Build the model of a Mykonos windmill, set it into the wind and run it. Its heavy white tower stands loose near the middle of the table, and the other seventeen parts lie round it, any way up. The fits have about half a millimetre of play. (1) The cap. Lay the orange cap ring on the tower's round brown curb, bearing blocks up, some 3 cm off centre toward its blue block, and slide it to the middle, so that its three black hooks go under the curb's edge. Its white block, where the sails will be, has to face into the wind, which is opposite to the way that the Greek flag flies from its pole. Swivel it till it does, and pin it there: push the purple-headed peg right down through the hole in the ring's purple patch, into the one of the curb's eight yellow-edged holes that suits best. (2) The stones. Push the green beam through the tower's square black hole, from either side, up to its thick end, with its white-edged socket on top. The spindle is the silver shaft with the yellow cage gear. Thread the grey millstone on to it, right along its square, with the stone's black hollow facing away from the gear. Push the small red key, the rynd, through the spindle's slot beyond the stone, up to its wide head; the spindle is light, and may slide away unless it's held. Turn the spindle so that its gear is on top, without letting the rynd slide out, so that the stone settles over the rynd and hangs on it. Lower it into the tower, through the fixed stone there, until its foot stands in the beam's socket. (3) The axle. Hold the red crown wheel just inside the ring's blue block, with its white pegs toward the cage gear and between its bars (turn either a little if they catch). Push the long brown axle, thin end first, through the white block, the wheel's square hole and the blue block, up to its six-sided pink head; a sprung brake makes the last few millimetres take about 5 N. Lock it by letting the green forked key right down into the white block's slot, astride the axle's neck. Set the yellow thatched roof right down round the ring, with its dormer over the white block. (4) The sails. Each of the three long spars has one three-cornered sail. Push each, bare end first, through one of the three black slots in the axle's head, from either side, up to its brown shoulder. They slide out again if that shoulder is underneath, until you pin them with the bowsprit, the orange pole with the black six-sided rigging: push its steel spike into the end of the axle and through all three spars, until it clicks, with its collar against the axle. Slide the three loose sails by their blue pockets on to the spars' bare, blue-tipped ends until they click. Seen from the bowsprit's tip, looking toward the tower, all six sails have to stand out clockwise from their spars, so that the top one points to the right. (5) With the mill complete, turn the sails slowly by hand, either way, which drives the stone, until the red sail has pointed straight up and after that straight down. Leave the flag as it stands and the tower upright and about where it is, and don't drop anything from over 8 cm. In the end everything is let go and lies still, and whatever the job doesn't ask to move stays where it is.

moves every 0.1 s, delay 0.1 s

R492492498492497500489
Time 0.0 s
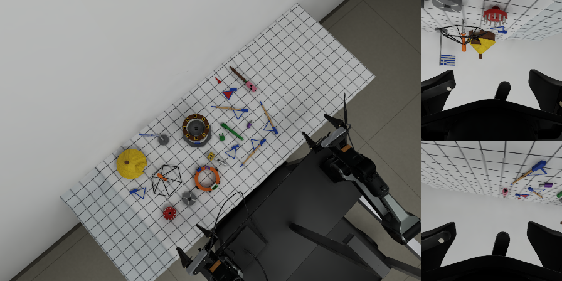C580 R600757310446536576423514438100 L479760208430536562436507423100

R483485496485494499489
R473477496479493498484
R467474498478493497489
R462478499479495496484
R459482498480497495488
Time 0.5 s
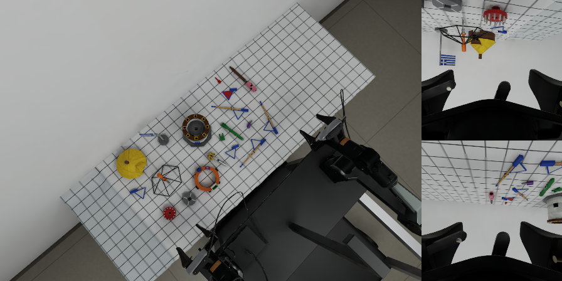C580 R589749308441555559430500429074 L479760208430536562436507423100

R462486500484499494494
R463489501488501493488
R462492500490501493488
R459493498491500493494
R471495499494501495500
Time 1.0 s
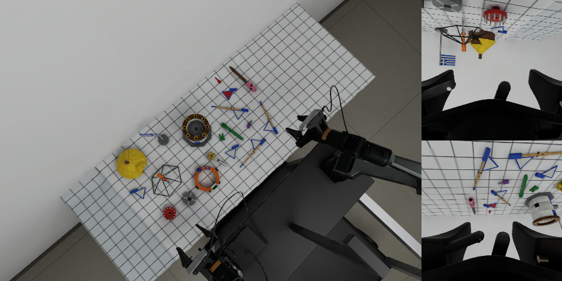C580 R572744307445570544431491428057 L479760208430536562436507423100

R471498497496501495490
R467501494497501494490
R460500492497502494495
R471499495498502495500
R472502493499502495500
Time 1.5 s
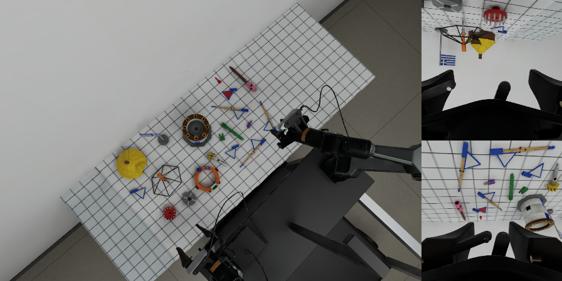C580 R559745304450577540431491429048 L479760208430536562436507423100

R470502490499502496500
R463504486499502496500
R473503491500502497500
R474504489501502497500
R471505486502502497500
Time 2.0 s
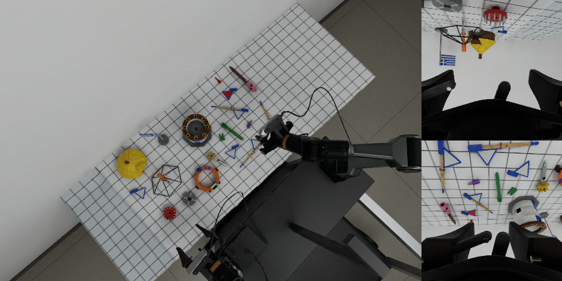C580 R546746299454580538429493430048 L479760208430536562436507423100

R466507481502502497500
R475505487502502498500
R477506486502502498500
R475507482503502498500
R469509477503502498500
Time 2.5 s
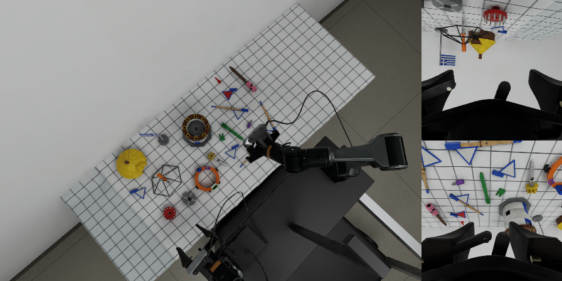C580 R535749292457581540429496430048 L479760208430536562436507423100

R478507484503502499500
R480507483503502499500
R478509479504502500500
R474511474504502500500
R482508482504502500500
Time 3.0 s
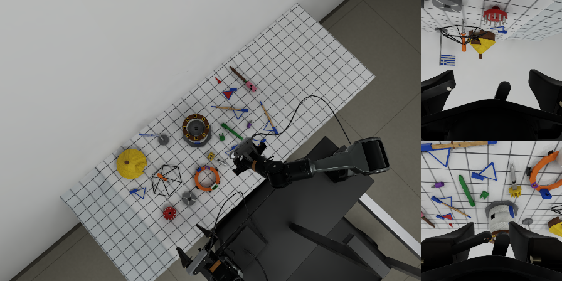C580 R525754282457580541428498430048 L479760208430536562436507423100

R483508481504502501500
R482510477504502501500
R478512471504502502500
R485509480504502501500
R487510479504502502500
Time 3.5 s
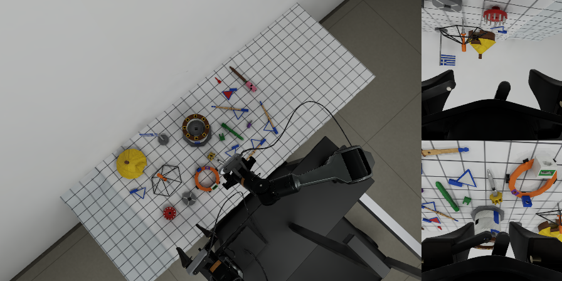C580 R517759271457579544428499431048 L479760208430536562436507423100

R486511476505502502500
R483514469505502503500
R488510478504501502500
R489512478504502503500
R489513477505502504500
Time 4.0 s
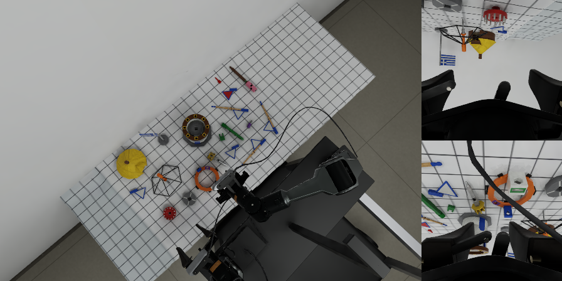C580 R511765259455576547428499431048 L479760208430536562436507423100

R489514475505502504500
R491516478505501504500
R492514485504501504500
R493513490504502503500
R494508495503502503500
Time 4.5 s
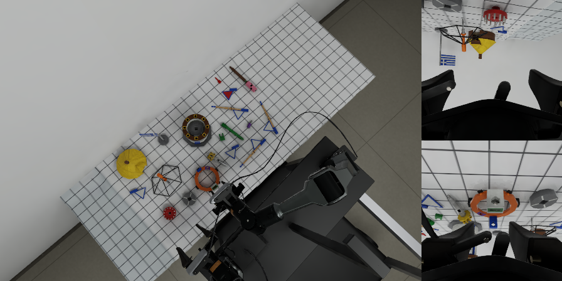C580 R507773250452572550427499431048 L479760208430536562436507423100

R495507500503501502500
R496506503
R496506505
R496507505
R496507506
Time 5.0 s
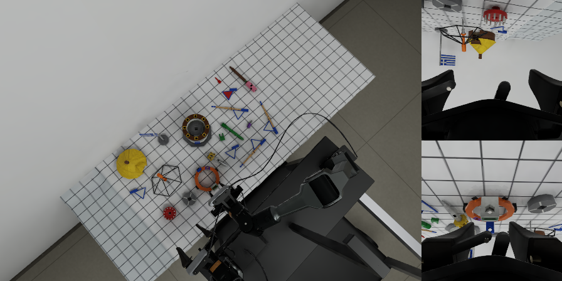C580 R506776248451571551427499431048 L479760208430536562436507423100

R497508506
R497508507
R498506506
R499504506
R500503505
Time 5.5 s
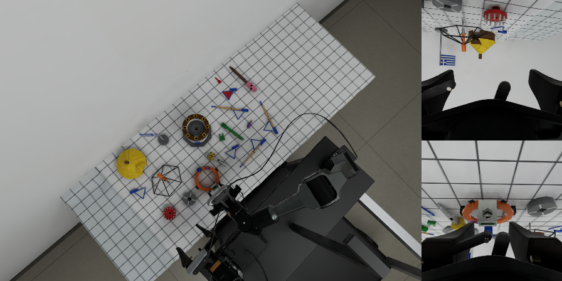C580 R505778249451571550427498431048 L479760208430536562436507423100

R500502505
R500502505
R500502505
R501502505
R501501504
R501500502
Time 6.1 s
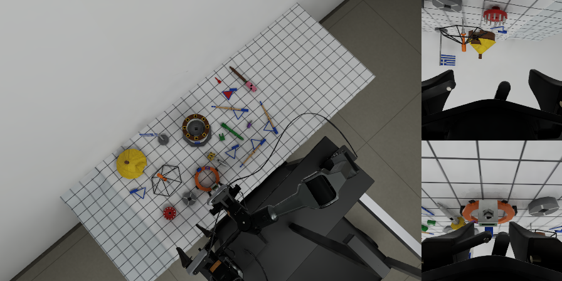C580 R505779249451570551427499431048 L479760208430536562436507423100

hold
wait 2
R500505503500501500495
R499509504500501499495
R499511504
R498511503
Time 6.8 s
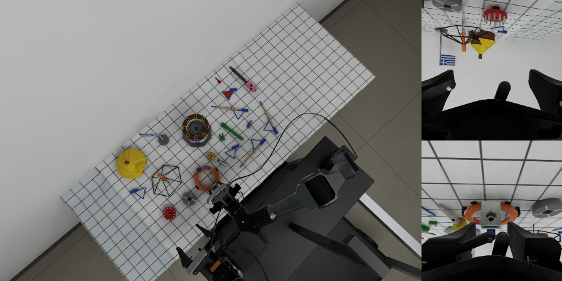C580 R505780251452570553426500432044 L479760208430536562436507423100

R498509501
R497509500
R498507500
R497507500
R497508500
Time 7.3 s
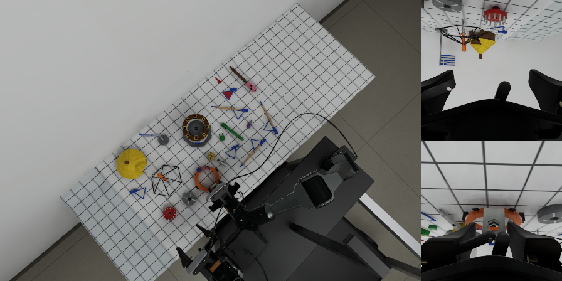C580 R505784252453570553426501433043 L479760208430536562436507423100

R497506499
R498504498
R498502498
R498501498
R498501498
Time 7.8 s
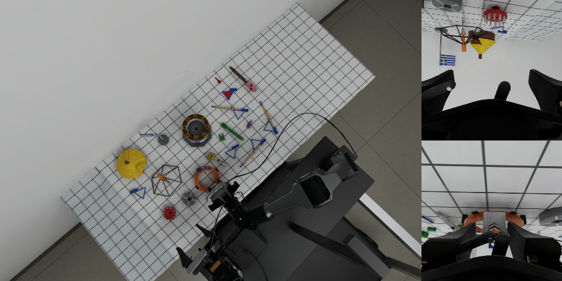C580 R504785253453570553426501433043 L479760208430536562436507423100

R499501498499500501460
R499500499500500500460
R500500499500500500472
R500500500500500500473
R500500500500500500473
R500500500500500500473
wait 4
R500488500
R500476500
R499463505498499499490
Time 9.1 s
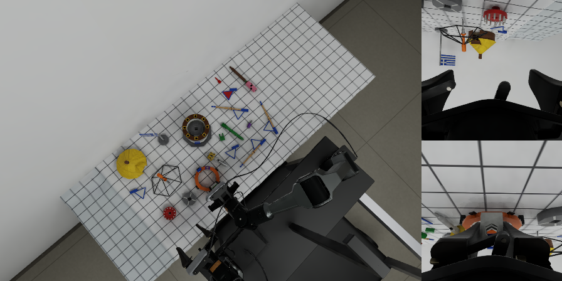C580 R504785252452570552426500432028 L479760208430536562436507423100

R497452509496498498490
R494444519493494496490
R493441529490491493490
R491443534489485493490
R488446533488481494490
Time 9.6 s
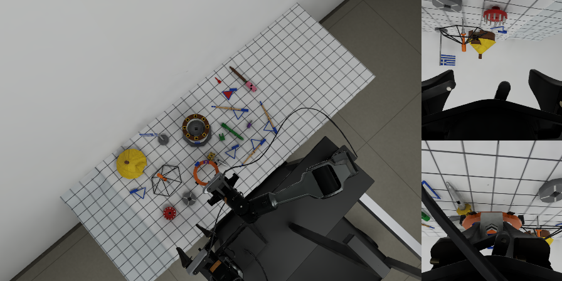C580 R503769260455578544431501428028 L479760208430536562436507423100

R486451530490477497490
R484454528491475500490
R483457529494474504490
R481458530495474507490
R480461531497476509490
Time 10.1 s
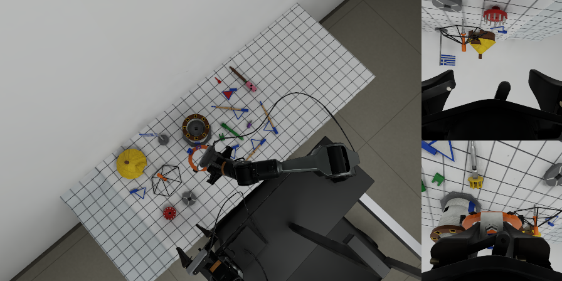C580 R499754277452585519457495410028 L479760208430536562436507423100

R479462532499477511490
R483468522500482511490
R483471524502483512490
R482473528503484513490
R483474526503485513490
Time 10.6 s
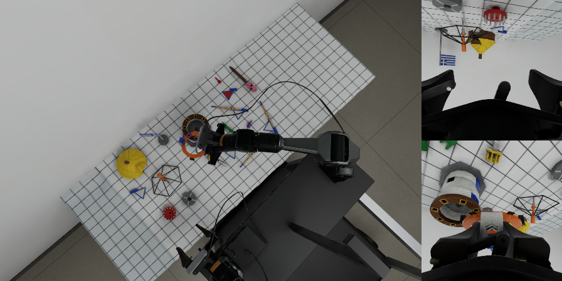C580 R494748289444582506479493403028 L479760208430536562436507423100

R483481531504486513490
R483487534505487512490
R484488529505489511490
R486493527504491511490
R487495523504493510490
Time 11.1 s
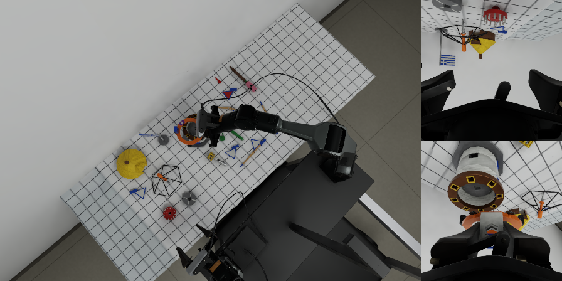C580 R491748303436577499497497400028 L479760208430536562436507423100

R488494517503494509490
R491499511502496507490
R492500507501498507490
R493500504501499506490
R494498502501500505490
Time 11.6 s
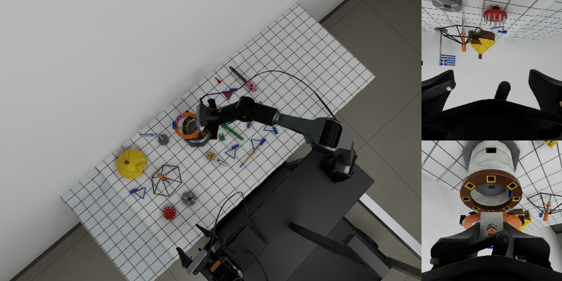C580 R489751309432573497504500400028 L479760208430536562436507423100

R495498501500500504490
R495497501500501504490
R495498500500501504490
R495499501500501504490
R495500500500501504490
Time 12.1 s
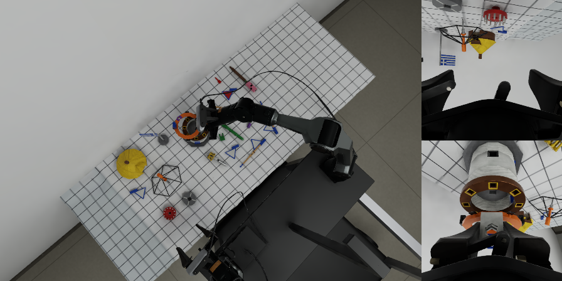C580 R489755309432573497505500400028 L479760208430536562436507423100

R495498500500501504490
R496495500500501504490
R496494499500500504490
R497494499500500503490
R497493499500500503490
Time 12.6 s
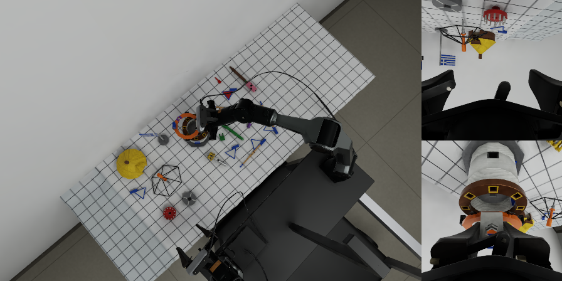C580 R488757309431572497505500400028 L479760208430536562436507423100

R497492500500500503490
R497492500500500503490
R497493500
R498494500
R499495501
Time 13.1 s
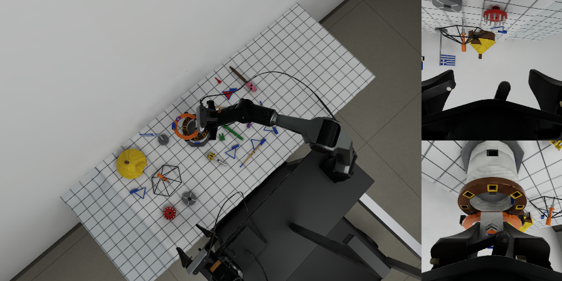C580 R488756309430571497505500400028 L479760208430536562436507423100

R499495500
R499496500
R500496501
R500497500
R499497500
R499499501
hold
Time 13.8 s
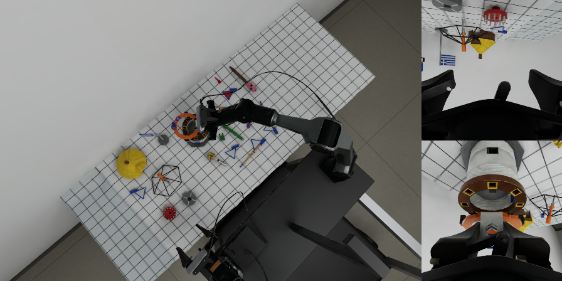C580 R487755309430571497505500400028 L479760208430536562436507423100

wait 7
R500506499
R500510498
R500511498
R501514497
R502516497
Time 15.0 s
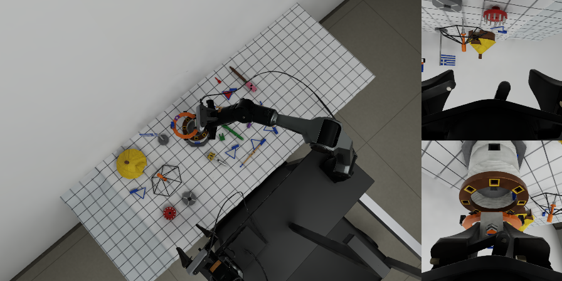C580 R487755310428570497504501400028 L479760208430536562436507423100

R502515497
R502515497
R501515498
R501513498
R502511498
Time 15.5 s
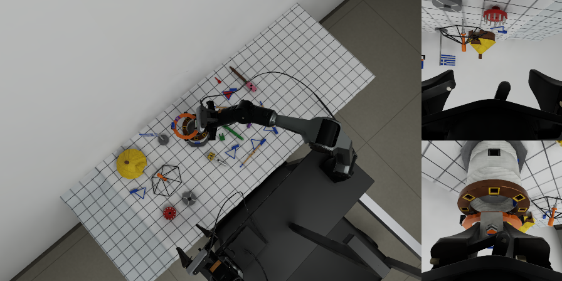C580 R487758309428570497504501400028 L479760208430536562436507423100

R502508497
R502507497
R502507497
R502507498
R502506498
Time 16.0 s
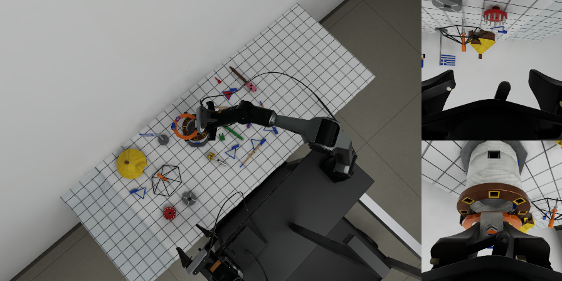C580 R487759309429570497504501400028 L479760208430536562436507423100

R501504499
R500502499
hold
hold
R504501500
R508501500
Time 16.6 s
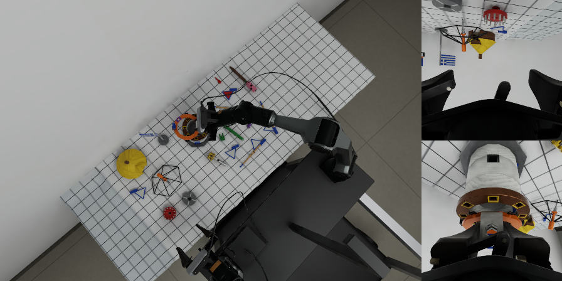C580 R487760309429570497504500400028 L479760208430536562436507423100

R511501500
R513501499
R514501500
R515500501
R515501502
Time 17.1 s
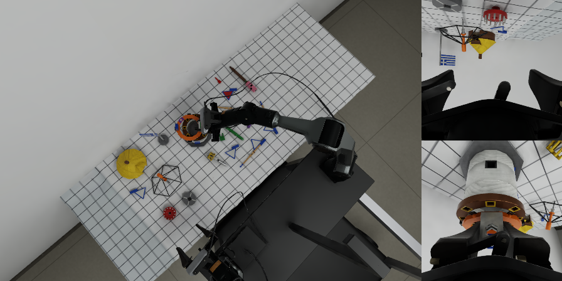C580 R491760309428570497504500400028 L479760208430536562436507423100

R514501501
R511501501
R512501501
R514501500
R515501500
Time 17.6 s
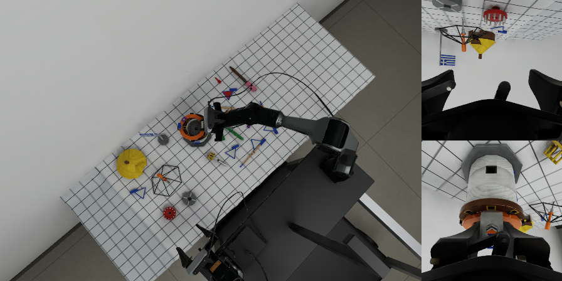C580 R493760309427569498503500400028 L479760208430536562436507423100

R514501501500498497490
R512501501500498497490
R510501500500498498490
R506501499
R505501499
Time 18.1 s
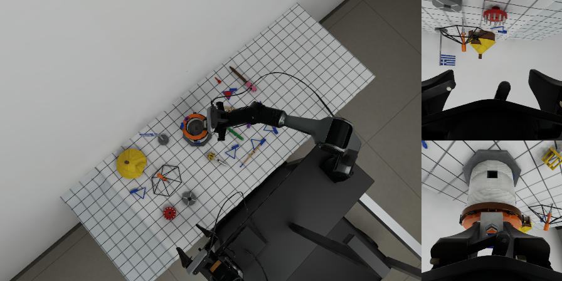C580 R496760309428569498503500400028 L479760208430536562436507423100

R504501499
R504501499
R503501499
R502501499
hold
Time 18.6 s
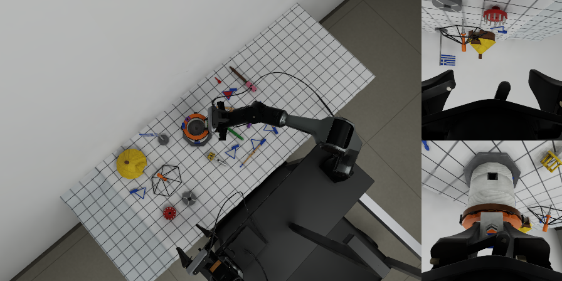C580 R497760310429570497504500400028 L479760208430536562436507423100

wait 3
R500501499500500499514
R500501499500500499512
R500500500500500500510
R499499501
R498498502
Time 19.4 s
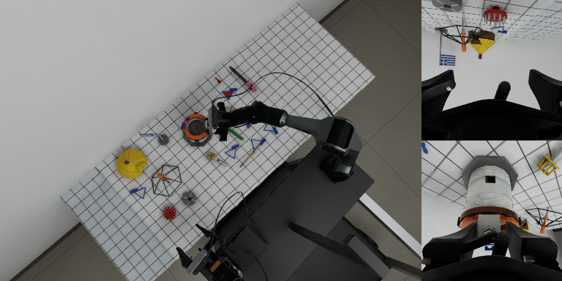C580 R497761309430571496505499400039 L479760208430536562436507423100

R498497502
R498497502
R498497501
R498498501
R499498500
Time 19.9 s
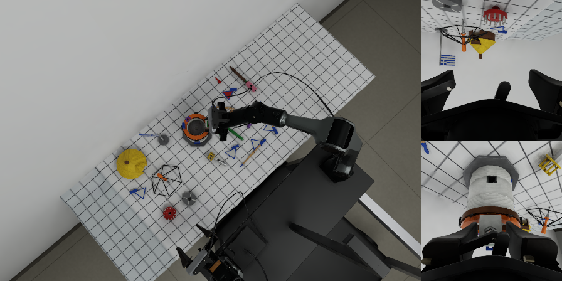C580 R497761309429571497505500400039 L479760208430536562436507423100

hold
hold
R495487500 L503492507505501493480
R490475500 L505484514509502487480
R493466504500502499500 L507476520513502481474
R500467506500502497500 L507471524516501479483
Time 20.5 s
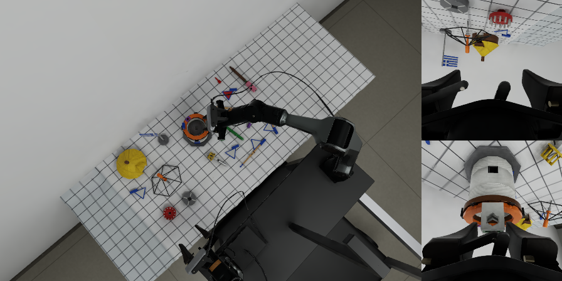C580 R495755310428569497503500400039 L480759210434540564436515425078

R516475511500505496500 L505473524515500480476
R528480517499508496500 L504476523513500482483
R532485520499509496500 L503478520511500485491
R538492521499510495500 L502479520510500486483
R541496519499510494500 L502480520509499486484
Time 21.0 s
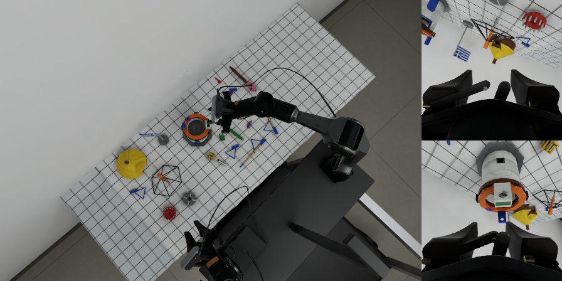C580 R503743316430571504493499400039 L483751218447546571444543430044

R544497519499511494500 L502481521509499485491
R532499514499508495500 L501484516507499490500
R533500512499508496500 L502486517507499489486
R537501512499508496500 L502485519507499488486
R544500514499510495500 L502483523508499486492
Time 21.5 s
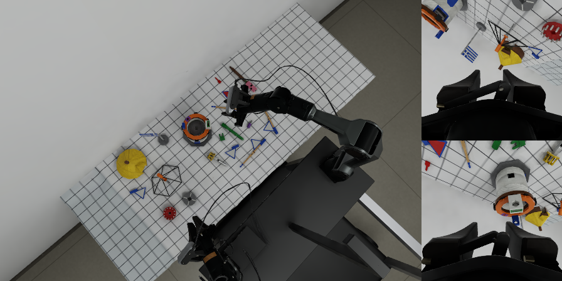C580 R517740321433574512480497402039 L484747225455549574453558433023

R533500511500508496500 L500484518507498490500
R534502509499508496500 L500485519507498490500
R538503508499509495500 L501486521506498488500
R545503510498511495500 L501485524506498486500
R534503508499509496500 L500487518505498490500
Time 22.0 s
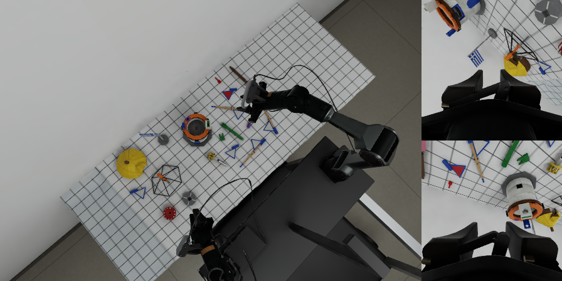C580 R530739325437575519469497405039 L486744231462552577465569437022

R535504506499509496500 L501488519505499490500
R539505505499510495500 L502488523505498488500
R547505505499512495500 L503487527506498486500
R536505504499509496500 L501488521505498489500
R536506503499509496500 L501490521504498490500
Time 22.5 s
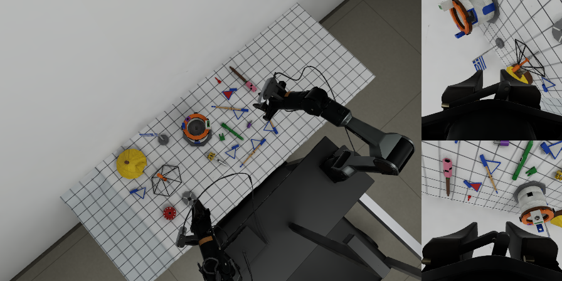C580 R546738327442577527454497411039 L487741239470554578480577439022

R539507502499510496500 L503490524504498488500
R546508502498513495500 L504490528505498486500
R536507501499510496500 L503491522504498489500
R536509500499510496500 L503492523504498489500
R540510498499511496500 L504492526504497487500
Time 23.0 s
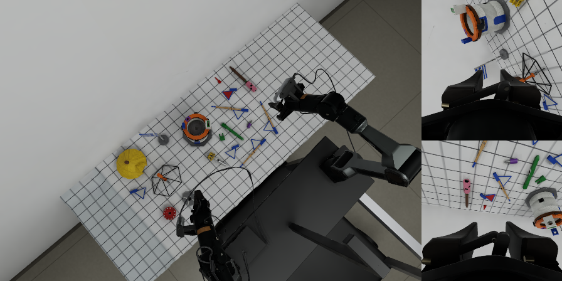C580 R560738327448578534442497418039 L489740247478557579493580441022

R546510498498513495500 L506492530504497485500
R535509499498510496500 L504493523503497489500
R535510497498511496500 L505495525503497487500
R539512495499512496500 L507495530503496485500
R540512495499513496500 L508495531503496485500
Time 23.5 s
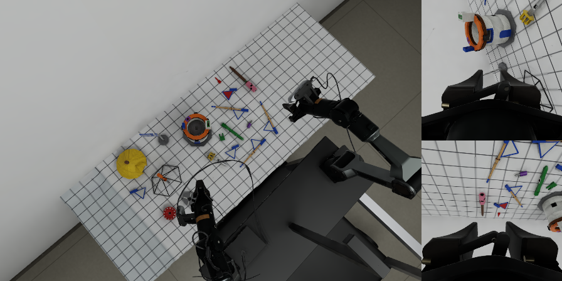C580 R573740326455579540431497428039 L491741256485560579509580441022

R539512495499512496500 L511497536502495482500
R537512495499512496500 L513500540502495481500
R529511496499509496500 L511499533502496484500
R518508498499505496500 L513501532501496484500
R509506499499502497500 L515503535500495483500
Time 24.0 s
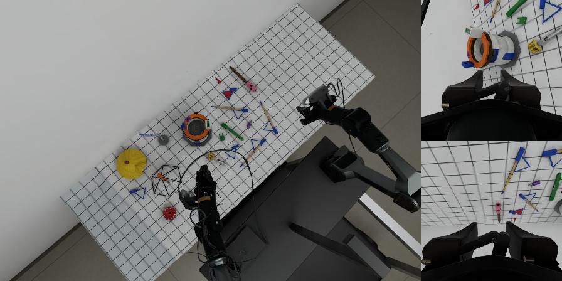C580 R585742324462580546421499439039 L496743268495563578530575441022

R506505500499501497500 L514503532500495485500
R505505500499501497500 L516506532500495484500
R505505500499501497500 L518507534499494483500
R505505500499501497500 L517506532500495484500
R504505500 L519508532499494483500
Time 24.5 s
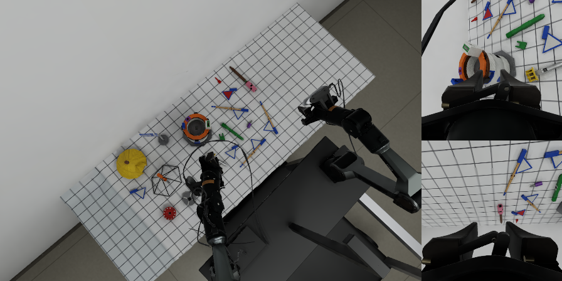C580 R587743324464581547420499440039 L503747280505566575549564441022

R502504500 L521510533498494483500
R501502500 L520510531498494484500
L522512530498494484500
L525514530497494484500
L525514529497494485500
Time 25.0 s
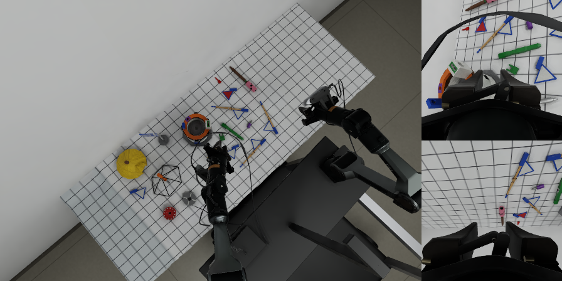C580 R587744324465581547420500440039 L513755293514568572567547442022

L526516528496493485500
L527518528496493485500
L527519527496493484500
L528520526496493485500
L529521524495493485500
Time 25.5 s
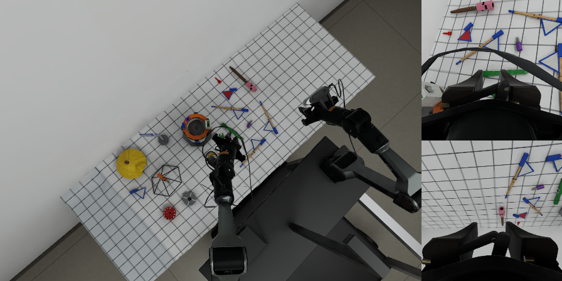C580 R587744324466582546420500440039 L524764302522570568579528445022

L530522524495493485500
L521514517497495489500
L521516516497494490500
L523518516497494490500
L524518516496494490500
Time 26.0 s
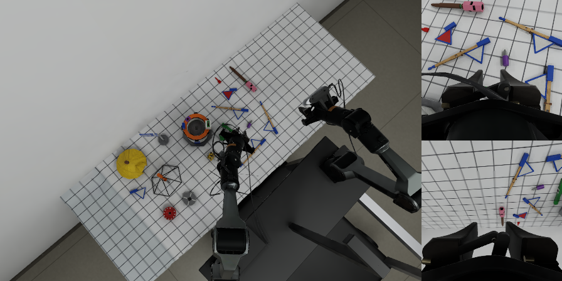C580 R587744324466582546420500440039 L532773308527571565585513449022

L521518514497495491500
L517515513498495492500
L513513512499496493500
L510508510499497495500
L507506509
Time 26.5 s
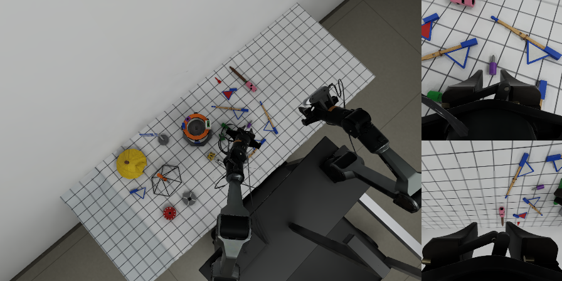C580 R587744324466582546420500440039 L540782311531572562589501455022

L505505508
L504505508
L504505508
L504505508
L504504507
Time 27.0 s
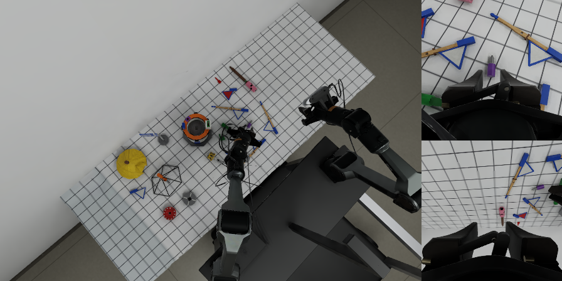C580 R587744324466582546420500440039 L541786313531572562590499456022

L503503507
L503500506
L502498505
L502497504
L502497504
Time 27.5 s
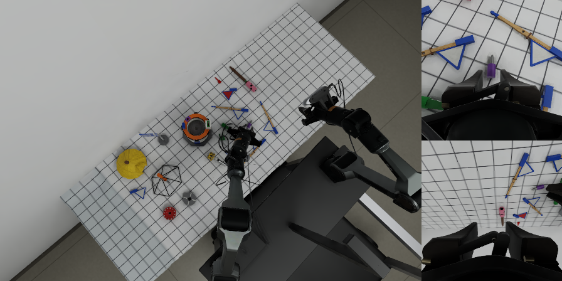C580 R587744324466582546420500440039 L541787314531572562590499456022

L502497504
L502497504
L502497503
L501498502
hold
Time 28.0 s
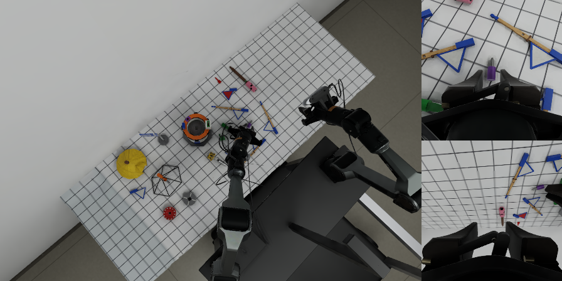C580 R587744324466582546420500440039 L542787314531571563590500456022

hold
hold
hold
L502508503501501501500
L503514506
L503514505
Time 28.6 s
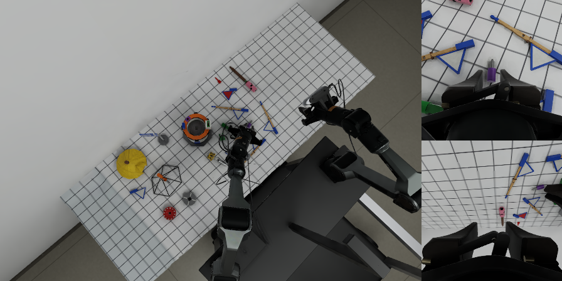C580 R587744324466582546420500440039 L542788315531571563589500455022

L502513504
L502510504
L502507504
L501507502
L501507501
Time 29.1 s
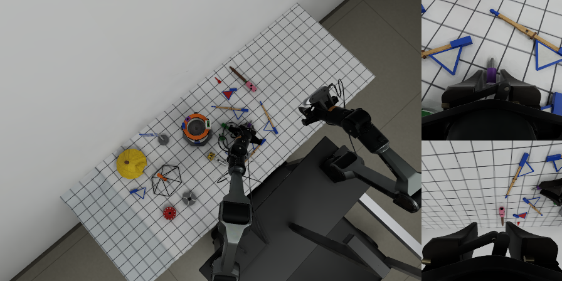C580 R587744324466582546420500440039 L543793317531571563589501455022

L501507500
L500509500
L500512498
L500514497
L499513496
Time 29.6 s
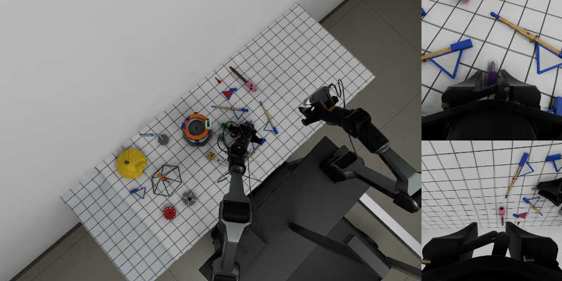C580 R587744324466582546420500440039 L543793318532569565589501455022

L499513496
L499513495497501501500
L499513495497501501500
L499513494497501501500
L499513494497501501500
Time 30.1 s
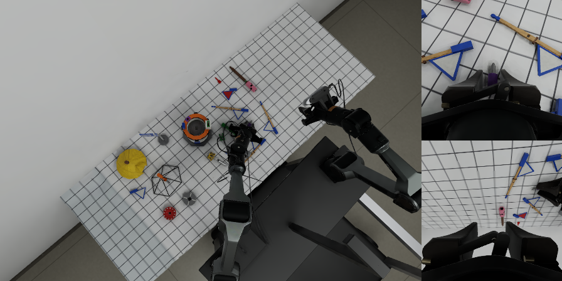C580 R587744324466582546420500440039 L543793319532569565589501455022

L498513494497500501500
L499512495
L498511495
L499511495
L499510495
L499510495
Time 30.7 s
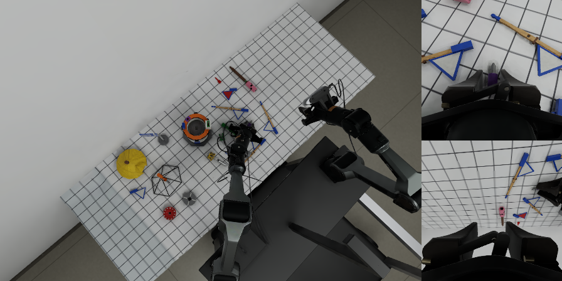C580 R587744324466582546420500440039 L543793319532569565590501455022

L499510495
L499510495
L499510495
L499510495
L499510495
L499510495
L499510495
L499510495
L499506495
L499502495
L498498495
L498495495
L499495496
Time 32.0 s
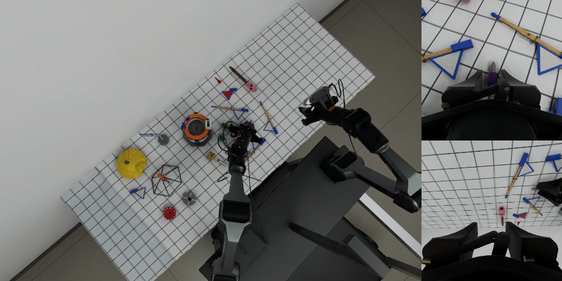C580 R587744324466582546420500440039 L543793318531570564589501455022

L499496497
L499496498
L500496498
L500496498500500499478
L500496498500500499478
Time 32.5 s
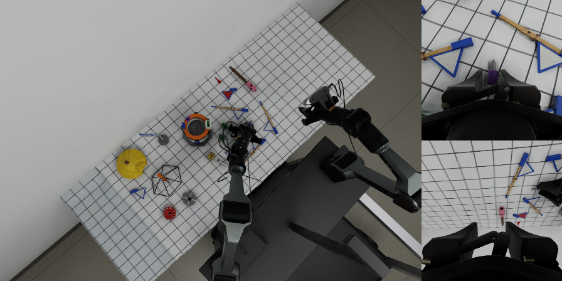C580 R587744324466582546420500440039 L543793318531571563589501455012

L500496499500500499489
L500496500500500499489
L500496500500500499489
L500496500
L500496500
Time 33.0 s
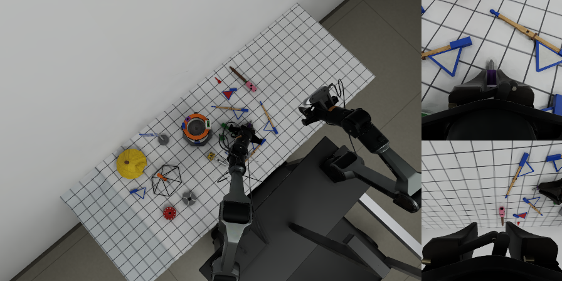C580 R587744324466582546420500440039 L543793317531571563589501455012

L500496501
L501497501
L501497501
L501497501
L501497501
L501497501
L501497501
L501498501
L501498501
L501498501
L501498501
L500498501
L500498501
hold
L500498501
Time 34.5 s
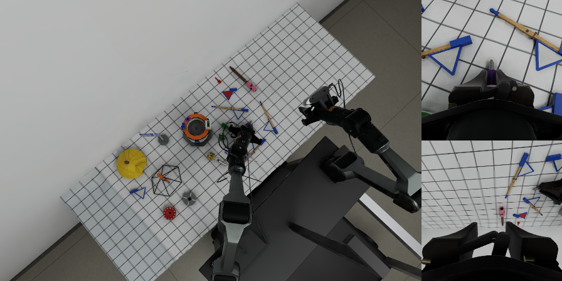C580 R587744324466582546420500440039 L543793317531571563589500455012

L500486501
L500473501
L499459505505504505490
L498449510510508509490
L496441514514511512490
L496437516516512513490
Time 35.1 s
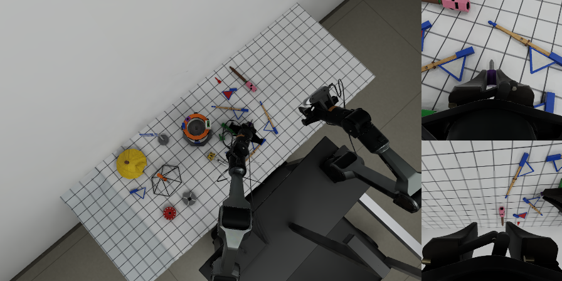C580 R587744324466582546420500440039 L543783317531571563586507449012

L495436515517512514490
L493436513517512515490
L492439511516513516490
L490441510516513517490
L493458508512508512490
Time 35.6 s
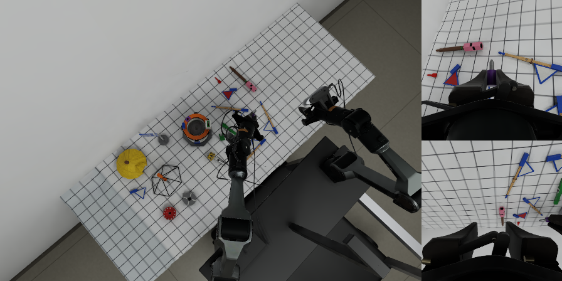C580 R587744324466582546420500440039 L541760321532564570570534437012

L495474506508504507490
L497486505505501503490
L498490504504500502490
L499489504503500501490
L498489504503500501490
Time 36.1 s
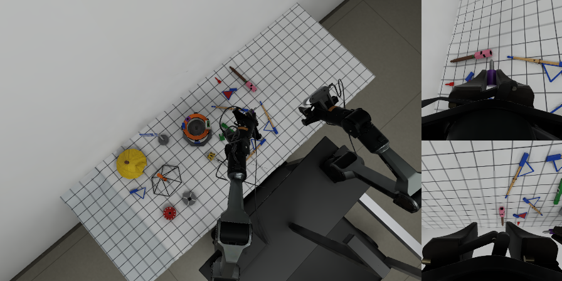C580 R587744324466582546420500440039 L540756322531563571565540436012

L498490504503500501490
L499493503
L500495502
L500497501
hold
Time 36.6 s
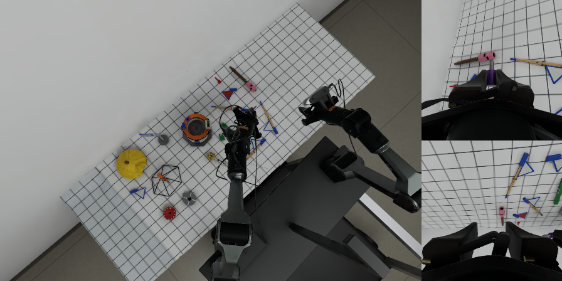C580 R587744324466582546420500440039 L540753323531561573564543436012

hold
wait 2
L495490501503503506490
L492481500506507513490
L488476500507510519490
L486476498507511522490
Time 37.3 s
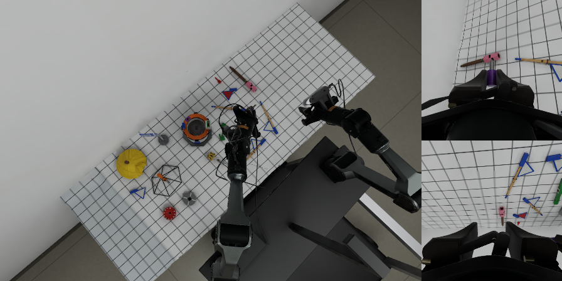C580 R587744324466582546420500440039 L539749323529560574559550436012

L484482497505511523490
L483486497504511523490
L482491497502511524490
L481493497501510525490
L479495496500510525490
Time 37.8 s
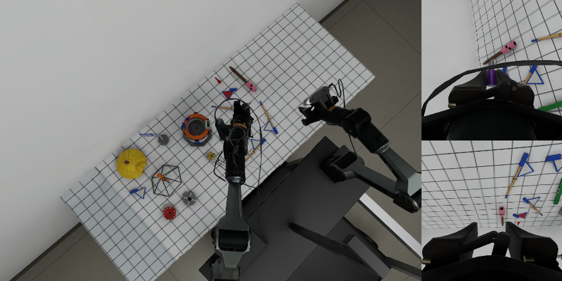C580 R587744324466582546420500440039 L532741323522562575531569434012

L477497496500509525490
L475499496499509525490
L475501497498508525490
L473502497497508525490
L472503497496507525490
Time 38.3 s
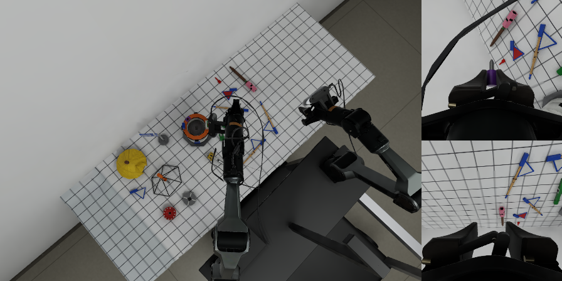C580 R587744324466582546420500440039 L522739323509566574498575433012

L471506497495507525490
L470509497493507526490
L469512497492506526490
L467513496491506525490
L466514496490505525490
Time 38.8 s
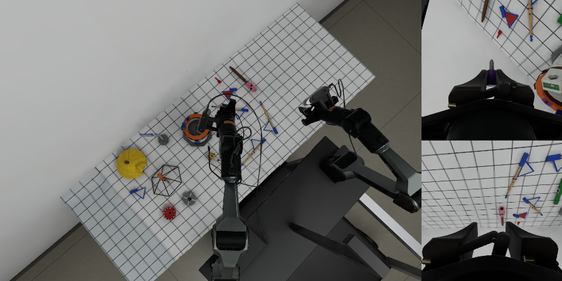C580 R587744324466582546420500440039 L511738322493570571467565432012

L466513496490505525490
L465514495489504525490
L465514495488504524490
L464515494487504524490
L464516494487503523490
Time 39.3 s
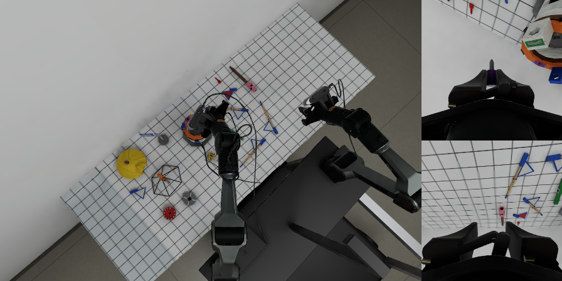C580 R587744324466582546420500440039 L497741321474572564444543429012

L463517493486503523490
L465518493486502522490
L475515495489501516490
L479516495490501513490
L482517496491501511490
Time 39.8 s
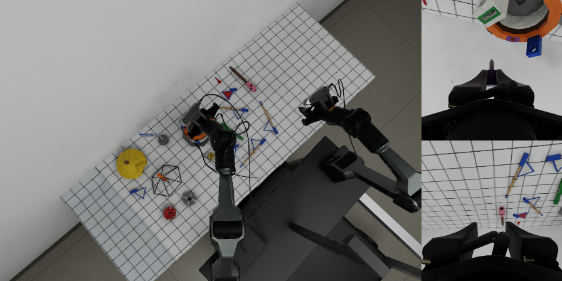C580 R587744324466582546420500440039 L485745319456571555433515427012

L483518496491501510490
L485518496492500508490
L490518496494500506490
L494518496495500504490
L496519496496499502490
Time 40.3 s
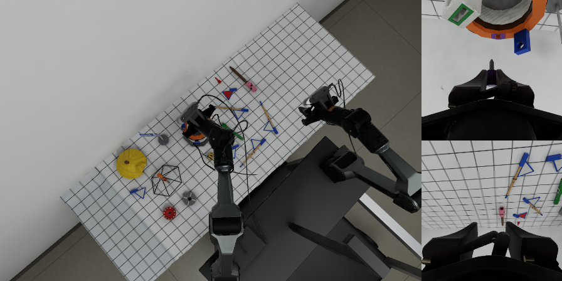C580 R587744324466582546420500440039 L480748318449569551431503428012

L498519498497499501490
L499519499
L499518500
L500515500
L500512500
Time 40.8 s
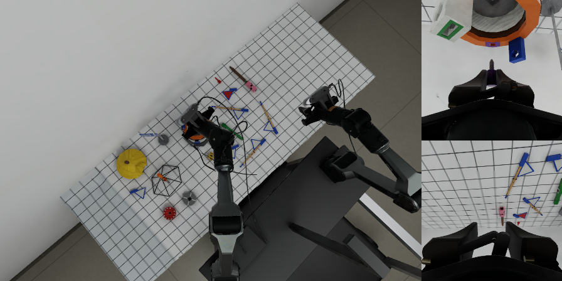C580 R587744324466582546420500440039 L479751317448569550432500427012

L500511500
L500510500
L500510500
L500509500
L500506500
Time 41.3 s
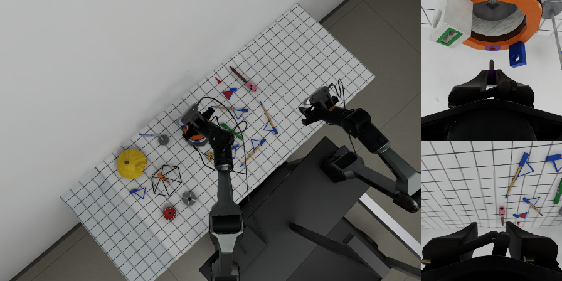C580 R587744324466582546420500440039 L479753317448570549432500427012

L500502500
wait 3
L500501500
L500502499
L500504499
L500504500
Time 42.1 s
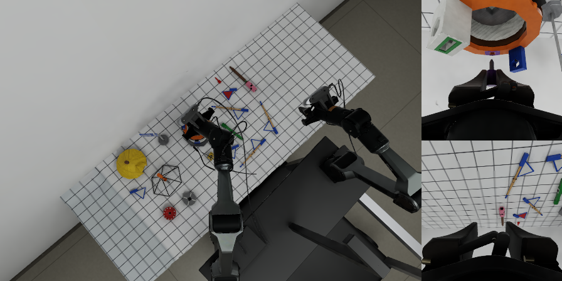C580 R587744324466582546420500440039 L479755317448570548432499427012

hold
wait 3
L500503500
L501505500
L501509500
L500511500
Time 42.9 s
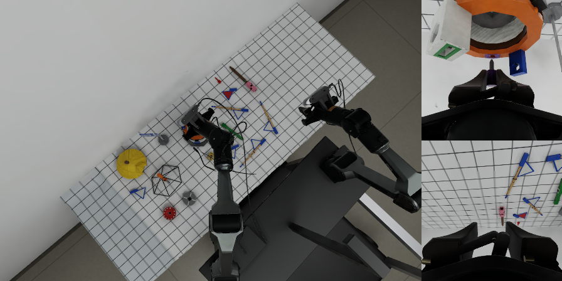C580 R587744324466582546420500440039 L479756317448570549432500427012

L500511500
L501507500
L501508499
L501510499
L501512499
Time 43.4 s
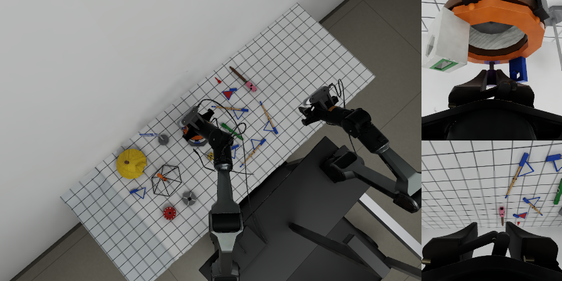C580 R587744324466582546420500440039 L479759317447569549432500427012

L501512499
L501509499
L500506498
L500505498
L500504498
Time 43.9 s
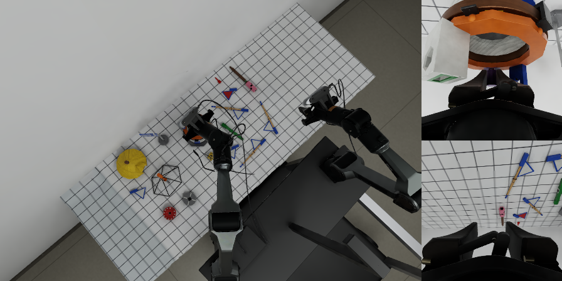C580 R587744324466582546420500440039 L479761318448569550431500427012

L500504498
L500503498
L500503498
L500503498
L500503498
L500502498
L500502498
L500502499
hold
L500503499
L500505499
L500505499
L500505499
L500505499
L500505498
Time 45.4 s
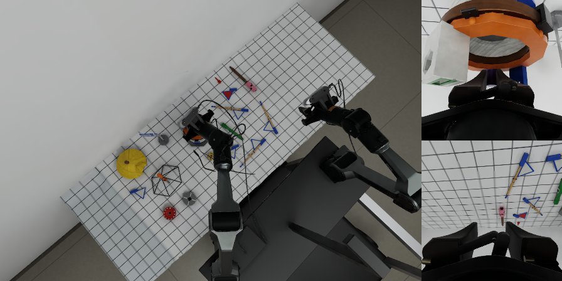C580 R587744324466582546420500440039 L479761318447569550431500427012

L500505498
L500505499
L500505499
L500504499
L500504499
L500504499
L500504499
L500504499
L500503499
L501503499
L501503499
L501503499
L500503499
L500503500
L500502500
L500502500
L501502500
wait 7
L500502500499500500514
L500502500499500500513
L500502500499500500510
L503499501
L502499501
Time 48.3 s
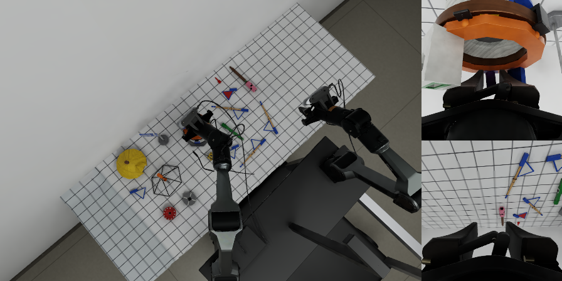C580 R587744324466582546420500440039 L478762317447569549431500427020

L502499501
L502499501
L502499501
L502499501
L502499501
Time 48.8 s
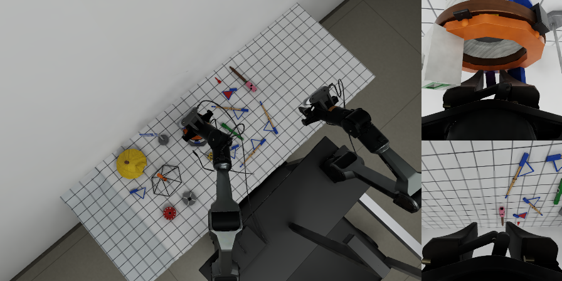C580 R587744324466582546420500440039 L478762317447569549431499427020

L502499501
L502499501
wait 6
R487503502500497503500 L505488497
R475505504501495505500 L509476494
R463507505501493508500 L506471489
R456509504501492509500 L504466486
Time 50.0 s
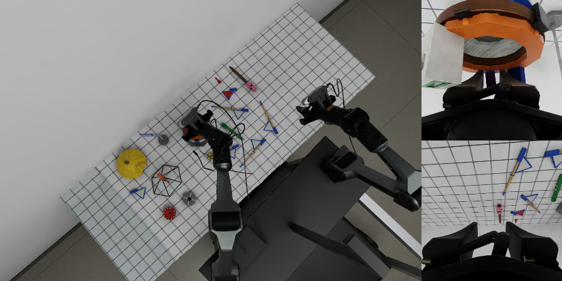C580 R583744325462580547422499438039 L478761317447570548432498427021

R459510502501492509500 L501464487
R459512500501492508495 L486465487502499501500
R458513499501493508495 L476465486502498502500
R457514497501493509500 L470465484503497502500
R470510498501495507500 L471468487503498502500
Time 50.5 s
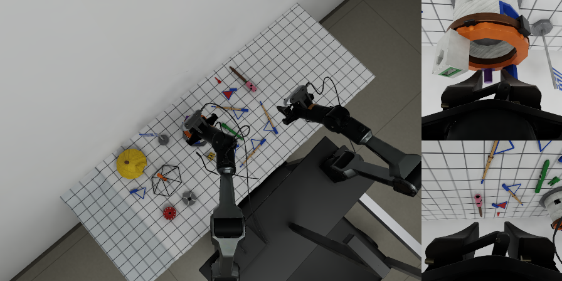C580 R566748326449575542430491430035 L482758311449574544432497427023

R470511496501496507500 L469468486503497502500
R467514494501496507500 L468468484503497502500
R461517492501495508500 L464468480503497502500
R472513494501497506500 L469469484504498503500
R473514493502497506500 L467469481504497503500
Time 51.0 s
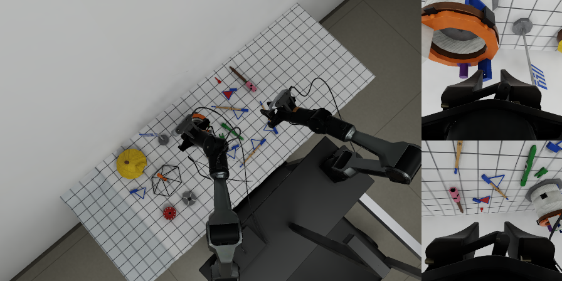C580 R551753324438569539436485425035 L475756305449576540434495425023

R471516491503498506500 L464468478503497503500
R466520488503497506500 L461467474503497502500
R476515492502499505500 L466468480504498502500
R478517490504500505500 L466469476504497502500
R477522487505500505500 L465469472504497502500
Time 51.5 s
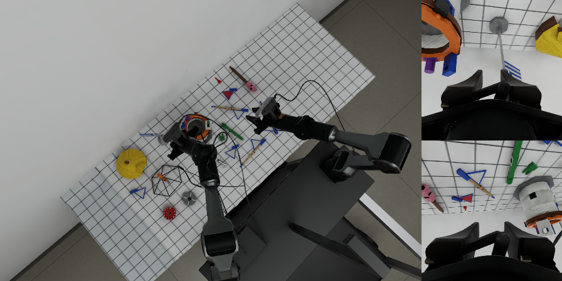C580 R538760320432562539440483422035 L465753295449579535437493422023

R474527484506500505500 L462468467503497502500
R482520489504501504500 L467469476504497503500
R487520488507502503500 L469470475504497503500
R489524486510503502500 L468471469504497503500
R488531482513503502500 L466470463503497503500
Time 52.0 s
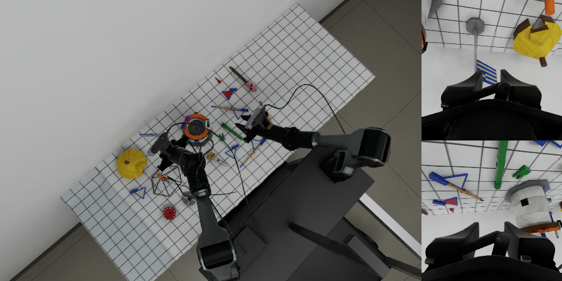C580 R529768314428555542442486420035 L457751286449581530440492420023

R494522489510502501500 L471471473504498504500
R497518495509502500500 L473471473505498504500
R498517499509502500500 L473472468505498503500
R497521499510502499500 L471471462505497503500
R499514499507501500500 L474471472505497504500
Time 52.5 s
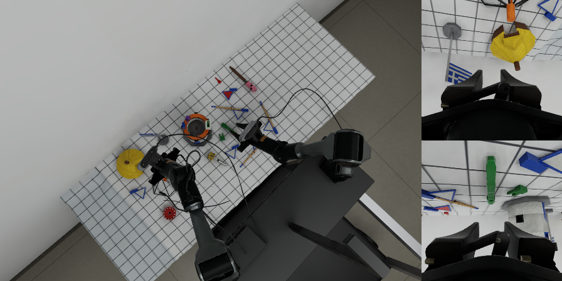C580 R525779310429549550440496420035 L450749273451583526443491418023

R497511503504501500500 L477472471505498504500
R495511506 L477473466505498504500
R492514508 L476473458504497504500
R494509506 L479474470505497505500
R496502505 L481474469505497505500
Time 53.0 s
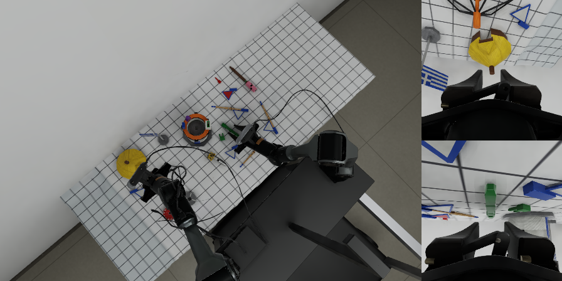C580 R523786311430549553440500420035 L444747258452585522447492415023

R498497503 L482475464505497505500
R499496503 L481475457505497505500
R499496503 L483475469505498505500
R499497502 L486476468505498506500
R500497502 L487477463505497506500
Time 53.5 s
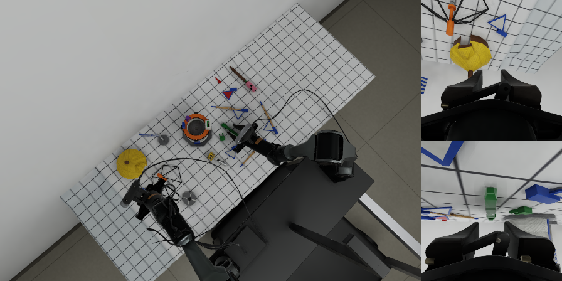C580 R523786311430548553440500420035 L442746245453586520450493414023

R500498501 L488478456505496506500
L488477468505497506500
L491478468505497507500
L493479463505497507500
L495480455505496507500
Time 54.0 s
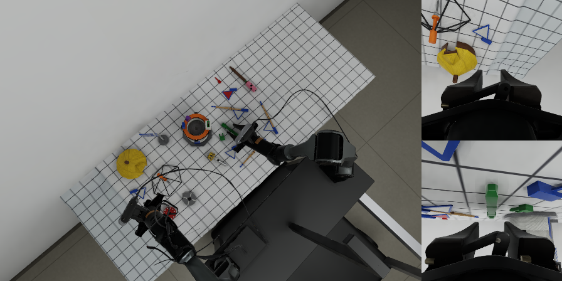C580 R522786311430547553440500420035 L442745231455587519454495411023

L493480467505497507500
L496481468505497508500
L499482464504497508500
L502484456504496508500
L498483468504497509500
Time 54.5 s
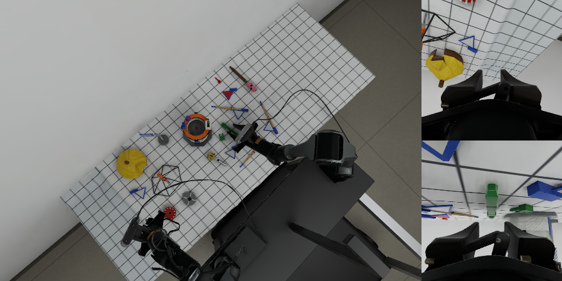C580 R522786311430547553440500420035 L445745218455587519457497410023

L500485471504497509500
L501485472503496510500
L502485471503496510500
L501485474503496510500
L497484482502497509500
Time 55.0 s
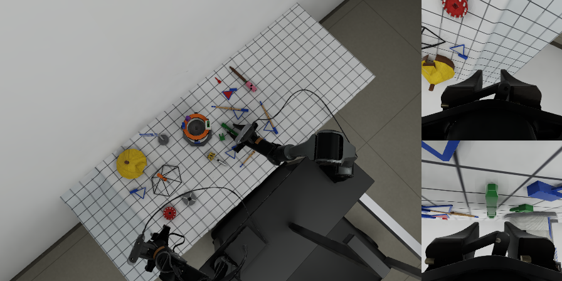C580 R522786311430547553440500420035 L450747206454587519461500408023

L496484485502498510500
L496485485502498510500
L497486485502497510500
L496485486502497510500
L495485487501497510500
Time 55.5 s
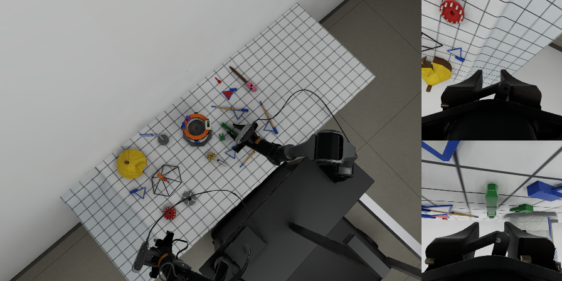C580 R522786311430547553440500420035 L452747203453586520463501407023

L495484486501498510500
L495485486501498510500
L494484488501498509500
L493484491500498509500
L492484493500498509500
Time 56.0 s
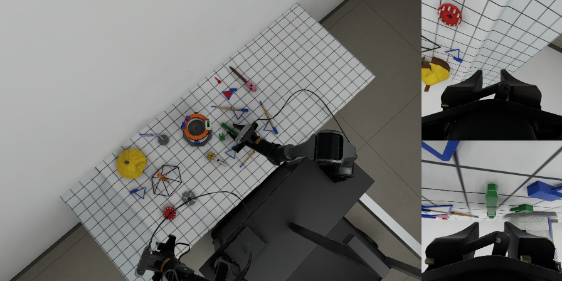C580 R522786311430547553440500420035 L454748200452585520464502407023

L492484493500498509500
L492484492500498509500
L491484492500498509500
L492487494500498507500
L494491496499499505500
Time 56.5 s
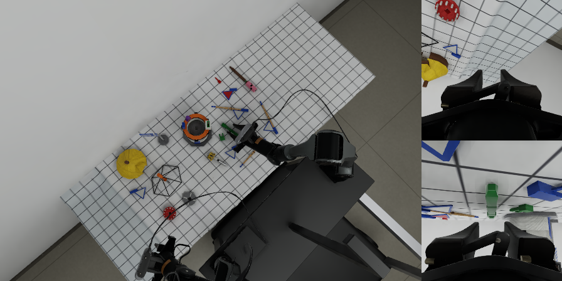C580 R522786311430547553440500420035 L453746199448583520465501406023

L496494498499500503500
L497495499
L498496500
L499498500
hold
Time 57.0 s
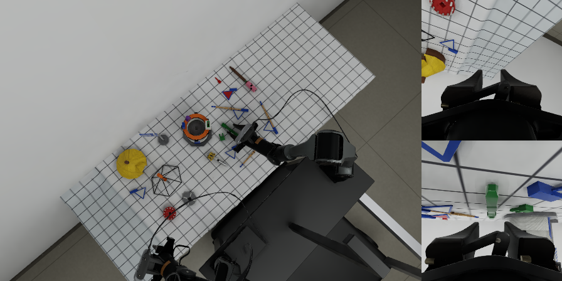C580 R523786311430547553440500420035 L452744199446582520465500406023

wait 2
R496507503500500501490
R493512505500499501490
R493512505500500500495
R491511506
R490509506
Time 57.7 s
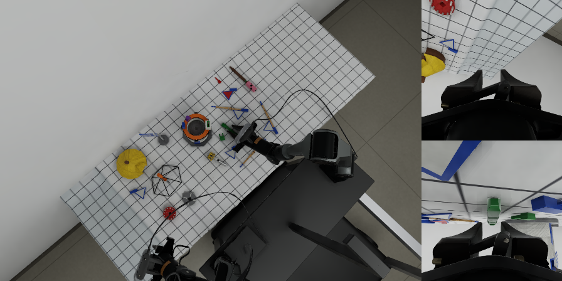C580 R522790312430548553440500420025 L452744199446582520465500406023

R491507505
R493507504
R495507503
R496507502
R496507502
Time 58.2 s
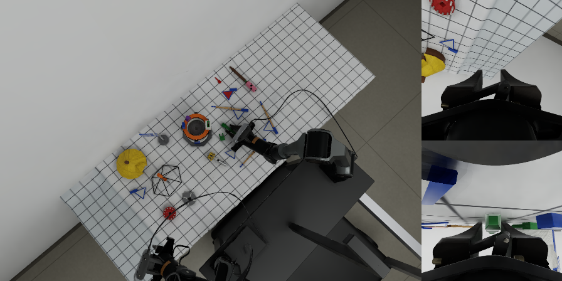C580 R521793313430548553440500420025 L452744199446582520465500406023

R495507502
R495506502
R496505501
R498506501
R498505501
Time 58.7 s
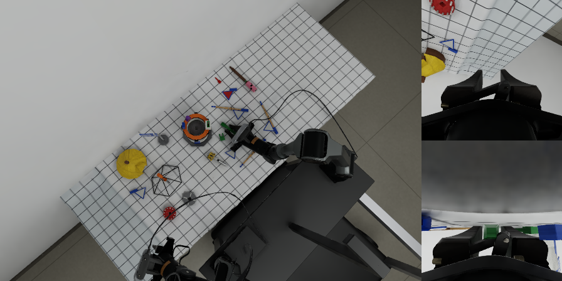C580 R520794313429546553440500420025 L452744199446582520465500406023

R498505501
R499505501
R499505501
R499505501
R500505500
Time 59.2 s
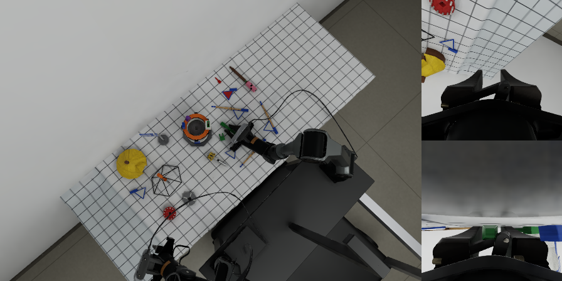C580 R519794314429546553440500420025 L452744199446582520465499406023

R501505500
R502505499
R502504499
R502504499
R502504499
R503498499
R503492499
R503493499
R503493499
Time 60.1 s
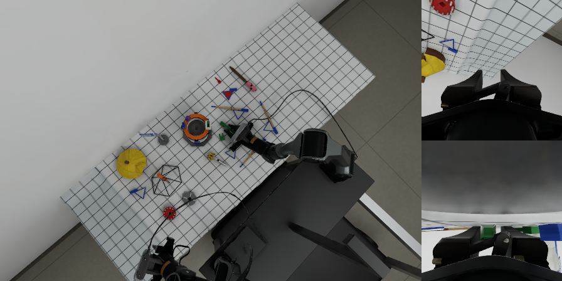C580 R519794313429547552440499420025 L452744199446582520465499406023

R502493500
R502493501
R502493501501500501475
R502493501501500501475
R501494501501500501489
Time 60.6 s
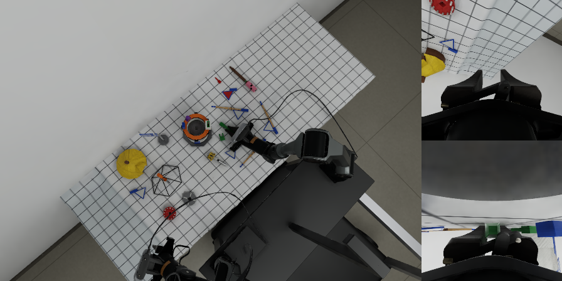C580 R519794313429548552440499420011 L452744199446582520465499406023

R500494502502500501490
R499494502501501501490
R498494502
R498495501
R498496500
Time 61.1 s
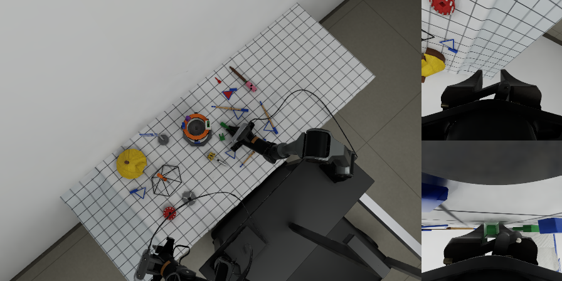C580 R520793313430548553440500420011 L452744199446582520465499406023

R497497500
R498497500
R498498500
R498498500
R498498501
R498498501
R498498501
R498498500
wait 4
R500487500 L503499513504503497500
R500474500 L506498525508506495500
R500466498498499503490 L511498537511509492500
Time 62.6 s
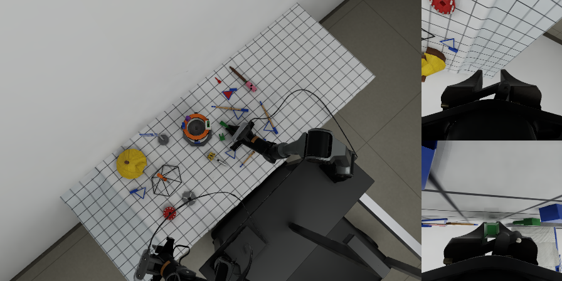C580 R519790314429546553440500420011 L452743200446581521464501407023

R500467496496499506490 L515499545513510489500
R501476495495499505490 L515500540511509489500
R500478494493499508490 L516498539511509489500
R499476494491500510490 L518497541512510488500
R499477495490500511490 L518497538511510489500
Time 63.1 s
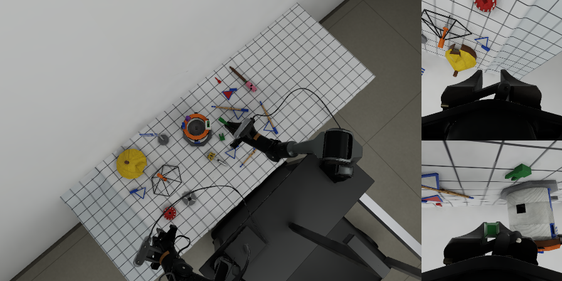C580 R517772313424538552440488421011 L456741216459582541454521414023

R498476495490499512490 L520495539512511489505
R497476495490498513490 L522493540512511489505
R497479495491498511490 L521493537511511489500
R497477495491498512490 L523490537511511489500
R497474496490497513490 L525489538511512488500
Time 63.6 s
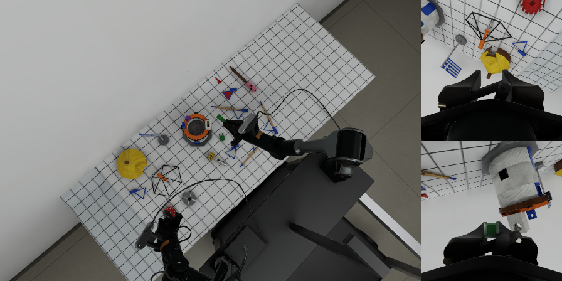C580 R514760312417528548445467424011 L463738231475578558447539425027

R497476496491497512490 L524489535511511489500
R496473496491496513490 L526487535511511489500
R495471495491496514490 L527485535512512488500
R495472496492496513490 L526486532511511489500
R494468495492495514490 L527484532511512489500
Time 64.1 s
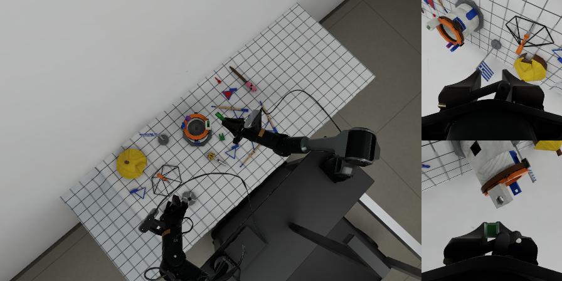C580 R513749311411518543454450427011 L470732243491571570443554438027

R494464495492494515490 L529481532512512489500
R495467495493494514490 L527482529511511490500
R495462493492492516490 L531478530512513488500
R496456491491491517490 L534474533514515487500
R496450488490488518490 L538468535516516486500
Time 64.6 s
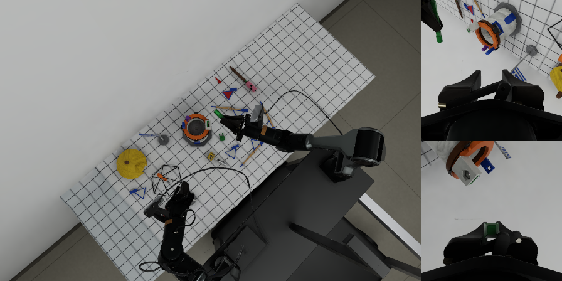C580 R511735310406503535472434430011 L479724255509559580443569455027

R497447485490486519490 L541465534517517485500
R500447482491483517490 L541463531517517485500
R502449480492481516490 L540461528517517485500
R505451476493478513490 L540461525517517486500
R507455473495477510490 L541462523516517486500
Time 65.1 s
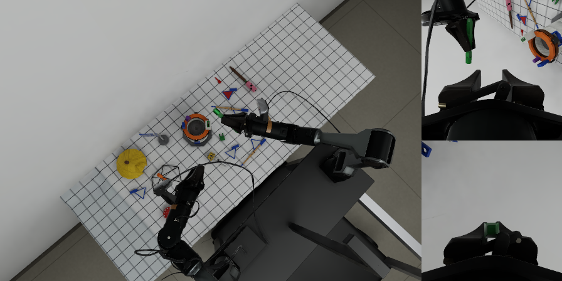C580 R511711303403480514507421439011 L494709269536534587452587486027

R510464468497475505490 L540469519513517488500
R511473466499476501490 L537476515510516490500
R508486475500482498490 L527485509506511493500
R508498477502485495490 L522493511504507495500
R509505480503487493490 L518498513502505497500
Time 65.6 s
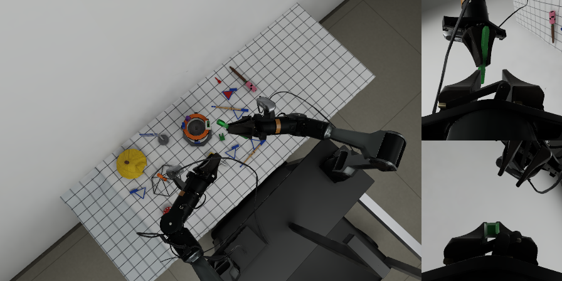C580 R514699292404476488527421445011 L505701275552519583460592504027

R509507480504487492490 L516501515501503497500
R506505486503491494490 L509500512
R505507490502493494490 L505499507
R505508493502495494490 L502498504
R505509494502496494490 L502498502
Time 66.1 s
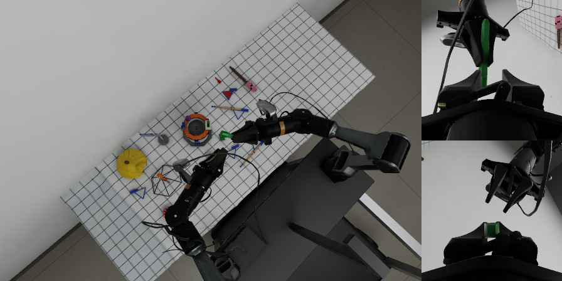C580 R518701286405484473529421446011 L509701278554519582461592505027

R504509494502496495490 L503499502
R503508495502496496490 L503499502
R503509495501497495490 L502499502
R504509496501497495490
R503507497501498496490
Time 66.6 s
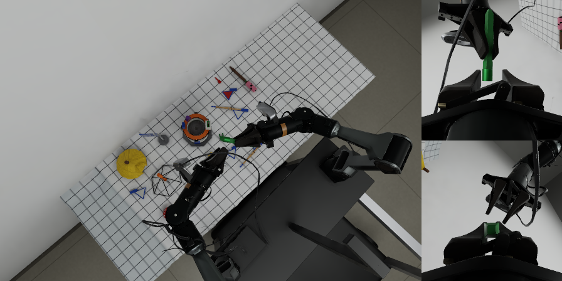C580 R519703283406489467528421445011 L510701279555517582463593506027

R501506500501499497490
R500504501
R500503502
R499503502
R499502503
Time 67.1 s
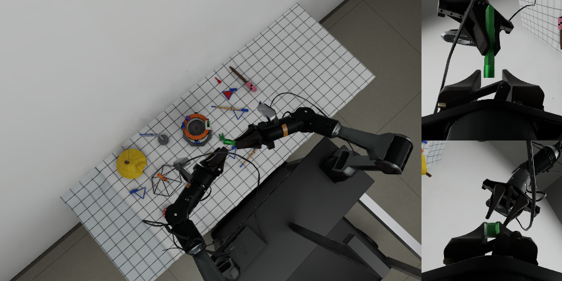C580 R520704282407492466527421445011 L510701279555517582463593506027

R499502502
R499502502
R499502502
R499502502
R499502501
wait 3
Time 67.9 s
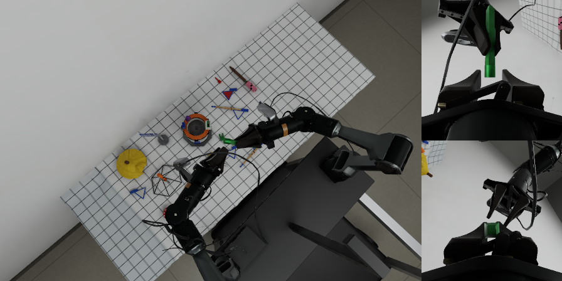C580 R520704282406492466527421445011 L510701279555517582463593506027

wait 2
L502500506
L503501512500500499500
L502501513
L501501513
L500500512500499499500
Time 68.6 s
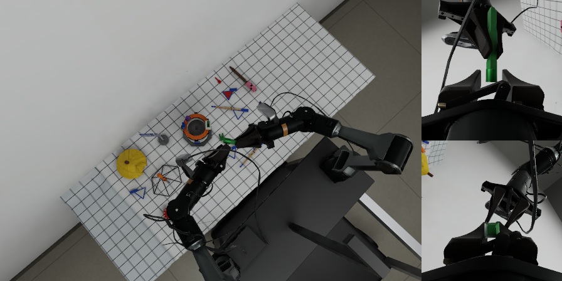C580 R520704282406492466527421444011 L512701282557516580464593507027

L500500511
L500500509
L501501508
L502501508
L502501508
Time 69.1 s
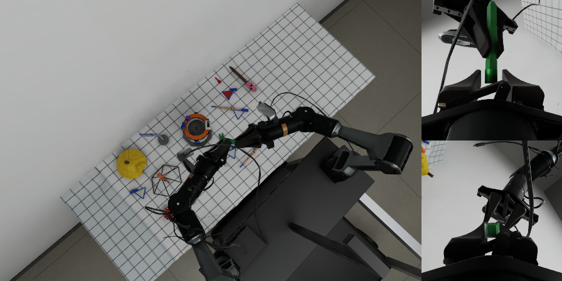C580 R520704282406492466526421445011 L513702286557516580464593507027

L501500506
L499500504
L498500502
L498500501
L497500501500498499473
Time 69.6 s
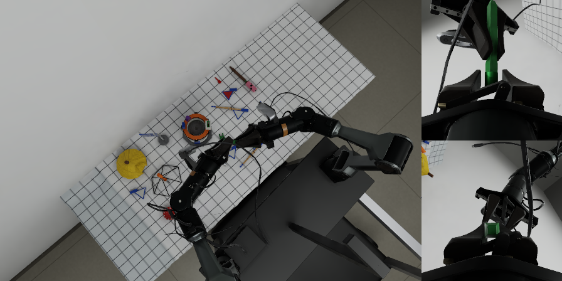C580 R520704282406492466526421445011 L514702287557516581464593507027

L497500501500498499473
L498501501499499499484
L499501501499499499485
L499500500499499499485
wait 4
R500500500500500500515
R500500500500500500515
R500500500500500500511
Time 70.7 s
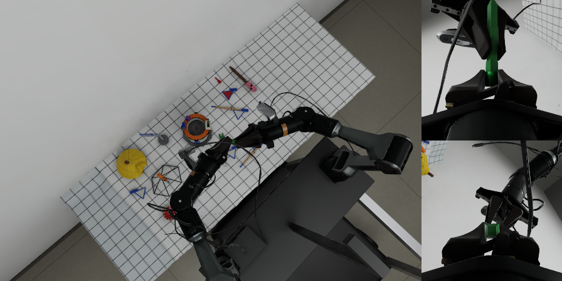C580 R520704283406492466526421444018 L513702287556516581465594505016

hold
L503500498
L502500498
L502500498
L502500498
L503500499
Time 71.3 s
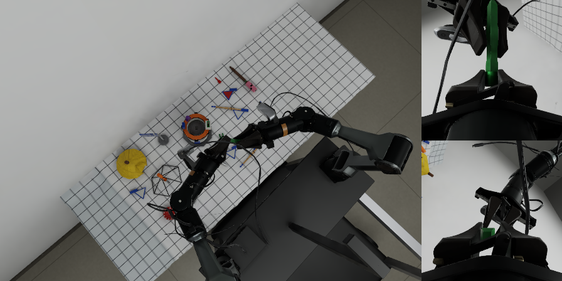C580 R520704283406492466526421444024 L513702288555516582465594505016

L502500499
hold
hold
hold
hold
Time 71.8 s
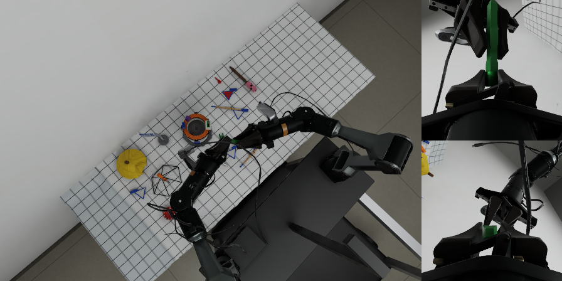C580 R520704283406492466526421444024 L513702287556516581465594505016

hold
R513500504
R525501509
R531503515501503500500
R530504518502505499500
R521502526505511500500
R513500532508516501500
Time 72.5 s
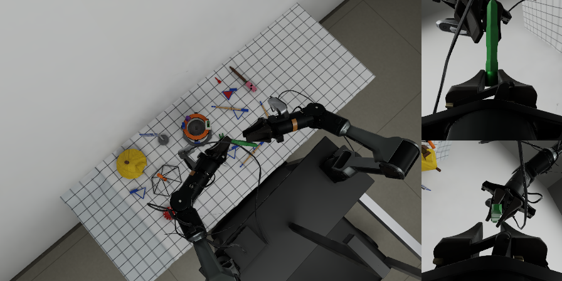C580 R528705289404493472523422442024 L513702287556516581465594505016

R508498537511520501500
R506497542512523501500
R507497544512524500500 L508505501500504507490
R508497544511524500500 L516511502499508514490
R511498544511524498500 L521517503498511520490
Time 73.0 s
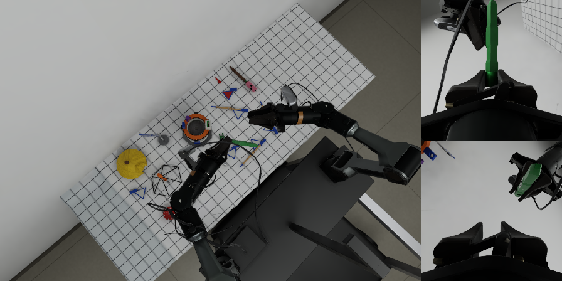C580 R531704304400494498506432427024 L514703287557518580462592506016

R514499544511524497500 L521521504497512522490
R517501543510524495500 L518524505497512523490
R519503542510523494500 L516526505496512523490
R523505541509523492500 L514529505496512523490
R525507540508523491500 L513530505496511523490
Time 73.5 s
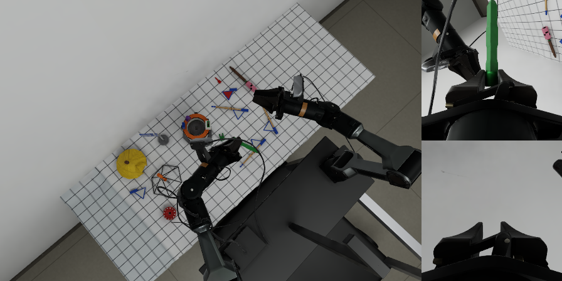C580 R537704324405498532474446420024 L523712288561541568436576512016

R529510538507523489500 L511531505496511522490
R531512536506522487500 L509531505497511522490
R534516533504521485500 L506532506497511522490
R536518530503520484500 L505532506497511523490
R526512519501514489500 L502522505498508516490
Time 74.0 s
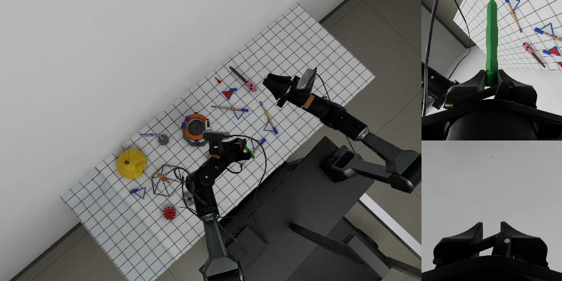C580 R548709338420511559442460429024 L527725289556562555419555521016

R527515515500512488500 L502522505498508516490
R531518514499513486500 L502524506498509517490
R526514510499510488500 L501519505498507514490
R528519508498509485500 L500521506498507515490
R531522506497509483500 L499524507498508517490
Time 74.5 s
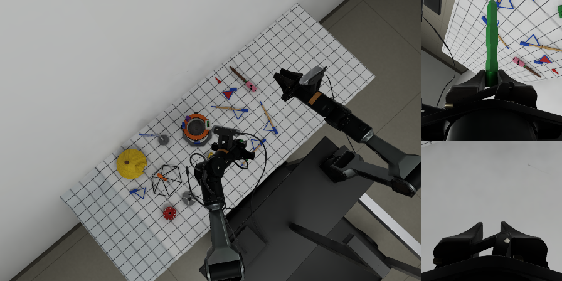C580 R557715343432523570427468439024 L529733290549574546413540529016

R526518504498507486500 L500519506499507514490
R529522500495506485500 L499521506499508515490
R531525497493505484500 L499523508499509516490
R526521496494504486500 L499518507499507514490
R526524491492502485500 L499520508499507515490
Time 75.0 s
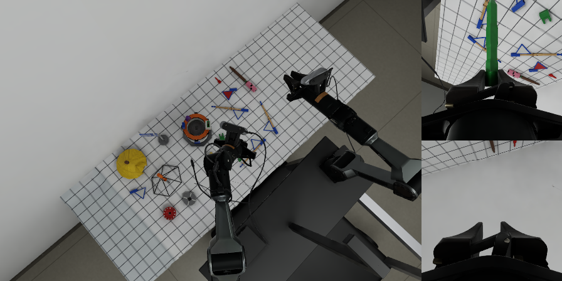C580 R568723344446541574416482448024 L529742291538584539411523538016

R528526487491502484500 L498521508499508517490
R523522488493501487500 L498517508499507514490
R523524483491499486500 L498518509499508515490
R524525479489498485500 L498520510499509516490
R520520481490498488500 L498516509500508514490
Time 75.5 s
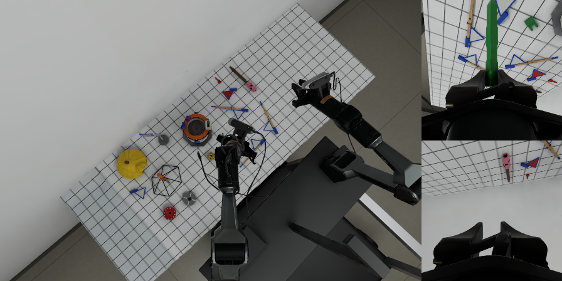C580 R578733339458561567413495450024 L529751293524592532413506549016

R519521477489496488500 L498517509500508515490
R519521473488494488500 L498518511500509517490
R515517476490494490500 L498515510500508514490
R514516473490493491500 L499517511500509516490
R513516471489492492500 L498519512500510518490
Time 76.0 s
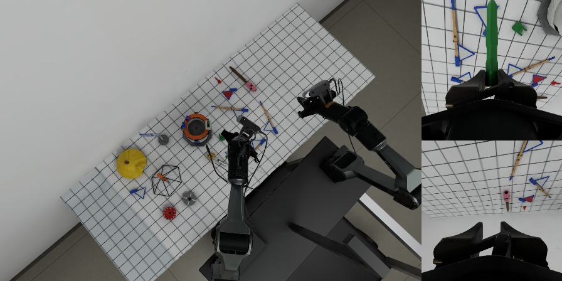C580 R584740330464575555416500445024 L528758295511595528420492559016

R510512479492494494500 L499521515500512521490
R506508487495497497500 L500522516500513522490
R503503495 L500521516500514522490
R503501498 L501520516501514522490
R503501499 L502519517501514522490
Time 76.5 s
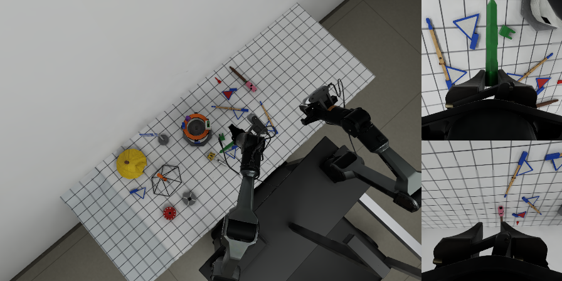C580 R587743324465582546420500440024 L529768299487596526438472574016

R503501499 L503518518502514522490
R502501499 L505517519502514522490
L506517519502514521490
L507516520502514521490
L508516519502514521490
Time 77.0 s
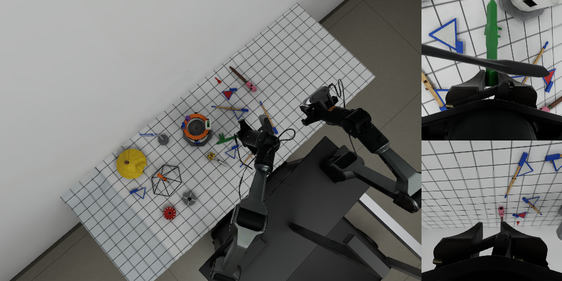C580 R587744324465582546420500440024 L531776304468590529462459583016

L508516519503515521490
L508515518503515521490
L506509515503510515490
L500506514503509512490
L495504513503508509490
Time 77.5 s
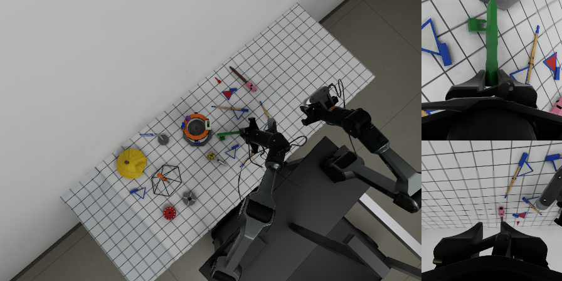C580 R587744324465582546420500440024 L533784309452579537490453588016

L494503512503507507490
L493503509503505505490
L492503506502503503490
L491502505502502501490
L491500505
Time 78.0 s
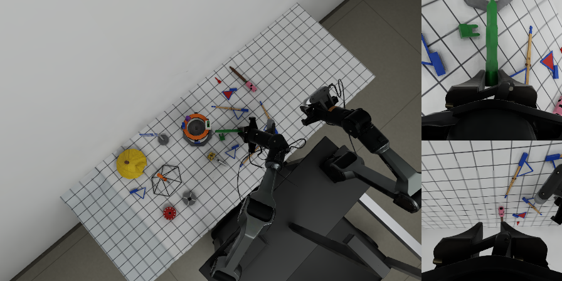C580 R587744324465582546420500440024 L531785310448576540498453588016

L490498506503501500490
L492495506503501500490
L495495506504501500490
L498495506504501499490
L500496506503501499490
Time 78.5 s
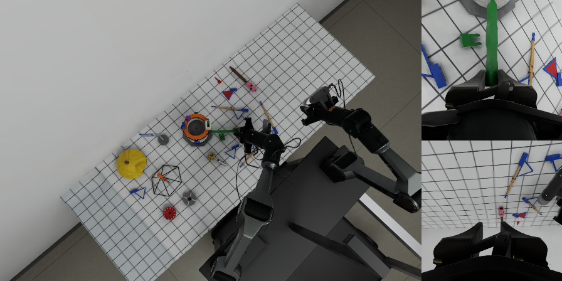C580 R587744324465582546420500440024 L527786310448576539498453588016

L501495506503501499490
L500495506503501500490
L501495506503501500490
L500496506503501499490
L500497504
L500497503
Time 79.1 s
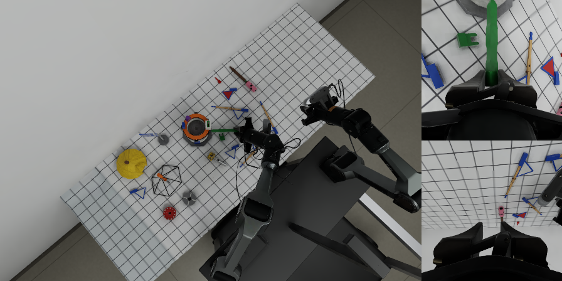C580 R587744324465582546420500440024 L528785311449575541499452587016

hold
hold
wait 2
L512499500
L524498501501500500490
L523484507505500495490
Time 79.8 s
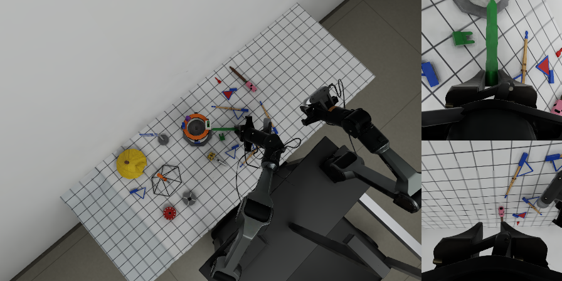C580 R587744324465582546420500440024 L530784313450575544499449586016

L518473508508500492490
L509473507508499492490
L503466510511499490490
L500463511512500488490
L497464511512500488490
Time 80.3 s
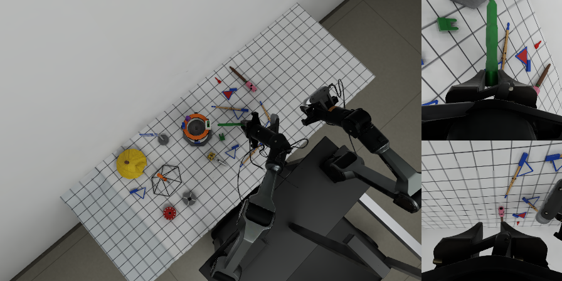C580 R587744324465582546420500440024 L534773316456573552495440580016

R492497500497501503500 L494462510512500488490
R483494499495502507500 L493462508513500488490
R478492499493503509500 L494464507512501488490
R472489498491503511500 L494462506513501487490
R468487497490503512500 L493461505513501487490
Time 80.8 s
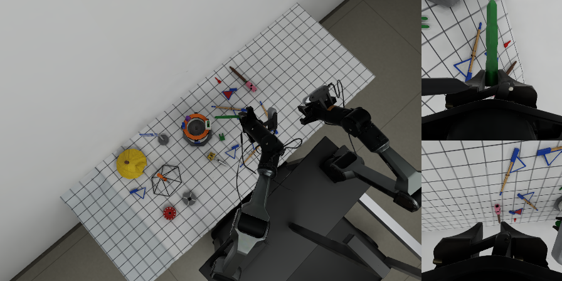C580 R583742323460581543419490443024 L530756320468568566484428567016

R468488497490503512500 L493463504513501488490
R467488496489504512500 L492462503514501488490
R466487495488504512500 L491461501514501488490
R468487495488503511500 L491462500513501488490
R468487495487503511500 L491460498514502488490
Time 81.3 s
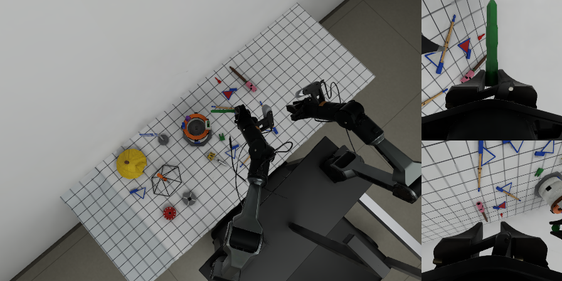C580 R571738322450580533419469450024 L525739321478559578473420553016

R466486494487503511500 L491459496515502487490
R468487493488503511500 L492462496514502488490
R467486492487503511500 L491462493514502488490
R467486492486503511500 L490461491515502487490
R468486492487502510500 L491464490514502488490
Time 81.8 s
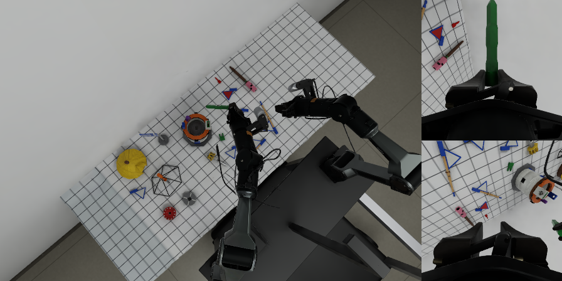C580 R560734319441577523422452460024 L520725319486547587463416539016

R468486491486502510500 L491463488515502488490
R467485490485502510500 L491463485516503487490
R469486491486502509500 L492466486514503488490
R468485489486502509500 L491466482515503488490
R467484488485502509500 L490467478516503487490
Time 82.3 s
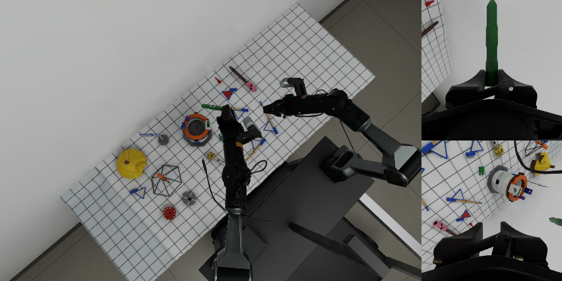C580 R547728316431572511428435475024 L514710312494529596450416522016

R471485489486501508500 L492471480514503489490
R470485488485501508500 L492473476515503488490
R469484487484501508500 L491476471515503486490
R472485488486500507500 L492480473514503487490
R472484487485500507500 L492487470513503486490
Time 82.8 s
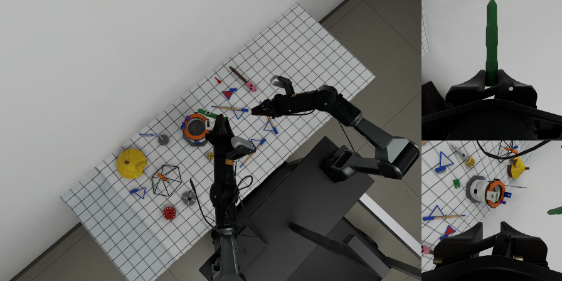C580 R536723312424565499435424491024 L509700301500511599439421509016

R470483486484500507500 L492494465513503485490
R473485487485500507500 L493498468511503486490
R470483485483500507500 L495502470509502487490
R467480482480499508500 L496506470508502488490
R463477479477499508500 L497504480506501491490
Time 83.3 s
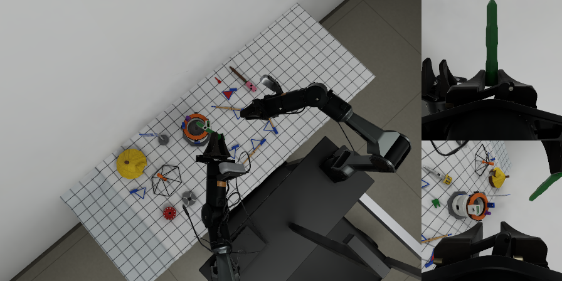C580 R525717307419556487442419509024 L506701288504499600427431502016

R463476478476499508500 L498500490504501494490
R463477477476498507500 L499496498503500496490
R466479478478497506500 L499495500502500497490
R475484483484498505500 L500496500
R478489485488498504500 L500497500
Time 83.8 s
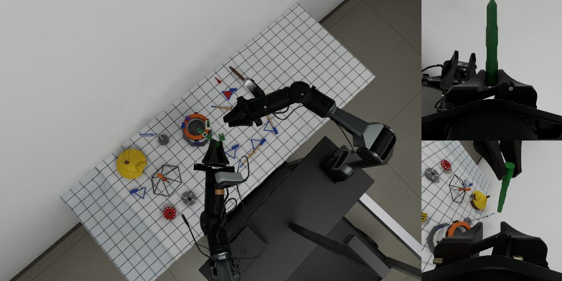C580 R512710300414543471449420533024 L505702285504497600425434501016

R479491486491498503500 L500497501
R478493488492499503500 L500497501
R483494492494499502500
R485497495496500502500
R487498496
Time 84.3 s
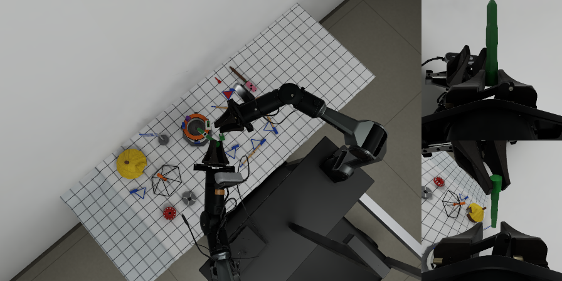C580 R506709296414538466450423539024 L505701285504496600424435500016

R487499495
R488499496
R488499496
R488499496
R489499497
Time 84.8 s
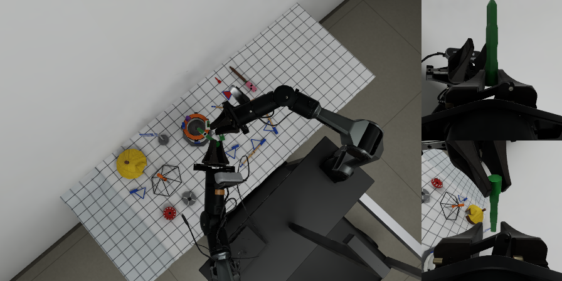C580 R502710294414538465450423540024 L505701285504495600424435500016

R492498498
R494497499
R496496499
R496496499
R496496499
R496497499
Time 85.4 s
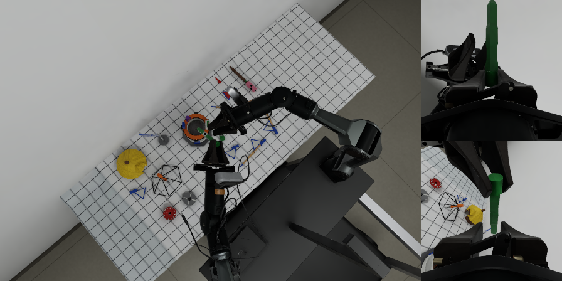C580 R501710294414538466450423540024 L505701285504495600424435500016

R498498499
hold
hold
hold
R495501498
R490503496500501500500
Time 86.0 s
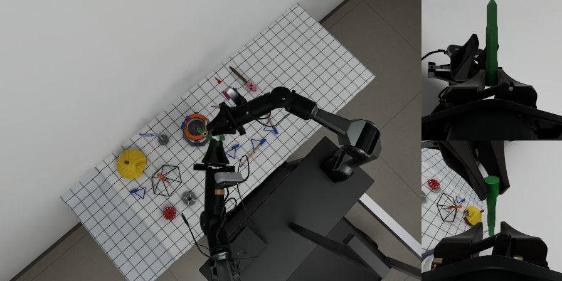C580 R500710294414537465451423540024 L505701285504495600424435500016

R490504496
R491504497
R492504498500501500500
R492504498
R493504498
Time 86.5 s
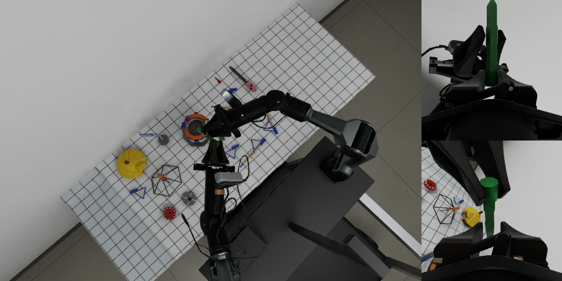C580 R496711292413536466452423542024 L505701285504495600424435500016

R493504498
R494503498
R496502499
hold
hold
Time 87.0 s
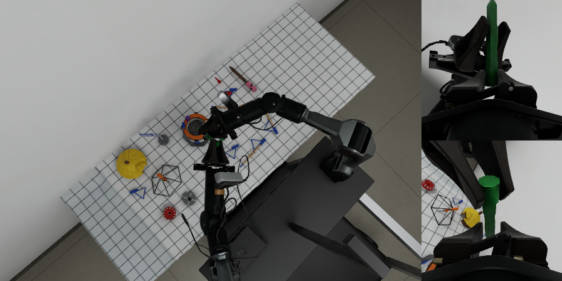C580 R494712291413536466452423542024 L505701285504495600424435500016

hold
R501501500501500500476
R501500500501500500476
R501500501501501500489
R501500501501501500489
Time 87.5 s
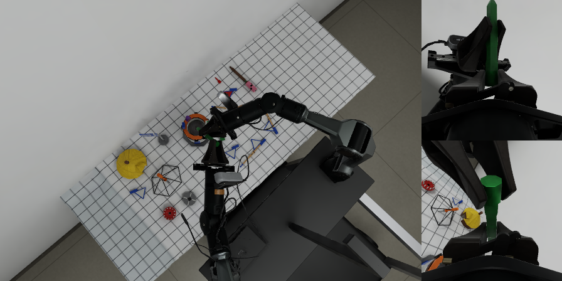C580 R494712291413536466452423542012 L505701285504495600424435500016

R501500501501501500489
hold
hold
hold
hold
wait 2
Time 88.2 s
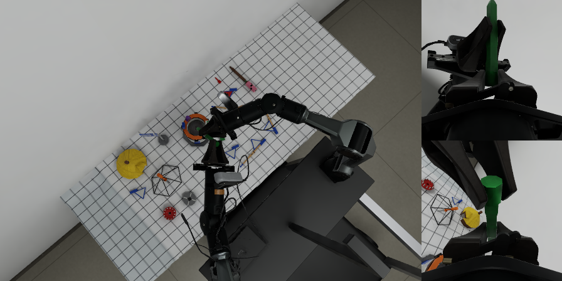C580 R494712291413536467452423542012 L505701285504495600424436500016

hold
L500501500500500500514
L500501500500500500513
L500501500500500500511
hold
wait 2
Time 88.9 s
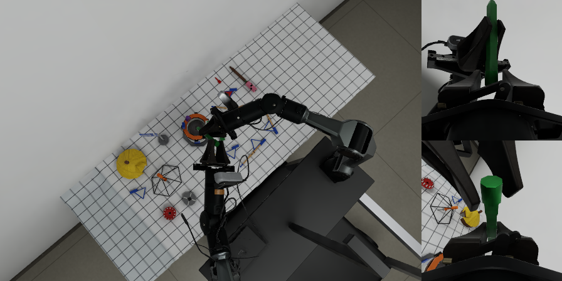C580 R494712291413536468452422541012 L505701285504495600424435500028

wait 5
L500501487
L500501475
L496500466500499500500
L491498464500497500500
L478500472499492498500
L467504479497487497500
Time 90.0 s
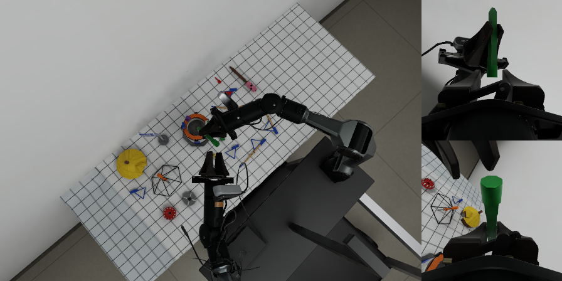C580 R494712291413536467452422541012 L502702274501496600423436498028

L467506486496487496500
L463508487495485495500
L460509486495484494500
L461508486495485494500
L460509484495484494500
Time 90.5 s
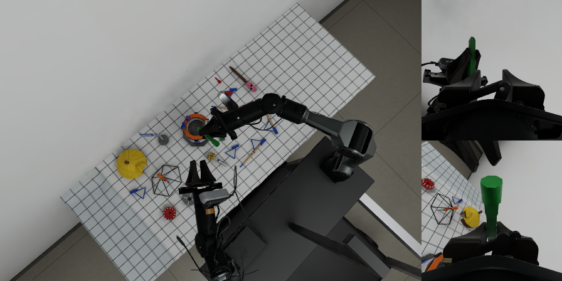C580 R494712291413536467452422541012 L490705270484502599421439488028

L459510482495483493500
L464509483495484494500
L464510480495484494500
L462510478495483493500
L466508479496485494500
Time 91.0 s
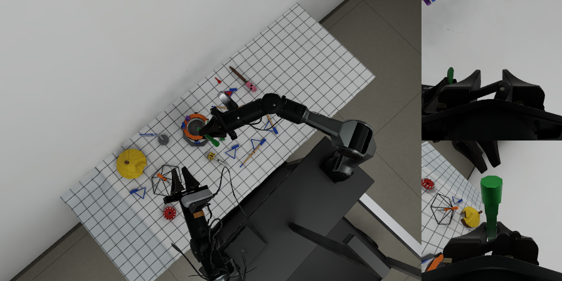C580 R494712291413536467452422541012 L473710264462511592420446474028

L467510477495484493500
L467510474495484493500
L471508476496485494500
L471507474497485493500
L471508471497484492500
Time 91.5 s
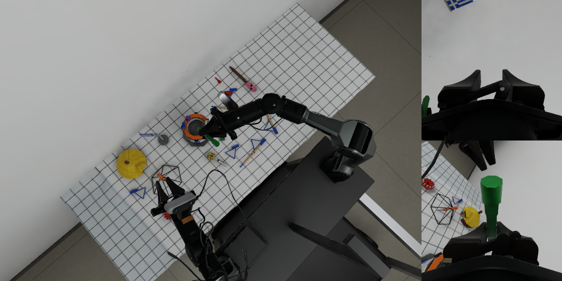C580 R494712291413536467452422541012 L462716256447521582421451462028

L475506474497486493500
L476508471497485492500
L476508468497484491500
L480506472498486492500
L482507470498485491500
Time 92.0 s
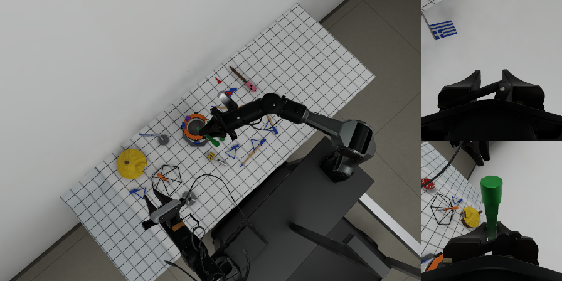C580 R494712291413536467452422541012 L452722245435533569425457450028

L482508466498484490500
L485505471499486492500
L487507468499486490500
L488509465499484489500
L491506471499488491500
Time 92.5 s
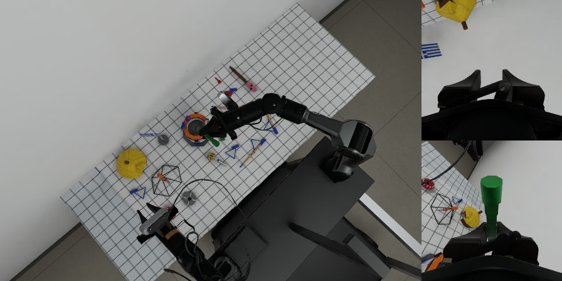C580 R494712291413536467452422541012 L445728232429546553431467436028

L494508469499487490500
L495510465499485488500
L496506472500488491500
L499508470500487490500
L501509467501486488500
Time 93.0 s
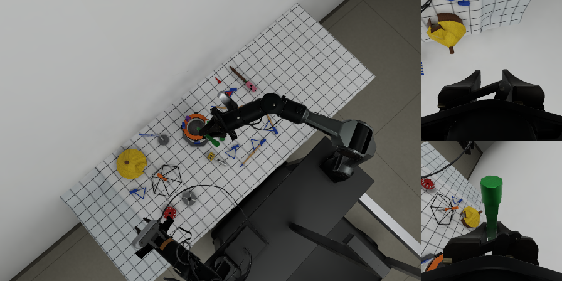C580 R494712291413536467452422541012 L443734222428557540438474426028

L505512462501484485500
L509514462502483483500
L508508474501489489500
L509505478501490490500
L509504480502491491500
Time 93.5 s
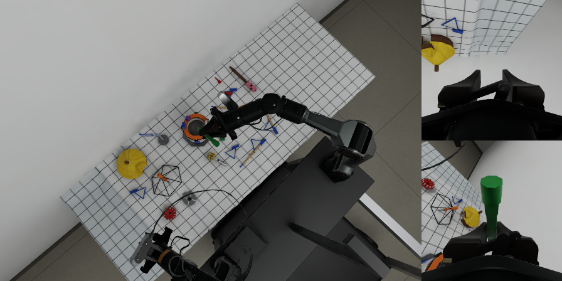C580 R494712291413536467452422541012 L445740209434570527450486414028

L510504480502490490500
L508502485502493493500
L508500488501494494500
L508499490501495495500
L508499490501495495500
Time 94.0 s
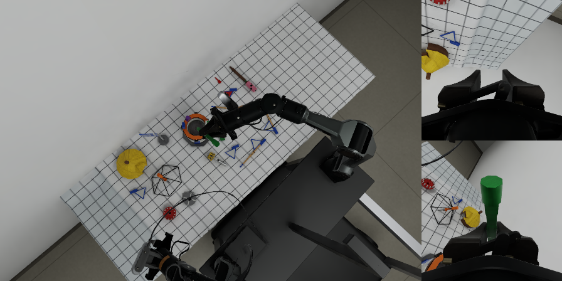C580 R494712291413536467452422541012 L448743203440577522458493409028

L507499491502495496500
L506498491502495496500
L506498492502496496500
L507499492501496496500
L505497494501498498500
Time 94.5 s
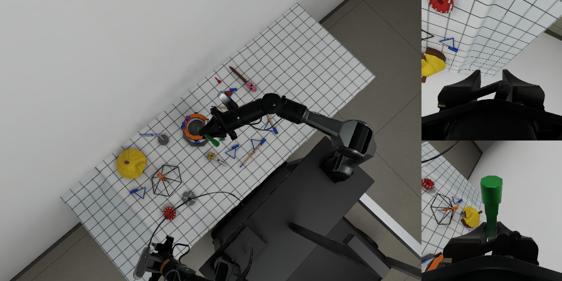C580 R494712291413536467452422541012 L451745200445581520464498407028

L503496496
L502495497
L502496498
L501496498
L501496498
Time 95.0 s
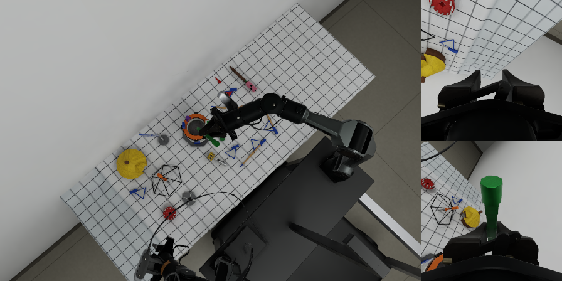C580 R494712291413536467452422541012 L451745199446581520465500406028

L501496498
L500497499
L500498500
hold
hold
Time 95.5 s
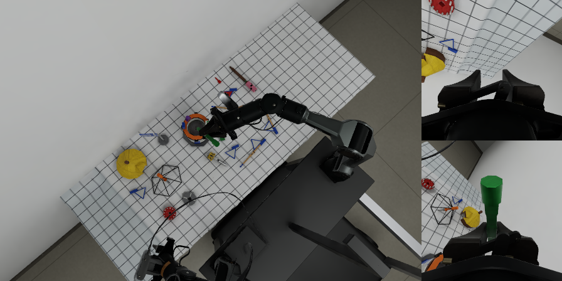C580 R494712291413536467452422541012 L452744199445581520465499406028

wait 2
R500502501507498500490 L493497503495505505500
R500504502515496501490 L487493506491510510500
R500505504521495501490 L481489509488514514500
R500505505524494502490 L477487512488516516500
R499505506525494502490 L478487516488517516500
R499504507526494502490 L479486518488517517500
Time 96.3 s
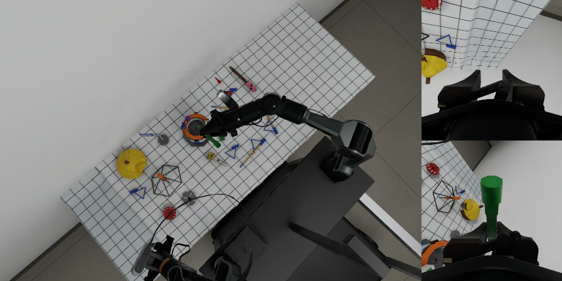C580 R495714292414542470451415519012 L447740202437575520451482415028

R498503508526494502490 L481486521489518517500
R498502509526495502490 L482485523489518517500
R498501511526495502490 L484484525490518517500
R498501512526495502490 L486483527490518517500
R498500512526495502490 L488483530491519518500
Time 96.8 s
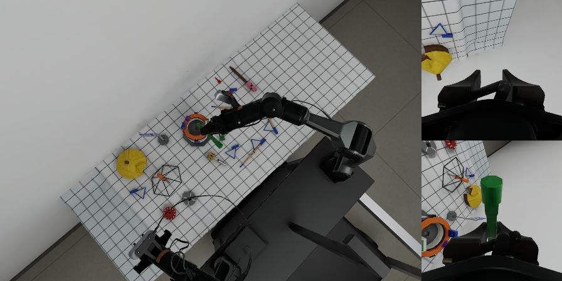C580 R495716294416550478452413486012 L441735210428564526439459432028

R497499513526495502490 L490483532491519518500
R497497513526495502490 L493483533491520518500
R497496514526495503490 L496484534492520517500
R497496514526495503490 L500484536492520517500
R497495515526495502490 L502483537493520517500
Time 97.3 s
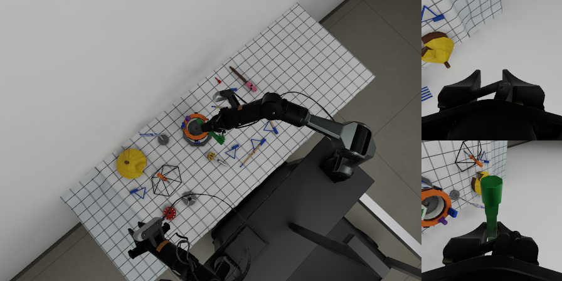C580 R495717298418555487455423455012 L439728223423551540436437456028

R497494511519497502490 L505483538494520517500
R497493508511498502490 L507483539494520517500
R496495505505500502490 L511484540495521517500
R497495504503500502490 L514485540495521517500
R497497504503501502490 L517485540495521517500
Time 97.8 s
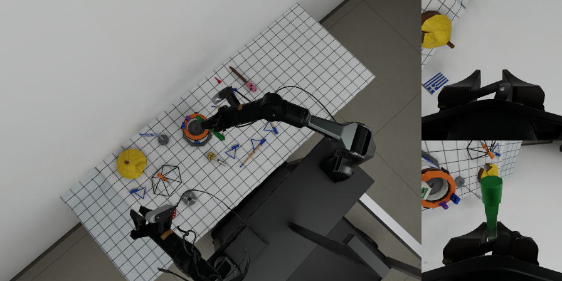C580 R495716300418556491458429443012 L442722235426539555441422476028

R497497504503501501490 L520487539496521516500
R497497503 L523488539496521516500
R498498502 L525488538497522516500
L528490537497523516500
L531491536497523515500
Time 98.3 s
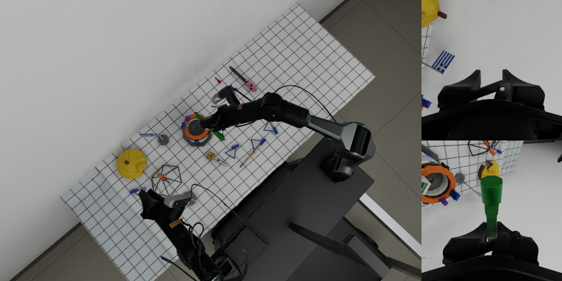C580 R495715301417556493458431441012 L451717250436527572457410496028

L536494535497523514500
L538497534497523513500
L527499524498516508500
L529500522499516508500
L533500523498518509500
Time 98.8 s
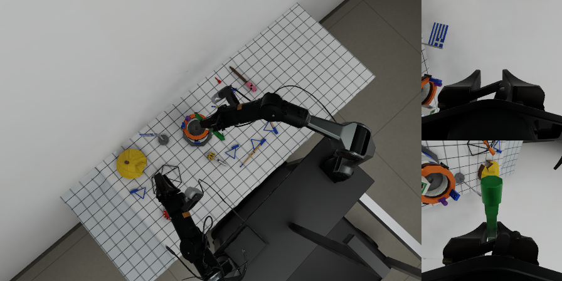C580 R495715301417556493458430442012 L463713262454520587477403509028

L528500519499515507500
L532502519499516508500
L536501520499518509500
L530502517499515507500
L534504516499516507500
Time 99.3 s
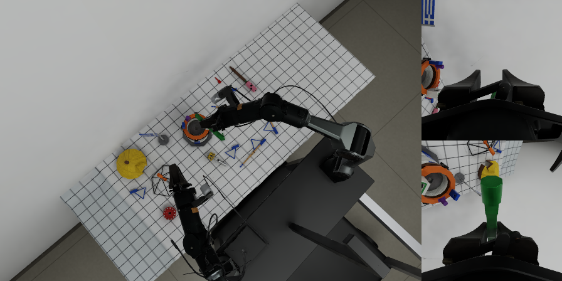C580 R495715301417556493458430442012 L474712268470516594490401514028

L538504516499518509500
L532504513499515507500
L536505512499517508500
L540507512498519509500
L534506511498516507500
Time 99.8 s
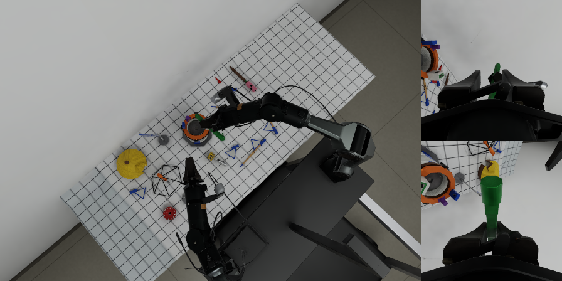C580 R495715301417556493458430442012 L488712273490514598506401515028

L537507510499517507500
L539506510499517507500
L536505508500516507500
L532505509500514506500
L527505510500512505500
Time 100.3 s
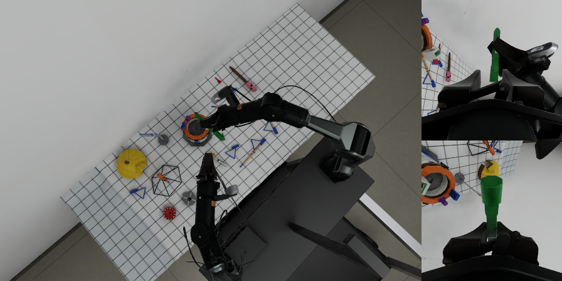C580 R495715301417556493458430442012 L501713276508515599520403513028

L525505511500511504500
L519504509500509503500
L514504509500506501500
L510505510500504500500
L508505511
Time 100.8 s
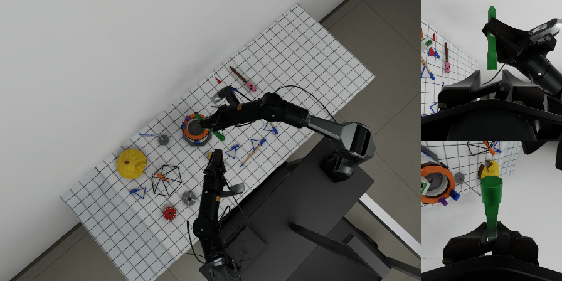C580 R495715301417556493458430442012 L507714279516516597525404511028

L506504511
L504503511
L503503511
L502504509
L502504506
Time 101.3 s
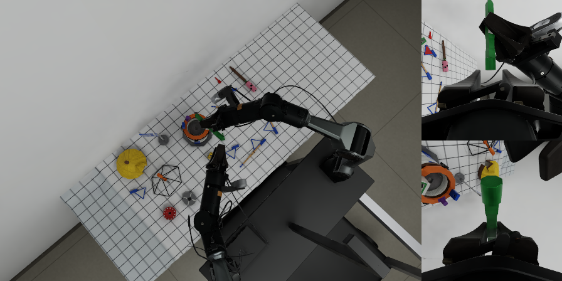C580 R495715301417556493458430442012 L509715283518515597526404510028

L501504504
L500504503
L500504503
L500504502
L500504502
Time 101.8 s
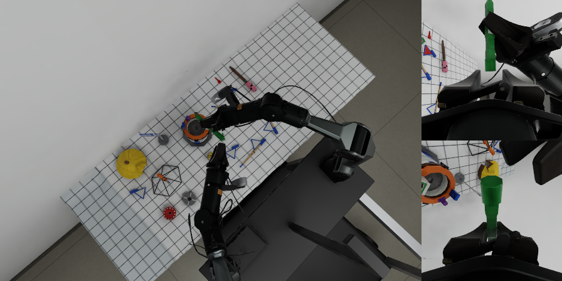C580 R495715301417556493458430442012 L509715284518515597526404510028

L500503501
L501502501
hold
hold
hold
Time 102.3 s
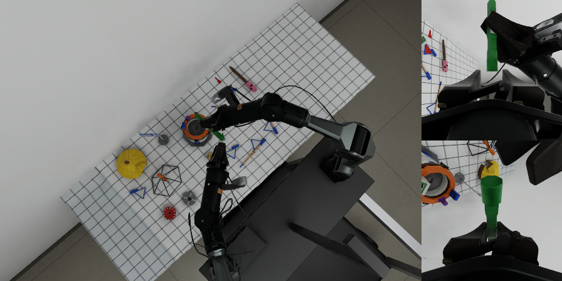C580 R495715301417556494458430442012 L509715284518516597525404511028

hold
L501501506
L502502511
L502501512
L502500511
L502499509
L502499509
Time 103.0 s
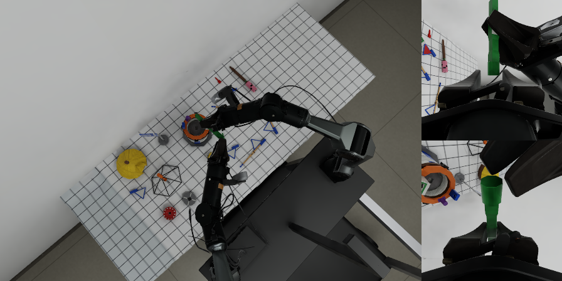C580 R495715301417556494458430442012 L510717288518516597524404511028

L501499507
L501500507
L501500507
L501500507
L501499505
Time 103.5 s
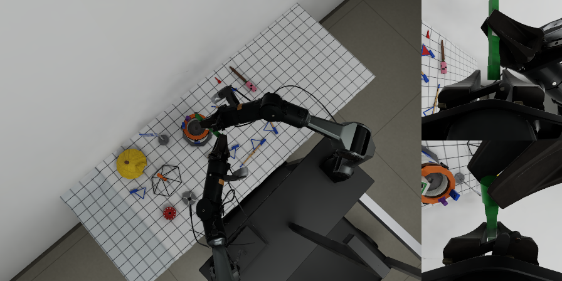C580 R495715301417556494458430442012 L510717292518516597524404512028

L500498502
L500498501
L500498500
L500498500500501500472
L500498500500500500472
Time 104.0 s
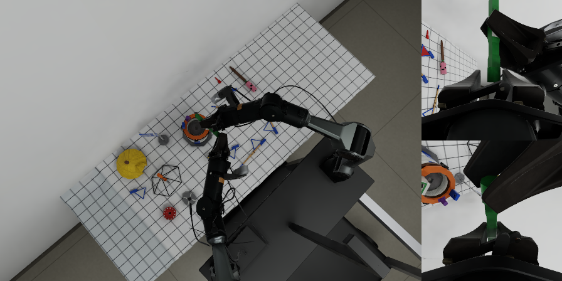C580 R495715301417556494458431442012 L510717292518516597524404511022

L500500500500500500484
L500500500500500500484
L500500499500500500484
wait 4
R500500500500500501514
R500500500500500501513
R500500500500500500510
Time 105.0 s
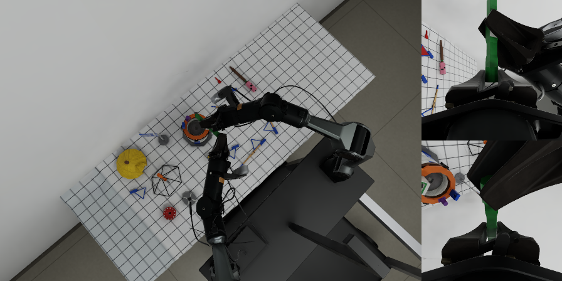C580 R494715301417555494458431442018 L511717292518516597524404511016

hold
hold
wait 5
R511494500
R521486502
R530482504
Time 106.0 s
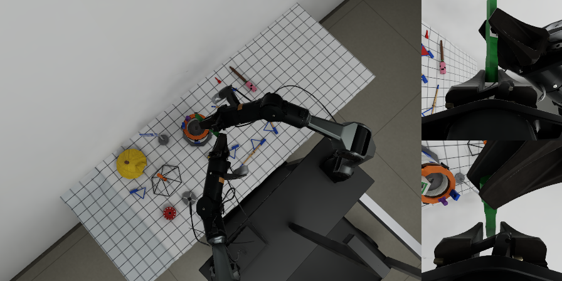C580 R496714300417556493458431441023 L511717292518516597524404511016

R534482508501501500500
R535493514505502498500
R536503520507503495500
R531508521508503495500
R532513523509504494500
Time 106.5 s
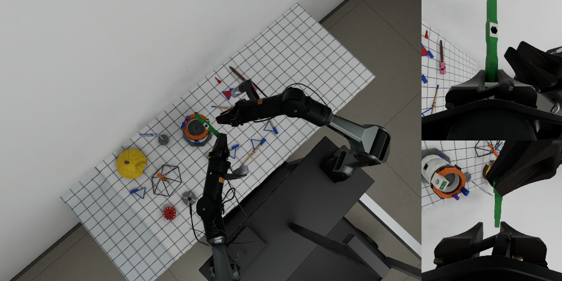C580 R511709305418557498455433441023 L511717292518516597524404511016

R534516524510504493500
R536517526511505492500
R526512520509504494500
R527512519509503494500
R531514519509504494500
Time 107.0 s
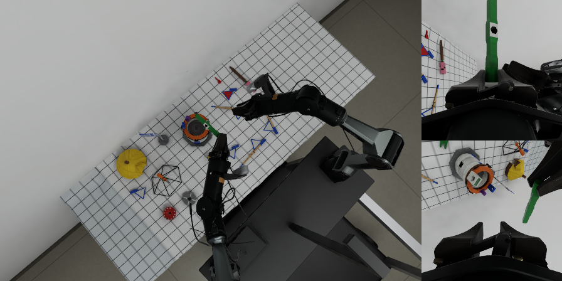C580 R522714312423563508446443438023 L511717292518516597524404511016

R537517522510504492500
R526512517508503494500
R527512517508503494500 L499495507500499500490
R532515516509503493500 L498490513500497500490
R539518518510504492500 L497485518501496501490
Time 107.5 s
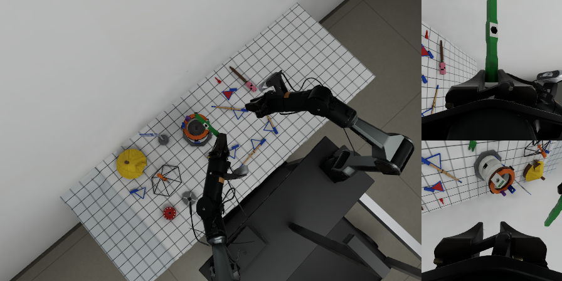C580 R535719318430569517439453436023 L510716293517516597524404511016

R528513515508503494500 L498490514
R528512514508503494500 L498490520499495500490
R531513514508503493500 L497488528498493499490
R538517515509504491500 L497484534498491498490
R528512512508503494500 L497489525499493498490
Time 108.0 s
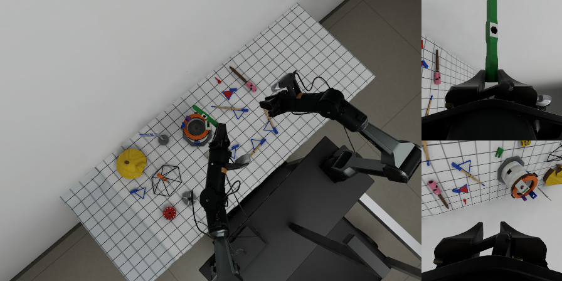C580 R549725322438574526432465436023 L509710302509516598524404514016

R529513510507502493500 L500498526496492498490
R533515510508502493500 L502505530493490497490
R540518510508503491500 L504508536491488497490
R529513508507502493500 L502507526494491497490
R529513507507502493500 L504514522493492497490
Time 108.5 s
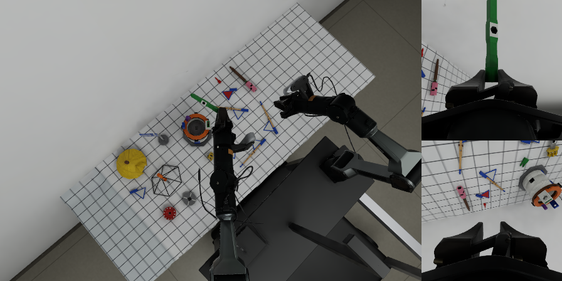C580 R561731324445577533427475437023 L510710312499523597520405522016

R533515506507502492500 L507521522491491496490
R540519506507503490500 L511526525489490496490
R529514505506502492500 L509520518492493497490
R527513504505502493500 L510524514491493498490
R528514503505502492500 L512529513490492499490
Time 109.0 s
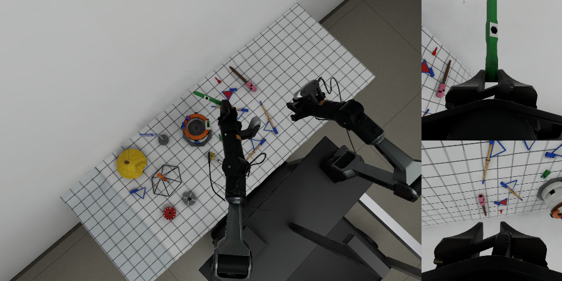C580 R573737324454579540423486438023 L513719320489534593513408536016

R531516502506502492500 L515534515488491498490
R529515501505501492500 L517539512488491499490
R526514501505501492500 L517541509487491500490
R524512502504501493500 L517541507488491500490
R517508502503500495500 L517540504488492501490
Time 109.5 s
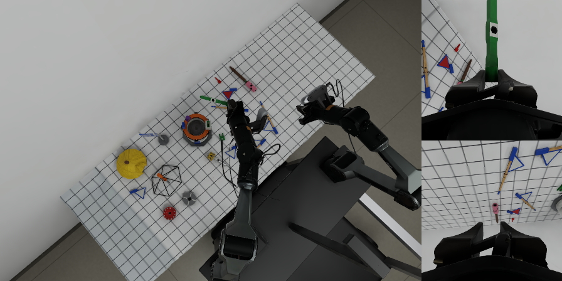C580 R584742323462581544420495440023 L519734324478549584507415552016

R509504503503500497500 L517540502488492501490
R504502503502499498500 L517540500488492501490
R502502503 L517541497488492502490
R502501503 L517542494488493502490
R502501503 L517540493489493503490
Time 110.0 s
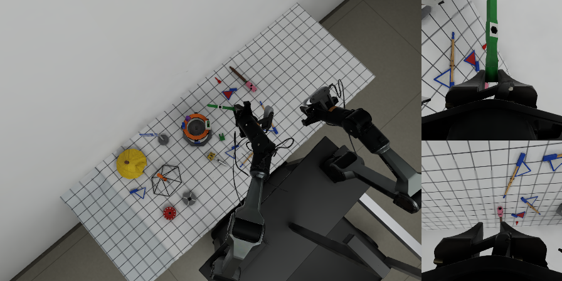C580 R587743323464582545420499440023 L526751324469562572503425566016

R501501502 L516540492489494503490
L515540490489493504490
L513537489490494504490
L512538487489494504490
L511539485489494505490
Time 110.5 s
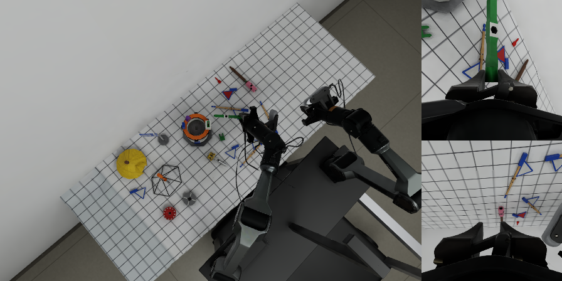C580 R587744324465581546420500440023 L532767320460570559501436577016

L509533487491495505490
L506530487492495505490
L504526488493496504490
L502521490494496504490
L497516492495497503490
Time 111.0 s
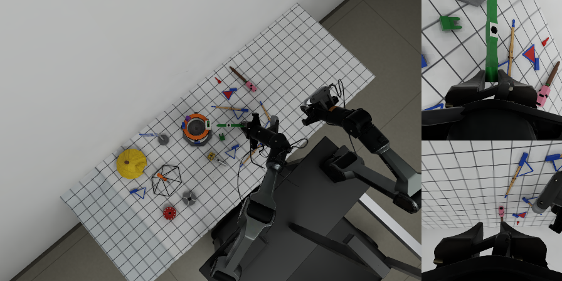C580 R587744324465581546420500440023 L534780315453574547500446584016

L493512493496498503490
L491509495497498502490
L488508496498499502490
L487505497
L487503499
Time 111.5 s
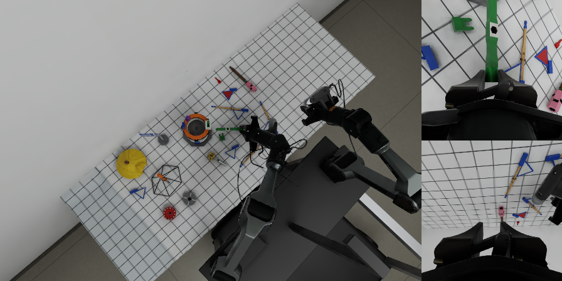C580 R587744324465581546420500440023 L532786311449575542499451587016

L488498501
L489496503
L491496503
L494497503
L497497503
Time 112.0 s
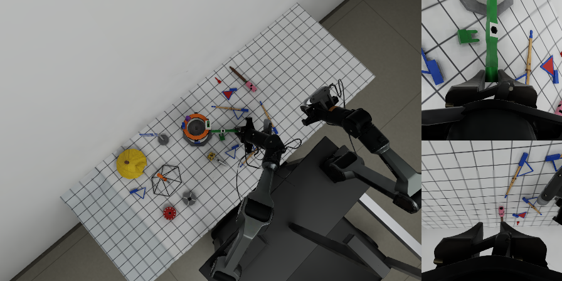C580 R587744324465581546420500440023 L528786311449576541498451587016

L498497503
L499497503
L499497503
L499497503
L499498502
hold
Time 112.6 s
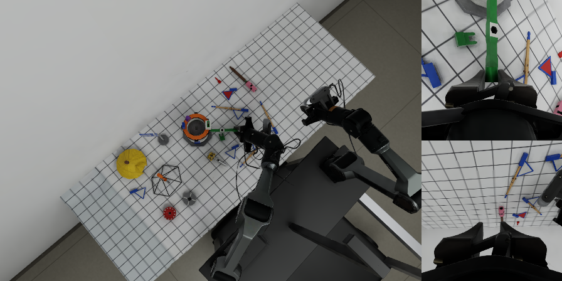C580 R587744324465581546420500440023 L528785311449575542499450587016

hold
L499499501
L498499502
L498499502
L499499502
L500499502
L501499501
L501499501
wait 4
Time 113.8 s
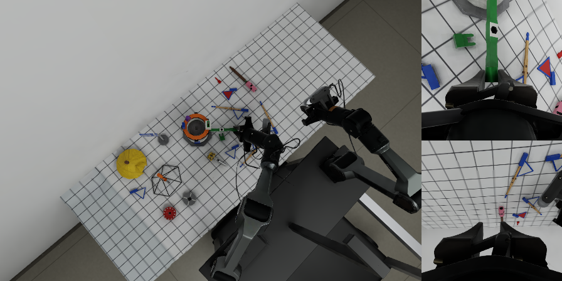C580 R587744324465581546420500440023 L527785312449575543499450587016

hold
hold
L499500500
L497501500
L498500500
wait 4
L499501498
L499501498
L499502498
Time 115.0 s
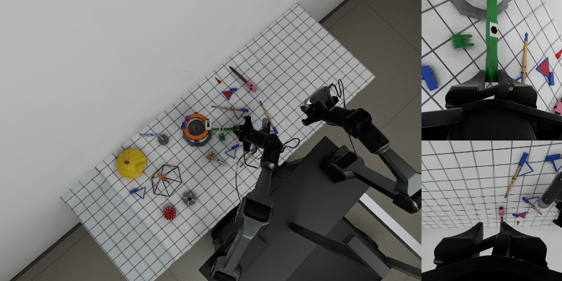C580 R587744324465581546420500440023 L527785312449575543499450586016

L499502498
hold
hold
hold
hold
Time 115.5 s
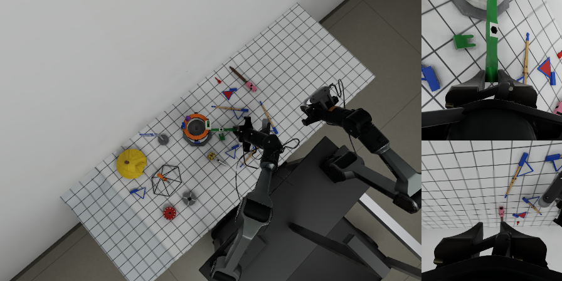C580 R587744324465581546420500440023 L527785312449575543500450587016

L497500500
L494500500
L492500500
L491500500
L494500500
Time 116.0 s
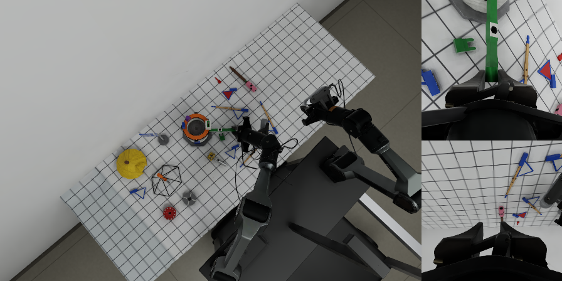C580 R587744324465581546420500440023 L525785312449575543499450587016

L497499500
hold
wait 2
L494499500
L489499500
L490499500
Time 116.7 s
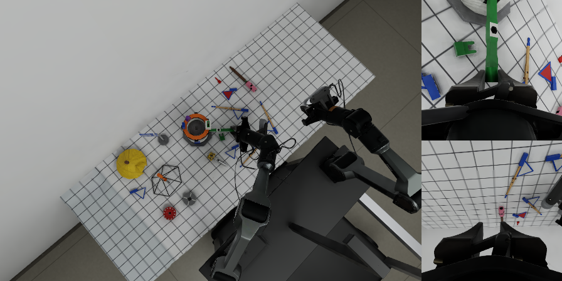C580 R587744324465581546420500440023 L523785312450575543499450587016

L488499500
L490499500
L490499500
L489499500
L489499500
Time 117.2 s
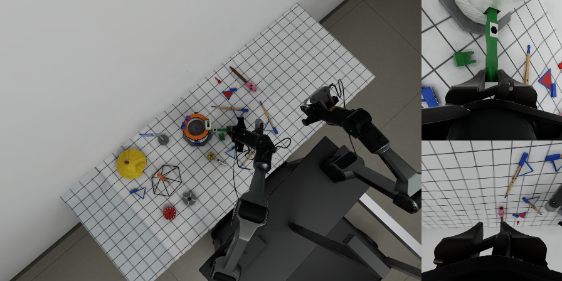C580 R587744324465581546420500440023 L519785312450575543499450586016

L489499500
L492500500
L495499500
L497499500
hold
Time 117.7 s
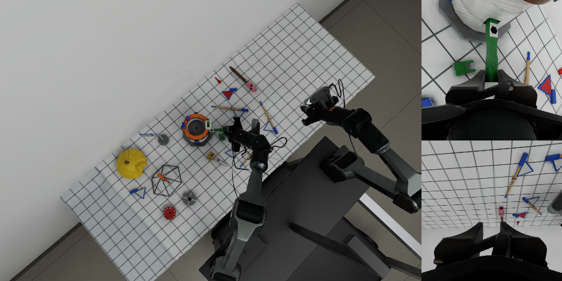C580 R587744324465581546420500440023 L517785312449575543498450586016

hold
L492499499
L486500499
L480499499
L478499500
L480499500
L484499500
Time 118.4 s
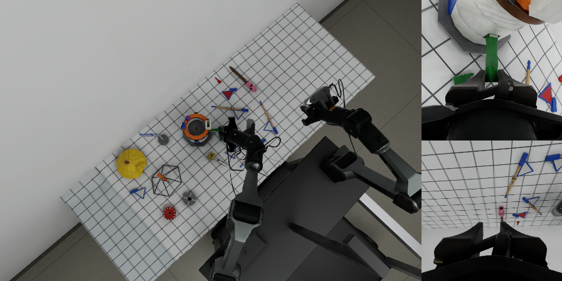C580 R587744324465581546420500440023 L511785311450575543499450586016

L488499500
L492499500
L493499500
L492499500
L491499500
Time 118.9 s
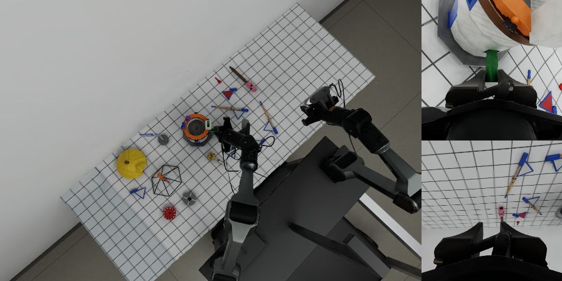C580 R587744324465581546420500440023 L506785311450575543499450587016

L490499500
L492499500
L495499500
L497499500
L497499500
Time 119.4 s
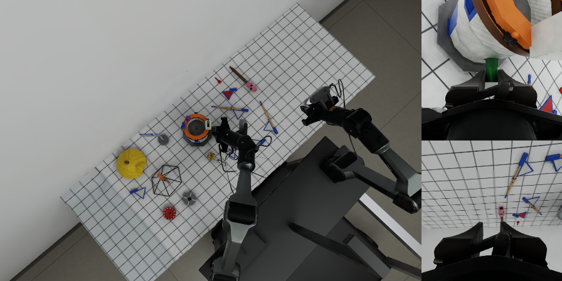C580 R587744324465581546420500440023 L504785311450575543499450587016

L497499500
L497499500
L497499500
L498499500
L498499500
L498499500
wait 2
L496499500
L493499500
L491500500
L492499500
L492499500
L492499500
L492499500
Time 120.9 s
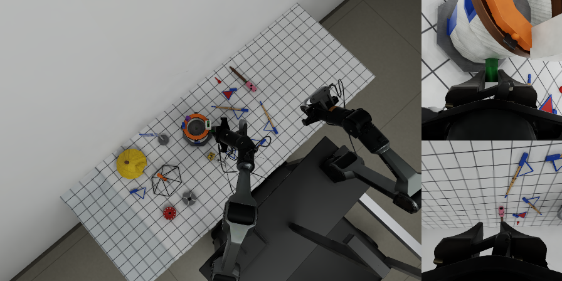C580 R587744324465581546420500440023 L504785311451575544500450586016

L492499500
L492499500
L493499500
L494499500
hold
L503499500
L503499500
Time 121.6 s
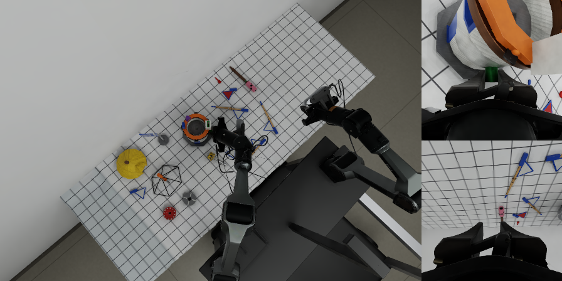C580 R587744324465581546420500440023 L501785312450575543499450586016

L503499500
L502499500
L502499500
L502499500
L502499500
L502499500
L502499500
L502500500
hold
L502499500500500500514
L502500500500500500511
L502500500500500500509
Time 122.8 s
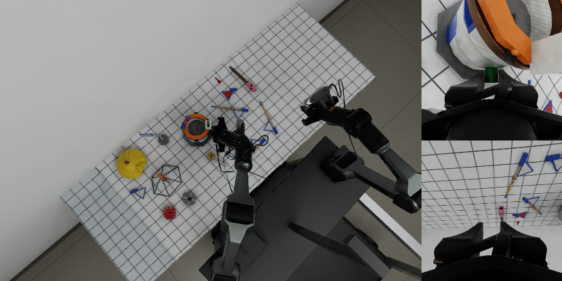C580 R587744324465581546420500440023 L501785312449575543499450587022

L505505500
L506507500
L506506500
L505506500
L503506499
L503505499
L502505499
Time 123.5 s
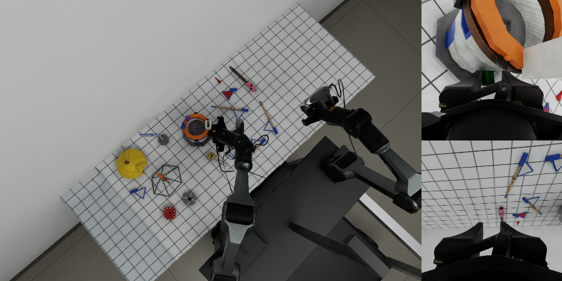C580 R587744324465581546420500440023 L500784312448574543499450586026

L501504499
L501503499
L500502499
hold
hold
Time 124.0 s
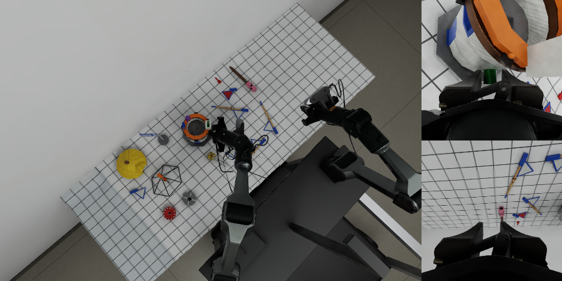C580 R587744324465581546420500440023 L501784311449575542499450587026

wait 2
R491496509 L511495497
R483493518 L522489494
R473488526500500500500 L528485491
R468486531 L529482489500499499500
R469488530500499501500 L523481489
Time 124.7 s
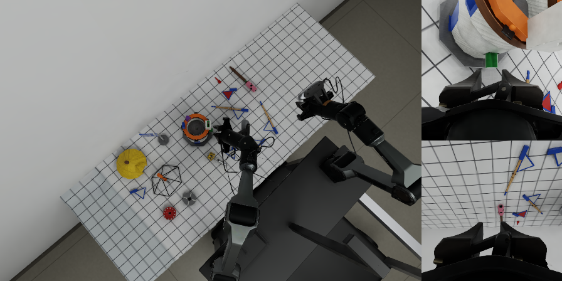C580 R581743330467583544420500439023 L509782310451575543499450586026

R468489529501499501505 L516479482499497496500
R466492529501499501505 L512477476498495493500
R463494529 L510474472498494491500
R474494522 L506480479498496494500
R473496521501500501500 L500480479499495493500
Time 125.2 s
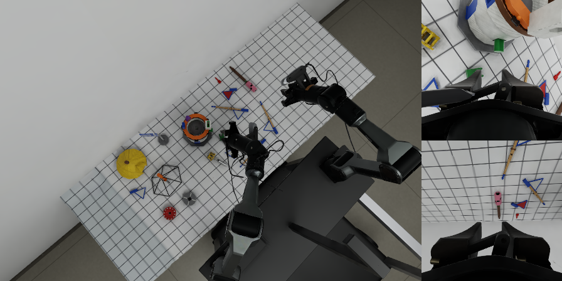C580 R568742341467584543421500438028 L514775303456580540489451586026

R470498522 L495480478499493491500
R464500525500499501500 L491476475500491489500
R473499519 L491480481500493492500
R472501518 L488481482501493493500
R469503518501499501500 L486481482501492492500
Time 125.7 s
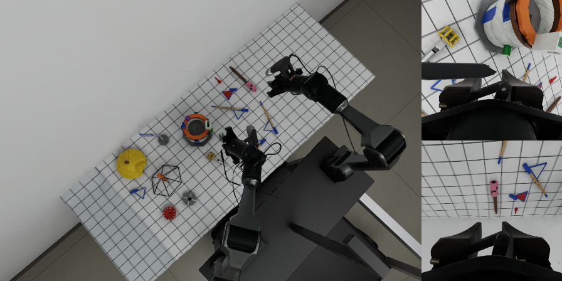C580 R558745348467585541422500437028 L513768296462585537476452585026

R463506521 L483478480502490491500
R473503516 L487482486502493493500
R472505515501500501500 L486482486503492493500
R469507516 L484482484503491493500
R464510518501499501500 L481479482504489492500
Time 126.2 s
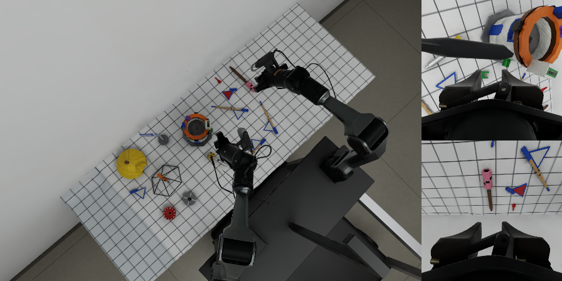C580 R546750355467586540423500437028 L507762290468587536461453579026

R473507513 L486483487503492494500
R473508512 L486483488504491494500
R470510512501499502500 L484482486504490493500
R465514514 L481479484506488492500
R474510510 L485483488505491494500
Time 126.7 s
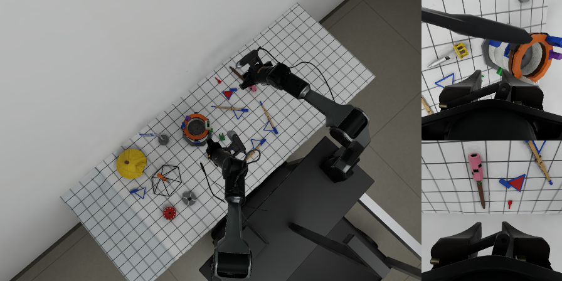C580 R533759361467586538424500435028 L500755285472588537445453569026

R474512509 L485483488505490494500
R471514509501499501500 L484483488505490494500
R466518510 L482480486507488493500
R475512507 L485484489505491495500
R487503504 L482481487507489494500
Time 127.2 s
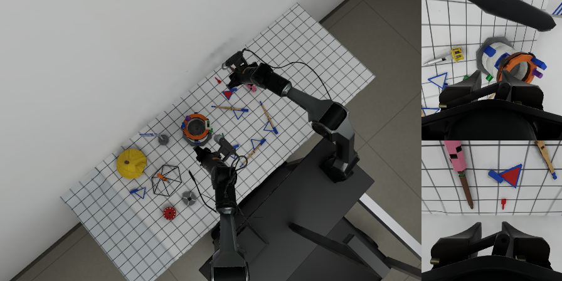C580 R523769363467587537425500434028 L493749280473588539432454557026

R494494502 L477478483508486493500
R496490503 L481480485508488494500
R497490503 L479478484509486494500
R498491503 L476477482510484493500
R498492502 L482481486508487494500
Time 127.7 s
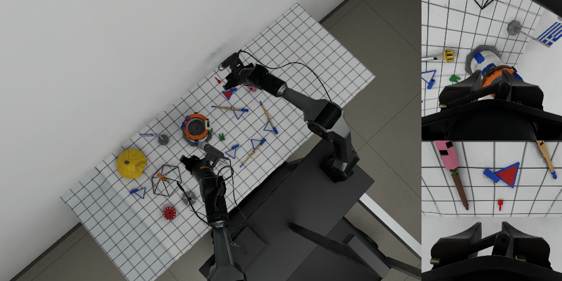C580 R521769363467587537425500434028 L485742273473587542419456539026

R499493502 L479480484509486494500
R499494501 L477479481510485494500
R499495500 L482482484509488496500
R500496500 L480480482510486496500
R500497500 L477479479510484496500
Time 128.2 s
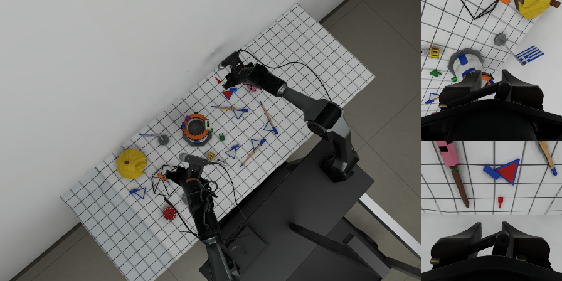C580 R521768364466586538425500434028 L476736266470584546411459518026

R500498500 L482483483509487496500
L481482481509486496500
L479482477510484496500
L483484482509487497500
L482484479509486497500
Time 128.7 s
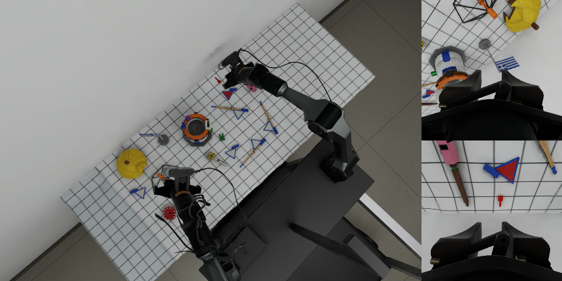C580 R521767364466586538425500434028 L467730257465581548407463493026

L480483475510484497500
L484486480509487497500
L484485477509485498500
L482486473510483497500
L486488478508487498500
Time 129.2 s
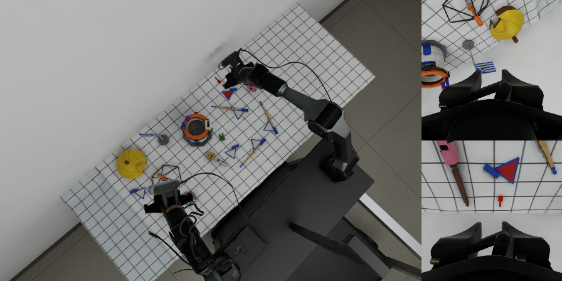C580 R521767364466586538425500434028 L460725247458578547409469471026

L485489476509486498500
L484489471509483498500
L488491478508486499500
L488492475508485499500
L486494469508483498500
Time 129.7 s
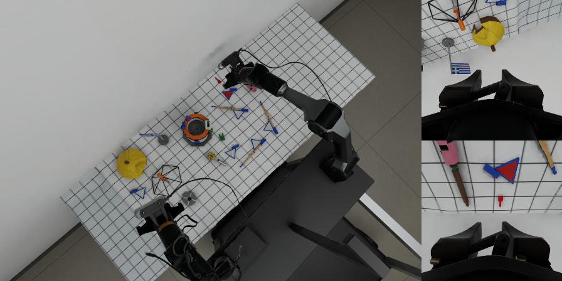C580 R521767364466586538425500434028 L454723237452575545417476450026

L489494475507486499500
L490497473507485498500
L491500469507483498500
L492499475506486499500
L494503473506486498500
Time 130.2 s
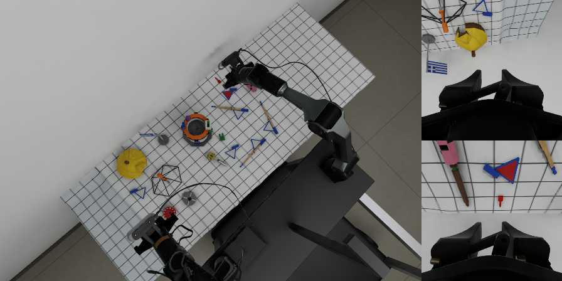C580 R521767364466586538425500434028 L449724224445574538430484430026

L494507469506484497500
L495507473505486498500
L497511474504486497500
L499516472504485497500
L500517472504485496500
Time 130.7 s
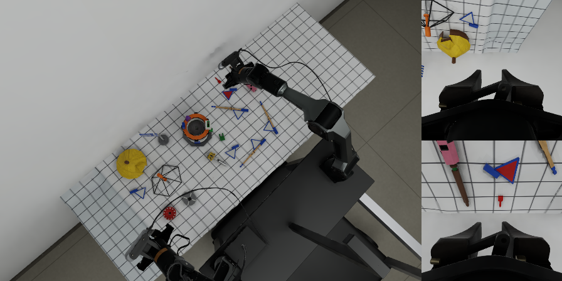C580 R521767364466586538425500434028 L448730212442576530445491417026

L502518474503487496500
L503517479503490497500
L503516482502491497500
L503513486502493498500
L501506492501496500500
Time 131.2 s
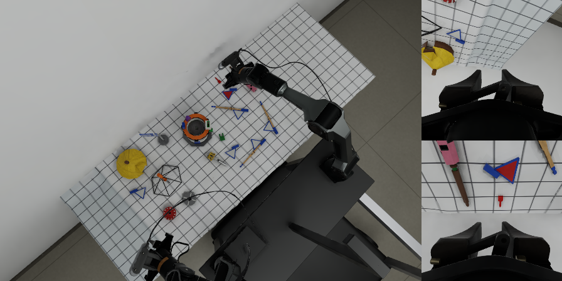C580 R521767364466586538425500434028 L450739203444580522459497409026

L501504494501497500500
L501504494501497500500
L501504494501497500500
L501504495501497500500
L501503495
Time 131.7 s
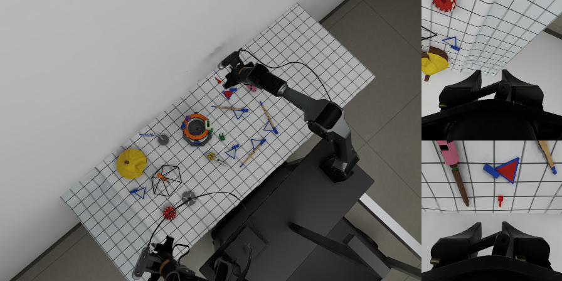C580 R521767364466586538425500434028 L451742200446581520462498408026

L501503495501497500500
L501503495
L500501497
hold
L499497500
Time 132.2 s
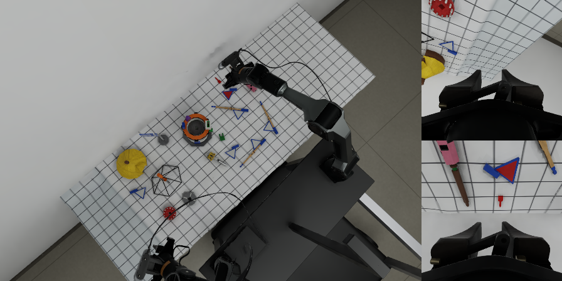C580 R521767364466586538425500434028 L452745198447582519465499406026

L499496501
L499496501
L499497501
L499498500
hold
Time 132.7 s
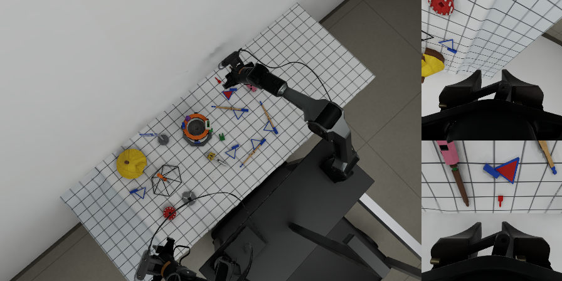C580 R521767364466586538425500434028 L452744198445582519465499406026

hold
hold
R494511502
R487521504
R482533506
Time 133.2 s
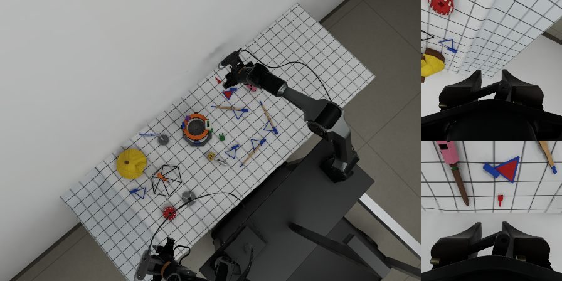C580 R520768364466586539425500434028 L452744198445581519465499406026

R479541505
R480539504
R483534503500499500500
R487528504
R490524505
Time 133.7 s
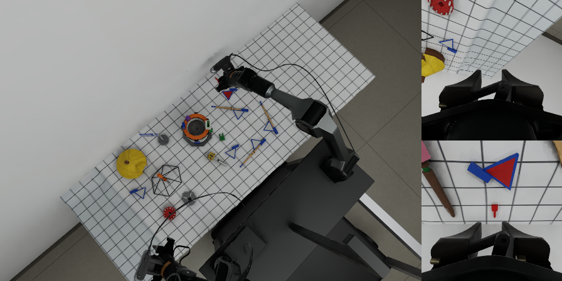C580 R514781366467586538425500434028 L452744198445581519465499406026

R492521505
R494519504
R496517503
R497512503
R497511503
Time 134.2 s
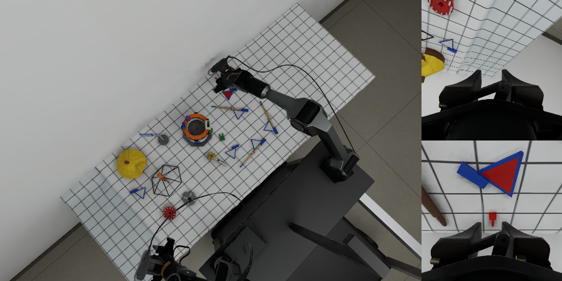C580 R512788367467586538425500434028 L452744198445581519465499406026

R497511503
R497512503
R497513502
R498512502
R498509502
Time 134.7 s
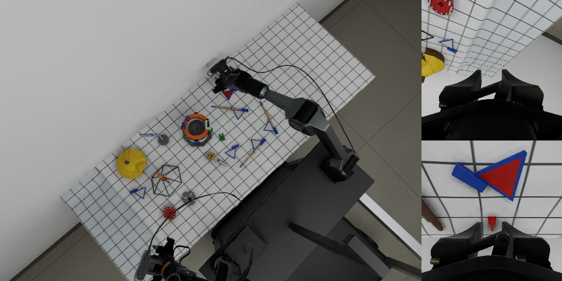C580 R511791368466586538425500433028 L452744198445581519465499406026

R498507502
R498505501
R499505501
R499505501500500500472
R499505501500500500472
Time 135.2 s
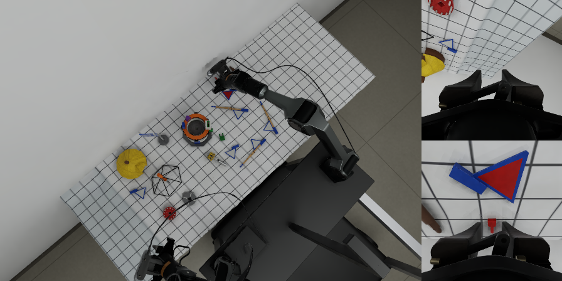C580 R511792368466586538425500433014 L452744198445581519465499406026

R499504500500500500486
R500503500
hold
hold
hold
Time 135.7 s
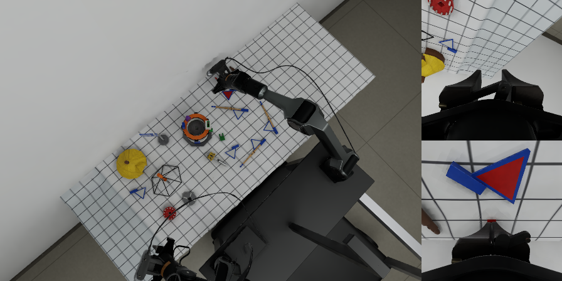C580 R510792368466586538425500433000 L452744198445581519465499406026

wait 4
R501501499500500500525
R501501499500500500525
R500500500500500500517
hold
hold
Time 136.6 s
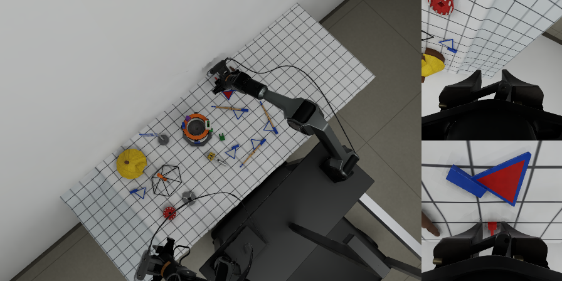C580 R511793368466586538425500433024 L452744198445581519465499406026

hold
hold
hold
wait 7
R502488497
R504476495
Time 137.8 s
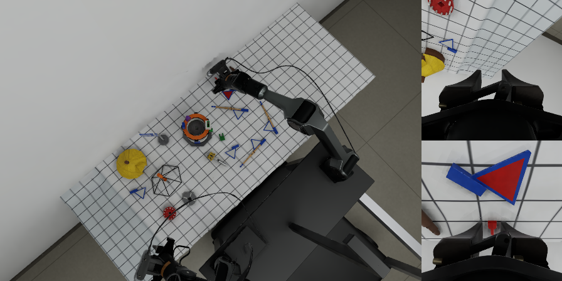C580 R511793368466586538425500433025 L452744198445581519465499406026

R507466493
R509462492
R517462491
R524462491499501500500
R534459489
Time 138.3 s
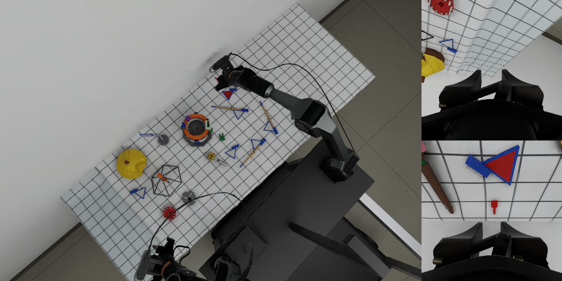C580 R514777366466585539425500434025 L452744198445581519465499406026

R542456490500502500500
R548457489
R551458487500502500500
R553462483
R554466479500501501500
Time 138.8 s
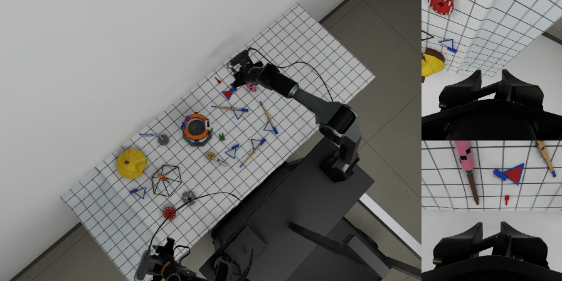C580 R532757361466585541423500436025 L452744198445581519465499406026

R549473478
R543479479500501501500
R538483481
R538487479
R538489477500501500500
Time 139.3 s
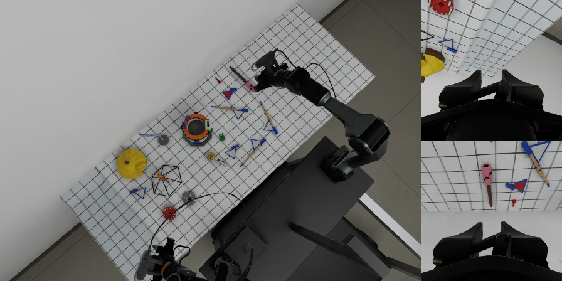C580 R549747354465584543422500437025 L452744198445581519465499406026

R538491476
R538493475
R538495474500501500500
R538497473
R537500472
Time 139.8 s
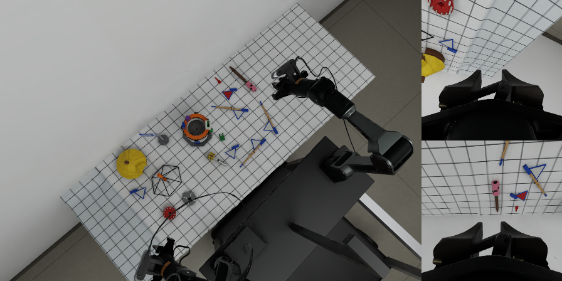C580 R565741343465583545421501438025 L452744198445581519465499406026

R536502471500501500500
R535504470
R532506472
R528507475499501500500
R522508479
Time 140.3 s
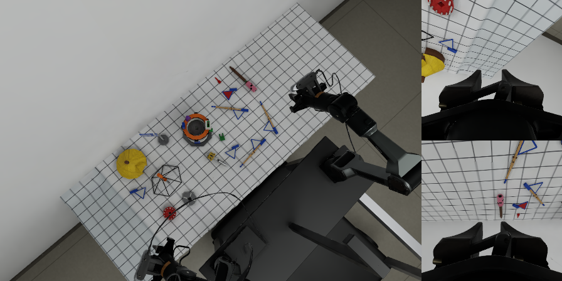C580 R579740332466582546421501439025 L452744198445581519465499406026

R518508482
R511507488
R510508490499500500500
R509508491
R509508491
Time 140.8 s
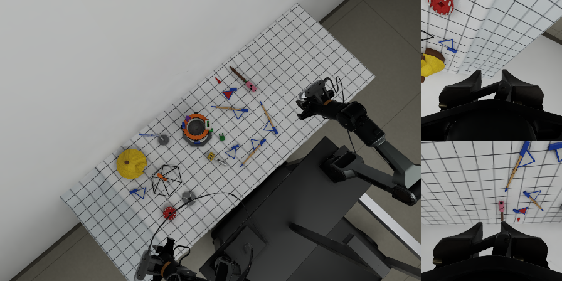C580 R584741328466582547420501440025 L452744198445581519465499406026

R507507491
R507507492
R507507492
R508507491499500500500
R506506493
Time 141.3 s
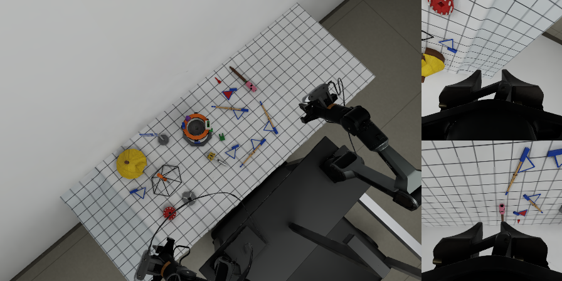C580 R586742325465581547420501440025 L452744198445581519465499406026

R503506495
R502506497
R501506497
R501505497
R501505498
R501504498
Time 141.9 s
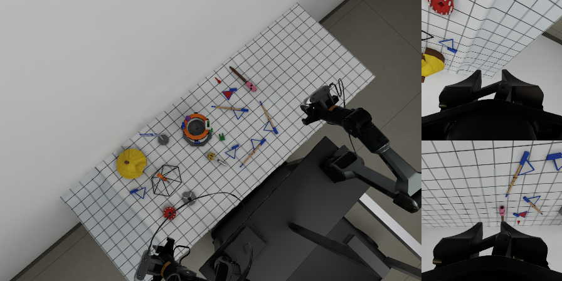C580 R587743324466581547420501440025 L452744198445581519465499406026

R500502499
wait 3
R491496509
R482492518
R473489527500500500500
R468489532
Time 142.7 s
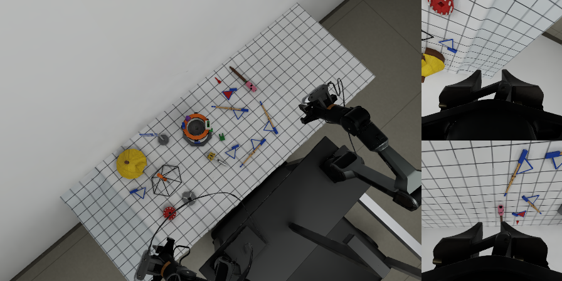C580 R585742326465582546420500439025 L452744198445581519465499406026

R469491531500499500500
R468493530
R466495530
R463497531500499500500
R473497523
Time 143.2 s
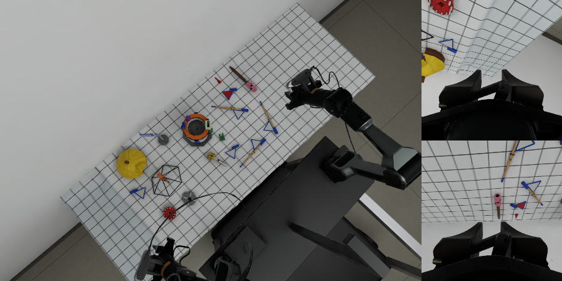C580 R570741339465583543421499438025 L452744198445581519465499406026

R473499522501500499505
R470502523501500499505
R464504527500499499500
R474503521
R473505519
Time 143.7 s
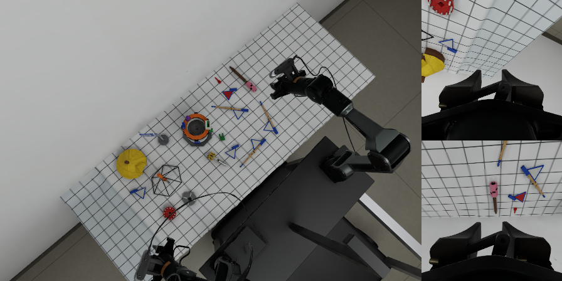C580 R560743347466584541422499437029 L452744198445581519465499406026

R469508519
R463511523501499500500
R472508518
R472509517
R469511517501500500500
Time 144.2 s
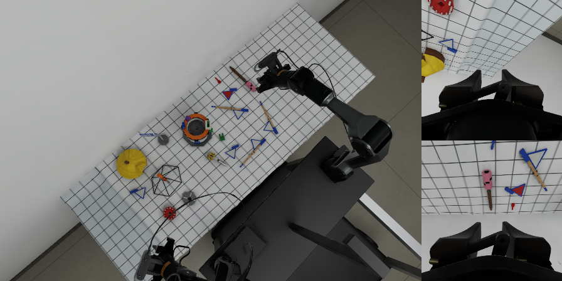C580 R549748353466585540423499436029 L452744198445581519465499406026

R463515519501499500500
R472511515
R473514513
R470516513501499500500
R466518514
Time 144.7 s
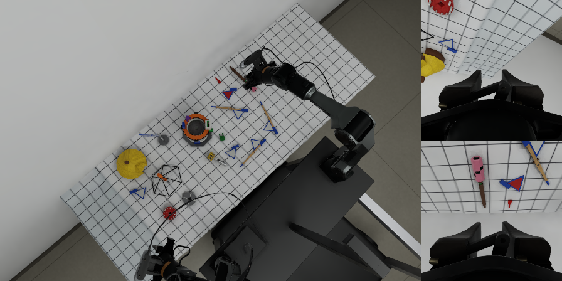C580 R537754359466586539424499435029 L452744198445581519465499406026

R473515511
R478513509
R480511508
R481510507502500500500
R483509506
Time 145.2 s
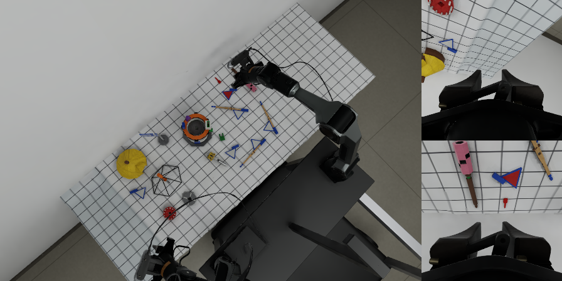C580 R527763362466586538424499435029 L452744198445581519465499406026

R486507505
R488505505
R490503505
R490503504
R490503504502499501500
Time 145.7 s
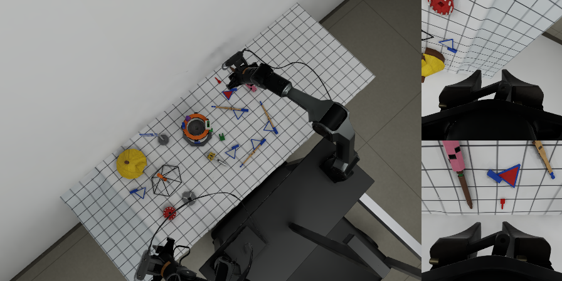C580 R524766363467586538424499435029 L452744198445581519465499406026

R489503504
R491501504
R493499503
R495497503
R496497503
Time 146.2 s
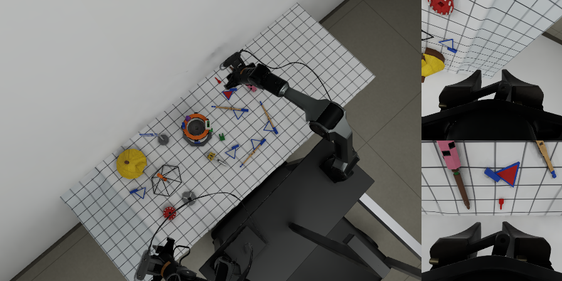C580 R522768363466586538425499434029 L452744198445581519465499406026

R497497502
R498499501
hold
hold
hold
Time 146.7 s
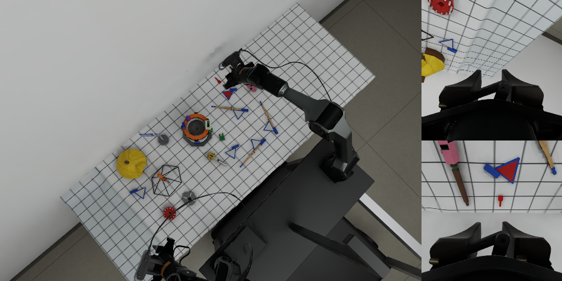C580 R521767364465585539425500434029 L452744198445581519465499406026

hold
R494509502
R487519504
R482529504499500499500
R482531503
R486525502
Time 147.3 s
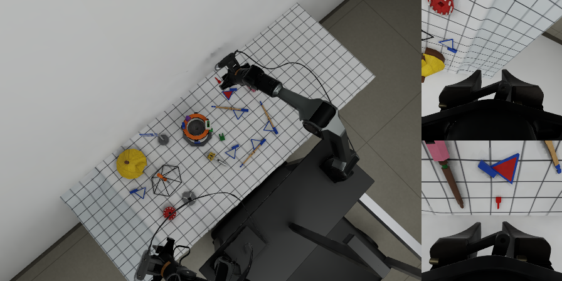C580 R516775365466586538425500434029 L452744198445581519465499406026

R489520502
R491515502
R492513502500499500500
R494510502
R496508502
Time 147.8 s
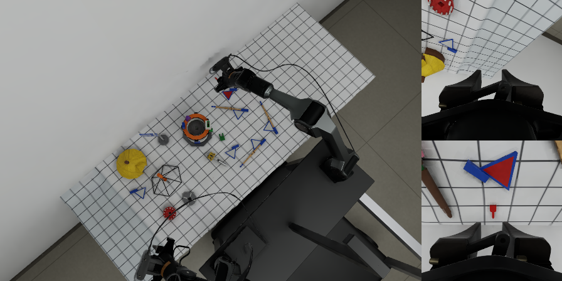C580 R513783366467586538425500434029 L452744198445581519465499406026

R497507501
R498507501
R498508501
R498508501
R498507501
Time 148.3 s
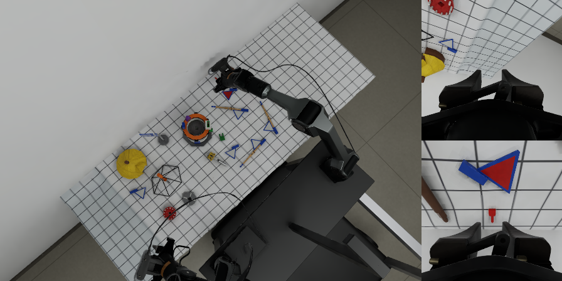C580 R512786366466586538425500433029 L452744198445581519465499406026

R499503501
hold
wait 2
R499506502
R498512504
R498513504
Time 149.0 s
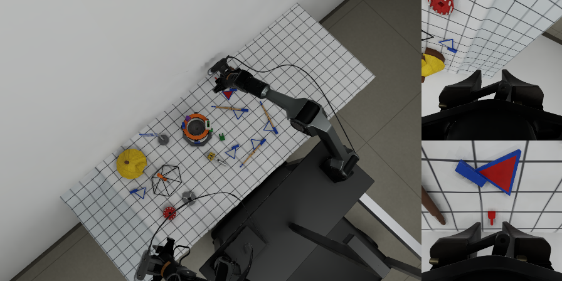C580 R511788367466586538425500433029 L452744198445581519465499406026

R499513503
R499511502
R499507502
R500506502
R501507502
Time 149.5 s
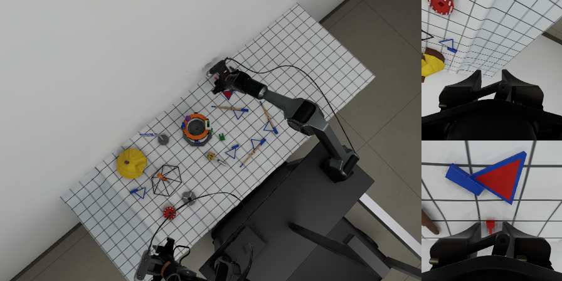C580 R510793367466586537426500433029 L452744198445581519465499406026

R501506502
R501508501
R502510501
R503509501
R503508501
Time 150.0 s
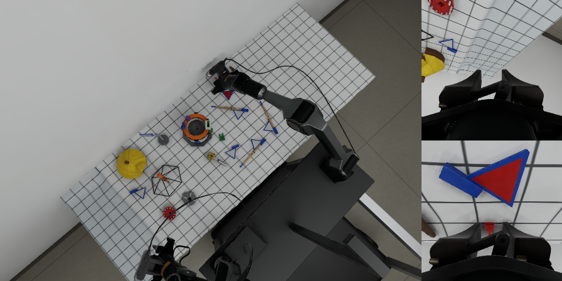C580 R509794368465586538426499433029 L452744198445581519465499406026

R504508500
R505508499
R505508499
R505508499
R505508499
R505507499
R505507499
R505507499
R505507499
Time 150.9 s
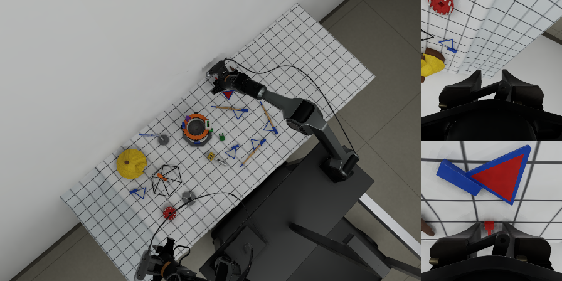C580 R509794368464585538426499433029 L452744198445581519465499406026

R505506499
R504506499
R504506499
R504506499
R504505499
R504505499
R503505499
R503504499
R503504499
R502504499
R502504499
R502504499
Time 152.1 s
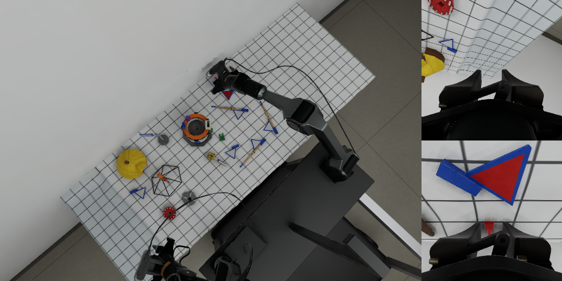C580 R509794368464585539426499433029 L452744198445581519465499406026

R502504499
R502503499
R502504499
R502504499
R502504499
R502498499
R503492499
R503493499
R502494499
R500494499
R499494499
R499493499501500501471
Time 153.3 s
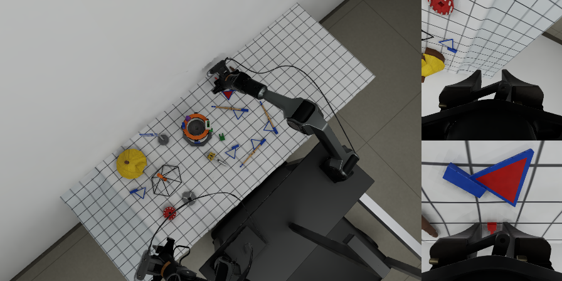C580 R510794368465586538426500433029 L452744198445581519465499406026

R499493499501500501471
R498494500501500501485
R496494500501500501490
R496494500501500501490
R496494500501500501490
R496494500
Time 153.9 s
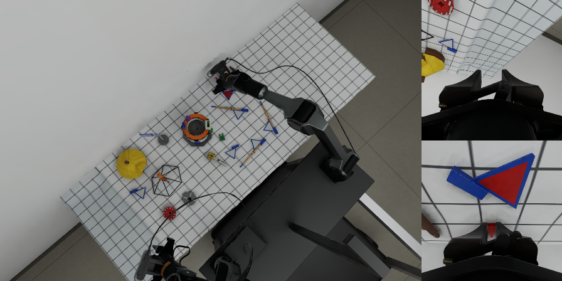C580 R511794368466586538426500433011 L452744198445581519465499406026

R496495500
R496495500
R496495500
R496495500
R496495501
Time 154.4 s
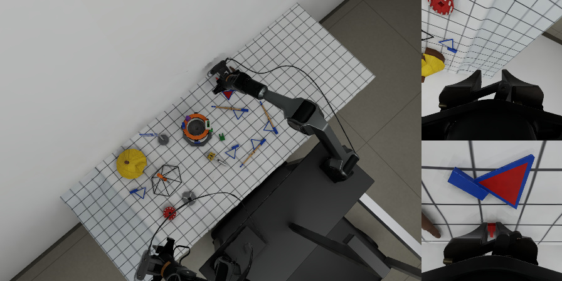C580 R511794368467586538425501433011 L452744198445581519465499406026

R497496501
R497497501
R497496501
R498497501
R498497501
R498497501
R498497501
R498497501
R498497501
R498497501
R498498501
R498498501
R498498501
R499498501
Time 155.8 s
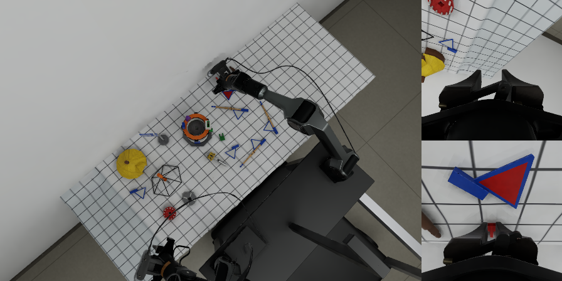C580 R511794368467586538425501433011 L452744198445581519465499406026

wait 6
R500488500
R500475500
R510467498498505500490
R520463497497510500490
R532471495496517500490
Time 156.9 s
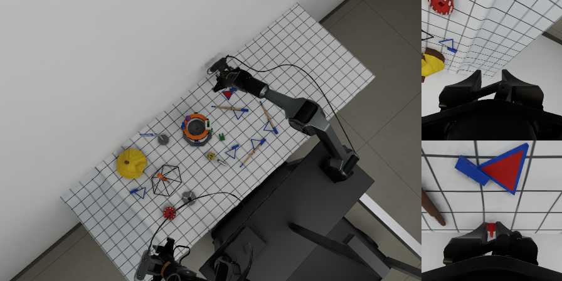C580 R511787368467586539424500435011 L452744198445581519465499406026

R542482493495522499490
R535495495496516497490
R538499495496517497490
R543498494496519497490
R537499495497516498490
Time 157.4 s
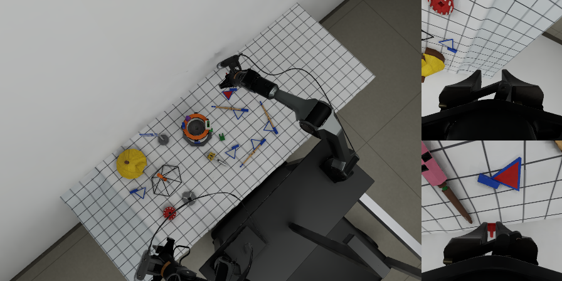C580 R522779366475587542411497454011 L452744198445581519465499406026

R539498495497517498490
R543498493498519498490
R537499494498516498490
R540499493498517498490
R544500491499518497490
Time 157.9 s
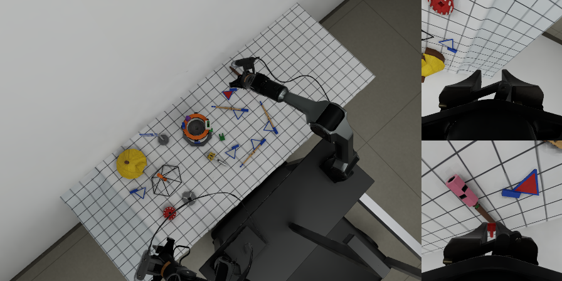C580 R535777364485588545403496475011 L452744198445581519465499406026

R540501492499517497490
R543501491499518497490
R546501490499519497490
R543502490499517497490
R545503489500518497490
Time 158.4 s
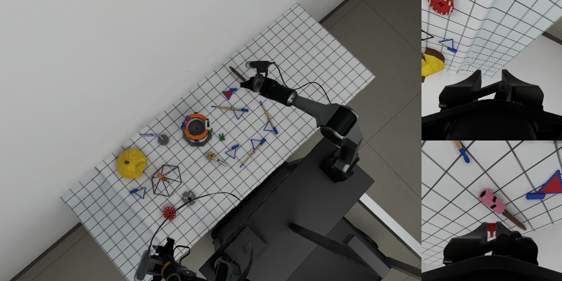C580 R550776360497589546400496500011 L452744198445581519465499406026

R547503488501519497490
R544503489501517497490
R545505489501518497490
R544507488501517496490
R540508489501515496490
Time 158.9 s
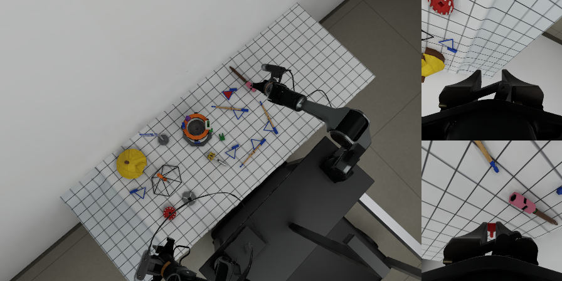C580 R562777356506588548402496519011 L452744198445581519465499406026

R533512492501512496490
R526516495501509496490
R522517496501507497490
R516513497500504497490
R512514497500502497490
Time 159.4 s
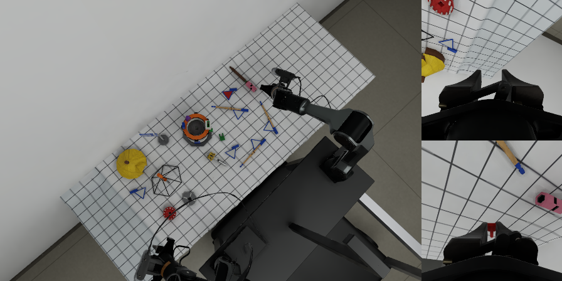C580 R572781354514586549406496533011 L452744198445581519465499406026

R510515498499502497490
R510516497499501497490
R509516497499501497490
R510515497499501496490
R510515497499501496490
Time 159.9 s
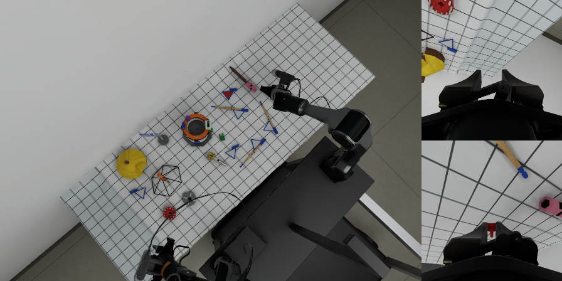C580 R571784354513586549406496533011 L452744198445581519465499406026

R510513497498501496490
R509511497498501497490
R509508497499501497490
R509507497499501497490
R510506497499501497490
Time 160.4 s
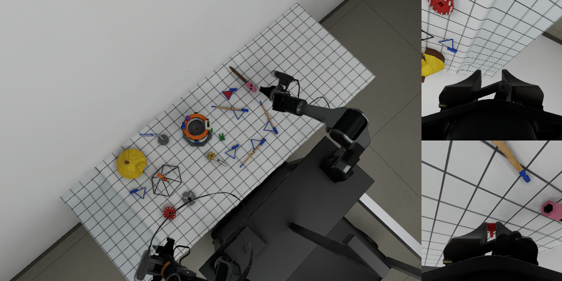C580 R571786354513586549406496533011 L452744198445581519465499406026

R510506496498501496490
R508505497499501497490
R506503498
R505501499
R503500500
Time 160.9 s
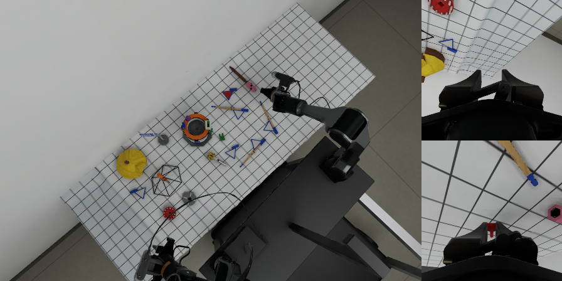C580 R573788353515586548406498533011 L452744198445581519465499406026

hold
hold
hold
hold
R500504500
R500507500
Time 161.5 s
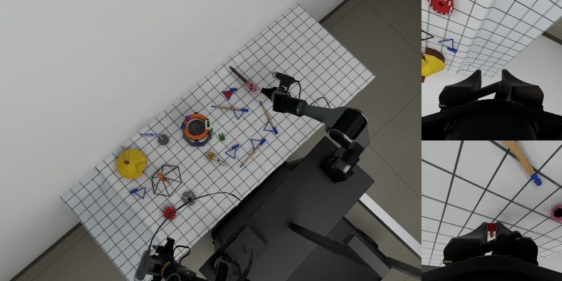C580 R574788353517586548406499534011 L452744198445581519465499406026

R500509500
R498510500
R497510500
R497510501
R497507500
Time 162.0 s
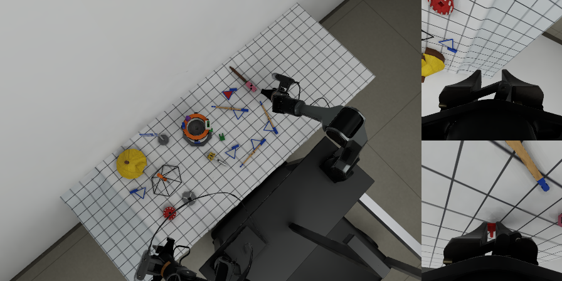C580 R575791353518586548406500535011 L452744198445581519465499406026

R497504500
R497502500
R497501500
R497501500
R498501500
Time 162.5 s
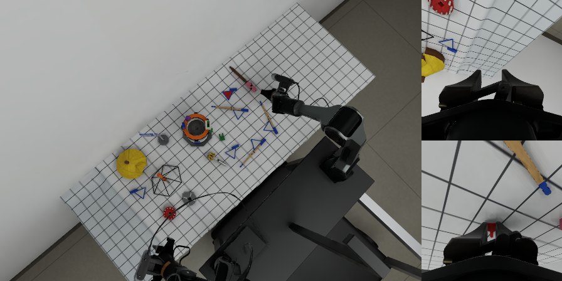C580 R574793353517586548406499534011 L452744198445581519465499406026

hold
hold
hold
hold
R500500500499500500514
R500500500499500500513
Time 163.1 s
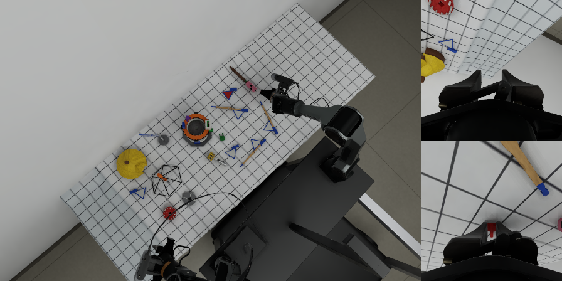C580 R574793353516586548406499534013 L452744198445581519465499406026

R500500500499500500510
hold
hold
hold
hold
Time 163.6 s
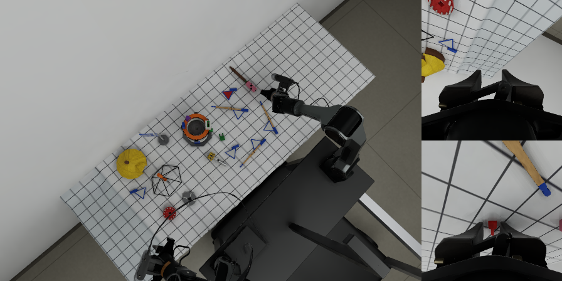C580 R574793353517587547406499534023 L452744198445581519465499406026

hold
hold
hold
hold
hold
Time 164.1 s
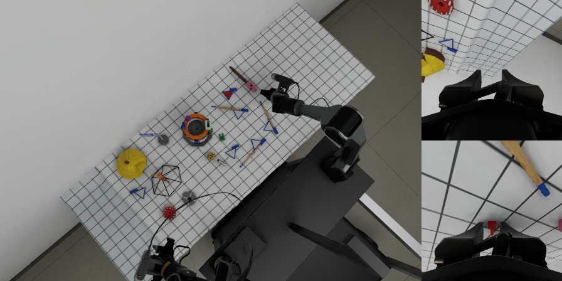C580 R574793353516587547406499534023 L452744198445581519465499406026

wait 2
R499487497
R498475493
R493465492502498501500
R487460492503496502500
R474458495505491506500
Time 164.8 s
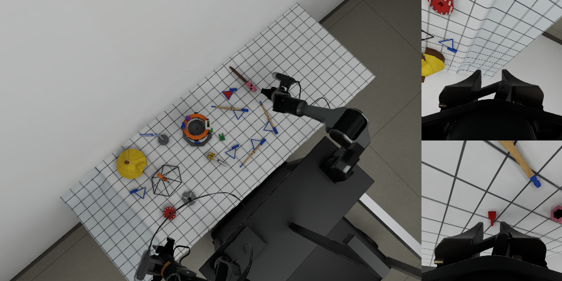C580 R572785352515586548406498533023 L452744198445581519465499406026

R464456497506486509500
R457455498508482511513
R452455497509480512513
R448456494510478512516
R447457492511477512510
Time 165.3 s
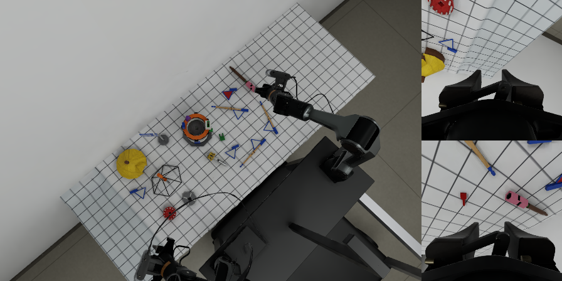C580 R559770351496583556402486515037 L452744198445581519465499406026

R448457489511477511514
R449457488512476510510
R450458485512476510517
R450459482512476509512
R453463480511477508513
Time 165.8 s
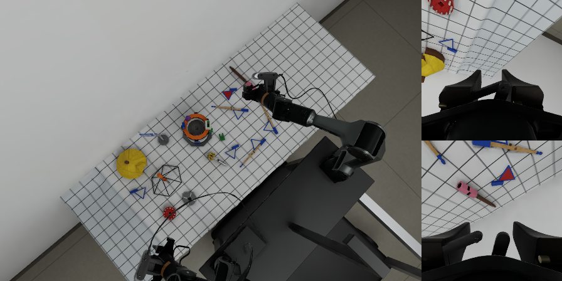C580 R540756347468573561405473483062 L452744198445581519465499406026

R457466478511478508508
R466472481509482506505
R467473479509482506500
R465473477509481506500
R468475478509483506500
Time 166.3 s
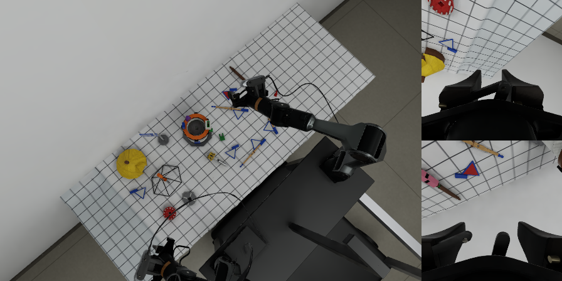C580 R524746339446563556416469455073 L452744198445581519465499406026

R468475475509482506500
R467476472509482505500
R470479474508483505500
R469481471509482505500
R469485468509481504500
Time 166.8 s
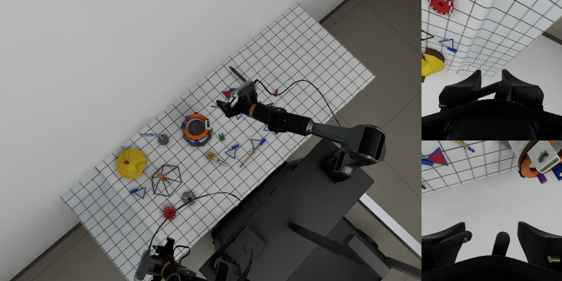C580 R513739330431554549430470435073 L452744198445581519465499406026

R472488470508483503500
R471489467508482503500
R471491464508481504500
R473492466507483504500
R474494463506483504500
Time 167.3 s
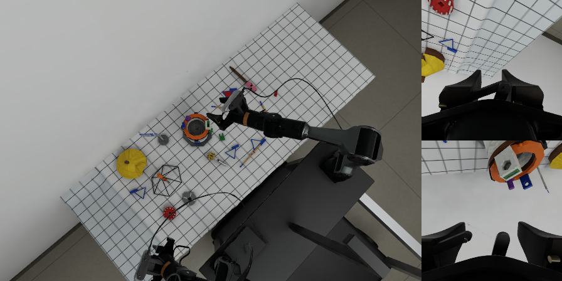C580 R502737318420548537447475419073 L452744198445581519465499406026

R474495461507482503500
R476496462507482503500
R476498460508482503500
R477500458507481503500
R479501459506482503500
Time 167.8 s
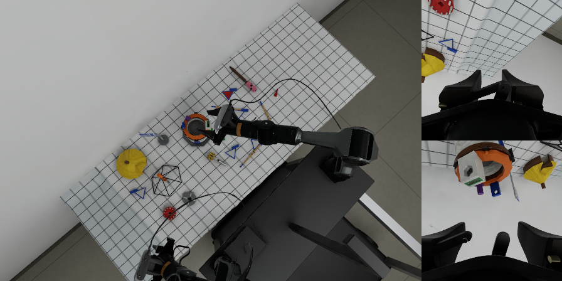C580 R494738306414544524465482408073 L452744198445581519465499406026

R480504457506482502500
R481505456506481502500
R482506456505482502500
R485509455504482502500
R487512454504482501500
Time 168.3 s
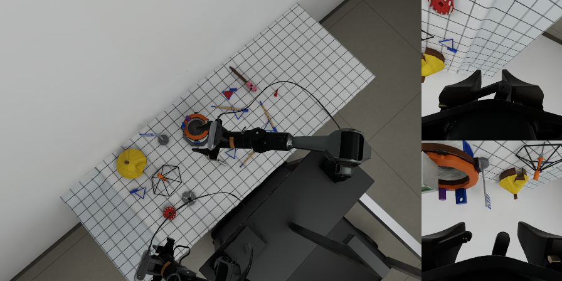C580 R486743290409542506489490401073 L452744198445581519465499406026

R487514453504482501500
R491508465503487501500
R493509465504487502500
R494512463504486502500
R493517457504483501500
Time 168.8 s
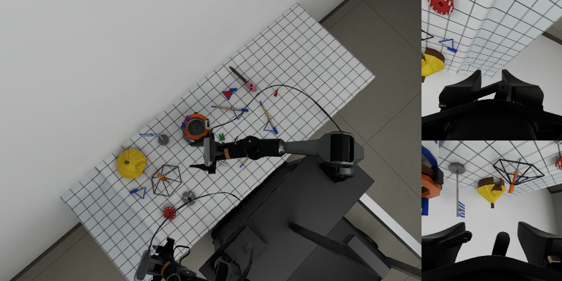C580 R483750276410543492507495400073 L452744198445581519465499406026

R495512466502487501500
R497513467502488501500
R498516465502487501500
R498520459502485501500
R499514467501488501500
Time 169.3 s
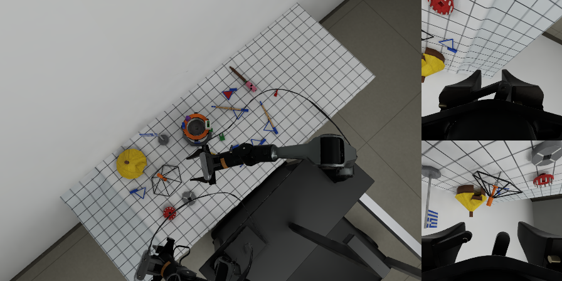C580 R482758265413545480522499402073 L452744198445581519465499406026

R500514468501489500500
R501517467501488500500
R502523462501486500500
R503517469501488500500
R503518470501489500500
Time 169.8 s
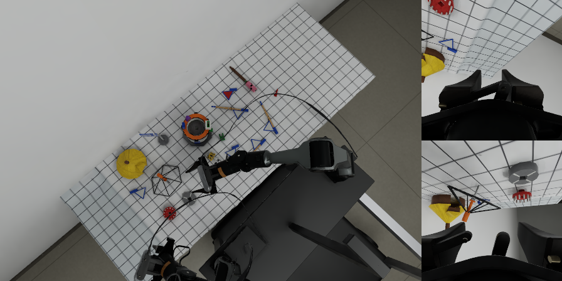C580 R482768254418547469535499406073 L452744198445581519465499406026

R504519470501489500500
R504519470501489501500
R503519472500490500500
R501515477500492501500
R500512480499494501500
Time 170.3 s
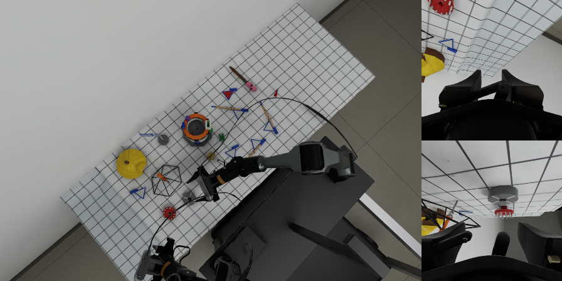C580 R483779245423550460546501411073 L452744198445581519465499406026

R500506484499495501500
R498504487498497501500
R496502489498498502500
R495503490498498502500
R496502490
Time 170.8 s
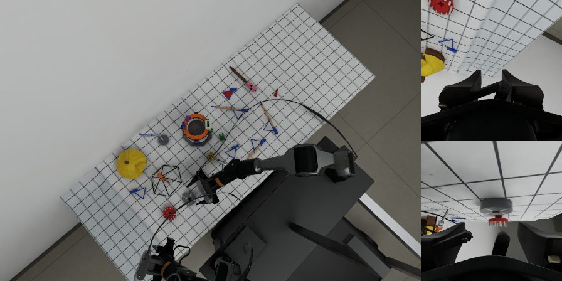C580 R483784242425551458549501413073 L452744198445581519465499406026

R496502490
R496501490
R496500490
R497498491
R499496492
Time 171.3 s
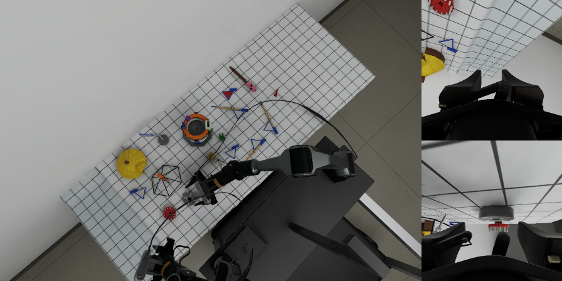C580 R481787242425551458549501413073 L452744198445581519465499406026

R500494492
R500493492
R500494492
R500494492
R500494494
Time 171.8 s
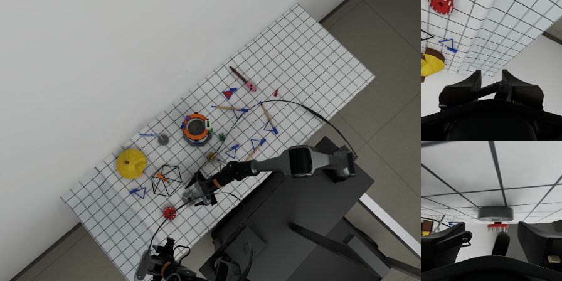C580 R481787240425550457550500413073 L452744198445581519465499406026

R500496496
R499497499
R499498500
R499498500
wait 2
R497504499500500500495
R495508497500500500495
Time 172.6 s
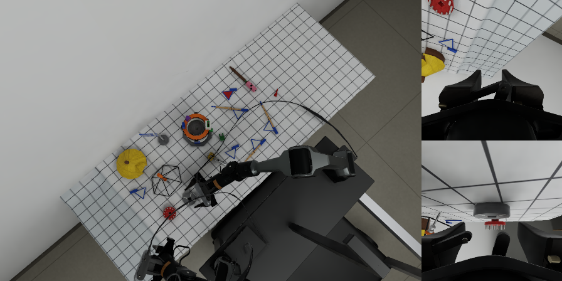C580 R481786239425549456551500414072 L452744198445581519465499406026

R496510497
R497513497
R497513497
R496513497
R498510498
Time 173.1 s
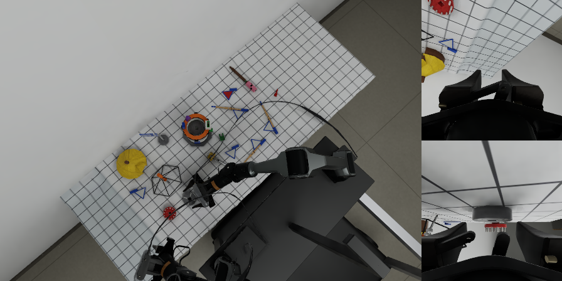C580 R479788238425549456551500414069 L452744198445581519465499406026

R498510499
R498511498
R498510499
R500509499
R500506500
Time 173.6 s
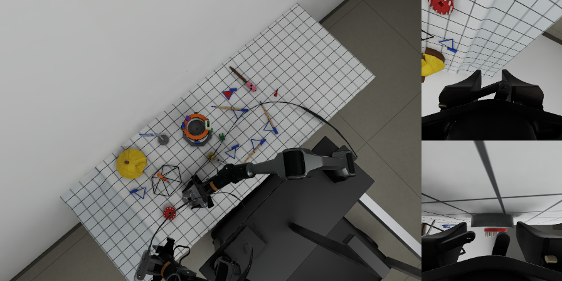C580 R478791238425549456551500414069 L452744198445581519465499406026

R501505500
R501505500
R501505500501500499460
R501505500501500499460
R501503500501500499460
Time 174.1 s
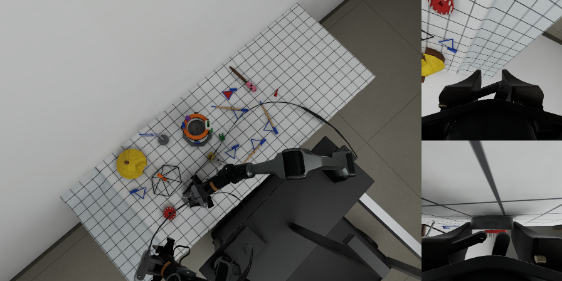C580 R478791238425549456551500414054 L452744198445581519465499406026

R501503500501500499460
R501503500501500499460
R501503501501500499460
R501503501
R501502501
R500502501
R500502501
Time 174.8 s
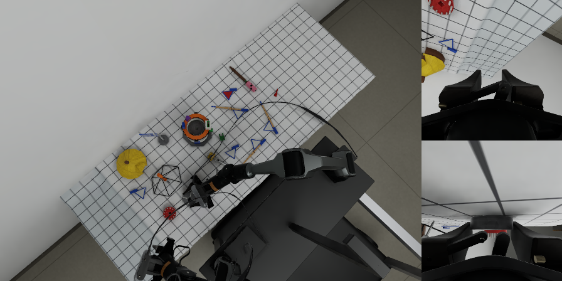C580 R477791237425549456551501414053 L452744198445581519465499406026

R501502501
R501502501
R501502501
R501502501
R501502501
R501502501
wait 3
R500489501
R500477500
R497464501497505500490
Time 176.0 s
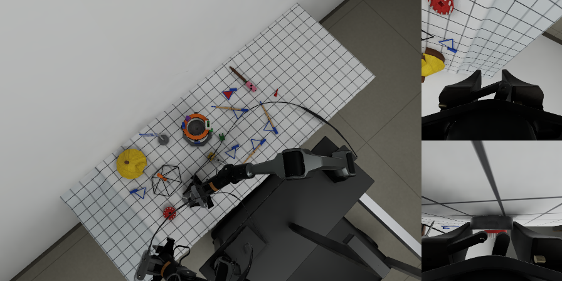C580 R478791238426551457551501414053 L452744198445581519465499406026

R493451499493510503490
R490442500489515504490
R490439502487517504490
R492452503490513503490
R494455508489514503490 L489495506502499505509
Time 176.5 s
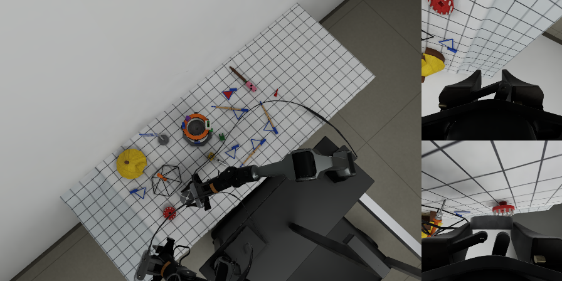C580 R475777239419548466536494407053 L452744198445581519465499406026

R494454513487516502490 L479490511503498510509
R496451516486517502490 L471485519505498514512
R497450518485516502490 L468482525506499517508
R499458514488512502490 L473483523505500514505
R500462514488512502490 L477481527507502514510
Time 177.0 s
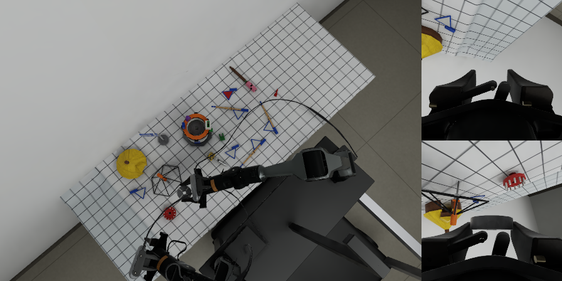C580 R474763246413545479513478403053 L442739205432570523467499406041

R501463517487513501490 L480481532508504514510
R501465517488512502490 L483482532508504513505
R502464519488512502490 L487481535510506512508
R504463521487512502490 L491481538511508511508
R504465521488511502490 L494482537510508510505
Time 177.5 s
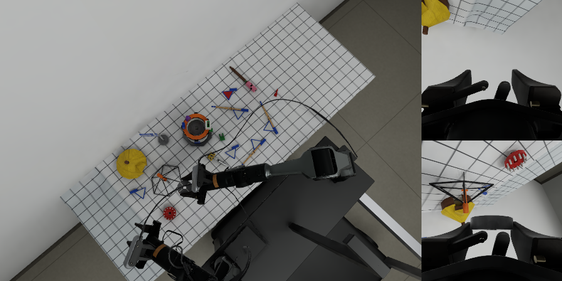C580 R475756251412546486497465407053 L437732216424556534462503408055

R505465522488511502490 L498483539511509509510
R506465523487511501490 L501482541512510509510
R506468521487511501490 L503484538511510508506
R507467522485511501490 L507485539511511506500
R507466523485512502490 L512486540511512505500
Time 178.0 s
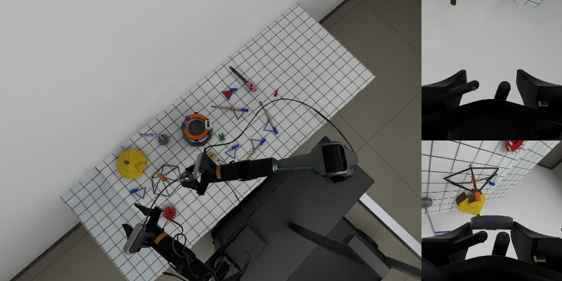C580 R478748260412548493479450416053 L437724233424539552448513415066

R507467521486510502490 L512488537510512504500
R508467522485510502490 L516488537510513504500
R510467522484510502490 L519489538511514503500
R509468521486509503490 L519490535509514502500
R510467522486509503490 L523492534509515501500
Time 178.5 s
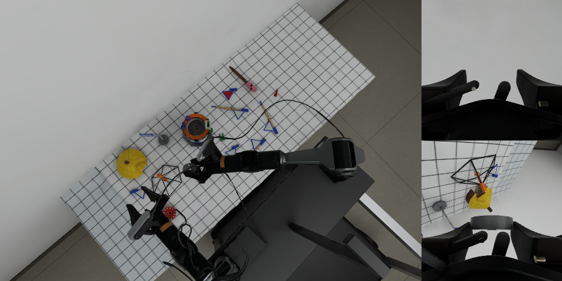C580 R482742268413550496467437430053 L442719246431527567436521426066

R512467522486509503490 L527494535509516500500
R511470520487508502490 L525494532508515500500
R512468521486508503490 L529496531508515499500
R513467522484508503490 L532497530508516498500
R512467520486508504490 L530498527507515498500
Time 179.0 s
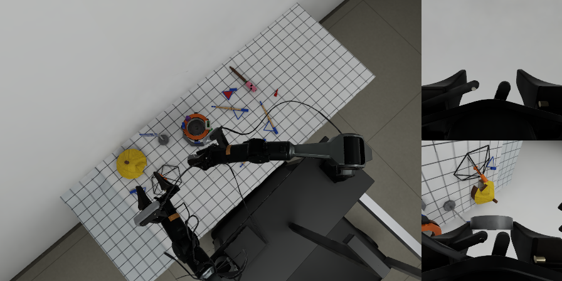C580 R487734277414552496457425450053 L453714260447516584422529445066

R513466521485507504490 L533499526506516496500
R514465522485507504490 L536501526506517496500
R513468520486506504490 L534502522505516496500
R514465519485506504490 L536501521505517496500
R516463520484506505490 L540502520504518495500
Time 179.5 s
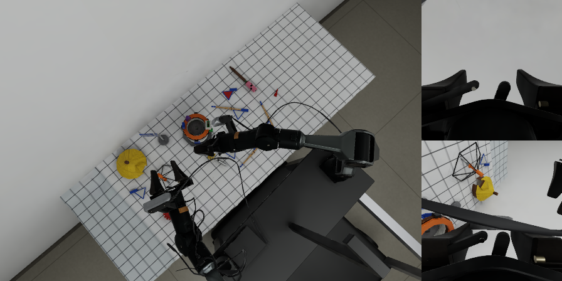C580 R493728284415552494452418469053 L464712268464509593414536464066

R514464518486505505490 L536504518503516495500
R515463518485505505490 L539504516503516495500
R516464517484504505490 L541505516503517494500
R515466515486503505490 L537505513502516494500
R516469512485502504490 L540506512501517493500
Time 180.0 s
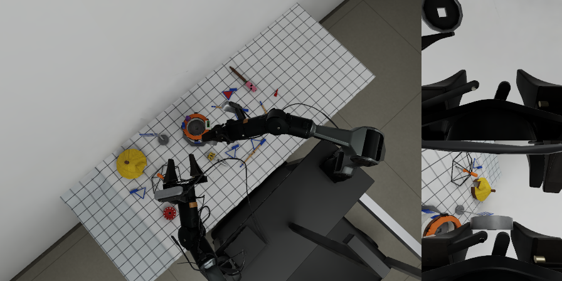C580 R499722291415551488450414492053 L479711275486504599411543485066

R517471509484500503490 L543507511501518493500
R515474507486499502490 L538506509501516494500
R515477502486498501490 L540506508501517494500
R515481498486497499490 L541506507500517494500
R513483497487497499490 L537507506499515494500
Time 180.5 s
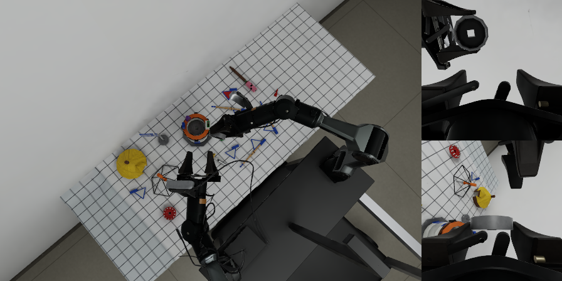C580 R506718293417551476446416510053 L494711279507502600413550506066

R507483498492498501490 L532506507499513495500
R502484500496500503490 L527505509499511496500
R499485502499501504490 L524503509499510496500
R498486503500502504490 L518502507499507497500
R498486503500502504490 L512502508500505498500
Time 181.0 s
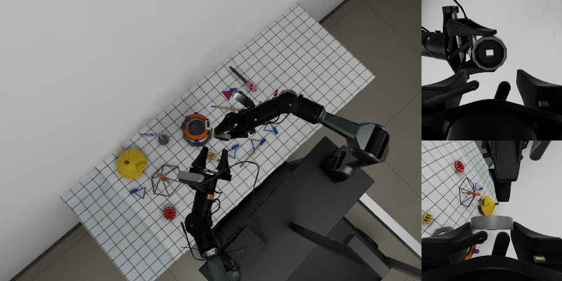C580 R509717292420551469443419515053 L505712282523501597419555519066

R498486503500502504490 L508502509
R498488503500501504490 L507501510
R499490502500501503490 L506500510
R499494501 L504500511
R500496501 L503502511
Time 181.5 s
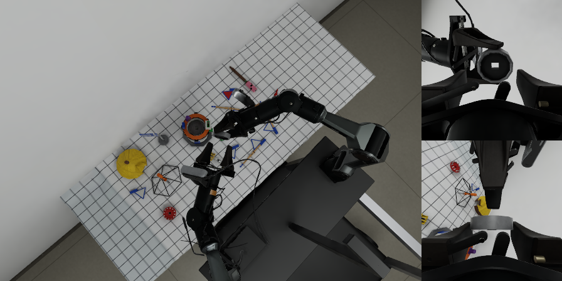C580 R508715293418549469445418517053 L508712284527501596420556522066

R500498501 L501503509
L500504506
L499503504
L499503503
L499503503
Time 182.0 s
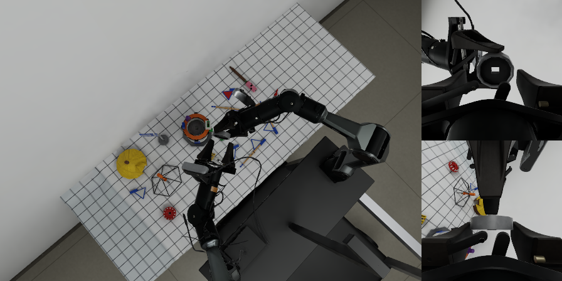C580 R508714293418548469446418517053 L509712287527500596420556522066

L499504503
L499503502
L499502501
hold
hold
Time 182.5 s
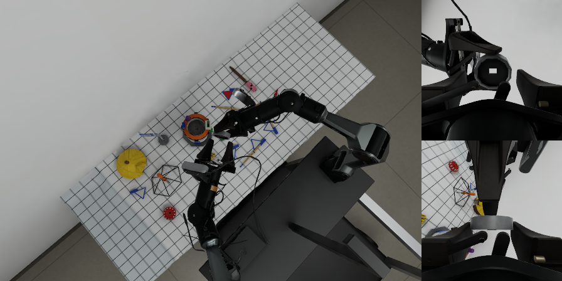C580 R508714293418548470446418516053 L509713287526501596420556521066

hold
L501500506
L502500511499499500500
L502500511
L502500510
L501500509
L502500509
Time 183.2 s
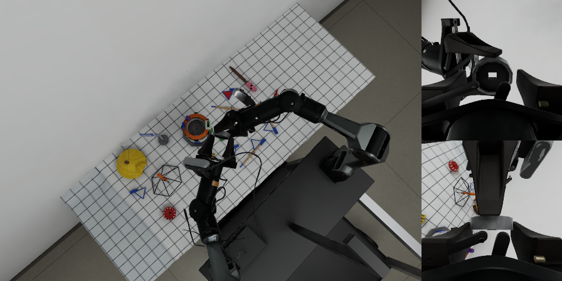C580 R508714293418548470446418516053 L510713291526502597420556520066

L501500505
L501500505
L501500506
L501500506
L501500504
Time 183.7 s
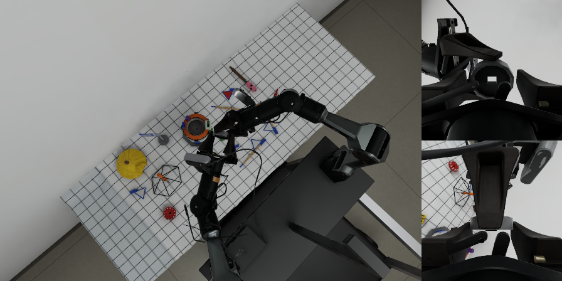C580 R508714293418548470446418516053 L510713294525502597420556520066

hold
hold
hold
L500500500500500500460
L500500500500500500460
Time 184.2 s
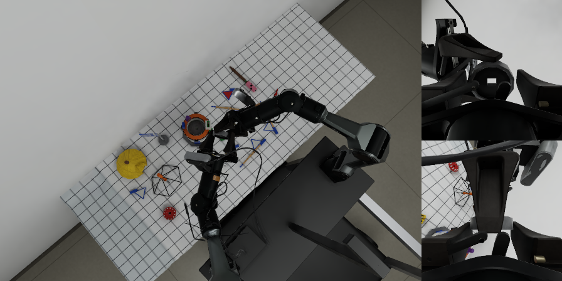C580 R508714293418548470446418516053 L510713295525502597420556520054

L500500500500500500460
L500500500500500500460
L500500500500500500460
hold
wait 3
R500500500500500500515
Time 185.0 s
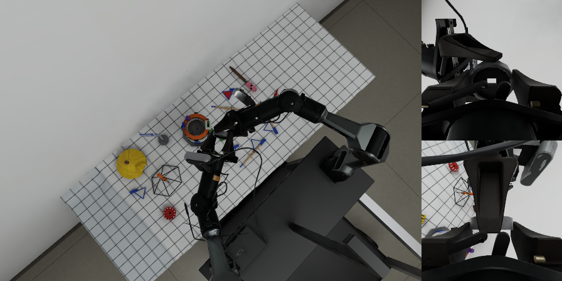C580 R508714293418548470446418516053 L510713295525502597420556520054

R500500500500500500515
R500500500500500500513
hold
hold
hold
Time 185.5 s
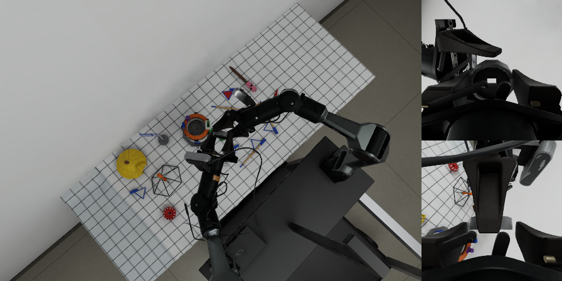C580 R508714293418548470446417516067 L510714295525502597420557519054

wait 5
R510494503
R520488507
R529487508502500499500
R533490507503499497500
R535505502508499491500
R535518498513499486500
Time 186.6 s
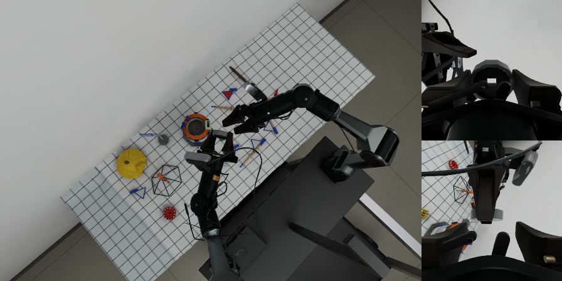C580 R517707296417548472447416514067 L510714295525502597420557519054

R534528497516500483500 L488502501498494499490
R532532497518500482500 L475504503496488499490
R529533498518499482500 L463509503493482498490
R527532499518499482500 L456511501491480497490
R519525500512499487500 L466507499493485498490
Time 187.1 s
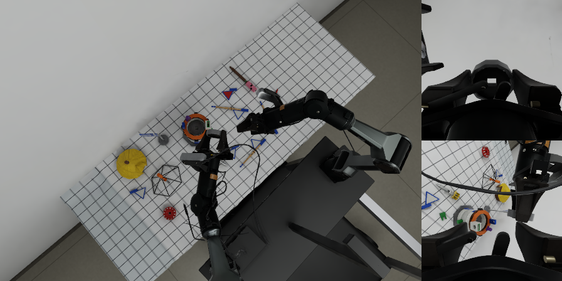C580 R529715295428568485432427494067 L503716296514507599419558507054

R518526500512498487500 L466510496492485497490
R519528499514497487500 L464513494491483497490
R516524499511498489500 L471510494493487497490
R514528498511496488500 L470515491491486496490
R512532496512493487500 L468518488490485496490
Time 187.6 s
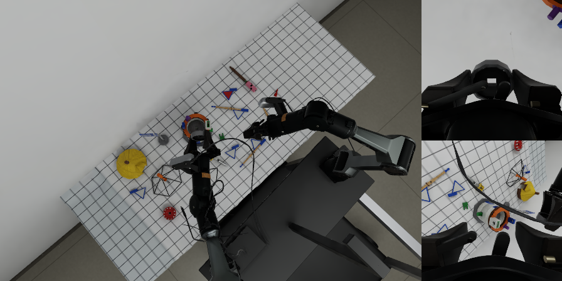C580 R536723293440579495423440479067 L491722295494519598423561483054

R510527496510494489500 L474514490492488496490
R509531496509492488500 L474518487490487496490
R508536494508489487500 L474523484489486495490
R506532495506490489500 L478519486491489496490
R506537495506488487500 L479522483489488495490
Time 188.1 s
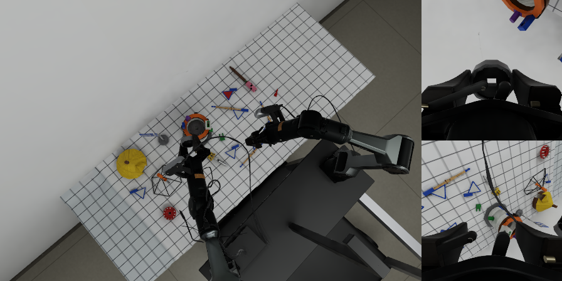C580 R539734290452588498419455462067 L480731290477535591433562459054

R507539495507486486500 L479528480487488494490
R507534496506488488500 L483523483489490495490
R508535498507487488500 L484526480488489494490
R509536500507485488500 L485530477486489493490
R508530501506487489500 L488526480488490494490
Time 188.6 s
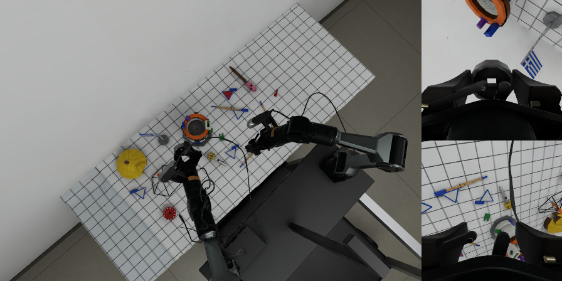C580 R540744288462592497422466448067 L474739285470549582443559444054

R509530505508486489500 L489529477487489493490
R510530508509485489500 L490533474485489493490
R509526507508488491500 L492529478488492494490
R510525509509487491500 L494533474486492492490
R510525512511485490500 L496536471484491490490
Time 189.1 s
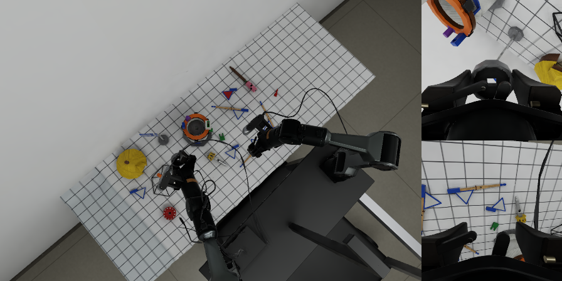C580 R543753289473596499430480432067 L471748277465564569456554428054

R508521511509488492500 L497530475486493492490
R508521513510487492500 L499532472485492491490
R509520515511485491500 L501534469483492490490
R508517513509487492500 L501529473486493492490
R506513509506492494500 L504530470484494491490
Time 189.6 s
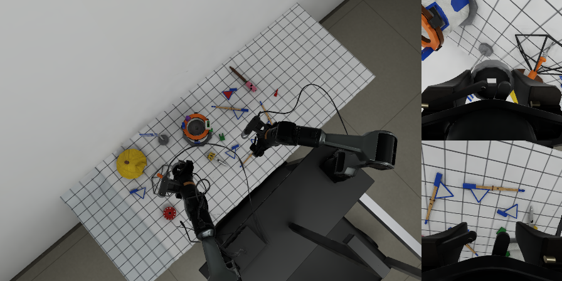C580 R546759293480598507442494419067 L471759268468579552470544415054

R504509504503497497500 L507531467483493489490
R503508503502499497500 L506526472486494491490
R503508502502499497500 L509527470485494490490
R503507502502499497500 L512529467483494489490
R502506502 L509524472486495491490
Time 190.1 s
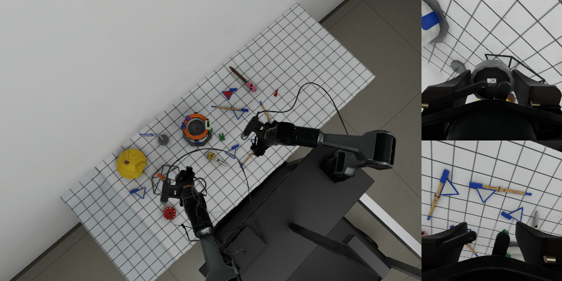C580 R547760295483598510446499416067 L474768258475591533482530406054

R501504501 L512525469485495489490
R500502500 L515526466483495487490
L520530461480494485490
L521530461480495485490
L517523469484496488490
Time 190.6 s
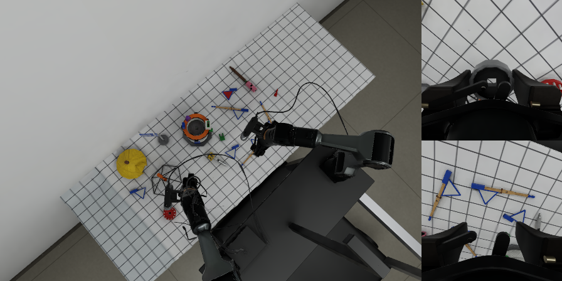C580 R547761295484598510447500415067 L480777247489599513492513401054

L512522476488497491490
L509522481491497493490
L508522482492498495490
L506517485494498496490
L503514489496499498490
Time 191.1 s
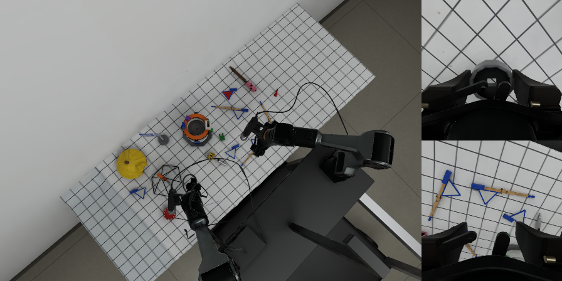C580 R547761295484598510447500415067 L483783242498600503496503400054

L501514492497499499490
L500514493
L500514494
L500514494
L500514494
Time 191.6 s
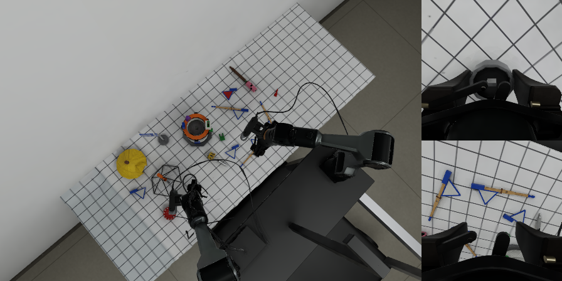C580 R547761295484598510447500415067 L484787241499600501496501400054

L500512494
L500509494
L500506494
L500505494
L500505493
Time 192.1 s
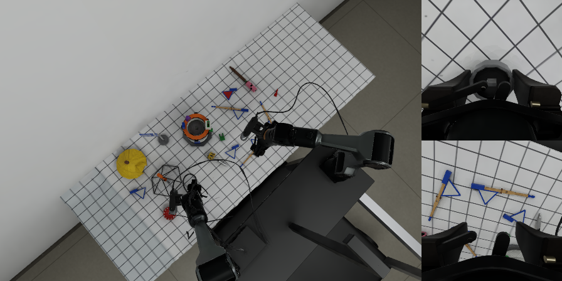C580 R547761295484598510447500415067 L484789241499600501496501400054

L500504493
L500503494
L500502496
L500501498
hold
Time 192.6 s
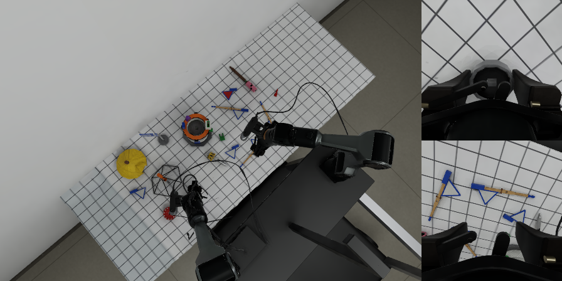C580 R547761295484598510447500415067 L484790239499600500496500400054

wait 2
L499504500
L499507500
L499509500
L499509500
L500509500
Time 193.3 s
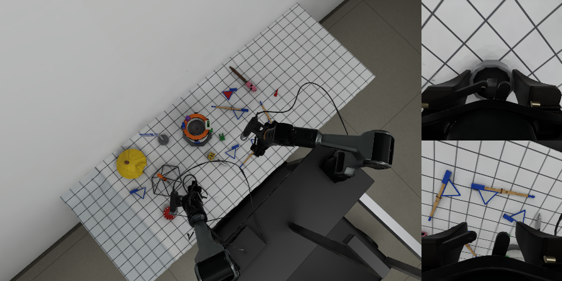C580 R547761295484598510447500415067 L484793239500600500497500400054

L500509500
L500506501
L500503501
hold
hold
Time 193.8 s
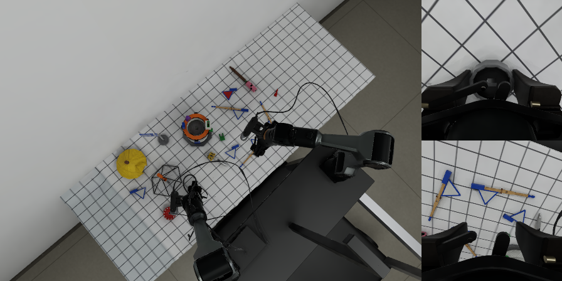C580 R547761295484598510447500415067 L484795239499600500497500400054

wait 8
L500501501500501500514
L500501500500501500512
L500501501500501500510
L501502499
L501502498
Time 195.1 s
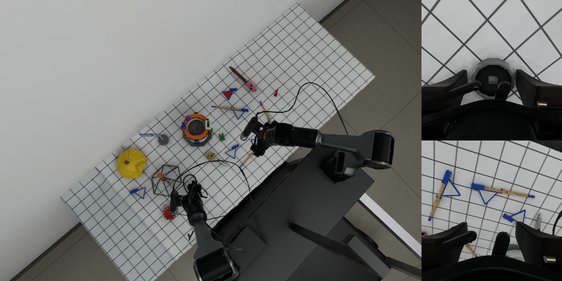C580 R547761295484598510447500415067 L484795240499600501497501400064

L500501498
L500501499
L501501499
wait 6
L500501498
L500501499
hold
hold
hold
R489504496500500500492 L501489499
R478508492500500500492 L501477499
R468512487500500501488 L498469499
R463513484500500501491 L496464499
R465512484500501501495 L494466499502501501500
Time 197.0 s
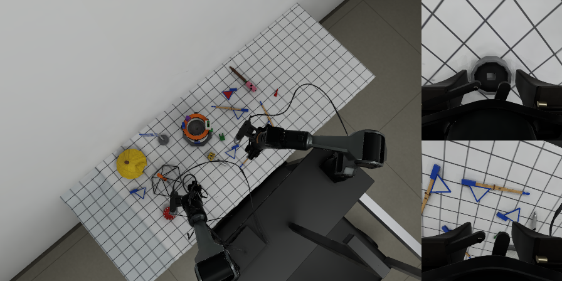C580 R540765292485598510447500415054 L484791239500600499497499400064

R477507490 L486465495505502503500
R489502496 L477463491507503505500
R496499500 L478467491507503505500
R498498501 L476468487507505506500
R499498501 L474468484507506507500
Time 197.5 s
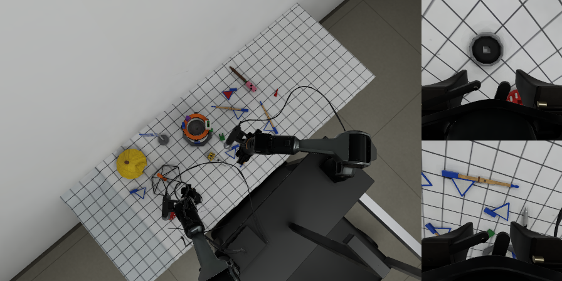C580 R533768288485598510446500416051 L476779236495600506493506400064

R499499501 L473469481508506508500
L475470478507506509500
L476470476506506510500
L477469476506505511500
L478468474506505512500
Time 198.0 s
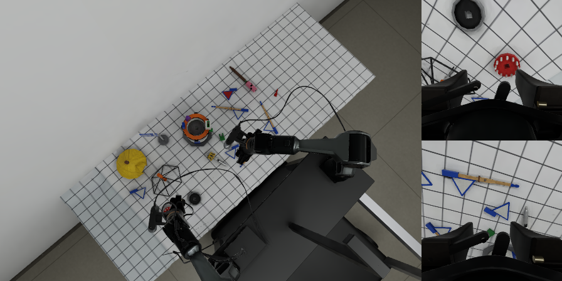C580 R533767289485598510446500416051 L466770228485598514485512402064

L479468472505506513500
L480468472505506514500
L482468471504506515500
L484467471503505516500
L485467471502505516500
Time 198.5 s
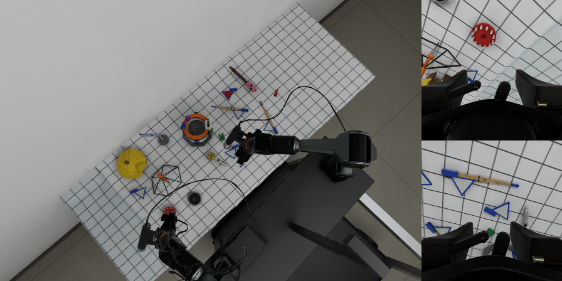C580 R533767289485598510446500416051 L457759216470593519475512404064

L489468473500504516500
L492472476500504515500
L495475480500503513500
L496478484500503511500
L497483492501502508500
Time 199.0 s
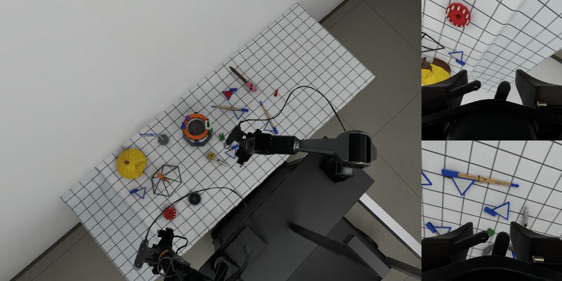C580 R533767289485598510446500416051 L452750204455587520468505405064

L499485494501501507500
L499486494501501506500
L499486493501501507500
L500486494501501507500
L500486495501500506500
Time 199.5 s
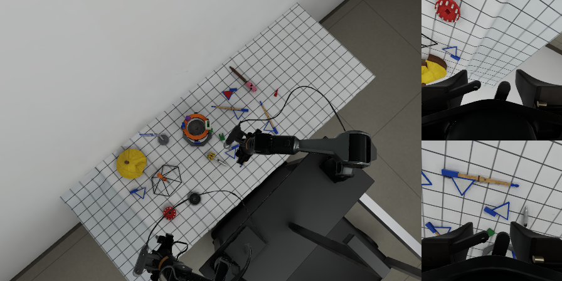C580 R533767289485598510446500416051 L452748200451585519466501406064

L500486495501500506500
L499486495501500506500
L500487497501501505500
L500489499502500504500
L501490501502500504500
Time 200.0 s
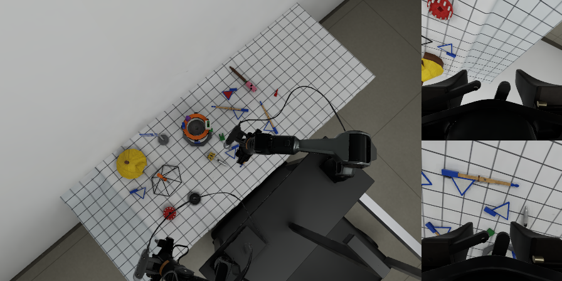C580 R533767289485598510446500416051 L451746198448583518465499406064

L501491502502500503500
L501491502502500503500
L501491502502500503500
L501493502502500502500
L500495502
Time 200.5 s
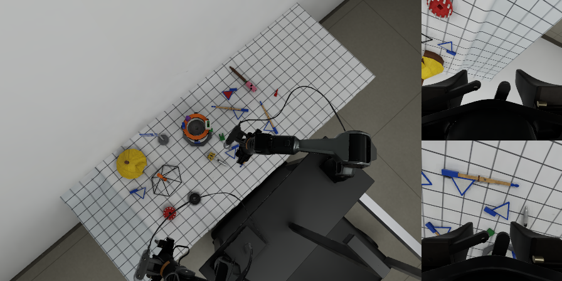C580 R533767289485598510446500416051 L452745198446582519465499406064

L500497501
L500497500
L499498500
hold
hold
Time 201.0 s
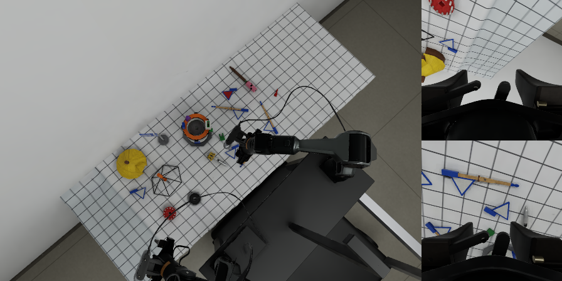C580 R533767289485598510446500416051 L452744199446582520465499406064

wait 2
R491507495500500500493
R482514490500500500493
R473521483500500500491
R471526479500500500494
R476523481
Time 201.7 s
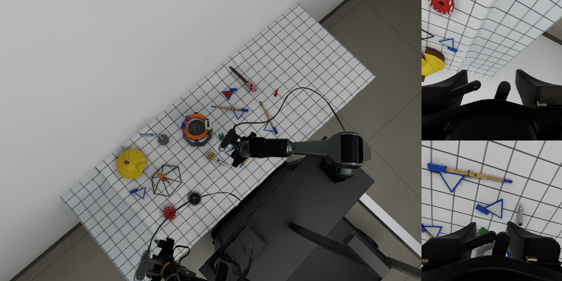C580 R527771285484598510446500416041 L451744199445581520465499406064

R477522480500500500493
R477523479500500500493
R479524479500500500490
R482524481500500500493
R488523488500500500493
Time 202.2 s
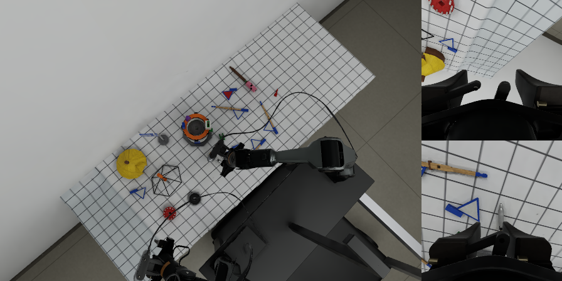C580 R518781277484598510446500416029 L451744199445581520465499406064

R492523494
R496516497
R498515499
R500515499
R501516499
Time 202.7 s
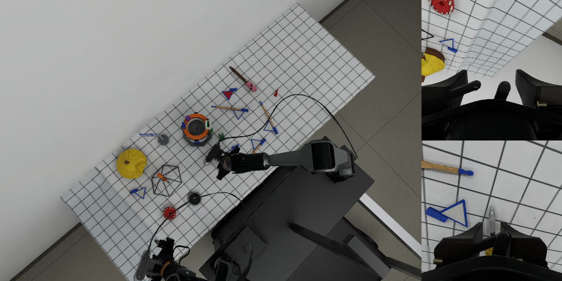C580 R514787275482598510446499416024 L451744199446582520465499406064

R503514499
R504514500
R505515500
R505516500
R505516500
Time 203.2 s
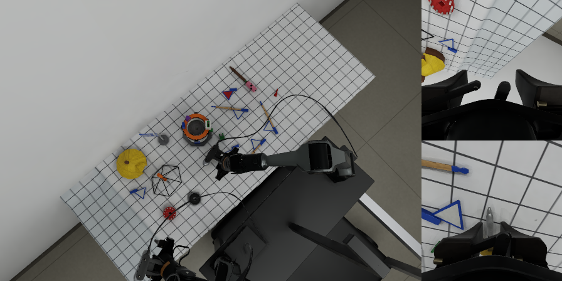C580 R513790275482598510446499416024 L451744199446582520465499406064

R505515500
R505512501
R505509501
R505508501
R505507501
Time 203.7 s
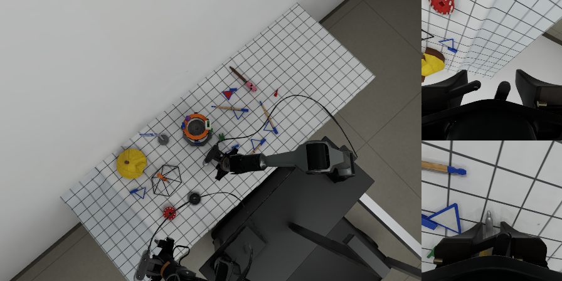C580 R513792275482598510446499416024 L451744199446582520465499406064

R506507500500500497477
R505507500500500497477
R505506500500500498490
R505505500500500498491
R505505500500500498491
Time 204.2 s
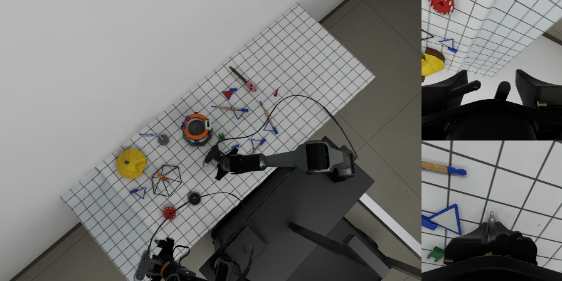C580 R513793275482598510446499416010 L451744199446582520465499406064

R504505500
R504505500
R504505500
R504504500
R504504500
R504504500
R504504500
R504504500
R504504500
R504504500
R504504500
R504504500
R503504500
R503491500 L498493510501504501500
R503479500 L496486520501509502500
R494469500500497504491 L495478533502515503493
R483460500499494511491 L496474541503519504493
R470457500499491518491 L498473543504519504490
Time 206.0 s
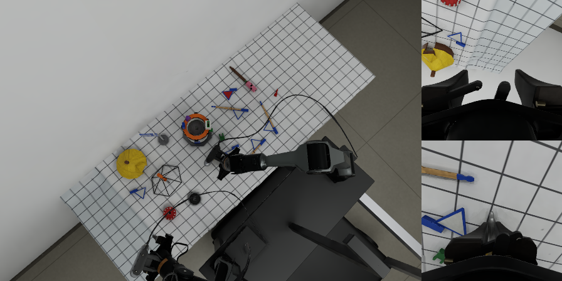C580 R516791276485598511448501415010 L450739205446580526456500410060

R463457501499490522491 L500475542504519503494
R464462501499491521491 L502479536503516503500
R465463502500492521491 L504479536503516503495
R465461502501492522491 L506478537503517503495
R467461502501492522491 L506479534503516503500
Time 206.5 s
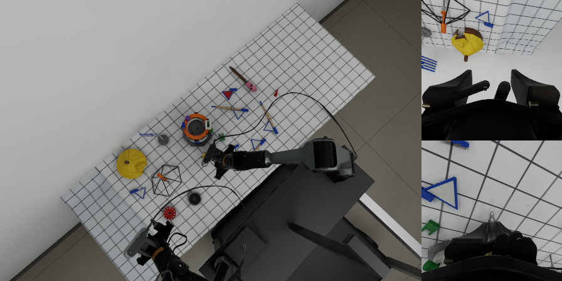C580 R506784276465593507460492409010 L449728222451575544434502425049

R467458502502492523491 L508479535503516503495
R466455503502492523491 L510478536503516503500
R468455503502493522491 L510480533503515503500
R467450505504493525491 L514476537504517504500
R466445506505492527491 L518473542505520505500
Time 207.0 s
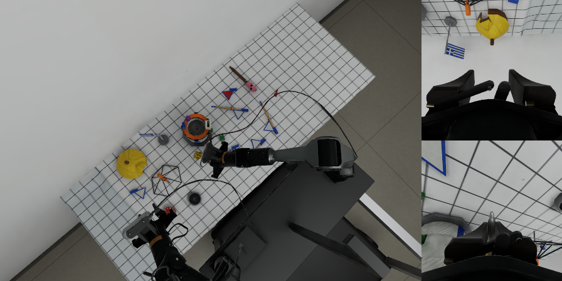C580 R498777277446584505472488405010 L452719236459571558419501441045

R465439508507492529491 L522470545506522505500
R465434509508492531491 L525468545506523506500
R469431510509493531491 L528468544506523506500
R472429511510493531491 L531468542506523506500
R475427511511494530491 L533469540506523506500
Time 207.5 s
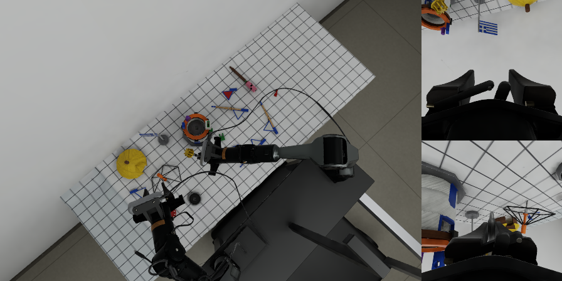C580 R489766280425566505485491402010 L460707253472563573406498465045

R478425512511495530491 L535469538507523506500
R482422513512496530491 L538470536507523506500
R485421513513497531491 L539470535508522506500
R489421513514498530491 L538473531507521506500
R493422513513499529491 L537475528507519505500
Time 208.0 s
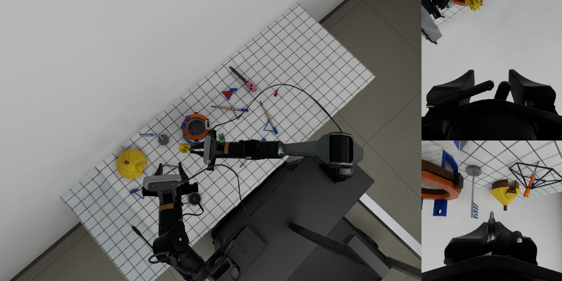C580 R483747285408537507494504400010 L475693270494552585400491498045

R495432511510500523491 L528483520505514504500
R499431512510501523491 L524489520504511503500
R501428512512502525491 L521492521504510503500
R502435510510502522491 L516495517503507502500
R504435510509502521491 L509499517503504501500
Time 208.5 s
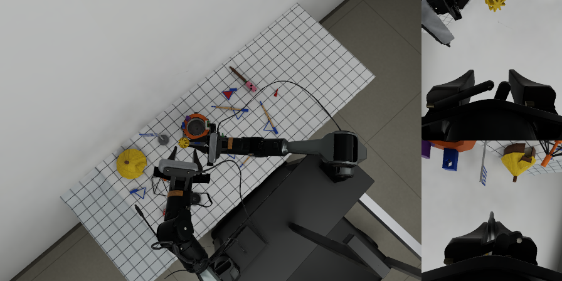C580 R482733289402515510493517402010 L485689278506548587402486515045

R505438510508502520491 L505502516
R506440510508503520491 L502503517
R506443508507503518491 L502502514
R507447507507502516491 L501501509
R507451507505502515491 L500499505
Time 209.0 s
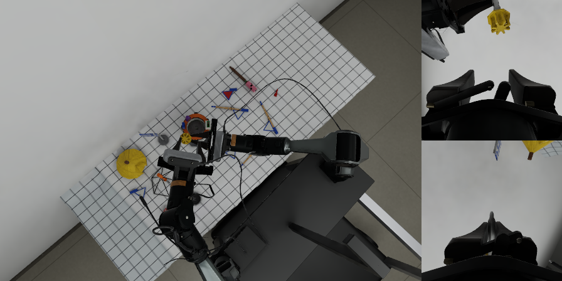C580 R482724291401502512489524403010 L486691283508548588402486517045

R507453506505502514491 L499498502
R507455505505502513491 L499498501
R507455504504502513491 L499498501
R508456505504502513491 L499498501
R508455505504502513491
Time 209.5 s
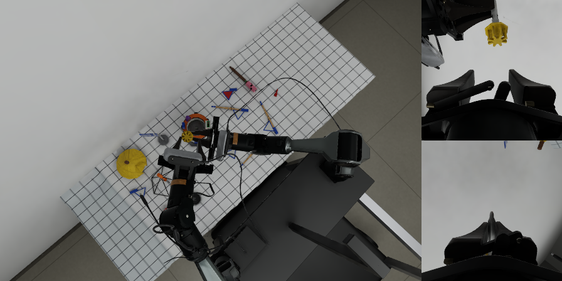C580 R483719292401494513486528405010 L486691284508547588402486516045

R507458505503502511491
R506461504502502510491
R506464503501501509491
R505464503501501509491
R505464503501501509491
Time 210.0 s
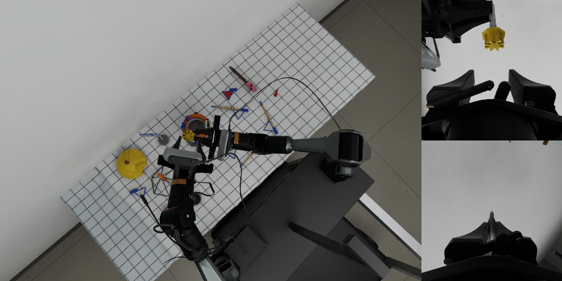C580 R484718293401492514485529406010 L486690284507546588402485516045

R505465502501501509491
R504469502501501508491
R502477502501501506491
R501487501501500504491
R500496501
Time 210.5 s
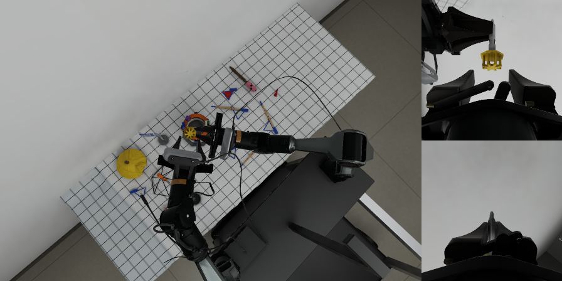C580 R485710293402485514482529406010 L486691284507546588402485516045

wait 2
R499502499
R499502499
R499502499
R500502499
hold
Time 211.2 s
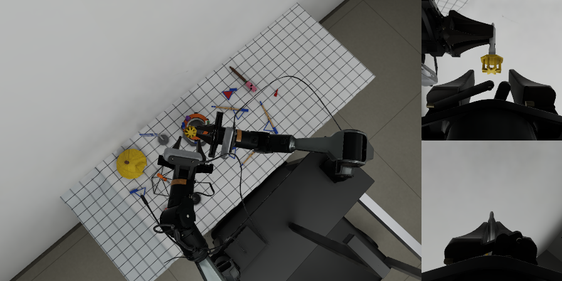C580 R485709294402483514481529406010 L486691284507546588402485516045

hold
hold
L501502506
L501503511500500499500
L501504513
L499505513
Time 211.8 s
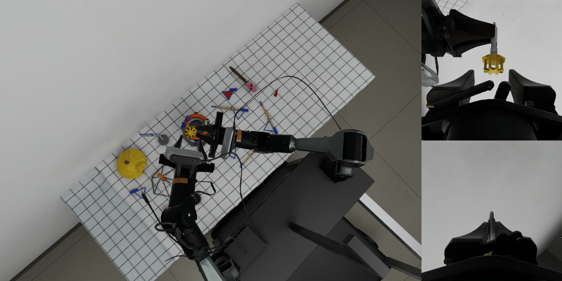C580 R485708294402483514481529406010 L487691286508546588402485517045

L498503512500499498500
L498502512
L499501510
L499502510
L498502510
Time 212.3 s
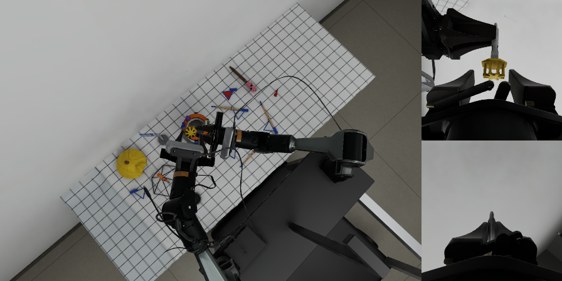C580 R485708294402483514481529406010 L487693289508547588402486516045

L498502510
L498501507
L498500505
L498499503
L498499503
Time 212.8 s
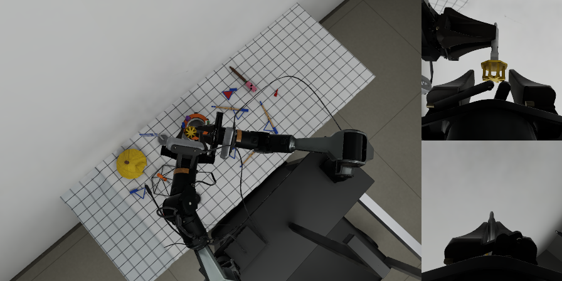C580 R485709294402483514481529406010 L487694291508547588402486516045

L498499503500500499460
L498499503500500499460
L499500502500500499469
L500500501500500499472
L500500501500500499472
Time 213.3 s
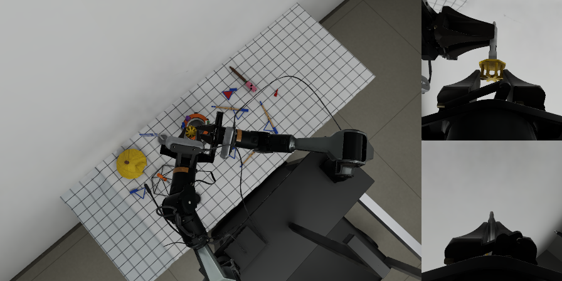C580 R485709294402483515481529406010 L487693291508547588402486516029

L500500501500500499472
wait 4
R499500499500500500514
R499500499500500500514
R500500499500500500511
hold
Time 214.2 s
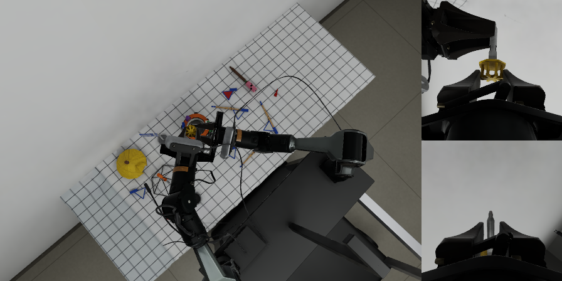C580 R485709294402483515481529406022 L487694292508547588402488516029

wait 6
R512502499
R524504497
R530506492499499498500
R529505489498498498500
R515512480494495494500
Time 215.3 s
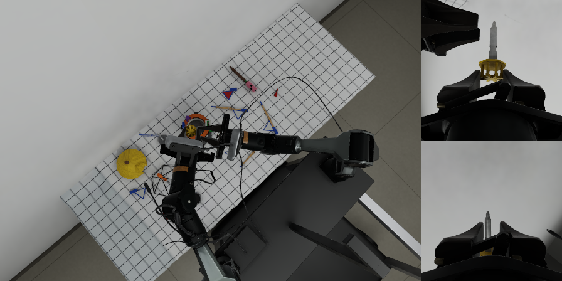C580 R492712292402486514482529406022 L487694292508547588402488516029

R502519473491492491500
R496518477492493491500
R493521475492492489511 L495500501502495496490
R491524472491492487511 L489500502504489492490
R491520475492493488505 L488500503504488491490
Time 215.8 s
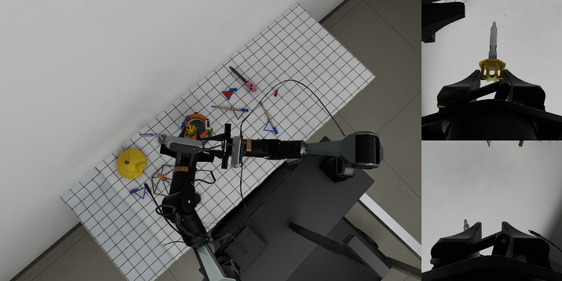C580 R493719283400499506493520402030 L487694292508546588402489514029

R490522474492493487510 L485500503505486489490
R489524473492493485510 L483500503506485488490
R491521476494495487506 L485500502505487490490
R492524475494496486511 L484500501506486489490
R492526473494496484510 L483500500507485488490
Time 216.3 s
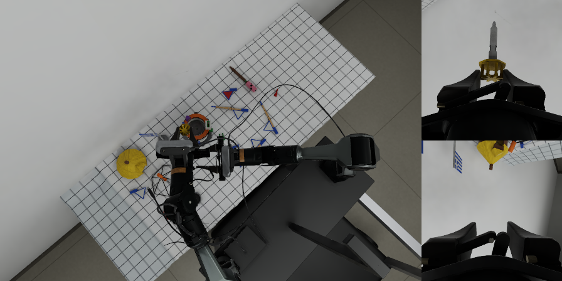C580 R490729272402518496505509401045 L482694293498540592400503497029

R493521478494497487505 L485500500507487490490
R495524477494498485509 L484499499507487490490
R496526476494499483508 L483499499508486489490
R497521480495500486500 L486499499507488490490
R498524480496502484512 L484499497508487489490
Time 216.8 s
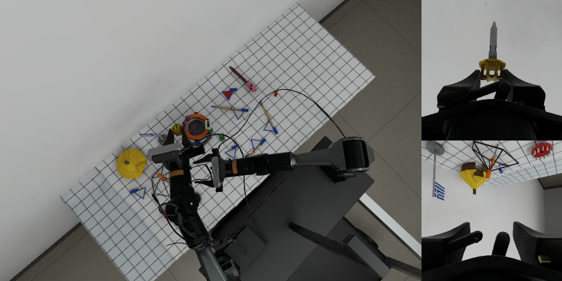C580 R488740262408538491510498400059 L476695293487534593404519480029

R498528479496503482512 L482500496510486488490
R499521484497503486506 L486499496508489491490
R501524484497506484500 L484499495509487490490
R501527484497509483500 L483499493511486488490
R501530483499513481500 L480499490513484486490
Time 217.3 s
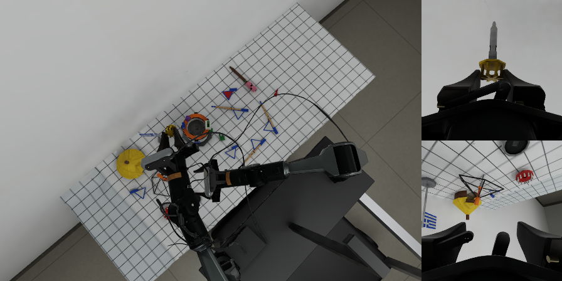C580 R488750253418557492504492400071 L470695291476527593412535468029

R503532483501515481500 L479499489514483486490
R503531486502519484500 L479498487516484485490
R503529489504522487500 L480498485517484486490
R501527490505524492500 L480498483517485487490
R500525490506525496500 L480498482518485487490
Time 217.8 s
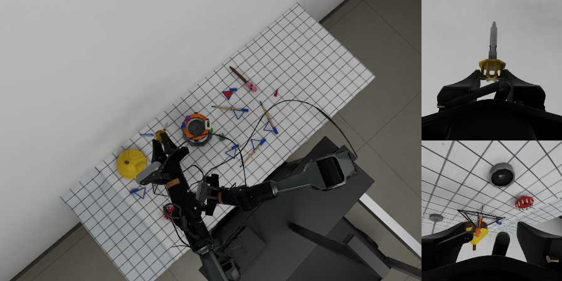C580 R489764245434574509481494402071 L463696286460516590429557459029

R499527488506525501500 L482498480519486487490
R497529487506525504500 L483498479520486488490
R495529490504520506500 L485497478520487489490
R493528494503515506500 L485497476520487490490
R491525503503509505500 L486496474521488490490
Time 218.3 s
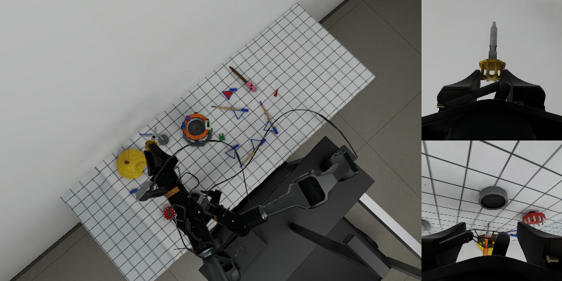C580 R488778237439573532453499412071 L455696278445504583451579463029

R489523509502506503500 L487497472522489490490
R491512510502503502500 L489496471523489491490
R493503508501502502500 L490496469523490492490
R494495506501502503500 L491495468523491494490
R495493505501502503500 L493496467524491494490
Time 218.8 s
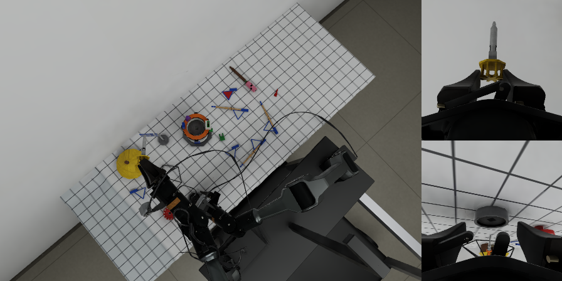C580 R487787237440572536449500414071 L450696267432491573468593482029

R495494505 L495495468523493496490
R496495505 L497494470521494498490
R497496504 L499495475518495498490
R498497504 L500495484511497500490
R499498503 L501496487509498501490
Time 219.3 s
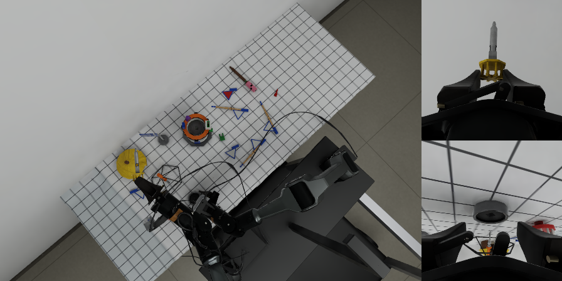C580 R485786238439570536448499414071 L448695256424478561476597506029

R500499502 L502497488508499500490
L502498488508499500490
L502497489507499501490
L501498489507499501490
L501498490507499501490
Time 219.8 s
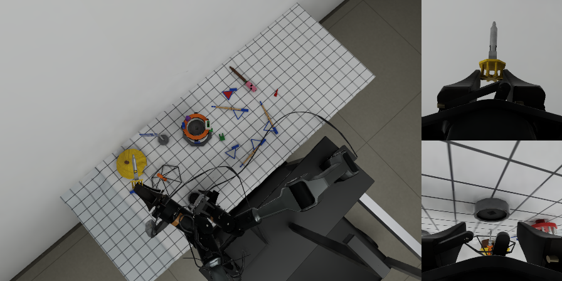C580 R485786238439570537448499415071 L448695251422473557478596516029

L502497490507499501490
L502497493504499502490
L502497496502500502490
L502498498
L502499499
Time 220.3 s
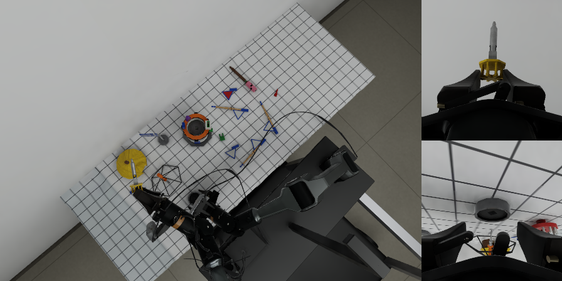C580 R485786239439570537448499415071 L448694249421470554478595522029

L502500500
L502500500
L502499500
hold
hold
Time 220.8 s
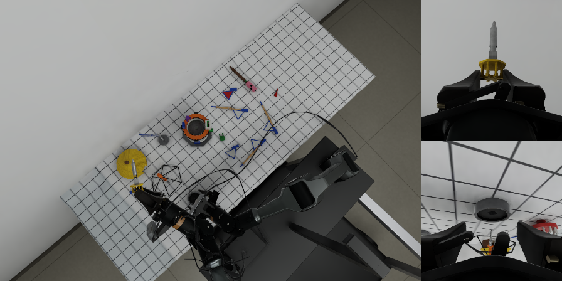C580 R485786239439570537448499415071 L449694249422469554477595522029

hold
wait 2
R498506500
R497510501
R496511501500499499500
R496510502
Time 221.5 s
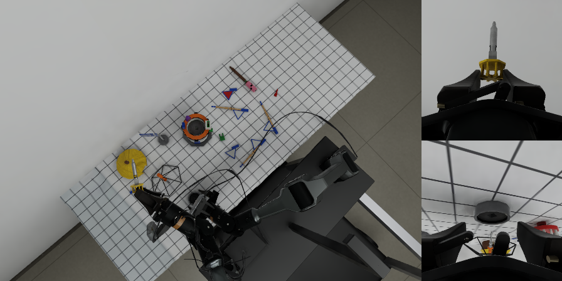C580 R485788239439570538447500415071 L449694249422469554477595522029

R495509501
R494509501
R495507500
R495507501
R495507501
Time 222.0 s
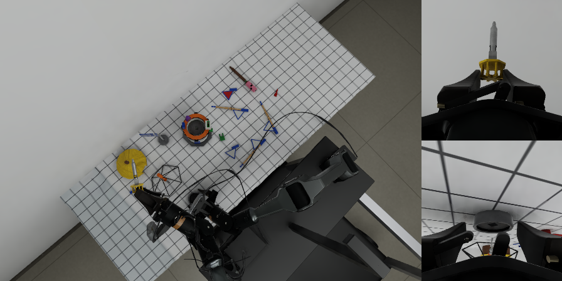C580 R484791240440571538447501415071 L449694249422469554477595522029

R495505501
R496503500
R497501500
R497500499
R497500499
R497500500499499501460
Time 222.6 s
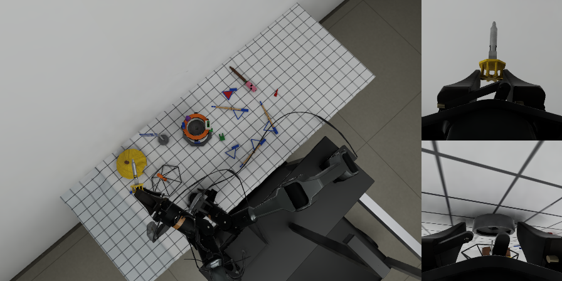C580 R483793240440570538447501415071 L449694249422469554477595522029

R498501500499499501460
R499501500499499500460
R501501501500500500460
R502501501500500499460
R502501500500500499460
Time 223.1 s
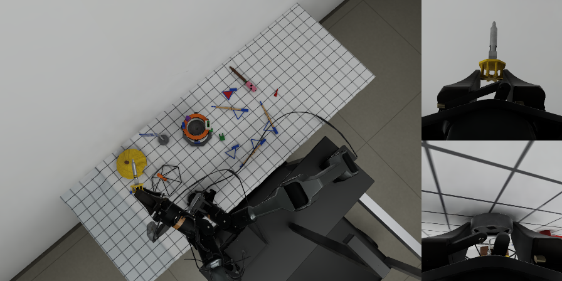C580 R482792240439570536448499414054 L449694249422469554477595522029

R502501500
hold
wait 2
R501489501 L509500508500503500490
R501477501 L519501517500507499490
R502475516499503500490 L529501524500511499490
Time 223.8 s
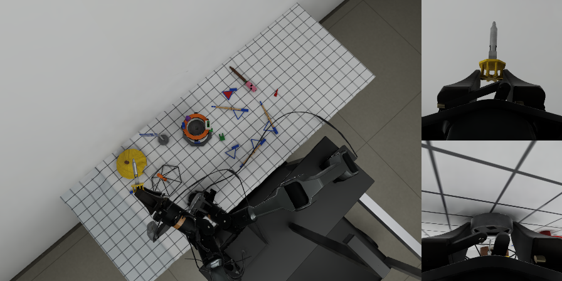C580 R483791239439571536449499414054 L451694251424469557478595523029

R502476531498505500490 L533501526500513499490
R503483537498506500490 L531501523500512499490
R504488542497507499490 L532501522500512499490
R506489540496507499490 L535501522500513499490
R507487539495506500490 L538501522500514499490
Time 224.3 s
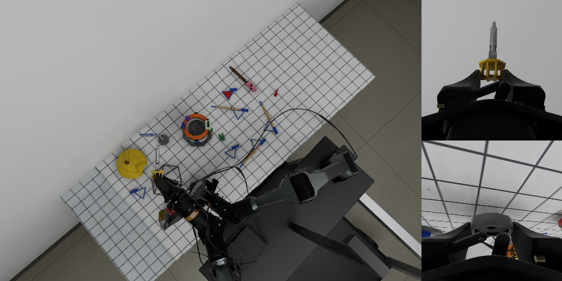C580 R485785254444573539441498419054 L465694260435469569483595526029

R509486539495506501490 L539501521500514499490
R510486539496506501490 L541501520500515499490
R511487538495507501490 L541501519499515499490
R511489534496506501490 L543501517499515499490
R511490530496506501490 L545502515499515499490
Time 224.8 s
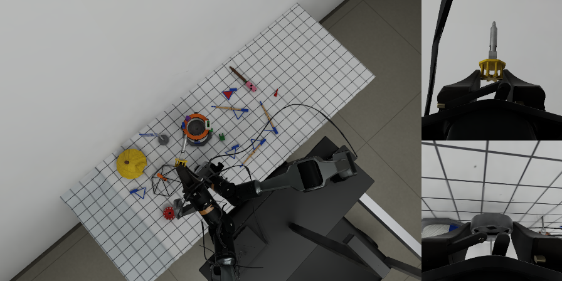C580 R490781270448575540434494425054 L481694268449469580489595530029

R510491525496505501490 L545503514499515499490
R510492520496505500490 L545503512499515499490
R509492518496504500490 L545503510499515499490
R507493514497503500490 L538502508499513499490
R507492514497503500490 L536502506499512499490
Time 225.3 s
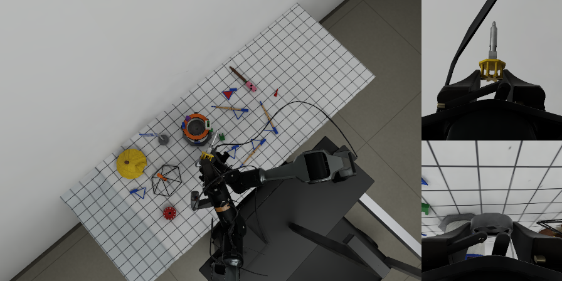C580 R495779279452578541428492431054 L497694272464469588496595532029

R509492516496504500490 L536502505499512500490
R509489517495506500490 L526503504498508500490
R509486517494506501490 L515503502498505500490
R508483516493507501490 L506503502
R509481517492508501490 L503503502
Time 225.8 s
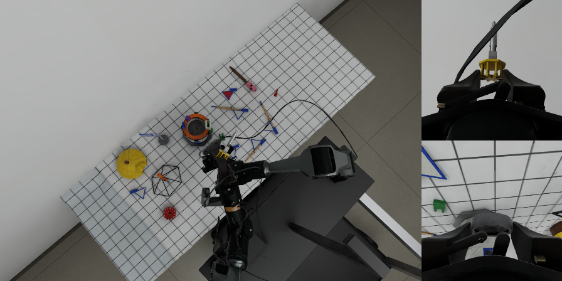C580 R499776286455580539423488437054 L507693272474469591500595532029

R509478517491509502490 L503503502
R509475518489510502490 L503503502
R510470518488510503490 L502503501
R510467518486510504490
R510461516484510506490
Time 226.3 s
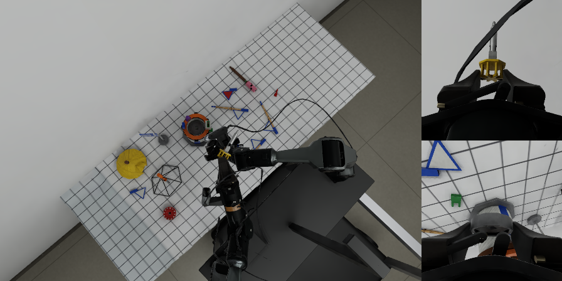C580 R504769293459585533416478451054 L508694273475470592500595531029

R509457515483510508490
R509454512482509509490
R509452510482507510490
R505462506487504508490
R504461503488502509490
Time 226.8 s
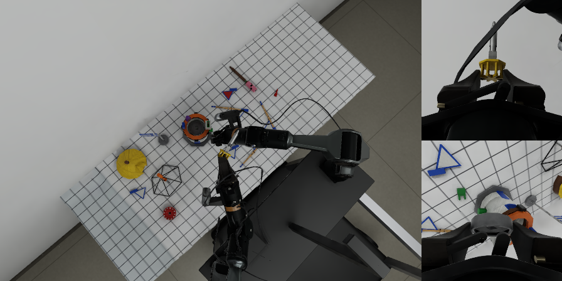C580 R510752300454587517413459472054 L508694273475470592500595531029

R504458503488502510490
R504457502488502510490
R504453502488501512490
R505451500488500513490
R505450500489500514490
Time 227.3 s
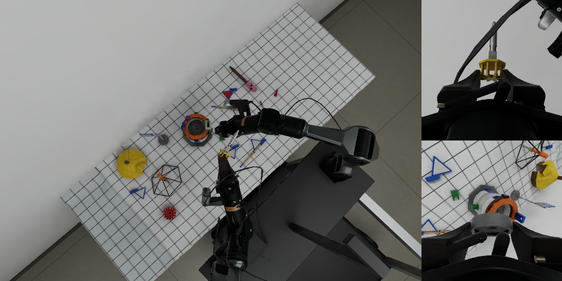C580 R513738301444583505418446484054 L508694273475470592500595531029

R505448498490499515490
R505447497491498515490
R505449497492497514490
R505448496493497515490
R506448495494497515490
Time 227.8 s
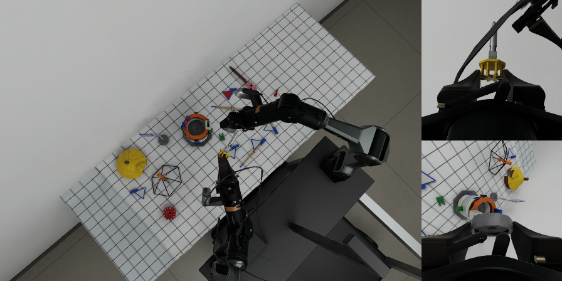C580 R516721301431572494428431492054 L508694273475470592500595531029

R506453495495497514490
R507452495496497514490
R508451494496496515490
R508453494497496515490
R509452493498496515490
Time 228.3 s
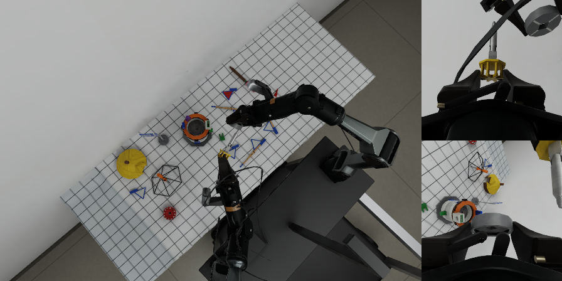C580 R519706300421560488440420496054 L508694273475470592500595531029

R509454493499496514490
R507460493499496512490
R507464493500496511490
R506468494500497510490
R506471494500497509490
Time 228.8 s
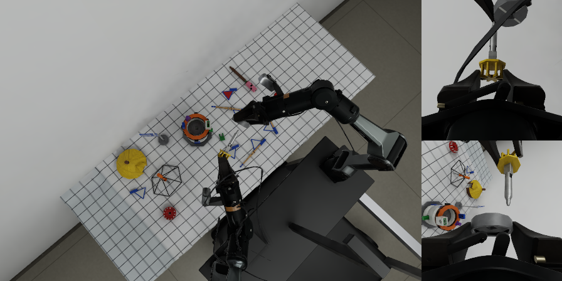C580 R522694298414548483451413497054 L508694273475470592500595531029

R504475495501498508490
R501482493501498506490
R498488492502498504490
R496491491502499503490
R494492490501499503490
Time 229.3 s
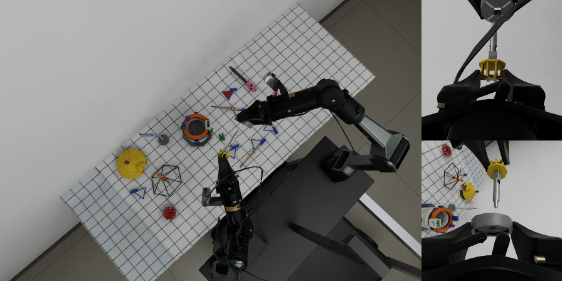C580 R523689296412544481456410497054 L508694273475470592500595531029

R494493492501500503490
R495494493501501503490
R497495496
R498495498
R499495500
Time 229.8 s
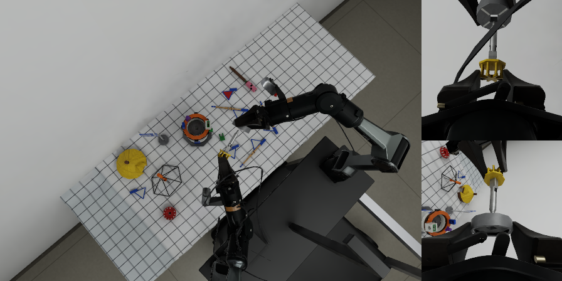C580 R522689294412543481457410497054 L508694273475470592500595531029

R499495500
R499495500
R499495500
R499495500
R499496500
R500497499
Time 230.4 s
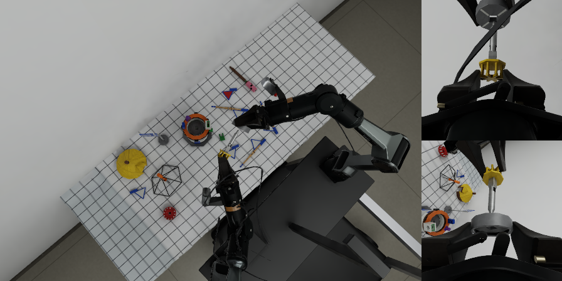C580 R521688294411542482458409497054 L508694273475470592500595531029

R500497500
R500497500
R500498500
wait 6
R499500499
R499501498
R498501498
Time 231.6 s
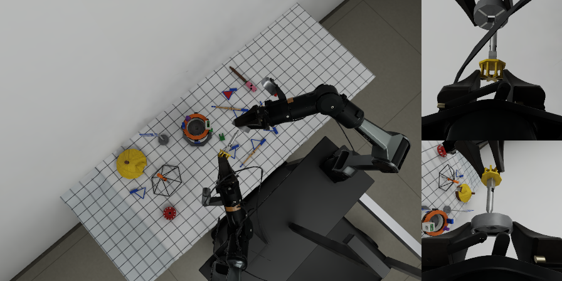C580 R521688293411542482458409496054 L508694273475470592500595531029

R498502498
R499502499
R499502499
R500503500
R500503500
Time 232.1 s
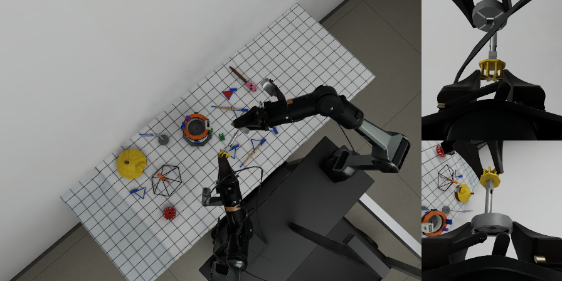C580 R521688293411541482459409496054 L508694273475470592500595531029

R500502500
R500503500
R500503500
R500502500
R500502500
R500502500
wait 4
R498502497
R497503495
R496504494
R496502494
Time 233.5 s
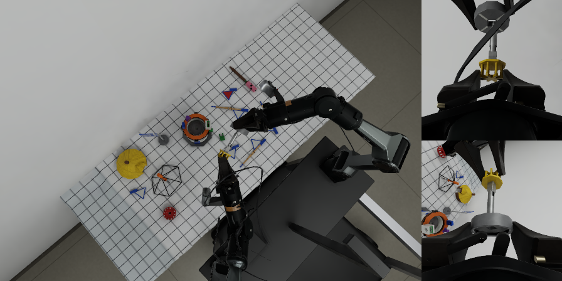C580 R520689292411542482458409496054 L508694273475470592500595531029

R496501494
R496501493
R497500496
R498499498
hold
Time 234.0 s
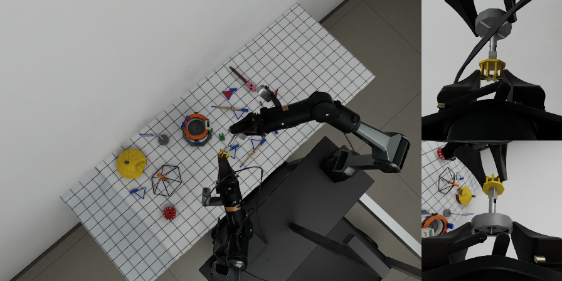C580 R519690289411542482458409496054 L508694273475470592500595531029

hold
hold
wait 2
R497500495500500500509
R493502490
R491503487
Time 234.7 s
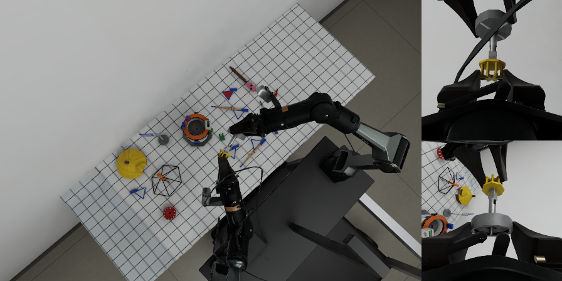C580 R518690288411542482458409496054 L508694273475470592500595531029

R491504487
R492505489
R494504492
R495504494
R495505493
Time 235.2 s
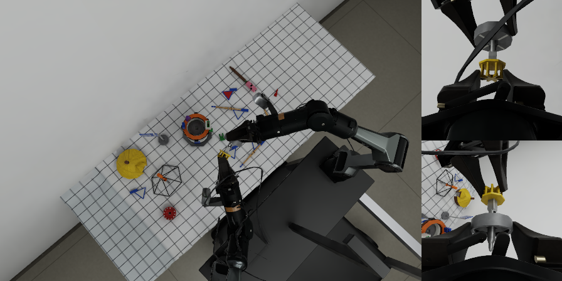C580 R516691284411542483458409495054 L508694272475470592500595531029

R494505492
R493505491
R494505493
R496504496
R497503498
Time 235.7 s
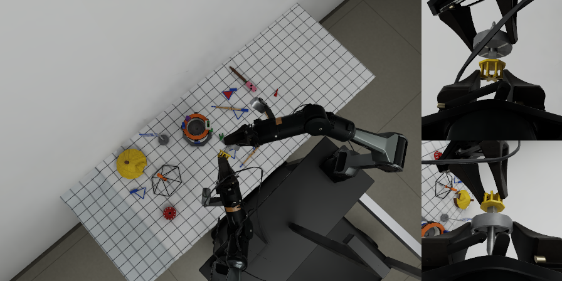C580 R514691281411542483458409495054 L508694272475470592500595531029

R498503499
R498503499
R498503499
R498503499
R498502499
R499502500
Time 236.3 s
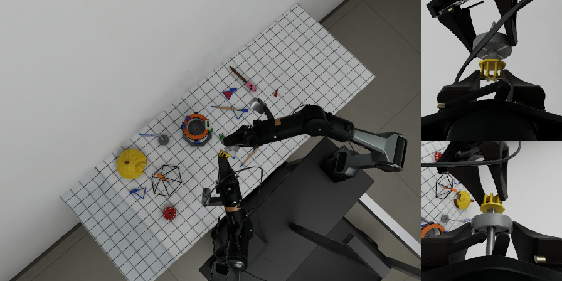C580 R514692281411542482458409496054 L508694273475470592500595531029

hold
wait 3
R499500500497502495500
R499501500493504489500
R499500499497501496500
R501500499504498505500
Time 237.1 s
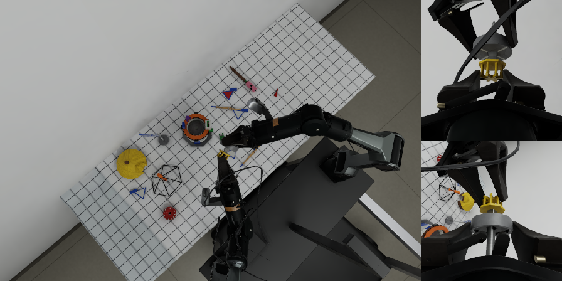C580 R513693281413547482452412502054 L507695273474471592500595530029

R500499498510495514500 L502498500
R501498497511494517500 L502498500
R500497498505498507500 L501497500
R500497498499501496500 L500497499
R500497499495503488500 L500497499
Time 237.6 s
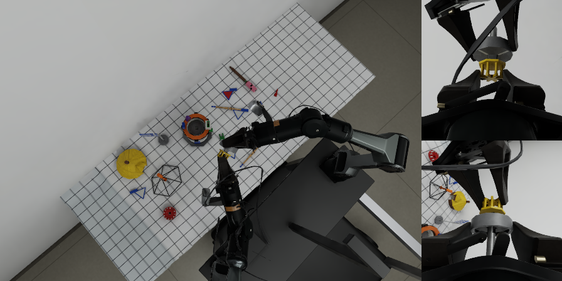C580 R513693280409538482462408495054 L508695273475471592499596530029

R500498499492504484500 L501497500
R500499499497502494500 L501498500
R500498499504499505500
R500499498508496513500
R500499497511494517500
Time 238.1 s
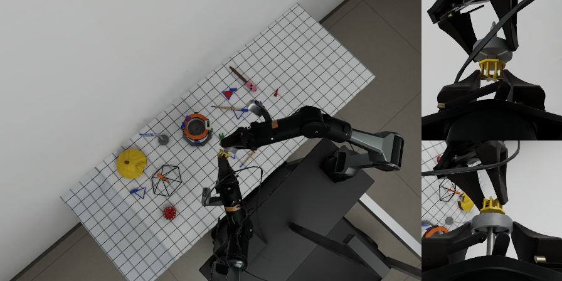C580 R512693280412544482456410498054 L508695273475471592501595530029

R500499498505497507500
R500499498499501495500
R499500496499501492500
R498501495499501495500
R497501494
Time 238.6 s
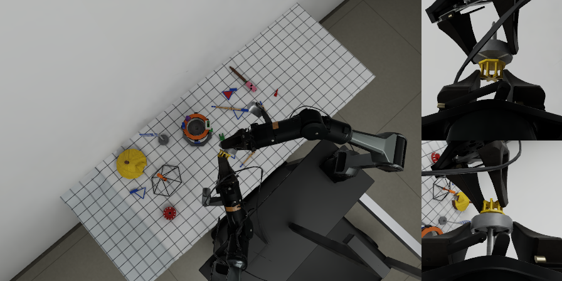C580 R512693279410541482459409496054 L508694273475470592500595531029

R497501495
R498500497
R498500497
R498501498
R499500498
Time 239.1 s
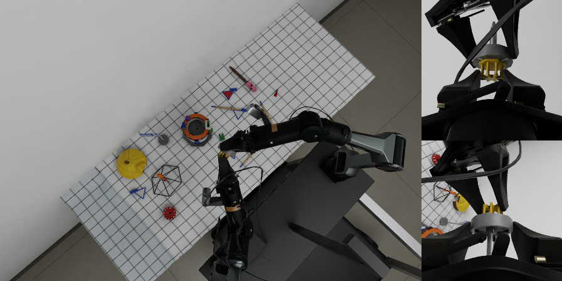C580 R512693278410541483459409497054 L508694273475470592500595531029

R499500498
R499500498
R499500498
R499500498
R499500498
R500500498
R500500498
R500500498
R500500498
R501501498500499499514
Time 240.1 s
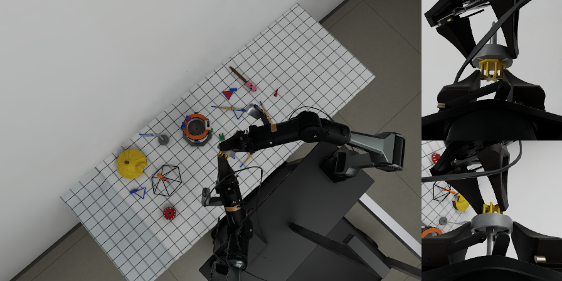C580 R511693278410541483459409496054 L507694273474470592500595531029

R501501498500499499510
hold
R501498504 L497499499
R501498505 L497499499
R501498504 L497499499
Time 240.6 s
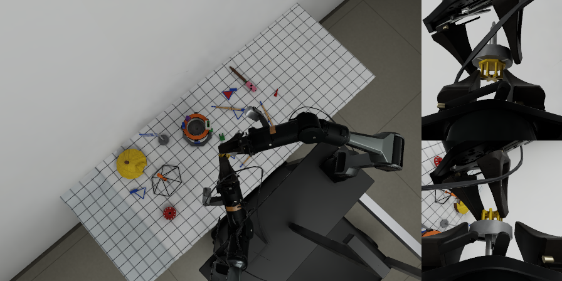C580 R511694276411542481458409495064 L508695273475471592500595530029

R501500503 L498499499
R501499502
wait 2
R510495508
R520490514
R527486517
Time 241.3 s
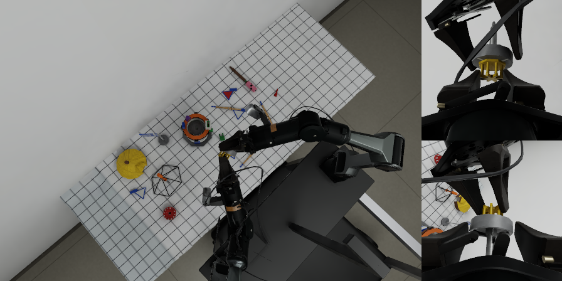C580 R512693279411543482457410496064 L508695273475471592500595530029

R530485515
R531494514496500498500
R531502515493502495500
R527516516489505490500
R523528518486508487500
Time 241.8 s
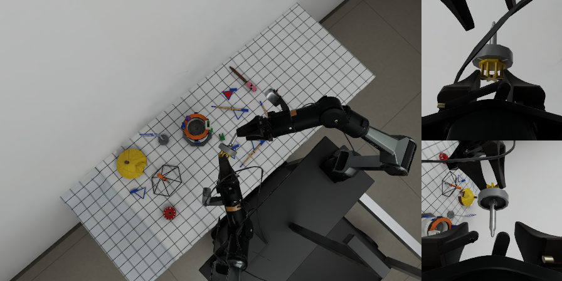C580 R525690288412545484454411502064 L508695273475471592500595530029

R519537519485510485495
R516540519485511485494
R511531514489508488500
R511532515491509488494
R511536519492509487494
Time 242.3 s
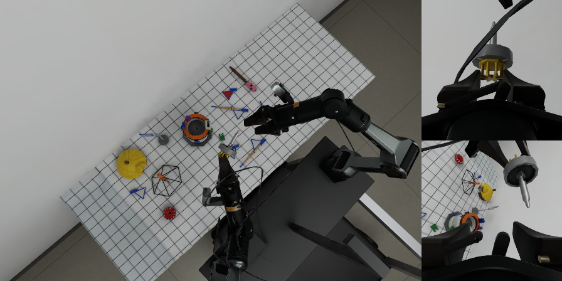C580 R531701295418556487442422524057 L508694273475471592500595530029

R510538519493509486500
R511540521493509486493 L501492503502499502490
R513542522494510485493 L503483506504499505490
R514543523494510485500 L504478508505499506490
R515543523495509484492 L505473511506498509490
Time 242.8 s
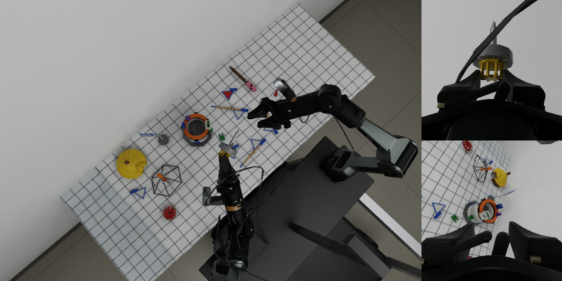C580 R535713303426567492435433537047 L509691274475468591498594533029

R516543524496509484492 L505469513506497511490
R518544524497509484500 L505465513507497512490
R514534517497506488500 L504475509505498509490
R515533517498505488493 L505476509505497510490
R517534519498505488493 L505474510505496512490
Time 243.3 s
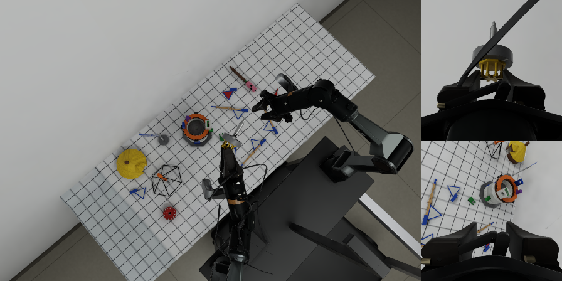C580 R541727313439579497429447547037 L510678278478456587484590541029

R520539523499506486500 L506468512507496514490
R517532517499505488500 L505476508505497510490
R518531518499504488500 L505477508505496510490
R520531520500503487500 L505477508505495511490
R523536524500503486500 L506473509506495514490
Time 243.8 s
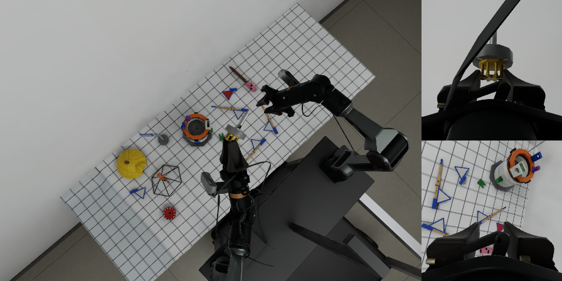C580 R547737322451587502426457552033 L512666281481446582468583547029

R519529517500502488500 L505480506505496511490
R520529517501500488500 L505481506505496511490
R522530520502499487500 L505481507505495511490
R525534524502499486500 L505478507506493513490
R520528517501499489500 L504484505504495510490
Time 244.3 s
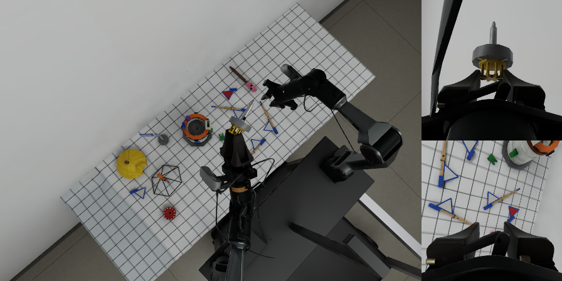C580 R554746331463593505422466553033 L514657283486438577454574550029

R520527518501497489500 L504484504504494510490
R521528521502495488500 L505484505505494511490
R524532526503494486500 L506482506505493513490
R518524520503495489500 L505488505504495509490
R516523521503494490500 L504488504504494510490
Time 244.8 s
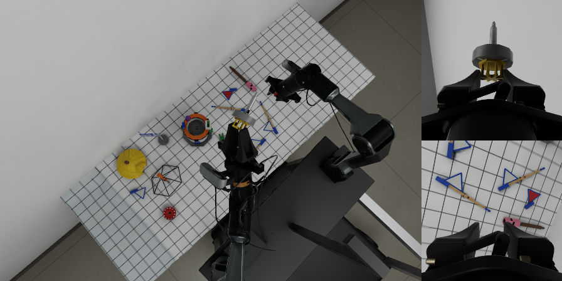C580 R563758340479598506415479549033 L516649284490431571438561550029

R515525525503493490500 L504487504504493511490
R518530529503491489500 L505485505505492513490
R514523522502493491500 L505490504504494509490
R512527517501492492500 L505491504504494510490
R511532514499491492500 L506489505504492512490
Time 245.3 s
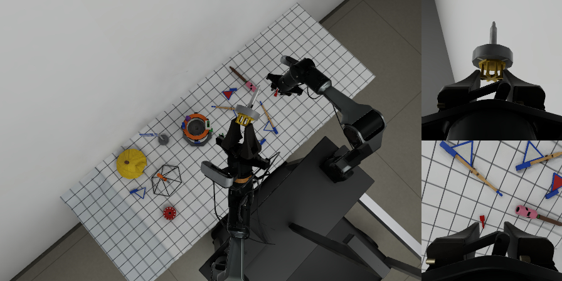C580 R568767347489599506410488542033 L517643285494426567427549548029

R510534513499491492500 L506489505504492512490
R507523509499494494500 L507488505505490515490
R504511505500497497500 L507488506505488517490
R501503503 L508489506506487519490
R501501502 L509490506506486520490
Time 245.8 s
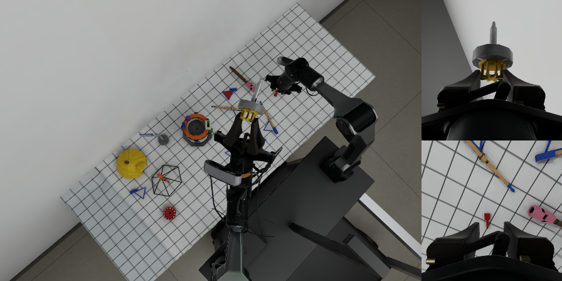C580 R571776350496600504407495536033 L519638286501421562413530539029

R501502502 L509493507505486520490
R501502501 L510495508505485520490
R501502501 L509498508505485519490
L509500509505485519490
L508502509505485519490
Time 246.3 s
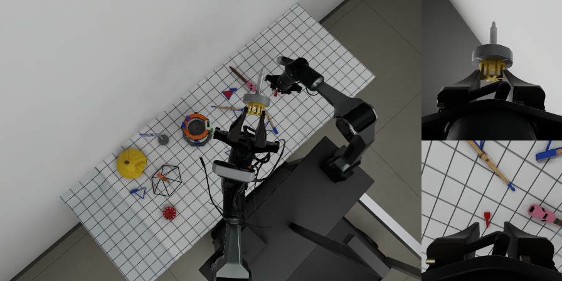C580 R571776351496600504406495535033 L523634289513418556402497519029

L508503510504485520490
L508506510504485520490
L508508511504485519490
L508511512504486519490
L507512512503486519490
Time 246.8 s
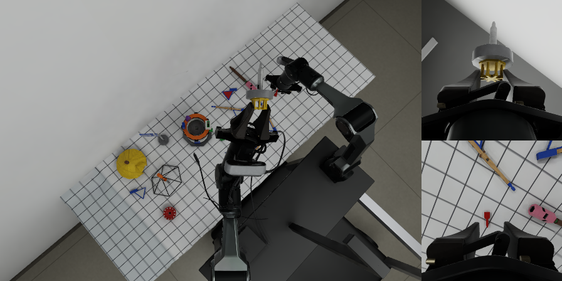C580 R571776351497600504406495535033 L526635292525420555405468497029

L507514512503486519490
L506516512503486520490
L506519513502486520490
L505522514502486520490
L505524514502487520490
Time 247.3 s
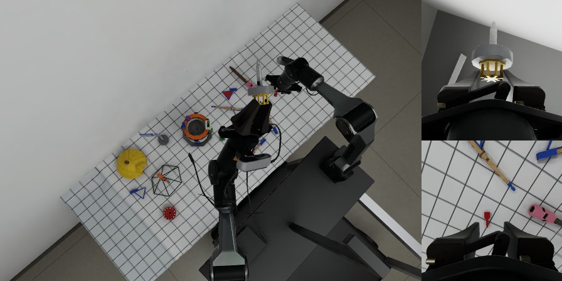C580 R571776351497600504406495535033 L529641296536427558421443477029

L504528515501487520490
L503533515500488520490
L503537515499488520490
L502541515498488520490
L502544515497489521490
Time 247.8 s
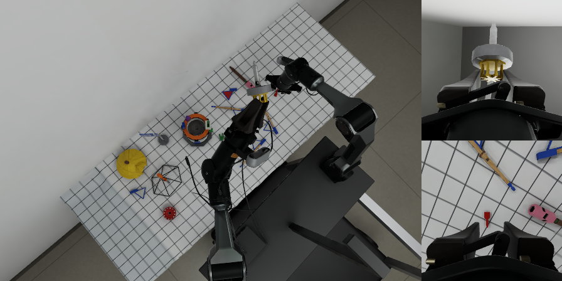C580 R571776351497600504406495535033 L530650299545437563445425463029

L501548512496490521490
L501549510496491521490
L501536506497494514490
L501534501497496513490
L501535498497496513490
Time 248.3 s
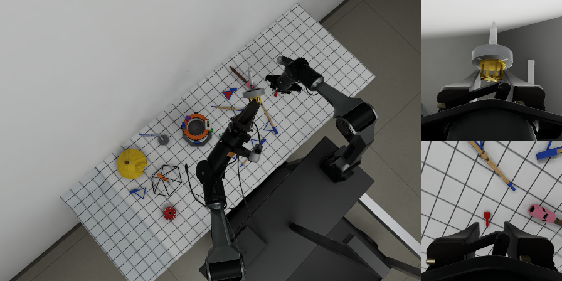C580 R571776351497600504406495535033 L530668304552454572475411461029

L501535497496496513490
L501536496496497512490
L501533495496498510490
L500530495496498508490
L501525495497499507490
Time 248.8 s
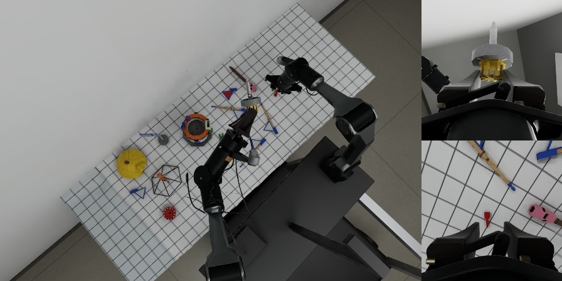C580 R571776351497600504406495535033 L531684302556469577496406466029

L501515496498500504490
L501512496498500502490
L501510496498500501490
L501511496498500501490
L500511496498500501490
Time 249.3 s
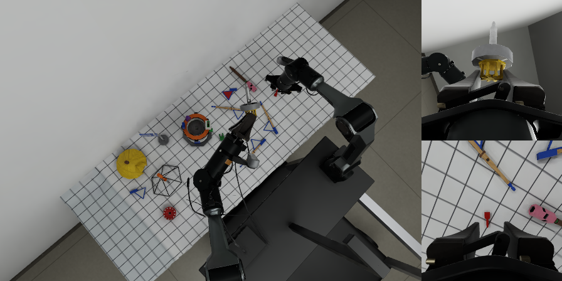C580 R571776351497600504406495535033 L531690301557475578503405468029

L500511496498500501490
L500510496498500501490
L500509497
L500507497499501500490
L500504498
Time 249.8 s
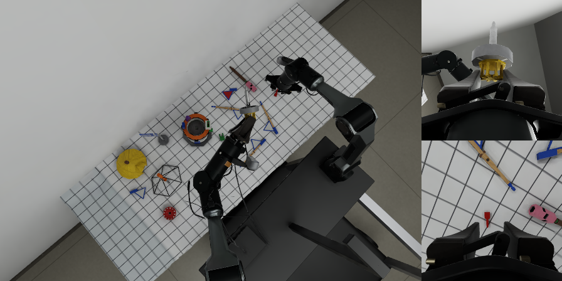C580 R571776351497600504406495535033 L531693300557478579507405469029

L501502498
L501501498
L501501498
L501501498
hold
hold
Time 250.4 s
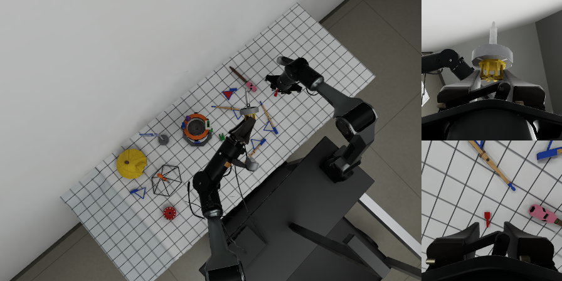C580 R571776351497600504406495535033 L531694300558479579507405469029

hold
hold
hold
hold
hold
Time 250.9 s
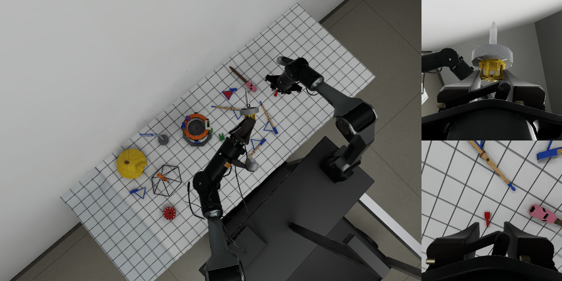C580 R571776351497600504406495535033 L531694300558478579506405469029

hold
hold
R501510499499499499495
R502518498498499498495
R502518498
R502517497
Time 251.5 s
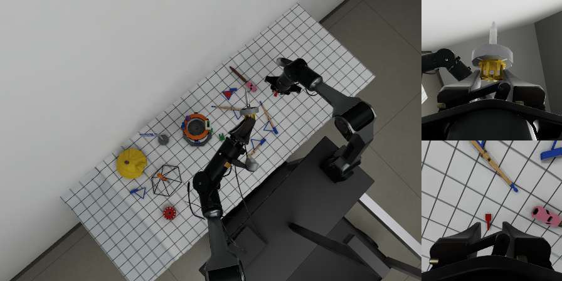C580 R572779350498600503406497534029 L531694300558478579505405469029

R502515498499499499500
R501514498
R501510499
R500508499
R500508500
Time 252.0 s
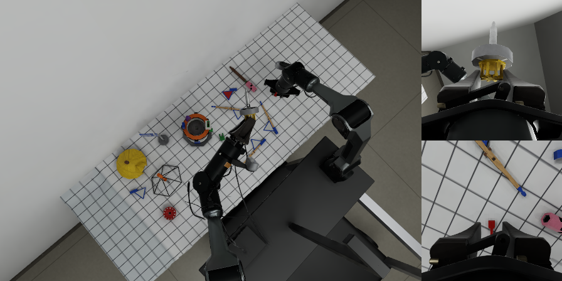C580 R573785349499600501406499534029 L531694300558478579505405469029

R500509500
R500510500
R499509500499499499500
R499506500
R499503500
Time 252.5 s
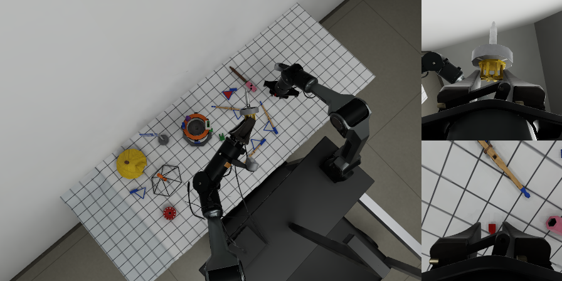C580 R573789349500600500406500534029 L531694300558478579505405469029

hold
R499498501
R499498501
R499498501
R499498501
R499498501
R499498501
R499499501
R499499502
R499499501
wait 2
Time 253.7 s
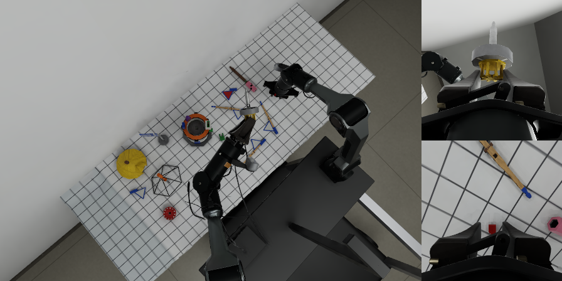C580 R573789350500600501406500533029 L531694300558478579505405469029

hold
R500506500
R499511500
R500514500
R501515499
R502515498
R502514497499501500500
R502514496
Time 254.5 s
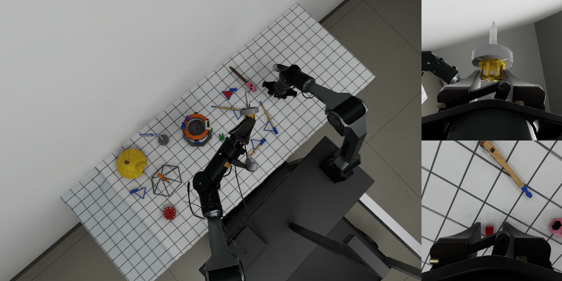C580 R572792351499600502406499533029 L531694300558478579505405469029

R502514496
R502512496
R502509496
R502508496
R502508496
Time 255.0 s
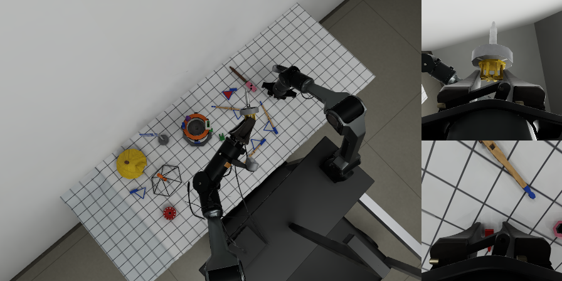C580 R572794351499600502406498533029 L531694300558478579505405469029

R502508496
R501508496
R501507496
R502507496
R502508496
R502507496
R501507496
R501508496
R502508496
R502507496
R502504496
R502501495
R502502495
R502502495
R503502495
R502502495
R502502495498500499471
R502502495498500499471
R502502497499500499486
R502502498499500499490
R501502498499500499490
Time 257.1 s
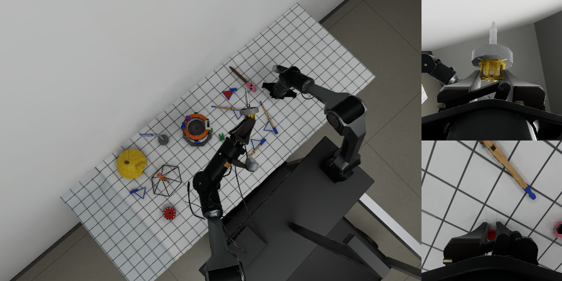C580 R572794350499600502406498533011 L531694300558478579505405469029

R502502498499500499490
R501502498
R501501498
R502501498
R501501498
R501501499
R501501498
R501501499
R501501499
R501501499
R501501499
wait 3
R501488499
R501476499
R494463503502501503490
R484451512507502509490
R470437522513504516490
R461429525515506521490
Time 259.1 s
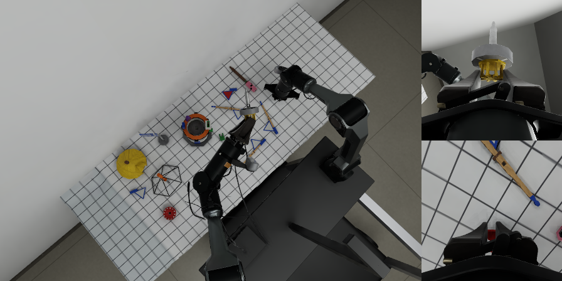C580 R573787348499600499406500533011 L531694300558478579505405469029

R456424523515507523490
R455421521515508525490
R457419517514508526490
R458418514513507526490
R469436512511505520490
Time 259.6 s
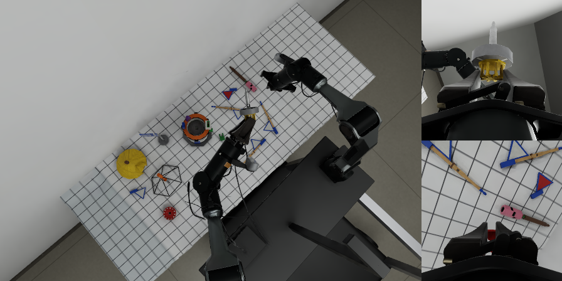C580 R559764352475596512413472540011 L531694300558478579505405469029

R470435509510505520490
R469429507510505522490
R465417505510506526490
R473430505509504521490
R474429502509504522490
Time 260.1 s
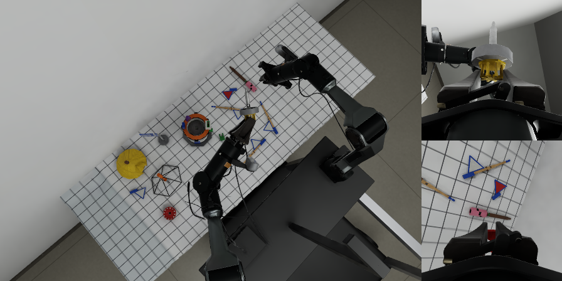C580 R550748352458589518422455543011 L531694300558478579505405469029

R474425498508504524490
R471414494508504527490
R477427498508503522490
R479425495507503523490
R479421491506503525490
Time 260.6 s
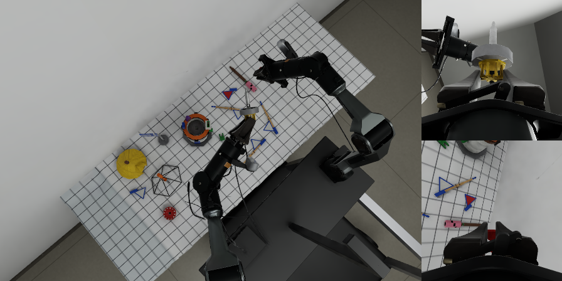C580 R540729348440577520436438544011 L531694300558478579505405469029

R478411485504503528490
R484424490505503523490
R485423487505502524490
R486421482503502525490
R485411475501501529490
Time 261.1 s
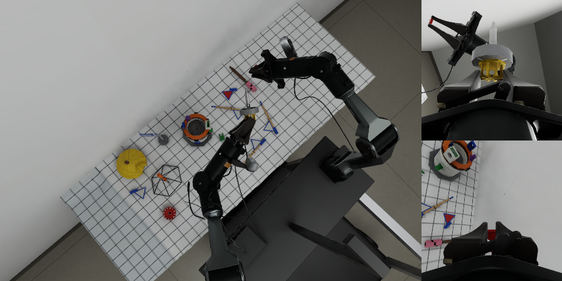C580 R534712343425564519450427547011 L531694300558478579505405469029

R490424481502502524490
R492425479500501524490
R493424475498500525490
R494419468494499527490
R498431475498500522490
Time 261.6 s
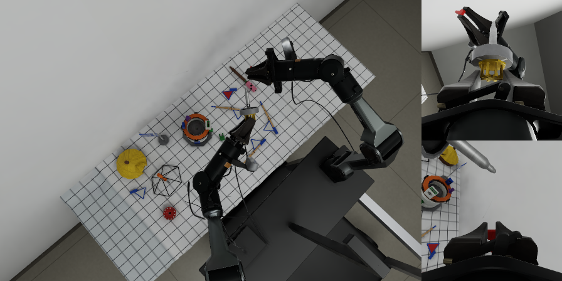C580 R529694334412546513468422554011 L531694300558478579505405469029

R500432474496500522490
R502435471493499522490
R502432466490498524490
R504435464487497524490
R506441465485496522490
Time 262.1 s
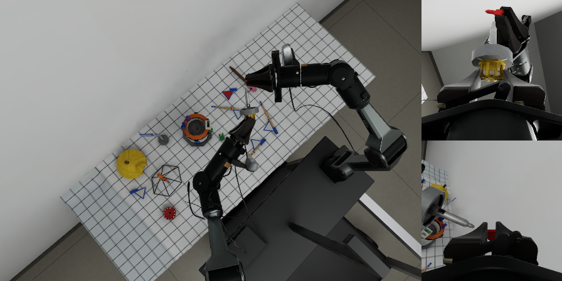C580 R526679322404528503481426565011 L531694300558478579505405469029

R507452467483496519490
R508459469482496517490
R509467471481497514490
R510472474480497513490
R511481477479498511490
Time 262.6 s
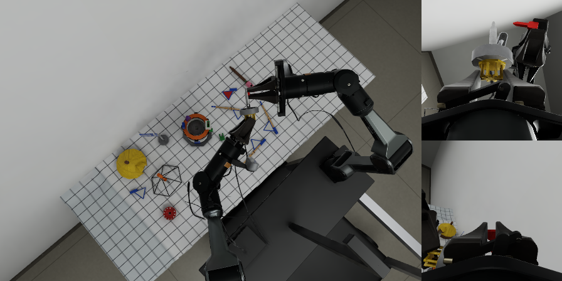C580 R526671310401512489485445582011 L531694300558478579505405469029

R511488479479498510490
R510485487486500508490
R509487493491502507490
R509488496495502507490
R509490497496502506490
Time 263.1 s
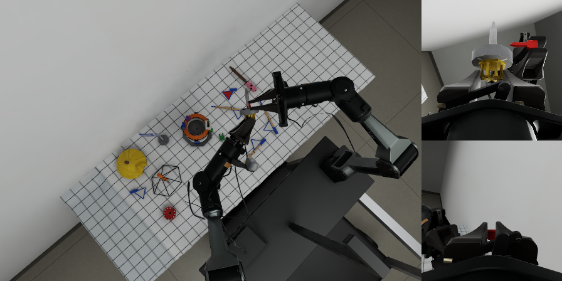C580 R527676304402505483482467592011 L531694300558478579505405469029

R508487498498503506490
R508485499501503506490
R507484501502503507490
R507484502503503507490
R506486502503503506490
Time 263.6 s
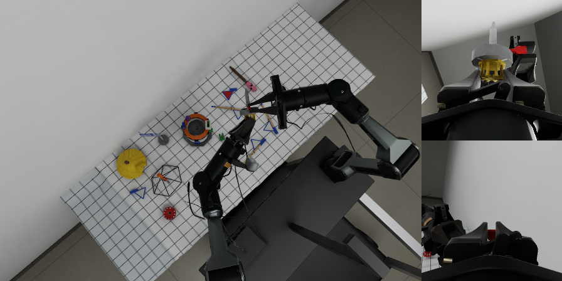C580 R527680303402504482482472594011 L531694300558478579505405470029

R506487503503504506490
R506486503503504506490
R506485503503503505490
R506484503503503505490
R507484503503503504490
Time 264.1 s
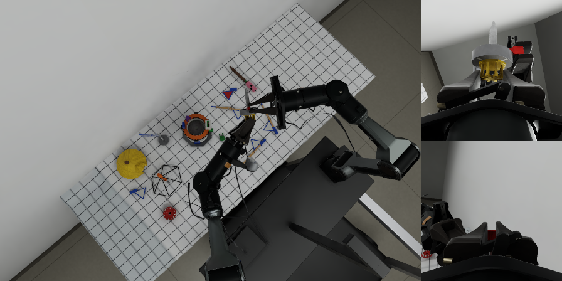C580 R527681304402502482482472594011 L531694300558478579505405470029

R506484503503503504490
R506483503503504504490
R506483503503504504490
R506484503503503504490
R505486502503503504490
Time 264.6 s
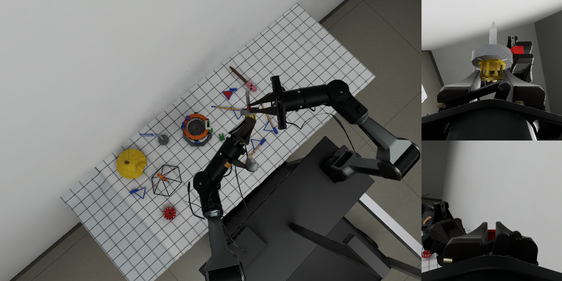C580 R528680303402502482483471594011 L531694300558478578505405469029

R503489502502502503490 L498501501
R501492500
R500495499
R500498499
hold
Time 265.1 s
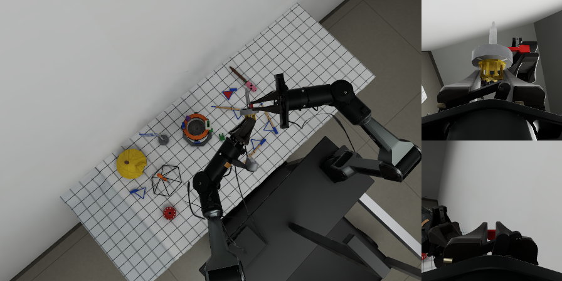C580 R529677304401500485485469594011 L531694300558478578505405469029

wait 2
R499502500
R499504500
R499504500
R499505500
R499506500
R499506500
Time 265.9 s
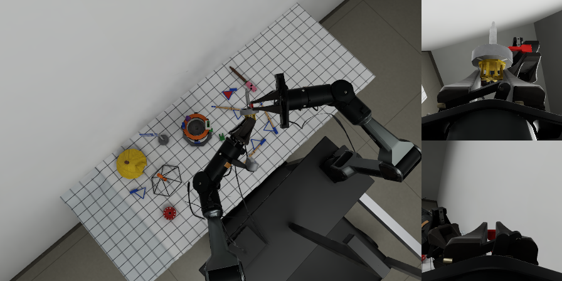C580 R529676304401499485486468594011 L531694300558478578505405469029

R499506500
R499506500
R499505500
R499504500
R499502501
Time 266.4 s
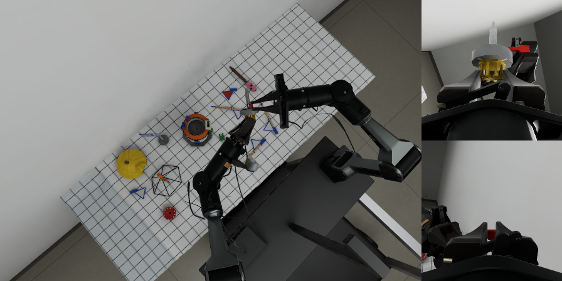C580 R529678304401499485486469594011 L531694300558478578505405469029

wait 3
R499503501
R499506503
R499507503
R498509503
R498509505
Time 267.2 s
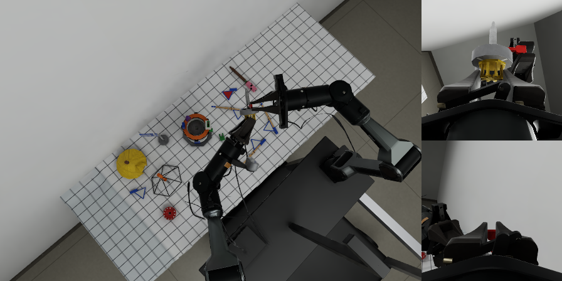C580 R528679304401499485486468594011 L531694300558478579505405469029

R499508505
R499506504
R500504502
R500503501
R500503502
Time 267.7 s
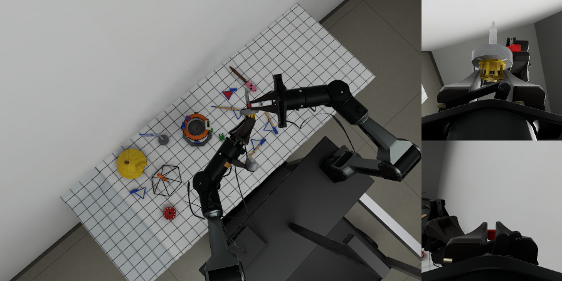C580 R528681305401499485486468594011 L531694300558478579505405470029

R500503501
R500502501
hold
hold
hold
hold
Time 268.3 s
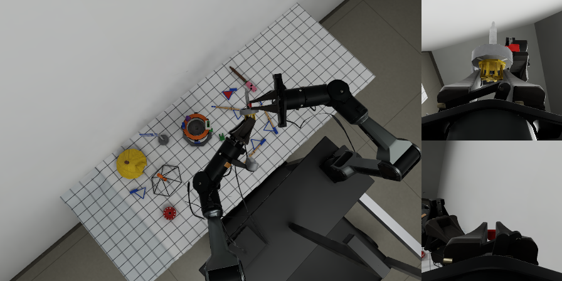C580 R528681306401499485486469594011 L531694300558478579505405470029

R499501500500500500514
R499501500500500500512
R499501500500500500509
hold
hold
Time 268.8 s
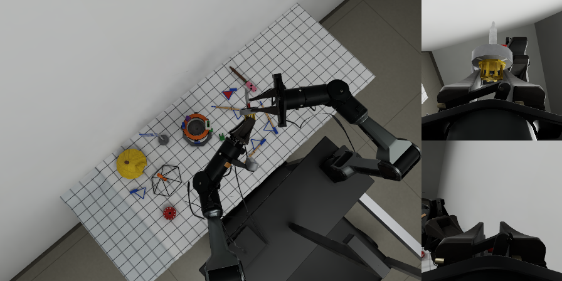C580 R528681306401499485486469594022 L531694300558478579505405470029

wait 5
R501494498
R502488496
R499485497501495498500
R496483498502489497500
R498486497502489498500
R501492497501493499500
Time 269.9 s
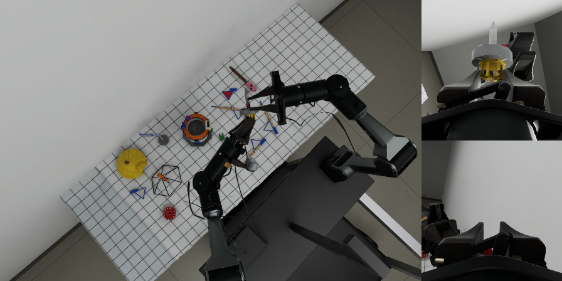C580 R526678306403502477478469592022 L531694300558478579505405470029

R503494497501497500500
R503493497
R503492498
R503492498
R502494498
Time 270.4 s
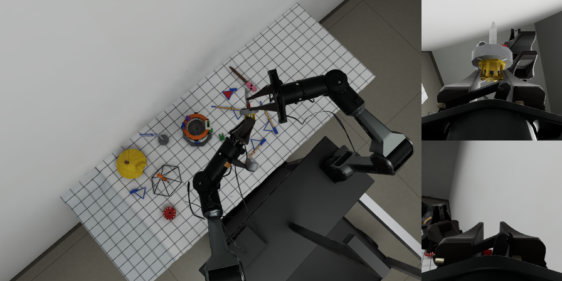C580 R527678306403502475476469592022 L531694300558478579505405470029

R502496498
R501498499
R501498499
R501498499
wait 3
R500499499501500500478
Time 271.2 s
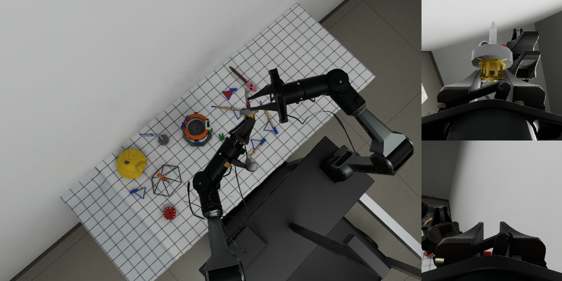C580 R527677305403502475475468592022 L531694300558478579505405470029

R500499500500500500478
R500500500500500500492
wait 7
R500503501
R500506502
R499510503
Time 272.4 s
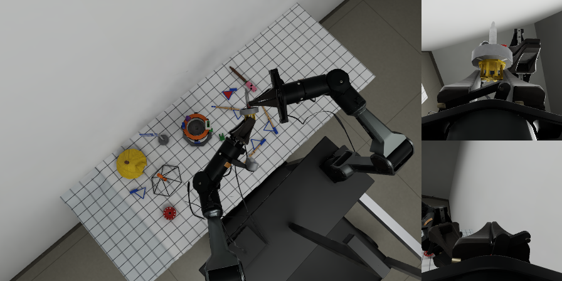C580 R527677305403502475475468592000 L531694300558478579505405470029

R499512503
R499511504
R499511504
R499509503
R498509503
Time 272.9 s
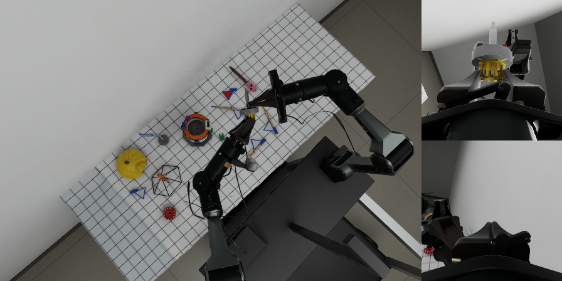C580 R527680306403503475475468591000 L531694300558478579505405470029

R498510504
R498509504
R498508504
R498506503
R498506503
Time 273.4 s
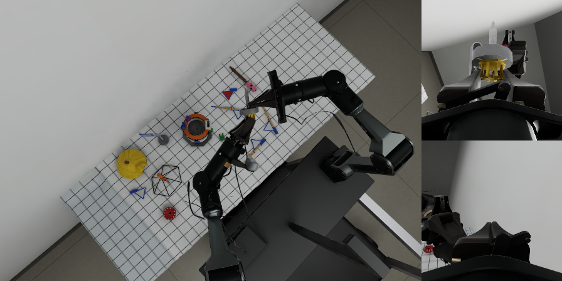C580 R527682306403502475475467591000 L531694300558478579505405470029

R498506503
R498506503
R498504503
R499503502
R499503502
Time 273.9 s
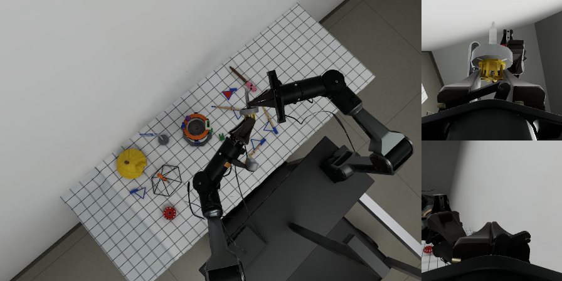C580 R527682307403502474475468591000 L531694300558478579505405470029

R499503501
R499502501
R499502501
R499502501
R499502501
R499502501
R499502501
R500502501
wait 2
R506491498
R511480496
R516476497506502499500
R519473495514503499500
R519478493521504499500
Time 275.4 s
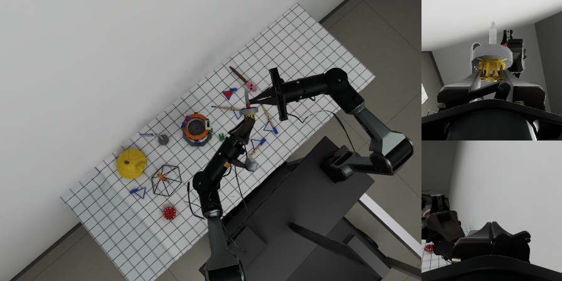C580 R529680309403506478477467591000 L531694300558478579505405470029

R517485492524504499500
R515493494526503498500 L491500504498492502490
R514496497527503498500 L481501509496484504490
R514498500528504497500 L471503511494478505490
R514499501528504497500 L467509512491476505490
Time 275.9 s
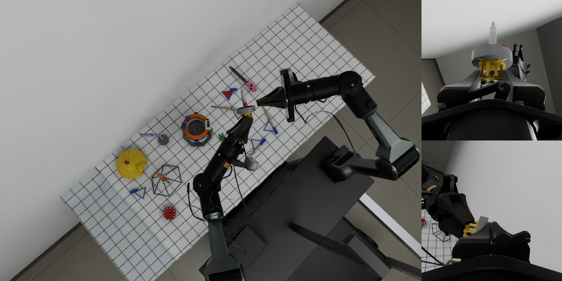C580 R534682308403517483476445580000 L527692301551479584511405470029

R515502501528504496500 L465512510489476504490
R515504502527503496500 L465514508488475503490
R516507503527503495500 L464514505487476500490
R516508504527502494500 L465516503487476498490
R517508505527502493500 L467517501486478494490
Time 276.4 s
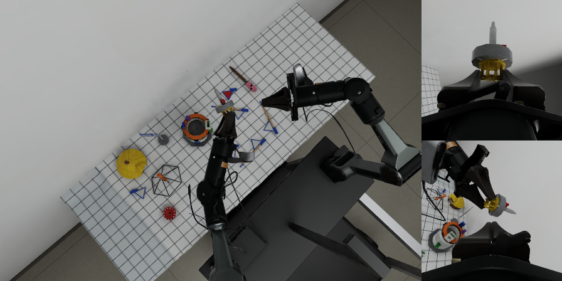C580 R538687309405530494473424559000 L514693304522491597522403487029

R518508506526502493500 L469519500485480492490
R519509506526501493500 L473520500484482488490
R519510507526501492500 L477518501485484486490
R519511507526500491500 L486511500490490490490
R520511507526500491500 L494507500494495495490
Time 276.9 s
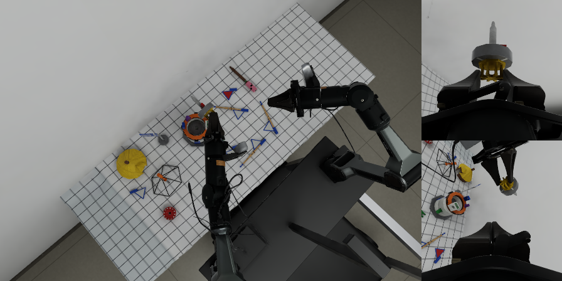C580 R545696313410544507460413530000 L501699304494510599507401510029

R521512507526499490500 L499504500497498498490
R521512508525499490500 L501503500
R522512509525499489500 L501502500
R523512509525498489500 L501502500
R524513509524497488500
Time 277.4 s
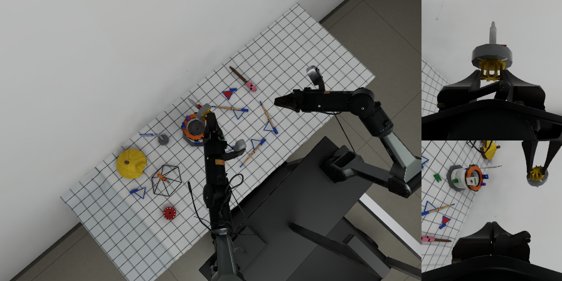C580 R553705316419555519445417504000 L501700304493512599505401512029

R524513509524497487500
R524514509523497487500
R524514509523496486500
R524515508522495486500
R525515508521494485500
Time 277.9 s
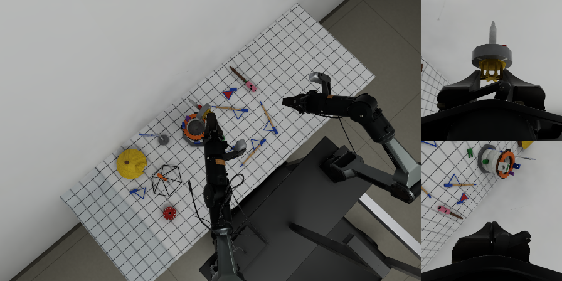C580 R562716319430565530429433480000 L501700304493513599506401513029

R525516508520494485500
R526517509520493484500
R527517509519493483500
R527518508519492483500
R527519507517492483500
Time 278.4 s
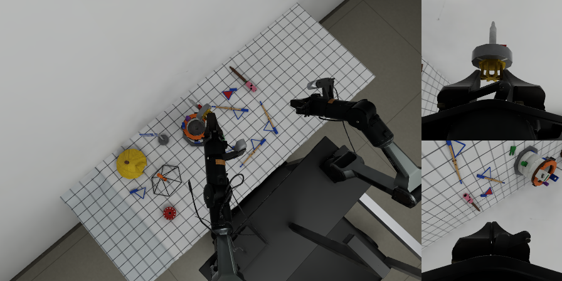C580 R571727321442573537419455462000 L501700304493513599506401513029

R526519507516492482500
R518509506512494488500
R516507505511494490500
R514506504510494491500
R514507504510494491500
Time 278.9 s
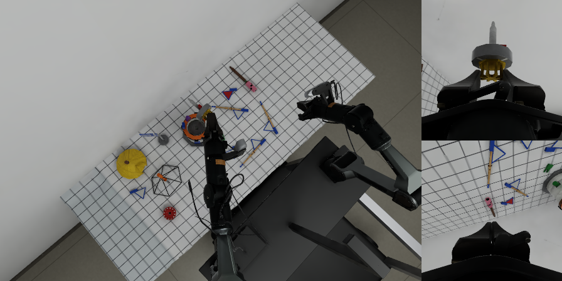C580 R580737323455579542416479450000 L501700304493513599506401513029

R511503504508495493500
R509500503507496495500
R508498503507496496500
R507498503507497496500
R506498503506497496500
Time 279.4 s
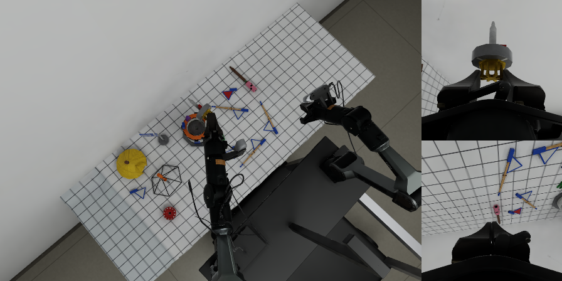C580 R585743323462582543418492443000 L501700304493513599506401513029

R506497503506497497500
R505497502506497497500
R505497502506497497500
R503495503505498499500
R501492503505498501500
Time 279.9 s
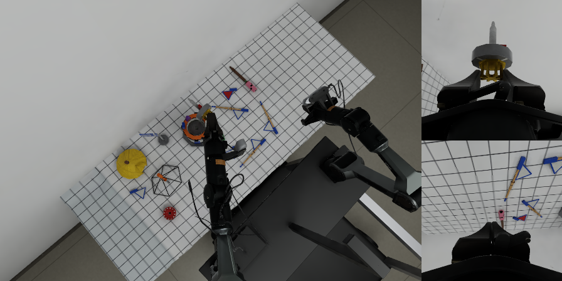C580 R588746323467583544419498441000 L501700304493513599506401513029

R499491502504498501500
R498490502504499502500
R498490502504500502500
R498490502503500503500
R499491502503500502500
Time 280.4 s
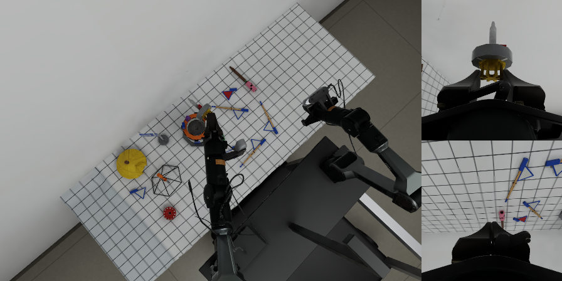C580 R588746323467583545420500440000 L501700304493513599506401513029

R498493501
R498494502
R498495502
R499497501
hold
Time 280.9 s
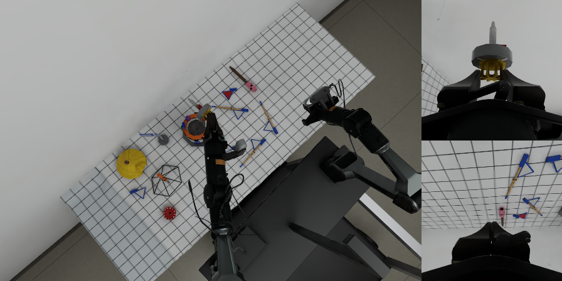C580 R588744324465582546420500440000 L501700304493513599506401513029

hold
hold
L490498503500496494490
L481495507499492487490
L474498509498490481490
L471504509497489478490
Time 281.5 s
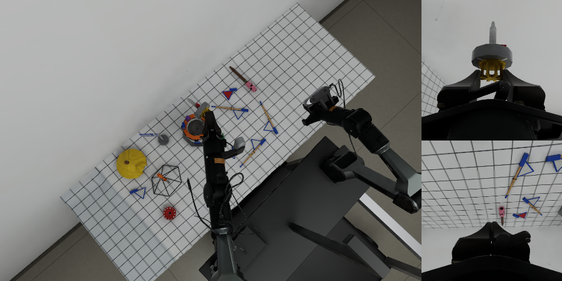C580 R588744324465582546420500440000 L499697305490512599498401512029

L472511509495489477490
L474515508494489476490
L476518507494490476490
L478520507494490476490
L480522506493491476490
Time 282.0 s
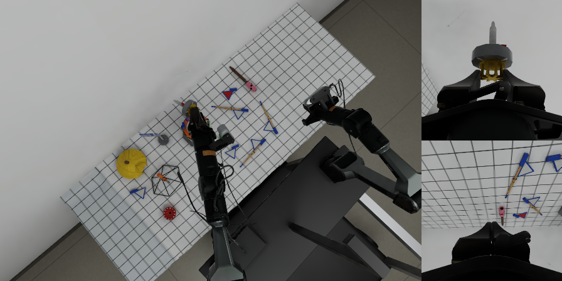C580 R588744324465582546420500440000 L489701308480524595463408515029

L482524506493491476490
L485526505493491476490
L487527505493492476490
L489528504492492476490
L491529503492492476490
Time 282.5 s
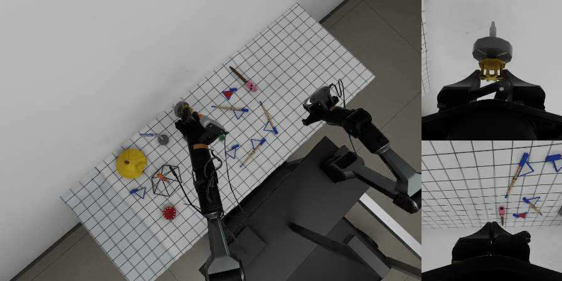C580 R588744324465582546420500440000 L484708310479538590437424517029

L493530503492493476490
L494530503492493476490
L496531502491494476490
L498531502491494476490
L501532501490494476490
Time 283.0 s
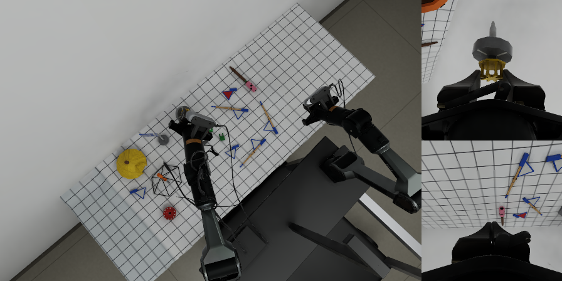C580 R588744324465581546420500440000 L483720311487554583414452518029

L502532501490494476490
L504533500490494476490
L505534499490495476490
L506535499490495477490
L506535499490496479490
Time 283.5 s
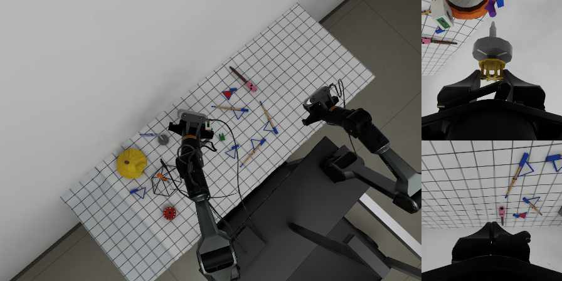C580 R588744324465581546420500440000 L486732311501567574403484516029

L504527499493497485490
L502523499495498490490
L500520499497498493490
L499522499497499495490
L498520499497499496490
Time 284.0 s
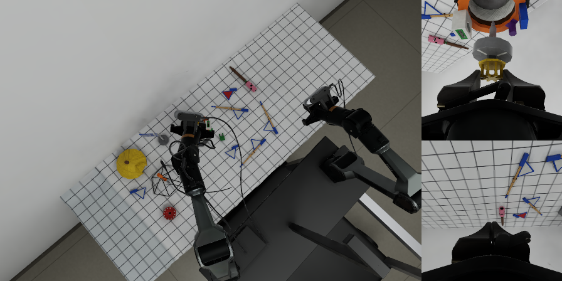C580 R588744324465581546420500440000 L488738312509570571401498514029

L497518499
L496516499
L495515499
L495516500
L495516500
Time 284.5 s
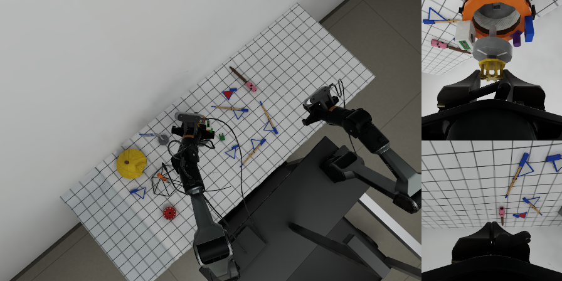C580 R588744324465581546420500440000 L488743311511571569401501514029

L495515499
L495513499
L495510499
L495508499
L496507499
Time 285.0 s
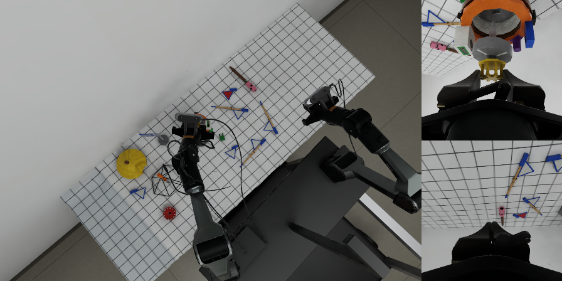C580 R588744324465581546420500440000 L488745311511571570401501514029

L496507499
L496506499
L497504499
L499502500
hold
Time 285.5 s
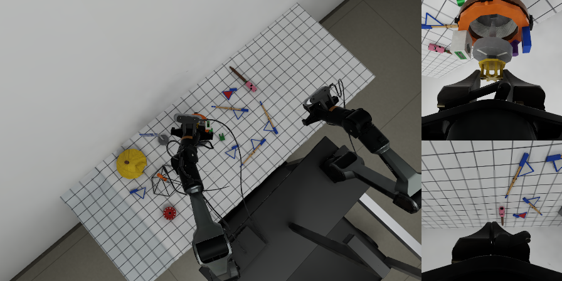C580 R588744324465581546420500440000 L487747311510572569401501513029

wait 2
L502502501
L502503501
L502505501
L501505501
L501504501
L501502500
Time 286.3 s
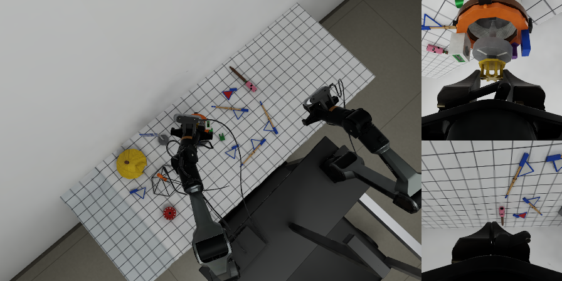C580 R588744324465581546420500440000 L487749311509572569401501512029

hold
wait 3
L502501500
L503502501
L503502501
L502500501
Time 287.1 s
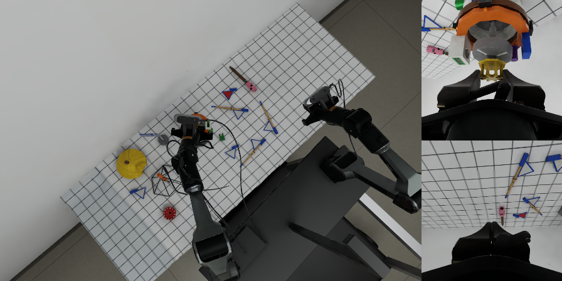C580 R588744324465581546420500440000 L487749311509572569401501512029

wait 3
L501503500
L501506500
L500507500
L500509500
L500510500
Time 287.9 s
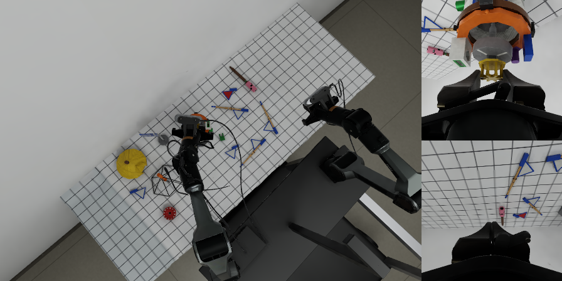C580 R588744324465581546420500440000 L487751311510571569401501513029

L500508500
L500506500
L500503500
hold
hold
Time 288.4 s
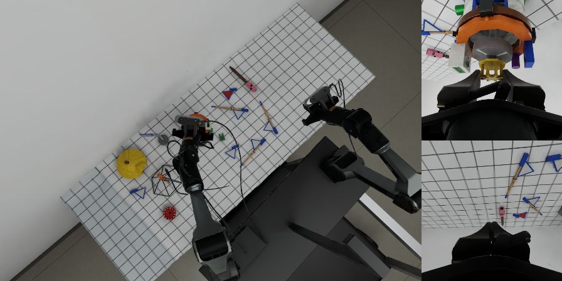C580 R588744324465581546420500440000 L487753311510571569401501513029

hold
L499503499500496500490
L499504499500492500490
L500505500500501500490
L501503501500512501490
L501503499500505501490
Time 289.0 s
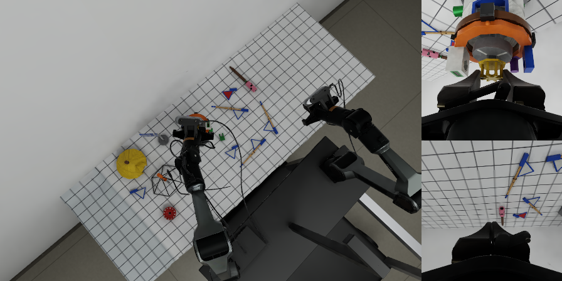C580 R588744324465581546420500440000 L487755312508571570401501511029

L501504498500492499490
L500503499500497499490
L501502501500509500490
L502501500500508500490
L502503499500500499490
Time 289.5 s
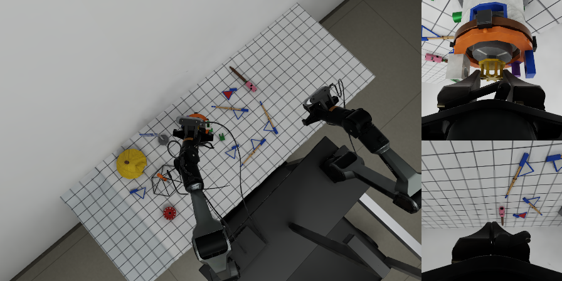C580 R588744324465581546420500440000 L487757312511571569401500517029

L500501499500496499490
L500500499500496499490
L500497499
L501496499
L501496499
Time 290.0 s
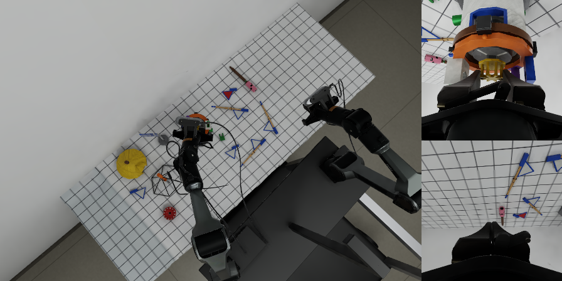C580 R588744324465581546420500440000 L487759312510571569401501513029

L501496499
L501496499
L501497499
hold
hold
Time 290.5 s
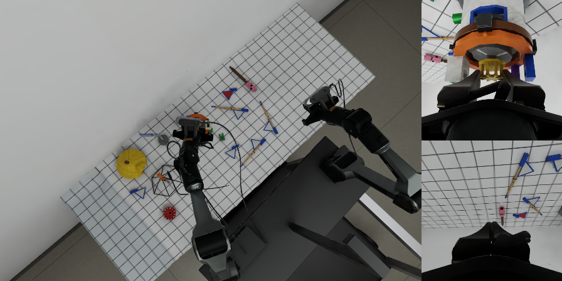C580 R588744324465581546420500440000 L487757311509571570401501512029

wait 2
L500505500
L500510500
L499509500
L499511500
L500513500
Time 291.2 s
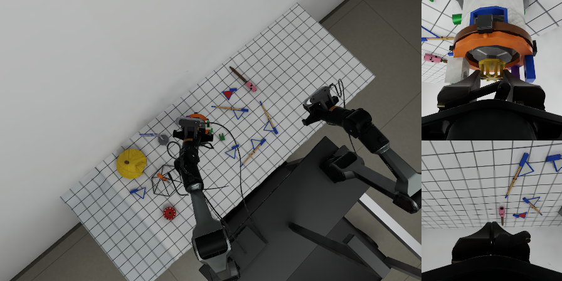C580 R588744324465581546420500440000 L487758311509571570401500512029

L499514500
L499515500
L500516500
L499517500
L499514500
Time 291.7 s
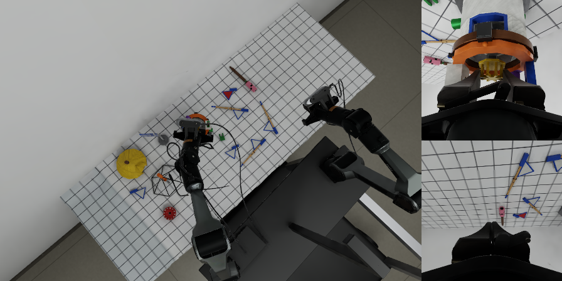C580 R588744324465581546420500440000 L487761311509570570401500512029

L500511500
L500511500
L500511500
L500511500
L500511500
L500510500
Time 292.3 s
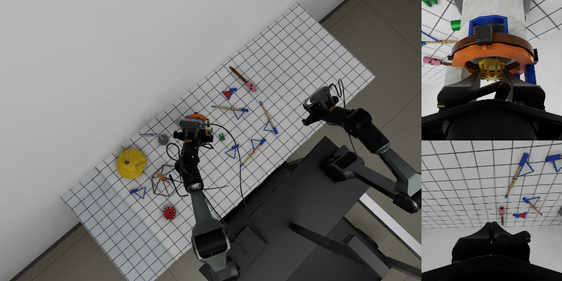C580 R588744324465581546420500440000 L487761311509570571401500512029

L500509500
L500508500
L500508500
L500507500
L500507500
L500507500
L500507500
L500507500
L500507500
L500507500
L500507500
L500507500
L500503500
L500499500
L500496500
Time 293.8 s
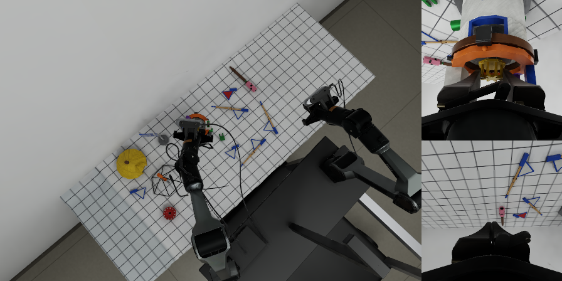C580 R588744324465581546420500440000 L487761312509570571401500512029

L500493500
L500493499
L500494499
L500494499
L500494499
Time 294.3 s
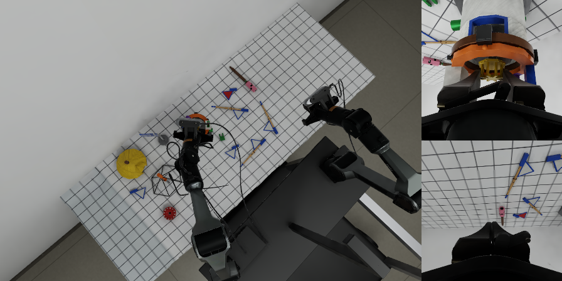C580 R588744324465581546420500440000 L487761312509571570401501511029

L500494499
L500494499
L500494499
L500495499
L500495499
L499495500
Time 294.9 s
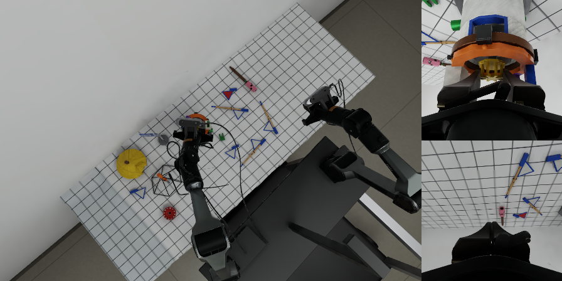C580 R588744324465581546420500440000 L487761312509571570401501512029

L499495500
L500496500
L500496500
L500496500
L500497500
L500497500
L501498500
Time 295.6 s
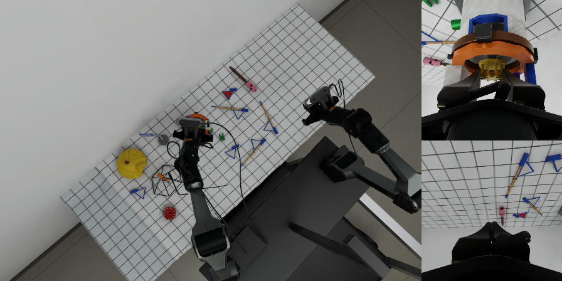C580 R588744324465581546420500440000 L487761312509571570401500512029

hold
hold
hold
L499500500
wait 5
L500501500500498500490
L499503500500495500490
L499505500500500500490
L500507500500507501490
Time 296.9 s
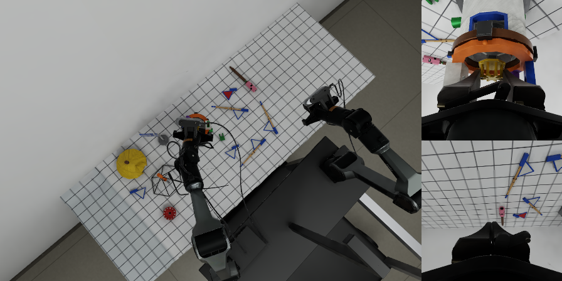C580 R588744324465581546420500440000 L487760312508571570401501511029

L500508499500503501490
L500509499500495500490
L499511500499497499490
L499512501499504500490
L499511500499504500490
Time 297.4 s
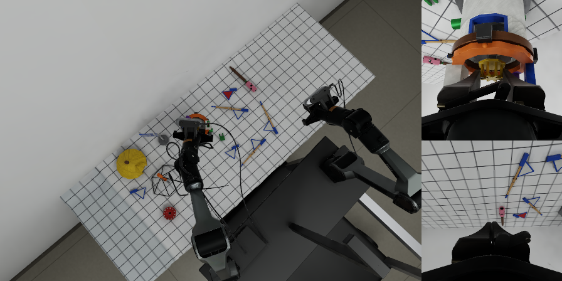C580 R588744324465581546420500440000 L487761312510571570401500513029

L500512500499499500490
L500512500499497499490
L498512500499497500490
L499511500
L499510500
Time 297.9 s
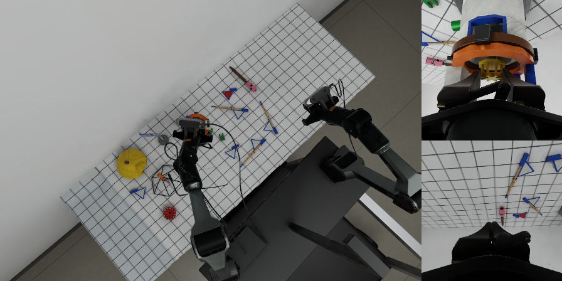C580 R588744324465581546420500440000 L487761312511571570401501515029

L499511499
L499511499
L499510500
L499509500
L499508500
L499508500
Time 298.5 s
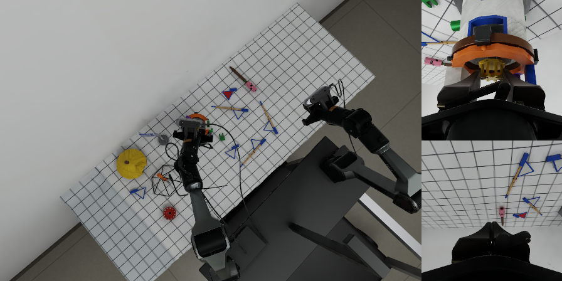C580 R588744324465581547420500440000 L487761312510570570401500513029

L499508500
L499508500
L499508500
L499508500
L499508500
L499508500
L499508500
L499504500
L499500500
L499496500
L499493500
L500493500
L500494499
L500494499
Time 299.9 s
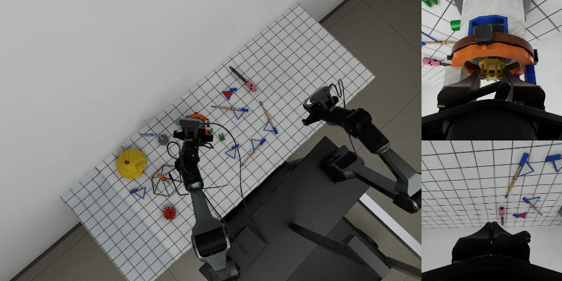C580 R588744324465581547420500440000 L487761312509571570401501512029

L500494499
L500494499
L500494499
L500494499
L500494500
L500495500
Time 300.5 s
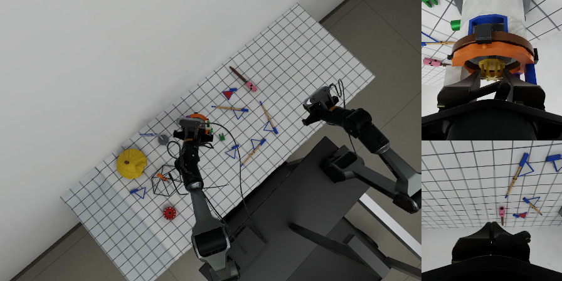C580 R588744324465581547420500440000 L487761312509571569401500513029

L500495500
L500496500
L500496500
L500497500
hold
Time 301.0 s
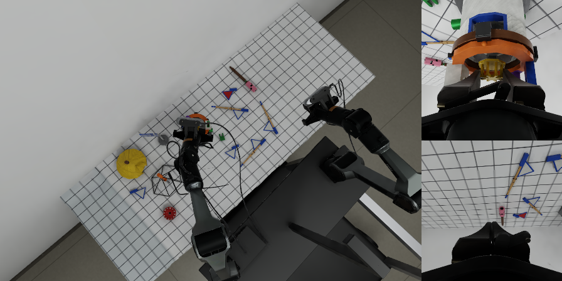C580 R588744324465581547420500440000 L487760312509571569401500513029

hold
hold
hold
L501501500
L502501501
L502501500
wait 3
L500503500500497499490
L499504500500494499490
L500506500500500499490
L501507501500507500490
L501508500500503501490
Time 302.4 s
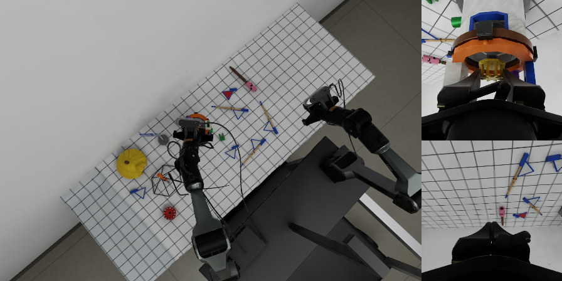C580 R588744324465581547420500440000 L487760312509571570401500513029

L501509500499495500490
L499511501499497499490
L500511501499504500490
L500511501499504500490
L502512501499499499490
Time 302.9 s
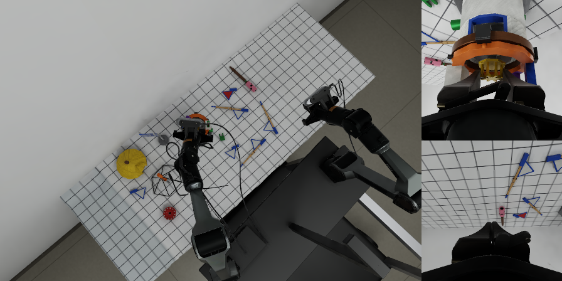C580 R588744324465581547420500440000 L487761312511571570401500515029

L501512501499497499490
L499511500
L500511500
L500511500
L500511500
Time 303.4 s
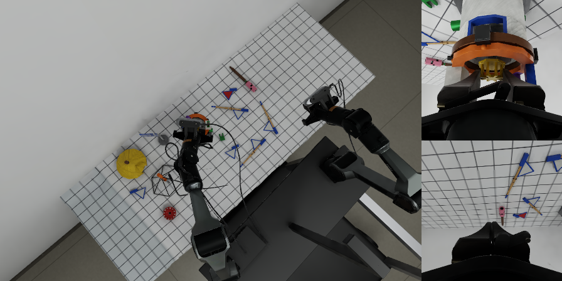C580 R588744324465581547420500440000 L487761312510570570401500514029

L500510500
L500510500
L500509500
L500508500
L500508500
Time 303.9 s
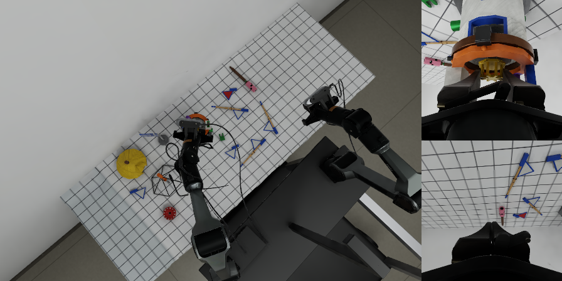C580 R588744324465581547420500440000 L487761312509570571401500513029

L500508500
L500508500
L500508500
L500508500
L500508500
L500508500
L500508500
L500508500
L500504500
L500500500
L500496500
L501493500
L501493500
L501494500
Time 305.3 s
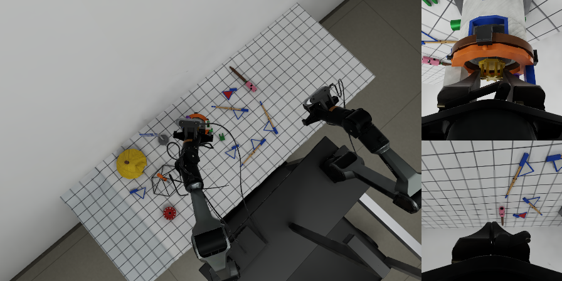C580 R588744324465581547420500440000 L487761312508571570401501511029

L501494500
L500494500
L501494500
L501494500
L500494500
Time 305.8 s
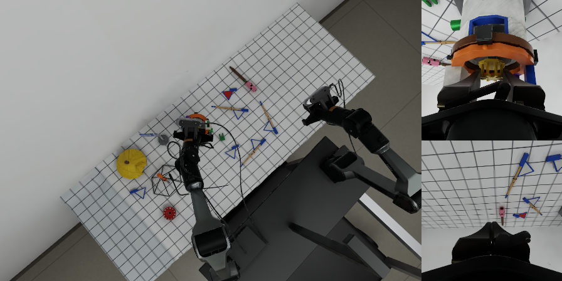C580 R588744324465581547420500440000 L487761312508571570401501511029

L500494500
L500495500
L500496500
L499496500
L499497500
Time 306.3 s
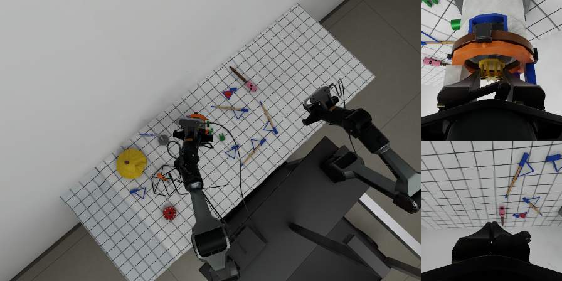C580 R588744324465581547420500440000 L487761312509572569401501512029

L500497501
L500497501
L500498500
hold
hold
hold
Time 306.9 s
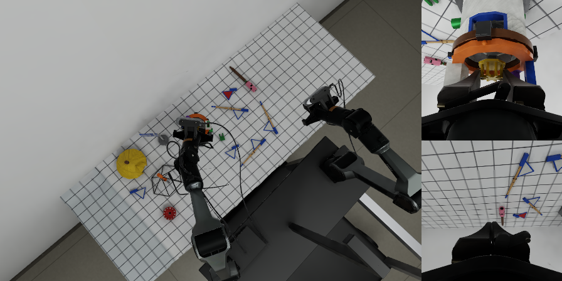C580 R588744324465581547420500440000 L487760312509571570401501513029

hold
hold
L499501500
L498501499
L498501499
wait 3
L500503499500498500490
L499504499500495500490
L499506500500501500490
L499507501500507500490
L499508500499503501490
L499509499499494500490
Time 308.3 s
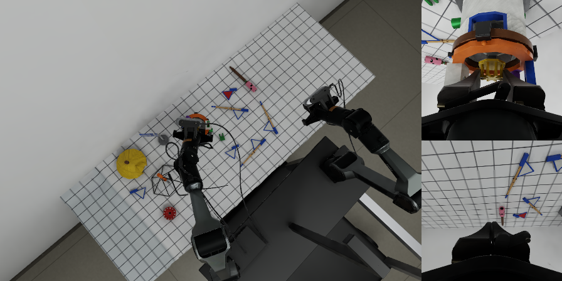C580 R588744324465581547420500440000 L487760311511571570401500515029

L499510500499497500490
L499511501499505501490
L499511500499505501490
L499512500499500500490
L499512500499497499490
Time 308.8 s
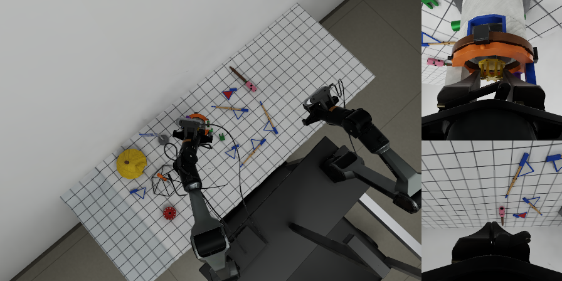C580 R588744324465581547420500440000 L487761311511570570401500516029

L498511500499497500490
L498511500498497500490
L498510500
L498510500
L498510500
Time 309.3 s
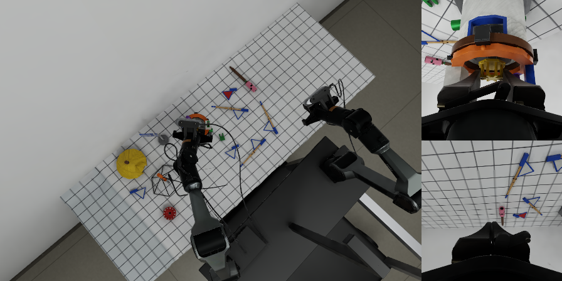C580 R588744324465581547420500440000 L487761312511570570401501513029

L498510500
L498509500
L498508500
L498508500
L498508500
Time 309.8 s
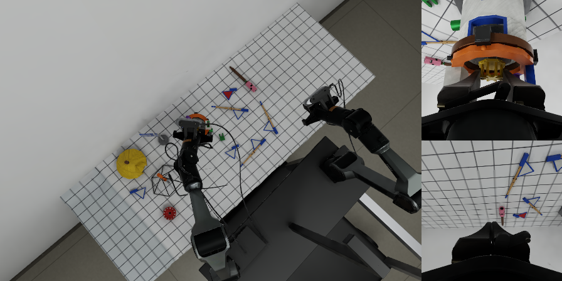C580 R588744324465581547420500440000 L487761312510570570401501513029

L498508500
L498508500
L499507500
L499507500
L499507500
L499507500
L499507500
L499503500
L499499500
L499496500
L499492500
L499493499
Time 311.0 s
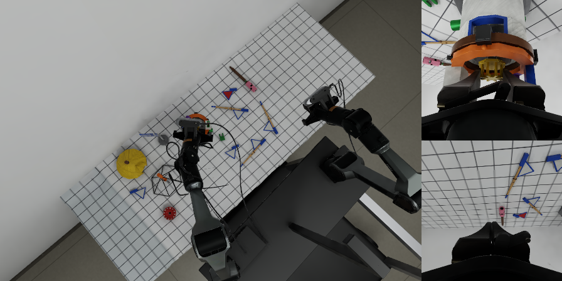C580 R588744324465581547420500440000 L487761312509571570401501512029

L500493500
L501494499
L501494499
L501493499
L501493499
L501494499
L500494500
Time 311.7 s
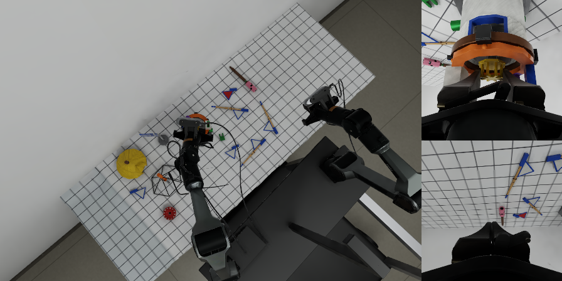C580 R588744324465581547420500440000 L487761312509572569401500512029

L499494500
L499495500
L500496500
L500497500
L500498500
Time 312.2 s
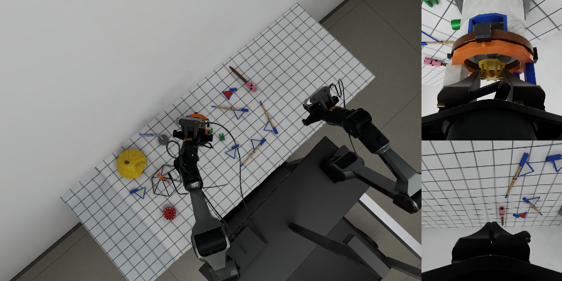C580 R588744324465581547420500440000 L487760312509572569401501513029

L500498500
L500498500
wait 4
L501500499
L502500499
L502500499
L502502499
L502503499
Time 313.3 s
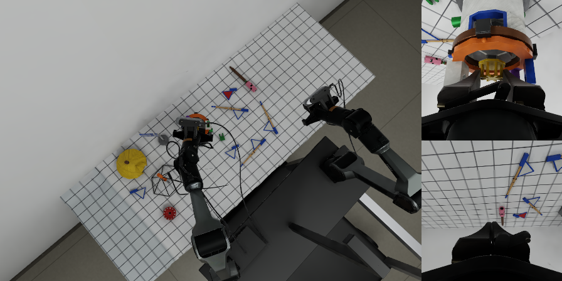C580 R588744324465581547420500440000 L487759312509571570401501513029

L502503499
L502503500
L501503500
L501503499
L500503499
L500503499
L500502500
L501502500
L501502500
L501502500
L500502500
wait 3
L500503500500498500490
L500505499500495500490
L499506500500500500490
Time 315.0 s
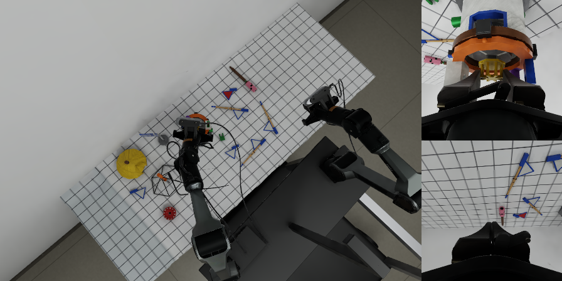C580 R588744324465581547420500440000 L487760312508571570401501511029

L500506501500507500490
L500505500500503501490
L500504500500495500490
L500506501500498499490
L500507501500505500490
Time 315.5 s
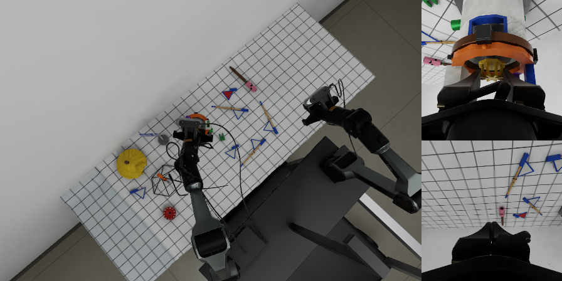C580 R588744324465581547420500440000 L487761311509571570401501512029

L500508500500505500490
L500508500500500500490
L500508501
L499508500
L499508500
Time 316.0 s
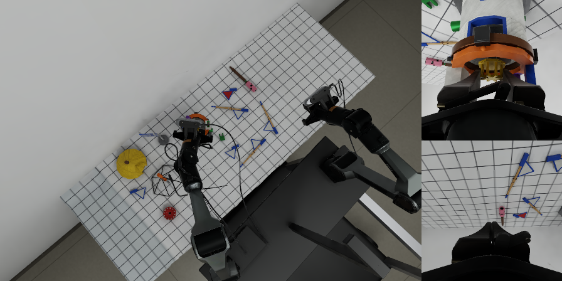C580 R588744324465581547420500440000 L487761311510570571401500514029

L499508500
L499508500
L499508500
L499507500
L499507500
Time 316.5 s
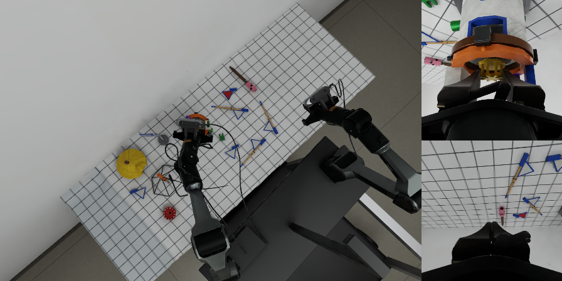C580 R588744324465581547420500440000 L487761311510570571401500513029

L499507500
L499507500
L500507500
L499507500
L499507500
L499507500
L499503500
L500499500
L500496500
L500492500
L500493500
L500493500
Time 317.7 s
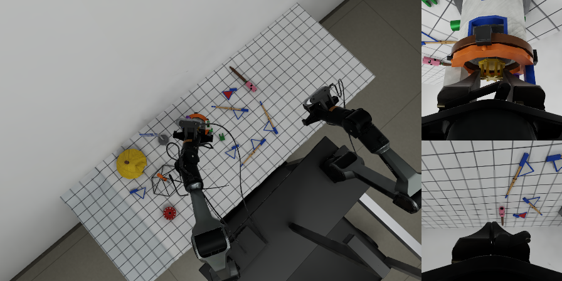C580 R588744324465581547420500440000 L487761311508571570401501511029

L500493500
L499493501
L499493501
L499493500
L500493501
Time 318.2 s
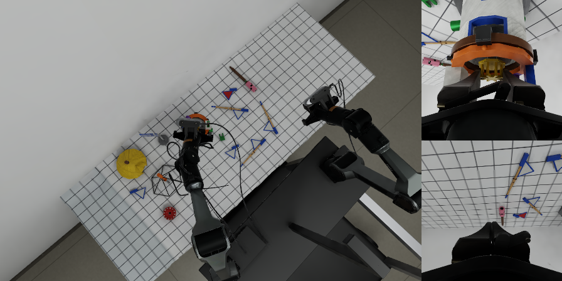C580 R588744324465581547420500440000 L487761312509571570401500512029

L501493501
L500494500
L500494500
L500494500
L500495500
L501495500
L500495500
L500495500
L500496500
L500496500
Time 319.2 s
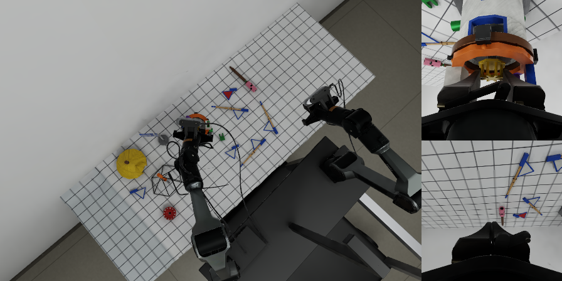C580 R588744324465581547420500440000 L487761312509571569401500513029

L500498500
L500499501
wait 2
L500501502
L499500503
L499501503
L499501503
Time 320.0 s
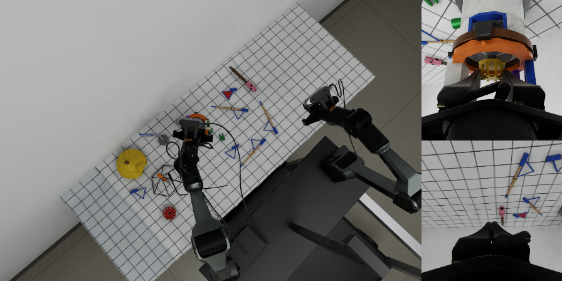C580 R588744324465581547420500440000 L487760311510571570401500513029

L499503502
L499503502
L498503502
L499503502
L499502502
L499502501
hold
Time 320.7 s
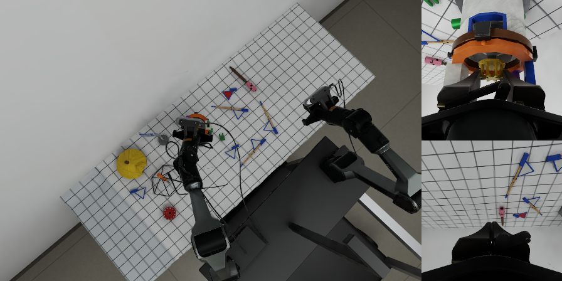C580 R588744324465581547420500440000 L487760312510571569401501513029

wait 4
L499501501500497500490
L498503500500494500490
L499504501500500500490
L499504501501507500490
L499505500501502500490
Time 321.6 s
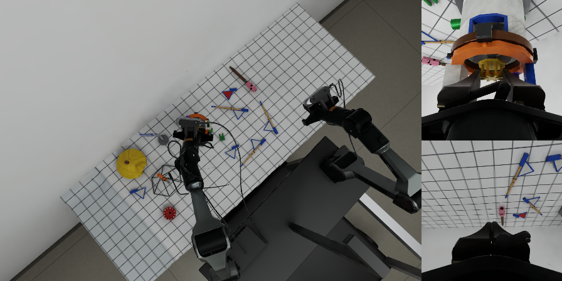C580 R588744324465581547420500440000 L487761312509572569401501512029

L500506500500495499490
L498507501500497499490
L499508502500504500490
L499509501500504501490
L499510501500499499490
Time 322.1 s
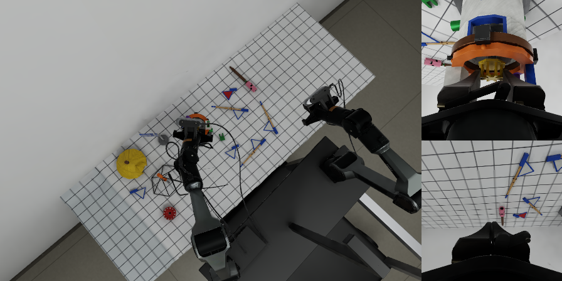C580 R588744324465581547420500440000 L487761312511571570401500515029

L498510501499497499490
L499510501499497499490
L499509501
L499509501
L499509501
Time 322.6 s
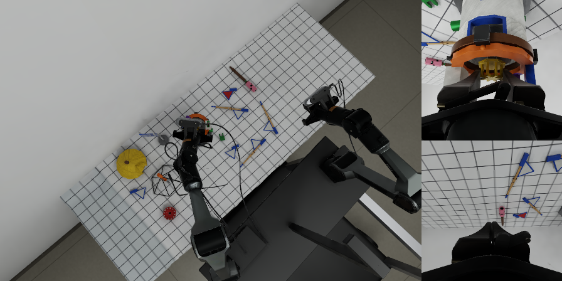C580 R588744324465581547420500440000 L487761312510571570401501514029

L499509501
L499509501
L499509501
L499509501
L499509500
L499509500
L499509500
L499509500
L499504500
L499500500
L499496500
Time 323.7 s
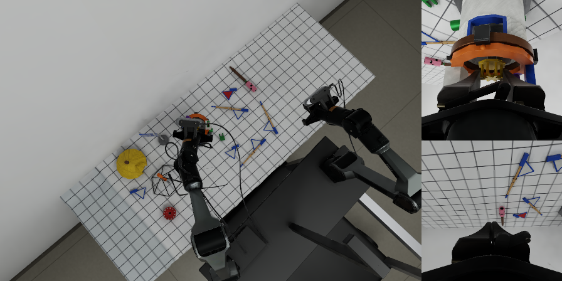C580 R588744324465581547420500440000 L487761312510571570401501513029

L499493500
L499493500
L499494500
L499494500
L499494500
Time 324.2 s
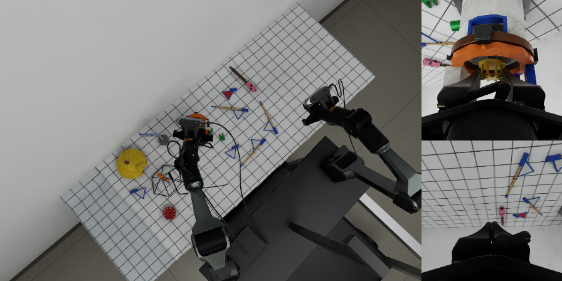C580 R588744324465581547420500440000 L487761312509572569401500513029

L499494500
L499494500
L499494500
L500494500
L500495500
L501495500
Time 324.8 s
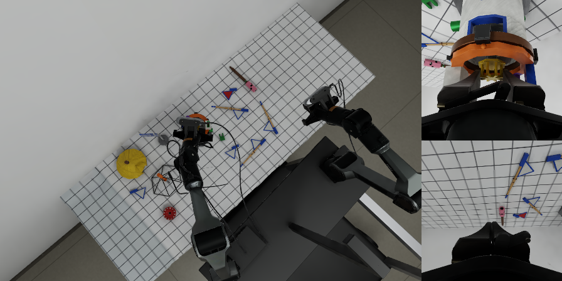C580 R588744324465581547420500440000 L487761312509572569401500513029

L501495500
L501495500
L501496500
L501496500
L500497500
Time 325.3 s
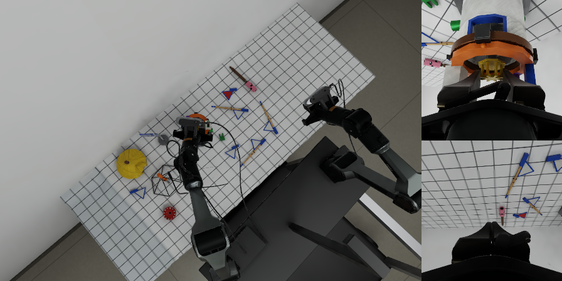C580 R588744324465581547420500440000 L487761312510572569401501513029

L500497500
hold
L499504501
L499504501
L500507500
L500509499
L500511499
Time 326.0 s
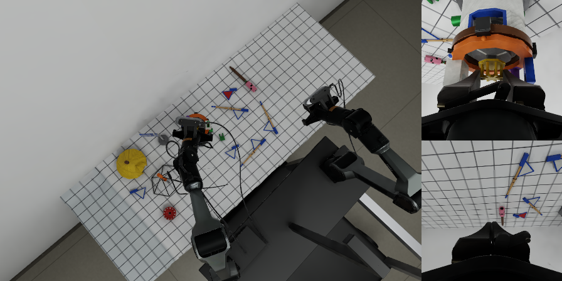C580 R588744324465581547420500440000 L487759312510571569401501513029

L500513499
L500512499
L500511500
L500510500
L500510500
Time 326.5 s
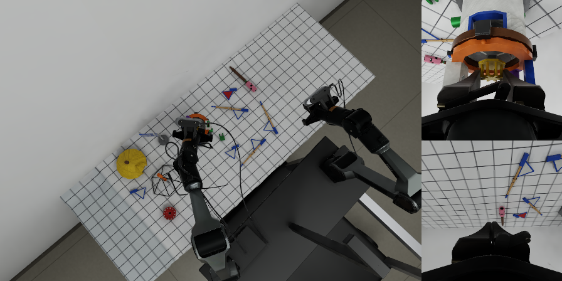C580 R588744324465581547420500440000 L487760312510571570401501513029

L500510500
L500510500
L500509500
L501506500
L500505499
L500504499
L500503500
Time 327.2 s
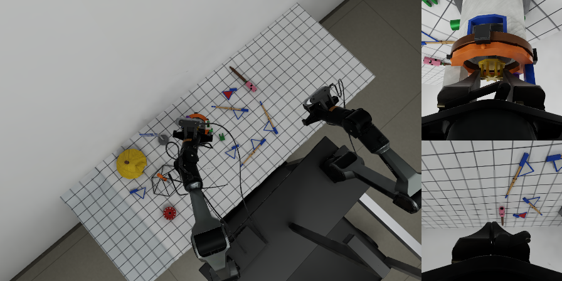C580 R588744324465581547420500440000 L487761312509571570401501512029

L500503500
L500503499
L500503499
L500502500
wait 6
L500501499500500500514
L500501499500500500513
L500501500500500500511
L502496499
L502493499
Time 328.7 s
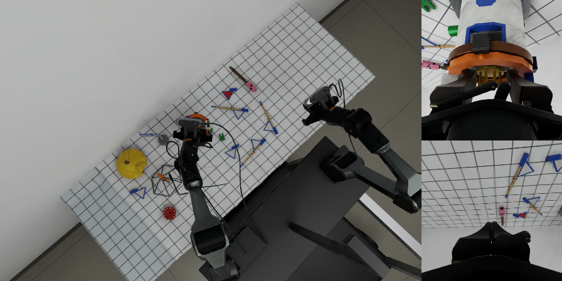C580 R588744324465581547420500440000 L486764312509572569401501512040

L502493499
L501493499
L501494499
L501497499
hold
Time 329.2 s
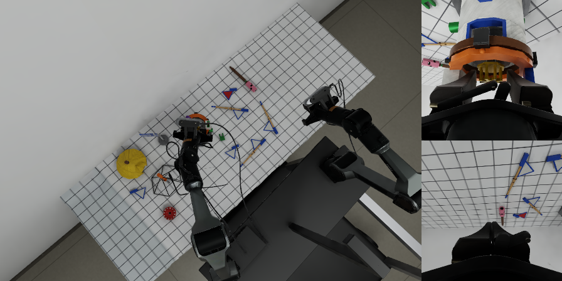C580 R588744324465581547420500440000 L487762312509571570401501512040

hold
hold
L500490495
L499478490
L497470486
L495468484
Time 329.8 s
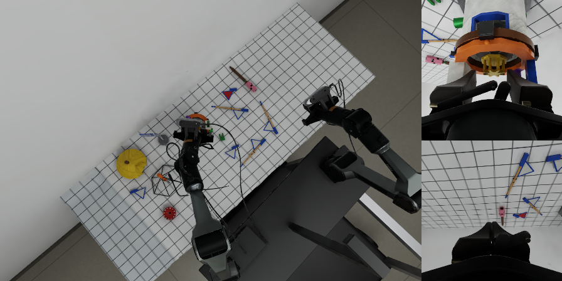C580 R588744324465581547420500440000 L488757310510571570401501514040

L489469476
L484469468
L483473463
L484478460
L487483463
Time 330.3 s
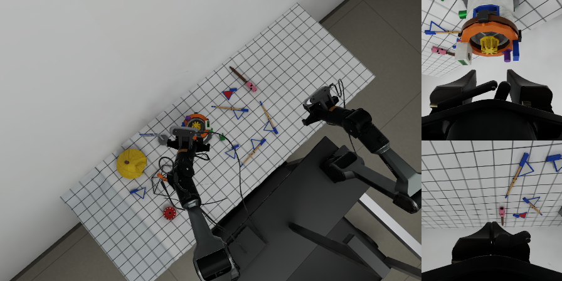C580 R588744324465581547420500440000 L484744299509570570401501512040

L491485467
L494487472
L496489476
L496492481
L497494484
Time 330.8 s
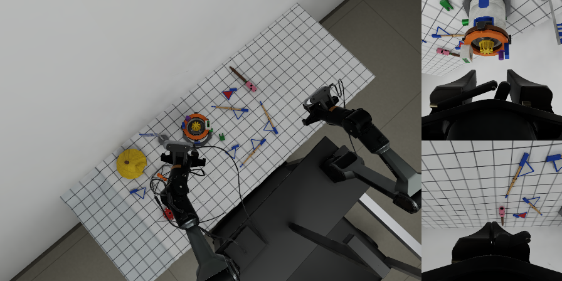C580 R588744324465581547420500440000 L480738287509571570401500513040

L497496487
L498497489
L498497490
L498497491
L498497491
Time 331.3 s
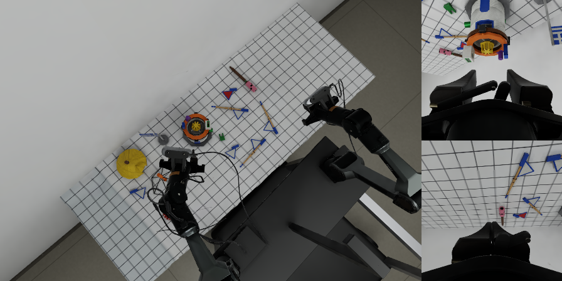C580 R588744324465581547420500440000 L480735282509571570401500513040

L498497492
L499499494
L499500497
L499501498
L498501499
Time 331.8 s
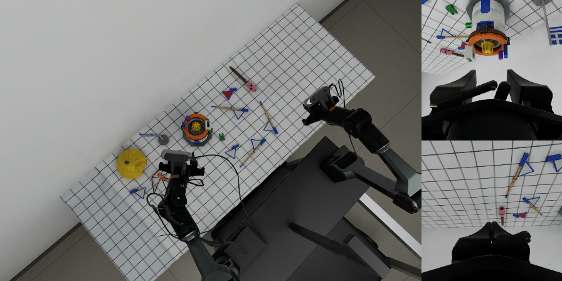C580 R588744324465581547420500440000 L480734280509571570401501513040

L498501499
L498501499
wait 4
L488503496500496503506
L476505492499492506506
L464506488498488509509
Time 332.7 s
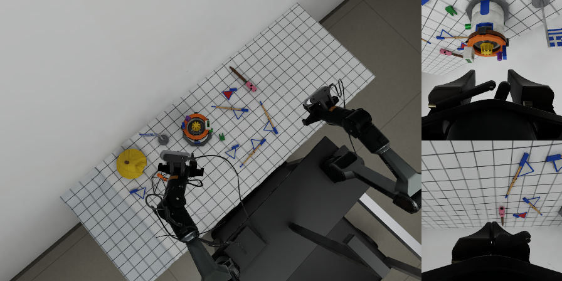C580 R588744324465581547420500440000 L478735279507571570401500510045

L456506486498486511506
L460504487499487510500
L460503485499487511506
L458503483499487511506
L456502481499486512500
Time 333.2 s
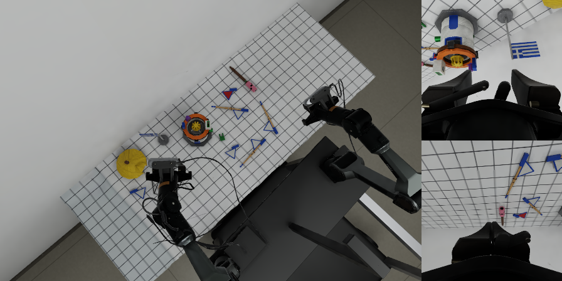C580 R588744324465581547420500440000 L464738274490573567401489496053

L455502479499486512505
L456501478499486513505
L457500477499487513500
L457498475499487513506
L457498474499487513505
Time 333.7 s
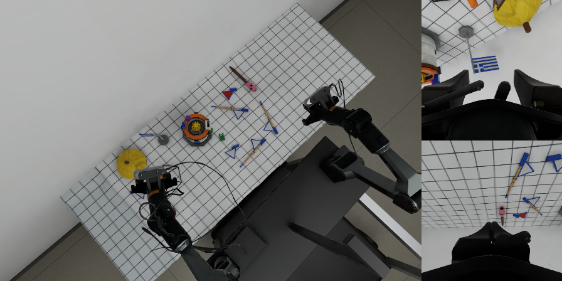C580 R588744324465581547420500440000 L448740265468572561405475480060

L458497474499488513500
L460497473499488514500
L461496471499489514500
L462495471499489515500
L462495470499490515500
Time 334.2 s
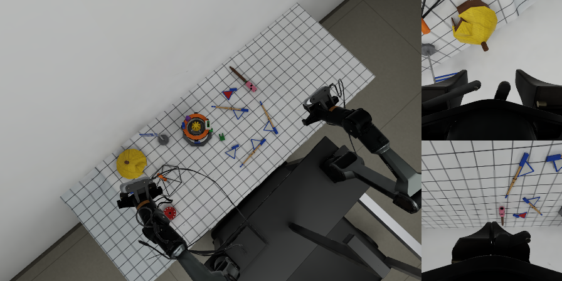C580 R588744324465581547420500440000 L432742253448568552414460467063

L463494470499491515500
L465494469499492515500
L467495468499493516500
L469496467499494516500
L470496467499495516500
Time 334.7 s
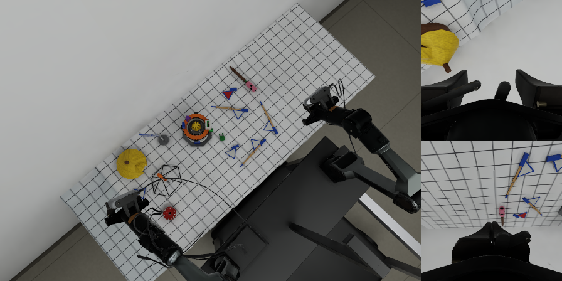C580 R588744324465581547420500440000 L418742239431559542427445459063

L474500467499498515500
L478504467499500515500
L481508467499502514500
L491517473501506509500
L501525478502510505500
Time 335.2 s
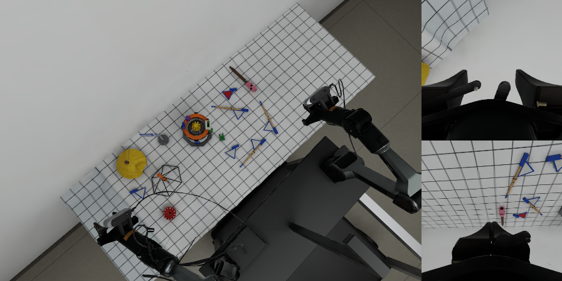C580 R588744324465581547420500440000 L409745223420547537441431458063

L508530483503512502500
L517532490505514497500
L524532496507514494500
L527531500508514492500
L532530503509514489500
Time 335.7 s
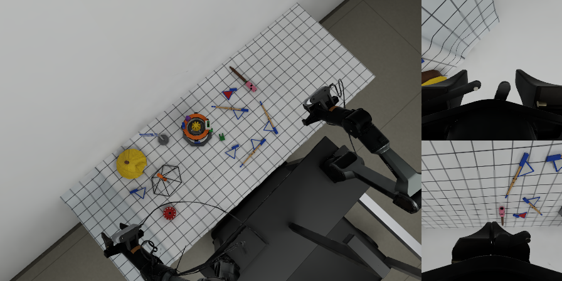C580 R588744324465581547420500440000 L414759214427547550433435464063

L535529504510513487500
L533525505509512488500
L535524507510511487500
L538523507511511485500
L533518507510510487500
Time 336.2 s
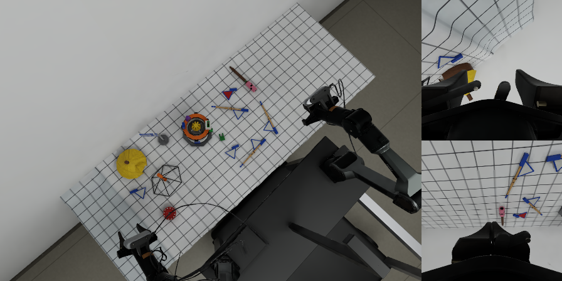C580 R588744324465581547420500440000 L425768213441551562421449467063

L537516508511510486500
L541516509512510484500
L535512509511508487500
L538511510511509485500
L541510510512510484500
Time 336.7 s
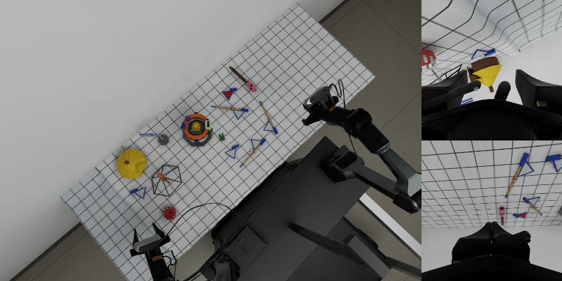C580 R588744324465581547420500440000 L438774214457553573410467471063

L534507509510508486500
L537506511511509485500
L538505511512509485500
L534504510511508487500
L531505511509508489500
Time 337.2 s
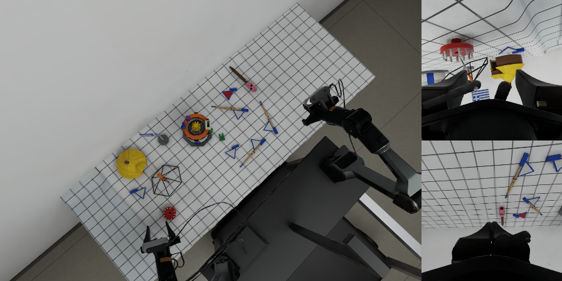C580 R588744324465581547420500440000 L451778216475549583403488478063

L528505512508508491500
L526504512507508492500
L521502510506507494500
L515503510505505496500
L511504510504504497500
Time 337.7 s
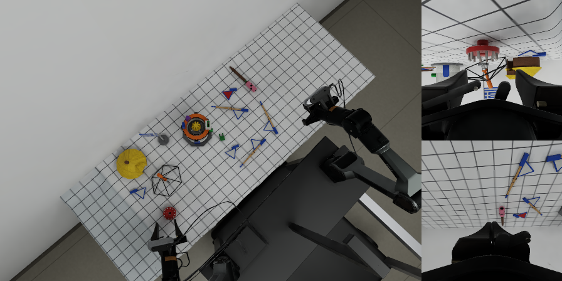C580 R588744324465581547420500440000 L457781218483547587402497482063

L508505511503503498500
L506505510503502498500
L505505509503502498500
L505506509503502499500
L505504508503502499500
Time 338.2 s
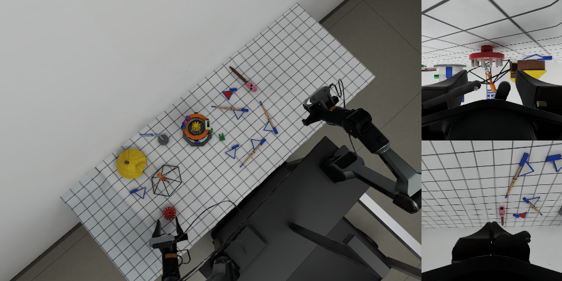C580 R588744324465581547420500440000 L458783221485546587401498484063

L505502506503501499500
L505499505502501499500
L505498505502501498500
L505498505503502498500
L505498504502501498500
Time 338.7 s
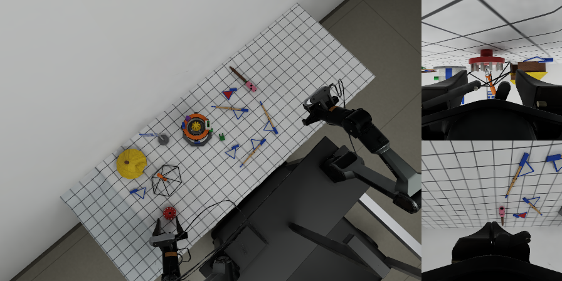C580 R588744324465581547420500440000 L458785221485546587401498484063

L504498504
L504498503
L503498502
L501498501
hold
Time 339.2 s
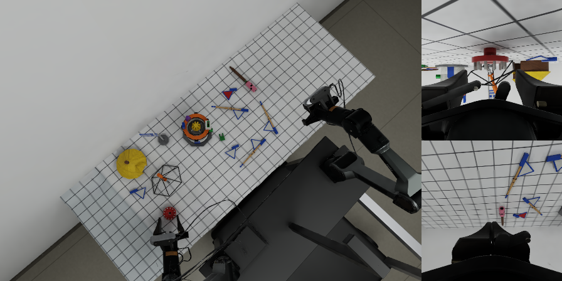C580 R588744324465581547420500440000 L459784222486545588401499485063

hold
hold
hold
L500505503
L499508506
L498509506501501501500
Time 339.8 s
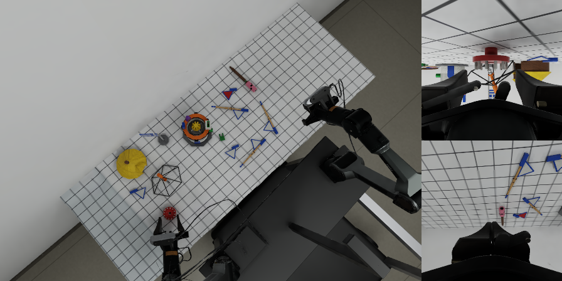C580 R588744324465581547420500440000 L459785223487545588401500485063

L497509505
L496508504
L496508504
L496506503
L495506503
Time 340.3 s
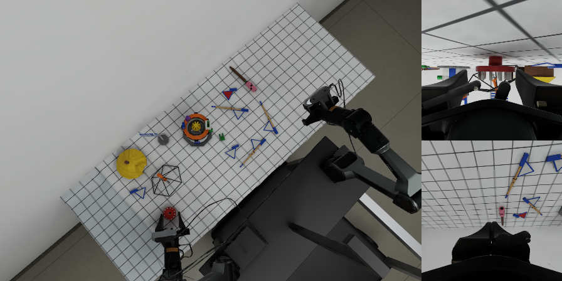C580 R588744324465581547420500440000 L460788225488544589401501486063

L494507503
L495506502
L494503501
L494501500
L495501499
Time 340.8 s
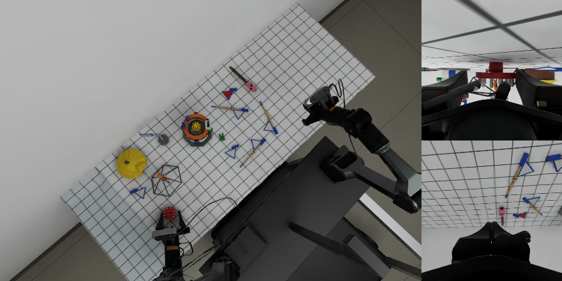C580 R588744324465581547420500440000 L460790226488544589401502486063

L495501499
L495501499500499502460
L495501499500499501460
L497500500500500501460
L498500500499500501460
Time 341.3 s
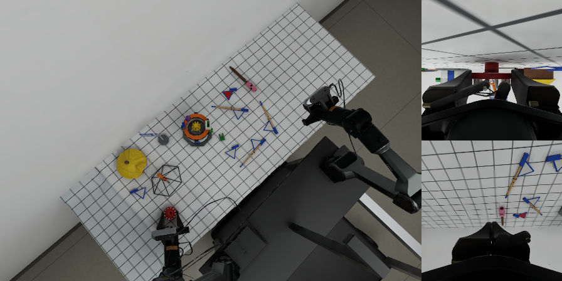C580 R588744324465581547420500440000 L459790226487544589401500486051

L500501500499500500460
hold
hold
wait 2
L500488499
L500475499
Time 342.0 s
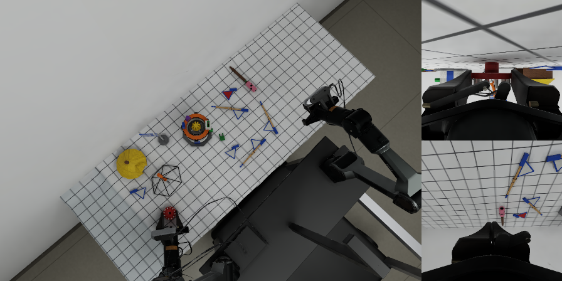C580 R588744324465581547420500440000 L458789226487544589401499486051

L492468506498500504490
L485468512497500508490
L478472519496499510490
L472475522497498512490
L470478523498497511490
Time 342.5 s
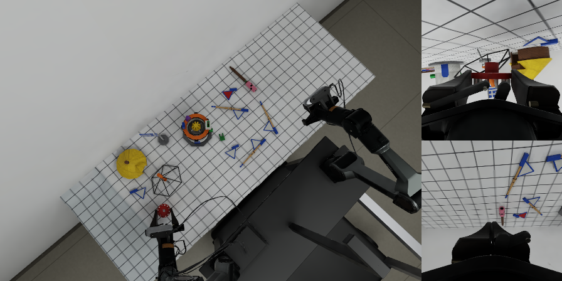C580 R588744324465581547420500440000 L453778231483545587402488487051

L469474530499496512490
L468469537501496512490
L470463545503495512490
L473460548505495511490
L481459551507495508490
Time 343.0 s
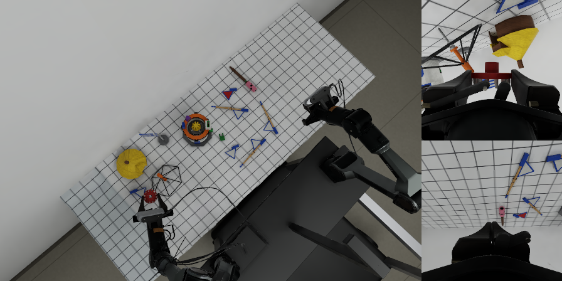C580 R588744324465581547420500440000 L441765248472540587406469484051

L486458553508495505490
L493458555509496502490
L498459555510496501490
L504464548509497499490
L507470542508497497490
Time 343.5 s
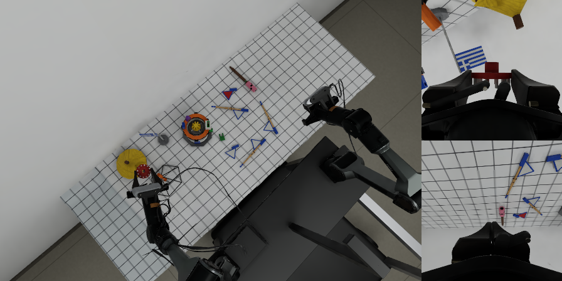C580 R588744324465581547420500440000 L440750271468529590408467478051

L509474537508498496490
L505482524505498497490
L507485524505498496490
L511486528505499494490
L515484533506499493490
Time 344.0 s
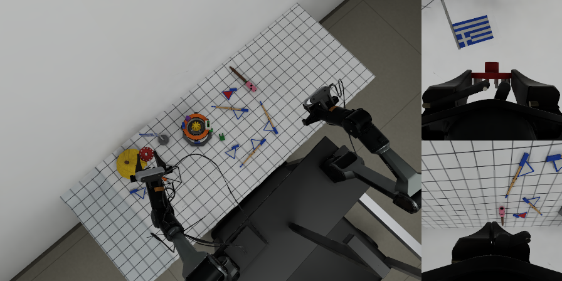C580 R588744324465581547420500440000 L444744283468524592408471475051

L511488524505499494490
L511490521504499494490
L512493520503500494490
L512493520503500494490
L512493519503500494490
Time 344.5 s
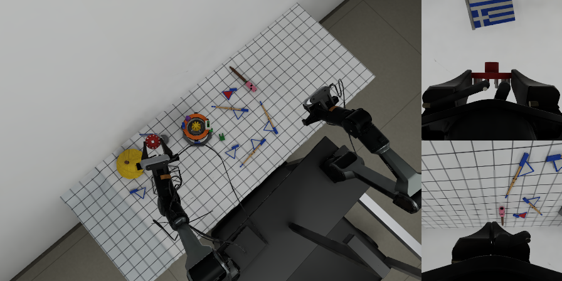C580 R588744324465581547420500440000 L451739294470521593405480475051

L506495512502499496490
L504496509501499496490
L504497508501499497490
L505497508501500497490
L505497508502500497490
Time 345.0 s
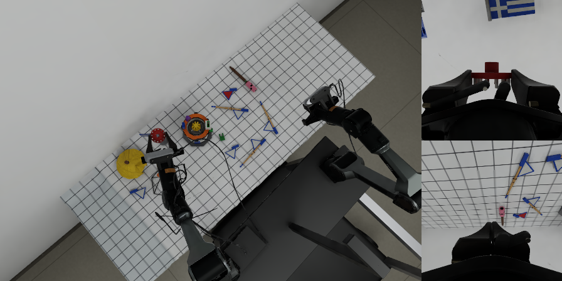C580 R588744324465581547420500440000 L455738298471521593405484474051

L504496508502500497490
L504496508501500497490
L504496508501500497490
L502497506
L501498504
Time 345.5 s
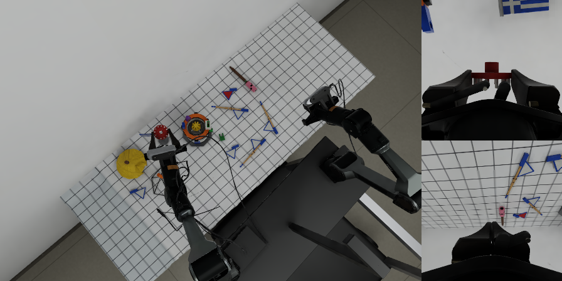C580 R588744324465581547420500440000 L457738300473521594404486475051

L499498502
L498497501
L498498501
L498497501
L498498501
hold
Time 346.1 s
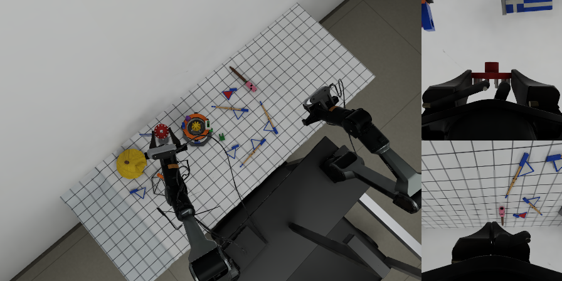C580 R588744324465581547420500440000 L457738301473521594404487475051

hold
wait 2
R493503510502500501514
R487507519503500502510
R480511529505500503513
R476516533506500503506
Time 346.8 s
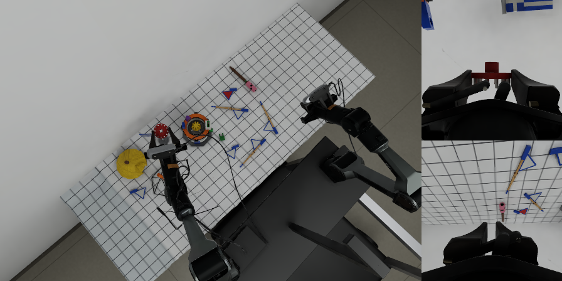C580 R585744328463579550420501440013 L457737301473521594404488475051

R478516528505500502500
R478518527505499502509
R477520528506499503509
R475522530506499503505
R474525528507498504509
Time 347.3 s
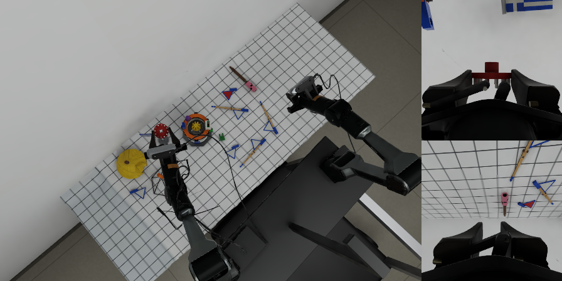C580 R575752341460574555420502439025 L457738301473521594404488475051

R473527526507497504509
R473527524507497505505
R472529520507496506510
R472531517507496506509
R473532516507495507505
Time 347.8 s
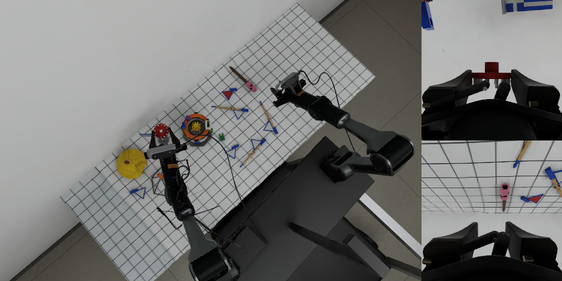C580 R565762350455567559422503437040 L457738301473521594404488475051

R473533512506495508500
R473533507506494508500
R478528504505495507500
R483525504504496505500
R487521504503497504500
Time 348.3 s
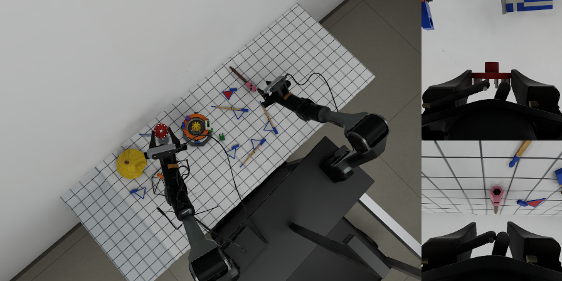C580 R554776355444556561426500432042 L457738301473521594404488475051

R489519503502498502500
R492513502
R493509503
R494507505
R494506506
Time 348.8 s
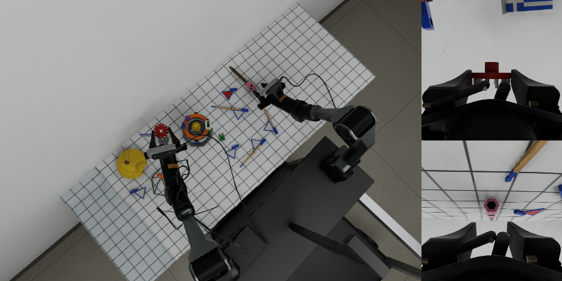C580 R551782355442556560428500431042 L457738301473521594404488475051

R495506506
R495506505
R495506505
R496505505
R497502504
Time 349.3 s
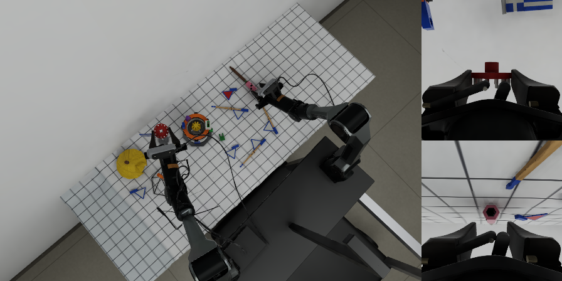C580 R550786356442556560428500431042 L457738301473521594404488475051

R497499503
R498498503
R498498503
R498499503
R498499502
hold
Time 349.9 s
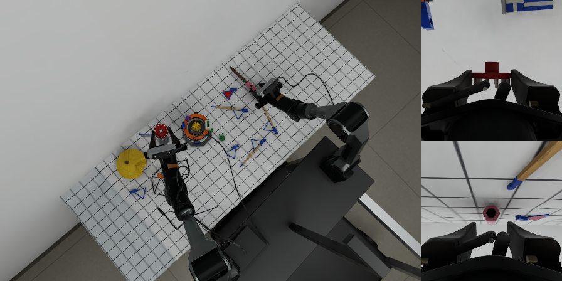C580 R550786357442555560428500431042 L457738301473521594404488475051

hold
hold
hold
R498505502
R497509504
R497510504
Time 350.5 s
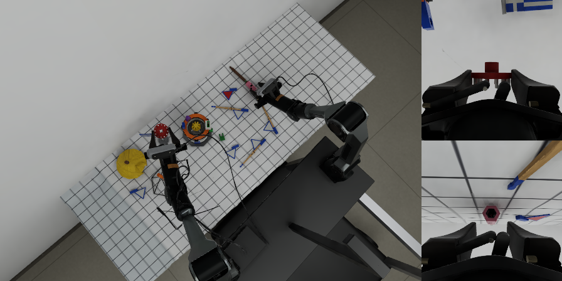C580 R549787358442555560428500431042 L457738301473521594404488475051

R497509503
R497507503500500501500
R497507503
R497505502
R497505502
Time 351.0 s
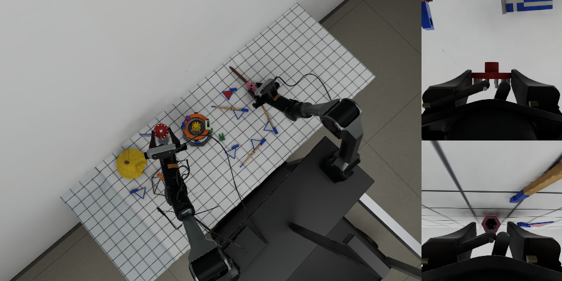C580 R548791359442554560428500431042 L457738301473521594404488475051

R498506503
R498505502
R499503501
hold
hold
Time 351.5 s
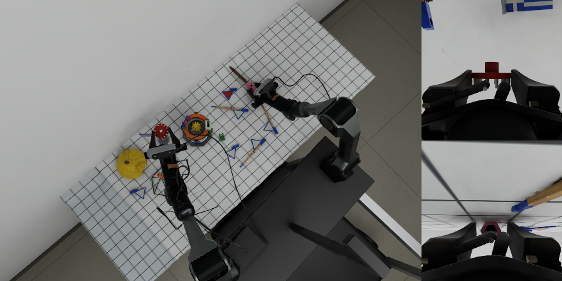C580 R547792360442554560428500430042 L457738301473521594404488475051

hold
R500500500500500500460
R500500500500500500460
R500500500500500500473
R500500500500500500476
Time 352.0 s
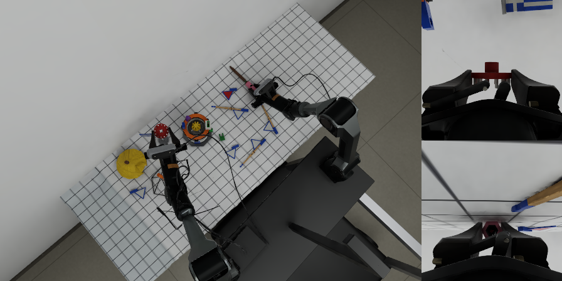C580 R547792360442554560428500430025 L457738301473521594404488475051

R500500500500500500476
R500500500500500500476
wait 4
R500487500
R500475500
R498466492503496499490
R496463485507492497490
R495470475511487494490
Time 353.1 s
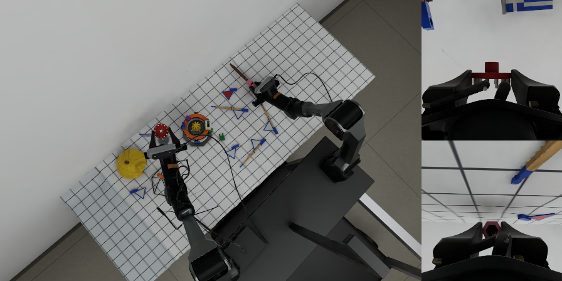C580 R546783359440552561429502429025 L457738301473521594404488475051

R495478467513483491490
R496484464515482490490
R496484464517482491490
R497483465518482492490
R498482466518482493490
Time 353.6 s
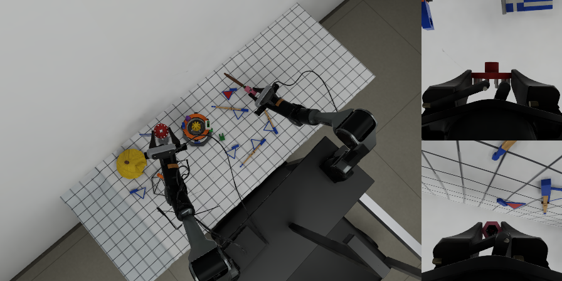C580 R544776348433548557446521419025 L457738301473521594404488475051

R500482466518483493490
R501483465519483493490
R502483464519483494490
R503484464520483494490
R505483464520483495490
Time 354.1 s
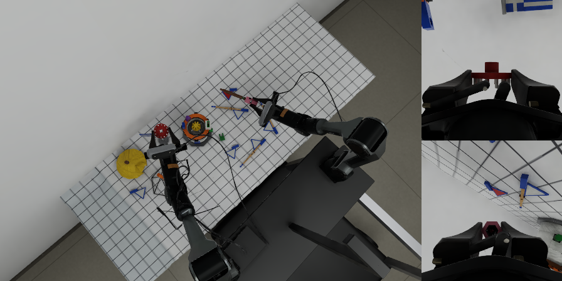C580 R544769335425541551468545417025 L457738301473521594404488475051

R506484464520483495490
R507484464520484495490
R507485463520484495490
R507486464520485496490
R506488466519486496490
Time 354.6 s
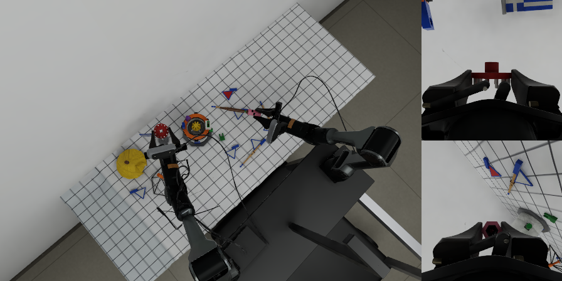C580 R546763321417534544489568428025 L457738301473521594404488475051

R505491475514489497490
R498493482510492498490
R492495487507495499490
R490496489506496499490
R490497495504498500490
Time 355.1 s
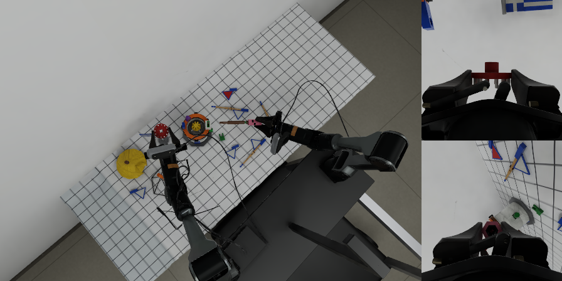C580 R545760312412530537502580440025 L457738301473521594404488475051

R490498499
R491499501
R491499501
R491499501
R492500501
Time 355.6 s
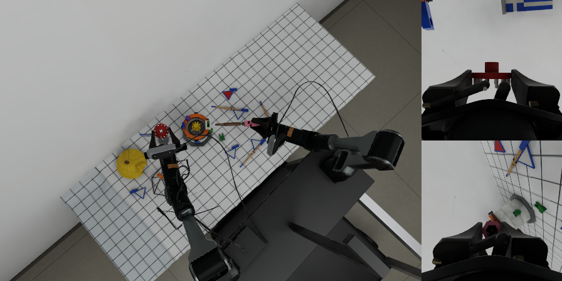C580 R541759312411529537502581442025 L457738301473521594404488475051

R496500501
hold
hold
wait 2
R498503500
R497504500
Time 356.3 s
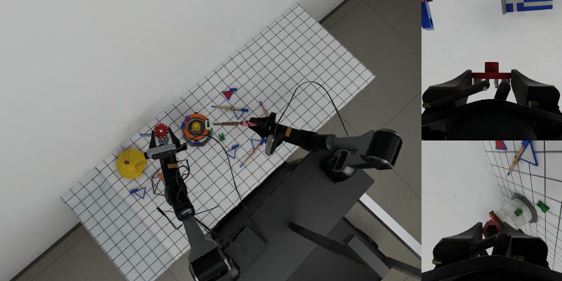C580 R539759312411528537502581442025 L457738301473521594404488475051

R497503500
hold
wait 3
R498496500
R497494500
R498495500
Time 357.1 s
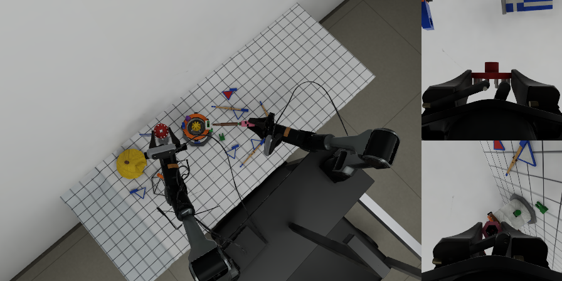C580 R538759312412529537502581442025 L457738301473521594404488475051

R500497500
R501498500
R501498500
hold
hold
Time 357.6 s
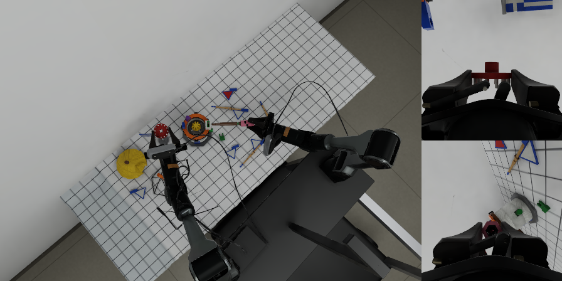C580 R538759312412529537502581442025 L457738301473521594404488475051

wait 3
R497500500
R494500499
R494501499
R493503500
R492504500
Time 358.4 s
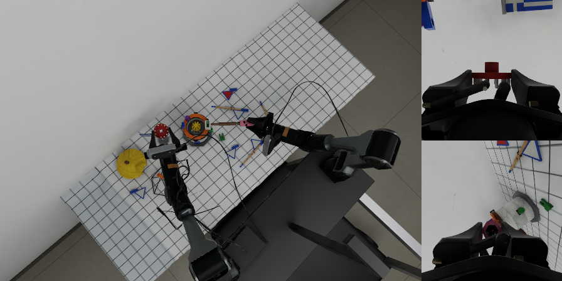C580 R537758312412528537502581442025 L457738301473521594404488475051

R491503500
R492503500
R492502499
R492501498
R492501498
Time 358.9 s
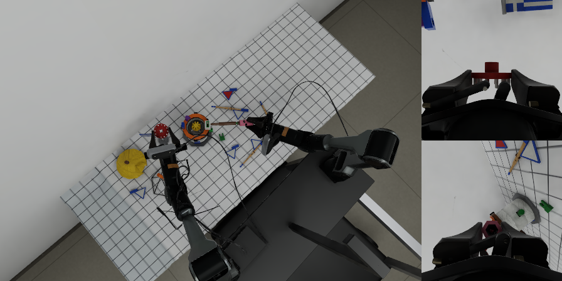C580 R536758312412529539501581441025 L457738301473521594404488475051

R493501498
R493500497
R493500497
R493500497
R493500497
R493500497
R493500497
R493500497
R493499497
R496499497
R499499497
R500499497
R503499498
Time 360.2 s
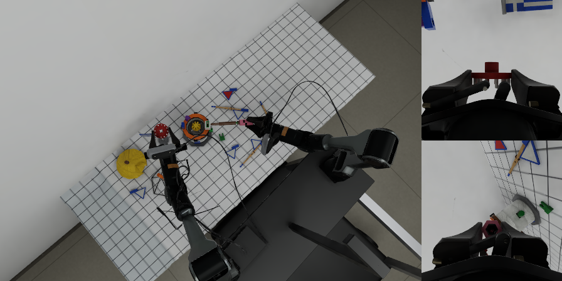C580 R536759313413529539501581441025 L457738301473521594404488475051

R506499498
R506499498
R506500497
R505502498
R505502498
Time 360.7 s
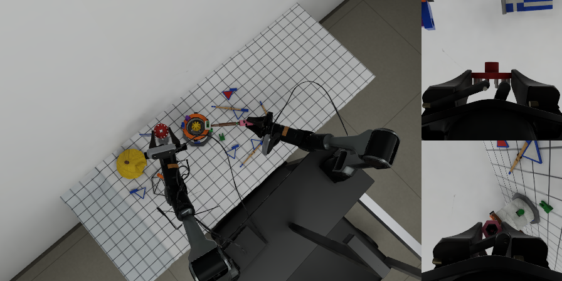C580 R536758312412529537502582442025 L457738301473521594404488475051

R505502498
R505502499
R504501499
R503501500
hold
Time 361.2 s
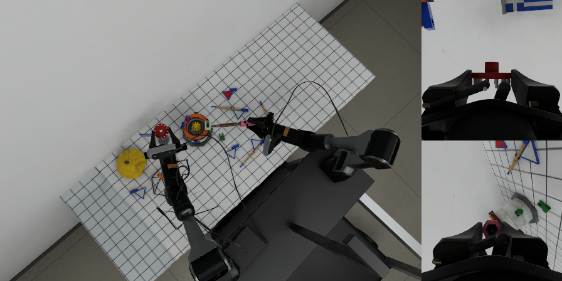C580 R537759312412529537502581442025 L457738301473521594404488475051

hold
hold
hold
R499500497500504499490
R498501495501507498490
R498502495501508497490
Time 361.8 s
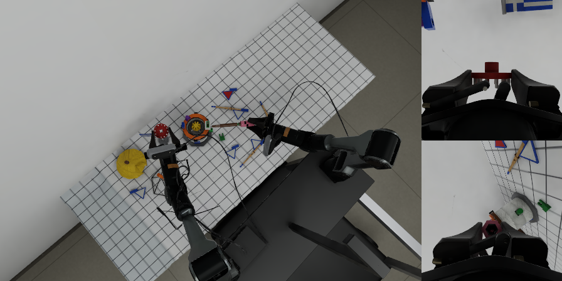C580 R537758311412528539500581442025 L457738301473521594404488475051

R500503499501506497490
R500502501500503498490
hold
hold
hold
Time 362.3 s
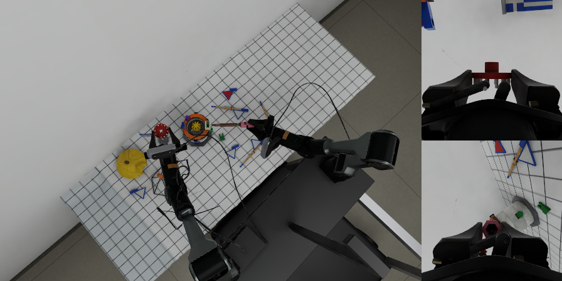C580 R538759311415530544499582442025 L457738301473521594404488475051

R498499500
R498498500
R498498500
hold
hold
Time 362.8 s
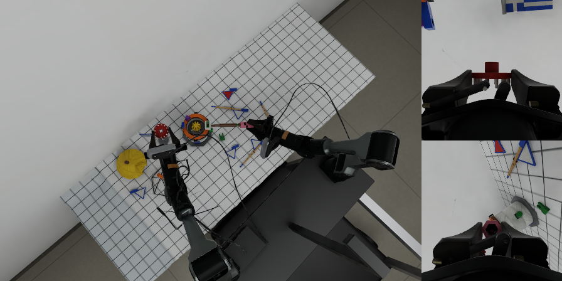C580 R537759310415530543500582442025 L457738301473521594404488475051

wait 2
R499500500503500500490
R497500500505501500490
R496500500500501500490
R495501501493501500490
R495502501497500500490
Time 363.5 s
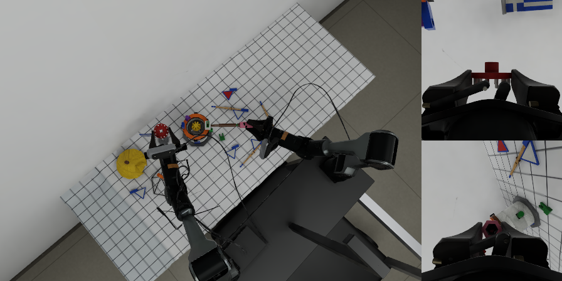C580 R537758310415530544499583444025 L457738301473521594404488475051

R493502500504500500490
R493500500504499500490
R494500500500499500490
R496500501
R497501500
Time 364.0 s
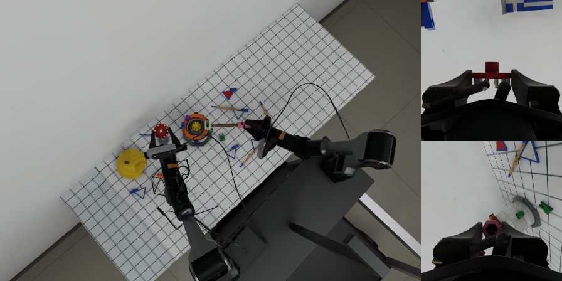C580 R535759310416531544500582443025 L457738301473521594404488475051

hold
hold
hold
R495500499
R493500499
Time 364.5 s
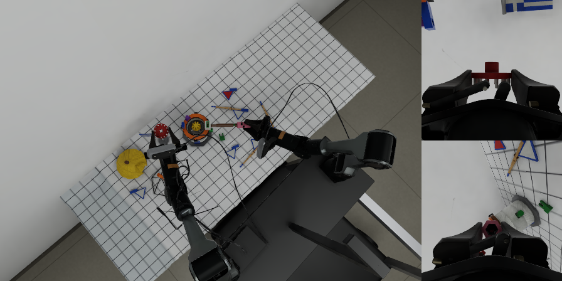C580 R534759310416531544500582442025 L457738301473521594404488475051

R491500499
R491500499
R491500499
R490500498
R493500499
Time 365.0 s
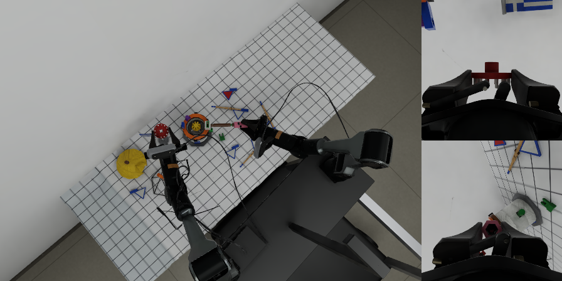C580 R531759310415531543500581442025 L457738301473521594404488475051

R496500499
R498500499
hold
hold
hold
hold
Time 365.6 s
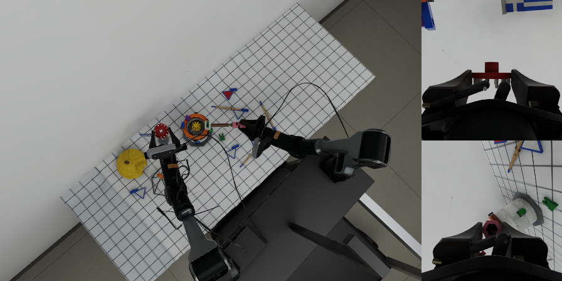C580 R530759310416531544500581442025 L457738301473521594404488475051

hold
hold
hold
R498500499503500500490
R497499499506500501490
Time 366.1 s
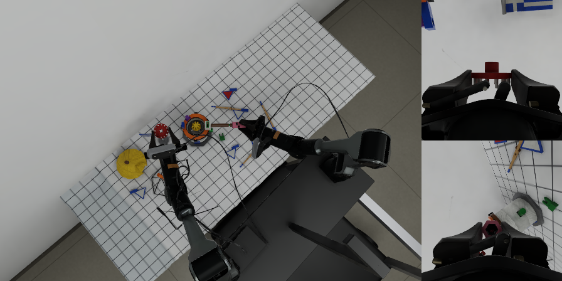C580 R529759310416531544500581442025 L457738301473521594404488475051

R495499500500500500490
R495499500493500500490
R494499499497500500490
R495499499504500501490
R496499499504500501490
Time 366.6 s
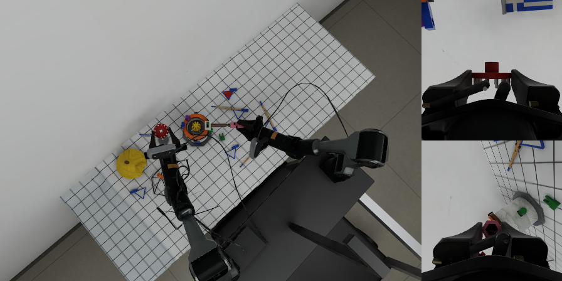C580 R527759310416531544500581442025 L457738301473521594404488475051

R495498500500500500490
R497498500
R498499500
hold
hold
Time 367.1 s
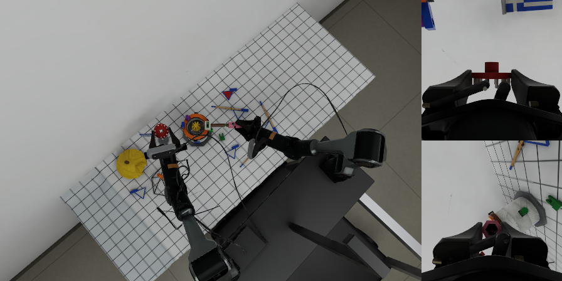C580 R526759310416530545500583444025 L457738301473521594404488475051

hold
R498500499
R495500499
R496499499
R497500499
hold
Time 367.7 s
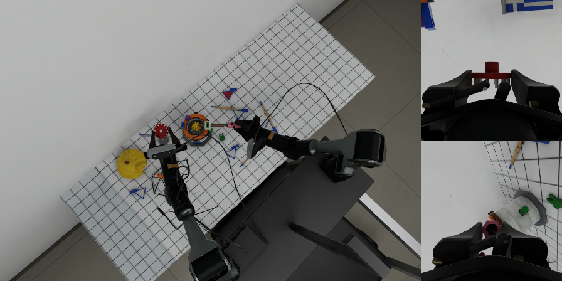C580 R525759310416531544500582443025 L457738301473521594404488475051

hold
R496499499500501501490
R494499498499502501490
R492499498
R490498499
R492498500
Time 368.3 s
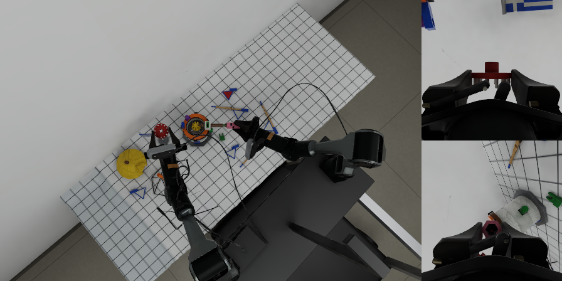C580 R524759310417531546498581441025 L457738301473521594404488475051

R494498500
R495498500
R496498500
R496498500
R497498500
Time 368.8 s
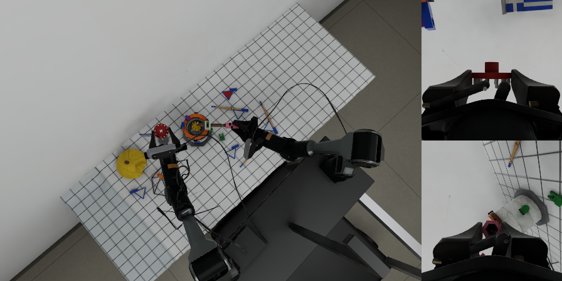C580 R523759310417531546498581441025 L457738301473521594404488475051

R497499500
R498499500
hold
hold
hold
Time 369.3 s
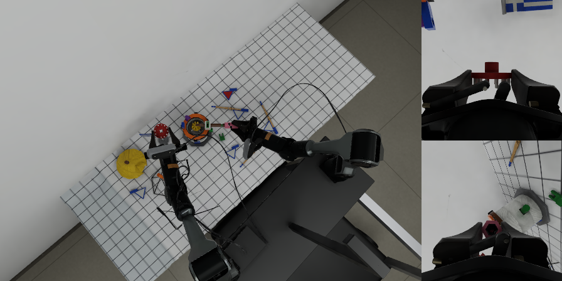C580 R522759310417531546498581441025 L457738301473521594404488475051

L500499506496500507490
L500499511491501513490
L500499510492501512490
L501501510491501512490
L501502510490501512490
L501502510490501512490
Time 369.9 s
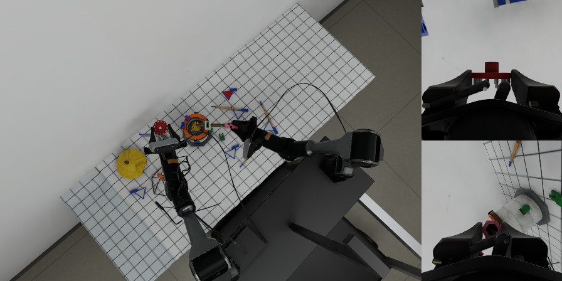C580 R522759310417531546498581441025 L457737305470526592407471478051

L501501507492501508490
L502502506493501508490
L502502507492501509490
L503502509490502512490
L502501507492502510490
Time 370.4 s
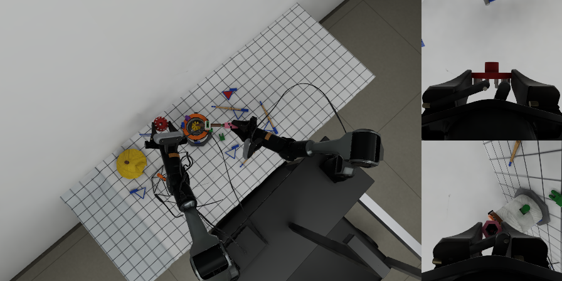C580 R522759310417531546498581441025 L457737308468531590411458483051

L501501504495501506490
L501501501497500502490
L501502501
hold
hold
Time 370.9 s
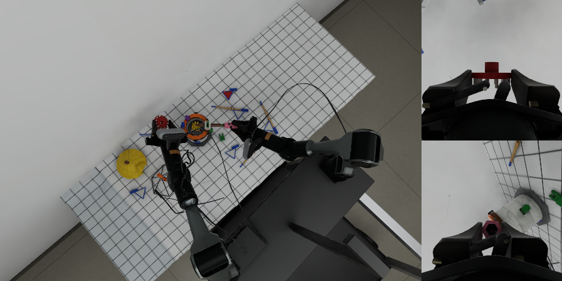C580 R522759310417531546498581442025 L457737309467534588414451486051

hold
hold
hold
hold
L502503504494502506490
L503506508489503511490
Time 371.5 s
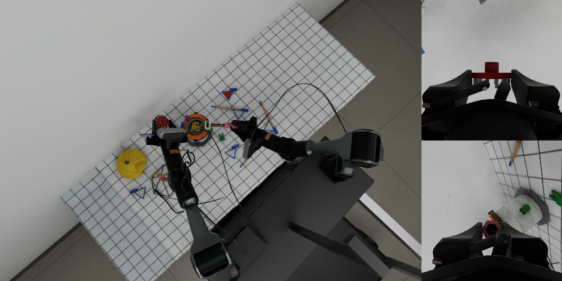C580 R522759310417531546498581442025 L457738309467535588414451487051

L505508510484504516490
L506510510482505518490
L506510509481506518490
L506509508481506518490
L507508506481507517490
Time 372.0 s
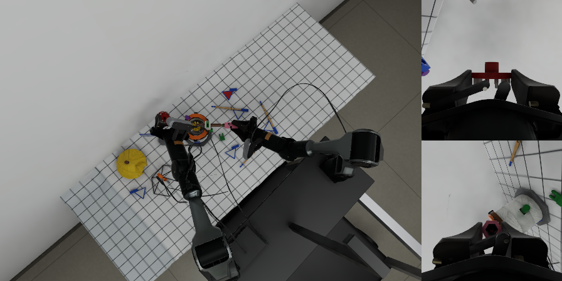C580 R522759310417531546498581442025 L460741314464546581428431507051

L507507505481507515490
L508507504481507515490
L509506504481507515490
L510505502481508515490
L511504501481509515490
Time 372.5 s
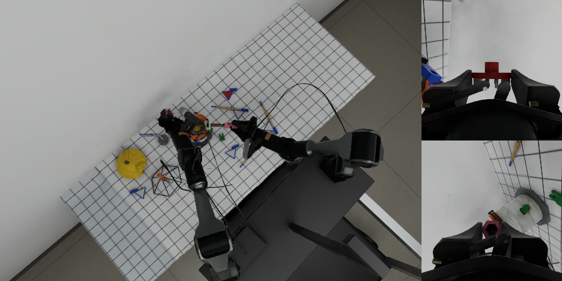C580 R522759310417531546498581442025 L463743316462557573443423530051

L511503500481510515490
L512502499481510514490
L513502498481510514490
L514502496481510513490
L515501495480511513490
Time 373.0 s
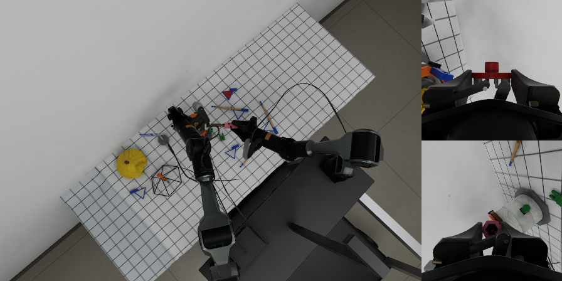C580 R522759310417531546498581442025 L470743317459567562467426559051

L515501494480511512490
L516501492480512512490
L516502490480512511490
L517504488479512510490
L517505486479512509490
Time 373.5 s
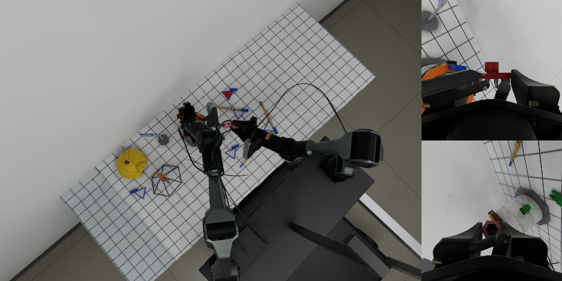C580 R522759310417531546498581442025 L477743315458576550490442581051

L513511486482509507490
L508515487486505505490
L503516489490502503490
L499511492493501502490
L497511494495500502490
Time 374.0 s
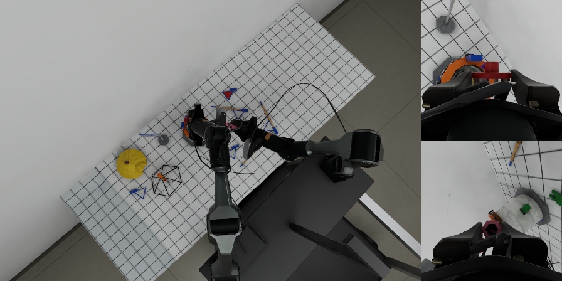C580 R522759310417531546498581442025 L482747311458581540500456590051

L497511495497500502490
L497513496497500502490
L497512497
L497509499
L497508500
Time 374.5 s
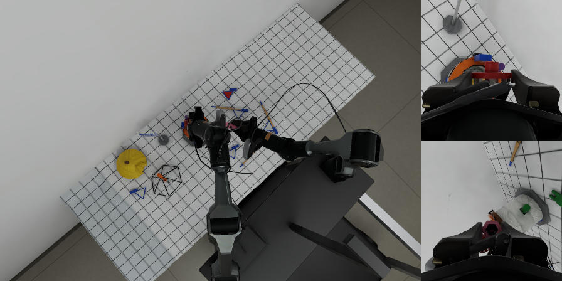C580 R522759310417531546498581442025 L482751310458583537501459591051

L497505500
L497502500
L497500500
L497499500
L497499500
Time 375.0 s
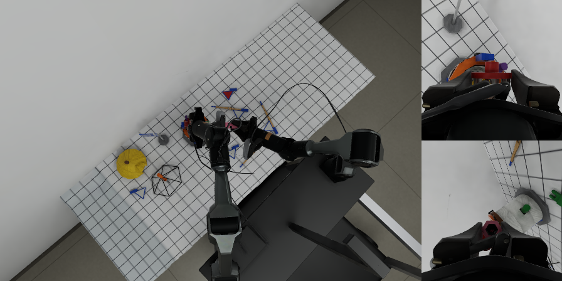C580 R522759310417531546498581442025 L482753310458583537501459591051

L497499500
L498499500
hold
hold
hold
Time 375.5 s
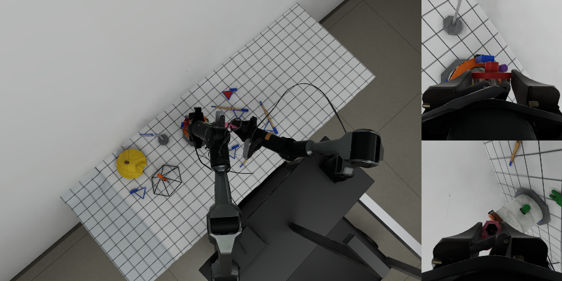C580 R522759310417531546498581442025 L481753310456582537501459591051

hold
L500501500
L500503501
L500505501
L500505500
L501505500
L500503500
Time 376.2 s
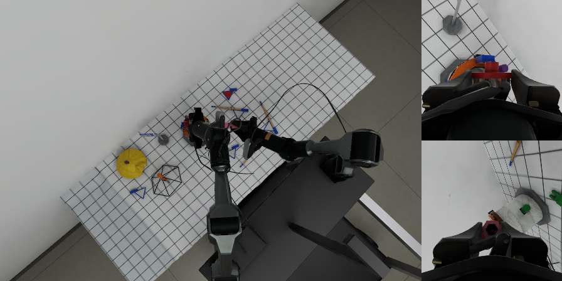C580 R522759310417531546498581442025 L481754310456582538501459591051

hold
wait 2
L500505500
L500508500
L501509501
L500509501
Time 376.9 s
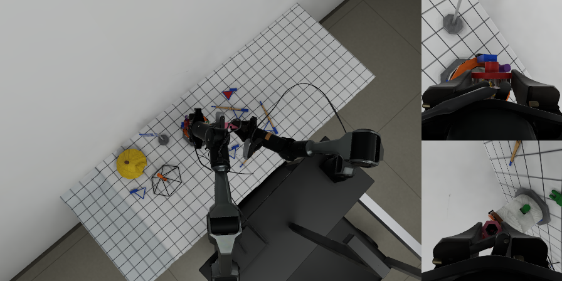C580 R522759310417531546498581442025 L481755310456582538501459591051

L500509501
L500511500
L500509500
L500507500
L500504501
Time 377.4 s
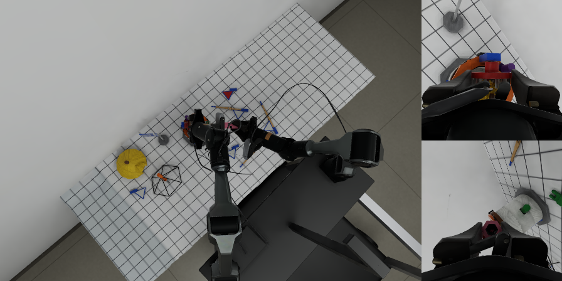C580 R522759310417531546498581442025 L481758310456582538501458591051

L500503501
L500503500
L500503500
L500503500
L500503500
L500502500
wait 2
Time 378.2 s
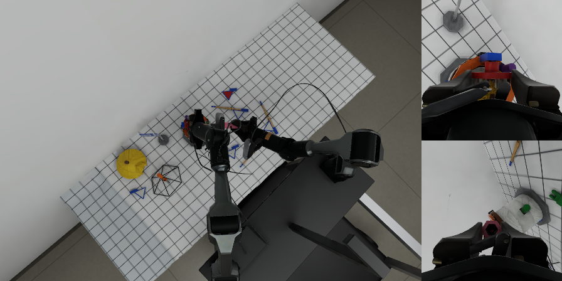C580 R522759310417531546498581442025 L481759310456582538501459591051

hold
hold
L500500501
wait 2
L500498501
L500498501
L500498501
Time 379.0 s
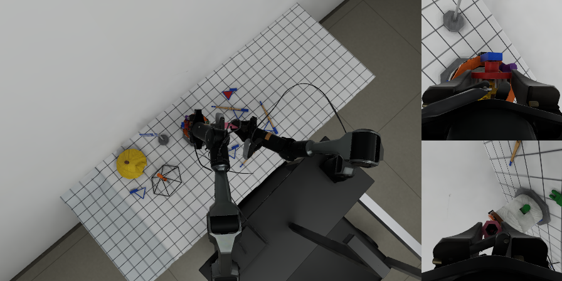C580 R522759310417531546498581442025 L481759310456582537501459591051

hold
hold
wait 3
R499500500501500499490
R498500500501501498490
R495500500
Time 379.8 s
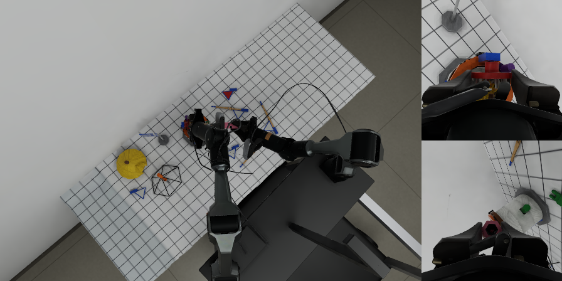C580 R522759310417531546498581442025 L481759311456582538501458591051

R492500500
R493500500
R492501500
R491501500
R493501500
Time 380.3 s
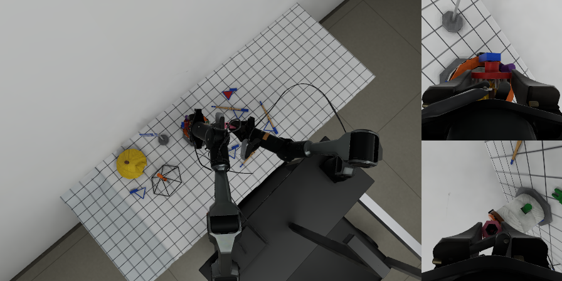C580 R520759310417531546499582443025 L481759310456582538501459591051

R496501500
R498501500
R498501500
R498501500
hold
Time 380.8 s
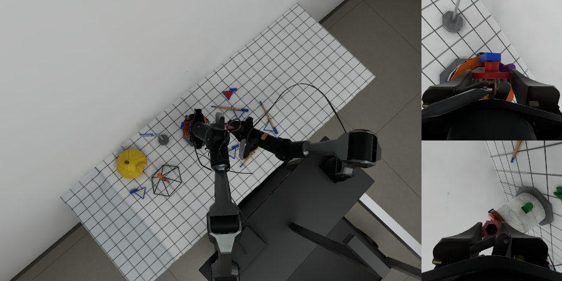C580 R519759310417531547499582443025 L481759310456582538501459591051

hold
hold
hold
R498501500
R497501500
R496501500
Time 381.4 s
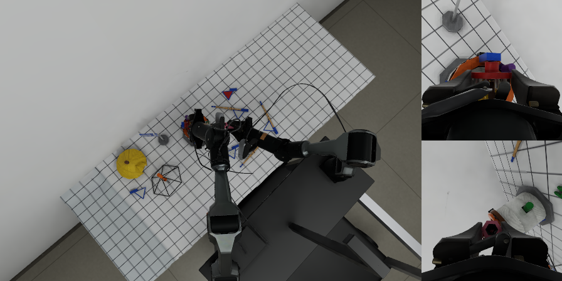C580 R518759310417532547499582443025 L481759310456582538501459591051

R495501500
R495501500
R495501500
R497501500
hold
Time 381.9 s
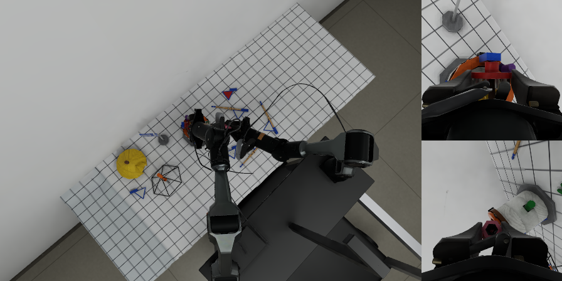C580 R516759310417531547499582443025 L481759310456582538501459591051

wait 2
R499501500502500500490
R497500500505500500490
R496500501499500500490
R496500501493500500490
R496500501497500500490
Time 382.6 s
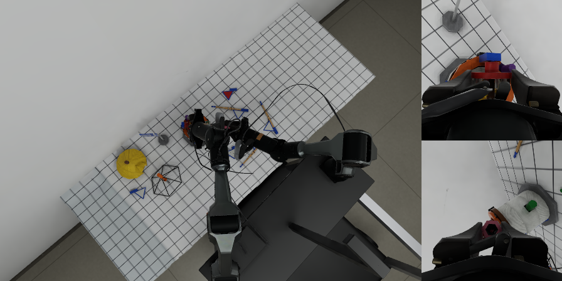C580 R514759310417531547499583444025 L481759310456582538501459591051

R496500500505500500490
R497500501504500500490
R496500501500500500490
R497500501
hold
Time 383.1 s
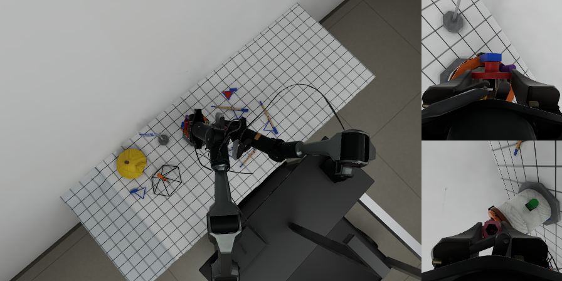C580 R513759310417531547499583444025 L481759310456582537501459591051

hold
hold
hold
R499500502
R497500503
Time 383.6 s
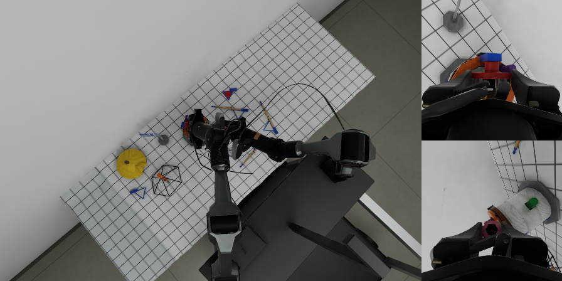C580 R512759310417532546499582442025 L481759310456582537501459591051

R496500503
R495500502
R497500502
R499500502
hold
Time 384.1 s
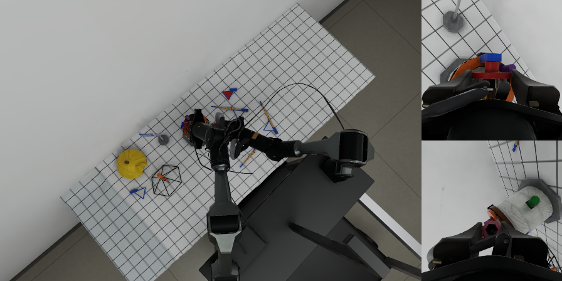C580 R511759310417532546499581442025 L481759310456582537501459591051

hold
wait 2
L500500500501500500514
L500500500501500500510
L500500500500500500508
hold
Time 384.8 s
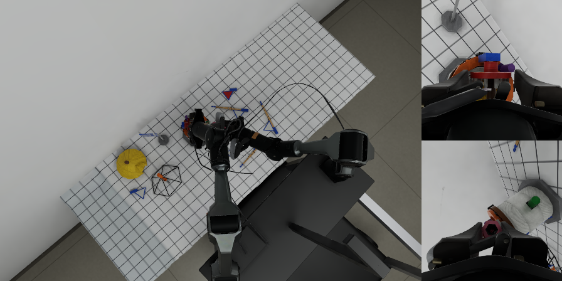C580 R511759310417532546499582442025 L481759311456581538502458591060

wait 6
L503489496
L506477494
L505469494501499500500
L503466494503499500500
L497470494505497499500
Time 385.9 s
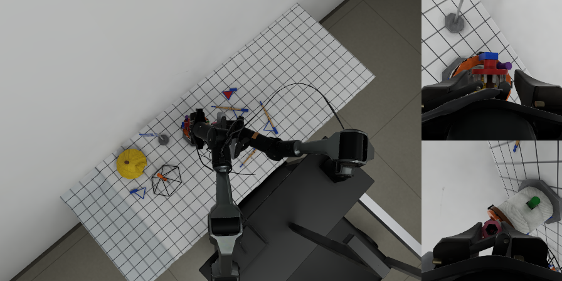C580 R511759310417532546499582442025 L482752309455581538500458591060

L492475495506495499500
L488478495507494498500
L487479495508493498500
L482473493512491497500
L480468492515490496500
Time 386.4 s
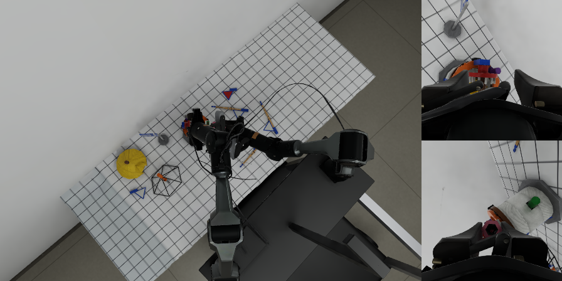C580 R511759310417532546499582442025 L480744307454579541495452587060

L480461492519491495500
L481456493522492494500
L489454493524496492500
L496454493524498490500
L509455492523504490500
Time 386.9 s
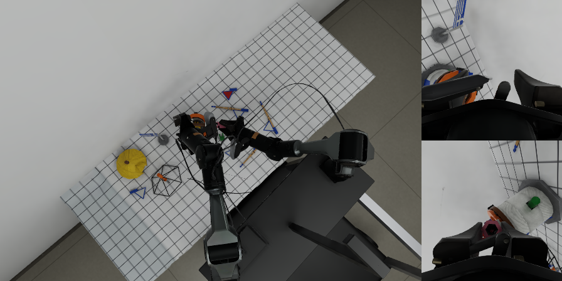C580 R511759310417532546499582442025 L473728303455570555482433571060

L518456490522508490500
L524473483511513495500
L525490477502517500500
L516510473491515506500
L506522471485511508500
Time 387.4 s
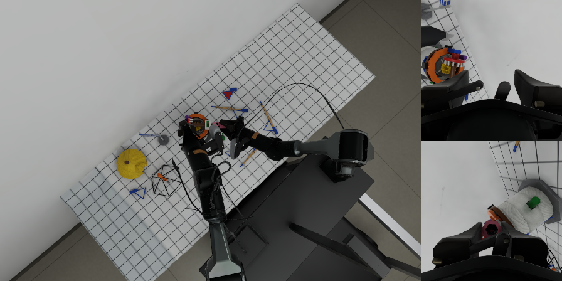C580 R511759310417532546499582442025 L482717294471565570487424564060

L496527469481506510500
L491529466479503510500
L490520475485501508500
L488515477487500507500
L488512479489500507500
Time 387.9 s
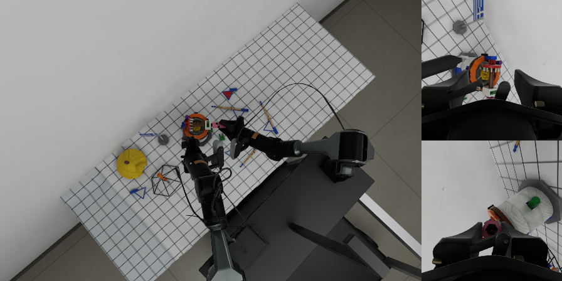C580 R511759310417532546499582442025 L480726284467576557497439579060

L488512479489499507500
L489511482490499506500
L490508484491499505500
L491506486493499504500
L492505488494500504500
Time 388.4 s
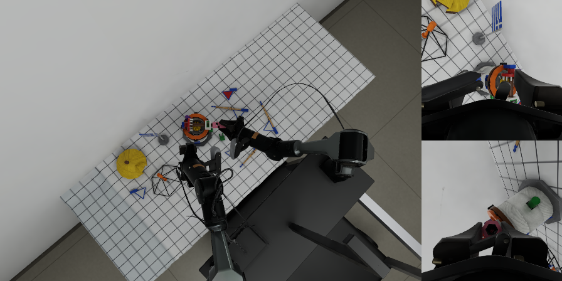C580 R511759310417532546499582442025 L477729277461580546500450586060

L493505489494500504500
L493505490495500504500
L493505489495499503500
L493504489495499503500
L494503492496499502500
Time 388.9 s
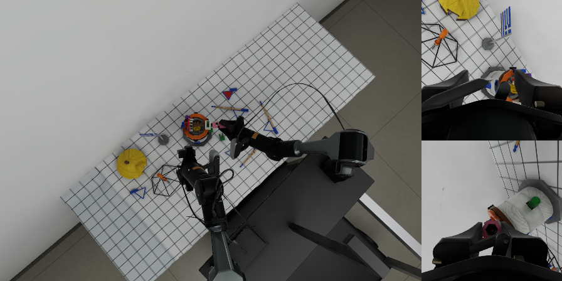C580 R511759310417532546499582442025 L475731273458581541501455589060

L495502495497500502500
L497501497
L497501498
L497501498
L497501498
L498501498
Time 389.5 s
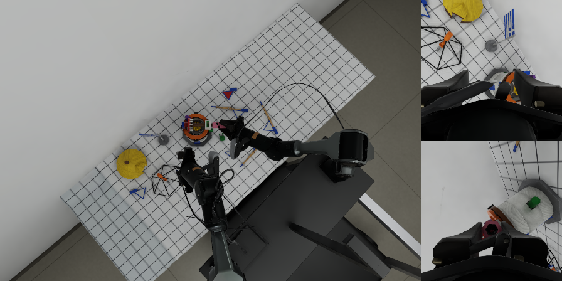C580 R511759310417532546499582442025 L475731272457581539502457590060

L498501498
L499501499
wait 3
R498500499
R496500498
R494499498
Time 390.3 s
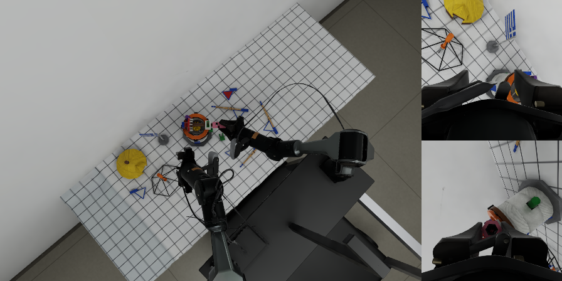C580 R510759310417532546499582443025 L474731272457581539502458591060

R493499498
R492499498
R491500498
R493500498
R495500498
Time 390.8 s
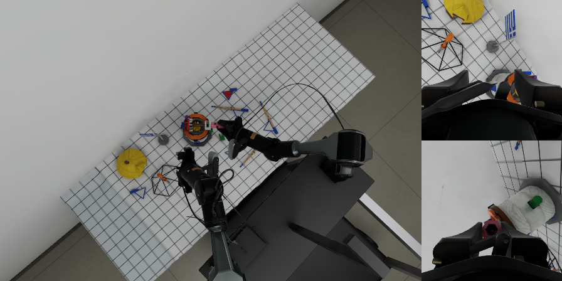C580 R509759310417531546500583444025 L474731272457581539502458591060

R496500498
R496500498
R496500498
R496500499
R497500499
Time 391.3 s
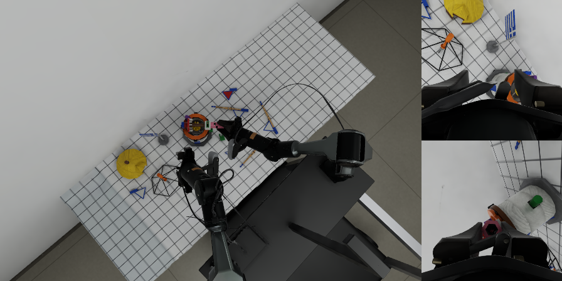C580 R509759310417532547500582443025 L474731272457581539502458591060

R497499499
R497499499
R497500499
R497500499
R496499499
R497500498
R496500498499499500514
R496499498499500500513
R497500499499500500510
R501504498
R502506498
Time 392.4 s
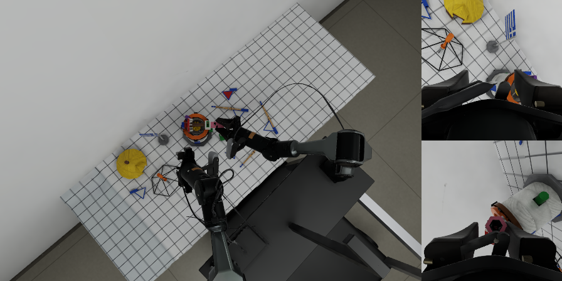C580 R507757310417530547498582443036 L474731272457581539502458591060

R502505498
R502505498
R502504499
R502503499
R502503499
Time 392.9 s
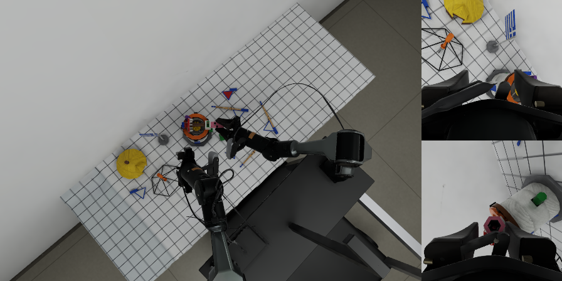C580 R507758310417531547498582443036 L474731272457581539502458591060

R502502499
R501502499
hold
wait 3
R512498498 L492501492503493497500
R524496496 L485502484505486494500
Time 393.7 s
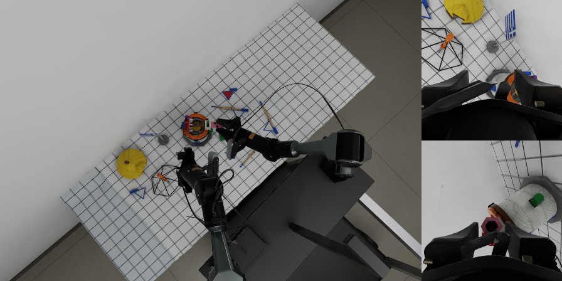C580 R509759310418532546500582443036 L474732271456581538501458591060

R526492489500496499500 L480502478508481492500
R519487484500493499500 L481502477509480490500
R509489486500493500500 L483503478510480490500
R503493491500495500500 L485503480511480490500
R500496496 L486502480512480491500
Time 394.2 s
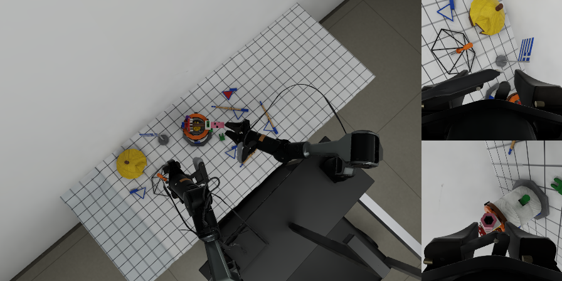C580 R516757306416535542506582443036 L465733260455583532470452582060

R499496498 L486502480512480491500
R499495499 L487502480512480491500
R499495499 L487502481512480491500
R499496500 L489502481513480492500
R499497500 L489502481513480492500
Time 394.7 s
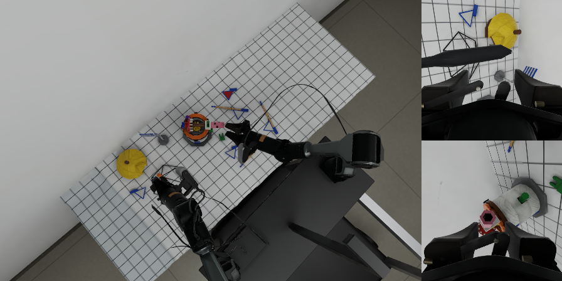C580 R516757305416535541506582443036 L459734250455584529445448565060

L490502481513480492500
L490502481513480493500
L492502481513480493500
L492502481513479493500
L493502481513479493500
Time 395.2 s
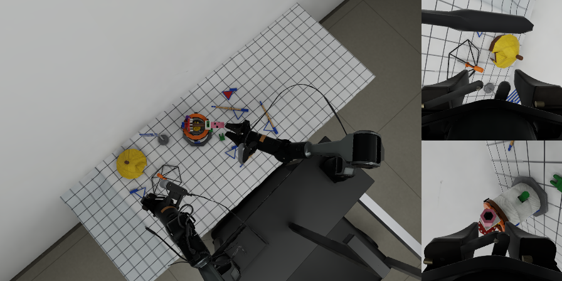C580 R516756305415535540506582443036 L454735240454585527424447537060

L493502481513479494500
L494502482514480494500
L494502482514480494500
L495502483514479495500
L495502483514479495500
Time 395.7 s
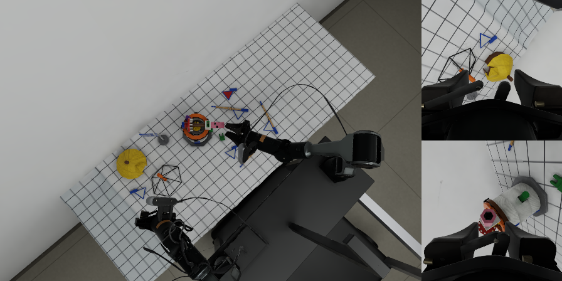C580 R516757305415535540506582443036 L451737229454585525413451505060

L496502483514479495500
L496502483514479495500
L497502484514479496500
L497502484514479496500
L497502484514479496500
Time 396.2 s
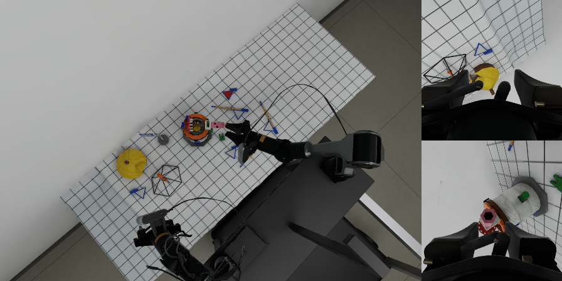C580 R516756305415535540506582443036 L450739219452585523414461467060

L497502484514479496500
L498502485514480497500
L498502485514480497500
L499502485515479498500
L499502486515479498500
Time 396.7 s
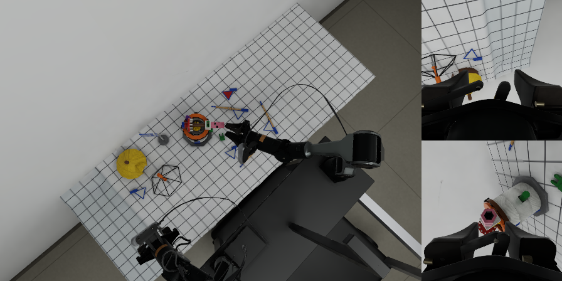C580 R516756305415534540506582443036 L450741211451584522425472440060

L499502486515479498500
L499502486514479498500
L498500493511486499500
L498500494510487500500
L498500494509488500500
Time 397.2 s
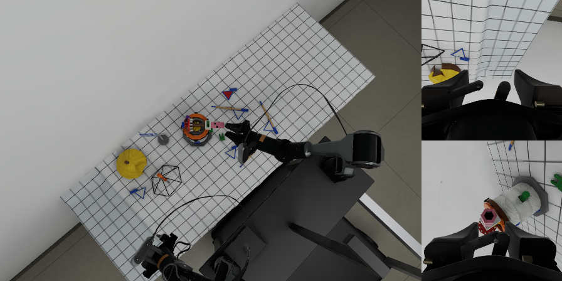C580 R516756305415534540506582443036 L451743204449584520443485419060

L499500494509487500500
L498499497507491501500
L498499498507492501500
L497499497507492502500
L498499496508490501500
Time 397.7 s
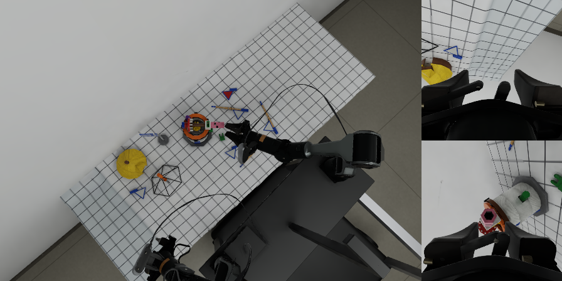C580 R516756305415534540506582443036 L452744200448583519455492411060

L498499496508490501500
L497499498507492501500
L497498500505496502500
L496497502503498502500
L496497503503500502500
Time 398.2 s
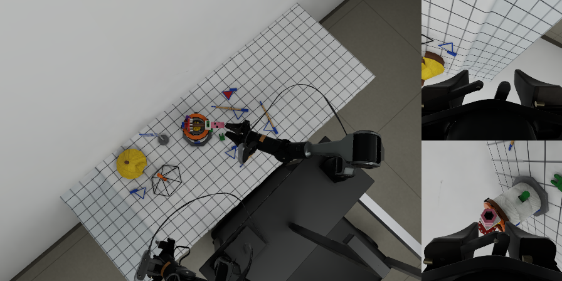C580 R516756305415534540506582443036 L452745198447583518465498406060

L496497504502500502500
L496497504502500503500
L497498503
L498499502
hold
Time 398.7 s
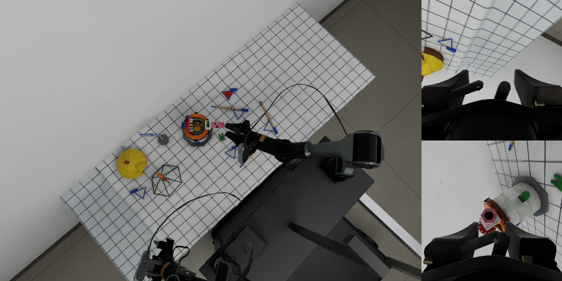C580 R516756305415534540506582443036 L451744198445581519466499406060

hold
hold
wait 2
R492498492501495497500
R483497483502489494500
R477497476504483491500
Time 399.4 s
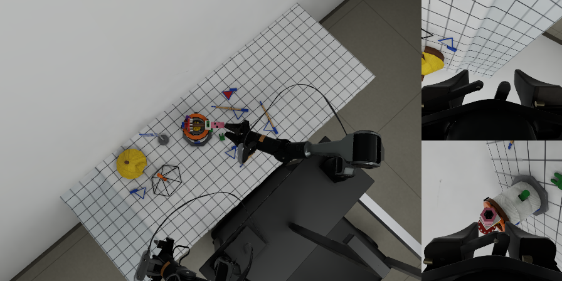C580 R514756303415536537509581443036 L451744198445581520466500406060

R476499472506480489500
R480505473507480486500
R482509474508481484500
R486515477509481483500
R489518479509482482500
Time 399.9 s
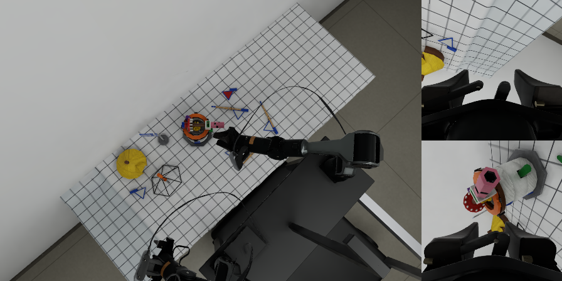C580 R505754294414548518536582456036 L451744198445581520466500406060

R493521482509483482500
R495522485510483481500
R498523487511484481500
R500524490511484480500
R503524493511486480500
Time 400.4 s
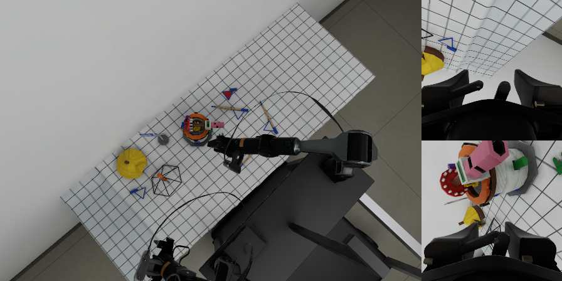C580 R502759289423563508560576476036 L451744198445581520466500406060

R504525496510486480500
R507525499511487480500
R508526502511487479500
R511525505512488479500
R512525507512488478500
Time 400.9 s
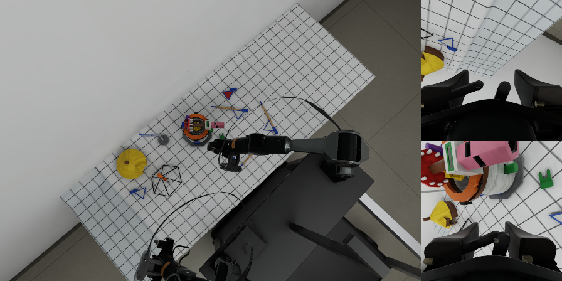C580 R504766289443582506582558499036 L451744198445581520466500406060

R514525509512489478500
R515525511512490478500
R517524514512491477500
R518523515512491477500
R519523517512492476500
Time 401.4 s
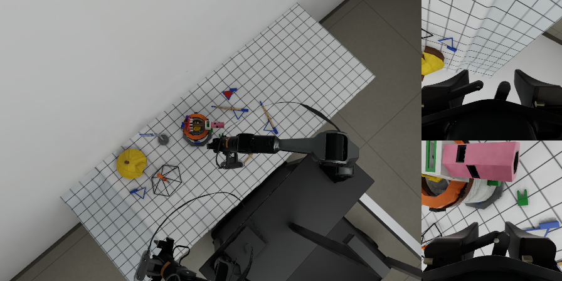C580 R508773294466593514593531517036 L451744198445581520466500406060

R520524518511492476500
R515519513508495483500
R513519510506496486500
R510518509505497489500
R509519509504497489500
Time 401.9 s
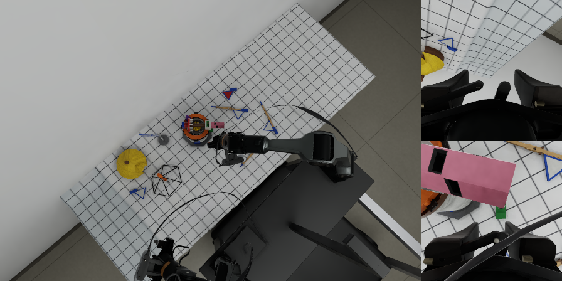C580 R513779299484596522596511525036 L451744198445581520466500406060

R509516507504497491500
R507515505502498493500
R505514504502499495500
R505515503501499496500
R504515503501499497500
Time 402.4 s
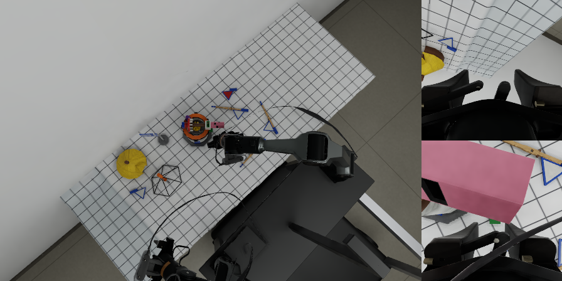C580 R514783301490596525596503528036 L451744198445581520466500406060

R504516503
R505516502500500497500
R506514502500500497500
R506512501500500497500
R506510501500500497500
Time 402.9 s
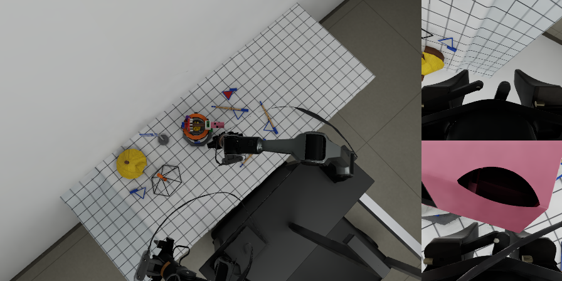C580 R514785301490596525596503528036 L451744198445581520466500406060

R506510502500500497500
R506510501501500497500
R505509501
R503505501
R501502500
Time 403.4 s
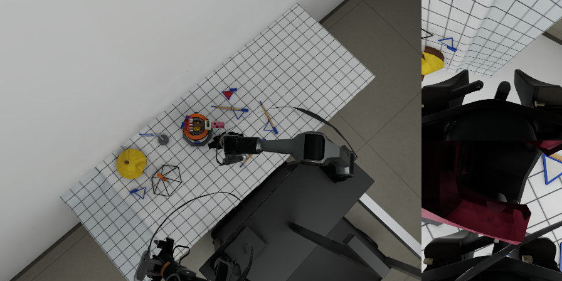C580 R515787301492596525596500529036 L451744198445581520466500406060

hold
hold
R499506501
R499511502
R499512501
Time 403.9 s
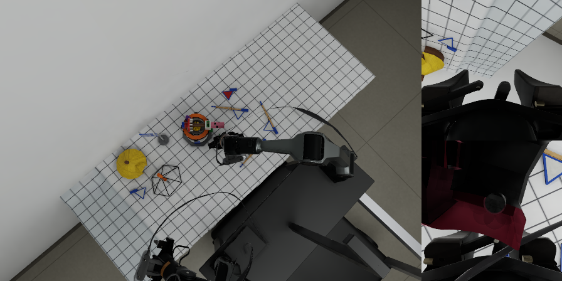C580 R515788301492596526596500529036 L451744198445581520466500406060

R500512502
R500510502
R500507502
R500507502
R500507501
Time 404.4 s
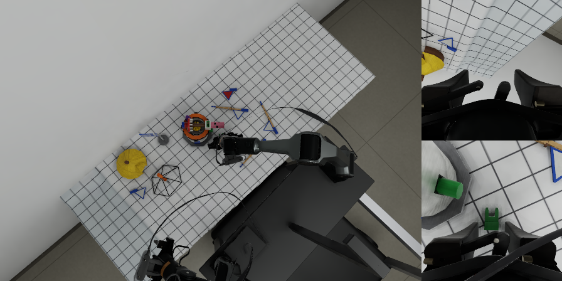C580 R515793301492596525596500529036 L451744198445581520466500406060

R500506501
R500506501
R500508501
R500508501
R501508501
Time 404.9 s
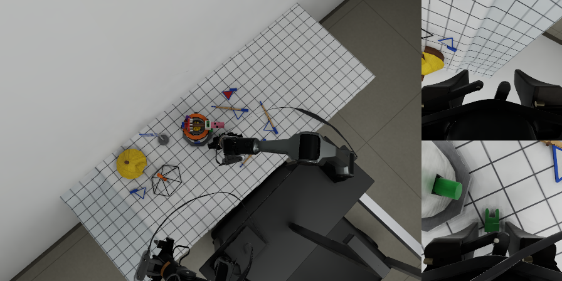C580 R514794302492596526596500529036 L451744198445581520466500406060

R501508500
R501508500
R501508500
R501508500
R501507500
R501507500
R501507500
R501507500
R501507500
R501507500
R501507500
R501507500
R502502500
R502498500
R502499500
R502499500
R502499500
R502499500
R502499500499500499464
R502499499499500499464
R502499499499500499479
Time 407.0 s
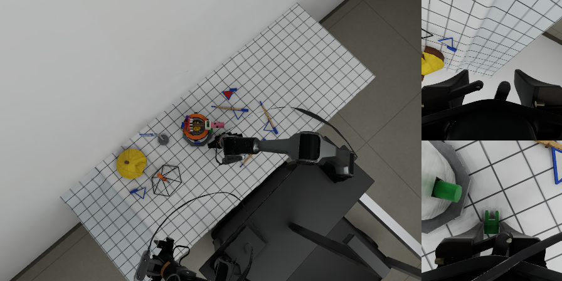C580 R514794302492596526596500529020 L451744198445581520466500406060

R501499498499500499482
R500499498499500500482
R500499498499500500482
hold
hold
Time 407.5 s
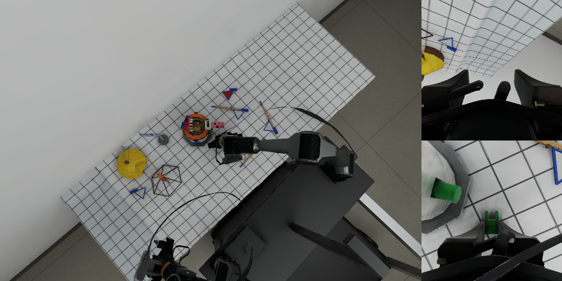C580 R514794302492596526596501529019 L451744198445581520466500406060

hold
hold
R500487500
R500474499
R499464493498504503490
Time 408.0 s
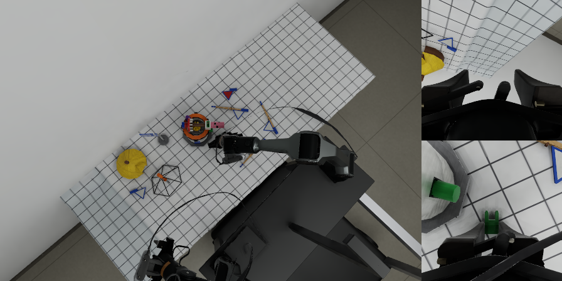C580 R516793302494597524596499528019 L451744198445581520466500406060

R495455488496508508490
R491453483494513512490
R490455481492516514490
R491458482492518515490
R492459484492519516490
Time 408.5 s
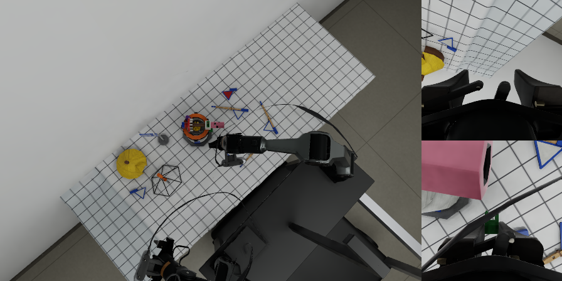C580 R515781296489598518599509514019 L451744198445581520466500406060

R493462488493520516490
R494465491493520515490
R493466494494520516490
R492466496494520517490
R492467499494520518490
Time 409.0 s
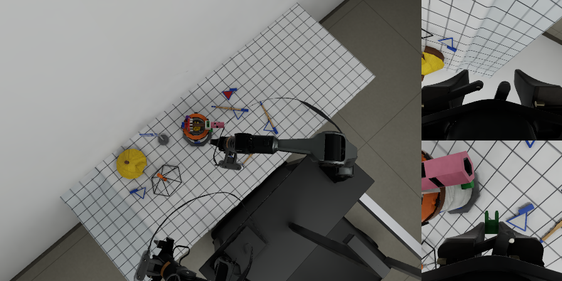C580 R514769292477596512596525485019 L451744198445581520466500406060

R492467501495520518490
R492468504495520518490
R492468507495520518490
R492468509495520519490
R493467512496520519490
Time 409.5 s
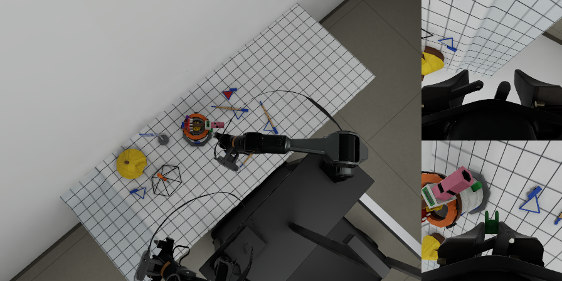C580 R513759291461591513579541455019 L451744198445581520466500406060

R493467515496520520490
R493466518497519520490
R493466519497518521490
R493466519497518521490
R493465520497517522490
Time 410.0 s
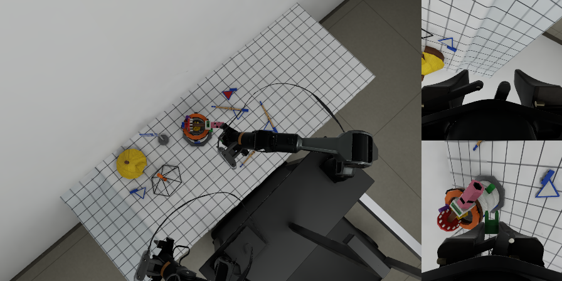C580 R512751296446582519554551433019 L451744198445581520466500406060

R493464520496516523490
R493464520496515523490
R493463519495514524490
R493463518495512525490
R493462518495511525490
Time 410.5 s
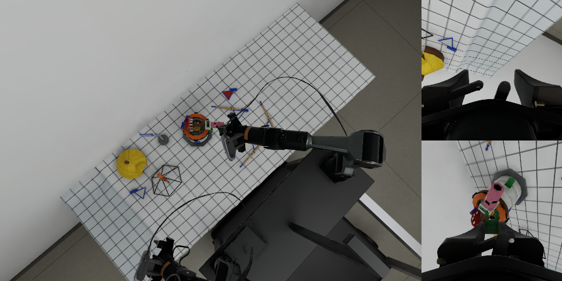C580 R510743302432568527524555420019 L451744198445581520466500406060

R493462516494509526490
R493462514493508526490
R493463510491505526490
R492464508490503526490
R492468504489500525490
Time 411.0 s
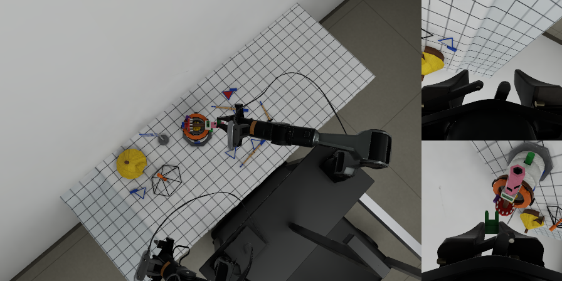C580 R508735308419552529500549413019 L451744198445581520466500406060

R492471501487498525490
R491477498485495523490
R490482495483491520490
R488493492481488515490
R488505491480487511490
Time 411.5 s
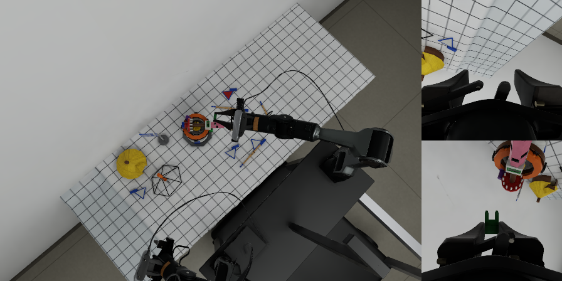C580 R504730310407532520489528405019 L451744198445581520466500406060

R487516494481488508490
R488519497483490506490
R491513498488492505490
R493509497493494504490
R495505497497495504490
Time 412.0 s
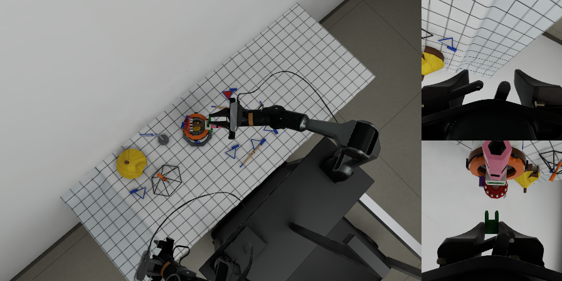C580 R500739310404528503497503400019 L451744198445581520466500406060

R495503497498496504490
R497499498499497504490
R498498497500498503490
R499499497501498503490
R500500496501498503490
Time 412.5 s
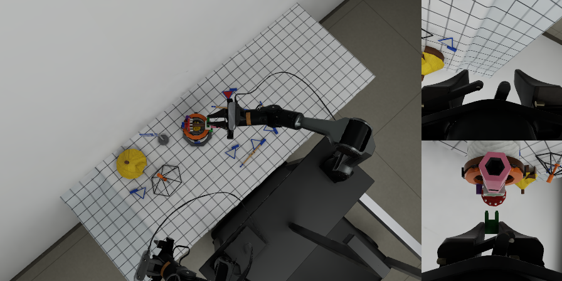C580 R499743310404527501499499400019 L451744198445581520466500406060

R500502496501498503490
R500501496501498503490
R499499496502497503490
R499496496502497503490
R500493496501497503490
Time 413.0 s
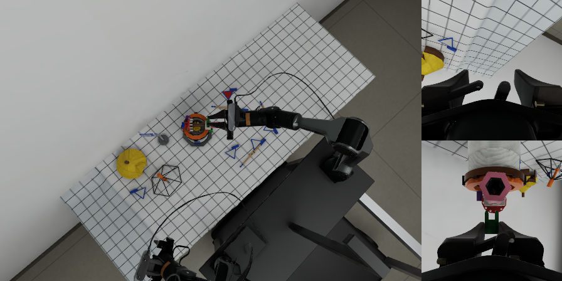C580 R499747310404527501499499400019 L451744198445581520466500406060

R500492496501498503490
R500492496501498503490
R500492496501498502490
R500492496
R500494498
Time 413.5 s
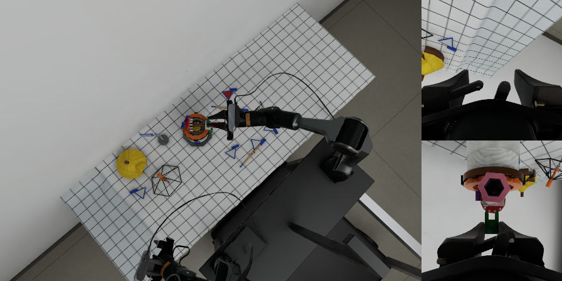C580 R499747310404526500500500400019 L451744198445581520466500406060

R500494498
R500495499
R500497499
hold
hold
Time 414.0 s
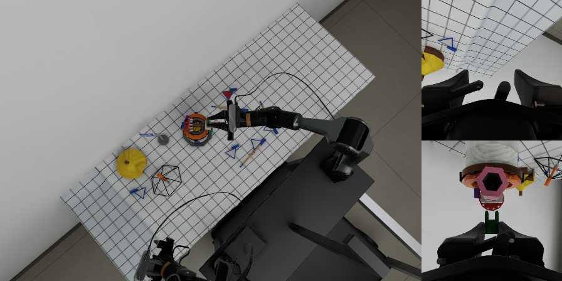C580 R499746309403526499501501400019 L451744198445581520466500406060

hold
hold
R499501500
R498502500
R498502500
R498502500
R498502500
R498502501
R498502501
R498502501
R499501501
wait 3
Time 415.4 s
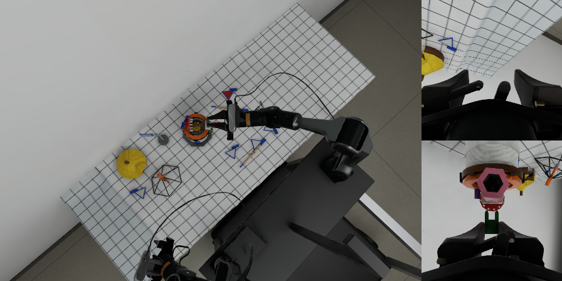C580 R499746309403526499501500400019 L451744198445581520466500406060

R500502500
R501503500
R501504500
R501504500
R502505499
R502505499
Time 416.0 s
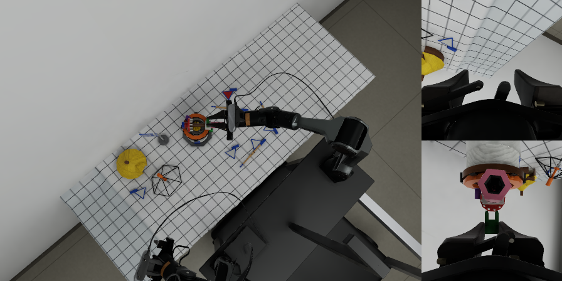C580 R498746310403525499501501400019 L451744198445581520466500406060

R503505499
R503506499
R504507499
R504507499
R503507499
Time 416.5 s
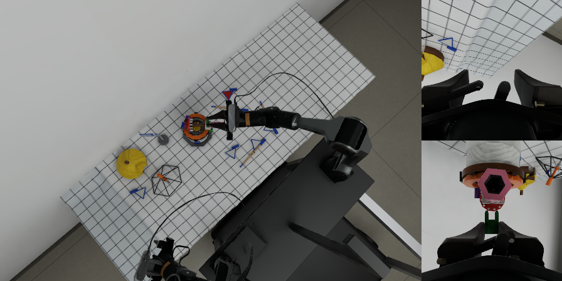C580 R498746309403524499501501400019 L451744198445581520466500406060

R502507499
R501507499
R500506499
R500505499
R500504499
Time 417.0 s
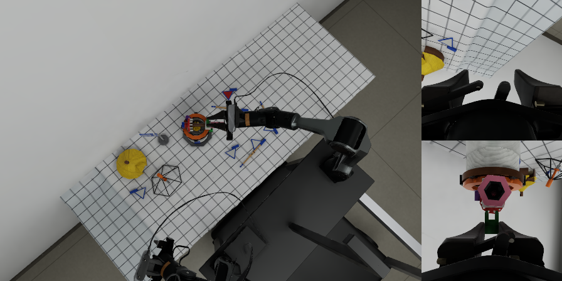C580 R498748310403525499501501400019 L451744198445581520466500406060

R501503499
R502502499
R503502500
R505503499
R504504498
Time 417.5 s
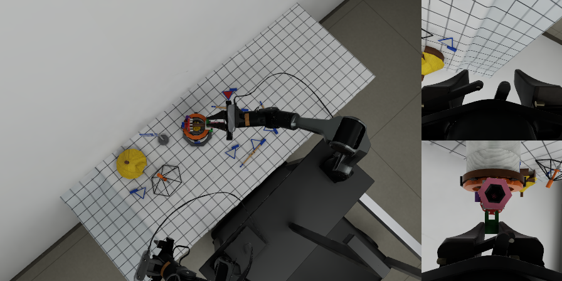C580 R498748310403525499501501400019 L451744198445581520466500406060

R503504499
R501503500
R500504499
R500506500
R501507499
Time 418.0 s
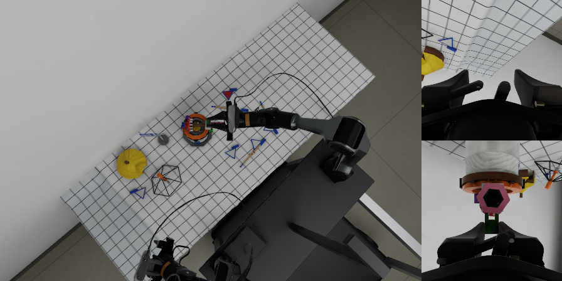C580 R498749309403525499501501400019 L451744198445581520466500406060

R501508499
R500509499
R501509500
R501509500
R501509500
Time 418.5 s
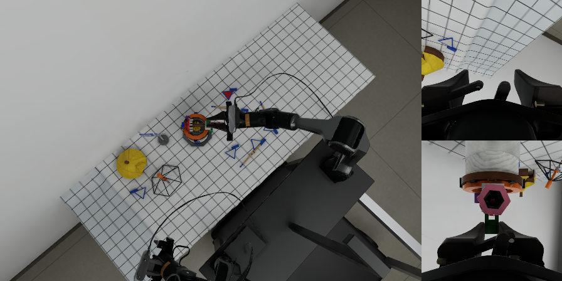C580 R498749309403524499501501400019 L451744198445581520466500406060

R501509500
R501509500
R501509500
R501508500
R501508501
R501508501
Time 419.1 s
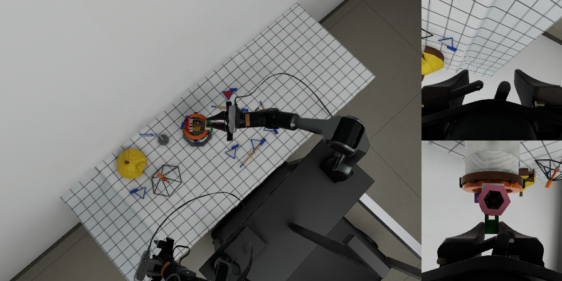C580 R498749309403523499501501400019 L451744198445581520466500406060

R501508500
R501507500
R501507501
R501507501
R500507500
R500507500
R501507501
R501507501
R501507501
R501502500
R501497500
R501493501
R501489501
R500487501
R499483500
R499482500502500503490
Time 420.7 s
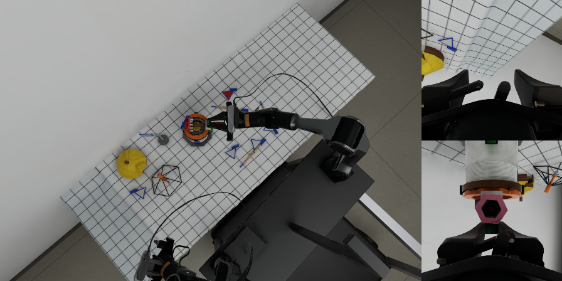C580 R499751309404528499500499400019 L451744198445581520466500406060

R499481500502500504490
R499481500502500504490
R499483500501500504490
R499487500
R500493500
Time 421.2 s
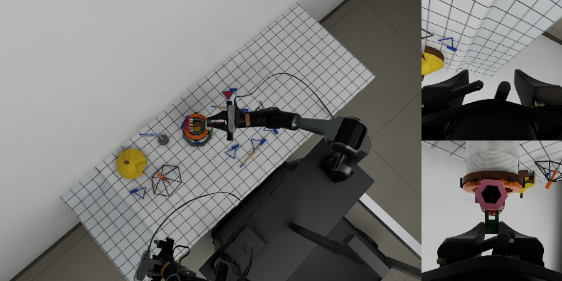C580 R499748310403526500500500400019 L451744198445581520466500406060

R500497500
hold
hold
hold
R499499499
R499499498
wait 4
R501500500
R501501501
R501502501
R501503501
R502504500
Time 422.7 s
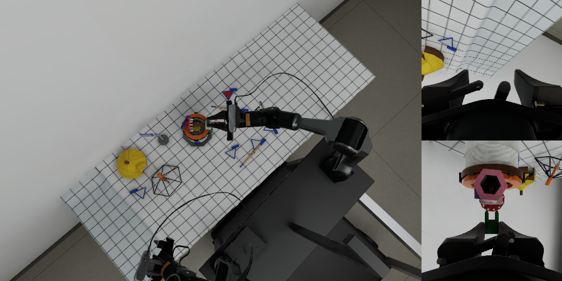C580 R499746309403525499501500400019 L451744198445581520466500406060

R502505501
R502507501
R503508501
R503508501
R504509501
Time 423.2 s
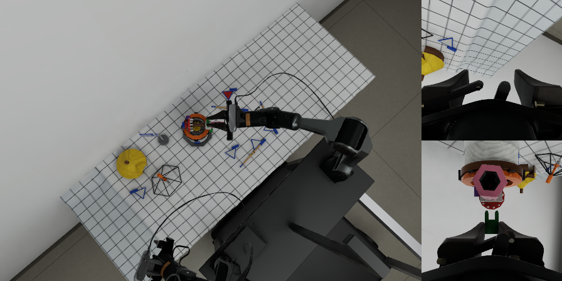C580 R498745309403523499501500400019 L451744198445581520466500406060

R503510500
R502510501
R501510501
R500510501
R499510500
R499510500
R501509501
R502509500
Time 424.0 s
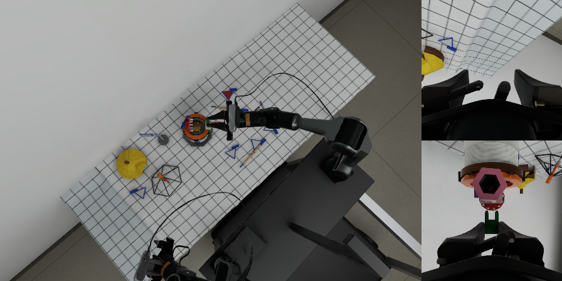C580 R498746309403523500500499400019 L451744198445581520466500406060

R503509500
R504510500
R504511500
R503511500
R501512501
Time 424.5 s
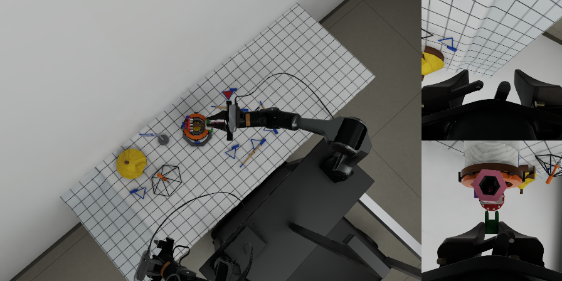C580 R498746309403523500500500400019 L451744198445581520466500406060

R501513500
R501514500
R502514501
R502515500
R502516500
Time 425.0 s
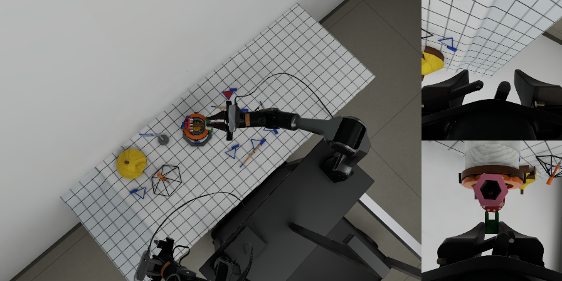C580 R498747309403523500500500400019 L451744198445581520466500406060

R502515500
R502513500500499497490
R502512500500499497490
R502511499
R502511499
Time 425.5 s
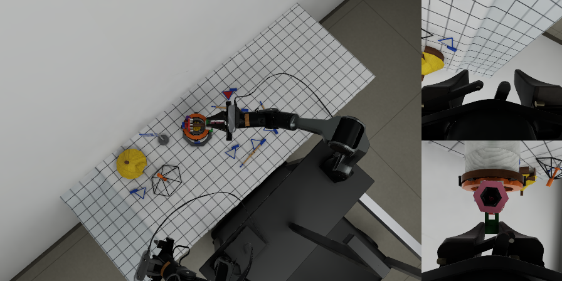C580 R498749309403523499501500400019 L451744198445581520466500406060

R502509499
R502509499
R502509500
R502508500
R502508500
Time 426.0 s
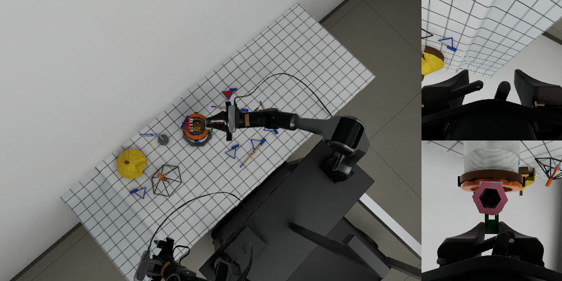C580 R498749309403523499501500400019 L451744198445581520466500406060

R502508500
R502507500
R502507500
R502507500
R502506500
R501506500
R501506500
R501506500
R501505500
R501505500
R501504500
R501504500
R501503501
R500503501
R500502500
R500502500
R500503500
R500502501
R500502501
R500502500
R500502500
R500502500
R500505501
R500508501
R500510500
R500512500
R500512501
R500511502
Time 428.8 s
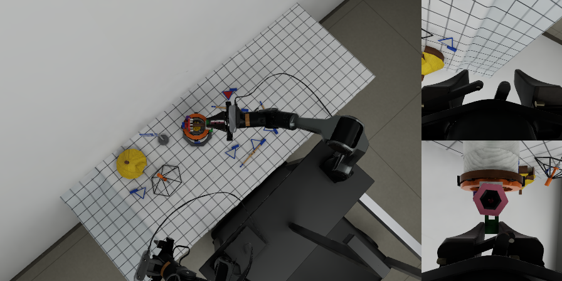C580 R498749309402521498502501400019 L451744198445581520466500406060

R500511502
R500511502
R500511502
R500511502
R500511502
R500511502
R500511502
R500511502
R500511502
R500511502
R500511502
R501509502
R501507502
R502506502500502497490
R502505503500502497490
R503505503500502497490
R503504503
R503505503
R503506503
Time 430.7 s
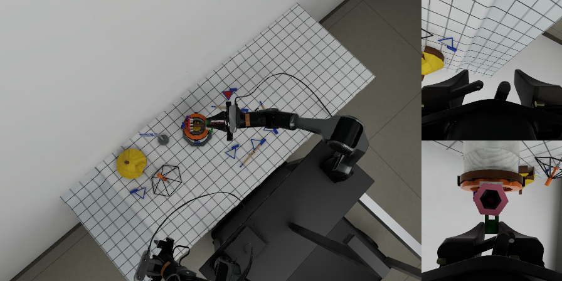C580 R498749309402521498502501400019 L451744198445581520466500406060

R503506503
R503506502
R503506502
R503506502
R503506502
R502506502
R502506502
R503506502
R503506502
R502506502
R502506502
R503506502
R503506502
R503506502500500498490
R503505502500498498490
R503505502500497498490
R503505503499496498490
R502507503500497498490
R501504502
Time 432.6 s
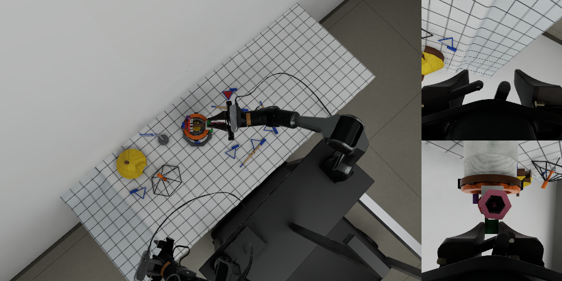C580 R499750309403522494506501400019 L451744198445581520466500406060

R500504501500501499490
R500504501500503499490
R500503501500505499490
R500502503500508499490
R500501503500508499490
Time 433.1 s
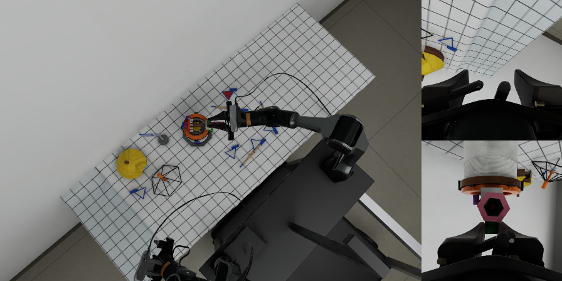C580 R499751309403523496504500400019 L451744198445581520466500406060

R500495503500507501490
R500492502500502502490
R500492503500499502490
R500493503500497502490
R501494502499497502490
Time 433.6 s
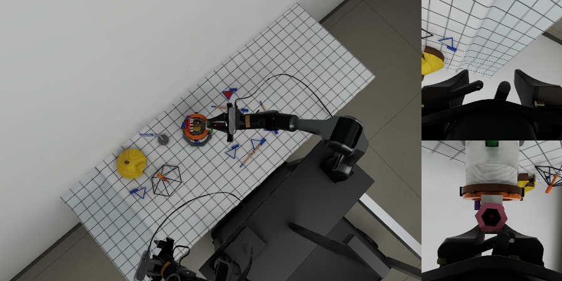C580 R499753309403525500500501400019 L451744198445581520466500406060

R501494502
R500494502
R500493502
R500493502
R500494502
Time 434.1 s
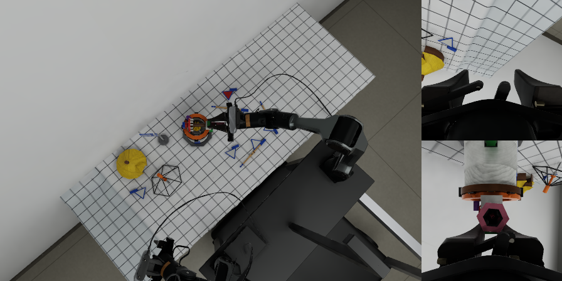C580 R499753309403525498502500400019 L451744198445581520466500406060

R500494502
R500494502
R500493502
R500493502
R500494502
R500494502
R500493502
R500494502
R500494502501499501514
R500494502501499502513
R500493502501500502510
R498489504500501503500
R498490504500501503500
R498490504
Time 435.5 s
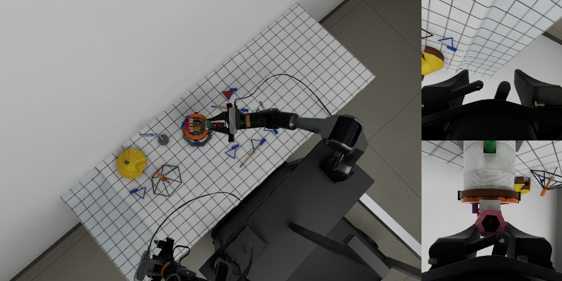C580 R500754309404526496504501400030 L451744198445581520466500406060

R499491504
R498491503
R498490501
R496485498500499504500
R496486497500499504500
R496486498500499504500
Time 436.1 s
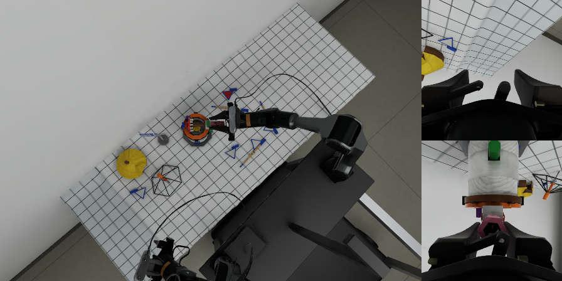C580 R501756310404529498502500400031 L451744198445581520466500406060

R497487498501499504500
R497488498501499504500
R498491498
R499495499
hold
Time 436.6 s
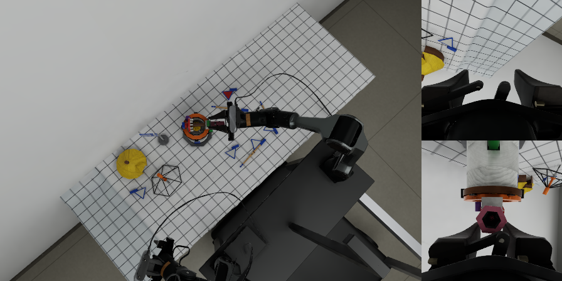C580 R500753310403525497503501400031 L451744198445581520466500406060

hold
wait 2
R507491500 L488497499498499502494
R515481500 L476495498497497505494
R520479502500501499500 L462491499496497510490
R522486505500503497500 L454489501495497513493
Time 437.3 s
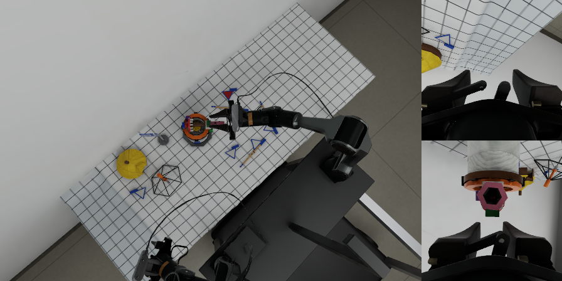C580 R502745310402521498503502400031 L446743198441579517468496405053

R519495506500503495500 L458489503496498512500
R519499515501507494500 L459487508497499513493
R520500523502511494500 L458486513498501513493
R521501529502513494500 L456486516498502514500
R523501532502515494500 L457487522499504514494
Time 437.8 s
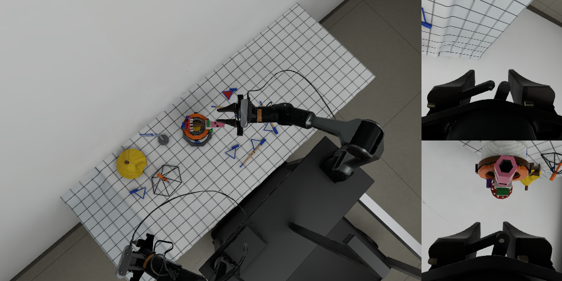C580 R509739316403524507494505400031 L430740202430570513470487406043

R524501533502516494500 L459488527500506514494
R525502533502517493500 L461488530501507513500
R527503533502517493500 L466489534502509512493
R529504532502517492500 L470491538503510512494
R531505531501516492500 L473493541503511511500
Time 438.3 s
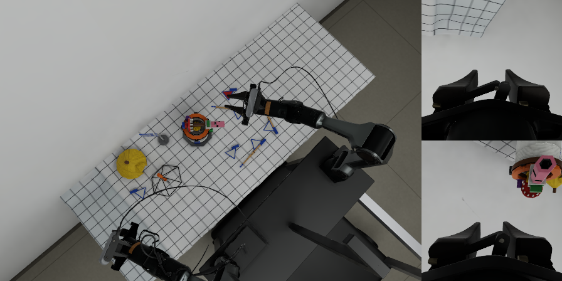C580 R516735327407527527475509404031 L417738212422559519464482408034

R533506529500516492500 L478495544504512509500
R535507528499516492500 L482497546504513508500
R536507526499516491500 L486499546505514507500
R538509523498516491500 L490502547505515505500
R540510521497516491500 L494504547505516504500
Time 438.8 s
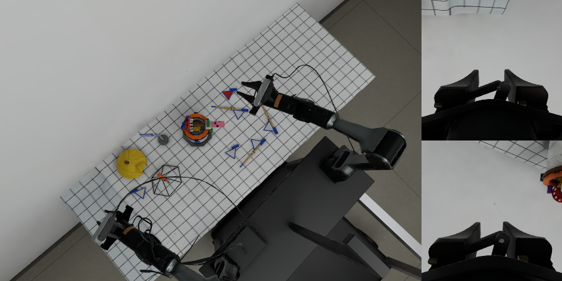C580 R529733338417533546456513411031 L409739229421550536451482415033

R541511519496516490500 L497505548505516502500
R542512516495516490500 L502507547505517501500
R544513513494515490500 L506510546505517499500
R545514511493515490500 L508511545505517498500
R546515507491514490500 L511514543504516497500
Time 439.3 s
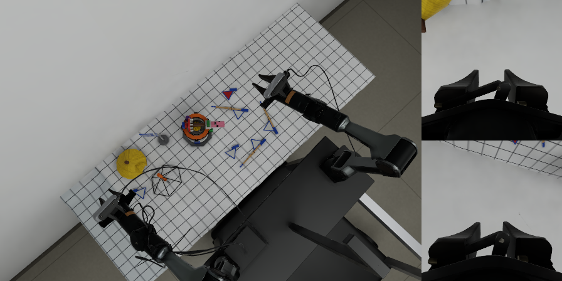C580 R544733345432541560440515421031 L410743247430546555433486427033

R547516503490513490500 L514516541504516496500
R546517499490512490500 L515517539503516496500
R546518493488511490500 L515517535503515496500
R547519489487511490500 L515517532502514495500
R545519486487510490500 L515517529502512495500
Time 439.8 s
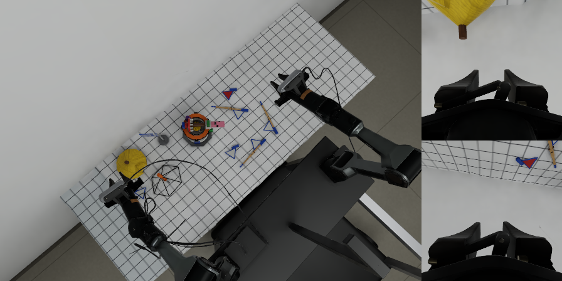C580 R563735345449555566427512433031 L416752264449547571417495444033

R543521480486508491500 L512516524501510496500
R542521476485507491500 L508516521501507497500
R539521473484506492500 L505515518501506498500
R534520472485505493500 L501515515501504499500
R528519473486503494500 L498514513
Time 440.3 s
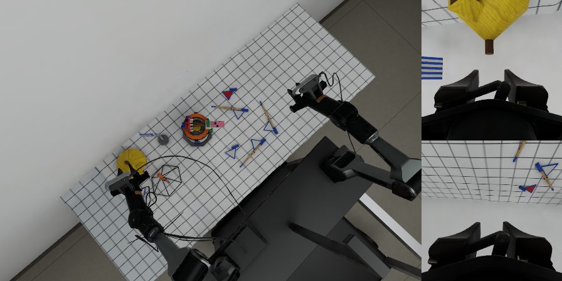C580 R578738336460570560421507439031 L421760271459550576412500453033

R523517476488502495500 L495511511
R519515479490501495500 L495509509
R513513486493501496500 L496504506
R511512488493501496500 L497500504
R510512488494501497500 L498497503
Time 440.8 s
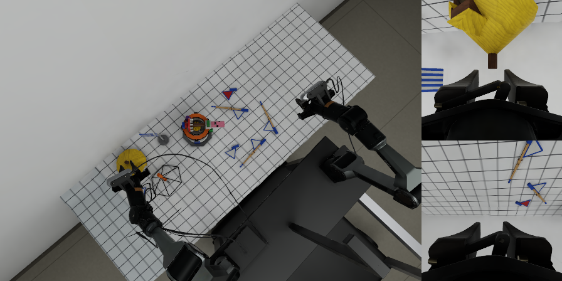C580 R583740330463576553420503440031 L420764274460550577412500453033

R510511488494500497500 L498496503
R510511488494500497500 L498497503
R509511489494500497500 L498497503
R509512488494500497500 L499498502
R509512489494500497500 L500499502
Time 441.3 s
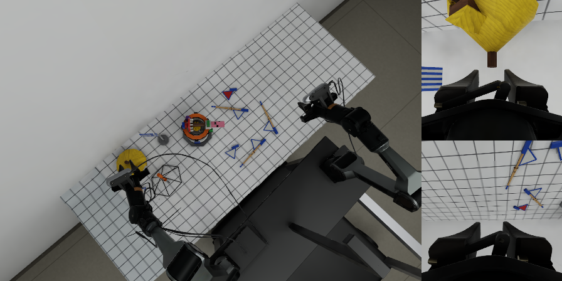C580 R585741327463578550420501440031 L419764274460549577411500454033

R508511491495500497500
R506510494496500497500
R505509496497500497500
R505509496497500497500
R505509496497500497500
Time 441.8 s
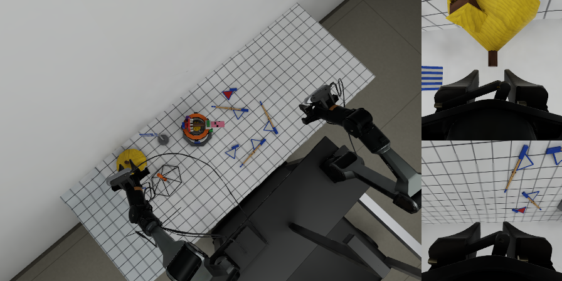C580 R586741325463579548420500440031 L420764275460549577411500454033

R505509497497500497500
R504507497498500497500
R502505498
R501503499
hold
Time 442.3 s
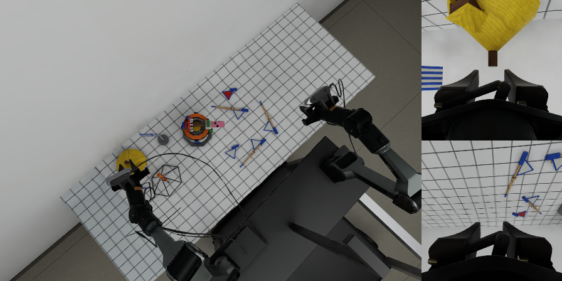C580 R587743324465581547420500440031 L419764275460549577411500454033

hold
hold
hold
hold
L498505502500500500494
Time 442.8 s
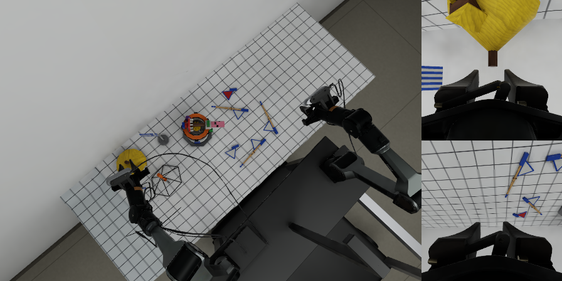C580 R588743324465581547420501440031 L419764275460549577411500454033

L497508504500500500494
L497509504
L497508504
L498507505
L498506505
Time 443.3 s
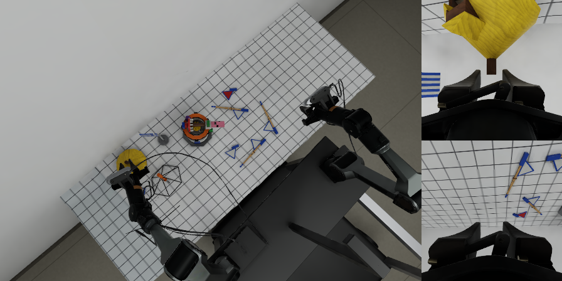C580 R588743324465581547420500440031 L418767276459549577411500453028

L499504504
L499504503
L498505504
L499504503
L500502502
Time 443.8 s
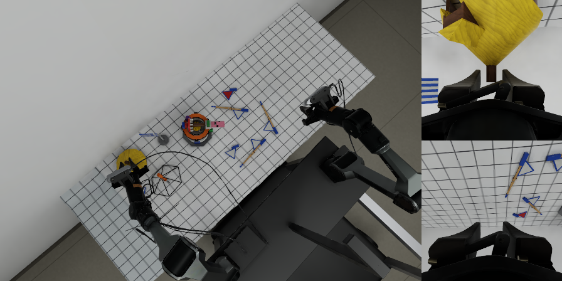C580 R588743324465581547420501440031 L418769277459549577411500453028

hold
hold
hold
L500499500500500500472
L500499500500500500472
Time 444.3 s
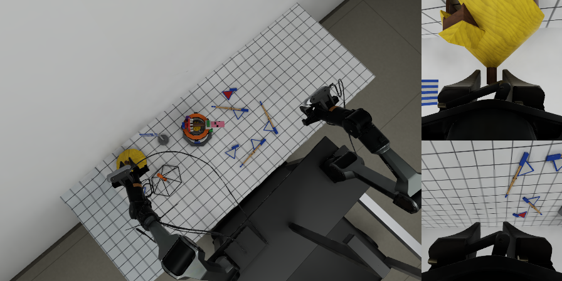C580 R588743324465581547420501440031 L418770278460549577411500454015

L500500500500500500486
L500500500500500500488
L500499500500500500488
L500500500500500500488
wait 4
L500487500
L500475500
L505462501500499501490
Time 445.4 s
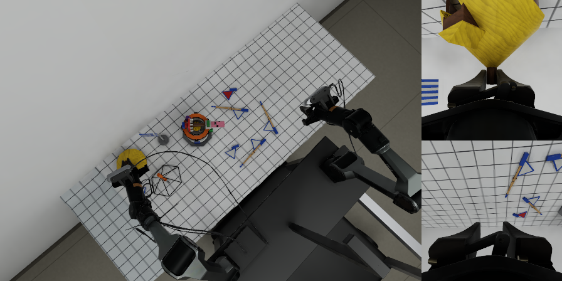C580 R588743324465581547420501440031 L418769278461550577411501454013

L509452501500499503490
L517443504500497507490
L523439507499496509490
L526437509499493511490
L527439509500491512490
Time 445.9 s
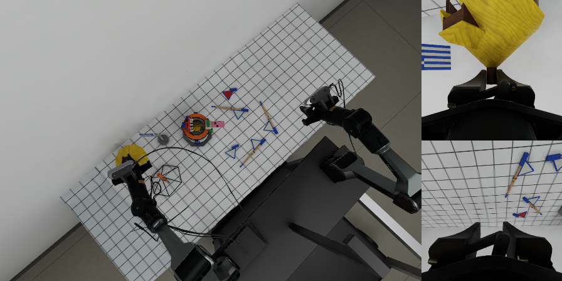C580 R588743324465581547420501440031 L426748281455547576412493453013

L525441510500488512490
L523442511501486513490
L527444515500484511490
L530445519500483509490
L533458519499485504490
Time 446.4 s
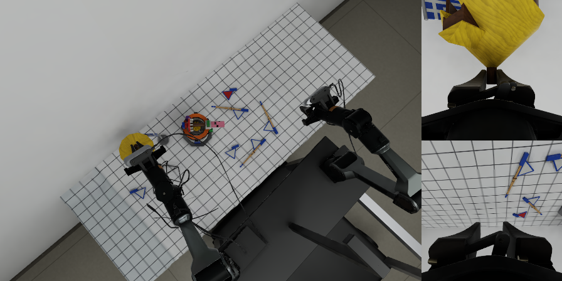C580 R588743324465581547420501440031 L439728290438540568422480441013

L533471515498487500490
L531485513496489498490
L531493513495492496490
L533496513495493496490
L535496514495495495490
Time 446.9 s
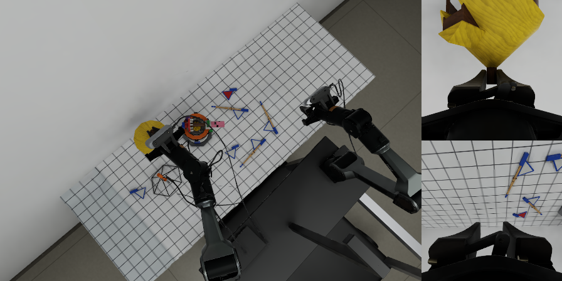C580 R588743324465581547420501440031 L453721298432543559429480432013

L536496513496496495490
L536496512497497494490
L527496508499497496490
L527495508500497496490
L530494509502497496490
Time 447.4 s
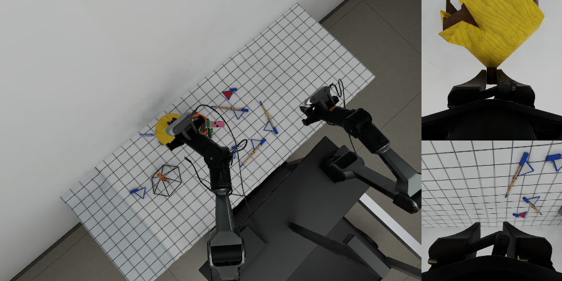C580 R588743324465581547420501440031 L470722306434551555429484431013

L526494507502498496490
L525492507505497496490
L522490506507497496490
L520489506507496496490
L515494505508496497490
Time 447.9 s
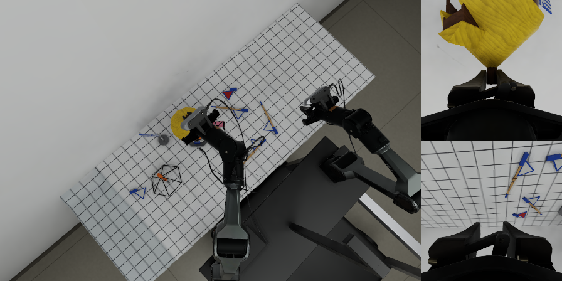C580 R588743324465581547420501440031 L481721310438553557429492430013

L509498503508496499490
L504501502507496500490
L500503501504498501490
L499503500503499502490
L498503500
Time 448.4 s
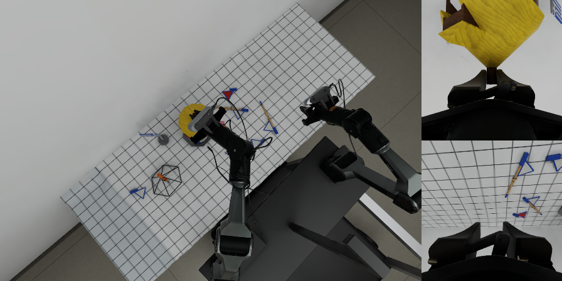C580 R588743324465581547420501440031 L486723312438551559432500427013

L497502499
L497501499
L497500499
L497497499
L497493499
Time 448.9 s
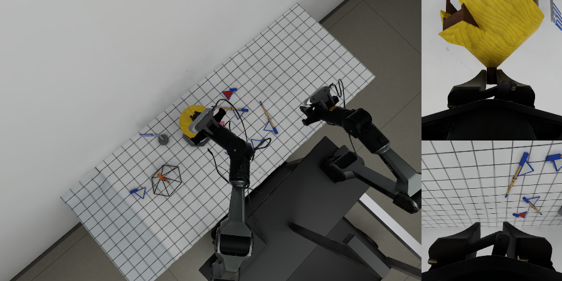C580 R588743324465581547420501440031 L486727312437551559432500427013

L497492499
L497492499
L497492499
L497492499
L497493499
L498494498
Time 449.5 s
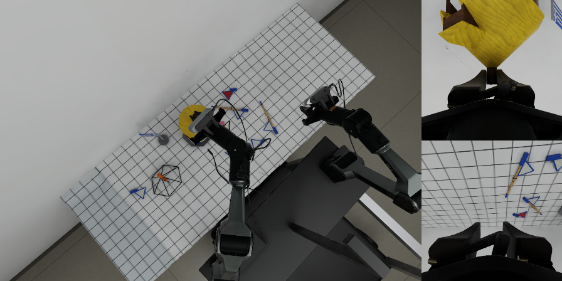C580 R588743324465581547420501440031 L485727312436550559432500427013

L499496498
L499497499
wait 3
L500503500
L499506500
L499507501
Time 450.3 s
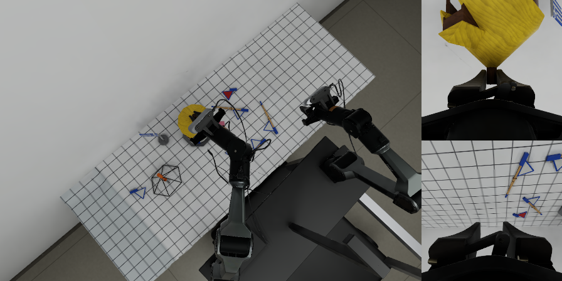C580 R588743324465581547420501440031 L485726311436549559432500427013

L500508501
L499509500
L499509500
L499507500
L499503500
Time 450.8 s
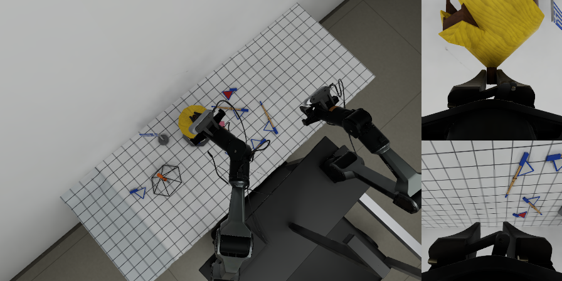C580 R588743324465581547420501440031 L485729312436549560432500427013

L499502500
L499502500
L499502500
L499502500
L499502500
L499502500
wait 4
L500501501499499501490
hold
hold
L498498499
L499497499
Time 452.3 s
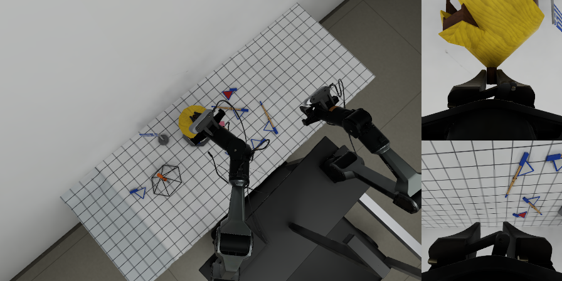C580 R588743324465581547420501440031 L485730312436549559432499427013

L499497499
L499498499
hold
hold
hold
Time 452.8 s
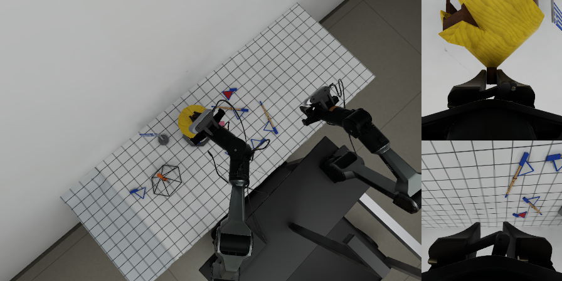C580 R588743324465581547420501440031 L485729312436549559432499427013

hold
L501500500500503500490
L502501500500505500490
L501502500499502500490
L502501501500499500490
L501501500500496500490
L499502500500493499490
L500503499500497499490
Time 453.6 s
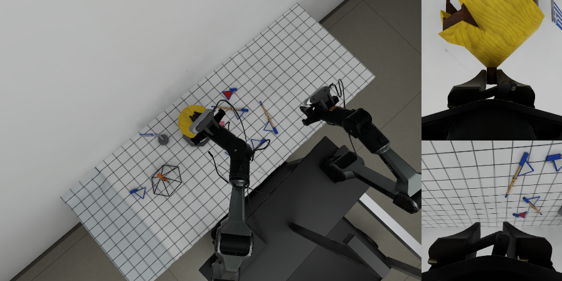C580 R588743324465581547420501440031 L485729312435549558433499426013

L501503500500502499490
L502504500500506499490
L502503501500508499490
L502502501501504499490
L501502501500499500490
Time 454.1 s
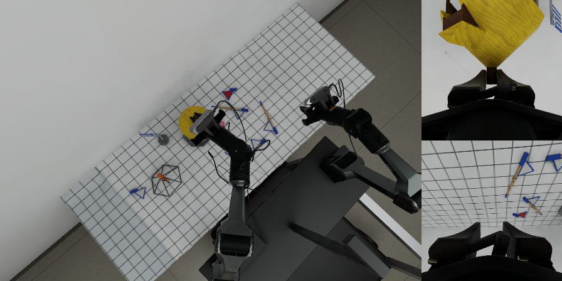C580 R588743324465581547420501440031 L486730312436549559432499427013

L501502500500496500490
L499503500500494500490
L500503500500497499490
L501503500500502499490
L501506500500503499490
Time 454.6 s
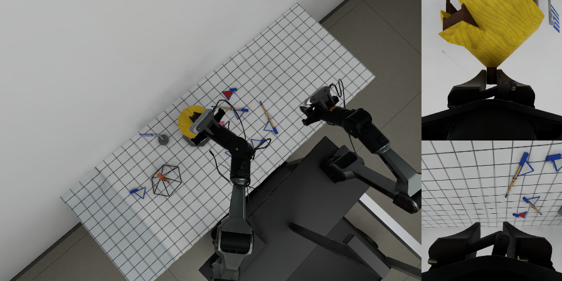C580 R588743324465581547420501440031 L485730312434549557434499425013

L501510500
L502511500
L502510501
L502510501
L501510501
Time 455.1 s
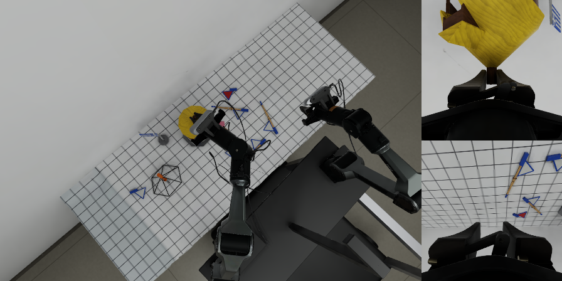C580 R588743324465581547420501440031 L485730311434548558433499426013

L501510501
L502510501
L502509501
L501509501
L501508500
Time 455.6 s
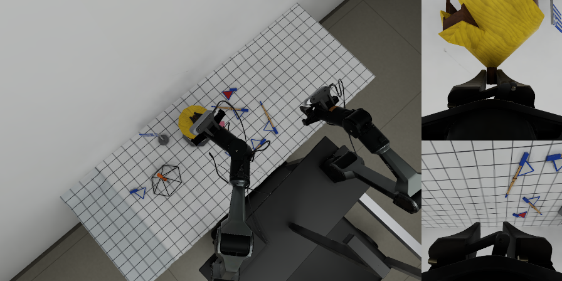C580 R588743324465581547420501440031 L485730312435548559433500426013

L501508500
L501507500
L501507500
L502506500
L501506500
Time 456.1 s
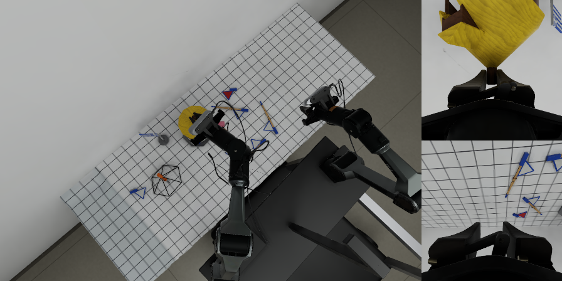C580 R588743324465581547420501440031 L485730312435548559433501426013

L501505500
L501505500
L501505500
L501504500
L501504500
L501504500
L501504500
L501504500
L501503500
L501503500
L501503500
L501503500
L501503500
L501503500
L501503500
L501503500
L501502500
L501499500
L501495500
L500491500
L500487499
L500488499
L500489498
L500489497
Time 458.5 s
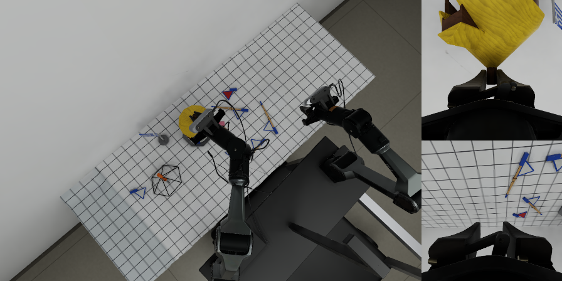C580 R588743324465581547420501440031 L485730313436549559431498428013

L499489497
L499489497
L499489497
L499489497
L499490498
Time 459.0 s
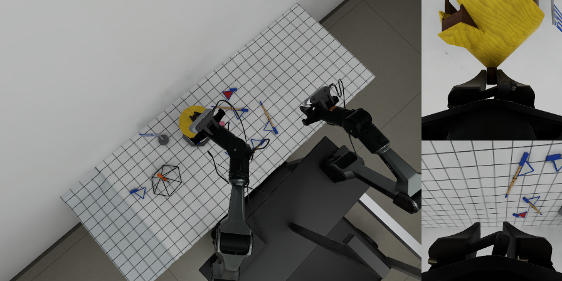C580 R588743324465581547420501440031 L485730312436550559432499427013

L499490499
L499490499
L499491500
L498491500
L498492500
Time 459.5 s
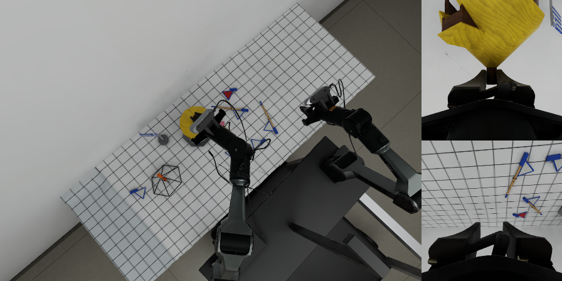C580 R588743324465581547420501440031 L486730312436550558432498427013

L498492500
L498493500
L498493500
L498493500
L498494500
L498494500
L498495500
L499496501
L499498501
hold
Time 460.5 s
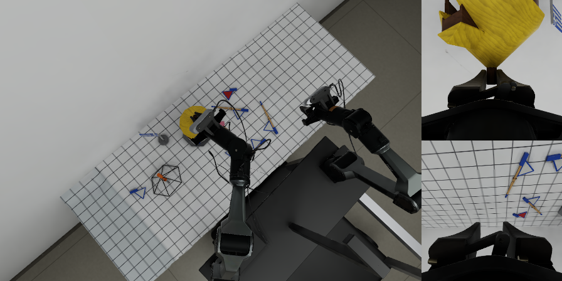C580 R588743324465581547420501440031 L486729312436550559432499427013

hold
hold
L499501500500500502490
L498501500501500503490
L498502500
L499503499
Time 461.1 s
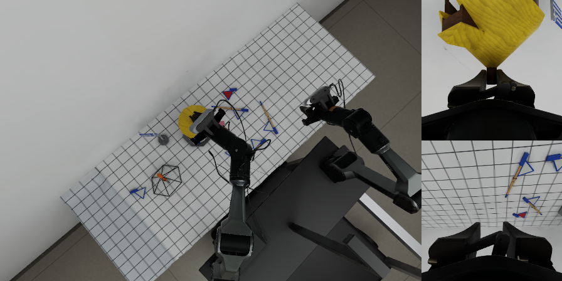C580 R588743324465581547420501440031 L485728312435548559432498426013

L500503500
L501503500
L501503500
L501502500
hold
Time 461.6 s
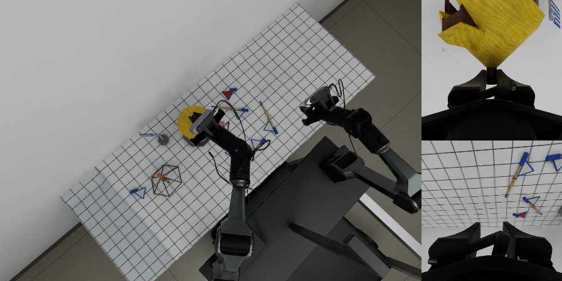C580 R588743324465581547420501440031 L485729311434547558433498426013

hold
hold
hold
hold
hold
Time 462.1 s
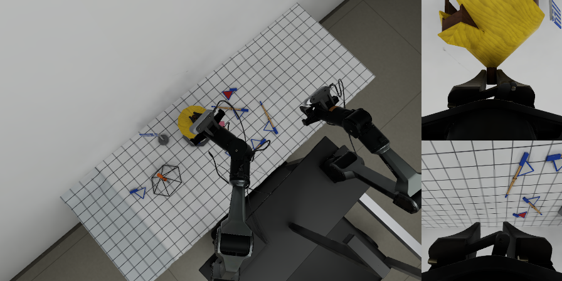C580 R588743324465581547420501440031 L485729312434547559432498426013

L501501500500503500490
L501501501500507500490
L501501501500503500490
L499501501499496500490
L498501499499491500490
L497502498499488501490
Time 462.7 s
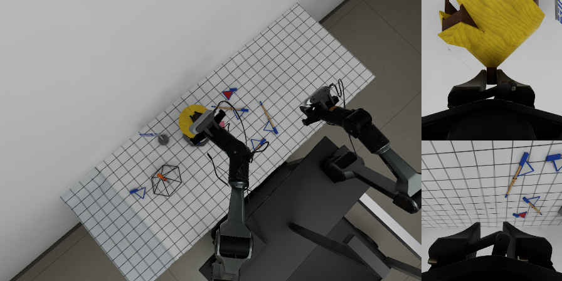C580 R588743324465581547420501440031 L485729312436547561430499428013

L499505498499494500490
L501505499499502500490
L501504500499507500490
L501503501499511500490
L499501501500504501490
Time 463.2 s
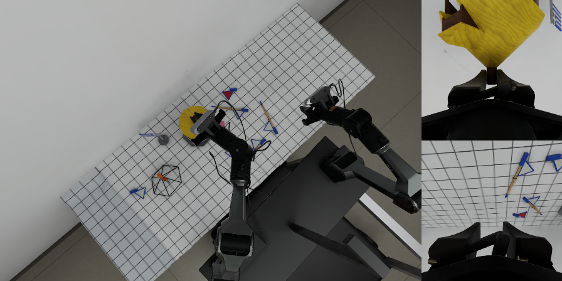C580 R588743324465581547420501440031 L486730312435547560432499427013

L499501500499497501490
L499502499499491501490
L499503499499488500490
L500504498499494500490
L500504498499502500490
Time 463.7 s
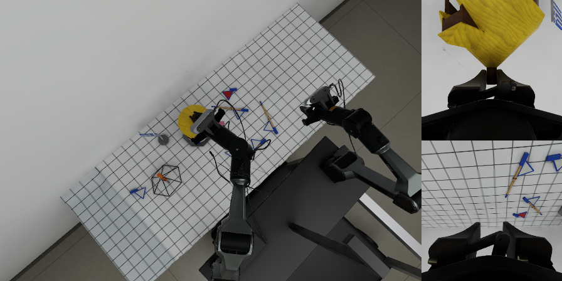C580 R588743324465581547420501440031 L485730312433547558434499425013

L500507499499503500490
L500508500
L499508500
L499506500
L499506500
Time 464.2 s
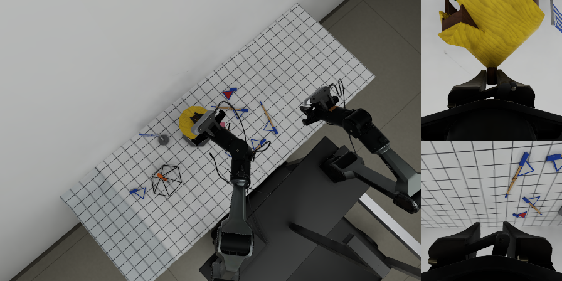C580 R588743324465581547420501440031 L486732312434547559432498426013

L500504500
L500504500
L500504500
L500504500
L500503500
L500503500
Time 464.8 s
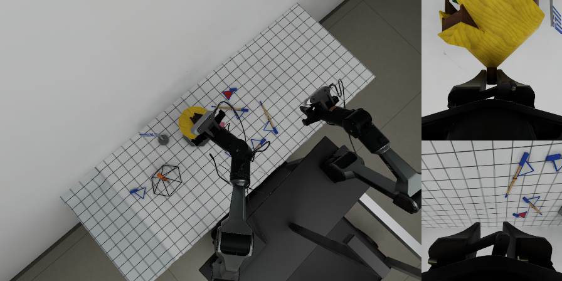C580 R588743324465581547420501440031 L485732312434547559433498426013

L500503500
L500502500
L500502500
L500502500
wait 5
L500506500
L500512500
L500511500
L500513501
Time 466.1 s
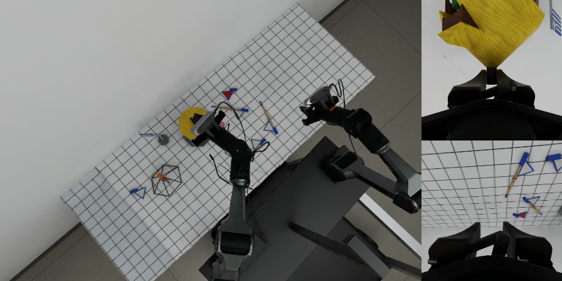C580 R588743324465581547420501440031 L485735312434547559433498426013

L500512501
L500511501
L500507501
L500506500
L500507500
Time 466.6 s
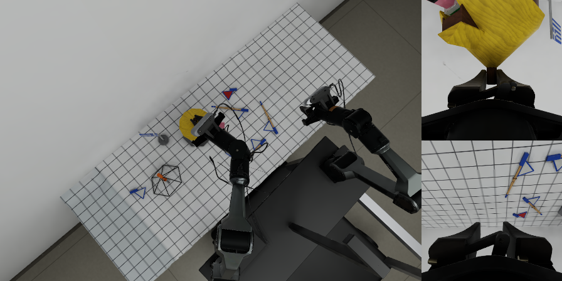C580 R588743324465581547420501440031 L485739312434548558433498426013

L500508500
L500509501
L500507501
L500506500
L500506500
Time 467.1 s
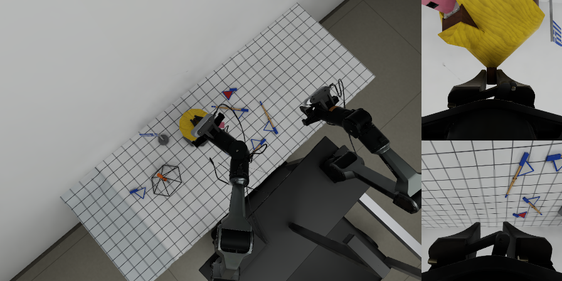C580 R588743324465581547420501440031 L485740312434547559433499426013

L500506500
L501506500
L501506501
L501506500
L500506500
L501506500
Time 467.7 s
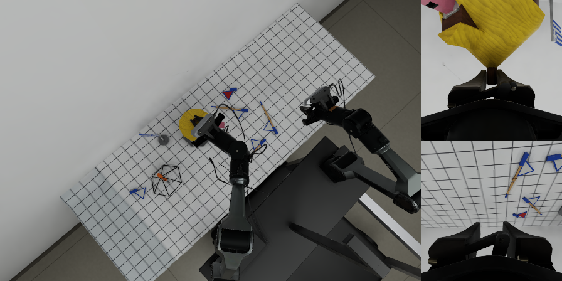C580 R588743324465581547420501440031 L485740312434546559433499426013

L501505500
L501505500
L501505500
L501504500
L500504500
L500504500
L500504500
L501503500
L500503500
L500503500
L500503500
L500503500
L500503500
L500502500
L500502500
L500502500
L500502500
L500502500
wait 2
L500501500499500500514
L501501500499501500512
L500501500500500500509
L500490500
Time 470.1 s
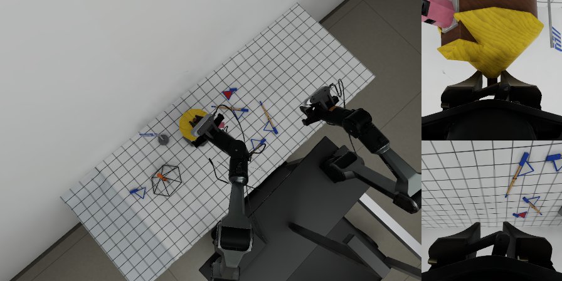C580 R588743324465581547420501440031 L485743312434548558433496426023

L499490499
L500490499
L500491500
L500491500
L500492500
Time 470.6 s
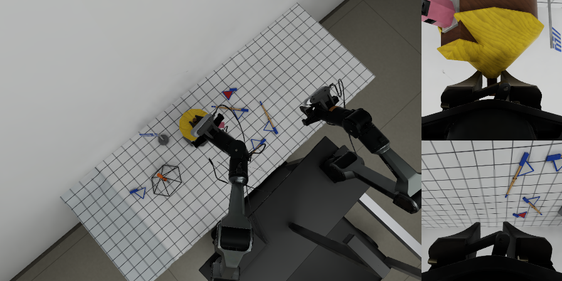C580 R588743324465581547420501440031 L485743312434548558433497426023

L500492500
L500492500
L500493500
L500495501
L500497501
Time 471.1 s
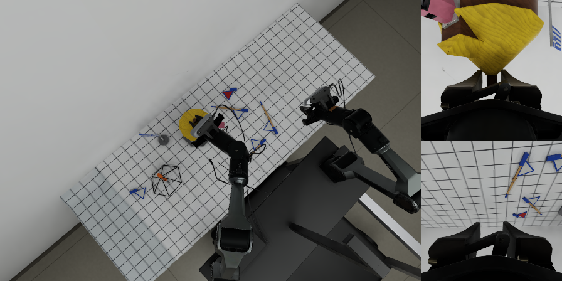C580 R588743324465581547420501440031 L485742311434548558433498426023

hold
hold
R499506500501494495500 L505488496
R498511499503488490500 L509477492
R497514498505482486500 L506472485499500500500
R497516498505480484500 L498473479497497500500
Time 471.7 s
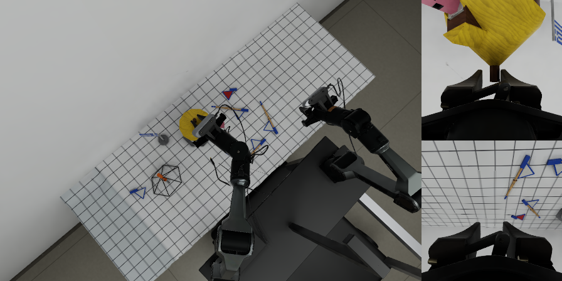C580 R587744323466582546425505434031 L487738311435546560431499427023

R497516498506480485500 L482484473494495499500
R497515499506480485500 L470494470492493498500
R499510499505485490500 L474501477493494498500
R499508500504487491500 L470506474492493498500
R498508499504486491500 L468509471491493498500
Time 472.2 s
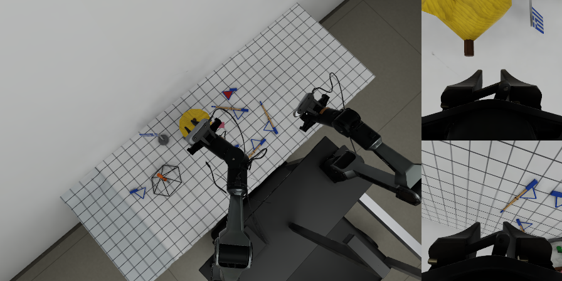C580 R586751322472586542447522418031 L480730302433550555435496424023

R498509499504486491500 L468508470491494497500
R498509498504486491500 L465508467491493497500
R498509498504486491500 L466509465491493496500
R498509498505485490500 L466510463491494496500
R498507499504489493500 L477509473493495497500
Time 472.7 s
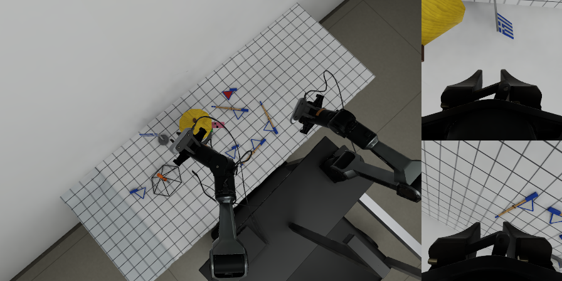C580 R585754321475588540467531411031 L467731290431557544441490420023

R498506500503490493500 L479508473494496497500
R498507499503489493500 L477509469493495496500
R498508498504486492500 L474510463493495495500
R499506499503489494500 L480508473495496496500
R499506499503489494500 L483508473495496496500
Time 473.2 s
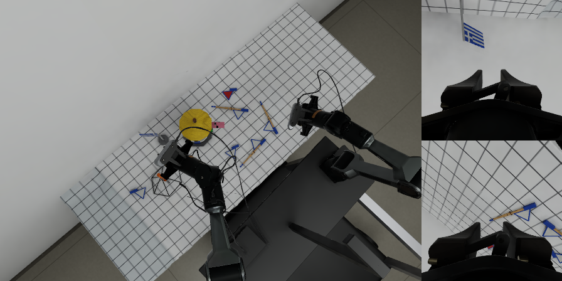C580 R584757321477589540482536409031 L458732279430562536445486417023

R498506498503488493500 L482509470495496495500
R497507497504486492500 L480510464494496494500
R498506499503490494500 L484508473496497495500
R499506499503489494500 L487508472496498495500
R499506498503488493500 L487508468496497494500
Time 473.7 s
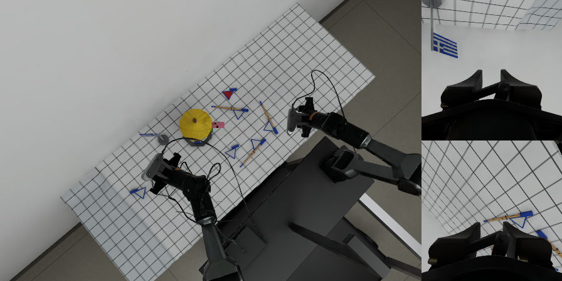C580 R584759320479589540498540408031 L451734268432567528449484415023

R498507497504485492500 L485509462496497494500
R499506498503490494500 L489508472497497495500
R499506498503489494500 L491508472498497495500
R498506498503488493500 L491509468498497494500
R497507497503486492500 L490510460498497493500
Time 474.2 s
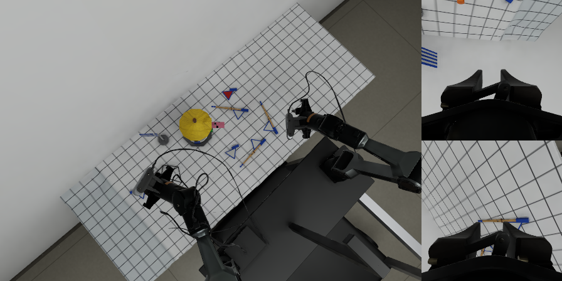C580 R583761319480590540516543411031 L446735255434572522452483414023

R498506498503489494500 L492508471498498495500
R499506498503489494500 L495508471499498495500
R499506497503488493500 L496508468499498494500
R498507497503485492500 L496509460499497493500
R499505498502489494500 L498508472499498495500
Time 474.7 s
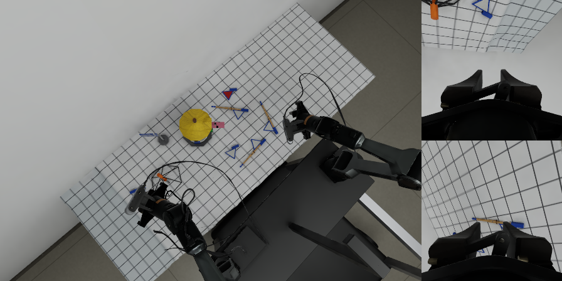C580 R582763318482590540533543416031 L442737240438577518455484412023

R499505497503489494500 L500508472500498495500
R499506497503488493500 L502509467501498495500
R498507496503486492500 L502509460502497494500
R499505498503489494500 L502508472502498495500
R499505497503489494500 L505508473502498495500
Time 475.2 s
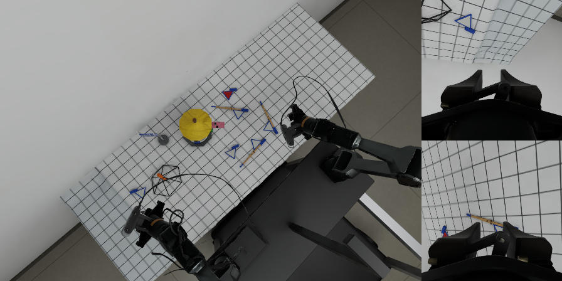C580 R581765317484590540552542425031 L442739224443581515459487410023

R499506497503488494500 L507508469503498496500
R498507496503485492500 L509509462504497495500
R499505497502489494500 L507507474503498496500
R499505497503488494500 L510507476504498497500
R499506497503486493500 L513508472505498498500
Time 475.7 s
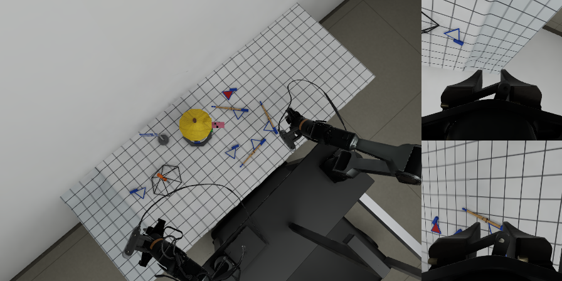C580 R580766316485590540564540435031 L444741212446583515461491408023

R499506496503485492500 L514509470506497498500
R498507495504482491500 L515509472507497500500
R497508494504480490500 L516508473507497501500
R497509494505478488500 L511506483506498501500
R497509494505477488500 L505504494504500501500
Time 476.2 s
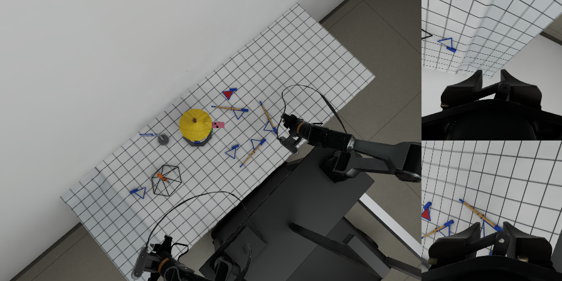C580 R579769314486590541581534452031 L451743199445582518466497406023

R497508494505477488500 L501502501
R498508493505476488500 L499501502
R498508493505476488500 L499502502
R498509493505476488500 L498502501
R497509494505476488500 L499502501
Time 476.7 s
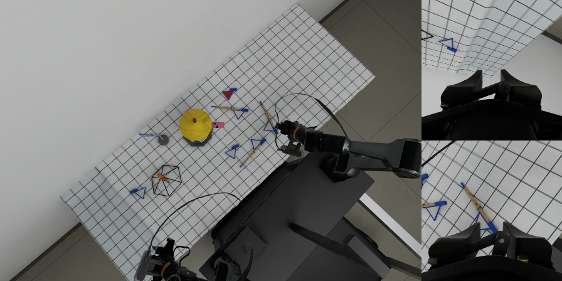C580 R577771311487590542596522483031 L452744198445581520465499406023

R497509494506476488500
R497508494506477488500
R498509494506477488500
R498510494506477488500
R498511494506476488500
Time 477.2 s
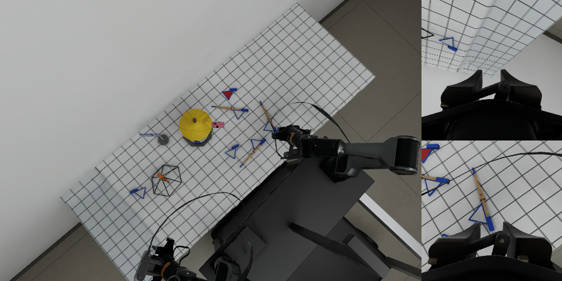C580 R575775309487589544598505518031 L451744198445581521465500406023

R497514497506478489500
R497517500506480490500
R498514501505486493500
R499512502503491496500
R500511502501496498500
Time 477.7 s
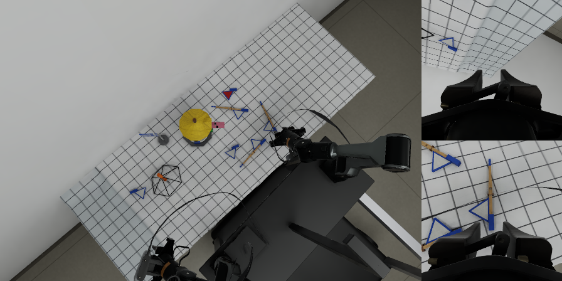C580 R573780308486587547591493540031 L451744198445581520465500406023

R502511503
R502511503
R503510504
R503510504
R504509503
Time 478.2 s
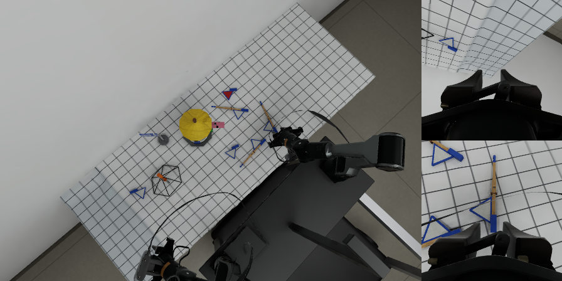C580 R572784309485587546590492543031 L451744198445581520465500406023

R503506502
R504504502
R504502502
R504502502
R504501501
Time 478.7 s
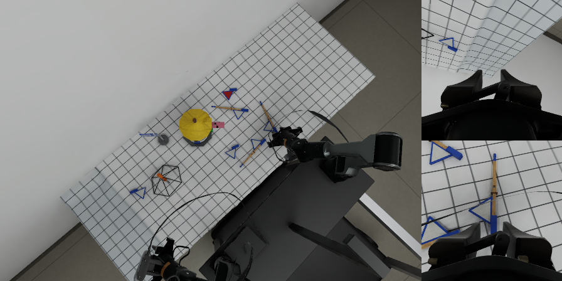C580 R572785309485587546590492543031 L451744198445581520465500406023

R504501501
R504501501
R503501501
hold
hold
hold
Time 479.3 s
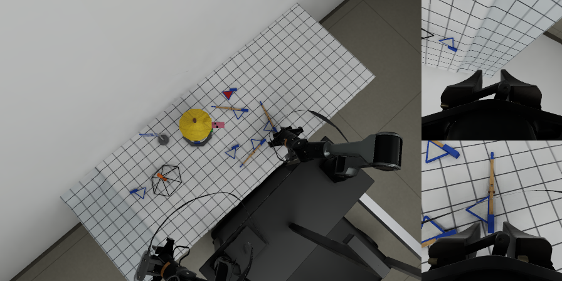C580 R573786309486587547590492543031 L451744198445581520465500406023

hold
R499505501500500501495
R499510503500500501495
R499511503
R498510502
R498509501
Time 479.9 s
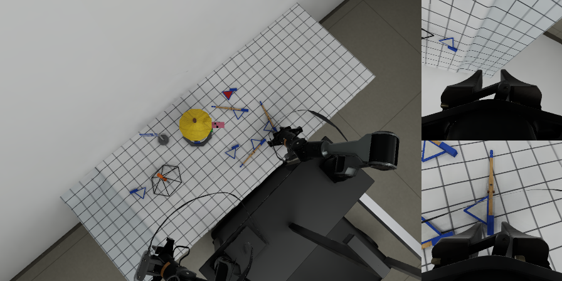C580 R573788310486587547590492542026 L451744198445581520465500406023

R499510501
R499508501
R499508501
R499508502
R500506501
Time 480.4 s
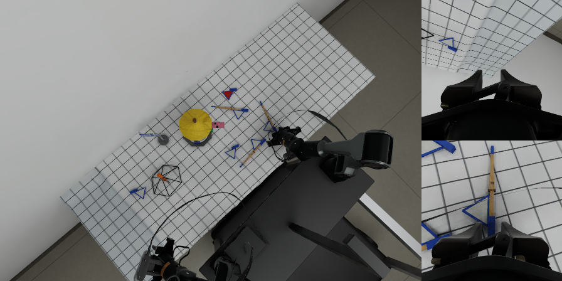C580 R572792311485587547590492542026 L451744198445581520465500406023

R500504500
hold
hold
hold
R500501499500500500474
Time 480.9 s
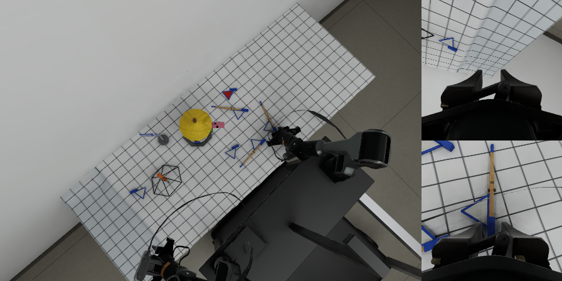C580 R572792311485587547590493542026 L451744198445581520465500406023

R500501500500500500474
R500500500500500500488
R500500499500500499491
R500500499500500499491
R500500500500500500491
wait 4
R500488500
R500475500
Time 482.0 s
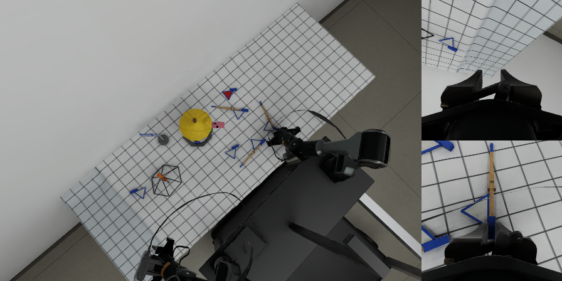C580 R572792311485587547590492542010 L451744198445581520465500406023

R494468500498506504491
R486466501496512509491
R481471502494516513491
R480474502493518514491
R480477503493519514491
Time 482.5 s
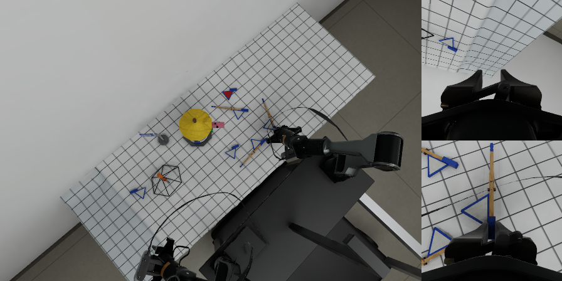C580 R569782310484589543596504528010 L451744198445581520465500406023

R479477504493520515491
R478477504493520515491
R478477505492521516491
R477477505491521516491
R477476504491521516491
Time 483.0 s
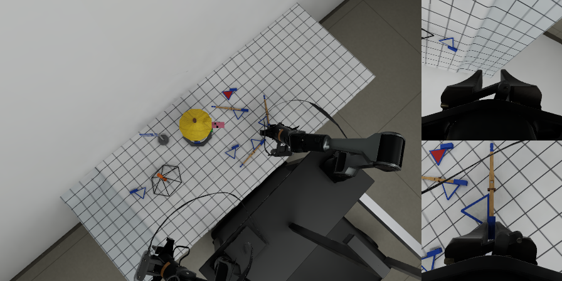C580 R562777311480590538598520504010 L451744198445581520465500406023

R476476504491521515491
R476476504491521515491
R476476504490520515491
R476477504489520515491
R475476503489519515491
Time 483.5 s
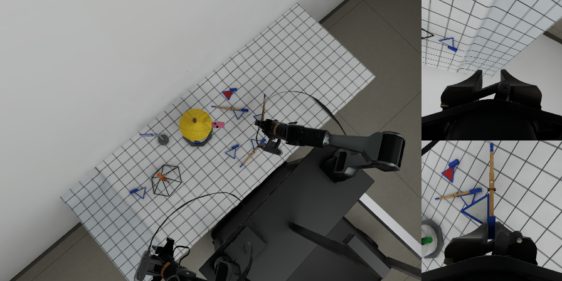C580 R553769312473590533590536475010 L451744198445581520465500406023

R475475503488519515491
R475474503488519515491
R474473503487519515491
R474472504487518515491
R473471504487518516491
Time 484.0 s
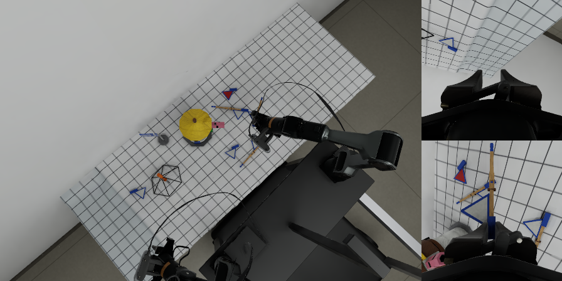C580 R544761312464589526573545448010 L451744198445581520465500406023

R473470503486517516491
R473468503486517516491
R473467503485517516491
R473466503485516516491
R473464503484515516491
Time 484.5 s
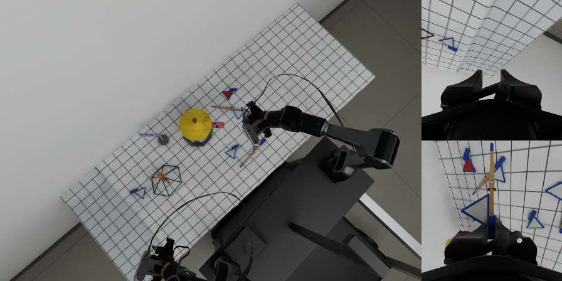C580 R534751313452586519550544425010 L451744198445581520465500406023

R473463503484515516491
R473461502484514516491
R474459502484514516491
R474457503483513517491
R474456503482512517491
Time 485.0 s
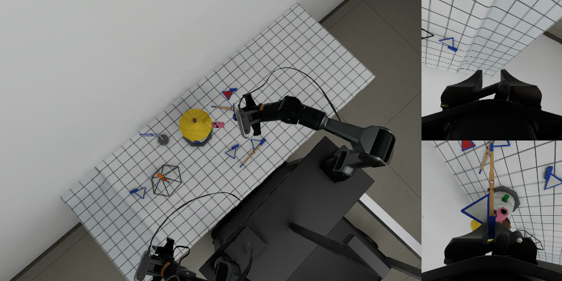C580 R522738313437577510524531408010 L451744198445581520465500406023

R475455502482511517491
R476454501482510517491
R479454501483508516491
R480455501483507516491
R481455501483506516491
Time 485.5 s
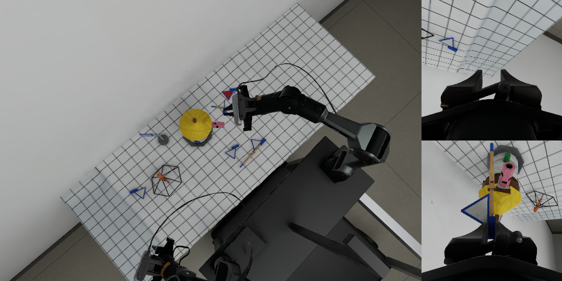C580 R512723313423564501508511401010 L451744198445581520465500406023

R481455500482506517491
R486469500487505513491
R492483500492503509491
R495493501496502506491
R496498503497502505491
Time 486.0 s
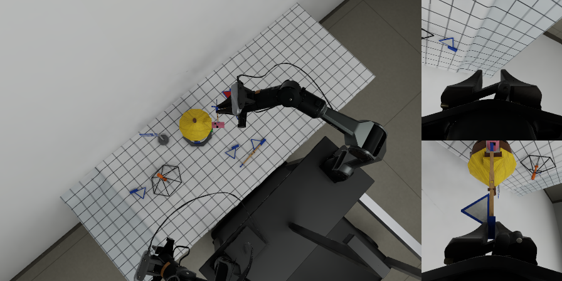C580 R507715312415553495503494400010 L451744198445581520465500406023

R498500504499502504491
R499498504500502504491
R500495504501502503491
R500493504501502503491
R500492504501502503491
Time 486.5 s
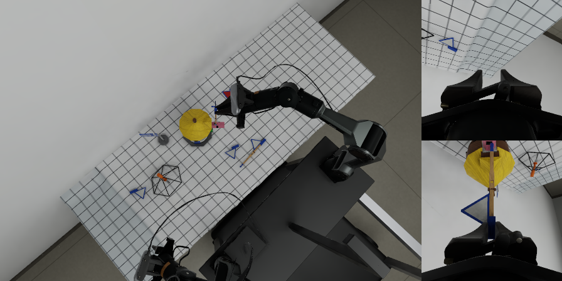C580 R506717312414551494502491400010 L451744198445581520465500406023

R500492504501501503491
R501492504502501502491
R501493503
R501494502
R501494501
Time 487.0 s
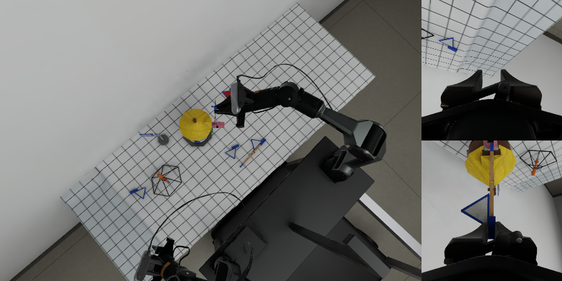C580 R506717312414550494501491400010 L451744198445581520465500406023

R501495501
R501496501
R500497500
R500498500
hold
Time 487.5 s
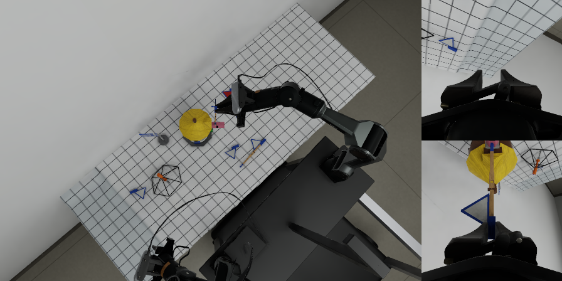C580 R506716313414550495501493400010 L451744198445581520465500406023

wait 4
R500501498
R500502497
R500504497
R500506498
R500507498
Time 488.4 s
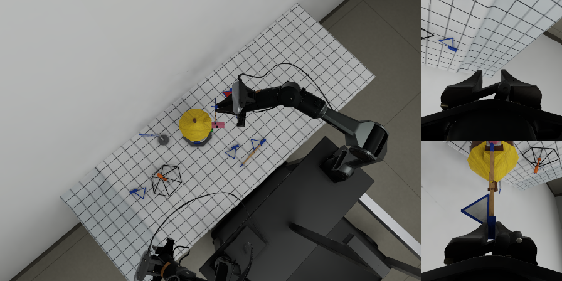C580 R506715313413549496501494400010 L451744198445581520465500406023

R500507498
R500506497
R500506497
R500506497
R500504498
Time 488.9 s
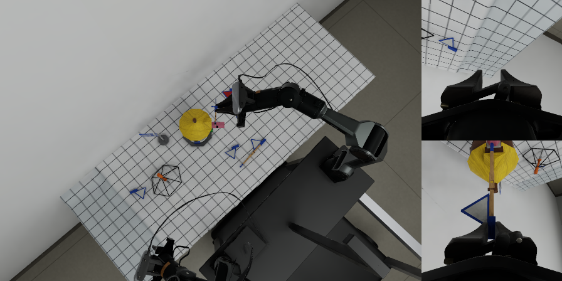C580 R506716313413550496500493400010 L451744198445581520465500406023

R500502499
hold
hold
hold
hold
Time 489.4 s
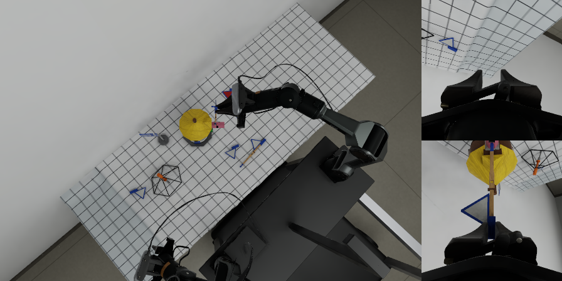C580 R506717312413550496501493400010 L451744198445581520465500406023

R500501500
R500502499
R500502499
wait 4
R500504500
R500507500
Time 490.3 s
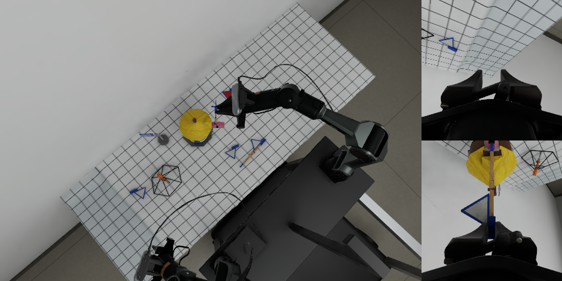C580 R506717312413550496501493400010 L451744198445581520465500406023

R500509500
R500509500
R500510500
R500511499
R500509499
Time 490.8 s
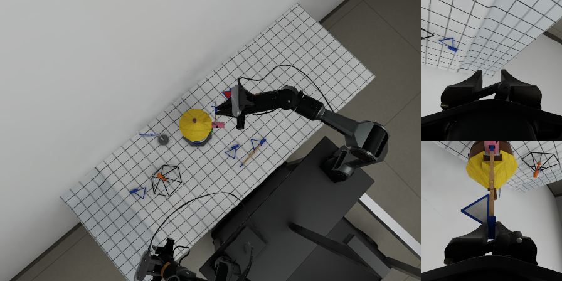C580 R506721312413550496501493400010 L451744198445581520465500406023

R500506500
R500503500
hold
hold
R500508500
R500515499
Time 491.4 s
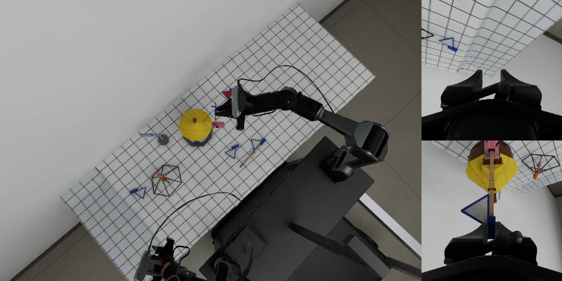C580 R506722312413550496501493400010 L451744198445581520465500406023

R500520499
R499522499
R499522499
R499522498
R499522499
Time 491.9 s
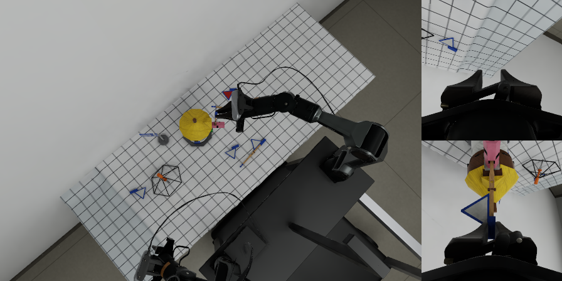C580 R507729311413549496501493400010 L451744198445581520465500406023

R499521499
R498519499
R498514499
R499512499
R499512499
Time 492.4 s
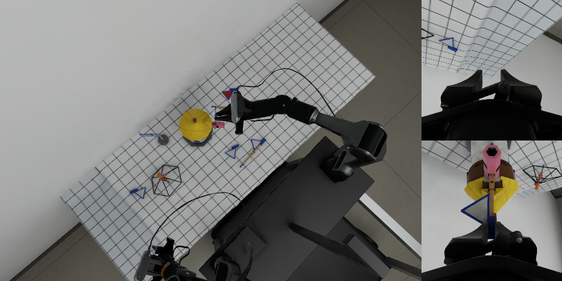C580 R507734311413549496501494400010 L451744198445581520465500406023

R499513499
R499514499
R499513499
R499510499
R499508499
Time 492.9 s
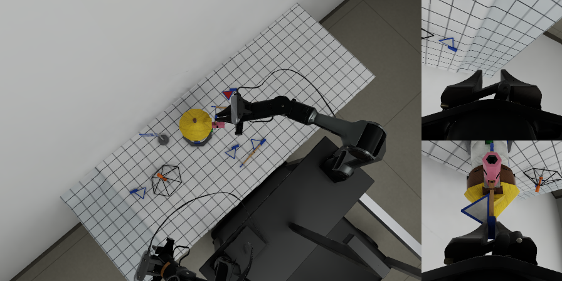C580 R507737311413549496501494400010 L451744198445581520465500406023

R499506499
R499506499
R499506499
R499506499
R499505499
R499504499
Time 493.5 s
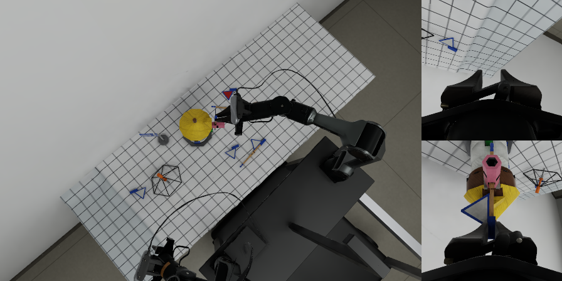C580 R507738311413549496501493400010 L451744198445581520465500406023

R499502500
hold
hold
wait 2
R500499500500500501514
R500499500500500501513
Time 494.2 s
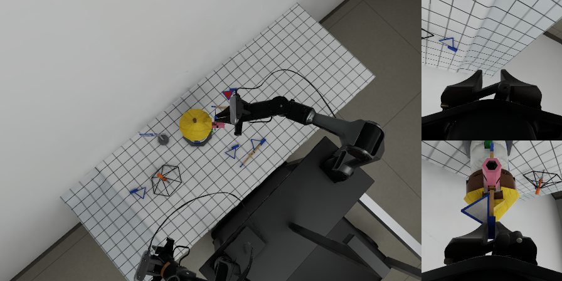C580 R506739311413550496501493400012 L451744198445581520465500406023

R500499500500500500510
hold
hold
hold
hold
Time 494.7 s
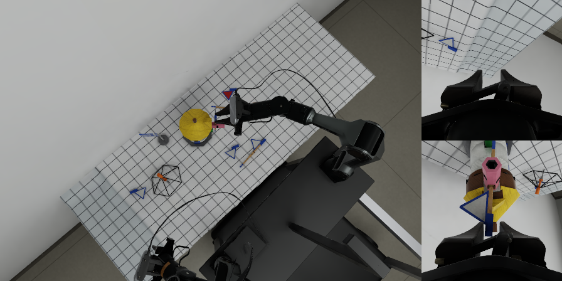C580 R506739311413549496501493400022 L451744198445581520465500406023

hold
hold
hold
R506489501
R511479502
R513475499497501501500
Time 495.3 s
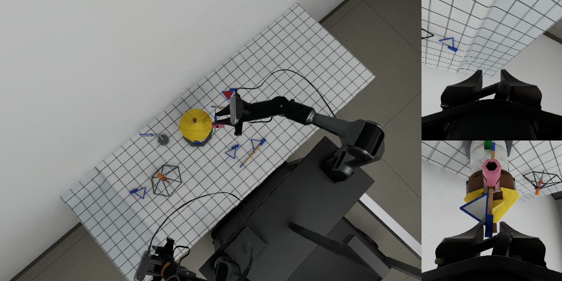C580 R507738310414551496501493400022 L451744198445581520465500406023

R514474498494501501500
R508486493487502500496
R504497489482503499500
R501504487479503498480
R499506486478503498482
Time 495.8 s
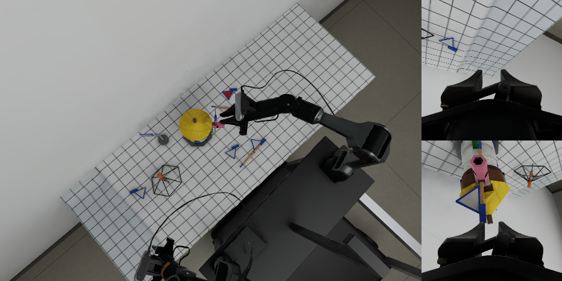C580 R510733308414550491498480402012 L451744198445581520465500406023

R494509488482503498495
R491511491488502498500
R490510494493501499500
R492505496496500500500
R492502498
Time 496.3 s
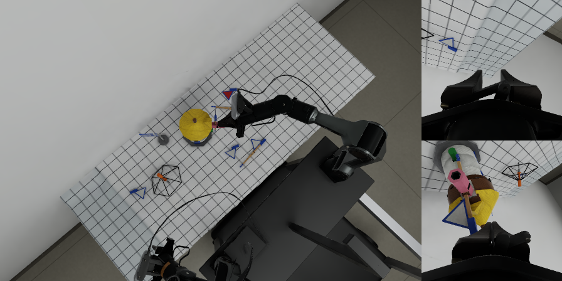C580 R508738304416551484494462408000 L451744198445581520465500406023

R491500499
R490501498
R490501499
R490501499
R492500500
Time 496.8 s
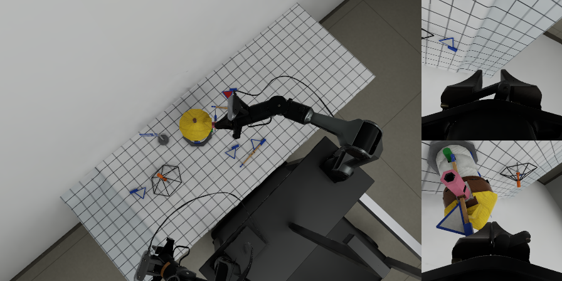C580 R505739303416551483494461408000 L451744198445581520465500406023

R494499501
R496498501
R497497501
R498496501
R498496501
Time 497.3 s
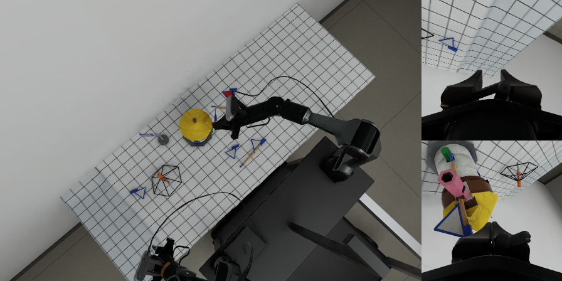C580 R505740303416551483494460408000 L451744198445581520465500406023

R498497501
R499498501
hold
hold
hold
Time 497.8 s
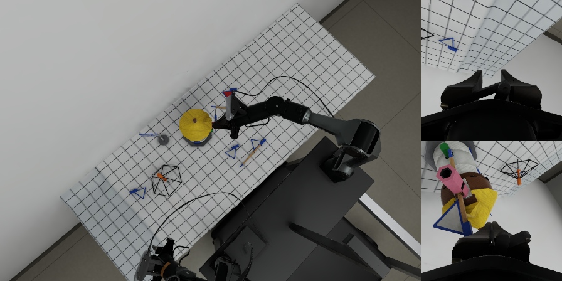C580 R504739304415550484494461408000 L451744198445581520465500406023

R500500505
R500499511
R500499514
R502499516
R503501515
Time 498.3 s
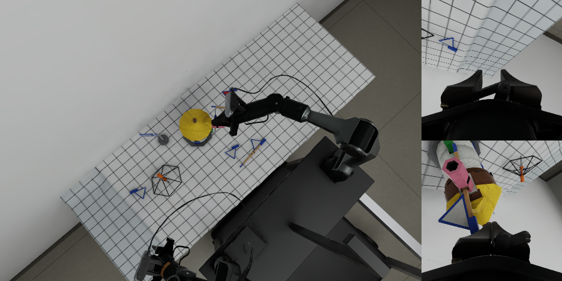C580 R503738308414549485493461408000 L451744198445581520465500406023

R503502515
R503504515
R503504516
R503506515
R503506515
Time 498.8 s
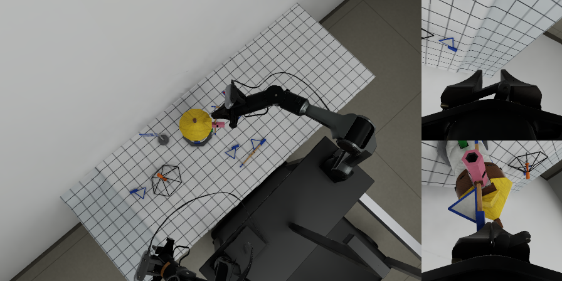C580 R503738313414549485493460409000 L451744198445581520465500406023

R502507515
R502508514
R503509514
R503509514
R503510513
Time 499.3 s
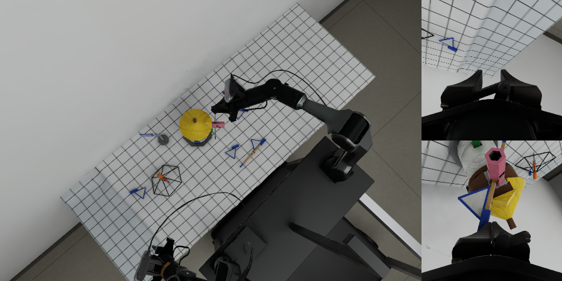C580 R503741319414549485493461408000 L451744198445581520465500406023

R502510513
R502511512
R502511511
R502511510
R502512510
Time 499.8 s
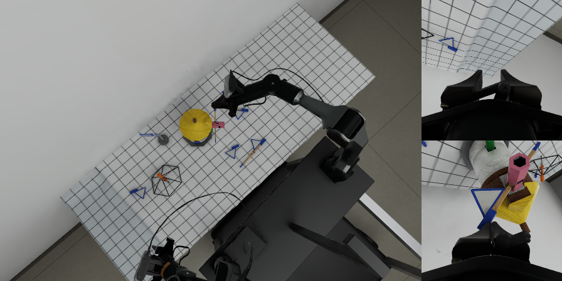C580 R503746325415550485493461408000 L451744198445581520465500406023

R502512509
R502513508
R502508505
R502508504
R502508503
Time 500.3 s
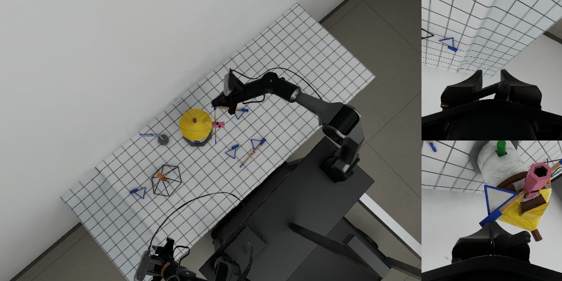C580 R503750328415550485493461408000 L451744198445581520465500406023

R502508503
R502509503
R502510502
R502510502
R503509501
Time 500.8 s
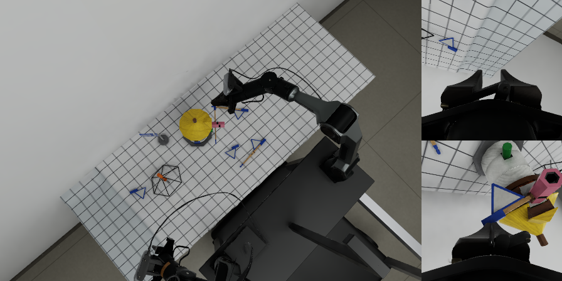C580 R503754329415550485494462408000 L451744198445581520465500406023

R503506500
R503505500
R504504499
R504504499
R504504499
R504504499
R504503499
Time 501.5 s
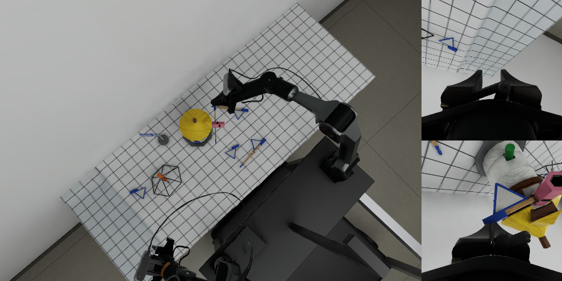C580 R503754330415550485494462408000 L451744198445581520465500406023

R503502498
R501501498
hold
hold
hold
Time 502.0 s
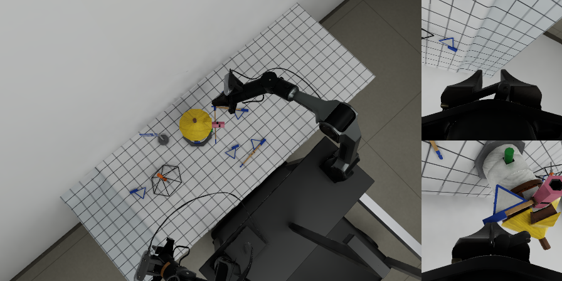C580 R504755330415550484494461408000 L451744198445581520465500406023

R509493501
R519486503
R517486503
R510489502
R503495500
R501498499
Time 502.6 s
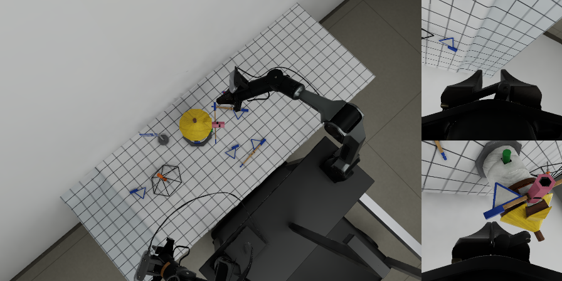C580 R508752331415549484494460409000 L451744198445581520465500406023

R501498499
R501498499
R501498499
hold
hold
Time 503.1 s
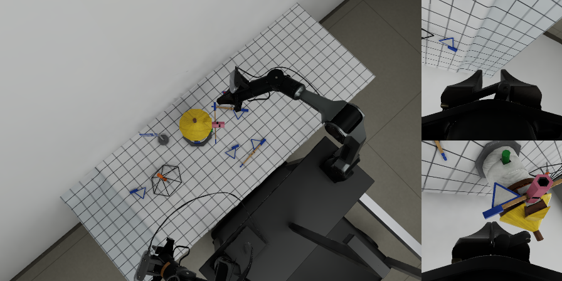C580 R508751330415550484494460408000 L451744198445581520465500406023

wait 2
R508509495503499493514
R516517491505498486507
R523526491507498480506
R526531492509498478500
R529533496510499478507
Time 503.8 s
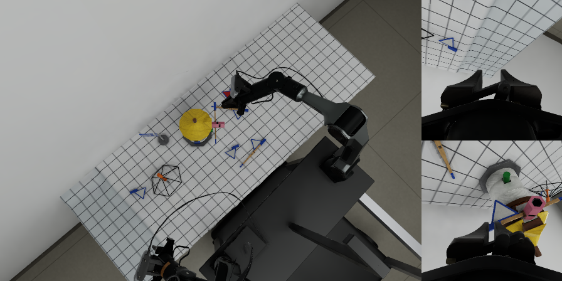C580 R514757327424563484492466406008 L451744198445581520465500406023

R530534500511499478505
R531532504511499478508
R532531507512499479506
R532529510513500479507
R532528512514499480505
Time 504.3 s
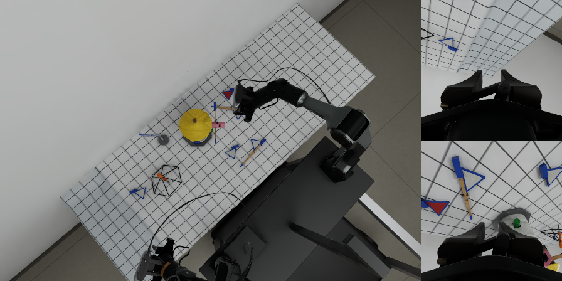C580 R529771326451587492487484402021 L451744198445581520465500406023

R530527515515499481500
R529527517515499482500
R521525517513499486500
R515525516511499489500
R506525511507499493500
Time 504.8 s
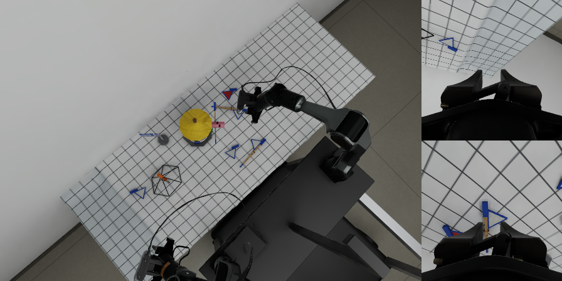C580 R541780332474596507488504401023 L451744198445581520465500406023

R501525507504500496500
R497523505
R495521504
R495518503
R496512503
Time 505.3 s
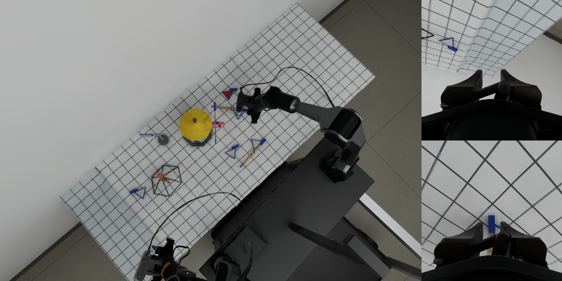C580 R542788333477597510488507401023 L451744198445581520465500406023

R496511502
R496511502
R496513502
R496514502
R496512502
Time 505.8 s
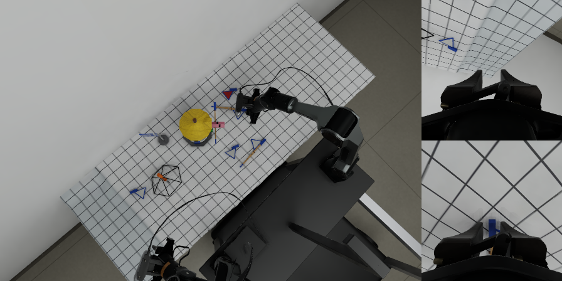C580 R542791334478597510487507401023 L451744198445581520465500406023

R496509501
R497507501
R497505501
R497505500
R497505501501499501477
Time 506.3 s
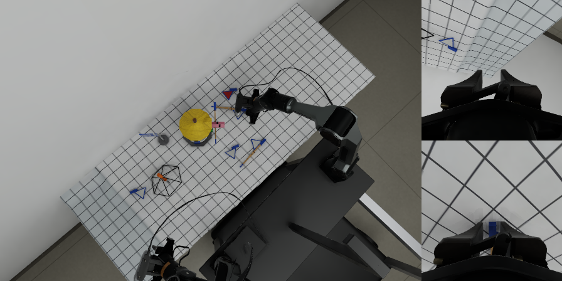C580 R541792334478597510487508401023 L451744198445581520465500406023

R497505501501499501477
R498504500500499501490
R499504499500499500491
R500503499499500500491
R500503499499500500491
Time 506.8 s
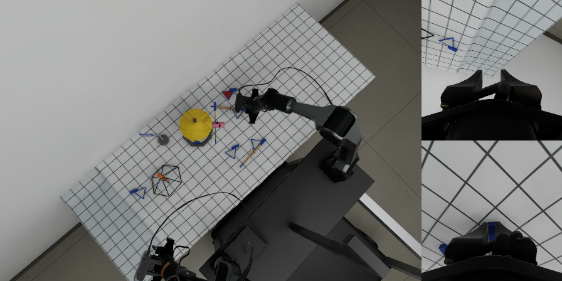C580 R541793334476596512488509401010 L451744198445581520465500406023

R501503499
R501503499
R502503499
R501503498
R501502499
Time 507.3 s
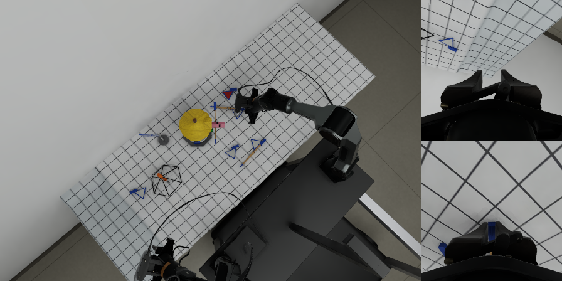C580 R540793334476596511488509401010 L451744198445581520465500406023

R501502499
R502502499
R501502499
R501502499
R501502499
R501502499
R501502499
R501502499
R501489499
R501477500
R499468510506498500491
R495460521512494502491
R488454535520491506491
R483452543524489508491
R480451546527488509491
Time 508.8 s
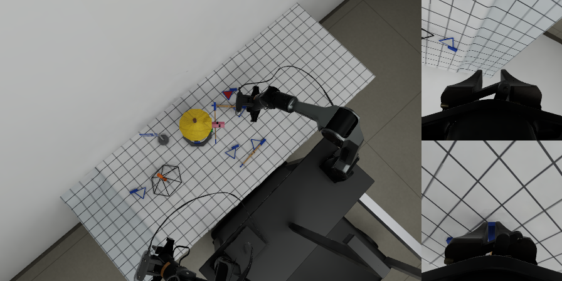C580 R541788337478596516494515401010 L451744198445581520465500406023

R479450547528487509491
R479448545528487510491
R479446543528487510491
R478444540527487509491
R478442538527486509491
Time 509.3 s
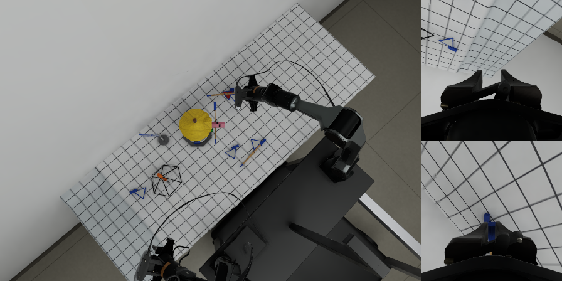C580 R536779351467587537509542410010 L451744198445581520465500406023

R477439535527486509491
R477437533528485509491
R477435529528485509491
R477434526527485509491
R477433523527485508491
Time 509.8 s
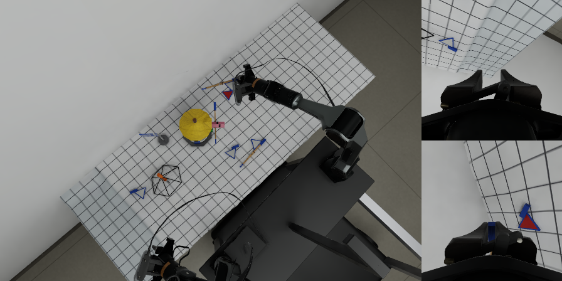C580 R529768362454572552523566429010 L451744198445581520465500406023

R477432520527485508491
R477431516527485508491
R478430513526485509491
R479430509525484509491
R480430506525484509491
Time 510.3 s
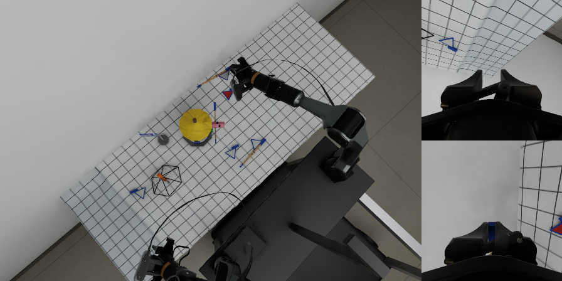C580 R521753368438553559533585459010 L451744198445581520465500406023

R480430502526484508491
R481431499526484507491
R482431495526483506491
R483432493525484507491
R485433489525483507491
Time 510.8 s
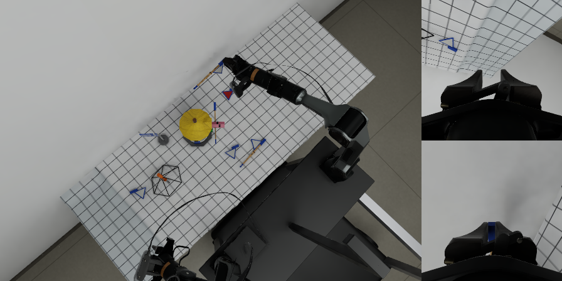C580 R514742367426537555537592488010 L451744198445581520465500406023

R486434487525483507491
R487436484525482506491
R488438481525482505491
R490441478525482504491
R492443477525482504491
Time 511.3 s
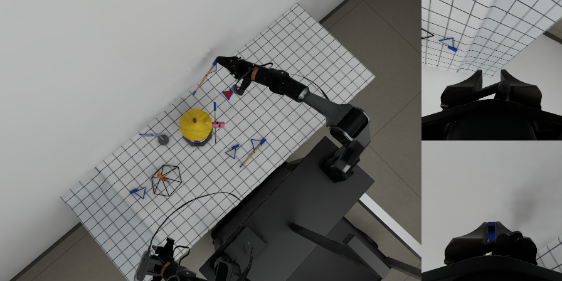C580 R508730363413523544534592521010 L451744198445581520465500406023

R494445475524482504491
R496447473524482503491
R497451471524482502491
R499454470524482502491
R501457469523482501491
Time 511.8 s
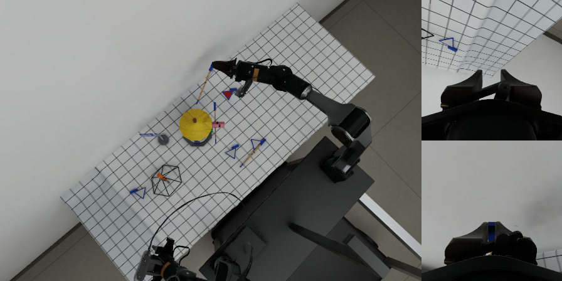C580 R504721353404515523526581553010 L451744198445581520465500406023

R503460469523482501491
R505464468523481500491
R507468468523481499491
R509473467523481498491
R511477467522482498491
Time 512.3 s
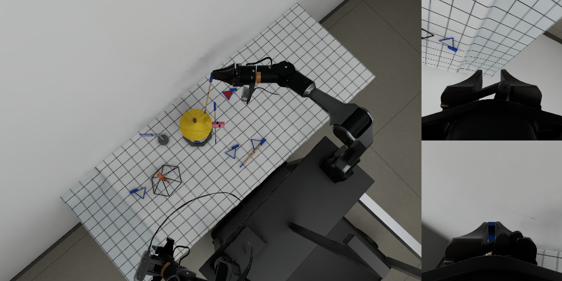C580 R504718343401517504514567573010 L451744198445581520465500406023

R511482471520485498491
R511485477517488499491
R509488481514490499491
R508491484511492499491
R507490488508496500491
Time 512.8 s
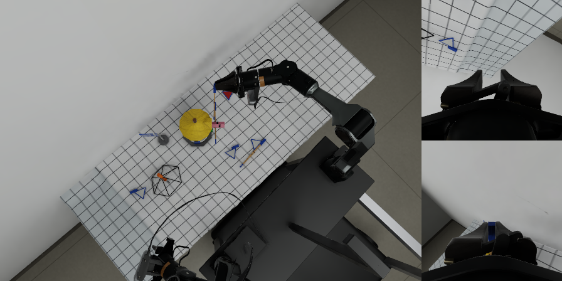C580 R506720333404523488502551586010 L451744198445581520465500406023

R506490491506498501491
R505489491506499502491
R504487492506499502491
R504487492505499502491
R503489492504499502491
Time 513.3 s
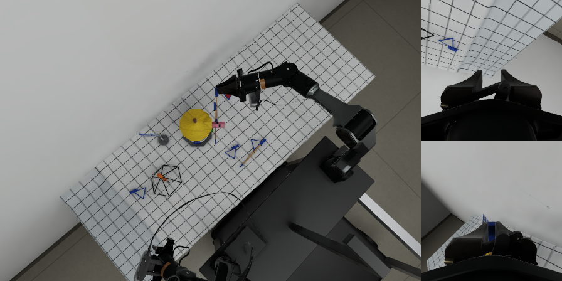C580 R507722332404525487501549587010 L451744198445581520465500406023

R502489493504499502491
R502489493504499502491
R502489494503499502491
R502489494503499501491
R501489494503499501491
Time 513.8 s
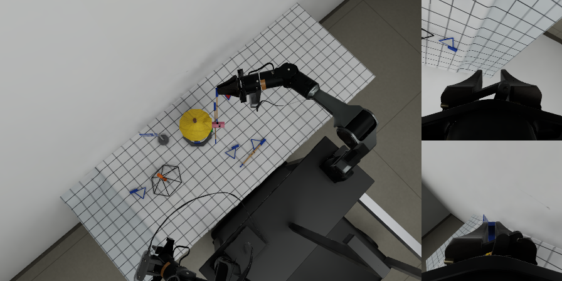C580 R507722332404524488501548588010 L451744198445581520465500406023

R501489494503499501491
R501490495503499501491
R502491497
R502493499
R501494501
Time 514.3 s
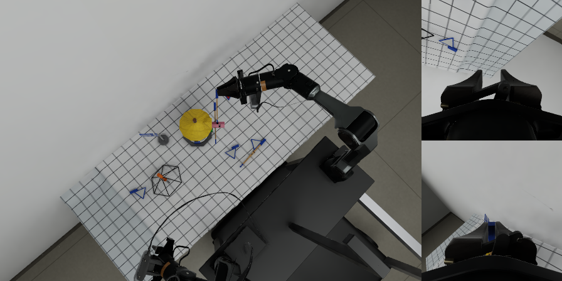C580 R507721330404525487500546589010 L451744198445581520465500406023

R501496501
R500498502
R500498501
R500498501
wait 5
R501500499501502501491
R503503498502503502491
R503504499502503501491
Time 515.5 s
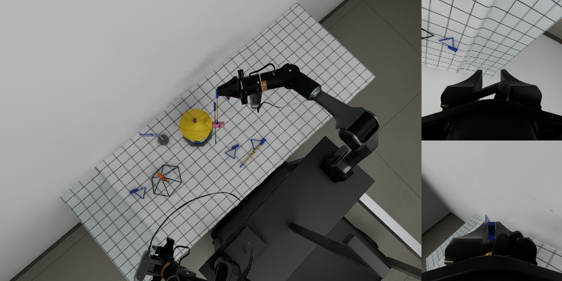C580 R508719329404524487499545589010 L451744198445581520465500406023

R502505500
R500504501
R500503500
R500503500
R500503500
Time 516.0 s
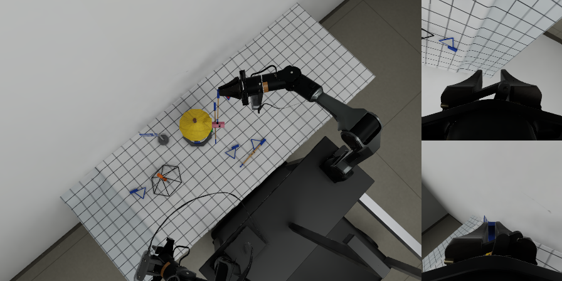C580 R509720329403523489501544590010 L451744198445581520465500406023

R500503500
hold
hold
hold
hold
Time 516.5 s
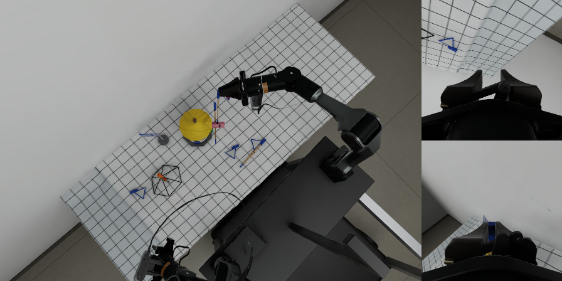C580 R509720330403523490502544590010 L451744198445581520465500406023

hold
hold
R500502498
R500505497
R500506496
R500507497
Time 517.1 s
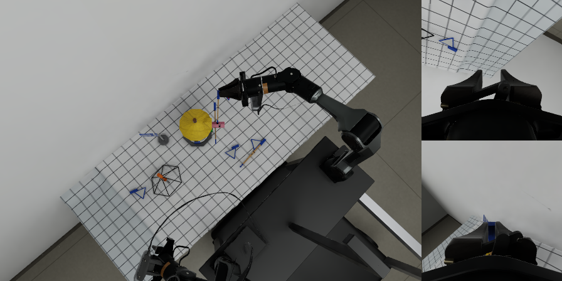C580 R509721329403523490502544590010 L451744198445581520465500406023

R500505498
R500503499
hold
hold
hold
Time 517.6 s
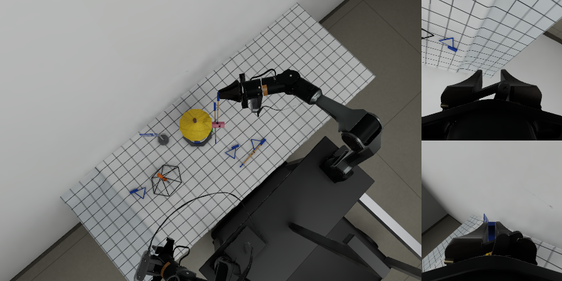C580 R509723328403523490501544590010 L451744198445581520465500406023

R500504501
R500507500
R500513496
R499518494
R499519493
R499517494
R500515495
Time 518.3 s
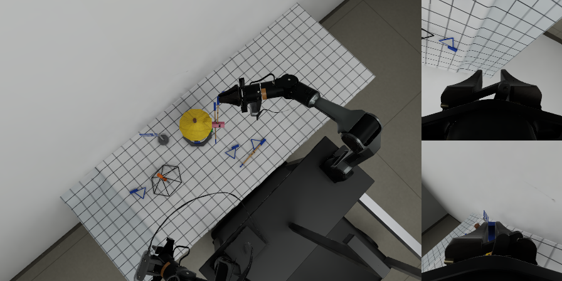C580 R509728325403523490501544590010 L451744198445581520465500406023

R500510497
R500509498
R499509498
R499510497
R499511497
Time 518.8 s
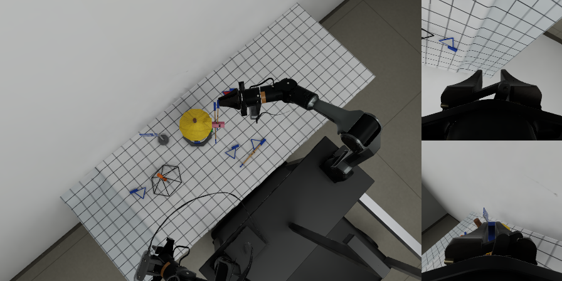C580 R509731324403523490501544590010 L451744198445581520465500406023

R499511497
R499509498
R499507499
R499505500
R499505500
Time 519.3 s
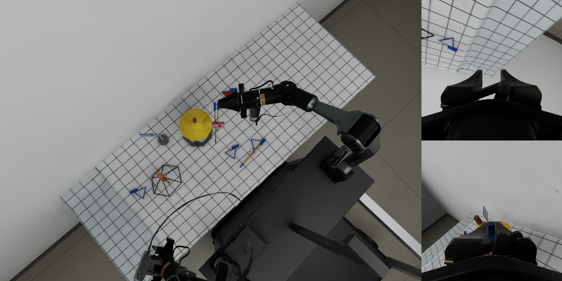C580 R509732323403523491501544590010 L451744198445581520465500406023

R499505500
R499505500
R499504500
R500504500
R500503500
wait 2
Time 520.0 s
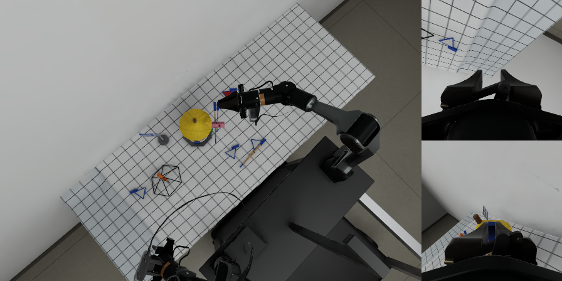C580 R509733323403523490502544590010 L451744198445581520465500406023

hold
hold
hold
hold
R500501499
R500502498
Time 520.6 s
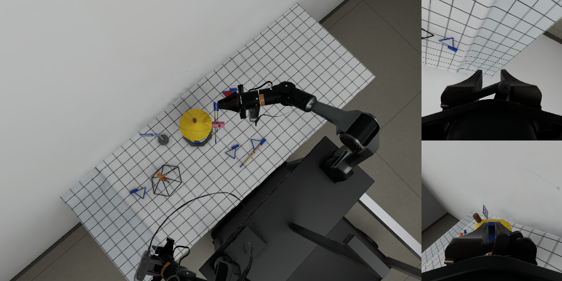C580 R509734322403523490501544590009 L451744198445581520465500406023

R500506496
R500508496
R500509496
R500505497
R500506497
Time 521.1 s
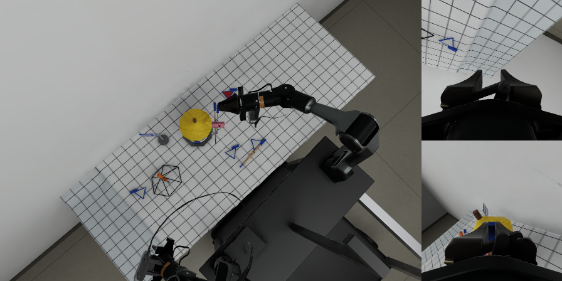C580 R509736321403523490501544590009 L451744198445581520465500406023

R500509496
R500511495
R500512494
R500512494
R500512494
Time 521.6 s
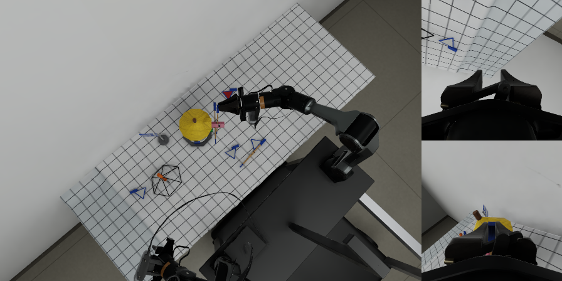C580 R509736321402520491501544590009 L451744198445581520465500406023

R500512494500498497491
R500512494500498497491
R500512495500498497492
R500511495500498497491
R500510495
R500510496
R500507497
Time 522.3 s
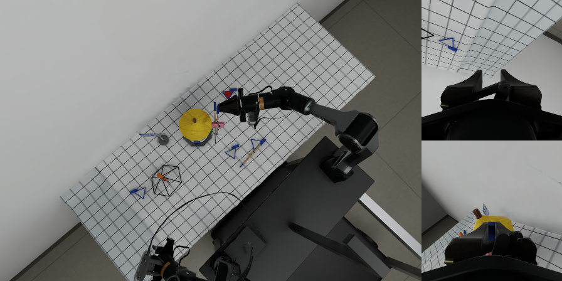C580 R509739320403522490501544590009 L451744198445581520465500406023

R501496503
R501496503
R501496503
R501496503
R500496502
R500496502
R500497501
R500497501
R500497502
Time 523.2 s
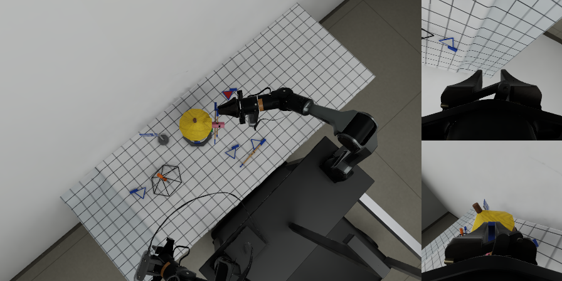C580 R508740319403523489500544590009 L451744198445581520465500406023

R500497502
R500497501
R500497501
R500498501
R500498501
R500498501
R500498501
R500498501
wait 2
R500499501500501501514
R500499501500501501513
R500499500500500501510
R500497499
R499497498
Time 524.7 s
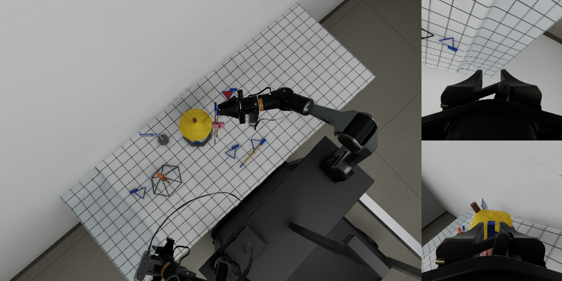C580 R509740320403524490502543590021 L451744198445581520465500406023

R499497498
R499497498
R499498498
hold
hold
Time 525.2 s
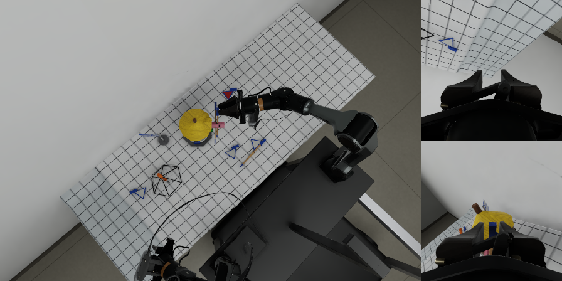C580 R509740319403523490501544590021 L451744198445581520465500406023

hold
hold
R508492504
R515483509
R520474514499503500500
R521469515497505500500
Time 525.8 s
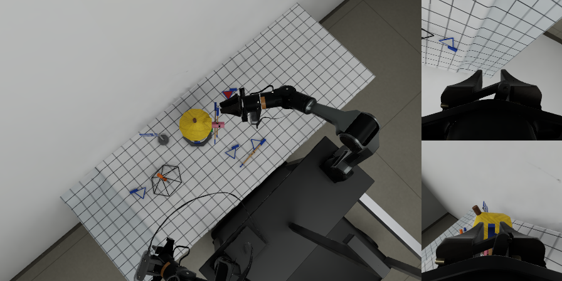C580 R512736322403523490502544590021 L451744198445581520465500406023

R513472517495512501500
R506477519492518501500
R502486523490522500500
R501493524488524499500
R502500523487524498500
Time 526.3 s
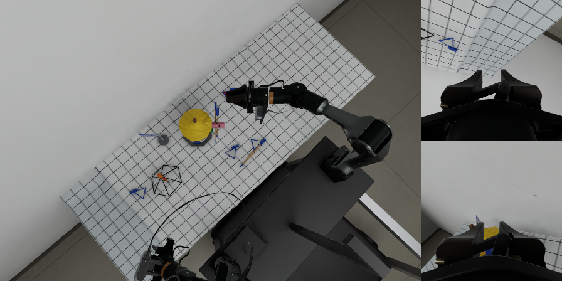C580 R515728329402521507517551584021 L451744198445581520465500406023

R504503522486523498500
R506507520485523497500
R508510518484522496500
R510513515484522495505
R512515513484521495505
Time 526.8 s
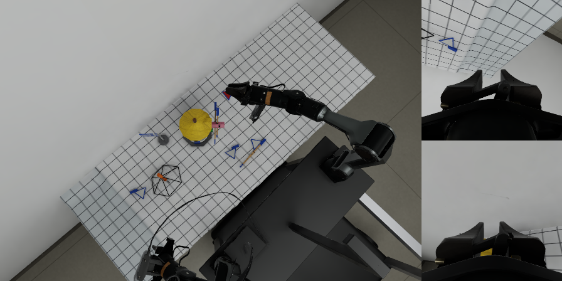C580 R517730336409528532542564565022 L451744198445581520465500406023

R514518510483521494500
R515520507482520494500
R516522503482520494500
R516522501482519493500
R516522497482518493500
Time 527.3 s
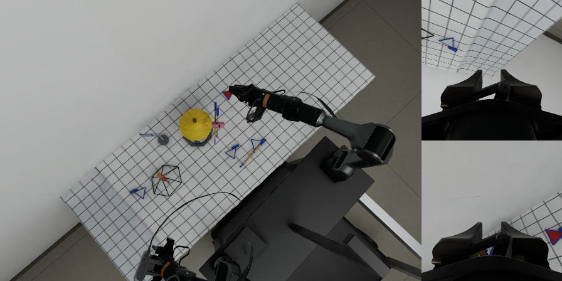C580 R522740339425546547564570532026 L451744198445581520465500406023

R517523494482518492500
R516521491483516492500
R513517490485514493500
R510512491488511495500
R507509492490509496500
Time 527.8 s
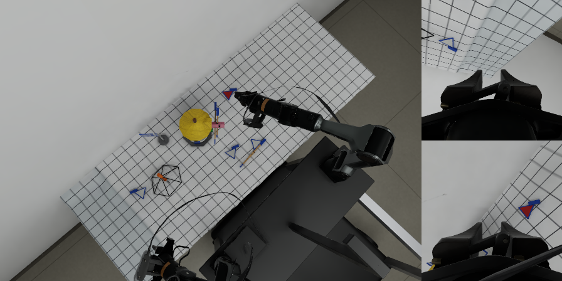C580 R528749336440564549574567504026 L451744198445581520465500406023

R506507493492507497500
R504506494493506497500
R504505495494506497500
R503505495495505498500
R503505495495505498500
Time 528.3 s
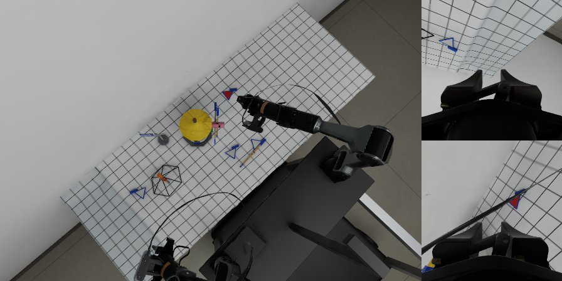C580 R531752332448572546577563490026 L451744198445581520465500406023

R503505495495505498500
R502504497496504498500
R501502499498503499500
hold
hold
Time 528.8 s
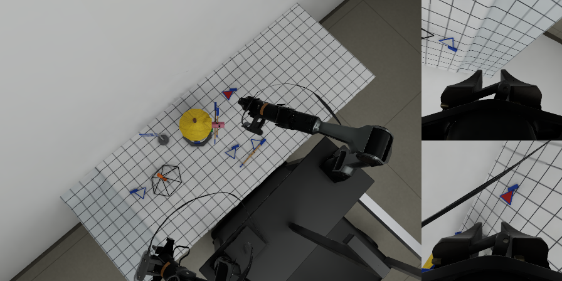C580 R532754331450574545578561484026 L451744198445581520465500406023

hold
hold
R499498501
R499498501
hold
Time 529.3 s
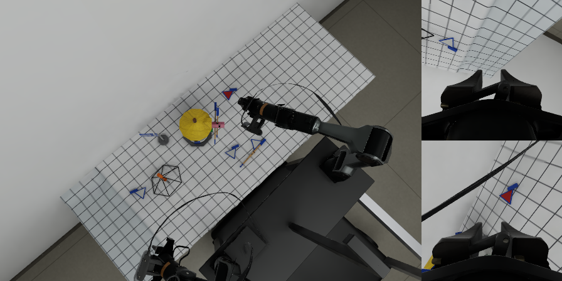C580 R532754331451575545577561483026 L451744198445581520465500406023

hold
hold
hold
R501509493495502498500
R501519485490505496500
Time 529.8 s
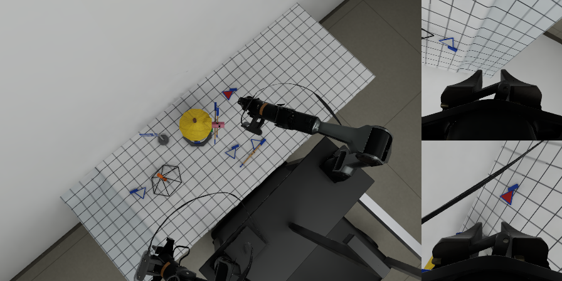C580 R532754331451575545578561483026 L451744198445581520465500406023

R503528476485508493500
R505533470482510492500
R505523478487508494500
R506522476487508493500
R507523472486509492500
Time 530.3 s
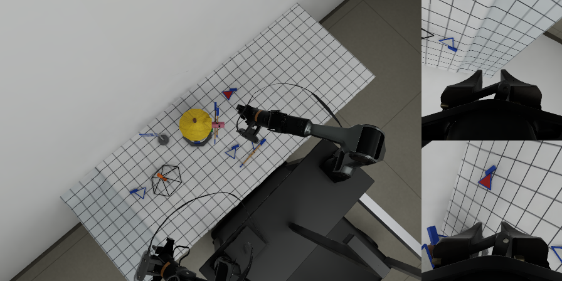C580 R533764322463586536581549467026 L451744198445581520465500406023

R505518477488507494500
R507519473487508493500
R509519469486509492500
R507515475489507493500
R509515471488508492496
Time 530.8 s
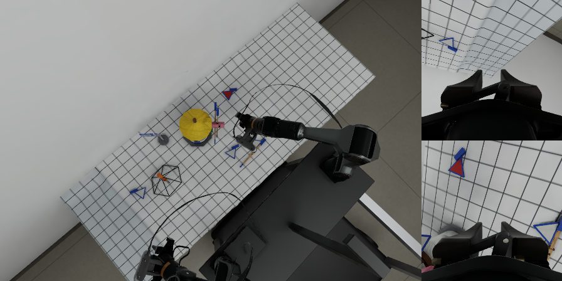C580 R536772312475594525581534452026 L451744198445581520465500406023

R511516467487508490500
R509512473489507492500
R511512469488507490500
R513513465487508489500
R511510470489507491500
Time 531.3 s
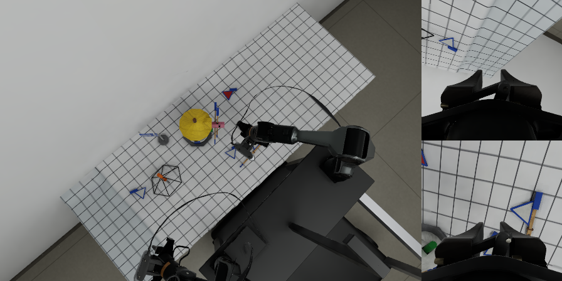C580 R539777300490599512579515440022 L451744198445581520465500406023

R512510469490506490500
R512509471490506491500
R510508474491505492500
R509511478492504493500
R507512482494503494500
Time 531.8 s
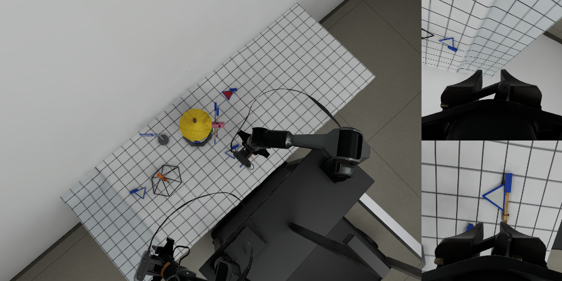C580 R543781291501600502575500434022 L451744198445581520465500406023

R506512485495503496500
R505509489496502497500
R505509492497501498500
R505510494
R505512495
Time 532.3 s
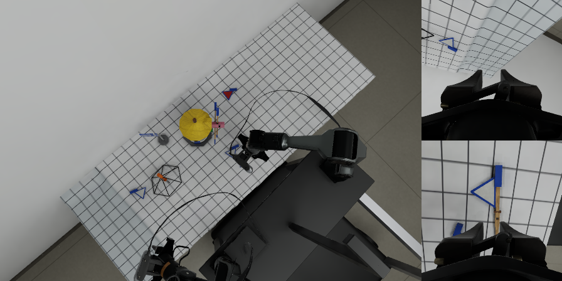C580 R544784287506600498573494432022 L451744198445581520465500406023

R505513495
R504513495
R504510495
R504507495
R504505495
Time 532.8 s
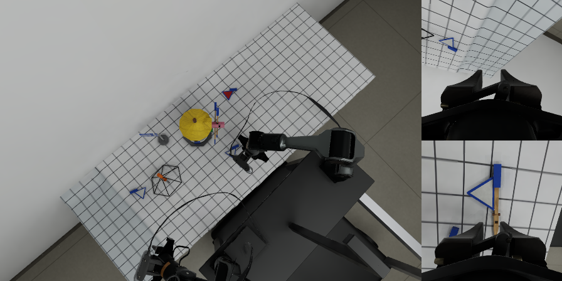C580 R544787287506600498574494433022 L451744198445581520465500406023

R504504496
R504504496
R503503497
R502502498
hold
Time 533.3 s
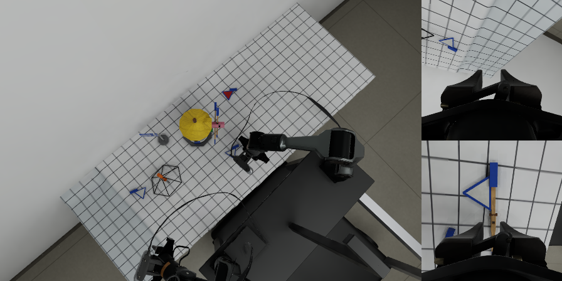C580 R545788286507600496573493432022 L451744198445581520465500406023

hold
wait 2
R500506500
R500511500
R501513500500501499500
R501512500
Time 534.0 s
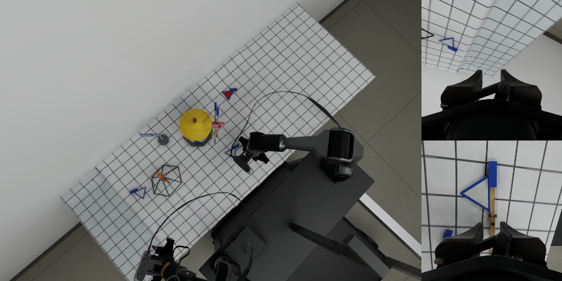C580 R545791286507600496573492432022 L451744198445581520465500406023

R500510500
R500508500
R500508500
R500508500
R500507500
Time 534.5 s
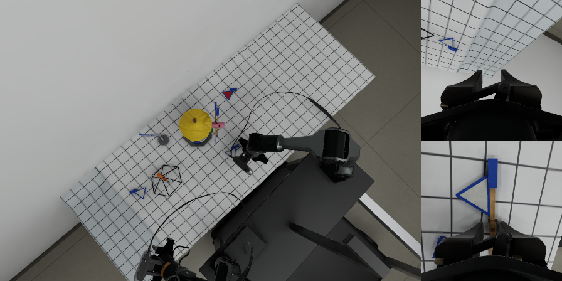C580 R546794286508600496573492432022 L451744198445581520465500406023

R500506500
R500506500
R500506500
R500506500
R500506500
R500506500
R500506500
R500505500
R500505500
R500506500
R500505500
R500505500
R500505500
R500503500
R500501500
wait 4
R500502500500500500478
R500502500500500500478
R502501499500500499492
R503501499500500499493
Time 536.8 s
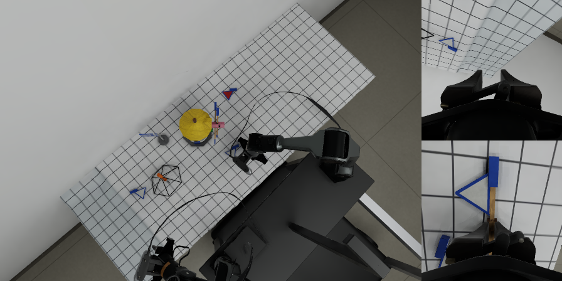C580 R545794286506600496573493432008 L451744198445581520465500406023

R503501499500500499493
R503501499500500499493
R503501499
R502501499
R502501499
R502501499
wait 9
R502488499 L504502506496507499500
R501476499 L509505513491514499500
R499468496498505502493 L512507516488519500500
R493462495496512505493 L514508516486521500500
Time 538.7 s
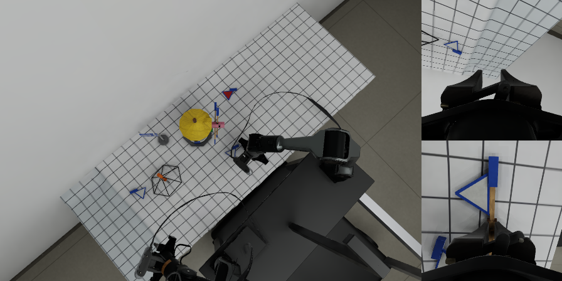C580 R547792285510599495572490431008 L453745202447582522455495411023

R485463494494518508493 L514508515486522500500
R481467493493522509493 L515509514486522500500
R480470493492523509493 L515508513486522501500
R479472494492524509493 L515508512486522502500
R479472495492524509493 L515508512486522502500
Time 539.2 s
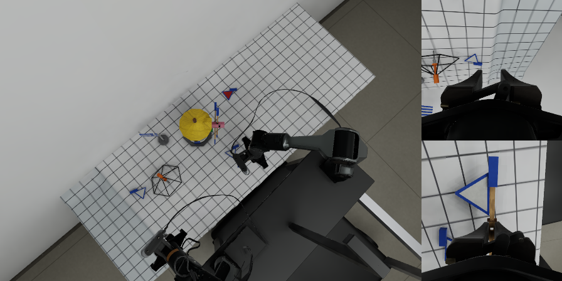C580 R545785280503599486553486416008 L458747208451584523433481428023

R478472495492524510493 L515508511486522502500
R477471496491524510493 L515507510486521503500
R476471497491524510493 L515507510486522503500
R477471498491523509493 L514506509486522504500
R477470498491523509493 L514506509486522505500
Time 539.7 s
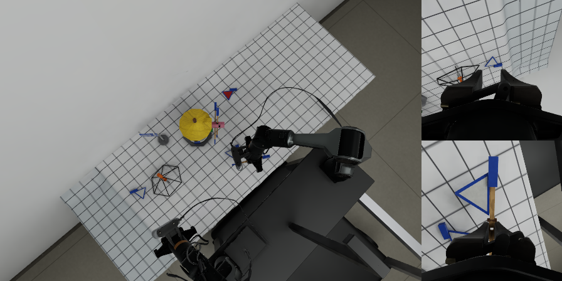C580 R540780276492596474525477406008 L464748214454586524416468456023

R477469498491523509493 L514505509486522506500
R477468499490523509493 L514505508487521506500
R477468500490523508493 L513504508487521506500
R478467501489523508493 L513503508487521507500
R478466501489523508493 L513502508488522507500
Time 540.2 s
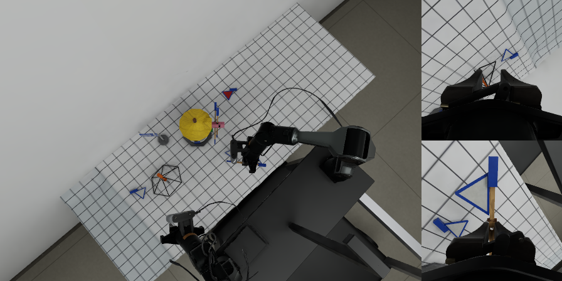C580 R534773273477591465493463408008 L470749220454585526411455493023

R478465502489523508493 L513502508488522508500
R479464503489523507493 L513501508488521509500
R480464503488522507493 L513501508489521509500
R480463504487522507493 L512500508489521510500
R480462505487521507493 L512499509490521510500
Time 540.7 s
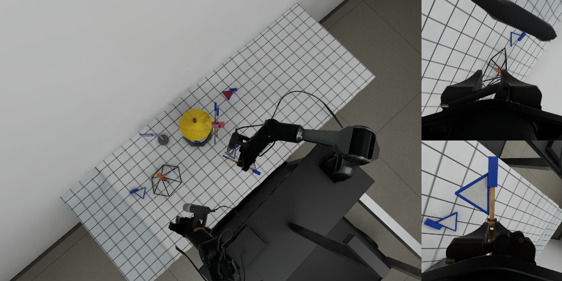C580 R528765272463583459467447422008 L476748225453583530420446525023

R480460505487521507493 L513498509490521511500
R481459506487521507493 L513498509491521511500
R481457507487521508493 L514498509491521512500
R481456507486521508493 L514497509491521512500
R482456508486520508493 L514496509492521513500
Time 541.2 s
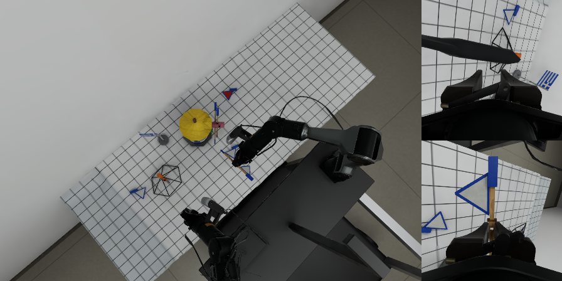C580 R523757272451575456450434444008 L482747230452580536438440550023

R483456508485519507493 L514495509493521513500
R484454509485519507493 L515495509494521513500
R485453509484519508493 L516494510494521514500
R485450510484519508493 L517493510495520514500
R486450511484518508493 L517492509496520515500
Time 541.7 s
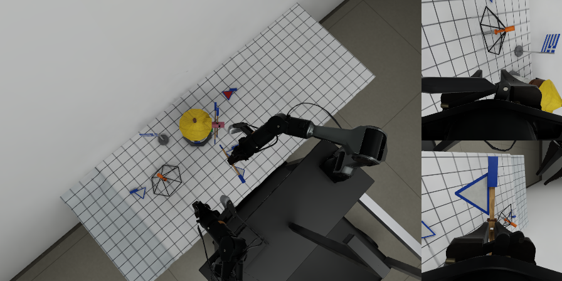C580 R518745273436563455440423479008 L490744237452574548471435570023

R490460509490512507493 L518491509497520515500
R493468507496507507493 L518491509497520515500
R495474506500503507493 L519490509498520515500
R496476506502502507493 L520489509499520515500
R496477506502501507493 L522488508500520516500
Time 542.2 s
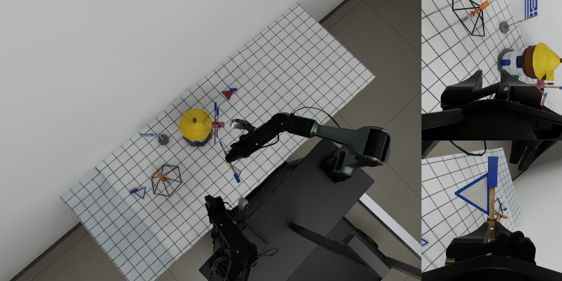C580 R516741274431558456439421493008 L499741241456567560501434575023

R496478506503501507493 L522488508501520516500
R496481505502501506493 L523487507502519516500
R498488503502500504493 L524486507503519516500
R499494501 L525485506504519516500
L526485505504519516500
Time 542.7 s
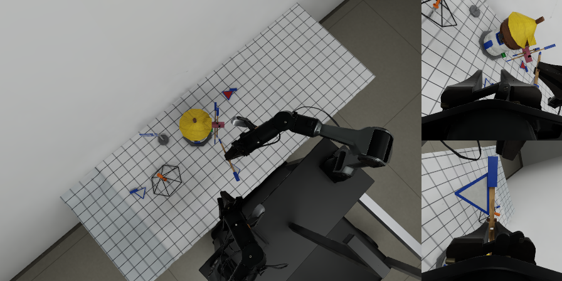C580 R515735276428554458443418493008 L512735245466556575539435566023

L526484504505519516500
L525484503506518516500
L516488502505512512500
L512489504505509512500
L510489506506508513500
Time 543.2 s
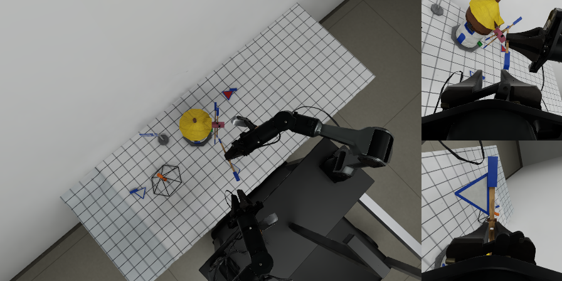C580 R515735276427554458443418492008 L523730247477546586562439549023

L509490506506507513500
L503494508504504509500
L498499509502501506500
L496502509501500504500
L497502510501500503500
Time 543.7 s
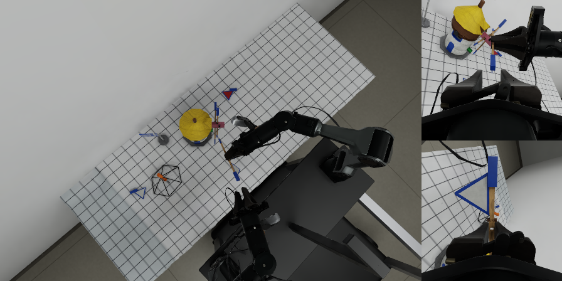C580 R515735276427554458443418492008 L525728249478540589570443543023

L498503510
L498503509
L498502508
L498501505
L498500503
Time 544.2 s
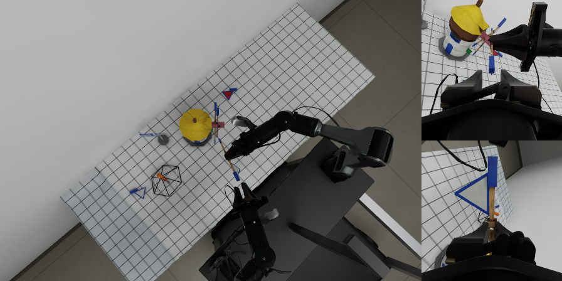C580 R515735276427554458443418492008 L525730253478540589572445542023

hold
hold
hold
L498502507501501502500
L496504511
L497504511
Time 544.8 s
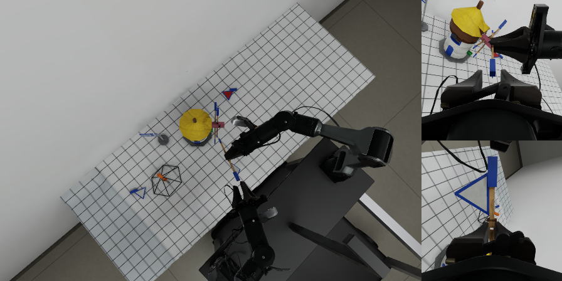C580 R515735276427554458443418492008 L523730255477539589573446542023

L499504510
L499503509
L498503509501501501500
L498502507
L498502507
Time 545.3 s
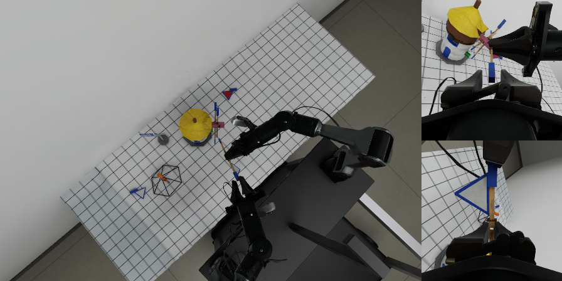C580 R515735276427554458443418492008 L523732258478539590573446541023

L498503507
L498503506
L499502504
L500501502
hold
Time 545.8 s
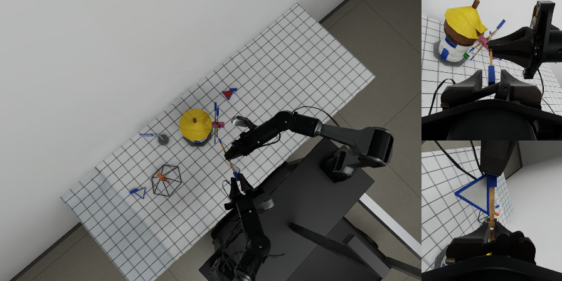C580 R515735276427554458443418492008 L523733260479538590574446540023

hold
L499500500500499500477
L499499500500499500477
L499499500500499500489
L499499500500499500493
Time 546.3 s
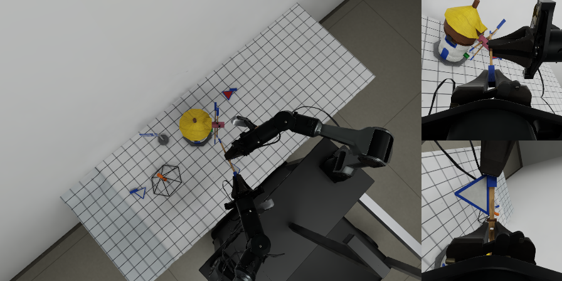C580 R515735276427554458443418492008 L523733261479539590574446540008

L499499500500499500493
L499499500500499500493
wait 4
R500500500500500500514
R500501500500500500514
R500501500500500500511
hold
hold
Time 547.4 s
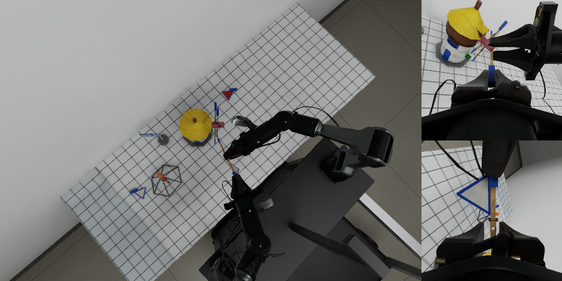C580 R515735276427554458443418492021 L522733261477539589573446542008

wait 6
R510494505
R519487511
R527484516501500499500
R532486516502499497500
R534498520508500495500
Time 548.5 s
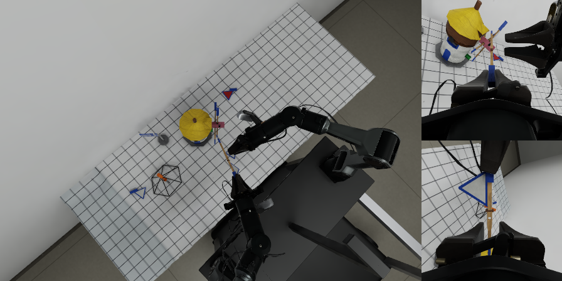C580 R520730280425553460445417491021 L522733261477539589573446542008

R536508524513501494500
R529512520512501495500
R529516521514501494500 L498496502501497494493
R530517524516501494500 L494493503502493488493
R526516521515501494500 L494493503502493487493
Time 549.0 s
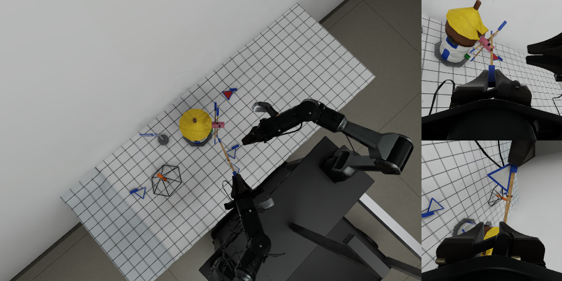C580 R532731289428563471441422479021 L522732261478539589572444542008

R528516523516501494500 L492493503501491485493
R530516525518501493500 L491492503501490483493
R526514523515502494500 L492493502501491485493
R528514525516502494500 L492494502502491485493
R531514526517502493500 L492494502502490483493
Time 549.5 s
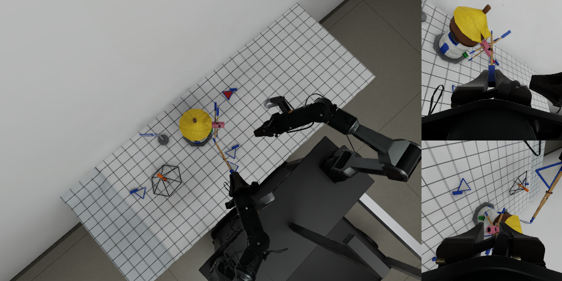C580 R544736298433573488435434463021 L519729262475542587553431549008

R527512523516501494500 L492494502502491485493
R529511524516501493500 L493494502501491484493
R532511525517501492500 L493495503501490483493
R529510522515501493500 L495496503501491485493
R531510522516501492500 L495497503501491484493
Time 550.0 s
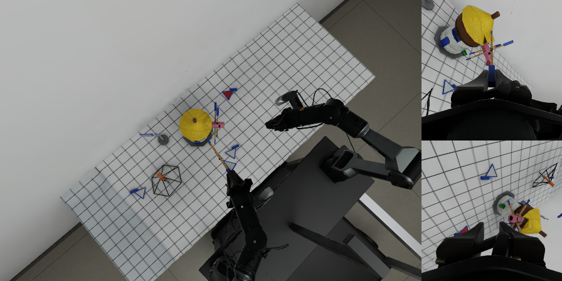C580 R555740307439579506429450450021 L517725263473546585531421553008

R535510524517502491500 L495498503501490483493
R531508521515502492500 L495499503501491485493
R533508521515501491500 L496499504501491485493
R536507522516501490500 L495499505501491483493
R533506519514501491500 L496499504501492485493
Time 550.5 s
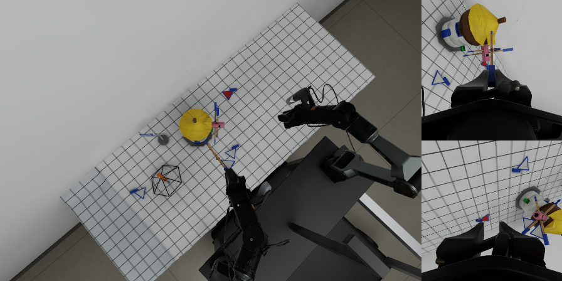C580 R567742314447582521425466443021 L515724264473549583511416554008

R535505519515501489500 L497499504501491484493
R538505519516502488500 L497499505501490482493
R533504516513502490500 L497500505501492485493
R532503515513502490500 L497500505501491483493
R533503515513501490500 L498499506501490481493
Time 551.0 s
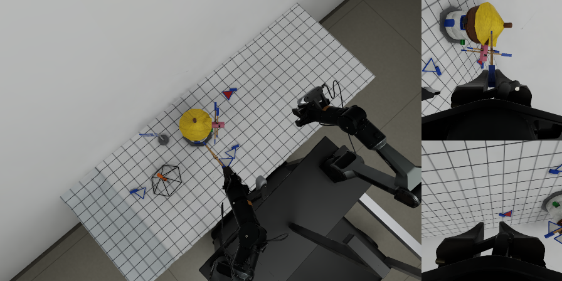C580 R580743321458582538421488440021 L513722266474554580487416552008

R524502511510501492500 L498498507502488478493
R514502507505500495500 L498498508502487477493
R506501504502501498500 L498498509502487476493
R503502503 L498498509502488476493
R502502502 L498498509502488476493
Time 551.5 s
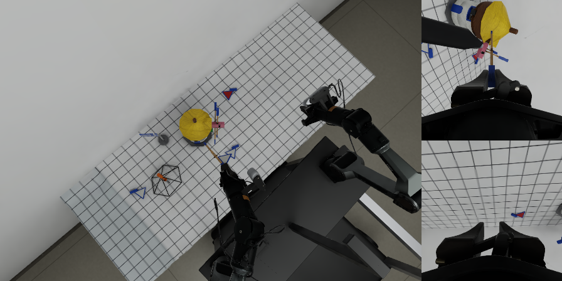C580 R587743323464581546421499439021 L512721269477560577453424545008

R502502502 L499497510502488476493
R502501501 L500497511502488476493
R501501501 L500497511503487476493
L499497512503487477493
L499497512503487477493
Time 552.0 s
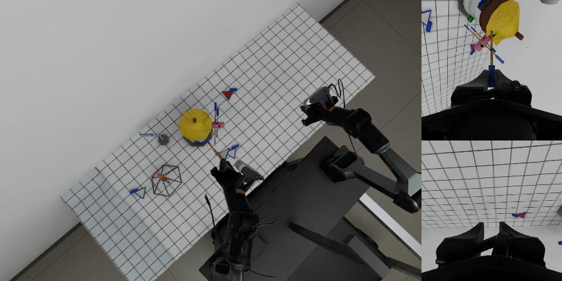C580 R587744324465581546420500439021 L512719272483564575428440535008

L498497513503488476493
L499497514503488476493
L499496515503488476493
L499496515503488476493
L497497516503488476493
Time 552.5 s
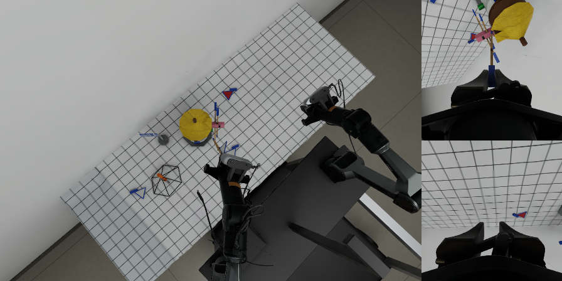C580 R587744324465581547420500440021 L511718277491566574408467518008

L497498517503488476493
L497502519503489477493
L497504519502490480493
L497505517502491484493
L497505514502494490493
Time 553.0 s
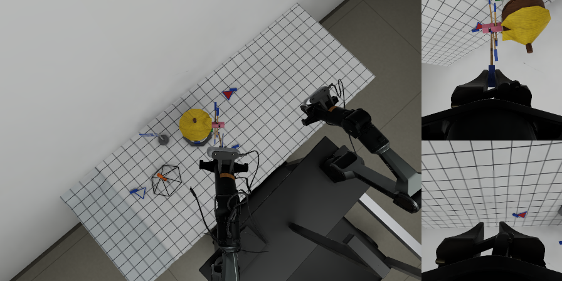C580 R587744324465581547420500440021 L510719283498567575401491506008

L497505511502496494493
L498505509502498496493
L498506508501498497493
L498508508
L498509507
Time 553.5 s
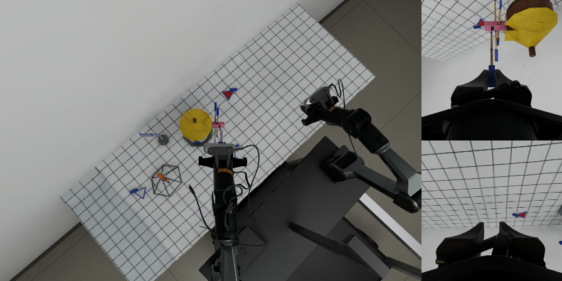C580 R587744324465581547420500440021 L510721286500566575400498502008

L498506505
L498504503
L498504501
L498504501
L498504501
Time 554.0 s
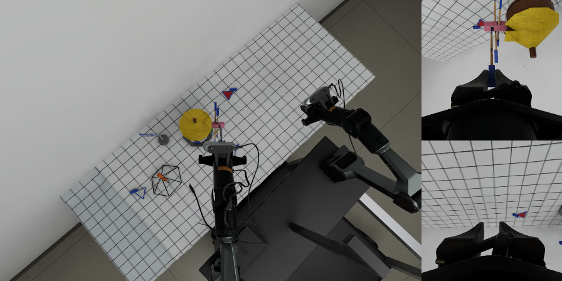C580 R587744324465581547420500440021 L510722287500566575400498502008

L499503501
L499502501
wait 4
L500501501
L500502503
L500503503
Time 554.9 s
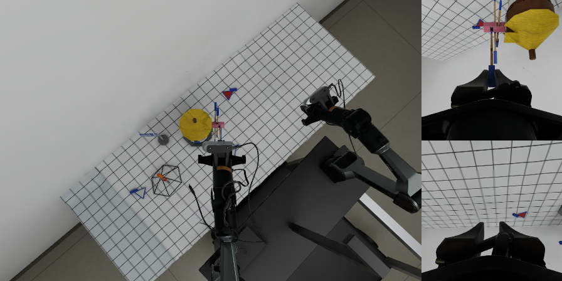C580 R587744324465581547420500440021 L509723288500566575400499501008

L500503503
L500501502
hold
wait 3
L500503503
L501506505
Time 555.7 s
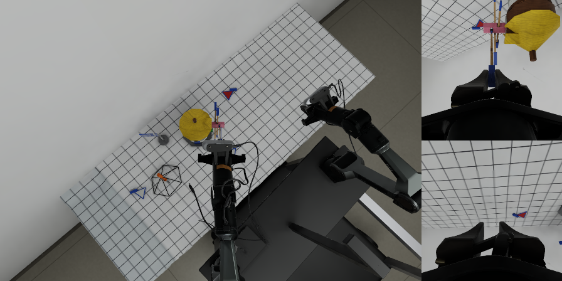C580 R587744324465581547420500440021 L509724289500566575400499501008

L501507506
L501508505
L500508504
L500508505
L500507504
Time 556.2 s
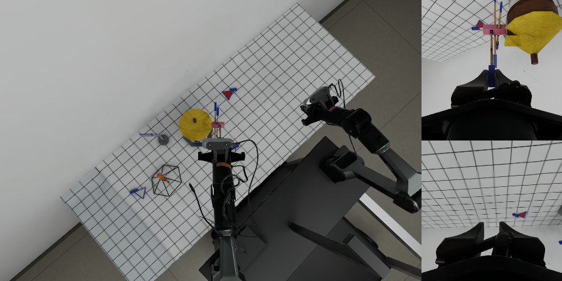C580 R587744324465581547420500440021 L509727291500566575400499500008

L501504502
hold
hold
hold
L500505504
L500511508
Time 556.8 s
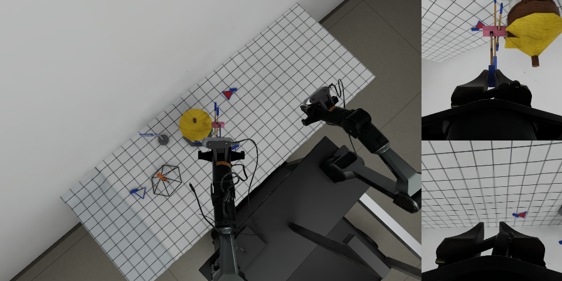C580 R587744324465581547420500440021 L509728292500566575400500500008

L500515511
L500516511
L500516511
L500516511
L500515510
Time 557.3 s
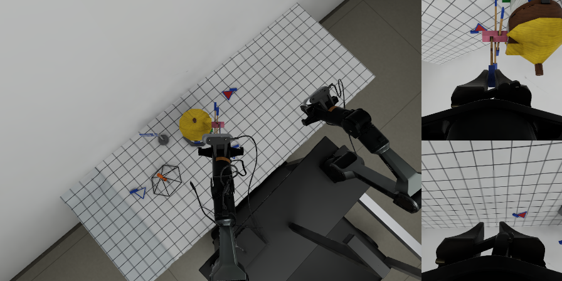C580 R587744324465581547420500440021 L509735296500566575400500500008

L500513509
L500511507
L500507505
L501505504
L501505504
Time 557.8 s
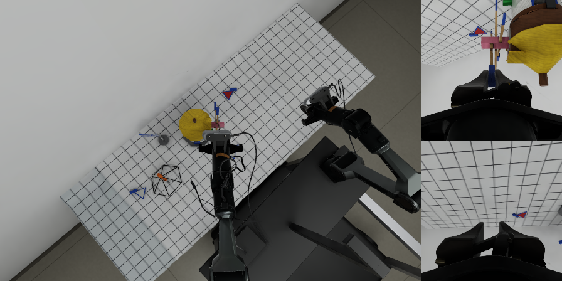C580 R587744324465581547420500440021 L509739299500566575400500500008

L501506505
L500507505
L500506504
L500503502
hold
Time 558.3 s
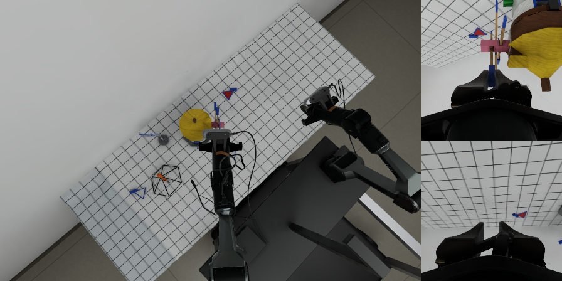C580 R587744324465581547420500440021 L509741300500566575400500500008

hold
hold
L501501501501500500514
L501501500500500500512
L500501500500500500509
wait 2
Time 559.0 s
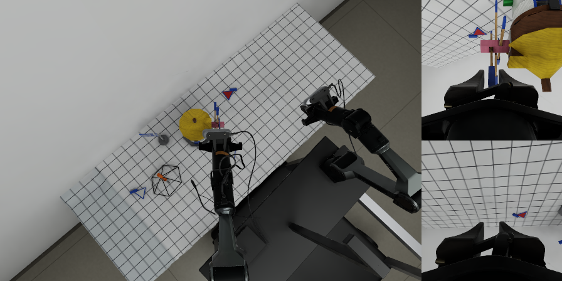C580 R587744324465581547420500440021 L509742301500566576400500500018

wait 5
L501490491
L500481483
L494477479500498501500
L487477479501497502500
L473489485502493503500
L461499490503490504500
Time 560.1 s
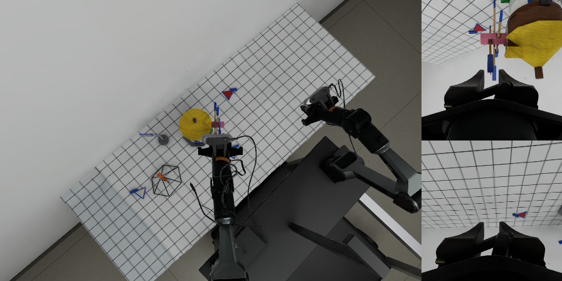C580 R587744324465581547420500440021 L507735295498565576400499499018

L463504495503491504500
L461503498504491504500
L459502499505490505500
L456503498506490505500
L455506497506490505506
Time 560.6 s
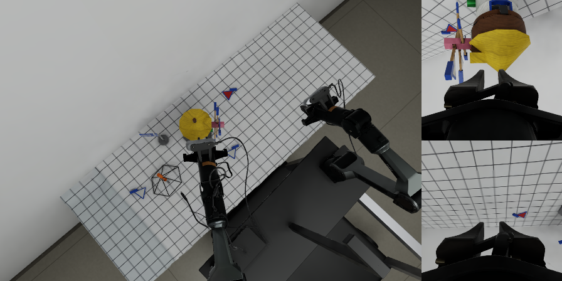C580 R587744324465581547420500440021 L490738293483561577402493484018

L455508496506491505506
L455509495506491505500
L456509493506491505500
L457509491506492505500
L458509490506492505500
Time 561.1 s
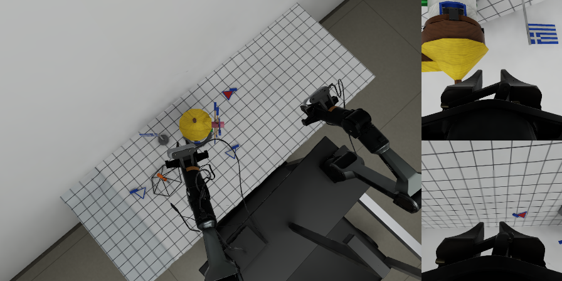C580 R587744324465581547420500440021 L474742290471555578405489472023

L459511487506493504506
L461511484507494503506
L462512483507495503500
L466513480507497501500
L469515477507498500500
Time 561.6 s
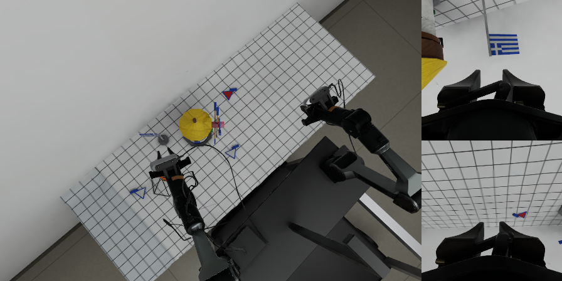C580 R587744324465581547420500440021 L457747283460548578409487462028

L472516475507499498500
L480518472507500496500
L486519469508501493500
L491520468508503492500
L499520467509504488500
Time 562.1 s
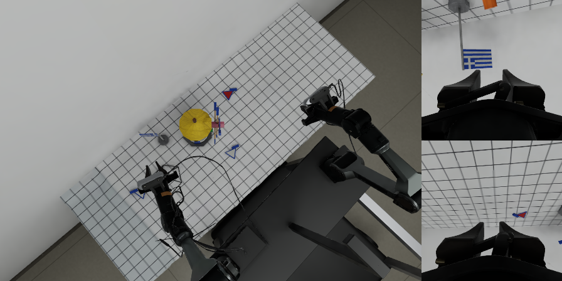C580 R587744324465581547420500440021 L445755269461542582409496458028

L507520468509505486500
L511517473508505486500
L513518482507505487500
L513517490506504489500
L512516495506504490500
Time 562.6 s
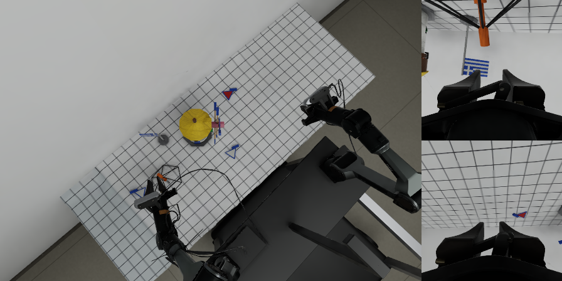C580 R587744324465581547420500440021 L448763259472540587408516463028

L508511497504503493500
L505508501502502496500
L503508504
L503508506
L502508507
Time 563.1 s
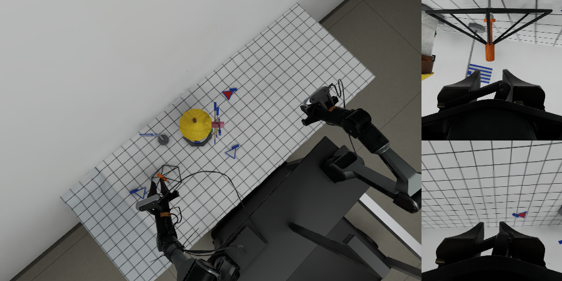C580 R587744324465581547420500440021 L449767258475539588409522465028

L501506508
L501506507
L500504507
L499501505
L499498504
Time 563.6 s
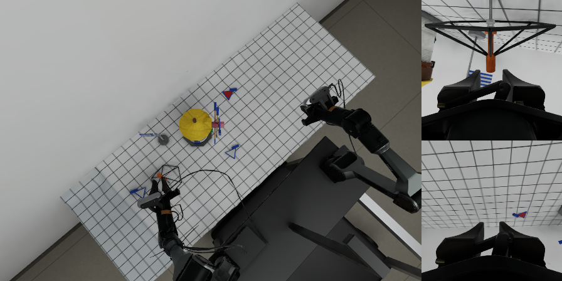C580 R587744324465581547420500440021 L450771260476540588409523464029

L499497504
L499496504
L499496504
L500497503
L500498502
hold
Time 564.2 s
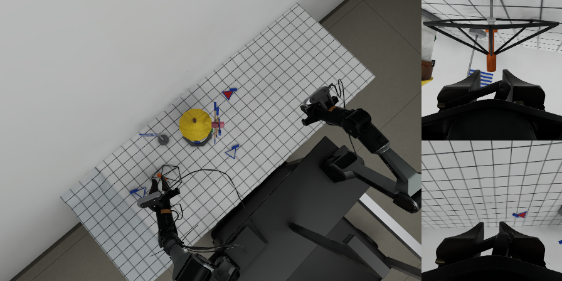C580 R587744324465581547420500440021 L450770260476539589409523465029

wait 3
L500505503
L499508506
L499508506
L499507506
L499507505501499500500
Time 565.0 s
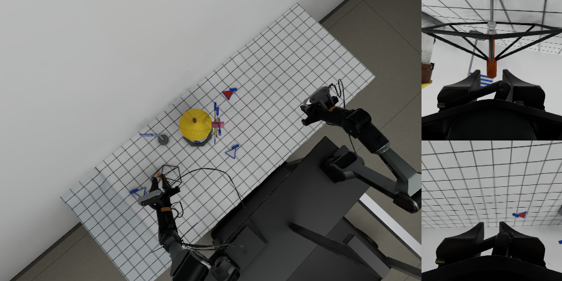C580 R587744324465581547420500440021 L450773262476539589409523465029

L499507506
L499504504
L500504504
L500504504
L500504503
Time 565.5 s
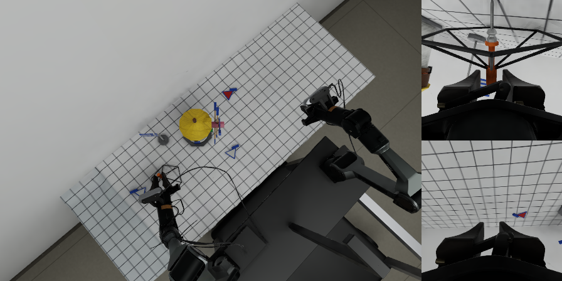C580 R587744324465581547420500440021 L450775264475539589409524465029

L499502502
hold
hold
hold
L501499500500500501471
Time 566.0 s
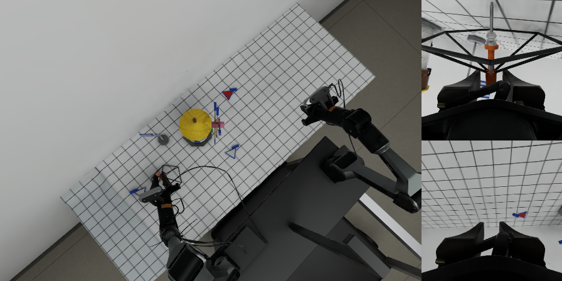C580 R587744324465581547420500440021 L449776265475539589409523465029

L501499500500500501471
L501500500500500500484
L500500499500500500488
L501500499500500500488
L501500499500500500488
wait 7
L500487500
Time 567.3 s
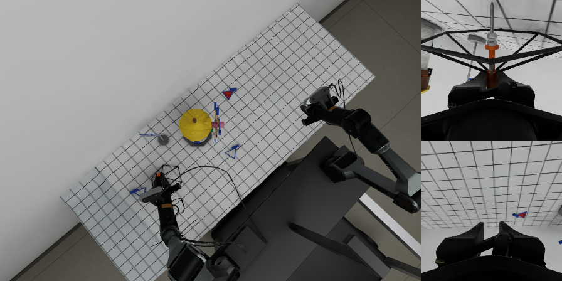C580 R587744324465581547420500440021 L450776265475538589409523465013

L500475500
L504466505500504506490
L508464510500508511490
L511463515501511517490
L514462518502513520490
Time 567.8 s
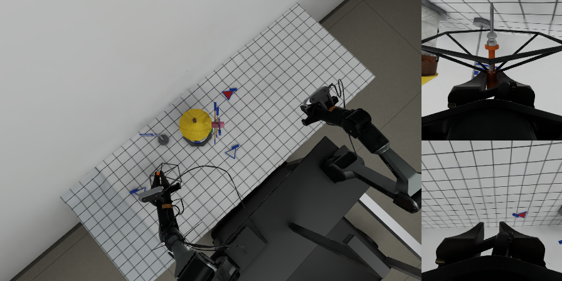C580 R587744324465581547420500440021 L451765266477534591406517469013

L517462518503513522490
L518461519503513522490
L519460519505512523490
L520458519506512523490
L522457519506511523490
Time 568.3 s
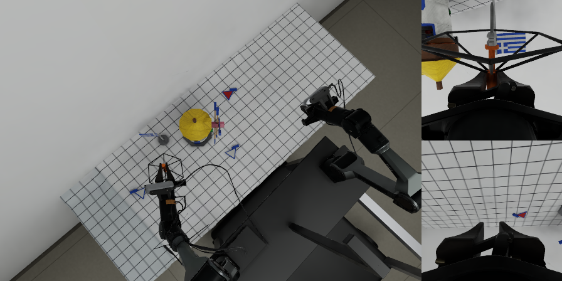C580 R587744324465581547420500440021 L459750273484524596401490486013

L524455520507511523490
L526453520508510523490
L527453519509510523490
L528451519510508523490
L528450518511507522490
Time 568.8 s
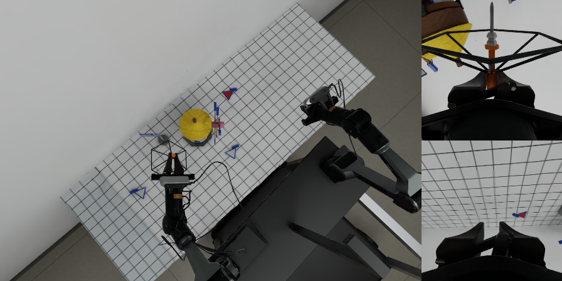C580 R587744324465581547420500440021 L469734281495511599408461499013

L531447519512506522490
L533445520513505521490
L535444521513503520490
L536445522513502518490
L537449524511500515490
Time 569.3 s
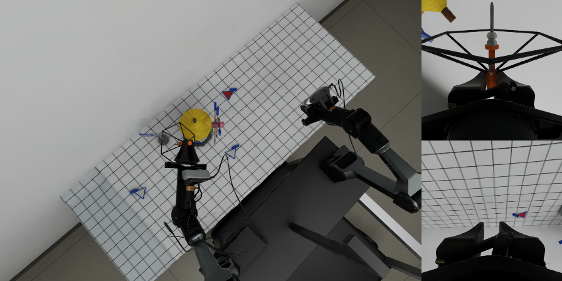C580 R587744324465581547420500440021 L485713289505492600424436499013

L539452526509499512490
L536465527505498508490
L533477527501498504490
L530487528498497502490
L529501530493498501490
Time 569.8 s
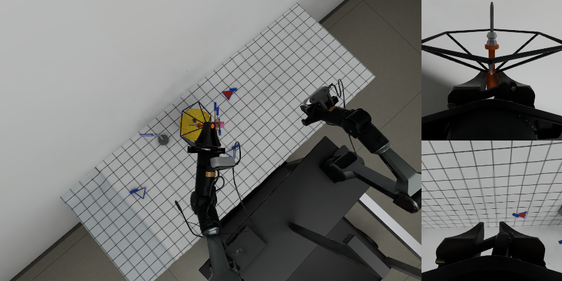C580 R587744324465581547420500440021 L502697299508482598434425492013

L530510530489499500490
L530515529487499500490
L520512520491499500490
L519516517490500500490
L522520518488501501490
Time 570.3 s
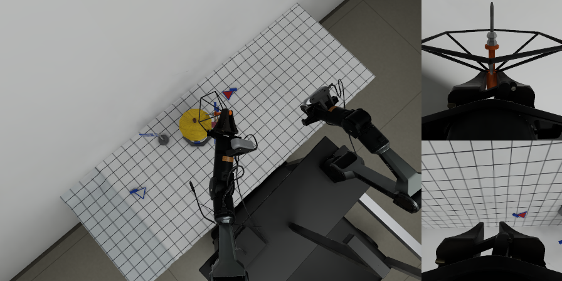C580 R587744324465581547420500440021 L515701309508495600436423501013

L529524520486502501490
L521518515490501501490
L521521512489502502490
L522524512487503503490
L528528513485503504490
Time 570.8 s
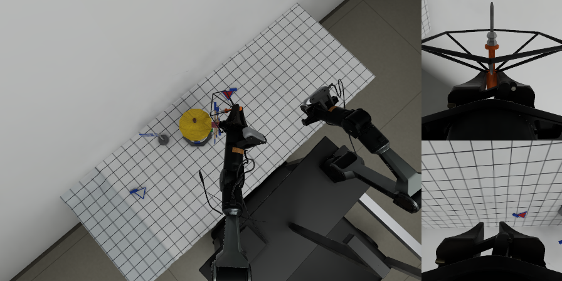C580 R587744324465581547420500440021 L524710315511511599438423515013

L530533512484504505490
L530535510483504506490
L526532508485504505490
L524533505484505507490
L523535503484506509490
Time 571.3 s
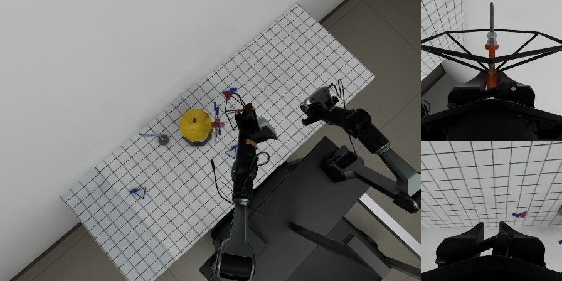C580 R587744324465581547420500440021 L535723318515530594445423533013

L520529502486506508490
L519532500485506508490
L520534498484507510490
L515526498487505509490
L512529496486506511490
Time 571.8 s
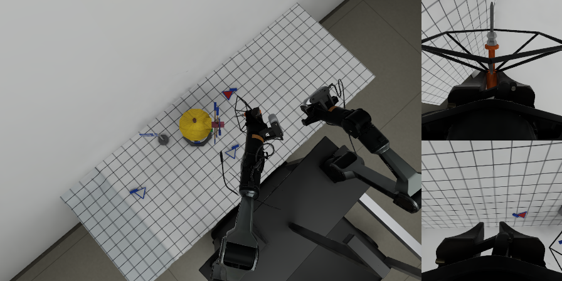C580 R587744324465581547420500440021 L544738318518552583460427555013

L511531495485506513490
L508535493484507516490
L505538491483508518490
L498535490483508519490
L493531490484507518490
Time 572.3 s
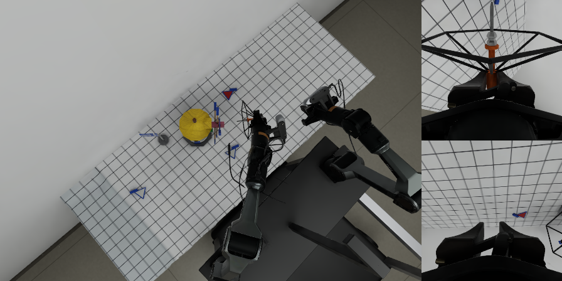C580 R587744324465581547420500440021 L547751315513571569480434572013

L493520493489505513490
L490515494491504512490
L489512495492504511490
L487511496493503511490
L489508496494502509490
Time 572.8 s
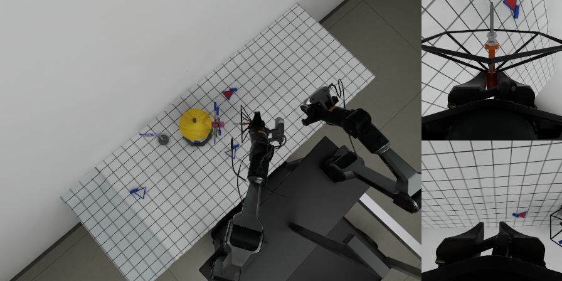C580 R587744324465581547420500440021 L544758312506580559494441581013

L488505498496501506490
L488502499498500504490
L487500500498500503490
L486500500498499502490
L486500499
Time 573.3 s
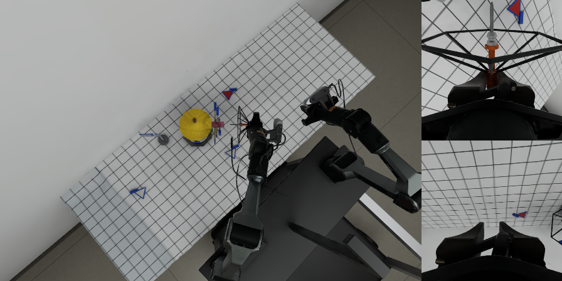C580 R587744324465581547420500440021 L541760312503583556500444583013

L488500499
L492500498
L495500498
L496500498
L497500498
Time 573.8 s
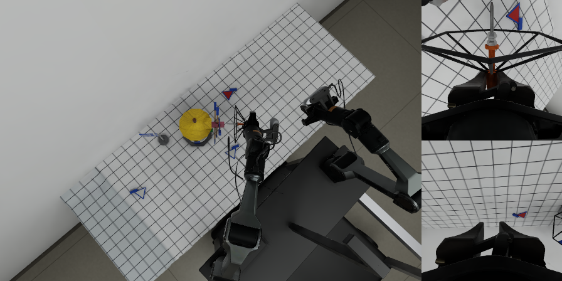C580 R587744324465581547420500440021 L538760312502583556501444583013

L497500497
L497500497
L497500498
L497499498
L498499499
hold
L501498500
L501498500
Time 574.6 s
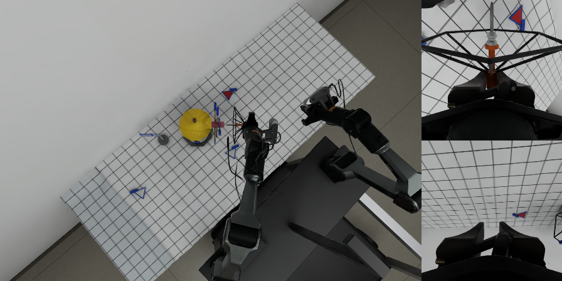C580 R587744324465581547420500440021 L538761311501584555500445584013

hold
hold
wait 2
L496499501499500501490
L493499501498499502490
L491499502498499502490
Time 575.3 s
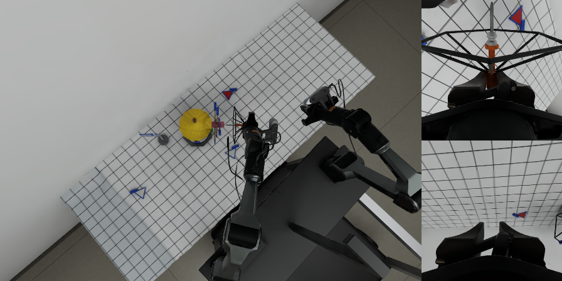C580 R587744324465581547420500440021 L537760311501584555500445584013

L490501502
L490503502
L489505502
L489505502
L489504502
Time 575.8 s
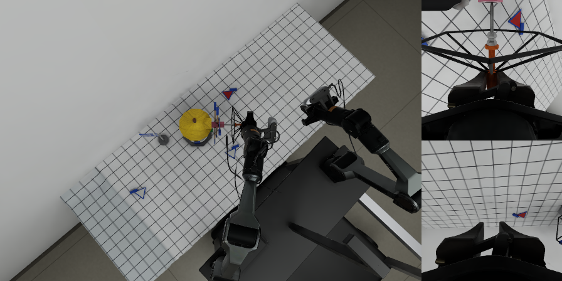C580 R587744324465581547420500440021 L536759311501584554499446584013

L490504502
L494504501
L497504501
L497503501
L497503501
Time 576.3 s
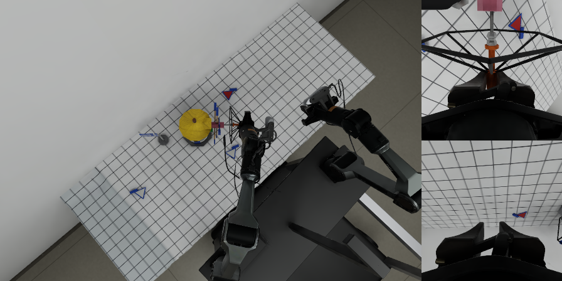C580 R587744324465581547420500440021 L534759311500585553498447585013

L498503501
L500502500
hold
hold
hold
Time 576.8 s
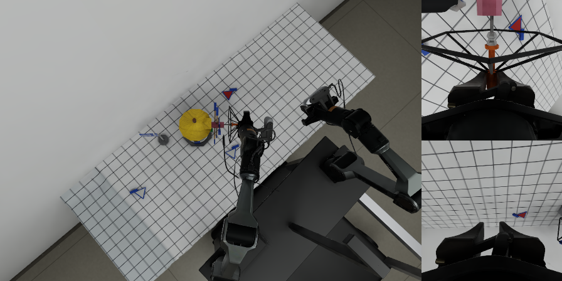C580 R587744324465581547420500440021 L533760311500585553500447585013

L498501500
L495501500
L493501500
L492499501
L493498501
L497497502
L501497501
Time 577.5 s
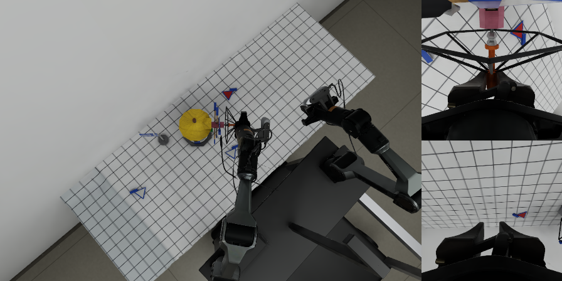C580 R587744324465581547420500440021 L530761311498585552501448585013

L503496501
L503496501
L503496501
L502496501
L502497501
L501497501
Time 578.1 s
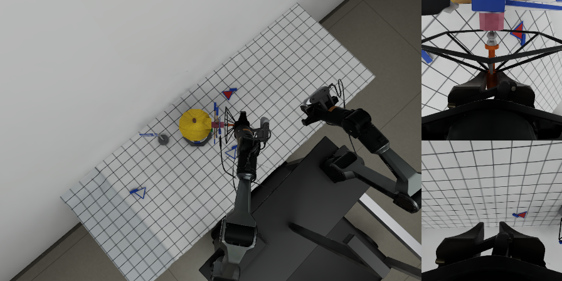C580 R587744324465581547420500440021 L529761311499585552500448585013

L501498501
L500498500
hold
hold
hold
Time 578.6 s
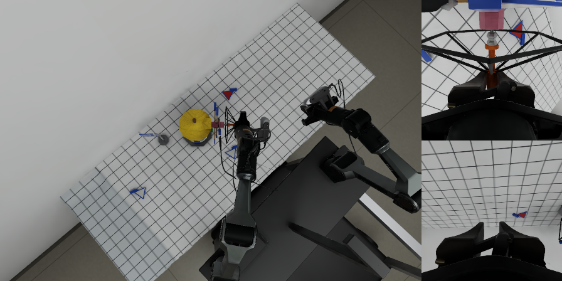C580 R587744324465581547420500440021 L530760311499585553500447585013

hold
L498499500
L495499500
L493499500
L492499500
L493500500
L495500500
L497499500
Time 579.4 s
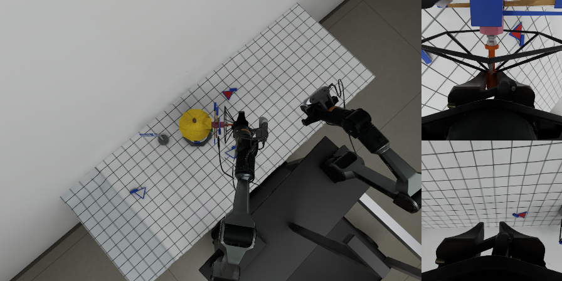C580 R587744324465581547420500440021 L528760311500585553499447585013

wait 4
L496500500
L493500500
L493500500
L491499500
L491499500
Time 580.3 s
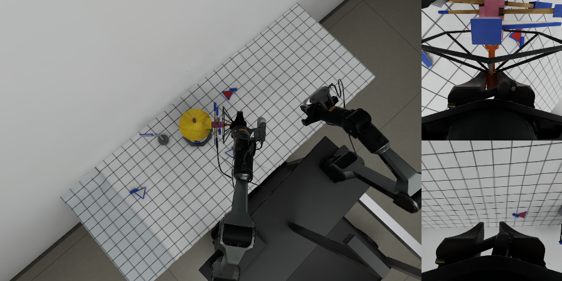C580 R587744324465581547420500440021 L527760311500585553500447585013

L491500500
L493500500
L497500500
L497500501
L497500501
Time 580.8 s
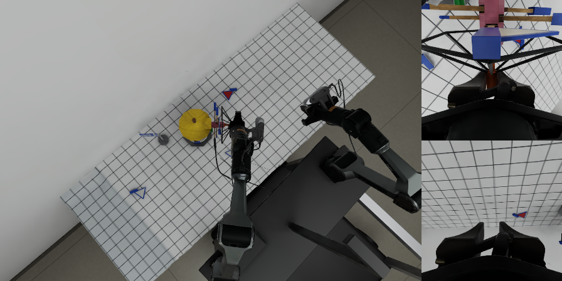C580 R587744324465581547420500440021 L525760311500585553500447585013

L497500501
L497500501
L497500501
L497500500
L497500500
L497500500
L498500500
L498500500
L498500500
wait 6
L498500500500500501514
L499500500500500501512
L499500500500500501509
L503502500
L503502499
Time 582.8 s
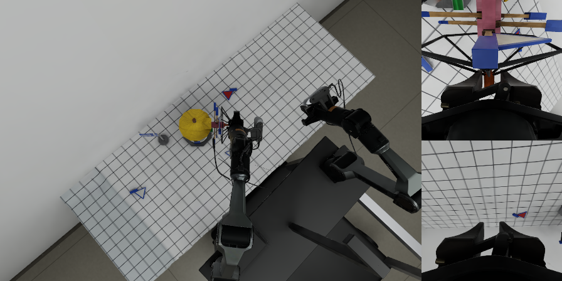C580 R587744324465581547420500440021 L524759312500584554500446584023

L503502499
L503502500
L503502500
L503502500
L503502499
L503502499
L502502500
L502502500
L502501500
L502501500
L502501500
L502501500
hold
L510493495
L519485490
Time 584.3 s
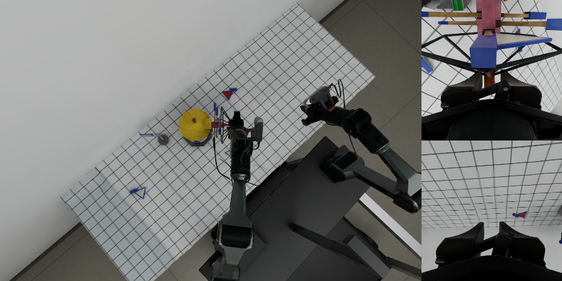C580 R587744324465581547420500440021 L524760312499585553500447585023

L524476485500500499500
L526468482501499498500
R491498501501494499496 L517461482502497496500
R482496501503489498500 L508456483504494494500
R478494502504487498500 L502458485504494494500
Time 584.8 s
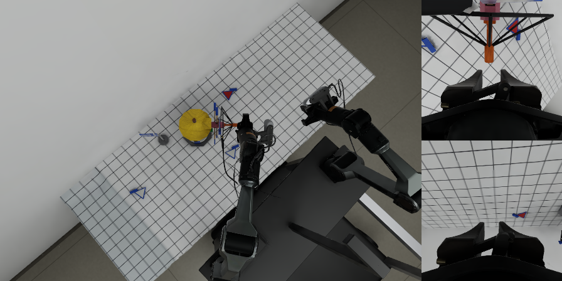C580 R586743323464581546423501437018 L531749306500584555496445584023

R474491503505486498500 L495458486505492493500
R472490503505486499500 L489458486505491493500
R470490503505485499500 L484457485506490492500
R479491503505489499500 L488468488504493494500
R478492501505489499492 L485471488504492493500
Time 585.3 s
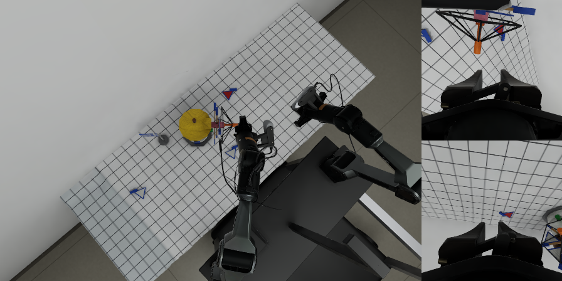C580 R576743324459581542436507424018 L527733302499579561483439578023

R475492500505487499492 L482471486504491492500
R471491500506485499500 L478466483505489491500
R478492501505489500500 L483475486504492493500
R477492499505489500500 L482478485503492494500
R474493497505488500500 L479479483503491494500
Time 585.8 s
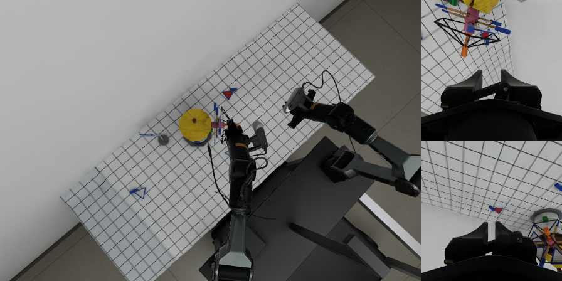C580 R568742323455580539449512415010 L519722299498574567469436570023

R470492496506485500500 L474475480504489493500
R478493498505489500500 L481481484503492494500
R477492497505489500491 L480482483503491494500
R474492494505488500491 L477482481503490494500
R469492492506485500500 L473479477504488493500
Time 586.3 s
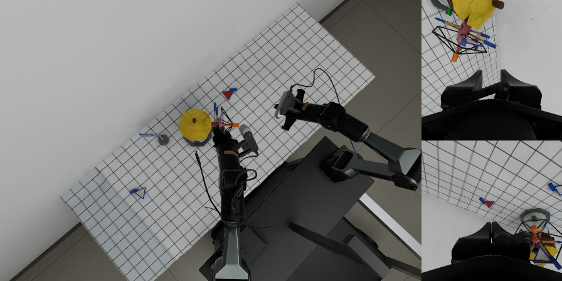C580 R560741321450579535462517409000 L510714294494571570457434562023

R477493495505489501500 L480484482503491494500
R477493494505489501500 L480485481503491494500
R475493492505488501500 L477486479503490494500
R470493489506486501500 L473483475504488493500
R477493493505489501500 L481487481503491495500
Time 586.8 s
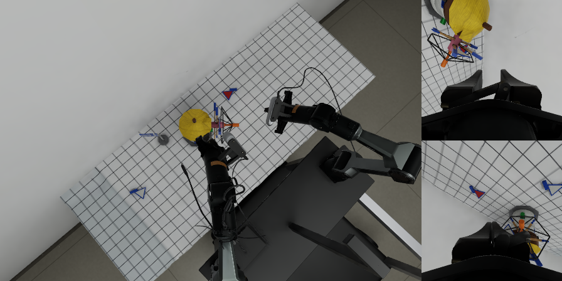C580 R549740318446578530481524405000 L497706287486567573443434549023

R477493491505489501500 L481488479503491495500
R474493489505488501500 L478489476504489495500
R469493485506486501500 L472488472504487494500
R477494490505490501500 L481490479503490495500
R477494489505489502500 L481491478504490495500
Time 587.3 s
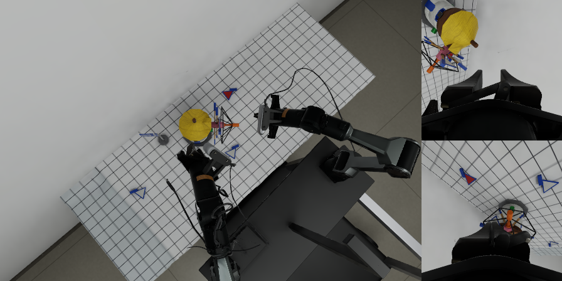C580 R540740312442577525497528404000 L486700278477563574434434535023

R475494486506487502500 L479492474504488495500
R471494483507485502500 L474491470504486494500
R468494480507484502500 L473491468505485494500
R468494478507484502500 L473493466505484494500
R469494478507485502500 L476495468505485494500
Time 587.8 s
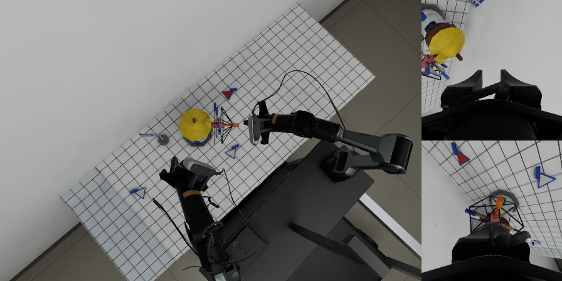C580 R530740306438576519515536408000 L475697268466561572425437518023

R470495476506485502500 L477497467505485494500
R470496476507485502500 L477498466505484494500
R473496479506487503500 L480498469505486495500
R474497482506489503500 L481500468505485495500
R475498484505490503500 L480502466505484495500
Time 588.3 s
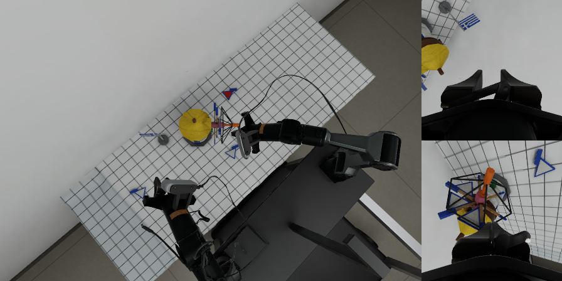C580 R520741296434574512532542415000 L464696254454559566420441497023

R479498488504492502500 L484502470505486495500
R481501493503494502500 L484503469505485495500
R481504497502496502500 L483505467506483495500
R483503499501498503500 L486505472505486495500
R483505500 L487508470506485495500
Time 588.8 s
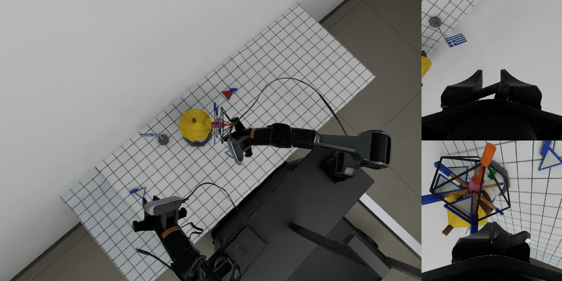C580 R514744294433574510538546420000 L456698242445560558419446478023

R482506501 L486510468506483495500
R484504500 L490509474506486495500
R489500500 L490511473506485495500
R493495499 L489514469506484495500
R495493499 L492512475505486495500
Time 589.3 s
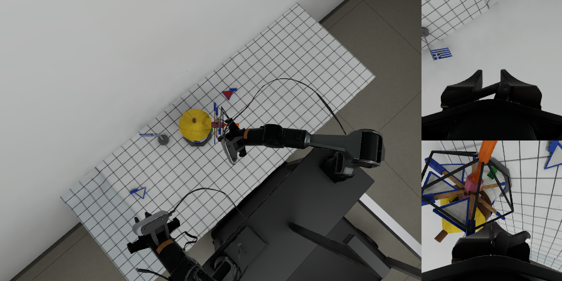C580 R510749294433574510539546420000 L450703229437562547422453458023

R495493499 L493515475506486494500
R496493499 L494519473507484493500
R496493499 L495516477506487495500
R496494499 L497519478506486494500
R498496499 L497523477507485493500
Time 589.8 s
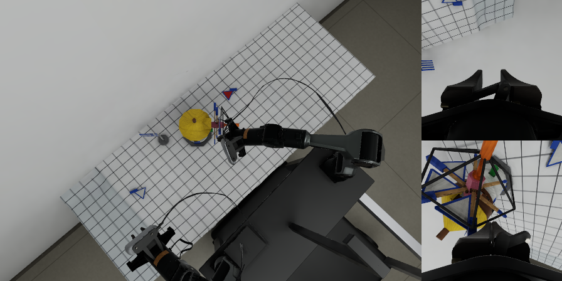C580 R509747294432573510538546420000 L447711217433566536431463438023

R499498499 L498520481506487494500
L500524481507487493500
L501527481508486492500
L501523484507488493500
L503526486507488493500
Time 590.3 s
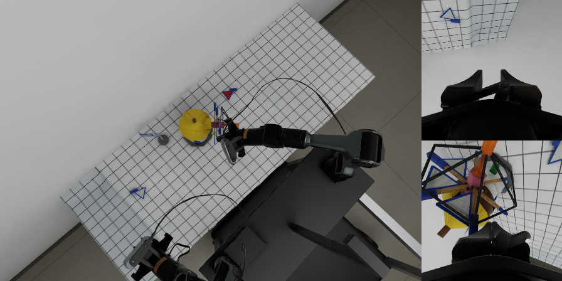C580 R508747294432572510538547420000 L446722207435572526441475423023

L505530485508486492500
L504526488507488493500
L505526490508489493500
L506523492508490494500
L506523493507490494500
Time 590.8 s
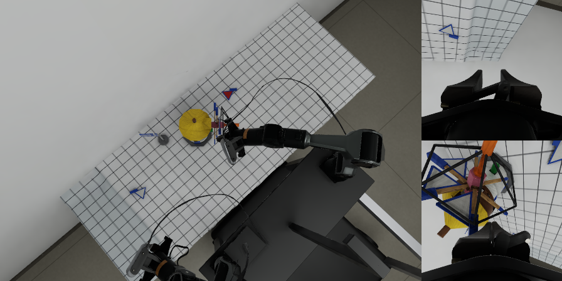C580 R508747294432572510538547420000 L448732202439577521452486414023

L506519494506492495500
L505515496505493496500
L504512497505495497500
L504510498505495498500
L503508499504496498500
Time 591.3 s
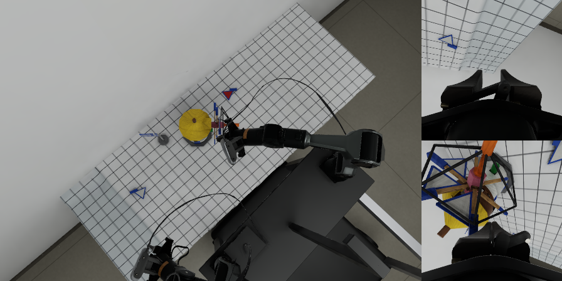C580 R508747294432572510538547420000 L450740199444580519460494408023

L503507500504497498500
L503507499503497498500
L504508499503497498500
L503507500503497499500
L502504501503498500500
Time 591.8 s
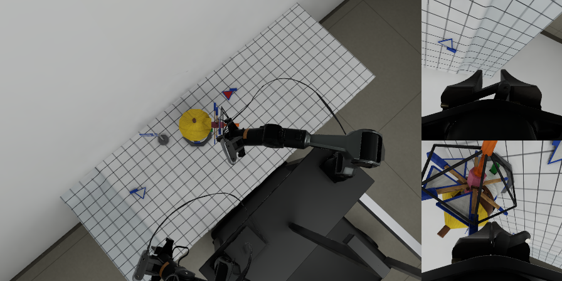C580 R508747294432572510538547420000 L451744198446582519465498407023

hold
hold
hold
R500496504
R500492507
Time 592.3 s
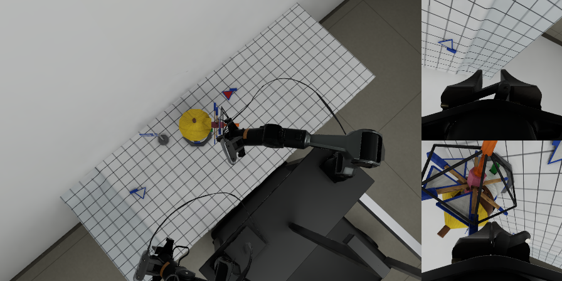C580 R508746294431572510538547420000 L451744198446582520466500406023

R501490511
R502490513
R503492515
R503492515
R502494515
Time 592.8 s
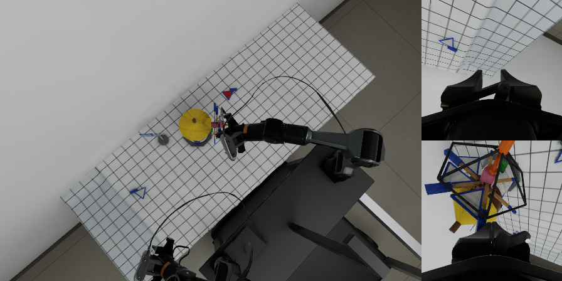C580 R508742298431571510538547420000 L451744198445581520466500406023

R502495516
R502497516500500498500
R502499517
R502501517
R502501517
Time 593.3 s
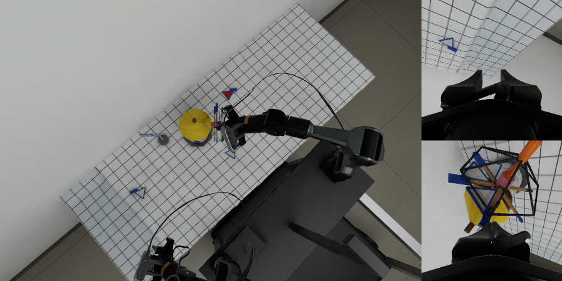C580 R508738304431571510538548421000 L451744198445581520466500406023

R502502517
R502503517
R501505518
R501506518
R502507517
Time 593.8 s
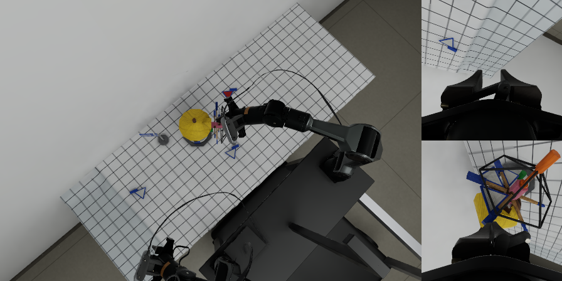C580 R508737310431571510538548421000 L451744198445581520466500406023

R502508517
R502509517
R501509516
R502511516
R502511516
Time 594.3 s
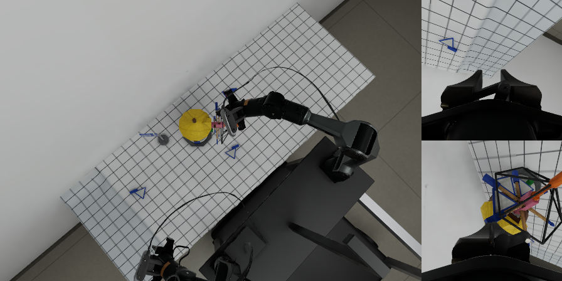C580 R508739317431571510538548421000 L451744198445581520466500406023

R502512516
R501513515
R501514514
R501515514
R501515514
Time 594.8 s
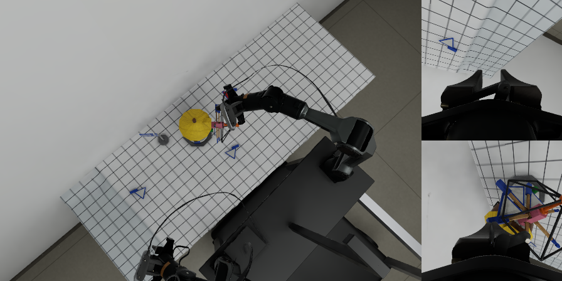C580 R508743323431572509539547421000 L451744198445581520466500406023

R501515514
R501515513
R501514511
R501514509
R502512506
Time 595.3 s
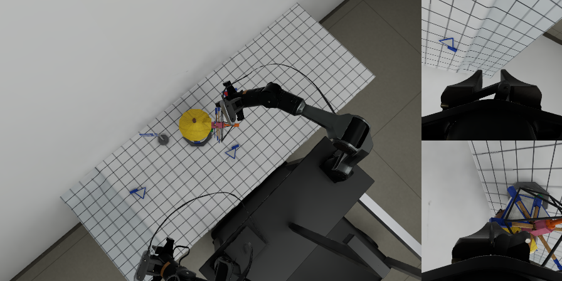C580 R508746326431572509539548421000 L451744198445581520466500406023

R503514506
R503515506
R503517506
R504517505
R504515504
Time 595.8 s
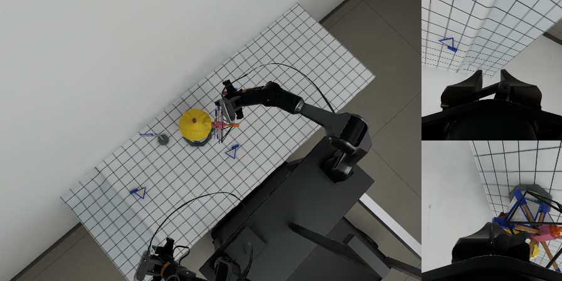C580 R507747328430571510538548421000 L451744198445581520466500406023

R504513503
R504511502499501497500
R504510502
R504510502
R503509501
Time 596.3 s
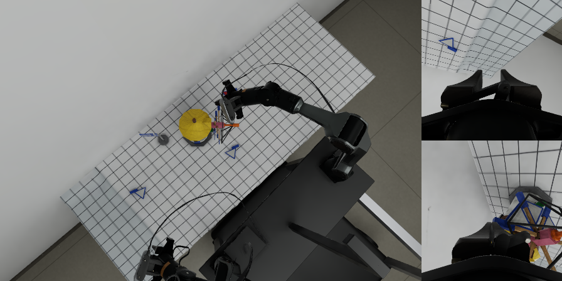C580 R507749329431572510539548421000 L451744198445581520466500406023

R503507501
R502504501
hold
hold
hold
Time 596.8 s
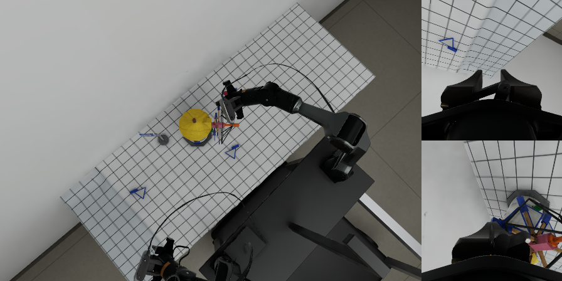C580 R508751329432573510539547421000 L451744198445581520466500406023

hold
R508489498
R516479496
R521469492498503502500
R522462489497506504500
R520462487493512506514
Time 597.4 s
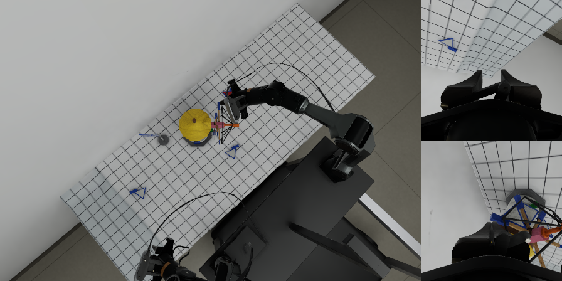C580 R513746328432573510537546419000 L451744198445581520466500406023

R519465486490516507506
R517469485487518508505
R516472485486518509500
R515475487485518510510
R515476489485518510508
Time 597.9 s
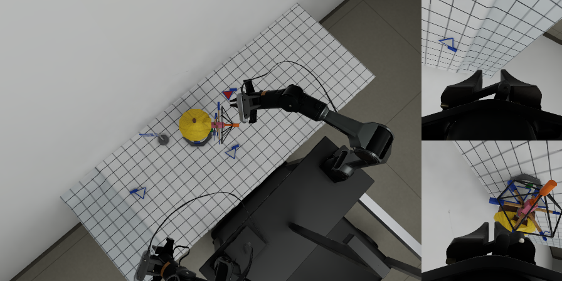C580 R521733323429568516510533406011 L451744198445581520466500406023

R515479489485518509509
R516481489485517509506
R516484490484517509509
R517486491484517509506
R516488491483517509507
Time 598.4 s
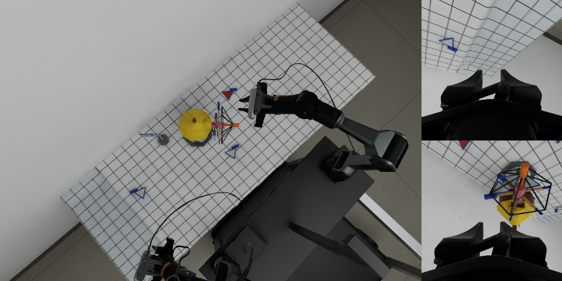C580 R528728319427565519485513402024 L451744198445581520466500406023

R516489492483516509505
R516490492483516508500
R516491492482516508500
R516493493481516508500
R517496493481516508500
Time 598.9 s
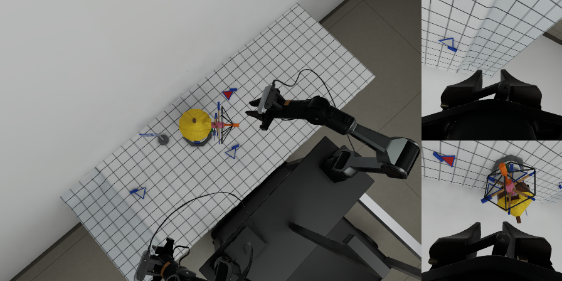C580 R535726316426563521460484410030 L451744198445581520466500406023

R516498492480516507500
R515499491480516507500
R514499492480515507500
R514501491480515507500
R513502491480515506500
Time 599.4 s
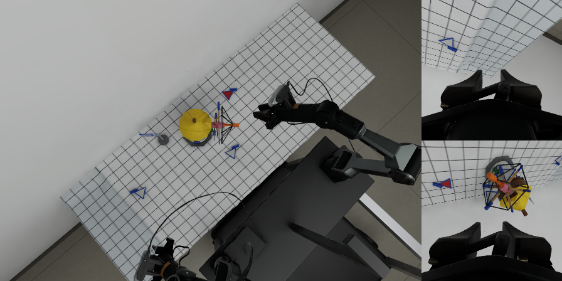C580 R541727314426563522445460427030 L451744198445581520466500406023

R513503490479515505500
R512504491479515505500
R512505491479514505500
R511506491479514505500
R510507490479514504500
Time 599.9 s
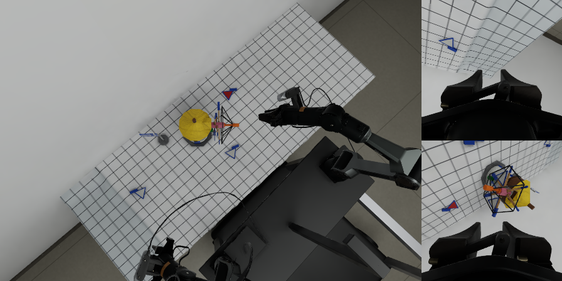C580 R546730311427565520434440455030 L451744198445581520466500406023

R509508490479514504500
R508508490479514504500
R507508491479514503500
R506509491479514503500
R505510491479514503500
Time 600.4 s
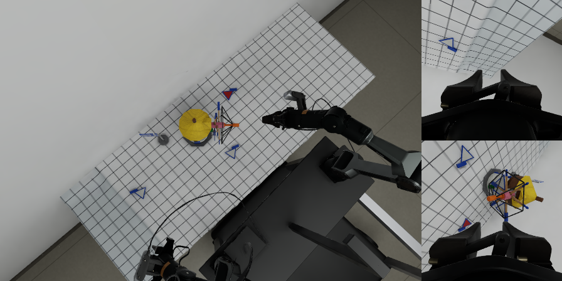C580 R550735308428568516431429489030 L451744198445581520466500406023

R504510491479514502500
R503510491478514502500
R502511491478514501500
R501513491478514501500
R499515491478514500500
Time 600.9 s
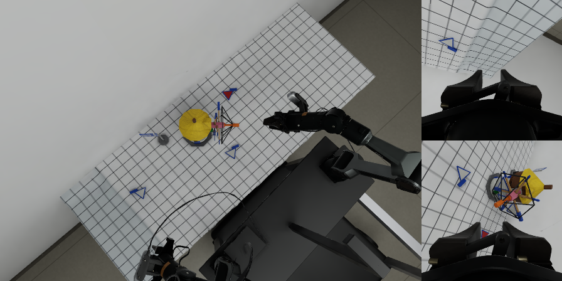C580 R551739306430570512433429524030 L451744198445581520466500406023

R497517491478514499500
R496518491478514498500
R494519491478513497500
R492520491478513497500
R489522490478513496500
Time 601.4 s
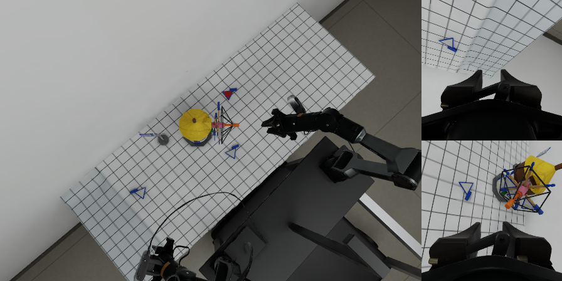C580 R550747304434575505441445559030 L451744198445581520466500406023

R488524489478513495500
R484527490478514494500
R481528491480514494500
R476529491482513493500
R473529491485512493500
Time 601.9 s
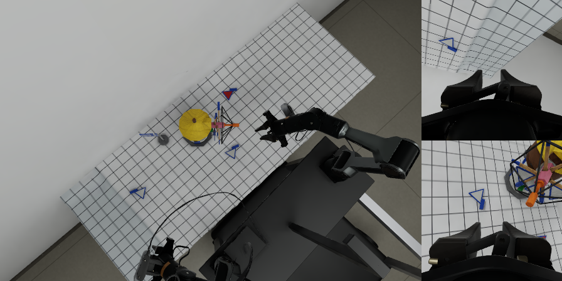C580 R546761300443582493450472582030 L451744198445581520466500406023

R474525492488510495500
R475526491491508495500
R474527490493506496500
R475524490495505496500
R478521492496503498500
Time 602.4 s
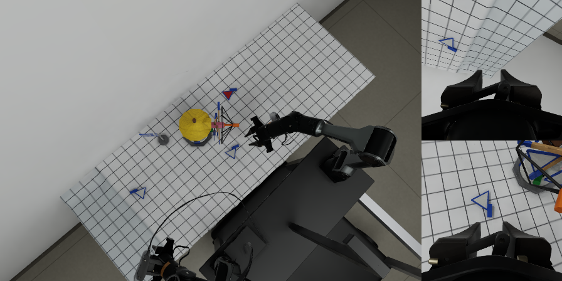C580 R537774297450586488458488590030 L451744198445581520466500406023

R481517494498502499500
R484514495
R487509495499500501500
R488507497
R490506498
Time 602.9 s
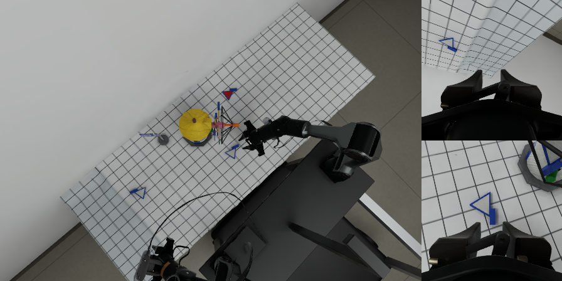C580 R533781295453587487460492592030 L451744198445581520466500406023

R490506498
R491505498
R492505498
R492505498
R493505498
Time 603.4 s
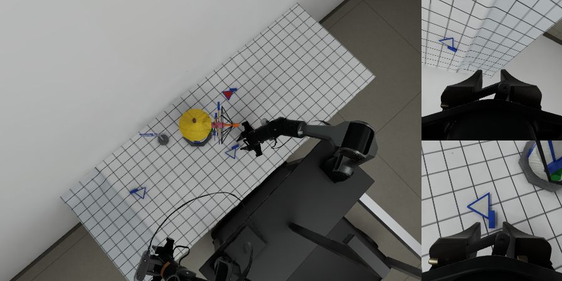C580 R532785295452587487461492592030 L451744198445581520466500406023

R494503498
R495500498
R496498498
R496498497
R496498497
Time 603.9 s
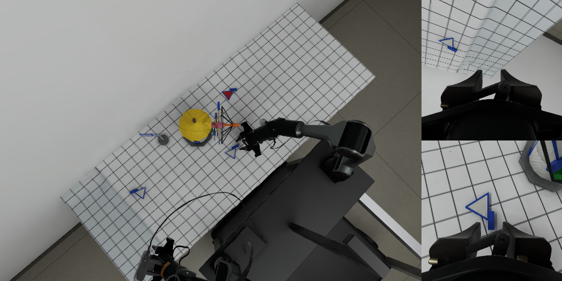C580 R531786295452587487461492592030 L451744198445581520466500406023

R496498497
R497498498
R497499500
R498499500
R498499500
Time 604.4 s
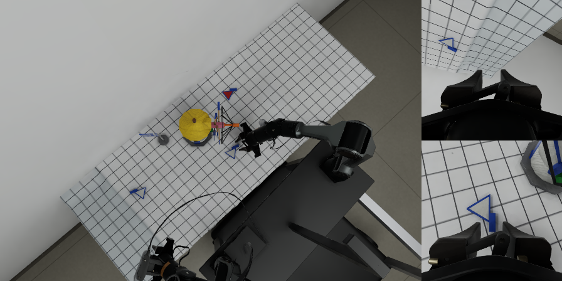C580 R531786294452586486460492591030 L451744198445581520466500406023

hold
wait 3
R498507500500500500495
R496513500500501500495
R497512500
R497511500
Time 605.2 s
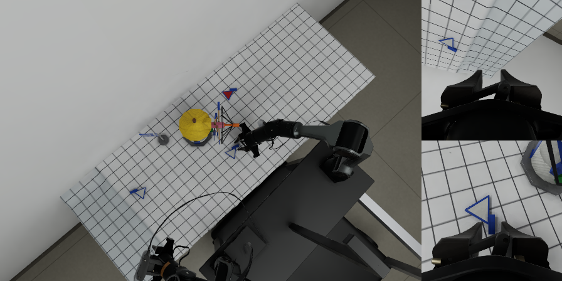C580 R529788294451586487460492591026 L451744198445581520466500406023

R498510500
R498510499
R499509499
R499509499
R500507500
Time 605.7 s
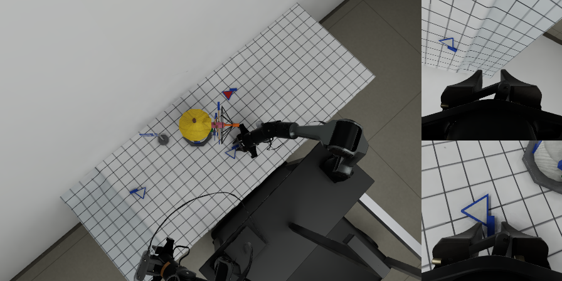C580 R528792294451586487461491592026 L451744198445581520466500406023

R501507500
R501508499
R502508499
R503508499
R504508499
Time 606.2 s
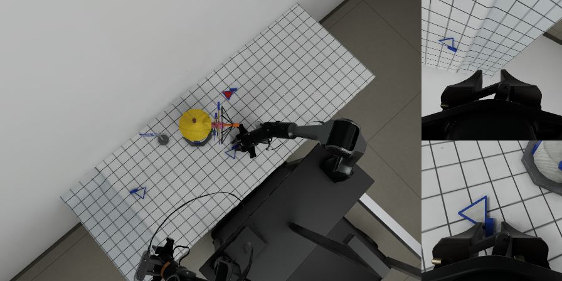C580 R527793294449585487461491592026 L451744198445581520466500406023

R505508499
R505508499
R506508499
R505507499
R505507499
R505507499
R505506499
R505506499
R505507499
R505506499
R505506499
R505507499
R505506499
R505503499
R505500499
R505500499
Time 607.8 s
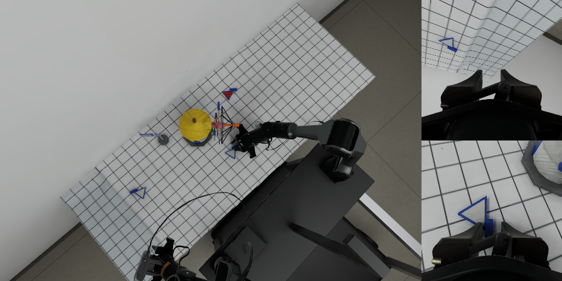C580 R527793294449585487461491592025 L451744198445581520466500406023

R505500499
R505500499
R504500499
R504500499500499499475
R504500499500499499475
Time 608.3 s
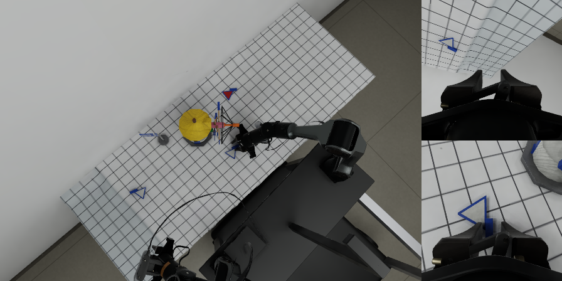C580 R527793294450586487461491592019 L451744198445581520466500406023

R504500499500499499489
R503499499500499499491
R502499499500500499491
R502500499500500500491
R501500500
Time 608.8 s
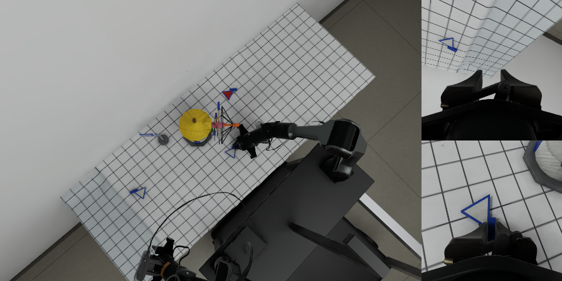C580 R528793294451586488461491592010 L451744198445581520466500406023

hold
hold
hold
R500487500
R500475501
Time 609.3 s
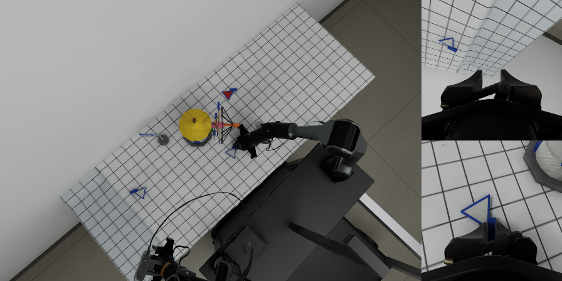C580 R528793294451586488460490591010 L451744198445581520466500406023

R504472511502495502491
R506471523504491505491
R503472529507488508491
R500472529509487509491
R495470527510487510491
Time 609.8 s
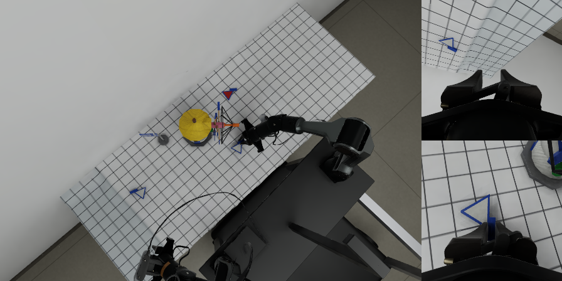C580 R534787300452587486451487586010 L451744198445581520466500406023

R491468528510488510491
R486465530512487511491
R484463531514486512491
R484462533517484512491
R484460534518484512491
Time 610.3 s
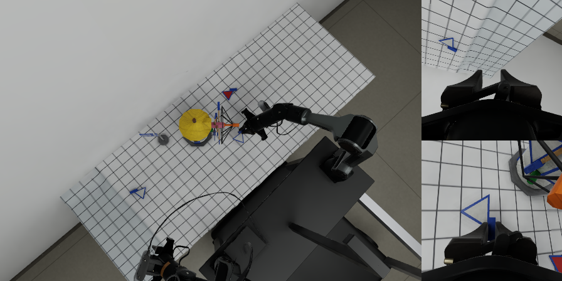C580 R533780310446584489438470573010 L451744198445581520466500406023

R485459534519484511491
R486458534520484511491
R488461531519485510491
R489463528518486509491
R489464525517487508491
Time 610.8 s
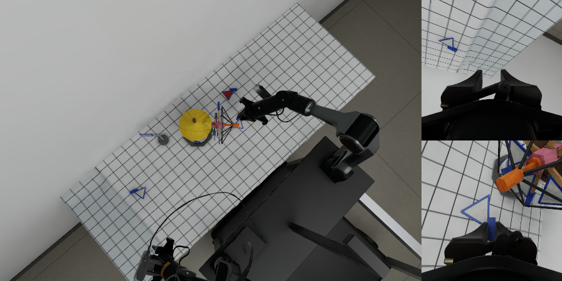C580 R530770322440580495429449549010 L451744198445581520466500406023

R489463523517487508491
R488462521518486508491
R488460519519485509491
R486459516519483509491
R486458514520483509491
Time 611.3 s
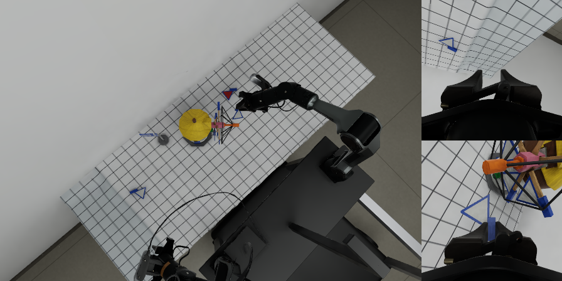C580 R528761330435576499425436519010 L451744198445581520466500406023

R484458510519483509491
R484460508518484509491
R484459505518484509491
R484460505518484509491
R484459503518484510491
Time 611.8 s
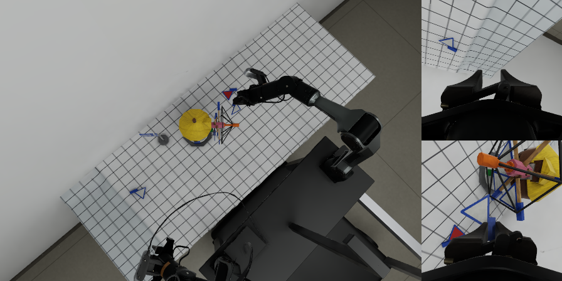C580 R524754331431572499429431489010 L451744198445581520466500406023

R483458501518483510491
R483459498518483510491
R483459496518482510491
R483460495518483510491
R483461494518483510491
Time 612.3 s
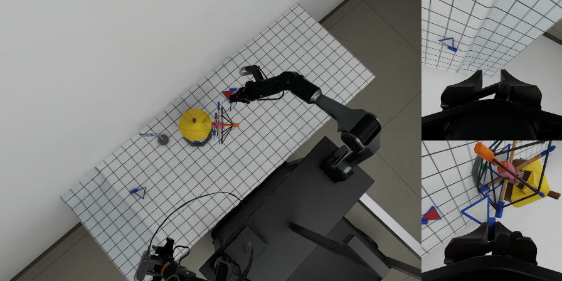C580 R520745331426567497441432457010 L451744198445581520466500406023

R484464492517484510491
R484466491516485510491
R485468490515486509491
R485468490514486509491
R485469490514486509491
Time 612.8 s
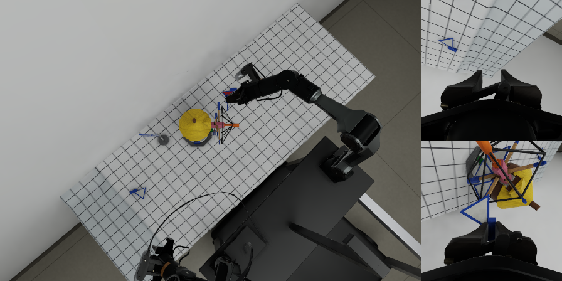C580 R516738328422562493459440431010 L451744198445581520466500406023

R485471489514486509491
R485474488514487509491
R485475487514487509491
R484475486515487510491
R484475486516486511491
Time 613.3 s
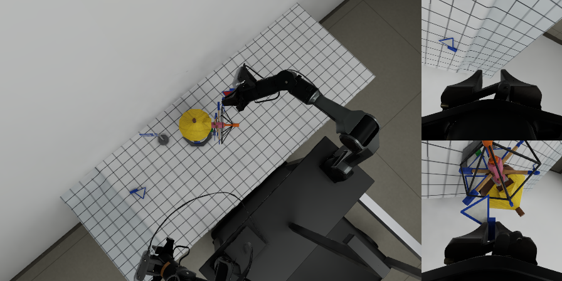C580 R513734324420559489475451416010 L451744198445581520466500406023

R484476485516487511491
R483477485516488512491
R482479481515490512491
R482481479513492513491
R483482480509495512491
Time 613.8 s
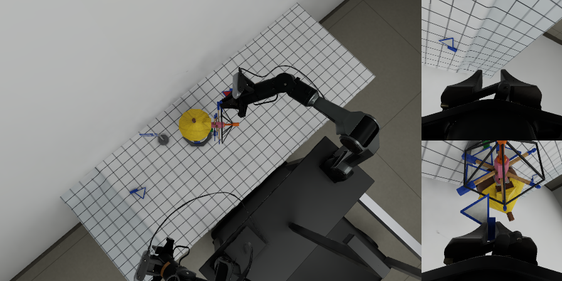C580 R511733321417555488494471405010 L451744198445581520466500406023

R485485482505497509491
R487488483501498507491
R488490483500498506491
R489493483499498505491
R490495482499498505491
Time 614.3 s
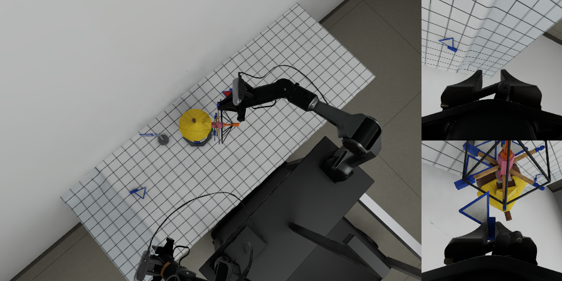C580 R509733320414551492498480402010 L451744198445581520466500406023

R490495482498497504491
R490494483497497503491
R490493483496497503491
R490493483496497503491
R490493483496497503491
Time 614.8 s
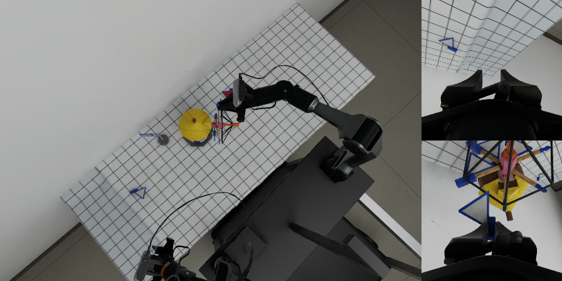C580 R509734320413549493497482402010 L451744198445581520466500406023

R491493483496497502491
R491492483496497502491
R491493483496497502491
R491492483496497502491
R491492483496497502491
R491492483496497502491
R491493483496497502491
R491493483496497502491
R491492483496497502491
R500500500500500500491
R500500500
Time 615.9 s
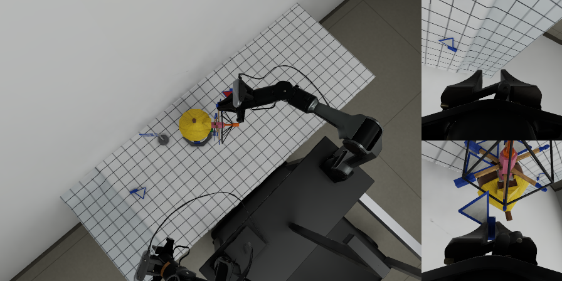C580 R508734320413549493498482402010 L451744198445581520466500406023

hold
R499497499
R498496500
R498496499
R497493500
R496489501
R495486502
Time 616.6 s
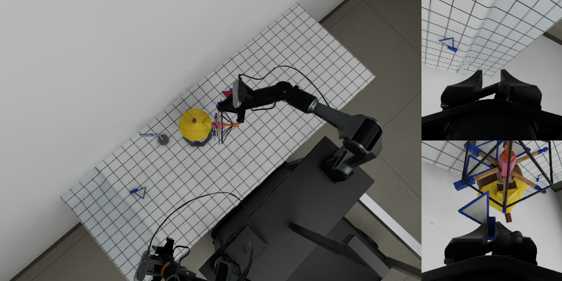C580 R509735319414550493497481402010 L451744198445581520466500406023

R494483502
R494480503
R493477503501500503491
R493475504501500503491
R493474504501500503491
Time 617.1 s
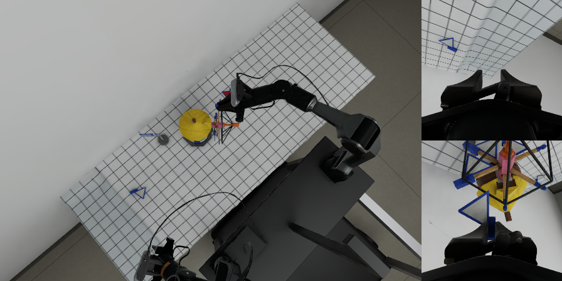C580 R507733320415552491498481402010 L451744198445581520466500406023

R494478504501501503491
R497483503501501503491
R499487505501501503491
R500488506501501503491
R500488506501501503491
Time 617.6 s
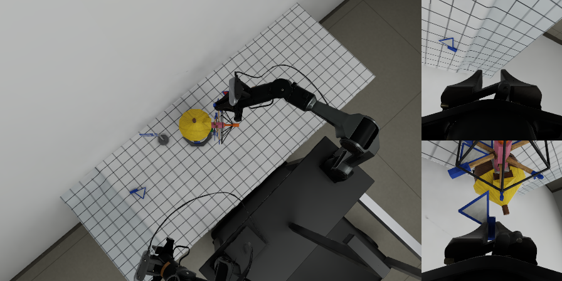C580 R506730319415551491499480402010 L451744198445581520466500406023

R500488505501501503491
R499489504
R500491504
R501493503
R501496502
R501497500
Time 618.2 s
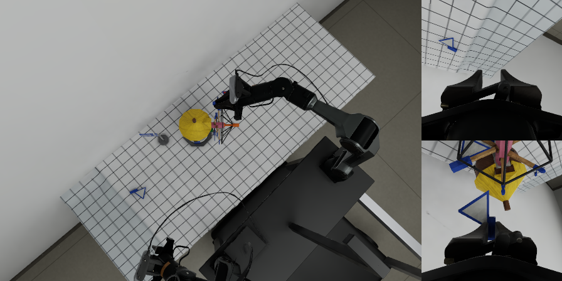C580 R506728320414550491498480402010 L451744198445581520466500406023

R500497500
R500498500
hold
hold
hold
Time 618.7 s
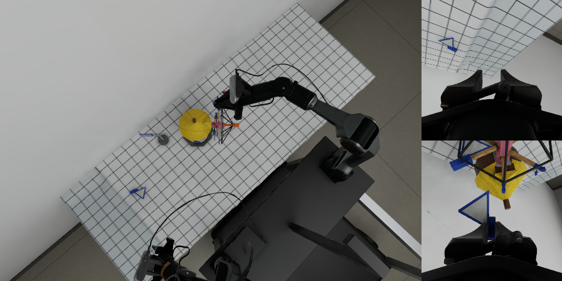C580 R506727320413549492498480402010 L451744198445581520466500406023

R501488500
R501475500
R505475501495505497491
R510483502489510494491
R514498503484513492491
R514508503482515491491
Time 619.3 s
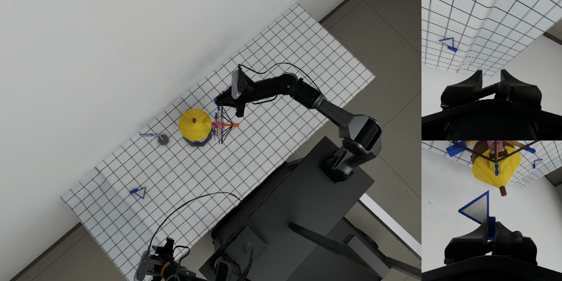C580 R507719320414550493493475404010 L451744198445581520466500406023

R514515504481516491491
R515520504481516491491
R516524504481516491491
R516524504482516491491
R516524504482517491491
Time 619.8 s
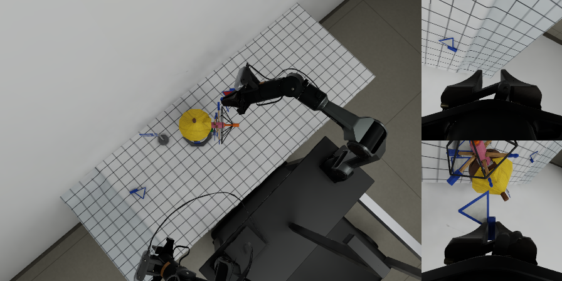C580 R513722321418557496471453417010 L451744198445581520466500406023

R516524504482518491491
R516525504483518491491
R516525505483518491491
R517525505484519492491
R517525505484519492491
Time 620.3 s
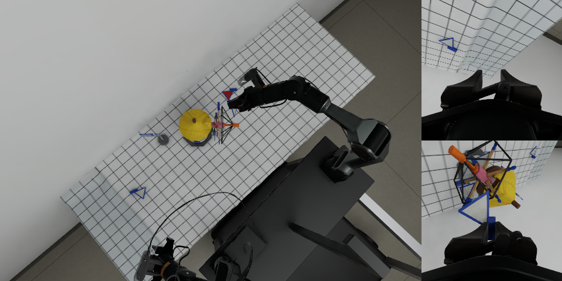C580 R518729321424565499449439439010 L451744198445581520466500406023

R517526504484519492491
R517526505484519492491
R518526505485520491491
R519526504485520491491
R519526503486520492491
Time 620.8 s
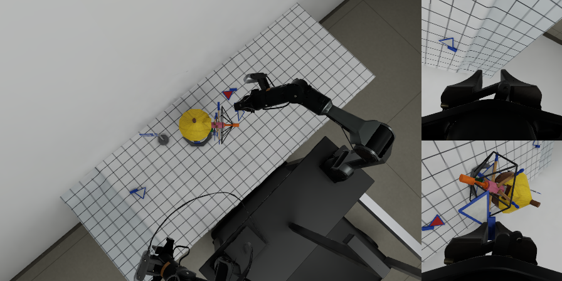C580 R525737321431573501431435469010 L451744198445581520466500406023

R520527503486520492491
R520527503486520492491
R520527503487520491491
R520527502487521491491
R521527502487521491491
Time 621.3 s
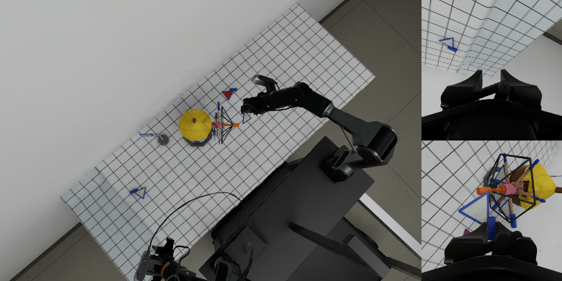C580 R533746321440580503420440505010 L451744198445581520466500406023

R522527501488521491491
R522527501488521491491
R523527501489521491491
R523527501489522491491
R523527500489522491491
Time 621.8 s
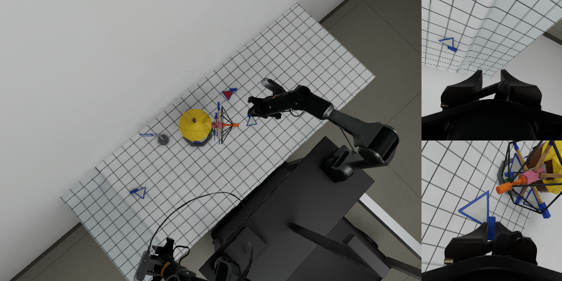C580 R540754320449586503420452534010 L451744198445581520466500406023

R523528500490522491491
R524528499490522490491
R525528499491522490491
R526528499491522490491
R526528498491522490491
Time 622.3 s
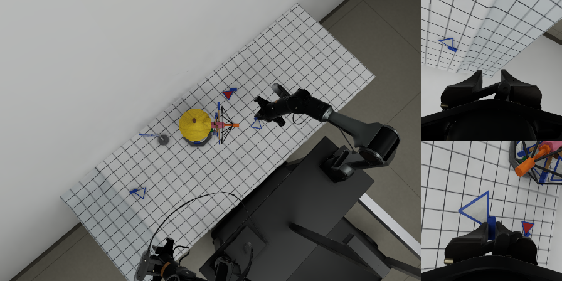C580 R549764319462592503431469565010 L451744198445581520466500406023

R526528498492522490491
R526529498492522489491
R527532497492522488491
R527534497492522488491
R521528497495516491491
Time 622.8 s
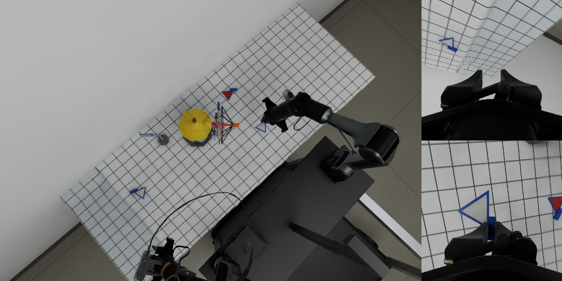C580 R556771318472596502448484584010 L451744198445581520466500406023

R516528498496511493491
R512527499498508494491
R512528499498506494491
R510523498498505495491
R508521498499503496491
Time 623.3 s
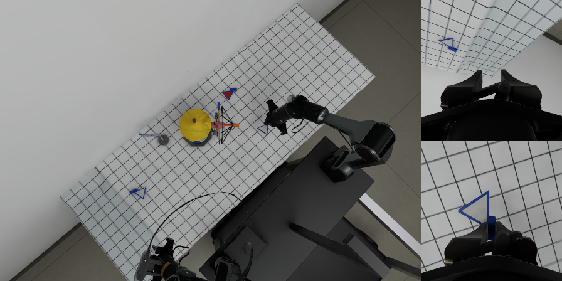C580 R561779317478598501460491591010 L451744198445581520466500406023

R507520499499501497491
R506520499499501497491
R506519498499500497491
R506518498499500497491
R506518497
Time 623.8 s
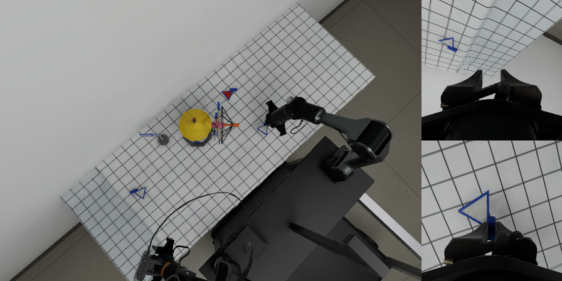C580 R561783318479598501462491592010 L451744198445581520466500406023

R505517497
R505514497
R505512496
R506510496
R506510496
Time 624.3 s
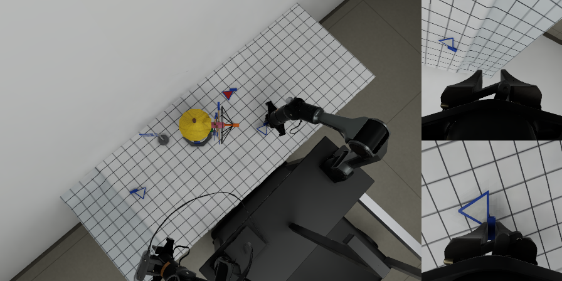C580 R561785318479598501462491592010 L451744198445581520466500406023

R506510496
R505509496
R504507497
R503504498
R501502499
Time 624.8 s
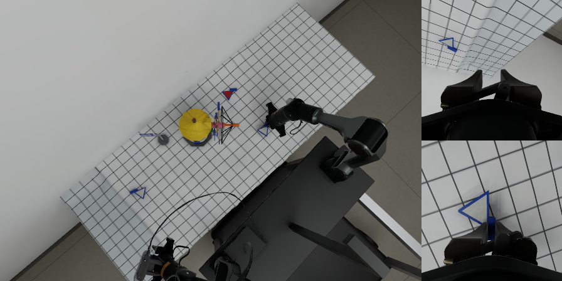C580 R562787317481598500462493592010 L451744198445581520466500406023

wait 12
R501504500
R501507500500499499491
R501507500
R501507500
R502507500
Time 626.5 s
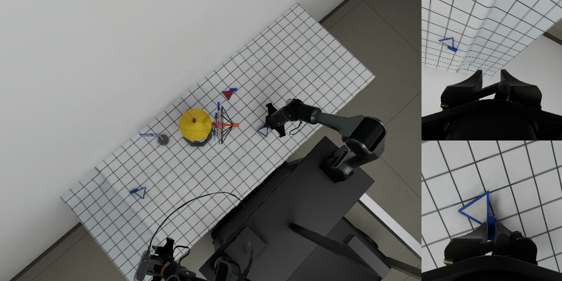C580 R563789317482598500462493592010 L451744198445581520466500406023

R502507500
R502508499500498499491
R501509499
R501507499
R501505499
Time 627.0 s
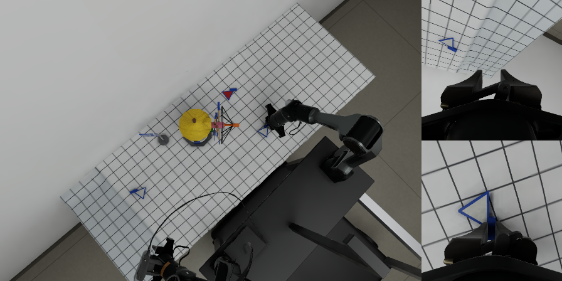C580 R563793317483599500461493592010 L451744198445581520466500406023

R501502499
hold
hold
R500501499500499500514
R500501499500499500513
R500501499500500500510
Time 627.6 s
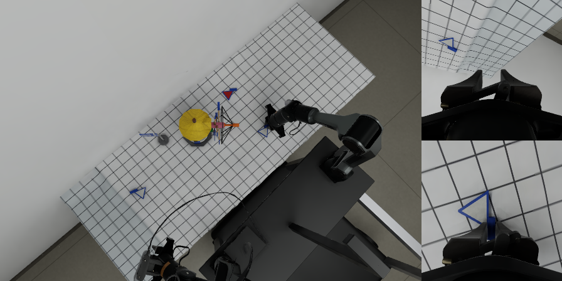C580 R563793318483599500460493591017 L451744198445581520466500406023

R501501498
R501501498
R502501499
R501501499
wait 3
R502487499
R503475500
R507467498497499500500
R509463499496498501500
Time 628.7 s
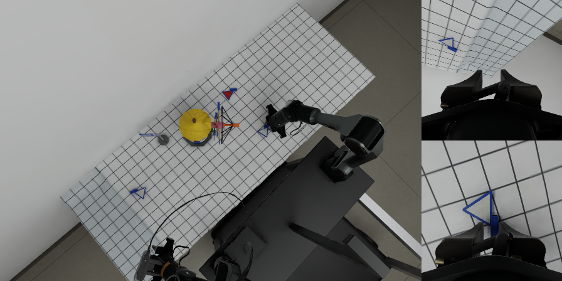C580 R564790316484599498460495592022 L451744198445581520466500406023

R512476498491497506500
R514489495486495510500
R510495495484495516500
R508496494485496520500
R503492499488497523505
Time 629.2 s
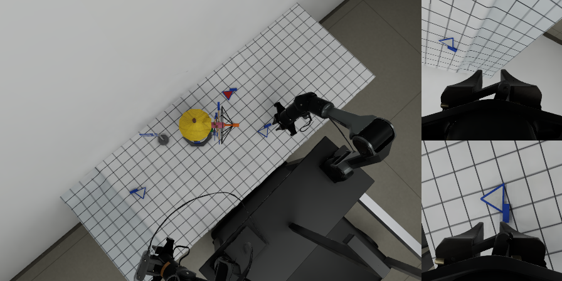C580 R571785314472594479457507590022 L451744198445581520466500406023

R500489503492499525505
R497484508497500526505
R496482512500501526500
R491488514502502524500
R488494514504502521500
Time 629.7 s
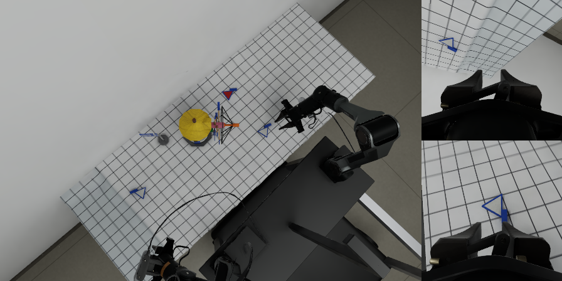C580 R571781316443578474458499591028 L451744198445581520466500406023

R490498510504501514500
R492501507503500508500
R494503504502500504500
R495505502
R495506502
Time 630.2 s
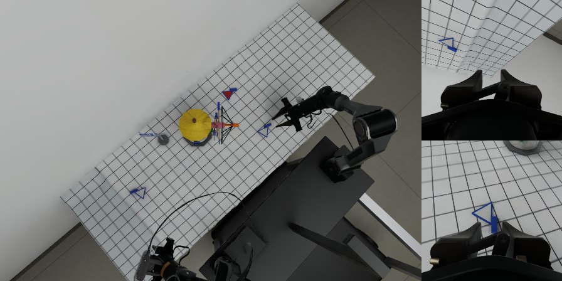C580 R569782318434571476460493591028 L451744198445581520466500406023

R495506503
R495506503
R496505503
R497503503
R498500503
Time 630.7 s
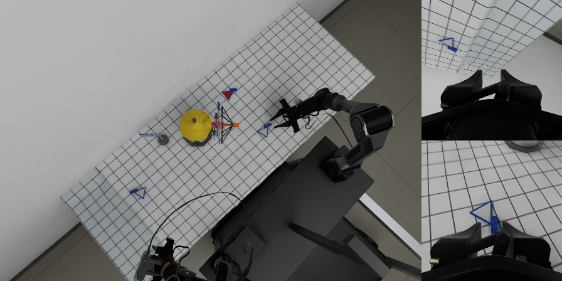C580 R568786317434571476460493591028 L451744198445581520466500406023

R498499502
R498498502
R498498503
R498498503
R499498503
R499498503
R499498503
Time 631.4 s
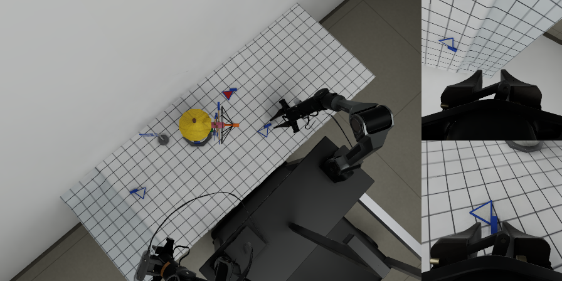C580 R567786317434571476460493591028 L451744198445581520466500406023

R499499503
R499499503
R499499502
R499499502
hold
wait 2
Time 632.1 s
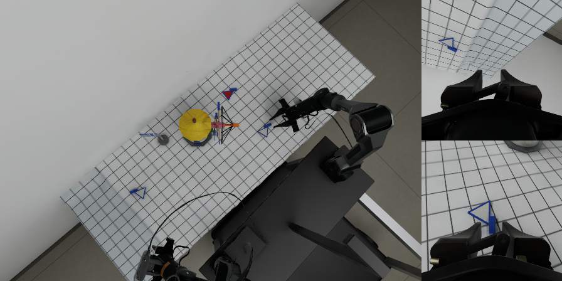C580 R567786318433571477460491591028 L451744198445581520466500406023

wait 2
R498506499
R495512499
R496512498
R496513498499501500496
R497512497
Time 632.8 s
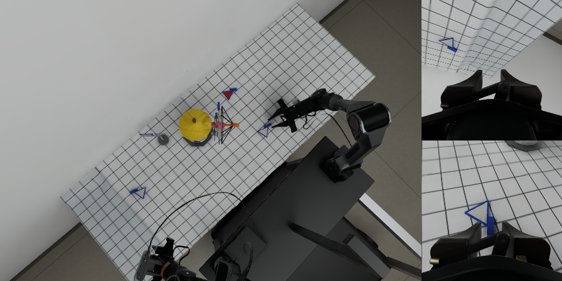C580 R566788318433571478460490591028 L451744198445581520466500406023

R498511496
R499511495
R500511495
R501510494
R501511494
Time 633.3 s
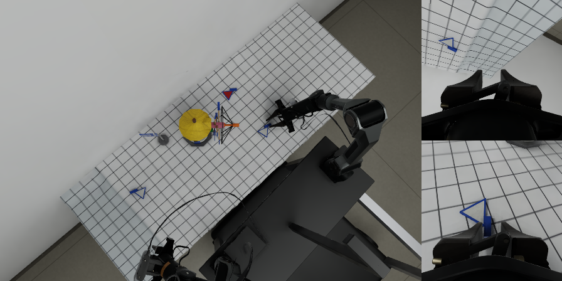C580 R564791319433571479460490591025 L451744198445581520466500406023

R502511494
R503510494
R503508494
R504508493
R504508493
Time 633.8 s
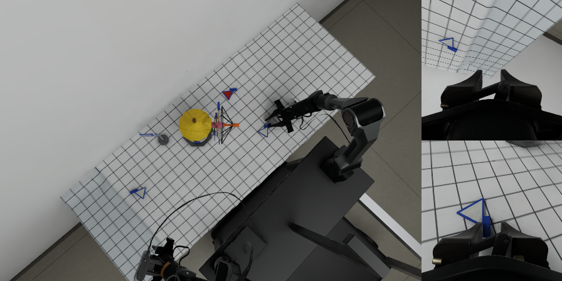C580 R563792319432570479461489591025 L451744198445581520466500406023

R505508493
R505508493498500498500
R505508493
R504507495
R504507496
R504506496
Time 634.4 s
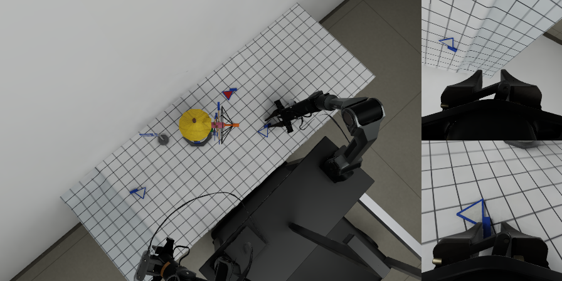C580 R563792319431569479462489592025 L451744198445581520466500406023

R504506496
R504506496
R504506496
R504506496
R504505496
R504506496
R504506496
R504506496
R504505496
R504503496
R504500496
R504501496
R504501496
R504502497
R504502497
R504502497500499497475
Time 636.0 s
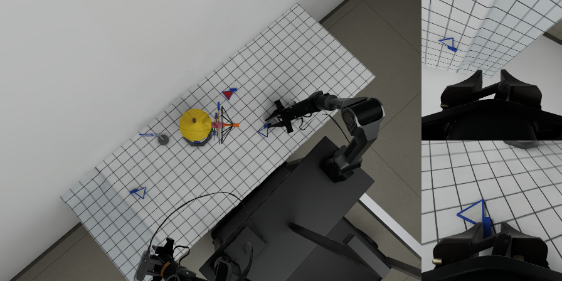C580 R563792319431569479462490592025 L451744198445581520466500406023

R504502497500499497475
R503501500501499498489
R502500501501500499491
R502500501501500499491
R501500501501500499491
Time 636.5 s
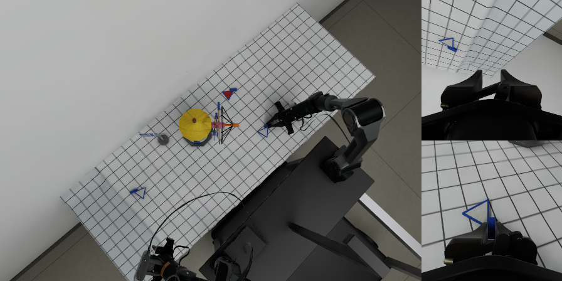C580 R564792317432570477461492592010 L451744198445581520466500406023

hold
hold
hold
hold
R500488501
R500475501
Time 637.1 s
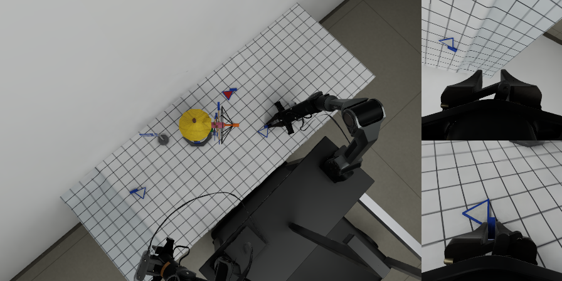C580 R564792317433571477460492591010 L451744198445581520466500406023

R495464505505496503491
R486456508509492507491
R478453512513488510491
R474453513515485512491
R473455511516483512491
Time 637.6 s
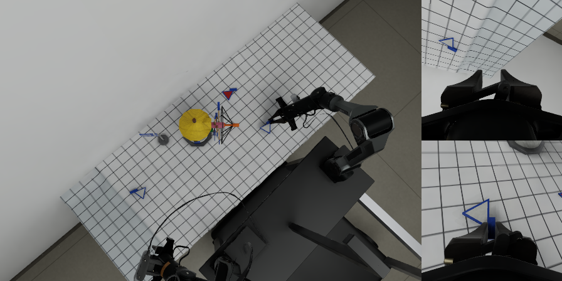C580 R564783321436575482453480586010 L451744198445581520466500406023

R473456510517482512491
R472456509517481512491
R472456508517481511491
R472456506517481511491
R473457504517481511491
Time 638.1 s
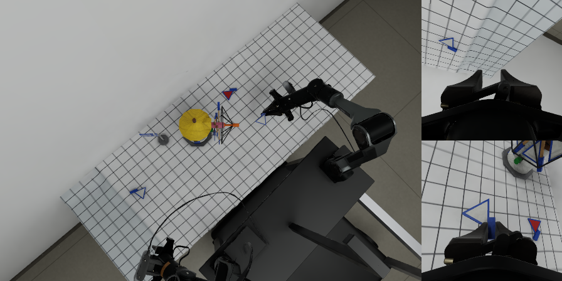C580 R556772326433573486438457566010 L451744198445581520466500406023

R473456503518480511491
R473456502518480510491
R473456500518480510491
R474456499517480510491
R474456497517480510491
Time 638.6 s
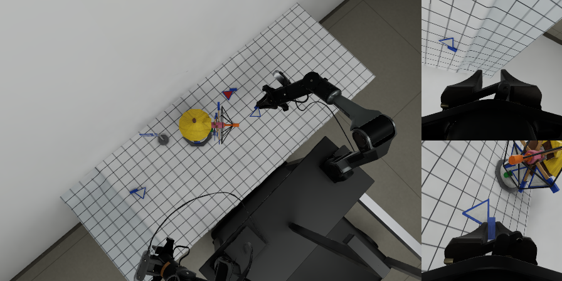C580 R547761330431571489430438536010 L451744198445581520466500406023

R474456496517480509491
R475457495518480509491
R475457495518479509491
R476458493518479508491
R475459492518479508491
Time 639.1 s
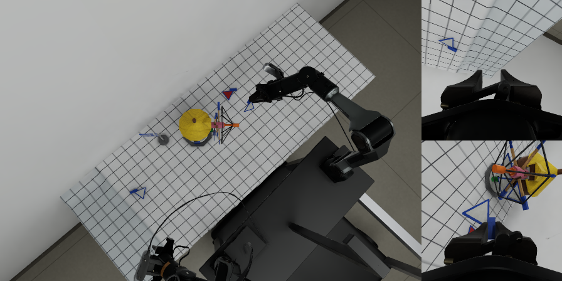C580 R538747332428569491431428497010 L451744198445581520466500406023

R476462491517480507491
R476463490517480507491
R477463489517480507491
R477463488517479507491
R478464488517479506491
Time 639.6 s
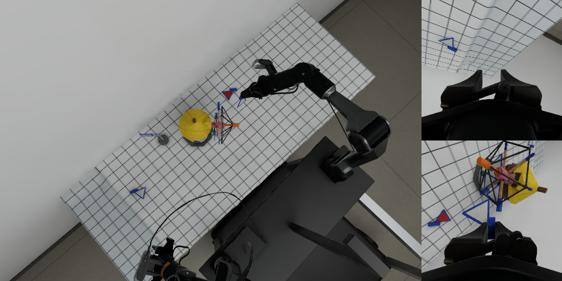C580 R529736332426567492440429463010 L451744198445581520466500406023

R478465487518479506491
R479466485518480505491
R479467485518480505491
R479468484518480505491
R480469483518480505491
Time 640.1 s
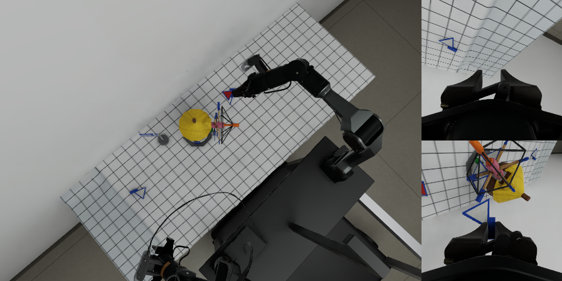C580 R521728331425566492454439435010 L451744198445581520466500406023

R480471482518480505491
R481472481518480504491
R481474480519480504491
R482477480519480503491
R483482478518479502491
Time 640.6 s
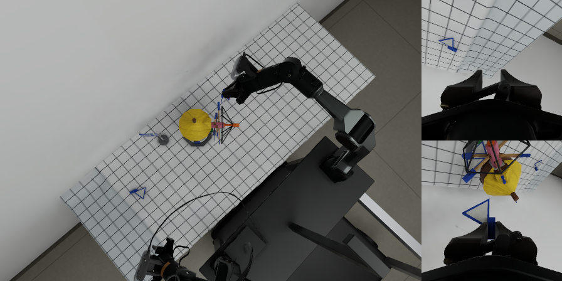C580 R511720327424565493476462411010 L451744198445581520466500406023

R483485476517479501491
R489494474512481500491
R495500475508484499491
R500502478504487498491
R502501482502490498491
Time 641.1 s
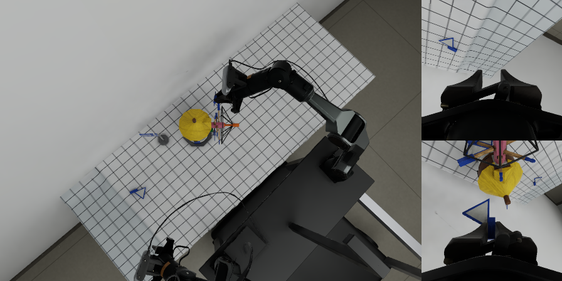C580 R506720321426567490495479402010 L451744198445581520466500406023

R503503484500493498491
R503503486498495499491
R503503487498496500491
R502500488498496501491
R502497488499497502491
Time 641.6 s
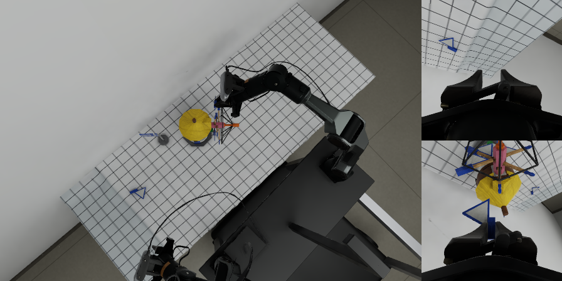C580 R506725320429570488497480402010 L451744198445581520466500406023

R502493487498497502491
R501489488498497503491
R501487488498497503491
R501486489498497503491
R501485489498497503491
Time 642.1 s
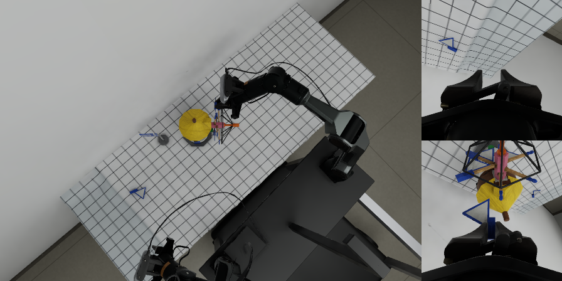C580 R507728319430570488497481402010 L451744198445581520466500406023

R501485488498497503491
R501485488498497503491
R501487490498497502491
R501492493498497501491
R501495496
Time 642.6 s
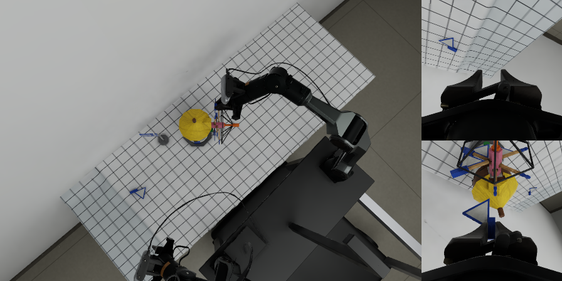C580 R507725317428568486499479402010 L451744198445581520466500406023

R500497499
hold
hold
hold
R500502501
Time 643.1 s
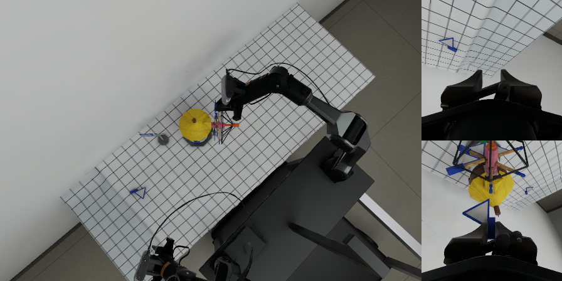C580 R507724316428568485501479402010 L451744198445581520466500406023

R500502501
R500502500
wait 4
R500504500
R500506500
R500511499
R499515499
R499515499
R499511499
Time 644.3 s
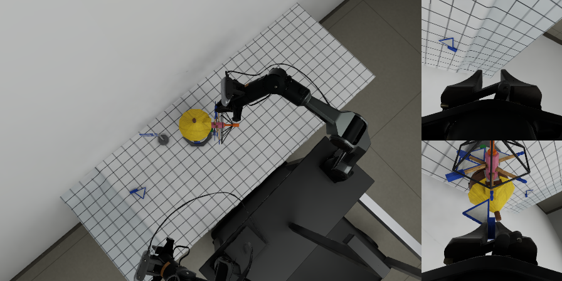C580 R507728316429569484501478402010 L451744198445581520466500406023

R499507498
R499502498
R500501498
R500503498
R500504498
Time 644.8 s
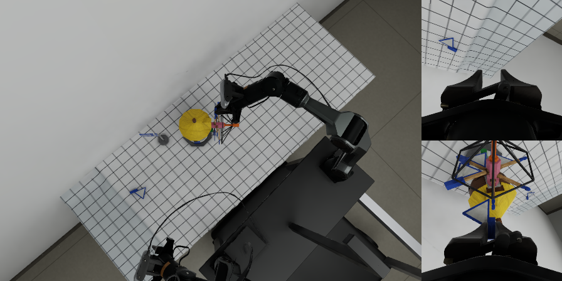C580 R507732316429569484501478402010 L451744198445581520466500406023

R500504498
R500501498
R500498499
R500497499
R500497499
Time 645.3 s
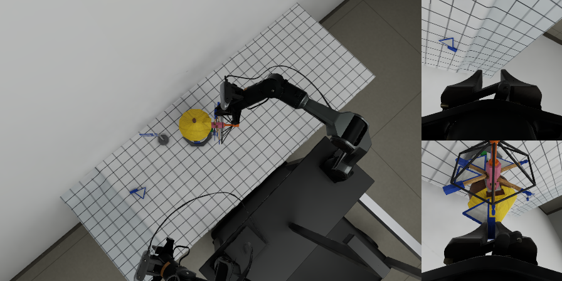C580 R507734315429569484501478402010 L451744198445581520466500406023

R500497499
R500497499
R500497499
hold
hold
hold
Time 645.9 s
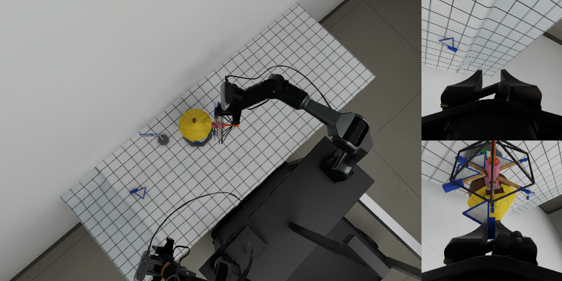C580 R507733315428568485501479402010 L451744198445581520466500406023

hold
R500503500
R500506499
R500506499
R500506499
R500506499
R500505499
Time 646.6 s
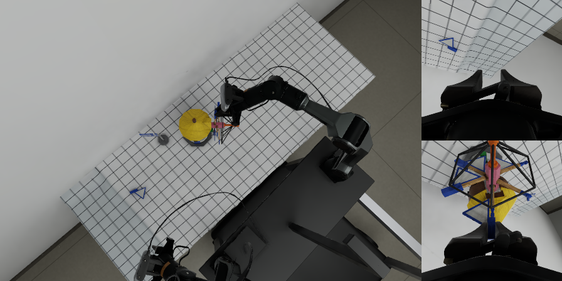C580 R507736314429568484501478402010 L451744198445581520466500406023

R500503499
hold
hold
hold
R500503499501500500506
R500506499
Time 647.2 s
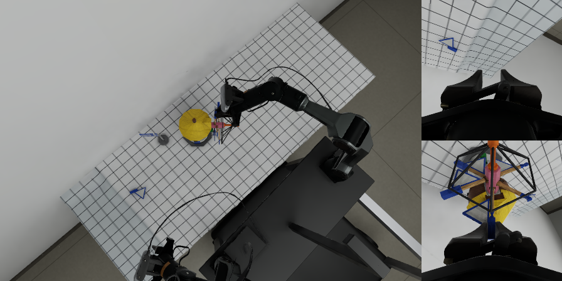C580 R507737314428568485501479402010 L451744198445581520466500406023

R500506499
R500507499
R500507499
R500508499
R500510498
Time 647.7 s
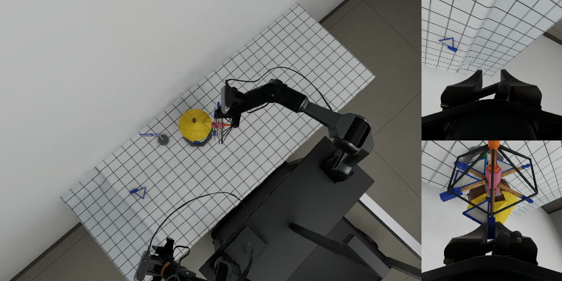C580 R506738314427567486500480402010 L451744198445581520466500406023

R501513497
R501513496
R501511497
R501507499
R501507499
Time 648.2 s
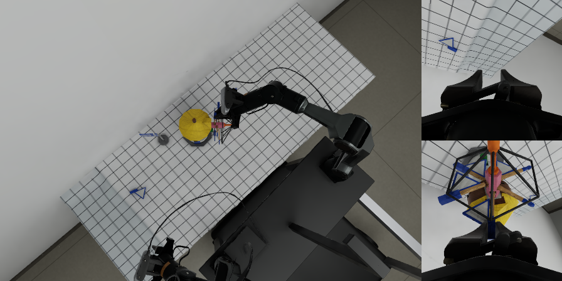C580 R506739313427567486500480402010 L451744198445581520466500406023

R501507499
R501507499
R501507499
R501507499
R501506499
R501506499
R500505499
R500502499
hold
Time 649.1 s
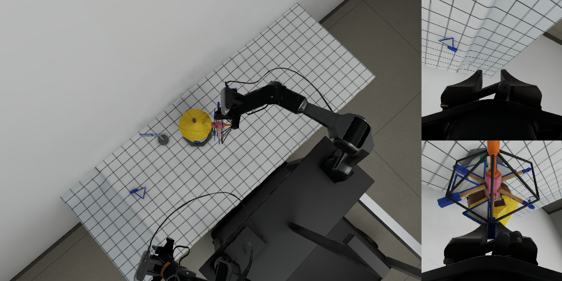C580 R506740313428567486501480402010 L451744198445581520466500406023

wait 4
R500504499
R500507499
R500507499
R500506499
R501506499
R501507499
R501507499
R501507499
R501506499
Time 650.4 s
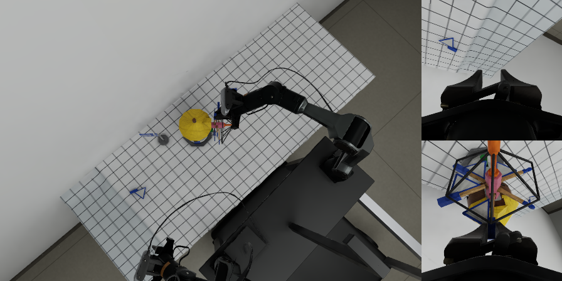C580 R506740313427567486501480402010 L451744198445581520466500406023

R501506499
R501506499
R501506499
R501506499
R501506499
R501506499
R501502500499500499490
R501497500
R501498500499500499514
R501498501500500499513
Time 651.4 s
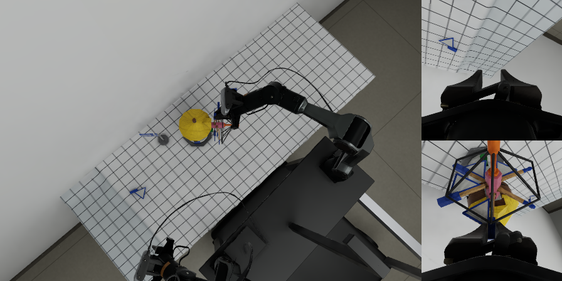C580 R506741313427567486501480402012 L451744198445581520466500406023

R500497501500500499510
R500489502
R499488503
R499488503
R499488503
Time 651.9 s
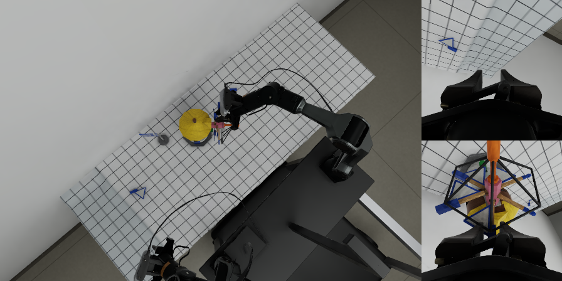C580 R507743313429569484501479402022 L451744198445581520466500406023

R499489503
R499490502
R499491502
R499493502
R499494502
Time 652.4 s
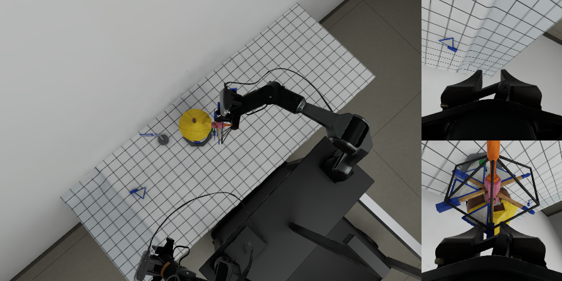C580 R507742313429569484501479402022 L451744198445581520466500406023

R499495501
R499496500
R500497500
hold
hold
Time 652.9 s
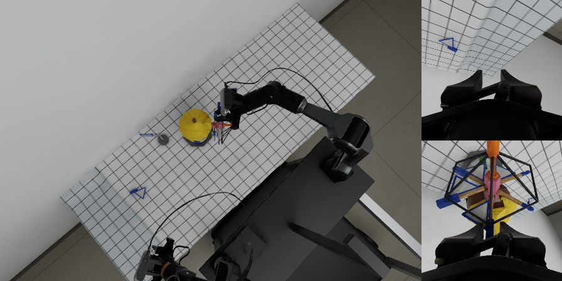C580 R507741313429568485501480402022 L451744198445581520466500406023

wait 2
R504489503
R509478506
R512476501503500497500
R513480496507499493500
R508491487513499490488
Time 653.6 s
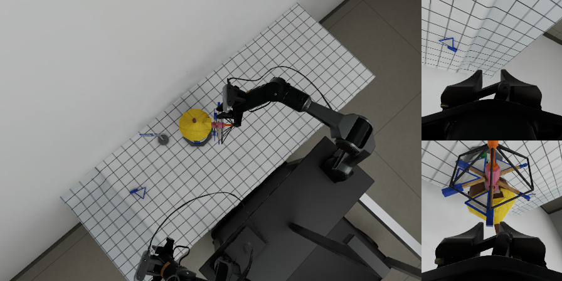C580 R509733314429569488500482402022 L451744198445581520466500406023

R503499481518499488488
R496508484515500491484
R493511492511501495490
R491511499506501498500
R492513503504501498500
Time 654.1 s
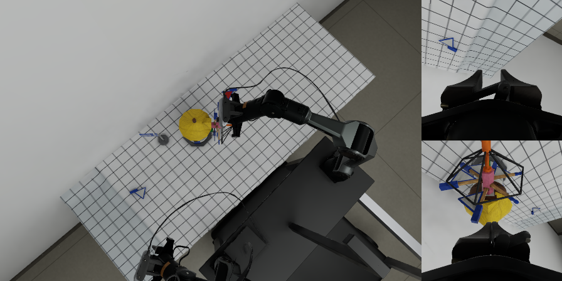C580 R508733308436576500500500400000 L451744198445581520466500406023

R493515503
R492515502
R492513502
R492512502
R493511502
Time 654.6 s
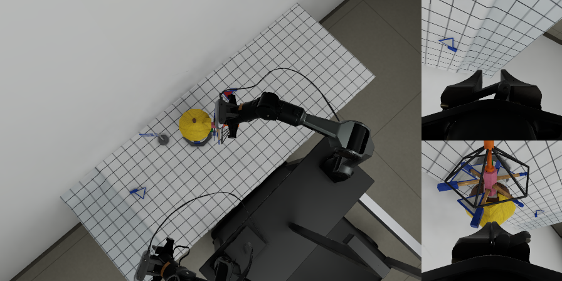C580 R506736308437577501500501400000 L451744198445581520466500406023

R495509502
R497507501
R498505501
R498505501
R499505501
R499505501
R499505502
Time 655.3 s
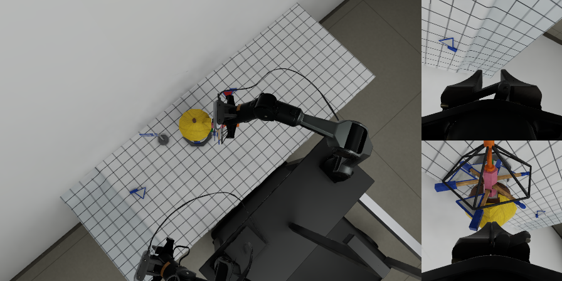C580 R504738308437578501500501400000 L451744198445581520466500406023

R499504501
R499502501
hold
hold
hold
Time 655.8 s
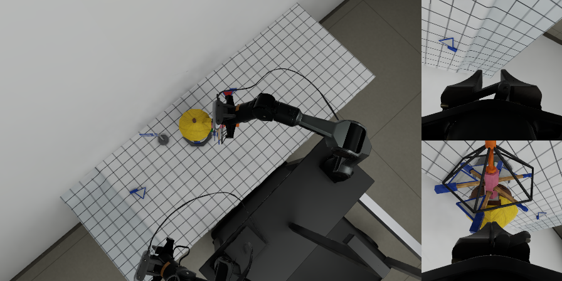C580 R504739309437578501500501400000 L451744198445581520466500406023

hold
R501499504
R501499509499500501500
R501501513
R502502515
R501503515
R501503514
R502504513
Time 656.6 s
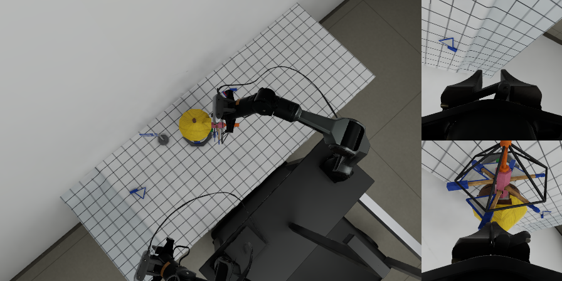C580 R504739314436577502499502400000 L451744198445581520466500406023

R502505513
R502506513
R501507513
R502508513
R502508513
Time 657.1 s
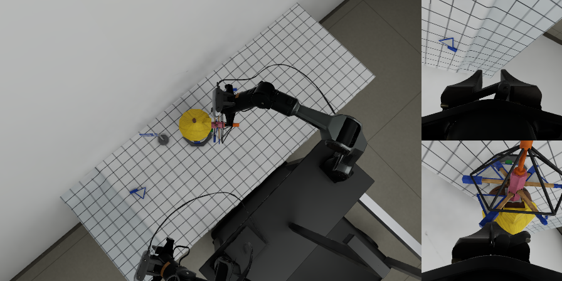C580 R504741320437577502499501400000 L451744198445581520466500406023

R502509512
R501509511
R501510510
R501511510
R500507507
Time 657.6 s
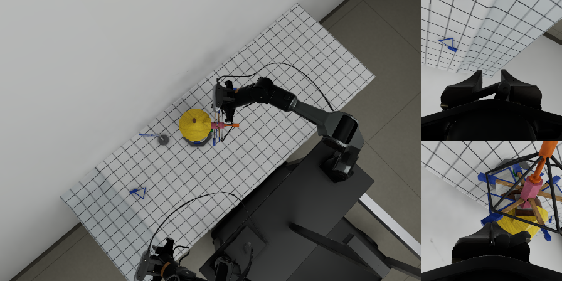C580 R504745324437578501500501400000 L451744198445581520466500406023

R500507507
R501508506
R501508507
R501509506
R501510506
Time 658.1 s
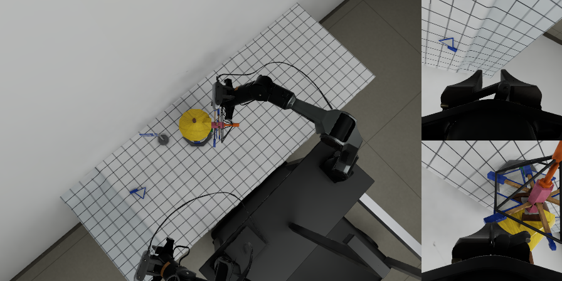C580 R504747326437577501500501400000 L451744198445581520466500406023

R502512505
R502511504
R503509502
R503506500
R503505500
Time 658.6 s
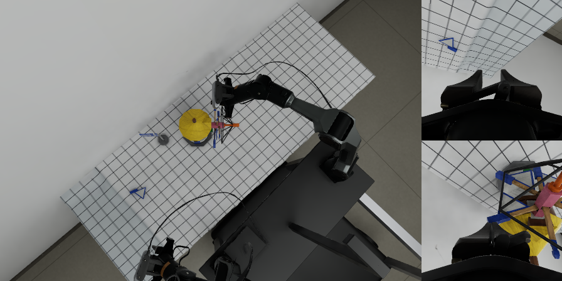C580 R503749328436577501500502400000 L451744198445581520466500406023

R503505499
R503505499
R502504499
R501502500
hold
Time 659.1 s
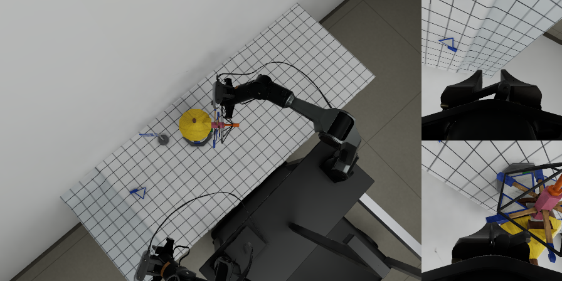C580 R504750328437577501500501400000 L451744198445581520466500406023

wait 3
R508491499
R515480498
R520473498497504500500
R520469500495507501500
R516477503490513502514
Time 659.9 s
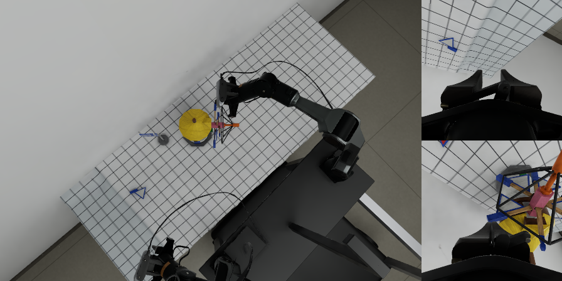C580 R509744328436577500497498400000 L451744198445581520466500406023

R513485505487516503507
R509493506484518503505
R506495506483519503500
R504496507483519503507
R504496507483520503506
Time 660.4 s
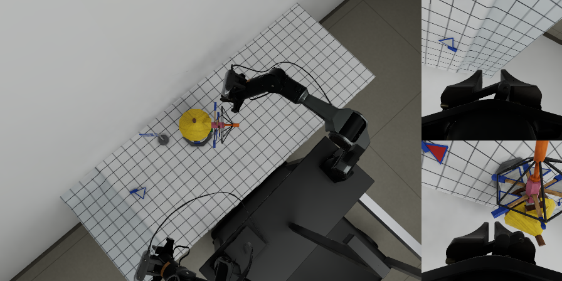C580 R512743331435576500475478406010 L451744198445581520466500406023

R504498508482520504508
R504498509483520504506
R504498510483519504510
R503498510483519503508
R503500509483519503508
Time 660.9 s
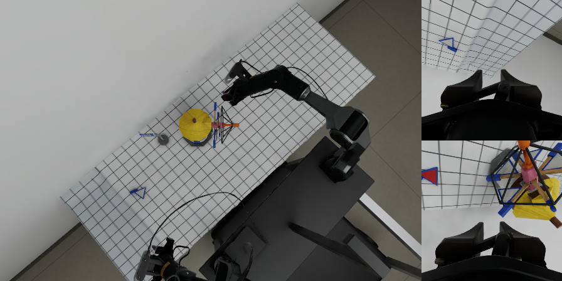C580 R514744334433574499453456423025 L451744198445581520466500406023

R503502509483519503505
R504505510482519502500
R504506510482519502500
R504507510482519502500
R504508510482519502500
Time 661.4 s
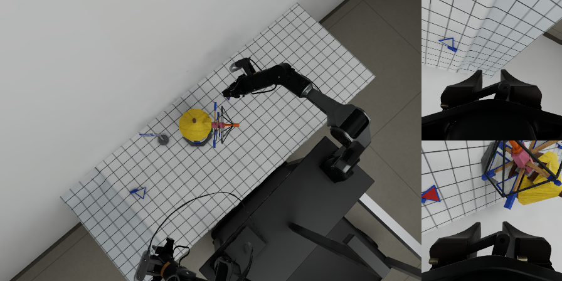C580 R516745338431572499439441447029 L451744198445581520466500406023

R504508511482519502500
R504508511482519502500
R505509511482519501500
R505509510482519501500
R505510510482519501500
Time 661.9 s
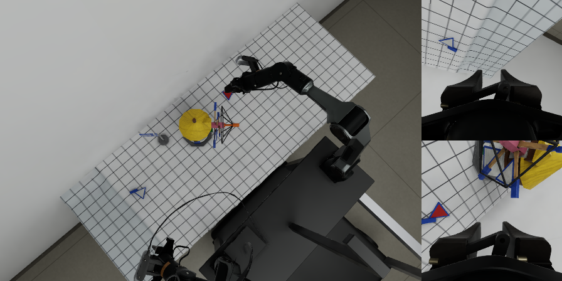C580 R518749342430571499430431480029 L451744198445581520466500406023

R506510510482519501500
R506511510482519501500
R506511510482519501500
R506511510482519501500
R506511510481519501500
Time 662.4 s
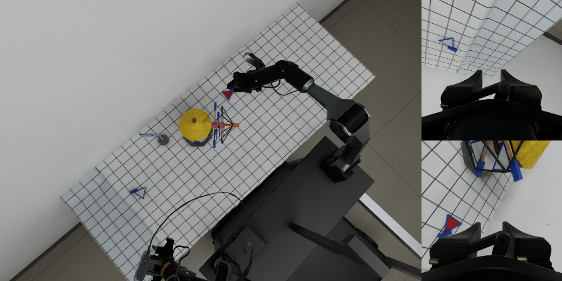C580 R521754346429571500431430519029 L451744198445581520466500406023

R507511510481519501500
R507512510481519501500
R508513509482519501500
R507513509482518501500
R508514509482518500500
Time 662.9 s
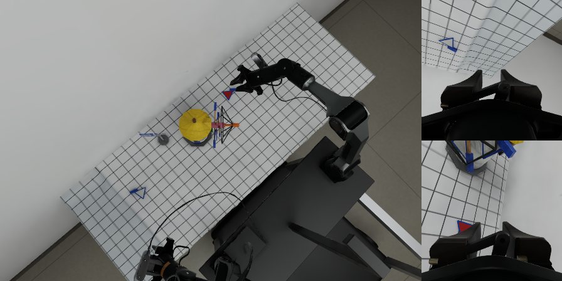C580 R525759350429570501441439552029 L451744198445581520466500406023

R508514509481518500500
R508515508481519500500
R508515508481519501500
R508516508481519501500
R508516508481518500500
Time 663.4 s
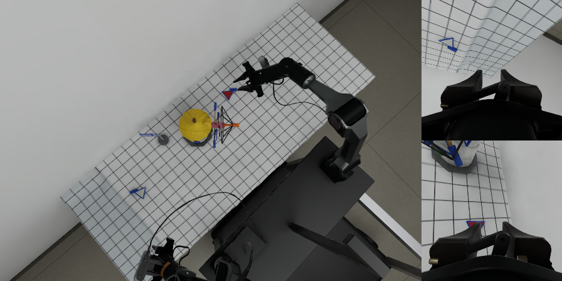C580 R528765353429570501455454576029 L451744198445581520466500406023

R508517507481518500500
R509517507481518500500
R509519506481519500500
R508521507481519500500
R505523506483516500500
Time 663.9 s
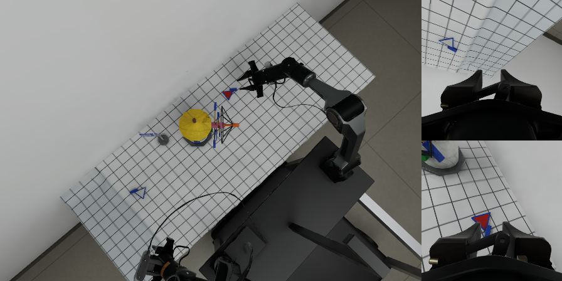C580 R532772356429570501476475594029 L451744198445581520466500406023

R502523505486513500500
R501520503489510500500
R500513501493507500500
R498510500496504500500
R497508500498502500500
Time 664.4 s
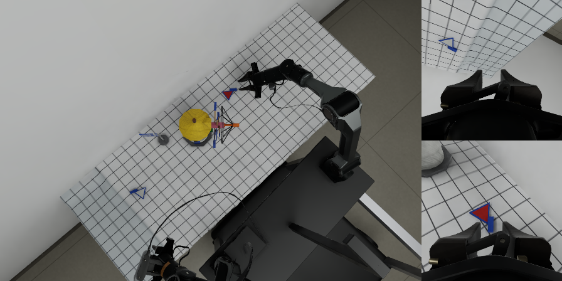C580 R533780358429571501491489599029 L451744198445581520466500406023

R496509500
R495509499
R494508499
R493507499
R493505499
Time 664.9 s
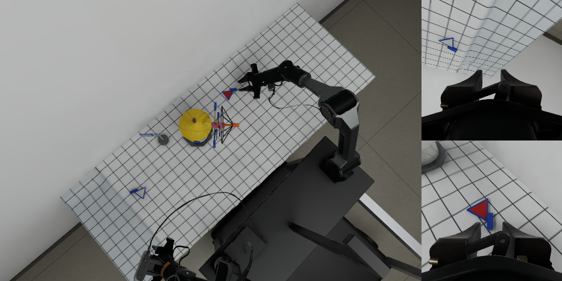C580 R533785359430571501493491599029 L451744198445581520466500406023

R494502499
R495499499
R495497500
R495497499
R495497499
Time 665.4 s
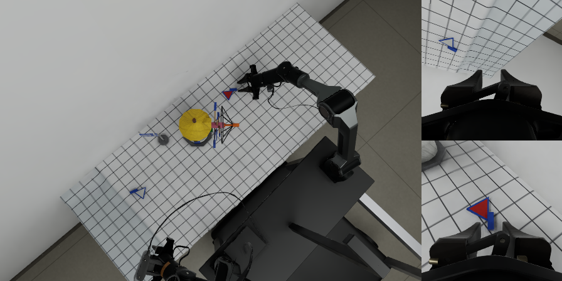C580 R532786359430571501493492599029 L451744198445581520466500406023

R496497500
R497498501
hold
hold
hold
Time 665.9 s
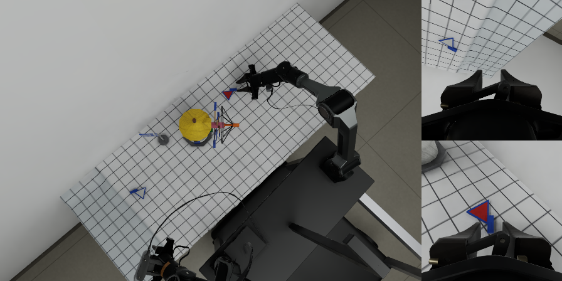C580 R531785358429571501492491599029 L451744198445581520466500406023

hold
R497507500499501500494
R495513500499501500494
R495513500
R495512500
R495510501
R496508501
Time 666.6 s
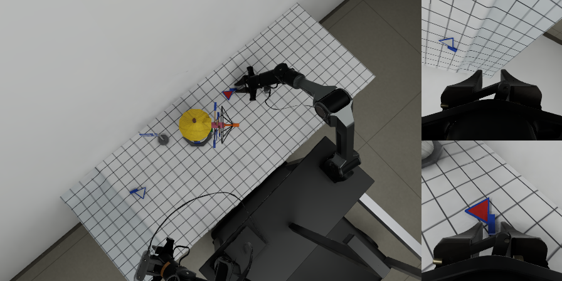C580 R529790358429571501494492600024 L451744198445581520466500406023

R497507501
R498507501
R499506501
R500507500
R500510500
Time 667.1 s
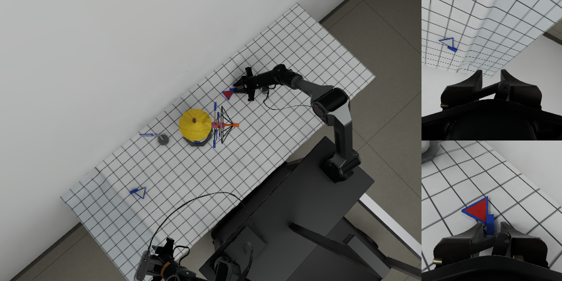C580 R528792359429570501494492599024 L451744198445581520466500406023

R501511500
R502511499
R503511498
R503510498
R504511498
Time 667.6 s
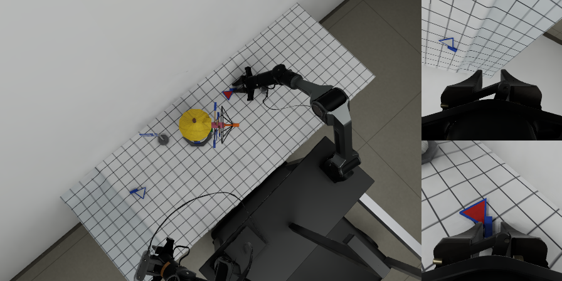C580 R527792359428569502494491599024 L451744198445581520466500406023

R504511497
R504510497
R503510497
R503509497
R503509497
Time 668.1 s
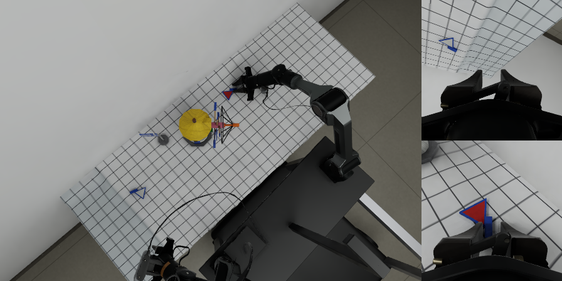C580 R527792359428569502494491599024 L451744198445581520466500406023

R503508497
R503508497
R503508497
R503508497
R503508497
R503508497
R503508497
R503508497
R503508497
R503503497
R503498497
R503498497
R503499497
R503499498
R503499498
R503499498500499499476
R503499498500499499476
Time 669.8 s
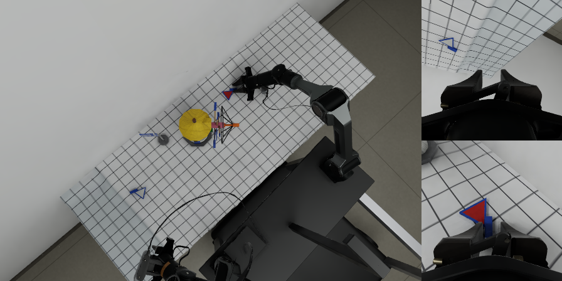C580 R527792359428570502494492599017 L451744198445581520466500406023

R502498499500499499490
R502498500500500500491
R501498500500500500491
hold
hold
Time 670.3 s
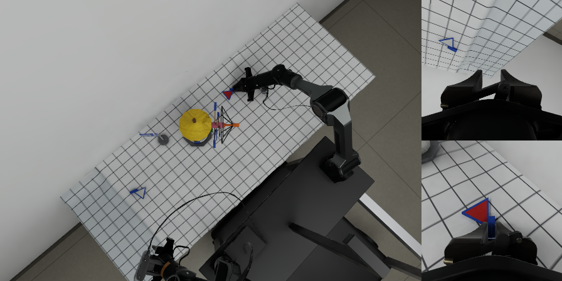C580 R528792359429570501493492599010 L451744198445581520466500406023

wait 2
R500486500
R500474500
R496460500505496502491
R489448500510492505491
R483443498514487507491
R479442497518484507491
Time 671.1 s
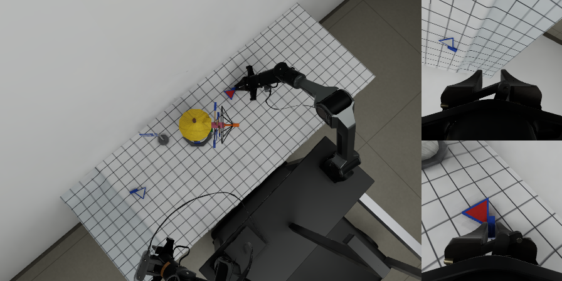C580 R529784358430572501487485598010 L451744198445581520466500406023

R478444495520482507491
R477446493521481507491
R478448492521481508491
R479449492521482508491
R479449492521482507491
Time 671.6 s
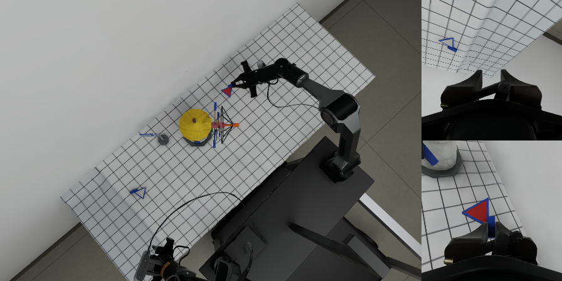C580 R523769355427568501466461586010 L451744198445581520466500406023

R480449491521482507491
R481450489521481507491
R482451488521481507491
R482452488522481507491
R483452487522482507491
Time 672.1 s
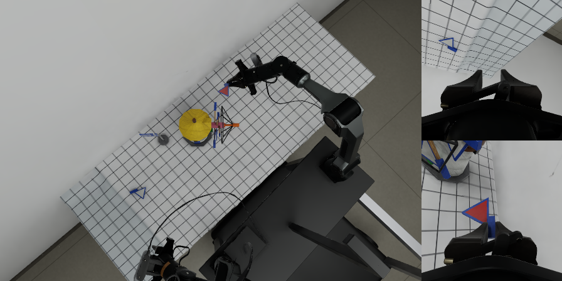C580 R518757352424565500449441563010 L451744198445581520466500406023

R483453487522482507491
R484453486522482507491
R485453485522482507491
R486454485522482507491
R486455484522482506491
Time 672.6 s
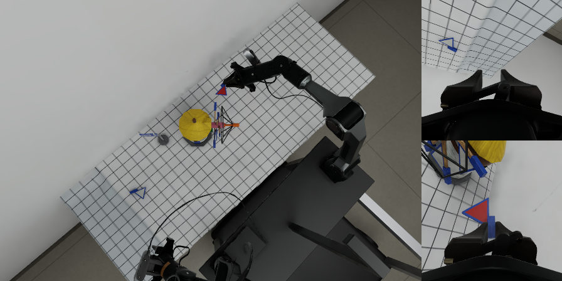C580 R514747347422562499440426532010 L451744198445581520466500406023

R487455484522482506491
R488456483523482506491
R489456483523482506491
R489457483523482507491
R490457483523482507491
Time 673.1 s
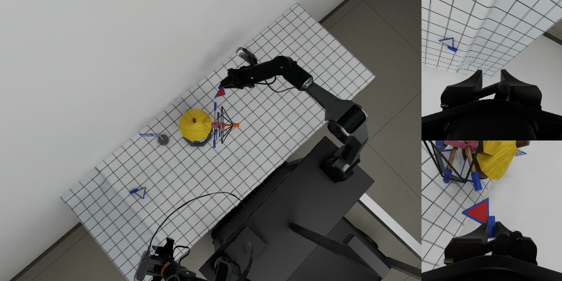C580 R512738342421562497438421500010 L451744198445581520466500406023

R490459482522482506491
R491459481522482506491
R491460481523482506491
R492460481523482506491
R493461481523482506491
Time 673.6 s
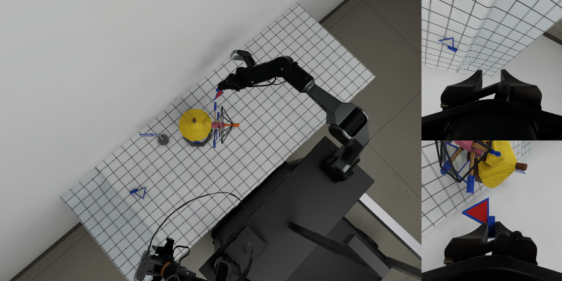C580 R509730336421561495445426462010 L451744198445581520466500406023

R494462480523482506491
R494463480523482505491
R494464480523482505491
R495465481522482505491
R496467480522482505491
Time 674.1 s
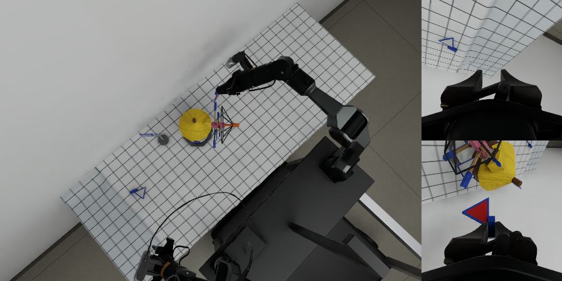C580 R508724331422562493458440432010 L451744198445581520466500406023

R497468480522482505491
R497470480522482505491
R497472480522481504491
R498473479522481504491
R499478478521481503491
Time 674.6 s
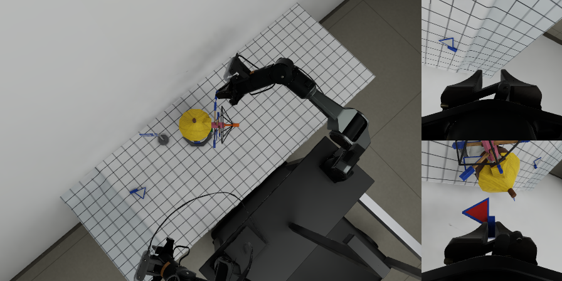C580 R508720326424565492477462410010 L451744198445581520466500406023

R500483477520480502491
R501488478515483502491
R502491479511486501491
R503492482507489501491
R502492485504492502491
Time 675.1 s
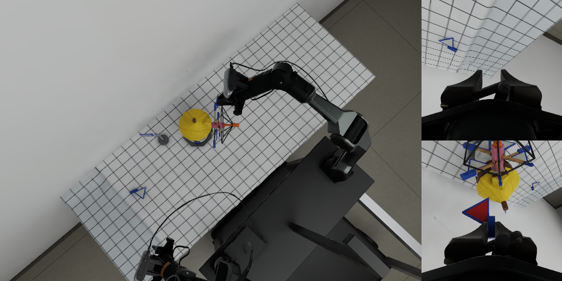C580 R509722320429569489495479402010 L451744198445581520466500406023

R501493488502495503491
R499492490502497503491
R497492490501497504491
R496491491501498505491
R497491492501498505491
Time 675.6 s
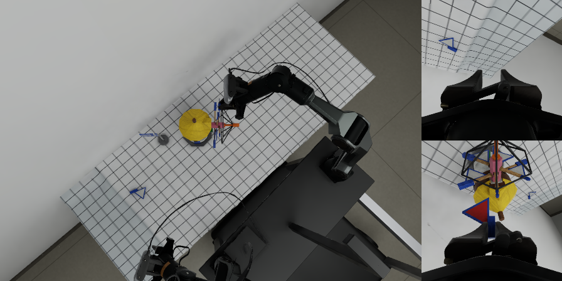C580 R510726318431571487499480402010 L451744198445581520466500406023

R496489492501499506491
R495485493501499506491
R494482493501499506491
R495481493500499506491
R495481493500499506491
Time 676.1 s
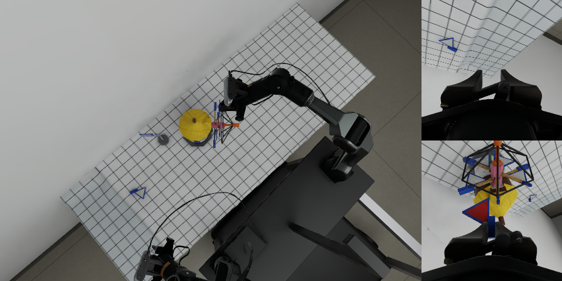C580 R510728317432572487499481402010 L451744198445581520466500406023

R495481494500499506491
R495481494500499506491
R496483495500499506491
R496487497501499504491
R497491499
R499496500
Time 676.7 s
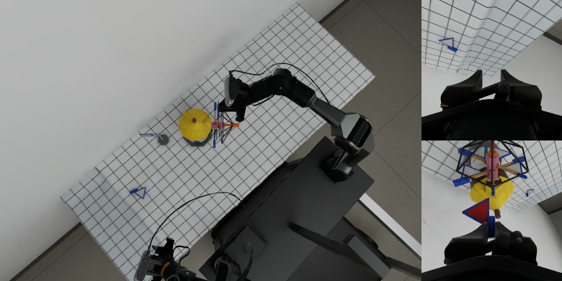C580 R509724316428568486501481402010 L451744198445581520466500406023

hold
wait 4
R501504500
R501506499
R500511498
R500515498
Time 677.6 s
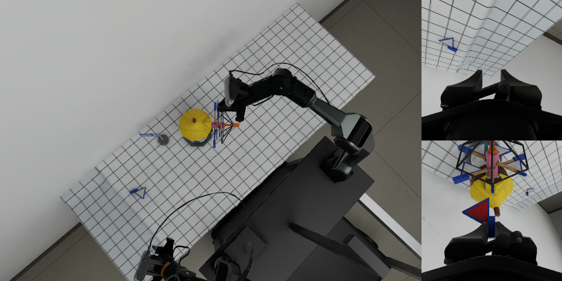C580 R509724316428568487501482402010 L451744198445581520466500406023

R499517497
R499515497
R499512497
R500508497
R500507497
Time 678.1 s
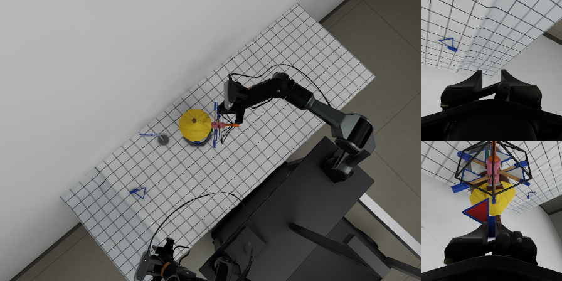C580 R509729315428568487501482402010 L451744198445581520466500406023

R500508497
R500510497
R500510497
R500507498
R500504498
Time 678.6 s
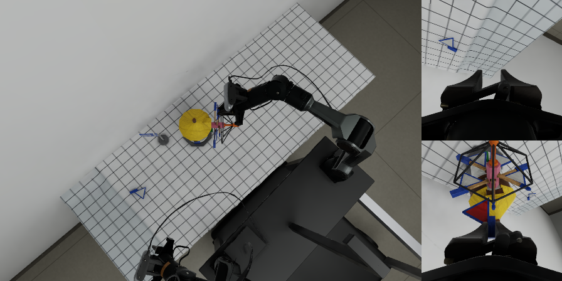C580 R509732315428568487501482402010 L451744198445581520466500406023

R500503498
R500503498
R500503498
R500502499
hold
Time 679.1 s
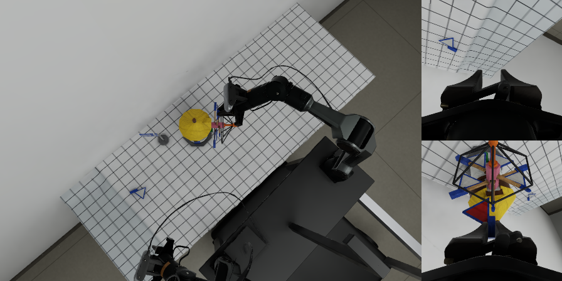C580 R509733314428568487501482402010 L451744198445581520466500406023

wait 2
R500501500
R500502499
R500505499
R500507498
R500508498
R499508498
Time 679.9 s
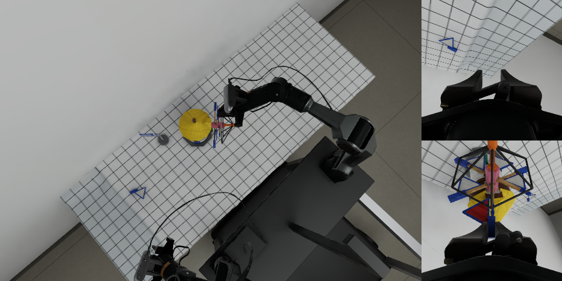C580 R509734314428568486501481402010 L451744198445581520466500406023

R499505499
R499502500
hold
hold
R500503500500500500506
R500506500
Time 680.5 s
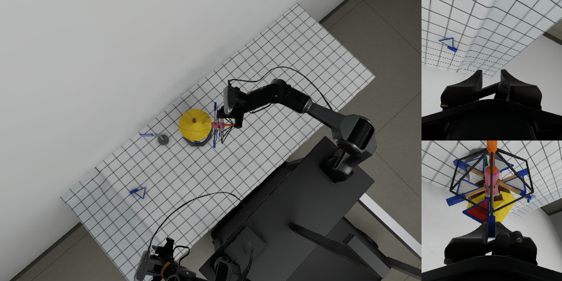C580 R509736313428568486501482402010 L451744198445581520466500406023

R500508499
R500509499
R500509498
R500511498
R501514497
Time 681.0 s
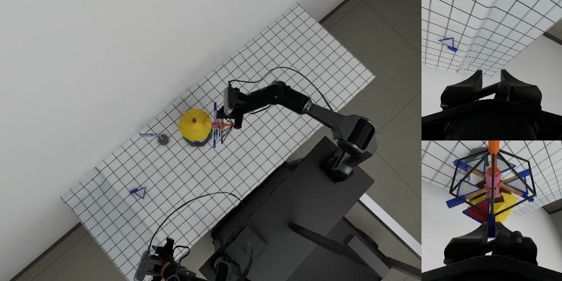C580 R508738313427567487501482402010 L451744198445581520466500406023

R500514497
R501511498
R500508499
R501507499
R501507499
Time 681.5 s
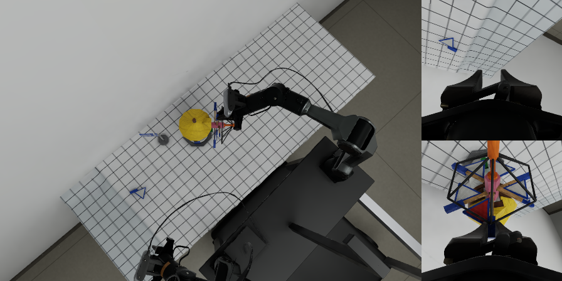C580 R508740313427567487501482402010 L451744198445581520466500406023

R501507499
R501507499
R501506499
R501506499
R501506499
R501506499
R501505499
R501505499
R500505499
R500505499
R500504499
R500504499
R500504499
R500504499
R500504499
R500504499
R500503499
R500503499
R500503499
R500503499
R500503499
R500503499
R500503499
R500500500499500499490
R501497501
R500497501499500500514
R500497501500500500513
R500497501500500500509
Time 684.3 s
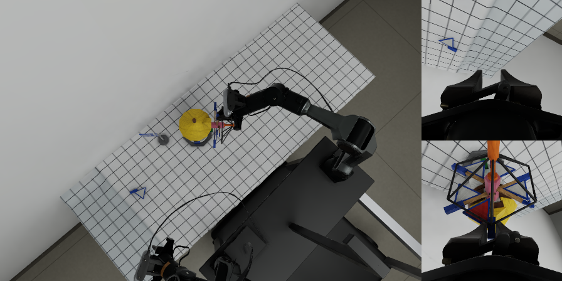C580 R508741312428568486501481402017 L451744198445581520466500406023

R500489502
R500489502
R500488503
R500489502
R500489502
R500490503
R499491502
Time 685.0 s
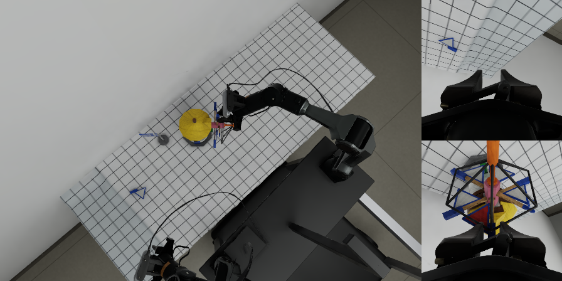C580 R509742312429569486501481402022 L451744198445581520466500406023

R499491502
R499492501
R499493501
R499494501
R499496501
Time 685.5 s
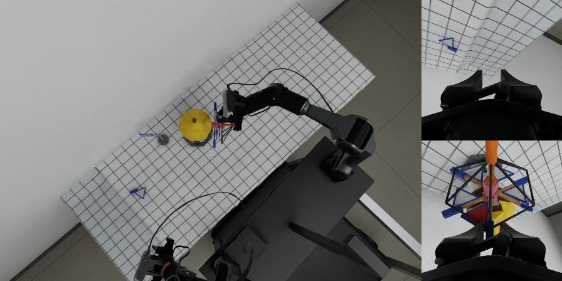C580 R509741312429568486502481402022 L451744198445581520466500406023

R499497501
hold
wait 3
R504489503 L494500504495507500500
R509479505 L489500507490514500500
R516473507500501500500 L484500510486519500500
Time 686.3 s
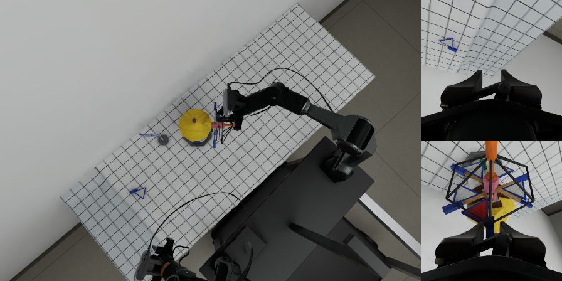C580 R509738312428568486501481402022 L451743199445581520463499407023

R521473508500502498500 L483501512485521500500
R530484511500506495500 L484503512485521499500
R538493514500510493500 L486503511486520500500
R534501512500509493500 L489503509489516500500
R537509511499511492500 L490503508490515499506
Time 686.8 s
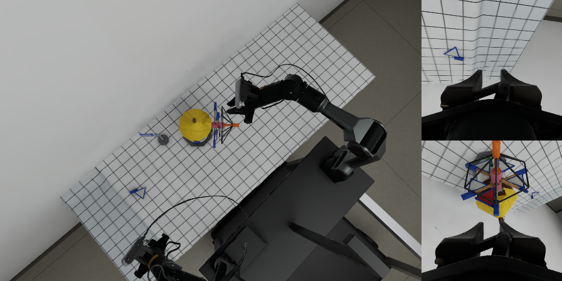C580 R518728317427569493493483402022 L444744204451585519440483422023

R540514511499512491500 L490503509490515499506
R541515511499513491500 L490504509490515499500
R542514511500514492500 L490504510490515500500
R543515511500515493500 L490505510489516500500
R541515511500515493500 L491505510490515499500
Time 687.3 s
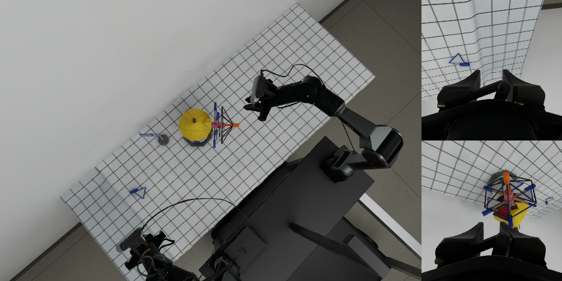C580 R535730321434575507473485405022 L439746208454587518425474439029

R542515510501515493500 L491505510490515499500
R544516509501515493500 L491506510490516499500
R543516508501515494500 L491506510490516499500
R544516507501515494500 L491506511490516499500
R545517506501516494500 L491507511490516500500
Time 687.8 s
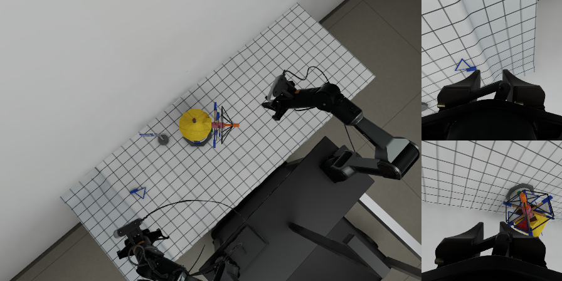C580 R552733324442579521453489413022 L435748212459589517414468460029

R544517505502515494500 L492507511490516500500
R545517504502515495500 L491507511490516500500
R545517503502515495500 L491507512490516499500
R544517502502515495500 L492507511490515499500
R540517501502514495500 L493508511490515499500
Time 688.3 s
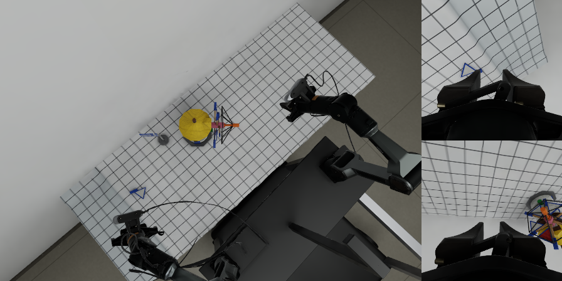C580 R568737325451581533437493423022 L431751217461591515409464481029

R535516500502512496500 L494508510491515499500
R530514500501510497500 L494508509492513499500
R525513500501509497500 L496507508493511499500
R516510500500505497500 L498504505495508499500
R513510500500504498500 L498504504495507499500
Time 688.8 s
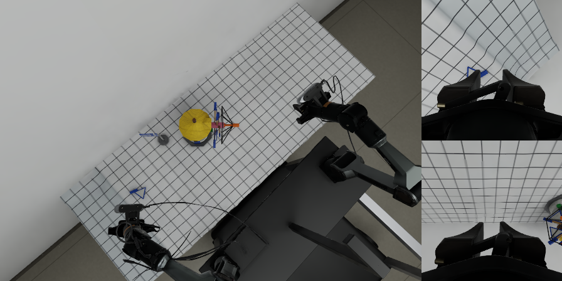C580 R580740324459581542426497433022 L429753221464592513407463500029

R513509500500504498500 L498504505495508499500
R513510500500504497500 L498505505495508499500
R513510500500504497500 L498505505495507499500
R512510500500504497500 L498505505496507499500
R512509499500504498500 L498505505496507499500
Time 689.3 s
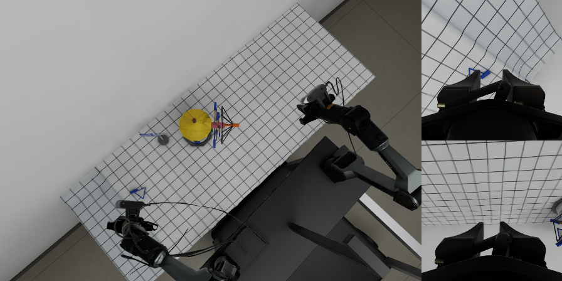C580 R584742324462581545422498437022 L427755223465593512407464511029

R512509500500503498500 L499504505496507499500
R509508500 L500503503496505499500
R506508500 L501502501497503499500
R503507500
R503507500
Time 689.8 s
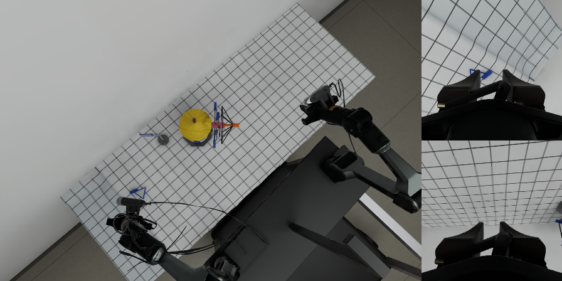C580 R586742324464581546420499440022 L427756224466593511408464517029

R502506500
R502507500
R502505500
R502504500
R501503500
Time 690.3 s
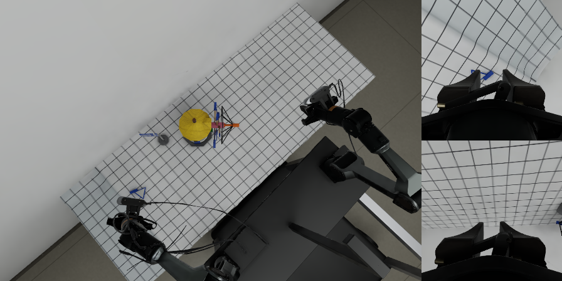C580 R587743324464581546420499440022 L427756224467594510408465518029

hold
hold
hold
hold
L495507507496507500500
L491514514493515500500
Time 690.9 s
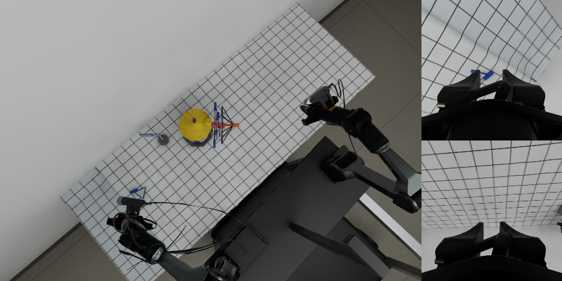C580 R587744324465581546420499440022 L427756224467594510408465519029

L489519519490521500500
L489521519489522500500
L490520520489523500500
L491520519489523500500
L492520519489523500496
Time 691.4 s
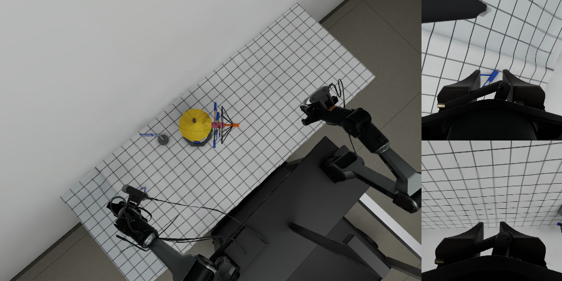C580 R587744324465582546420499440022 L423764232470595506417471548029

L494521519489523500500
L495521519489523499500
L496521519489523499500
L496522518489523499500
L497523517489523499500
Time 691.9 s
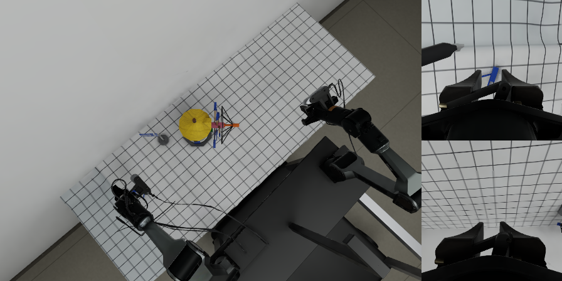C580 R587744324465582546420500440022 L420774240472596502438480576026

L498516511492515499500
L498515508494511500500
L498514505496508500500
L498515505497508500500
L498512505498506500500
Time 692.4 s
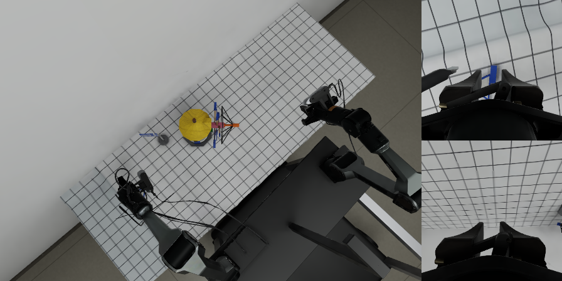C580 R587744324465582546420500440022 L420781244474596497454490588026

L497510504499504501500
L496508504
L495507503
L496508503
L496508503
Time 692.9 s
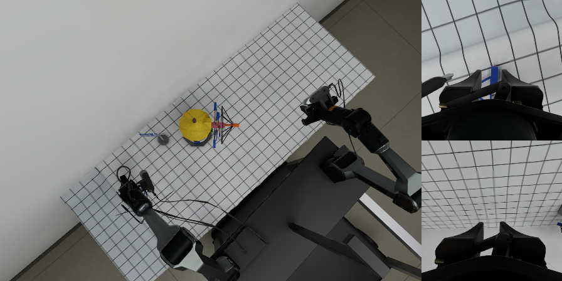C580 R587744324465582546420500440022 L419786245474597496458493591026

L496508502
L497506501
L498503501
hold
hold
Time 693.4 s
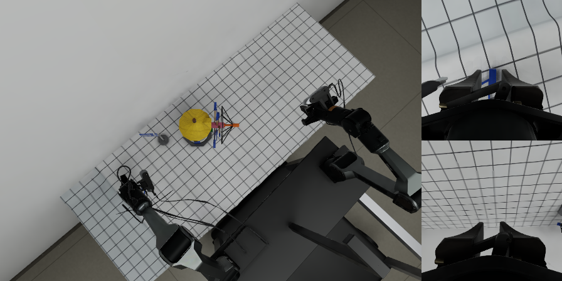C580 R587744324465582546420500440022 L419788246474596496459492591026

hold
hold
hold
hold
L499506500
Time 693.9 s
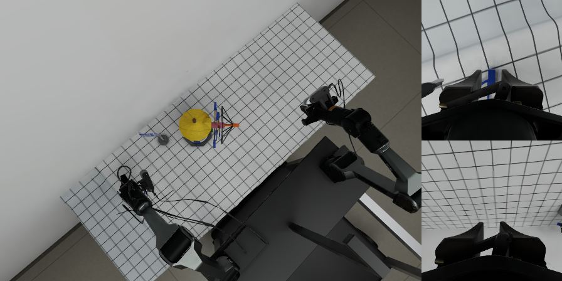C580 R587744324465582546420500440022 L418788246473596497459491591026

L497511500
L497511501
L498512500
L499511500
L499508500
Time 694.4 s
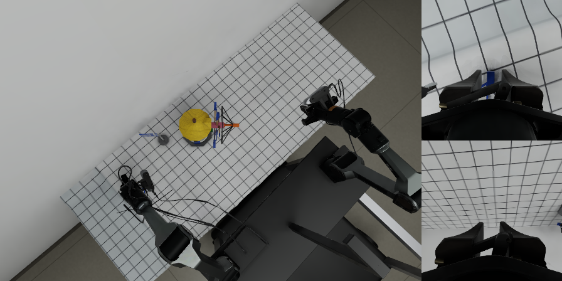C580 R587744324465582546420500440022 L418792246473596497460491591026

L499508499
L499509499
L500507499
L500508499
L500510499
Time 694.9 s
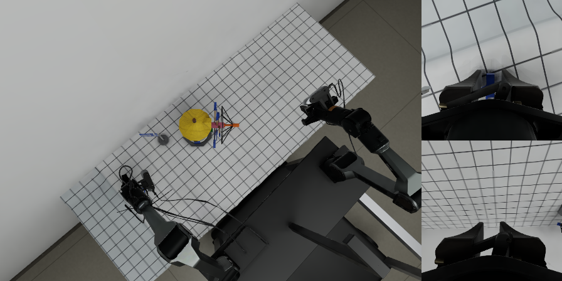C580 R587744324465582546420500440022 L417794247473596498460491591026

L501509499
L501509498
L502509498
L502509498
L502509498
L502509498
L502509498
L502508498
L502508498
L502508498
L502508498
L502508498
L502508498
L502508498
L502508498
L502508498
L503504498
L503500497
L503500497
L503501497
L503501497
L503501497
L503501497499500498474
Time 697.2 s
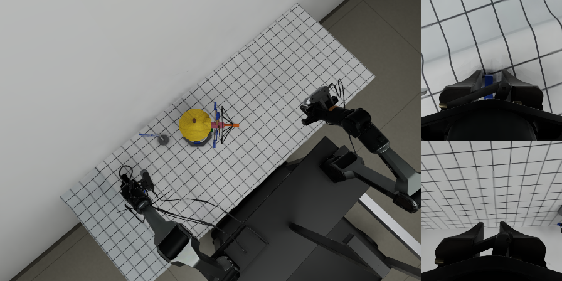C580 R587744324465582546420500440022 L417794247472596498460490591026

L503501497499500498474
L502500498499500499488
L502500499499500499491
L502500499500500499491
L501500500500500499491
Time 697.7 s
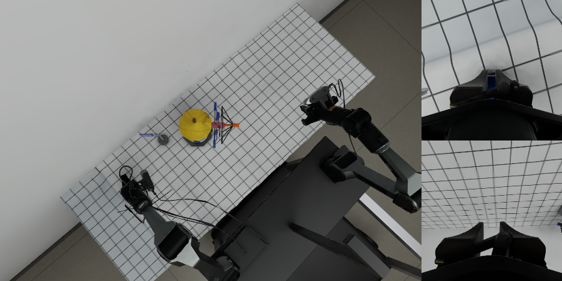C580 R587744324465582546420500440022 L417794247472596498460490591010

hold
hold
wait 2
L501488499
L501475499
L504470496500494499491
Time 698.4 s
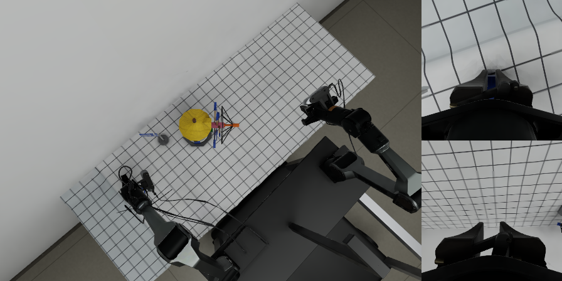C580 R587744324465582546420500440022 L419794245475597496459493591010

L504465496502488500491
L504469496504482502491
L505475495505478502491
L506482494505476502491
L508486492504476502491
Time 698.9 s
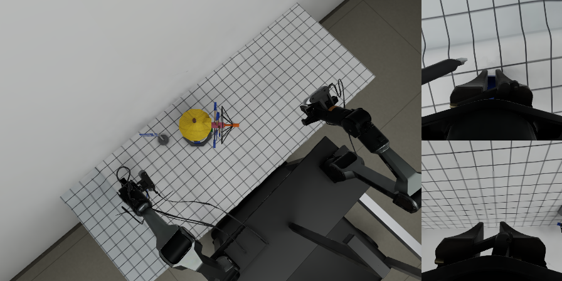C580 R587744324465582546420500440022 L422788242479598492442494581010

L509488491503475502491
L509487491503475502491
L509486492503475502491
L508486492502476503491
L509485492502476503491
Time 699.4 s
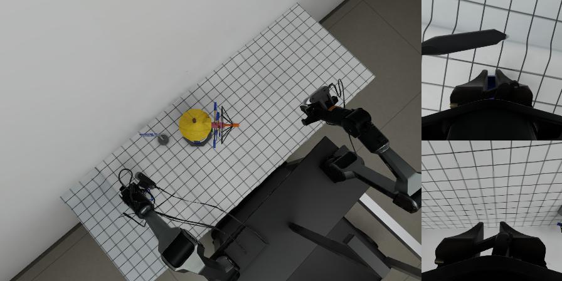C580 R587744324465582546420500440022 L428787237485598486418495557010

L509485491502476504491
L509484491502476504491
L508484492501475504491
L508484492501475505491
L509483491501475505491
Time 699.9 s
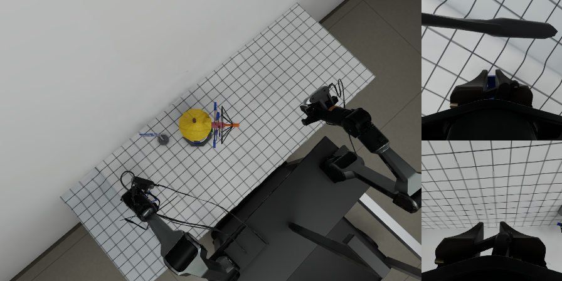C580 R587744324465582546420500440022 L433785232491598480403495522009

L510484491500476505491
L510485491500476505491
L508494492499481504491
L506500493499486503491
L504503495499490503491
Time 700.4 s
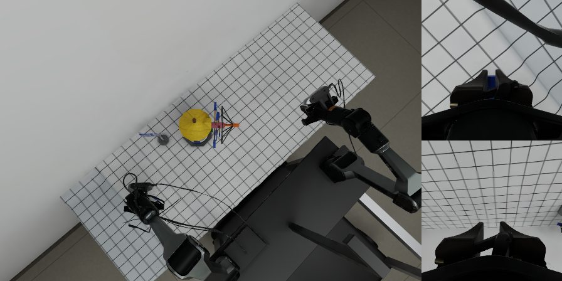C580 R587744324465582546420500440022 L439784227496597475400494492009

L500504499500495503491
L497504501501498504491
L494505504501500504491
L493505505502500505491
L492505506502501505491
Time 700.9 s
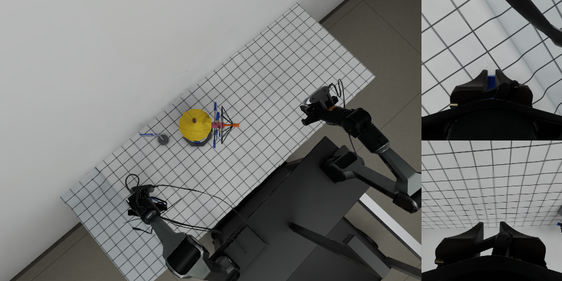C580 R587744324465582546420500440022 L441787225500596472401496487009

L492504506503501505491
L491502506502501505491
L491499506502501505491
L491497506502501505491
L491496506503502505491
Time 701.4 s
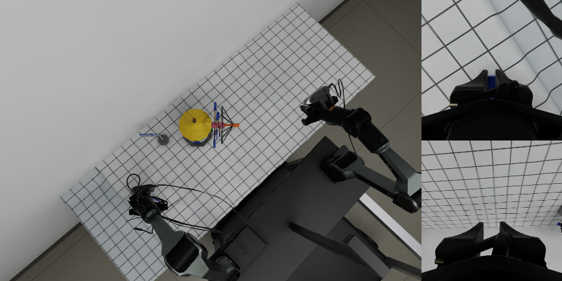C580 R587744324465582546420500440022 L442790225500596472401496486009

L491495506503502505491
L491495506502502505491
L493495504502501504491
L494495503501501504491
L496495503
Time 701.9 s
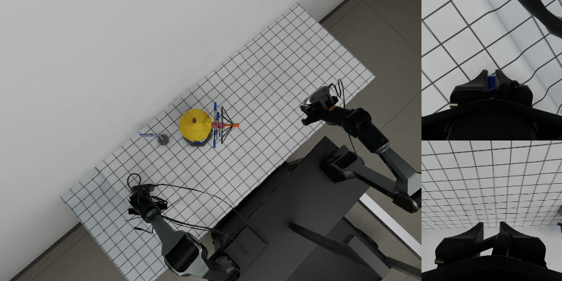C580 R587744324465582546420500440022 L440790226497596473401493487009

L498497502
hold
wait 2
L500503500
L499507500
L500509500
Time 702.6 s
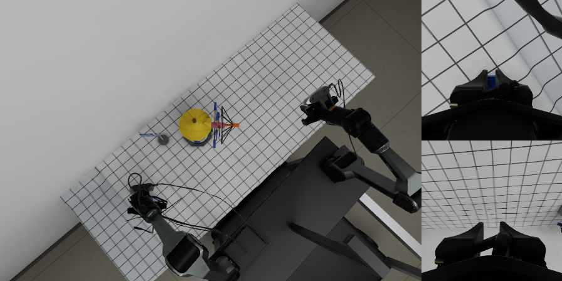C580 R587744324465582546420500440022 L439789226495596474401491488010

L501511500500500499491
L502514498
L503515498
L503513497
L503510497
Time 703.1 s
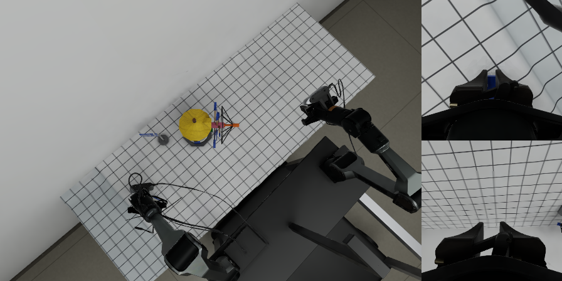C580 R587744324465582546420500440022 L439792227494597475401490488010

L503507497
L503506497
L503506497
L502505498
L501503498
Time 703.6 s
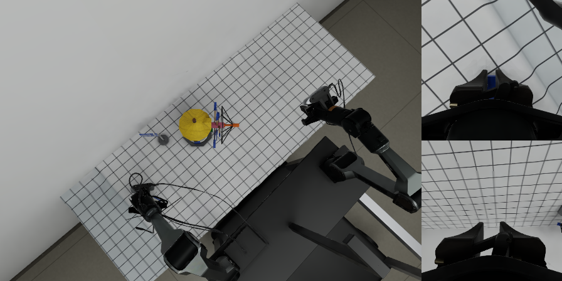C580 R587744324465582546420500440022 L439793227495596474401491488010

hold
hold
hold
hold
L500500500500499500514
L500500500500499500513
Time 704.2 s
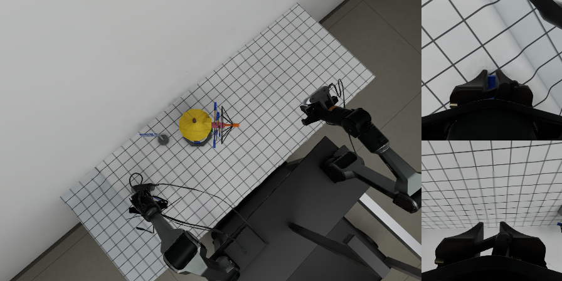C580 R587744324465582546420500440022 L440794226495596474401492488011

L500500501500500500510
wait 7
L500487502
L500475504
L493468503501499503500
L488466500502499505500
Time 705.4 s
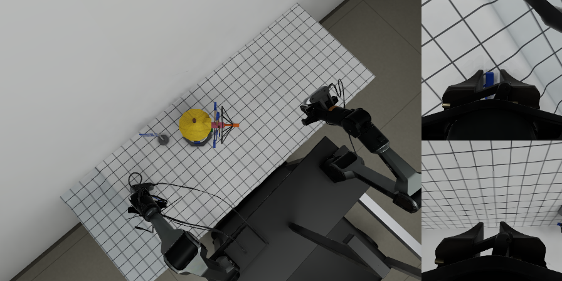C580 R587744324465582546420500440022 L439791227494596474401490487021

L477477493503498510500
L467487487503498514500
L466494485503498514500
L463498483504498516500
L462500482504498516500
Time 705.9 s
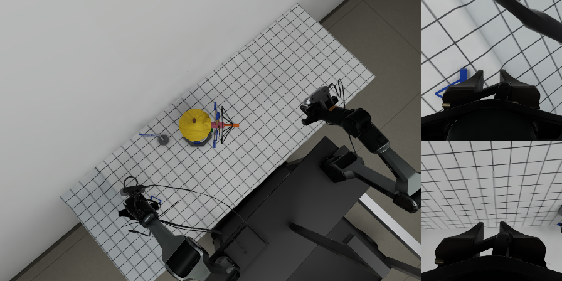C580 R587744324465582546420500440022 L428785224480596478404476485021

L463499483504498516500
L461498482506499517500
L460499481507500518500
L466498484507501516500
L466497485509502516506
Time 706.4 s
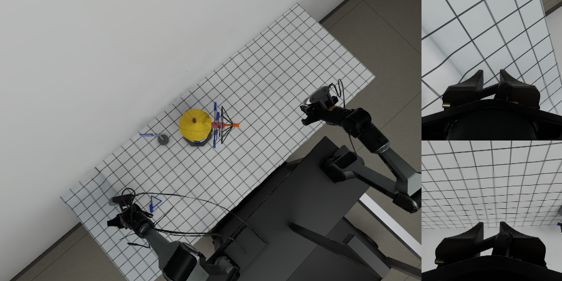C580 R587744324465582546420500440022 L414787218462591484411459481021

L465496485512504518506
L468495487516506518505
L472495490518508516500
L483494496520510513500
L492494500521512510500
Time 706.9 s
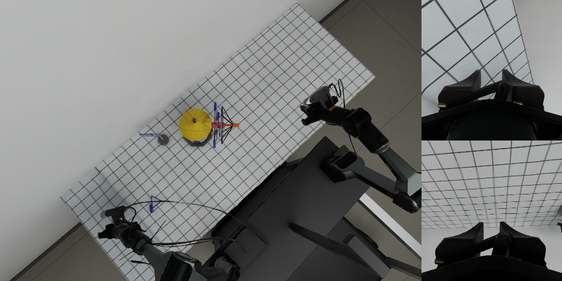C580 R587744324465582546420500440022 L401788212442581507420444478027

L504494504522512506500
L511494507522513503500
L520494509522513500500
L526493510522512498500
L532492510522511495500
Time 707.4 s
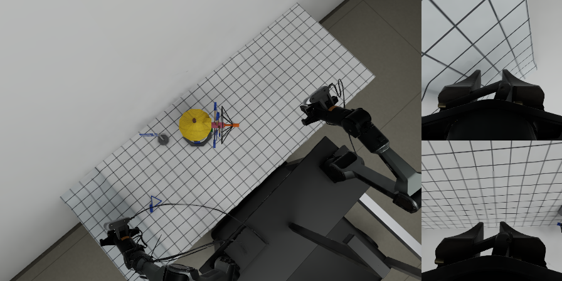C580 R587744324465582546420500440022 L405787214443572539418449475027

L535491511522511493500
L539489511522511491500
L542488511522511490500
L545487510521511489500
L546486510520511488500
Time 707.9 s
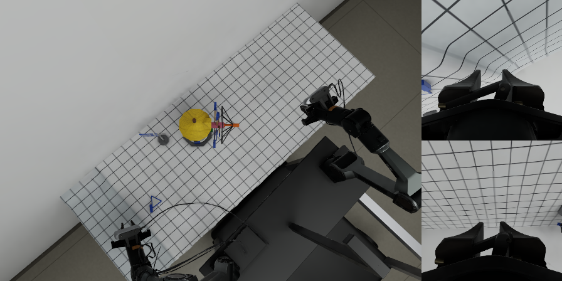C580 R587744324465582546420500440022 L420785217460563567409467475027

L547486510519511488500
L544487509517510488500
L534489507513508491500
L528495507509507492500
L524500507507507493500
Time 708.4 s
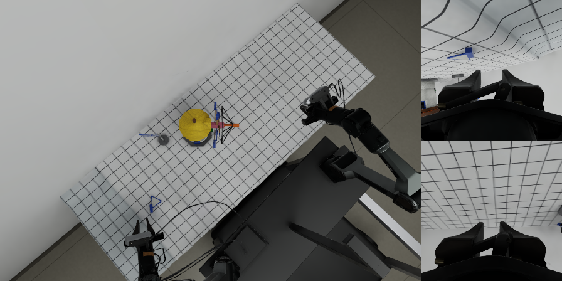C580 R587744324465582546420500440022 L435781220477552582403485483027

L523503507506506494500
L517503504504504495500
L510505504503502497500
L505506505
L503507505
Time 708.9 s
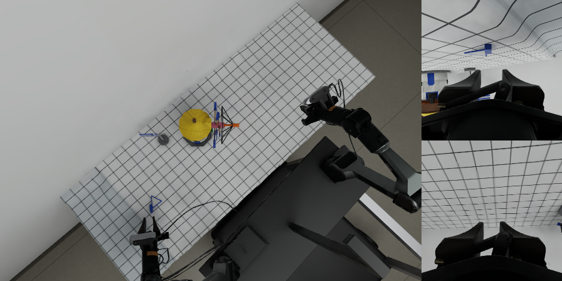C580 R587744324465582546420500440022 L440782222484550585401491487027

L502507506
L501507506
L501507506
L500506505
L500503504
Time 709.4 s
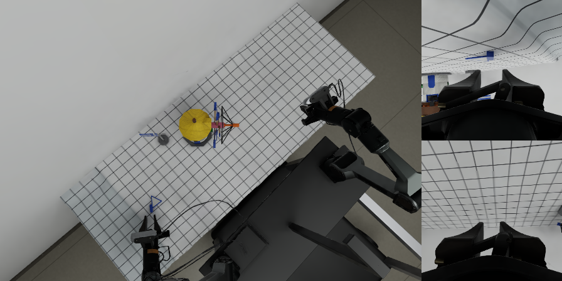C580 R587744324465582546420500440022 L440785224485549586401492487027

L500502502
hold
hold
hold
hold
hold
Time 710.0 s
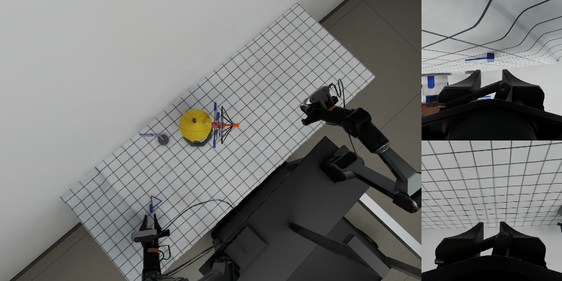C580 R587744324465582546420500440022 L440786224485549586401492487027

hold
hold
hold
L501506505
L500511509
L499510508
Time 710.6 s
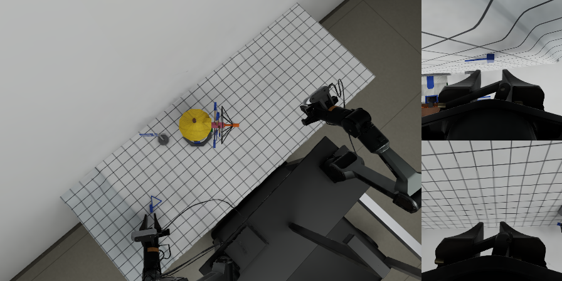C580 R587744324465582546420500440022 L440787225485548586401492487027

L498510507
L497510506
L496509505
L495508503
L495508501
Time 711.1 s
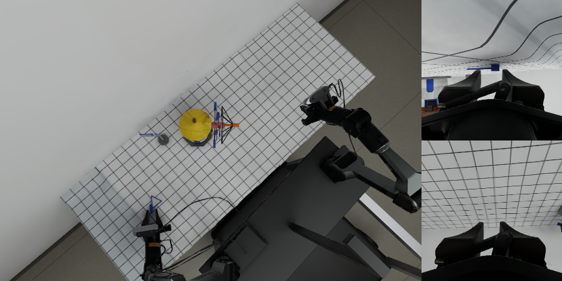C580 R587744324465582546420500440022 L441791228485548587401493487027

L494507500
L495507499
L495508499
L495507499
L495504499
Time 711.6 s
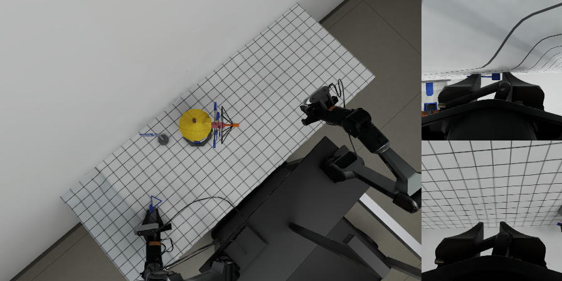C580 R587744324465582546420500440022 L441793229485548587401493487027

L496504499
L496504499
L496504498
L497504498
L498504498
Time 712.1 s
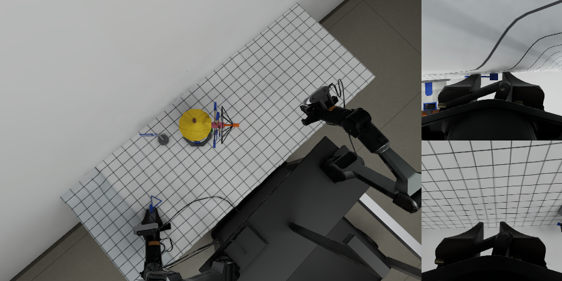C580 R587744324465582546420500440022 L440793229485547587401492487027

L499503498
L499503498
L499503498
L500503498
L500502499
L500502499
L500502499
L500502499
L501502499
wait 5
L500504500
L500506500
L500505499
L500505499
L500505499
L500505499
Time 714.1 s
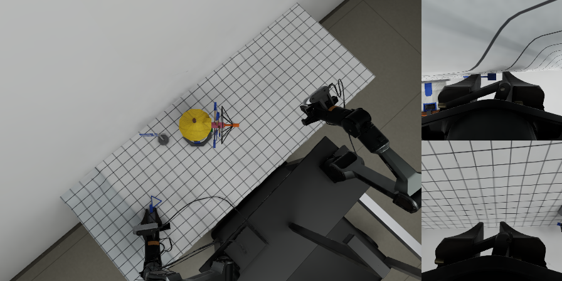C580 R587744324465582546420500440022 L439793229485547587401491487028

L500505499
L500505499
L500505499
L500505499
L500505499
L500505499
L500505499
L500505499
L500505499
L500502498
L500500498
L500500498
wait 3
L501500499499500499472
L501500499499500499472
L501500499499499500485
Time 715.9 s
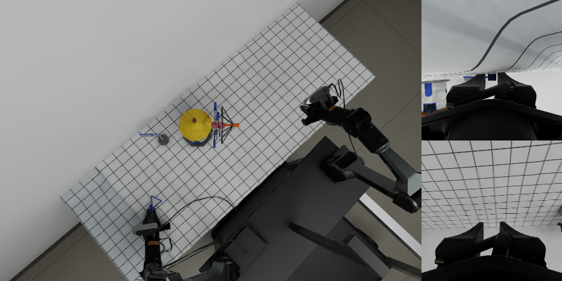C580 R587744324465582546420500440022 L439794229485547587401492487010

L500500499500499500491
L501500499499500500491
L501500499499500500491
hold
hold
hold
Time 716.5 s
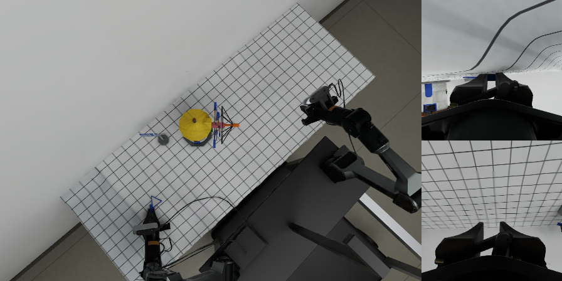C580 R587744324465582546420500440022 L439794229485548586401491487010

hold
L499487499
L499474500
L485470502498494502491
L472468507498489504491
L477473510502491504491
L470474513503488505491
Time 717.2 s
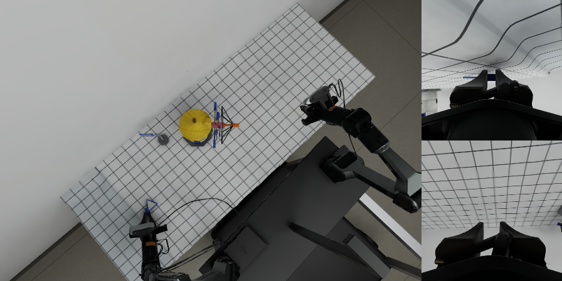C580 R587744324465582546420500440022 L434791226475559577403487479010

L463473515503486506491
L466473515504488506491
L463471515504485506491
L460469515504482506491
L458465516504479505491
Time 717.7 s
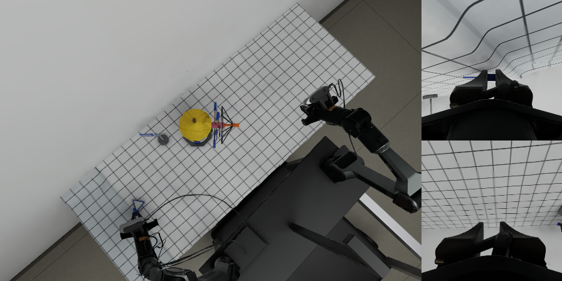C580 R587744324465582546420500440022 L423789226460563566409481462010

L459463517506477504491
L466463518508477502491
L472463519509477501491
L480463521511477498491
L485463523512478497491
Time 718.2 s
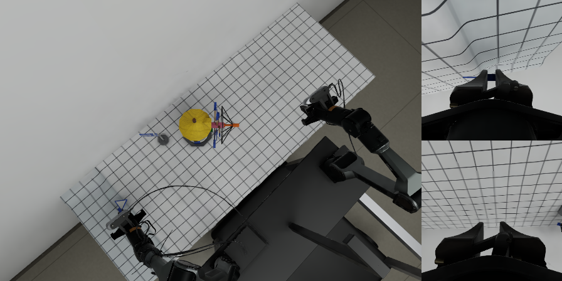C580 R587744324465582546420500440022 L410783227440567543429480432010

L493464527514479495491
L499466530515481494491
L507468533516483491491
L512469536517484490491
L518469539518486489491
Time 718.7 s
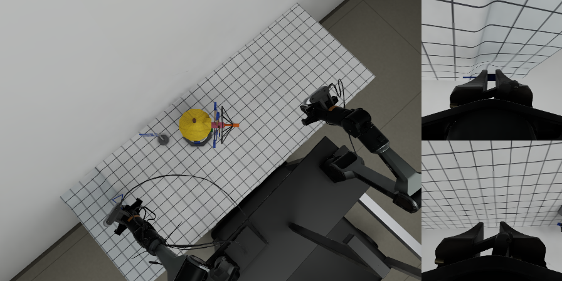C580 R587744324465582546420500440022 L413779232441575530448494415010

L522470542518487488491
L513472534516493493491
L514472534515495494491
L516472535514496494491
L514472534514495496491
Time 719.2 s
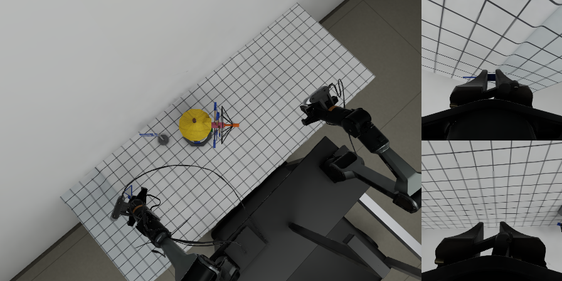C580 R587744324465582546420500440022 L426776242456584531465515408010

L517471536514496495491
L519470536515495494491
L519469536515496494491
L521468536515496493491
L522468536515497493491
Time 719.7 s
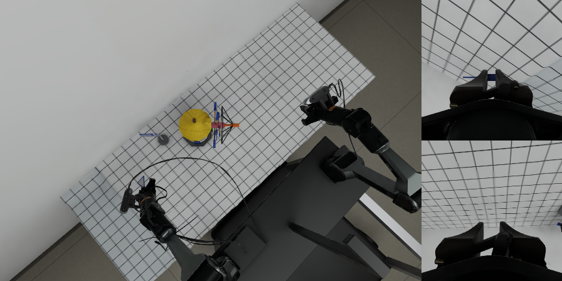C580 R587744324465582546420500440022 L438772250469588535472527408010

L523468536515497493491
L524467536515498493491
L525467535514498493491
L525466534514498493491
L514470527512497497491
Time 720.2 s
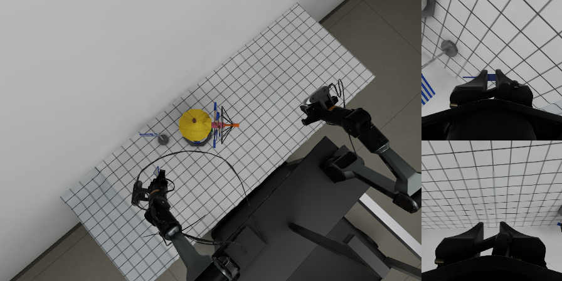C580 R587744324465582546420500440022 L455766260489589544480542411010

L514470526512498497491
L517468527513499496491
L523465530513499494491
L514469526512499497491
L515469524512499496491
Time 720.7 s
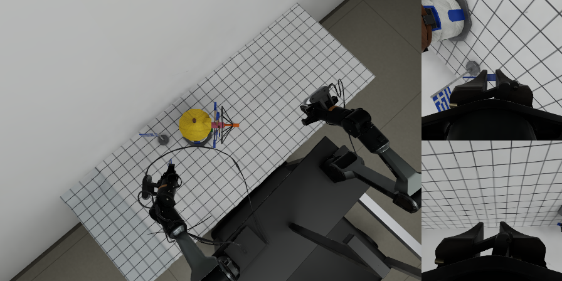C580 R587744324465582546420500440022 L467760266504587550485550415010

L517467524512499495491
L524464526512500494491
L515469523511499497491
L516469522511499497491
L518467522512500495491
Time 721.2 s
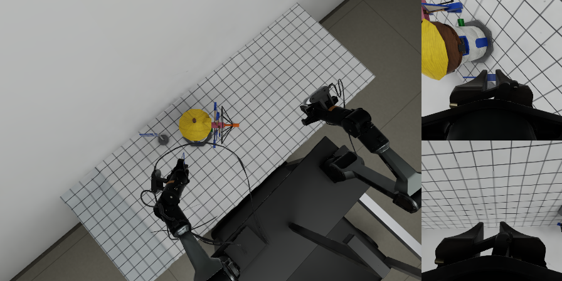C580 R587744324465582546420500440022 L479754270518582554489556418010

L524462523512501494491
L516467520511499496491
L524463520511501494491
L534457521513502490491
L540453521513504488491
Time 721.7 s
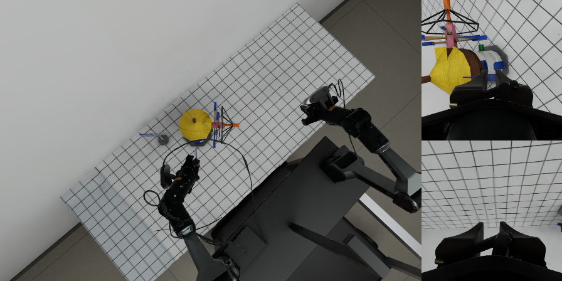C580 R587744324465582546420500440022 L492746274534574558493563423010

L540452520513505488491
L529461519512503492491
L519469518510500495491
L510476517509498497491
L504480516508497499491
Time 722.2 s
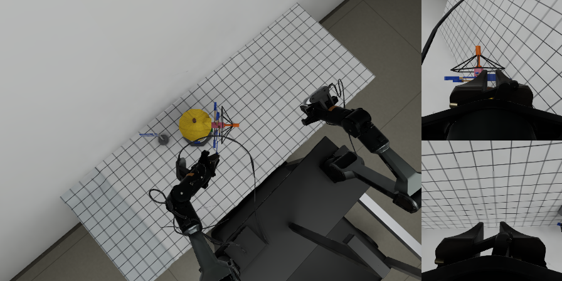C580 R587744324465582546420500440022 L507736277551563559496570429010

L498486517507496501491
L495490519506495502491
L493494520506495502491
L492496521506494503491
L491496521506494503491
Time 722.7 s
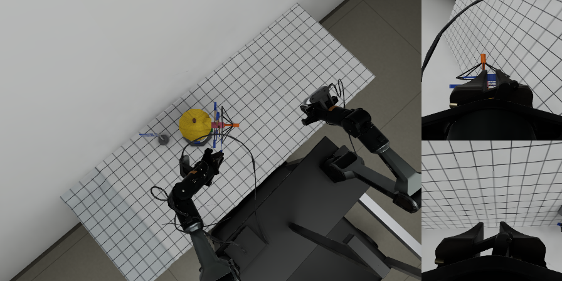C580 R587744324465582546420500440022 L510735279554561558497570429010

L490495521506494504491
L488493519506493504491
L488491518507493504491
L488491517507493505491
L488491516507493505491
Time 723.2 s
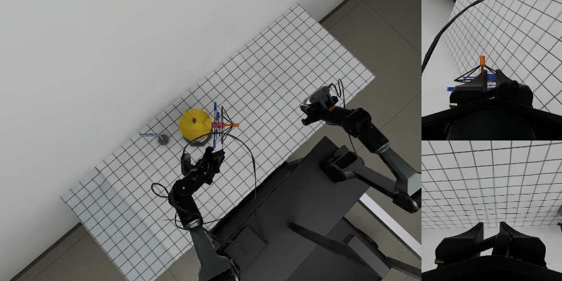C580 R587744324465582546420500440022 L511736280556560557497570429010

L487491516506493505491
L488491515506493504491
L489492513505494504491
L491495510504495503491
L494496506502497502491
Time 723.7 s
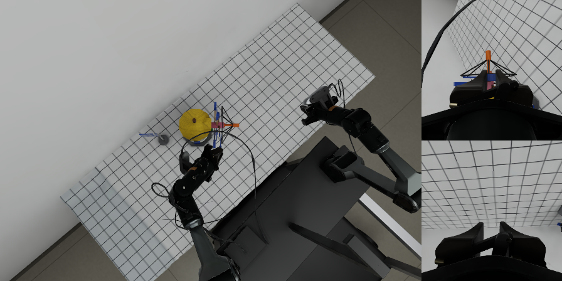C580 R587744324465582546420500440022 L508735283551559562498573432010

L497498503
hold
hold
hold
L502501501499498500491
L504501503499497501491
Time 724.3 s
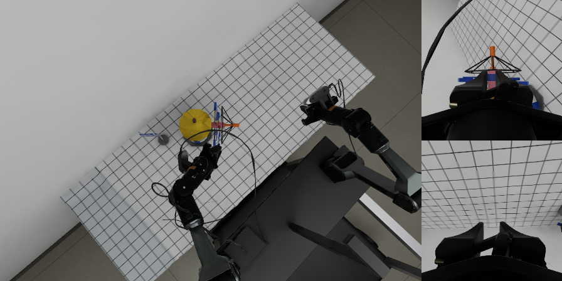C580 R587744324465582546420500440022 L508734284549559564498574433010

L504501503499497501491
L502503501
L500504500
L500503499
L500504499
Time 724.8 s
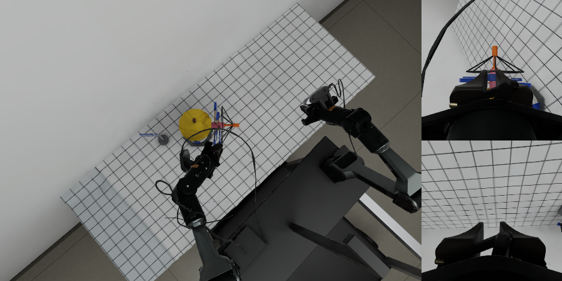C580 R587744324465582546420500440022 L509734286547559565500574432010

L500504498
L500503498
L500503498
L500503498
L500503498
L500503498
L500502499
hold
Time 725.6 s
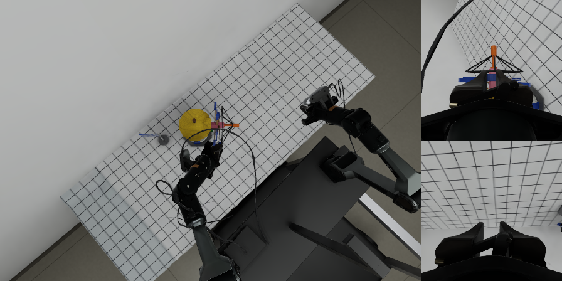C580 R587744324465582546420500440022 L509735286547560565500573432010

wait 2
L499503502499502500491
L498504504
L498508508
L499508510
L499507511
L500503508
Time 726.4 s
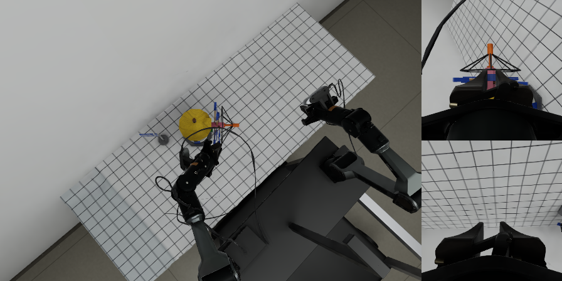C580 R587744324465582546420500440022 L508738287548561563499572430010

L500502509
L500502509
L500502511
L499502511
L499501511
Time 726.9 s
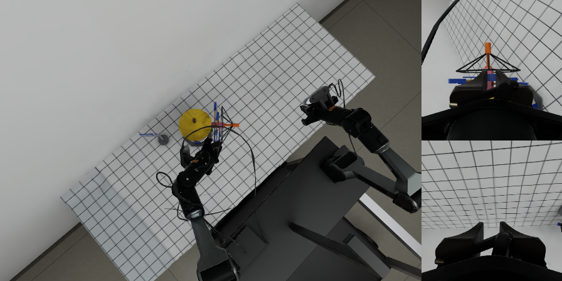C580 R587744324465582546420500440022 L508741289548562562498571430010

L500499508
L500498506
L500496505
L500496505
L500496505
L500496505
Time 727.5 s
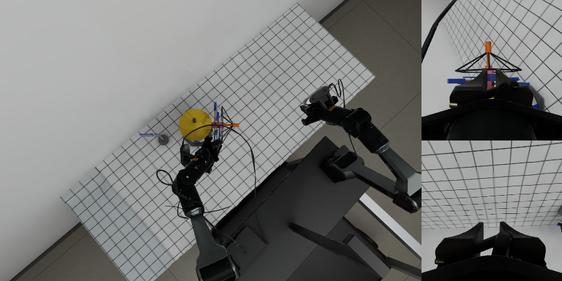C580 R587744324465582546420500440022 L508742291548562562498572430010

L500497504
L500498502
hold
hold
hold
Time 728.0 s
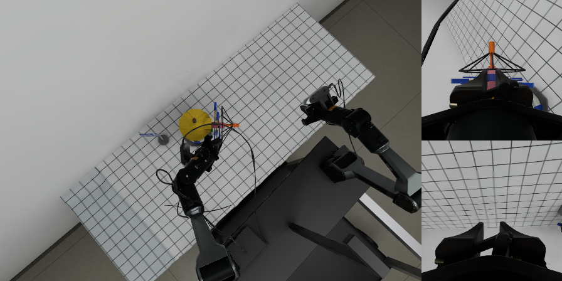C580 R587744324465582546420500440022 L508741292548561563498573431010

L501501500
L502501500501499500491
L502501500
L501502499
L501501497
L501501497
L501501497
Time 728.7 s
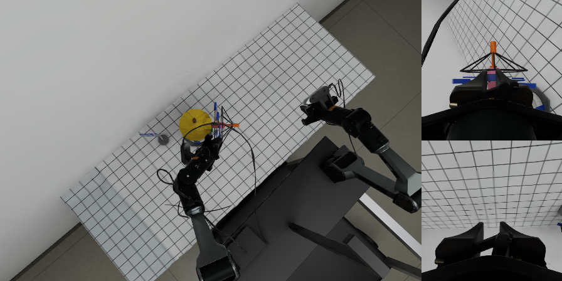C580 R587744324465582546420500440022 L509741292548560564499573432010

hold
hold
hold
hold
hold
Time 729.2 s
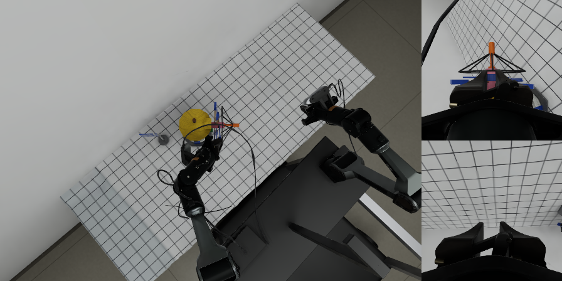C580 R587744324465582546420500440022 L509741292548560564499573432010

hold
L500500501
L499499502
L499500502
L499500502
L499499502
L500499502
L499499502
L499500502
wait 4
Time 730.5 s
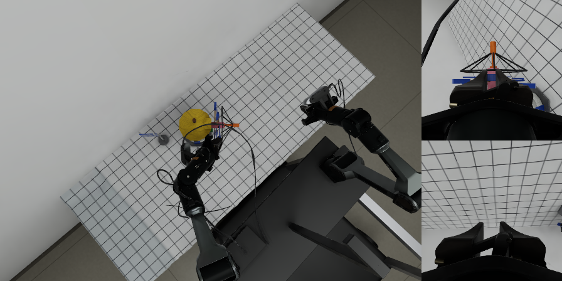C580 R587744324465582546420500440022 L509741292548560564499574432010

hold
L501502502
L501504504
L501504503
L500504504
L500504506
L500503505
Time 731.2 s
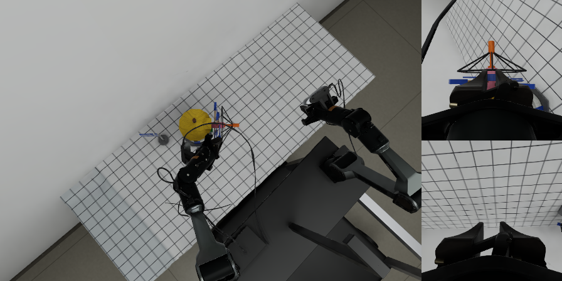C580 R587744324465582546420500440022 L509743293548561564499573431010

L501501504
L501500502
hold
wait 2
L500500502501500501506
L500501503
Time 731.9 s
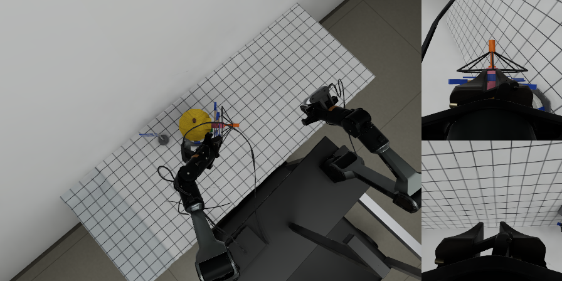C580 R587744324465582546420500440022 L509743294548560564499573432010

L500503505
L500505506
L500505506
L499506507
L498507507
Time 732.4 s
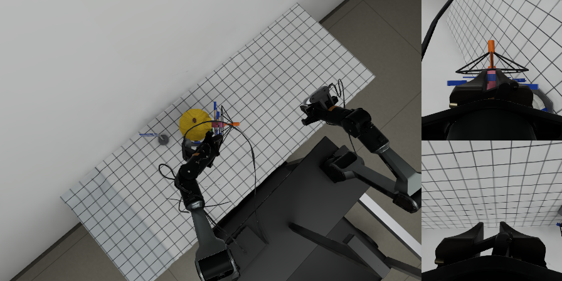C580 R587744324465582546420500440022 L509745296548560564499573432010

L498506506
L499504504
L499502502
L499502502
L498502502
L499502502
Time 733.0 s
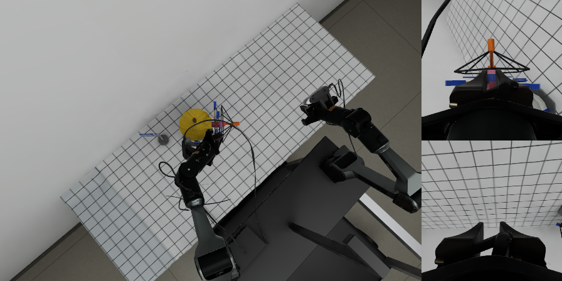C580 R587744324465582546420500440022 L509745297548560564498574432010

L499503501
L499503501
L499503501
L499502501
L499503501
L499502500
L499502500
L499502500
L499503502
L499505503
L498504503
L498504502
L498504502
L498504502
L498504502
L498504502
L498504502
L498504502
L498504502
L498504502
L498504502
L498504502
L498504502
L498501499499500500490
L498498496
L498499496499500500514
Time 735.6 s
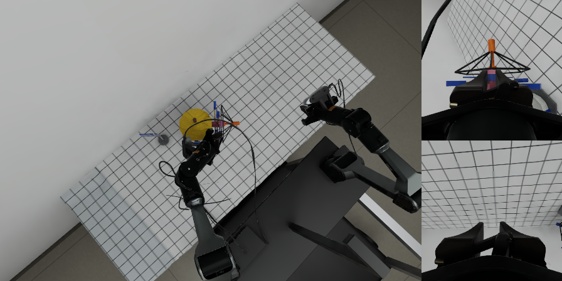C580 R587744324465582546420500440022 L509745298548560564498574432010

L498499496499500500513
L499499496499500500510
L501496495
L502494494
L502494494
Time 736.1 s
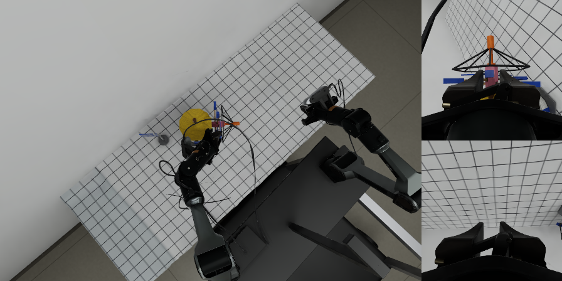C580 R587744324465582546420500440022 L509747298547561564499573432021

L503494495
L503494496
L503495496
L502497497
L501500498
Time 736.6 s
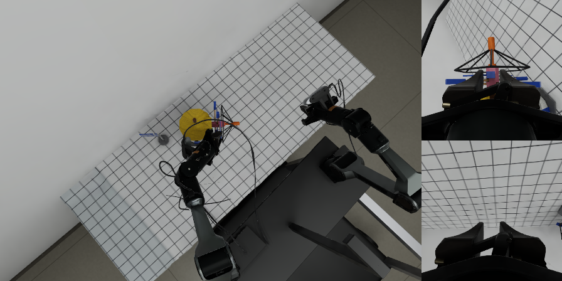C580 R587744324465582546420500440022 L509745297547560564498573432021

hold
hold
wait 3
R489494504502495499495 L497491491
R478489508503490498495 L494483482
R467483512505485497493 L489480477501500502500
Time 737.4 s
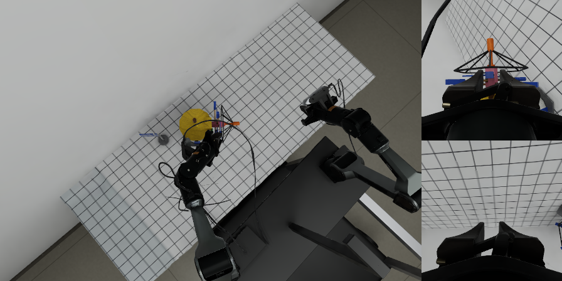C580 R586743324464581546421500438019 L509744296547561564498573432021

R461481514506482496500 L487482476501499503500
R466483511505484497500 L488488480500499503500
R466484509506484497500 L480494479500498507500
R464485507505484497500 L473498477499497511500
R463487506505484497500 L469501476499497512500
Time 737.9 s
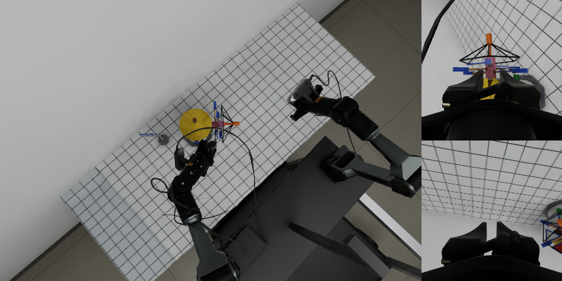C580 R570738329458581541438508422013 L501738285542563566496573432021

R464488505505484497494 L467503474499497514500
R464489503505485497494 L466504473499497515500
R463490502505484498500 L466504472499497516500
R474492501503489499500 L475503481500498513500
R474493500504489498495 L475503480499498513500
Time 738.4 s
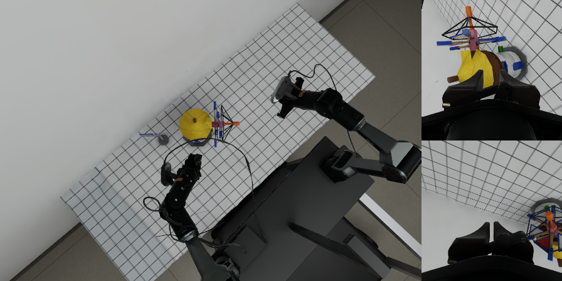C580 R556735331454581537456515411005 L488739274527571566486570430021

R469492498504488499495 L471503477499497514500
R463492497505485498500 L465503473498496516500
R473493498504489499500 L472502481499497513500
R473494496504488499500 L473502479499497514500
R469494494504487499500 L472503475498497515500
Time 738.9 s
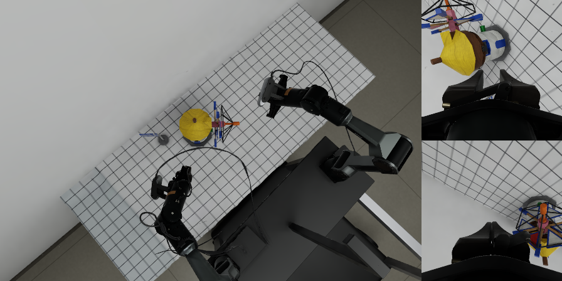C580 R545734331450580533469520407000 L480740265515575564479566428021

R463494493505485498500 L468503469497496517500
R473495494503489499500 L475502478498497513500
R473496493503489499500 L476502477497497513500
R469497491504488499500 L475502473496497514500
R462497488505486500500 L471502466495496517500
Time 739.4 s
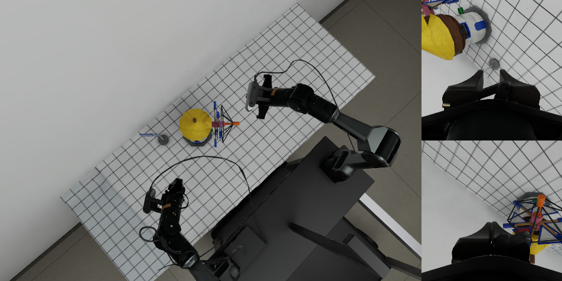C580 R532734329447580529487526404000 L470741253499580560471558423021

R472497490504489500500 L477501476497497513500
R475497491504490500500 L478501474496497513500
R473497491504490500500 L477501470495497514500
R469497489504488500500 L475501463493497516500
R477498491503491500500 L480500474495498513500
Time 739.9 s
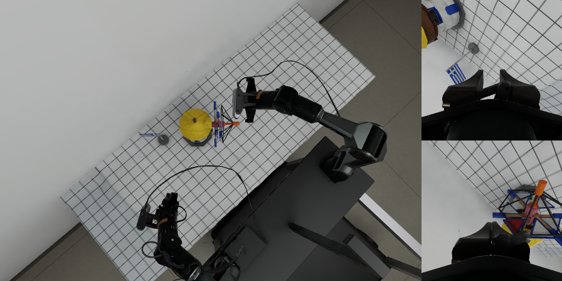C580 R521735325444579525501530405000 L463742241485582555467548419021

R482499492503493500500 L482500473494498513500
R483500492502494501500 L481500468493497514500
R480500491502493501500 L479500461492497515500
R485498494502495501500 L483499472494498512500
R486500497502497502500 L486499471493498512500
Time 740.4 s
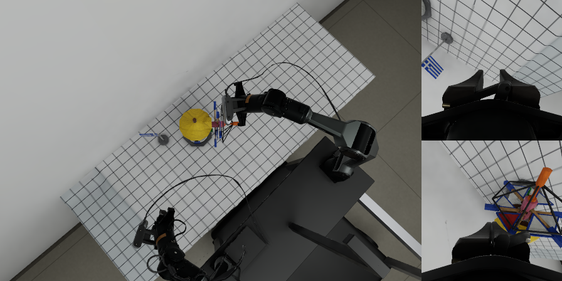C580 R513738322443580521511533406000 L457743226469584545464533413021

R487502499 L486499467491497513500
R486504501 L485500459490497514500
R486505502 L486500459489497514500
R487504503 L488499464490498512500
R488503503 L490498470491498511500
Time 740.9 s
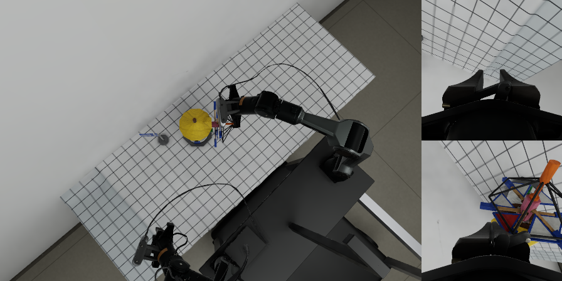C580 R509742322443580520513533406000 L454744212458584534464518409021

R490501503 L491498475492498509500
R492498502 L492497485495499507500
R494495501 L493497488496499506500
R496493501 L493497489497500506500
R496492501 L494497489496500506500
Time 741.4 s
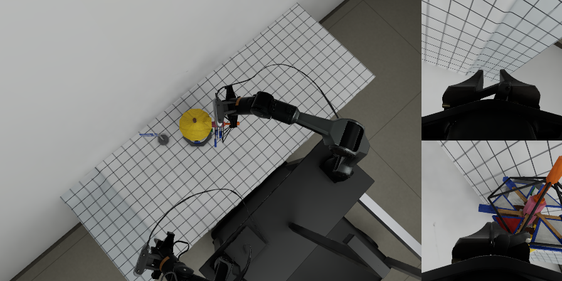C580 R507744323443580520513533406000 L453744204451584525465508407021

R497492501 L494497490496500506500
R497494500 L494497491497500505500
R499496500 L493497491497499505500
R499497500 L493497491497499505500
R500498500 L494497494498500505500
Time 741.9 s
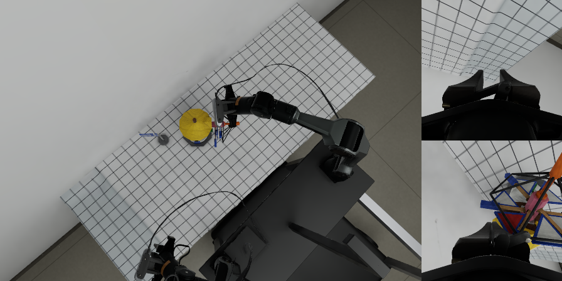C580 R506743323442579521512534407000 L453745199448583521466502406021

L494497496499500504500
L494496498499500504500
L494496500500500504500
L494496501500500503500
L494496501500501503500
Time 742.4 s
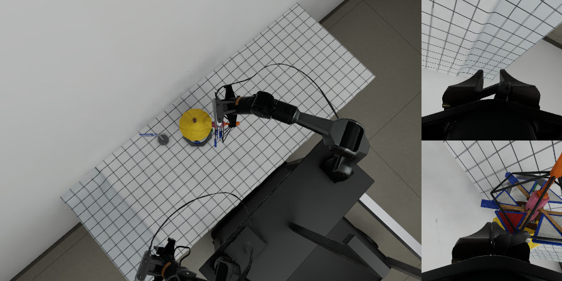C580 R506743323442578521512534407000 L453745198447583520466501406021

L495497501
L496498501
L498499500
hold
hold
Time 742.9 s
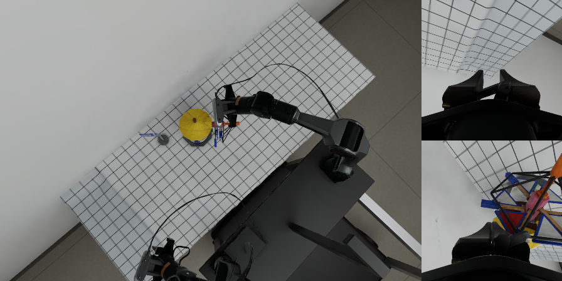C580 R506743323442578521512534407000 L452744198445581520465500406021

hold
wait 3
R501498496502499499500
R501494491504499500500
R501493488505499500500
R501494486506500500500
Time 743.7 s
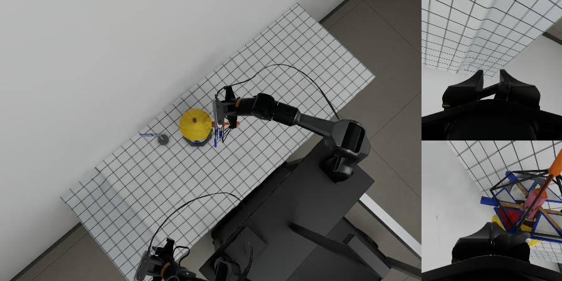C580 R506741320441577523514538409000 L451744198445581520465500406021

R502496486506501500500
R502497486506501500500
R502498486506502500500
R501499486506501500500
R501500486506501500500
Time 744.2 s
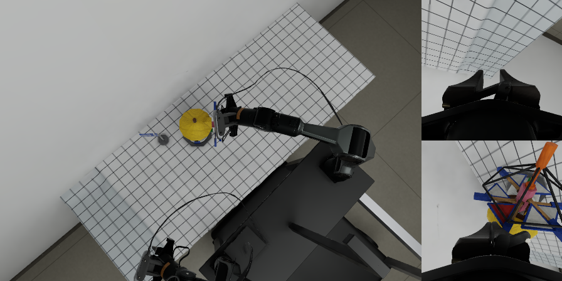C580 R506738315441575530514546412000 L451744198445581520465500406021

R501501486506501500500
R501502486506502500500
R501502485507502500500
R502503487506501500500
R502504489505501500500
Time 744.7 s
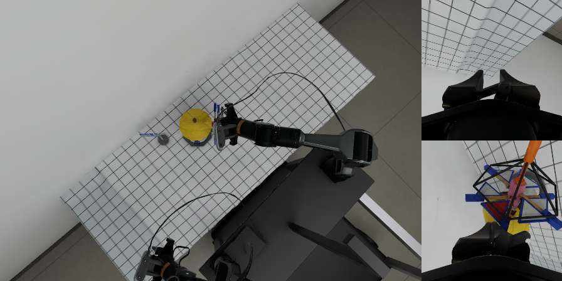C580 R506738308441571538514556418000 L451744198445581520465500406021

R501504491504501500500
R501504495503501500500
R501504495503501500500
R502504494503501500500
R502505493503502500500
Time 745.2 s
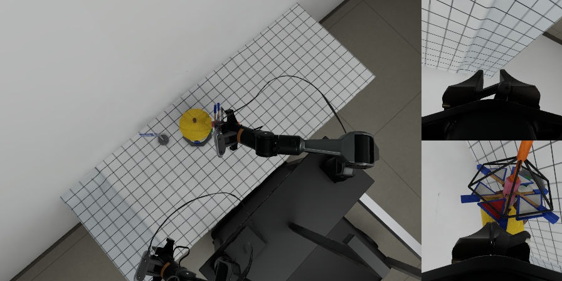C580 R507739305440569542514560421000 L451744198445581520465500406021

R501505494
R501504497
R502504499
R503505501
R503505501
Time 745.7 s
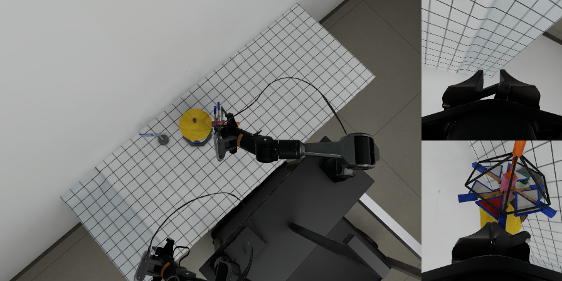C580 R506739303440567544513562422000 L451744198445581520465500406021

R503505501
R502504501
R502504501
R502503501
R502503501
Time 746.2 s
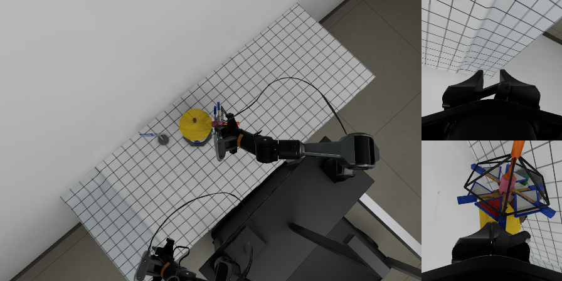C580 R507739303440567544512562422000 L451744198445581520465500406021

R501503501
hold
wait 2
R507491496
R515482492
R521471495499500501500
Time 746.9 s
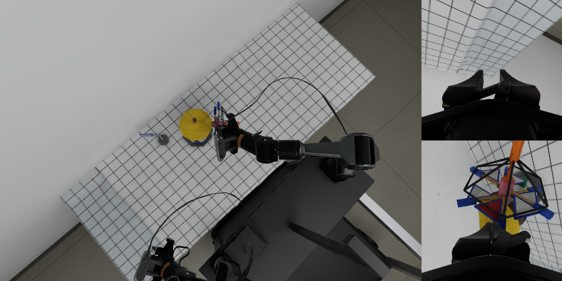C580 R509739303442568545512562422000 L451744198445581520465500406021

R523465500498501502500
R523472515493505502500
R523480527488510502500
R517486527488510502500
R517492526487511503500
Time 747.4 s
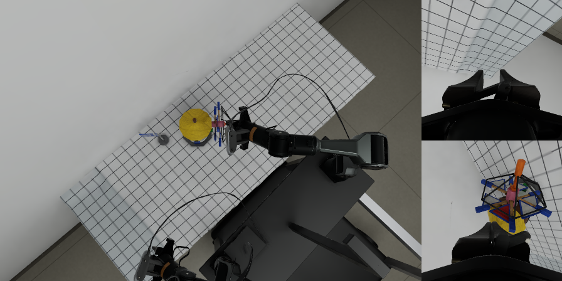C580 R517731307444571544506556417000 L451744198445581520465500406021

R518498525485513503500
R519503524482515504500
R520506523481516504500
R518508518481516504500
R518510515481516504500
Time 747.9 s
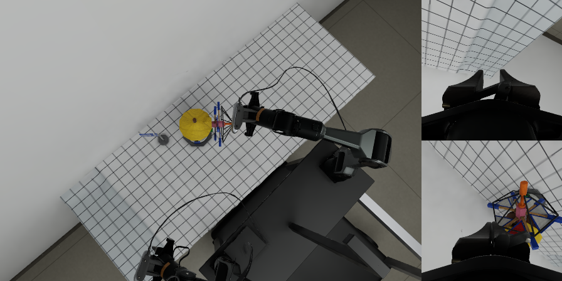C580 R526734318453580537484534407000 L451744198445581520465500406021

R517513511480516503500
R517516508480517503500
R516517505480517503500
R514519503479517503500
R512519502479517503500
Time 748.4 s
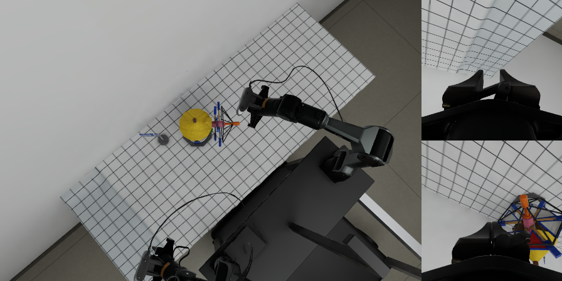C580 R533740322458586528464512408000 L451744198445581520465500406021

R511519501479516503500
R509520499479516503500
R508519498479516502500
R506518496478516503500
R505517495478516503500
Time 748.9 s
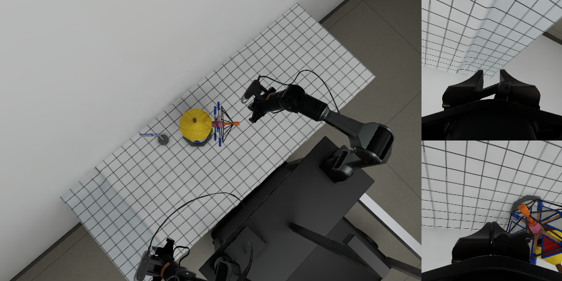C580 R538748323460591511441484421000 L451744198445581520465500406021

R503516495478516503500
R501515494478516503500
R499514494478516504500
R498513494478516504500
R496512495478516505500
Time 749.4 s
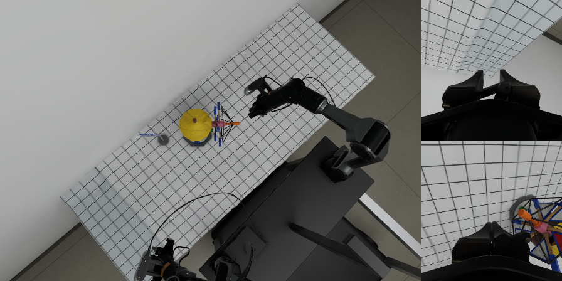C580 R540754321458590494427462443000 L451744198445581520465500406021

R494510495478515505500
R492509496478515506500
R491508496479515506500
R489507497479515506500
R487505498478515506500
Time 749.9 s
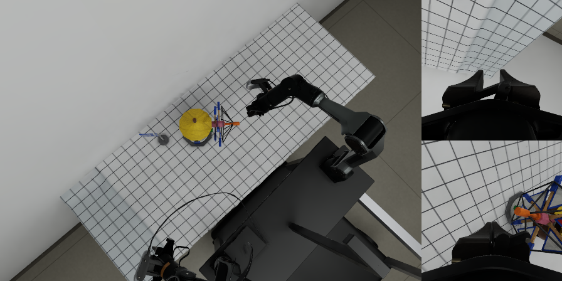C580 R538758320451585481421447470000 L451744198445581520465500406021

R484504501478515507500
R483503502478516508500
R481502505479516509500
R479501507479516509500
R477501511480515510500
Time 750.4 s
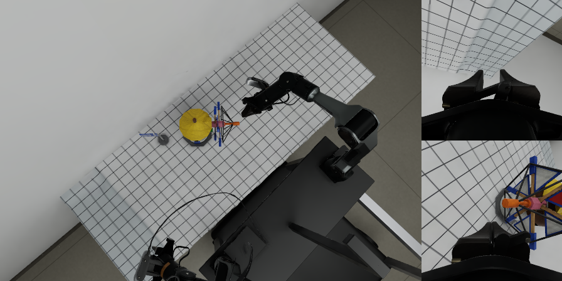C580 R531761321437571469424436507000 L451744198445581520465500406021

R475500513480516511500
R471499518481516512500
R468498521482516513500
R465498523485515512500
R466497523489513511500
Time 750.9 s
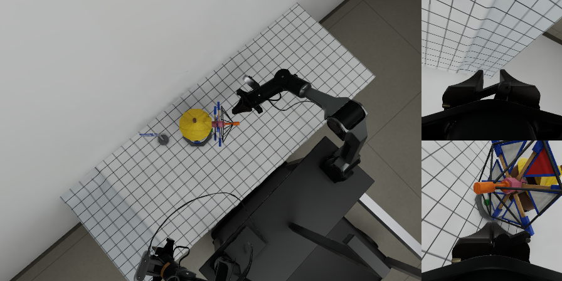C580 R521764325423554467436434540000 L451744198445581520465500406021

R474496519494510509500
R477497512497506506500
R479497506499503505500
R480498503500502504500
R485497503500502503500
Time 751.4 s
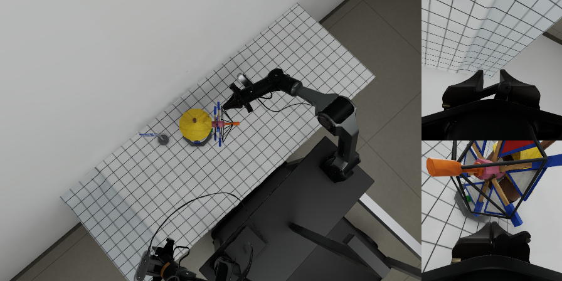C580 R513766329418548470444434549000 L451744198445581520465500406021

R487497503501502503500
R488497503501502503500
R488498503501502503500
R487498502501501503500
R487498502501501503500
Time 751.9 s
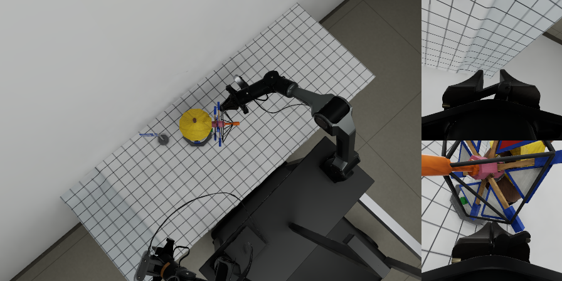C580 R510767328417547470444434550000 L451744198445581520465500406021

R488497502501501503500
R491496503502501503500
R493495504502501502500
R494494505502501503500
R495494505501501503500
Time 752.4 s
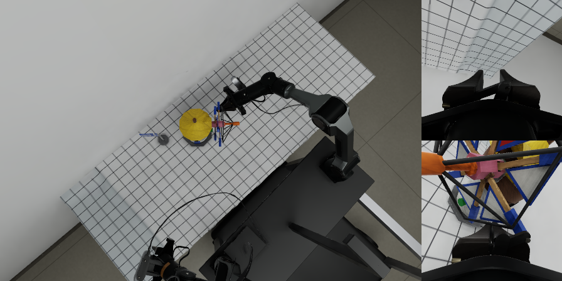C580 R508768328417547470444434550000 L451744198445581520465500406021

R495495504
R495495504
R496495504
R498496502
R499498501
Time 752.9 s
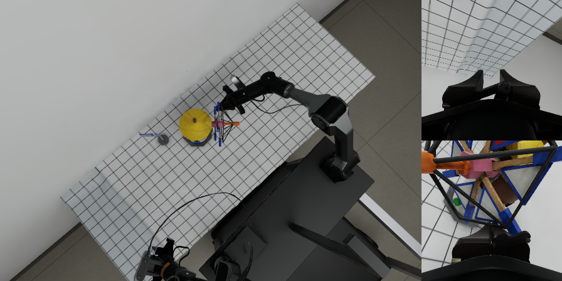C580 R507767329416546471446432550000 L451744198445581520465500406021

hold
hold
R501496503
R501491505501501500500
R501488505
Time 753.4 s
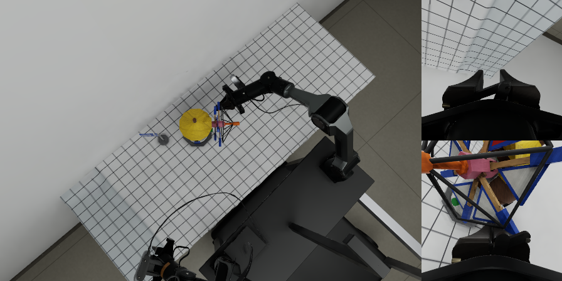C580 R506766329416545471446432550000 L451744198445581520465500406021

R502485505
R503483504
R503481504
R503480502
R503479500
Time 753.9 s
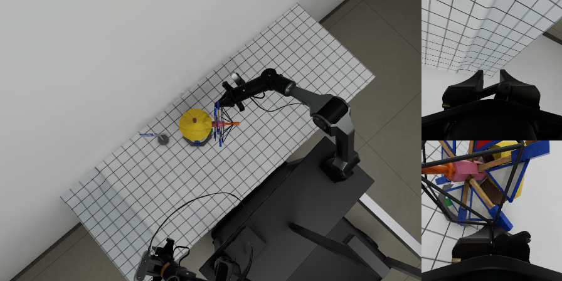C580 R506761331415546473447431550000 L451744198445581520465500406021

R503479498
R503480497
R503481495
R502481494
R502481493
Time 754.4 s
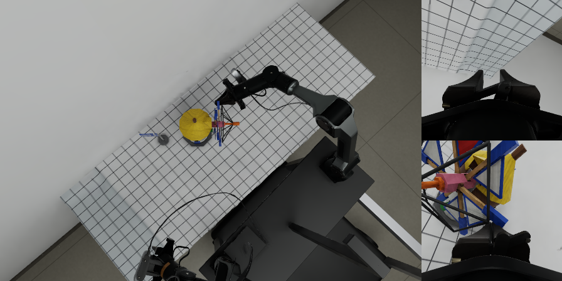C580 R506756331415545473447431550000 L451744198445581520465500406021

R502480492
R502481491
R502482489
R502483487
R503483487
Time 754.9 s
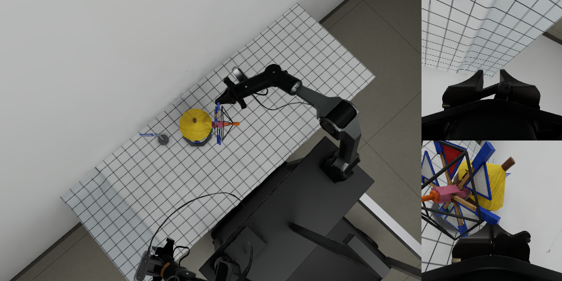C580 R506750330415545474448431550000 L451744198445581520465500406021

R503484486
R503486486
R503488484
R504490484
R504492484499499497500
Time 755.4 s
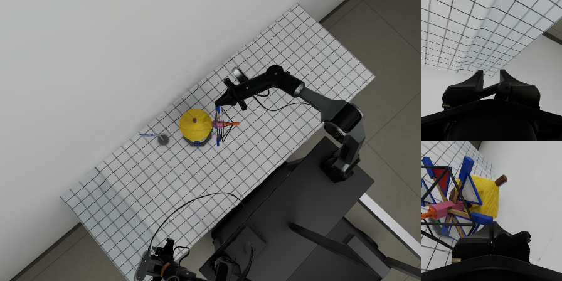C580 R506742325415544473448430549000 L451744198445581520465500406021

R504493484
R504495484
R504495484
R504496484
R504496484
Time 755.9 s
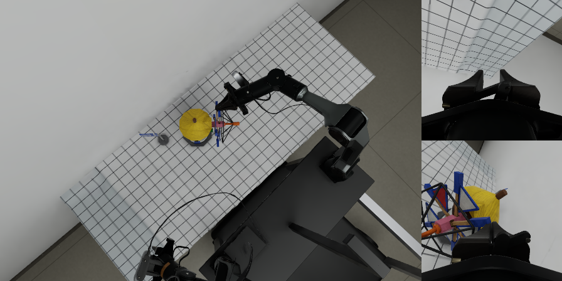C580 R506739320415545472447431549000 L451744198445581520465500406021

R504497484
R504498483
R504499483
R503500483
R503501483
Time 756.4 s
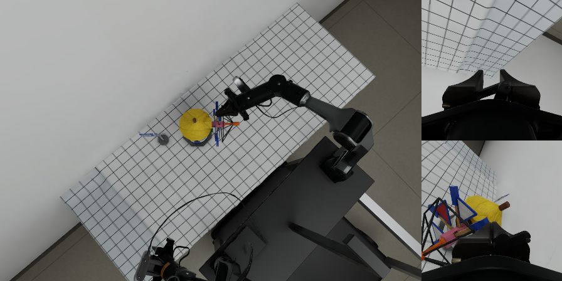C580 R507737313415545472447431549000 L451744198445581520465500406021

R503501483
R503502483
R503502483
R503502482
R503503482
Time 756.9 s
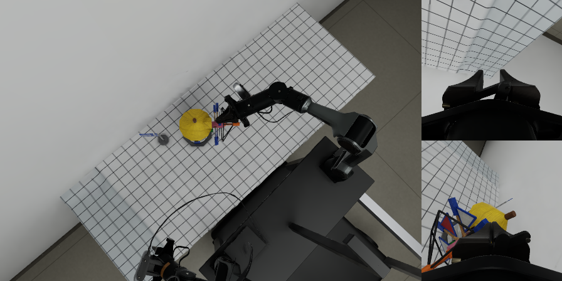C580 R507738308416546472446431549000 L451744198445581520465500406021

R503504483
R503505484
R503506485
R503507485
R503508485
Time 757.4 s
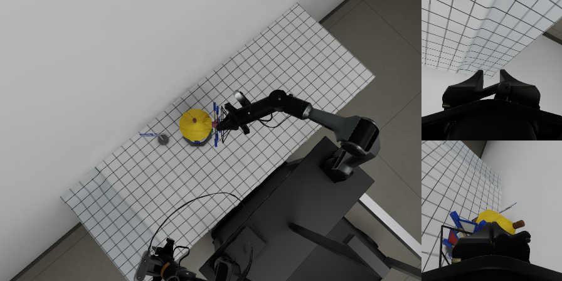C580 R507739302416546472446432549000 L451744198445581520465500406021

R503509485
R503509485
R503511486499500500500
R503512486
R504514487
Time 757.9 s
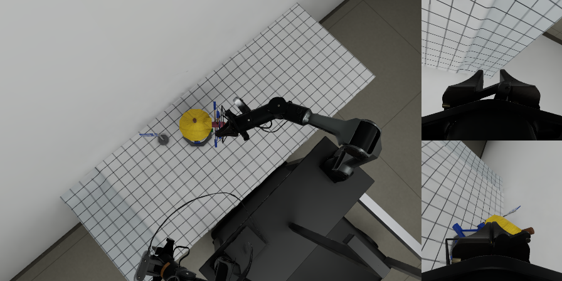C580 R507742297415545472447431550000 L451744198445581520465500406021

R503513489
R503512492
R503511494
R504512494
R504512494
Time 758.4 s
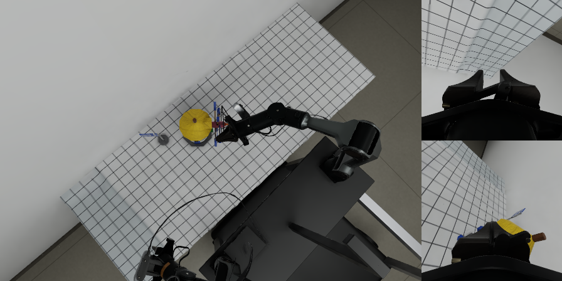C580 R507746293415545472447431550000 L451744198445581520465500406021

R503513494
R503511495
R503510497
R503509497
R503508497
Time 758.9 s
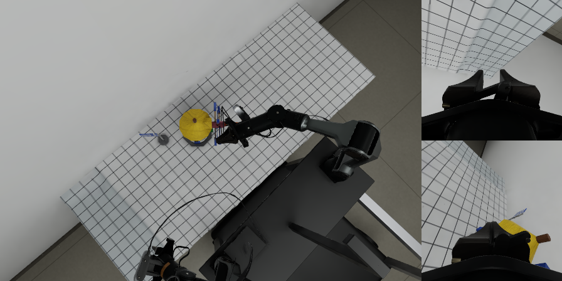C580 R507747292415544472448430549000 L451744198445581520465500406021

R504508497
R504508498
R503507498
R502505499
R501503500
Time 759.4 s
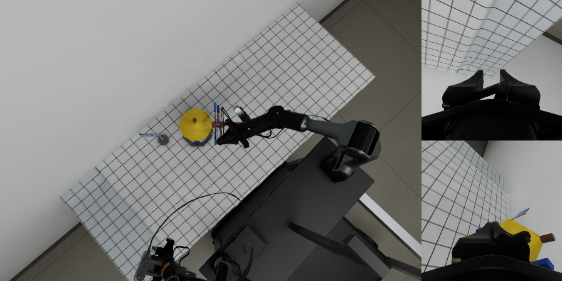C580 R508748291415545472447431550000 L451744198445581520465500406021

hold
hold
hold
hold
R510494504
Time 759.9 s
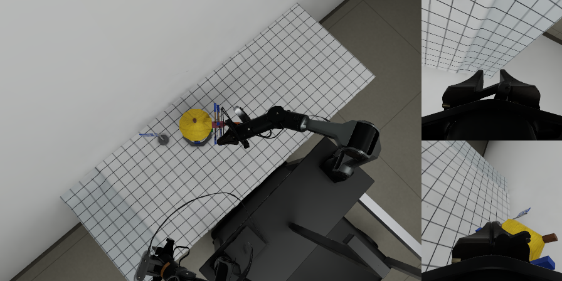C580 R508749291416546472447432550000 L451744198445581520465500406021

R519487508
R529482511503499499500
R533479512506497500500
R534484510512494499500
R535490508517492498500
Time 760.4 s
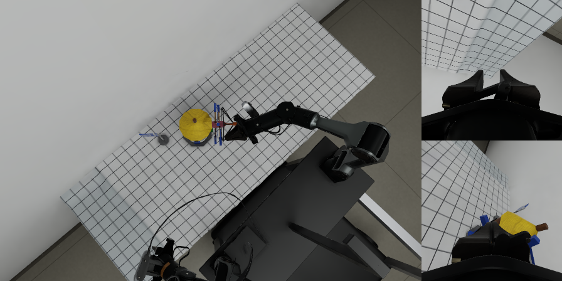C580 R518745296417549473445430545000 L451744198445581520465500406021

R534495507521492496500
R534498508523491496500
R533499509523491496500
R532500511523491496500
R532500512523491495515
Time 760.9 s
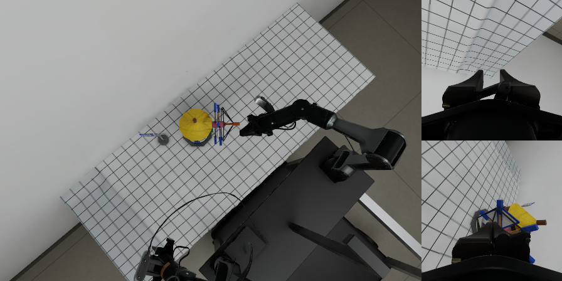C580 R530745299422559480437425520000 L451744198445581520465500406021

R532500512524491494515
R533500513524491494526
R534500514524492493516
R535500516523492493523
R535500517523492492516
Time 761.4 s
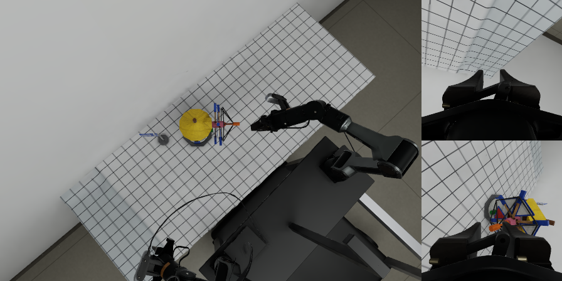C580 R544747305431572493429430487037 L451744198445581520465500406021

R536500517523492491523
R536499517523493491516
R537498518523494490508
R538497519523494490500
R539496520523494489500
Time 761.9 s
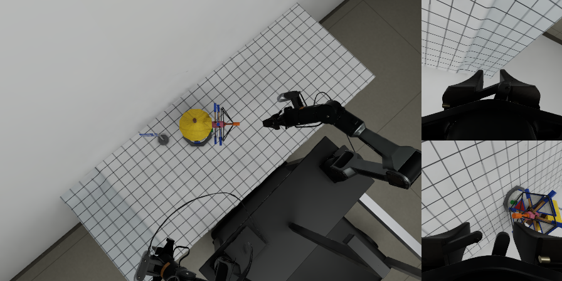C580 R557747311439579508424446464060 L451744198445581520465500406021

R539496520523494488500
R540495519522495487500
R541494519522496487500
R529495513515497491500
R526494512513498492500
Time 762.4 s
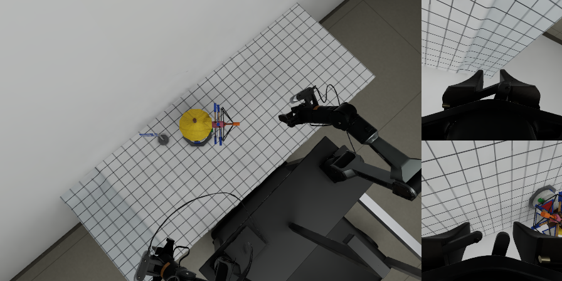C580 R572747318452583527421471446060 L451744198445581520465500406021

R524493511512498492500
R524493511513498492500
R520494509511499493500
R517494507509499495500
R514493507508500496500
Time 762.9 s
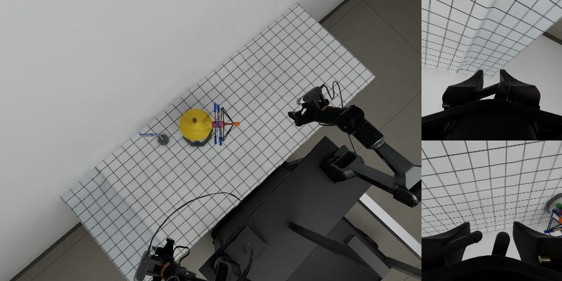C580 R581746321460583538420488441060 L451744198445581520465500406021

R513493506507500496500
R512494506506500496500
R512494506506500497500
R511494505506500497500
R511494505506500497500
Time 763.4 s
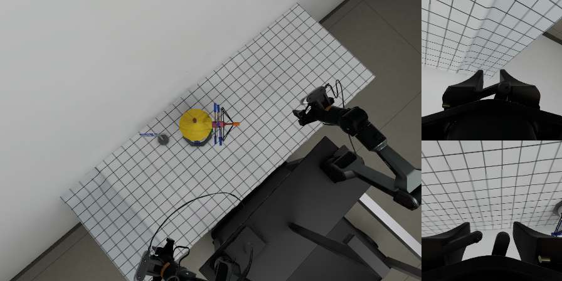C580 R585745323463583543420495440060 L451744198445581520465500406021

R508494504505500498500
R505495503503500499500
R503495502
R503495502
R502496501
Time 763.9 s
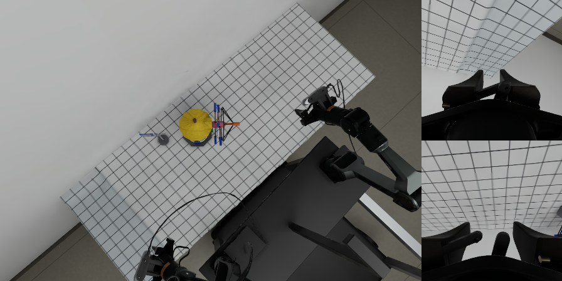C580 R587745324465582545420499440060 L451744198445581520465500406021

R502495501
R501496501
R501497501
R500498501
R500498501
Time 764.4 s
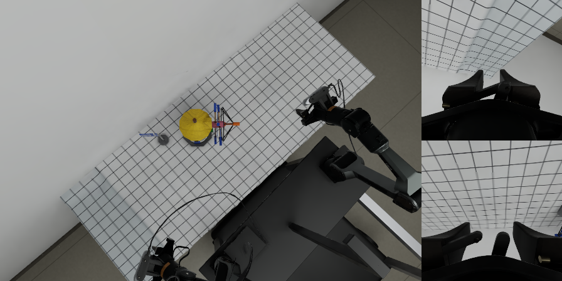C580 R587744324465582545420499440060 L451744198445581520465500406021

R500498501
hold
hold
hold
hold
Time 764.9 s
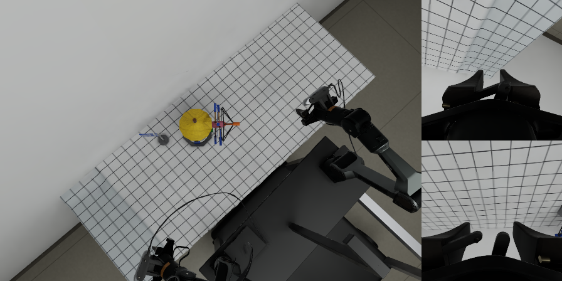C580 R587744324465582546420499440060 L451744198445581520465500406021

hold
hold
hold
hold
hold
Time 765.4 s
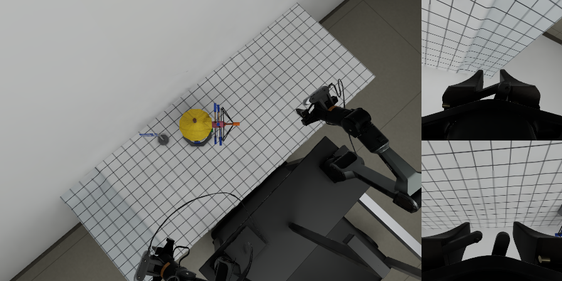C580 R587744324465582546420500440060 L451744198445581520465500406021

done
